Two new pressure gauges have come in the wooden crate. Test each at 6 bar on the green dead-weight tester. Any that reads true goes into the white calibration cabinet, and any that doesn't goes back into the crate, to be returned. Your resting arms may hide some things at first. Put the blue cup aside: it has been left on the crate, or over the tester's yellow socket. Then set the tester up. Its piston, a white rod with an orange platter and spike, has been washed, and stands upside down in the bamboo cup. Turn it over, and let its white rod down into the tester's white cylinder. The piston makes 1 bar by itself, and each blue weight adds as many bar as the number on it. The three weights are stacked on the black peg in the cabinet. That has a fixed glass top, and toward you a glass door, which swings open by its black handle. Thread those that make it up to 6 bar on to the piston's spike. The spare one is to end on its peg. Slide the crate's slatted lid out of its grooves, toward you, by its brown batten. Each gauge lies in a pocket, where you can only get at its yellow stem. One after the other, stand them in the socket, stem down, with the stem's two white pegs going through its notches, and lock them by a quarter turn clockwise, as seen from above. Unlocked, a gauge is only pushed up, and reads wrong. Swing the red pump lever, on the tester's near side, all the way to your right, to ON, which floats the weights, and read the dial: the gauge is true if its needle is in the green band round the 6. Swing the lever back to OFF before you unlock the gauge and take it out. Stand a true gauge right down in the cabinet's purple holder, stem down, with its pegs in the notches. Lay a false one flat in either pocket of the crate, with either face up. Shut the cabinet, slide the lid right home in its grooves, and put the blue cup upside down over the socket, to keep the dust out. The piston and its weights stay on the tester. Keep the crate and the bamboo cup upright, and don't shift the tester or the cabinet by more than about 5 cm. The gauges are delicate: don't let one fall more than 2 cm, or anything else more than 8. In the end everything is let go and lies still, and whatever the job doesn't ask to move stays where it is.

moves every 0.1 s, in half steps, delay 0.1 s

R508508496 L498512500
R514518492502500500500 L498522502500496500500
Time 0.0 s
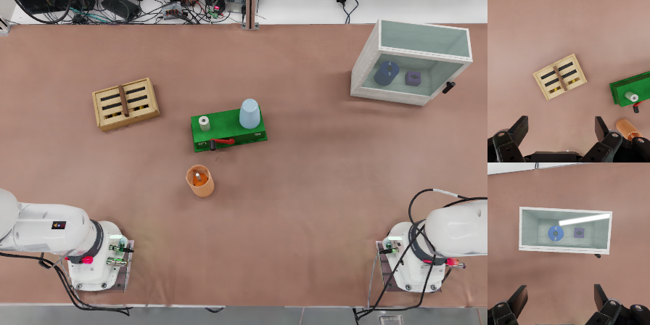C569 R648634413503600502599497489084e639590295 L387639415501600498599499486085e376591301

R536542482508502500491 L494556504500492500489
R558562471512504500491 L488582506502488500489
R583590449516504500482 L482622506502480500477
R601606427520504500490 L478648504502476500487
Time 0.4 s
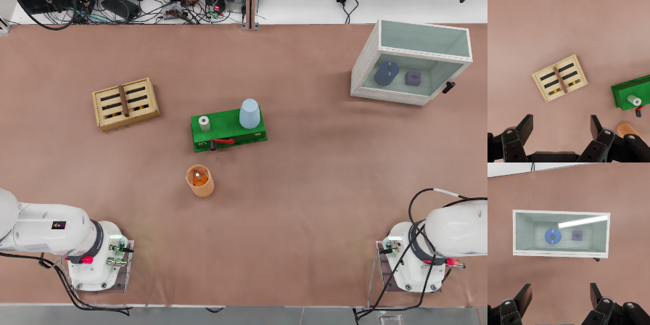C569 R652641414503600505599498487075e640590292 L387647416501600498599499489074e376591301

R607620415522504500481 L476664498502474500475
R605628409524504498490 L476670496502472500486
R591638415522502498484 L476670496502472500475
R579646425520502498493 L476670500502472500487
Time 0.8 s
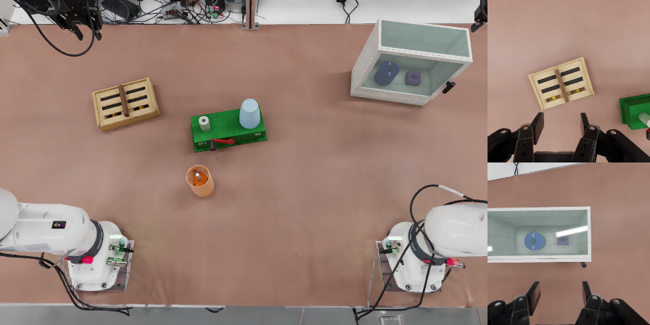C569 R670660407503599514598500483056e642588280 L383672418501600498600499501048e375591301

R559656445516500496490 L476670504502472500475
R544660464512500496500 L476670506502472500487
R524646480508498498500 L476668510500472500475
R512630494 L478668510500472500487
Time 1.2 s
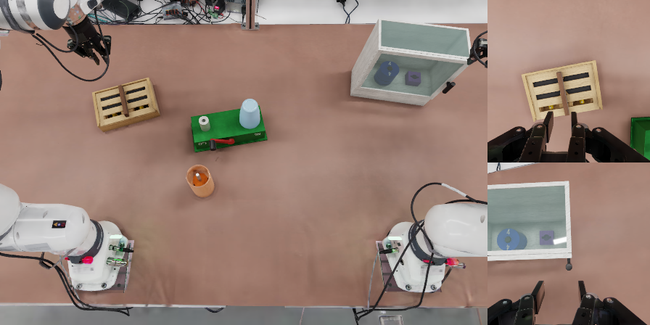C569 R679684400504598522598501481045e643588275 L380699419501600499599499514023e375593307

R508594506 L480648512500474500479
R504564512 L482630512502478500488
R502532514 L486590512502482500490
R500510510 L490560510502486500500
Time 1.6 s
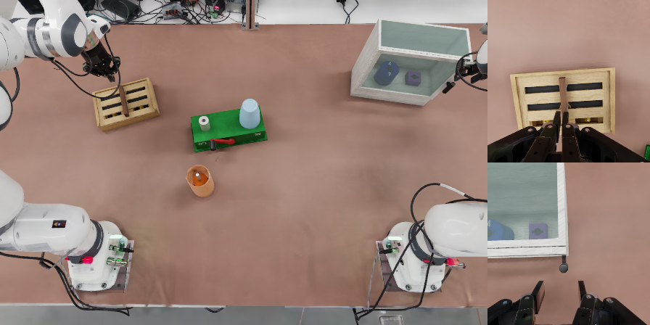C569 R681700399505597522598499481045e643588280 L377723420500600499597500525002e374597316

R498498508 L494526506502490500500
R498492506 L496504506502494500500
R498492506 L496494504
R498492506 L496492504
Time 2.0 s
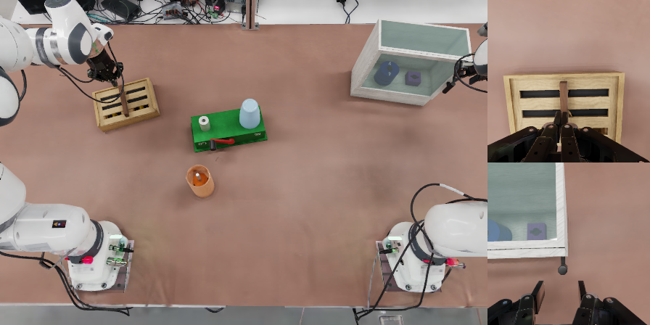C569 R681701399505597522598499481045e644588282 L376729420500600499596500528001e374600320

R498494506 L496492504
R498494504 L498492504
R496494502 L498492502
R496496502 L498492502
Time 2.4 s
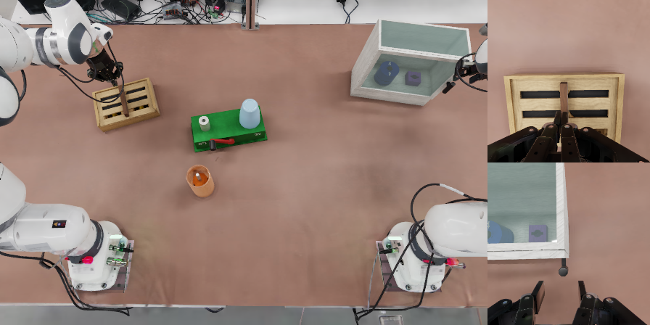C569 R681701400504597523598500482045e644588282 L376729420500600499596500529001e374600320

R496498500 L498492500
L500492500
L500494498
L502494498
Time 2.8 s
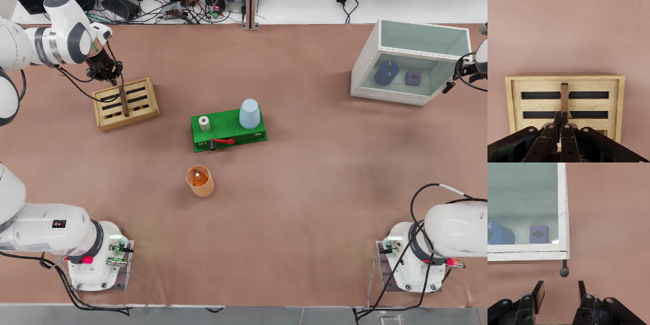C569 R681700400504597523598500482045e644588282 L376729421500600500595500530001e374599320

L502496496
L502498496
L502500496
L502500494
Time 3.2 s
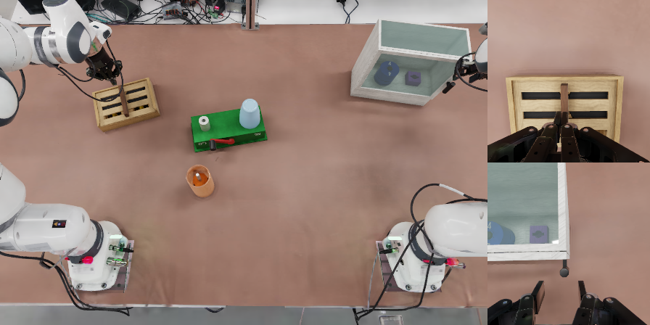C569 R681700400504597523598500482045e644588282 L376728421500600500595500530001e374599320

L502502494
L502502494
L502500496
L502500496
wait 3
R500508500 L498504506
R502516504 L496508514
R504542510 L488520538
R508564520500498498500 L481532562500498500499
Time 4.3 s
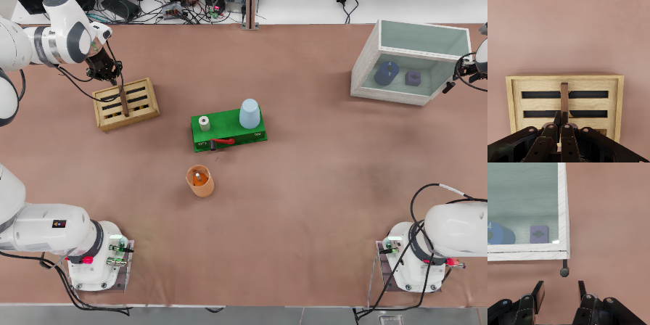C569 R681700400504597524598501482045e644588282 L376728421500600500595500530001e374600321

R510580526 L473548584
R514588530 L469566602500496500499
R512572526 L475564588
R512562526 L481570570
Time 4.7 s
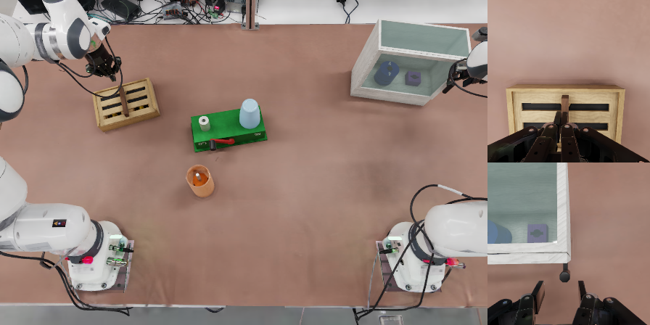C569 R680708401503597524598501483045e644589287 L373730428500600501595499532001e373603325

R512552524 L487572554
R510542524 L490570540
R510538522 L492568534
R510530520 L492562532
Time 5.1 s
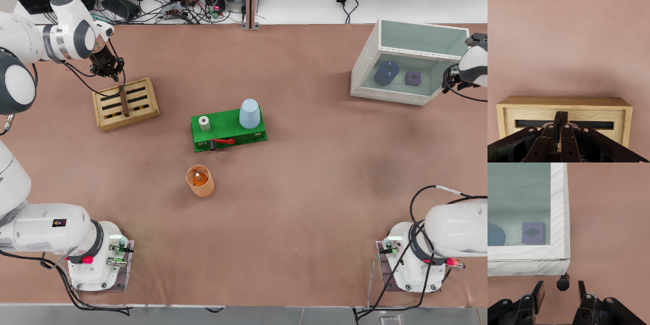C569 R681714402503597524598501482045e644590292 L372738432500600499595500532001e373608332

R510524520 L492556530
R510520518 L492544530
R510516518 L492532530
R510516518 L492526528
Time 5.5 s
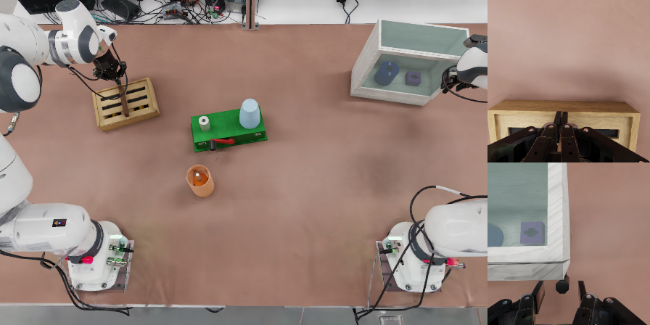C569 R681715403503597524598501482045e645590294 L372743432500600499595500532001e373611335

R510516518 L492522528
R508516516500498498460 L494522518
R506514512500500500460 L498522510
R504508508500500500460 L502522496
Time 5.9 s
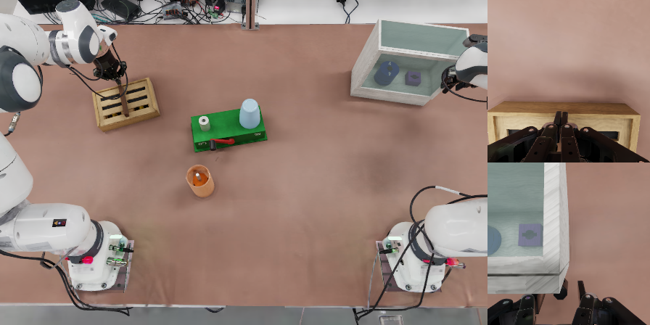C569 R682717404504597524599500483036e645591296 L372744433500600499595500532001e373611335

R500502504500500500471 L506520484
R502498500500500500482 L510518468
R502498500500500500482 L516514456
R502498500500500500482 L521508442
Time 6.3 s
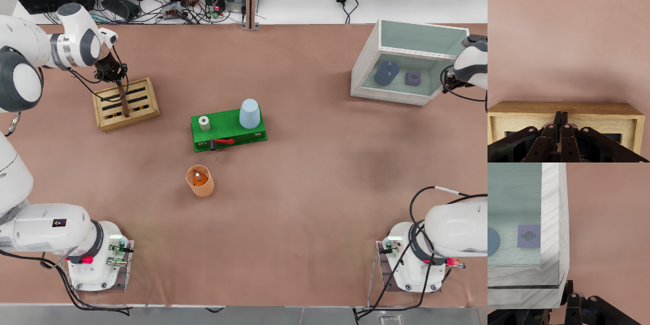C569 R682718405504597524599500483017e645591297 L372746431500600500595500532001e373611335

L525500432
L529500420
L527498420
L521494436
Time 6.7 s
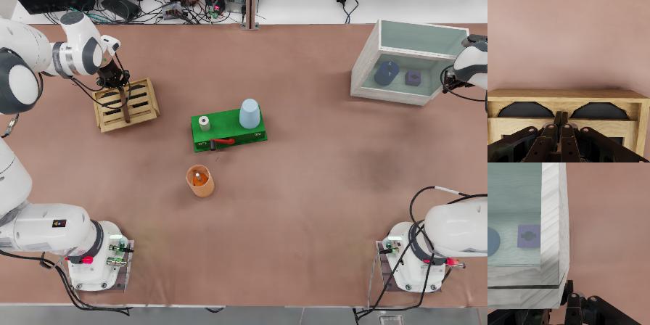C569 R682718405504597524599500483017e645591297 L375747424500600499595500532001e374608332

L517492444
L515492452
L516494456
L516494460
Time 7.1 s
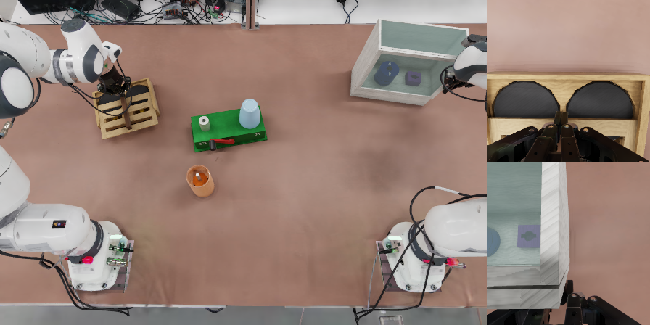C569 R682718405504597524599500483017e645591297 L377747418500600499595500531001e375605329

L514496466
L514494468
L512494470
L512494470
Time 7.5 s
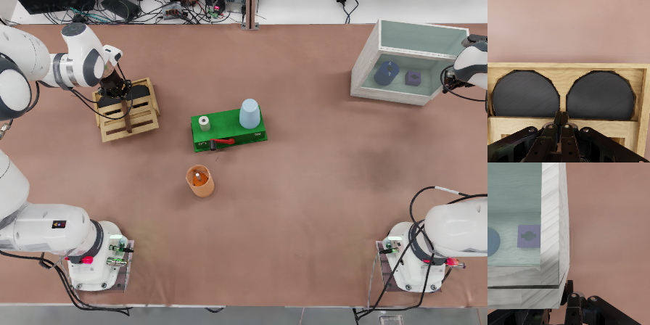C569 R682718405504597524599500483017e645591297 L378748414500600499595500532001e375604327

L514494468
L512494474
L510494478
L508494484
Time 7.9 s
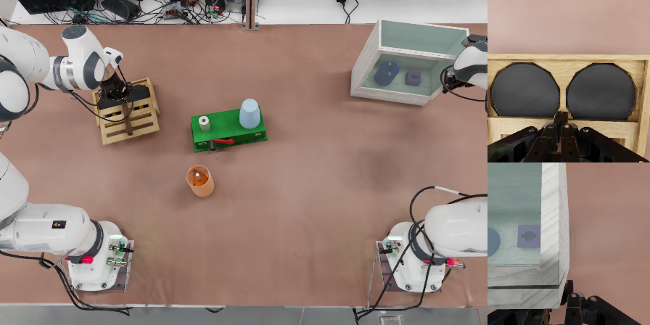C569 R682718405504597524599500483017e645591297 L379748412500600499595500532001e375603326

L508494486
L508494488
L508494488
L506494490
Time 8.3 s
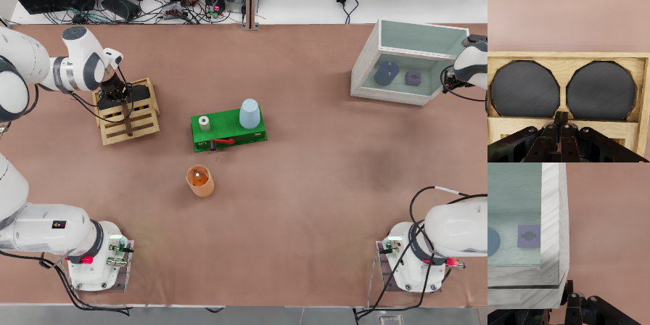C569 R682718405504597524599500483017e645591297 L379748411500600500595500532001e375603325

L504494492
L502496494
hold
hold
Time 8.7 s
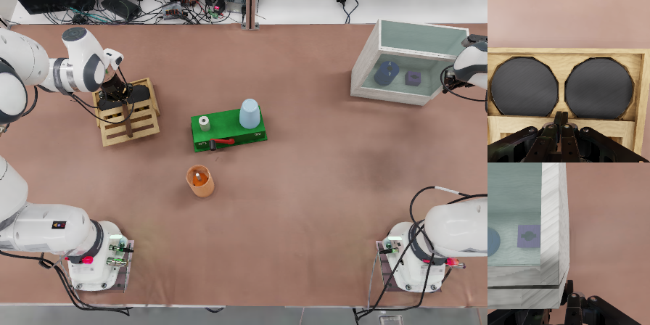C569 R682718405504597524599500483017e645591297 L380747410500600500595500532001e375602324

hold
hold
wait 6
R500498490500504500490 L496502500
R496496480500508500490 L496500504
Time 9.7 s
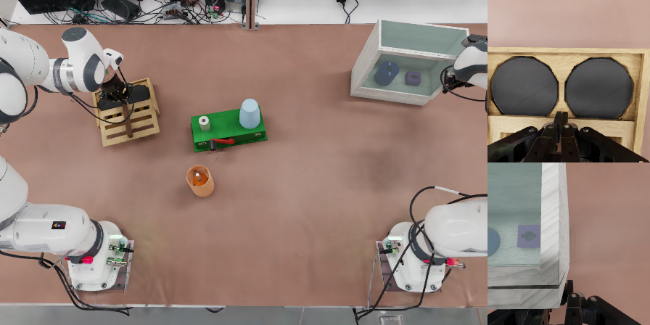C569 R682718405504597524599500483017e645591297 L380747410500600500595500532001e376602324

R490496456500516500490 L494496512
R481496434500526500490 L492494516
R469496408500536498490 L492494516
R457496386500540498490 L494494516
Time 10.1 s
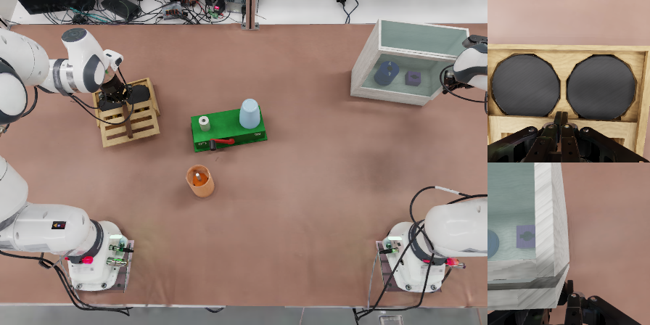C569 R681718403505597524597501477017e645591295 L380747409500600500595500532001e376602324

R459494396500532500490 L496494516
R451494393500532500490 L496494518
R445494393500534500490 L496494518
R449494403500530498490 L498496516
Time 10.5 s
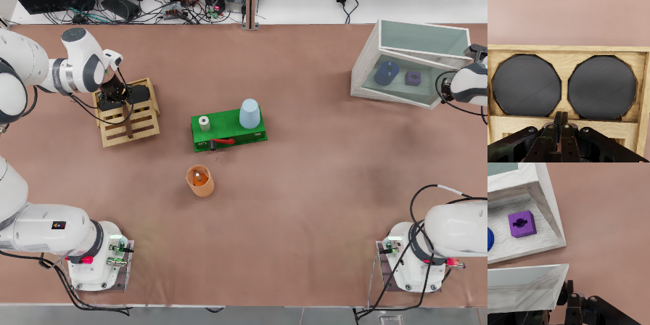C569 R677718393508597522592501461017e644589286 L379747410500600500595500532001e376602324

R439494401500532498490 L498498512500502500540
R433494397500534498490 L498502506500502500540
R437494411500530496490 L498504504500502500540
R431494409500530496490 L498506502500500500533
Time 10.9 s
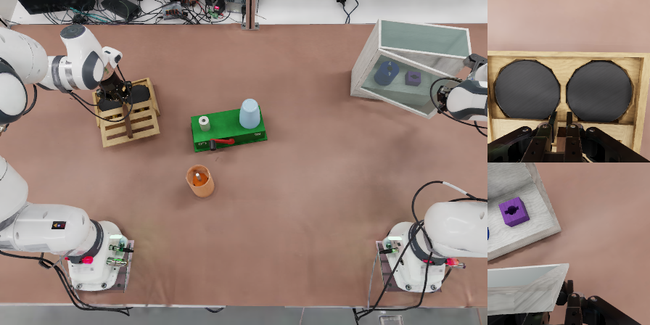C569 R672718383511597520584502446017e641588277 L379745411500600500595500532018e375602324

R425494409500532496490 L498506500500500500521
R431494419500528494490 L498506502500500500510
R439494431502522494490 L498506500
R457494450502512492490 L502508492
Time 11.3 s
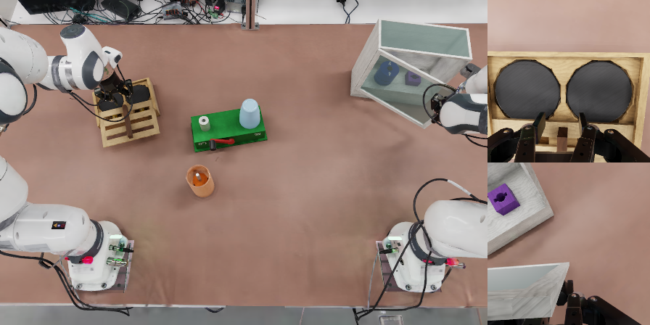C569 R664718373513598517575502434017e637588268 L379745411500600500595500532045e375602324

R472492466502506492490 L506508482
R482492476502502492490 L512508466
R488492482502500492490 L517506452
R490492482502500492528 L519502448
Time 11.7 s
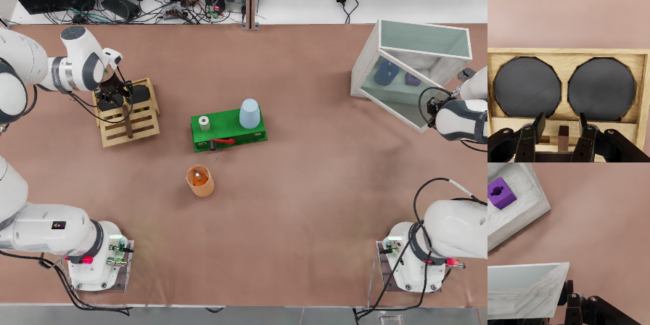C569 R661718371513598517572502431017e635588264 L379747410500600499595500532045e375602324

R490492482502500492528 L521496448
R490492482502500492528 L520486460
R492492482502500492519 L516482468
R498492482502502494507 L514482476
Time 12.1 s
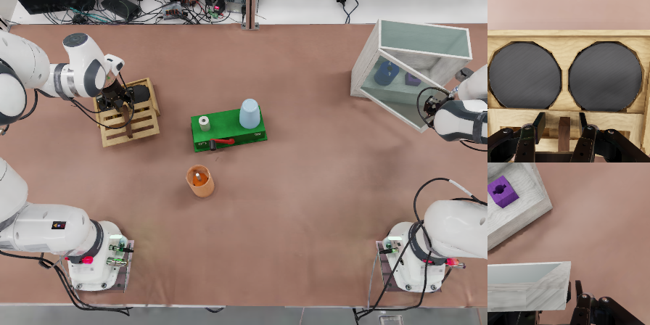C569 R660718371514598517573501432041e635588263 L380749405500600498595500531045e376601323

R502492482 L514482480
R502482486 L514484484
R498472490 L514484484
R490448494 L512484486
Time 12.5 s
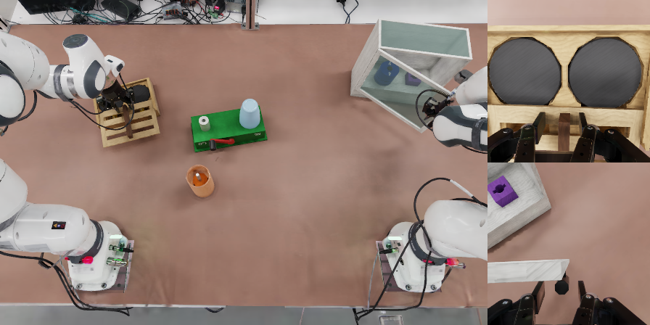C569 R659717369516597518572500431045e634589259 L381748404500600499595500531045e376600322

R480426498 L506486488
R478428500 L502490494
R470420512496496506490
R462416520494490510490 L498502502
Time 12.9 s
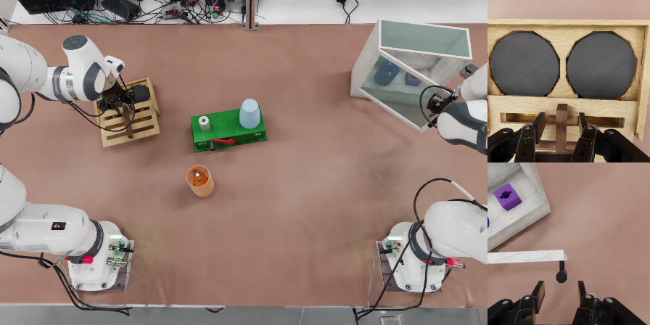C569 R658708367519597517573498431045e633591250 L382746402500600500595500532045e376599319

R456414528490488514491 L498506504
R462434530492488516500 L498506504
R462436534488484518488 L498506504498500500460
R460434538486480520488 L498506504498500500460
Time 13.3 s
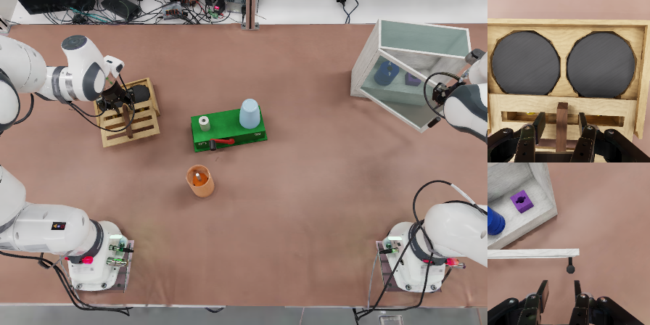C569 R654696369518597516575497434035e634593245 L382746402500600500595500532045e376598318

R456426544484478520489 L498506504498500500460
R460442542486482518500 L498506504498500500469
R473458564482482520488 L498506504498500500484
R485474584478482524488 L498506504500500500486
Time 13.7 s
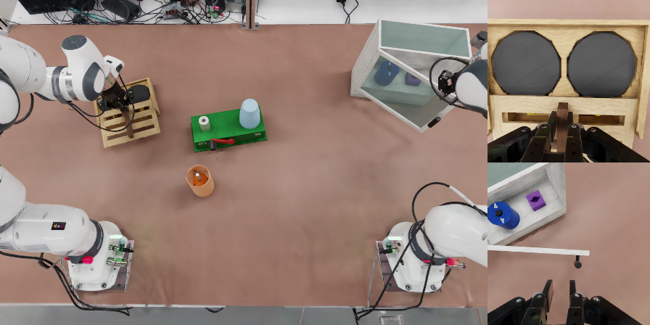C569 R651684371514598513580497440023e636593246 L382746402500600500595500532014e376598318

R493484606472482526488 L498506504500500500486
R503502624470484526490 L500506504500500500486
R509522634470486524490 L500506504
R511536640470486524491 L500506504
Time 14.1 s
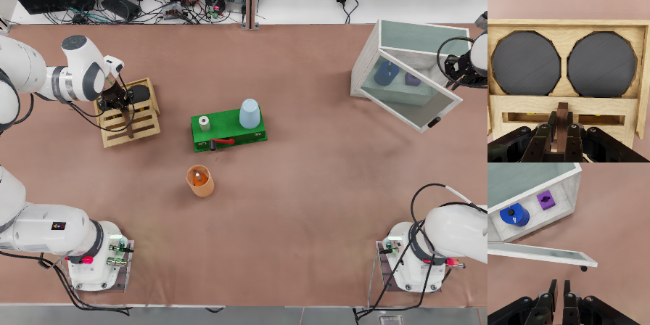C569 R651678380506600506583498445006e638590257 L382746402500600500595500532014e376598318

R505540612476488520500 L498506504
R497564588482490518500 L498506504
R489586566486492516500 L500506504
R483602550490494514498 L500506504
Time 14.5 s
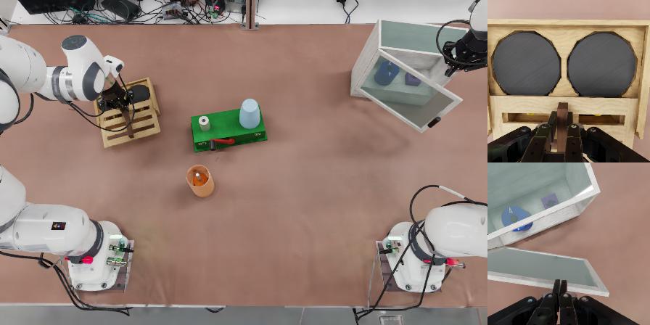C569 R654682391501600496585497448001e640588277 L382746402500600500595500532014e376598318

R482582542494496512498 L500506504
R468570520496496512498 L500506502
R454560496498496512498 L500506502
R436548475500498512498 L500506502
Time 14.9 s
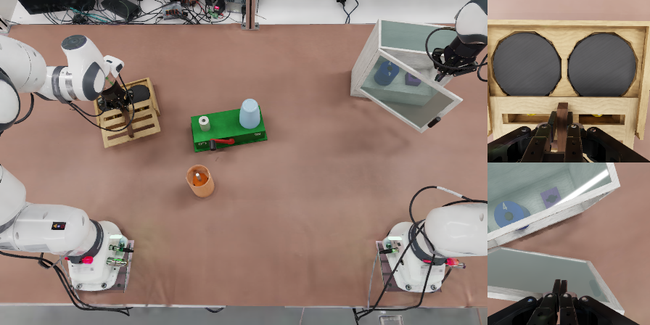C569 R653691393501600492586496449001e640588283 L382746402500600500595500532014e376598319

R422536459500498512498 L500506502
R428524461502500512498 L500506502
R420516457502502510498 L500506502
R414512459502502510498 L500506502
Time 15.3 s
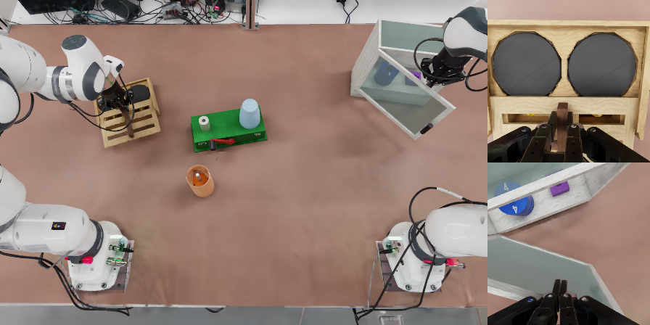C569 R645695387500600491587496451001e639588279 L382746402500600500595500532014e376598319

R410514461502502510498 L500506502
R402514463502502512498 L500506502
R396514467502502512498 L500506502
R402514473500502512498 L500506502
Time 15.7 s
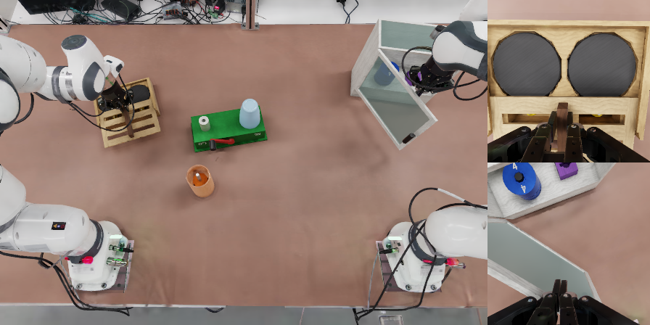C569 R634695380501600492587496451001e638588272 L382746402500600500595500532014e376598319

R398514479500502510498 L500506502
R394514485500502512498 L500506502
R410514493500502512498 L500506502
R408514499498502512498 L500506502
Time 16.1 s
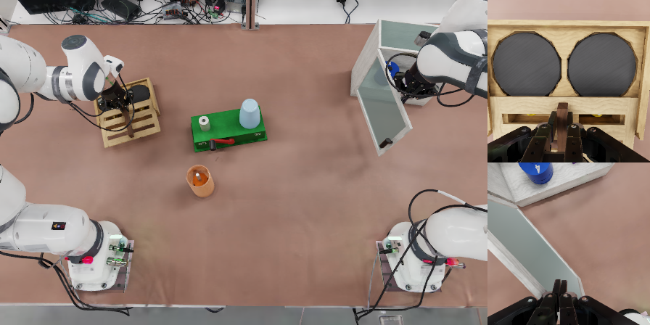C569 R622695376501600493587496451001e638588268 L382746402500600500595500532014e376598319

R406514505498504512498 L500506502
R412514509498504512498 L500506502
R420514511498502512498 L500506502
R444504515498502512498 L500506502
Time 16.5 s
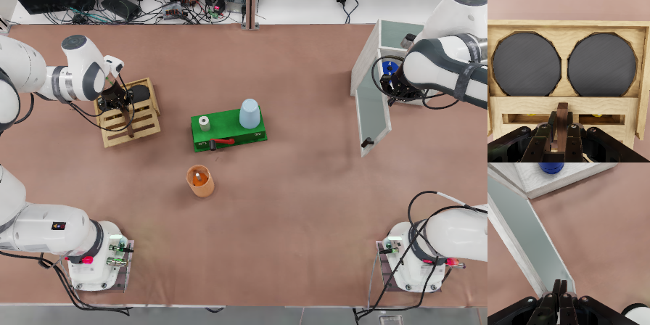C569 R612695374501600494587496451001e637588267 L382746402500600500595500532014e376598319

R464496516496502512498 L500506502
R484470516496502512498 L500506502
R496454516496502512498 L500506502
R500450512496502512498 L500506502
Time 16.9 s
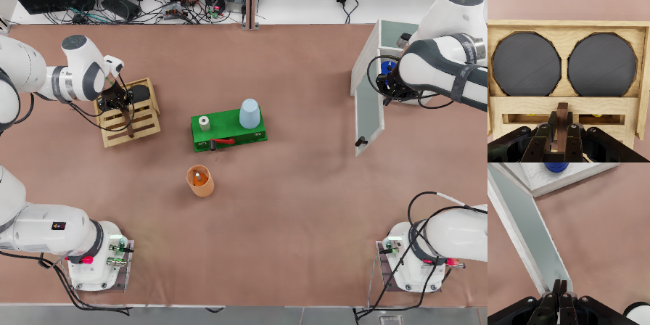C569 R610693374501600494587496451001e637588267 L382746402500600500595500532014e376598319

R504450512496502512498 L500506502
R506458510496500512498 L500506502
R504466510496500510498 L500506502
R502474512494498510498 L500506502
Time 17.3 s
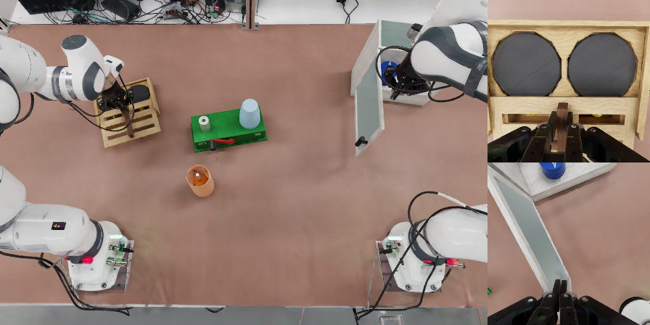C569 R612685374500600495586497449001e638588264 L382746402500600500595500532014e376598319

R500480512494496510498 L500506502
R500484514494496510498 L500506502
R500486516496496510498 L500506502
R500486516496496510498 L500506502
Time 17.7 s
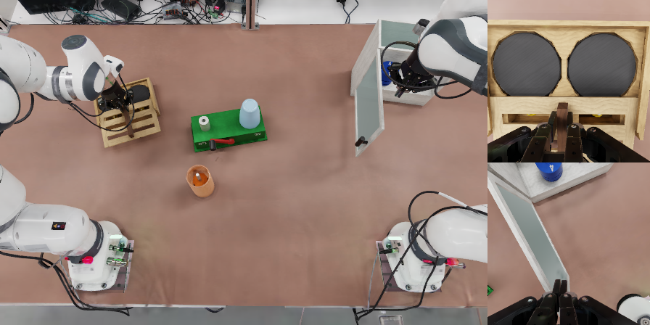C569 R613681374500600494586497448001e638589262 L382746402500600500595500532014e376598319

R500486514496494510498 L500506502
R500488514496494510498 L500506502
R498494514496494510498 L500506502
R496498516496494510498 L500506502
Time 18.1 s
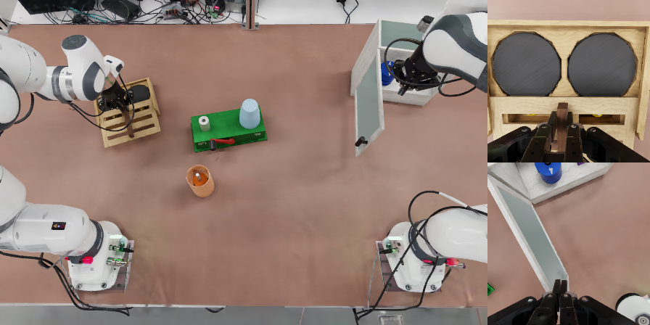C569 R614679374499600495586498448001e638589261 L382746402500600500595500532014e376598319

R494502516494494510498 L500506502
R494502516494494508498 L500506502
R492504516494496508498 L500506502
R492504516496496510498 L500506502
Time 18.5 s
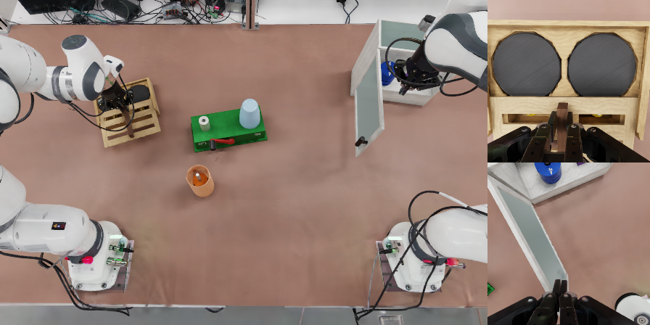C569 R615678373499600494586498449001e638589261 L382746402500600500595500532014e376598319

R492506516496496508498 L500506502
R490506514496498508498 L500506502
R490508514496498506498 L500506502
R492506510 L500506502
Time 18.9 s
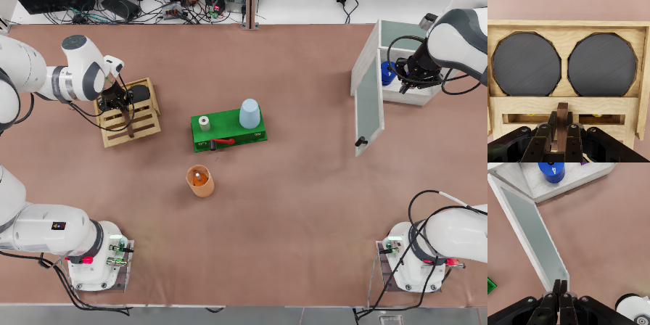C569 R615678374497600494587500450001e638589262 L382746402500600500595500532014e376598319

R494504506 L500506502
L500506502
L500506502
R500496494 L500506502
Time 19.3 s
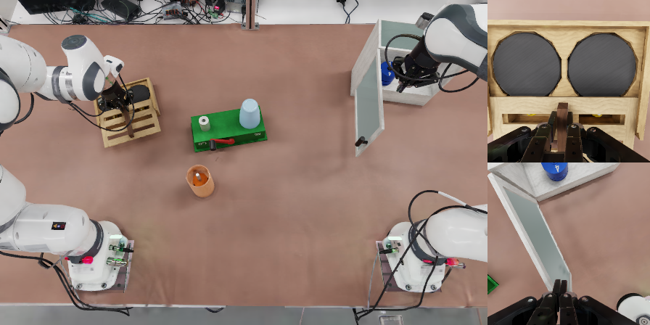C569 R614679376495600492587500451001e638588265 L382746402500600500595500532014e376598319

R500498494 L500506502
R500498494 L500506502
R500498494 L500506502
R500498494 L500506502
R500498494 L500506502
R500498494 L500506502
R500498494 L500506502
R492498502 L500504500
R484500510 L502502498498500500490
R462504530 L502502496496500498490
R443504553 L502500494
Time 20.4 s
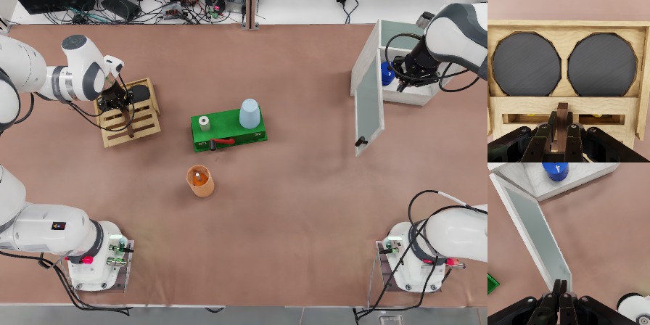C569 R613679376495600492587501451001e638588265 L382746402500600500595500532014e376598319

R443506557 L502500494
R435512573 L504500490
R429516585 L506500484
R423518593498506498498 L508500480
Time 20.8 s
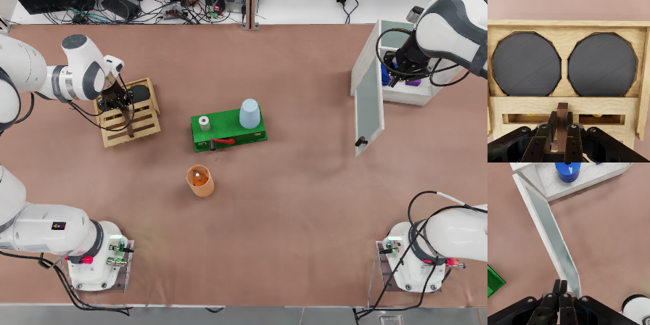C569 R606677380495600494588501452001e636588269 L382746402500600500595500532014e376599319

R437518579496506498498 L508500480
R433520579 L510500472
R431520579 L512498466
R423518583498502498498 L514498458
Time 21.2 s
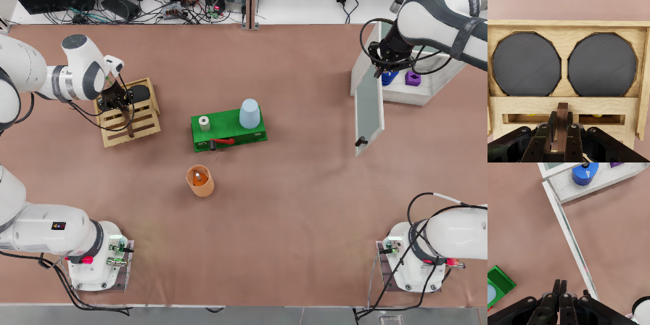C569 R597678389495600493588501452001e634588280 L382746402500600500595500532014e376599319

R439516569 L514498458
R433522565500500496514 L515498452
R427524561 L519498444
R415526561500498494500 L521498438
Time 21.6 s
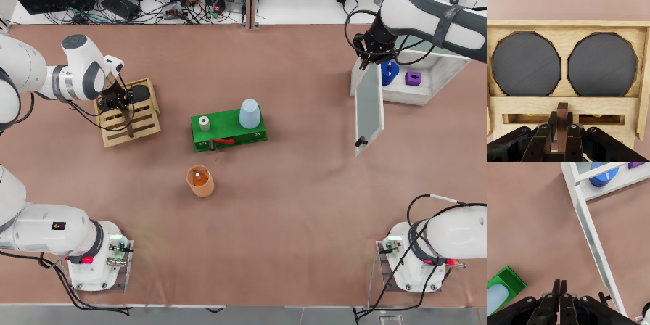C569 R588678396493600493588502453008e632589289 L382746402500600500595500532014e376598319

R435526553500500494491 L521498438
R430530547502496492500 L521498432
R428536541502494492500 L523498428
R418538539504492490508 L523498424
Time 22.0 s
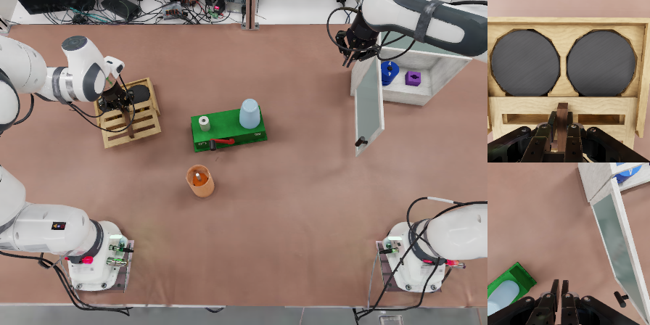C569 R577680400492599492589503455005e629591296 L382746401500600500595500532014e376598318

R436534537504494490508 L523498426
R432538531506494490518 L523498424
R428542525506492492511 L523498422
R418544519506488492510 L523498420
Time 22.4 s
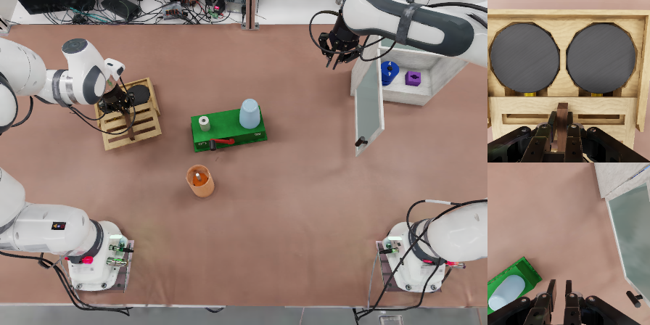C569 R566682400493599492592503460019e626593301 L383746399501600501595499532014e376597317

R436540519506492492500 L523498424
R434542517508490492511 L523498424
R430544515508490492511 L521498426
R420546511508488492510 L521498426
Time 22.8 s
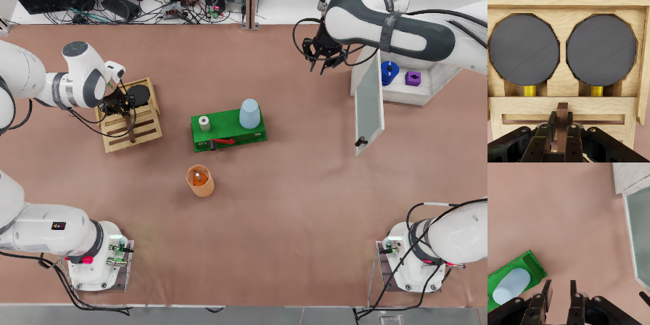C569 R555685398494600492594503467030e623595304 L384746396501600501595499532014e376597315

R434542513508492492500 L521498430
R430544513508490492511 L519498434
R426544511508488492511 L517498438
R416548509508486492510 L517498440
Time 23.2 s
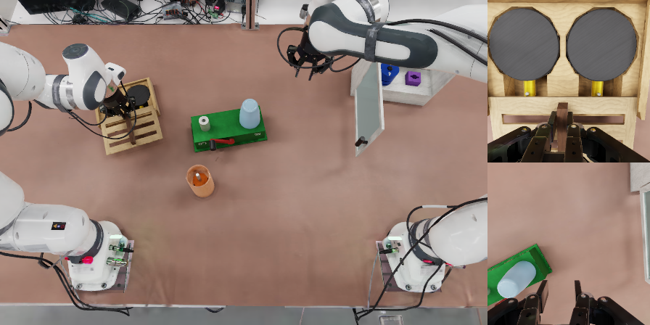C569 R545689395495600493596503474041e620596306 L385746395501600501595499532014e376596314

R430542513508492494500 L517498440
R426544513508492494511 L517498442
R422546513508490494511 L517498442
R412548509508486494511 L517498442
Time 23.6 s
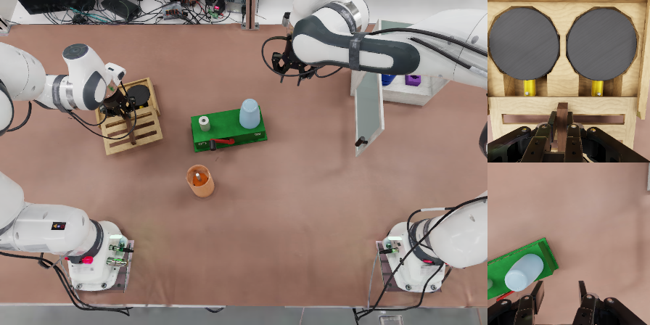C569 R535692392496600494598502481052e616599309 L385746395501600501595499532014e376596314

R428544513508490494500 L517498442
R422546511508490494512 L517498442
R418548511508490494511 L517498442
R414548509508488496510 L517498442
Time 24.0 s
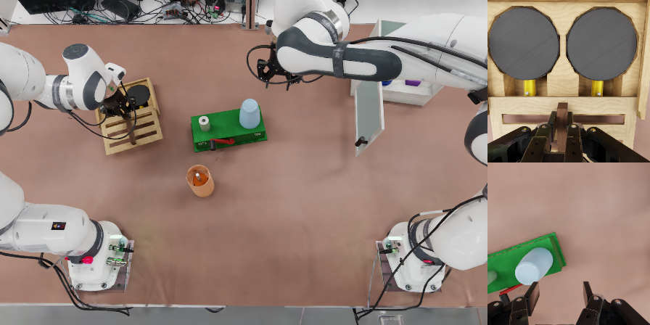C569 R525695390498600495599502488064e612602312 L385746395501600501595499532014e376596314

R426544511508492496500 L517498442
R432544513508494496508 L517498442
R442540517508494496508 L517498442
R446538517508494496508 L515498442
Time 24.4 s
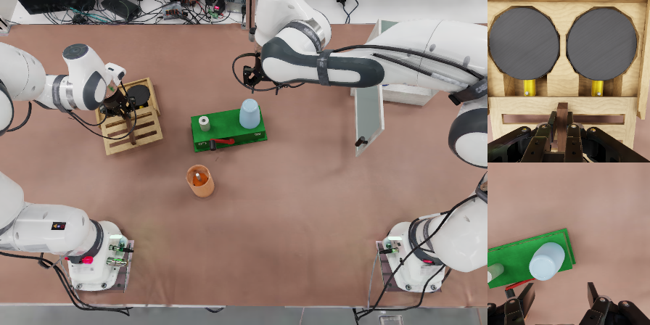C569 R515698387498600496600502495073e607605314 L385746395501600501595499532014e376596314

R450536517508496496500 L515498442
R456534516508498496500 L515498442
R462532516508498496500 L515498442
R472530518506500496500 L515498442
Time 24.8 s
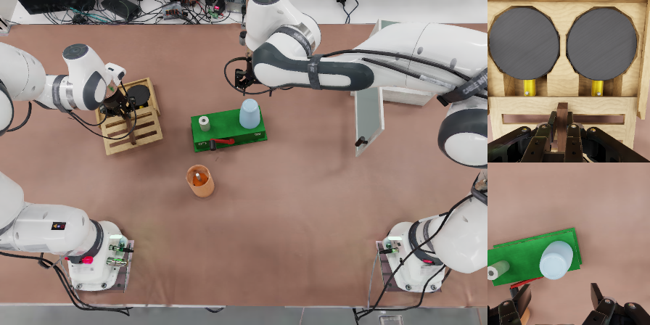C569 R510700386498600497600502498077e604608316 L385746394501600501595499532014e376596314

R474530518506500496500 L515498442
R474530518506500496500 L515498442
R472532516506500494500 L515498442
R472532514506500494500 L515498442
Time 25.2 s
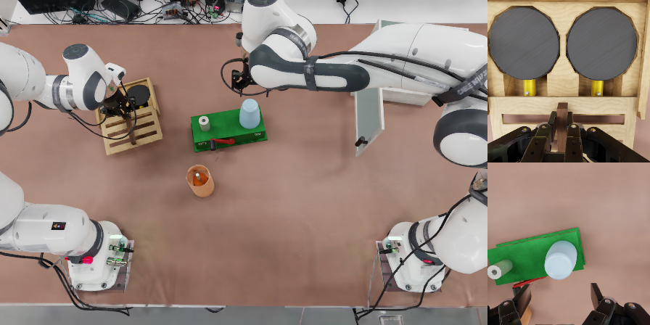C569 R507701386498600497600502500077e603609316 L385746394501600501595499532014e376596314

R476530514506500494500 L515498442
R484528516506502494500 L515498442
R490526518506502494500 L515498442
R492526518506502494500 L515498442
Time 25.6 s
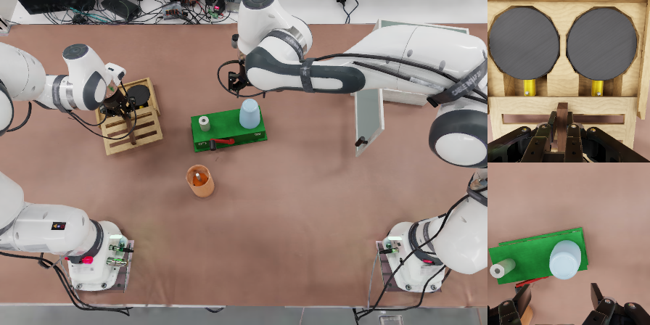C569 R505701386498600497600502501077e601610317 L385746394501600501595499532014e376596314

R492526518506502494500 L515498442
R492526518506502494500 L515498442
R492524514504502496500 L515498442
R492518508 L515498442
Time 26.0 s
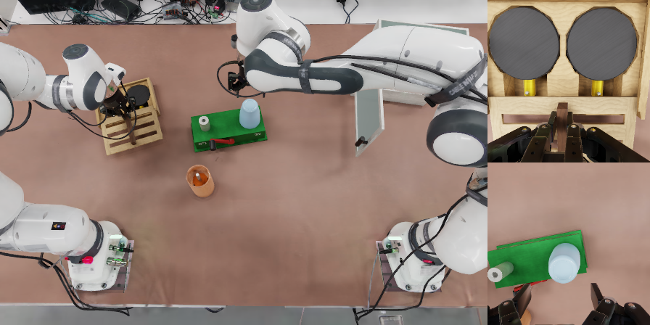C569 R505703387499600499600501501077e601611318 L385746394501600501595499532014e376596314

R494508506 L515498442
L515498442
R500494500 L515498442
R504494498 L515498442
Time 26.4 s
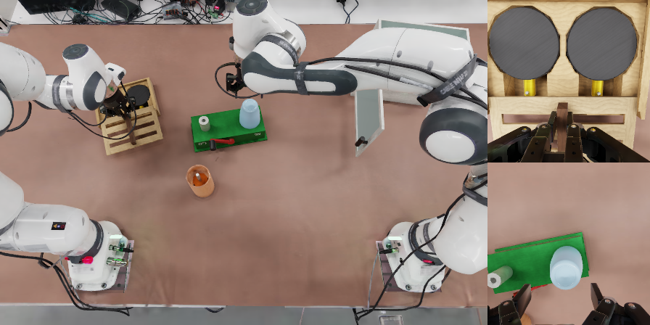C569 R504705388500600500600500500077e599613319 L385746394501600501595499532014e376596314

R504496496 L515498442
R506498496 L515498442
R506498496 L515498442
R506498496 L515498442
R506498496 L515498442
R506496496 L515498442
R506496496 L515498442
R500500500 L500500500500500500490
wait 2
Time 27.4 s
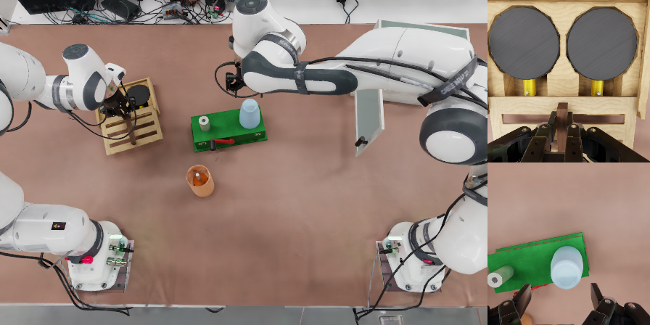C569 R504705388500600500600500500077e599613319 L385746394501600501595499532014e376596314

hold
R502510500 L500498502
R502518502 L500498502498500500490
R506542504 L498496504496500500490
R506560508 L498496504
R504556510 L498496504
R500558514 L502494496
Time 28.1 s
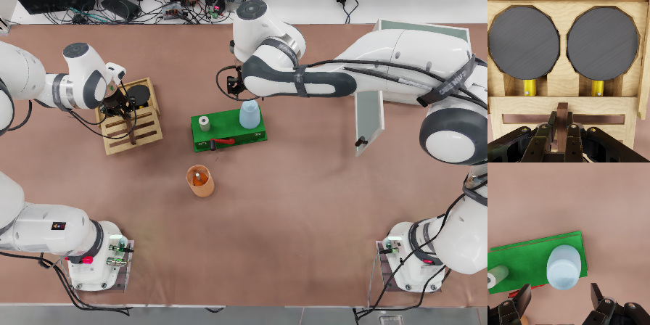C569 R505709387501600499600499501077e599613319 L385746395501600499595500532014e376596315

R498554514 L504494490
R496548514 L506494486
R494544514 L508494478
R494538514 L510494470
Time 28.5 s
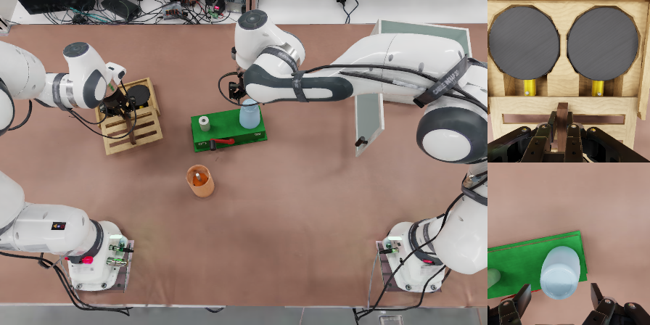C569 R506715387501600499600499501077e599614320 L385746395501600499595500532014e376596315

R492534514 L512494464
R492530514 L514494462
R492528514 L516494456
R492526514 L517494450
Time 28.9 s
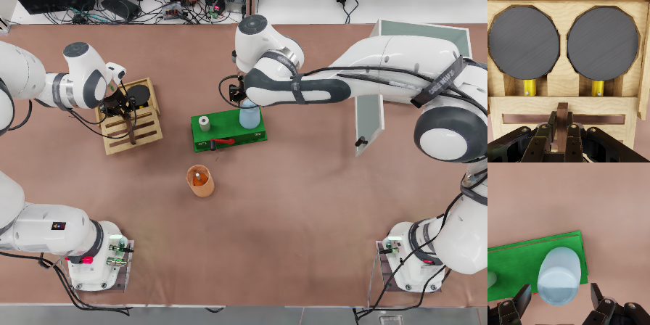C569 R506718387501600499600499501077e599615321 L385746395501600499595500532014e376596315

R492526514 L519494444
R492524514 L519494444
R492520514 L519494444
R492516514 L519494444
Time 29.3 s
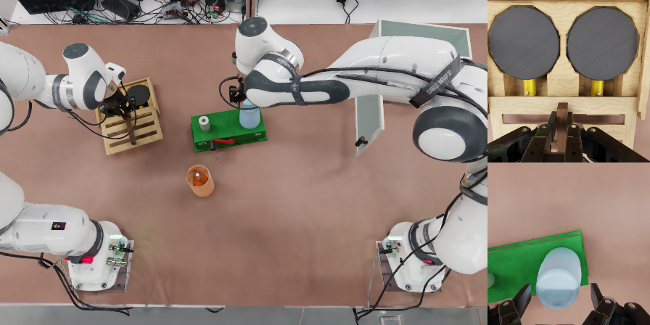C569 R506720387501600499600499501077e598616321 L385746394501600500595499532014e376596314

R492514514 L517494444
R492514514 L517494446
R494514512 L517494446
R496510508 L517494446
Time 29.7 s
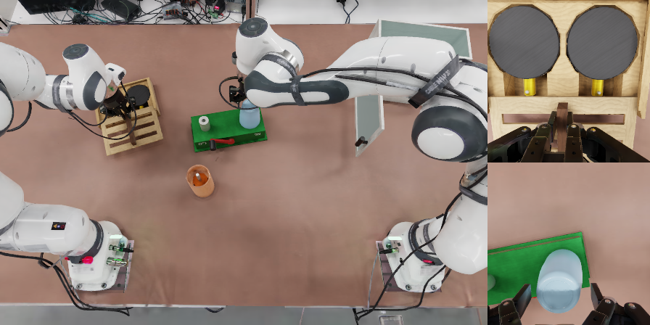C569 R505721388500600500600500500077e598616321 L385746394501600500595499532014e377596314

R496506506500502500460 L515494450
R496500502500502500460 L512494460
R496496502500500500460 L506492476
R498496502500500500460 L498492496
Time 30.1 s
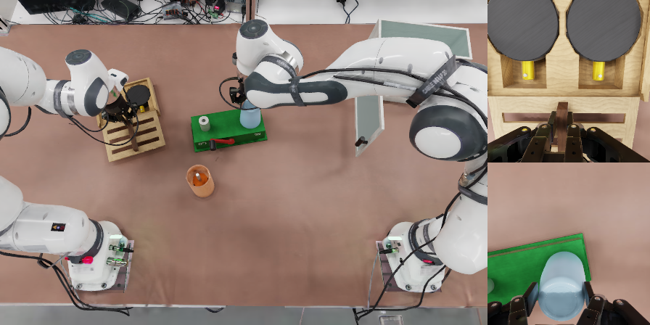C569 R505722389500600500600500500061e598617322 L388746387500600498595500532014e377595311

R498496500500500500460 L492490512
R498496500500500500460 L488488520
L488490520
L488494516
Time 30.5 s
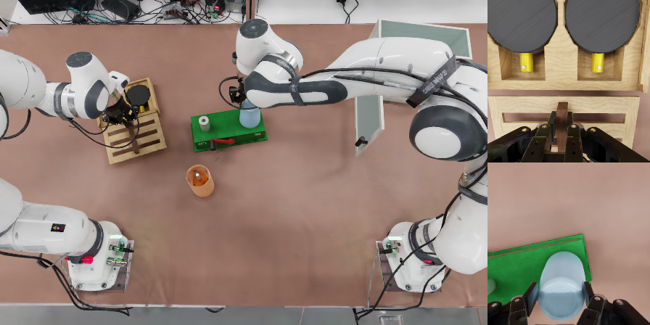C569 R505722389500600500600500500061e598617322 L388746386501600498595500532014e377594309

L490498514
L494500510
L498502506
L500504502
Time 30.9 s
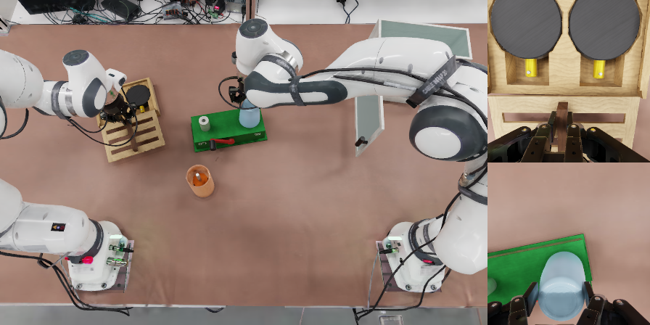C569 R505722389500600500600500500061e598617322 L387745387501600500594499533014e377594309

L502506500
L502506500
L502506500
L502506500
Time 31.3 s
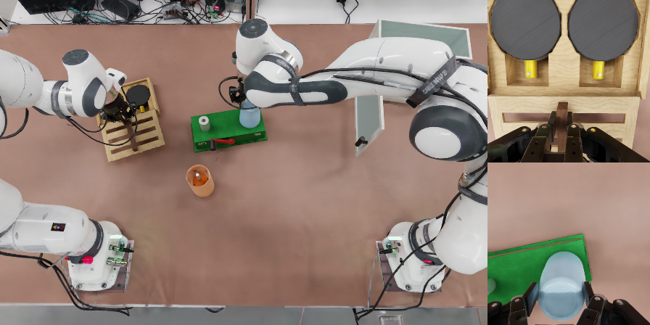C569 R505722389500600500600500500061e598617322 L387745388501600500595499533014e377594309

L502506500
L502506500
L502506502
L502506502
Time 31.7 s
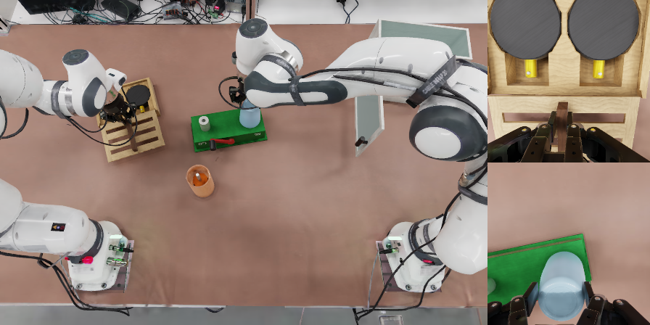C569 R505722389500600500600500500061e598617322 L387745387501600499595499532013e377594309

L502504502
hold
hold
hold
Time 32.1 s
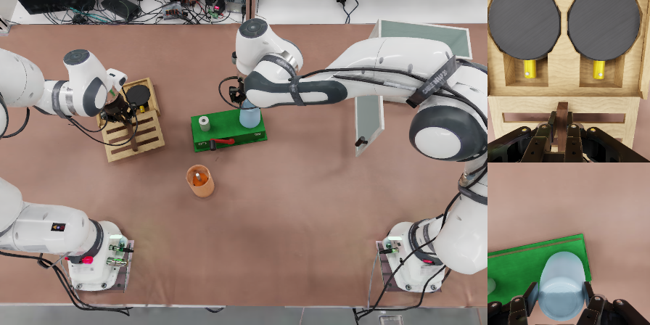C569 R505722389500600500600500500061e598617322 L387745388501600499595500532013e377594310

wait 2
R500490500 L502498492
R500480500 L504496484
R500450500 L510496468
R502424498 L513498452
R502430496 L512496454
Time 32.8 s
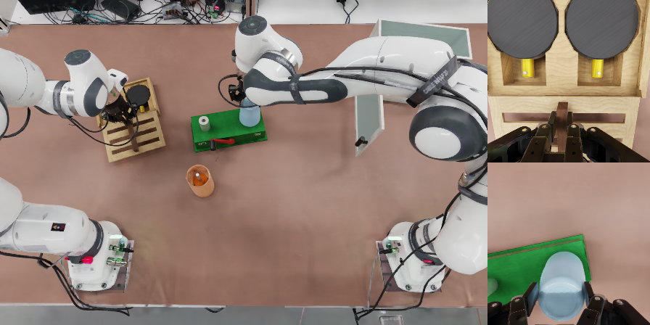C569 R505719390500600500600500499061e598616322 L388746387501600498595500531013e377594310

R526432504 L508504460
R550440511 L506510470
R558452513 L504510474
R576468521 L504516480
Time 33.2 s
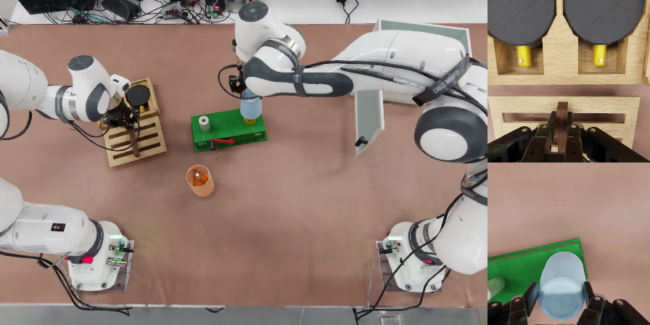C569 R507710393501600502600499498061e599614321 L389748383501600497595500530013e377594310

R588484521494496502490 L504524484
R596496521494496504490 L504530490
R600502521494496504490 L504532492
R598502521496496506490 L504532492
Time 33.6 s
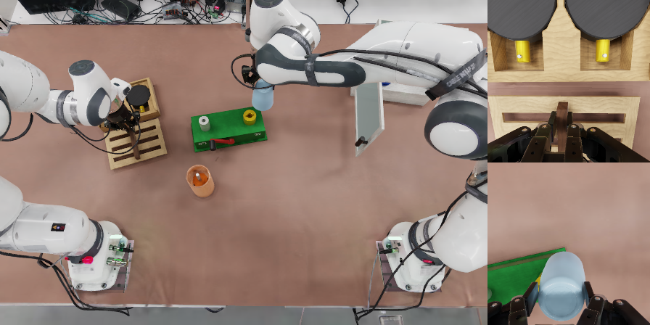C569 R518708400503600502600497498061e604612321 L389751381501600498595500530013e378595311

R594502519496496506490 L504528494
R586518515496496508490 L504518494
R578534511496496508490 L504510496
R564540505496494508490 L504506496
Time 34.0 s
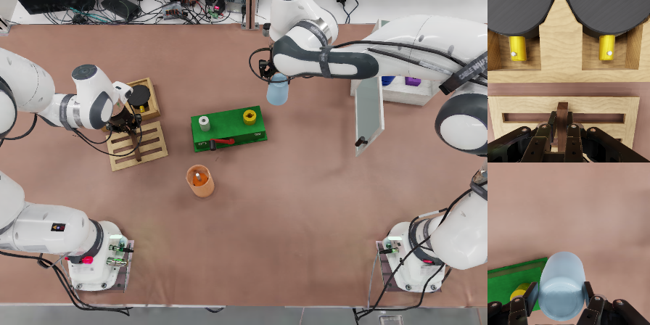C569 R531711406503600501600497497061e609610322 L389754381501600498595500530014e378596314

R544558496496494508490 L504506496
R528572490498496508490 L504506496
R512568486498496508490 L504506496
R504574486498496508490 L504506496502496500540
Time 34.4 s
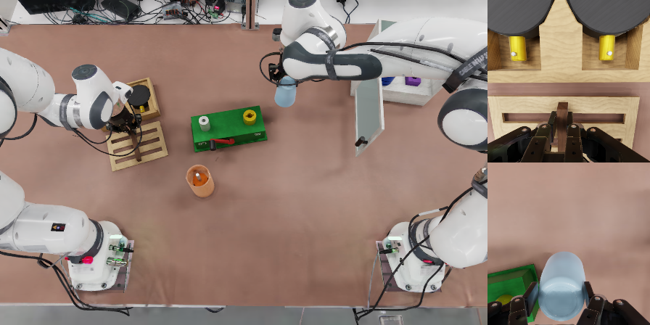C569 R538719408503600501600497498061e611610323 L389754381501600498595500531014e378596314

R502570490498496506490 L502504496502498500540
R500564494498496506490 L500504496500498500540
R502554496498496506490 L498502496500500500532
R500544496500496504490 L496498498498500500521
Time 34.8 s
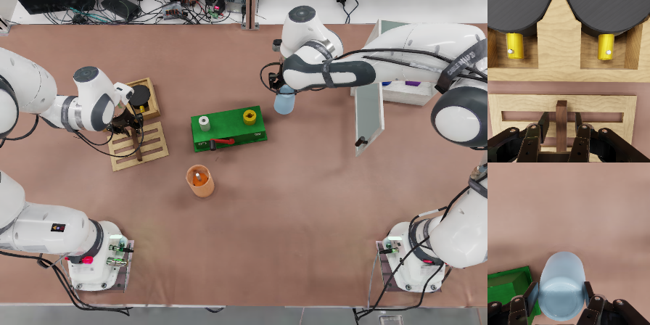C569 R539730407502600500600498498061e610612326 L390755381501600499595499532040e378596315

R502536496500496504490 L496496498500500500509
R502528496502496504490 L496496500
R502524496502496504490 L496496500
R502518496502496504490 L496496500
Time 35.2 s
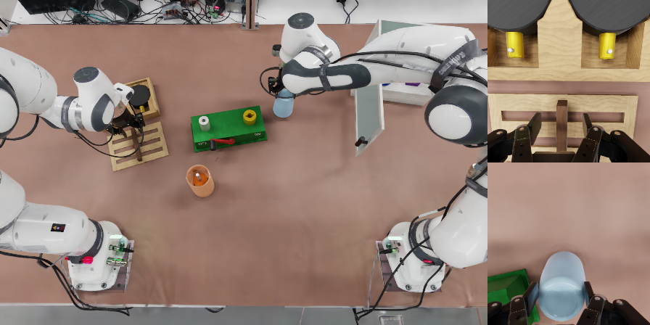C569 R539735407501600499600499498061e609615328 L390755380501600499595499532055e378597315

R502518496 L498496500
R504518496 L498496498
R504520498 L500496498
R504516498 L500496498
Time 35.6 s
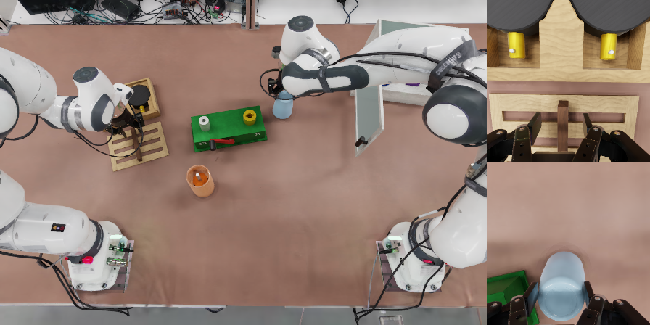C569 R538737407501600499600499498061e609616328 L389755380501600499595500533055e378597315

R504512498 L500496498
R502506496502494502490 L500496498
R502504496502494502490 L500496498
R504502496502496502519 L500496498
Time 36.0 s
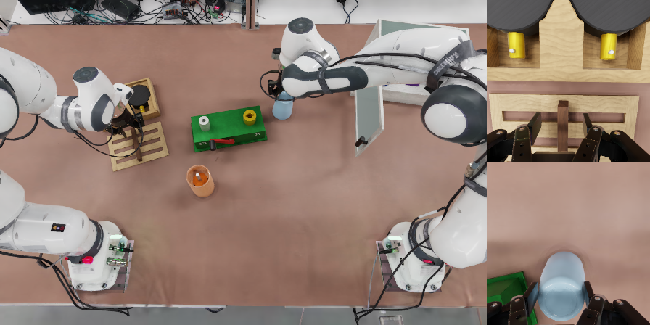C569 R538739407500600499600500498061e608616329 L389755380501600499595500533055e378597315

R504500496502496500519 L500496498
R506498498502498500519 L500496498
R506496496500498500512 L500496498
R506494496 L500496498
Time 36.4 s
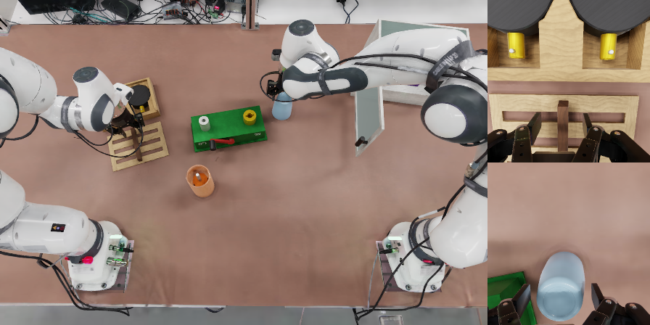C569 R538740407500600500600500500079e608616329 L389755380501600499595500532055e378597315

R504494496 L500496498
R504492498 L500496498
R504494498
R502496498
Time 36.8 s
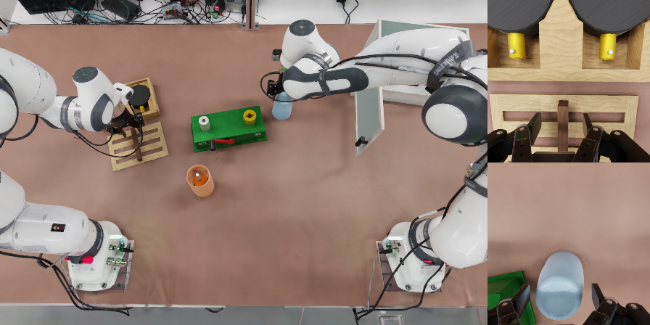C569 R539740407500600500600500500079e609616329 L389755380501600499595499532055e378596315

hold
hold
hold
hold
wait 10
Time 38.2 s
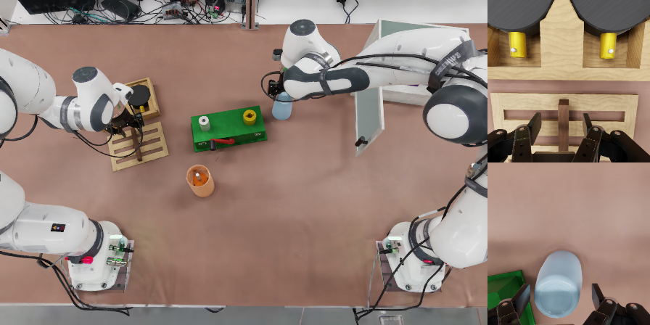C569 R539739407500600500600500500079e609615328 L389755380501600499595499532055e378596314

R498488500
R498476500
R496440498
R494406496
R468374470
R445358445
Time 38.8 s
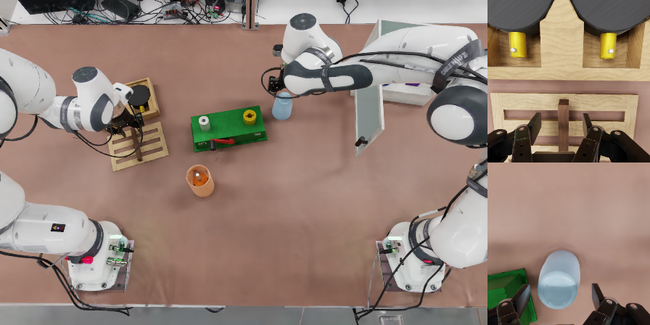C569 R539732407501600500600499500079e610613326 L389755380501600499595499532055e378596314

R413376409500494502500
R391402385500490502500
R377442371500470500493
R373472369498452500493
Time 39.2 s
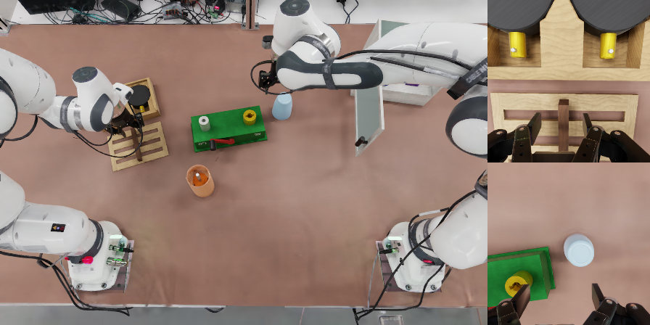C569 R527713396500600501600500507079e610606318 L389755380501600499595499532055e378596314

R383494379498436500487
R395502397500426500493
R401506411502422500487
R401508417502420500493
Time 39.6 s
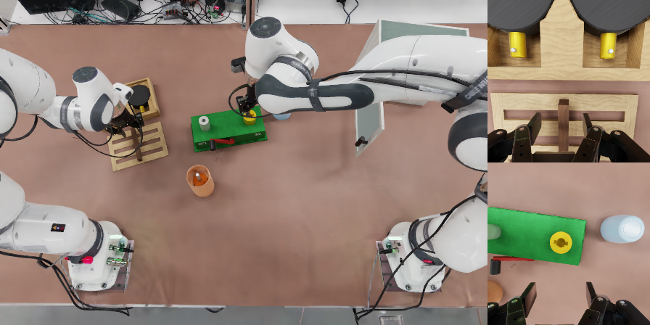C569 R509710374500600499592501538065e605605313 L389755380501600499595499532055e378596314

R395512419504418498487
R389514419504418500493
R383514419504418500487
R383514419502418500494
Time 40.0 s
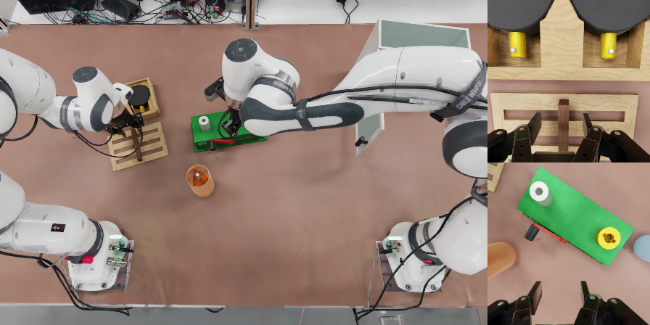C569 R496710359500600499568501573052e600607311 L389755380501600499595499532055e378596314

R381514419502418500487
R381514419502418500494
R379514419502420500488
R379514417502420500494
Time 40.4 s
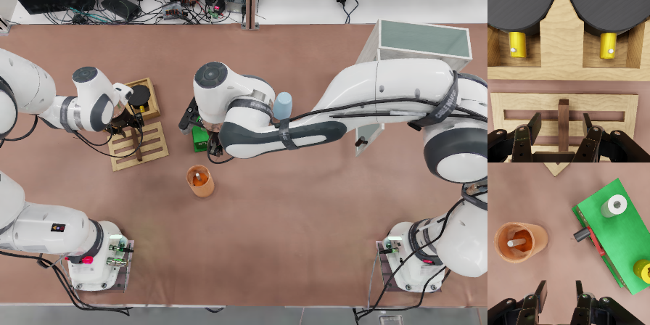C569 R481710343500600499531501595039e592613311 L389755380501600499595499532055e378596314

R387514427502428500489
R397516437502436502495
R420516461502454502494
R438514479502468502500
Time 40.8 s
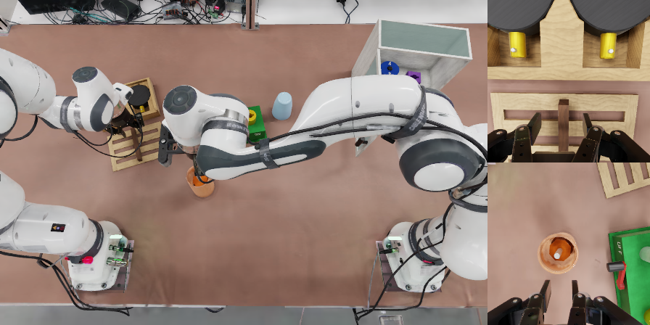C569 R467710330501600499494501600029e583620310 L389755380501600499595499532055e378596314

R458512496502482500500
R472510506502490500500
R478510508
R482510508
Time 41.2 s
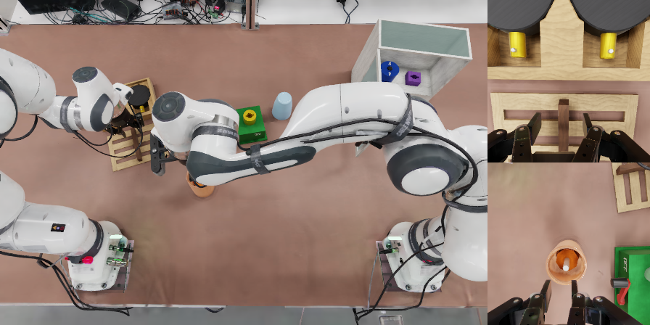C569 R463711327501600499484501599027e580624309 L389755380501600499595499532055e378596314

R484510506
R484512504
R486510502
R488508500
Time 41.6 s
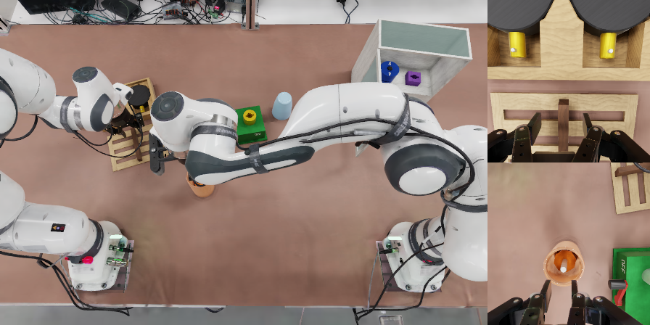C569 R462711328501600500483500598027e579625309 L389755380501600499595499532055e378596314

R492504500
hold
hold
R502496500
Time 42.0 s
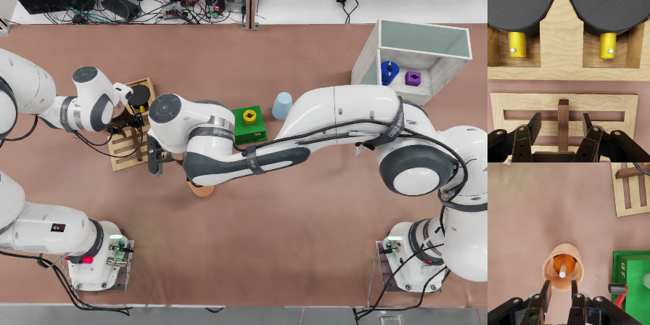C569 R460713328501600500482500598027e577627309 L389755380501600499595499532055e378596314

R504498500
R504498500
R504500500
R504500500
R504500500
R504500500
R504500500
R504508500
R502518498
R500542498
R498560498
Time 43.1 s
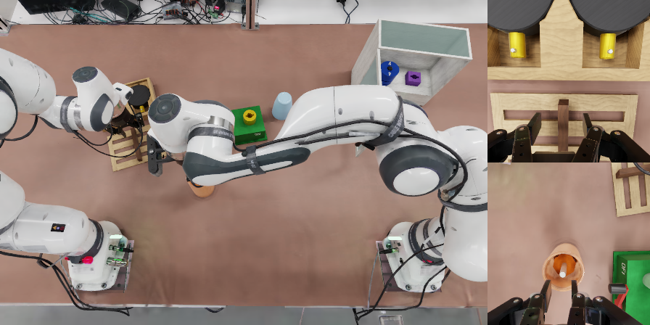C569 R460713328501600500482500598027e577628309 L389755380501600499595499532055e378596314

R494560500
R490560502
R490552504
R490546504
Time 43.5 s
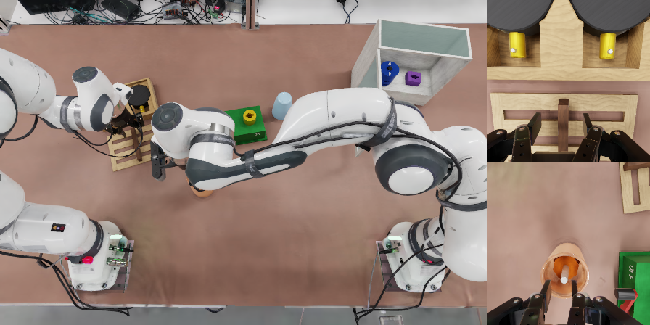C569 R461721327502600499482501598027e576630310 L389755380501600499595499532055e378596314

R490538504
R492534504
R492530504
R492528504
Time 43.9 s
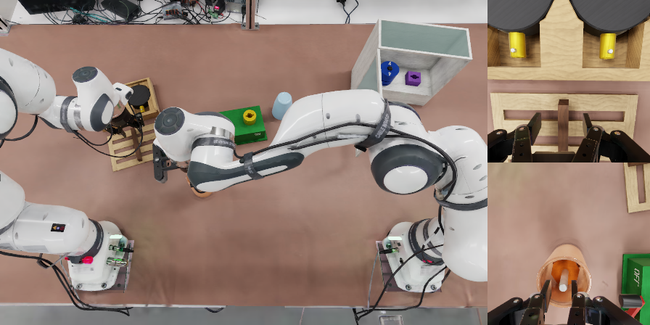C569 R461726327502600499482501598027e576631311 L389755380501600499595499532055e378596314

R492528504
R492528504
R492522504
R492518504
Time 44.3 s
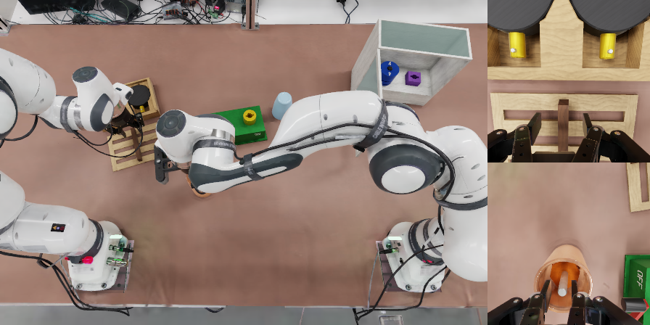C569 R461728327502600499482501598027e575632311 L389755380501600499595499532055e378596314

R490512504
R490510504
R490510504
R490508504502502504472
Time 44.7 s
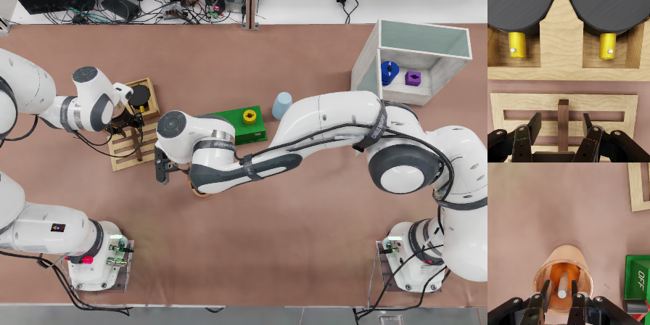C569 R461729327502600499482501598027e575633311 L389755380501600499595499532055e378596314

R494508504502502504472
R496506502500502502474
R500504500500500500487
R500504500500500500487
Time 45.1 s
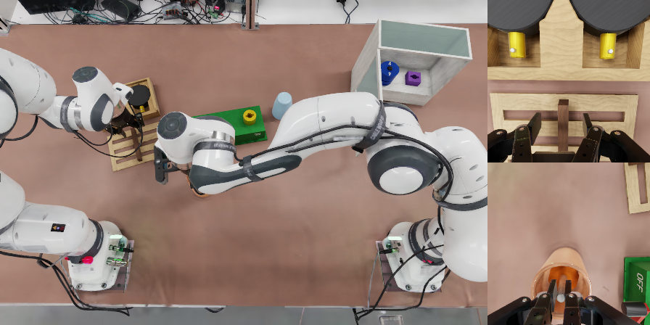C569 R460730328500600500483500599012e575633311 L390755380501600499595499532055e378596314

R500504502500500500487
R500504502
R500504502
R500504502
R500504502
R500504502
R500504502
R500504502
R500504502
R500504502
R502504502
R502504502
R502504502
R502504502
R502504502
R502504502
R502504502
R502504502
R502492502 L500488500
R502480502 L498474500
R502456502 L500438502
R502430502 L500400500
R502404502 L522354502500504488500
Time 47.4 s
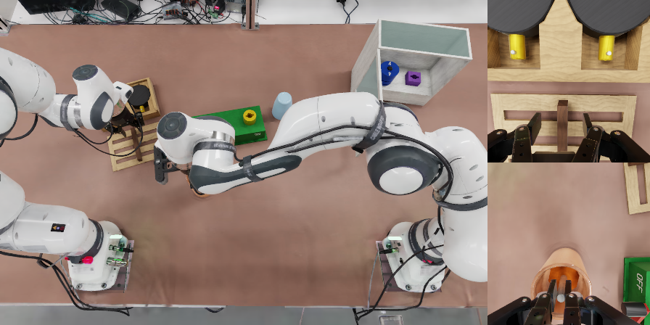C569 R459729328500600500483500599012e575632311 L390753381501600498595500532055e378595312

R506386498 L542320502502508478500
R508356492 L578316503504516460500
R510334484 L604326505505520448500
R510318482492498498490 L622346507505522438500
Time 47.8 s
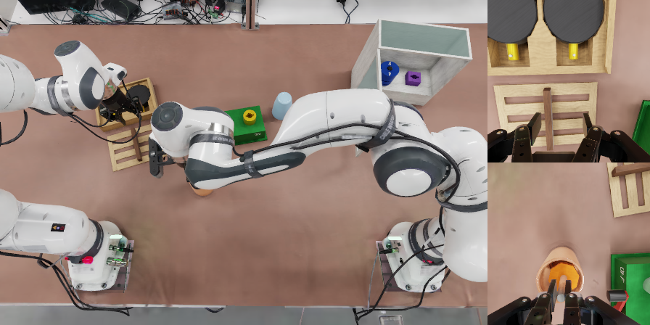C569 R459717330500600503484497599013e576629309 L398731384515599496595486529055e377590299

R510312478492496498490 L632362511503524434500
R528322500488492504490 L636372515503524432494
R546336518486488508490 L636374521501524432494
R583372555484484516490 L636374523501524432492
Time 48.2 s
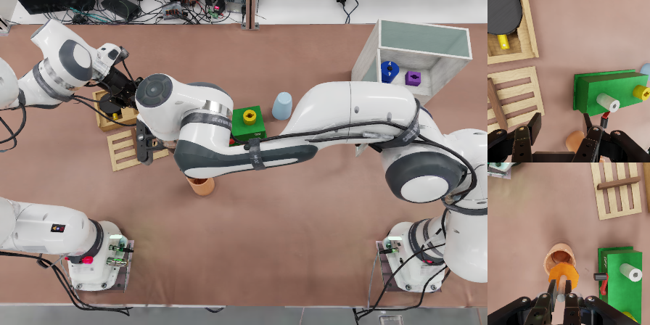C569 R459692332498600505485495599013e579623307 L420710386549587494586452518053e376588291

R615400583482482520490 L634376527501524432500
R639424599482480524490 L634382531499524432500
R655438600484480528490 L634390533499524434500
R657442592488482536490 L634396535499524434500
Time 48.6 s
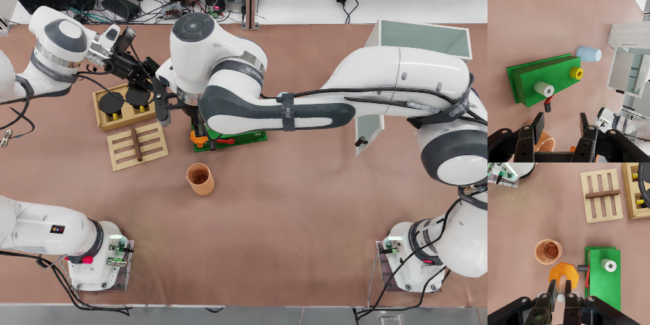C569 R470678348485599498479499598013e594612310 L442689388577562487563423508048e377589294

R653444584490486542490 L634398537499524434500
R643446577491492554490 L634398537497524434495
R635448571491498562490 L636398537497526434495
R617454561493506568490 L624412533497524440494
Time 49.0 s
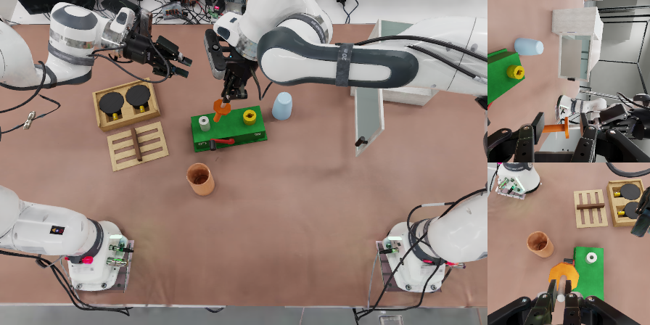C569 R489669367460591488473501596013e614599308 L462670392593530477531405502045e379592305

R605460553495510570490 L610424531499522448500
R584464541497514570490 L580450525500516464500
R568464533497516572490 L556468519500512476500
R554462529495516572490 L530486512498508488500
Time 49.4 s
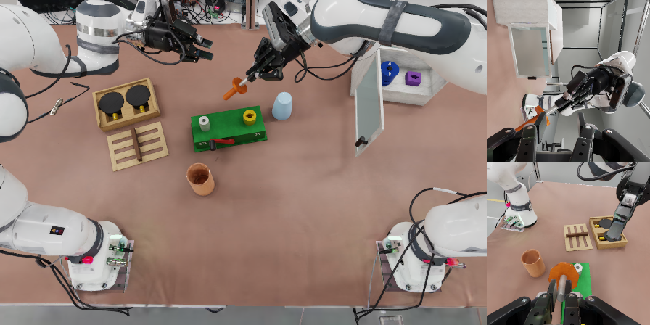C569 R504665379428568486480499598013e625592298 L479657395595503468503400500042e382598317

R546458530495516574490 L514496506498504496500
R542452528493516576490 L506502502
R538444530495516578490 L504504498
R532442526497514572490 L504504496
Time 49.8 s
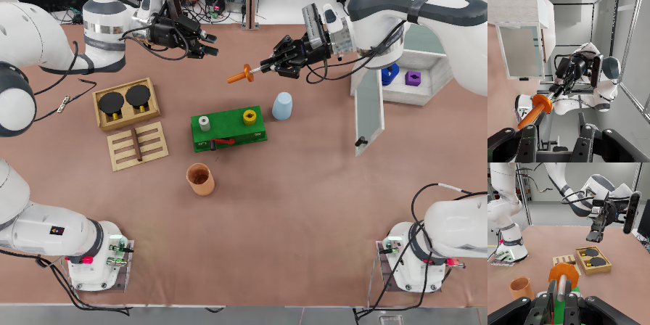C569 R513664386407537493492499600013e627591296 L481655397594499466499400500042e383600321

R524442524499512566490 L504506496
R510446518501508552490 L504506496
R500448516500506542490 L502506498
R492450510504504530490 L500506500
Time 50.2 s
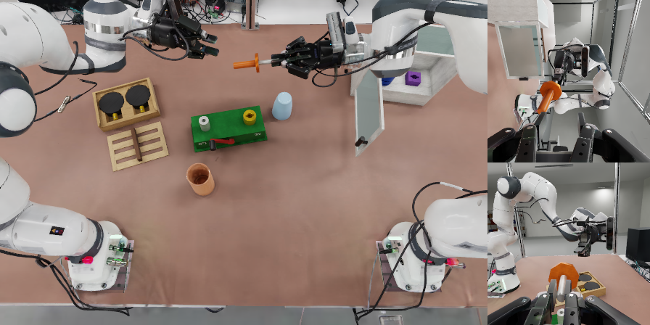C569 R519662390401512499499503600013e630592299 L481655396594499466499400500042e383600321

R488450506506502524490 L498506502
R486452502506500518490 L498504502
R488452502508500516490
R488452502508500516490
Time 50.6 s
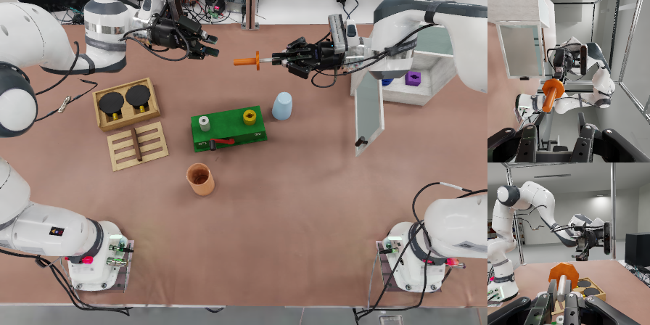C569 R519662391400507500500504600013e630592301 L481656396594499466500400500042e384600321

R488452502508500516490
R490460504506500512490
R494472504504500508490
R496484502
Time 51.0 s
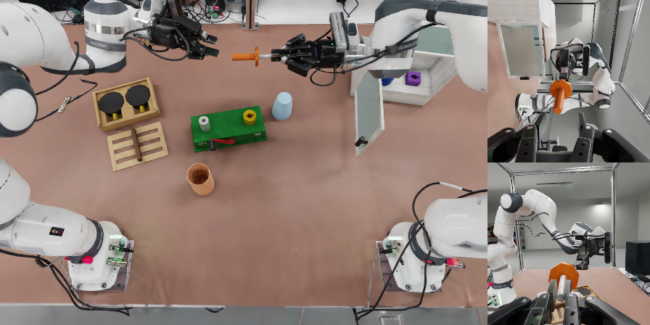C569 R518657391400501500500501600013e630592301 L481656396594499466500400501042e384600321

R498492500
hold
hold
hold
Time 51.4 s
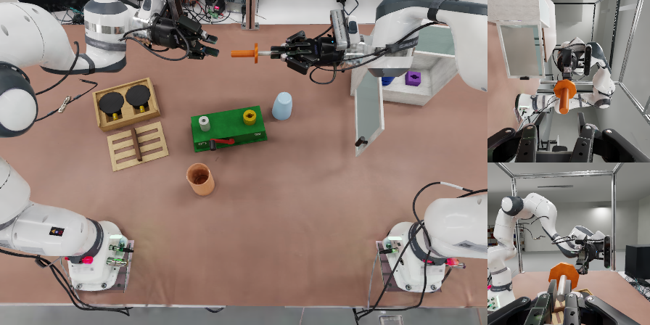C569 R518655391400500500500500600013e631592301 L481656396594500466500400501042e384600321

hold
L508502496
L516502494
L538500488
L552500485
L550498487
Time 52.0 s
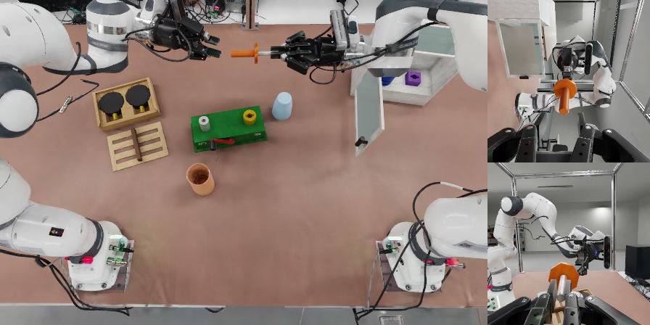C569 R518655391400500500500500600013e631592301 L484656395594500465500400501042e384600320

L550496489
L544494494
L538494498500496496500
L528492502498496496500
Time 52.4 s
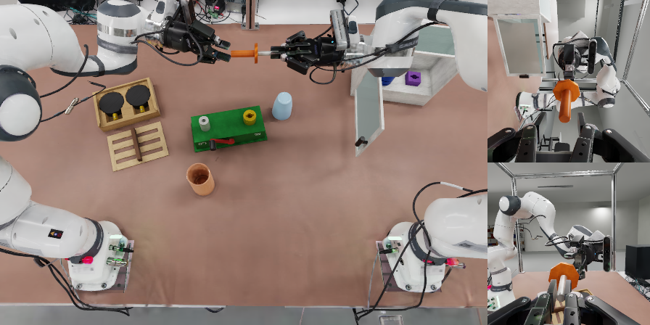C569 R518655391400500500500500600013e631592301 L490656392593502464502400500042e386600320

L526494502498496496500
L524494504498494496500
L526494504498494496500
L526494504498494496500
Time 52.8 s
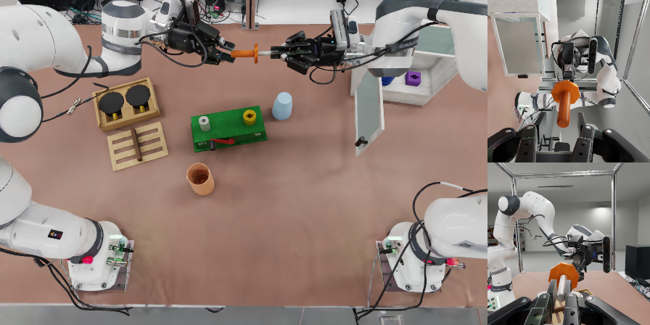C569 R518655391400500500500500600013e631592301 L493656391593502463502400500042e387600320

L526496502498496496500
L526496502498496496500
L520496504498496496500
L516496508498494496500
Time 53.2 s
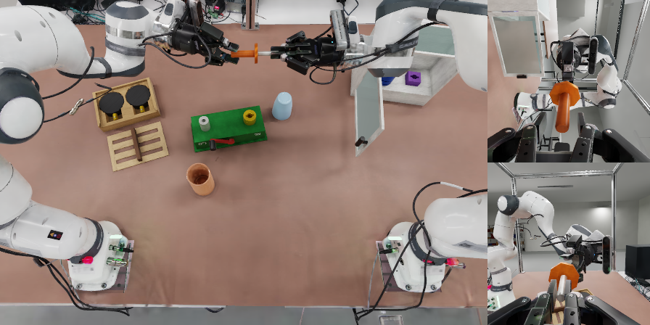C569 R518656391400500500500500600012e631592301 L496656390593501463501400500042e388600319

L510496510498494496500
L508494510498494496500
L508494508498494496460
L508494508498494496460
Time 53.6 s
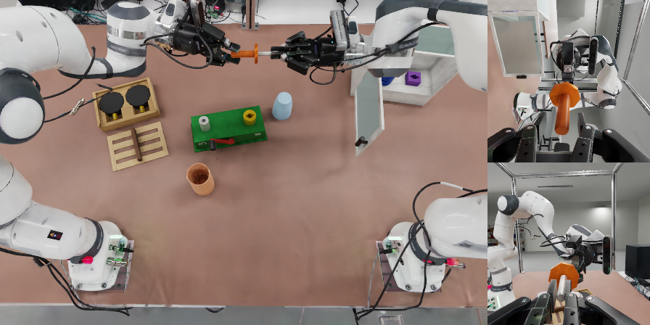C569 R518656391400500500500500600012e631592301 L497656390593501464501400500042e388600320

L506496506500496498460
L504500502500498498473
L500498500500498498482
L500498500500500498482
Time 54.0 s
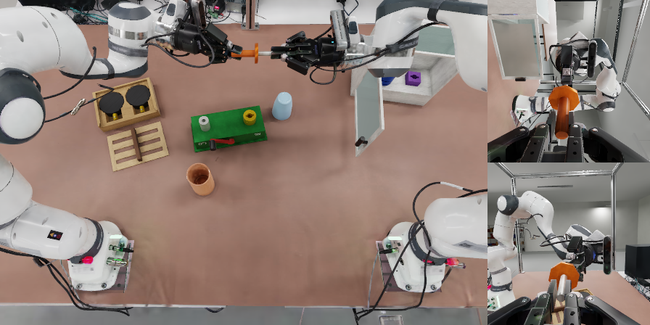C569 R518656391400500500500500600012e631592301 L498656391594500465501400500017e388600320

L500496500500500498482
hold
hold
hold
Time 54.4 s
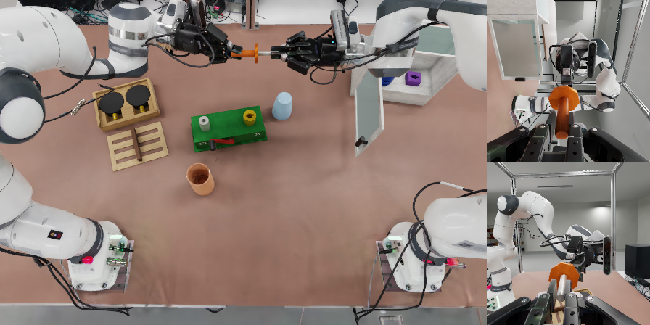C569 R518656391400500500500500600012e631592301 L498656391594500465500400501017e388601320

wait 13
R498502498
R498502498500500500527
R498502498500500500527
R498502498500500500527
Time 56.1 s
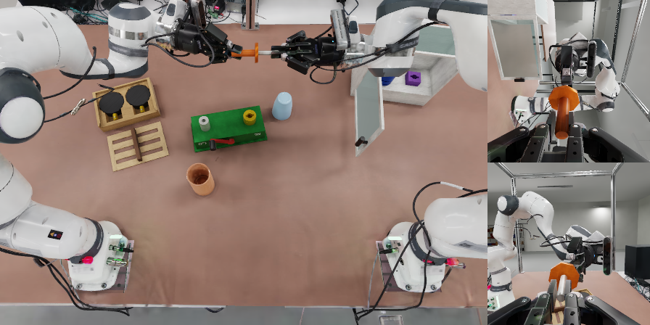C569 R518655391400500500500500600017e631592300 L498655391594499465499400501017e388601320

R500502500500500500517 L498506498
R506502506500502500505 L494510498
R508502510 L494512500
R508502508 L494510500
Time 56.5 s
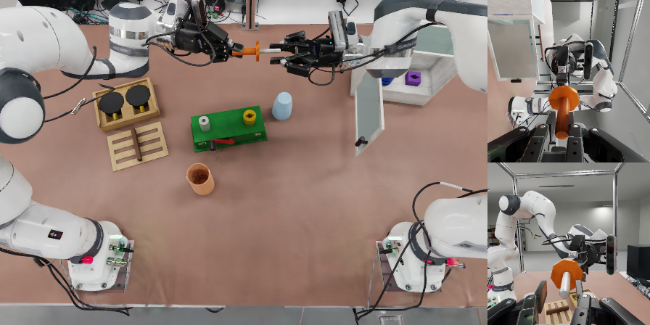C569 R517656390400500499499500600039e630592300 L498654391594498465498400501017e388601320

R508500508 L494512500
R506500506 L494512498
R506498506 L494510498
R502498502 L496510498
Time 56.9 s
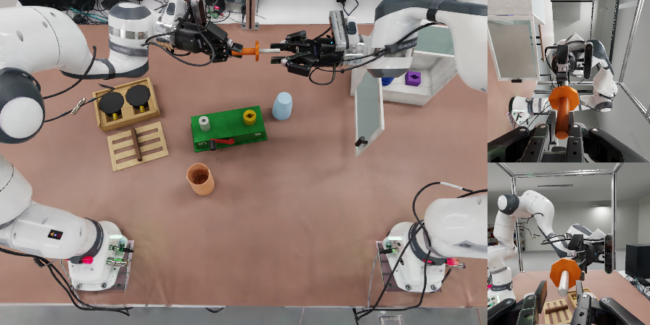C569 R518656391400500500500500600039e630592300 L498654391594498465498400500017e388601320

L498506498
L500504498
hold
hold
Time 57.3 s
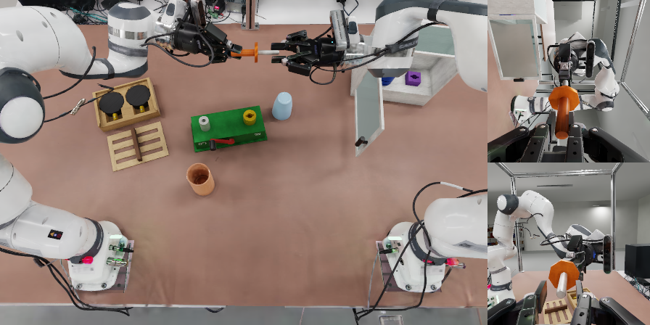C569 R518656391400500500500500600039e631592300 L497655391594499465499400500017e388601320

hold
R510498500
R522500498
R556504499
R586508497500498498500
R566556495504492488500
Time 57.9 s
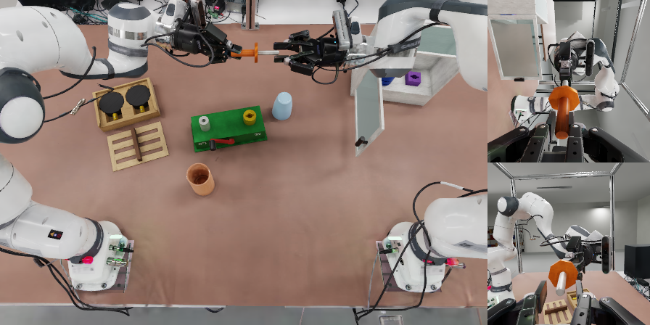C569 R521656392400499501501501600039e631592301 L497656391594500465500400501017e388601320

R532602488506482476500
R474636482508476470507 L498504498500498506490
R428654489508472470507 L494508496498496510490
R398664499508470472510 L482518492494492524490
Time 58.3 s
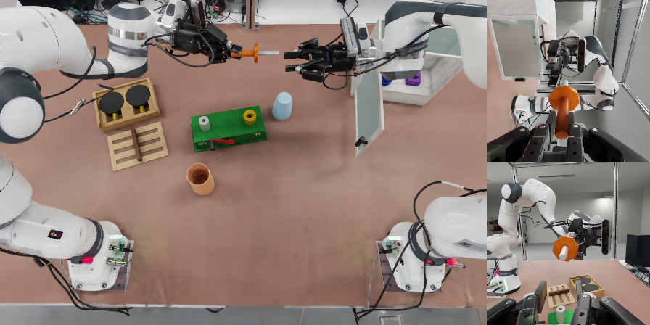C569 R527668391400509496496501600043e632594304 L497656391594501466501400501017e388600319

R384666507508470474500 L472524484490490538490
R382668517508470476507 L456534476487486554490
R388668521510472476500 L446538471485482564490
R392668525510472474507 L438542469483478572490
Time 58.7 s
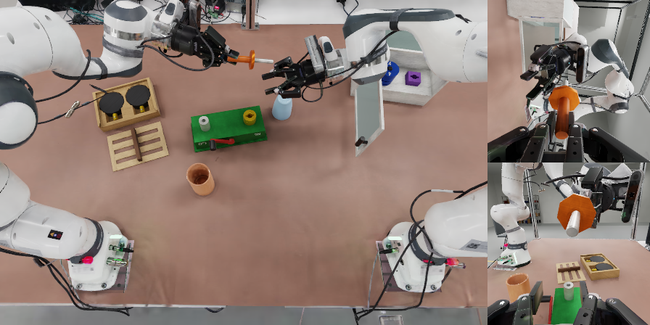C569 R512690388404524484484500599051e630603320 L494663391593518469522403507017e387598315

R394666525508474474500 L434544467483476574490
R404648525506478476505 L434546465483476574490
R412632523506480478500 L434548467481478572490
R436602523504484482500 L436552469481478572490
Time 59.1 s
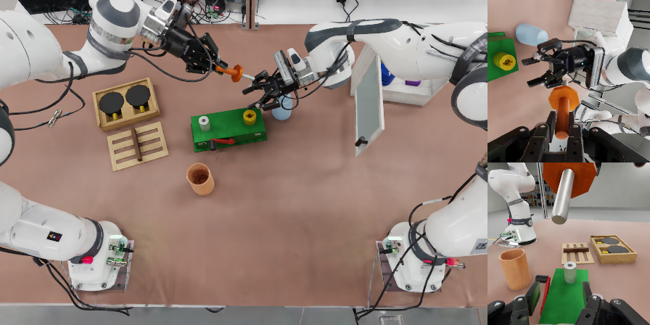C569 R498712388410535474472500596058e621617334 L484671388582552475557420520017e385592304

R454576522504488486500 L436554471481478572490
R474550520504494490500 L438556475481478572490
R488532518504496492500 L440556475481478572490
R496524514504496494500 L444554475481478572490
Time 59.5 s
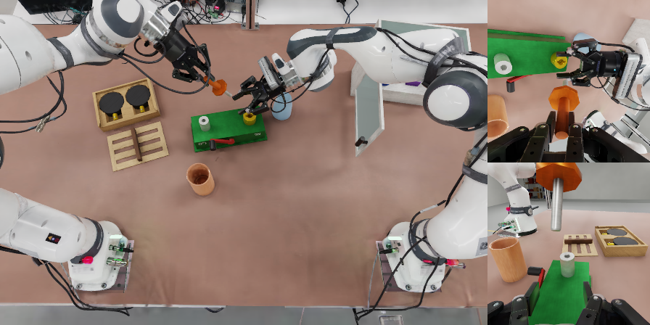C569 R491721390413539470468501595058e615625339 L473680384557579477580452535017e384591298

R498522510504496492500 L446550477481478572490
R498524506504496492500 L456562480481482564490
R500524504502496492500 L466578486481486554490
R498522504502496494500 L484578496484492534490
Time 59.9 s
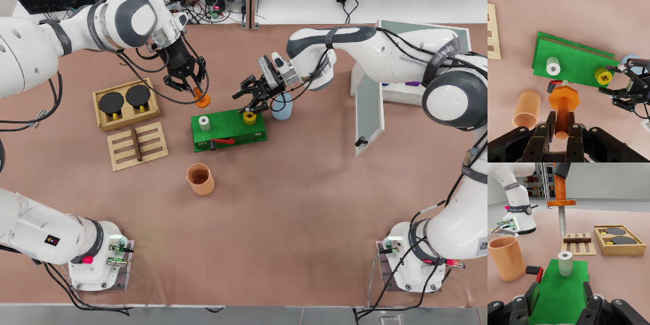C569 R491721390414541470468501595058e614626339 L463688380528593475587487548017e386591299

R496518504 L498572504488498518490
R496512504 L506548508492500508490
R496506502 L508524510494502504490
L510508508
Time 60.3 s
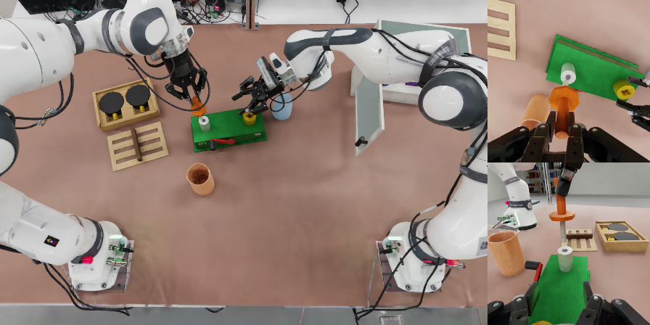C569 R491724391415543469466501594058e614627340 L461698379518594471586499551017e388593303

L510500508
R502496500 L508500506
R502496498 L508502504
R504498498 L508504502
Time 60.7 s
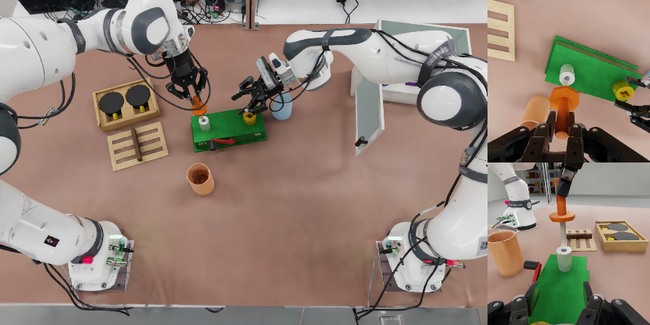C569 R491724391415542469466501594058e613628340 L461698380518594472586499551017e389593304

R504498496 L506504502
R504498496 L504504502
R504498496
R504498496
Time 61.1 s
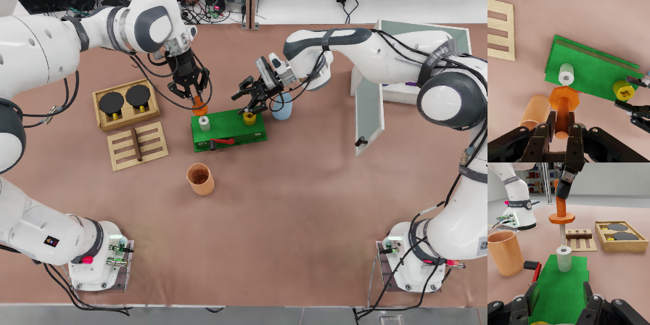C569 R490724391415542469466501594058e613628340 L462699380517594470587500550017e390594306

R504498496
R504498496 L498496496
R504498496 L498498496
R504498496 L498498496
R504498496 L498498496
R504498498 L498498496
R502496498 L498498496
R502496498 L498498498
R502496500 L498498498
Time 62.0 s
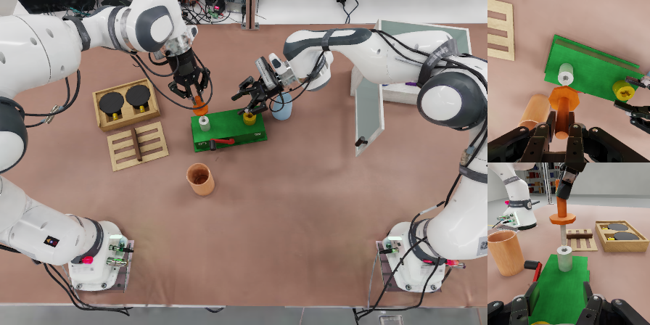C569 R491724391415543469466501594058e613628340 L462699380517594469587500550017e390594306

L498498498
L498498498
L498498498
L498498498
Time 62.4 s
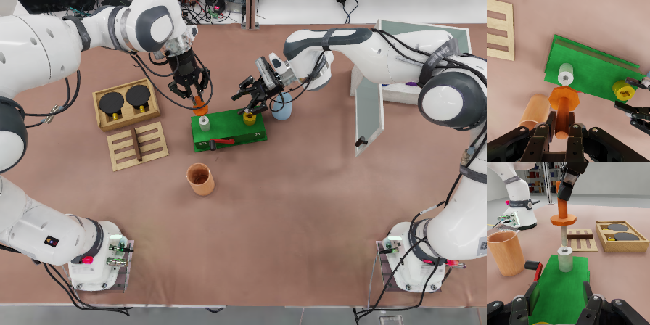C569 R491724391415543469466501594058e613627340 L462699380517594470587500550017e390594306

L498498498
L498498498
L498498498
L496500496
L496502496
L498502496
hold
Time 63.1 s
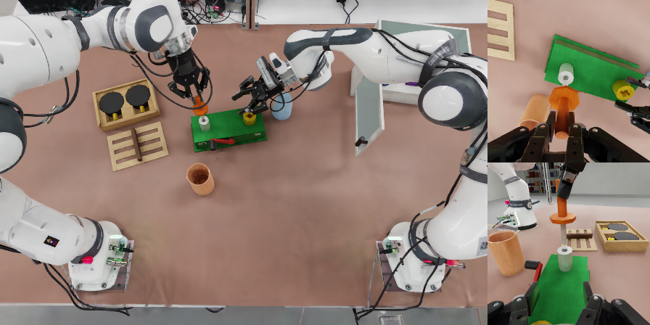C569 R491724391415543469466501594058e614627340 L462698380517594470587500550017e390594306

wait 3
L500506502
L498512504502500496490
L498520504
L498522504
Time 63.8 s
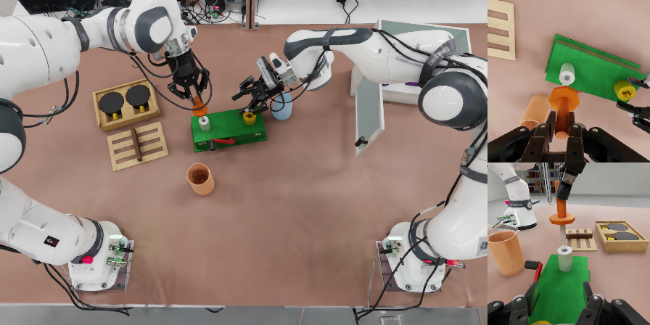C569 R491724391415543469466501594058e614627340 L462699380517594470587500550017e390594306

L500518504500500494490
L500516504500502494490
L502518506500502494490
L504514506500502494490
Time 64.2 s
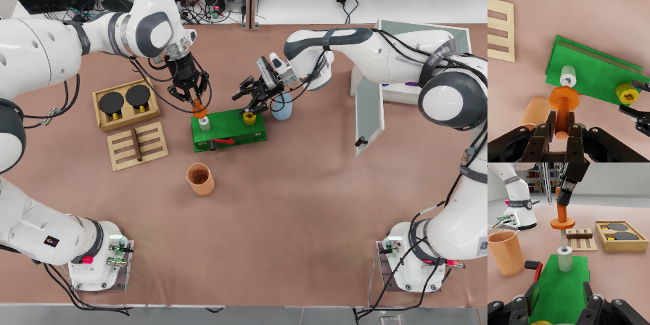C569 R491724391415543469466501594058e614627340 L461702380517594470586500551017e390594306

L504516506500502494490
L506518508500502494490
L506518508500502494490
L506518508500502494490
L506518508498502494490
L506518508498502494490
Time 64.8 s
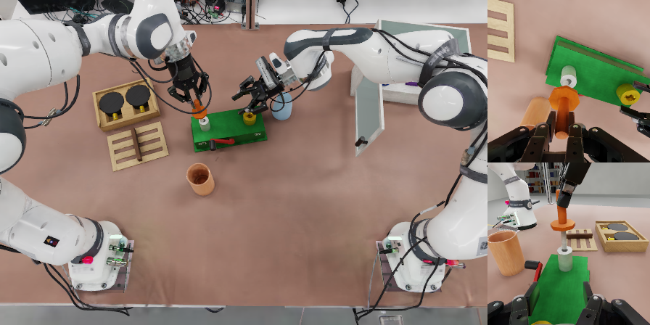C569 R491724391415543469466501594058e614627340 L461702379517594471586500551017e390594306

L506518508498502494490
L506518508498500494490
L506518508
L506518506
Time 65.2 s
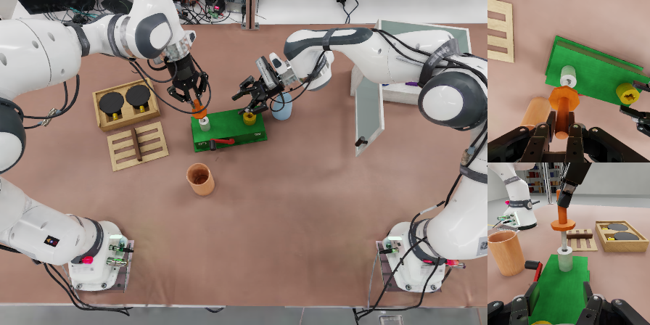C569 R491724391415543469466501594058e614627340 L461702380518594470587499550017e389594306

L508518506
L508518506
L508518506
L508518506
L508518506
L508512506
L508504506
L508498506
L508490506
L508490506
L508490506
L508490506
L508490506
L508490506
L506492506
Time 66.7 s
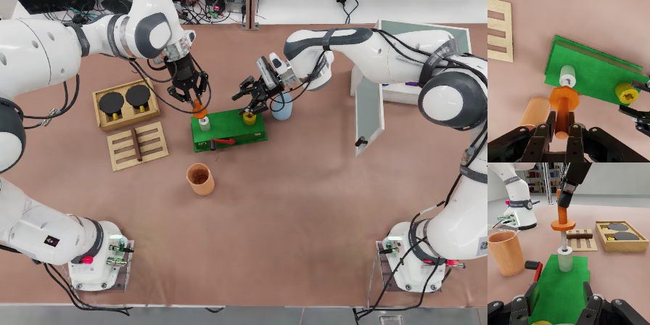C569 R491724391415543469466501594058e614627340 L461702380519594470586499550017e389594306

L504494504
L502496502
hold
hold
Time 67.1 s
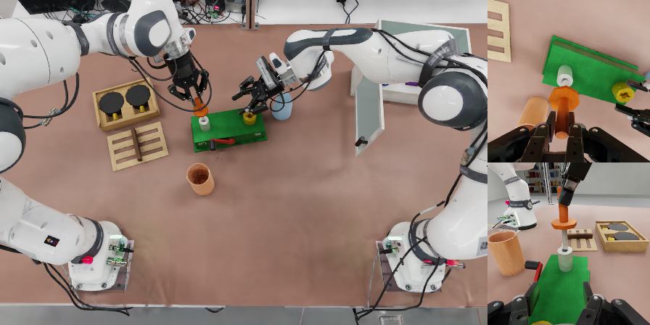C569 R491724391415543469466501594058e614627340 L462701381520594471586498551017e389594306

hold
hold
hold
hold
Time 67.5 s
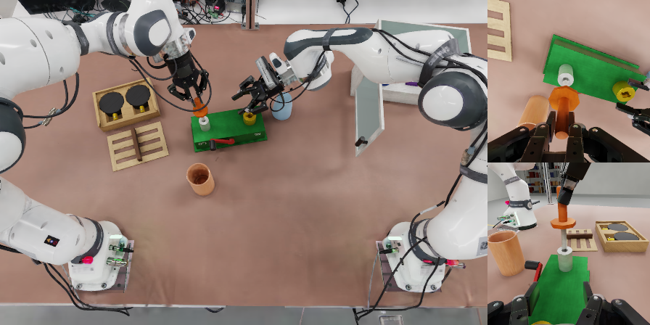C569 R491724391415543469466501594058e614627340 L462701380520593470586498550017e389594306

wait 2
L502506504500500502490
L504510508498500504490
L504514506
L504518506
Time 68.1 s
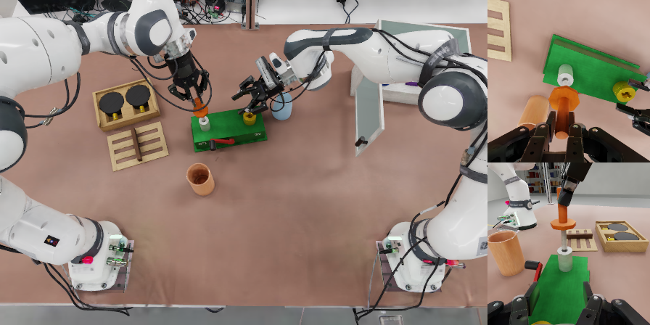C569 R491724391415543469466501594058e614627340 L462702380519593469586499550017e390594307

L502516504
L500516502
L500518502
L500518502
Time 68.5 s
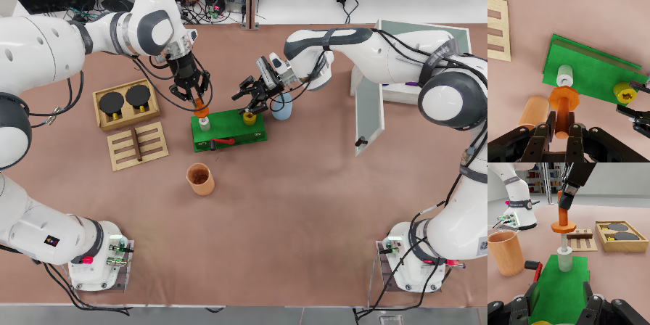C569 R491724391415543469466501594058e614628340 L462703381519593468586500550017e390595308

L500518502
L500518502
L500518502
L500518502
L500518502
L500518502
L500518502
L500518502
L500518502
L500518502
L500518502
L500518502
L498516502
L498512502
L496508502
L494506502
L496506502
L496506502
L496510502
L494514502
L494518502
L496522502
L496516504
L496508502
L496498502
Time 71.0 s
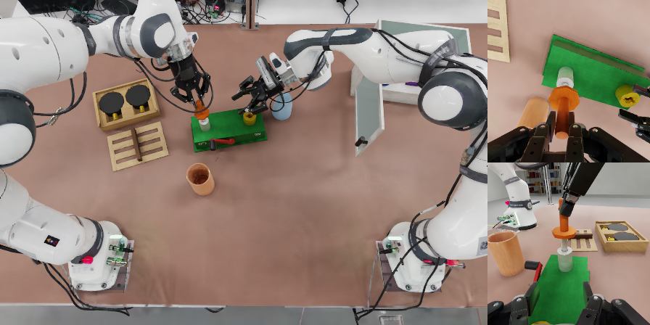C569 R491724391415543469466501594058e614628340 L462706381519593467586501551017e391596310

L496492500506502502490
L496490500506502502490
L496490500506502502490
L496490500506502502490
L496490500
L494490502
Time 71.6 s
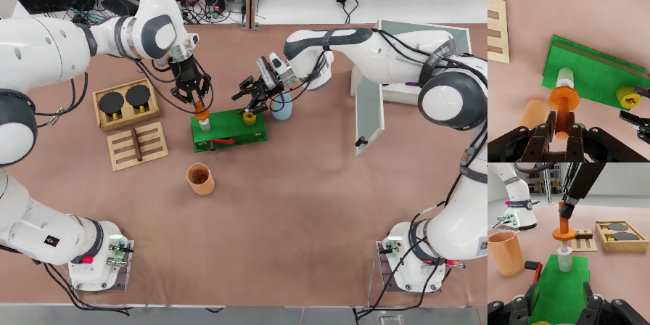C569 R491724391415543469466501594058e614628340 L462707381518593467587501550017e391596310

L494490502
L494492502
L496494500
L496496500
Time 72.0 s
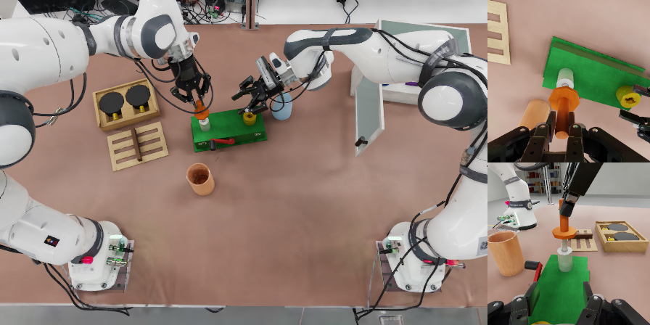C569 R491724391415543469466501594058e614628340 L462706381517593469587500549017e391596309

hold
hold
L498504500
L498504500
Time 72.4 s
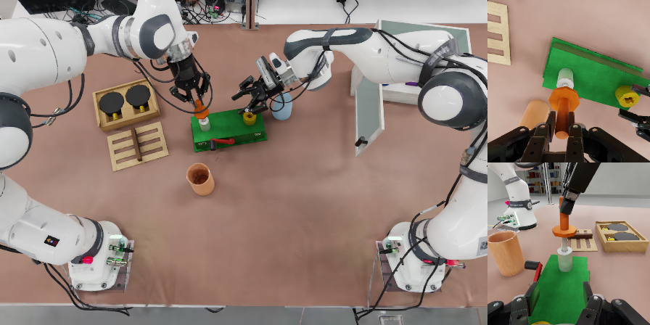C569 R491724391415543469466501594058e614628340 L462705381518594470587500550017e391595308

L498504500
L498504500
L498504500
L500504498
L500504498
L500504498
L502510498
L502518496
L502532496
L502540496
L504542496
L506534496
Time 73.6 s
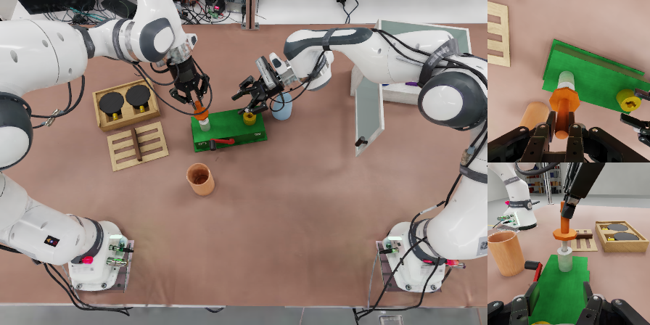C569 R491724391415543469466501594058e614628340 L461708381518594471586499551017e391595309

L506536494
L506542494
L506548494
L506550494
L506554494
L506560494
L506560494
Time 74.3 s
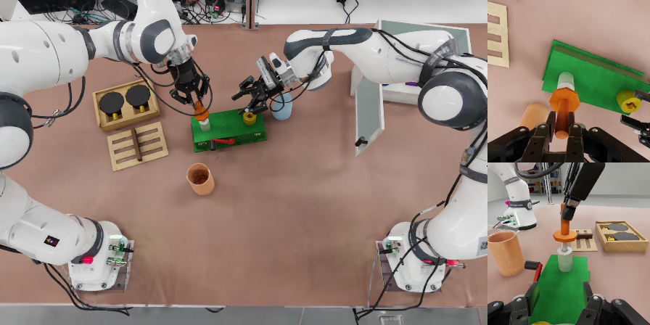C569 R491724391415543469466501594058e614628340 L461708381518594471586499551017e391595309

L506560494
L506560494
L506558494496502500527
L506558494496502500527
L506558494496502500527
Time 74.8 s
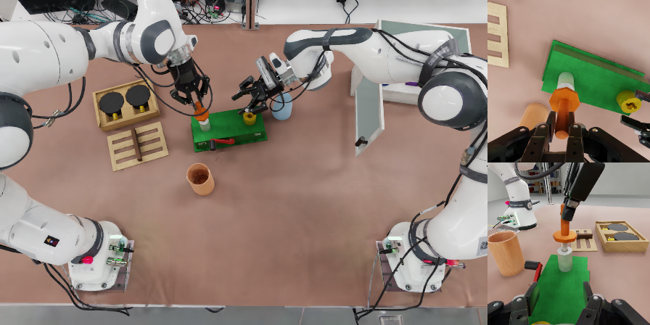C569 R491724391415543469466501594058e614628340 L461709381518594472586499551021e391595309

L506552494494502500519
L510526496496504498508
L512498502
L512478504
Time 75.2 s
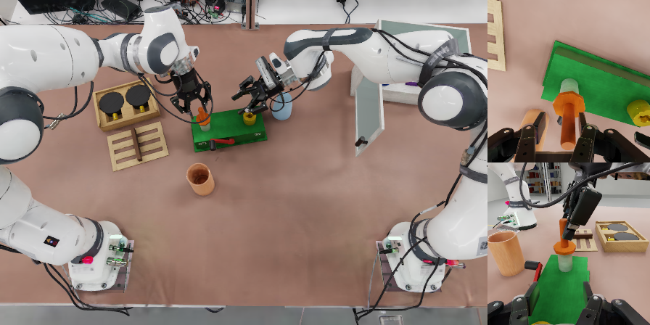C569 R491724391415543469466501594058e614628340 L460719380516594469586502551044e393597313

L510470506
L506476500
L500484492
L496490490
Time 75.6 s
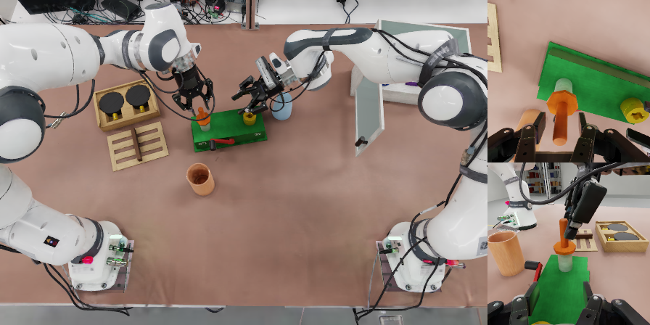C569 R491724391415543469466501594058e614628340 L462717382518594470587500550044e393598313

L496494490
L494496492
L494498494
L494500496
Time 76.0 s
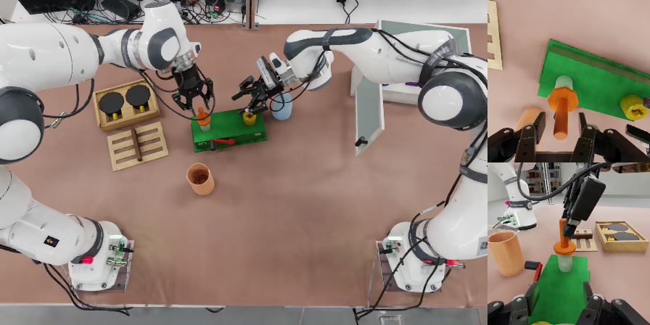C569 R491724391415543469466501594058e614628340 L463716381518593469587500550044e393597312

L494502496
L496504496
L496502498
hold
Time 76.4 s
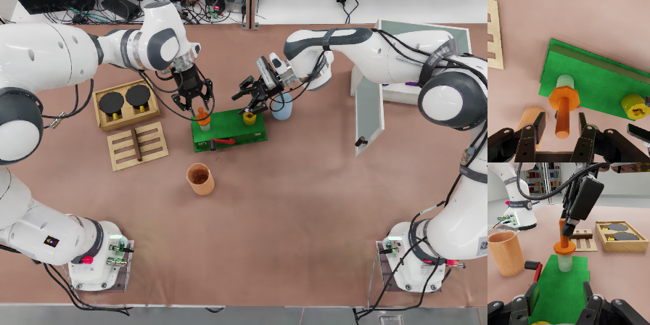C569 R491724391415543469466501594058e614628340 L462716380518593469587500550044e393597312

hold
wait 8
R506490502 L500492502
R512480504 L498480506
R530446510 L494450506504500500500
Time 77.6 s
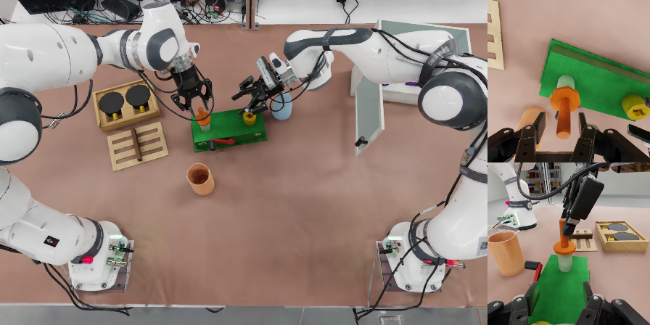C569 R491724391415543469466501594058e614627340 L462716381518594470587500550044e392597311

R546416516 L488420506506502500500
R578376523500502492500 L488426468526508498500
R604352525502502484500 L485442430546514496500
R636358525506504462500 L485480390564518493500
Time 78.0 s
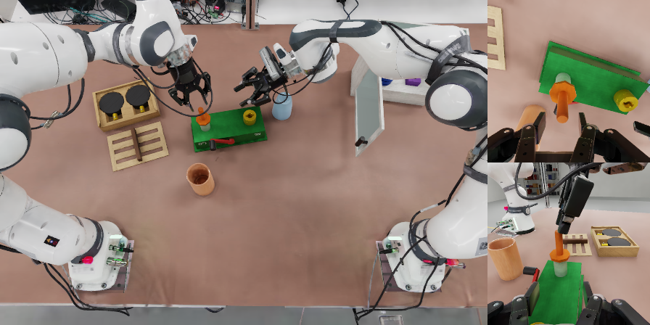C569 R494713396414542471468500595058e616623337 L462707381520595476587494549044e389594305

R656374520511506440500 L479508358572520495500
R662402518513512424500 L472524344574520495500
R658420516515514418500 L468526348574520495500
R656434516515518416500 L471520370566516493500
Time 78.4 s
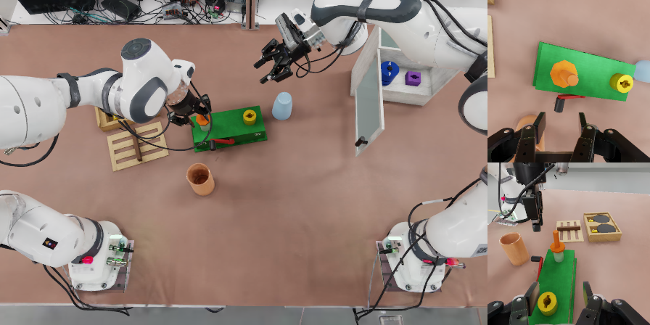C569 R513694404426564478473502596058e621608325 L463709364524597508590475534044e382588281

R654444520515522416500 L479512390558512493500
R660452520509532422500 L487502422542510496500
R664452522505542426500 L497494448530508496500
R668456518499554438500 L506488474516504498500
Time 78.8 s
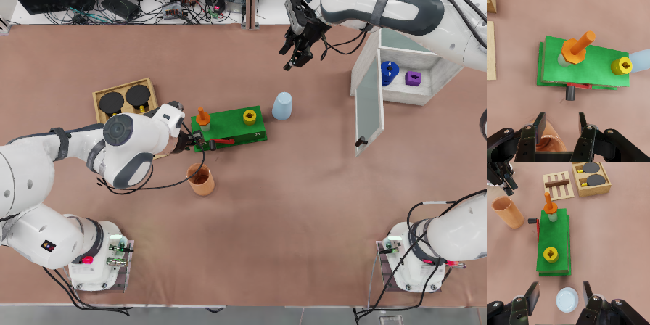C569 R533685408455589491487504599058e622599313 L459713348528590534591464519044e376589263

R670460514497564446500 L512484488508502498500
R664468504496572458500 L516484496
R662476494494578468500 L516482498
R652486480494580478500 L516484498
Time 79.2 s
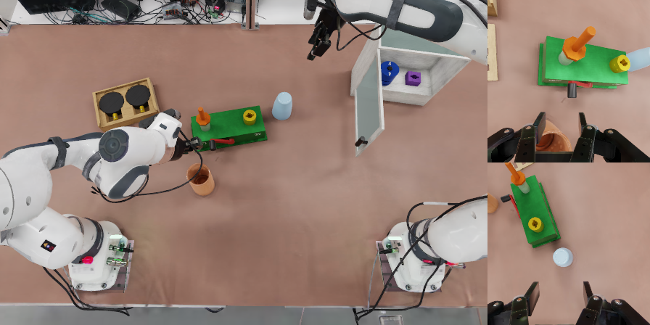C569 R554679412476597500520505598058e624596306 L458714346529588537591463517044e375589259

R646492470492582486500 L516484498
R640496465494582492500 L514484500
R636498465496584496500 L512486500
R632498465496584500500 L510490500
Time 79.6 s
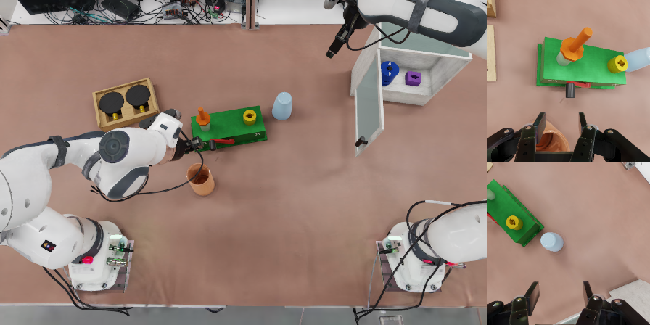C569 R571677411480598504558509581058e628592299 L459712346529588538591463516044e375589258

R628498461496584502500 L508496498
R622498461496584504500 L504500496
R618498459496584506500 L502502496
R614498459496584508500 L502504496
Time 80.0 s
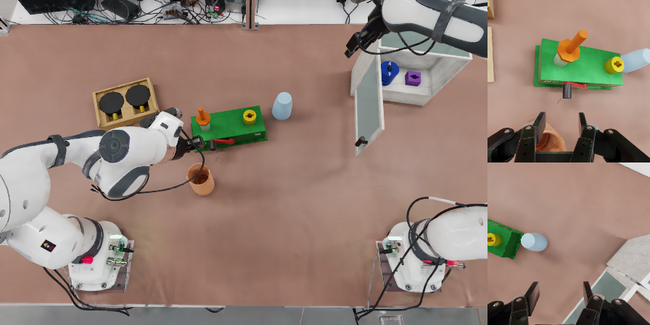C569 R587678409481598509586512549058e633589290 L460711346529587539591462516044e374589258

R614498459496586508500 L500502496
R612496457496586510500 L500502498
R610496457496586510500
R610496457496584510500
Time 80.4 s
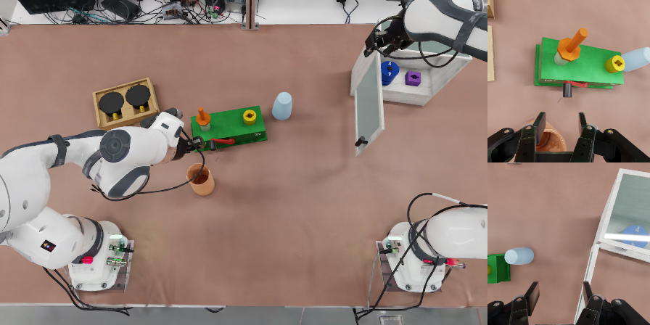C569 R602678407483597515598516508058e636588281 L460711346529588538591463516044e374589258

R608498459498584510500
R606500461496584512500
R602504461496584514500
R596508461496582516500
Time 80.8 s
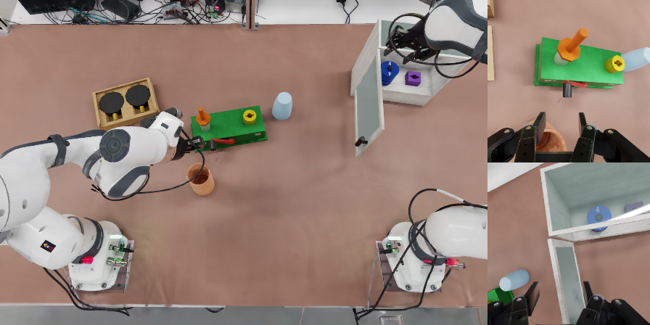C569 R616678404485597520592522466058e637588274 L460711346529588538591462516044e374589258

R590512463496582520500 Le508502494
R580516463496580526500 Le508502492
R574520465496580528500
R568526465496578532500
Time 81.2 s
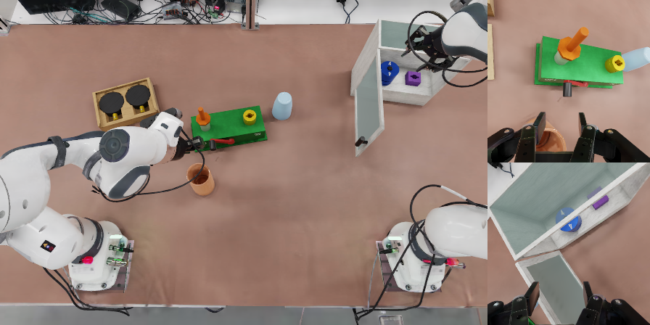C569 R629681401484596524567529432058e637588269 L460711345530588538591462517044e374590258

R562530467498578536500 L498500506
R554534469498576540500 L498498508
R548538470500574542500 L498498506
R542540470500572544500 L500498504
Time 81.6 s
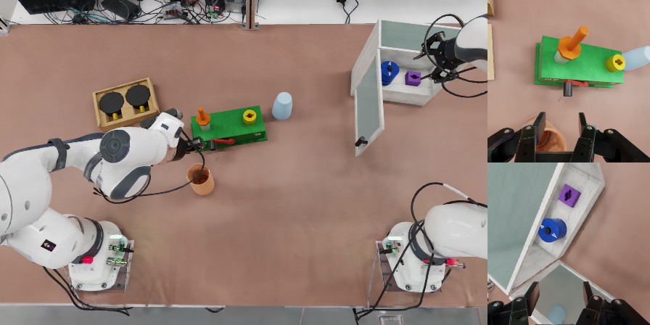C569 R637687400476592531530537412058e637588268 L460712345529588538591462516044e375590257

R538542470502572544500
R534542472502570546500
R532542472502570546500
R528542476502568548500
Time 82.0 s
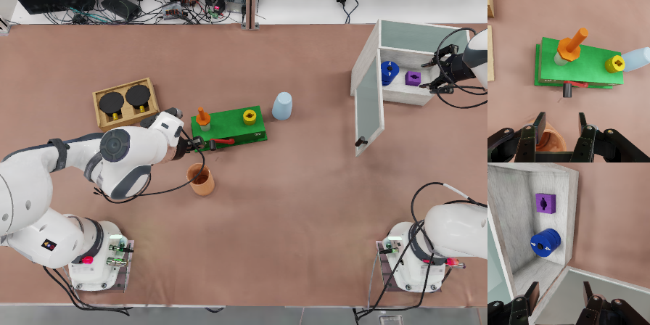C569 R643695398469585542487540409058e639588267 L460712346529588538591462516044e375590257

R524542478502568548500
R522544482502566548500
R524548486502564546500
R522552500502564546500
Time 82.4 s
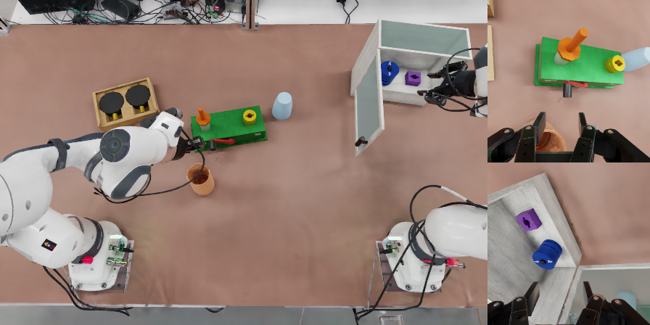C569 R647701396466576556445532423058e641588268 L460712346529588538591462516044e375590257

R520558514502562544500
R505564550502562544514
R493568582504562542514
R481564612504552534522
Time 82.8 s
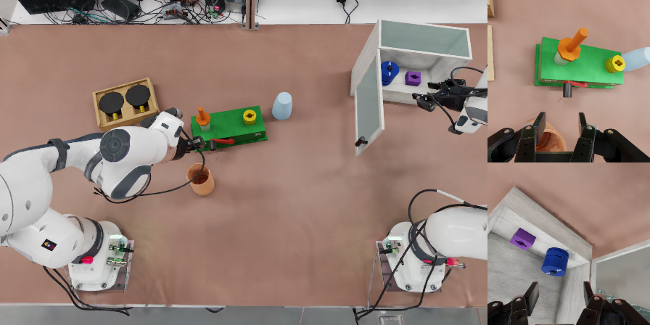C569 R648709397470565569415515449065e643588275 L460712346529588538591462516044e375590257

R473560626504544528510
R477550610502530520511 Le506502490
R483538588502520514500 Le508502490
R495522558502510506500
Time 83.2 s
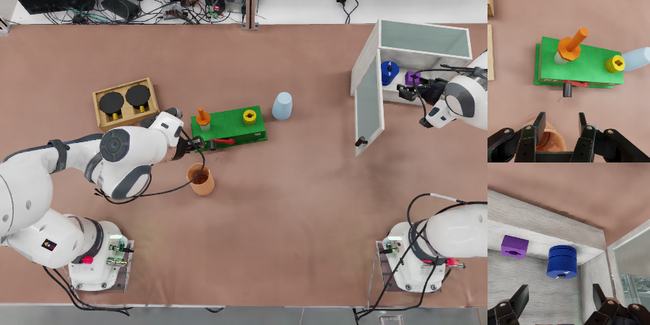C569 R644717411477560576404501471083e640590293 L460712346530588538591462516044e375590257

R502504534504506502500
R504492520 L498498504
R504488512
R502488508
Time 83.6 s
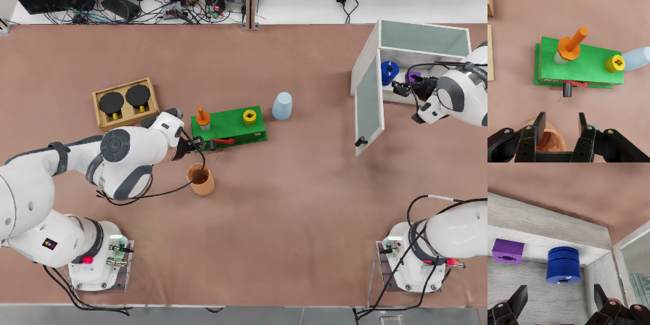C569 R644720416479561577403499474084e639592300 L460712346529588538591462516044e376590256

R502488508
R502490506
R502490506
R502494502
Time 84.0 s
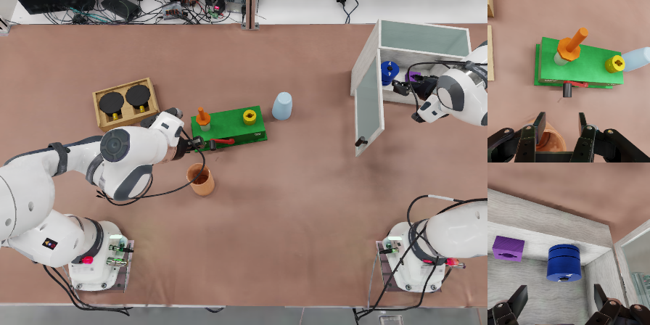C569 R644719417479560577403499474084e639592300 L460712346529588538591462516044e376590256

R504496500
R504496498
R504496498
R504498498
R502498498
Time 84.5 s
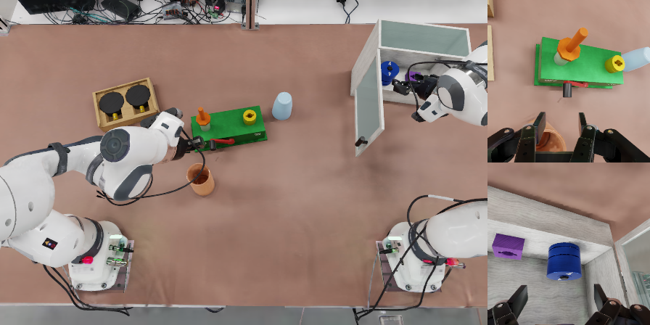C569 R644719417479559578403500474084e639592300 L460712346529588538591462516044e376590256

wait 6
R498506504
R494516512
R490540530
R486564546
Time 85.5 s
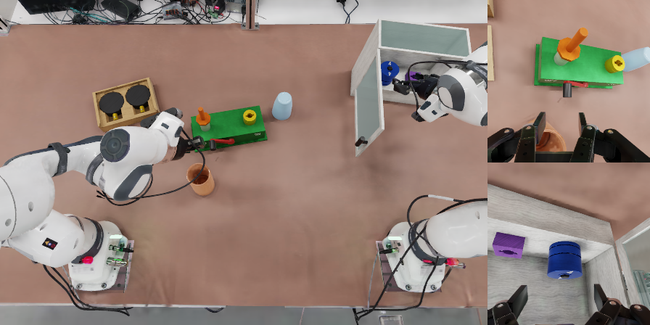C569 R644718418479558579403500474084e639592301 L460712346529588538591462516044e376590256

R488568542
R487580554494498498500
R483584564494498498500
R481572568494498498500
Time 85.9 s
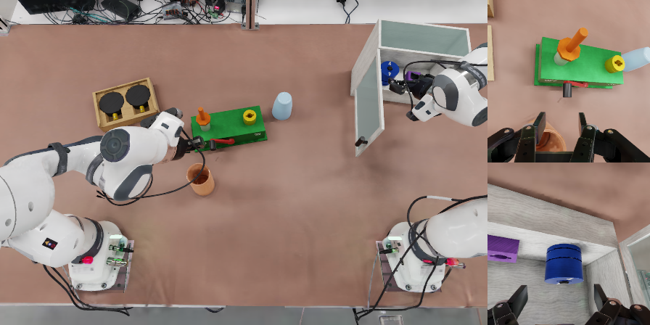C569 R642723422479556580403500475084e638594307 L460712346529588538591462516044e376590256

R479562568494498498500
R477552564494498498500
R477544562494500498500
R477538554494500500500
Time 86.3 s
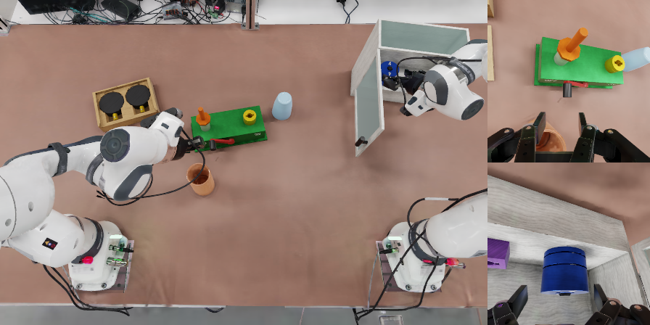C569 R641728430478556580404500474084e636599315 L460712346529588538591462516044e376590256

R479538548492500500500
R482538532490500500500
R486536522490502500500
R486534512490502500500
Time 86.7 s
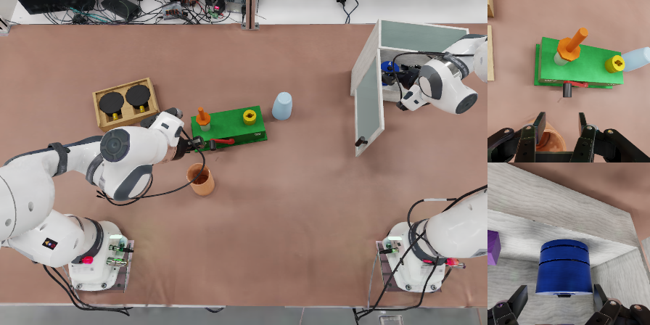C569 R640729436478556580404501473084e635601319 L460712346529588538591462516044e376590256

R486532508490502502500
R488532506490502502460
R488532506490502502460
R488528506492502502460
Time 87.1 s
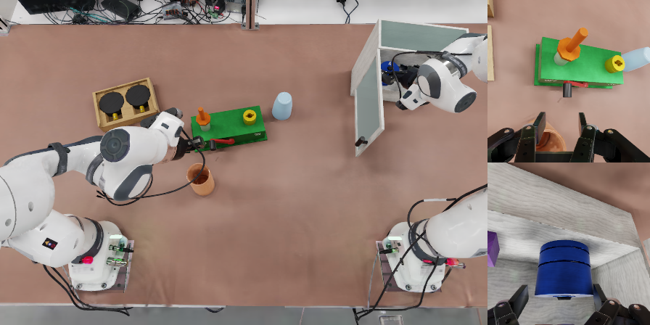C569 R639729436478557580404501473077e635602320 L460712346529588538591462516044e376590256

R496526506494500500460
R496526506496500500460
R496526506496500500460
R496526506
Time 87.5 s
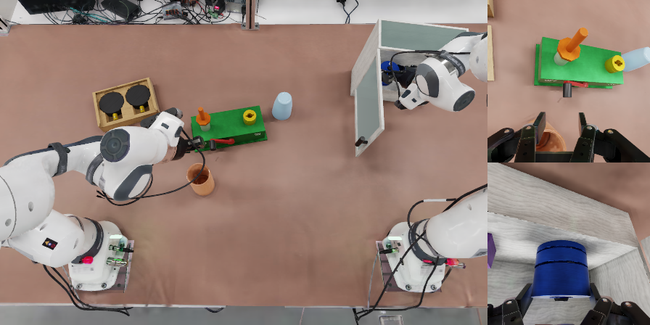C569 R639730436479557579403500474072e634602320 L460712346529588538591462516044e376590256

R496526506
R496526506
R496526506
R496518506
R496510506
R496492504
R496474504
R496456506
R496438506
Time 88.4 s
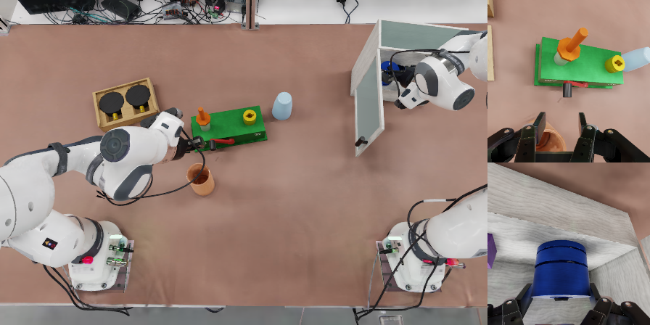C569 R639730436480559578403500476072e634602320 L460712346529588538591462516044e376590256

R494432506
R494424506504494500490
R494426506506494502490
R494430506508494502490
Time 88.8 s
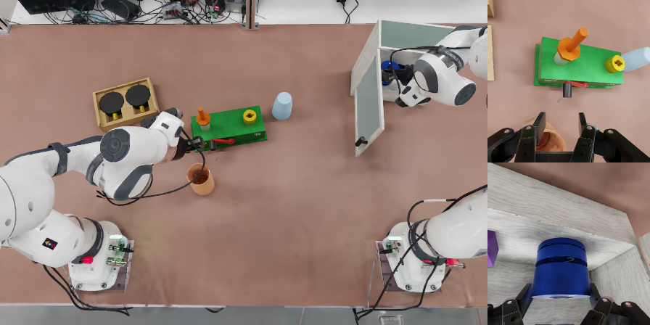C569 R639728436481562576403500476073e634602320 L460712346529588538591462516044e376590256

R494438506508496502490
R494446504508494502490
R494448504508494502490
R494448504508494502490
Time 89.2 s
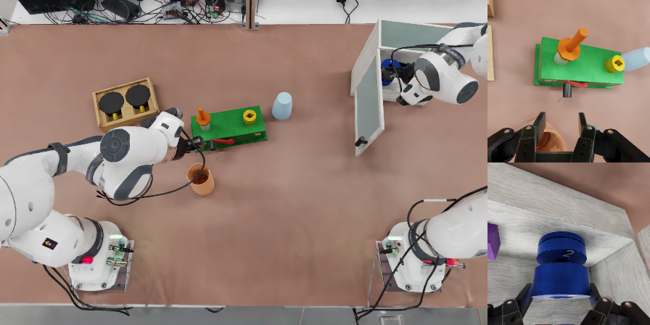C569 R639726436481562576403500476073e634601318 L460712346529588538591462516044e376590256

R494452504508496502490
R496460504508498502490
R496470504506498502490
R496482502
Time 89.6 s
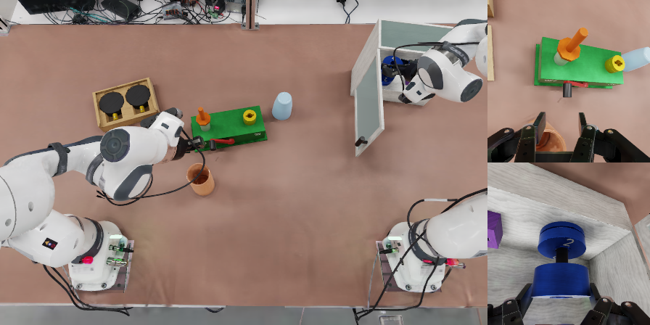C569 R639722437480560577403500475073e634599316 L460712346529588538591462516044e376590256

R496492502
R502506494
R504516490
R504518490
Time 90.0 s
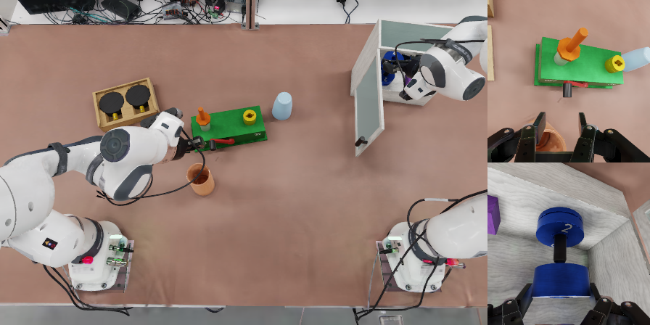C569 R638718438479558579403500474073e635598314 L460712346529588538591462516044e376590256

R504514494
R504508498
R504504502
R504502504
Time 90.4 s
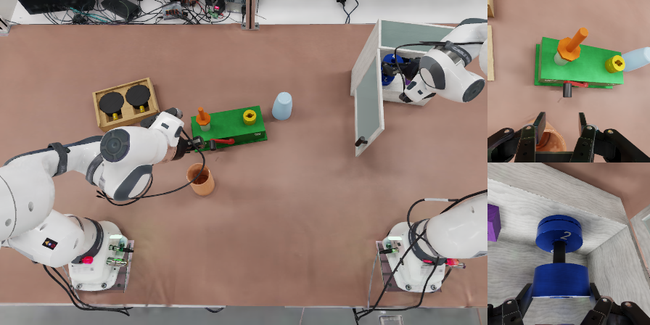C569 R638720437479559578403500474073e635598314 L460712346529588538591462516044e376590256

R504502504
R502502504
R502502504
R500502504
R500502504
R500502504
R500502504
R500502504
R500498504
R500494504
R500492502
R500490500
R500490498
R502492498
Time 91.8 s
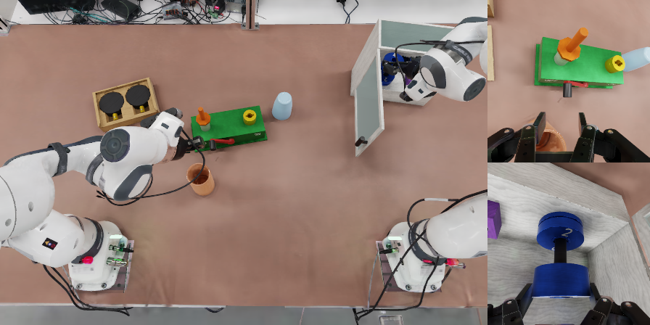C569 R638719438479558578403500474073e635598314 L460712346529588538591462516044e376590256

R502494496
R502494496
R502494496
R502494496
R500494496
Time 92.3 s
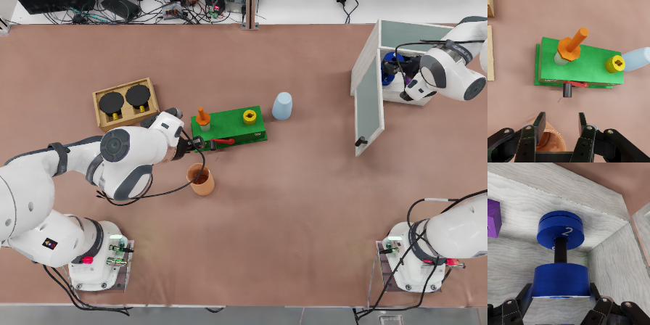C569 R638719438479558578403500474073e635598314 L460712346529588538591462516044e376590256

R500494496
R498494496
R496494496
R496494496
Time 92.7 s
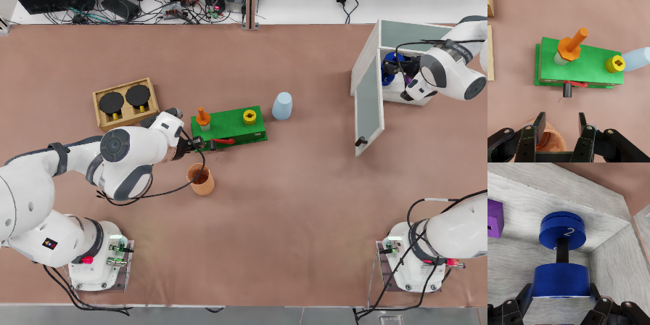C569 R639719438479559578403500474073e635598314 L460712346529588538591462516044e376590256

R496494496
R496496496
R498498496
R498500496
R500502496
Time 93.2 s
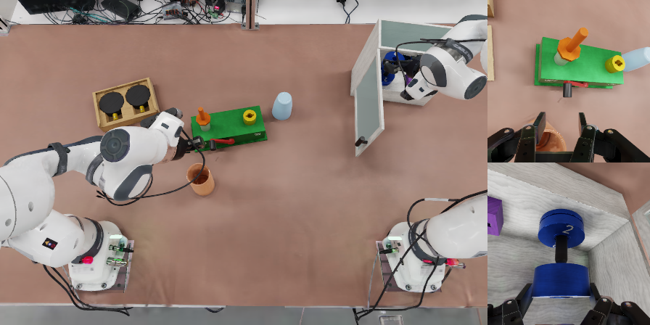C569 R638718438479559578403500474073e635598314 L460712346529588538591462516044e376590256

R500502496
R502502484
R506500472
R513496446
R521492426
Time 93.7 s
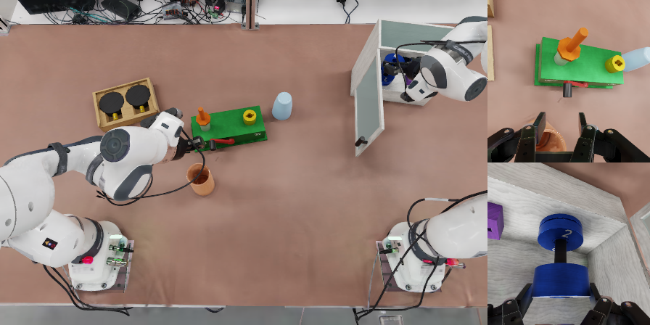C569 R638719435479560578403500474073e635597313 L460712346529588538591462516044e376590256

R523488426
R527484420
R527480416506496500490
R527480414508496500490
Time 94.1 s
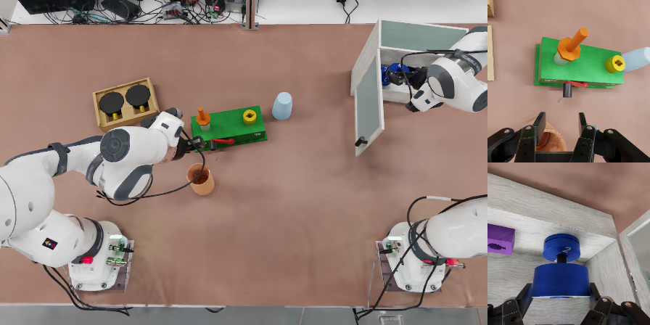C569 R641719424480561576403499475073e637594305 L460712346529588538591462516044e376590256

R525456408508494500490
R521432404510490500490
R509392426510488500490
R497362446512486504490
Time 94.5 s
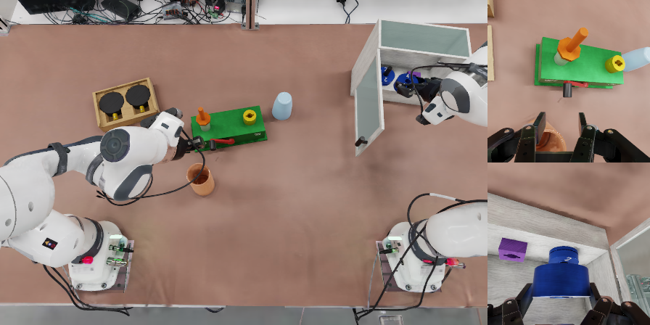C569 R645716411478562576404499472073e640590293 L460712346529588538591462516044e376590256

R486342468512486504490
R476336482510486504490
R458346488508480504490
R440356493508476506490
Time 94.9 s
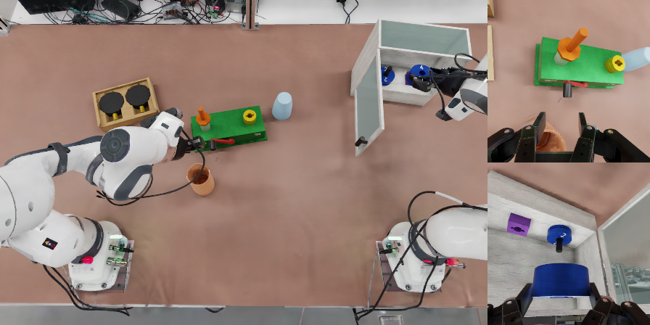C569 R644695406471559575407500464073e643588272 L460712346529588538591462516044e376590256

R416382497506470506490
R398402501506464506490
R388436507504462506490
R390460513502464504490
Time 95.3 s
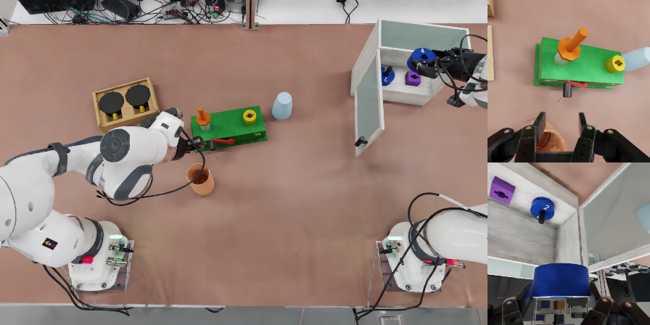C569 R632677405459557571414501450073e645589258 L460712346529588538591462516044e376590256

R398476519500468504490
R400482527500468504490
R400488533500468502490
R404494539498470502490
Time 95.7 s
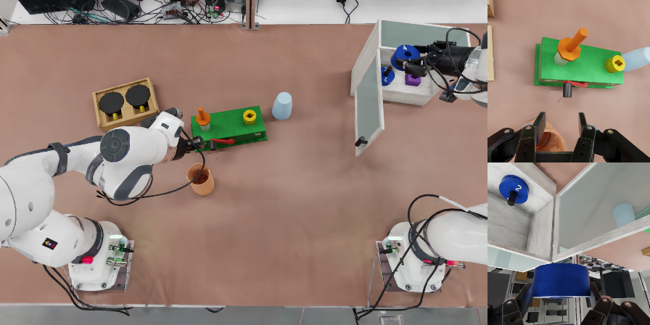C569 R617673404446555564424500435073e645590258 L460712346529588538591462516044e376590256

R402500545498470500490
R401504549498468500490
R403506549498468500490
R401506549500468500490
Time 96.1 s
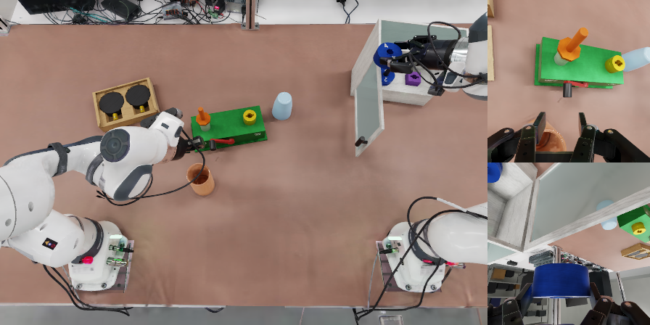C569 R603672405437556554434499425073e645589263 L460712346529588538591462516044e376590256

R401508549502468500490
R402506547502468498490
R400508543502468500490
R398508539502470500490
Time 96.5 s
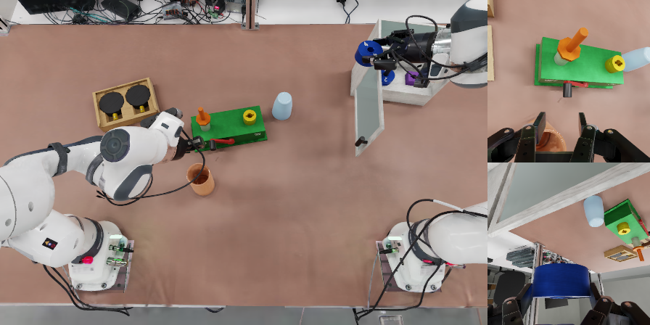C569 R589672407430556544447498416073e642588271 L460712346529588538591462516044e376590256

R400510537502472500490
R398514533502472500490
R394514529502474500490
R398516525502476500490
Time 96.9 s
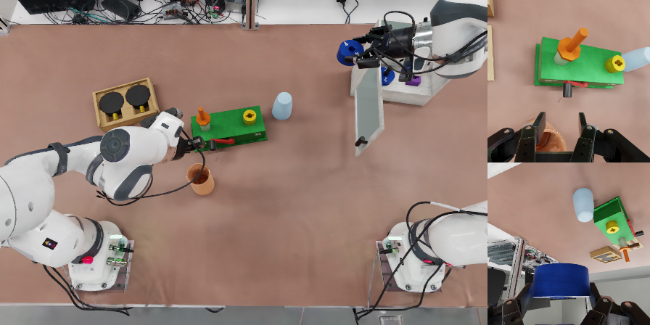C569 R575673408425556534458498409073e639588278 L460712346529588538591462516044e376590256

R396518521502478500490
R396520515502478502490
R398520513502480502490
R398520509502482504490
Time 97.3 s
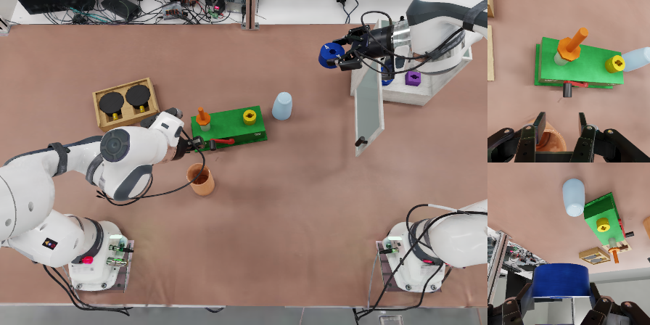C569 R561675406422557526467499405073e636588284 L460712346529588538591462516044e376590256

R396520507502484504490
R398520507502486504490
R394522507502488506490
R392522507504490506490
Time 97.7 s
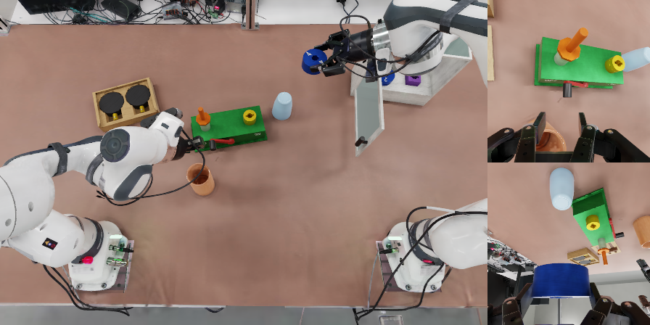C569 R548677402421558519476499403072e632589287 L460712346529588538591462516044e376590256

R394522509502492508490
R392522509502492508490
R390524509502492508490
R392524509502494508490
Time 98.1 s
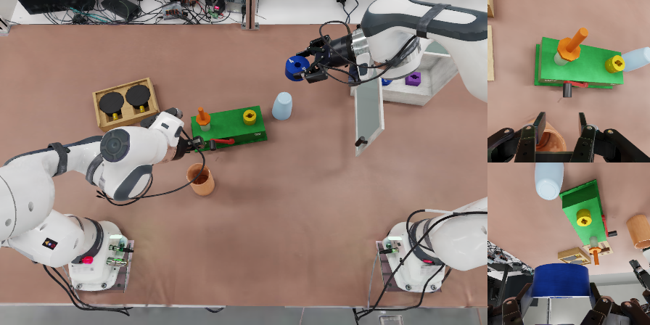C569 R535679398420559514482499402072e629590291 L460712346529588538591462516044e376590256

R390524509502494508490
R388524507502492508490
R390524507502492508490
R388526507502494508490
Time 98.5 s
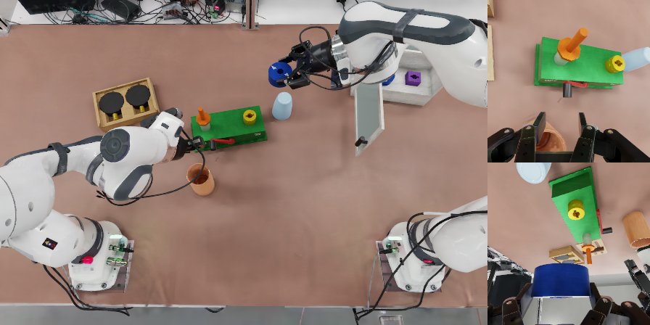C569 R522682394420559509488499401072e624591294 L460712346529588538591462516044e376590256

R386526507502494508490
R386528505500494508490
R384528503500494510490
R384530503500494510490
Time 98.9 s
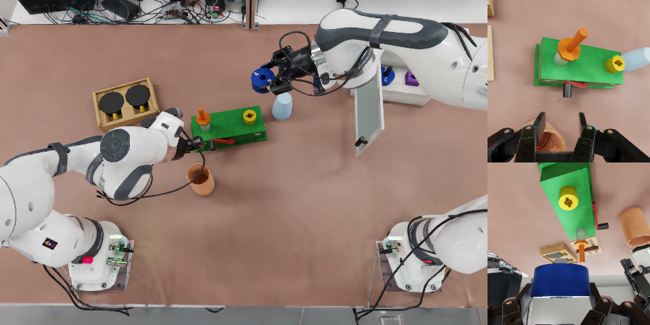C569 R509684390419559506493500400072e619594298 L460712346529588538591462516044e376590256

R388530505498494508490
R386530503498494508490
R384530503498494508490
R386532503498494506490
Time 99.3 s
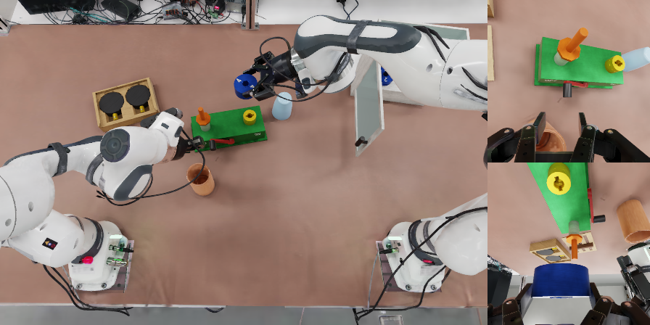C569 R496686386419558501498500400072e614597302 L460712346529588538591462516044e376590256

R384534501498494506490
R384536499498494504490
R390538499496494504490
R392546501496494502490
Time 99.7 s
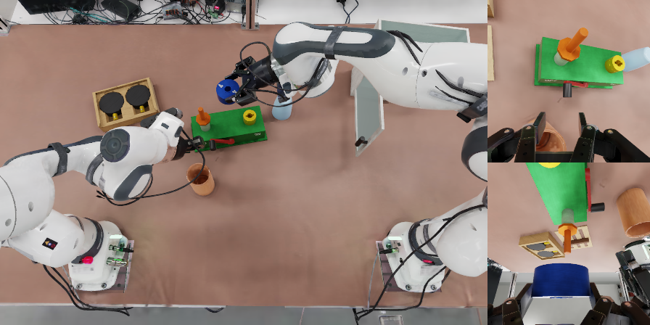C569 R482688382418557498503501400072e607601306 L460712346529588538591462516044e376590256

R400550505
R410550511
R422552513498500502490
R432550515
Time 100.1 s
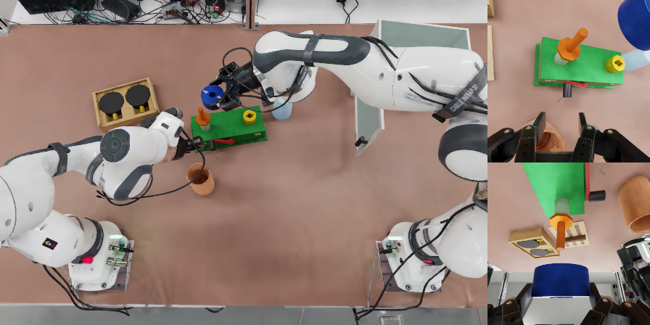C569 R471691380418556495506500400072e601606310 L460712346529588538591462516044e376590256

R442548517
R450544517
R456540516
R460538514
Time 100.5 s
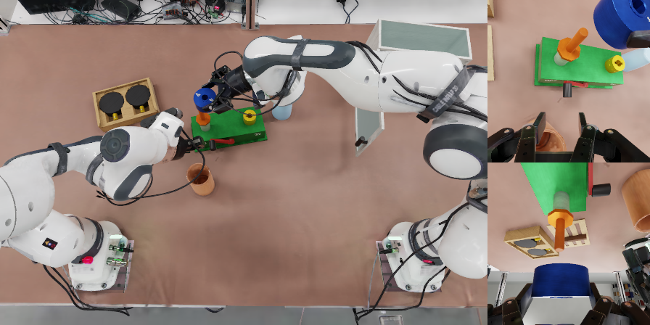C569 R465694380417556495507500400072e597609312 L460712346529588538591462516044e376590256

R462538512
R462540512
R462542512
R466540512
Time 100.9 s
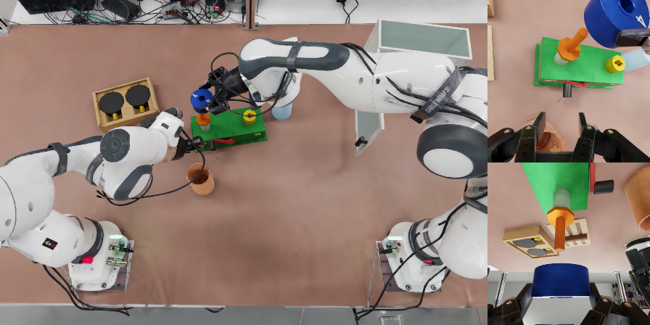C569 R463696380417556495507501400072e596611313 L460712346529588538591462516044e376590256

R470536512
R476532512
R478530512
R480530512
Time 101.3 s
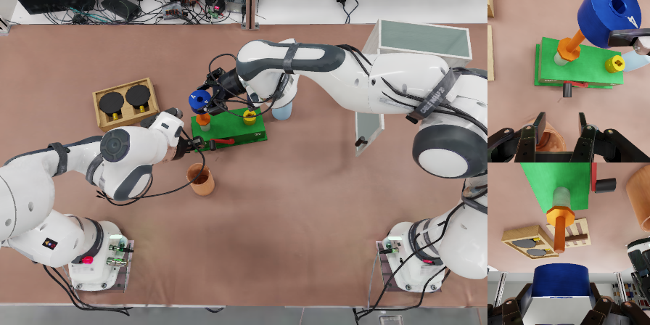C569 R461697380417556495507501400072e594613314 L460712346529588538591462516044e376590256

R480530512
R482528510
R486524508
R490514506
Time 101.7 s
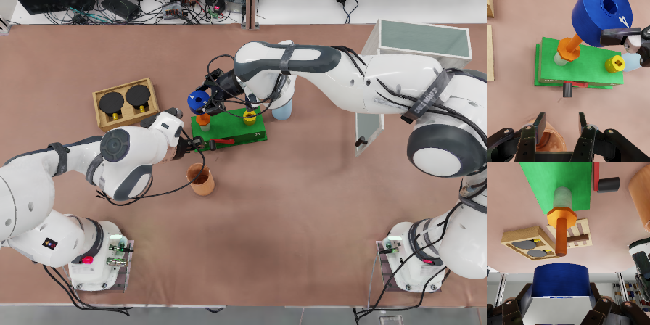C569 R460699381417556495506500400072e593614315 L460712346529588538591462516044e376590256

R496502502
R500494500
R504492498
R506494498
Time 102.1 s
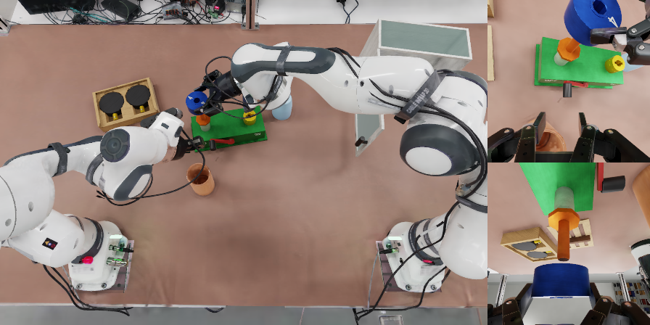C569 R458701382417556495506499400072e591617316 L460712346529588538591462516044e376590256

R508496496
R508498496
R508498496
R508498496
R508498496
R508498496
R508498496
R506500496
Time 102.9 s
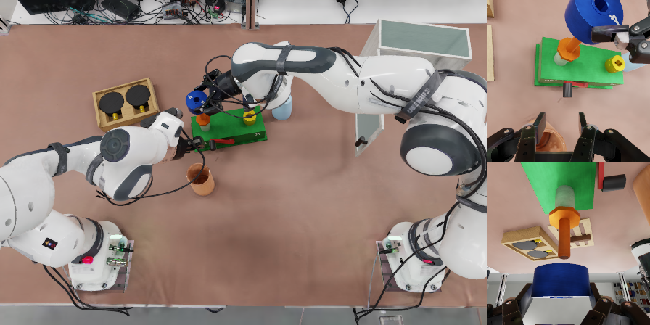C569 R458701382417555495506500400072e592616316 L460712346529588538591462516044e376590256

R504500496
R502500496
hold
hold
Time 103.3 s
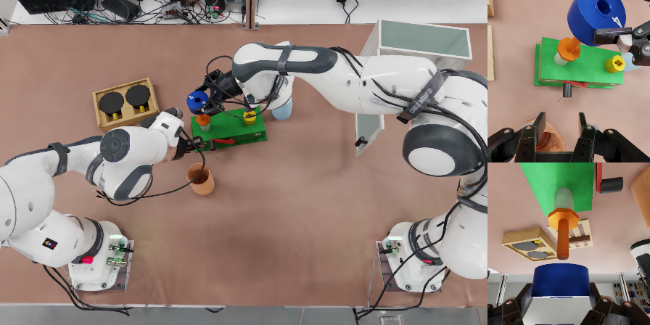C569 R459700381417556495506499400072e592616315 L460712346529588538591462516044e376590256

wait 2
R498506500500498504490
R498512500500498506490
R498518498500498510490
R498522500500498512490
R496518502500500512490
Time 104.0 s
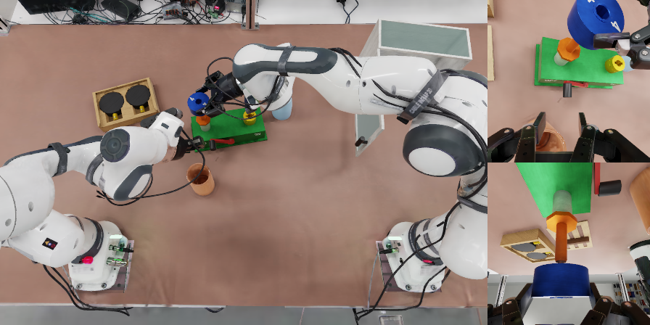C569 R460702381417556495506499400072e592616315 L460712346529588538591462516044e376590256

R494518504500500512490
R490518506500500510490
R488516508500500510490
R488518508500500508490
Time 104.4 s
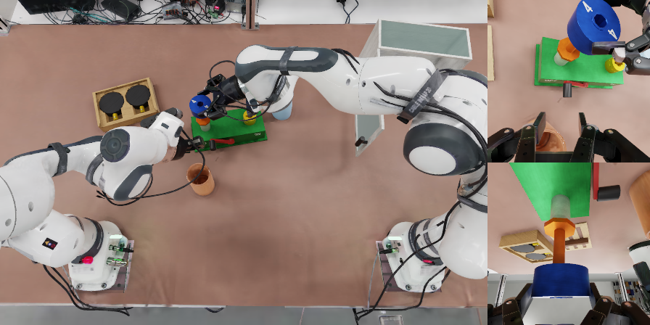C569 R461704380416555494506499400072e592616316 L460712346529588538591462516044e376590256

R486520510500500508490
R488520510500500508490
R488520510500500508490
R488520510500500508490
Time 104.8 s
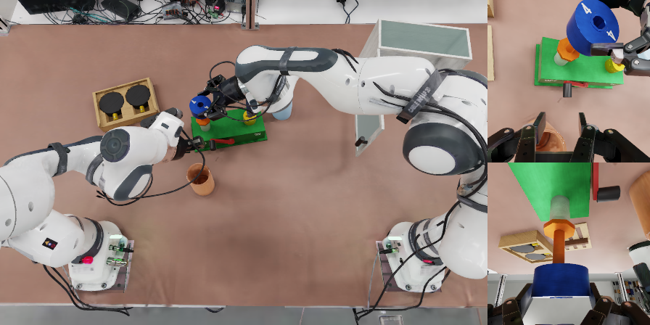C569 R461705380416554494506499400072e592616316 L460712346529588538591462516044e376590256

R488520510500500508490
R488520510500500508490
R488520510
R490520508
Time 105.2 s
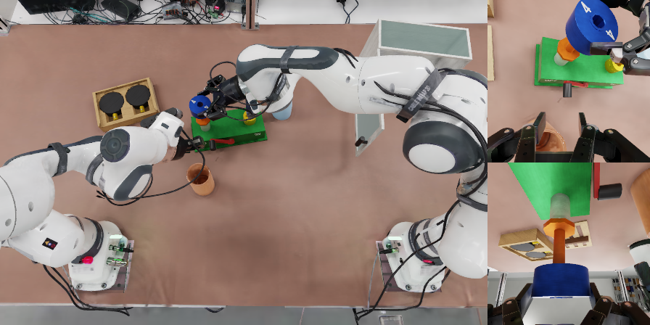C569 R460704380415552495506499400072e592617317 L460712346529588538591462516044e376590256

R494520506
R494508502
R492482504
R492466504
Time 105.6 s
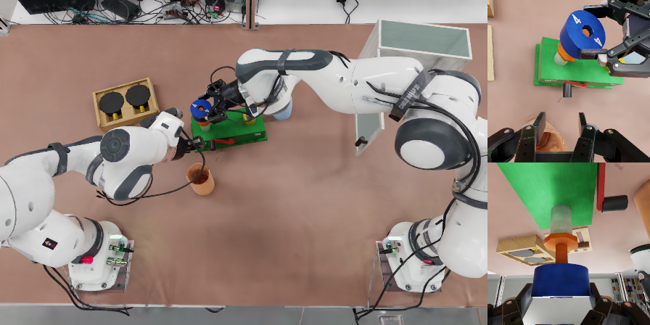C569 R460711381415552494507499400072e591620319 L460712346529588538591462516044e376590256

R498466502
R502474500
R502474500
R502474500
R502484500
R502494500
R502510500
R504524500
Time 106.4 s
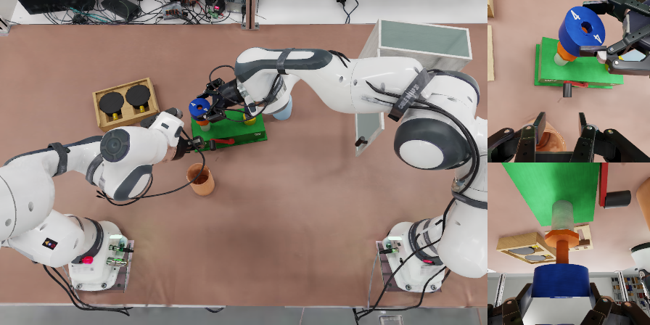C569 R459710381414551494507499400073e591620320 L460712346529588538591462516044e376590256

R504528500
R504538500
R504544500
R502536500
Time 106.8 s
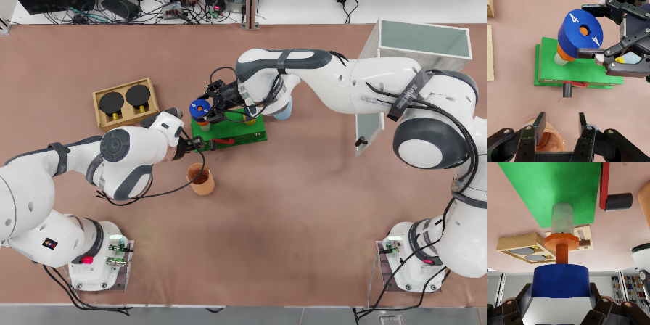C569 R459712381414550494506499400073e591621320 L460712346529588538591462516044e376590256

R502532502
R502528502
R502528502
R502524502
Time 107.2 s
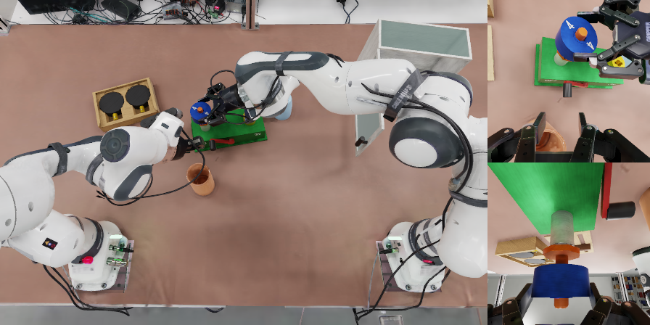C569 R459716381414551494506499400073e590623321 L460712346529588538591462516044e376590256

R502526502
R502526502
R502524502
R502522502
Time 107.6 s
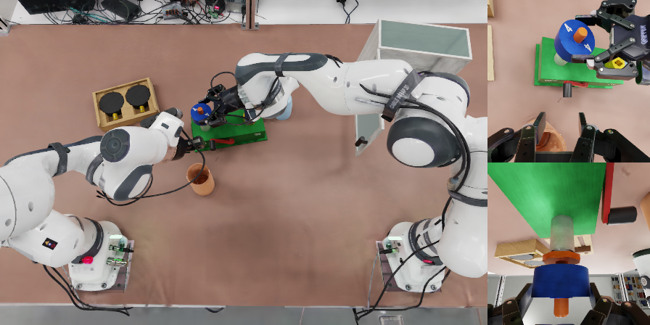C569 R459718381414551494507499400073e590624322 L460712346529588538591462516044e376590256

R502516502
R502514502500500498514
R502512500500500498512
R502512500500500498512
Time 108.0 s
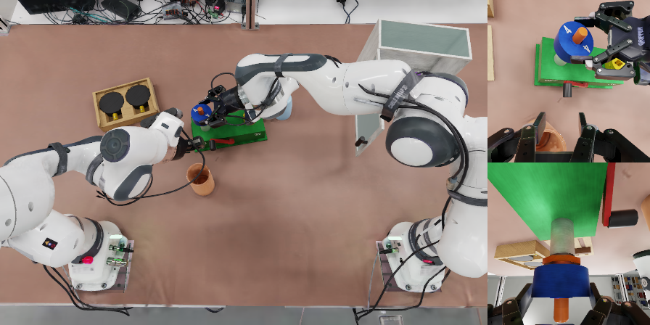C569 R459719381414551494507499400075e589624322 L460712346529588538591462516044e376590256

R502512500500500498508
R506518498
R506520498
R506516498
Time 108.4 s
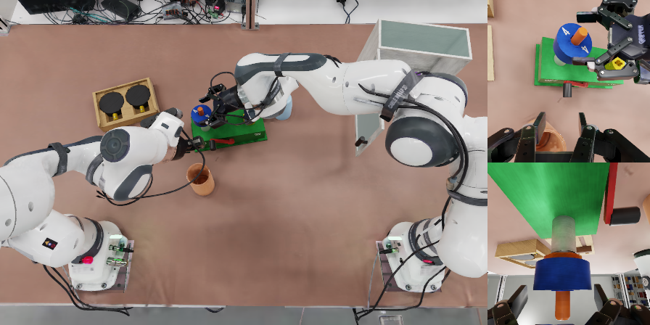C569 R459719381414550494506499400084e589625322 L460712346529588538591462516044e376590256

R504510498
R504502498
hold
R502496498
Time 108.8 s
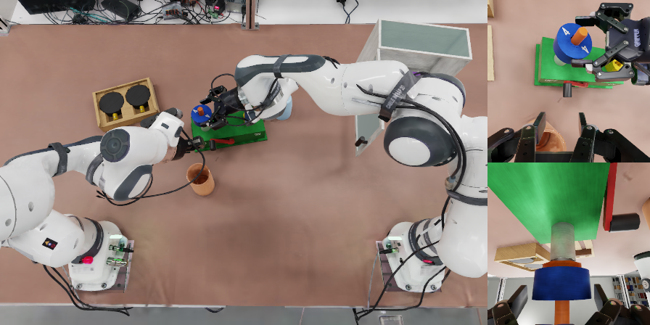C569 R459721381414551494506499400084e589625323 L460712346529588538591462516044e376590256

R502496498
R502496498
R502496498
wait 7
R504502498
R504502498
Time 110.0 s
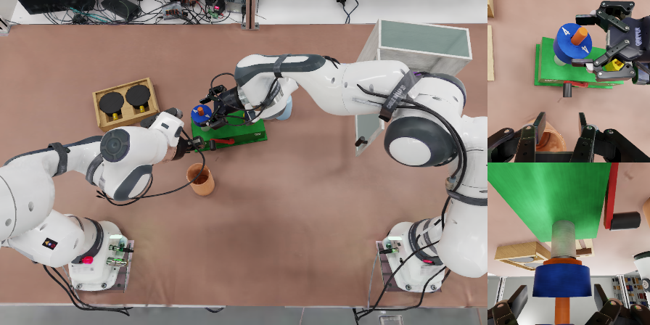C569 R459720381414551494506500400084e589625322 L460712346529588538591462516044e376590256

R504502498
R512494498
R522488500
R550464501
R576442501
R610414501
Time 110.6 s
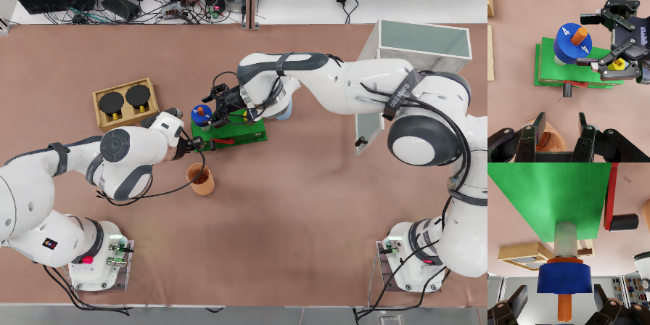C569 R462718382415552495506500400084e592622322 L460712346529588538591462516044e376590256

R636394497
R658390500498500500500
R670396502498504498500
R678414514496510496500
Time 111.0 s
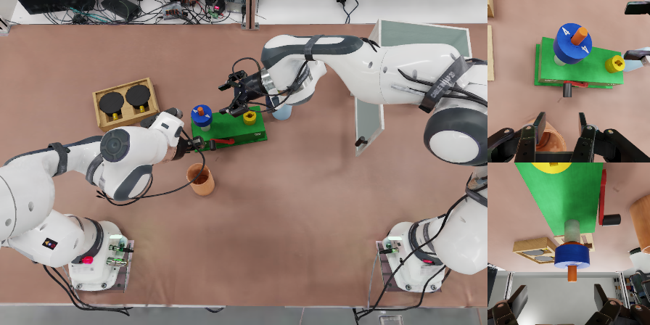C569 R480704386414551497505501400084e603610317 L460712346529588538591462516044e376590256

R680432522494516496500
R678444532494520496500
R676448536494522496500
R672446540492522496500
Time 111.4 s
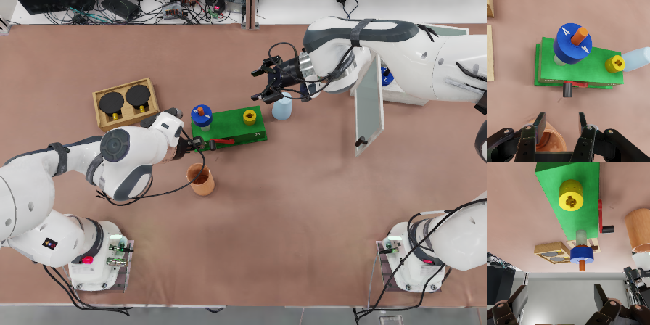C569 R507695392416554504496502400084e616598307 L460712346529588538591462516044e376590256

R668442542492522498500
R666438544494522500500
R664438544494524500500
R664438544494524500500
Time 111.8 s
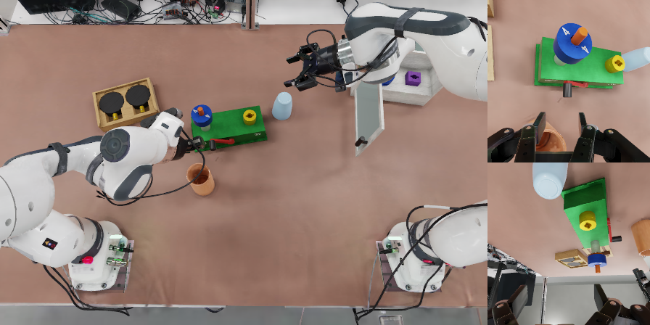C569 R534689401419557514484502401084e625592298 L460712346529588538591462516044e376590256

R662438544494524500500
R662440536494528502500
R666444532494532502500
R668452516496538502500
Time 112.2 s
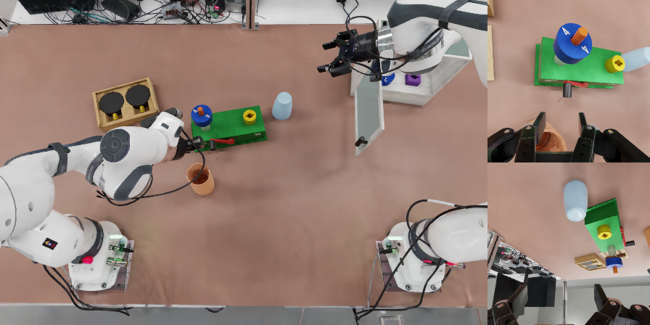C569 R560682409423559525471502404084e632589290 L460712346529588538591462516044e376590256

R672458504496542504500
R674464488496550504500
R676470476498554504500
R676474466498558504500
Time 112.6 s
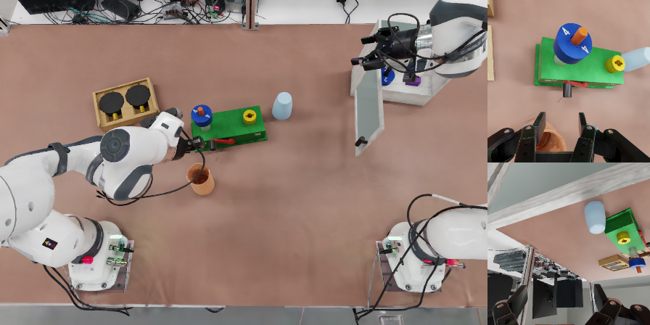C569 R588679412431560540450501413084e637588279 L460712346529588538591462516044e376590256

R674474462500560506500
R674476460502562508500
R674476462502564510500
R664504466504562512500
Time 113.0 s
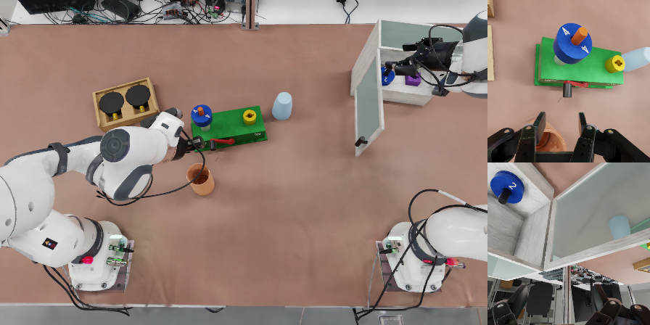C569 R617680407448562558427503432084e640588266 L460712346529588538591462516044e376590256

R654530472504560514500
R616580481504548512500
R586620491504538508500
R556650509502528506500
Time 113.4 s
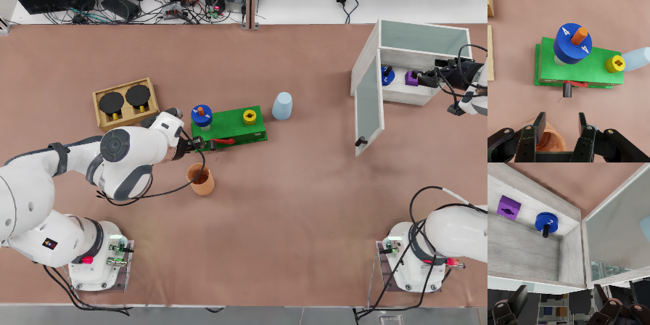C569 R639687401465560572410501456084e640589261 L460712346529588538591462516044e376590256

R540672528500522504500
R523676570498520502500
R513670606500520502500
R507646630500518502500
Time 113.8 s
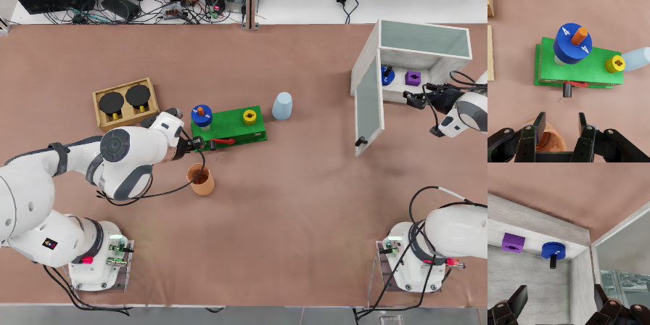C569 R643710399472559576406500465084e640588277 L460712346529588538591462516044e376590256

R501630638500516500500
R501596620500514500500
R501566598502512500500
R503532572504508500500
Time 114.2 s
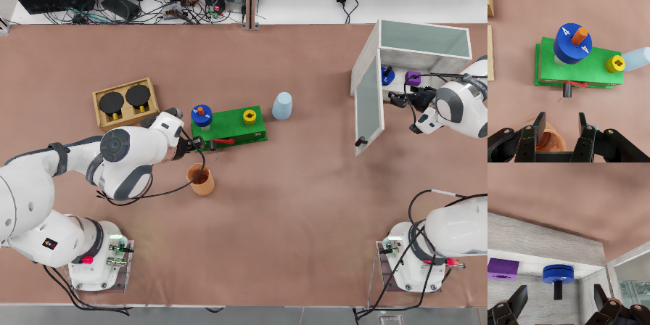C569 R643729411476561576404499470084e640593303 L460712346529588538591462516044e376590256

R505506552506508500500
R504492540508506500500
R504488534508506500500
R502490530508506500500
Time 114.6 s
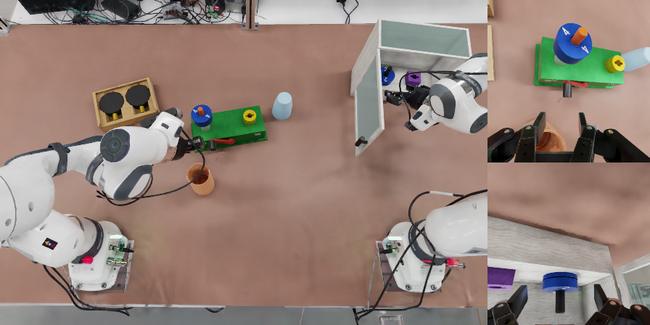C569 R643733415476561575404498471084e640596310 L460712346529588538591462516044e376590256

R502490530508506500500
R502492526506506500500
R502498518
R504504510
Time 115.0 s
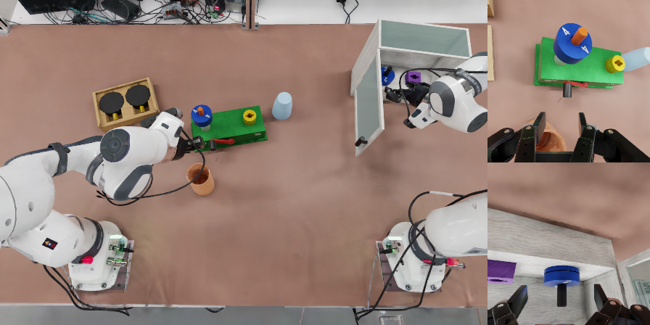C569 R642731418478559578404499473084e640596310 L460712346529588538591462516044e376590256

R504508504
R504508502
R502506500
hold
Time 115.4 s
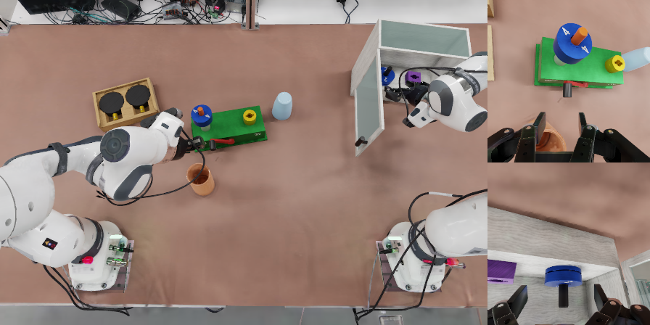C569 R643732419479559578403499474084e639597311 L460712346529588538591462516044e376590256

hold
R500496498
R500496498
R500496498
R500496498
R500496498
R500496498
R500496498
R496502510
R494506520
R488518542
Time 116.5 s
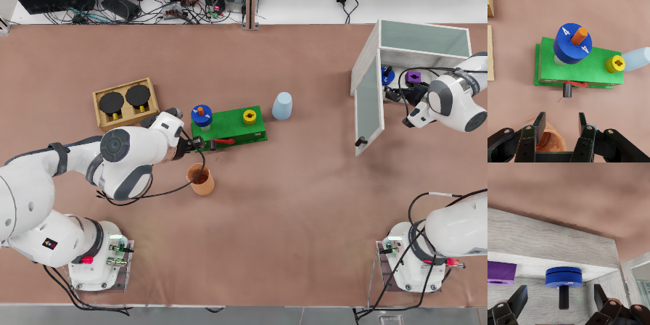C569 R643732419479559578403500474084e639597312 L460712346529588538591462516044e376590256

R483530562
R481538568
R481542566
R485540560
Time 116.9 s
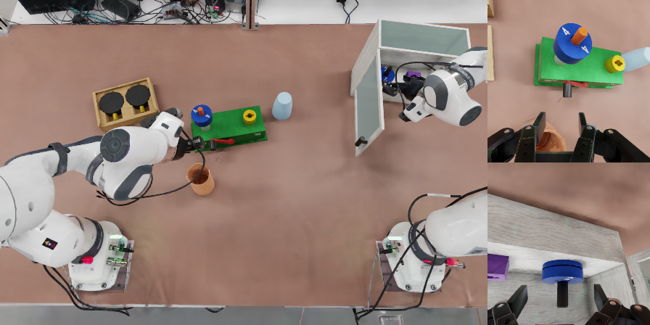C569 R641732426478557579404500474084e638599316 L460712346529588538591462516044e376590256

R487536554
R488528546
R488524542494502500500
R490520528494502500500
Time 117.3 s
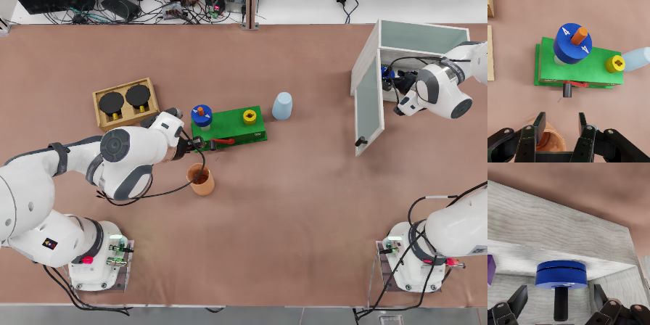C569 R639735434478557579404501473084e637603322 L460712346529588538591462516044e376590256

R494518516494502502500
R496518506494504502500
R498516502494504504500
R496514500494504504460
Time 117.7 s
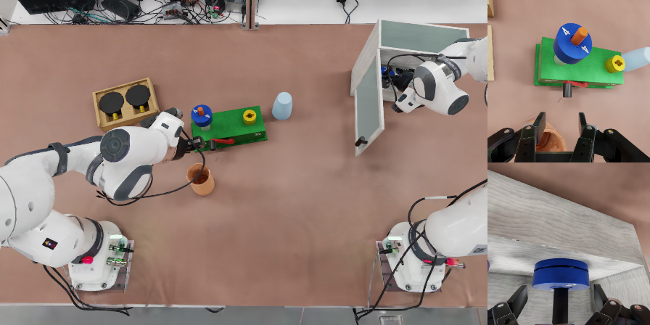C569 R638736437478557579404502472084e637605324 L460712346529588538591462516044e376590256

R496514500494502502460
R496512502494502502460
R496510502496502502460
R496510500498500502460
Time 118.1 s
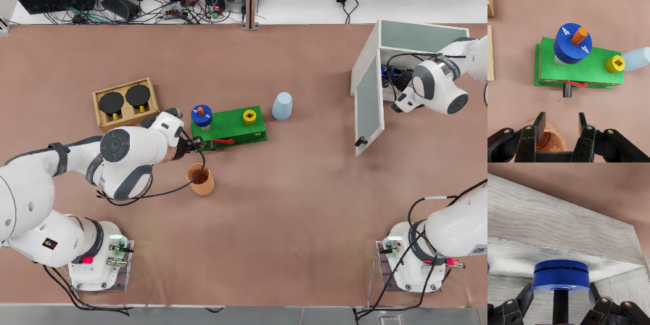C569 R638736437479559578403501474072e637605325 L460712346529588538591462516044e376590256

R496510500498500502460
R496510500
R496510500
R496510500
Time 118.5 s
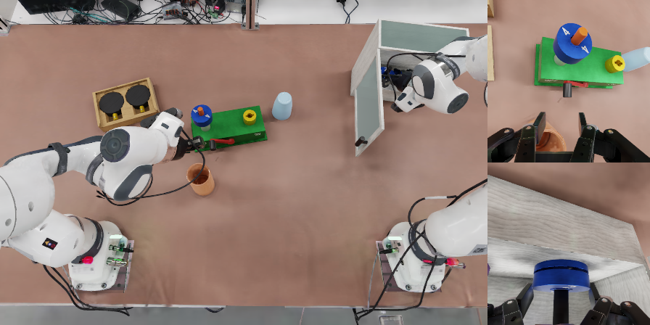C569 R639736437479559578403500475072e637605325 L460712346529588538591462516044e376590256

R496510500
R496500500
R496488500
R496466500
R496444500
R496422500
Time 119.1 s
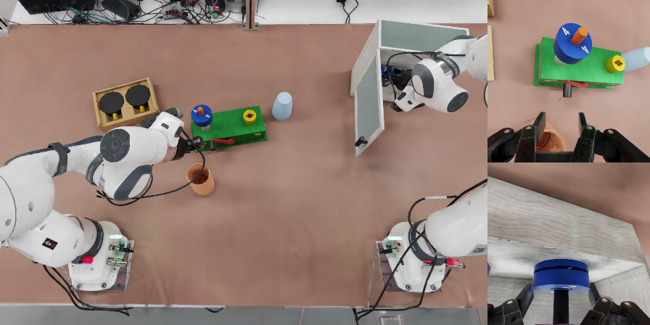C569 R639736437480560577403499476072e636605324 L460712346529588538591462516044e376590256

R496400500504494500490
R496394500508494500490
R496396500508494500490
R496414500510494502490
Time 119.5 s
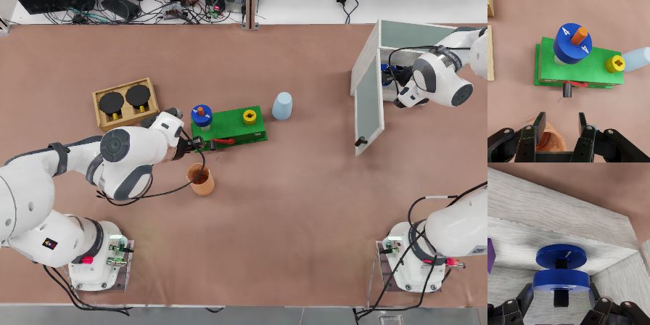C569 R639730437481562576403499477072e636603322 L460712346529588538591462516044e376590256

R496430500510492502490
R496444500510492502490
R496452500508492502490
R496454500508492502490
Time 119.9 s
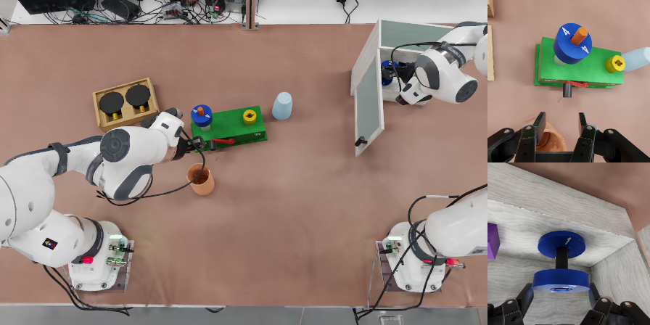C569 R639726437482562576403500477072e637601319 L460712346529588538591462516044e376590256

R496454500508494502490
R496456500508494502490
R496462500508496502490
R496476498506498502490
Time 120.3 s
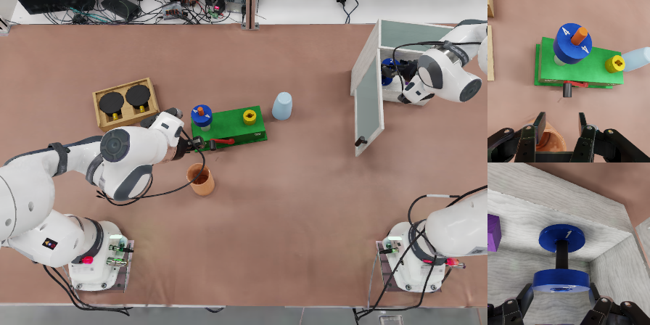C569 R638723437479560577403500475072e637600317 L460712346529588538591462516044e376590256

R500494492
R502514488
R504520490
R504518496
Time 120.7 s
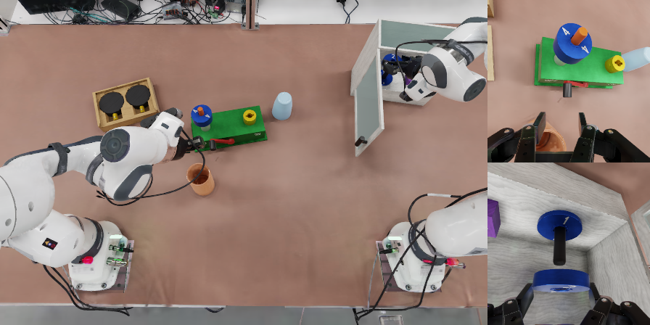C569 R638719437478558579404499474072e637598314 L460712346529588538591462516044e376590256

R504512502
R504508506
R504508506
R504508506
R504508506
R502506506
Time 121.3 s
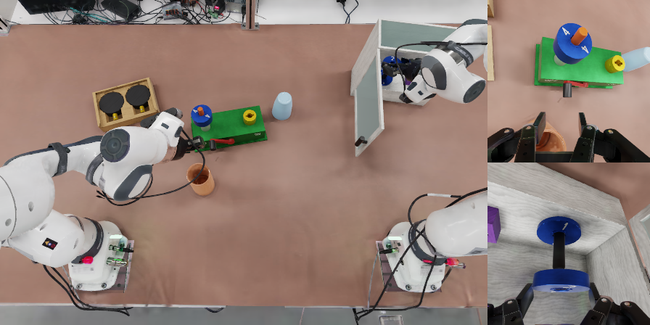C569 R638720436478559578403499474072e637598314 L460712346529588538591462516044e376590256

R502504508
R502502508
R502500506
R502498504
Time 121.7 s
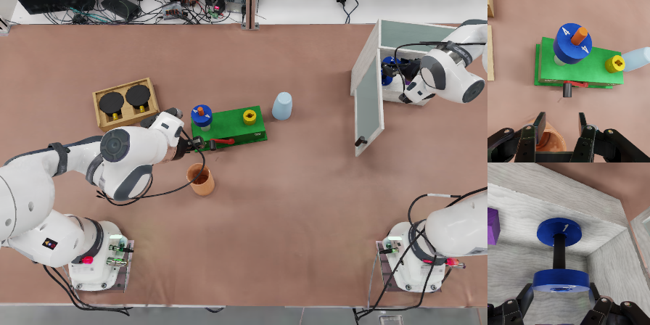C569 R638721437478559578403499474072e637598315 L460712346529588538591462516044e376590256

hold
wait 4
R504498488
R508498478
R513494448
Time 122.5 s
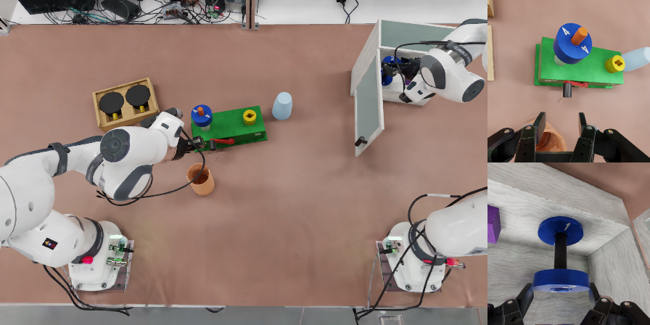C569 R638721437479559578404500474072e637599315 L460712346529588538591462516044e376590256

R519490422
R515484424
R515478408
R515474398
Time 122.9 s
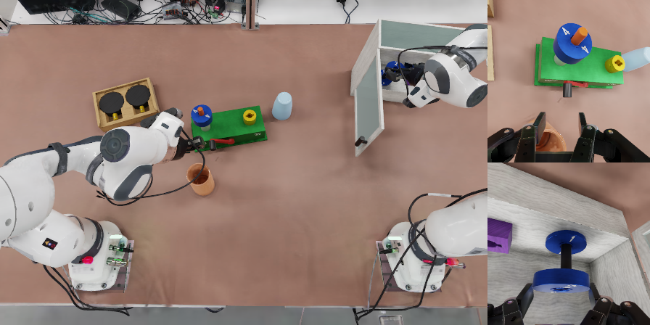C569 R642722431480560577403501474072e638597312 L460712346529588538591462516044e376590256

R515470390
R525474388
R535478390506500504490
R539482396506500504490
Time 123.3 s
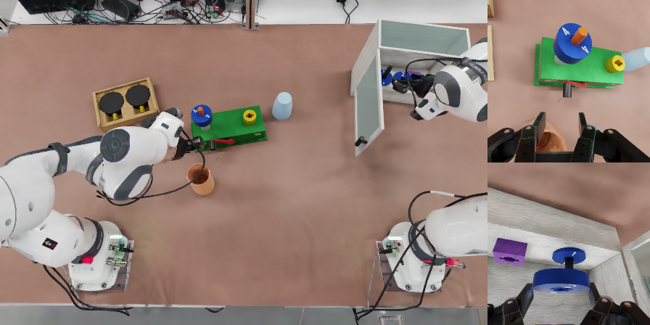C569 R646722418481561577403501476072e640593304 L460712346529588538591462516044e376590256

R549496413504500502490
R555508429504500502490
R561518443502500502490
R566526453502500502490
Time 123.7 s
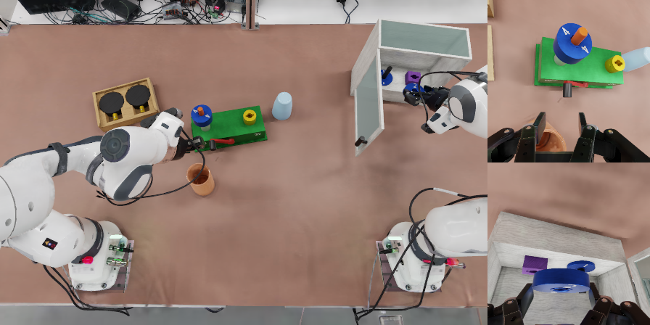C569 R656724407484561578402501479072e642591298 L460712346529588538591462516044e376590256

R568534459500500502490
R568542463500500502490
R542536474
R542542476498498502490
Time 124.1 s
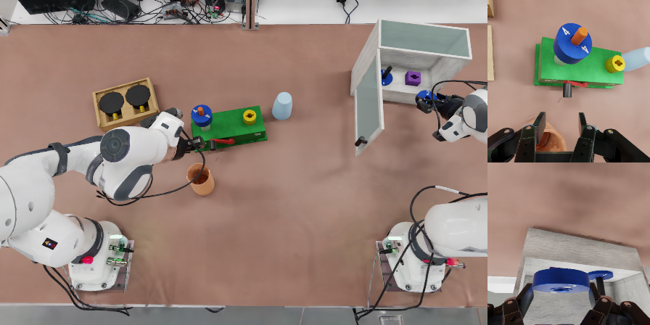C569 R668728402488561579401502483072e645592299 L460712346529588538591462516044e376590256

R546546476498498502490
R558548473498500502490
R546536482
R550540481498500500490
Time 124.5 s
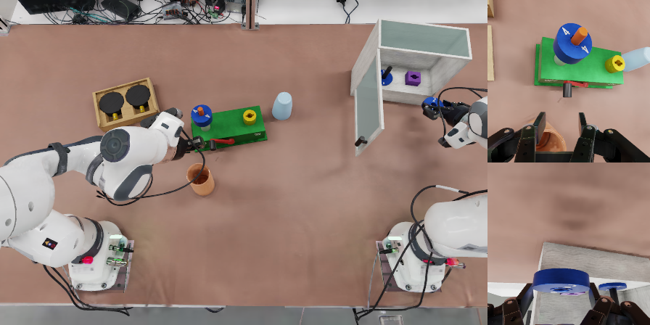C569 R677734399490561578401502486072e648594304 L460712346529588538591462516044e376590256

R552544483498500502490
R558550481498500502490
R544562490
R528568498
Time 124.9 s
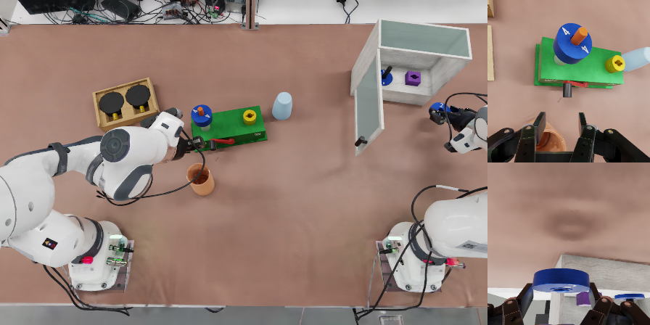C569 R686739396493562578401503489072e651597309 L460712346529588538591462516044e376590256

R508568504
R498558508
R494548508
R494538506
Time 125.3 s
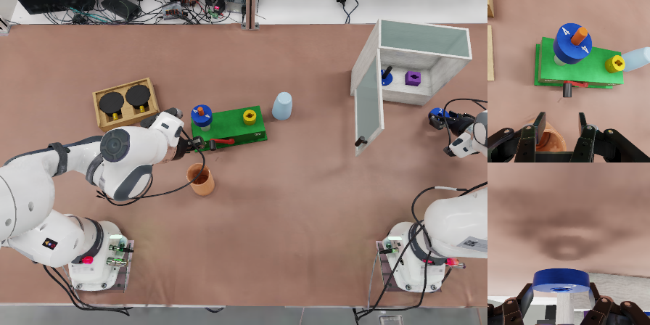C569 R689748396492563578401502488072e654601317 L460712346529588538591462516044e376590256

R492528504
R492524504
R492518502
R492518502
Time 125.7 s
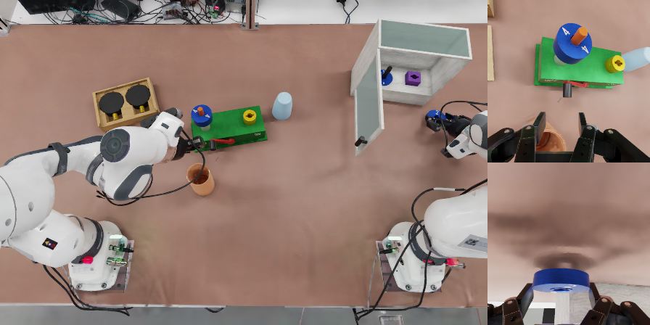C569 R689753397491563577401502487072e655605321 L460712346529588538591462516044e376590256

R492518502
R492518502
R492514502
R492510500
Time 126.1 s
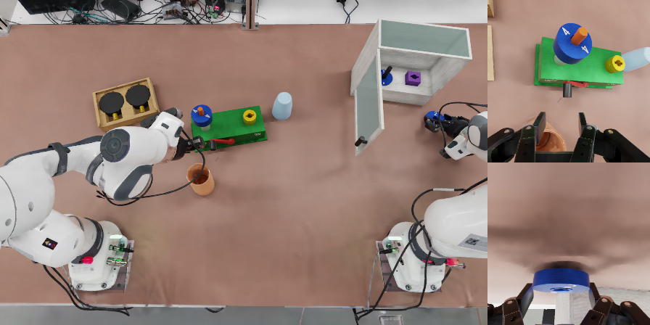C569 R690755397491563577401502487072e656606323 L460712346529588538591462516044e376590256

R492504500502502502514
R492502500502502502512
R490500500502502502512
R490500500502502502508
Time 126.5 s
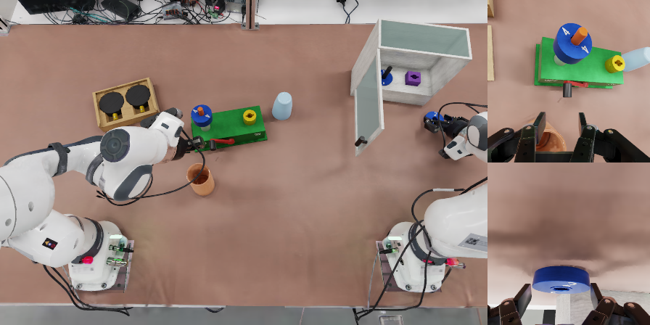C569 R690756397492563577401503487080e656607324 L460712346529588538591462516044e376590256

R488502498
R490502496
R492504494
R494502492
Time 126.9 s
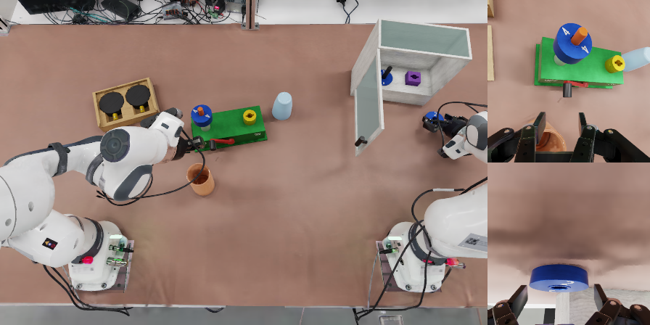C569 R689756398492562578401502488084e656607324 L460712346529588538591462516044e376590256

R498502494
R500500496
hold
hold
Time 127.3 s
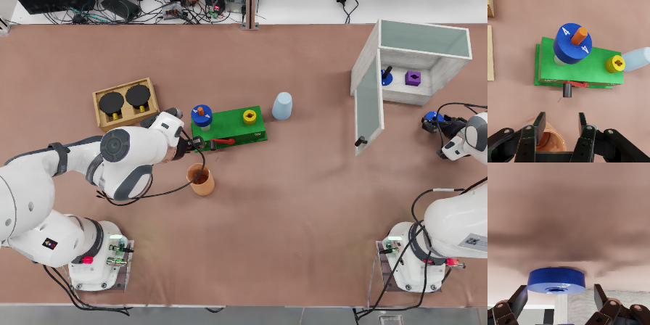C569 R689756397492562578401502488084e656607324 L460712346529588538591462516044e376590256

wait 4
R500492492
R500484486
R502460464
R501434444
R467402448502500502500
R432376459504500502500
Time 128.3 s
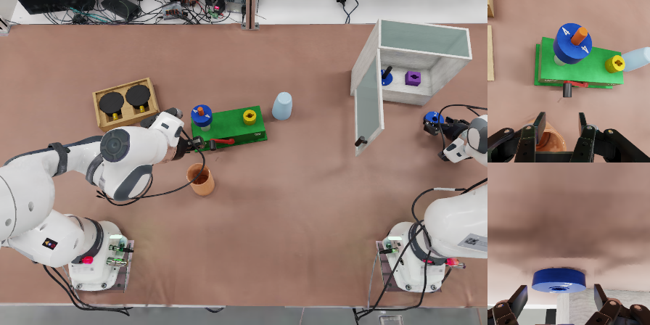C569 R689754394493562578401502490084e655604321 L460712346529588538591462516044e376590256

R388372493506498504500
R354380522506498504500
R339404554504494504500
R335430572502490504500
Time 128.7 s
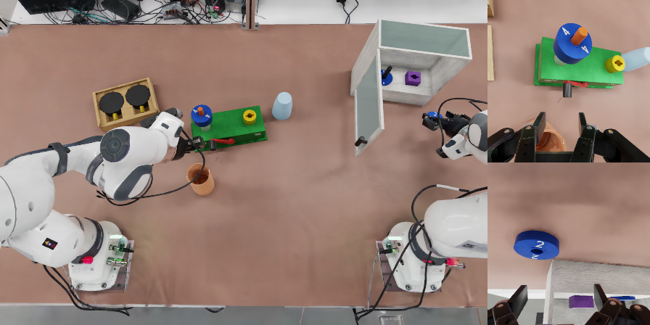C569 R676739394493559580400501491084e649595307 L460712346529588538591462516044e376590256

R351462590500484502500
R371486601498480502500
R401504603498480500500
R421518601496484500500
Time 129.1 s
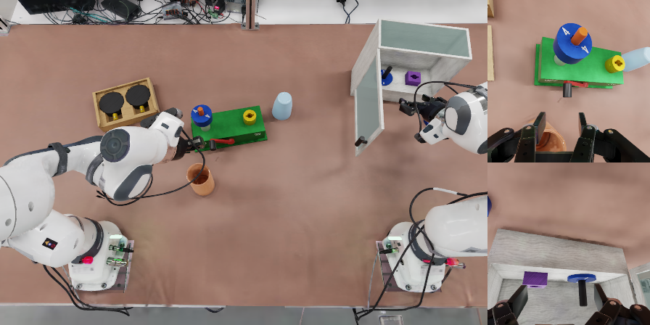C569 R653731406484557581402501481084e642593304 L460712346529588538591462516044e376590256

R447530579492490500500
R461532560492494502500
R478528538492498502500
R488518522492500502500
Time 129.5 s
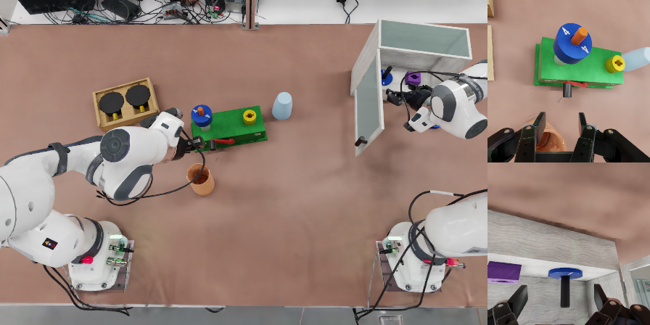C569 R644732417479557580404502474084e640596310 L460712346529588538591462516044e376590256

R494512514492502502500
R496506510494502502500
R494504508494502504500
R494504508494502504500
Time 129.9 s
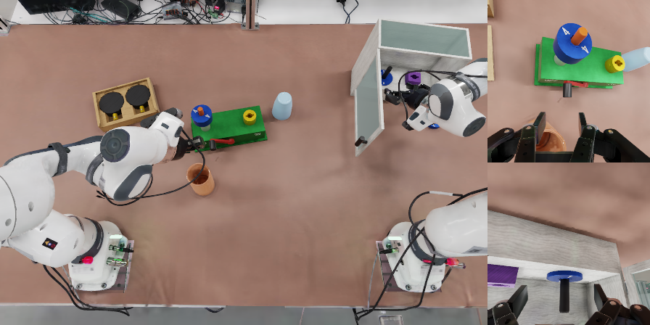C569 R644734418479557579404502473084e640597313 L460712346529588538591462516044e376590256

R494506508494500502500
R494506506
R498506504
R502506500
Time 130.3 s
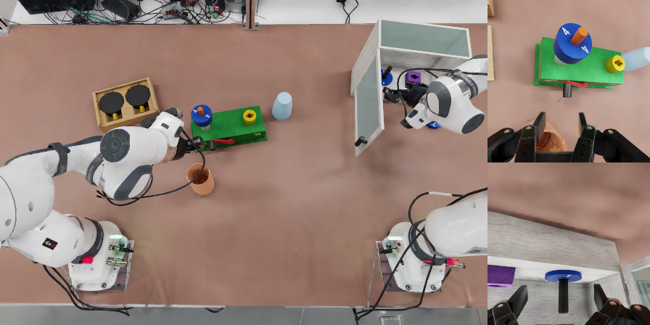C569 R642734419479559578403500475084e640597313 L460712346529588538591462516044e376590256

R504504498
R506502496
R504498498
hold
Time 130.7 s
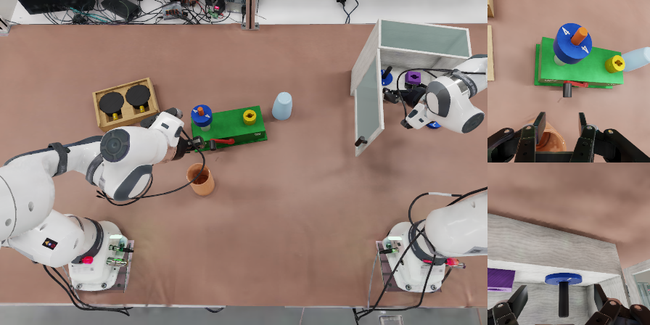C569 R643735419479559578403500474084e639598314 L460712346529588538591462516044e376590256

R498496500
R496496500
R496496500
R498496500
R498496500
R498496500
R498496500
R500496500
R496502510
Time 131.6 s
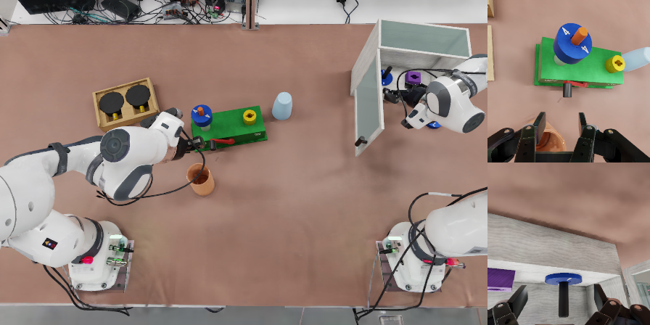C569 R643735419479559578404500474084e639598314 L460712346529588538591462516044e376590256

R494508520
R488518542
R485530556
R487536552
R489540550
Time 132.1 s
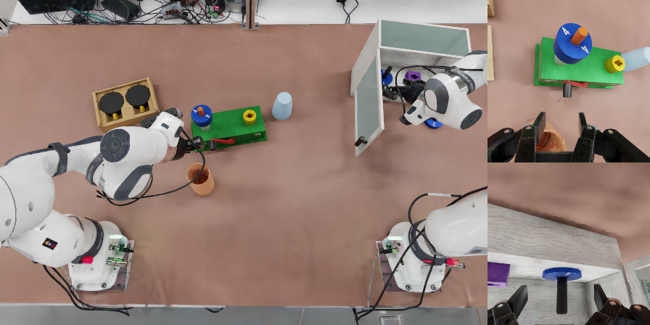C569 R641734424478558578404500473084e639599316 L460712346529588538591462516044e376590256

R490538546
R496530536
R496524534
R496522530498506500500
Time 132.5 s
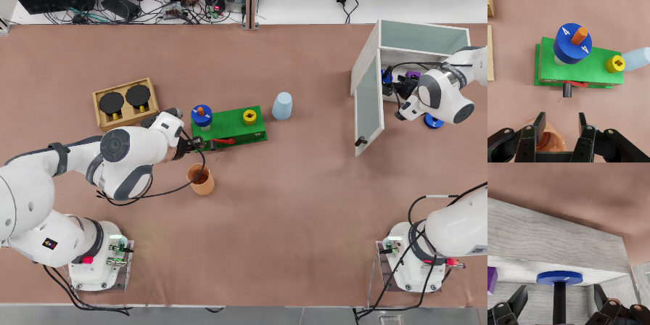C569 R639737430477558578404500472084e638603321 L460712346529588538591462516044e376590256

R496520528498506500500
R496520524496506498500
R496520522496506498500
R496520522496506498500
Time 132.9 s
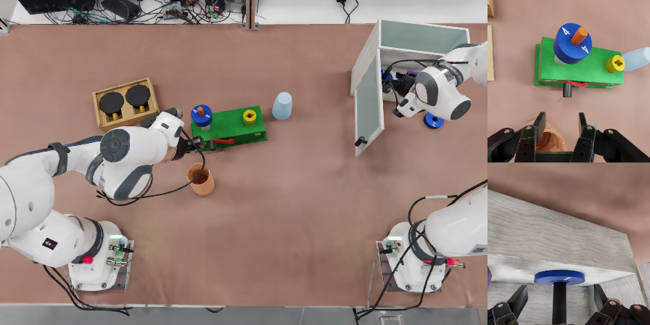C569 R639738433476558578404500471084e637604324 L460712346529588538591462516044e376590256

R496520522496506500500
R498522520496506500500
R500520514496506500500
R500520508496506500500
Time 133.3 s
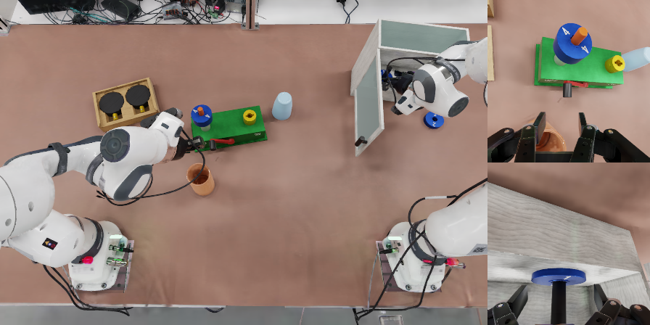C569 R638738436476558578404500471084e637605325 L460712346529588538591462516044e376590256

R500518504496506498500
R500516502496506498500
R500516502498506498500
R502514504498506500500
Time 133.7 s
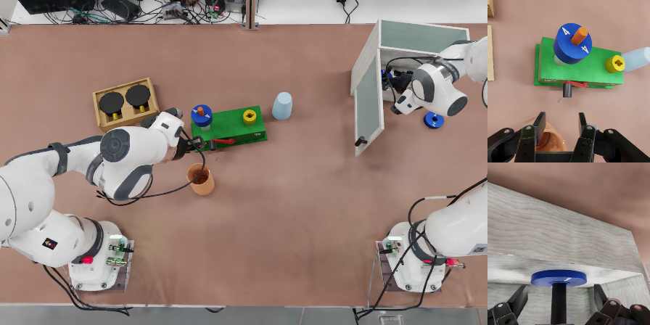C569 R638739436477558578404500472084e637606326 L460712346529588538591462516044e376590256

R502514504
R504510504
R504506502
R504502502
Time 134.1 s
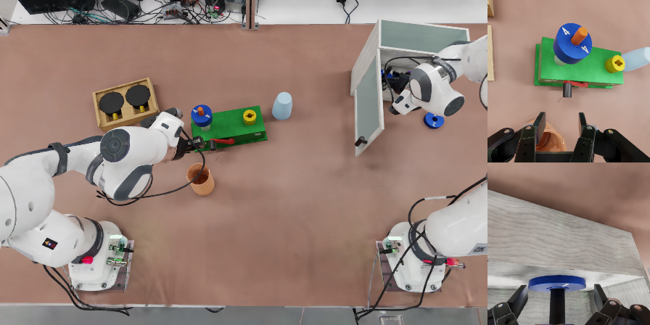C569 R637741437478559578403498474084e637607327 L460712346529588538591462516044e376590256

R504498500
R504496500
R504496498
R504496498
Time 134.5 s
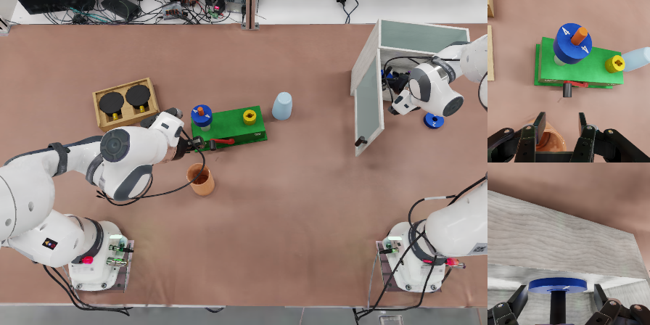C569 R638741437479559578403499474084e637607328 L460712346529588538591462516044e376590256

R502496498
R500496498
R498496498
R498496498
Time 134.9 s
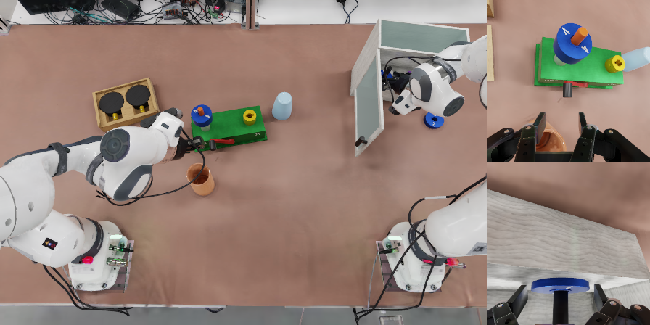C569 R638741437479559578403500474084e637607328 L460712346529588538591462516044e376590256

R498496498
R498496498
R498496498
R498496498500500500460
R500496498500500500460
R500496498500500500460
R496498498500498500460
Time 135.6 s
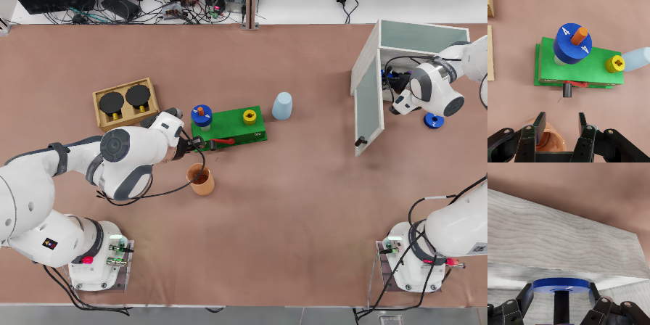C569 R639741437479559578403500474072e637607327 L460712346529588538591462516044e376590256

R496498498500498500460
R498498498500498500460
R498498498
R498498498
R498498498
R498498498
R498488498
R498480498
R498460498
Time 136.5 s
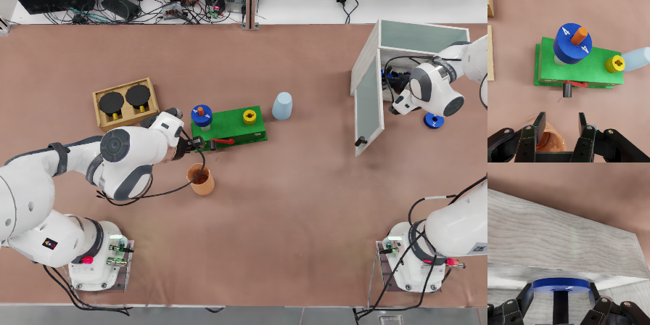C569 R638741437479559578403500474072e637607327 L460712346529588538591462516044e376590256

R498444496
R496430496
R496424496
R498422496
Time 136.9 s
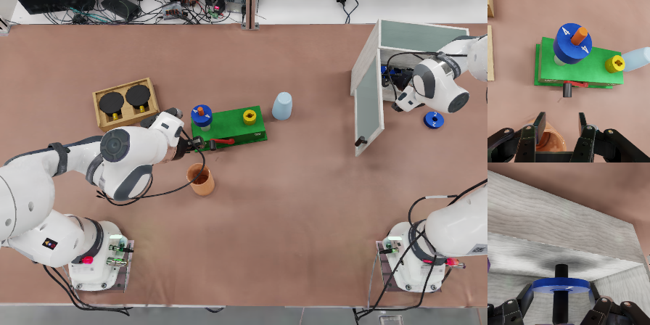C569 R638734437479559578404501473072e637604323 L460712346529588538591462516044e376590256

R498424496
R498440498
R498452498
R498474498
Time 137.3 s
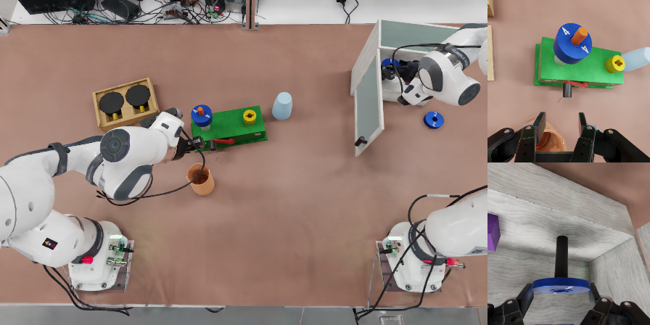C569 R638723437479558578404502473072e637600317 L460712346529588538591462516044e376590256

R500490496
hold
R504504498
R504502500
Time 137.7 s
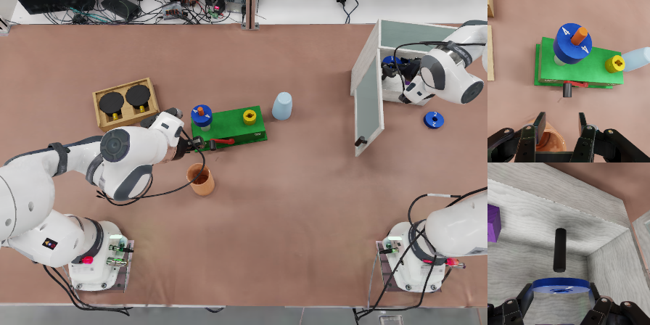C569 R638721437479558579404502473072e637598315 L460712346529588538591462516044e376590256

hold
R504500502
hold
hold
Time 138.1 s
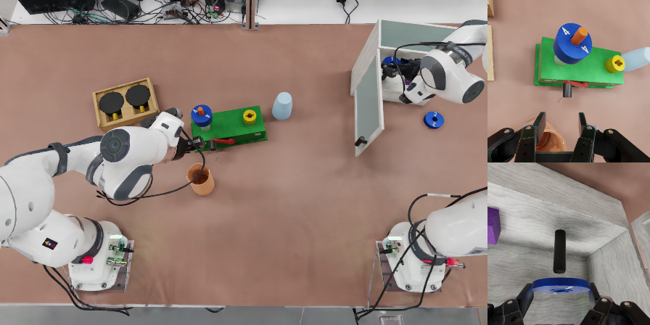C569 R638721436478559578404500473072e637598315 L460712346529588538591462516044e376590256

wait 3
R502498492
R506498480
R515496446
R523494412
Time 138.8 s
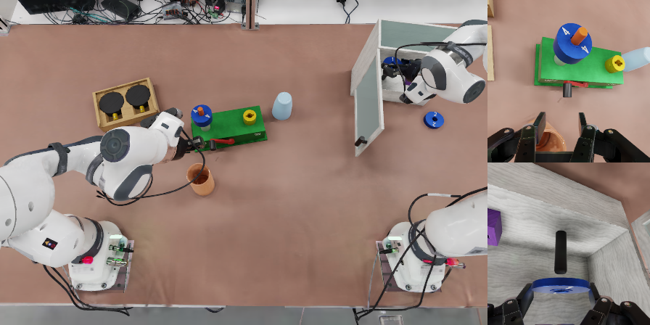C569 R638721436478559578404499474072e638598314 L460712346529588538591462516044e376590256

R533486368
R538474340
R528426348506492498490
R515380366508486500490
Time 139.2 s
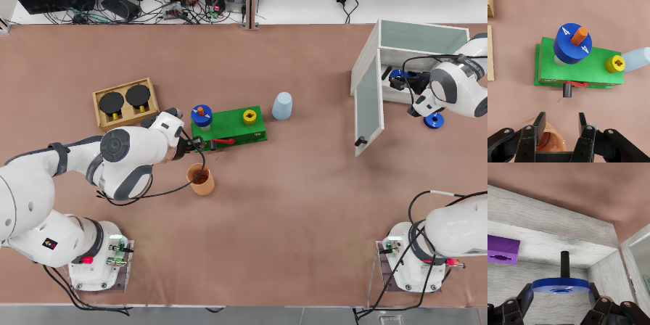C569 R644722420479562576403499475072e639594304 L460712346529588538591462516044e376590256

R489332410510482502490
R471306444510480502490
R442306467510474502490
R414320477508468504490
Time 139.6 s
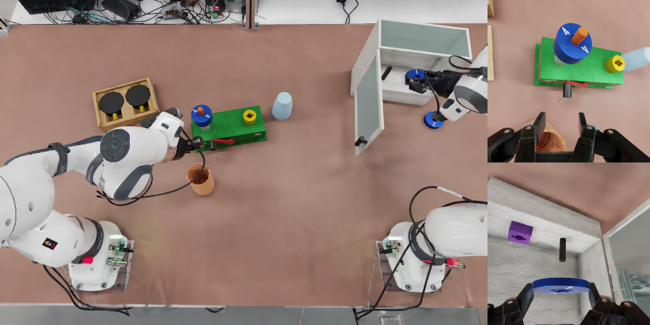C569 R645700408473561574406501465072e640588279 L460712346529588538591462516044e376590256

R374366485504456504490
R348408494502448504490
R324456502500442506490
R316488512496440504490
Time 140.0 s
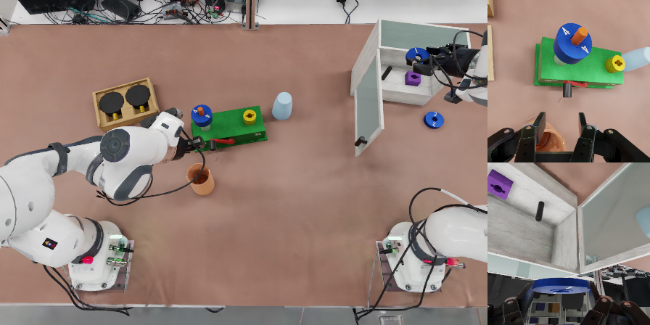C569 R628677407458559569416503446072e640589261 L460712346529588538591462516044e376590256

R312504524496440504490
R312510536496440502490
R312518542496442502490
R312522546498442502490
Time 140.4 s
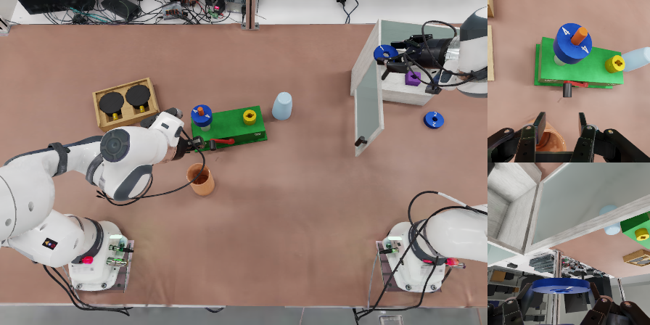C569 R601674407438559553436502423072e640588266 L460712346529588538591462516044e376590256

R312528538498446500490
R312532528500448500490
R312536512500454502490
R312538498500458502490
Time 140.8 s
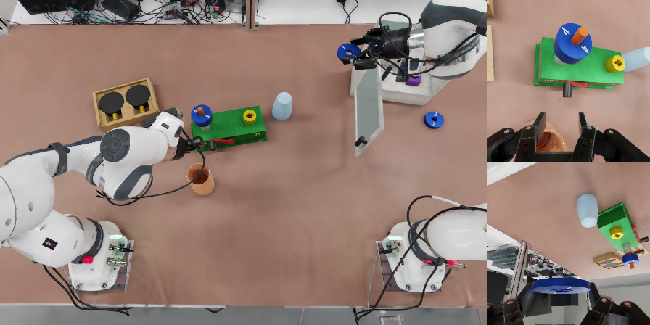C569 R573676409428560534458501409072e636588280 L460712346529588538591462516044e376590256

R316540484500464502490
R318540474502470504490
R320542470502474504490
R320544468502478504490
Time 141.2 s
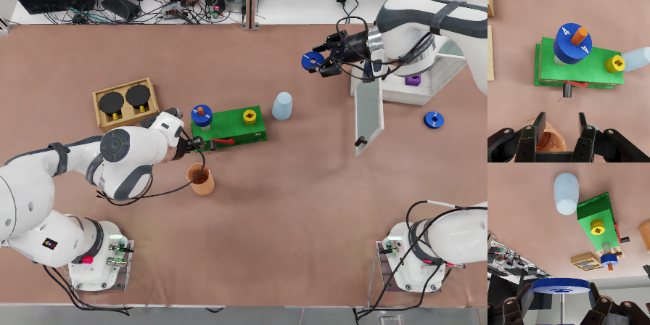C569 R547681403423561520475500403072e630590290 L460712346529588538591462516044e376590256

R318544470502480506490
R316546470500482508490
R314548472500482510490
R312548472498482510490
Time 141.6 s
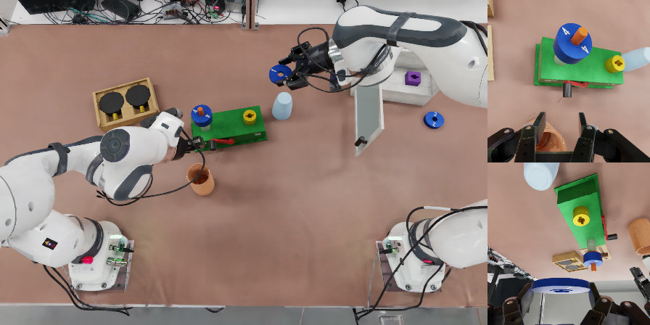C569 R521685395422562511487502401072e623592296 L460712346529588538591462516044e376590256

R312550472498482508490
R312552472498484508490
R312554472498484506490
R312556470498484504490
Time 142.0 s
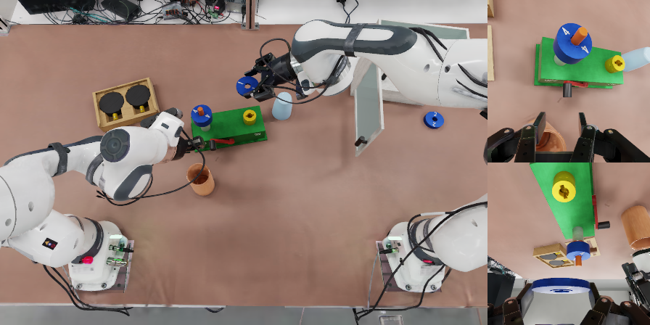C569 R496690387420560504497502400072e613598305 L460712346529588538591462516044e376590256

R326562476496484504490
R340568482496488502490
R368574493496492502490
R392576503
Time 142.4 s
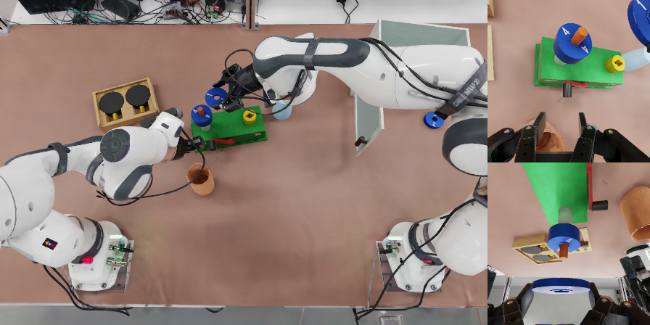C569 R472695381420560497505502400072e602607312 L460712346529588538591462516044e376590256

R418570507
R436562509
R458546508
R472536506
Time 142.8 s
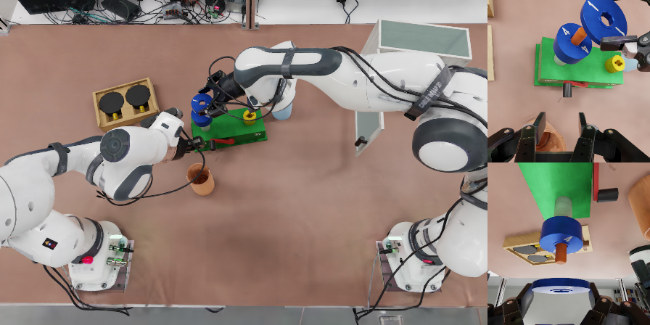C569 R461701380419559496506501400072e595614316 L460712346529588538591462516044e376590256

R480528504
R486528500
R486528498
R488532498
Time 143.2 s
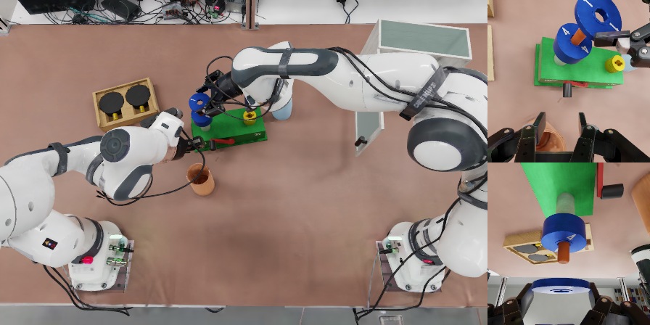C569 R460702381419558496506501400072e594616317 L460712346529588538591462516044e376590256

R488530498
R490522502
R494512504
R498502504
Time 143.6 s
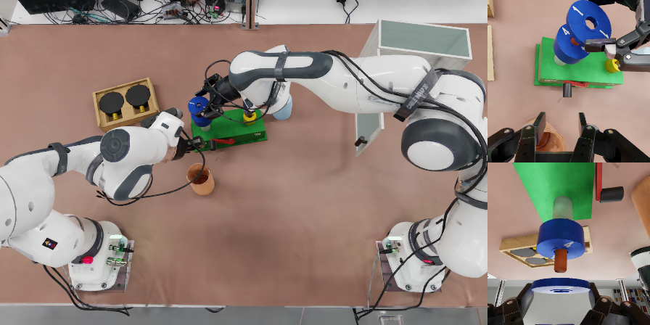C569 R458706381419559495506500400072e592618318 L460712346529588538591462516044e376590256

R502494502
R504492500
R504494498
R504496496
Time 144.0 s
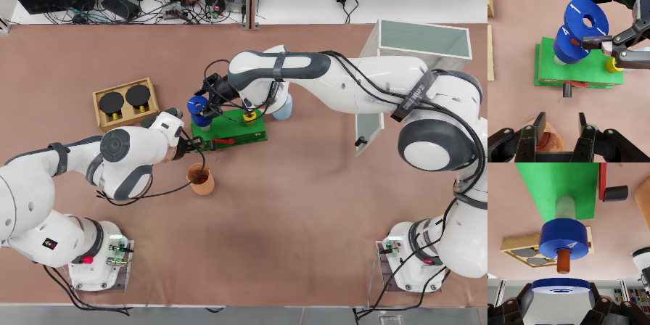C569 R458706382419559495506501400072e591619318 L460712346529588538591462516044e376590256

R506498496
R506498496
R506498496
R506498496
R506498496
R506504494
R506510494
R506516494
R506518494
R504516496
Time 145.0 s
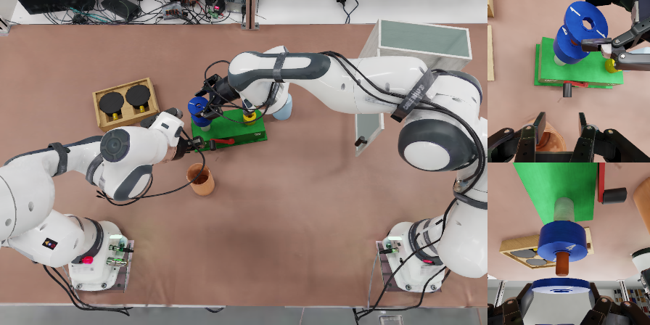C569 R458707381420559495506500400072e591619318 L460712346529588538591462516044e376590256

R502516498
R500518500
R500516502
R498518502
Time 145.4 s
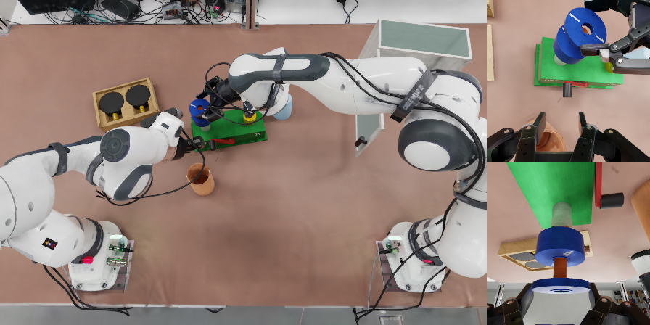C569 R459709380420560495506500400072e591619318 L460712346529588538591462516044e376590256

R496520502
R496518504
R494518504
R494518504
R494518504
R494518504
R494518504
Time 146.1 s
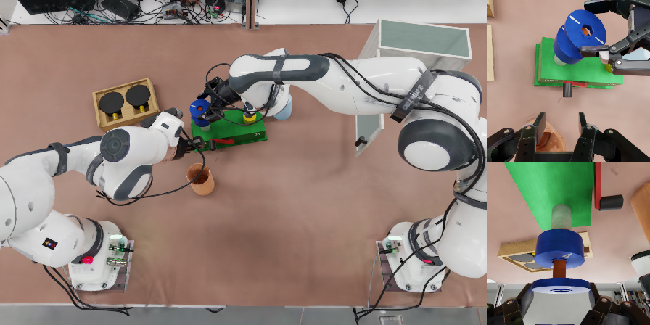C569 R459709380420560495506500400072e591619318 L460712346529588538591462516044e376590256

R496518504
R496518502
R496518502
R496508502
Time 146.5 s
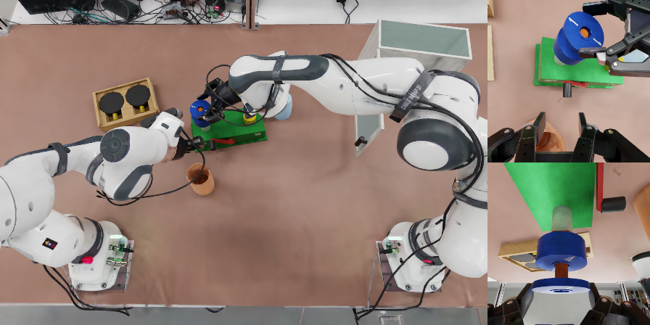C569 R459712380420560495506500400072e591620319 L460712346529588538591462516044e376590256

R492488504
R494476504
R494472502
R498480500
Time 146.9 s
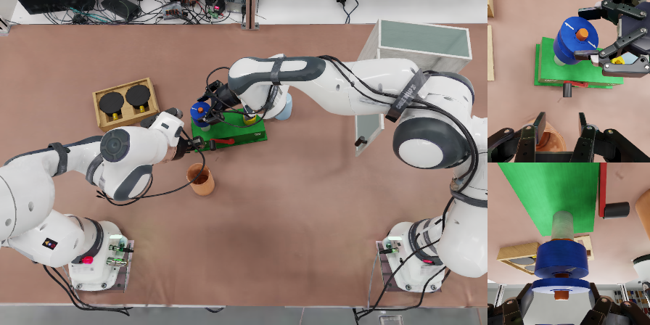C569 R459713381420559495506500400072e590621320 L460712346529588538591462516044e376590256

R502488496
R502488498
R502488498
R502488498
R502490498
R502492498
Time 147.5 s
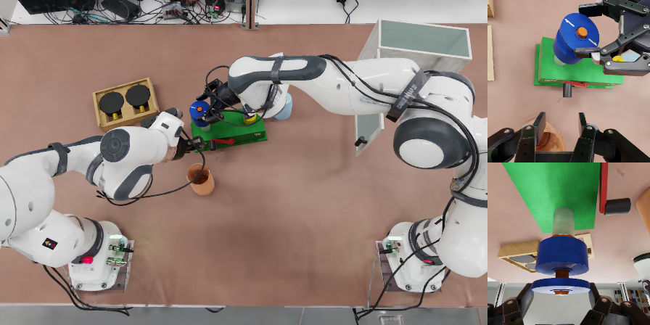C569 R458712381419559495506501400072e591621320 L460712346529588538591462516044e376590256

R502496498
hold
R502504498
R504506498
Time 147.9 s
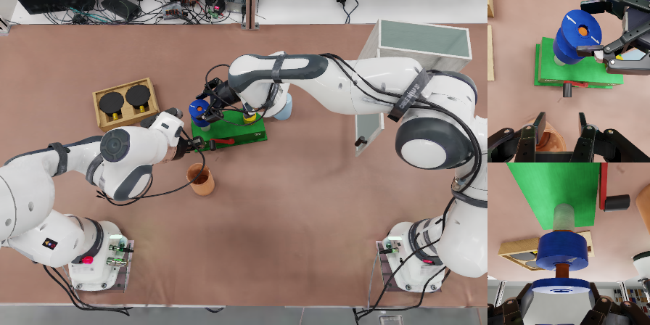C569 R458711381419559495506501400072e591620320 L460712346529588538591462516044e376590256

R504506498
R504506498
R502506498
R502506498
R502506498
R504512498
R504518498
R504522498
R502526500
R500526502
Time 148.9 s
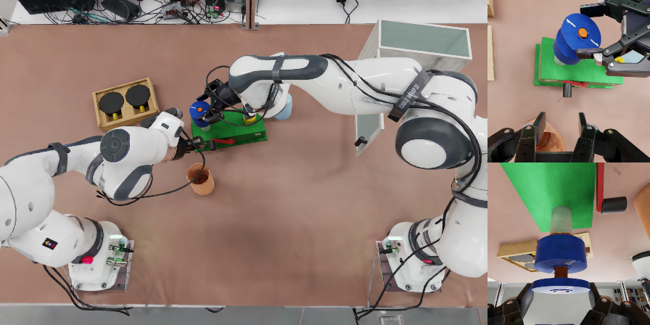C569 R459712380419559495506500400072e591620320 L460712346529588538591462516044e376590256

R500530504
R498534504
R498532504
R496528504
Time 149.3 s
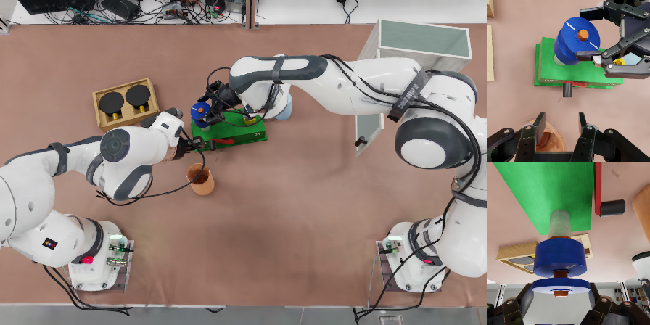C569 R459713380419559495505498400072e591621320 L460712346529588538591462516044e376590256

R496524504504498500514
R496522504504498500513
R496522504504498500513
R496522504504498500508
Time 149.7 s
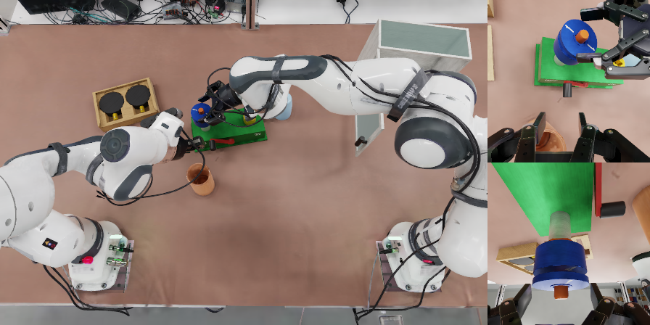C569 R460714380419559495506498400080e591621320 L460712346529588538591462516044e376590256

R494518504
R494512506
R492502508
R492496508
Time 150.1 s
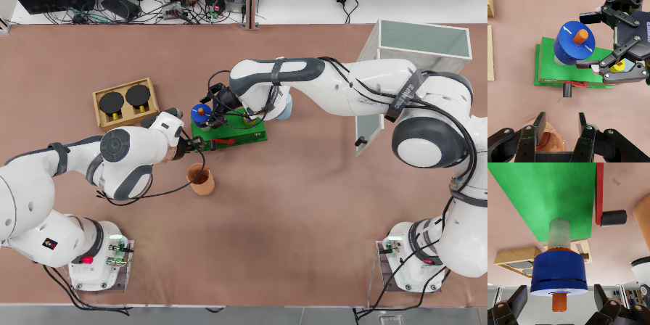C569 R460717380420560494507499400084e590622321 L460712346529588538591462516044e376590256

R492492506
R496494504
hold
hold
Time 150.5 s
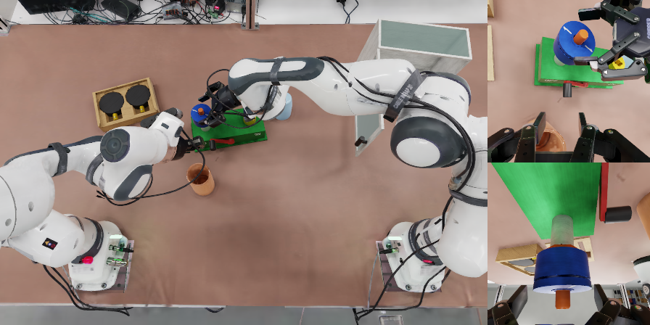C569 R459716381419559495506500400084e590623321 L460712346529588538591462516044e376590256

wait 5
R510492500
R520484500
R550462501
R578438501
R620408497
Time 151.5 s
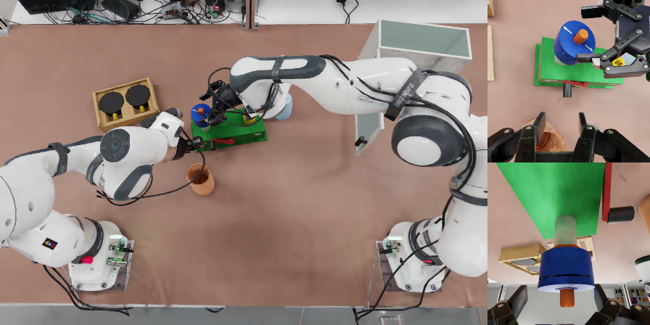C569 R460715383419558496505500400084e592621321 L460712346529588538591462516044e376590256

R650386488
R678384490498500496500
R694392492498502496500
R704416502498510496500
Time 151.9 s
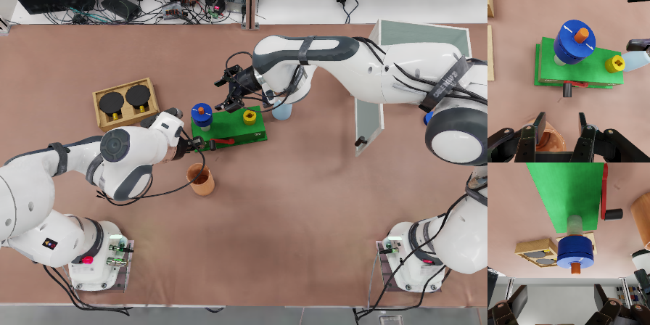C569 R477701387418557497504501400084e603610317 L460712346529588538591462516044e376590256

R706438512498514496500
R706454520496518496500
R702460524496520496500
R698460526496522496500
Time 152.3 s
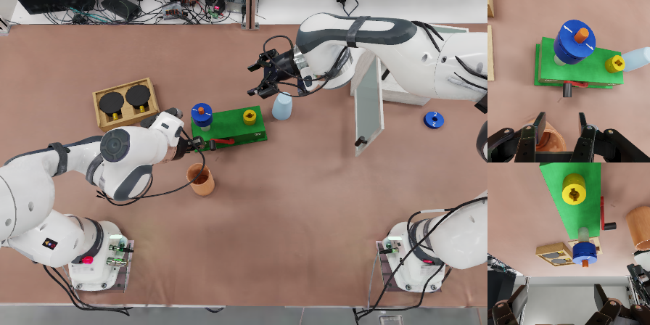C569 R504691394419558505496502400084e616598307 L460712346529588538591462516044e376590256

R694456526496522498500
R690452524496522500500
R688452524496522500500
R688452524496522500500
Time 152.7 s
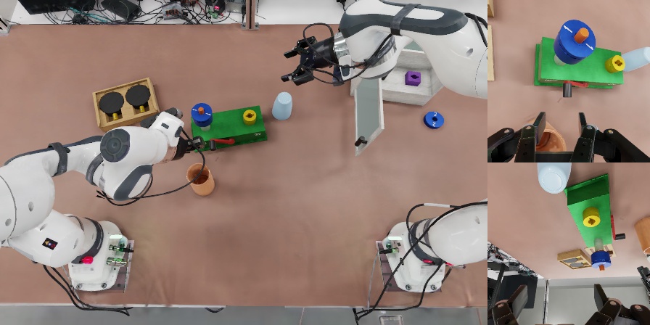C569 R532686404420559515483502401084e625593299 L460712346529588538591462516044e376590256

R688454522496522500500
R690460512496526500500
R692466504494528498500
R694474484494534498500
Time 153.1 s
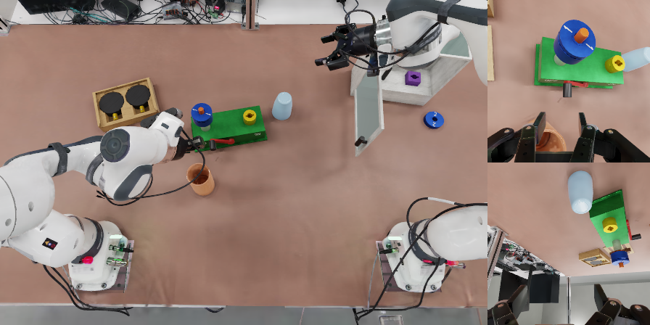C569 R559679413422557527468502405084e632590292 L460712346529588538591462516044e376590256

R694478470492538498500
R694484452492546498500
R693486442492554498500
R689488432492558500500
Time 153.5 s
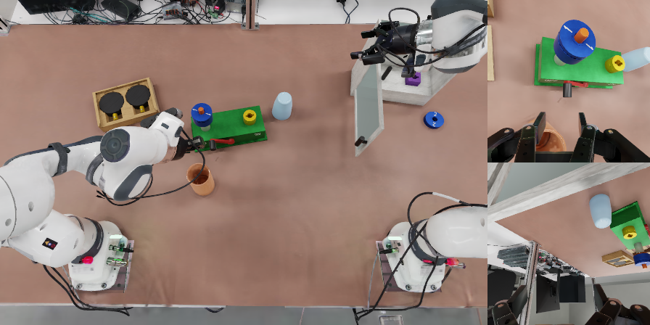C569 R588677416431558543449502414084e636588282 L460712346529588538591462516044e376590256

R685488428494562502500
R683492428496562506500
R683496430496564508500
R669528434498560508500
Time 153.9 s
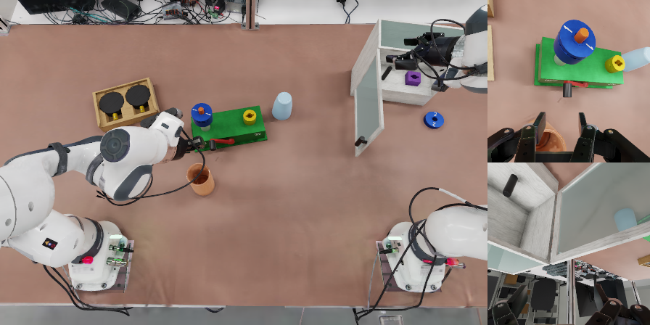C569 R618677411449560561425503434084e638588268 L460712346529588538591462516044e376590256

R655558440498558510500
R613608451498544508500
R582644461498532506500
R564668469496524504500
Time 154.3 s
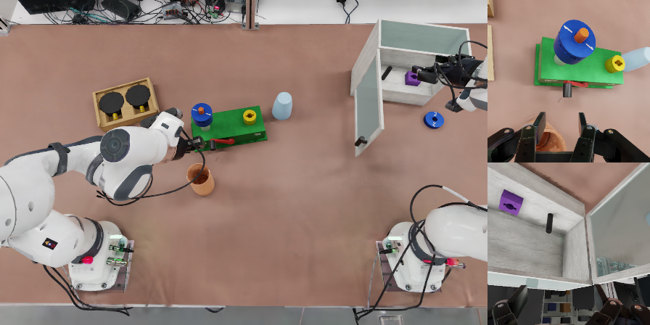C569 R640686404467558574409502458084e639588264 L460712346529588538591462516044e376590256

R562684479494520502500
R586672477494518502500
R610656471494518502500
R636632463496520504500
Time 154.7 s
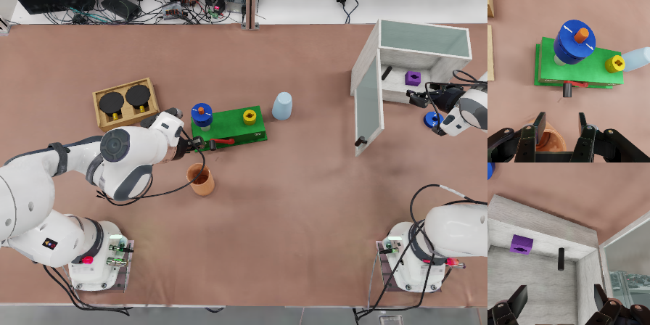C569 R649712399475560576405501468084e641588279 L460712346529588538591462516044e376590256

R648614456500522502500
R648604452500522502500
R645602450500522502500
R628592457500520502500
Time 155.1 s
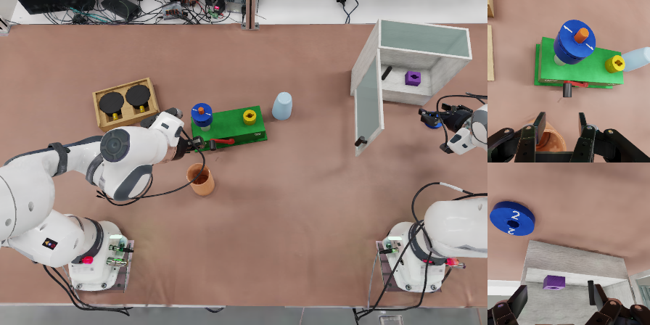C569 R671730391483561577403501478084e647591295 L460712346529588538591462516044e376590256

R614586461500518502500
R582566473500512504500
R558546483500510504500
R530524494
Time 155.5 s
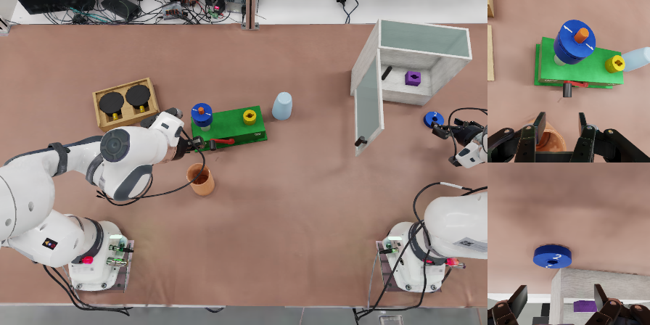C569 R687743385490562578401501486084e654596306 L460712346529588538591462516044e376590256

R512506498
R504496500
R502490498
R500490498
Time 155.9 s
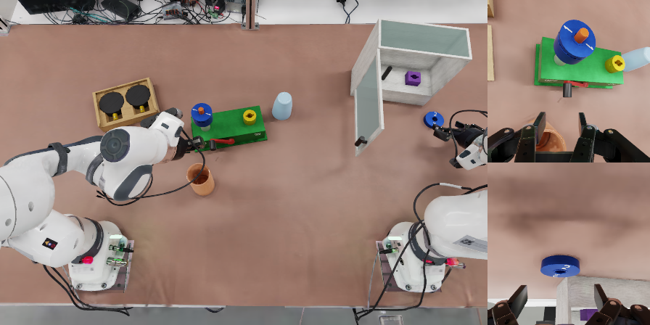C569 R690746384490563577401500487084e656598309 L460712346529588538591462516044e376590256

R500490498
R500492496
R498494496
R494496494
R490498496
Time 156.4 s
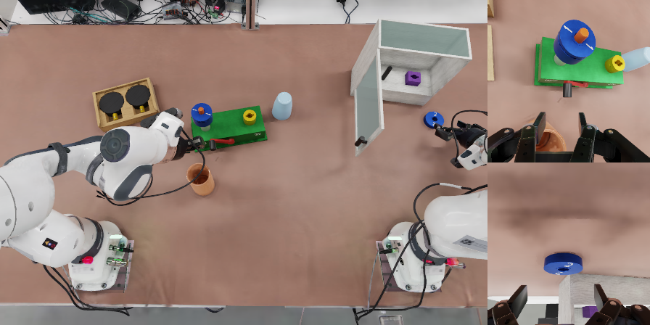C569 R691745384491562578401500488084e656598309 L460712346529588538591462516044e376590256

R490498498
R492496500
R496494500
R500494500
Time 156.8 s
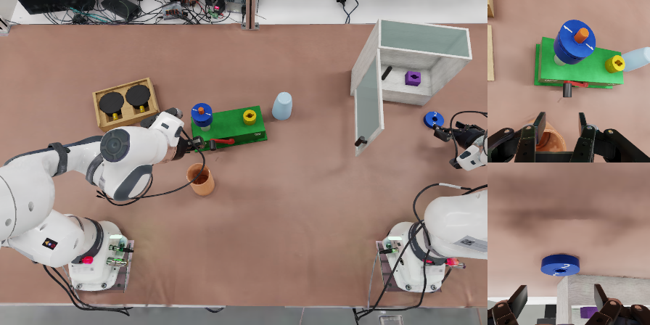C569 R690746384490562578401500488084e656598309 L460712346529588538591462516044e376590256

R502494500
R502494500
R500494500
R500494500
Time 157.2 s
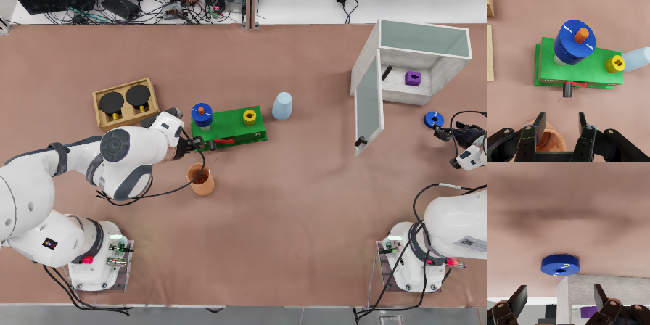C569 R690746384490562578401499488084e656598309 L460712346529588538591462516044e376590256

R500496500
hold
hold
hold
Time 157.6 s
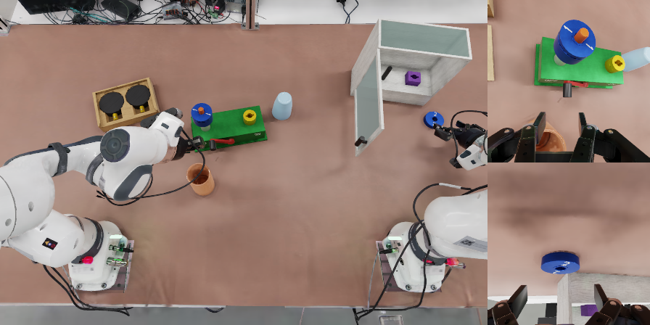C569 R690745384490561578401499488084e656597309 L460712346529588538591462516044e376590256

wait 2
R502510500
R502518502
R506542508
R508566514
R506576526
R508582538
R506572548498496496500
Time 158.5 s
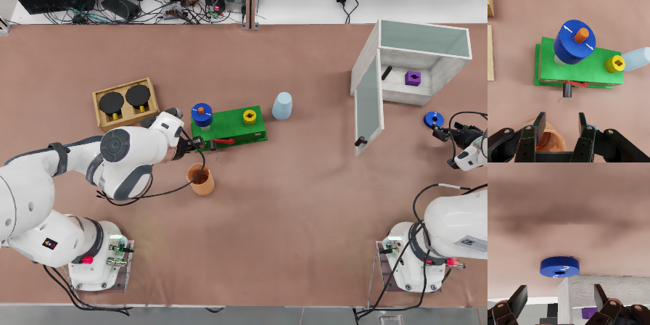C569 R690748385491561579401498490084e656599312 L460712346529588538591462516044e376590256

R503560554498494496500
R500546544498496496500
R500538540
R500536534
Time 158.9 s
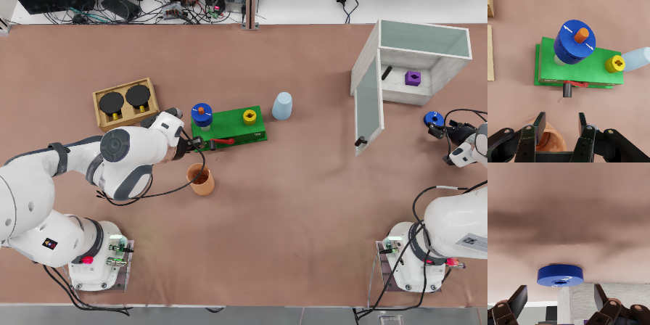C569 R690752390490561578401498489084e657603318 L460712346529588538591462516044e376590256

R500534530
R502536528
R500538526
R500540528
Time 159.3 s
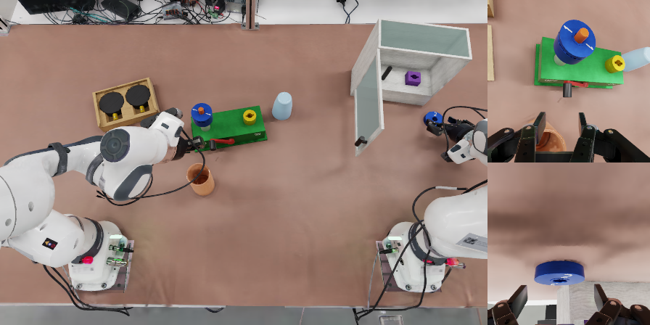C569 R689752394490560579401499489084e657604320 L460712346529588538591462516044e376590256

R500540526
R500538522
R502538516
R502536512
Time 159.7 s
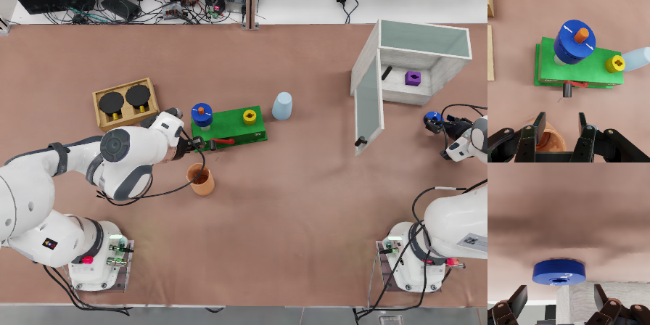C569 R689753396490560579401499488084e657605321 L460712346529588538591462516044e376590256

R502536510
R502534510
R502534510
R500532508
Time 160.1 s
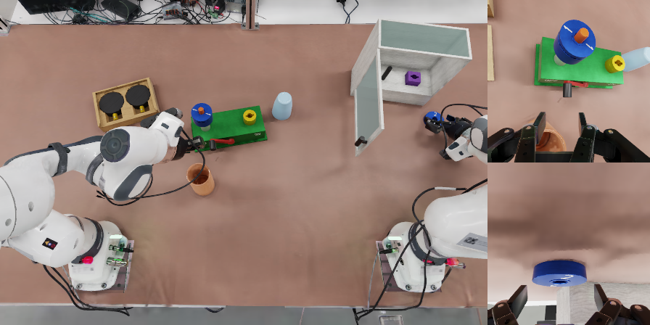C569 R689754396490561579401499488084e657606322 L460712346529588538591462516044e376590256

R500526506
R502516502
R502504500
R502496498
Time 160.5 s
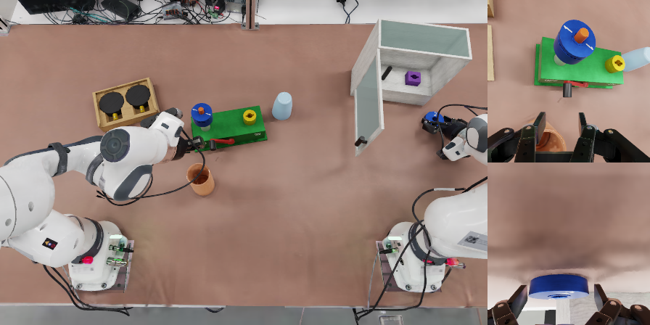C569 R689758397490562578401499488084e658608325 L460712346529588538591462516044e376590256

R500490498
R500490498
R500490498
R500490498
R500490498
R500490498
R500490498
R500490496
R500492496
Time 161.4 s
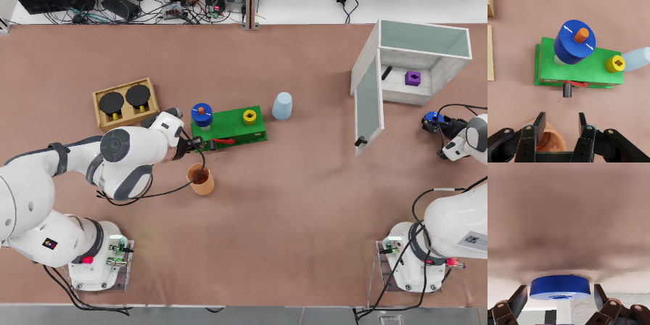C569 R690758398490562578401499488084e658609325 L460712346529588538591462516044e376590256

R498496494
R498498494
R498500494
hold
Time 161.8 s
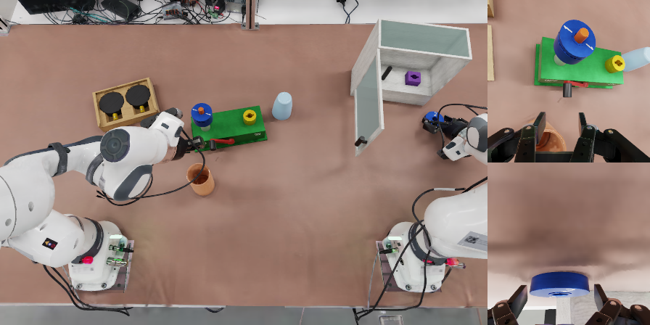C569 R689757397490562578401499488084e657608325 L460712346529588538591462516044e376590256

hold
hold
hold
hold
R500500502502498500460
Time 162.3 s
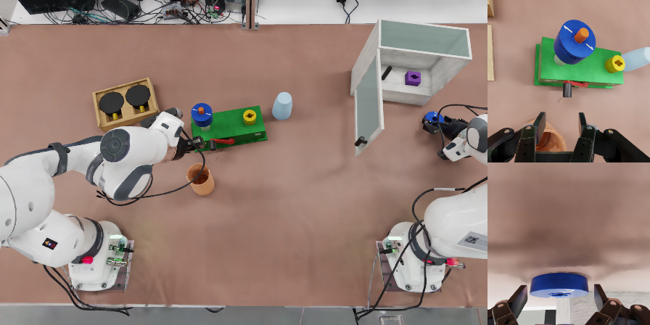C569 R689757397490562578401499488084e657608324 L460712346529588538591462516044e376590256

R500500502502498500460
R500500502502500500460
R500500502502500500460
R500500502502500500460
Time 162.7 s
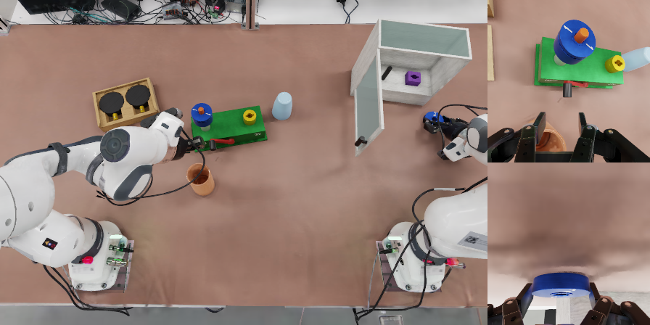C569 R689757397490562578401500488072e657608324 L460712346529588538591462516044e376590256

R500500502500500500460
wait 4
R502488502
R502476502
R502452502
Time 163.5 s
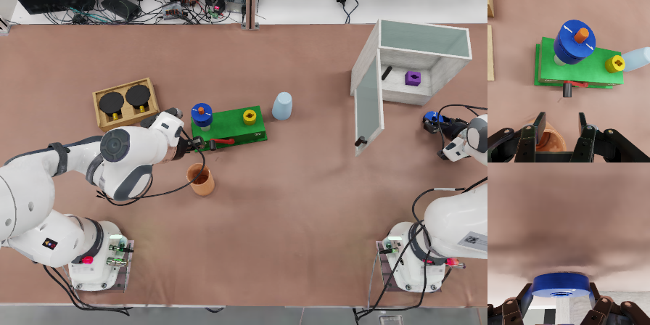C569 R689757397490562578401500488072e657607324 L460712346529588538591462516044e376590256

R500430502
R498426498
R492428494
R486450492498496504490
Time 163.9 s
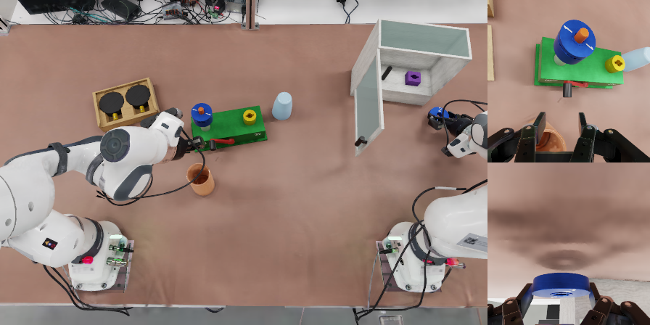C569 R691750398493561579401502490072e656604320 L460712346529588538591462516044e376590256

R484470490496496506490
R484488490494496506490
R486498490494494506490
R488500492494494504490
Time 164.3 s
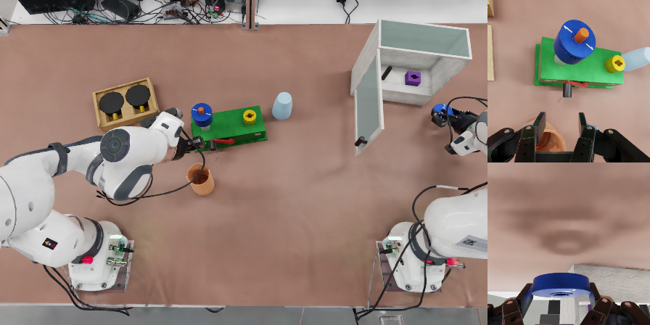C569 R691745398493560580401502490072e655601316 L460712346529588538591462516044e376590256

R488498494494494504490
R492496496496496504490
R494494498
R496494500
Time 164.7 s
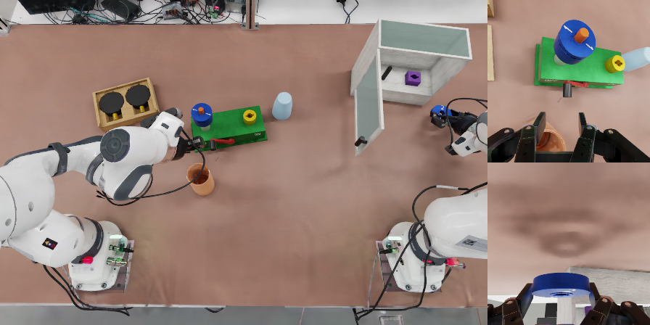C569 R690746397490561578401500488072e655601315 L460712346529588538591462516044e376590256

R498496500
hold
hold
hold
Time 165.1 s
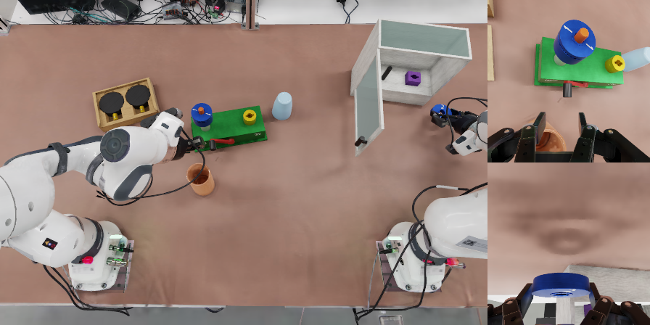C569 R690745397490562578401499488072e654600315 L460712346529588538591462516044e376590256

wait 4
R490494504 L490502506
R482490504 L480504510498500502500
R454474510500496500490 L448512529494498504500
R432458515498494500490 L420522543490498506500
R398438521498492500490 L387532561484496510495
R372420527500490500490 L365540569482496512495
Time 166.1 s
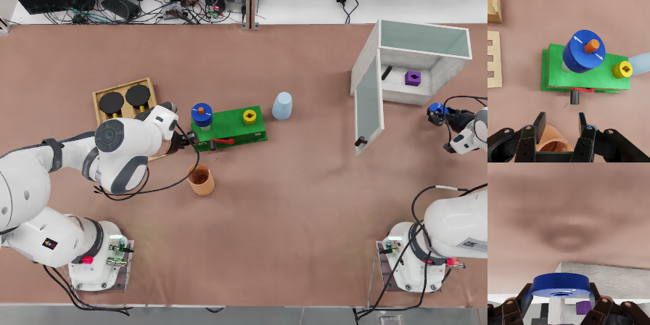C569 R684743398488562577401499485072e652598312 L453712351527589536592465518044e375589258

R354408530500490500490 L351546576480496512493
R350402530502490500490 L345548582480496514500
R358408539502494500490 L345548584480498516500
R369418549502494500490 L349546588478498516500
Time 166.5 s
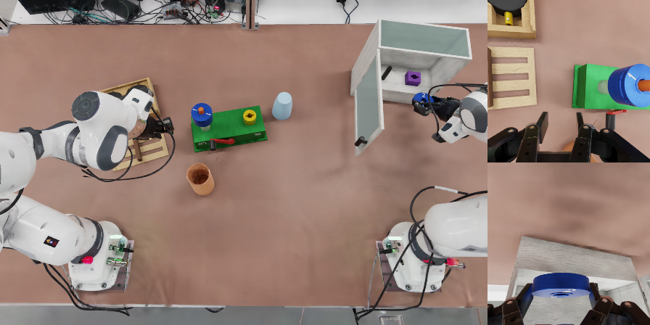C569 R663730403481563575403500476072e645593302 L430718363521594527593472523038e374588265

R393440573 L355544592478498516500
R413460595 L355546594478498516500
R439482619 L355548594478498516494
R455502630 L355552594476498516494
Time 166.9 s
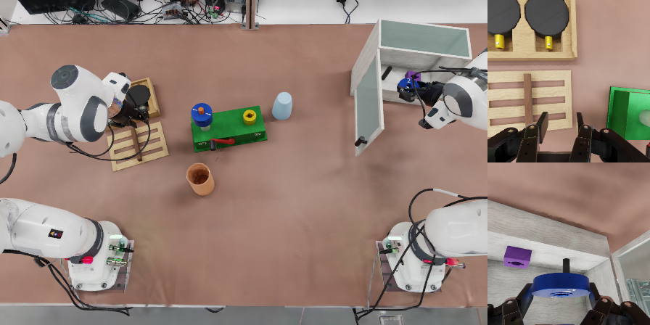C569 R646719411478562575404500472072e640591297 L406723376513597518594482528037e375587277

R467522634 L355552596476498516492
R471538634496506502490 L355552596476498516500
R477546610496506502490 L371546587480498514500
R481546588496504502490 L387542579482500512500
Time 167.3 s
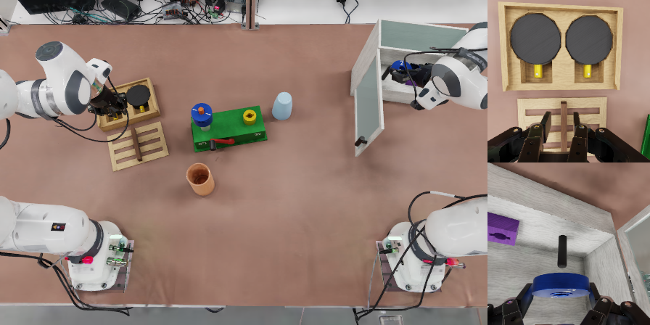C569 R640715427478561576404501472072e638593304 L383729389506600508595492532029e375589294

R487540558496504502490 L419532559486500510500
R490532538496504502490 L444524541488502508500
R492526526496504502490 L472512522492502506500
R492522520 L488504510496504506500
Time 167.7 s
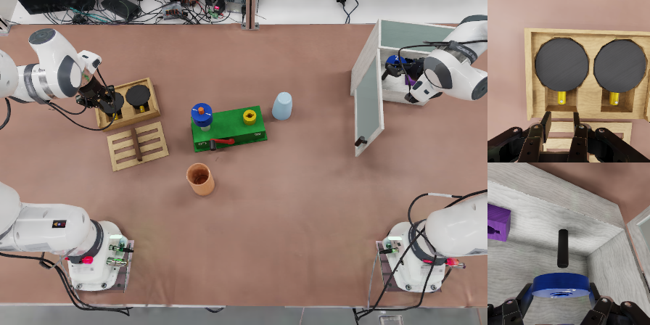C569 R639718434478562576404500472072e637597311 L370735398503600501594497534029e373593307

R490522518 L496498502498504504500
R490524518 L498496498
R492524516 L498496496
R496520514 L498496496
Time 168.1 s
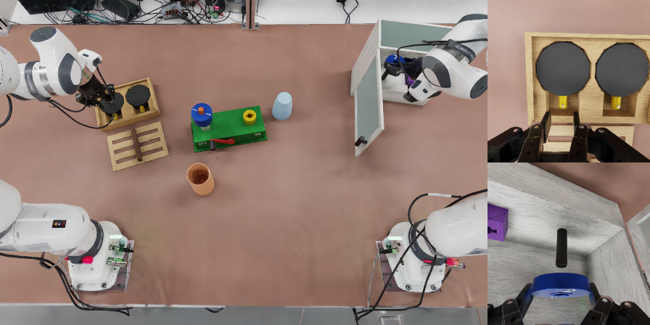C569 R638718435478562575404500472072e637597312 L369735399502600500594498533029e373594309

R502514510 L498496496
R506504506 L500496498
R506496502 L500496498
R506492498
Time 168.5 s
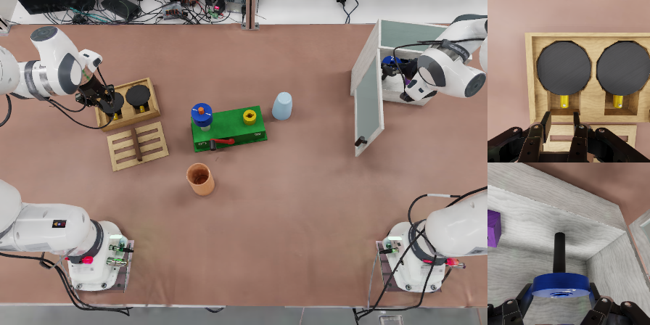C569 R638722436479563574404499473072e637599316 L369735399501600500595499531029e373594309

R502490496
R500492496
R498492496
R498492496
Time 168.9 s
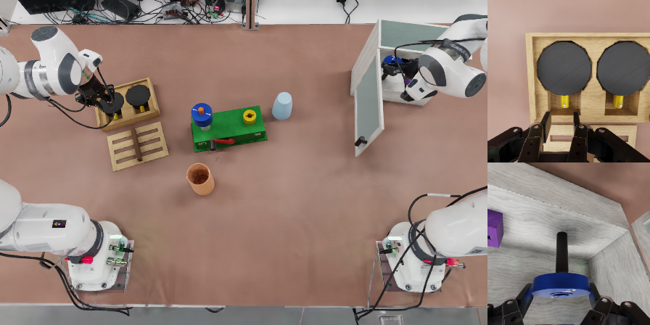C569 R639722437479563575403498474072e637599316 L369735399501600499595499532029e373594309

R498492496
R500492496
R500492496
R500494494
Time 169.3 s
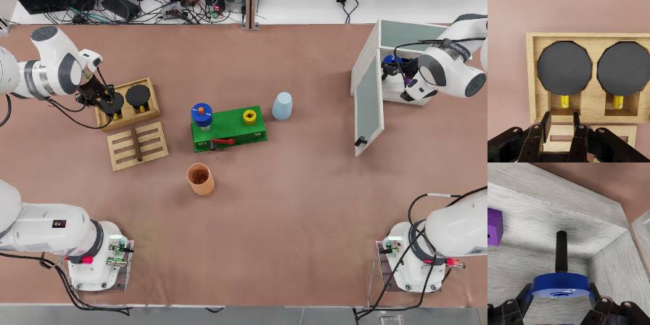C569 R638721437479563575403499474072e637599316 L369735399501600499595500532029e373594309

R500498494
R498502494
R498502494
R498502496
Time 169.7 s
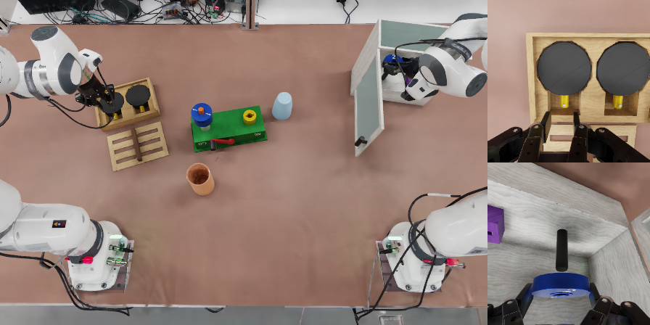C569 R639720437479563575404499474072e637599315 L369735399501600500595499532029e373594309

hold
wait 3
R498506502 L500512498
R500512502 L500524498
R500520502 L498552500
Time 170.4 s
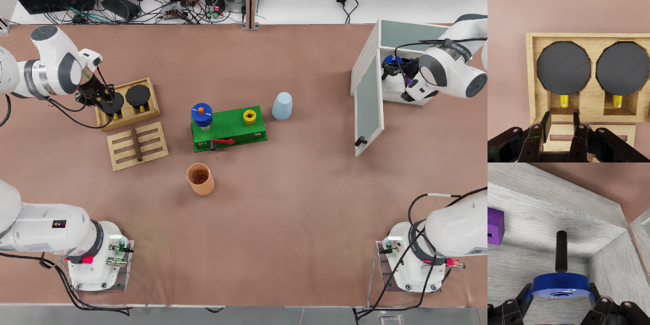C569 R638721436479563575403499474072e637598315 L369735399501600499595499532029e373594309

R500524504 L498574504500502500500
R500524506 L498574508
R502528508 L498582512
R504532510 L498580516
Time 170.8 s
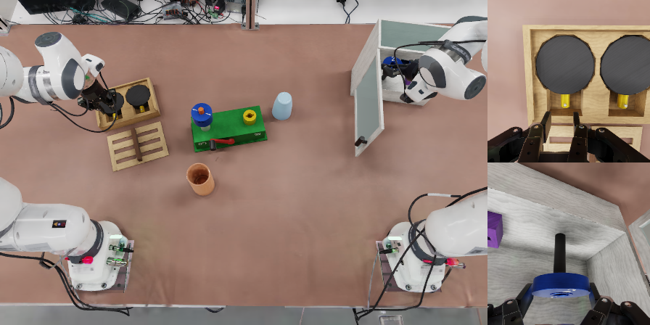C569 R638721435479562575404499474072e637598315 L369740397500600499595500532029e373595311

R504532510 L498566516
R506534512 L500560518
R508536512 L500554518
R508534512 L500546520
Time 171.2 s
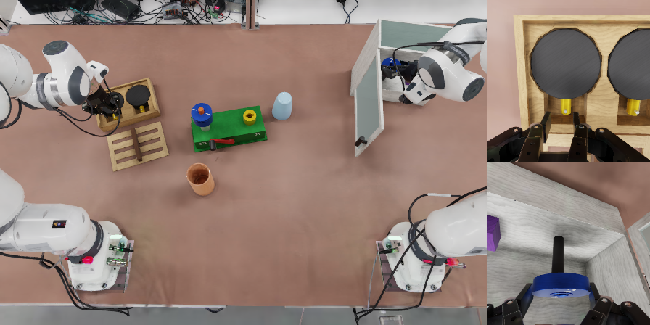C569 R637723435479562575404499473072e637599316 L369747397500600498595501532029e373597317

R508530512 L502544520
R508526512 L502542520
R508526512 L502544520
R508526512 L502542522
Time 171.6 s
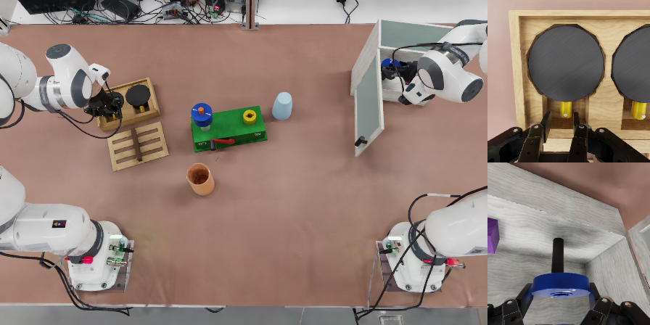C569 R637724435479562575404499473072e637599316 L369750396500600499595501532029e373599319

R508526512 L502542522
R508526510 L502544522
R506526508 L502540522
R504526506 L504536520
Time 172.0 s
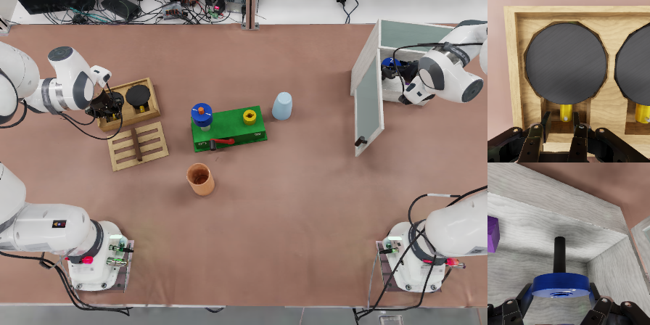C569 R638724436478561576404499473072e637600317 L369753397499600499595501532029e373600321

R498518502 L502532520
L502528520
R500486502 L502526520
R498474502 L502526520
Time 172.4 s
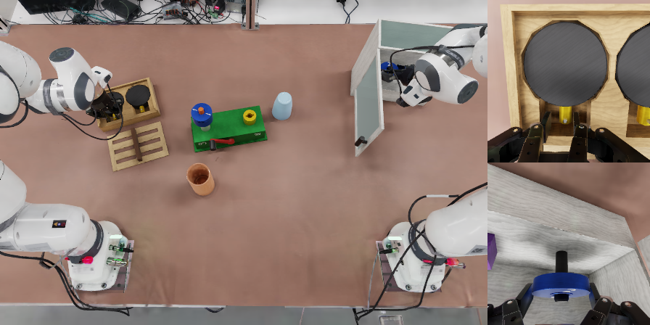C569 R639730436479563574404499473072e637602321 L369754397499600499595501532029e373600322

R498474500 L502524516
R498476500 L504520512
R500476500 L502512508
R500480500 L500502504
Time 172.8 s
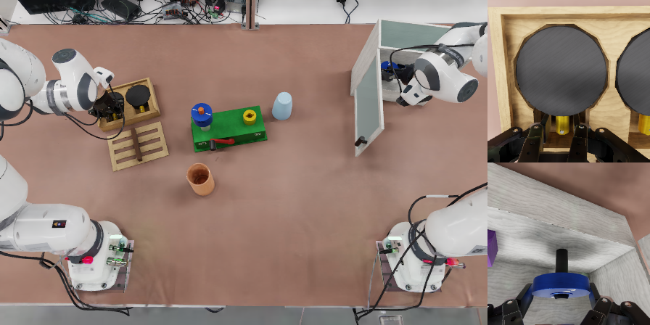C569 R639729437479564574404500473072e637602320 L369757399500600499595500531029e373602325

R500484500 L498494500
R500490500 L498492498
R500494500 L500494494
R500500500 L502494494
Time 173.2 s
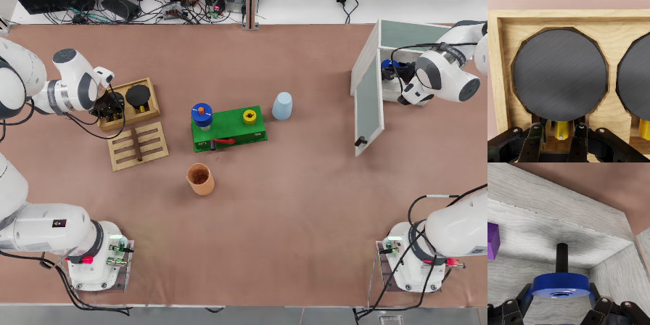C569 R639727437480563575404500474072e637601319 L369758400501600499595500531029e373603326

L502494494
R500504500 L502494494
R500504500 L500494494
R500504500 L500494494
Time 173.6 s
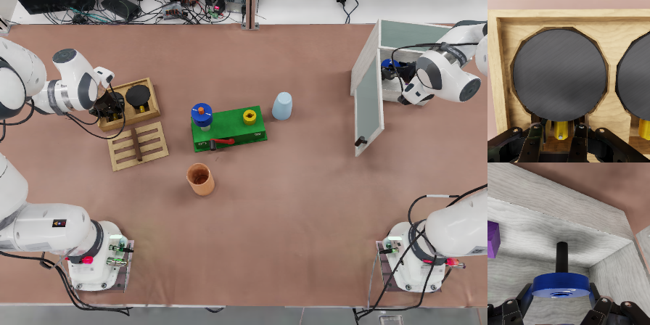C569 R639726437479563575404500474072e637601319 L369758400501600499595500531029e373603326

R500504500 L500494494
R500504500 L500494494
R500504500 L500494494
R500504500 L500494494
R500504500 L500494494
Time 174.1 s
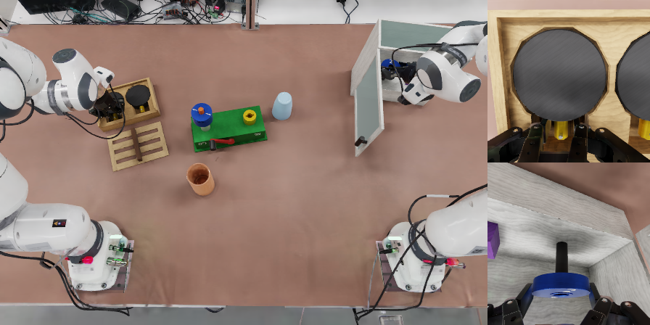C569 R639726437479562575404499474072e637601319 L369757400501600499595499531029e373603326

R500504500 L500496496
R500504500 L500498496
R500504500
R500504500
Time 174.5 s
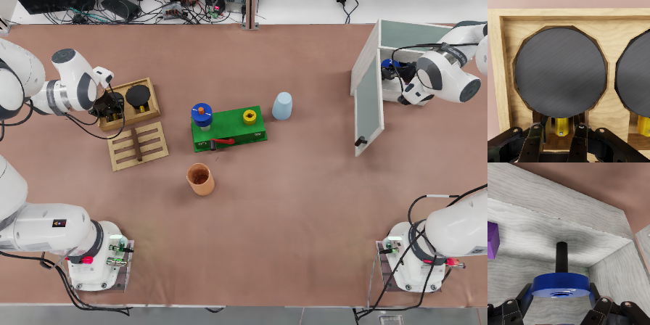C569 R639726437479562575404499474072e637601319 L369757399501600500595499531029e373603325

R500504500
R500504500
R500504500
R500514500 L500500502500500502470
R500524500 L500500502500500502470
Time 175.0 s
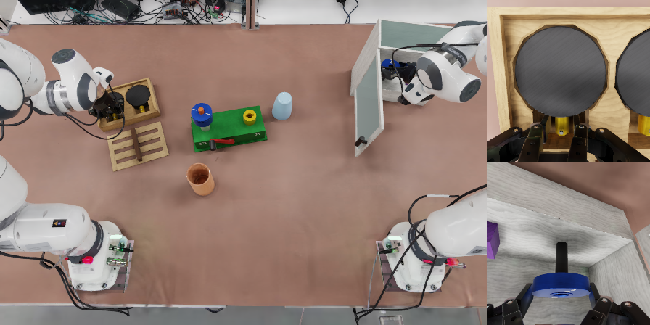C569 R639726437479562575404499474072e637601319 L369757399501600499595499531029e373602325

R500542498 L500500502500500502471
R500554498 L500500502500500502483
R500556498 L500500502500500502483
R500554500 L500500502500500502483
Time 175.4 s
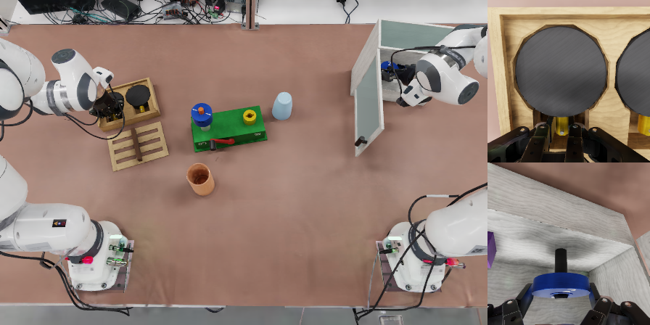C569 R638730436478562575404497474072e637602321 L369757399501600499595499531017e373602325

R500546500
R500540500
R500536500
R500532500
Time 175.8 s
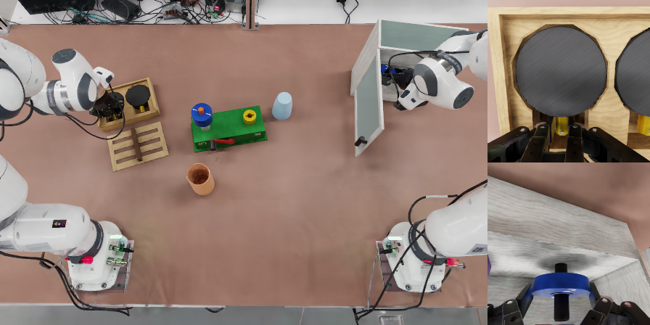C569 R639735436477562575404497474072e637604324 L369757399500600499595500531017e373602325

R500532500498500494490
R500532500498500494490
R500532500500500494490
R500526500500500494490
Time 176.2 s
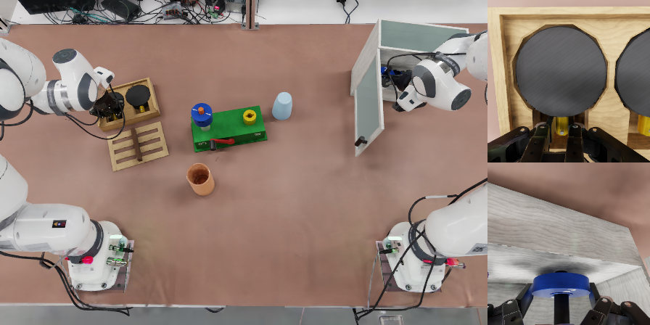C569 R639738436477562575404496474072e637605325 L369757399500600499595500531017e373602325

R500522500500500494490
R500516500500500494490
R500514500500500494490
R500512500500500494514
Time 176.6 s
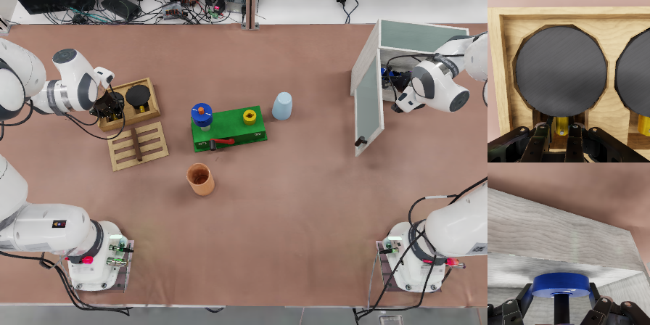C569 R639739436477562575404496474072e637606326 L369757399500600499595500531017e373602325

R500512500500500494512
R498512500498500494512
R500510500498500496508
R500508500
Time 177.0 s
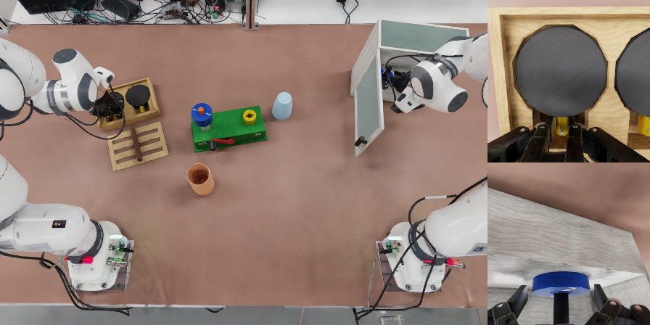C569 R638740436478562576404498474084e637607327 L369757399500600499595500531017e373602325

R502506500
R502504498
hold
hold
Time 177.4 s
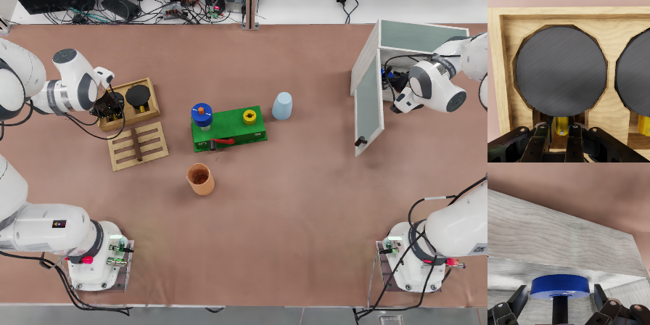C569 R638741436479562575404499474084e636607327 L369757399500600499595500531017e373602325

hold
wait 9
R502494490 L500490500
R506490478 L500478500
R513474446 L500444500
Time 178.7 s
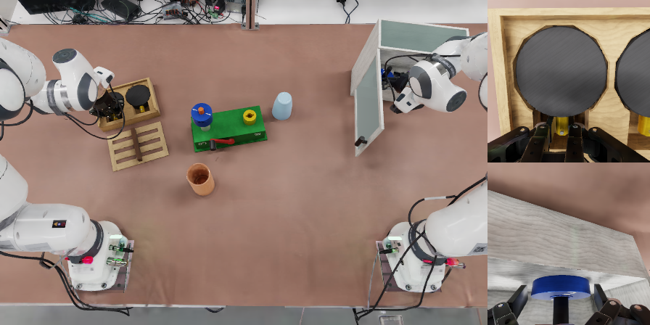C569 R639741436479563575403499474084e636607327 L369756399500600499595500531017e373602324

R521458416 L500412498
R533432376 L508364498
R538408346 L514326496
R534380340506484492500 L558326487510496502490
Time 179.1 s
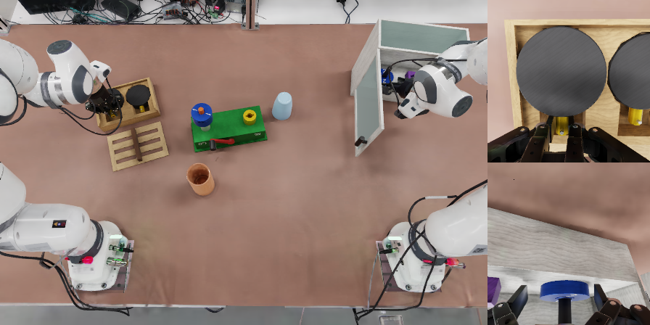C569 R642739427481565574403499476084e637603321 L369747400500600498595501531017e373599318

R526358344508468482500 L600342475514494502490
R507350382510450472500 L642380461516490504490
R493350416510440464500 L667414448516490504490
R481360446508434462500 L671432444514490504490
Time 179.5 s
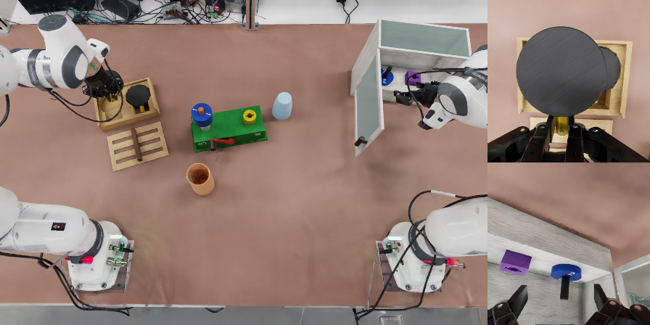C569 R647723410477566572409511461084e640592299 L382723401498600505594500535017e375591301

R476372462506432458500 L667438446514490504490
R472384468506432458500 L659436450516488506490
R472390468504434456500 L656434454516488506490
R468396468504434456500 L654432456516488506490
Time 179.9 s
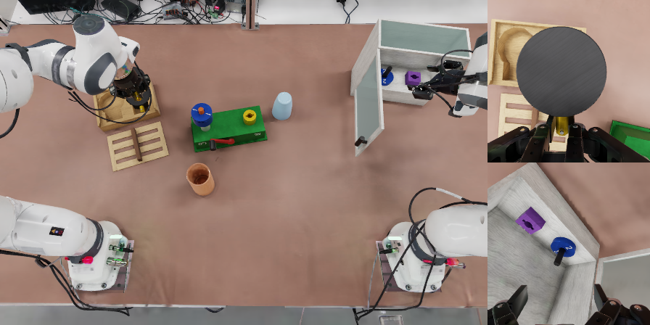C569 R646703407469570565432531434084e640588280 L410714395495599512591500540017e379589291

R464398466504432456500 L656428460516488506490
R460406466504432458500 L656426468516488506490
R462414468504432458500 L660426472516488506490
R458422474504430458500 L662428474518490506490
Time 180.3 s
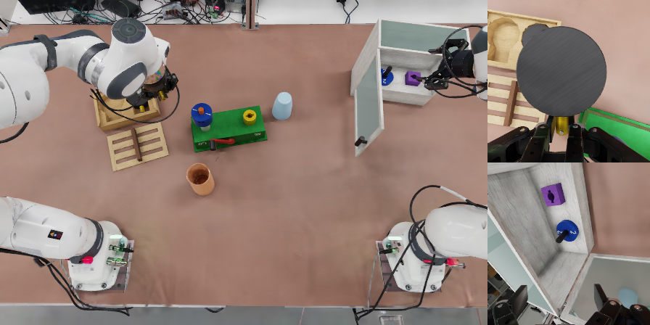C569 R641688406465575556468546417084e640588269 L434704390491597521589499547017e382588286

R454430480506430458500 L664432476518490506490
R448442485506428458500 L670442480522494506490
R444450487506426458500 L678454486526498508490
R436460491506424458500 L682474494538506512490
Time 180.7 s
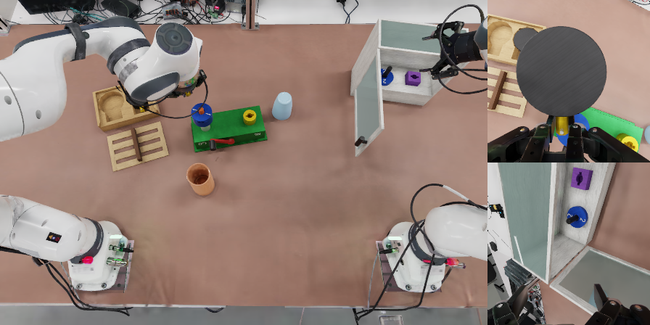C569 R632676406461579547508554416084e639588264 L457691385485593533586496550017e386588285

R430466493506424458500 L686490498548512515490
R422474499506424460500 L678508500554520517490
R418484503506424462500 L670518500556524517490
R418492509504422462500 L650528504558526519490
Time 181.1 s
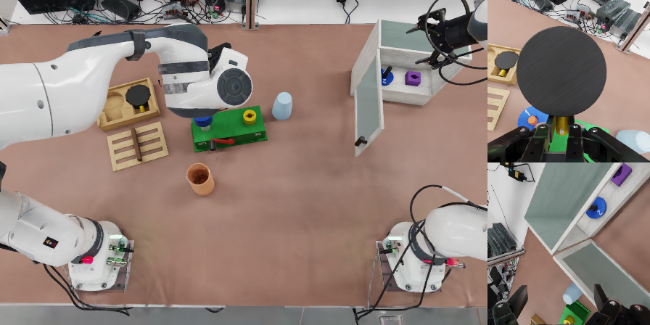C569 R620669405460584538547554430084e638588264 L481685385480577561590489542017e394591293

R418498515504422460500 L636532507558528521490
R420500519504422460500 L624536507558528523490
R420498521504424460500 L616538507558530523490
R420498517504424462500 L610538507560530523490
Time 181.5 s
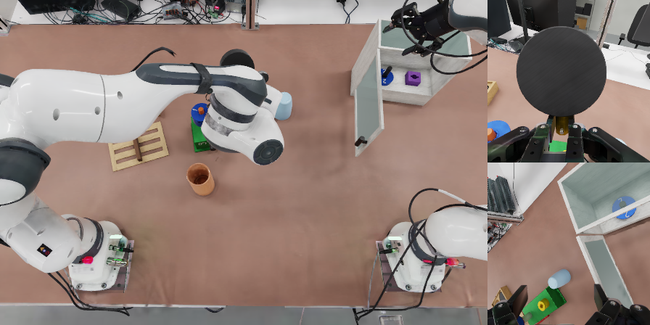C569 R604665407461588528578547459084e638588270 L500686386484547587596488524017e407598301

R420496515506424462500 L606540505560530525490
R420494511506422462500 L594540501552524523490
R420494507506422462500 L584540499546522522490
R418494501506422462500 L564536499532514516490
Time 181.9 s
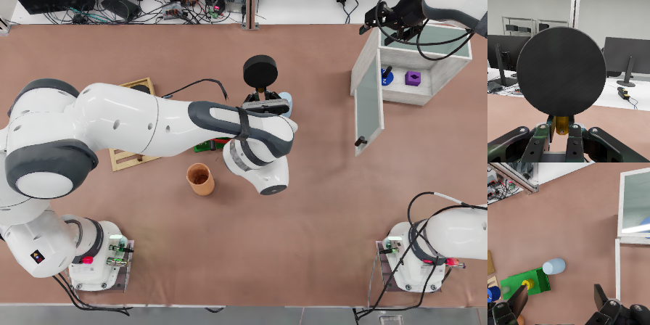C569 R589663408466592519593536496084e636588278 L514688387496514599600494505017e420607306

R416494499506424464500 L546530502522510514490
R414496491504424466493 L526524502510504510490
R412496487504422466493 L516518500502502506490
R410496479504422466489 L510516498
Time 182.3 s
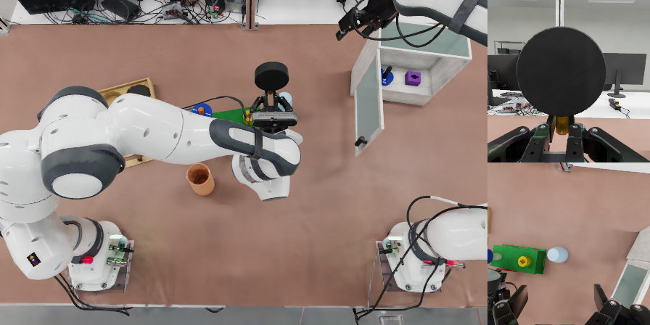C569 R572660405472595511591523536080e632589285 L520690388500500600600498500017e427614307

R408496473504422468500 L508516494498502506490
R406494467504422470491 L506520492498502506490
R404494463504422470495 L504522492498502506490
R404494463504422470490 L504522492498502506490
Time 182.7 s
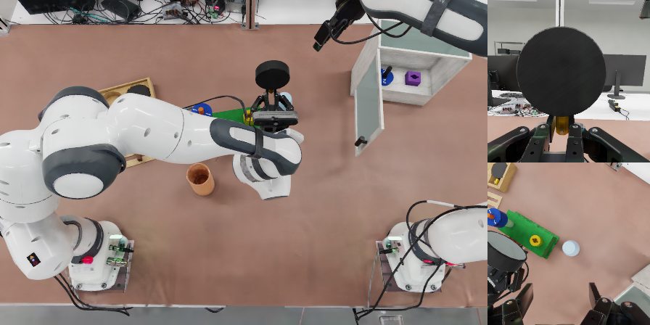C569 R553658398479598504570512571070e628590291 L521690388500500600600497500017e427614307

R404494465504422470495 L502520494498500506490
R404494469504422472490 L502514496
R404494473506424472495 L500506500
R416496481506432474492
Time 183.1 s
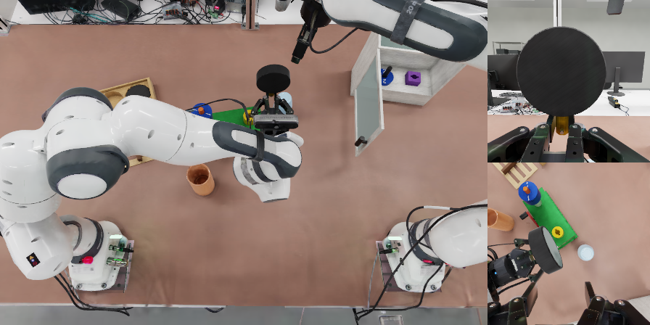C569 R535655389487599499535505594060e621593298 L521693387501501600600500499017e428615307

R428496489506440476500 L500494502
R454498500504458480500 L500494502
R476500512504472482500 L500496500
R500502522504486486500
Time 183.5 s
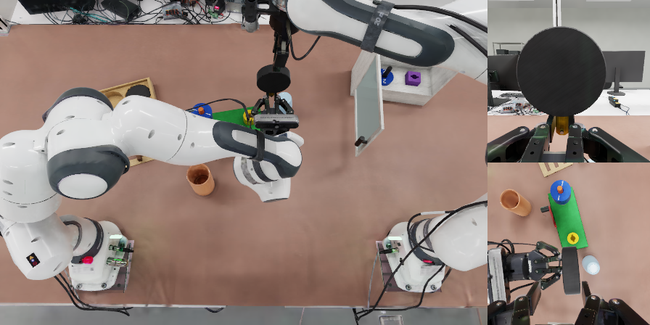C569 R520654382494600498505502600055e614597304 L521692387501501600600500499017e428615307

R516502526504494488500
R524502526504498488500
R528502522504500488500
R528502522506502488500
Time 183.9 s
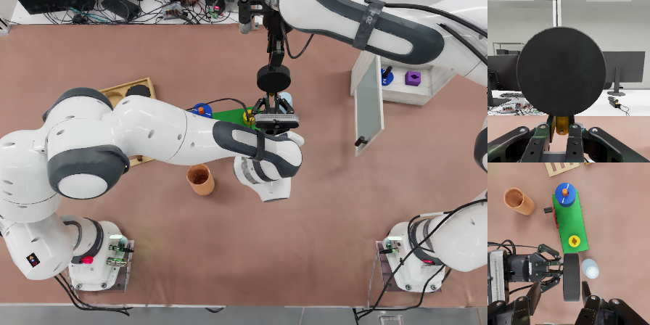C569 R518654382495600498500502600055e611599306 L521692387501501600600500499017e428615307

R526504522506502488500
R520504518504502490500
R512504512502502494500
R506502506
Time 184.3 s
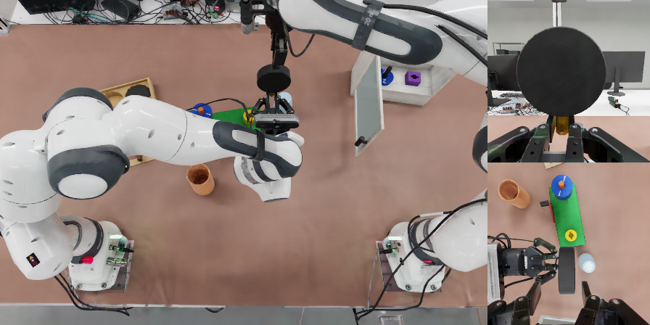C569 R521654384499600500499500600055e611599307 L521692387501501600600500499017e428615307

R502502504
hold
hold
R500498496
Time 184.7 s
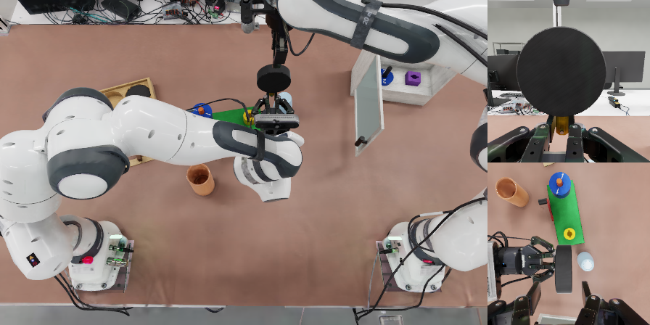C569 R521655385500600500500500600055e611600308 L521692387501501600600500499017e428615307

hold
hold
hold
hold
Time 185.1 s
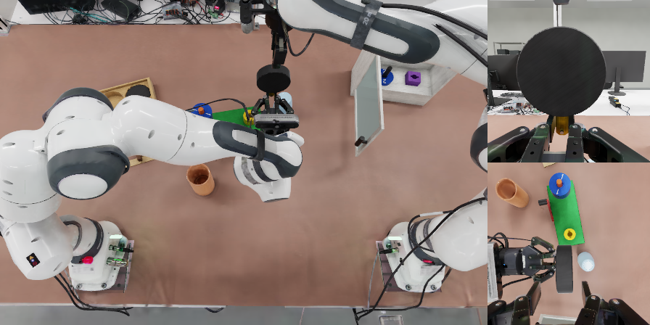C569 R521655385500600500500500600055e611600308 L521692387500501600600500500017e428615307

R502510500
R502520500498500500500
R500544502496502500500
R500562504494502500500
R496560504
R494560504
R494552502
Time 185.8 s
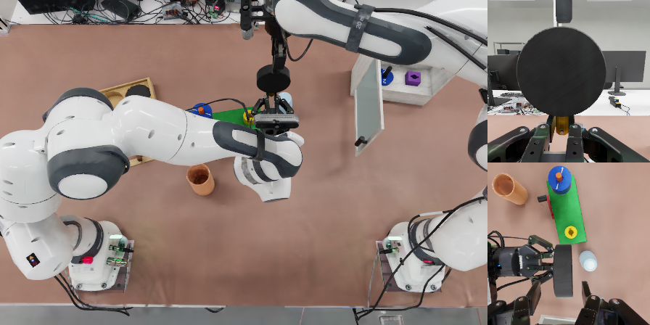C569 R522661386502600497501503600055e611601309 L521692387500501600600500500017e428615307

R494544498
R496538496
R496532496
R498528496
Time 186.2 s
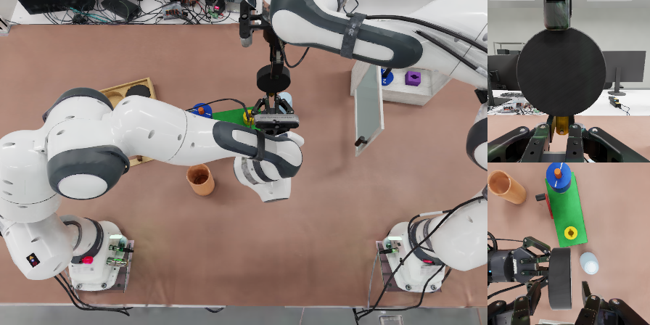C569 R521667386502600497501503600055e611601310 L521692387500501600600500500017e428615307

R500526498
R500520498
R500520498
R500520496
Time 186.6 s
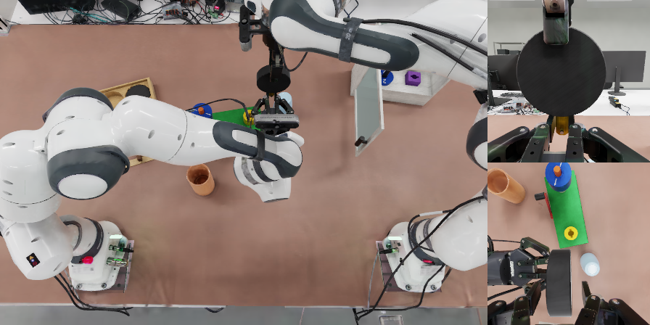C569 R521670386502600497501503600055e611601310 L521692387500501600600500500017e428615307

R500518496
R500514496
R500508496
R500506498
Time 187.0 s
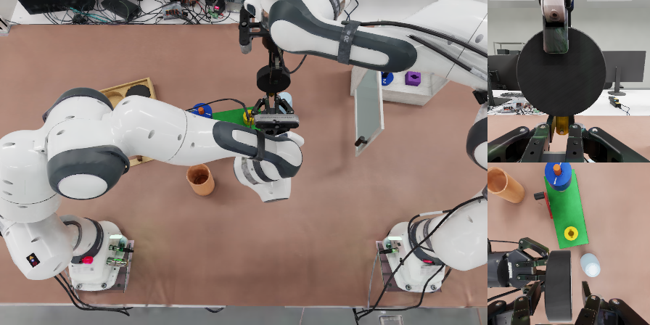C569 R521672386502600497501503600055e611601310 L521692387500501600600500500017e428615307

R500504498
R502504496498502504460
R504502494498502502460
R504498492498500502460
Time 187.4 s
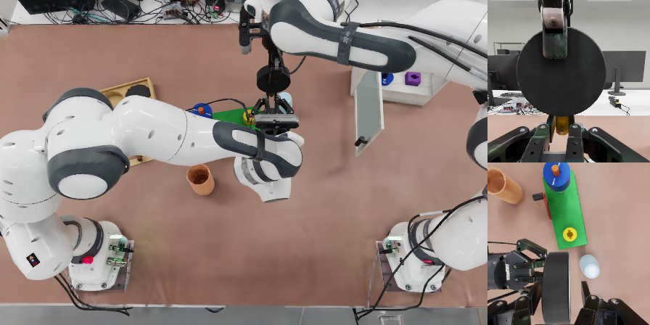C569 R521673386501600497501503600046e611601310 L521692387500501600600500500017e428615307

R502494492498500502462
R502496496498500502469
R502496498498500502469
R500496500498500502469
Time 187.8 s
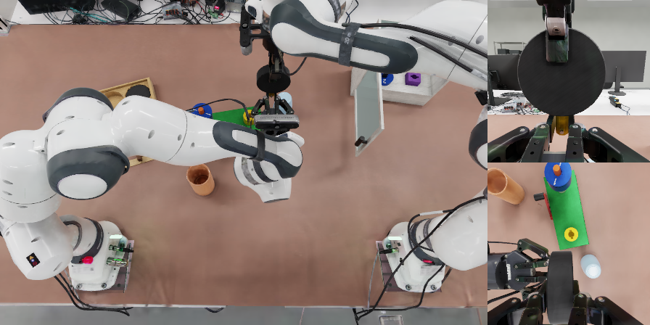C569 R521673385500600497501503600031e611600309 L521692387500501600600500500017e428615307

L500500504
L500500504
hold
hold
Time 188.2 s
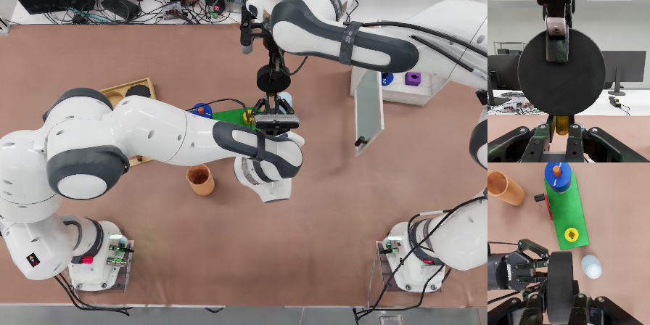C569 R521673385500600496502504600031e611600309 L521692387500501600600500500017e428615307

hold
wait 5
L500502502500502500523
L500502502500502500523
L500502502500502500523
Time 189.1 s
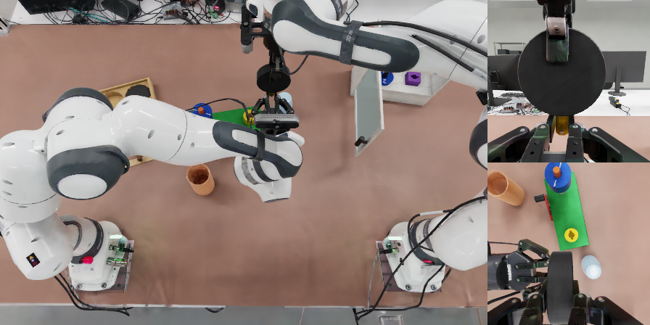C569 R521673386499600496501504600031e612600309 L521692387500501600600500500021e428615307

L502502500500502500515
L506502494
L506502492
L504502492
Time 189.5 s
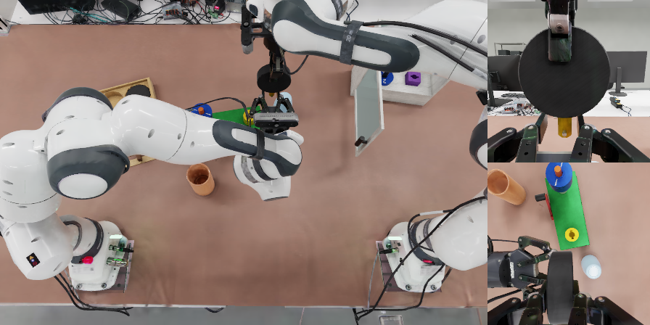C569 R521673385500600496501504600031e612600309 L521692388500501600600500500040e428615308

L502500494
L502500494
L500500494
L500500496
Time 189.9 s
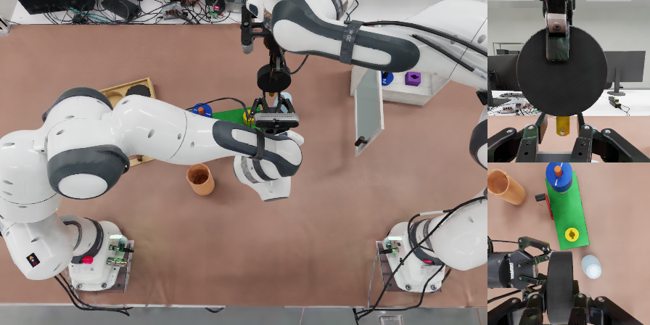C569 R521673385500600496501504600031e612600309 L521692388501501600600500499039e428615307

hold
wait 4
L498498488
L498498476
L497498444
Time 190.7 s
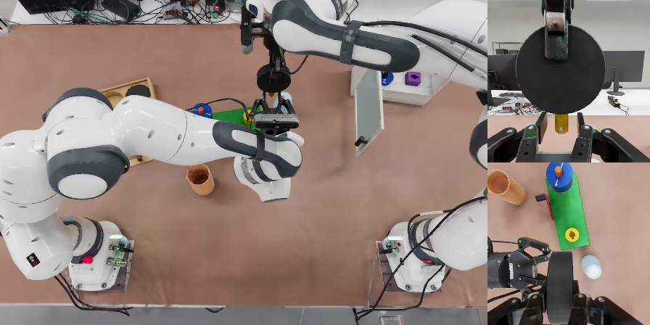C569 R521672385500600496500504600031e612600309 L521693387501501600600500499040e428615307

L495496414
L485500374494498498500
L470506348486496496500
L435522365466498490500
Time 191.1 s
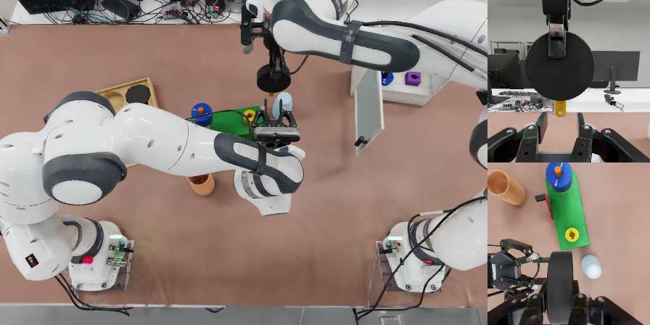C569 R521672385500600496501504600031e612600309 L522694375503502600600499497039e428613304

L401536395448498485500
R498504500500504500490 L373548441434500481500
R496506502500510498490 L358550475428500479500
R490514502502522498490 L350548492426498477500
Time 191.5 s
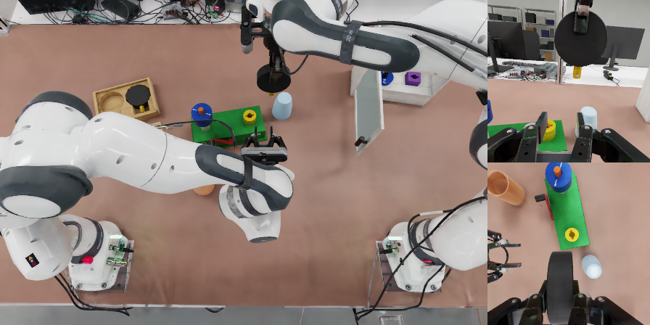C569 R521673385500600496502504600031e611600309 L512702357505528596600491497040e418604297

R486520504502532498490 L350548490426498477500
R478530508502548500490 L356548482426498475500
R472538512504558500490 L362548475428498475500
R468542516504566500490 L370544475428500477500
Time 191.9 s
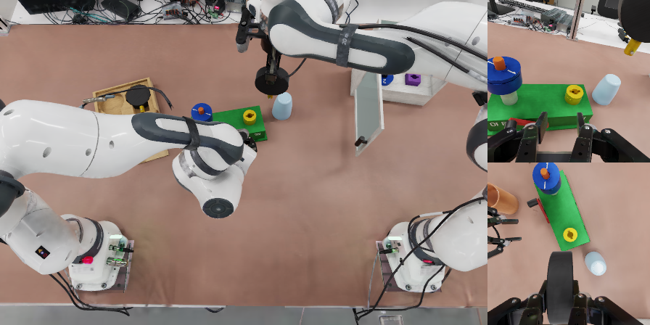C569 R519675385500600496521504598031e610601309 L492713356511563577598479503039e398592290

R466546516504570500490 L378542479430500477500
R466546516504572500490 L398532485438500477500
R466544518506574500490 L416526491448500479500
R466542518506574498490 L446514495464500482500
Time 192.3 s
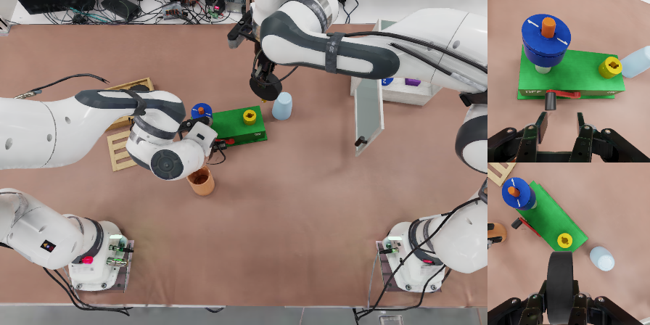C569 R515681385499600496556504583031e607603311 L472722351519586548595472512039e387588284

R466540520506574498490 L468504498476500486500
R466540520506572498490 L492492502490500492500
R466540522508572498490 L506484504
R466552524508572498490 L516478506
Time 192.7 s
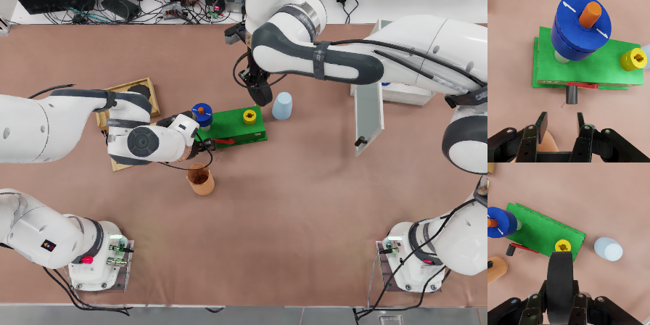C569 R510687385499600496584502554031e604606312 L464726350523591535594469517039e384588285

R466564524508572498490 L518476508
R472580522508554498490 L516476510
R476592520508536498490 L514476512
R486580520506518498490 L512478512
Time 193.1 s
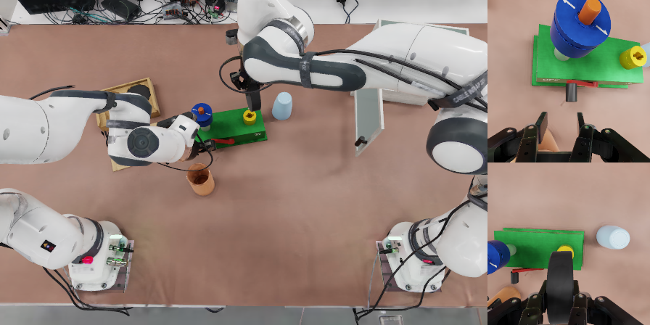C569 R506696386499600497598501522031e600609314 L464726350524591534594469517039e384588285

R494564518506508498490 L508484510
R502536516508502498490 L506490508
R504514514508498498490 L502498506
R506502512508498498490 L500504504
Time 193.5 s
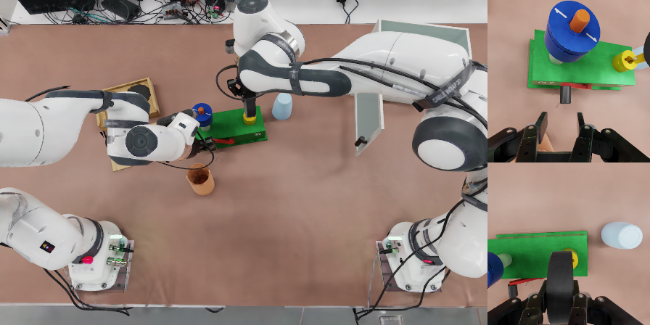C569 R503706387499600496599501515031e597613316 L466723351526590536593467516039e383588283

R506498512508498498490 L500506502
R506498512508498498490 L500506502
R506498512508498498490 L502506502
R506498510508498498490 L502504502
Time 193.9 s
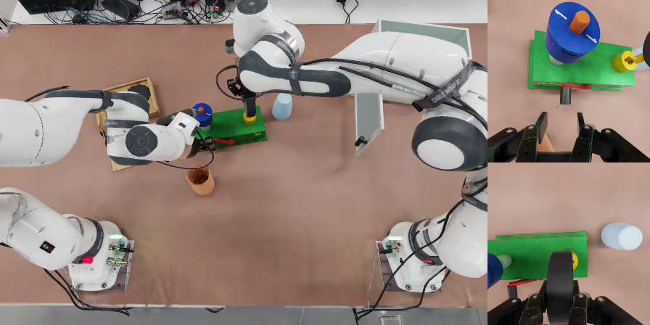C569 R504706388500600497599501516031e597613316 L466723351525590536593467516039e383588283

R504500504 L502504500
R504500498 L504504500
R504500496 L504504500
R506500494 L504504500
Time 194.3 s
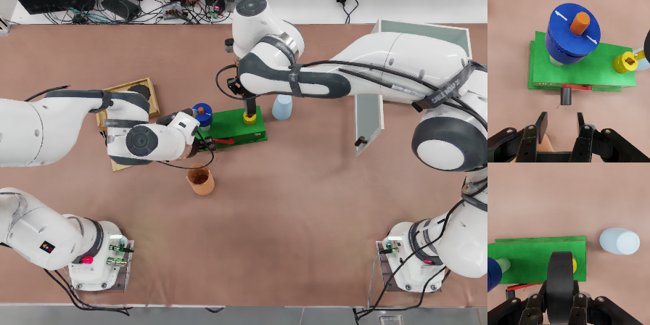C569 R504706389500600500599500516031e596613316 L465723351525590536593468516039e383588283

R506498496 L504504498
R504496496 L502506498
R504496498 L502506498
L502506498
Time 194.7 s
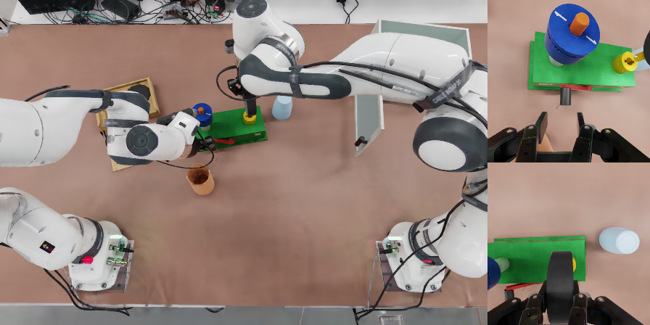C569 R504706388500600500599499516031e597613316 L466723351525590536593468516039e383588283

L502504498
L502504500
hold
hold
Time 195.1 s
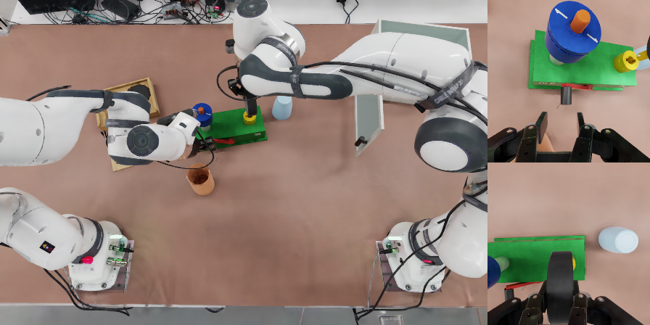C569 R504706388501600501599499516031e597612316 L466724351525590536593468516039e383588284

hold
hold
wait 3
R498510500498498502490
R498516502
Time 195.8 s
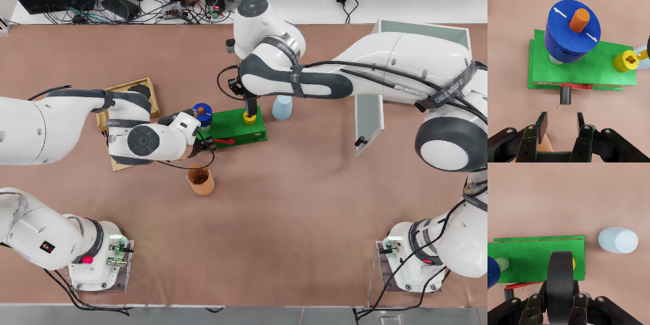C569 R504706388500600500599500516031e597612316 L466724351525590536593468516039e383588284

R498526504496496502490
R498530504494496502490
R496526504494496502490
R494526504496494502490
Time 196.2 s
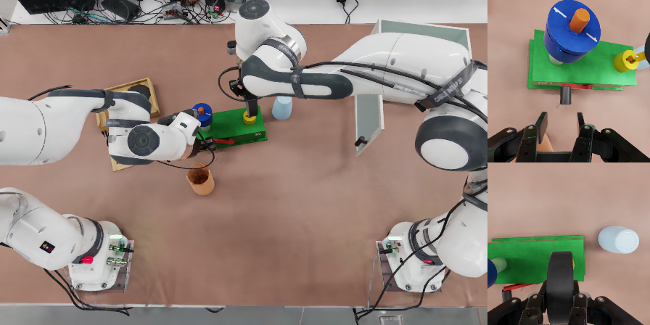C569 R505708388500600500599500516031e597612316 L466724351525590536593468516039e383588284

R490526504496494504490
R490524502496494504490
R490524502496494502490
R492526502496494502490
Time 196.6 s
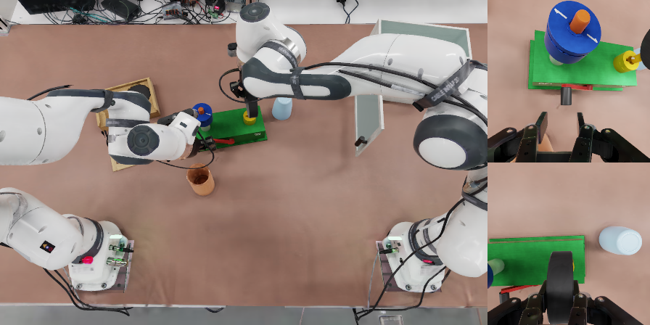C569 R505711389500600499599500516031e597613317 L466724351525590536593468516039e383588284

R492522502496496502490
R492520502496496502490
R492520502496496502490
R492520502496496502490
R492520502496496502490
R492520502496496502490
R492520502496496502490
R492520502
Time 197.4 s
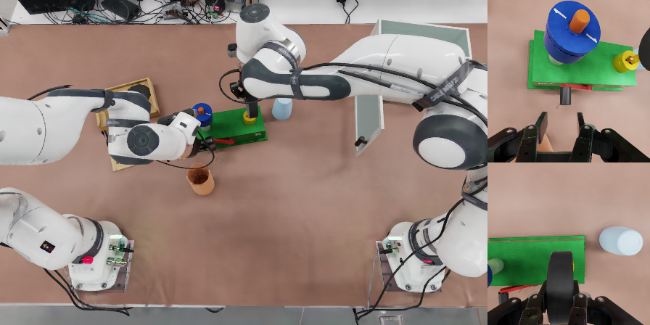C569 R505711389500600499599500517031e597613317 L466724351525590536593468516039e383588284

R492520500
R492520500
R492520498
R492520498
R492520498
R492520498
R492516498
R490512498
R490506498
R490502498
R490502498
R490502498
R490502496
R490502496
R490506496
R490510496
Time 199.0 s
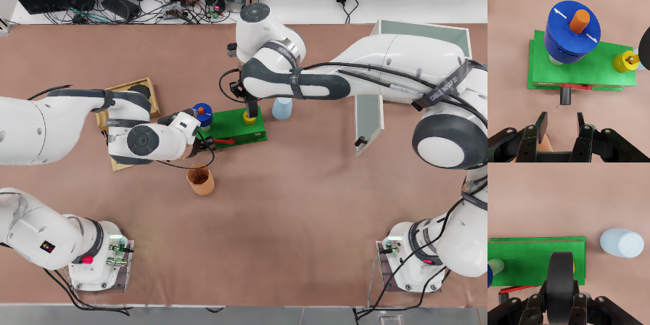C569 R505711389500600499598500518030e597613317 L466724351525590536593468516039e383588284

R490516496
R492520494
R494518492
R496518490
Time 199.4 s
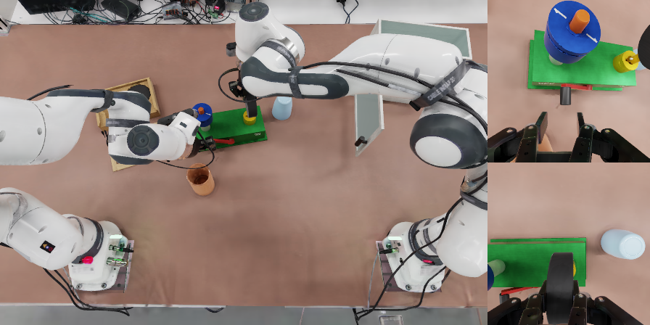C569 R504711390499600499598501518030e597614318 L466724351525590536593468516039e383588284

R496518490
R496518490
R496518490
R496518490
R496518490
R496518490
R496518490
R496518490
R496518490
R496518490
R496518490
R498512492
R498504494498500500490
R498496496
R500488498500500500490
R498482494506500502490
R496478490512500504490
R496484490512500502490
R502488488510500500490
R506486490508502500490
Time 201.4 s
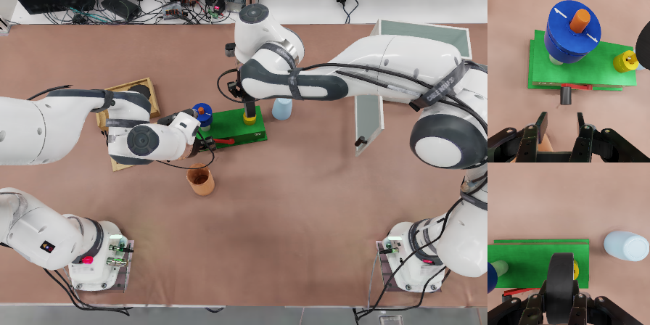C569 R503712390498600501598502519030e597614318 L466724351525590536593468516039e383588284

R506486490508502500490
R506486490508502500490
R506486490508502500490
R506486492508502500490
R506486492508502500490
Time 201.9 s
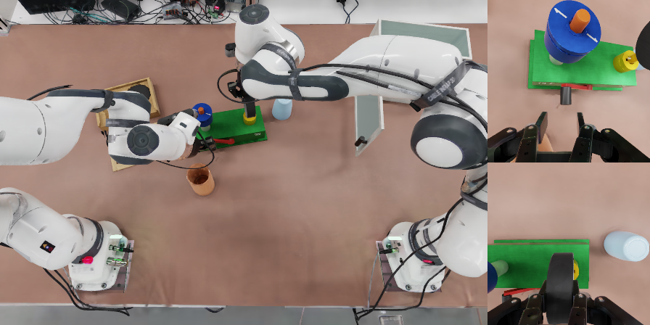C569 R503712390498600501598502519030e597614317 L466724351525590536593468516039e383588284

R506486492508502498490
R504486492506502498490
R506488496
R510492502
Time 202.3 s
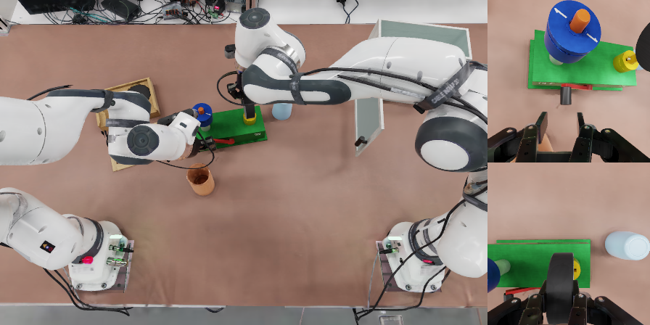C569 R502711388497600504598502519030e597612316 L466724351525590536593468516039e383588284

R514494510
R512498512
R508500508
hold
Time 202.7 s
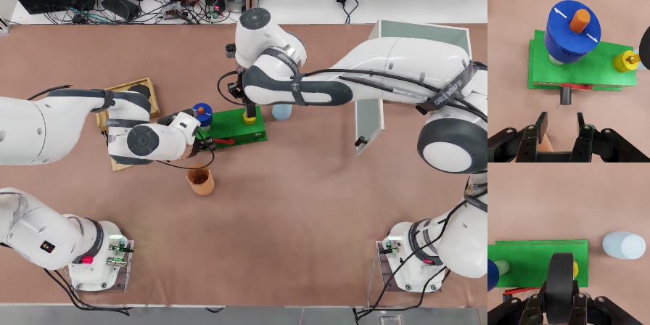C569 R504710389498600505598501518030e598611315 L466724351525590536593468516039e383588284

hold
hold
hold
hold
hold
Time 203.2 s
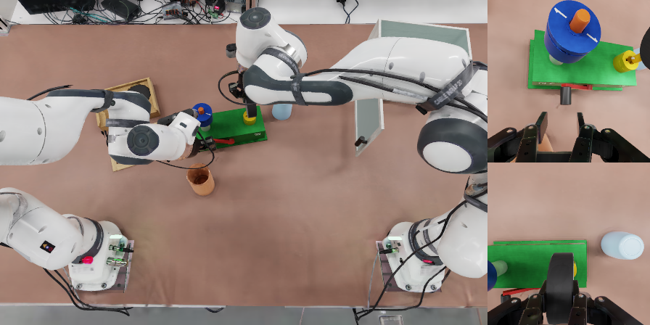C569 R504710389498600505598501518030e598611315 L466724351525590536593468516039e383588284

hold
R496500500
R496500500
hold
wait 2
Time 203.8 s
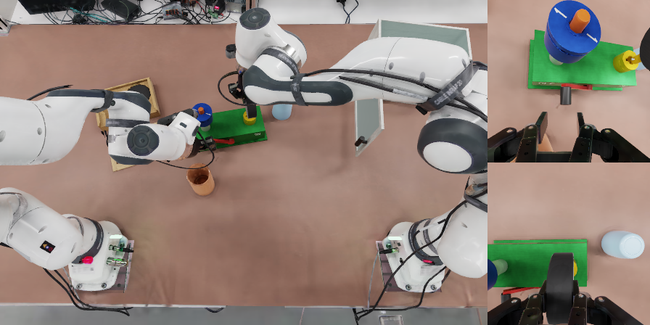C569 R504710388498600505598501518030e598611315 L466724351525590536593468516039e383588284

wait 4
R496504500
R494504502
R494504502
R494504502
R496510502
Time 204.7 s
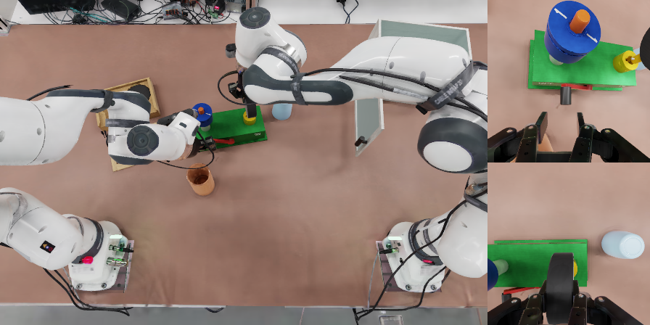C569 R504710389498600505598501518030e598611315 L466724351525590536593468516039e383588284

R496514502
R496518502
R496518502
R494518502
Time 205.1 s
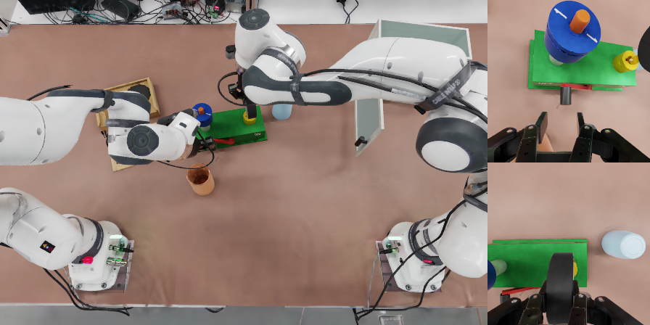C569 R504711388499600504598501518030e597612315 L466724351525590536593468516039e383588284

R494520502
R494520502
R494520502
R494520502
R494520502
R494520502
R494520502
R496520500
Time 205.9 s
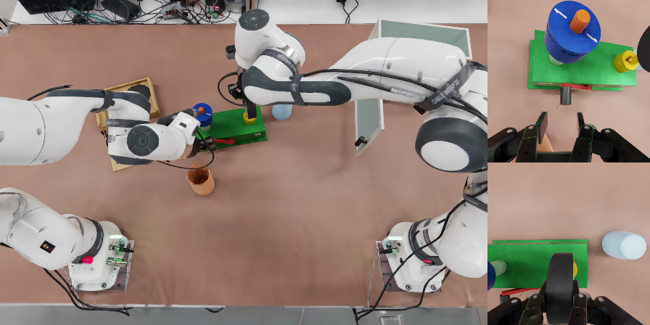C569 R504711389498600505598501519030e597612315 L466724351525590536593468516039e383588284

R498518498
R498518498
R498518496
R498518496
R498518496
R498518496
R498518496
R498518496
R498518496
R498512496
R498508496
R498500498
R498494498
R496494500
R496494502
R496494502
R496494502
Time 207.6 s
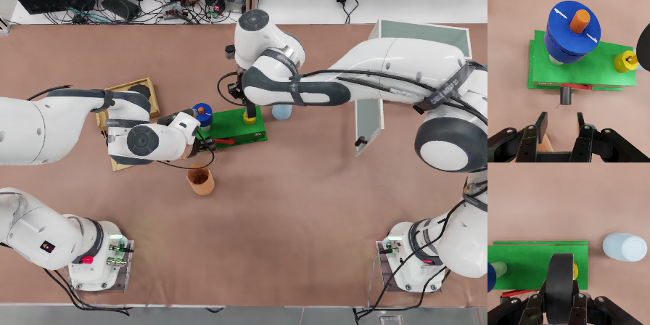C569 R503712389498600505598501519030e597612316 L466724351525590536593468516039e383588284

R498490500
R498484498
R498478498
R500478498
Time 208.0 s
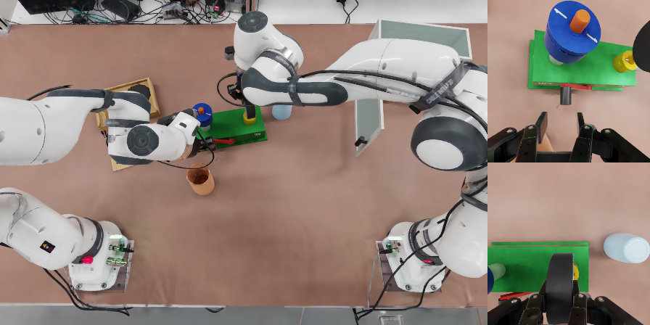C569 R503713390498600505598501519030e596613317 L466724351525590536593468516039e383588284

R500480496
R500484496
R500488496
R500492496
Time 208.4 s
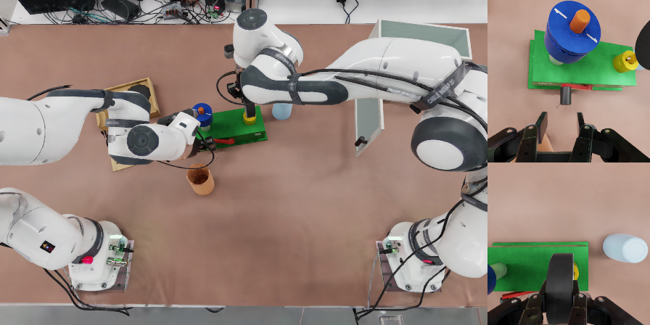C569 R503711390499600505598500519030e596613316 L466724351525590536593468516039e383588284

R504498494
R506502492
R506506492
R506506492
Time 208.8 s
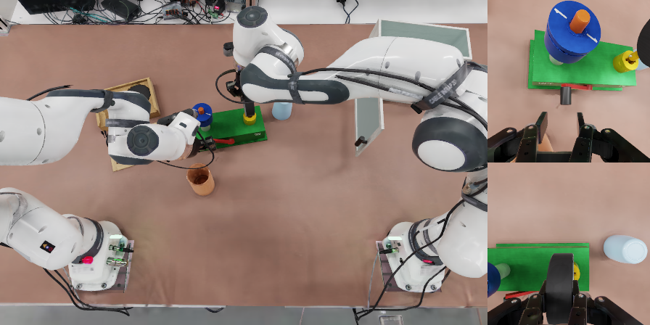C569 R502710391498600506598501519030e596613316 L466724351525590536593468516039e383588284

R506506492
R506504496
R504500498
R504498500
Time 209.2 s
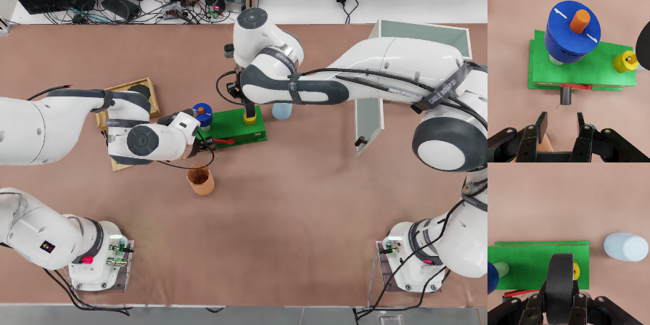C569 R502711390498600504598501518030e596613316 L466724351525590536593468516039e383588284

R502496502
hold
hold
hold
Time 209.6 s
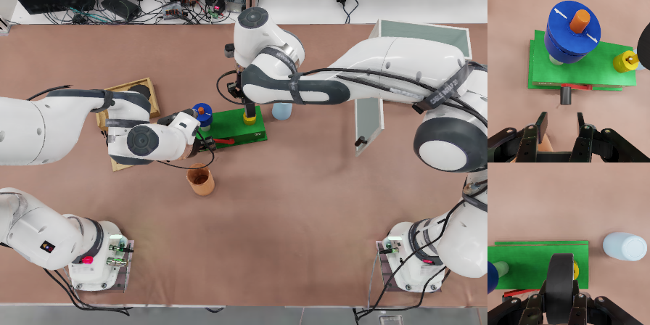C569 R503710390498600505598501518030e597612316 L466724351525590536593468516039e383588284

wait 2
R498502502
R496502504
R496506504
R496510504
R494514504
R494518504
R494516504
R492514506
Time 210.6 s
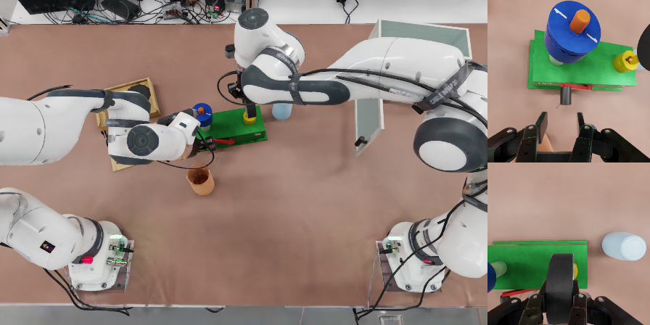C569 R503711389499600504598500518030e597612316 L466724351525590536593468516039e383588284

R490512506
R490512506
R490512506
R490512506
R492512506
R492512506
R494510504
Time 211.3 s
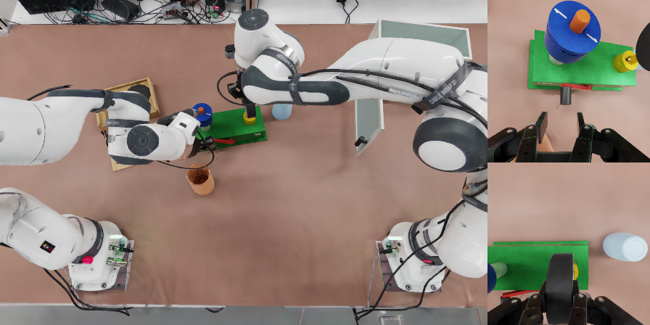C569 R503712390498600505598501518030e597613316 L466724351525590536593468516039e383588284

R494506500
R496498500
R496492500
R496490500
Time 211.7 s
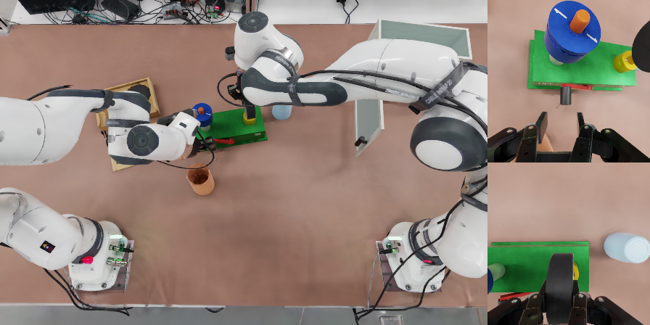C569 R503714390498600504598501518030e596613317 L466724351525590536593468516039e383588284

R496490500
R496490500
R496492500
R496494500
R496496500
R496498500
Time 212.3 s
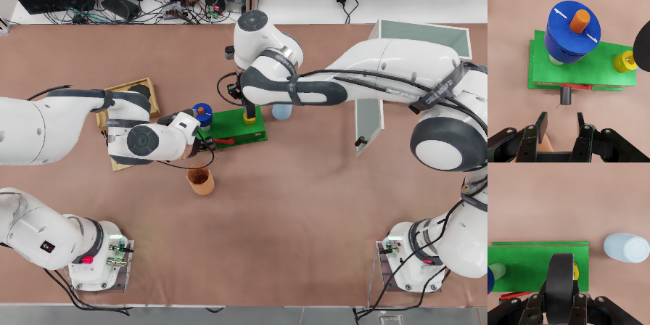C569 R503713390498600504598501518030e596613316 L466724351525590536593468516039e383588284

R496498500
hold
R498506498
R498514498
R500522496
R500530494
R500534494
R502538492500500498490
R502542492
R502542492
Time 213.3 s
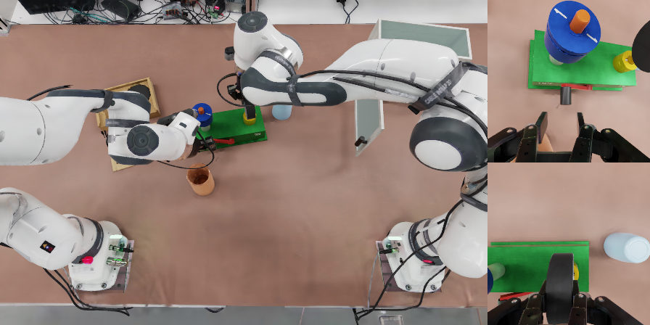C569 R503714390499600504598501519030e596614317 L466724351525590536593468516039e383588284

R502536492
R502530492
R502526492
R502522494
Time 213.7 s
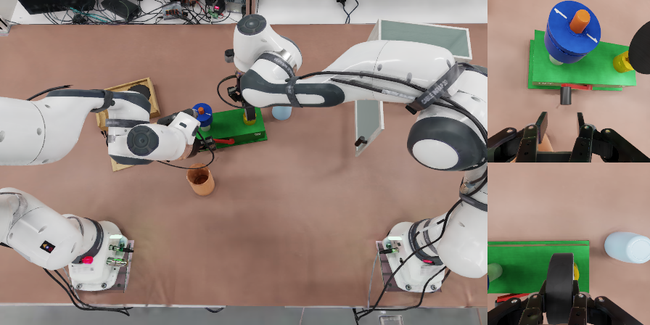C569 R503716390499600504598500519030e595614317 L466724351525590536593468516039e383588284

R502522494502506500490
R502520494502512500490
R502518494502526500490
R502516494502540500490
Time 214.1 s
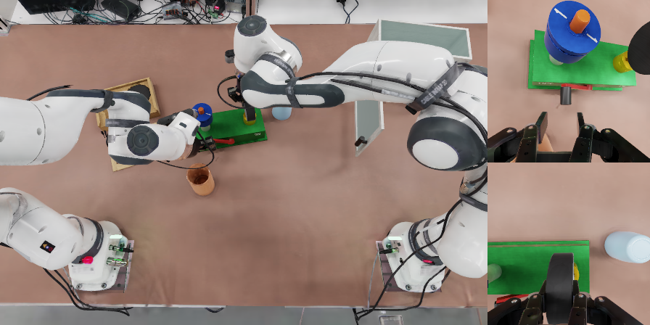C569 R503717390499600504599500517030e595614317 L466724351525590536593468516039e383588284

R502516494502548500490
R500514492502554500490
R500514492500556500490
R500514492500558500490
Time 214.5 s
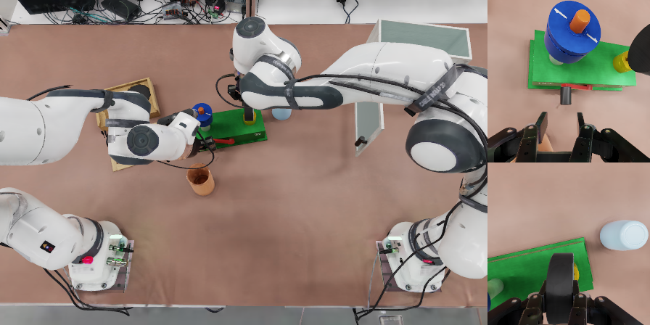C569 R503717390500600505600500495030e594614316 L466724351525590536593468516039e383588284

R498512492498558500490
R498512492498558500490
R498512494496560502490
R498512494496560502490
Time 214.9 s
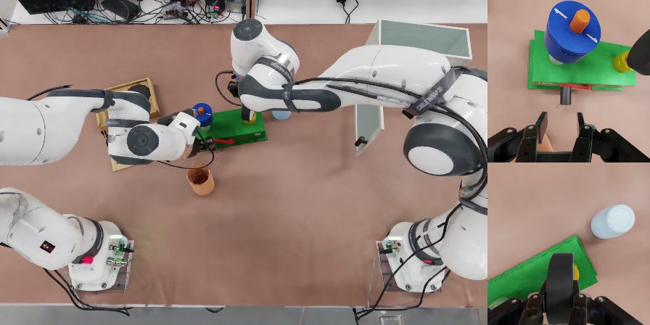C569 R504717389502600507595500468030e593614315 L466724351525590536593468516039e383588284

R498510494494560502490
R496510494494560502490
R496510496494560502490
R494510496494560502490
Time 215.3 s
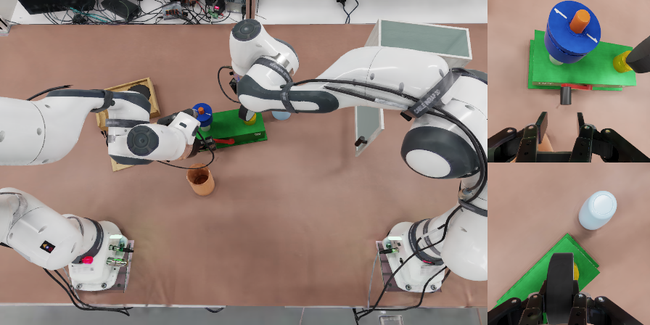C569 R504717389504600506582501443030e592614314 L466724351525590536593468516039e383588284

R494508496494560502490
R494508496494558502490
R492508498494558502490
R492508498496560502490
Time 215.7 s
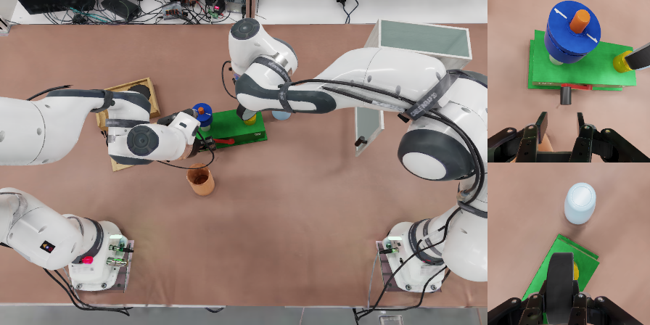C569 R504717389504600505563501423030e591615313 L466724351525590536593468516039e383588284

R492508498496560502490
R494508498496560502490
R494508500494558502490
R494506500494556502490
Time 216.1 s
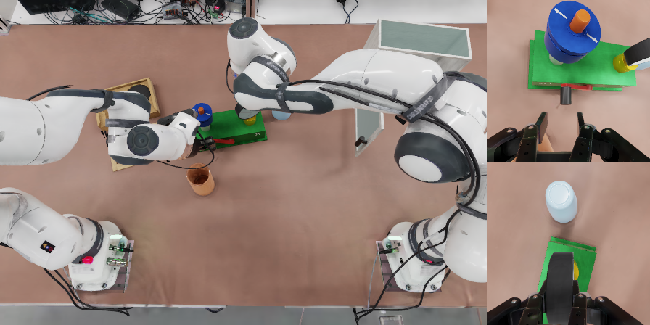C569 R504717389505600504539502408030e590615312 L466724351525590536593468516039e383588284

R494506500494546502490
R494506500496536500490
R494506500496524500490
R494508500496516500490
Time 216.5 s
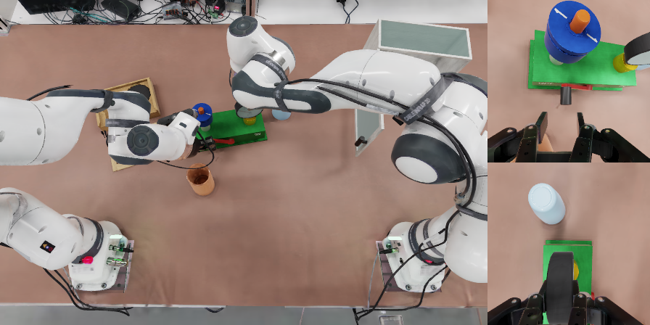C569 R504717389505600503521502402030e589616312 L466724351525590536593468516039e383588284

R496508500494510500490
R496508502494508502490
R498508502494508502490
R498508500496506500490
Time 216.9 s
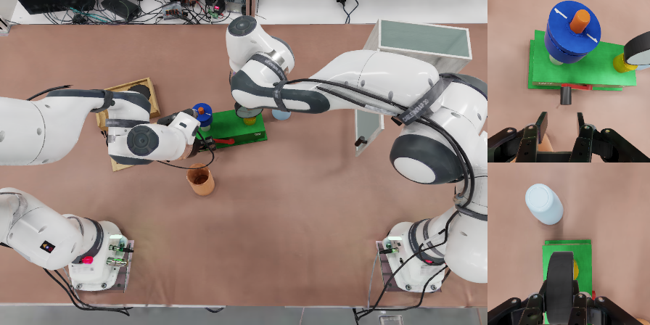C569 R504717389505600502517501402030e589617312 L466724351525590536593468516039e383588284

R496506500
R496506498
R496506498
R496506498
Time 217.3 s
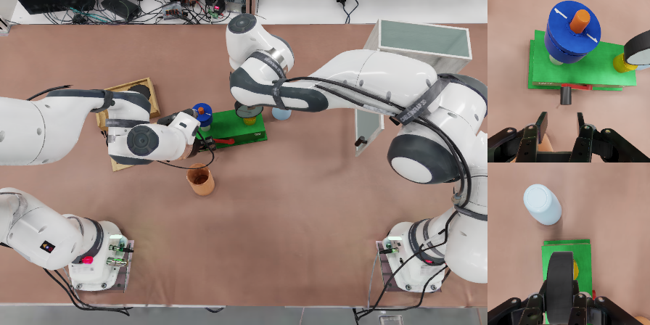C569 R504717389506600501516500401030e588617313 L466724351525590536593468516039e383588284

R496506498
R496506498
R496506498
R496506498500502502523 L504510504
R496506498500502502523 L508522508
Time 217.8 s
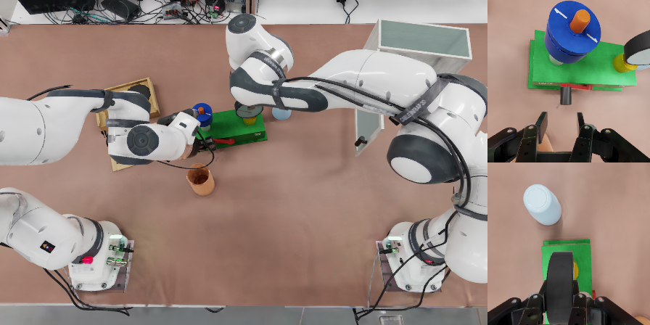C569 R504717389506600501516500401030e588618313 L466724351525590536593468516039e383588284

R496506498500502502523 L516542518
R502506502500500500516 L524562528498498500500
R510500506 L534580534494498498500
R514494508 L542592536492498498500
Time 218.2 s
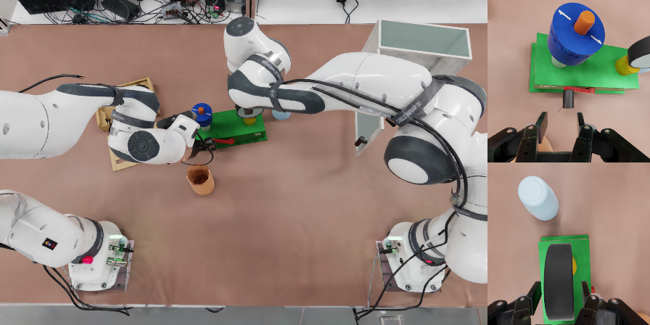C569 R502719388505600500515499401053e587618313 L465726353524589539593468516039e385589288

R514480508 L544596532490500498500
R514472506 L542594530490502498500
R514446504 L536586526492502498500
R516424500 L530578524492502498500
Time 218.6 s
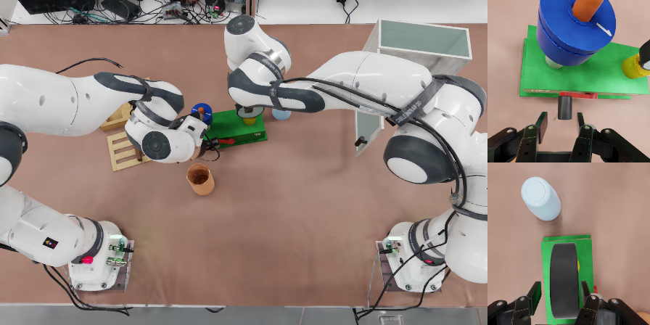C569 R501718389504600501514500401053e587618313 L469736357524589539593468518039e392593301

R536412510 L526564520494502498500
R556410521 L524552516494502500500
R566424527 L520542512494502500500
R578436535 L520528508494502502500
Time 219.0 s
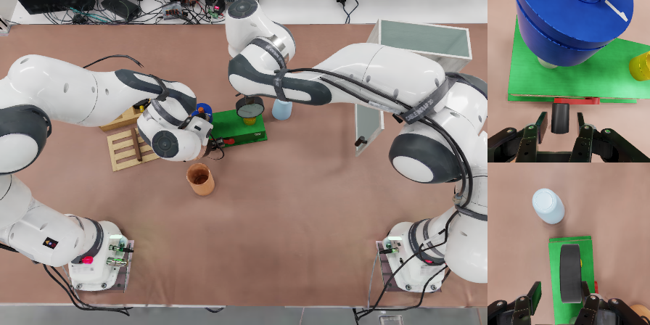C569 R503707392504600501513501401053e589616313 L472743360524589538593468519039e396597310

R582444537498494496500 L522518504494504504500
R580452533498494496500 L522514500494504506500
R580452531498494496500 L524506498494504510500
R580452531498494496500 L528496496494504512500
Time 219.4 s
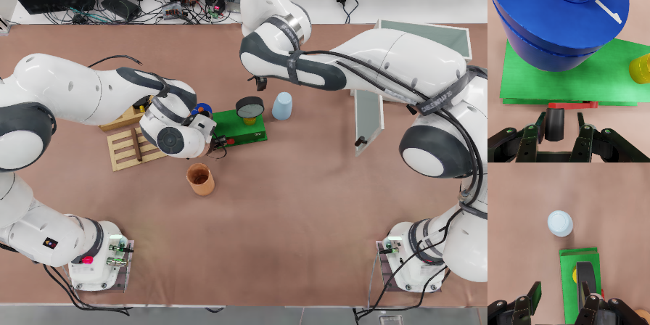C569 R513699400504600502512501401053e594613314 L473743362521590537593470520040e397598311

R570458521498494496500 L536486496494506514500
R558466511498494498500 L544476496496506514500
R540476500498494498500 L556464497496506514500
R528486490496494498500 L566454499496506514500
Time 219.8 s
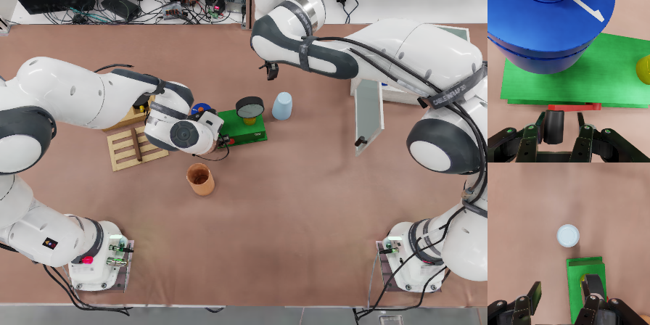C569 R520694406504600502512502401053e597611315 L474743362511593534596481522040e398598310

R522492484496494496500 L578452501496508514500
R520494482496494496500 L586456503496508514500
R518494484496494496500 L588466503494506514500
R518492484496494498500 L586480505492506516500
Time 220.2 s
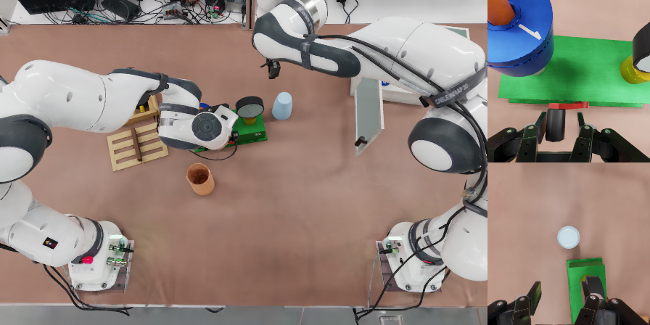C569 R521694406504600502512501401053e597611315 L479736363500594534597492521040e399597308

R516492486498494498500 L586500507490506518500
R514492490 L588516509488504520500
R512496492 L590530511486504520500
R508500496 L592538511486504522500
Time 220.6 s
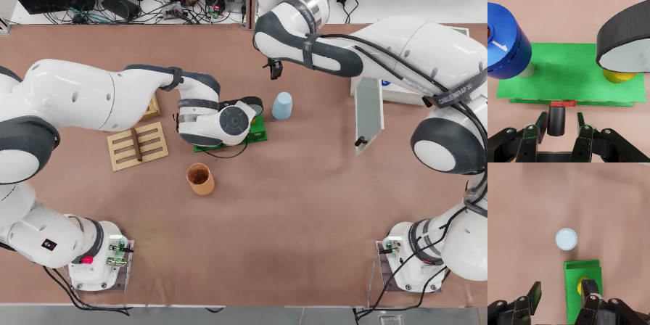C569 R523693404505600501515500401053e598610314 L486732363489594533598504521040e403600309

R504502498 L592550511486504520500
L588560511484502520500
R498502504 L572558507486502512500
R496502506 L562564507486502512500
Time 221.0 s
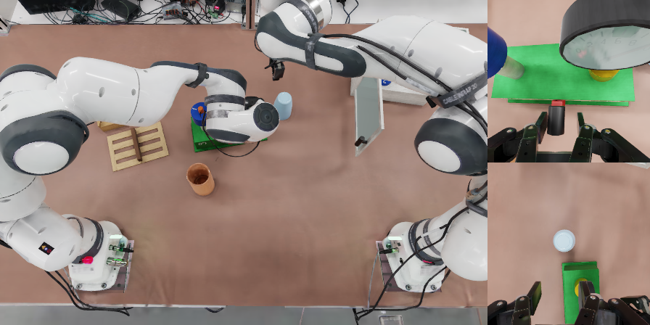C569 R524693403505600500515499401053e599609313 L494732365477592531596517520040e412607315

R496500506 L554564507488502512500
R496500506 L544556508490502510500
R496500506 L542554506490502508500
R496500506 L538554506490502506500
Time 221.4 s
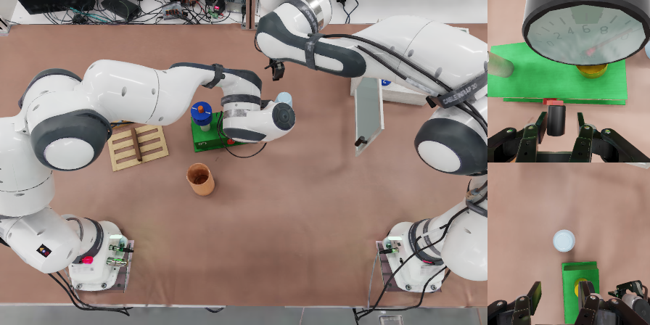C569 R524693403505600500515499401053e599609313 L499736365471591528595524520040e418614319

R498500506 L534552506492500506500
R500502506 L530550506492500506500
R500502506 L530550506492502506500
R500502504 L530552506492502506500
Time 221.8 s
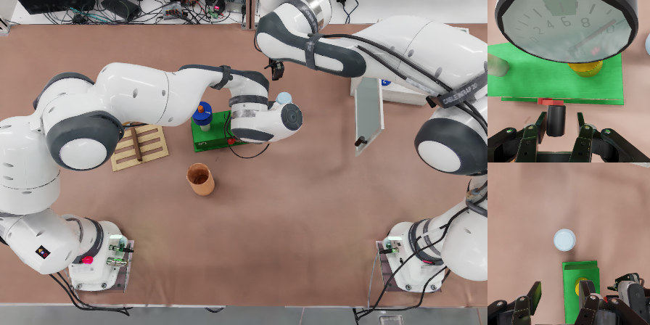C569 R523693403505600500515500401053e599609313 L501738366467590527594528520040e422618320

L530552506492502506500
L528548506492502504500
L524544504492502502500
L520540504494502500500
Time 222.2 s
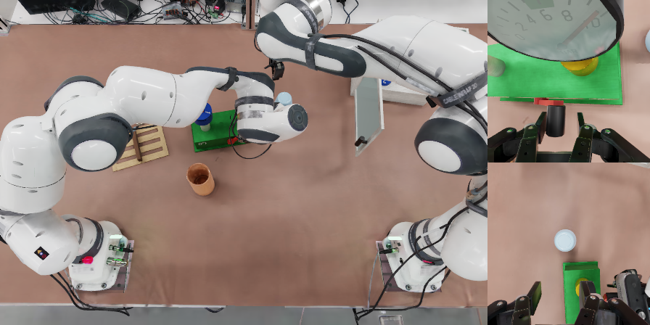C569 R524693404505600501515500401053e599609313 L502740366464590527593531519040e424621320

L518538504494502500500
L516534504494502500500e514534516
L516534504494502500500
L514532504
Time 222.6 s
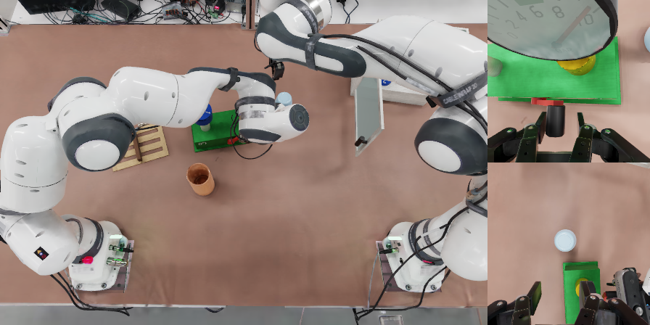C569 R524693404505600501515500401053e599609313 L503741366464590526593532519040e425622321

L512526502
L510516500
L506502500
L504492500
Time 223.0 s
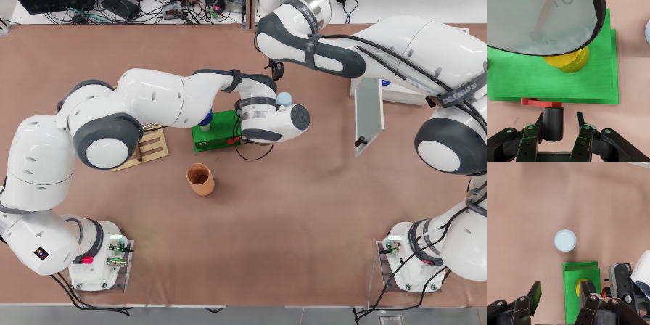C569 R524693404505600501515500401053e599609313 L504746366464590523593533518040e427626323

L504488500
L504490500
L504490500
L504490500
L502490500
L502490500
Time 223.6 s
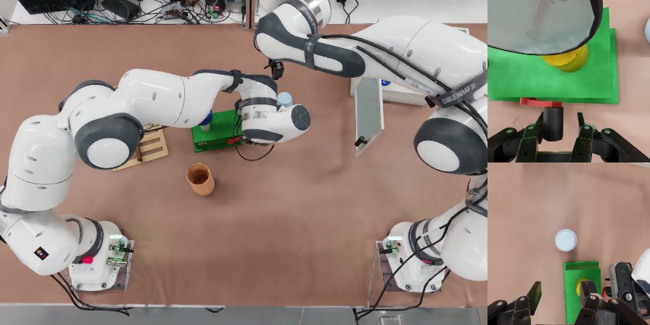C569 R523693404505600501515500401053e599610314 L504746366463590524593533518040e427627323

L502492500
L502492502
L502492502
L496496502
L490502502
L480506502
L472512502
L464508500
L454506500502498494500
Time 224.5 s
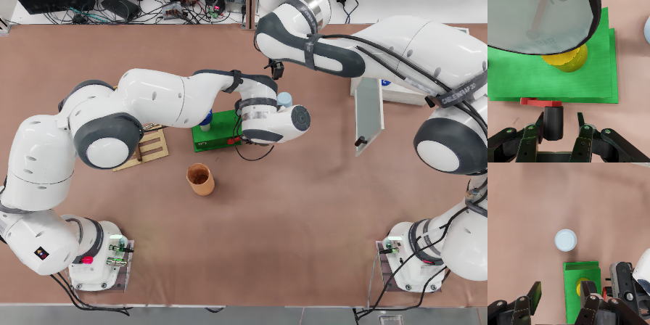C569 R523693404505600501515500401053e599610314 L504746366464590524593533517040e427626323

L448496499504498490500
L442484497504498488500
L434472493506496486500
L424462491508496484500
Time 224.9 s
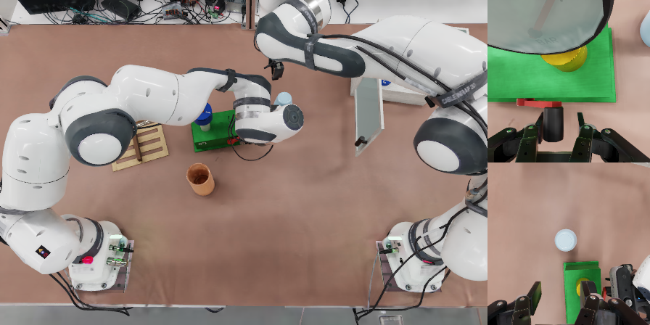C569 R523693404505600501515500401053e599610314 L504746366471592524595526516040e423623323

L416458489508496484500
L408456485508494484500
L402460485508494482500
L398464483508494482500
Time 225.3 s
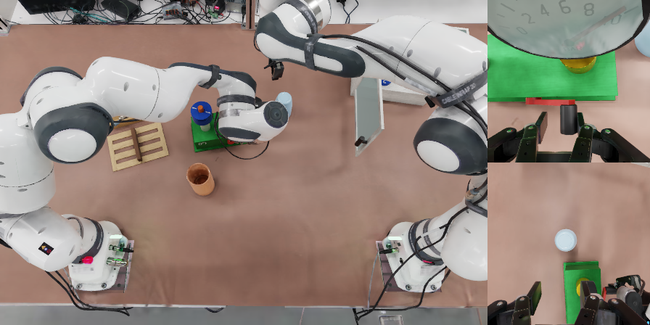C569 R523693404505600501515500401053e599610314 L502741365482595526598514516040e415614321

L388472483508492484500
L380478481508492484500
L374490479508492486500
L368498479508490486500
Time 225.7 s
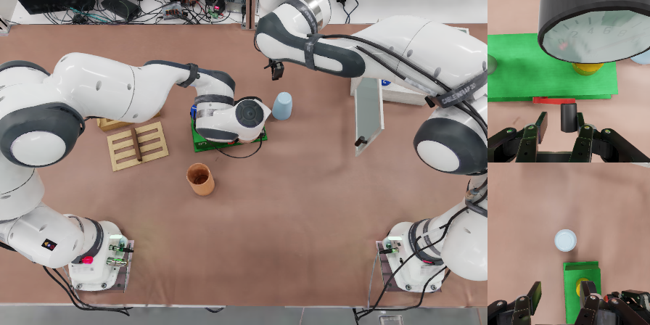C569 R523693404505600501515500401053e599610314 L498736364497596528599499515040e407605316

L362510477506490488500
L356522476506488488500
L354536476504488490500
L354544476502488490500
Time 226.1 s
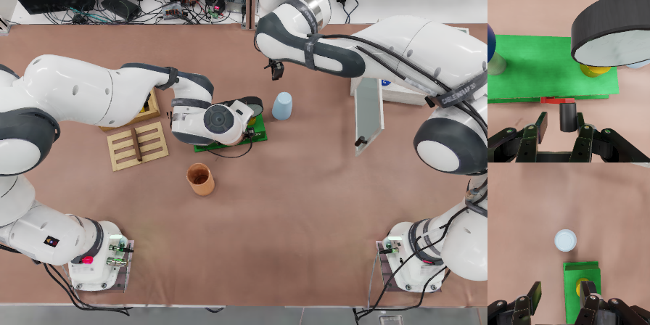C569 R523693404505600501515500401053e599610314 L492733363511594532598484514040e400599311

L376538479500488494500
L394532485500488492500
L412524489502488490500
L424516493502488492500
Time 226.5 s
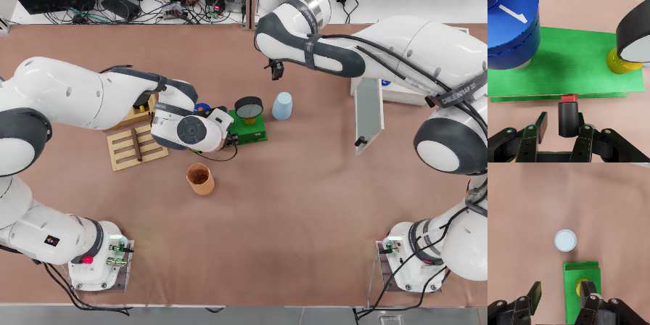C569 R523693404505600501515500401053e599610314 L481739361517593533596478514040e397597310

L428518493500488494500
L434518493500490494500
L438518493500490494500
L444518493500488496500
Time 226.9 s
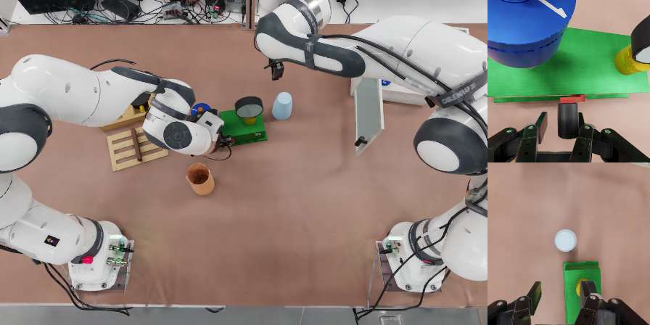C569 R523693404505600501515500401053e599610314 L478741360522591535595472513040e396598311

L448520493498488496500
L450522493498490496500
L454522494498490496500
L460520496498490498500
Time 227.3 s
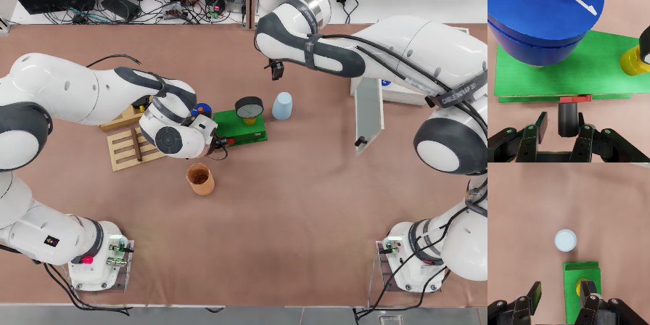C569 R523693404505600501515500401053e599610314 L475742360525590536594468514040e396598311

L466518498496490500500
L468518498496492500500
L468518498494492502500
L468518498494490502500
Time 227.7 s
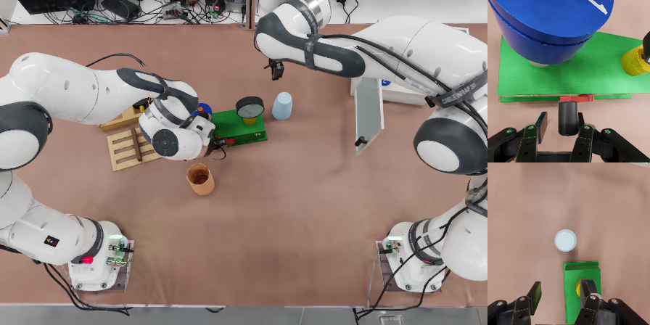C569 R523693404505600501515500401053e599610314 L474742360526589537593467514040e396598311

L468518498494490502500
L470516498496492502500
L474514498496494502500
L480508496
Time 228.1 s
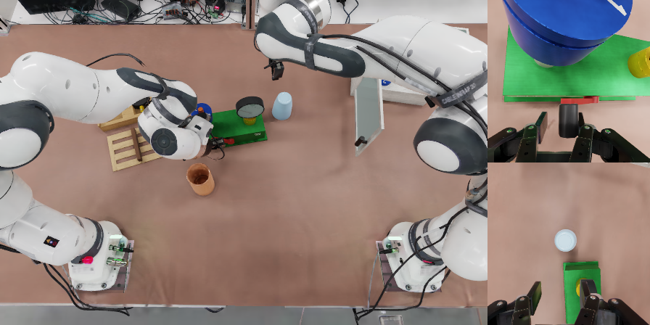C569 R523693404505600501515500401053e599610314 L472744360525590536593467516040e396598312

L488502496
L494498498
L496494498
L498494498
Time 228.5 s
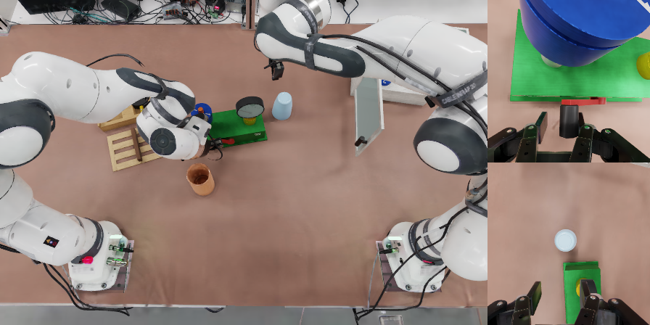C569 R523693404505600501515500401053e599610314 L470745360524590535593468518040e396598312

L498494498
L498494498
L498494498
L498494498
L498494498
L498494498
L498494498
L498494498
L500494500
L500494500
L502496502
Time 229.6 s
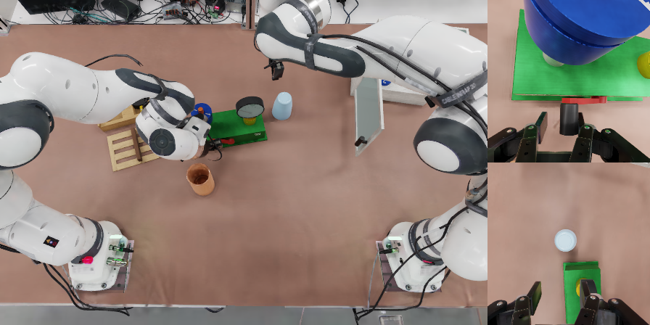C569 R523693404505600501515500401053e599610314 L470745359524590535593468518040e396598312

L502498502
L504500504
L504500504
L504500504
R492502494 L504500504500500500516
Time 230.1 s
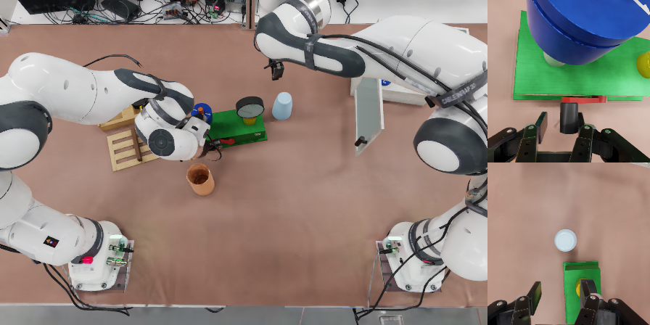C569 R523693404505600501515500401053e598610313 L470744359524590535593468518040e395598311

R484504486 L504500504500500500516
R462512470 L504500504500500500515
R442520455 L504500504
R444522459 L504500504
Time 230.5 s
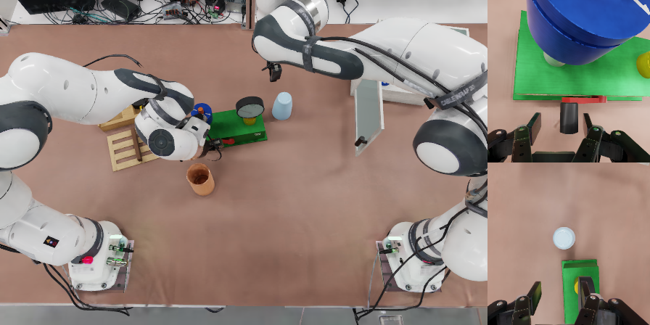C569 R521693401505600501515500401053e598610313 L470744359524590535593468518056e395598311

R438526455 L504500504
R434526457 L504500504
R426528455 L504500504
R440522471 L504500504
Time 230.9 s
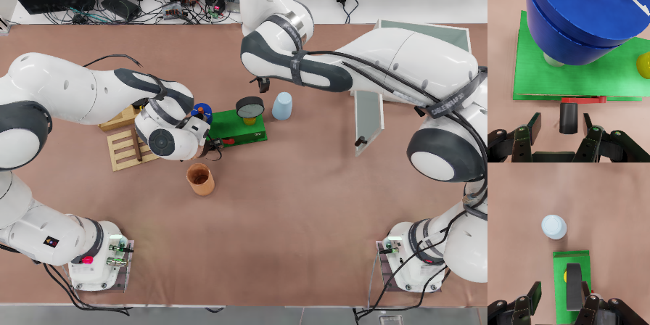C569 R512696393506600500515499401053e594611311 L470744359524590535593468518056e395598311

R452544481500498508500 L504500502
R464566492500494512500 L502502502
R478564498500494512500 Le492502510
R488566496498496510500 L498492496e486496500
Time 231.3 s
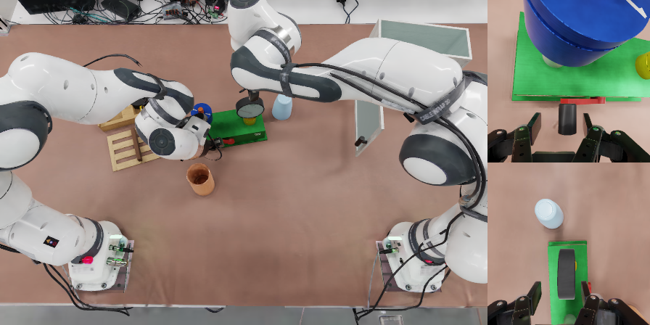C569 R505702389505600501516500401053e591613311 L470744359524590536593468518056e395597311

R494562494496496510500 L496482490
R496556494496496510500 L488458478
R496552492496496508500 L478438468
R496540492494496508500 L474432464
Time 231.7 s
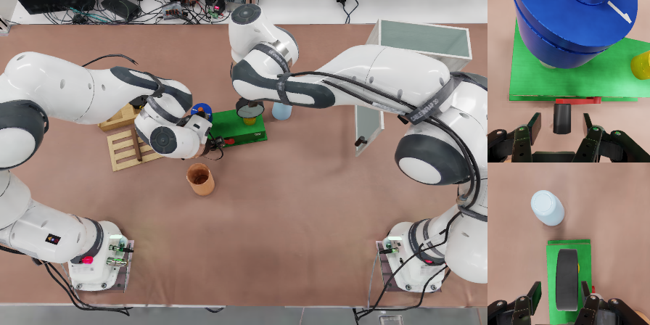C569 R505711390504600502517501401053e590615311 L471742359524591535593468518055e394597310

R494528492494496508500 L470428464504500500490
R492520494496496508500 L470432466504498500490
R492514494496496510500 L474440466502500500490
R494514494496496510500 L476450468
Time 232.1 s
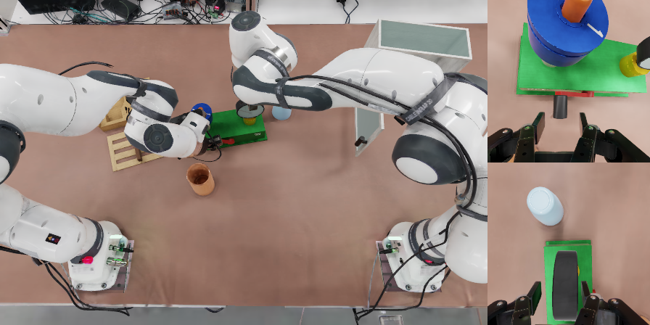C569 R505715389504600502517501401053e589615312 L470733356524591535593468518046e390592299

R494514494494496508500 L476460474
R496512494494496508500 L480470476
R494510494494496508500 L484474478
R494508494494496508500 L490476478
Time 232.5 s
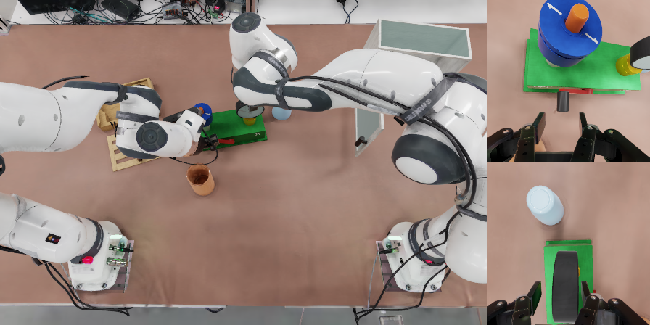C569 R505716390504600502517501401053e589616312 L468727354523591535593469518045e387589290

R494508494494496508500 L494476478
R494506492494496508500 L494474478
R494506492494496508500 L494478484
R494506494496498508500 L492484488
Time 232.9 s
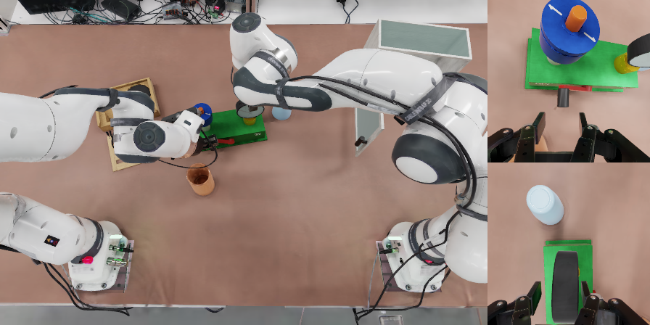C569 R505716390503600502518501402053e589616312 L468725352524591534593469518045e386588286

R496504494496500506482 L492488490
R496500494496500504482 L492492492
R498498492498500502483 L494494492
R498496494 L494494492
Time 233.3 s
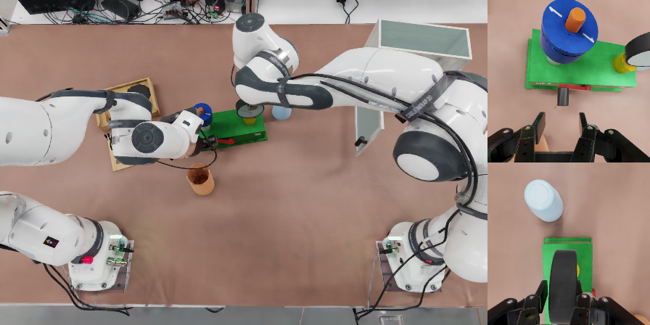C569 R504717389501600500519500402036e590616313 L467724352524591535593469518045e385588284

R500496496 L494494494
R502496498 L496494494
R502496498 L498494498
R502496498
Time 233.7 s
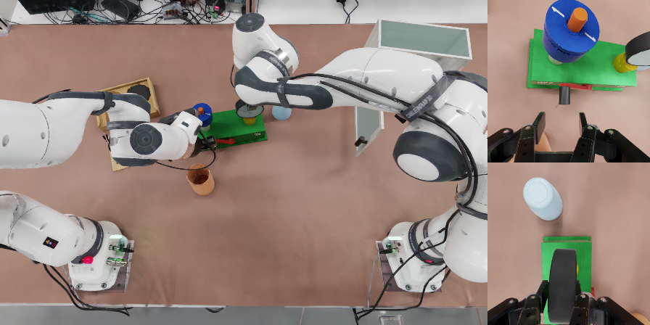C569 R504717389500600500519500402035e590616313 L467724351524590535593468518045e384588283

R502496498
R502496498
R502498498 L502504500
L502504500
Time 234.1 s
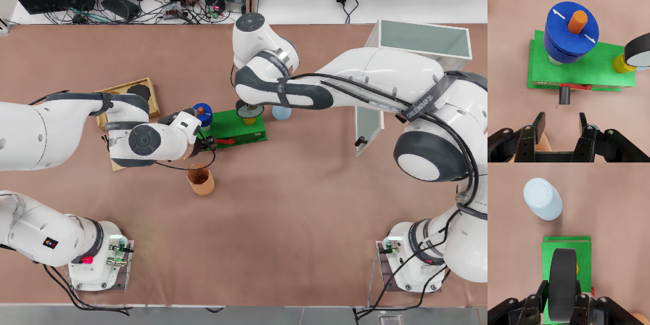C569 R504717389500600500519500402035e590615313 L466723351524590536593468518045e384588282

L502504500
L502504500
L502504500
R500500502500496500500 L502504500
R500500502500490500500 L502504500
R502498502500476500500 L502504500
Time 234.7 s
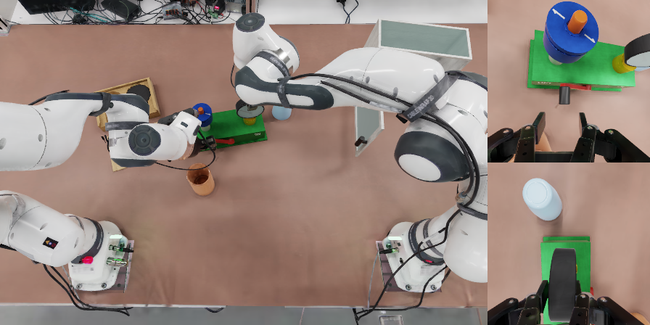C569 R504717388500600500519500402035e590615313 L466723351524590536593468518045e384588282

R502498502500464500500 L502504500
R502498502500456500500 L502504500
R502498502500450500500 L502504500
R502498504500448500500 L502504500
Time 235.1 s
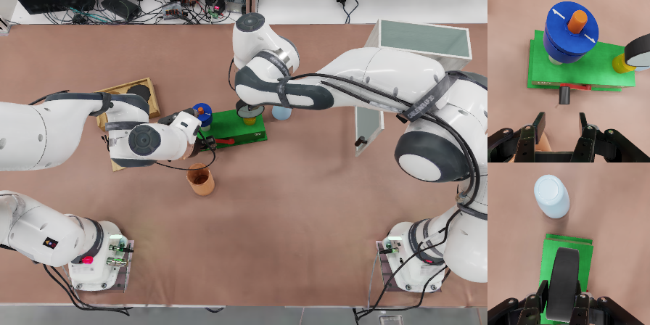C569 R504717388500600500536499407035e591615313 L466723351524590536593468518045e384588282

R504498506502448500500 L502504500
R506498508502446500500 L502504500
R506498510502446498500 L502504500
R508500510504446498500
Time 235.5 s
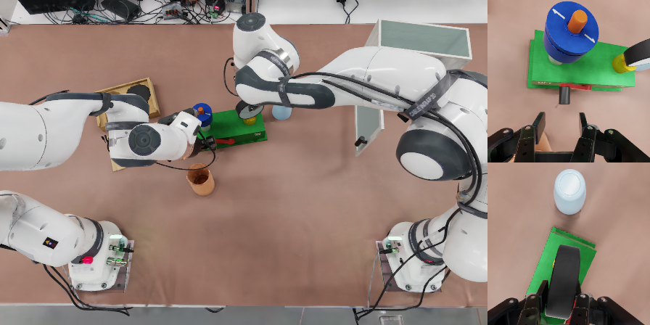C569 R503717387499600498559499419035e591615313 L466723351524590536593468518045e384588282

R510500512506446496500
R510500512506444496500
R510500512506444496500
R510498514506444498500
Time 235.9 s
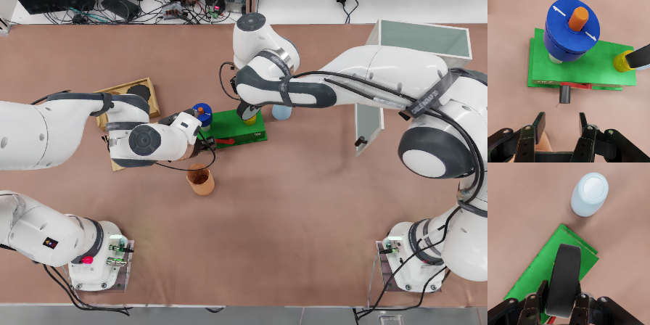C569 R503717387499600498579500438035e592615314 L466724351524590535593468518045e384588282

R510498516506446498500 L502498504
R510498516506446498500 L502498504
R510498516506446496500 L502498502
R510500514506444496500 L502498502
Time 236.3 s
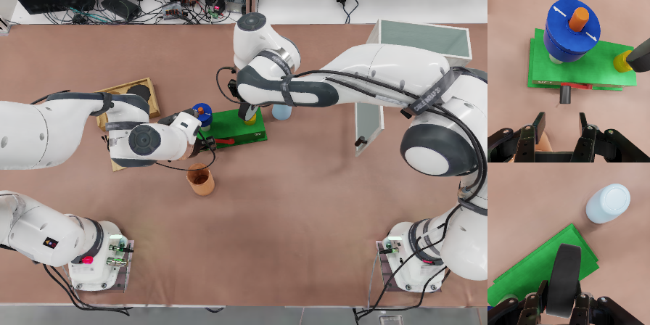C569 R503717387498600498592501462035e593615315 L466724351524590535593468518045e384588283

R510500514506444496500 L504498502
R510500514506444496500
R510500516504446496500
R510500516504446498500
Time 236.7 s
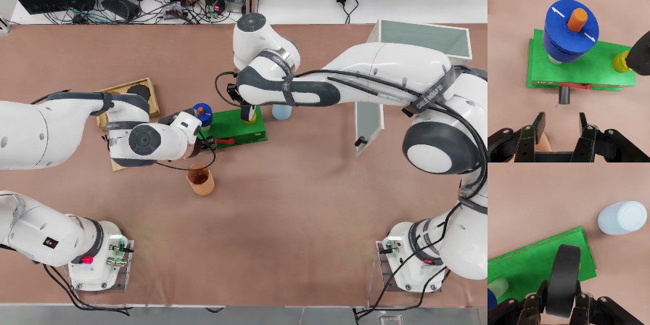C569 R503717387499600498599501488035e594615316 L467723351524590535593468517045e384588283

R510500518504448498500
R508500518506458498500
R506500518506468496500
R506500518506480496500
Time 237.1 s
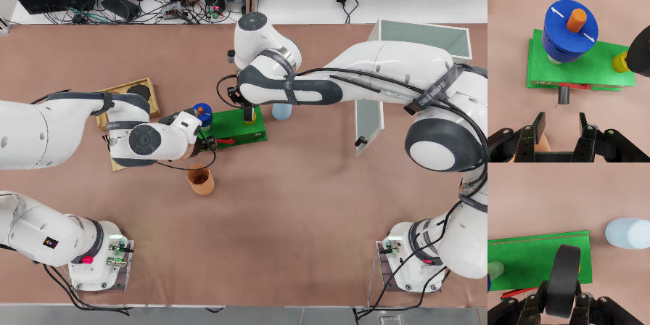C569 R503717387499600497599502512035e595615317 L467723351525590535593468518045e384588283

R506500516506488496500
R506500516506492496500
R506500516504494498500
R506500516504496498500
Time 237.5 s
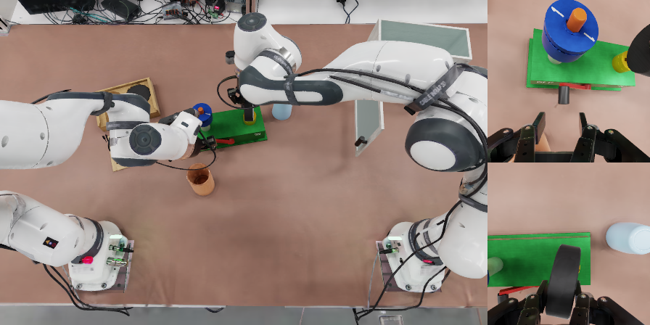C569 R503717387499600498599501517035e595615317 L467723351525590535593468518045e384588283

R504500516
R504502514
R500502508
R498502504500500500464
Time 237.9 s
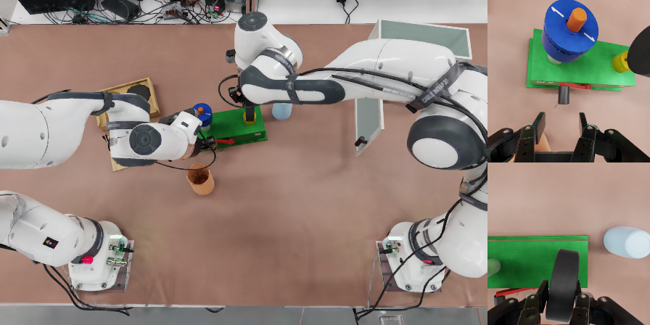C569 R504716388500600499598500519035e596615318 L467723351524590535593468518045e384588283

R496504502500500500464
R496504502500500500466
R496504502500500500469
R496504502500500500469
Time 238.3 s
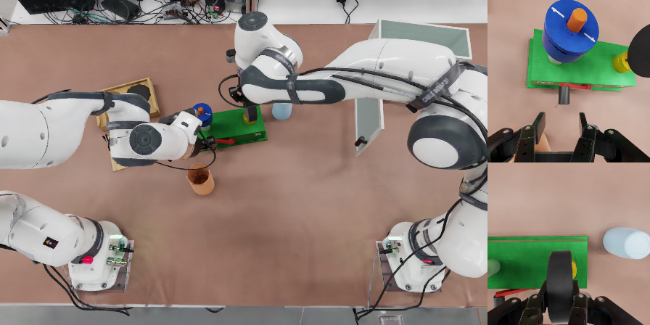C569 R504716388500600500598500519031e596615318 L467723351524590535593468518045e384588283

R496504502500500500469
R496504502
R496504502
R496504502
R496504502
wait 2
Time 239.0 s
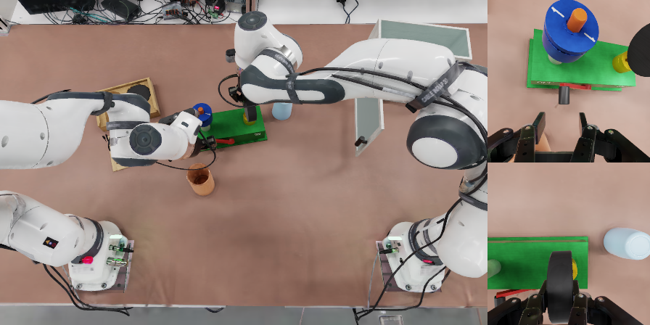C569 R504716389500600500598500519031e596615318 L467723351524590535593468518045e384588283

hold
hold
hold
hold
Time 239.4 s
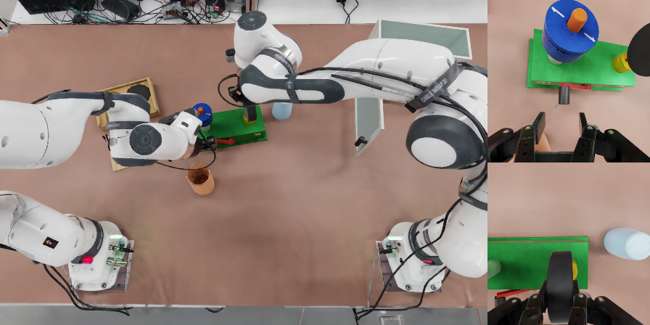C569 R504716389500600500598500519031e595615318 L467723351524590535593468518045e384588283

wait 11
R500496498
R500490498
R500478498
R500464498
R500446498
R500426498
R502422498
R502422496
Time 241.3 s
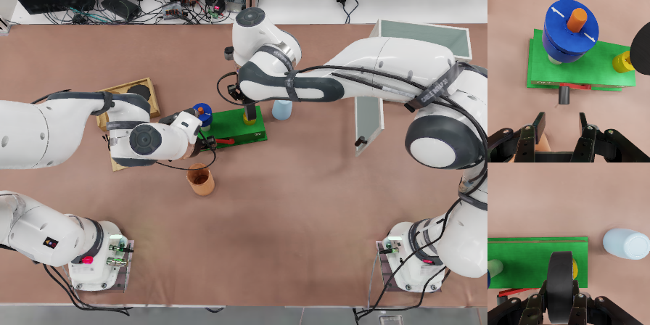C569 R503713389501600499598500519030e595615318 L467723351524590535593468518045e384588283

R504436494
R506448492
R512458488
R514464486
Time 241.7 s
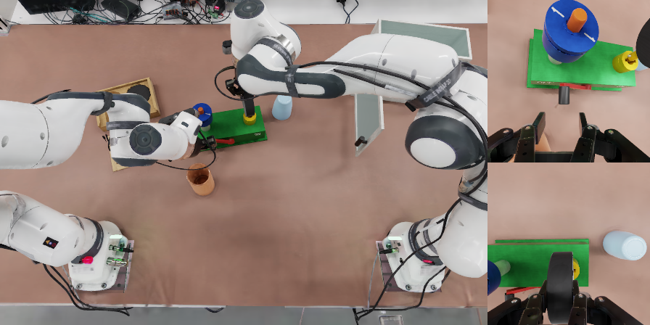C569 R502709390500600500598500519030e595615318 L467723351524590535593468518045e384588283

R514466486
R512474488
R510488488
R506500490
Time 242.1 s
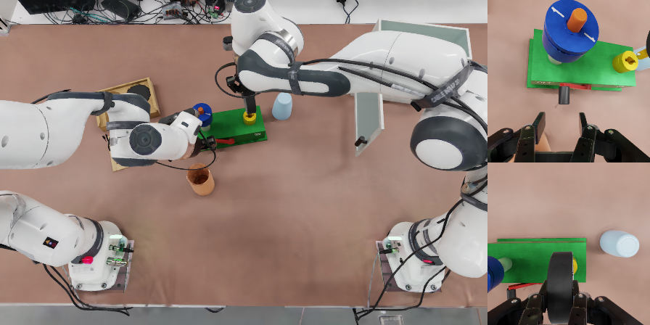C569 R503704390500600500598500519030e596613317 L467723351524590535593468518045e384588283

R504508494
R500508498
R496506502
R494502504
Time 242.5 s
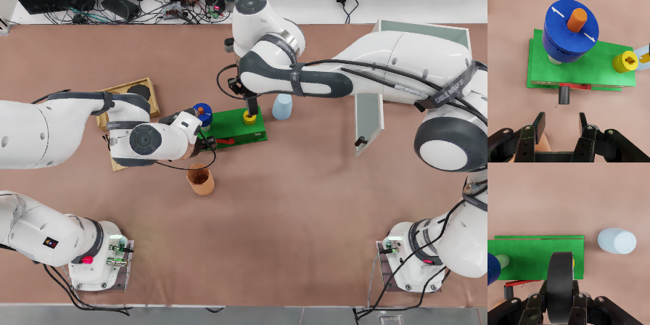C569 R505704388501600500598499519030e597612316 L467723351524590535593468518045e384588283

R492500504
R494500504
R496500504
R498500504
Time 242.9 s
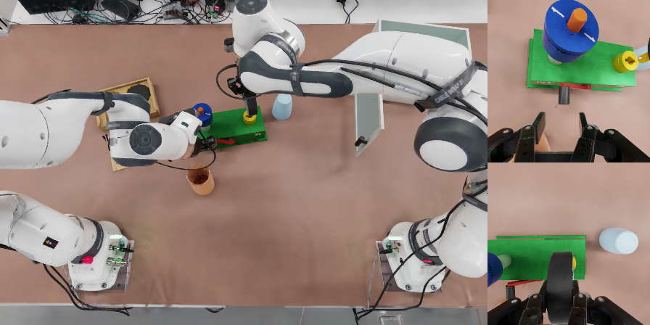C569 R504704388500600500598500519030e597612316 L467723351524590535593468518045e384588283

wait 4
R498490502
R498480502
R500448500500498500490 L506494500504498502500
R504418498500494500490 L514488502508496504500
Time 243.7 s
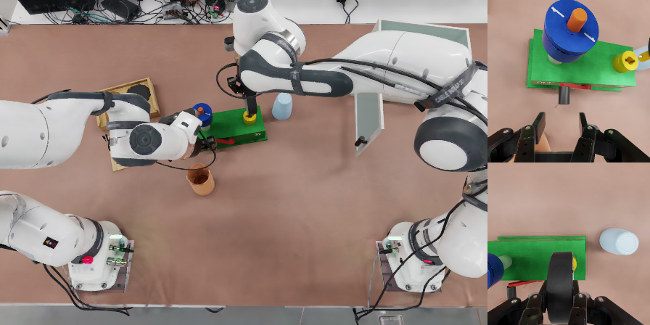C569 R504704389499600500598501519030e597612316 L467723351524590535593468518045e385588283

R516394494500474498490 L536470504520494512500
R528382490500454498490 L554454509530492520500
R536402486498438500490 L582432515544488530500
R540426486498430500490 L602414517552486533500
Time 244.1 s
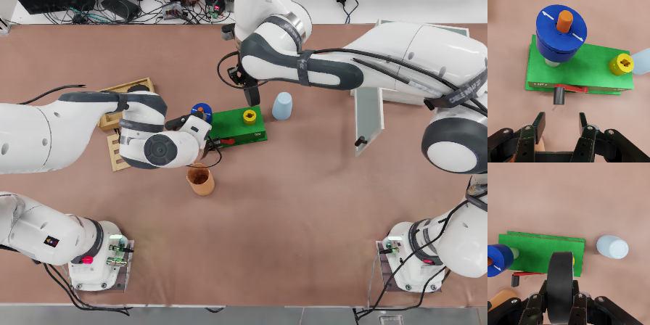C569 R505690389499600501594501534030e599609314 L471721351515588545595474519045e386588281

R542452486498428500490 L620406515556486537500
R544468484498426498490 L634414507554486537500
R546476480498426498490 L640438511552490537500
R546474478498426498490 L642468519548492535500
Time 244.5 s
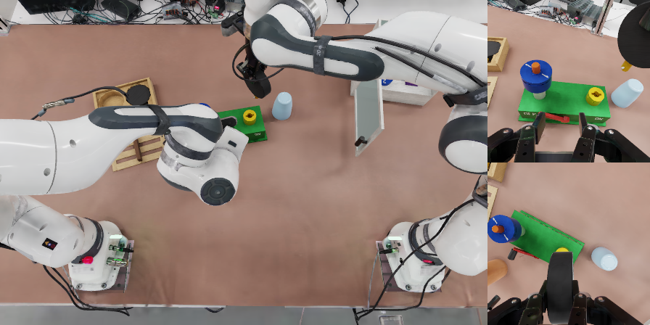C569 R509681390497600500574502567030e604606312 L486700353495566575597486519045e393590282

R548470476498426498490 L638502535548498531500
R548468476500426498490 L630526547548504527500
R548466476500426498490 L617542557550510523500
R548468476500428498490 L605542559552516521500
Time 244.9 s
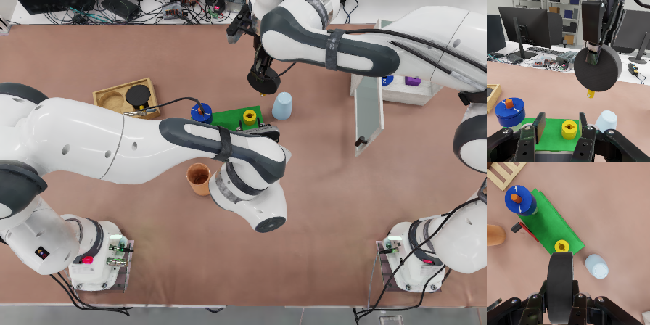C569 R514677389497600499542502591030e608603311 L505689358489535593599492515045e411599297

R544472478500436498490 L585536553548518519500
R540476480500444498490 L570528543542518518500
R534482482498460498490 L548524529530514514500
R526486482498472498490 L532524522520510512500
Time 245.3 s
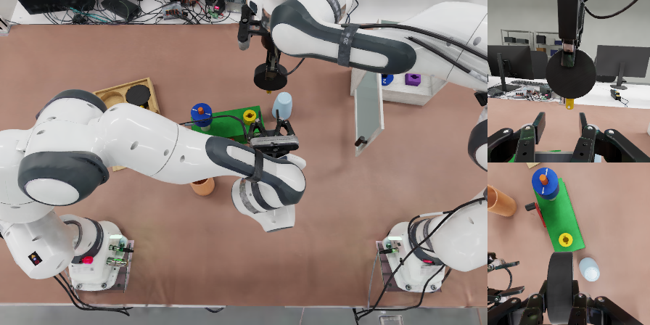C569 R519673388496600499509501600030e611600308 L519690366497507600600495503045e425611304

R520492484498484498490 L516524512508504510500
R514494484498492498490 L508526504502502510500
R512496486 L502530500498500510500
R512496486 L502532500498500510500
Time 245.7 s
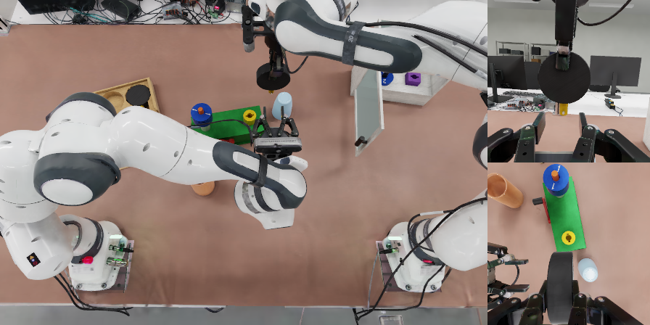C569 R520673387496600498500502600030e612599308 L522689369500499600600495500045e428613304

R512496488 L500534498498500510500
R512496488 L500534500498500510500
R512494490 L500532500498500510500
R510496492 L500526500498500510500
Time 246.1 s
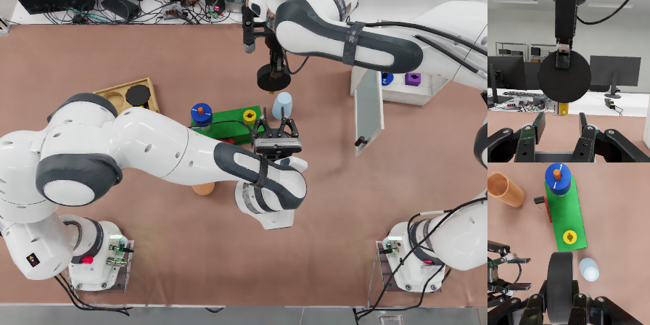C569 R521673386497600498499502600030e613599307 L522690368501499600600497499045e429614304

R506498496 L502514500498500506500
hold
L502496502
L502494500
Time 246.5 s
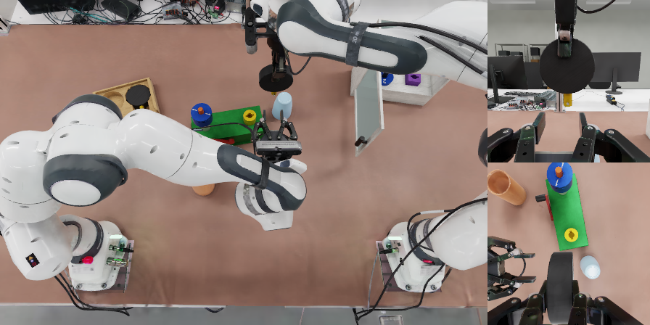C569 R522672385497600498499502600030e613598306 L522693368500500600600500500045e430615304

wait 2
R496500502
R496500502
R496500502
R496500502
R496500502
R496500502 L498498510
R496500502 L500498522
R496500502 L502496548500500496500
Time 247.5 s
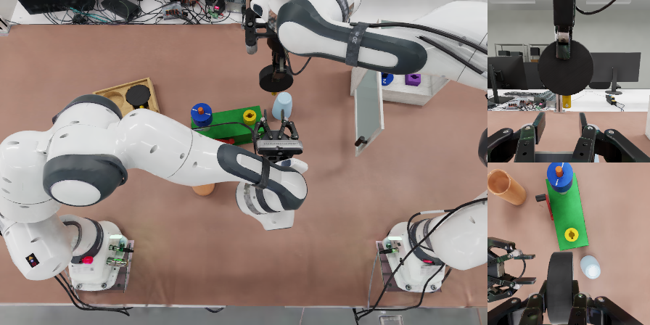C569 R522672385497600497499503600030e613598306 L522693369501500600600500499045e430615305

R496500502 L507494568
R496500502 L507494572
R496500502 L505496570
R496500502 L505500558500500496500
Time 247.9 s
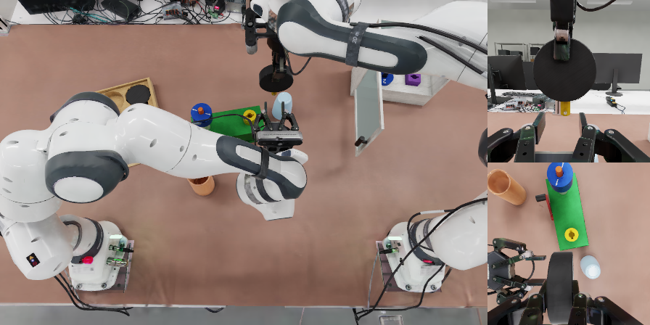C569 R522672385497600497499503600030e613598306 L523692376500500600600498500045e429616306

R496500502 L506502548
L506504532
L506506528
L506508526
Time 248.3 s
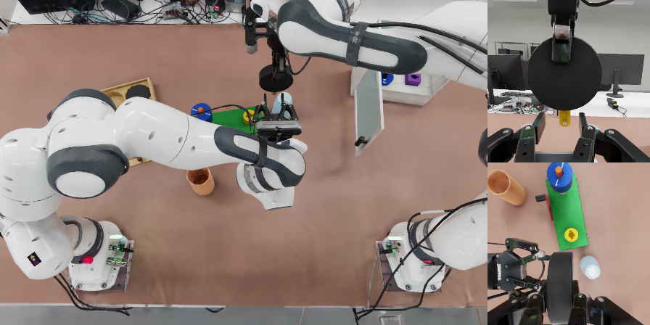C569 R522672385497600498499502600030e613598306 L523691382500500600600497500045e428616308

L506508530
L506508530
L506510532
L506510532
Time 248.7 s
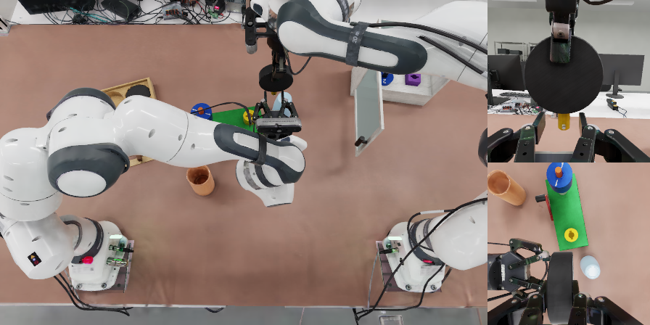C569 R522672385497600498500502600030e613598306 L523691384500500600600497500045e428616308

L506510528
L504510522
L504508518
L506508514
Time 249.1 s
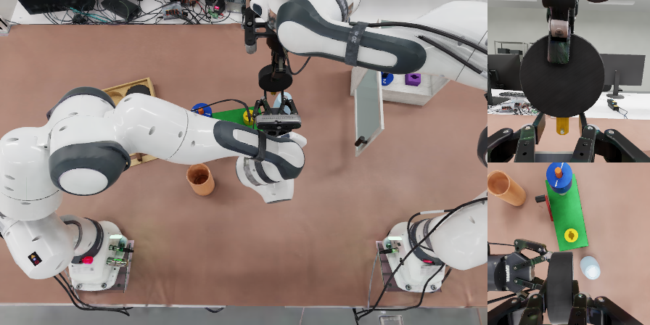C569 R522672385497600497500503600030e613599307 L523691386500500600600497500045e428616309

L506508512
L506508512
L506508512
L504508512500500502460
L502508510500500500460
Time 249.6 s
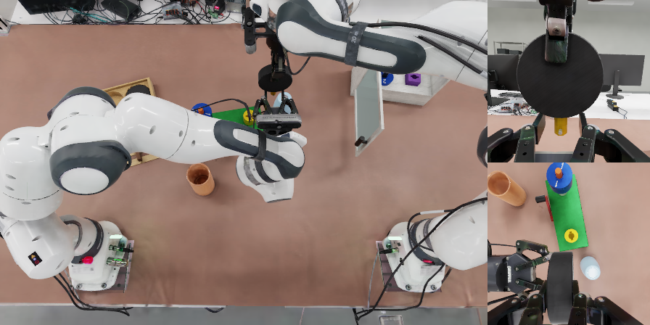C569 R522672385497600497500503600030e613599307 L523691387501500600600497499045e428617310

L502504504500500500460
L502502500500500500470
L502498496500500500483
L502498496500500500483
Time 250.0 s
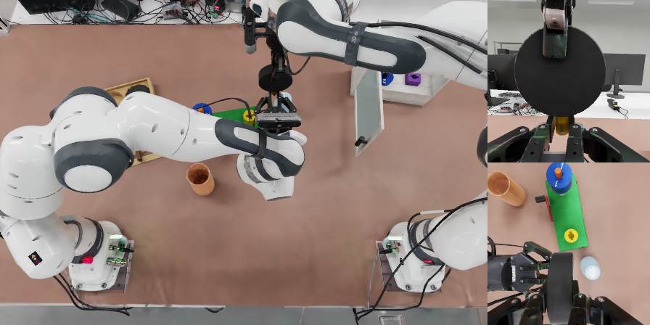C569 R522672385497600497500503600030e613599307 L523692389500500600600497500017e429618311

L502498496500500500483
L502498496
L502498496
L502498496
L502498496
L502498496
L502498496
L500498498
L500498498
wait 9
R502498502502500500525
R502500502502500500525
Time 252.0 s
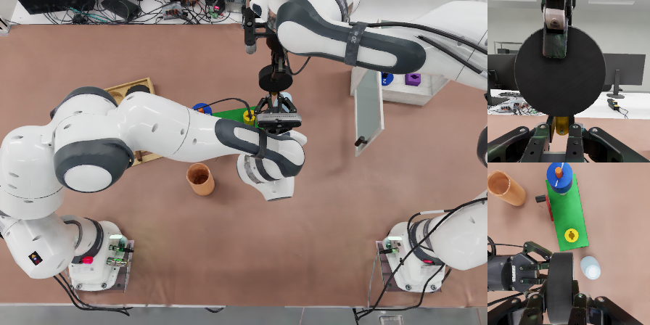C569 R522672385497600497500503600030e613599307 L523692388500500600600497500017e429618311

R502500502502500500525
R504502500500500498518
R508504498500500496506 L494498508
R510504498 L492500512
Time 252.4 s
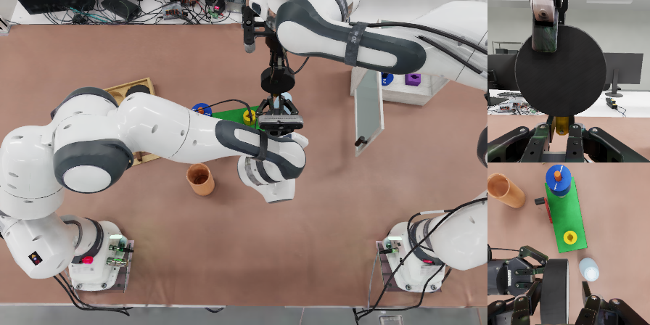C569 R521672386496600498500502600055e613599307 L525692387501500600600498499017e429618310

R510504498 L492500512
R510504498 L492500510
R510504498 L494500506
R508504500
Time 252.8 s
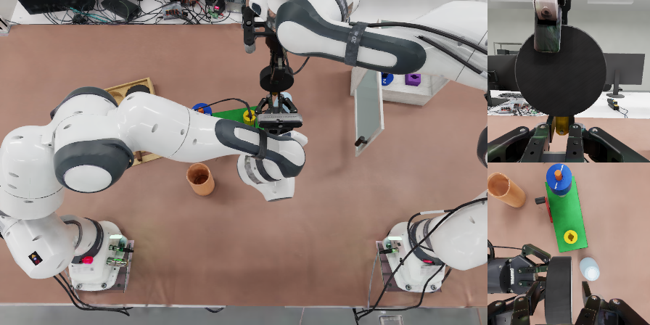C569 R521672385496600498500502600055e613599307 L524692388500500600600498500017e429618311

R506502500
R504502502
hold
hold
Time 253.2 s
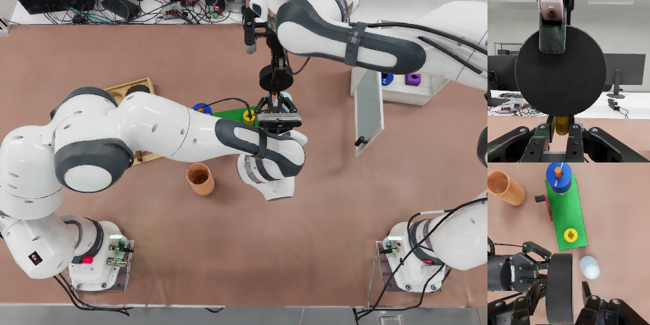C569 R522672385498600498500502600055e613599307 L523692388500499600600498500017e429618311

hold
hold
R500486500
R500472500
R502436500
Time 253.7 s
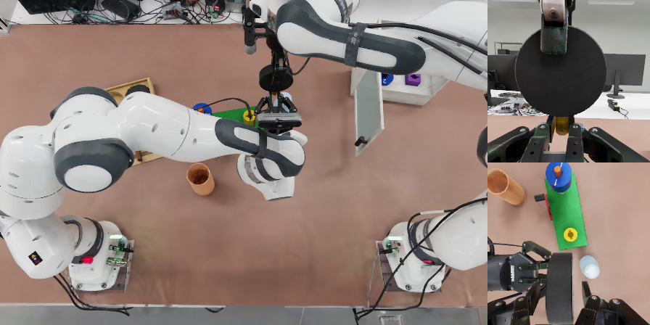C569 R522672385498600498500502600055e613599307 L523692388500499600600497500017e429618311

R502402502
R500400504
R498412504
R494448504
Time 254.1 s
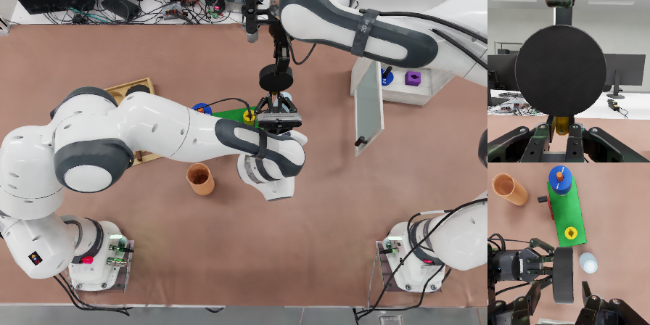C569 R523661385498600498500502600055e613598306 L523692388500499600600497500017e429618311

R494476506
R492494506 L488502498
R494500506 L476504498
R492500506 L442506499496500500490
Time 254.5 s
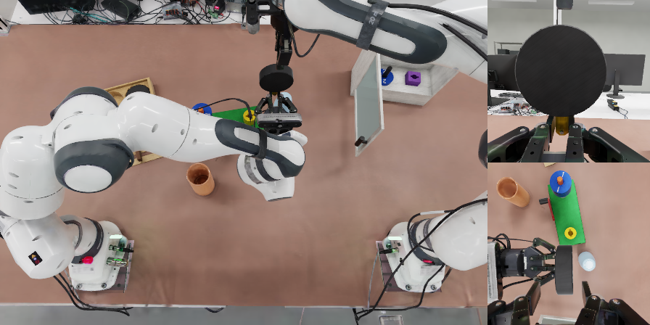C569 R523656385498600499500501600055e613598306 L523692388500499600600497500017e428617311

R492500506 L410506501494498498490
R492500506 L368496501476492494490
R492500506 L340484502458486488490
R494500504 L338466498442482485490
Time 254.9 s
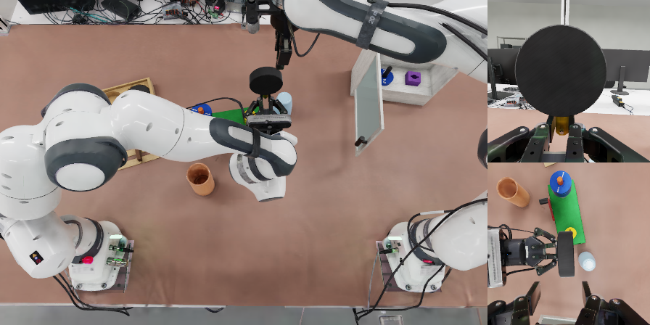C569 R523656385498600499500501600055e613599306 L514697388497506600600495503017e424613310

R494500502 L344448494436480481490
L354444488434478481490
L362448485434478483490
L366458485434480483490
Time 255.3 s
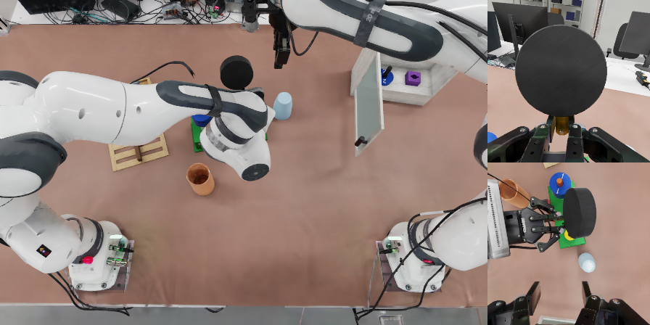C569 R522656386498600498500502600055e612599307 L494693389488541590597488519017e406598303

L368468487434480483490
L360476489434482483490
L352482494434482483490
L340492498436484481490
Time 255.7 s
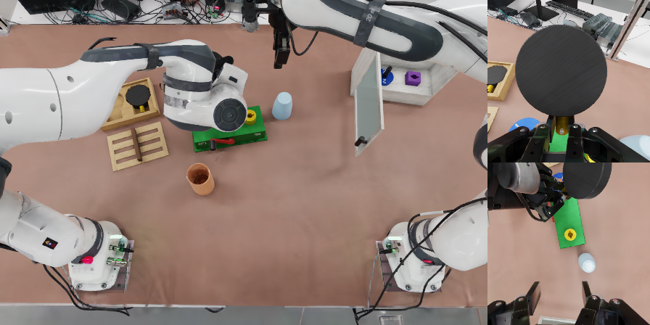C569 R522656386498600498500502600055e612599307 L475690388483574565593489536017e392591292

L330500502440486481490
L324516506450492485490
L324530506458498486490
L332546506468504488490
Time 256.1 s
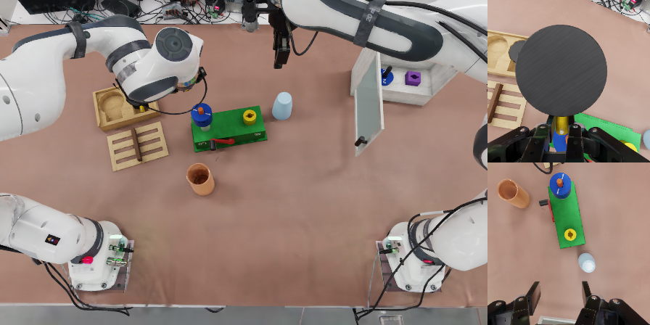C569 R522656386498600498500502600055e612599307 L450692390486592536589495546017e384588284

L336556506476508490490
L340560508482510492490
L340562508484512492490
L342560510484512492490
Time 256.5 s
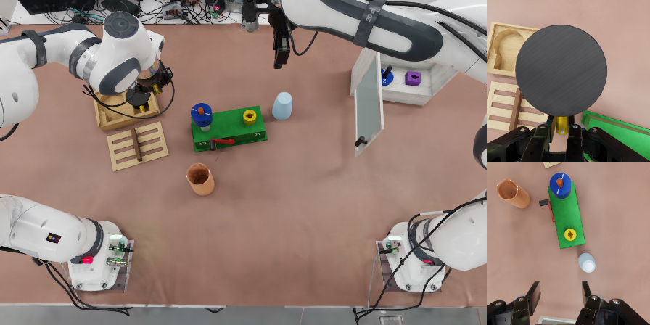C569 R522656386498600498500502600055e612599307 L425702393491597522590499544017e379588283

L342558512484512492490
L344560516482512492490
L348564520482512492490
L350572526482512492490
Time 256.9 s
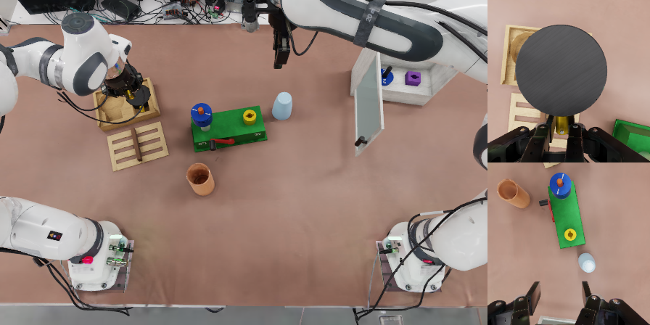C569 R522656386498600498500502600055e612599307 L399710394495599512592500539017e375588286

L352578530482512492490
L368592531484510492490
L386602535486510494490
L426610533490508496490
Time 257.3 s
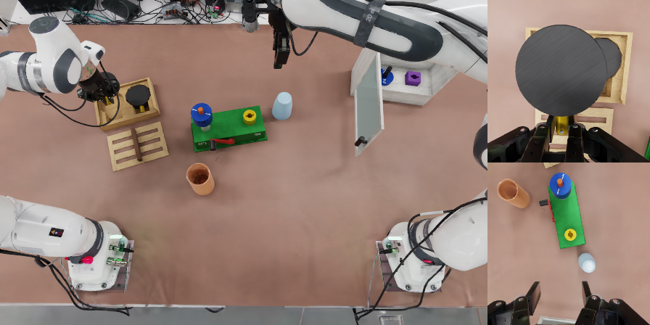C569 R522656386498600498500502600055e612599307 L377722395499600503594500535017e374589295

L458616530494506498490
L484596526
L496574522
L500540518
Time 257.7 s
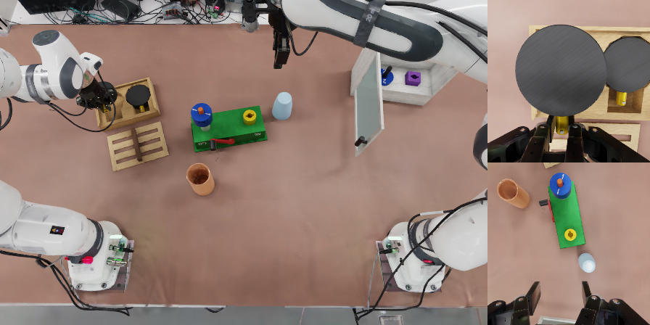C569 R522656386498600498500502600055e612599307 L369737397499600500594501533017e375593308

L502516518
L502500516
L500496514
L500496512
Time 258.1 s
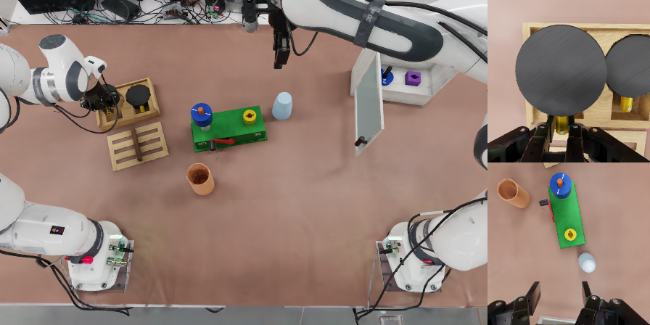C569 R522656386498600498500502600055e612599307 L369741398499600499595502532017e375595313

L500498508
L500500506
L498500504
hold
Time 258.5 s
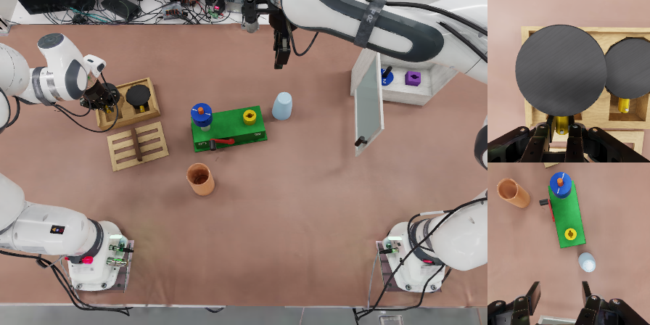C569 R522656386498600498500502600055e612599307 L369741399500600500595500532017e375595313

hold
hold
hold
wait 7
L500504502502500502490
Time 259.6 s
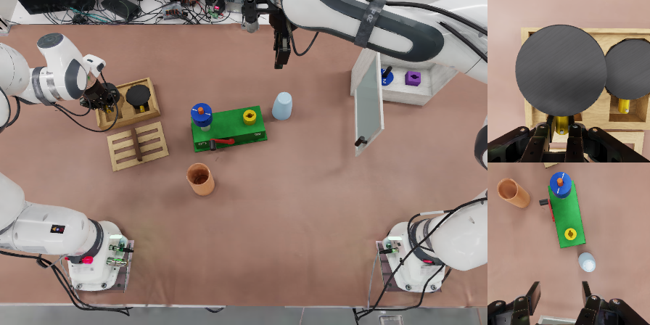C569 R523656386498600498500502600055e612599307 L369741399500600500595500532017e375595313

L500508502506500502490
L498520508518500508490
L498530510528500512490
L500542504534500514490
L502546498536500516490
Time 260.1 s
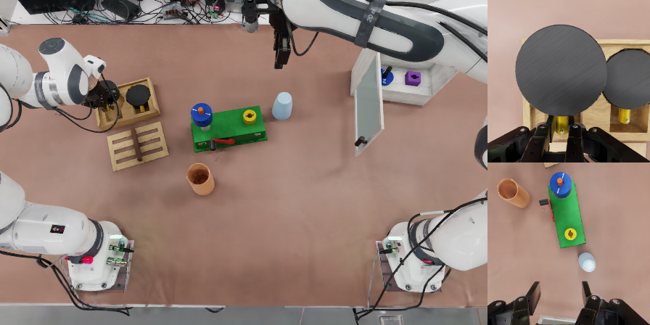C569 R523656386498600498500502600055e612599307 L368743402497600509595499532017e375596315

L504540492526500512490
L504534488514500506490
L506526490506500504490
L502518494
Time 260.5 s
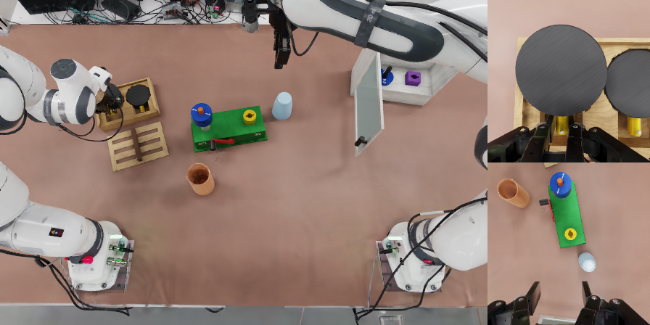C569 R522656386498600498500502600055e612599307 L368750402492598521595501532017e377599319

L504510494
L504502496
L506498492
L508496486502500500490
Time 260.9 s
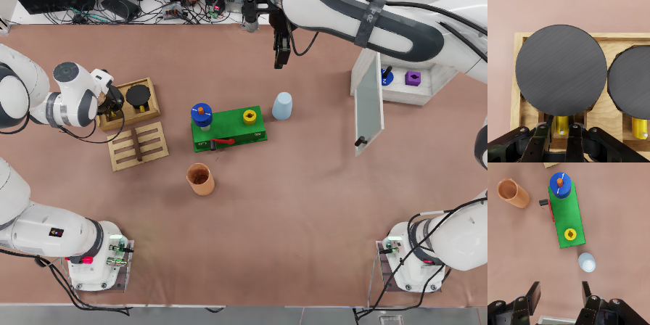C569 R522656386498600498500502600055e612599307 L368752402492597521595501532017e378600321

L510498480498500498490
L510500474492500498490
L510504476480500492490
L506510478468500490490
L502510486468500488490
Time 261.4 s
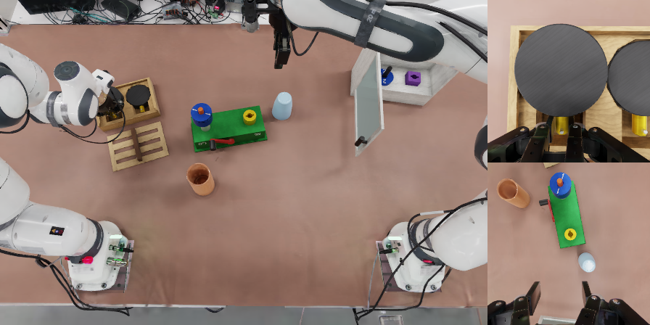C569 R522656386498600498500502600055e612599307 L369753400494599515595501532017e377600321

L500510500476500490490
L500514504484502494490
L502520502486502496490
L500522502488500496490
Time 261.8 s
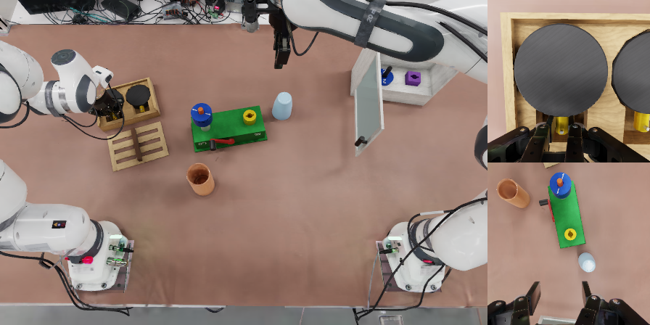C569 R522656386498600498500502600055e612599307 L369754399498600502595501532017e373601323

L500516502492500498490
L500508502
hold
hold
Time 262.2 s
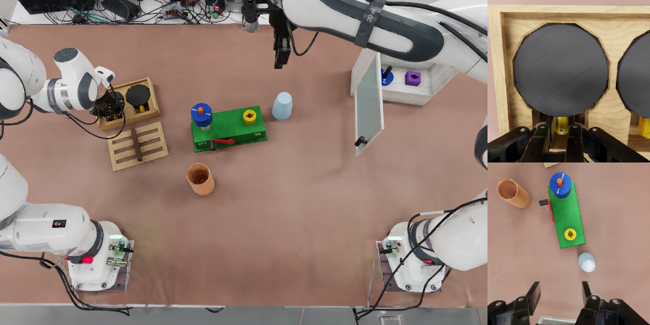C569 R522656386498600498500502600055e612599307 L369757399499600498595501532017e373603325

hold
hold
L500498500500502500514
L500498500500502500511
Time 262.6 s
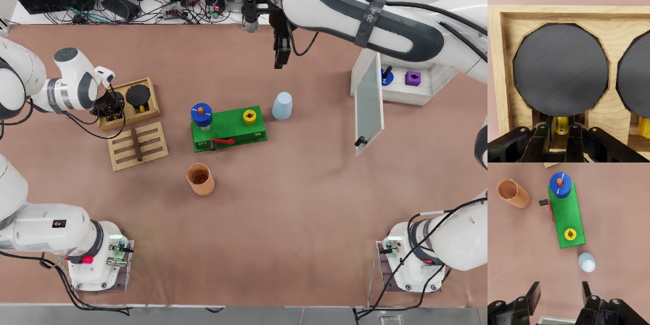C569 R522656386498600498500502600055e612599307 L369757399499600498595501532017e373603325

L500498500500500500511
hold
L500502494
L500502492
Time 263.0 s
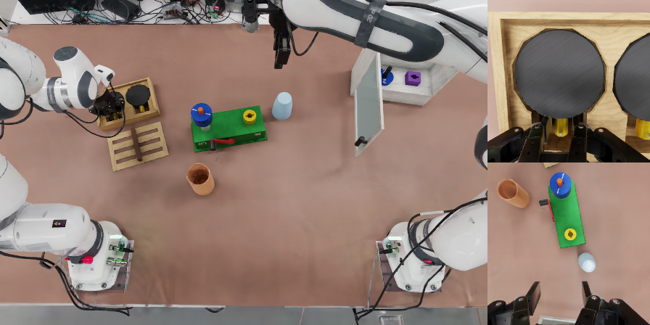C569 R522656386498600498500502600055e612599307 L369756400500600499595501532028e373603325

L500502492
L500502492
L500502494
L500502494
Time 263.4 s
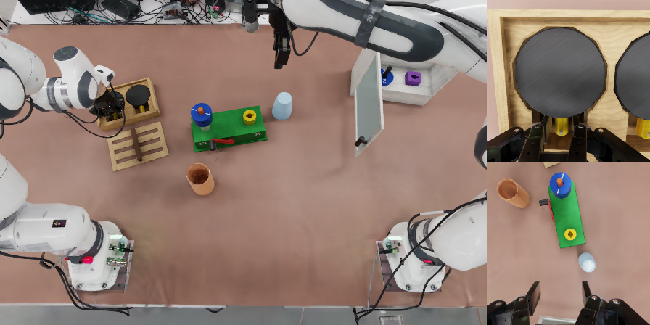C569 R522656386498600498500502600055e612599307 L369756400500600498595501532028e373603325

L500502496
L500490496
L500478496
L500448498
L500416500
L508368504
L516330508
L564358521
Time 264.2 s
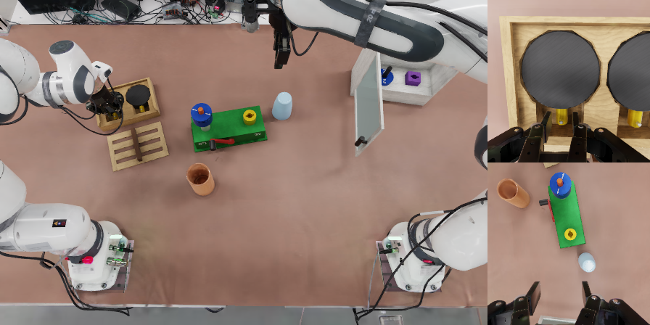C569 R522656386498600498500502600055e612599307 L370748400500600497595501532028e373600320

L608402533506500502500
L628456537
L630496539
L596512533
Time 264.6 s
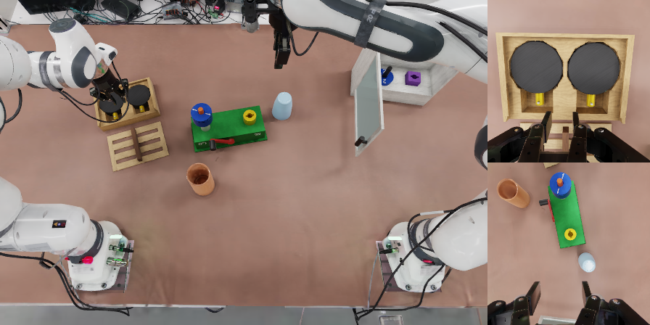C569 R522656386498600498500502600055e612599307 L385733404501600499595499532028e375595311

L562514533
L528512528
L508508524
L500504518
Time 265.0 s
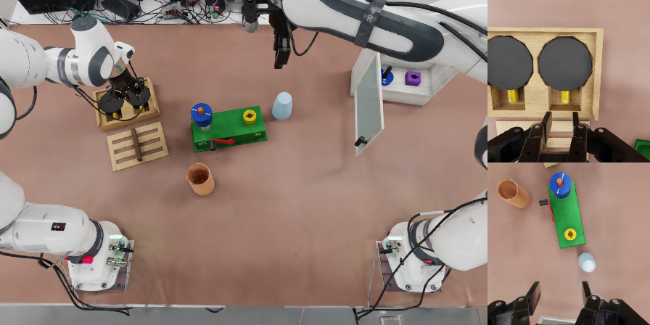C569 R522656386498600498500502600055e612599307 L395734406502600499595499531028e378596314

L500500516
L500498514
L500498514
L500500512
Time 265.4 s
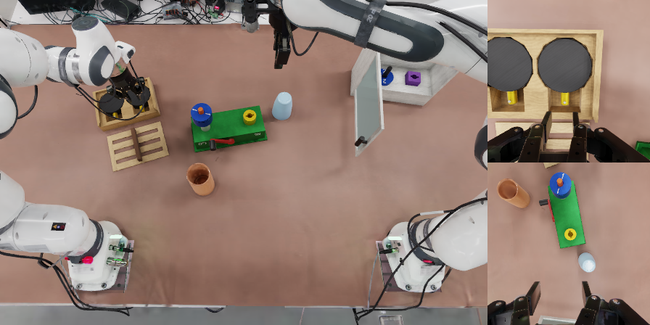C569 R522656386498600498500502600055e612599307 L395735407501600499595499532028e378597315

L500502510
L500504506
hold
hold
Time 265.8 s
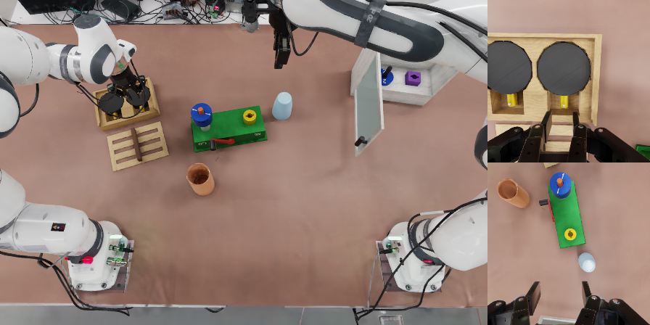C569 R522656386498600498500502600055e612599307 L395735408500600499595500532028e379597316

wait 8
L500508498502500498500
L500518498
L498548498
L498572498502502498500
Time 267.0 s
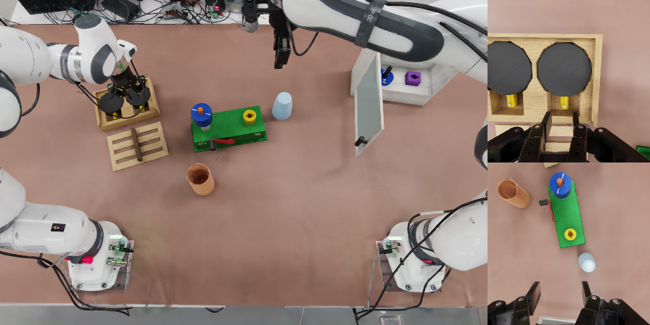C569 R522656386498600498500502600055e612599307 L395735408500600499595501532028e379598317

L496572498
L496572498
L496564500
L496546502
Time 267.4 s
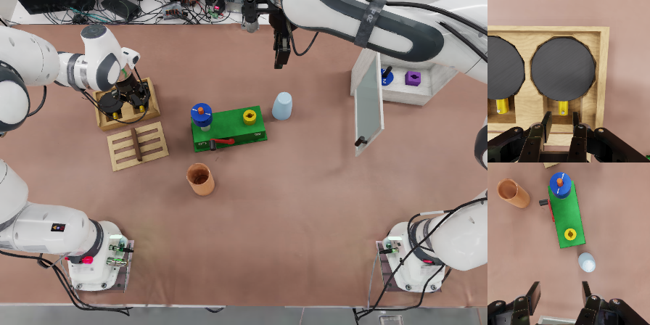C569 R522656386498600498500502600055e612599307 L395744408500600499595500531028e379600322

L496540502
L496536504
L496530504
L496530504
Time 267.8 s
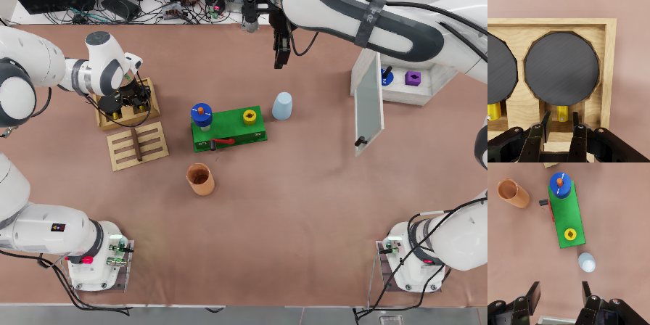C569 R522656386498600498500502600055e612599307 L395750407500600499595500531028e379603325

L496528504
L496528504
L496526506
L496528506
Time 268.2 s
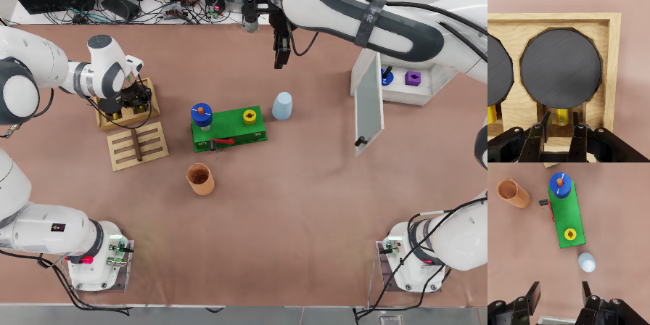C569 R522656386498600498500502600055e612599307 L395752407500600499595500531028e380604327

L496528506
L496524506
L496520508
L496514508
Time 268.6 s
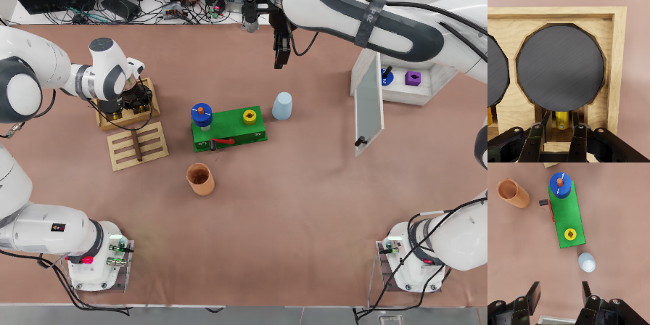C569 R522656386498600498500502600055e612599307 L395755407500600499595501530028e380605328

L496510508
L496508508
L496508508
L496508506
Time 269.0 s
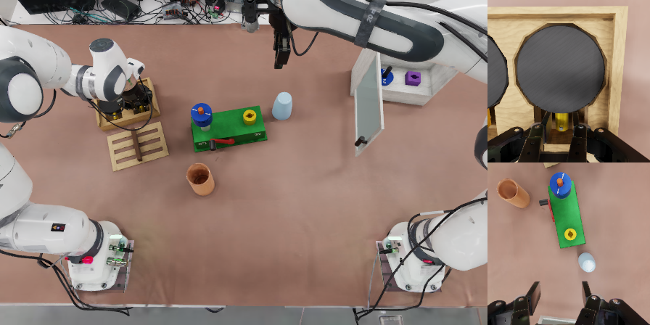C569 R522656386498600498500502600055e612599307 L395756407500600499595500530028e380606329

L498508504
L502504502
L506502502
L506498500
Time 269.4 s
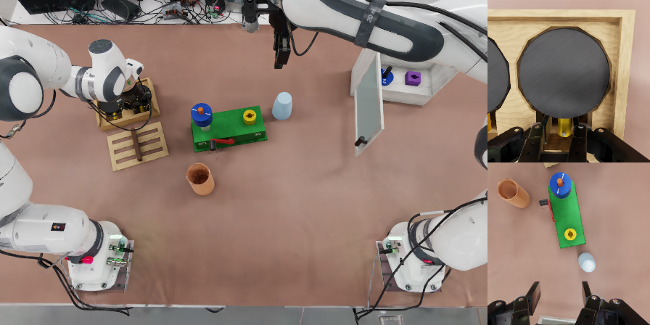C569 R522656386498600498500502600055e612599307 L394757408500600500595500531028e379606329

L504498500
hold
hold
hold
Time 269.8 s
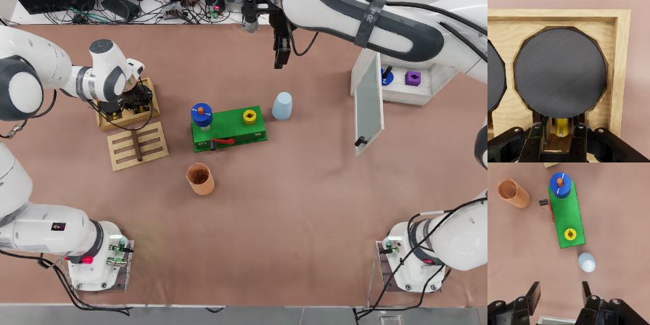C569 R522656386498600498500502600055e612599307 L395757408501600500595499531028e379606330

L500498498500500500472
L500498498500500500472
L500498498500500500473
L500498498500500500483
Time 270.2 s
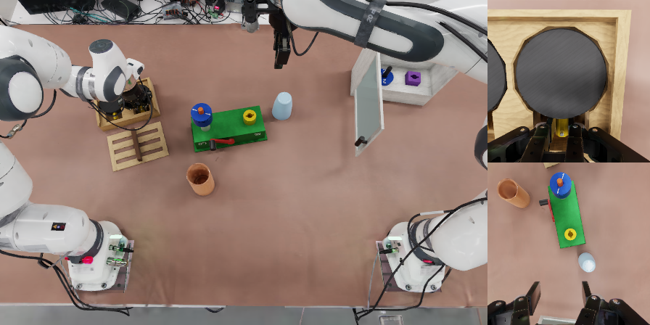C569 R522656386498600498500502600055e612599307 L395757408501600500595499531017e379606329

L500498498500500500483
L500498498500500500483
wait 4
L500486498
L500474498
L500440498
L500404498
L506354496
L514316492
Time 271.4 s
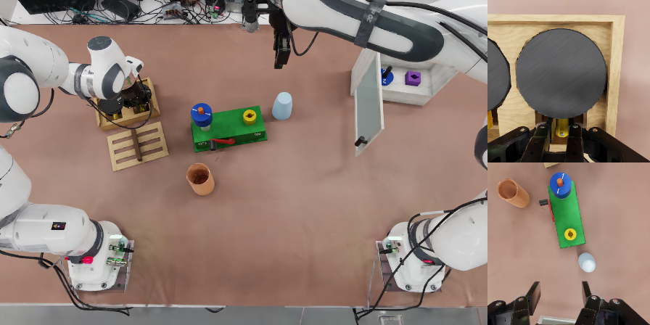C569 R522656386498600498500502600055e612599307 L395752408501600499595500531017e379604326

L556314479508502502490
L596330465514502502490
L631364449518502502490
L651394434518504504490
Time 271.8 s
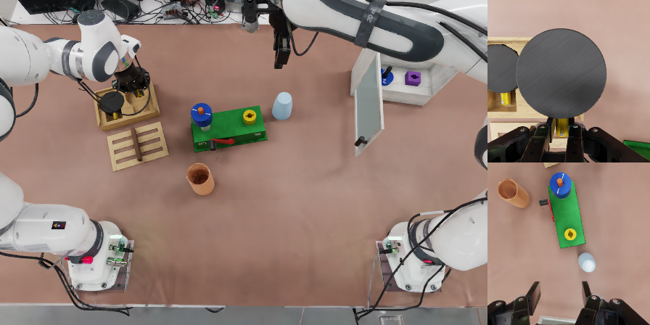C569 R522656386498600498500502600055e612599307 L404727409500600504595499531017e379595312

L655412430518504504490
L653416434518504504490
L647414440520504504490
L643410445520504504490
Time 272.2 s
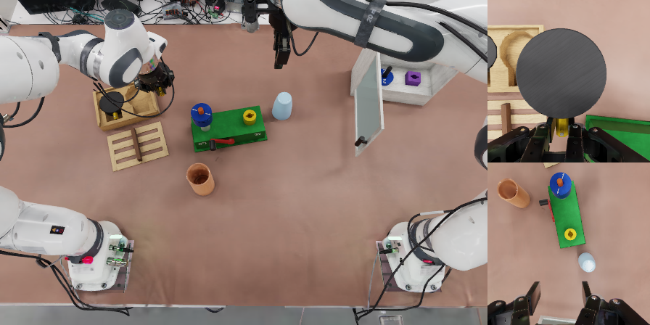C569 R522656386498600498500502600055e612599307 L429715401499599513596497528017e383591300

L643408445520504504490
L645404448520502504490
L650404454524504504490
L656406460528504506490
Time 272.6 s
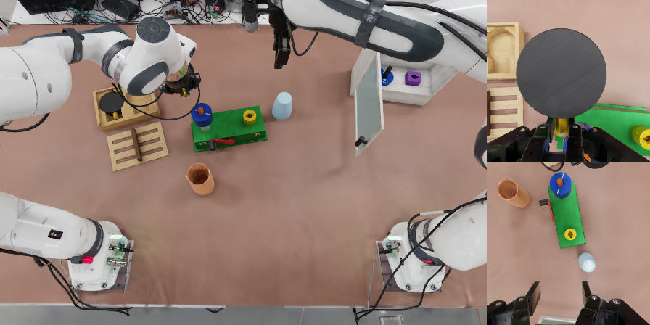C569 R522656386498600498500502600055e612599307 L453704393497597524596496526017e386590293

L662416466540506508490
L668428472550508507490
L666450482560510507490
L662472490566512509490
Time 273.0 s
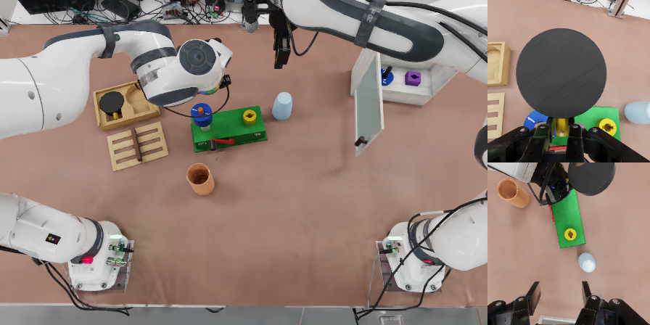C569 R522656386498600498500502600055e612599307 L476691387494588548598494521017e390590291

L650496500568512509490
L640510509568510509490
L630518513568510511490
L624522517570510511490
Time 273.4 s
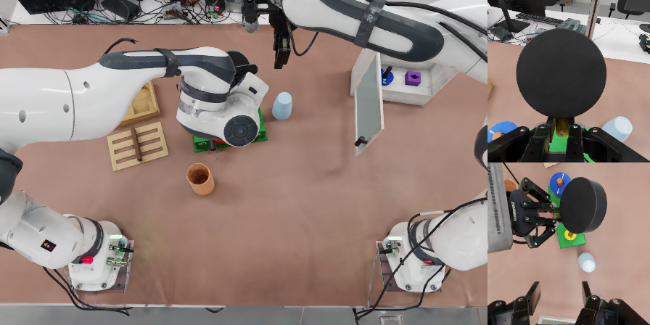C569 R522656386498600498500502600055e612599307 L495688386495561579599493512017e398594297

L618524515570510511490
L614526515572510513490
L598526515564508513490
L588526513558506511490
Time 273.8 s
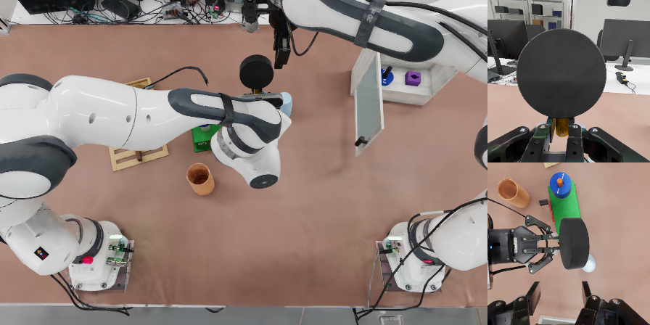C569 R522656386498600498500502600055e612599307 L511689387499526597600495502017e414603305

L566520513542502510490
L546510514532500508490
L528500510518498506490
L516492508510498506490
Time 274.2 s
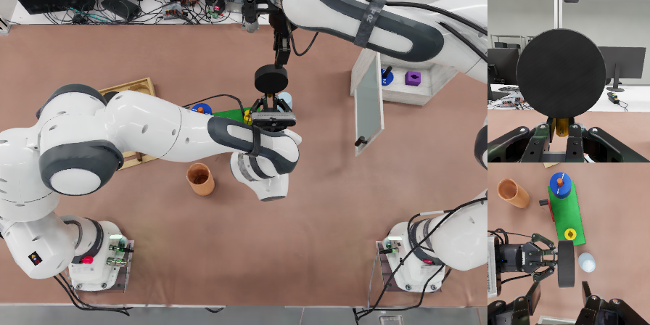C569 R522656386498600498500502600055e612599307 L520694388502504600600498498017e426614309

L508490504506498504490
L506490502506498506490
L504492498504498506490
L504494498504498506490
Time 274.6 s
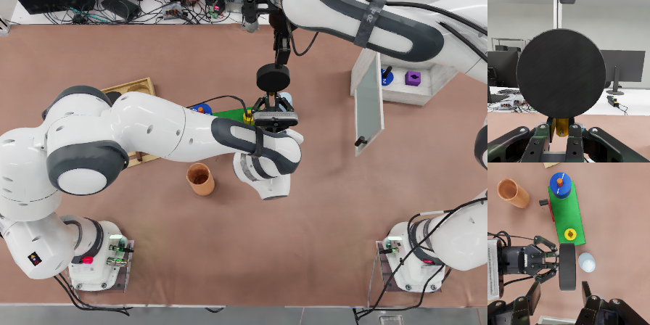C569 R522656386498600498500502600055e612599307 L521693389501502600600497499017e427615309

L504496496504498506490
L502498496502498506490
L502502498
L500506502
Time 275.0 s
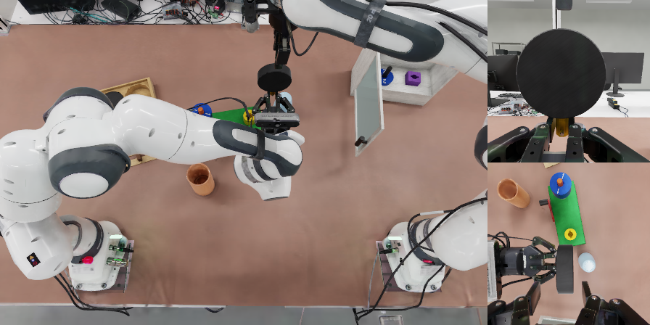C569 R522656386498600498500502600055e612599307 L522692388502500600600499498017e428616308

L498506504
L496506504
L496506502
L496504500
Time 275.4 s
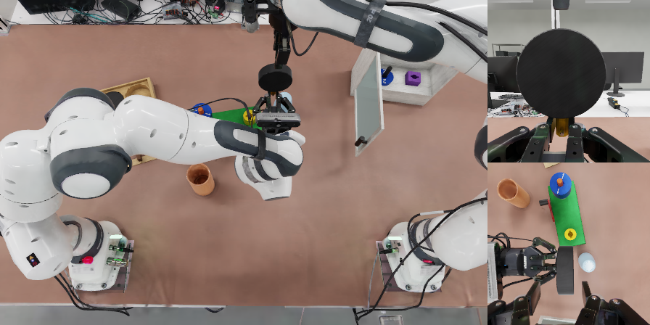C569 R522656386498600498500502600055e612599307 L522692388501500600600500499017e429616308

L496502498
hold
hold
hold
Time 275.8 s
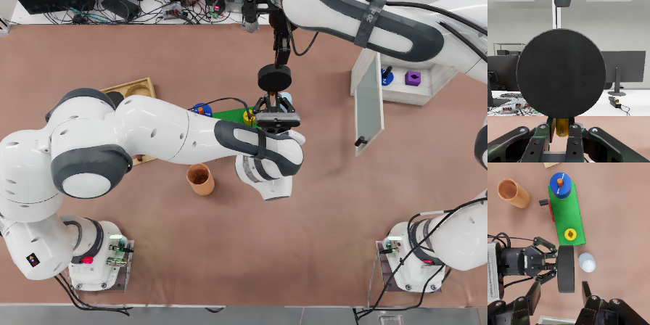C569 R522656386498600498500502600055e612599307 L522693389500501600600500500017e429616308

hold
R500510502
R500520504
R498544506498502498500
R500560506498502496500
R502556506
R504552504
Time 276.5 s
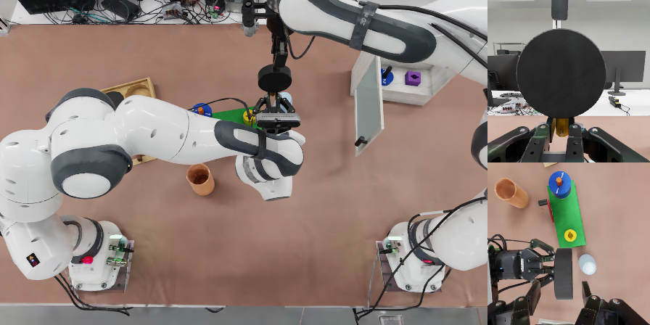C569 R521661386498600497500503600055e612600308 L522693388500501600600500500017e429616308

R506544502
R510536500
R512530500
R512526498
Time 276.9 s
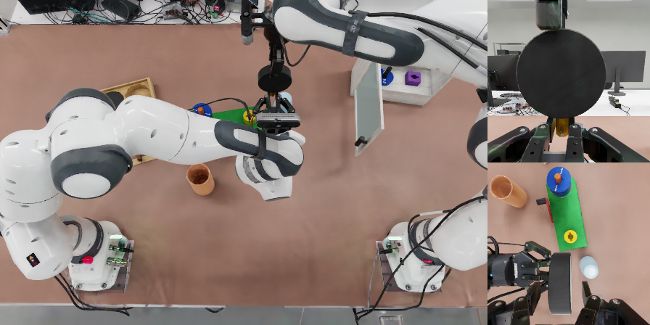C569 R520668387498600496500504600055e611601310 L522693388500501600600500500017e429616308

R512524498
R512522498
R514516498
R514514498
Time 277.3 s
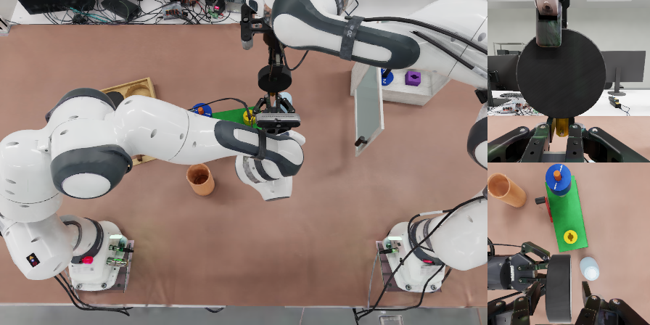C569 R520671387498600496500504600055e611601310 L522693388500501600600500500017e429616308

R514516500
R514512498
R514508498
R514504498
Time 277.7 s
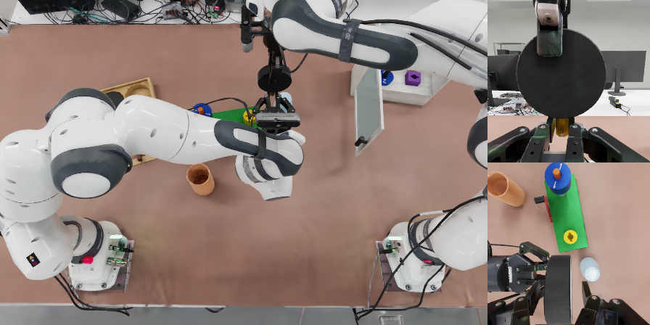C569 R520673387498600496500504600055e611601310 L522693388500501600600500500017e429616308

R512502498
R512500500
R512500500502502496460
R512498500502502496460
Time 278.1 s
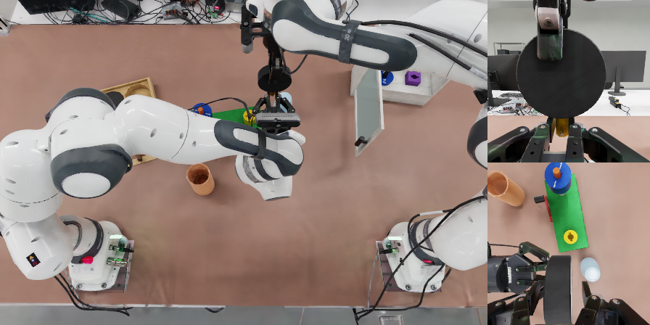C569 R520674387498600496500504600055e611601310 L522693388500501600600500500017e429616308

R512496500502502496460
R510496498502502496461
R510496498502502496469
R508498500502500496469
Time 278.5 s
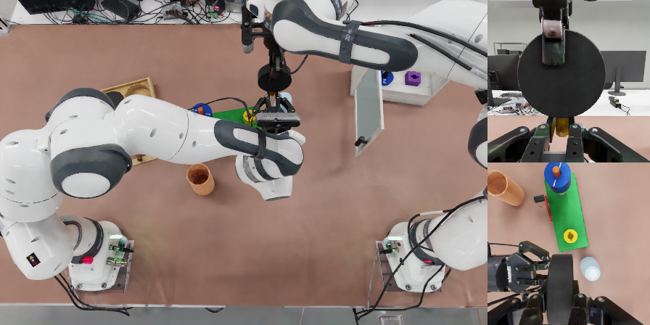C569 R521674387498600496500504600031e612601309 L522692388500501600600500500017e429616308

R508498502502500496469
R508500502
R506500502 L498502502
R506500502 L498502502
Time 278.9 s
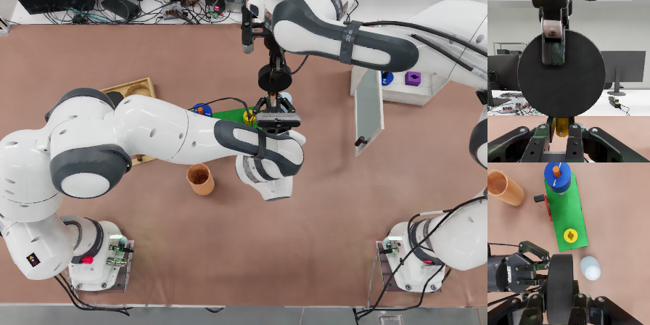C569 R521674386498600496501504600031e612600309 L522692388500501600600500500017e429616308

R506500502 L498502502
R506500502 L498502502
R506500504 L498502502
R506500504
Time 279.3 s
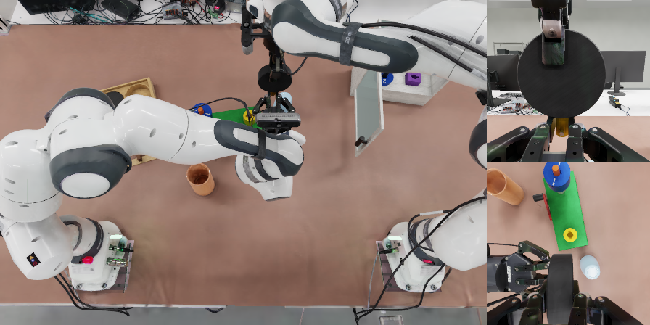C569 R521674386499600497501503600031e612600309 L522692388500501600600500500017e429616308

R506500504
R506500504
R506500504 L498502502
R506500504 L498502502
R504500504 L498502502
R504500504 L496502502
R504500504 L496502502
R504500504 L496502502
R504500504 L496502502
R504500504 L496502502
R504500504 L496502502500500498523
R504500504 L496502502500500498523
R504500504 L496502502500500498523
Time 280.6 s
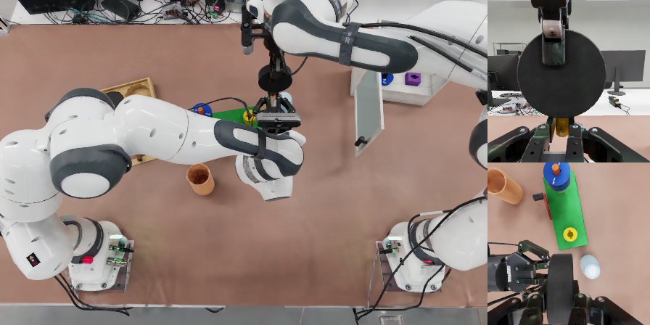C569 R522674386500600497501503600031e612600309 L522692388500501600600501500020e429616308

L498502502500500498515
R490496498
R486496496 L504500494
R486496496 L504500494
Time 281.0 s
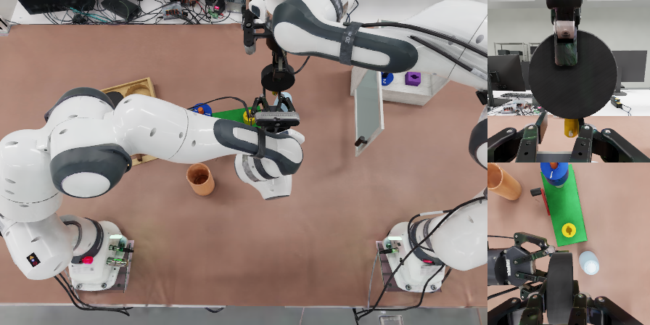C569 R524674387502600497501503600031e612600309 L521693389500501600600500500040e428616308

R486496496 L504500494
R486496496 L504500494
R486496498 L506500496
R488498498 L506500496
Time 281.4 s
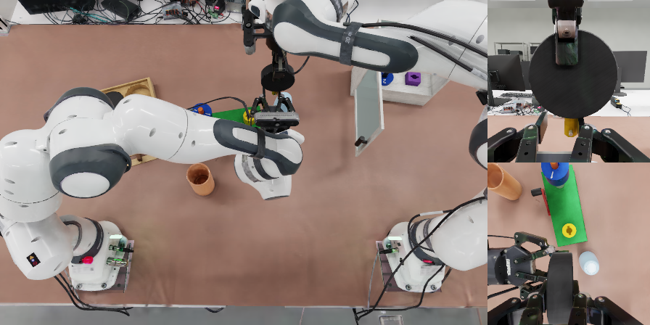C569 R523674387502600497501503600031e612600309 L521693389500501600600500500040e428616308

R488498498 L506500498
R490500496 L506500498
R494502496 L504500500
R496502498
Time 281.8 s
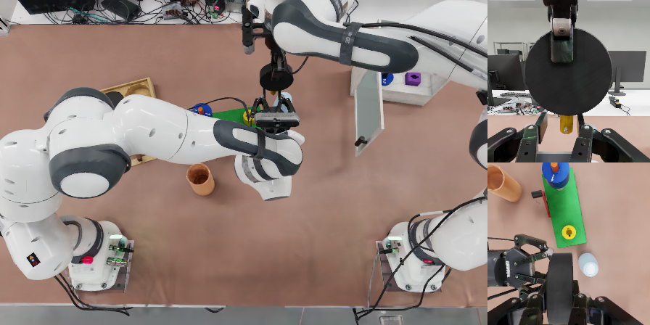C569 R522673387501600498500502600031e612600309 L521693388500501600600500500040e428616308

hold
L504500490
L504500478
L501500444
L497500414
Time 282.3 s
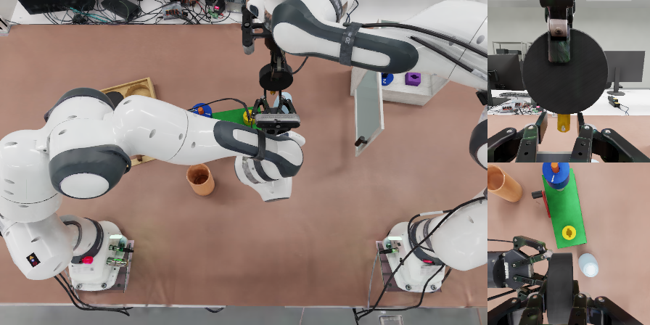C569 R522673387501600498500502600031e612600309 L522693387501501600600500499040e429615307

L483504376496498500500
L468506350490498496500
L433522367470498490500
L401534397452500485500
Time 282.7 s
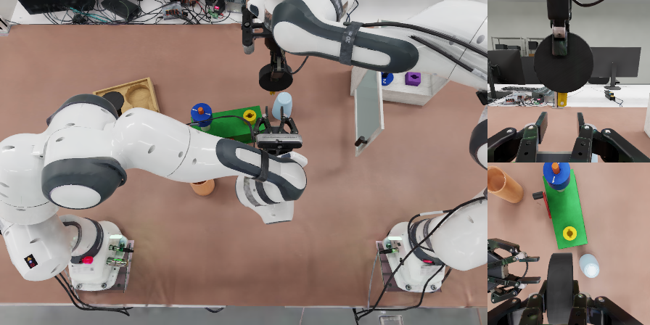C569 R522673387500600497500503600031e612600309 L522696369502506600600498498040e428613303

R496506500500506500490 L373544443438500479500
R494508500500510500490 L358546477430500477500
R488516502500524500490 L348546496428500477500
R482524502500538500490 L348546496430500475500
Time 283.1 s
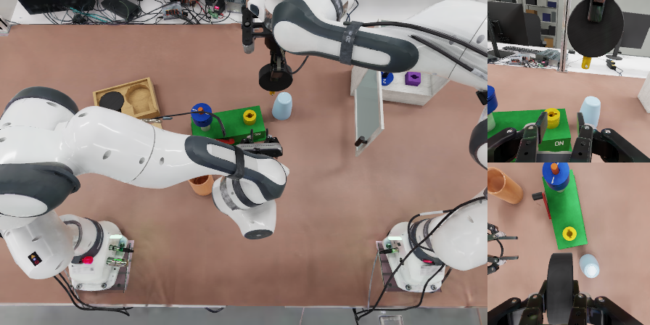C569 R522674387500600497502503600031e611600309 L509705357505538592599488499040e414601297

R474536502500556498490 L350548488430498475500
R468544502502566498490 L356550480432498475500
R464550502502574496490 L362548477432500477500
R464552504502578496490 L368548481434500479500
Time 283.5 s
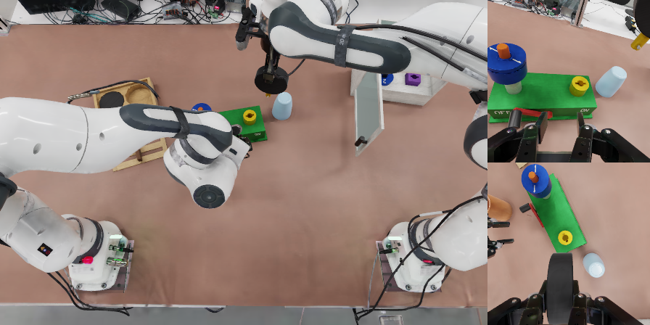C569 R518678387498600497529504596030e610602311 L489715355513571570597476506040e395591290

R466550506504580496490 L386540485442500481500
R466548508504580494490 L402534491448500483500
R466546510504580494490 L432524493464500486500
R466546512504580494490 L454514496476502490500
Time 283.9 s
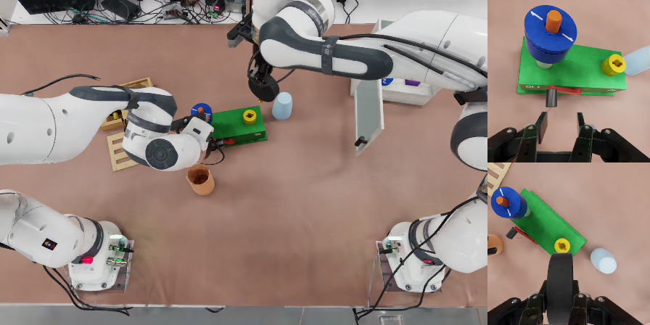C569 R513686387498600497564504577030e607604312 L472723352522588542594469516040e387589285

R462546514506580494490 L476504498490500496500
R462546516506580494490 L492496500
R460554516506578494490 L500490500
R460564516506574494490 L504486502
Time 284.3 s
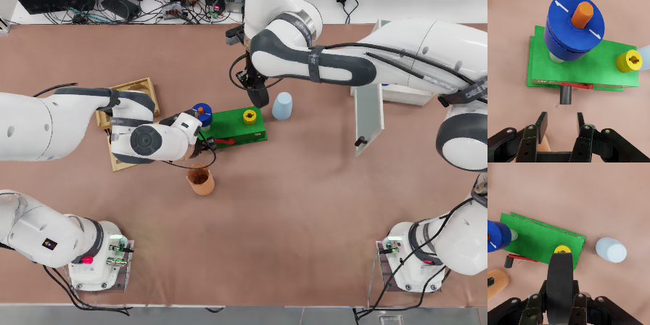C569 R509693388498600497589503545030e603608314 L467726351525590535593468519040e385588286

R468576514506552494490 L502486504
R476586514506532494490 L502486504
R486572512506516494490 L498490506
R494554512506508494490 L496494506
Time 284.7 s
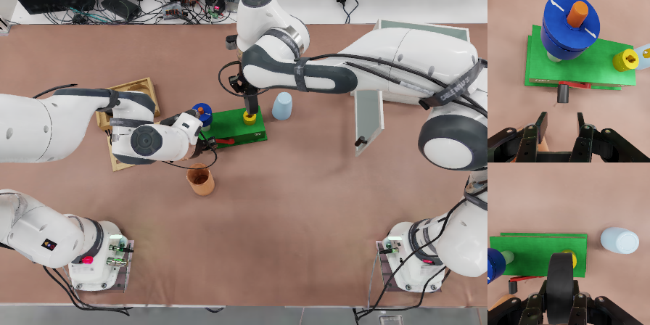C569 R504704388498600497598503520030e598612316 L468725351525590535593467518040e385588286

R500528510506504494490 L494498504
R502510508508502494490 L496500502
R502500506508502494490
R502496506508502494490
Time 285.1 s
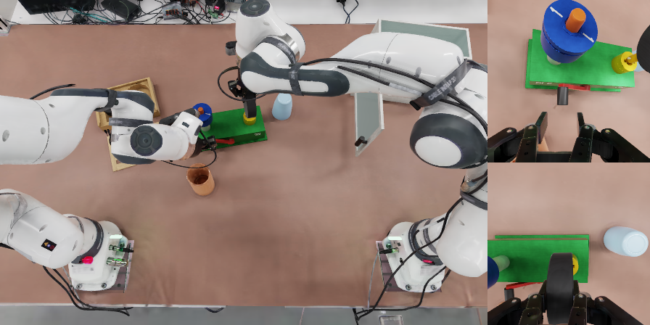C569 R504710389498600496598503519030e597614318 L467724351524590536593468518040e384588285

R504498506508502494490
R504498506508502494490
R504496506508502494490
R504496504506502496490
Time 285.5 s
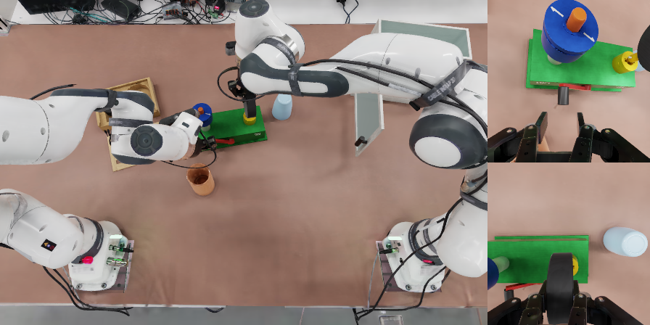C569 R503710389499600498598502518030e596614318 L467724351524590536593468518040e384588284

R502496504
R504496504
R504498502
R504498500
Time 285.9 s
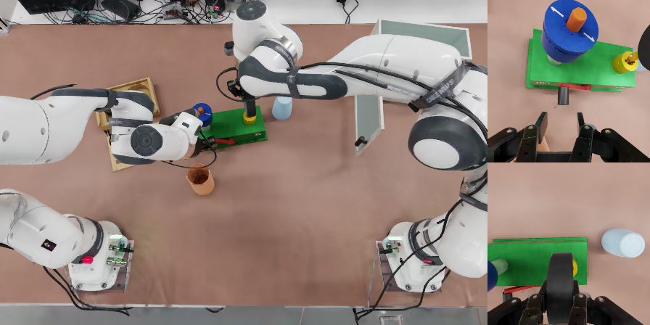C569 R503710390500600500598500518030e596614317 L467724351524590536593468518040e384588284

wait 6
R502502498
R506502492
R508502486
R508506486
R506508490
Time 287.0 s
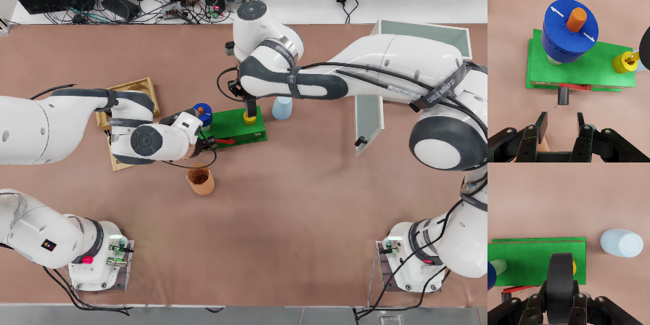C569 R504710389500600500598500518030e596614317 L467724351524590536593468518040e384588284

R502506492
R500504496
hold
hold
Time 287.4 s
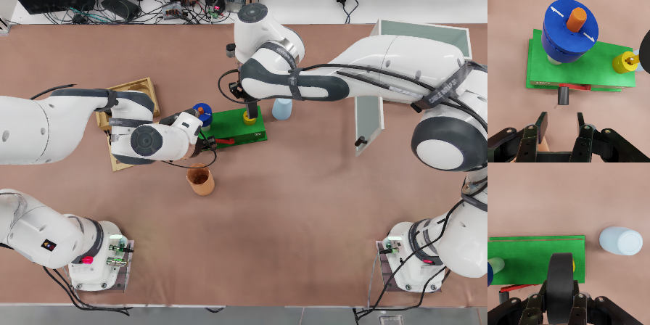C569 R505710388501600500598499518030e596613316 L467724351524590536593468518040e384588284

hold
hold
hold
hold
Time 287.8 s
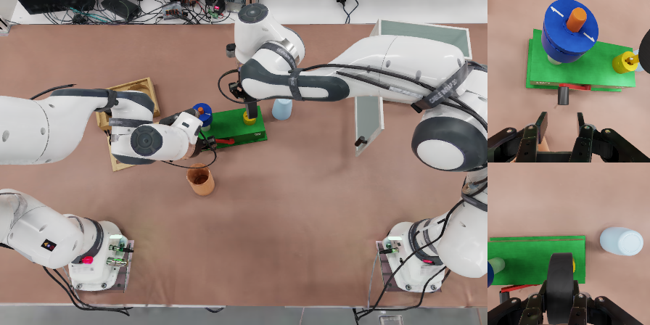C569 R505710388500600500598500518030e597613316 L467724351524590536593468518040e384588284

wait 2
R496500498
R494502498
R494502498
R494502500
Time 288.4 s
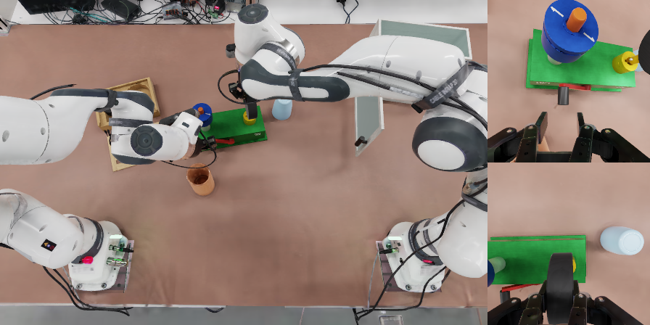C569 R504710388500600500598500518030e597613316 L467724351524590536593468518040e384588284

R496504502
R496508502
R498510502
R498514502
R496514502
R496514504
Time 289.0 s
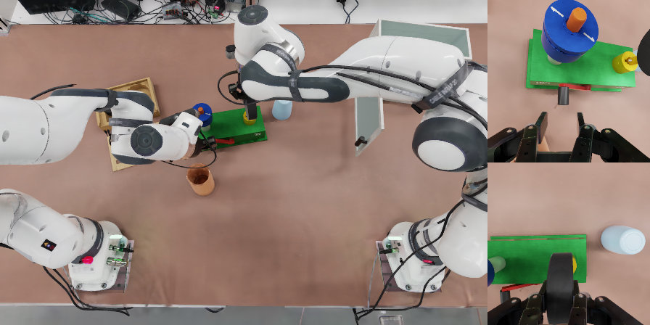C569 R504711387500600500598500518030e597613316 L467724351524590536593468518040e384588284

R496512504
R496512504
R496512504
R496512504
R496512504
R496512504
R496510502
R496510502
R496508502
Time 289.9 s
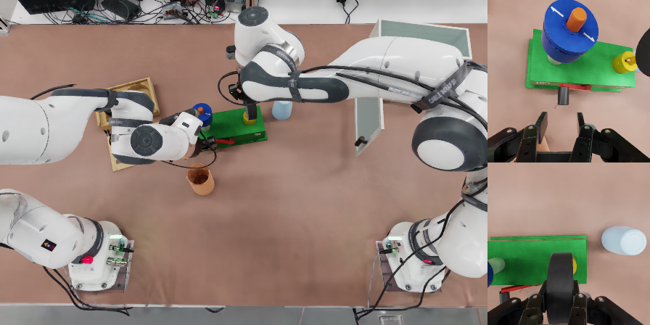C569 R504712388500600500598500517030e596613316 L467724351524590536593468518040e384588284

R496504502
R498498502
R498492502
R498492502
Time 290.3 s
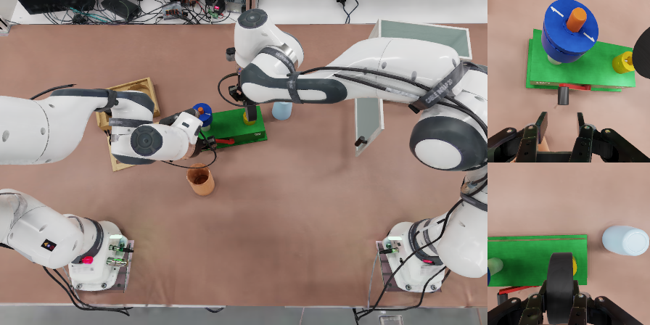C569 R504714388500600500598500517030e596614317 L467724351524590536593468518040e384588284

R498492502
R498494502
R498494502
R498496502
hold
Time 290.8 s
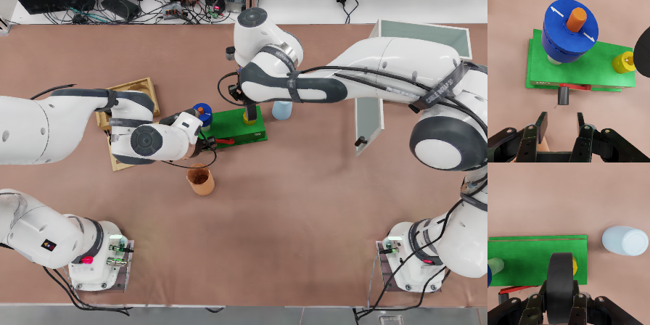C569 R504713388500600500598500517030e596614317 L467724351524590536593468518040e384588284

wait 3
R498506502
R498512504
R498518506
R498526508
R498530508
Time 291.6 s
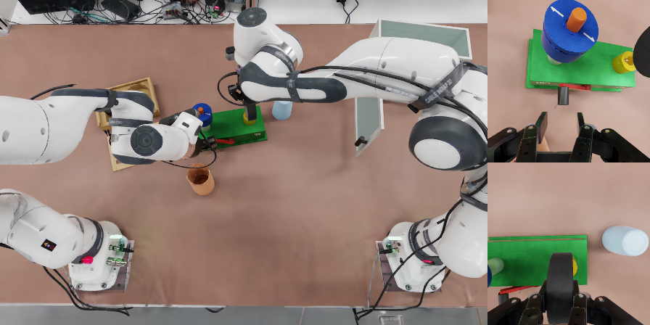C569 R504713388500600499598500517030e596614317 L467724351524590536593468518040e384588284

R498530510
R498524510
R498520510
R498518510
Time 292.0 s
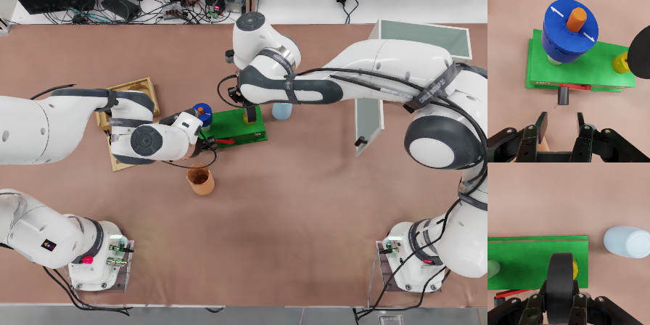C569 R504717388501600499598500518030e595616318 L467724351524590536593468518040e384588284

R500516510
R500516510
R500516510
R500516508
R500516510502504502490
R500516508502510500490
R502516506502524500490
R502514502500536500490
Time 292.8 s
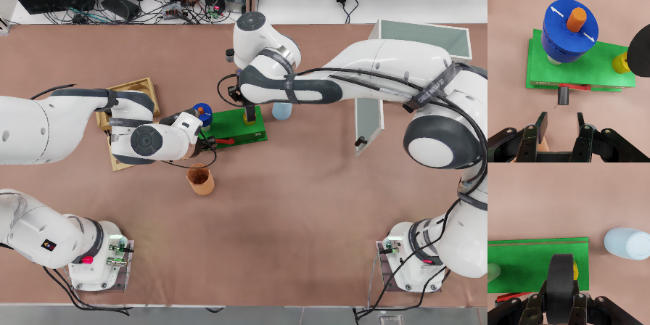C569 R503717390500600500599500515030e595616318 L467724351524590536593468518040e384588285

R502514500500544500490
R504514496500550498490
R502512494498552498490
R502512492498554500490
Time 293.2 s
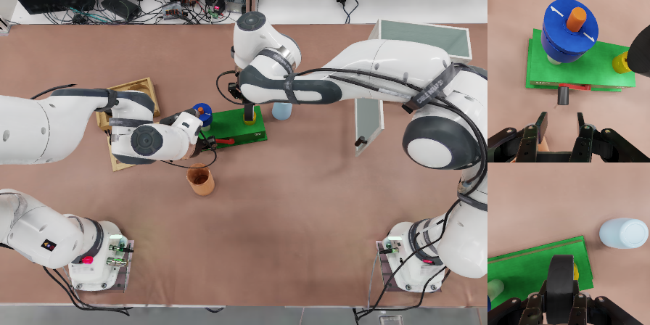C569 R504717391500600501600500493030e594616318 L467724351524590536593468518040e384588285

R502512492498554500490
R502510492496556502490
R502510492496558502490
R502510492496558504490
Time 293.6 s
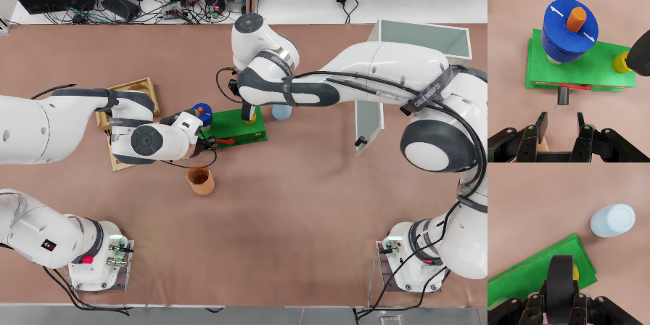C569 R504717391502600502595499467030e593616317 L467724351524590536593468518039e384588285

R500510492496558504490
R500508492496560506490
R500508492496560506490
R498508492496560506490
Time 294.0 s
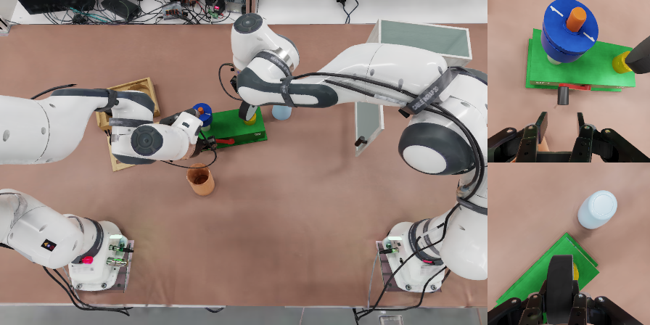C569 R505717390503600502582499443030e592616316 L467724351524590536593468518039e384588285

R496508492496558506490
R496508492496556506490
R494508492496556506490
R494506492498556506490
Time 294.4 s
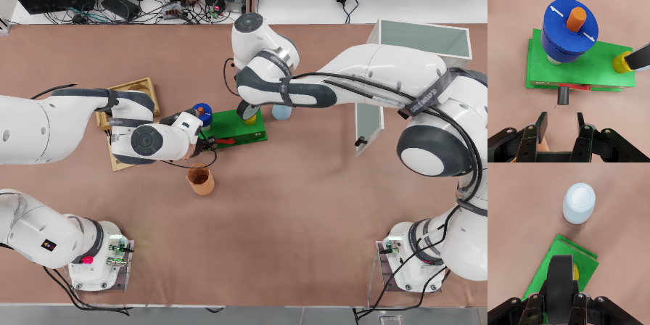C569 R505717390503600501562499422030e592616315 L467724351524590536593468518039e384588285

R494506492498558506490
R494506492498558508490
R494506494498556508490
R494506494498554508490
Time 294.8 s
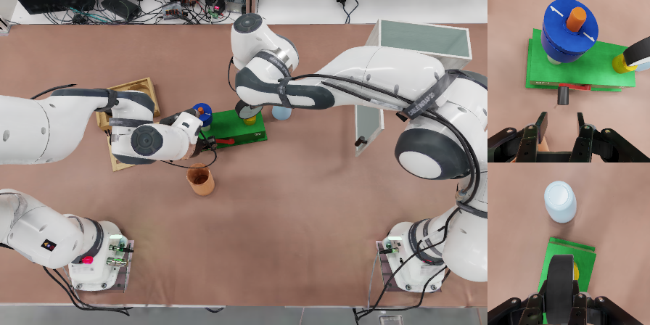C569 R505717390504600501539500408030e591616314 L467724351524590536593468518039e384588285

R494506496498544508490
R494506496498536508490
R494506496498524508490
R494506496498514508490
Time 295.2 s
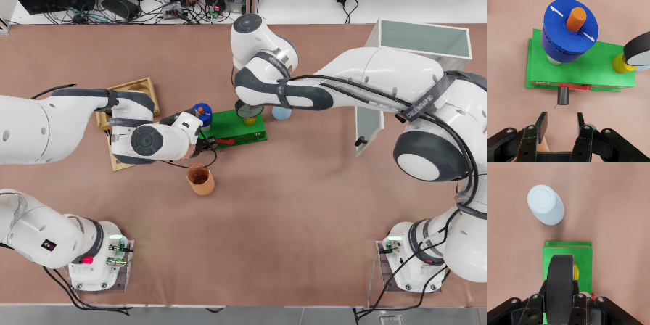C569 R505717389504600501520500402030e590616313 L467724351524590536593468518039e384588285

R494506498498510508490
R494506498498508508490
R494506498498506508490
R494506498498506508490
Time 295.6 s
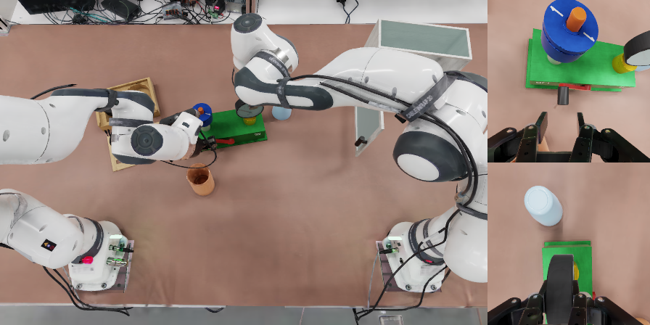C569 R505717389504600501517500401030e590616313 L467724351524590536593468518039e384588285

R494506498498506508490
R494506498498506508490
R494506498498506508490
R494506498498506508490
R494506498498504508490
R494506498498504508490
R494506496498504508490
R494506496498504508523 L502512504
R494506496498504508523 L504522508
R494506498498504508523 L508544518
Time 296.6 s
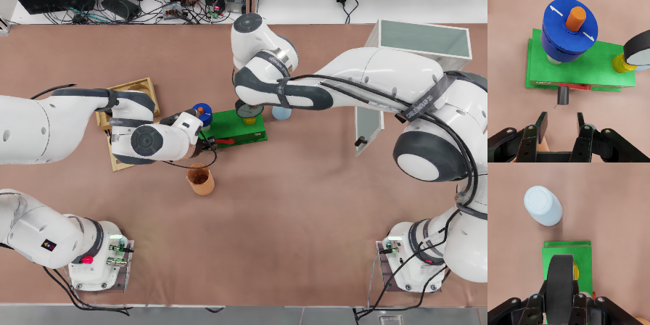C569 R505717390503600501517501401034e590616313 L467724351524590536593468517039e385588286

R498506492496504506516 L514562528
R502500484494504502500 L520576534
R502494484 L526584538
R502480486 L524582538
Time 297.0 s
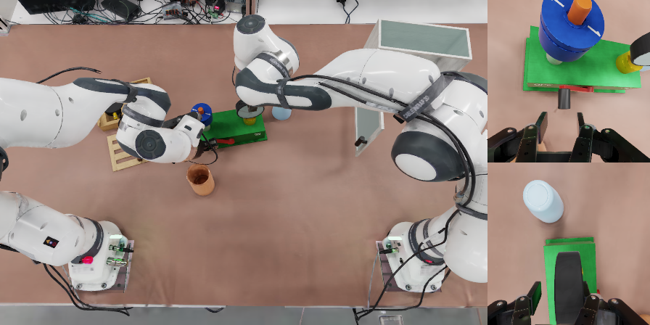C569 R504719391500600501514501401053e590616313 L468731353525590537593468517039e389590294

R504472490 L522576536
R510446494 L516566536
R514420496 L512556534
R530408510 L510542530
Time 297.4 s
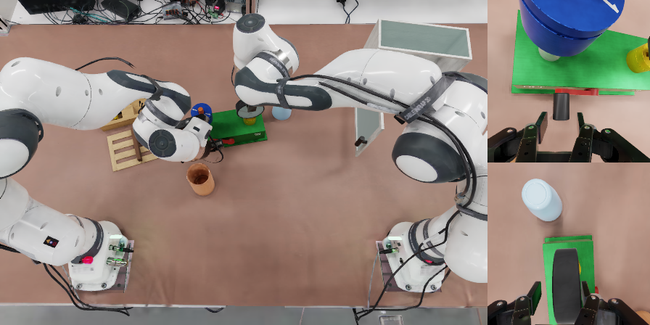C569 R504717390500600501514501401053e590615312 L472741357524590535593468517039e394596308

R546406524 L510532526
R554420529 L508522522
R564434537 L510510520502498502500
R570444541 L510498516502498506500
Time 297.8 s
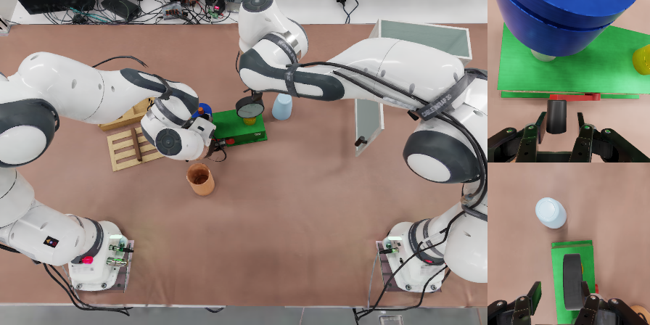C569 R509705394500600502513502401053e594612311 L474746359524591534593468518039e397599314

R568450541 L510492514502498508500
R568450541 L512484510502500510500
R566448539 L518474508502500512500
R554456529 L524464508502502514500
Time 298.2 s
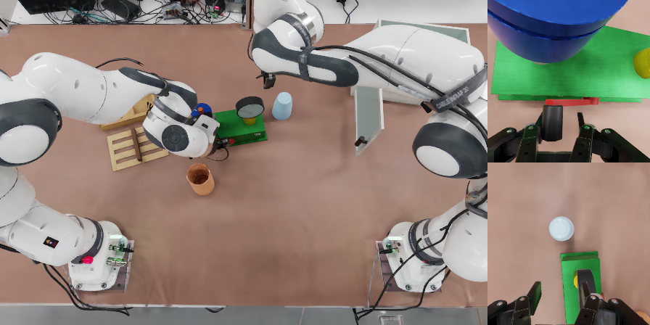C569 R518698401500600502513502401053e598609312 L475746361520592533594472520040e398600314

R542462520 L530454506502502516500
R524474508 L538446506502504518500
R514482500 L546438510504504518500
R508488496 L552438511504504520500
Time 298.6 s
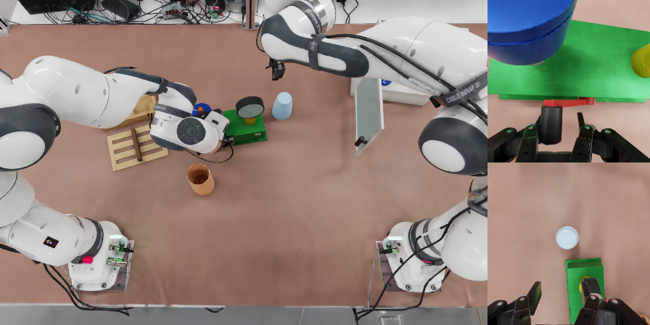C569 R524694405500600501513501401053e600608313 L478744361511595531596482520040e399599312

R508488496 L554444513502502520500
R508488496 L556454513500502522500
R508488496 L558464515498502522500
R506488498 L562480517498502524500
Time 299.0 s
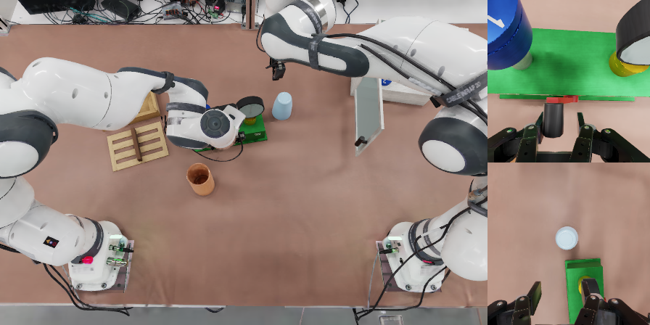C569 R524694405501600501513501401053e600608313 L484737361500595531598494520040e401599311

R504492498 L568494519496500524500
R502494498 L572506519494500524500
L574514519494500524500
L572524519494500524500
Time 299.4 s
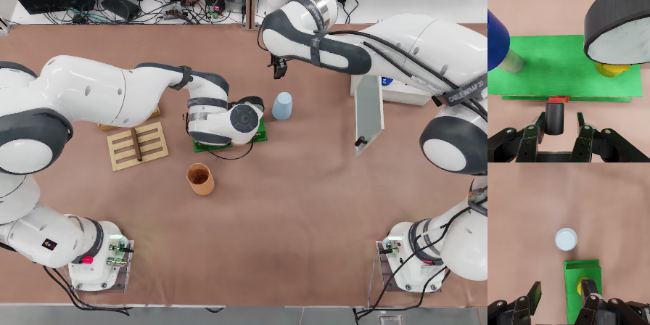C569 R525693405501600500514500401053e601608313 L491735363487595529598507519040e406603314

L570532519494500524500
L554530515494500516500
L548534515494498514500
L538534516496498514500
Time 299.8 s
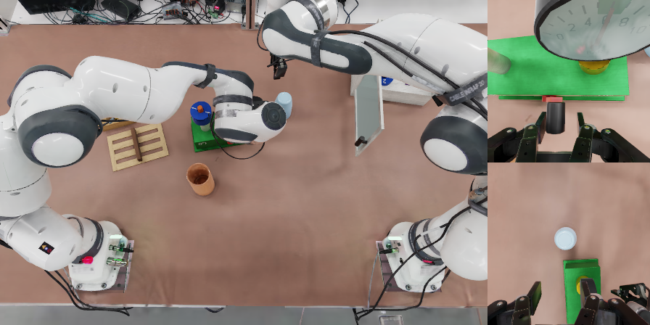C569 R525693404500600500514500401053e601608313 L498737364476593527596519518040e415612319

L528526516498498512500
L526524514498500510500
L522520514500500510500
L520518514500500510500
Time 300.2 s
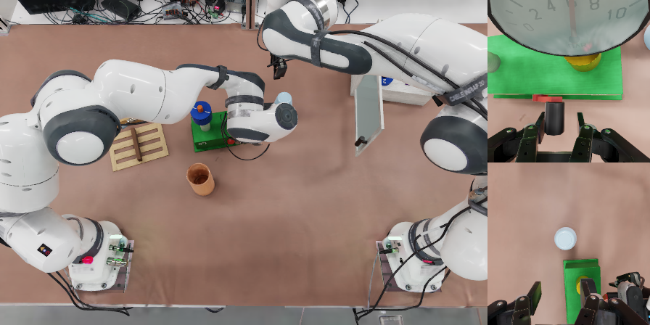C569 R525693404500600500514500401053e601608313 L501741364471592525595525518040e420618322

L518514514500500508500
L518516514500500508500
L518518514500500508500
L518518516500498510500
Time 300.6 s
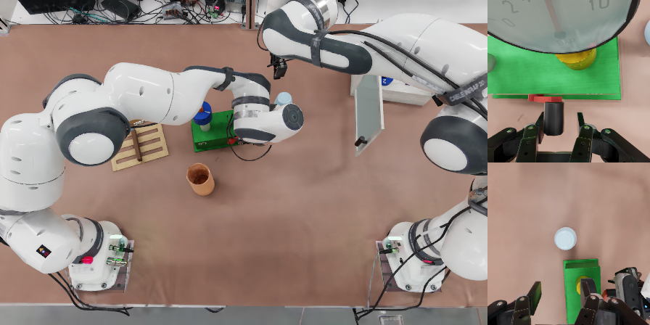C569 R525693404500600500514500401053e601608313 L502743364468592524594529517040e423622323

L516514514502498508500
L514510514
L510506514
L508500512
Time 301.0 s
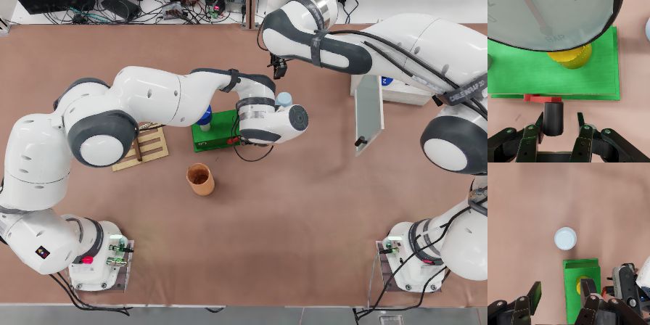C569 R525693404500600500514500401053e601608313 L504745365465591523593532518040e426625323

L506498512
L506498512
L506498512
L504496510
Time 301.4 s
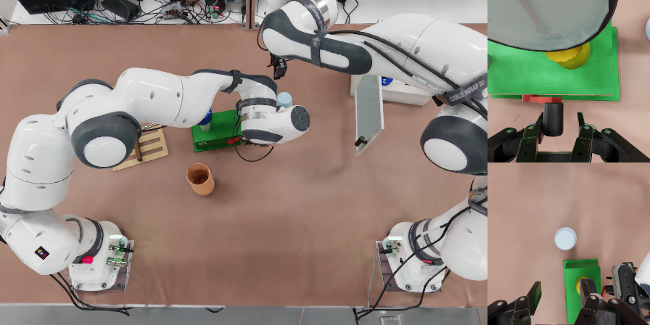C569 R525693404500600500514500401053e601608313 L504746365464590523593533518040e427626323

L504496510
L504494508
L504496506
hold
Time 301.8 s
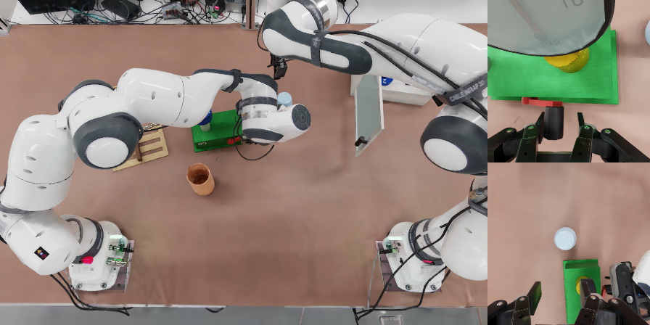C569 R525693404501600500514499401053e601608313 L504745366463590524593533519040e427626323

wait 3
L496504498
L488510500
L480514500
L472520500
L462516498500502496500
L454512494
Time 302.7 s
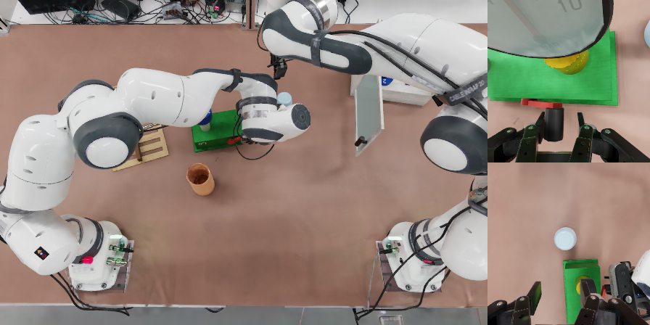C569 R525693404501600500514499401053e601608313 L504746367464590524593532519040e427626323

L450498493502500492500
L446482491504500488500
L438464487506500486500
L428452481508498484500
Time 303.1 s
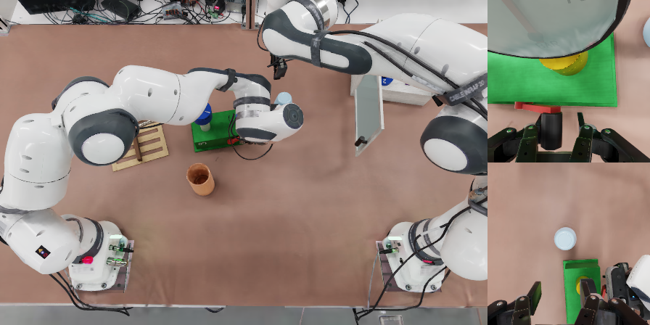C569 R525693404501600500514499401053e601608313 L504748368470592524595527517040e424624324

L418446475508496482500
L410448471508496482500
L402454469508496482500
L398460469508494482500
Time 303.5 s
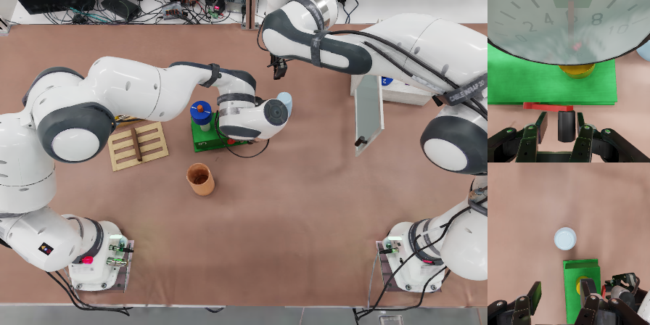C569 R525693404501600500514499401053e601608313 L502742367482595526598514516040e416615322

L390468467508494484500
L382474467508494486500
L374484465508494486500
L368494463508492486500
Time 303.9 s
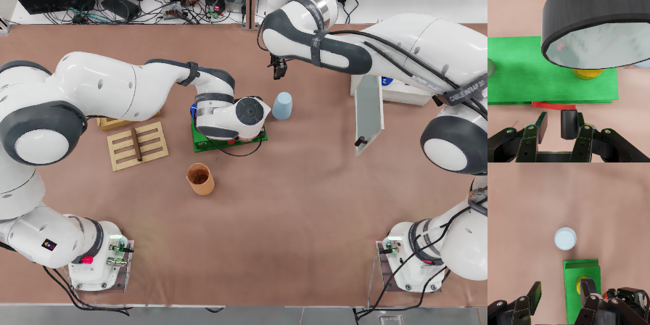C569 R525693404500600500514500401053e601608313 L498736366497596528599499516040e407606317

L362506461508490488500
L358518459506490488500
L356532460504490490500
L366536461500490498500
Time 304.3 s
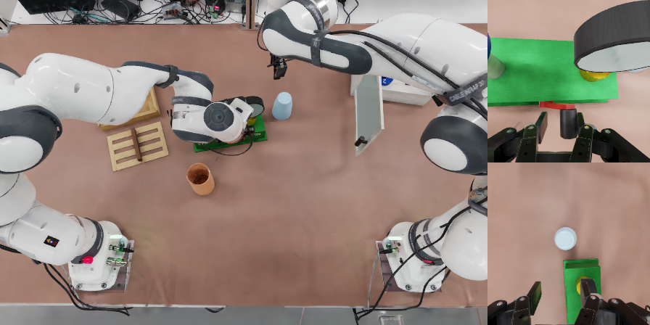C569 R525693404500600500514500401053e601608313 L492733365511594533598483514040e400600312

L372542463500490498500
L396532469500490500500
L410528471500490494500
L416522475502490492500
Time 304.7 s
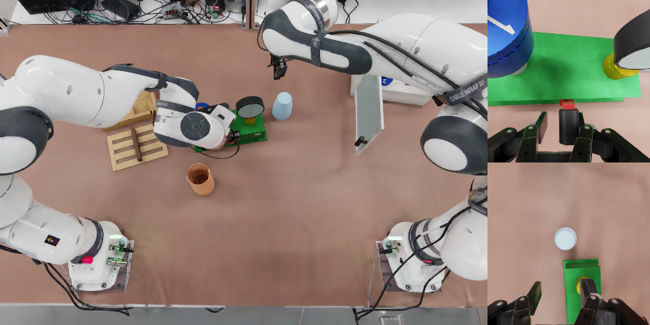C569 R525693404500600500514500401053e601608313 L483738363516593533597479515040e397598311

L422518477502490494500
L426518477500490494500
L434518475500490496500
L438518477500490494500
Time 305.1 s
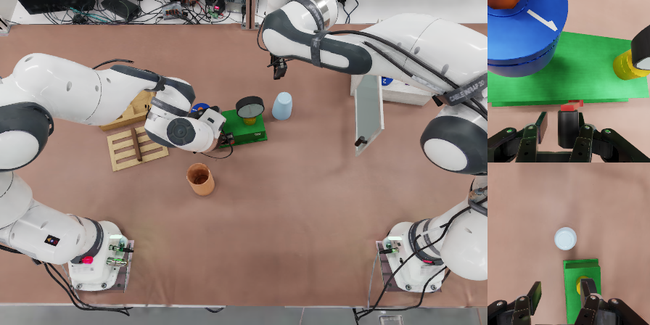C569 R525693404500600500514500401053e601608313 L479740363521591534595473515040e396598312

L444518477500490498500
L448520477498492498500
L450522477498492496500
L452522477498492496500
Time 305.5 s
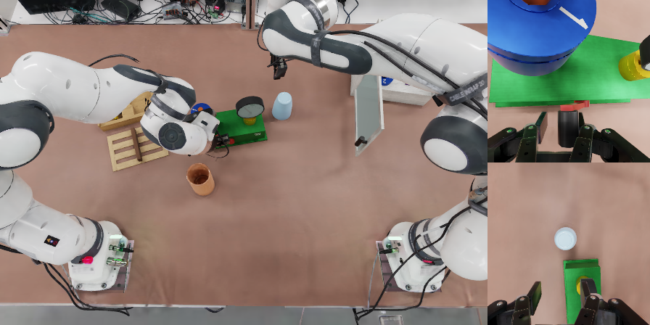C569 R525693404500600500514500401053e601608313 L476742362524590536594469514040e396598312

L458520478496492498500
L466518480496492500500
L468516482496494500500
L470516482494494500500
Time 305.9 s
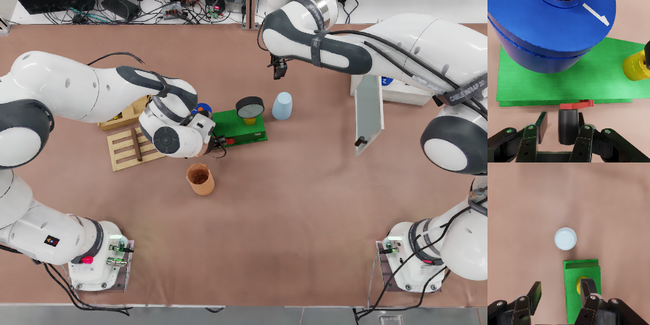C569 R525693404500600500514500401053e601608313 L474742362526589537593467515040e396598312

L470516482494492500500
L470516482494492502500
L470516482496494502500
L474512484496496502500
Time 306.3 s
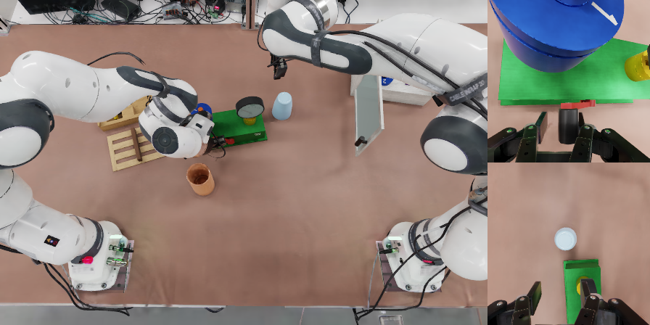C569 R525693404501600500514500401053e601608313 L473743361526589537593466516040e396598312

L480508486
L488504490
L492498494
L496496498
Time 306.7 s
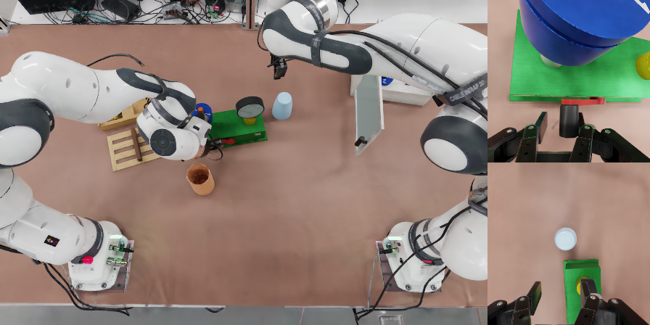C569 R525693404501600500514500401053e601608313 L471745359525590536593468518040e396598312

L498494500
L498494502
L498494502
L498494502
L500494504
L500494504
L500494504
L500494504
R490504494 L500494504502500500516
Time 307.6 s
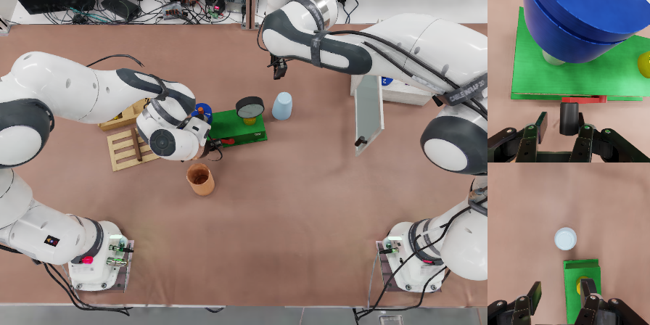C569 R525693404501600500514500401053e601608313 L470745359525590535593468518040e395598312

R482506486 L500494504502500500516
R460514470 L500494504502500500515
R440518457 L502494502
R442520459 L506494500
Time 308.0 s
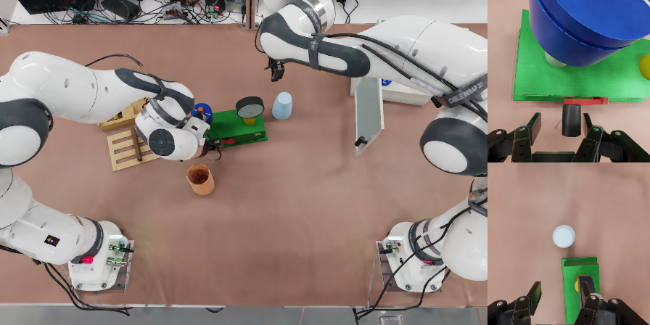C569 R522693402501600500514500401053e600608312 L469745359524590535593468519056e395598312

R436524457 L508496498
R430528459 L506500498
R424532457 L504502498
R438528471
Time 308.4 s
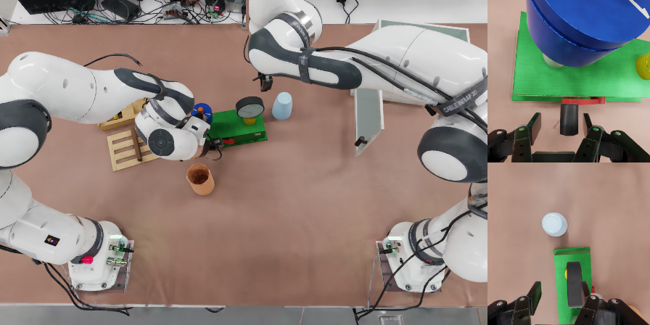C569 R513695393501600500514500401053e597608310 L470744359525590536593467518056e395598312

R450550483500496500500
R458572494500492500500
R470570502498492502500 Le492502510
R478576504498494500500 L500492496e488496498
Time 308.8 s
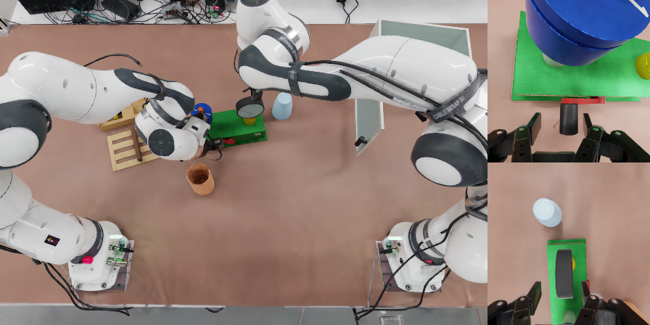C569 R506701388501600501516501401053e594610309 L470744359525590536593467518056e395598312

R486572506498494500500 L496482494
R488564506498494502500 L486456484
R490560506498494502500 L480432476
R490546506498494502500 L480430476
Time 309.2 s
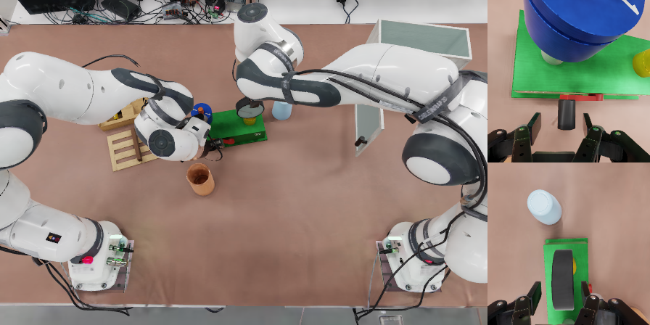C569 R505710388501600501516501401053e592612310 L470742358525590535593468518055e393596310

R490536504498494502500 L478414474502500500490
R490530504498494502500 L478408470502500500490
R490524504498494502500 L478420472502500500490
R490520506498494500500 L478430478e465472384
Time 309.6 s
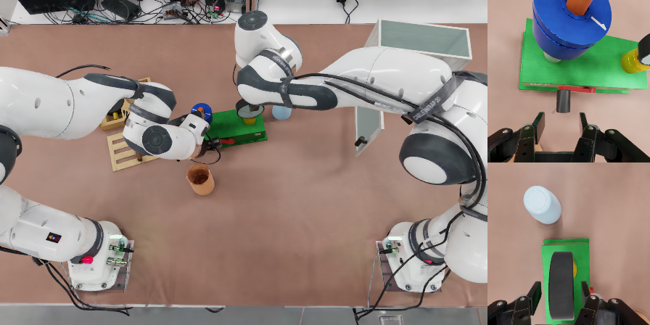C569 R505715388501600501516501401053e591613311 L469732354524591534593469519046e389591297

R490516506498494500500 L480440482
R490514506498494500500 L492458486
R488514506496494502500 L498472492
R488514506496494502482 L502482500
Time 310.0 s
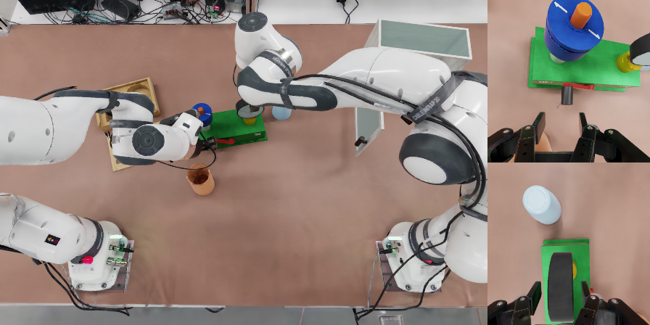C569 R506715388501600501517501401053e591613311 L466725351523591535593469518045e386588284

R490512508498496502482 L504488504
R490508508498498502483 L506490506
R492502508 L506492506
R494498506 L506492504
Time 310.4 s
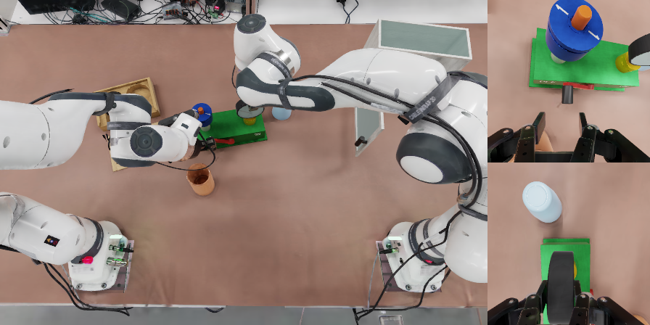C569 R505717388501600501519500402035e591614312 L466724351523591536593469519045e385588283

R496496502 L506492502
L504494502
R502498494 L502496500
R502500494
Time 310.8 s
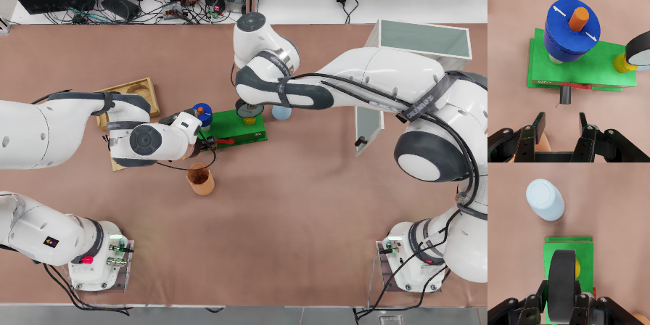C569 R504717390500600501519501402035e590615313 L467724351524590535593468518045e385588283

R504500494
R504500496
R502498496
hold
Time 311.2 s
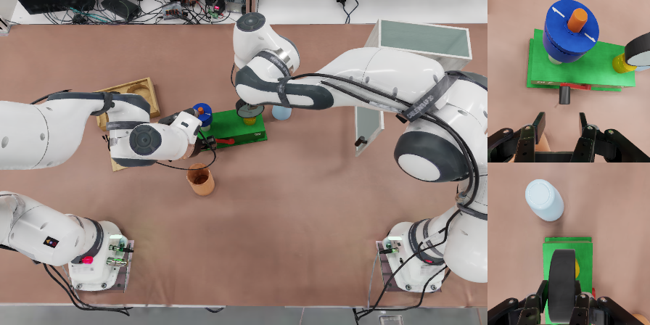C569 R504717389500600500519500402035e590615313 L467723351524590536593468518045e384588283

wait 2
R500498498500496500500
R500498498500490500500
R500498498500476500500
R500496498500464500500
R500496498500456500500
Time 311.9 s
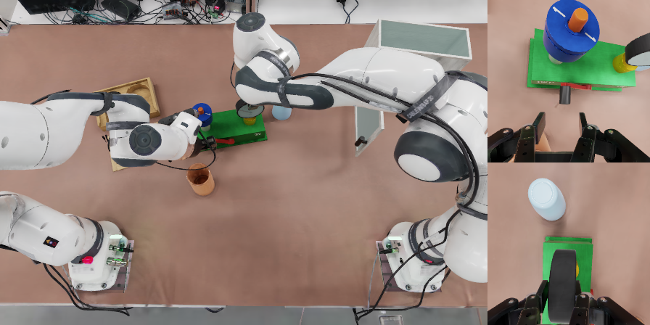C569 R504717389500600500526500403035e590615313 L467723351524590536593468518045e384588282

R502496500500452500500
R504496502500448498500
R506498504502448498500
R506500506510450490500
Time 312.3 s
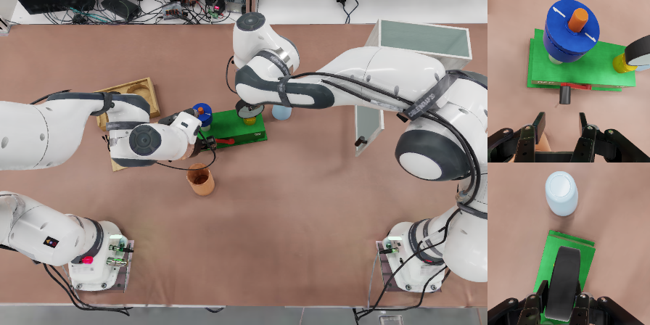C569 R503717388499600499549499413035e591615313 L467723351524590536593468518045e384588282

R506504506516452484500
R504506502522454478500
R500510500524454476500
R498512500528454476500
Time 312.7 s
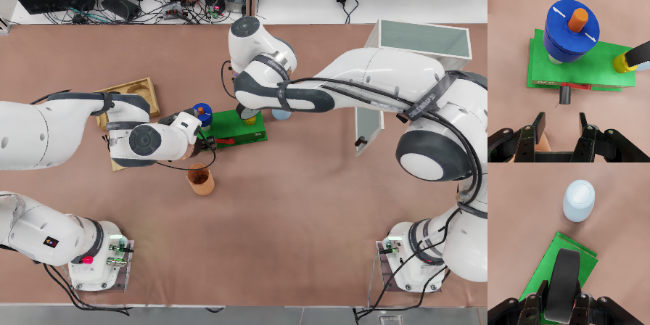C569 R504717388505600505568500427035e590615313 L467723351524590536593468518045e384588282

R498514500530454478500
R502516502532456478500
R504516504532456480500
R508516504534456482500
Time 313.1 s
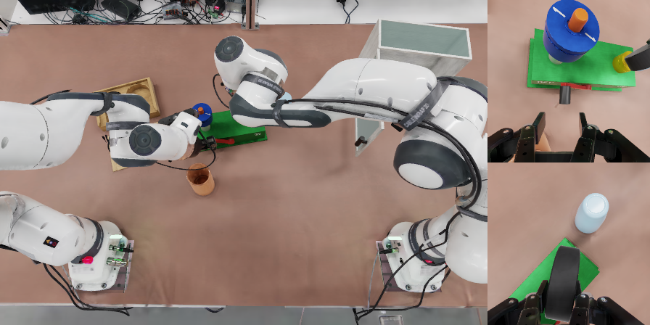C569 R502718387514597519582499443035e588615310 L467723351524590536593468518045e384588282

R510512502534454486500
R512508498536454488500
R510504496536452490500
R510504494536452492500
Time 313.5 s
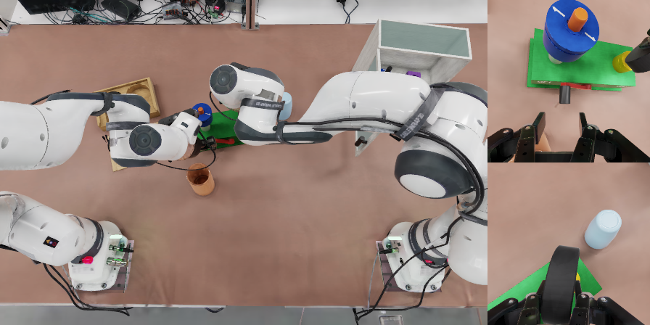C569 R502721387516592537592499462036e587614306 L467723351524590536593468518045e384588282

R510504492536454494500
R510506490536456498500
R510506486534456500500
R510506482534456502500
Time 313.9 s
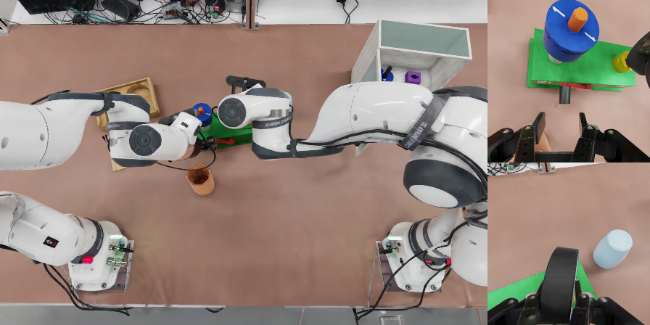C569 R503722388511582556599498483035e588611301 L467723351524590536593468518045e384588282

R510506480532456504500
R512506476530456506500
R514506474528458506500
R514504470520466506500
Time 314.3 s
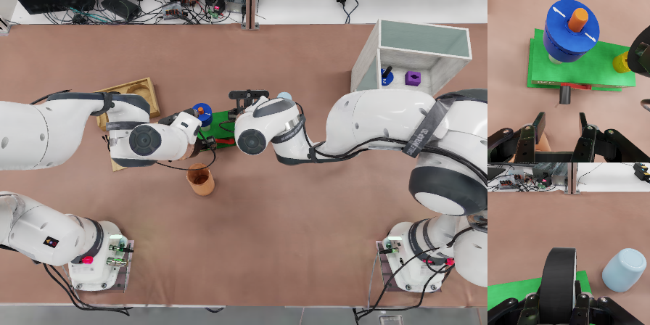C569 R503723389497570571600499505035e589609298 L467723351524590536593468518045e384588282

R514502470512474504500
R512496472506484504500
R510494474502490504500
R508494476500492504500
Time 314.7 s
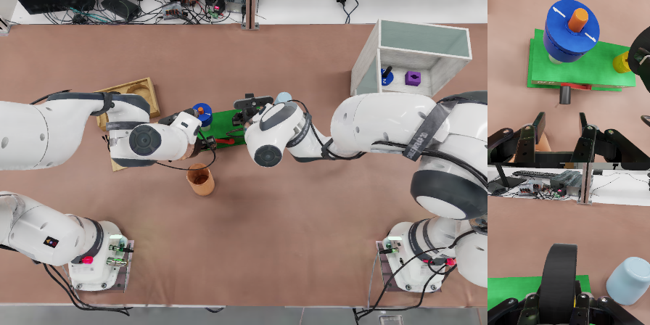C569 R504724388489564576599498516035e589608296 L467723351524590536593468518045e384588282

R508494476498494504500
R510494478498494504500
R510496480
R510496486
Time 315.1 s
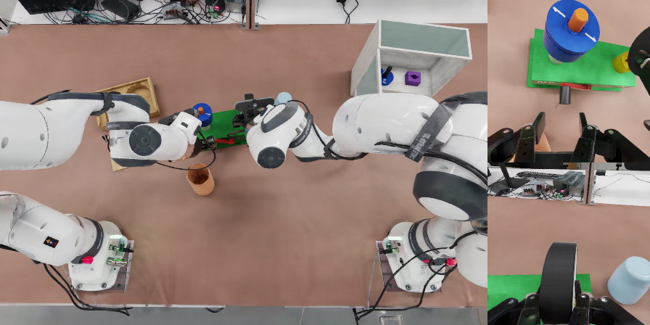C569 R504724386486564575598500518035e590607295 L467723351524590536593468518045e384588282

R506498492
R502500498500500500464
R498500502500500500464
R496502504500500500466
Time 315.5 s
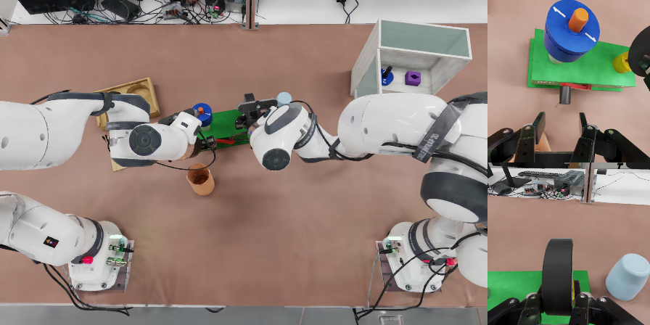C569 R505723384485565575598500519032e591605295 L467723351524590536593468518045e384588282

R496502504500500500469
R496502504500500500469
R496502504500500500469
R496502504
R496502504
R496502504
R496502504
R496502504
R496502504
R496502504
R496502504
R496502504
R496502504
R498502504
R498502502
R498502502
R498502502
R498502502
R498502502
R498502502
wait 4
R498496502
R498488502
R498476502
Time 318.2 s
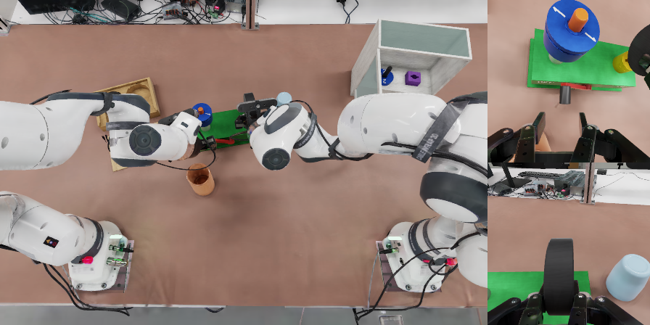C569 R505723385485564575598501519030e591605295 L467723351524590536593468518045e384588282

R500464500
R500446500
R500428498
R502424494
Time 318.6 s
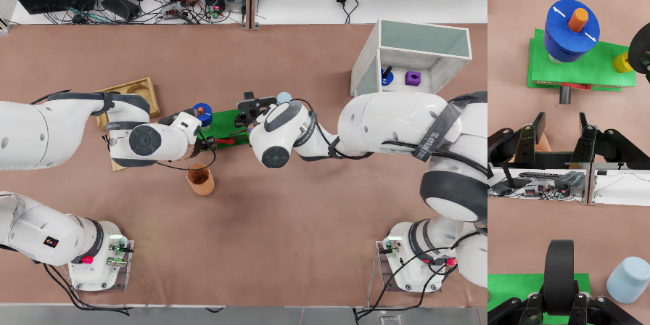C569 R505722386485565575598500519030e591605295 L467723351524590536593468518045e384588282

R504418490
R504420490
R504420490
R504420490
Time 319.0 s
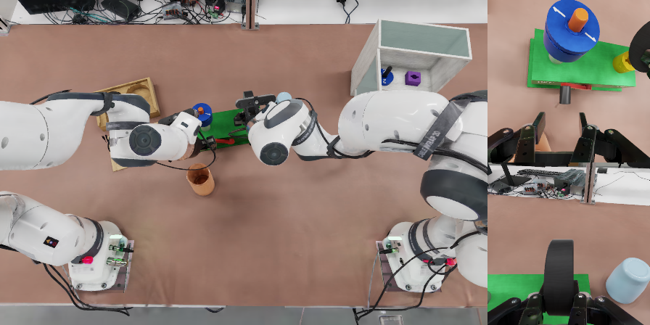C569 R504721386486566574598500519030e592605295 L467723351524590536593468518045e384588282

R504420490
R504420490
R504420490
R504430490
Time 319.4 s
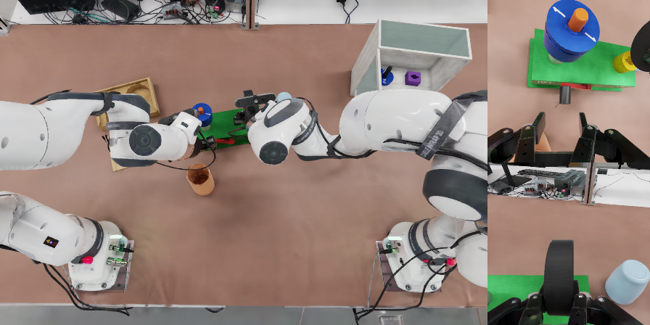C569 R504718386486565574598499519030e593604295 L467723351524590536593468518045e384588282

R508462486
R512498486
R510520492
R502526498
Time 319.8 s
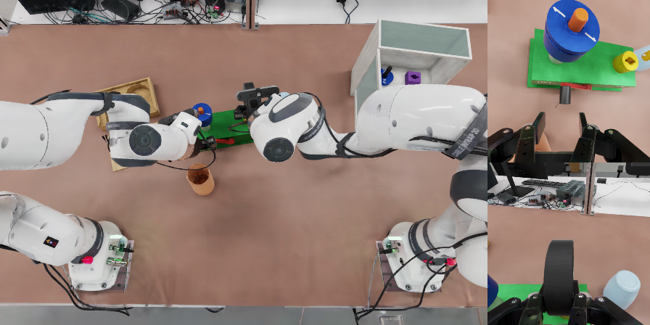C569 R505709385485564575598500520030e599600293 L467723351524590536593468518045e384588282

R494518502
R488510504
R486506506
R486504506
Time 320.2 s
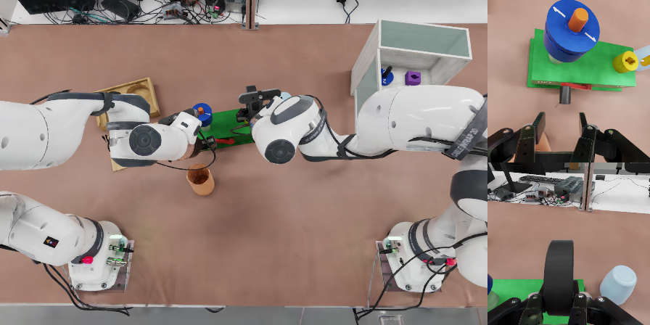C569 R507711384486565575598499519030e599600293 L467723351524590536593468518045e384588282

R486502508
R488500508
R492500506
R496500504
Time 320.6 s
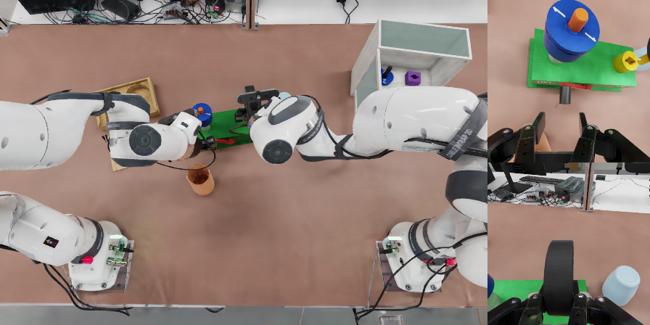C569 R505711385486565575598500519030e598601293 L467723351524590536593468518045e384588282

hold
hold
hold
hold
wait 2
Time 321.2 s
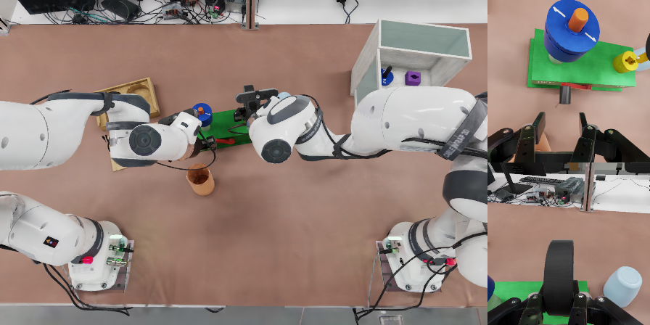C569 R505711385485564575598500519030e597601293 L467723351524590536593468518045e384588282

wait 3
R502486498
R502474498
R516442504
R530412510
R576392525
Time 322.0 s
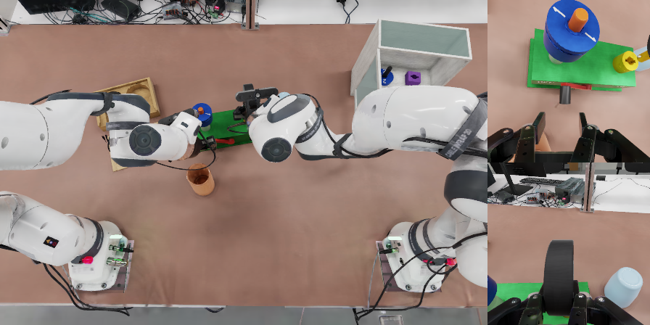C569 R504709386485564575598502518030e599600293 L467723351524590536593468518045e384588282

R620388537
R662396542
R680404542
R682406538
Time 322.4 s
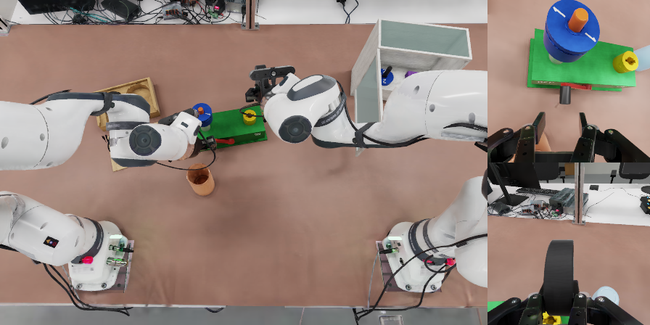C569 R517694394486564576599502517030e611594291 L467723351524590536593468518045e384588282

R676408534498494496490
R670408532500494496490
R664408532502494498490
R664412530
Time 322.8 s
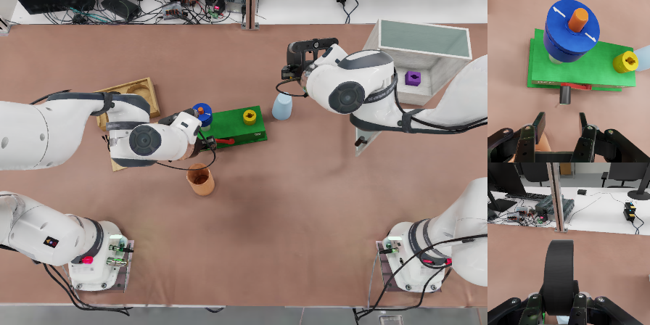C569 R542681403486565575599502516030e630589288 L467723351524590536593468518045e384588282

R666414528502496498490
R672424516502500498490
R674432506502504498490
R678446486502508498490
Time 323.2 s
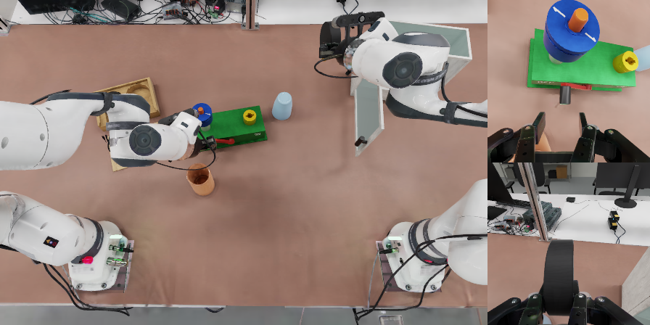C569 R568669411488564576599501515030e646588281 L467723351524590536593468518045e384588282

R680458472504510498490
R682472456504514498490
R685480448506518496490
R687484442508520494490
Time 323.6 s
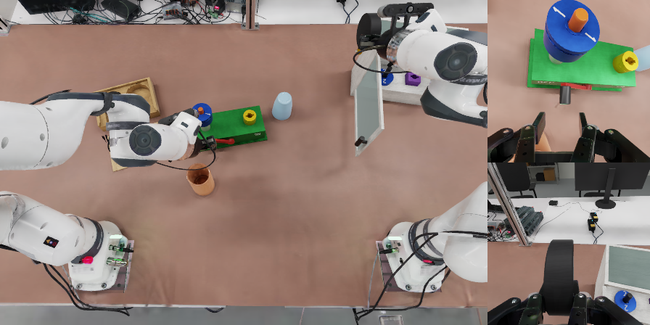C569 R594665411493564577600503507030e659591271 L467723351524590536593468518045e384588282

R689484442512520494490
R689486442514520492490
R689488442514520492490
R683506442512518492490
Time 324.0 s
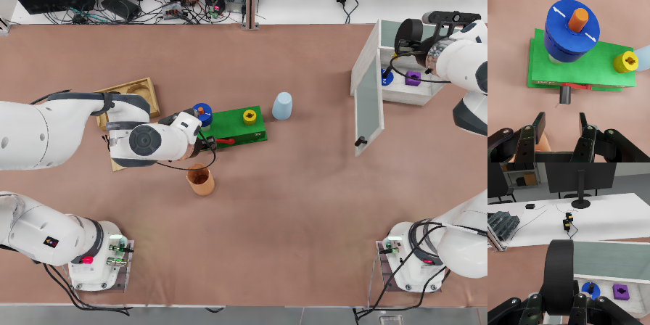C569 R622666406503562578600503494030e668595256 L467723351524590536593468518045e384588282

R675524442512516492490
R653558444510510492490
R633586449510508494490
R608614455508504496490
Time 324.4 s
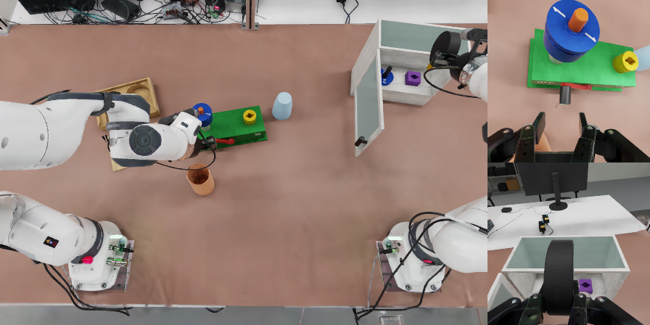C569 R649673399512560579599501485030e672601245 L467723351524590536593468518045e384588282

R588630461506502498490
R572636471
R562638481
R556618519508498498490
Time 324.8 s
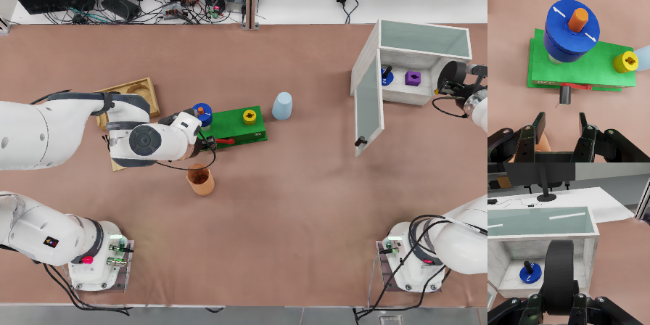C569 R665697391514560579598500482030e680605247 L467723351524590536593468518045e384588282

R551596555510498498490
R537548598514496498490
R527514626514496498490
R515486618514496498490e575568569
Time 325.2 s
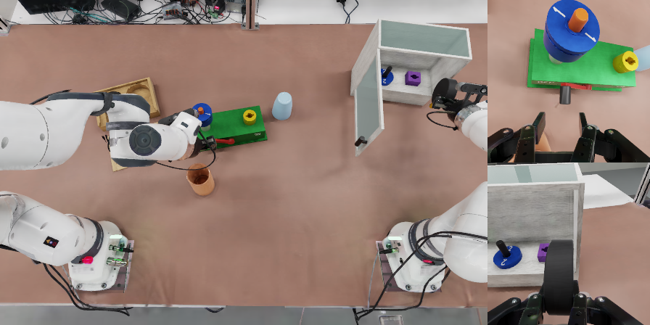C569 R673717395515562577598500481030e695613258 L467723351524590536593468518045e384588282

R513472598514496498490e558562543
R511470562514498498490
R512472532510498498490
R512472516510500498490
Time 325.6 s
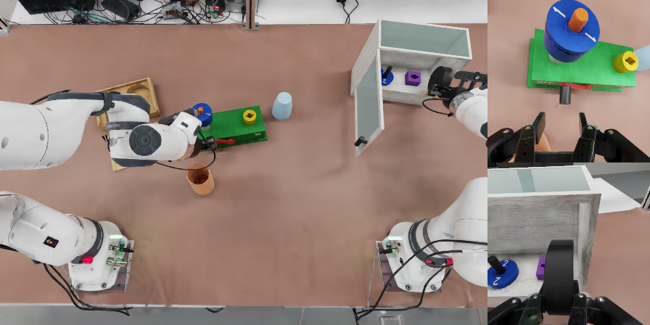C569 R674718407514560579598500483030e701617269 L467723351524590536593468518045e384588282

R510472512508498498490
R510470512510498496490
R510468514510498496490
R508470512508500498490
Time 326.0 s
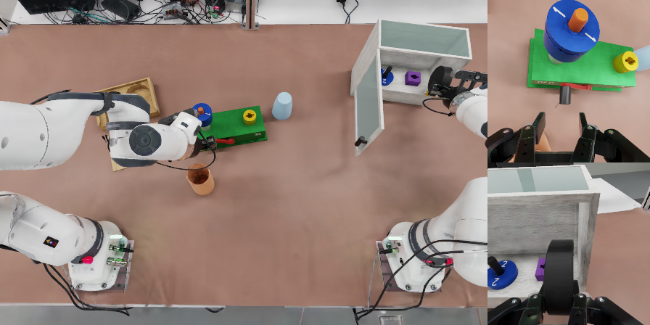C569 R674718408514560579599500483030e702619269 L467723351524590536593468518045e384588282

R504474508508500500490
R500480506
R498490502
R496498498
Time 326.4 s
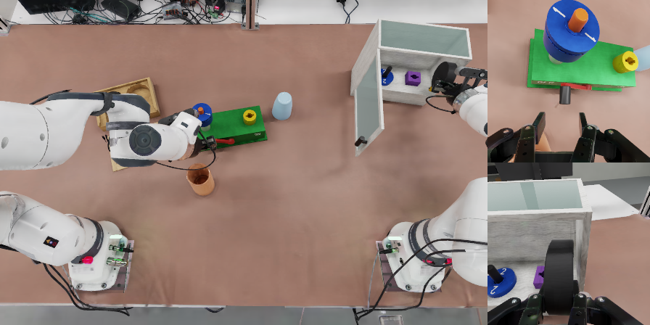C569 R676715409514557581598501483030e704622266 L467723351524590536593468518045e384588282

R494502498
R494504496
R496504496
R498504496
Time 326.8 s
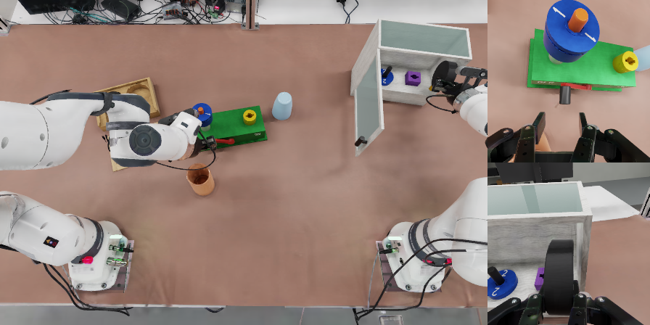C569 R675714409513557581599501483030e705623265 L467723351524590536593468518045e384588282

R500504498
hold
hold
hold
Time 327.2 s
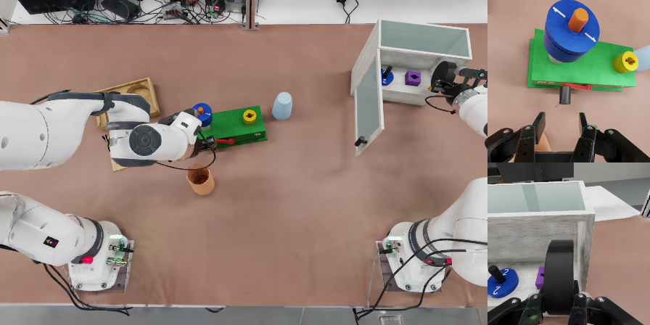C569 R675714409513557581599501483030e705623266 L467723351524590536593468518045e384588282

hold
R498504506
R494504516
R482504536
R471504558e515516562
R467504572e519522576
R467506574
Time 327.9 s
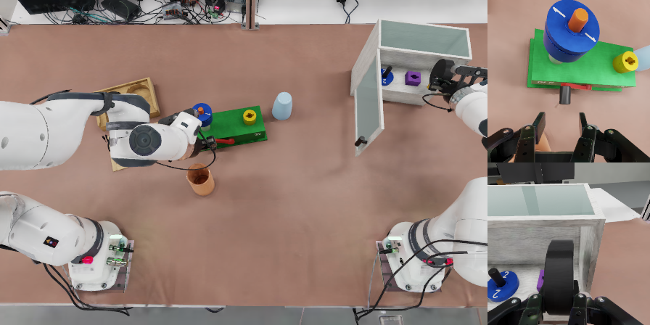C569 R673714413515555582599498483030e705623269 L467723351524590536593468518045e384588282

R471508568498502506490
R480510546496502508490
R486514536496502510490
R490516530494502510490e522538526
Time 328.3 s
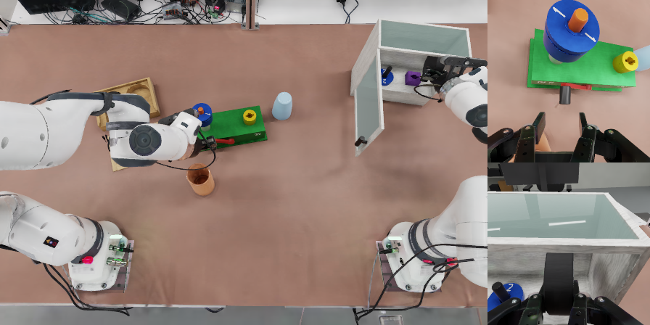C569 R669713421515554583599496484030e706624278 L467723351524590536593468518045e384588282

R492516530494504510490
R490516530496504510490
R486516530496502508490
R486518528494500508490
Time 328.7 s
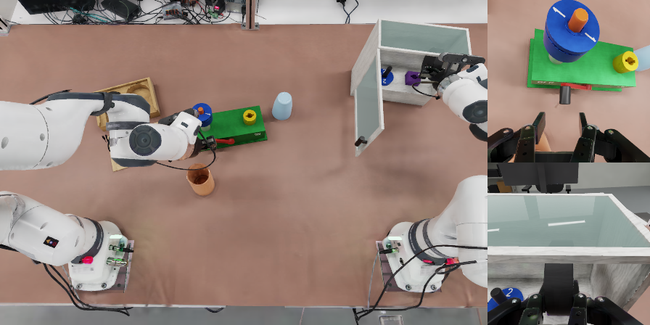C569 R668713424516554583599497483030e706625281 L467723351524590536593468518045e384588282

R488522522494500508490
R492526518494500508490
R494524514494500508490e526546512
R496520512494500508490e526546508
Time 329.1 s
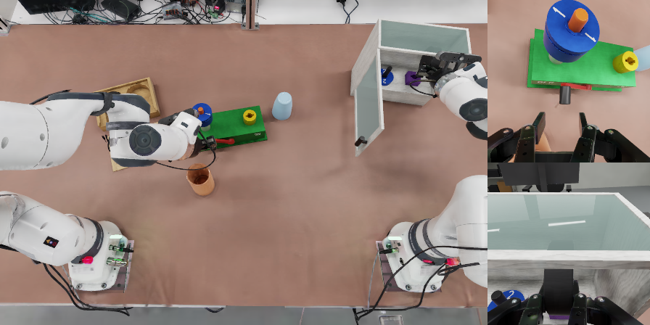C569 R667715426516554583599497483030e707626283 L467723351524590536593468518045e384588282

R494516512496500508490
R494516512496500508490
R494516510494500506490
R496514510494498506490
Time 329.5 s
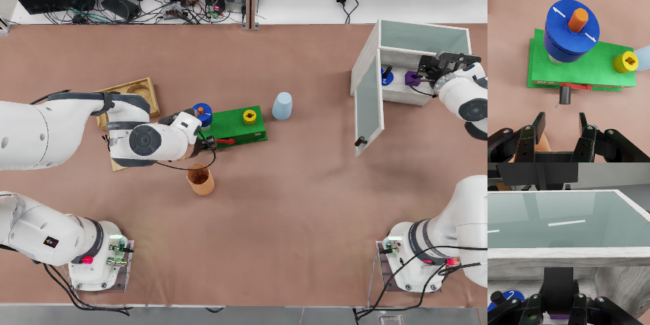C569 R667715426516554582598498482030e708627283 L467723351524590536593468518045e384588282

R494514508494498504490
R494510508
R494506504
R496502502
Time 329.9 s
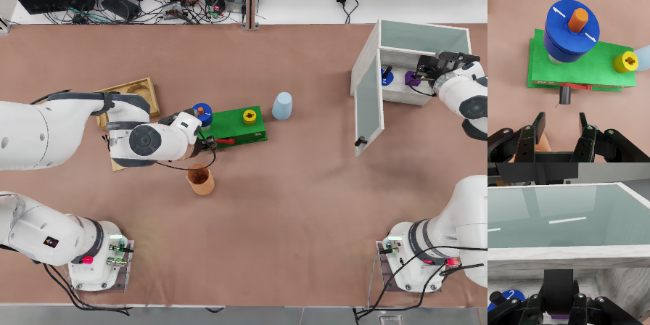C569 R667717427514556581598500483030e710631284 L467723351524590536593468518045e384588282

hold
R502496498
R504496498
R504496498
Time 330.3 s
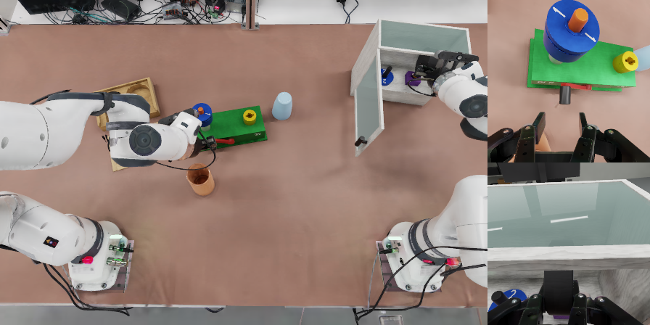C569 R666717427513557581599501483030e711633284 L467723351524590536593468518045e384588282

R504496498
R502496498
R502496498
R502496498
R502496498
R502500498
R502504496
R502510496
R502514498
R502518498
R500522498e508516504
R498520498e508516504
R496516498
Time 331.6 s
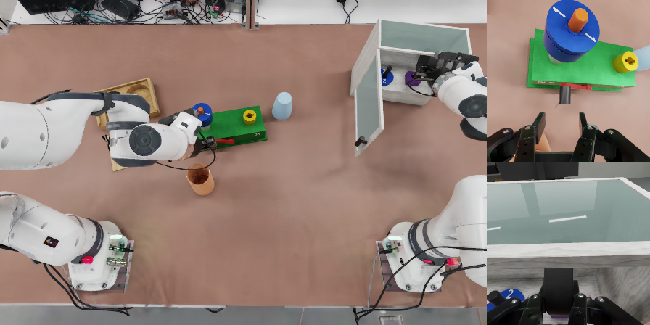C569 R667718427514557581598500482030e711633284 L467723351524590536593468518045e384588282

R496514498
R496514498
R496514498
R496514498
R498514498
R500512498
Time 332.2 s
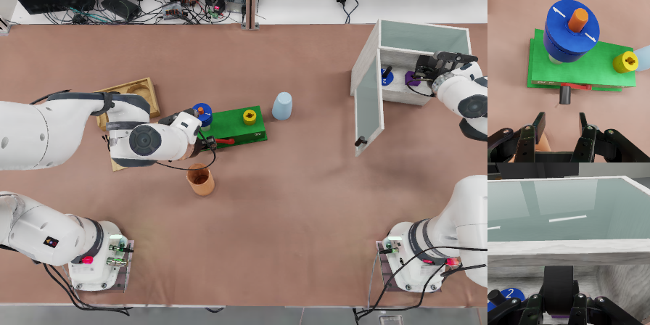C569 R667719427514557581598500483030e711633285 L467723351524590536593468518045e384588282

R502510500
R504506500
R504500500
R504496502
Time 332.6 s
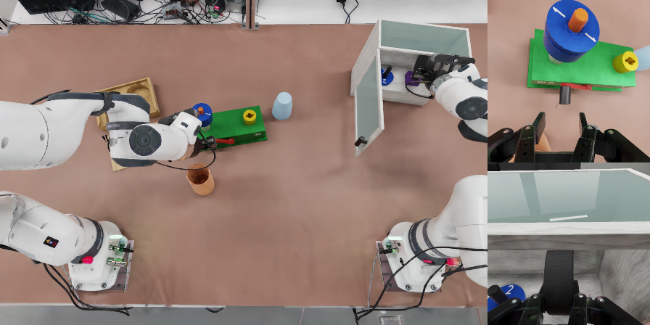C569 R666721427514557581599499484030e711634285 L467723351524590536593468518045e384588282

R504492502
R504492502
R502490502
R502490502
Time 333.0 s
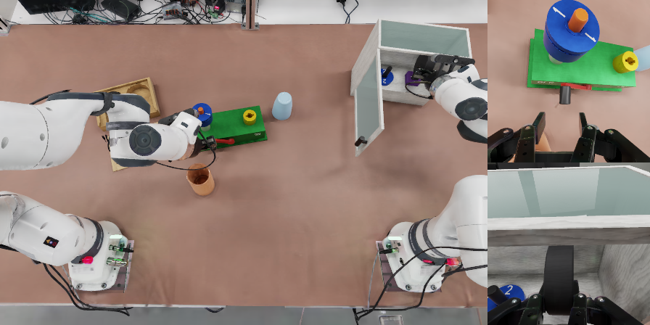C569 R666721427514557581599500483030e712635285 L467723351524590536593468518045e384588282

R502490500
R502490500
R502498502 L490502504
R502504502 L480504508498500502500
R502510502 L452508516494498504500
R502518502 L428512523490500506500
R502518500e510524502 L430514513490500506500
R502522500e512526502 L422516507488500506500
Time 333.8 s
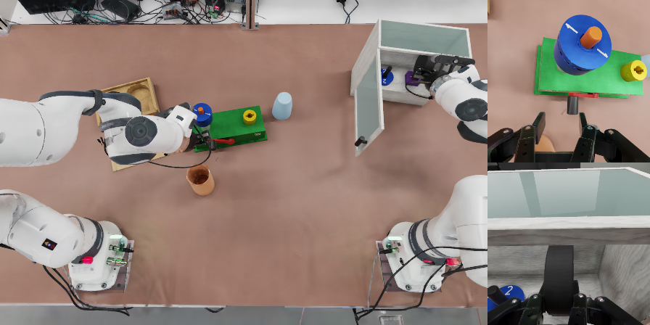C569 R666721427514556581599499484030e712636285 L461724356522592534593470521045e383588283

R502524502 L418514505488500506500
R502524502 L410512507486500508500
R502522502 L430506501490500506500
R502518502 L430506501490500506500
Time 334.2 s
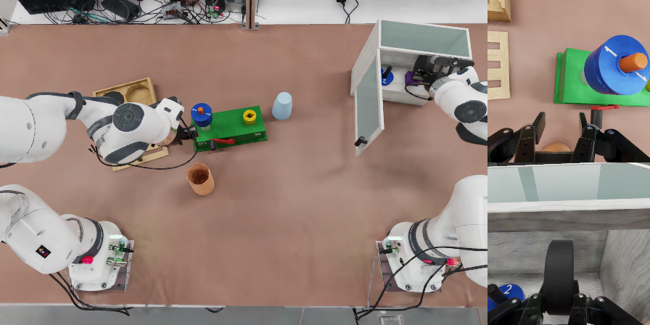C569 R666723427514556582599500483030e713638284 L449727360518594529594475524045e379588284

R502516502 L428508503488500506500
R500514502 L416512507486502506500
R500514502e508520502 L432510503488502504500
R500514502e508520502 L432510503488502504505
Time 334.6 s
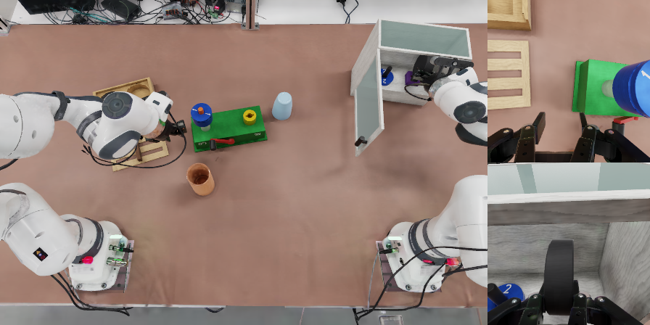C569 R667723427514556582599501483030e713639284 L438728364514596524594480526045e376588285

R500512502 L430512503486500504505
R500510502 L420512507484500504505
R500506502 L440508505488500502500
R502504502 L440506509488500502500
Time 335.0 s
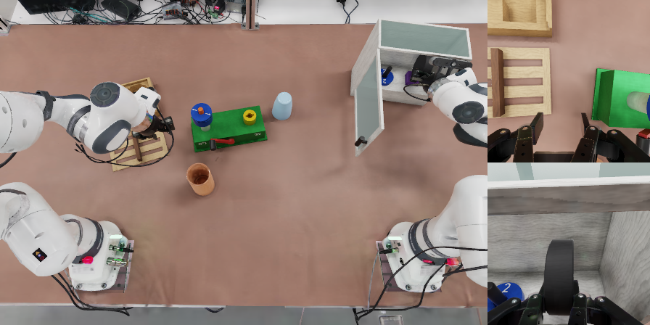C569 R666724427514556581599500483030e714641284 L426730367510598519595485528050e373588285

R502504500 L436506513488502504500
R502504500 L424508519486502504500
R502504500 L440506517488500502500
R502504500e504514498 L434508521488500504500
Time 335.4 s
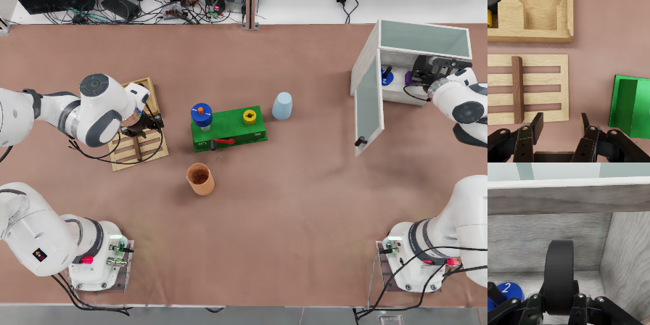C569 R666724427514556582599500483030e714641284 L416731369507599513595489529050e371588286

R502504500e506514498 L430512523486500504500
R502504500 L422516527486500506500
R502504500 L434518527488500506500
R502504500 L440520527490500506505
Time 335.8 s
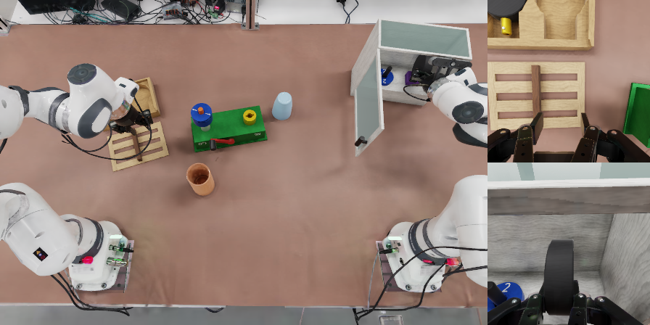C569 R666724427514556582599499484030e714642284 L406731372505600508595492531050e369588287

R502504500 L448524523490500506505
R502504500 L452526522490500506505
R502504500 L456526520490500506500
R502504500 L462526518490500506500
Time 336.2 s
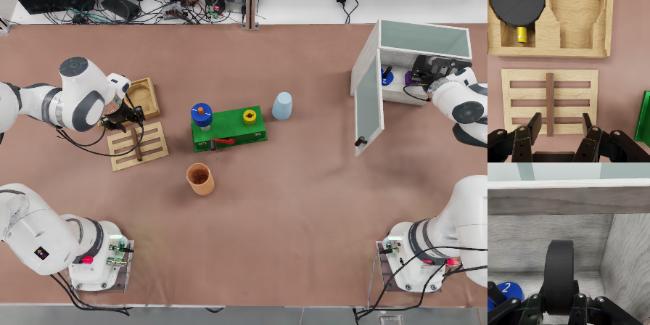C569 R666724427514556582599499484030e715642284 L399732374503600505595495532055e370588288

R502504500e508520494 L468524516492502504500
R502504500e508522494 L476522514494502504500
R502504500 L478520512494502502500
R504504500 L478520510494502502500
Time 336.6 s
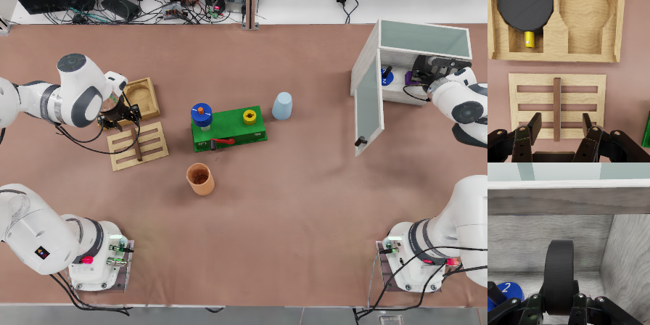C569 R666724427514556582599499484030e715643284 L395732376502600503595497532055e371588290

R504504500 L474520512494502502500
R504504500 L474520512494500504500
R504504500 L478520510494500504500
R504504500 L484518508494502502500
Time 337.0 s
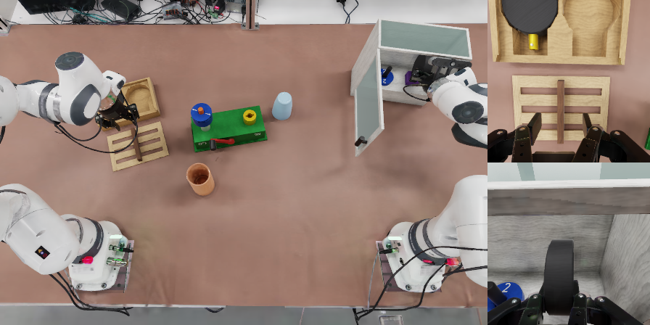C569 R666724427514556582599499484030e715644284 L393733377501600502594498533055e371588291

R502504500 L488518508
R502504500 L490518506
R502504500 L490518506
R502504500 L492518506
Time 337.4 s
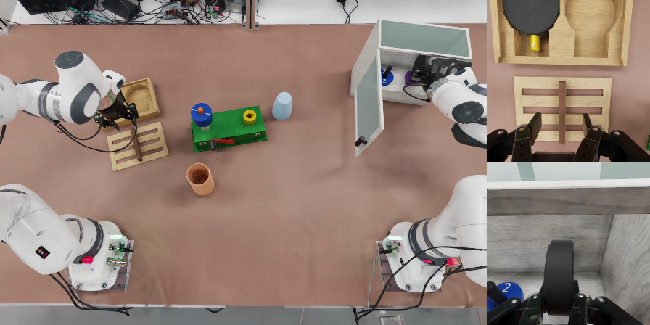C569 R666724427514556582599499484030e715644284 L392733377501600501595498532055e372589292

R502504500 L492516506
R502504500 L494512506
R502504500 L496506504
R504504498
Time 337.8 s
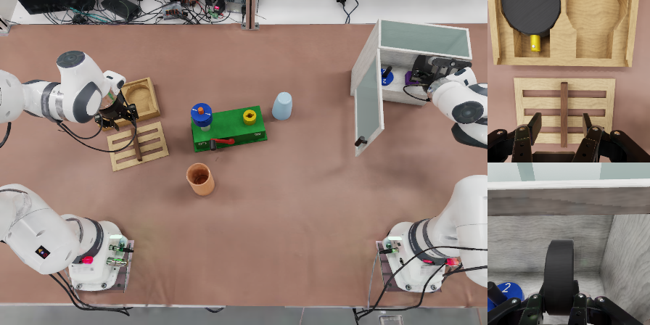C569 R666724427514556582599499484030e715644284 L391735378500600499595500532055e374589294

R502504498
R502504498 L504496498
R502504498 L504496498
R502504498 L504496496
R502504498 L504496496
R504504498 L504496496
R502504498 L504496496
R502504498 L504496496
R502504498500502502521 L502506500
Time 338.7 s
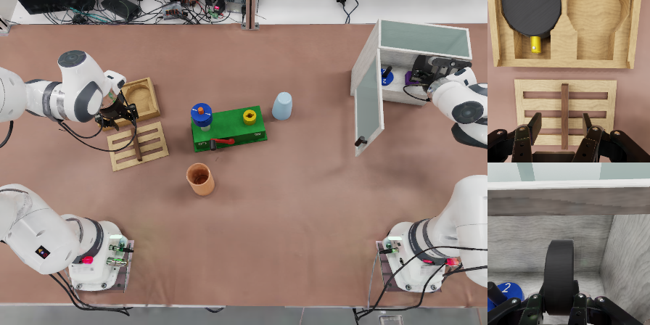C569 R666724427514556582599499484030e715644284 L391736378500600499595500532055e375589295

R502504498500502502521 L502516502
R502504498500502502521 L498544510
R496502498500500504515 L494574518
R486496498 L488598520
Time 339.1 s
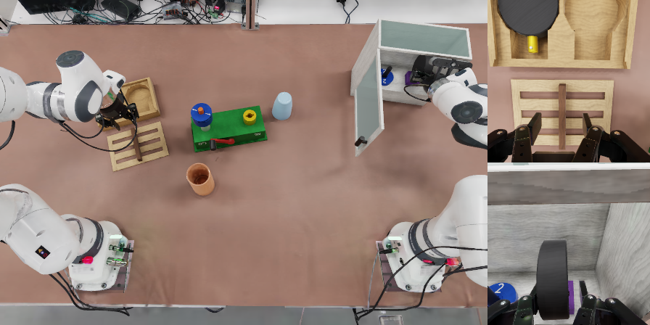C569 R668725427516557581598499482050e715645284 L392736379503600500595497532055e376590297

R486492498 L484612520500502508500
R486490486 L482604518498502512500
R488488474 L484590518498500510500
R485480446 L488566518500500508500
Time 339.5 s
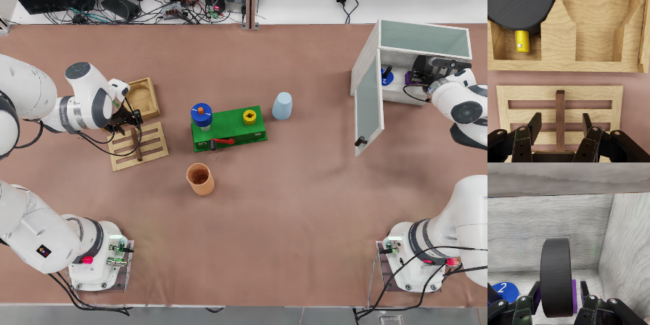C569 R667726427515557581598500482051e716646283 L391749379503600500595497532055e384593306

R485474418 L490548518
R489476422e497482424 L490532514
R493468412e493472410 L492520512
R491462408 L492514510
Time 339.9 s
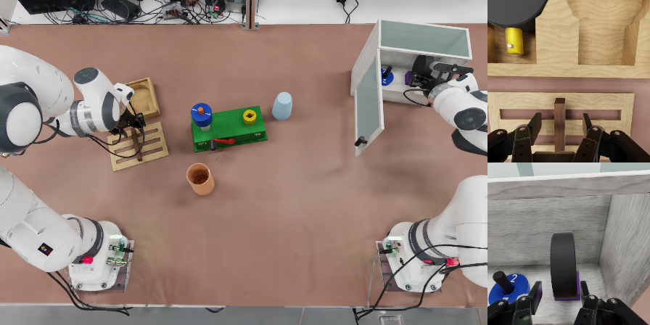C569 R665723420513556582599502483051e716645276 L391755380502600500595499532055e389597313

R487456408 L492512510
R483450404494502498500 L492512508
R483450404488504498500 L492514508
R481450402484504500500 L494514508
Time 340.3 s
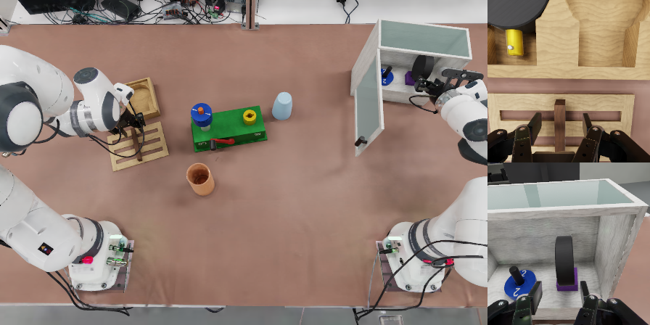C569 R663714411513554583599502483051e715643263 L390755381502600500595499532055e389597313

R483472418484504498500 L496512506
R473480420470506502492 L498508504
R463484422456508506492 L500504502
R463490438458508506492
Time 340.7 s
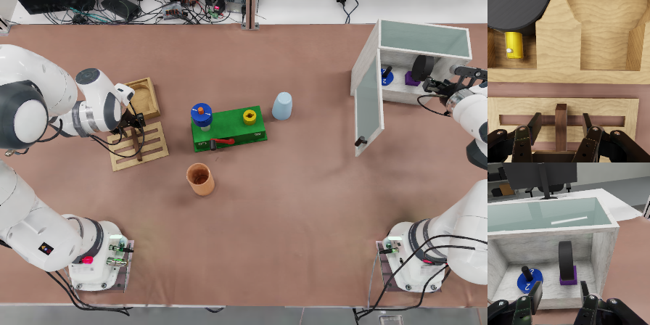C569 R661703402512558580598505481047e710638252 L390757381500600500595500532055e390598315

R461490446456510504494
R461502450450514507494 L500496498
R458502454442516511488 L500496498500500500460
R458494462442518511493e447402551 L500496498500500500460
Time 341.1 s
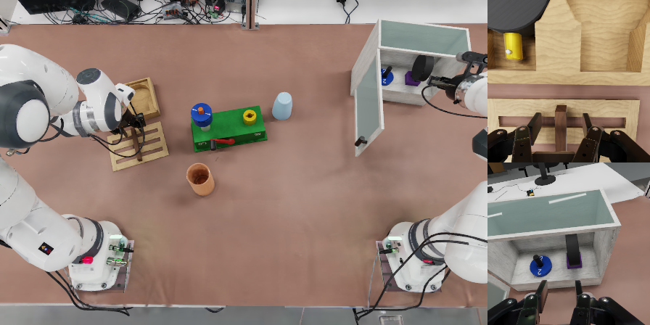C569 R656696396510573568597507477037e704629249 L390757382500600500595500532055e390598315

R458488470442518511488e455412564 L500496498500500500460
R454484476442516511494 L500496498500500500460
R450482481442516511488 L500496498500500500474
R446478485442516511493 L500496498500500500486
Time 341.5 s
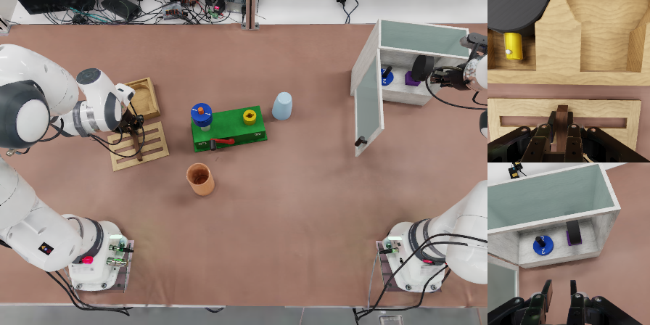C569 R651690390507589546595509469025e702622254 L390757382500600500595500532014e390598315

R442474485442518511488 L500496498500500500486
R440472485442518511494 L500496498500500500486
R434468485442518509488 L500496498
R426464485442518507493e415406609 L500496498
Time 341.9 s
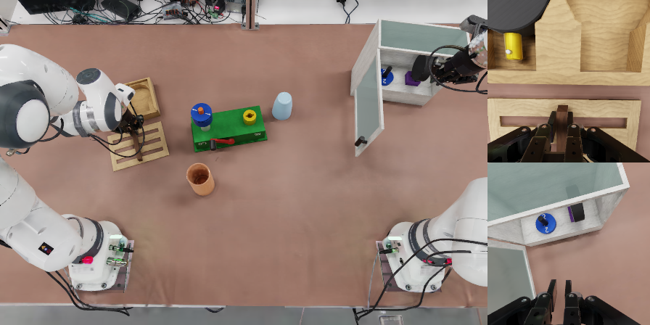C569 R645684387498598521592510462013e701618265 L390757382500600500595500532014e390598315

R414470485446518505488e405406603 L500496498
R404476487452518502495 L500496498
R408484489460516498495 L500496498
R402494489470514494500 L502496498
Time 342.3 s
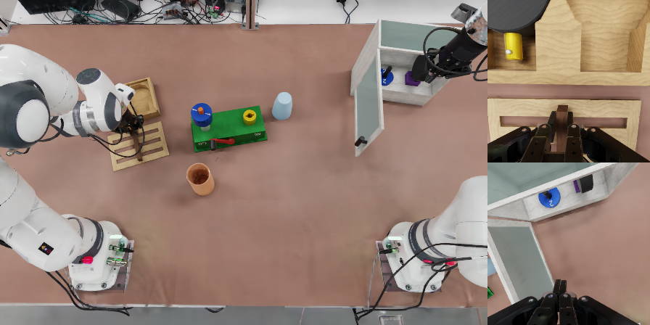C569 R634678383490599498590508456000e696611277 L390757382500600500595500532014e390598315

R396502487478514492500 L502496498
R388508483482514490500 L502496498
R410510485486514490499e418444537 L502496498
R408512487488514488499e414444531 L504496498
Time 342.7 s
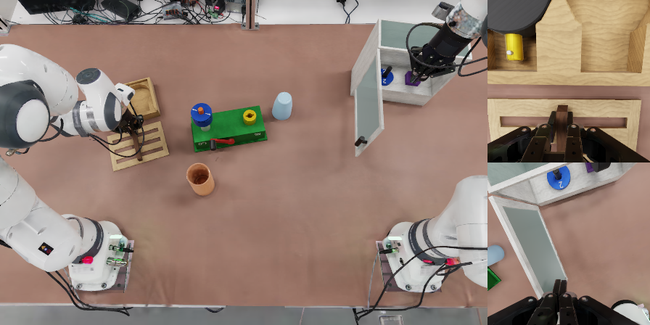C569 R622677381488599490590506456001e690607284 L389757382500600500595500532014e390598315

R402514489492516488499 L502498496
R390514489494516488499 L502498496
R402514491496516488499 L500500496
R406536489496514488499 L500500494
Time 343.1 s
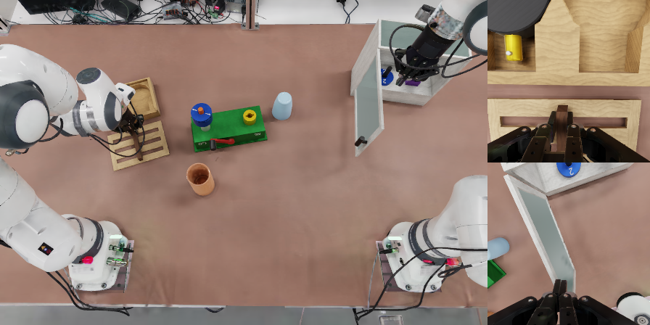C569 R611677380488599488590505456001e685604288 L390756382500600501595500532014e390598315

R410554489494514490499 L500500496
R410568485494514490499
R438590487494516490499e416458517
R468604490494516490499e424462511
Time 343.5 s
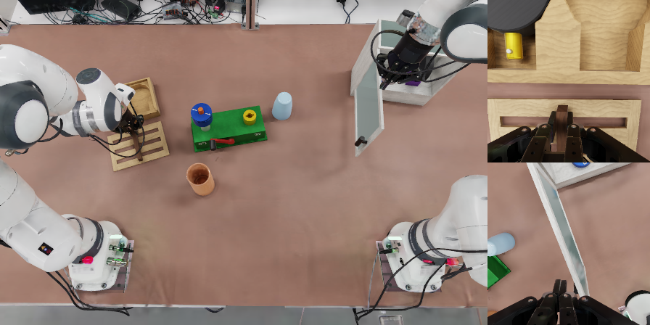C569 R601681379489599488590505456001e680601291 L390756382500600500595500532014e390598315

R490606492496516490499
R524584492496516490499
R548560492498514490499
R574538495502512488499
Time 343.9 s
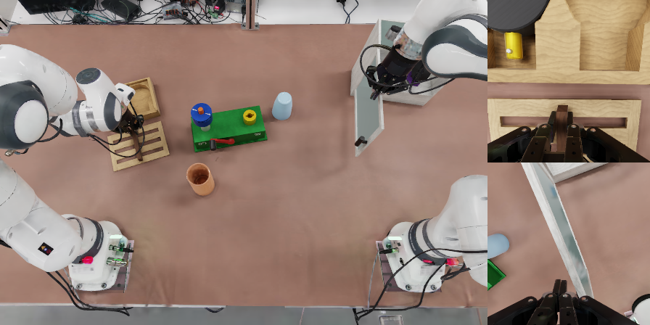C569 R600692377489599487589504454001e677600291 L390756382500600500595500532014e390598315

R590528499504510488499
R578522497506508488499
R576518497506508490499e506496458
R576516499508506490499e506498458
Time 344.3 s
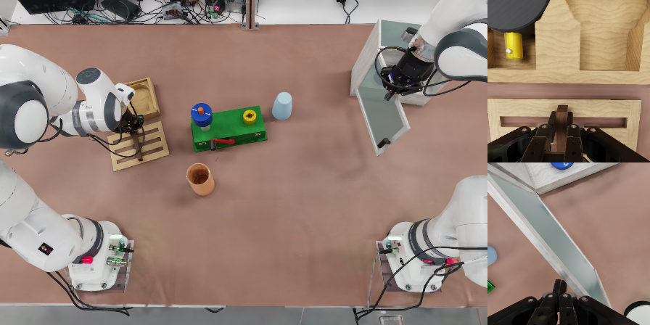C569 R613694379491599489588503452001e680600286 L390756382500600500595500532014e390598315

R580516503508506488499
R584516513508506488499
R582518519508506488499
R580518525508506490499
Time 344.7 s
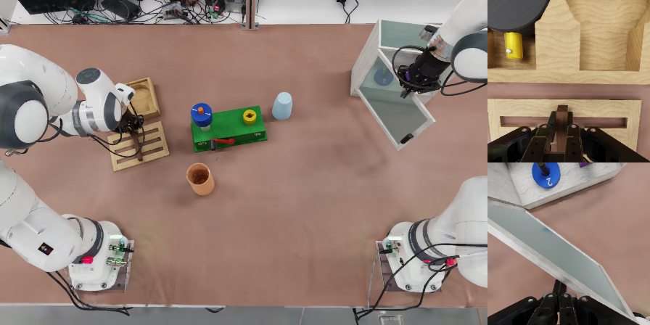C569 R626694381494600493588502453001e682601280 L390756382500600500595500532014e390598315

R578518537508506490499
R577518549508506490499
R573516555508508490499e472484516
R567512565508508490499e462478526
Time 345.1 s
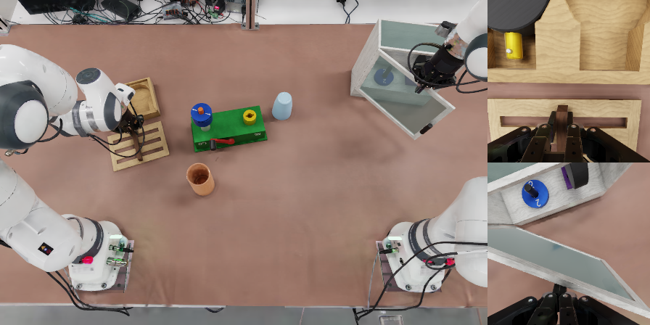C569 R639694386496600498588503453001e684601278 L390756382500600500595500532014e390598315

R567512573508508486499
R561512571506508484499
R555512577506508480499
R545512578506506478499
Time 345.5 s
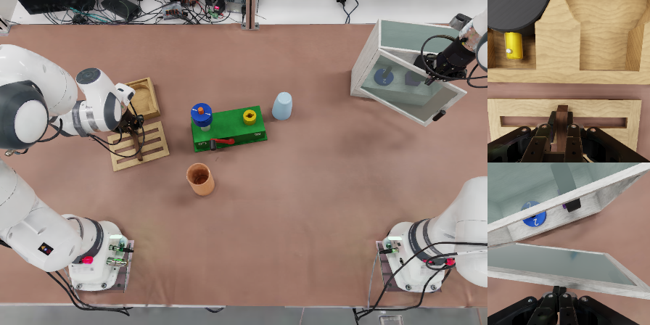C569 R648695394493600503588507453001e684602279 L390756382500600500595500532014e390598315

R535508568504506478499
R529506564504506478499
R525502560504508480499
R521500554504508482499
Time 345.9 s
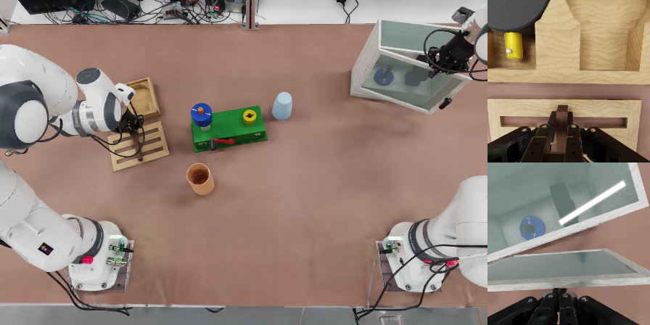C569 R653696402495600504588506453001e682601284 L390756382500600500595500532014e390598315

R519500550504508482499
R514498544504508482499e434470535
R512496540504508484499
R510494536504508484499
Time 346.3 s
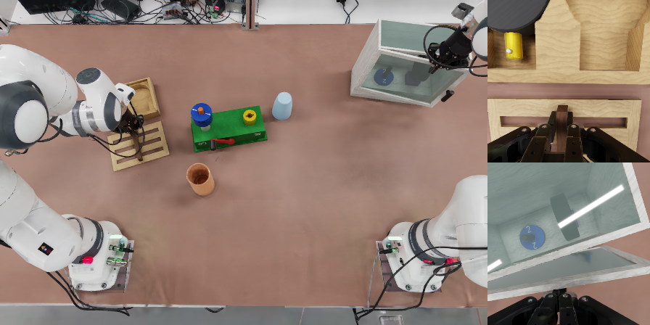C569 R655697406497600505588505453001e680601288 L390756382500600500595500532014e390598315

R510492534504508484499
R508492536504508486499
R508492536504508486499
R506490530504508486499
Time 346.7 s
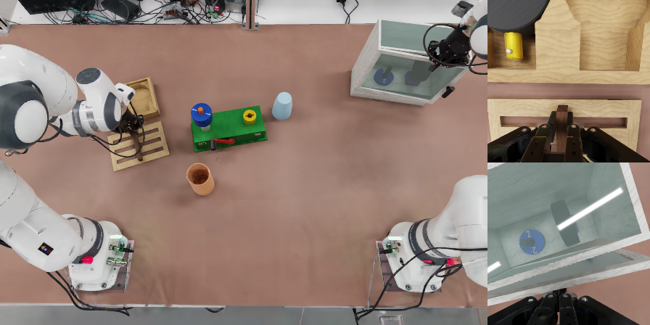C569 R656697409498600506588505453001e679601290 L390756382500600500595500532014e390598315

R504488526504508486499
R502488522504508486499
R502488520504508486499
R502488520502508486499
R502488520502508486499
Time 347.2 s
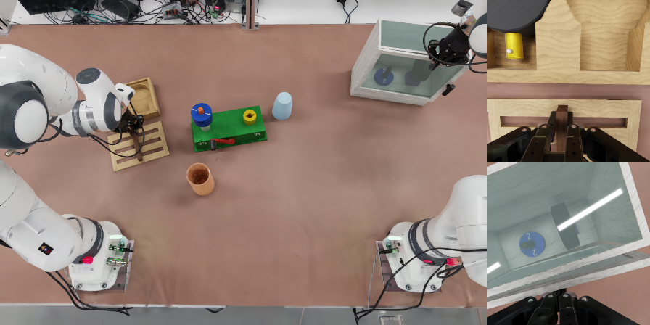C569 R656697410498600507588504453001e679600291 L390756382500600500595500532014e390598315

R502488516502508488499
R500490510502508488499
R500492506500508492499
R500492506502506494499
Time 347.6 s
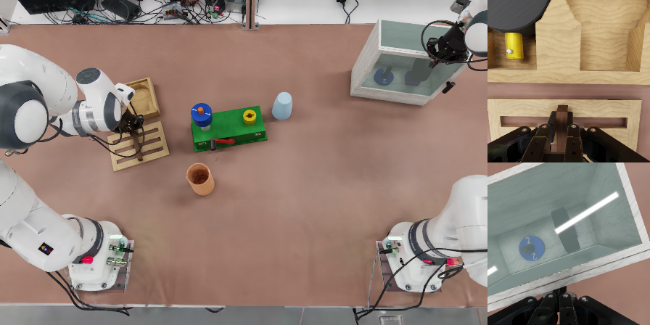C569 R656697412502600507588501452001e675599293 L390756382500600500595500532014e390598315

R502494506
R502494506
R502496506
R502496506
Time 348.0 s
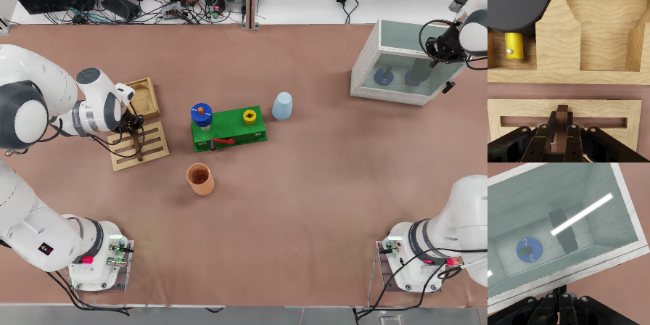C569 R656696412506600506586498450001e671597293 L390756382500600500595500532014e390598315

R502496506
R502496506
R502496506
R502496506
R502496506
R502496506
R500486500502498504514 L500492500
R498476494 L500482500
R492446476502498504519 L500456500
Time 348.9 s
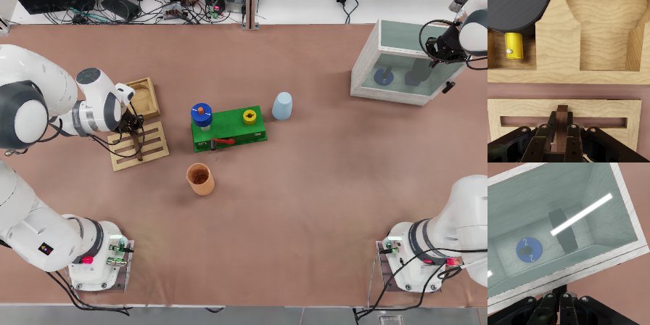C569 R657696411506600506586498450007e671597292 L390756382500600500595500531014e389597314

R480418462504498504508 L500430500
R445398449502498504523 L498418504496494498490
R415394433500498504518 L498414504494490496490
R373432441496498506518 L498444506492488496490
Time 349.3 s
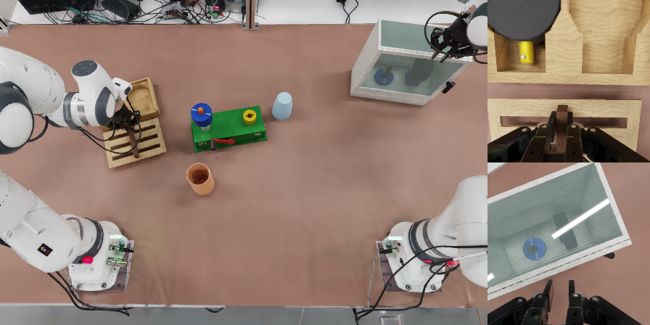C569 R653685410507599510586499449025e670595288 L388749382499600498595502532014e386595310

R344466456494498508509 L496474510492488498490
R332496470492498506500e450484519 L500496510494492500490
R330514478490498504500e420480533 L502506510496496502490
R334520488490500498500 L504508510
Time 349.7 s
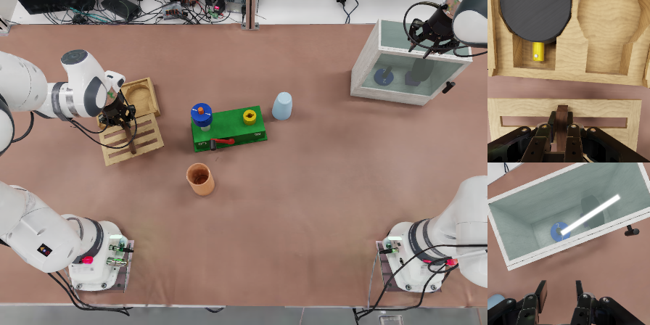C569 R629677407502599511587504450039e665593287 L387743382501600495593501537014e382592305

R338520500492500492500 L504508512
R340522506494500490500 L504508512
R342526510494498490500 L504508512
R350542510494492490506 L504510512
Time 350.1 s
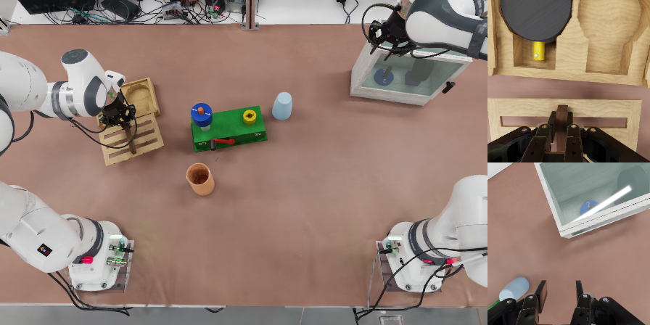C569 R600678407499600509587505451039e648591292 L387743382501600494593501537014e382592305

R358554509494486488506 L502510510
R370578509494476488513 L502510506
R380596509494468486508e316550520 L500508504
R390618503492460488516e344560532 L500504500
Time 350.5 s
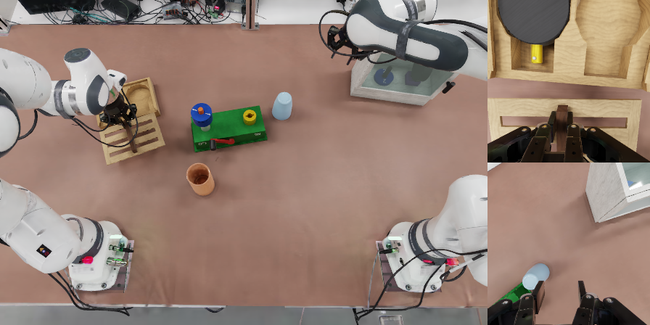C569 R573685408498600509590505457049e621592294 L388744383500600494593503537014e383593307

R398632497488456490510
R404636495486454494519
R406630495486452498510 L500496498
R414612495486456498515 L502496498
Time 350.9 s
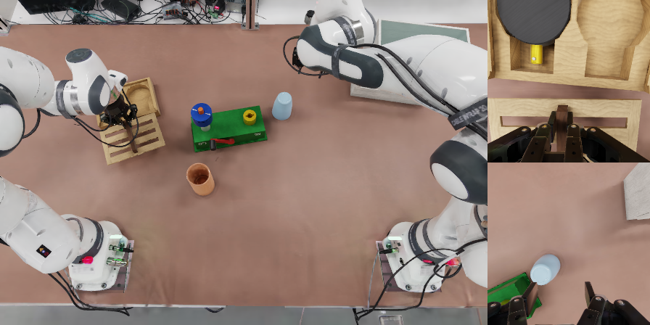C569 R553704408501600507597501478067e599602298 L387744384499600494592503538014e384594308

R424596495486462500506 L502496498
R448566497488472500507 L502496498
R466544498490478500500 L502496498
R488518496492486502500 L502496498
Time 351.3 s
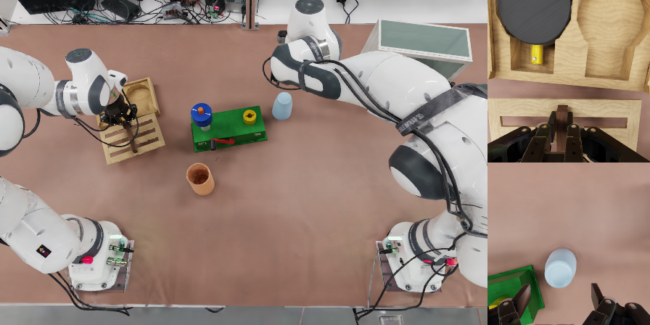C569 R540720407501600504600499495078e588611303 L387744384499600494592503538014e384594308

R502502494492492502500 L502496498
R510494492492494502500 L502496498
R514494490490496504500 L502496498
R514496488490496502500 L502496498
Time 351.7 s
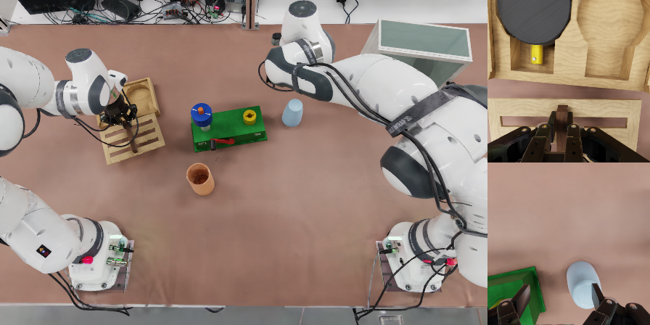C569 R537722408501600504600499498079e586614304 L387744384499600494592503538014e384594307

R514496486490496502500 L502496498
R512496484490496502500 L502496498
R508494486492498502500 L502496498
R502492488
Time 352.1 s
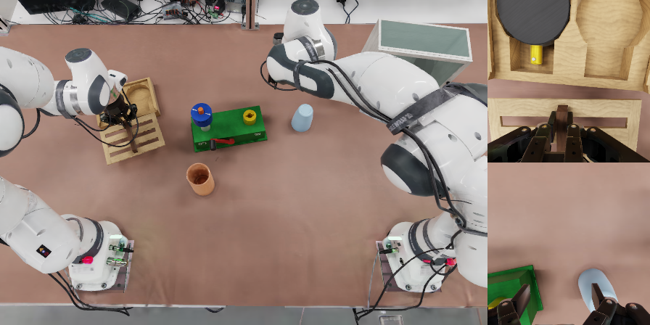C569 R539722408501600501600499500079e587614305 L388744384500600494593503538014e384593307

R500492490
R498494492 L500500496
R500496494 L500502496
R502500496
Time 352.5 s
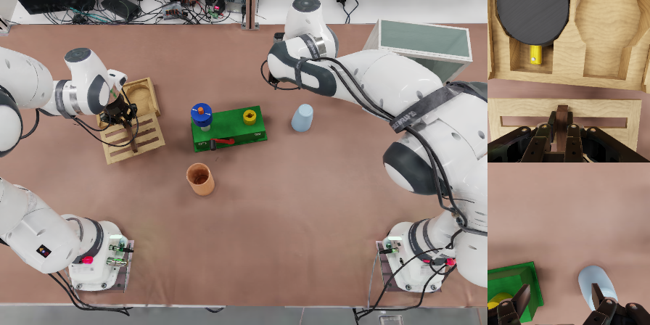C569 R539721407500600500600500500079e587613305 L388744384500600494593502538014e384593307

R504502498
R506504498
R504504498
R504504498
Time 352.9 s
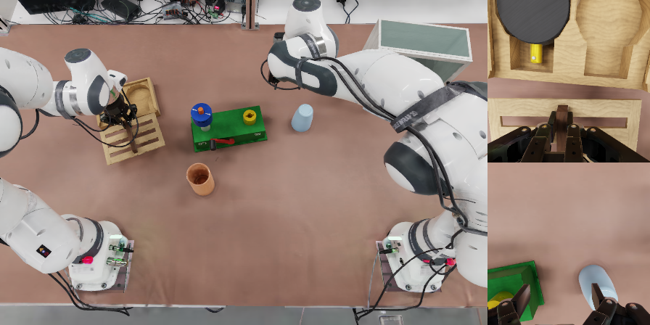C569 R539721407500600499600500500079e588613305 L388744383500600494593502538014e384593307

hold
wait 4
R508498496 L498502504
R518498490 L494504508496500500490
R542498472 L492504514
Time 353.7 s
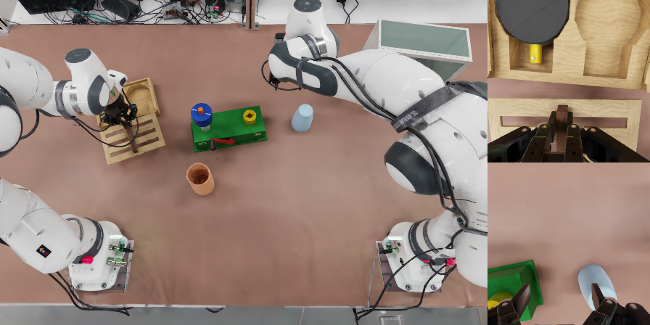C569 R539721406500600499600500500079e588612305 L388744384500600494593502538014e384593307

R564496455 L490504520496502502490
R564494457 L490504522496502504490
R573492449 L490506524494500504490
R579490447504496496500 L490508524494500504490
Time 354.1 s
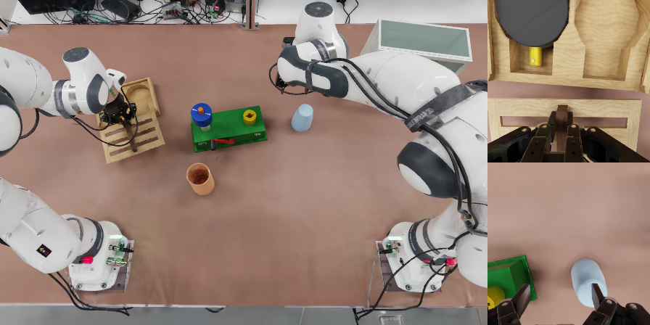C569 R545722402498600498600502498079e592608302 L388743385501600495593501537014e383593307

R570490457504496496500 L490512522494500504490
R560490463504496496500 L490516520494500504490
R548490472 L490522516494500504490
R534490486504496496500 L490526516494500506490
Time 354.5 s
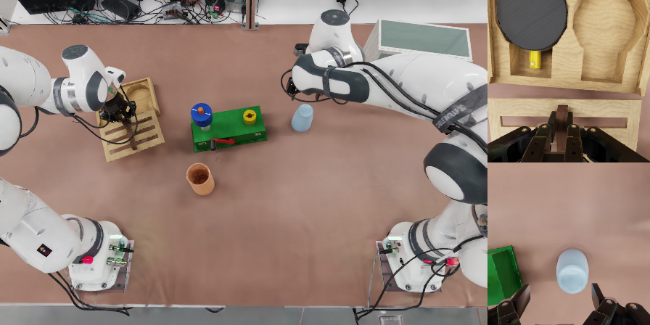C569 R554722395498600498600502499079e599602298 L388742386502600495593500537014e383593307

R524490496504498494500 L490530516494500506490
R516490504504498494500 L490528516494502506490
R512490510504498494500 L490526518496502506490
R512490512504498494500 L492522520496502506490
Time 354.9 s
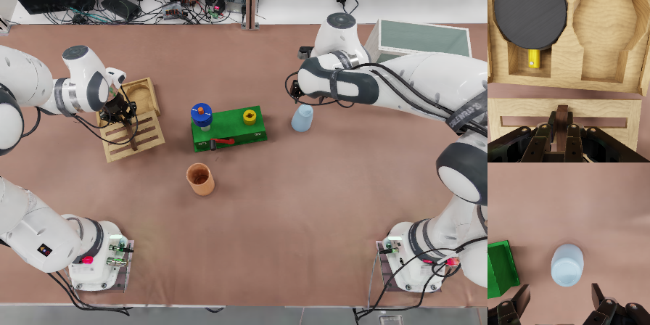C569 R556722392497600498600502499079e602600297 L388743385502600494593501537014e384594308

R512490512504498494500 L496520522496502506490
R510492510504498494500 L500518524496502506490
R504492508 L502518524496502506490
R500494504 L498520522496502506490
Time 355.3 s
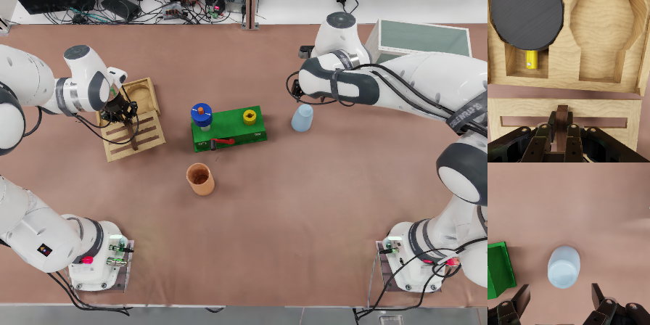C569 R558721393500600499600500501079e602600297 L389743386502600494593501536014e384594308

R498496502 L494520518496500506490
R498498502 L490522520494504506490
L486520522494506506490
L484520524496510506490
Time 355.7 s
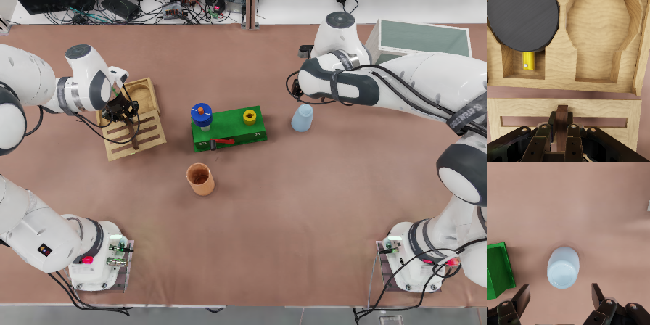C569 R558721394500600500600500501079e602600296 L389743387502600494594500535014e384594308

L482520524494510506490
L484520520494508506490
L486520518494504506490
L488526516496502504490
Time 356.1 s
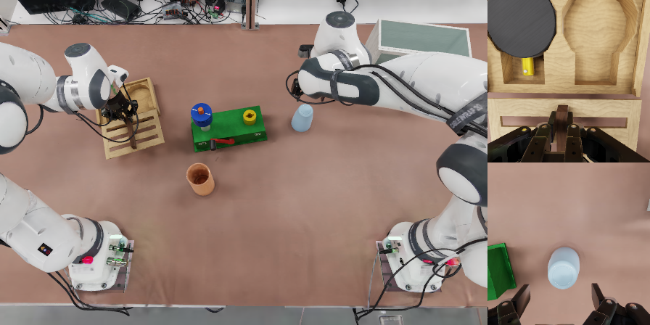C569 R557720394500600500600500500079e602600296 L388743388501600495595500531014e385594309

L488530514496502502490
L486534514496502500490
L484536514498500500490
L484534516
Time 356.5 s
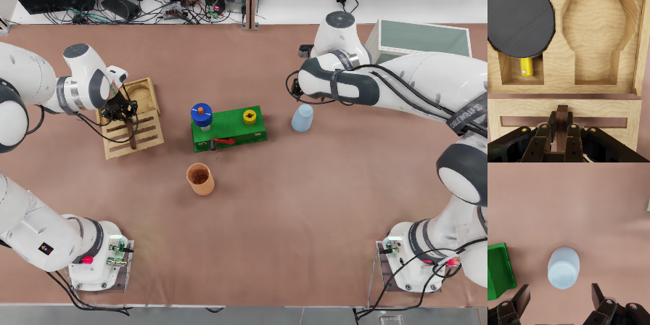C569 R557720394500600500600500500079e602600296 L388744388503600494595498530014e384595310

L486530514
L490526514
L492524514
L490522520
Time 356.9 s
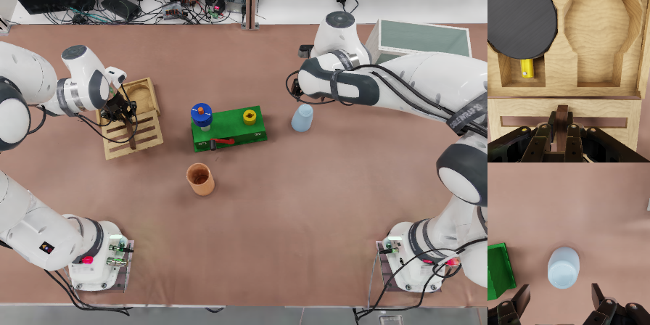C569 R558720394500600500600500500079e602600296 L387745388504600495595498531014e385595311

L486522526
L484518532500502506490
L484516536500502506490
L484514540502502506490
L484512544502500508490
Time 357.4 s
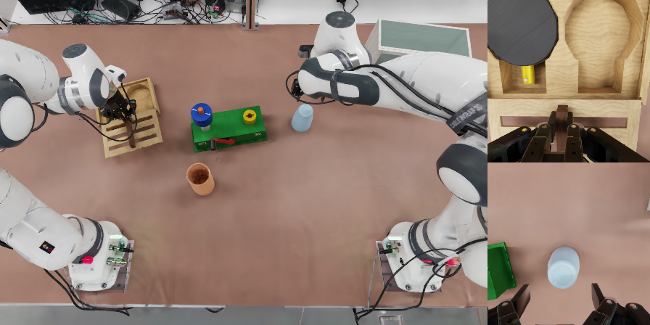C569 R558720394500600500600500500079e602600296 L386746391504600495595498530014e385596312

L484512546502500508490
L483512550502500508490
L481512554502500508490
L477512556502500508490
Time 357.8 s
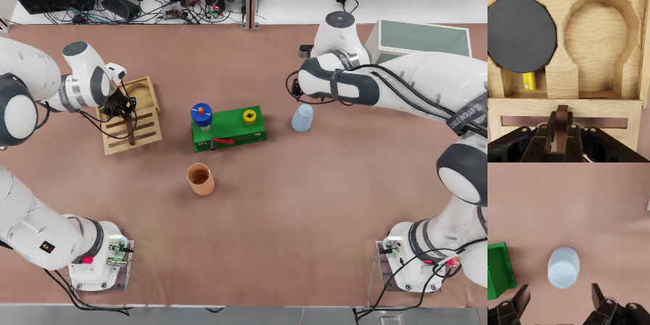C569 R558720394500600500600500500079e602600296 L386746394503600496596498529014e386597314

L479512550502500508490
L478512546500498506490
L476512544500498506490
L476510544500498506490
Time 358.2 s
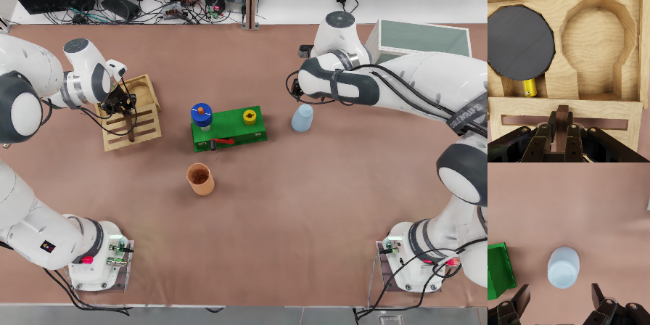C569 R558720394500600500600500500079e602600296 L385746397502600498596499529014e387598316

L476510540500498506490
L476510542500498506490
L476510544
L478510542
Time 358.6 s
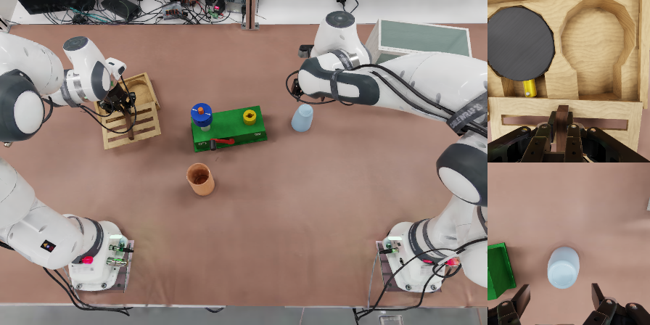C569 R558720394500600500600500500079e602600297 L384746399502600498595499530014e387598317

L478510538
L480510534
L482510530
L484510528
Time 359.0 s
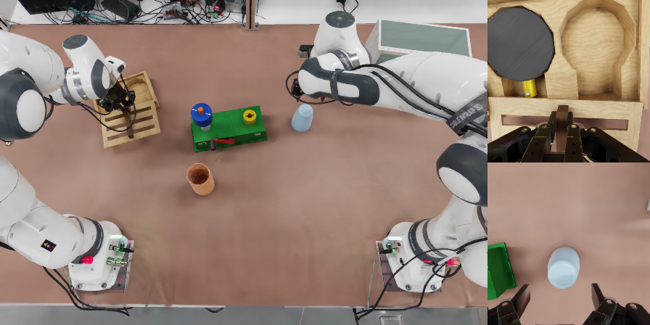C569 R558720394500600500600500500079e602600297 L384746401502600498595499530014e387599318

L484510528
L484510526
L486510520
L490510512
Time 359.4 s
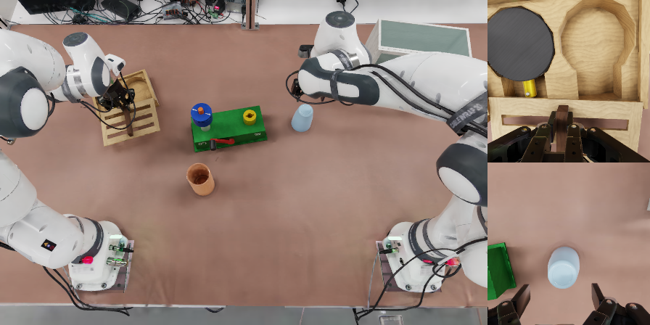C569 R558720394500600500600500500079e602600297 L383746403501600498595500530014e387600319

L492510504
L494510500
L494510500
L494510500
L494510500
L494510500
L494510500
L494510500
L494510500
L494510500
R500508500 L496508496
R500516500 L498506494498498502490
R498542500 L502502490498496502490
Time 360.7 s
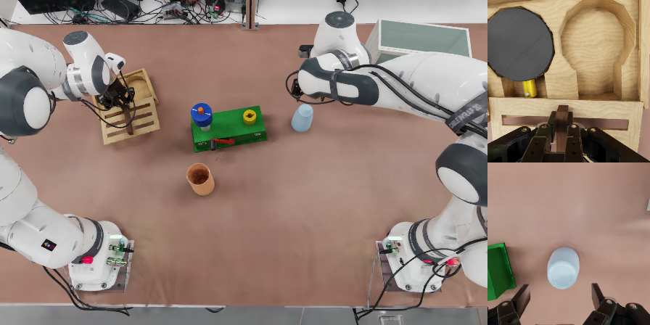C569 R558721394501600500600499500079e601600297 L382746404501600498595500530014e387600320

R498560500 L504502486498494500490
R496558500 L506500486498494500490
R494560502 L506504484496492502490
R492554500502500508500 L508504482494490504490
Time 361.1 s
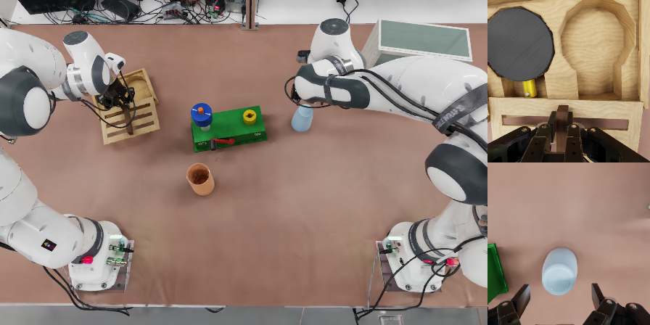C569 R559727394504600499600496500079e598602298 L382746404501600498595500530014e387600320

R490546500502500510500 L508506480494488506490
R492534498500500510500 L508506480492488506490
R492528498500500510500 L508508480492490506490
R492522498500500510500 L508510480492492506490
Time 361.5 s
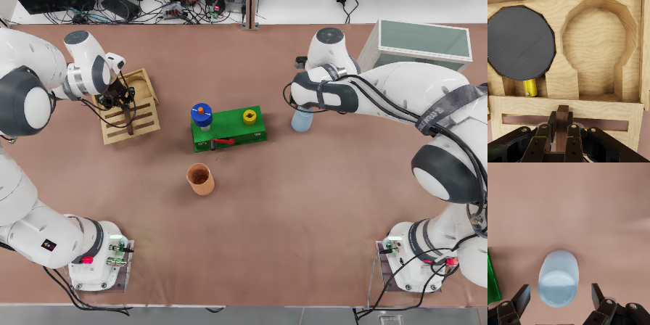C569 R558734394504600500600496500079e594605300 L383746404500600497595501533014e388600320

R492522498502500510500 L508512480492492508490
R492522498502500508500 L508514480492494508490
R492524498502500508500 L508514480494494508490
R492524498500500508500 L508514480494494506490
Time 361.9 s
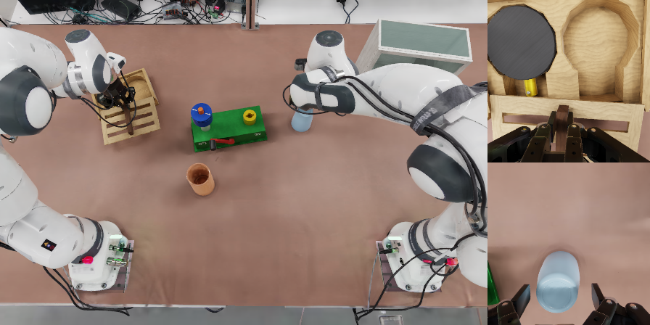C569 R558736394504600500600496500079e593606300 L383746404500600496594502534014e388601320

R492520498500500510500 L508514480494494506490
R494512500500500510500 L508514480494494506490
R492506502502500510500 L508514480494494506490
R492502502502500510500 L508514480494494506490
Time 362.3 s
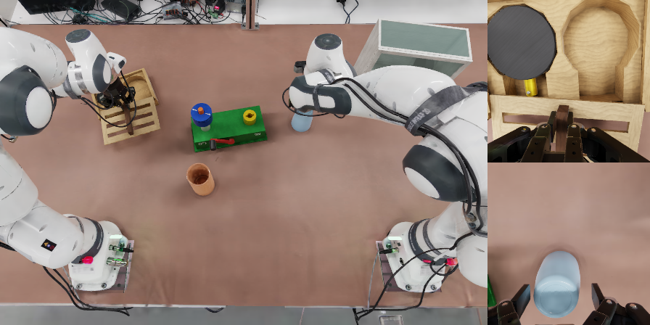C569 R559739394504600499600496500079e592607301 L383746404499600496594502534014e388601320

R490502500502500510500 L508514480494494506490
R490502498502500508500 L508514480494494506490
R494504496500500506500 L508514480496494506490
R498504496500500504460 L508514480496494506490
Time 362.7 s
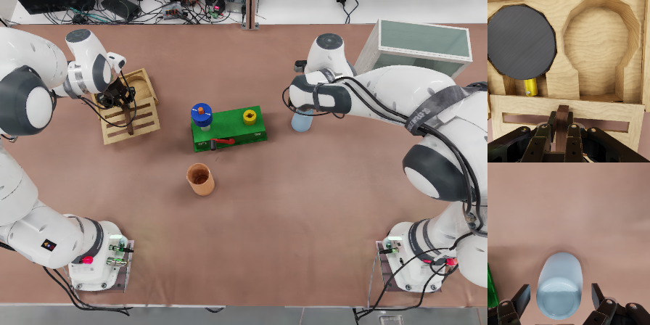C569 R558739394502600500600498500079e592607301 L383746404499600496594502534014e388601320

R500502496500500502460 L508514480496494506490
R500500498500500502460 L508514480496494506490
R500498496500500500460 L508514480496496506490
R500498496500500500460 L508514480496496506490
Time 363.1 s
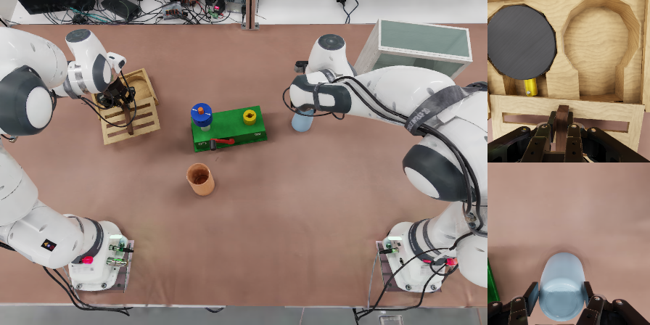C569 R557739394500600500600500500060e592607301 L383746404499600496594502534014e388601320

R500498496500500500460 L508514480496496506490
R500498496500500500460 L508514480496496506490
L508514480496496506490
L508514480496496506490
L508514480496496506490
L508514480496496506490
L508514480496496506490
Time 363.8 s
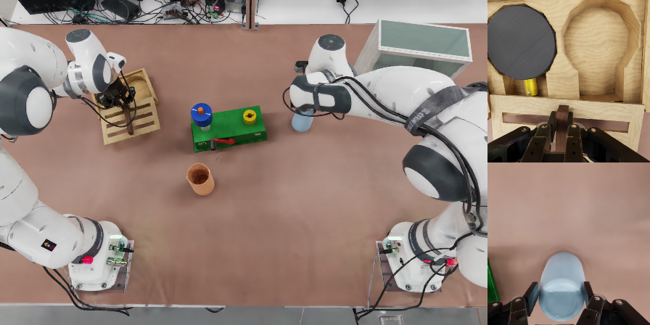C569 R557739394500600500600500500060e592607301 L383746404499600496594502534014e388601320

L508514480496496506490
L508514480496496506490
L508514480496496506490
L508514480496496506490
L508514480496496506490
L508514480496496506490
L508512480496496506490
L508512480496496506490
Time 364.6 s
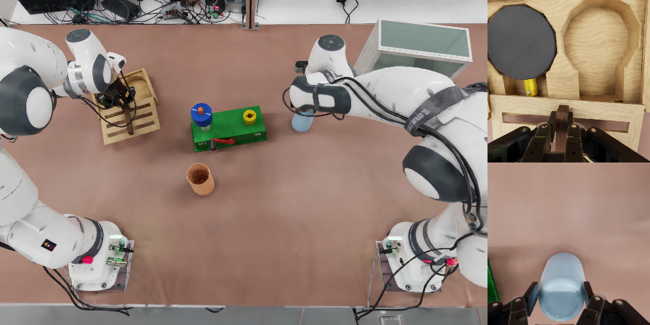C569 R557739394501600500600499500060e592607301 L383746404499600496594502534014e388601320

L508512480496496506490
L508512480496496504490
L506512482
L506512482
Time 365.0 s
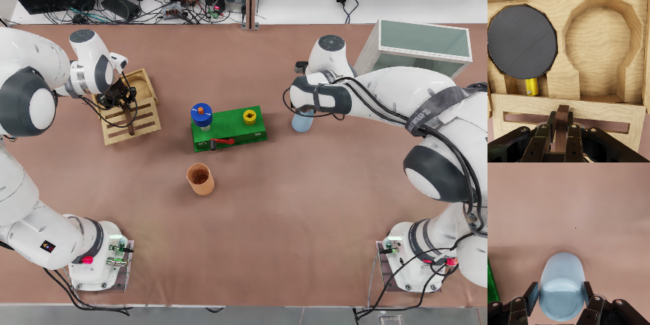C569 R557739393500600500600500500060e592607301 L383746404497600495593505535015e389601320

L506512482
L506510482
L506510482
L506510482
L506510482
L506510482
L506510482
L506510482
R500488504 L504506486498502496490
R500478504 L504502488500504494490
R500450504 L504498492504504492490
R500422504 L502494496506506490490
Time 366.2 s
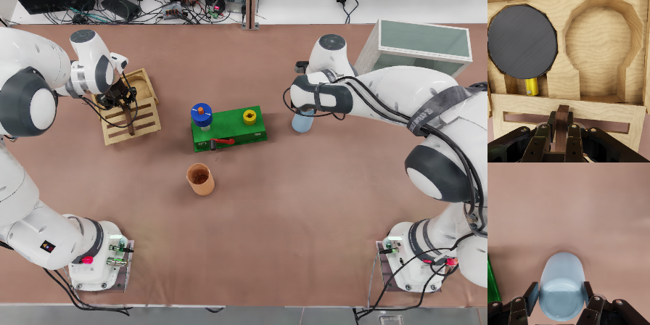C569 R557738393500600499600500500060e593606300 L383746404496600495593505536015e389601320

R500430504 L502492496506506490490
R494420504 L502492496506506490490
R492416504 L502492496506506490490
R488410504504498494490 L502492496506504490490
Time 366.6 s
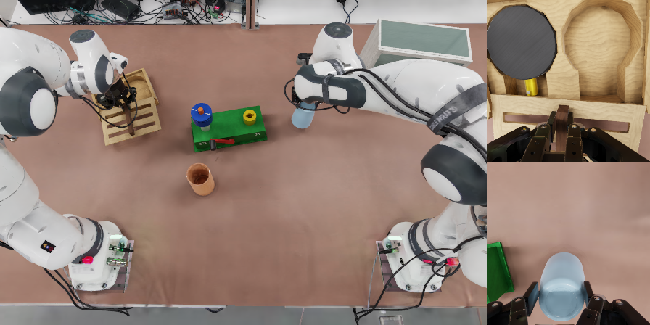C569 R556728393497600498600503499060e598602298 L383746404497600496594504535015e389601320

R470412506504500494490 L504492490506504492490
R452418506504500494490 L506492486506504492490
R442428509504500492490 L508492482506504492490
R432446513506498490490 L510492476506504492490
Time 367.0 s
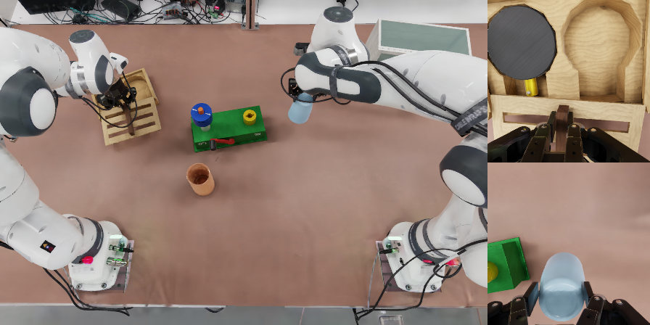C569 R550715391496600497600504499060e602599296 L383746404497600496594504534015e389601320

R424462515508498490490 L510492472504504492490
R418476517508500488490 L512492466504504492490
R412490521508500486490 L514492460502504492490
R406500525508500486490e432548521 L516492456502504492490
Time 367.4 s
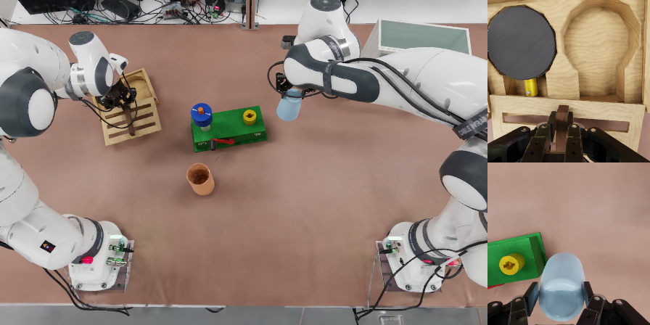C569 R538707389494600496600506500060e601600295 L383747404497600498594504534014e389601320

R402506527508500488490e428554525 L517490450500504492490
R402510529508502488490 L519490444500504492490
R406510531506502488490 L521490440498504492490
R412510531506502490490 L521490436496504492490
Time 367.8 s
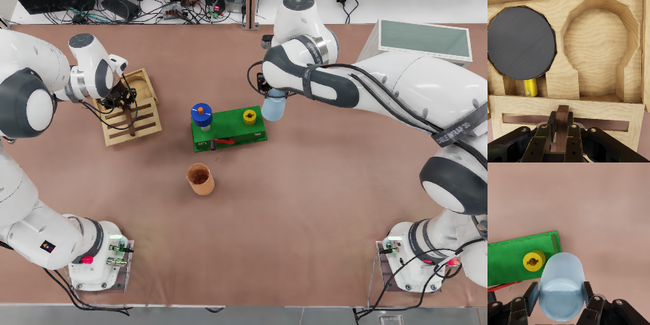C569 R524704388496600497600504501060e594604295 L383747404497600500594503534014e389600319

R430514529504502492490 L521488434496502492490
R440524523504502494490 L519482442496502490490
R448530519502504496490 L519482440496502490490
R452534514 L521482438496502490490
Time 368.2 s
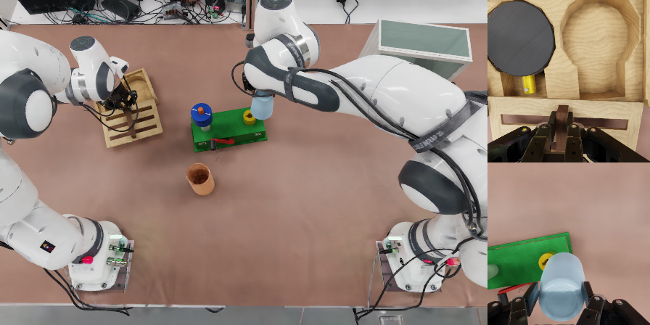C569 R515704388499600499600501501060e588608297 L384748402497600500594503533014e389600319

R456532512 L521482436496502490490
R462532514 L521482436496502492490
R466530514 L519482438496502492490
R470530514 L519482442496500492490
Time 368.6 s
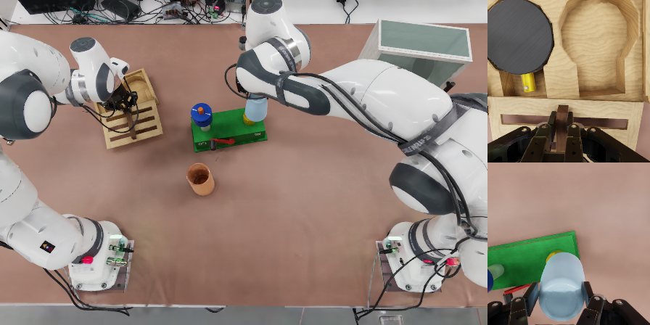C569 R510705387499600499600501501060e586611297 L384748401497600499594503533014e389600318

R472530512 L517482446496500490490
R472532510 L515482446498500490490
R474532512 L515482448498500490490
R478530514 L515480450498500492490
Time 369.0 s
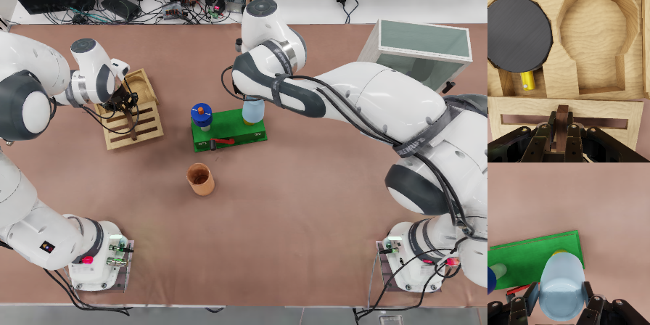C569 R508706387499600499600501501060e584612298 L385748399497600499595503532014e388599318

R482528516 L512480462498498492490
R486524516 L506478478500500494490
R486524516 L502476496502500494490
R488522516 L500476510
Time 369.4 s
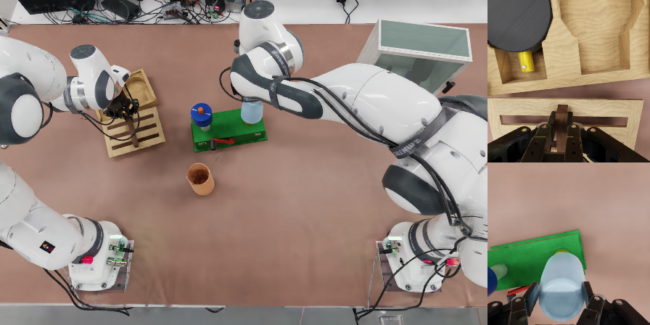C569 R507707387499600499600501500060e583613298 L386748392499600496594502533014e387597315

R492516512 L500480516
R494508508 L500488514
L500496510
R500494498 L500502508
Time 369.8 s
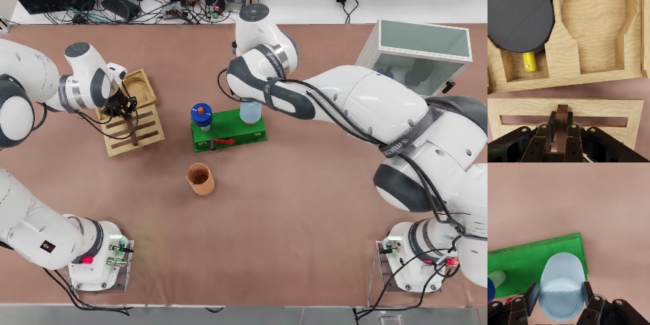C569 R505711389500600500600500499060e581616300 L386745393501600498594500534014e385596313

R502492496 L500504506
R504494494 L500504506
R506496494 L500504506
R506496494 L500504506
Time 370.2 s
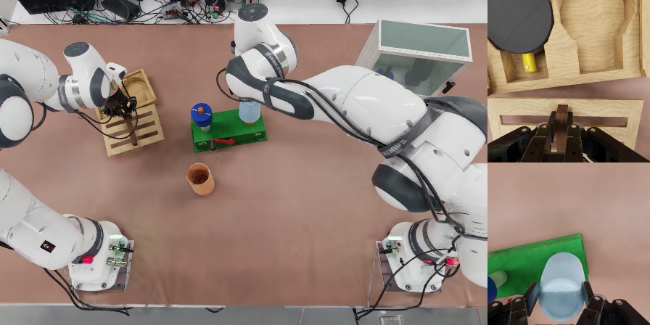C569 R505710389500600500600500500060e581617300 L386745393501600498595499533014e385596312

R506496494 L500504506
R506496494 L500506506
R506496494 L500506504
R506496494 L498506504
R504498496 L498508504
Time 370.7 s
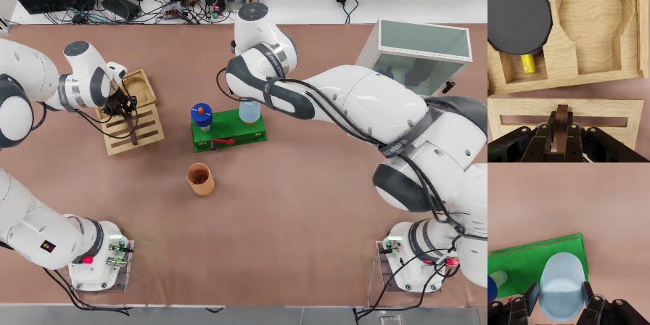C569 R505710389500600500600500499060e581616300 L387745394502600498595499533014e385596313

R504500496 L498508502
L498506502
L500504502
hold
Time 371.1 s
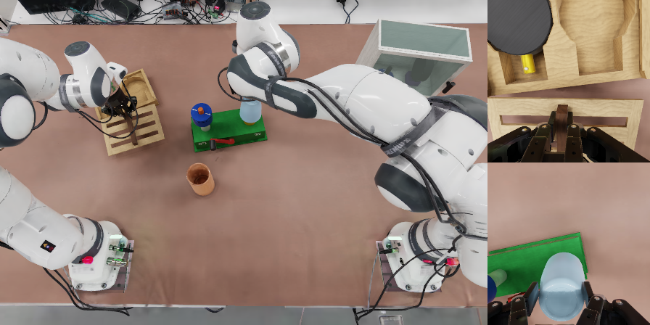C569 R506710389500600499600500499060e582616300 L386745394501600498595500533014e385596313

hold
hold
hold
hold
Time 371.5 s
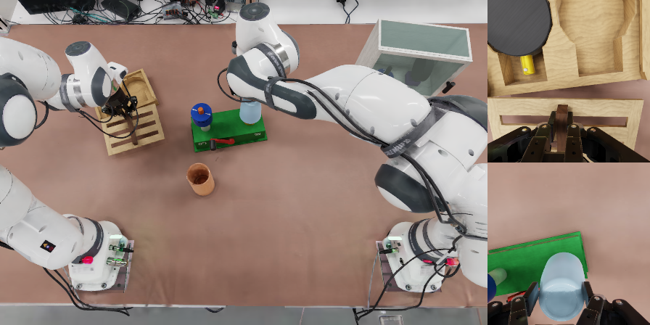C569 R505710388500600499600500499060e582616299 L386746394501600498595500533014e386597314

R500500504
R500500504
R500510506 L502498496498496500490
R500522506 L504498492494494498490
R500542506 L506496492488480498490
R498558506 L506494494482468496490
R496564504 L500494506484464498490
R492564506 L494498518486466498490
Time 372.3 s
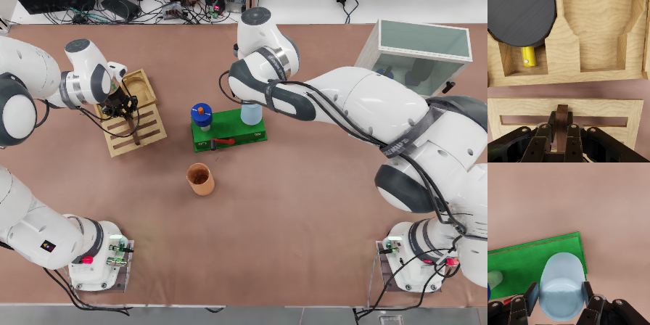C569 R506714388500600499600500499060e581616299 L388745393504600492591500541014e385597314

R490556508 L488504524492476500490
R488548508 L484508524494486502490
R488534510 L488512518496492502490
R490524510 L492514510496494502490
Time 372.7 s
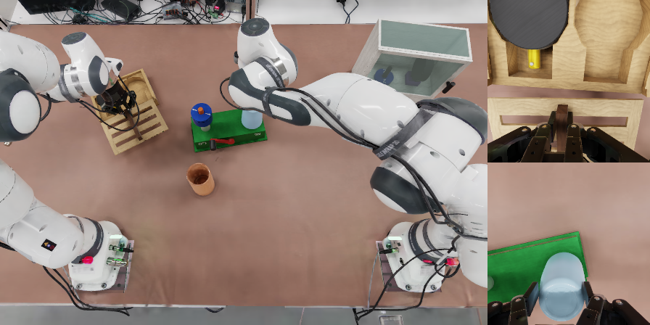C569 R507720388501600500600499498060e580618299 L387744396506599489587500550014e386598316

R490516510 L496516504
R490514510 L498516502
R490514510500496502522 L500512500
R490514510500496502522 L500506502
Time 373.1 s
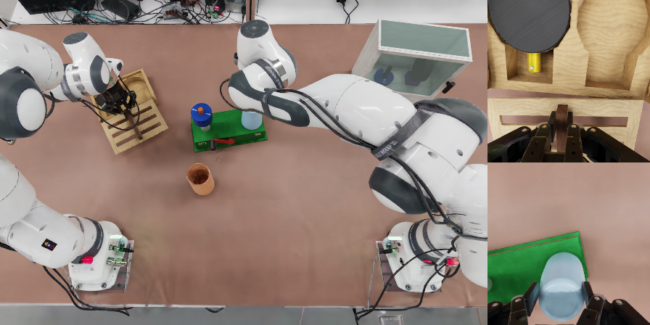C569 R507721388501600500600499498060e579618299 L386746396505599488586501551014e387599318

R492512510500498502522 L498504502
R494510508500498500516
R494506508
R494502506
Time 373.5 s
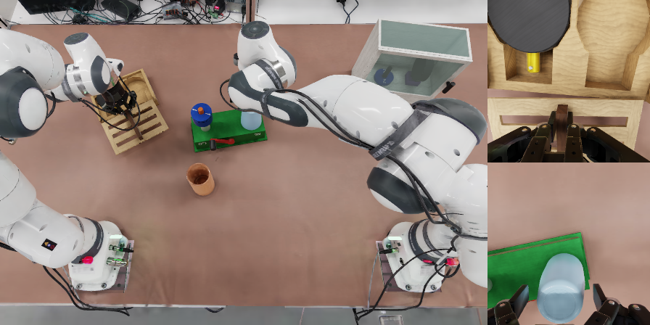C569 R506723388500600500600500499082e579619300 L386747396505599488586501551014e387600319

R494500502
hold
hold
R502498496
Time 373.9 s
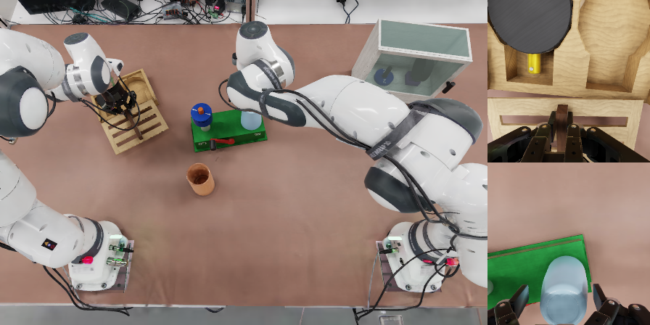C569 R505723389500600500600500500082e578620300 L386747397505599488585502552014e387600319

R504498496
R504498496
R504498498 L504498502
L506498504
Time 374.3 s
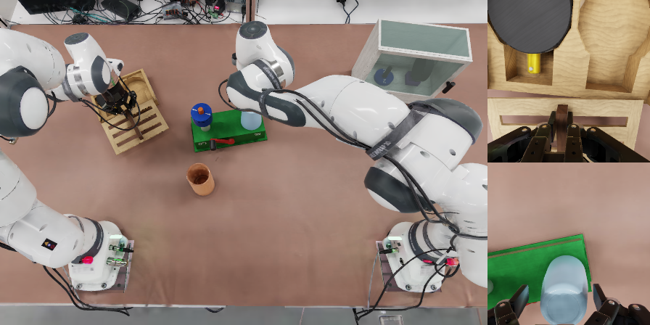C569 R505723389500600500600500500082e578620300 L386747397505599488585502552014e387600319

L510498506
L510498506500502500490
L508498504
L504500502
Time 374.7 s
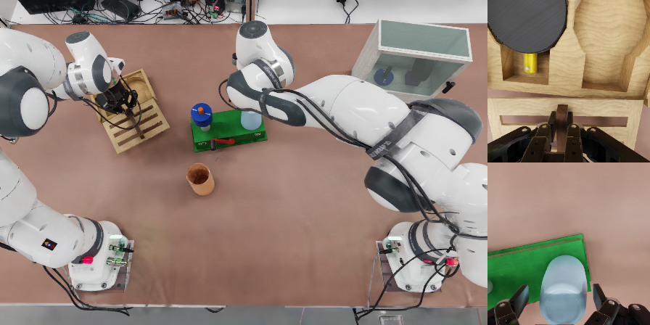C569 R505723389500600500600500500082e578620300 L387747397505599488585502552014e387600319

L498502504500504502490
L494502508500506502490
L490502512500506502490
L486502516502506502490
L486502520502506502490
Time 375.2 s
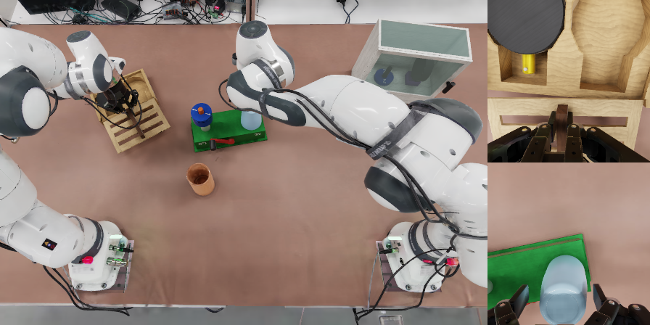C569 R505723389500600500600500500082e578620300 L387747398505599488586502552014e387600320

L484502520502506502490
L488502516502506502490
L492502510502508502490
L494500506502508500490
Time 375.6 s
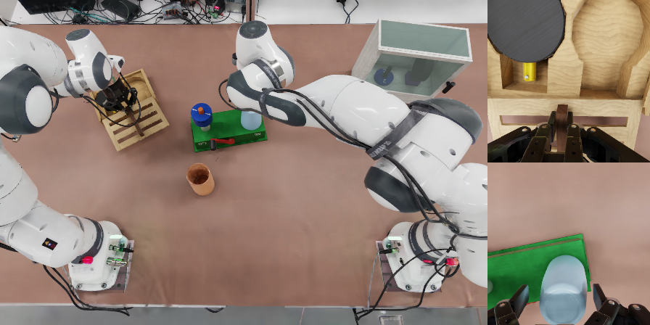C569 R505723389500600500600500500082e578620300 L386747400505599488585502552014e387601321

L496500504502506500490
L496500502502506500490
L496500502502506500490
L496500502
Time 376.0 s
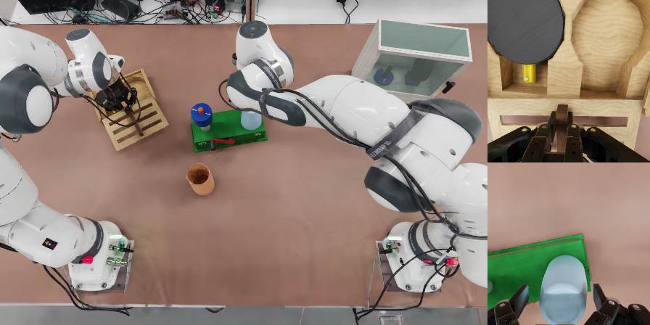C569 R505723389500600500600500500082e578620300 L386747401505599488586502551014e387601321

L496500502
hold
hold
hold
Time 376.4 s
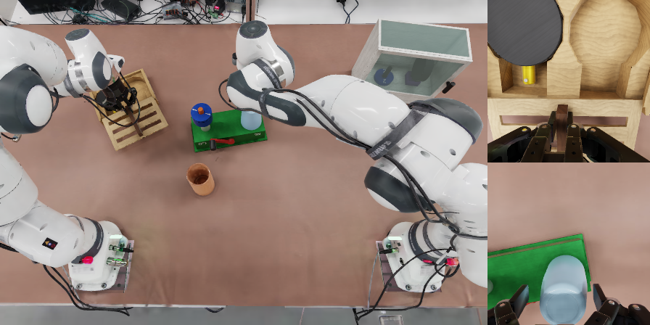C569 R505723389500600500600500500082e578620300 L386747401505599489587501549014e387601322

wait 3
R500492498 L498502498500500498490
R500482498 L498504498500500496490
R500452500 L498506498502500494490
R500426500 L498508498502500492490
R500434502 L502508496502498492490
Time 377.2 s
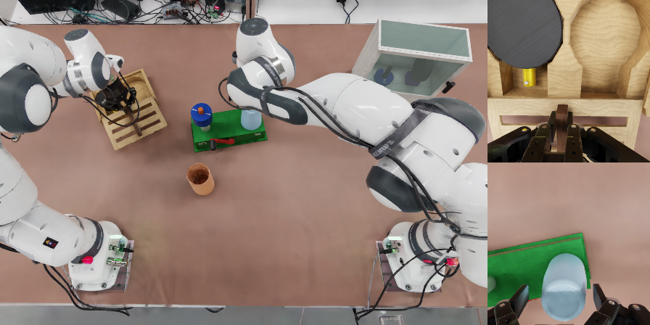C569 R505720389500600499600500500082e579619300 L385747401506599489587500548014e387601322

R502426502 L502506494500498492490
R504424502 L502506494500498494490
R506422502504500494500 L502506494
R506444504506500494500 L502506494
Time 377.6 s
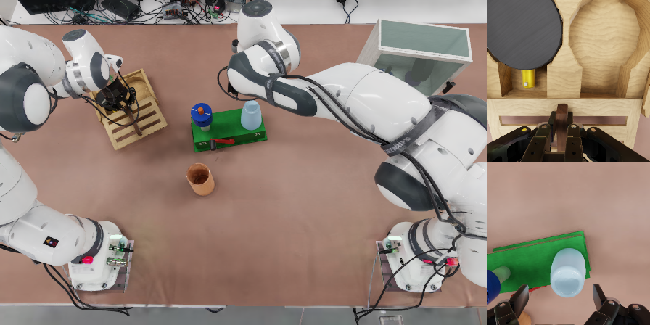C569 R505708388497600497600503500082e582616300 L385748401507599490587499549014e386602322

R506450506506502494500 L502506494
R508458506506502492500 L502506492
R508460508506502492500 L502506492
R506462508508500492500 L502506492
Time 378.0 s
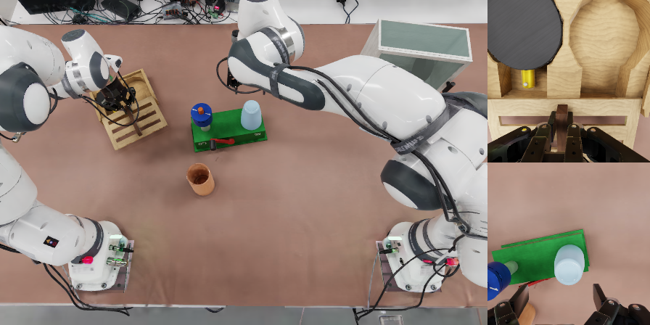C569 R504699388497600496600503500082e584613300 L385747402508599490587498549014e386602322

R506472510508500492500 L502506492
R508476508508500492500 L502506494
R508480508506502492500 L500506496500502498490
R508480508506502492500 L498506496
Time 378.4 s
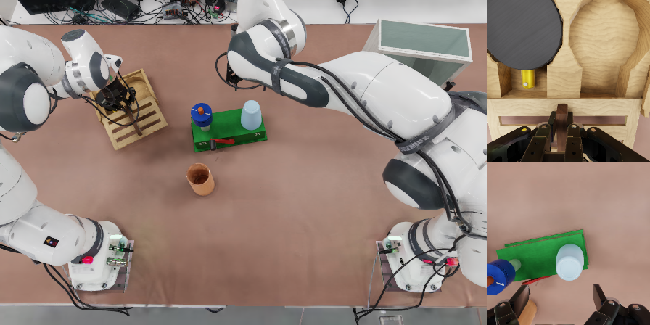C569 R504695388497600496600503500082e585613300 L385747402508599490587498549014e386602322

R508486508506502492500 L498506496
R506492508508502492500 L496506500500504498490
R508496510508502492500 L494504504500506498490
R508498508508502494500 L492504506500506498490
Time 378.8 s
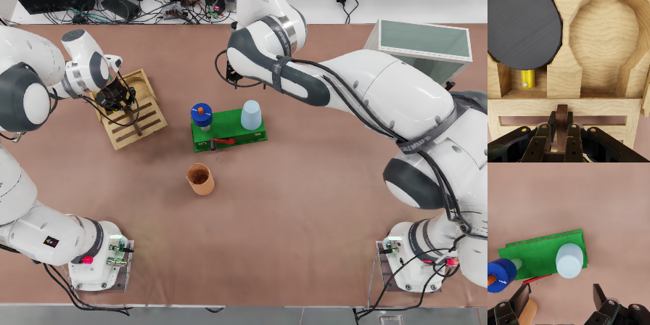C569 R504693388497600496600503500082e585613300 L385748402508599490587498549014e386602322

R506500508506502494500 L490504510500506500490
R506500508506500494500 L490504510
R504500506506500494500 L490504510
L492504510
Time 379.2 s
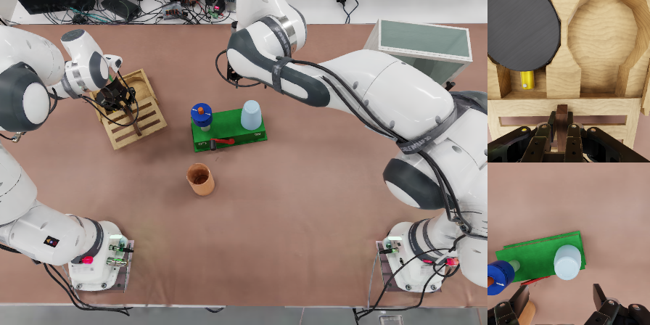C569 R505693389499600498600501500082e585613300 L385747402508599490588498547014e386602322

L492504508
L492504508
L492504508
R500502504 L492504508
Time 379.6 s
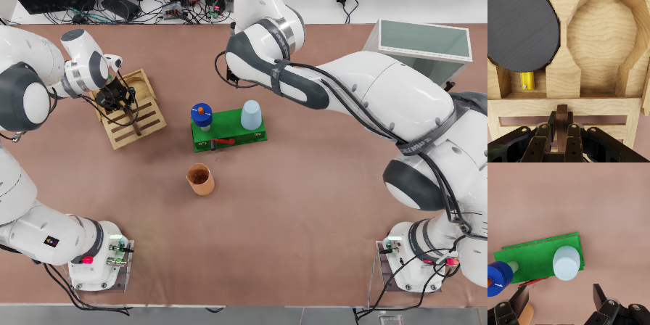C569 R505693388501600499600499500082e585613299 L384747402508599490589498546014e386602322

R500502504 L494504506
R500502504 L496504502
R500502504 L498504500
R500502504 L498504498
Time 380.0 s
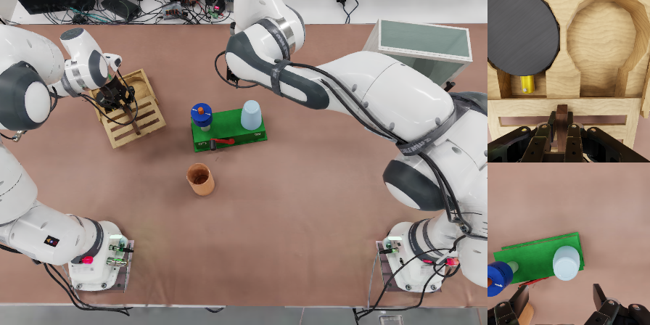C569 R505692389501600499600499500082e585613299 L384748403508599490589498546014e386602323

R500502504 L498504498
R500502504 L498504498
L498504498
L498504498
L498504498
L498504498
L498504498
L498504498
L496504504
L494502510498502502490
L490502516
L486500524496502504490
L484500528
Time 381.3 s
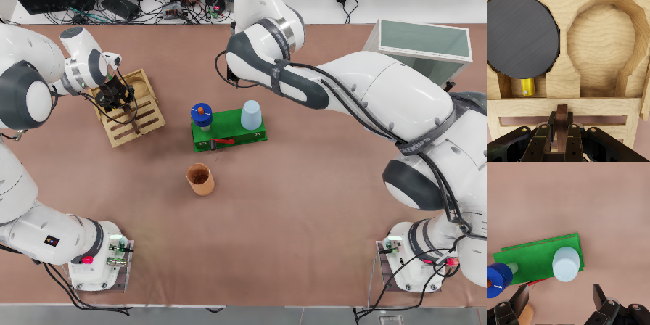C569 R506693389501600500600499500082e584613299 L383747404508599489589498546014e386603324

L482500530
L486500524
L488500520
L490500516
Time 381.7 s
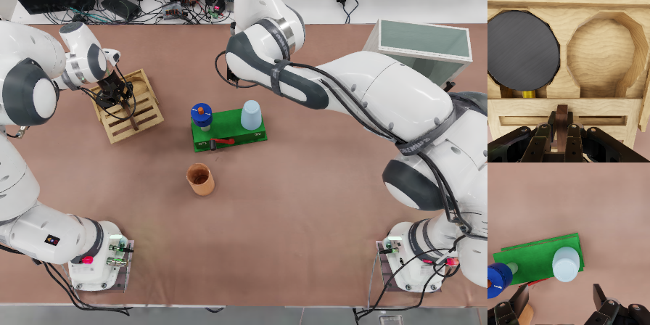C569 R506693389501600500600499500082e584613299 L381748408507599488589499546014e386605327

L490500516
L492500512
L492500512
L490500514
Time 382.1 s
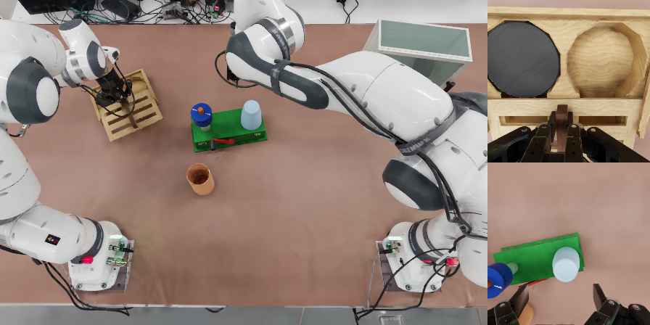C569 R505693389501600500600499500082e584613299 L380748411507599488589499546014e386606328

L490500514
L492500510
L496500506
hold
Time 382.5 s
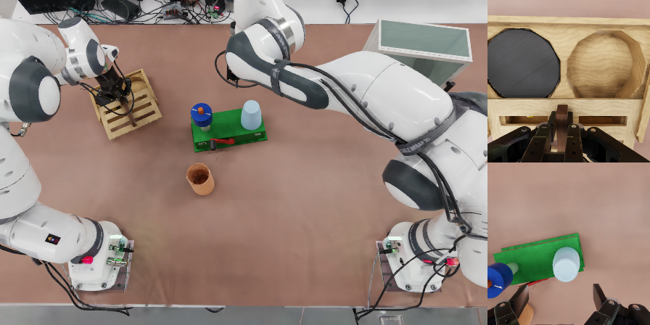C569 R505693389501600500600499500082e584613299 L379748412507599488589499546014e386607329

hold
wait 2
L500498498
L500498498500500500490
hold
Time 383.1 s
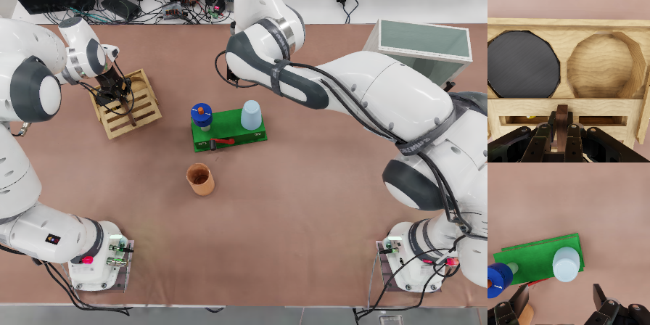C569 R505693389501600500600499500082e584613299 L379748413507599488589499545014e386607329

L500496498
L500496498500498498526
L500496498500498498526
L500496498500498498526
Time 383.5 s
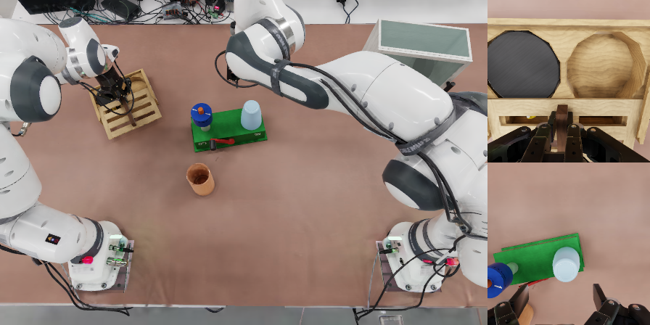C569 R505693389501600500600499500082e584613299 L379748413507599488589500545018e386607329

L502496498500498498517
L508496498500498498506
L512496498
L514494498
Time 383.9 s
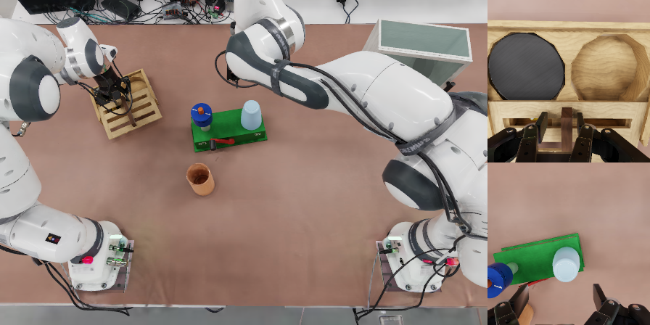C569 R505693389501600500600499500082e584613299 L377748412507599488589499545040e385607330

L510494498
L506494498
L504494498
L504494498
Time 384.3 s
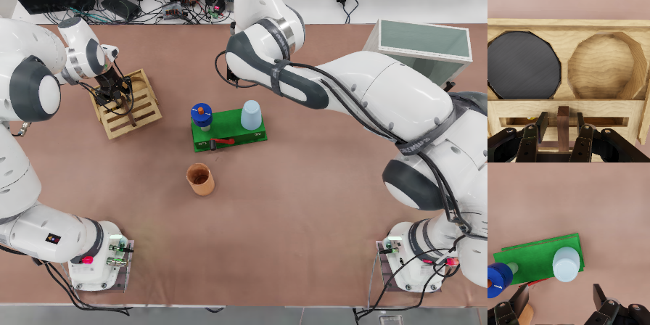C569 R505693389501600500600499500082e584613299 L379748413507599488589499545040e385607330

L504494498
L506492492504498502500
L510488484508500504500
L522480464518500510500
L531472442524502514500
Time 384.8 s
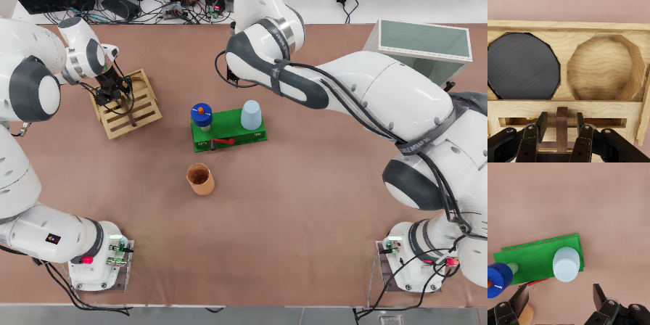C569 R505693389501600500600499500082e584613299 L379748413506599490589499546040e386606328

L545476404520504512500
L551478375512504508500
L551486359506502504500
L549490357
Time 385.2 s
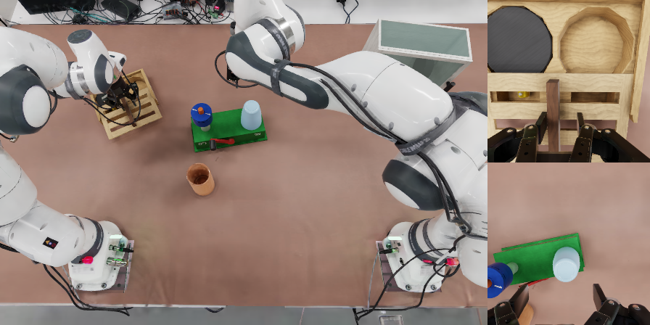C569 R505693389501600500600499500082e584613299 L387746404501600498589500546040e387600320

L543492368
L541494380
L529492406
L521492430
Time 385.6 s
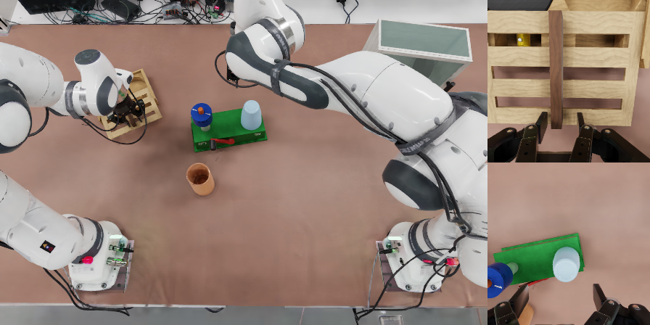C569 R505693389501600500600499500082e584613299 L394747387500600498589501546040e385595310

L512490456
L504490474
L502496484504504500460
L500500486504504500460
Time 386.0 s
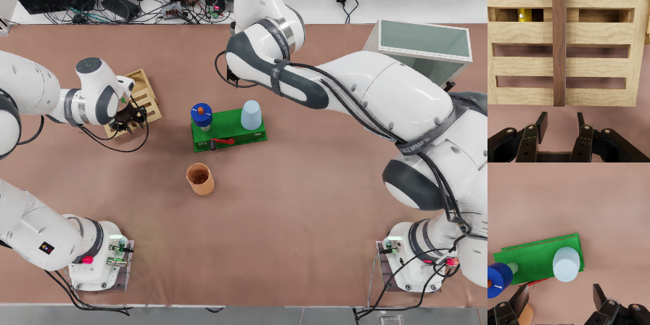C569 R505693389501600500600499500082e584613299 L396746381500600498589500546039e384593306

L500502488502504500461
L502500488502504500475
L502500488502504500490
L502500490
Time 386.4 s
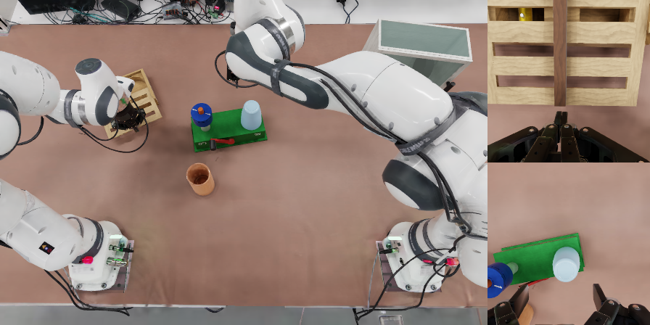C569 R505693389501600500600499500082e584613299 L396747381500600499589500546000e384593306

L502500490
L502498490
L502498492
L500496494
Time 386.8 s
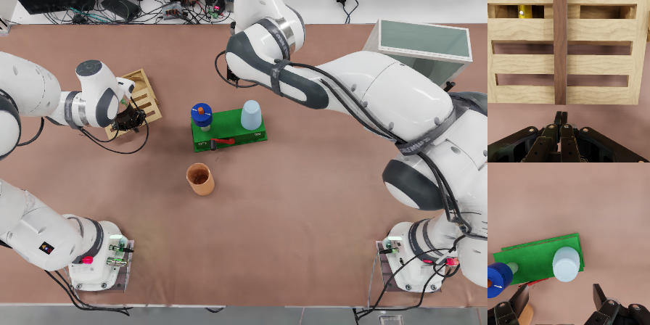C569 R505693389501600500600499500082e584613299 L396747380500600499589500546000e384593306

L500494498
L498494500
L498494500
hold
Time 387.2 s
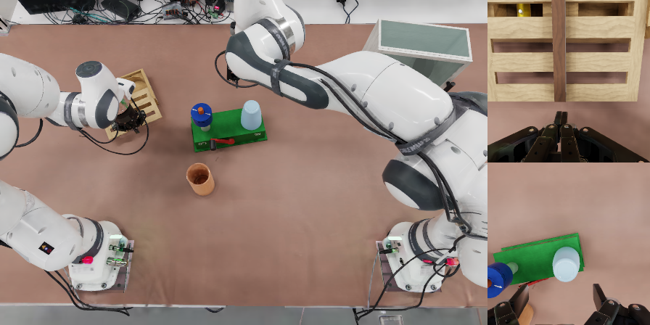C569 R505693389501600500600499500082e584613299 L396747379500600500589500545000e384593305

hold
L496502500
L496502500
hold
hold
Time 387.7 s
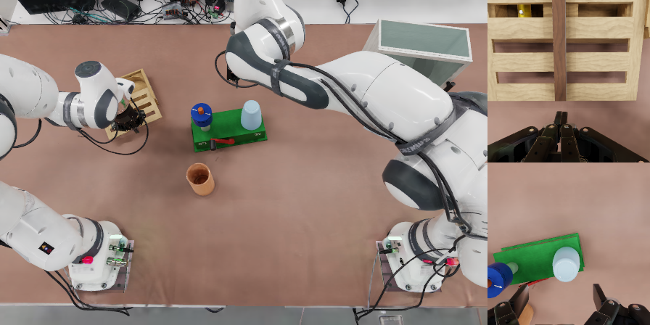C569 R505693389501600500600499500082e584613299 L396746379501600500590499545000e383593305

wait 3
L496504506
L494504512
L494504512
L496504512
L494504518
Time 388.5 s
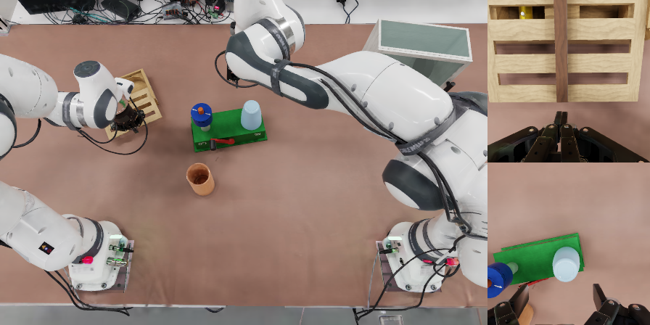C569 R505693389501600500600499500082e584613299 L395746379501600500590499544000e383593305

L492504524
L488504532
L484506536
L482508540
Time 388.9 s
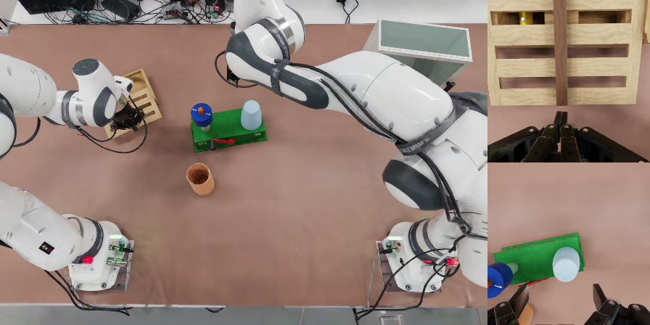C569 R505693389501600500600499500082e584613299 L395745381501600500590499544000e383593305

L480510540
L480514544
L480516546
L481518552
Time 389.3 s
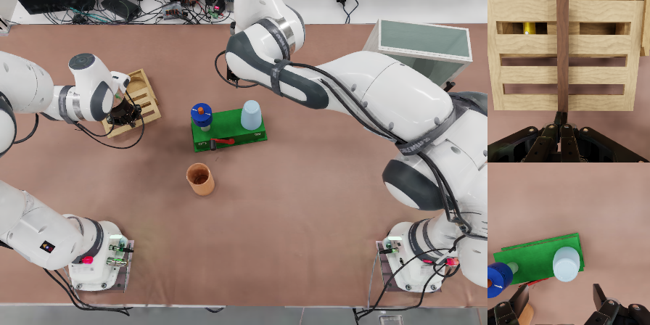C569 R505693389501600500600499500082e584613299 L392744385501600500590499543000e382593306

L479520554
L475522558
L475522560
L473524566
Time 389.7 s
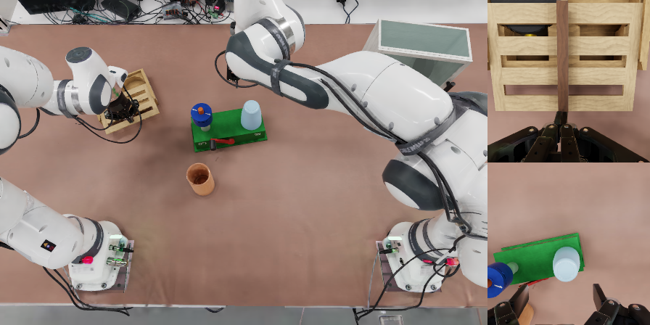C569 R505693389501600500600499500082e584613299 L390743390501600500590499543000e383594308

L475526562
L481526554
L485528548
L488528540
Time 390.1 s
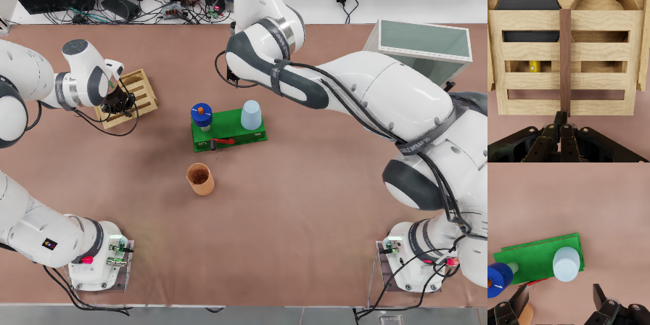C569 R505693389501600499600499500082e584613299 L386743396500600501590499544000e383595312

L492528536
L494528532
L496528532
L496528532
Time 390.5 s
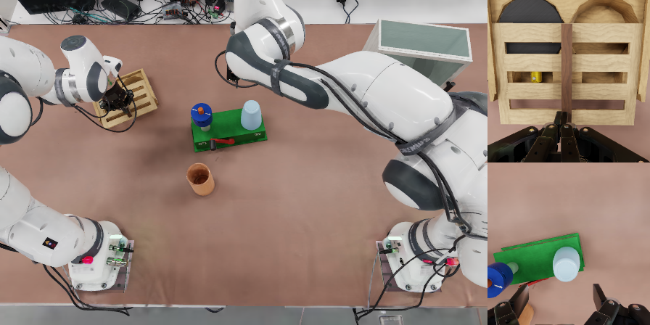C569 R505693389501600499600499500082e584613299 L384743399500600501590500544000e384596314

L496528532
L498528528
L502528522
L504528518
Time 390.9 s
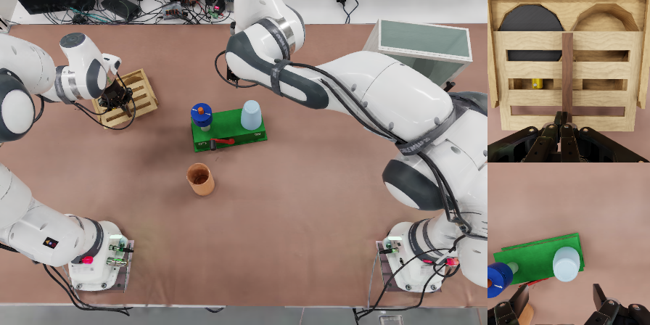C569 R505693389501600499600499500082e584613299 L382743402500600501590500544000e384597315

L506528516
L506528514
L506528514
L506528514
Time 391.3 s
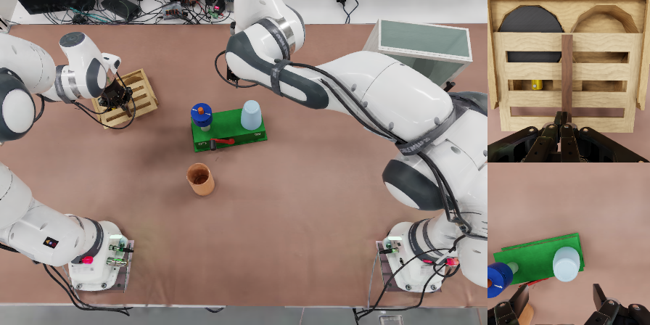C569 R505693389501600499600499500082e584613299 L382743402500600500590500544000e384597316

L506528512
L504528512
L504528512
L504528510
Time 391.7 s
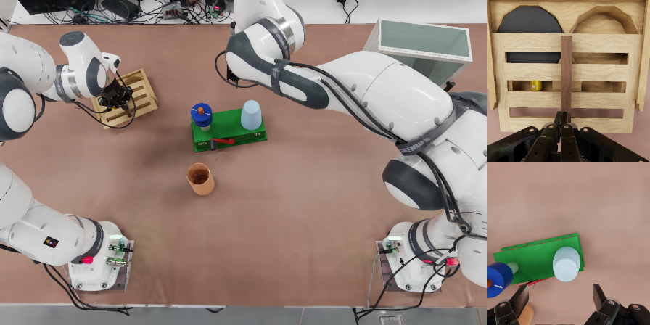C569 R505693389501600499600499500082e584613299 L383743402501600500590499544000e384597316

L504528510
L504528508
L504528508
L504528508
L504528508
L504528508
L504518506
L504510502
L504494494
L506480488502500500500
L520480468508500506500
L531482448516500510500
L543488434522498512500
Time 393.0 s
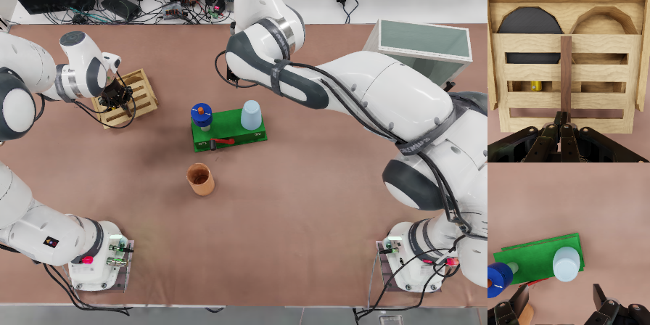C569 R505693389501600499600499500082e584613299 L383743402499600501590500544000e384597315

L549492419522498508500
L539508426516498504500
L527522436508498500500
L515530450
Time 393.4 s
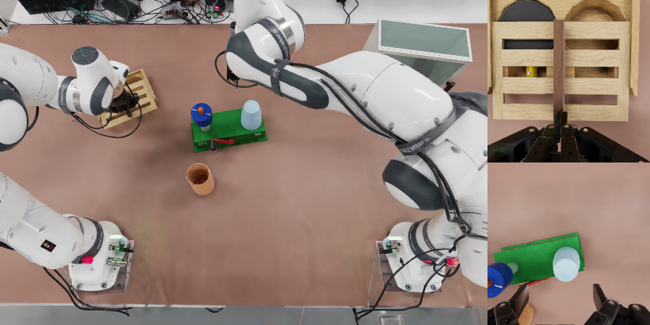C569 R505693389501600499600499500082e584613299 L388743397494599512590500544000e384595310

L510538454
L510538454
L510538454
L508538460
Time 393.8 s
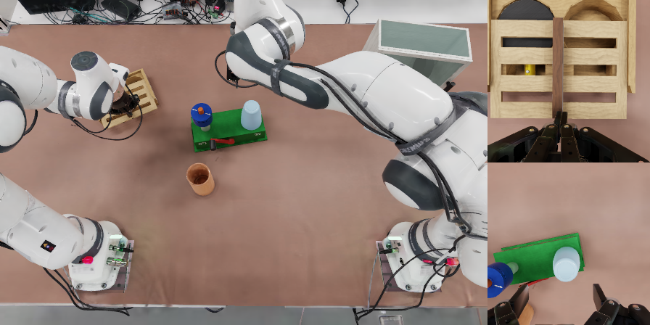C569 R505693389501600499600499500082e584613299 L388743397495599514590499544000e384594310

L504538466
L500538474
L496538482
L492538490
L488538498
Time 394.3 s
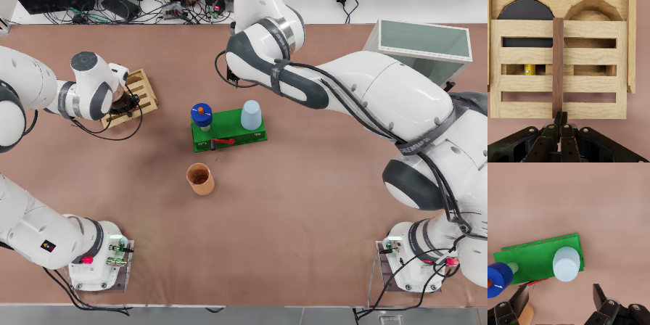C569 R505693389501600499600499500082e584613299 L388743397495599515590498544000e384594310

L484538506
L480538514
L476538524
L472538530
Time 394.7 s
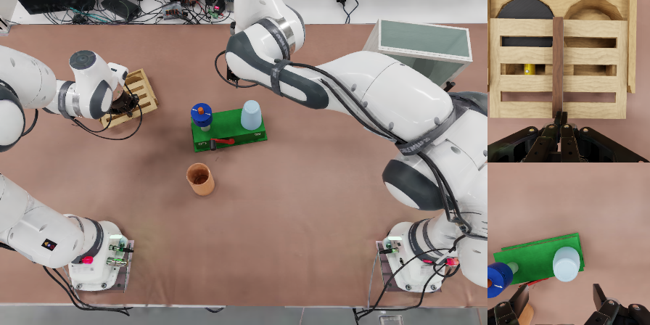C569 R505693389501600499600499500082e584613299 L388743397496599513590498544000e383595310

L472538532
L470540534
L470540534
L500500500500500500500
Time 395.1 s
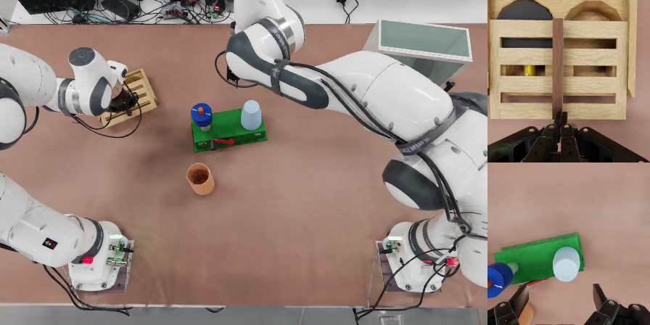C569 R505693389501600499600499500082e584613299 L388743399496599512590498544000e383595311

hold
L502500496
L502500496
L502492494
L504482492
L510484474496500500500
L514484454492498500500
L517484446492498500500
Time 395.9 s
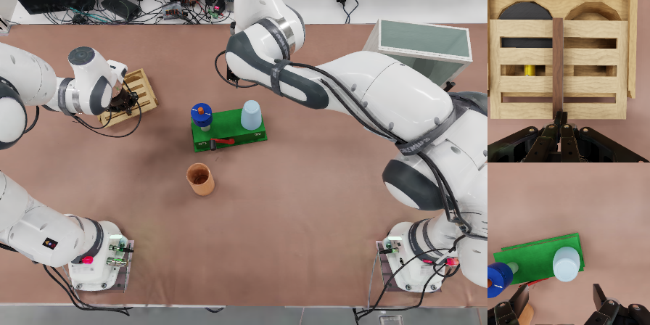C569 R505693389501600499600499500082e584613299 L388743399496599512590498544000e383595311

L521484442492498498500
L517484450
L514482462
L510486472
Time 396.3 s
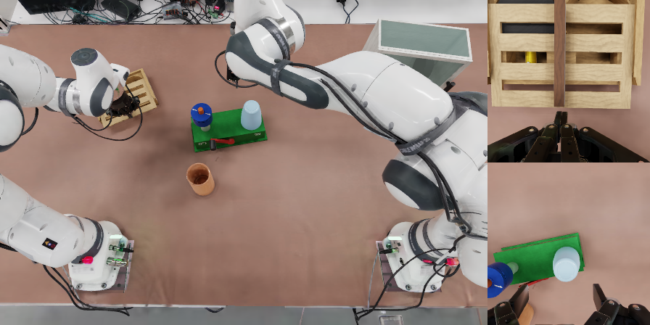C569 R505693389501600499600499500082e584613299 L389744394496600507590501544000e383594310

L510494478
L508502482
L508508488
L508512494
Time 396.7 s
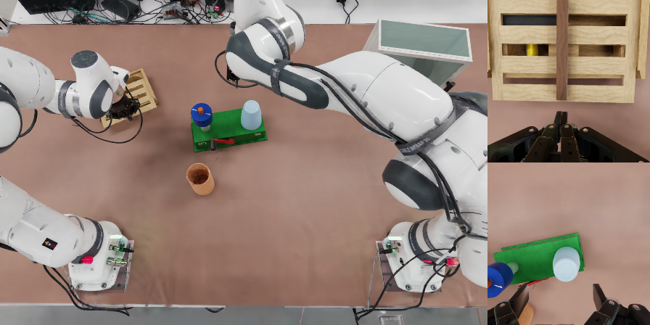C569 R505693389501600499600499500082e584613299 L389744391496600506590501544000e383594309

L506514498
L504518502
L504522504
L502524504
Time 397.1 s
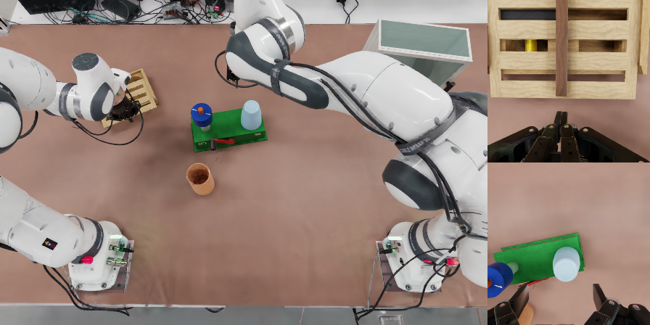C569 R505693389501600499600499500082e584613299 L390745390496600506590501544000e383594309

L500522506
L500518506
L498512508
L498510508
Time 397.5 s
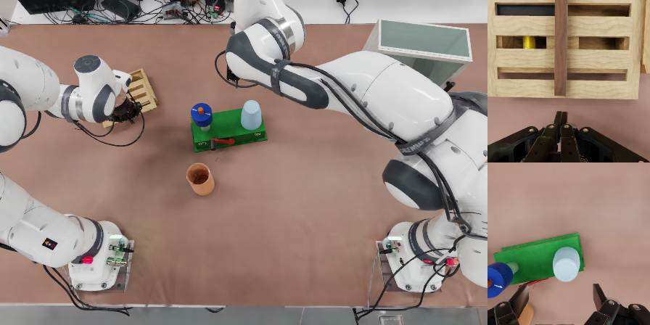C569 R505693389501600499600499500082e584613299 L390747390496600506590501544000e384595310

L498508508
L500508508
L498508506
L498506504
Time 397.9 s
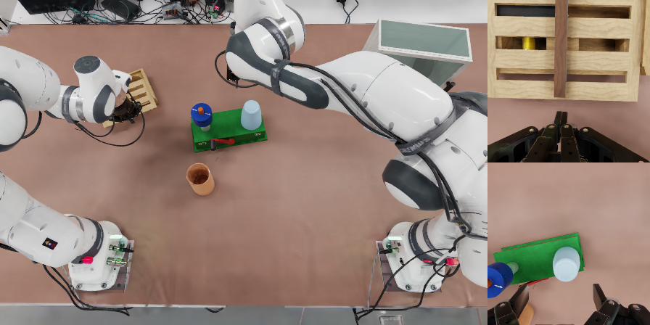C569 R505693389501600499600499500082e584613299 L390747390496600507589500545000e384595311

L498504502
hold
hold
hold
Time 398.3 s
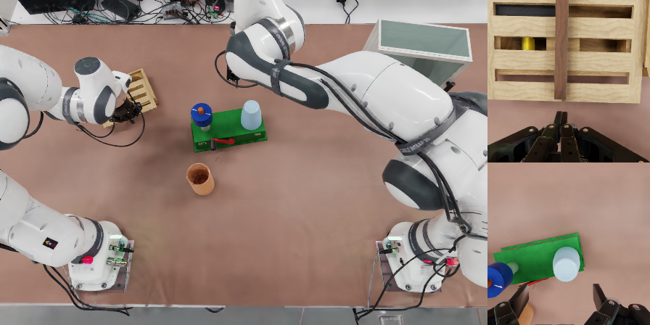C569 R505693389501600499600499500082e584613299 L390748391497600508589500545000e384595312

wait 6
L498496508
L494496514
L490496522
L486498526
L486500526
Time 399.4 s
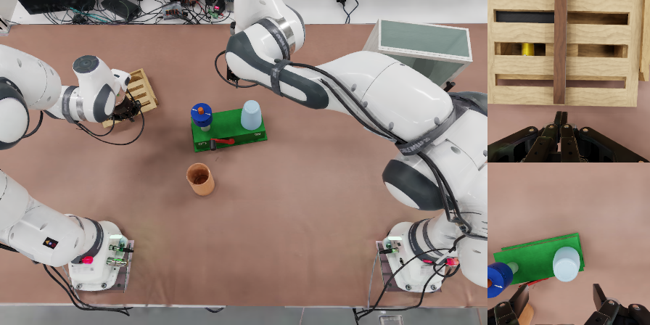C569 R505693389501600499600499500082e584613299 L389747393497600509590499545000e384595312

L486504526498498502500
L488508524
L488510524
L488510524
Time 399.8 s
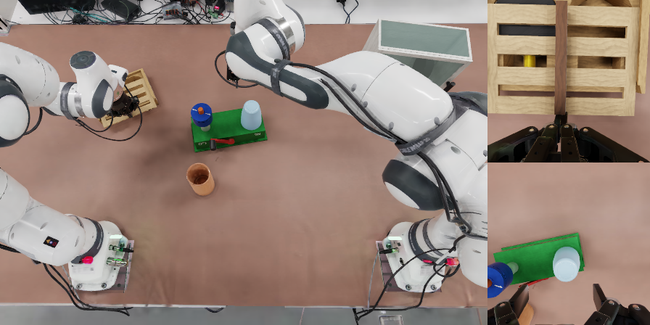C569 R505693389501600499600499500082e584613299 L387746396497599510589498545000e383596313

L486510526
L486508526
L486508526
L490508520
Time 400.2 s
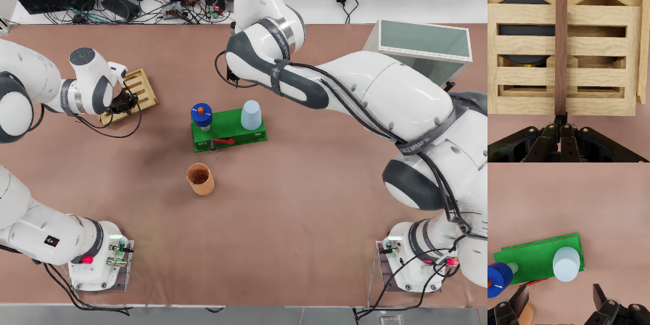C569 R505693389501600499600499500082e584613299 L386747400497599510589499545000e384597315

L490508518
L490508516
L490508516
L490508518
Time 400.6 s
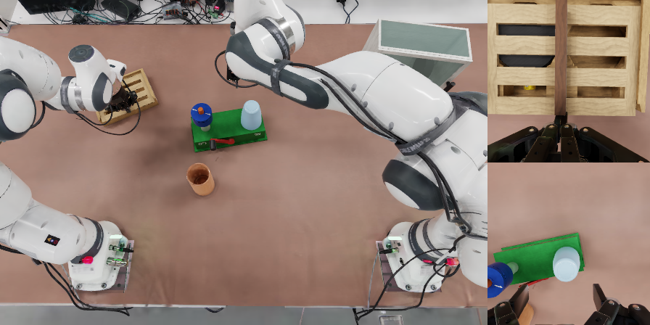C569 R505693389501600499600499500082e584613299 L385747402497599510589499545000e384598317

L490508520
L492508516
L494508510
L496508506
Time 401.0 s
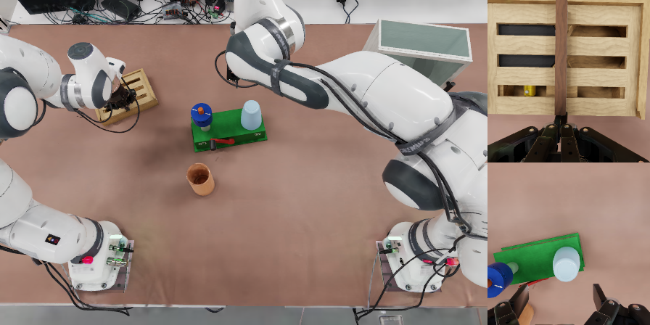C569 R505693389501600499600499500082e584613299 L384747404497599510589499545000e384598318

L496506506
L496506506
L496506506
L496506506
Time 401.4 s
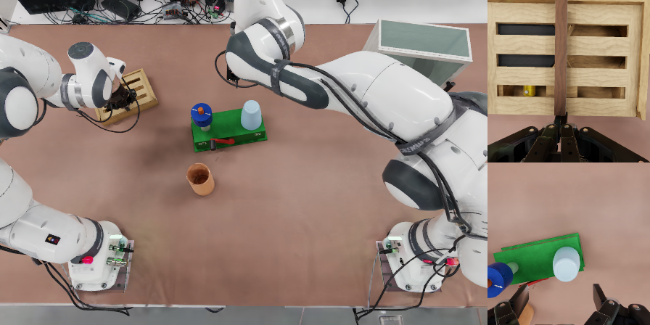C569 R505693389501600499600499500082e584613299 L384747404497600509589499545000e384599318

L496504506
L496502506
L496500506
L496500504
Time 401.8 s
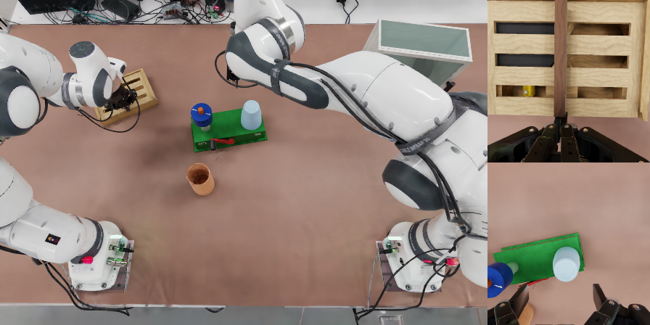C569 R505693389501600499600499500082e584613299 L384748404496600508589500545000e384599319

L496498504
L496498504
L496498504
L496498504
L498498504
L498498504
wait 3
L504494494
L508490484
L510468478
L514444472
L512412476
L512384478
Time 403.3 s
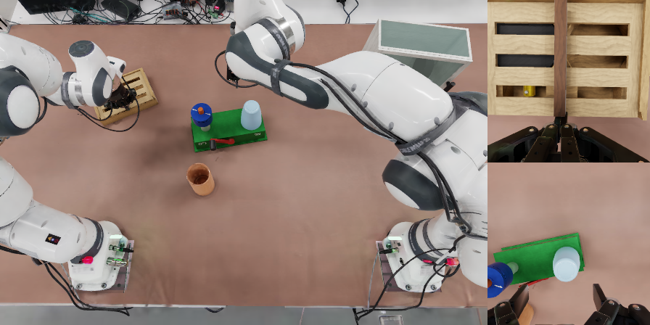C569 R505693389501600499600499500082e584613299 L383746405496600508589500545000e383599318

L502398504498498498517
L492422528496498498517
L486458536492500498516
L485490548488500500520
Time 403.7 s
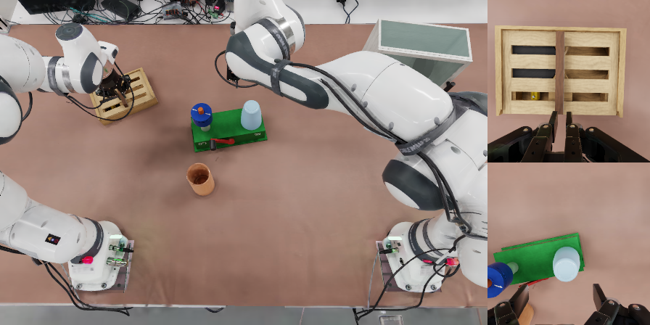C569 R505693389501600499600499500082e584613299 L382733411497599511589498545014e381595313

L485508558488500498515
L487520566486500498515
L489526572486500498521
L493526576486500498516
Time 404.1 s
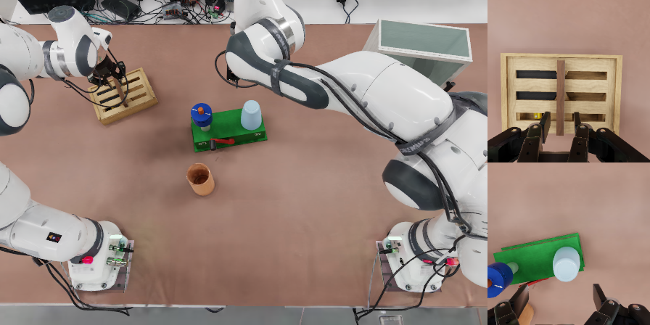C569 R505693389501600499600499500082e584613299 L377731422497600509589499546032e381599318

L495522576488502496516
L497518578488502496520
L495516578488500496516
L497512576488500494516
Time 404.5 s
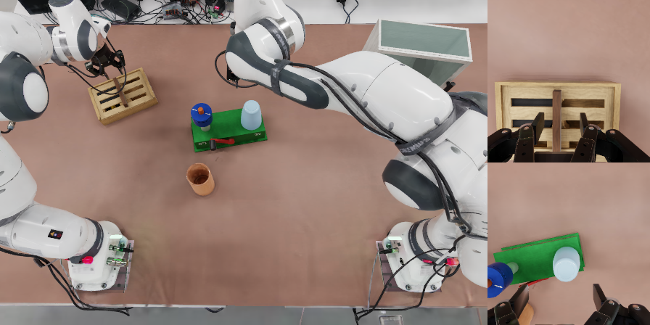C569 R505693389501600499600499500082e584613299 L372733435497600506589500545053e381606329

L497512578488500494516
L497512580488500494512
L503512562490500496511
L510510548492500496505
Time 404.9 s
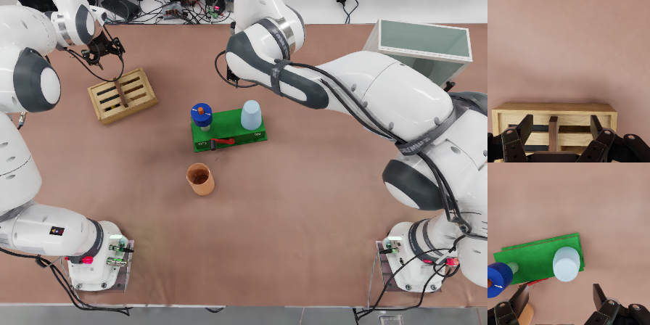C569 R505693389501600499600499500082e584613299 L367734448498600504589500545075e379615338

L516508534492502496500
L522504514492502496500
L524500502492500496500
L524508492492500496500
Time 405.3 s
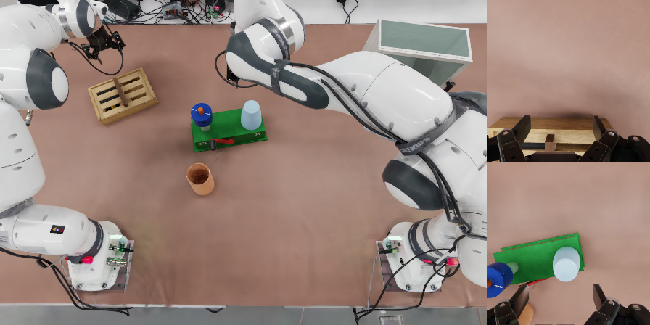C569 R505693389501600499600499500082e584613299 L366736455498600503589500545080e378621344

L526518486492500496500
L526544484492500496500
L526566484494500496500
L526584488494500496500e514538522
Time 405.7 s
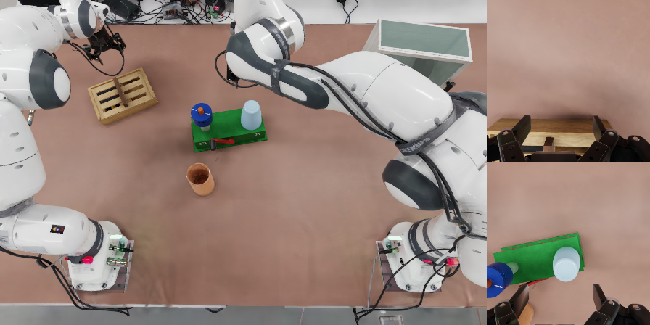C569 R505693389501600499600499500082e584613299 L366739455498600502589501545080e378624345

L524592488496500496500e514544526
L526584484
L526572482
L530540474
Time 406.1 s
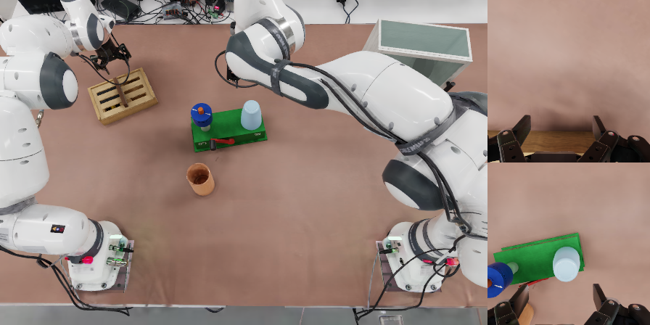C569 R505693389501600499600499500082e584613299 L366752454500600502589500545080e379629349

L536516468
L542498460
L546490454496504498500
L549488445496506498500
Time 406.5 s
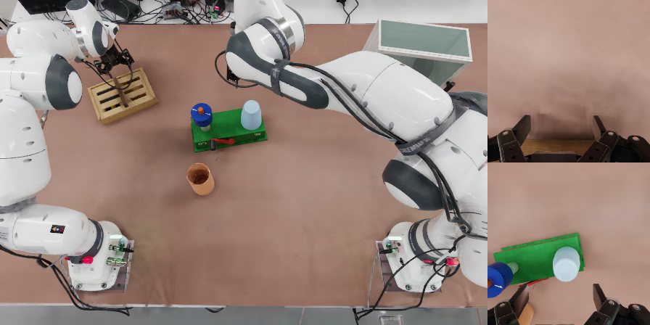C569 R505693389501600499600499500082e584613299 L367758453499600502589500545080e379631350

L549484439494508498500
L551480435494508498500
L549478433494510498500
L549478433496510498500
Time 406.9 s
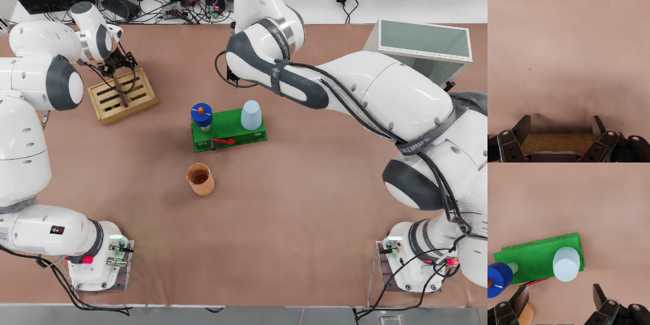C569 R505693389501600499600499500082e584613299 L371759451499600502591500541080e381630349

L547478434496510498500
L539478438494508498500
L541480434492508498500
L543482432492508498500
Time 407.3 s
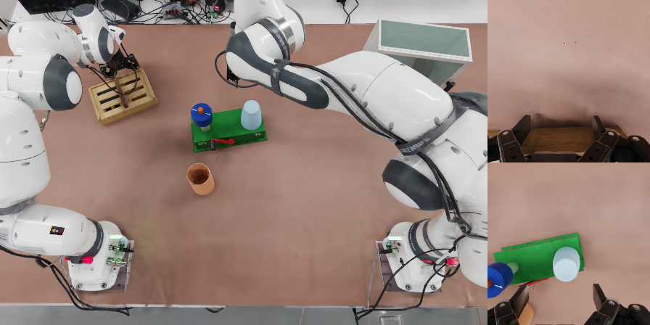C569 R505693389501600499600499500082e584613299 L373758449500600504592499538080e382628348

L543484432492508500500
L545484428492508500500
L547486426490510500500
L543486428490510500500
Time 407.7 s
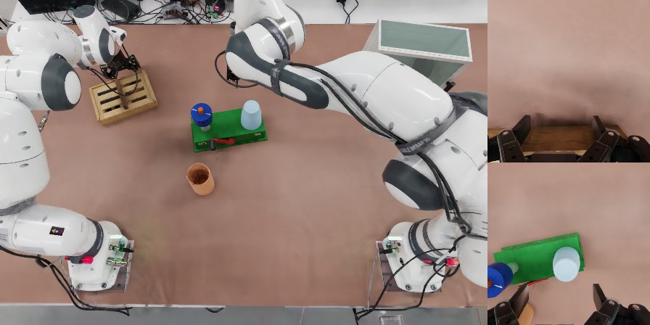C569 R505693389501600499600499500082e584613299 L374758447500600504593499536080e382626347

L539486432490508500500
L533488436490506500500
L531488440490504500500
L529488440490504500500
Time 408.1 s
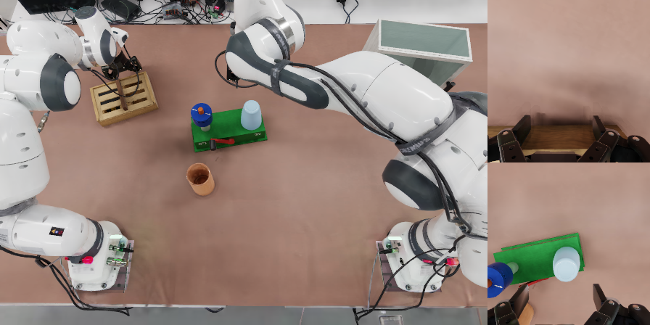C569 R505693389501600499600499500082e584613299 L376757446500600504594499534080e383625346

L529488442490504500500
L525490444490504500500
L517492450492500500500
L508498458492498500500
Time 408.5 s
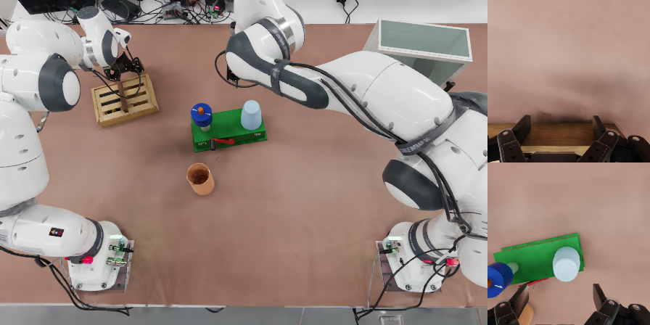C569 R505693389501600499600499500082e584613299 L379756443500600503595499532080e384623344

L498502470494496500500
L492506484496496500500
L490508496
L492508504
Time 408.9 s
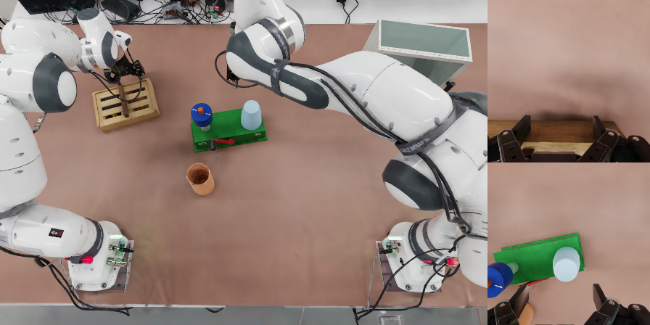C569 R505693389501600499600499500082e584613299 L381755438500600500595499531080e384620342

L492508506
L492508506
L494508506
L494508506
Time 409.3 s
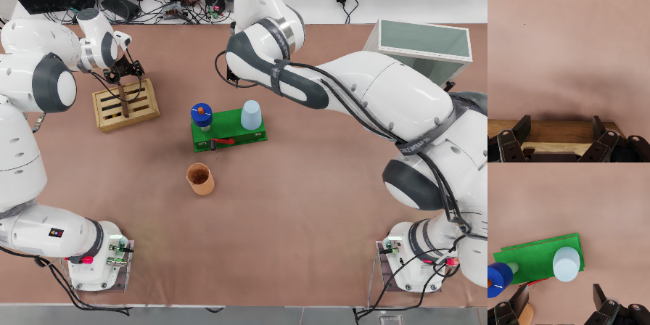C569 R505693389501600499600499500082e584613299 L380755438500600500595500533080e384620342

L496506508
L498506508
L500506508
L502506510
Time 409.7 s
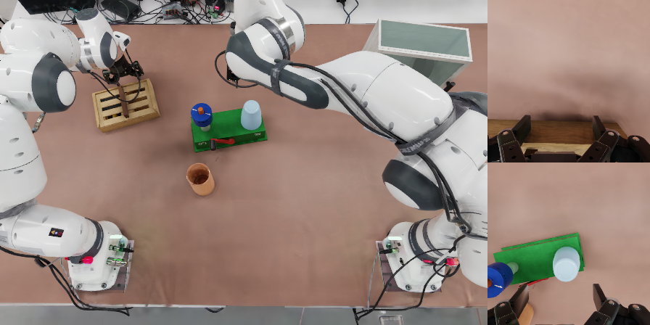C569 R505693389501600499600499500082e584613299 L379755437500600499594500533080e384620342

L502506510
L502504510
L502502510
L502500510
L502498510
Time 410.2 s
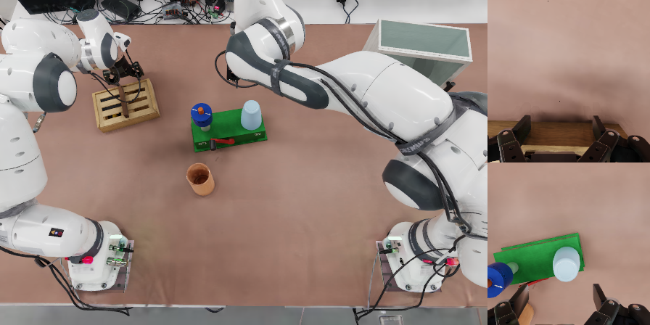C569 R505693389501600499600499500082e584613299 L379756437500600499594500533080e384620342

L502496510
L502494510
L500494508
L500496506
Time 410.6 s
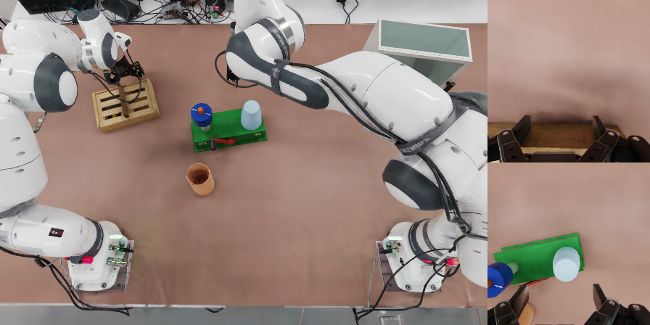C569 R505693389501600499600499500082e584613299 L380756438500600499595500533080e384621343

hold
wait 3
L496496510
L494492520
L492462526
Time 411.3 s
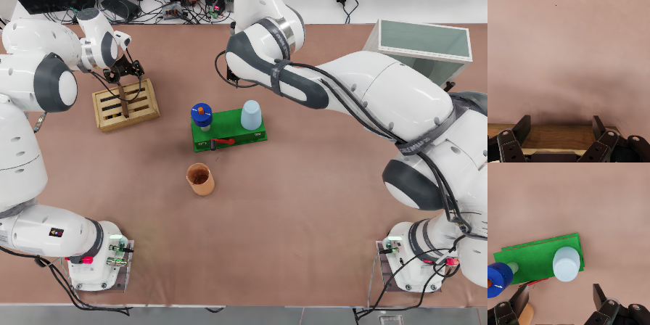C569 R505693389501600499600499500082e584613299 L379756439500600500594500533080e384621343

L490434526
L494398514
L494368500
L500352454
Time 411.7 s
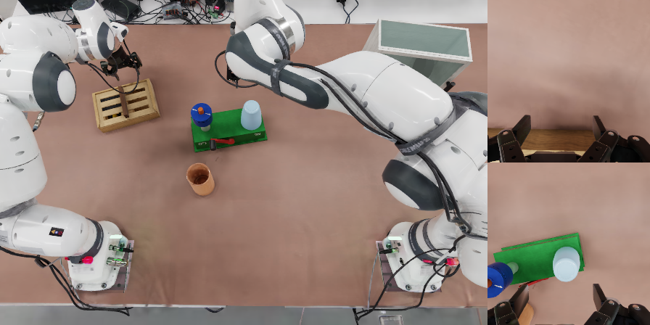C569 R505693389501600499600499500082e584613299 L379748445501600501594499533080e383620342

L505346412
L513366358
L520388314
L526408286
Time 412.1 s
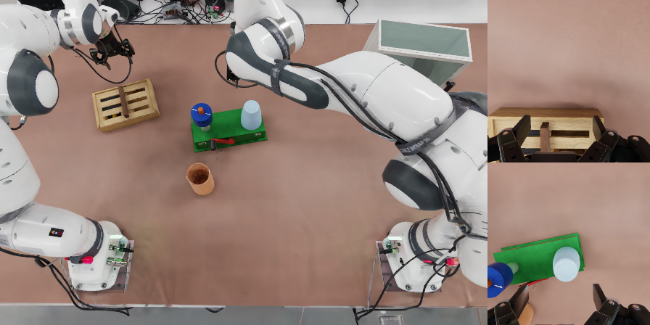C569 R505693389501600499600499500082e584613299 L379729439501600502595499532080e381609331

L526416276
L522426294
L518434316
L514452356
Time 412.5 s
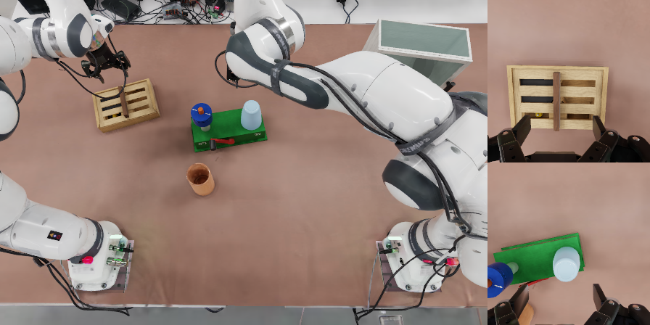C569 R505693389501600499600499500082e584613299 L383717414500600499595501532080e378595311

L511466390
L507482426
L505492452
L506498468
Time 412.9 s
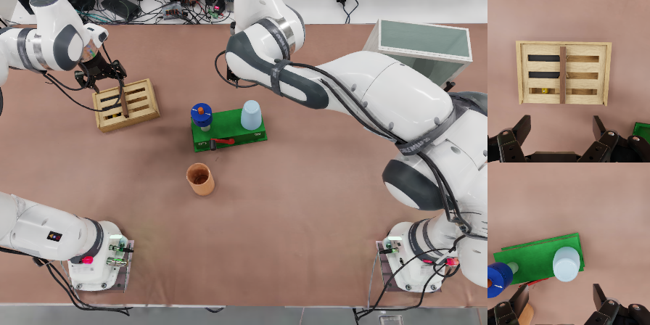C569 R505693389501600499600499500082e584613299 L384712401500600500595500532080e375590297

L506500474
L504498476
L504498476
L504496478
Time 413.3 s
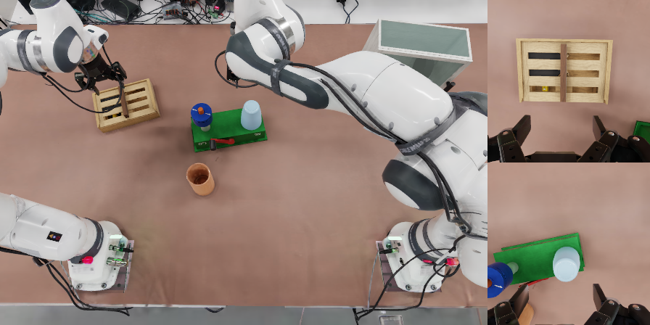C569 R505693389501600499600499500082e584613299 L384712400500600500595500532080e375589296

L502492482
L500492488
L498494494
hold
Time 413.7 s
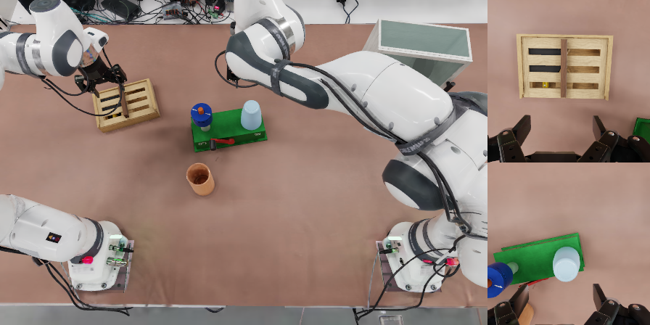C569 R505693389501600499600499500082e584613299 L384712398500600500595500533080e374589293

hold
L500504504
L500504506
L500504506
L500504506
L500504506
L500504506
L500504506
L500504506
L500504506
L500504506
L500502504
L502502504
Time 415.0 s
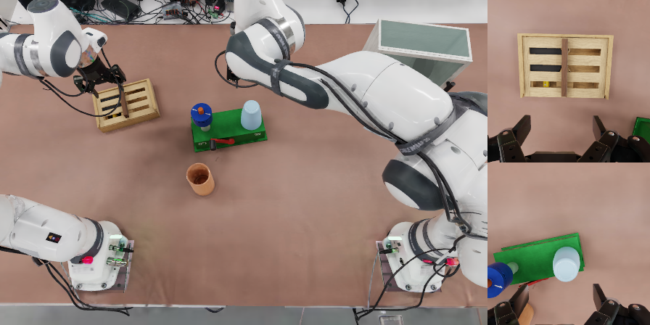C569 R505693389501600499600499500082e584613299 L384711397500600500594499533080e373589292

L502500504
L502498504
hold
hold
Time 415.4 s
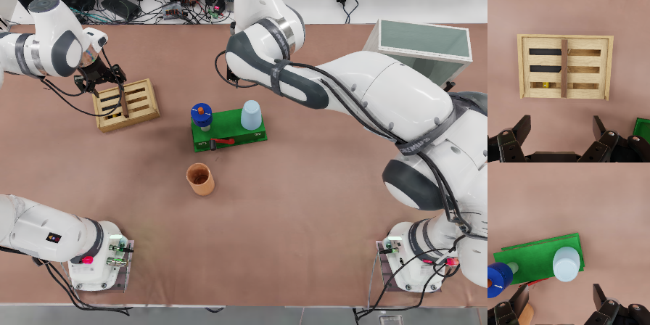C569 R505693389501600499600499500082e584613299 L384712398500600500595500533079e374589293

hold
hold
hold
hold
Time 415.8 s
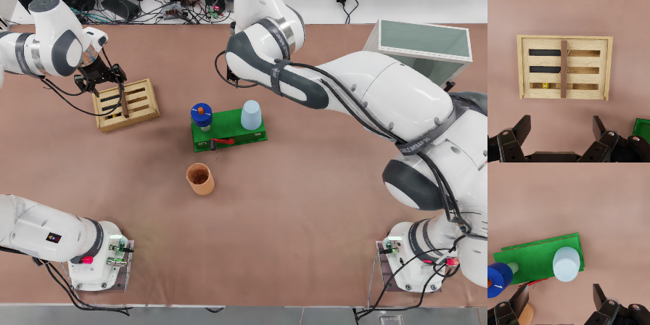C569 R505693389501600499600499500082e584613299 L384711398500600500595500533080e374589293

done
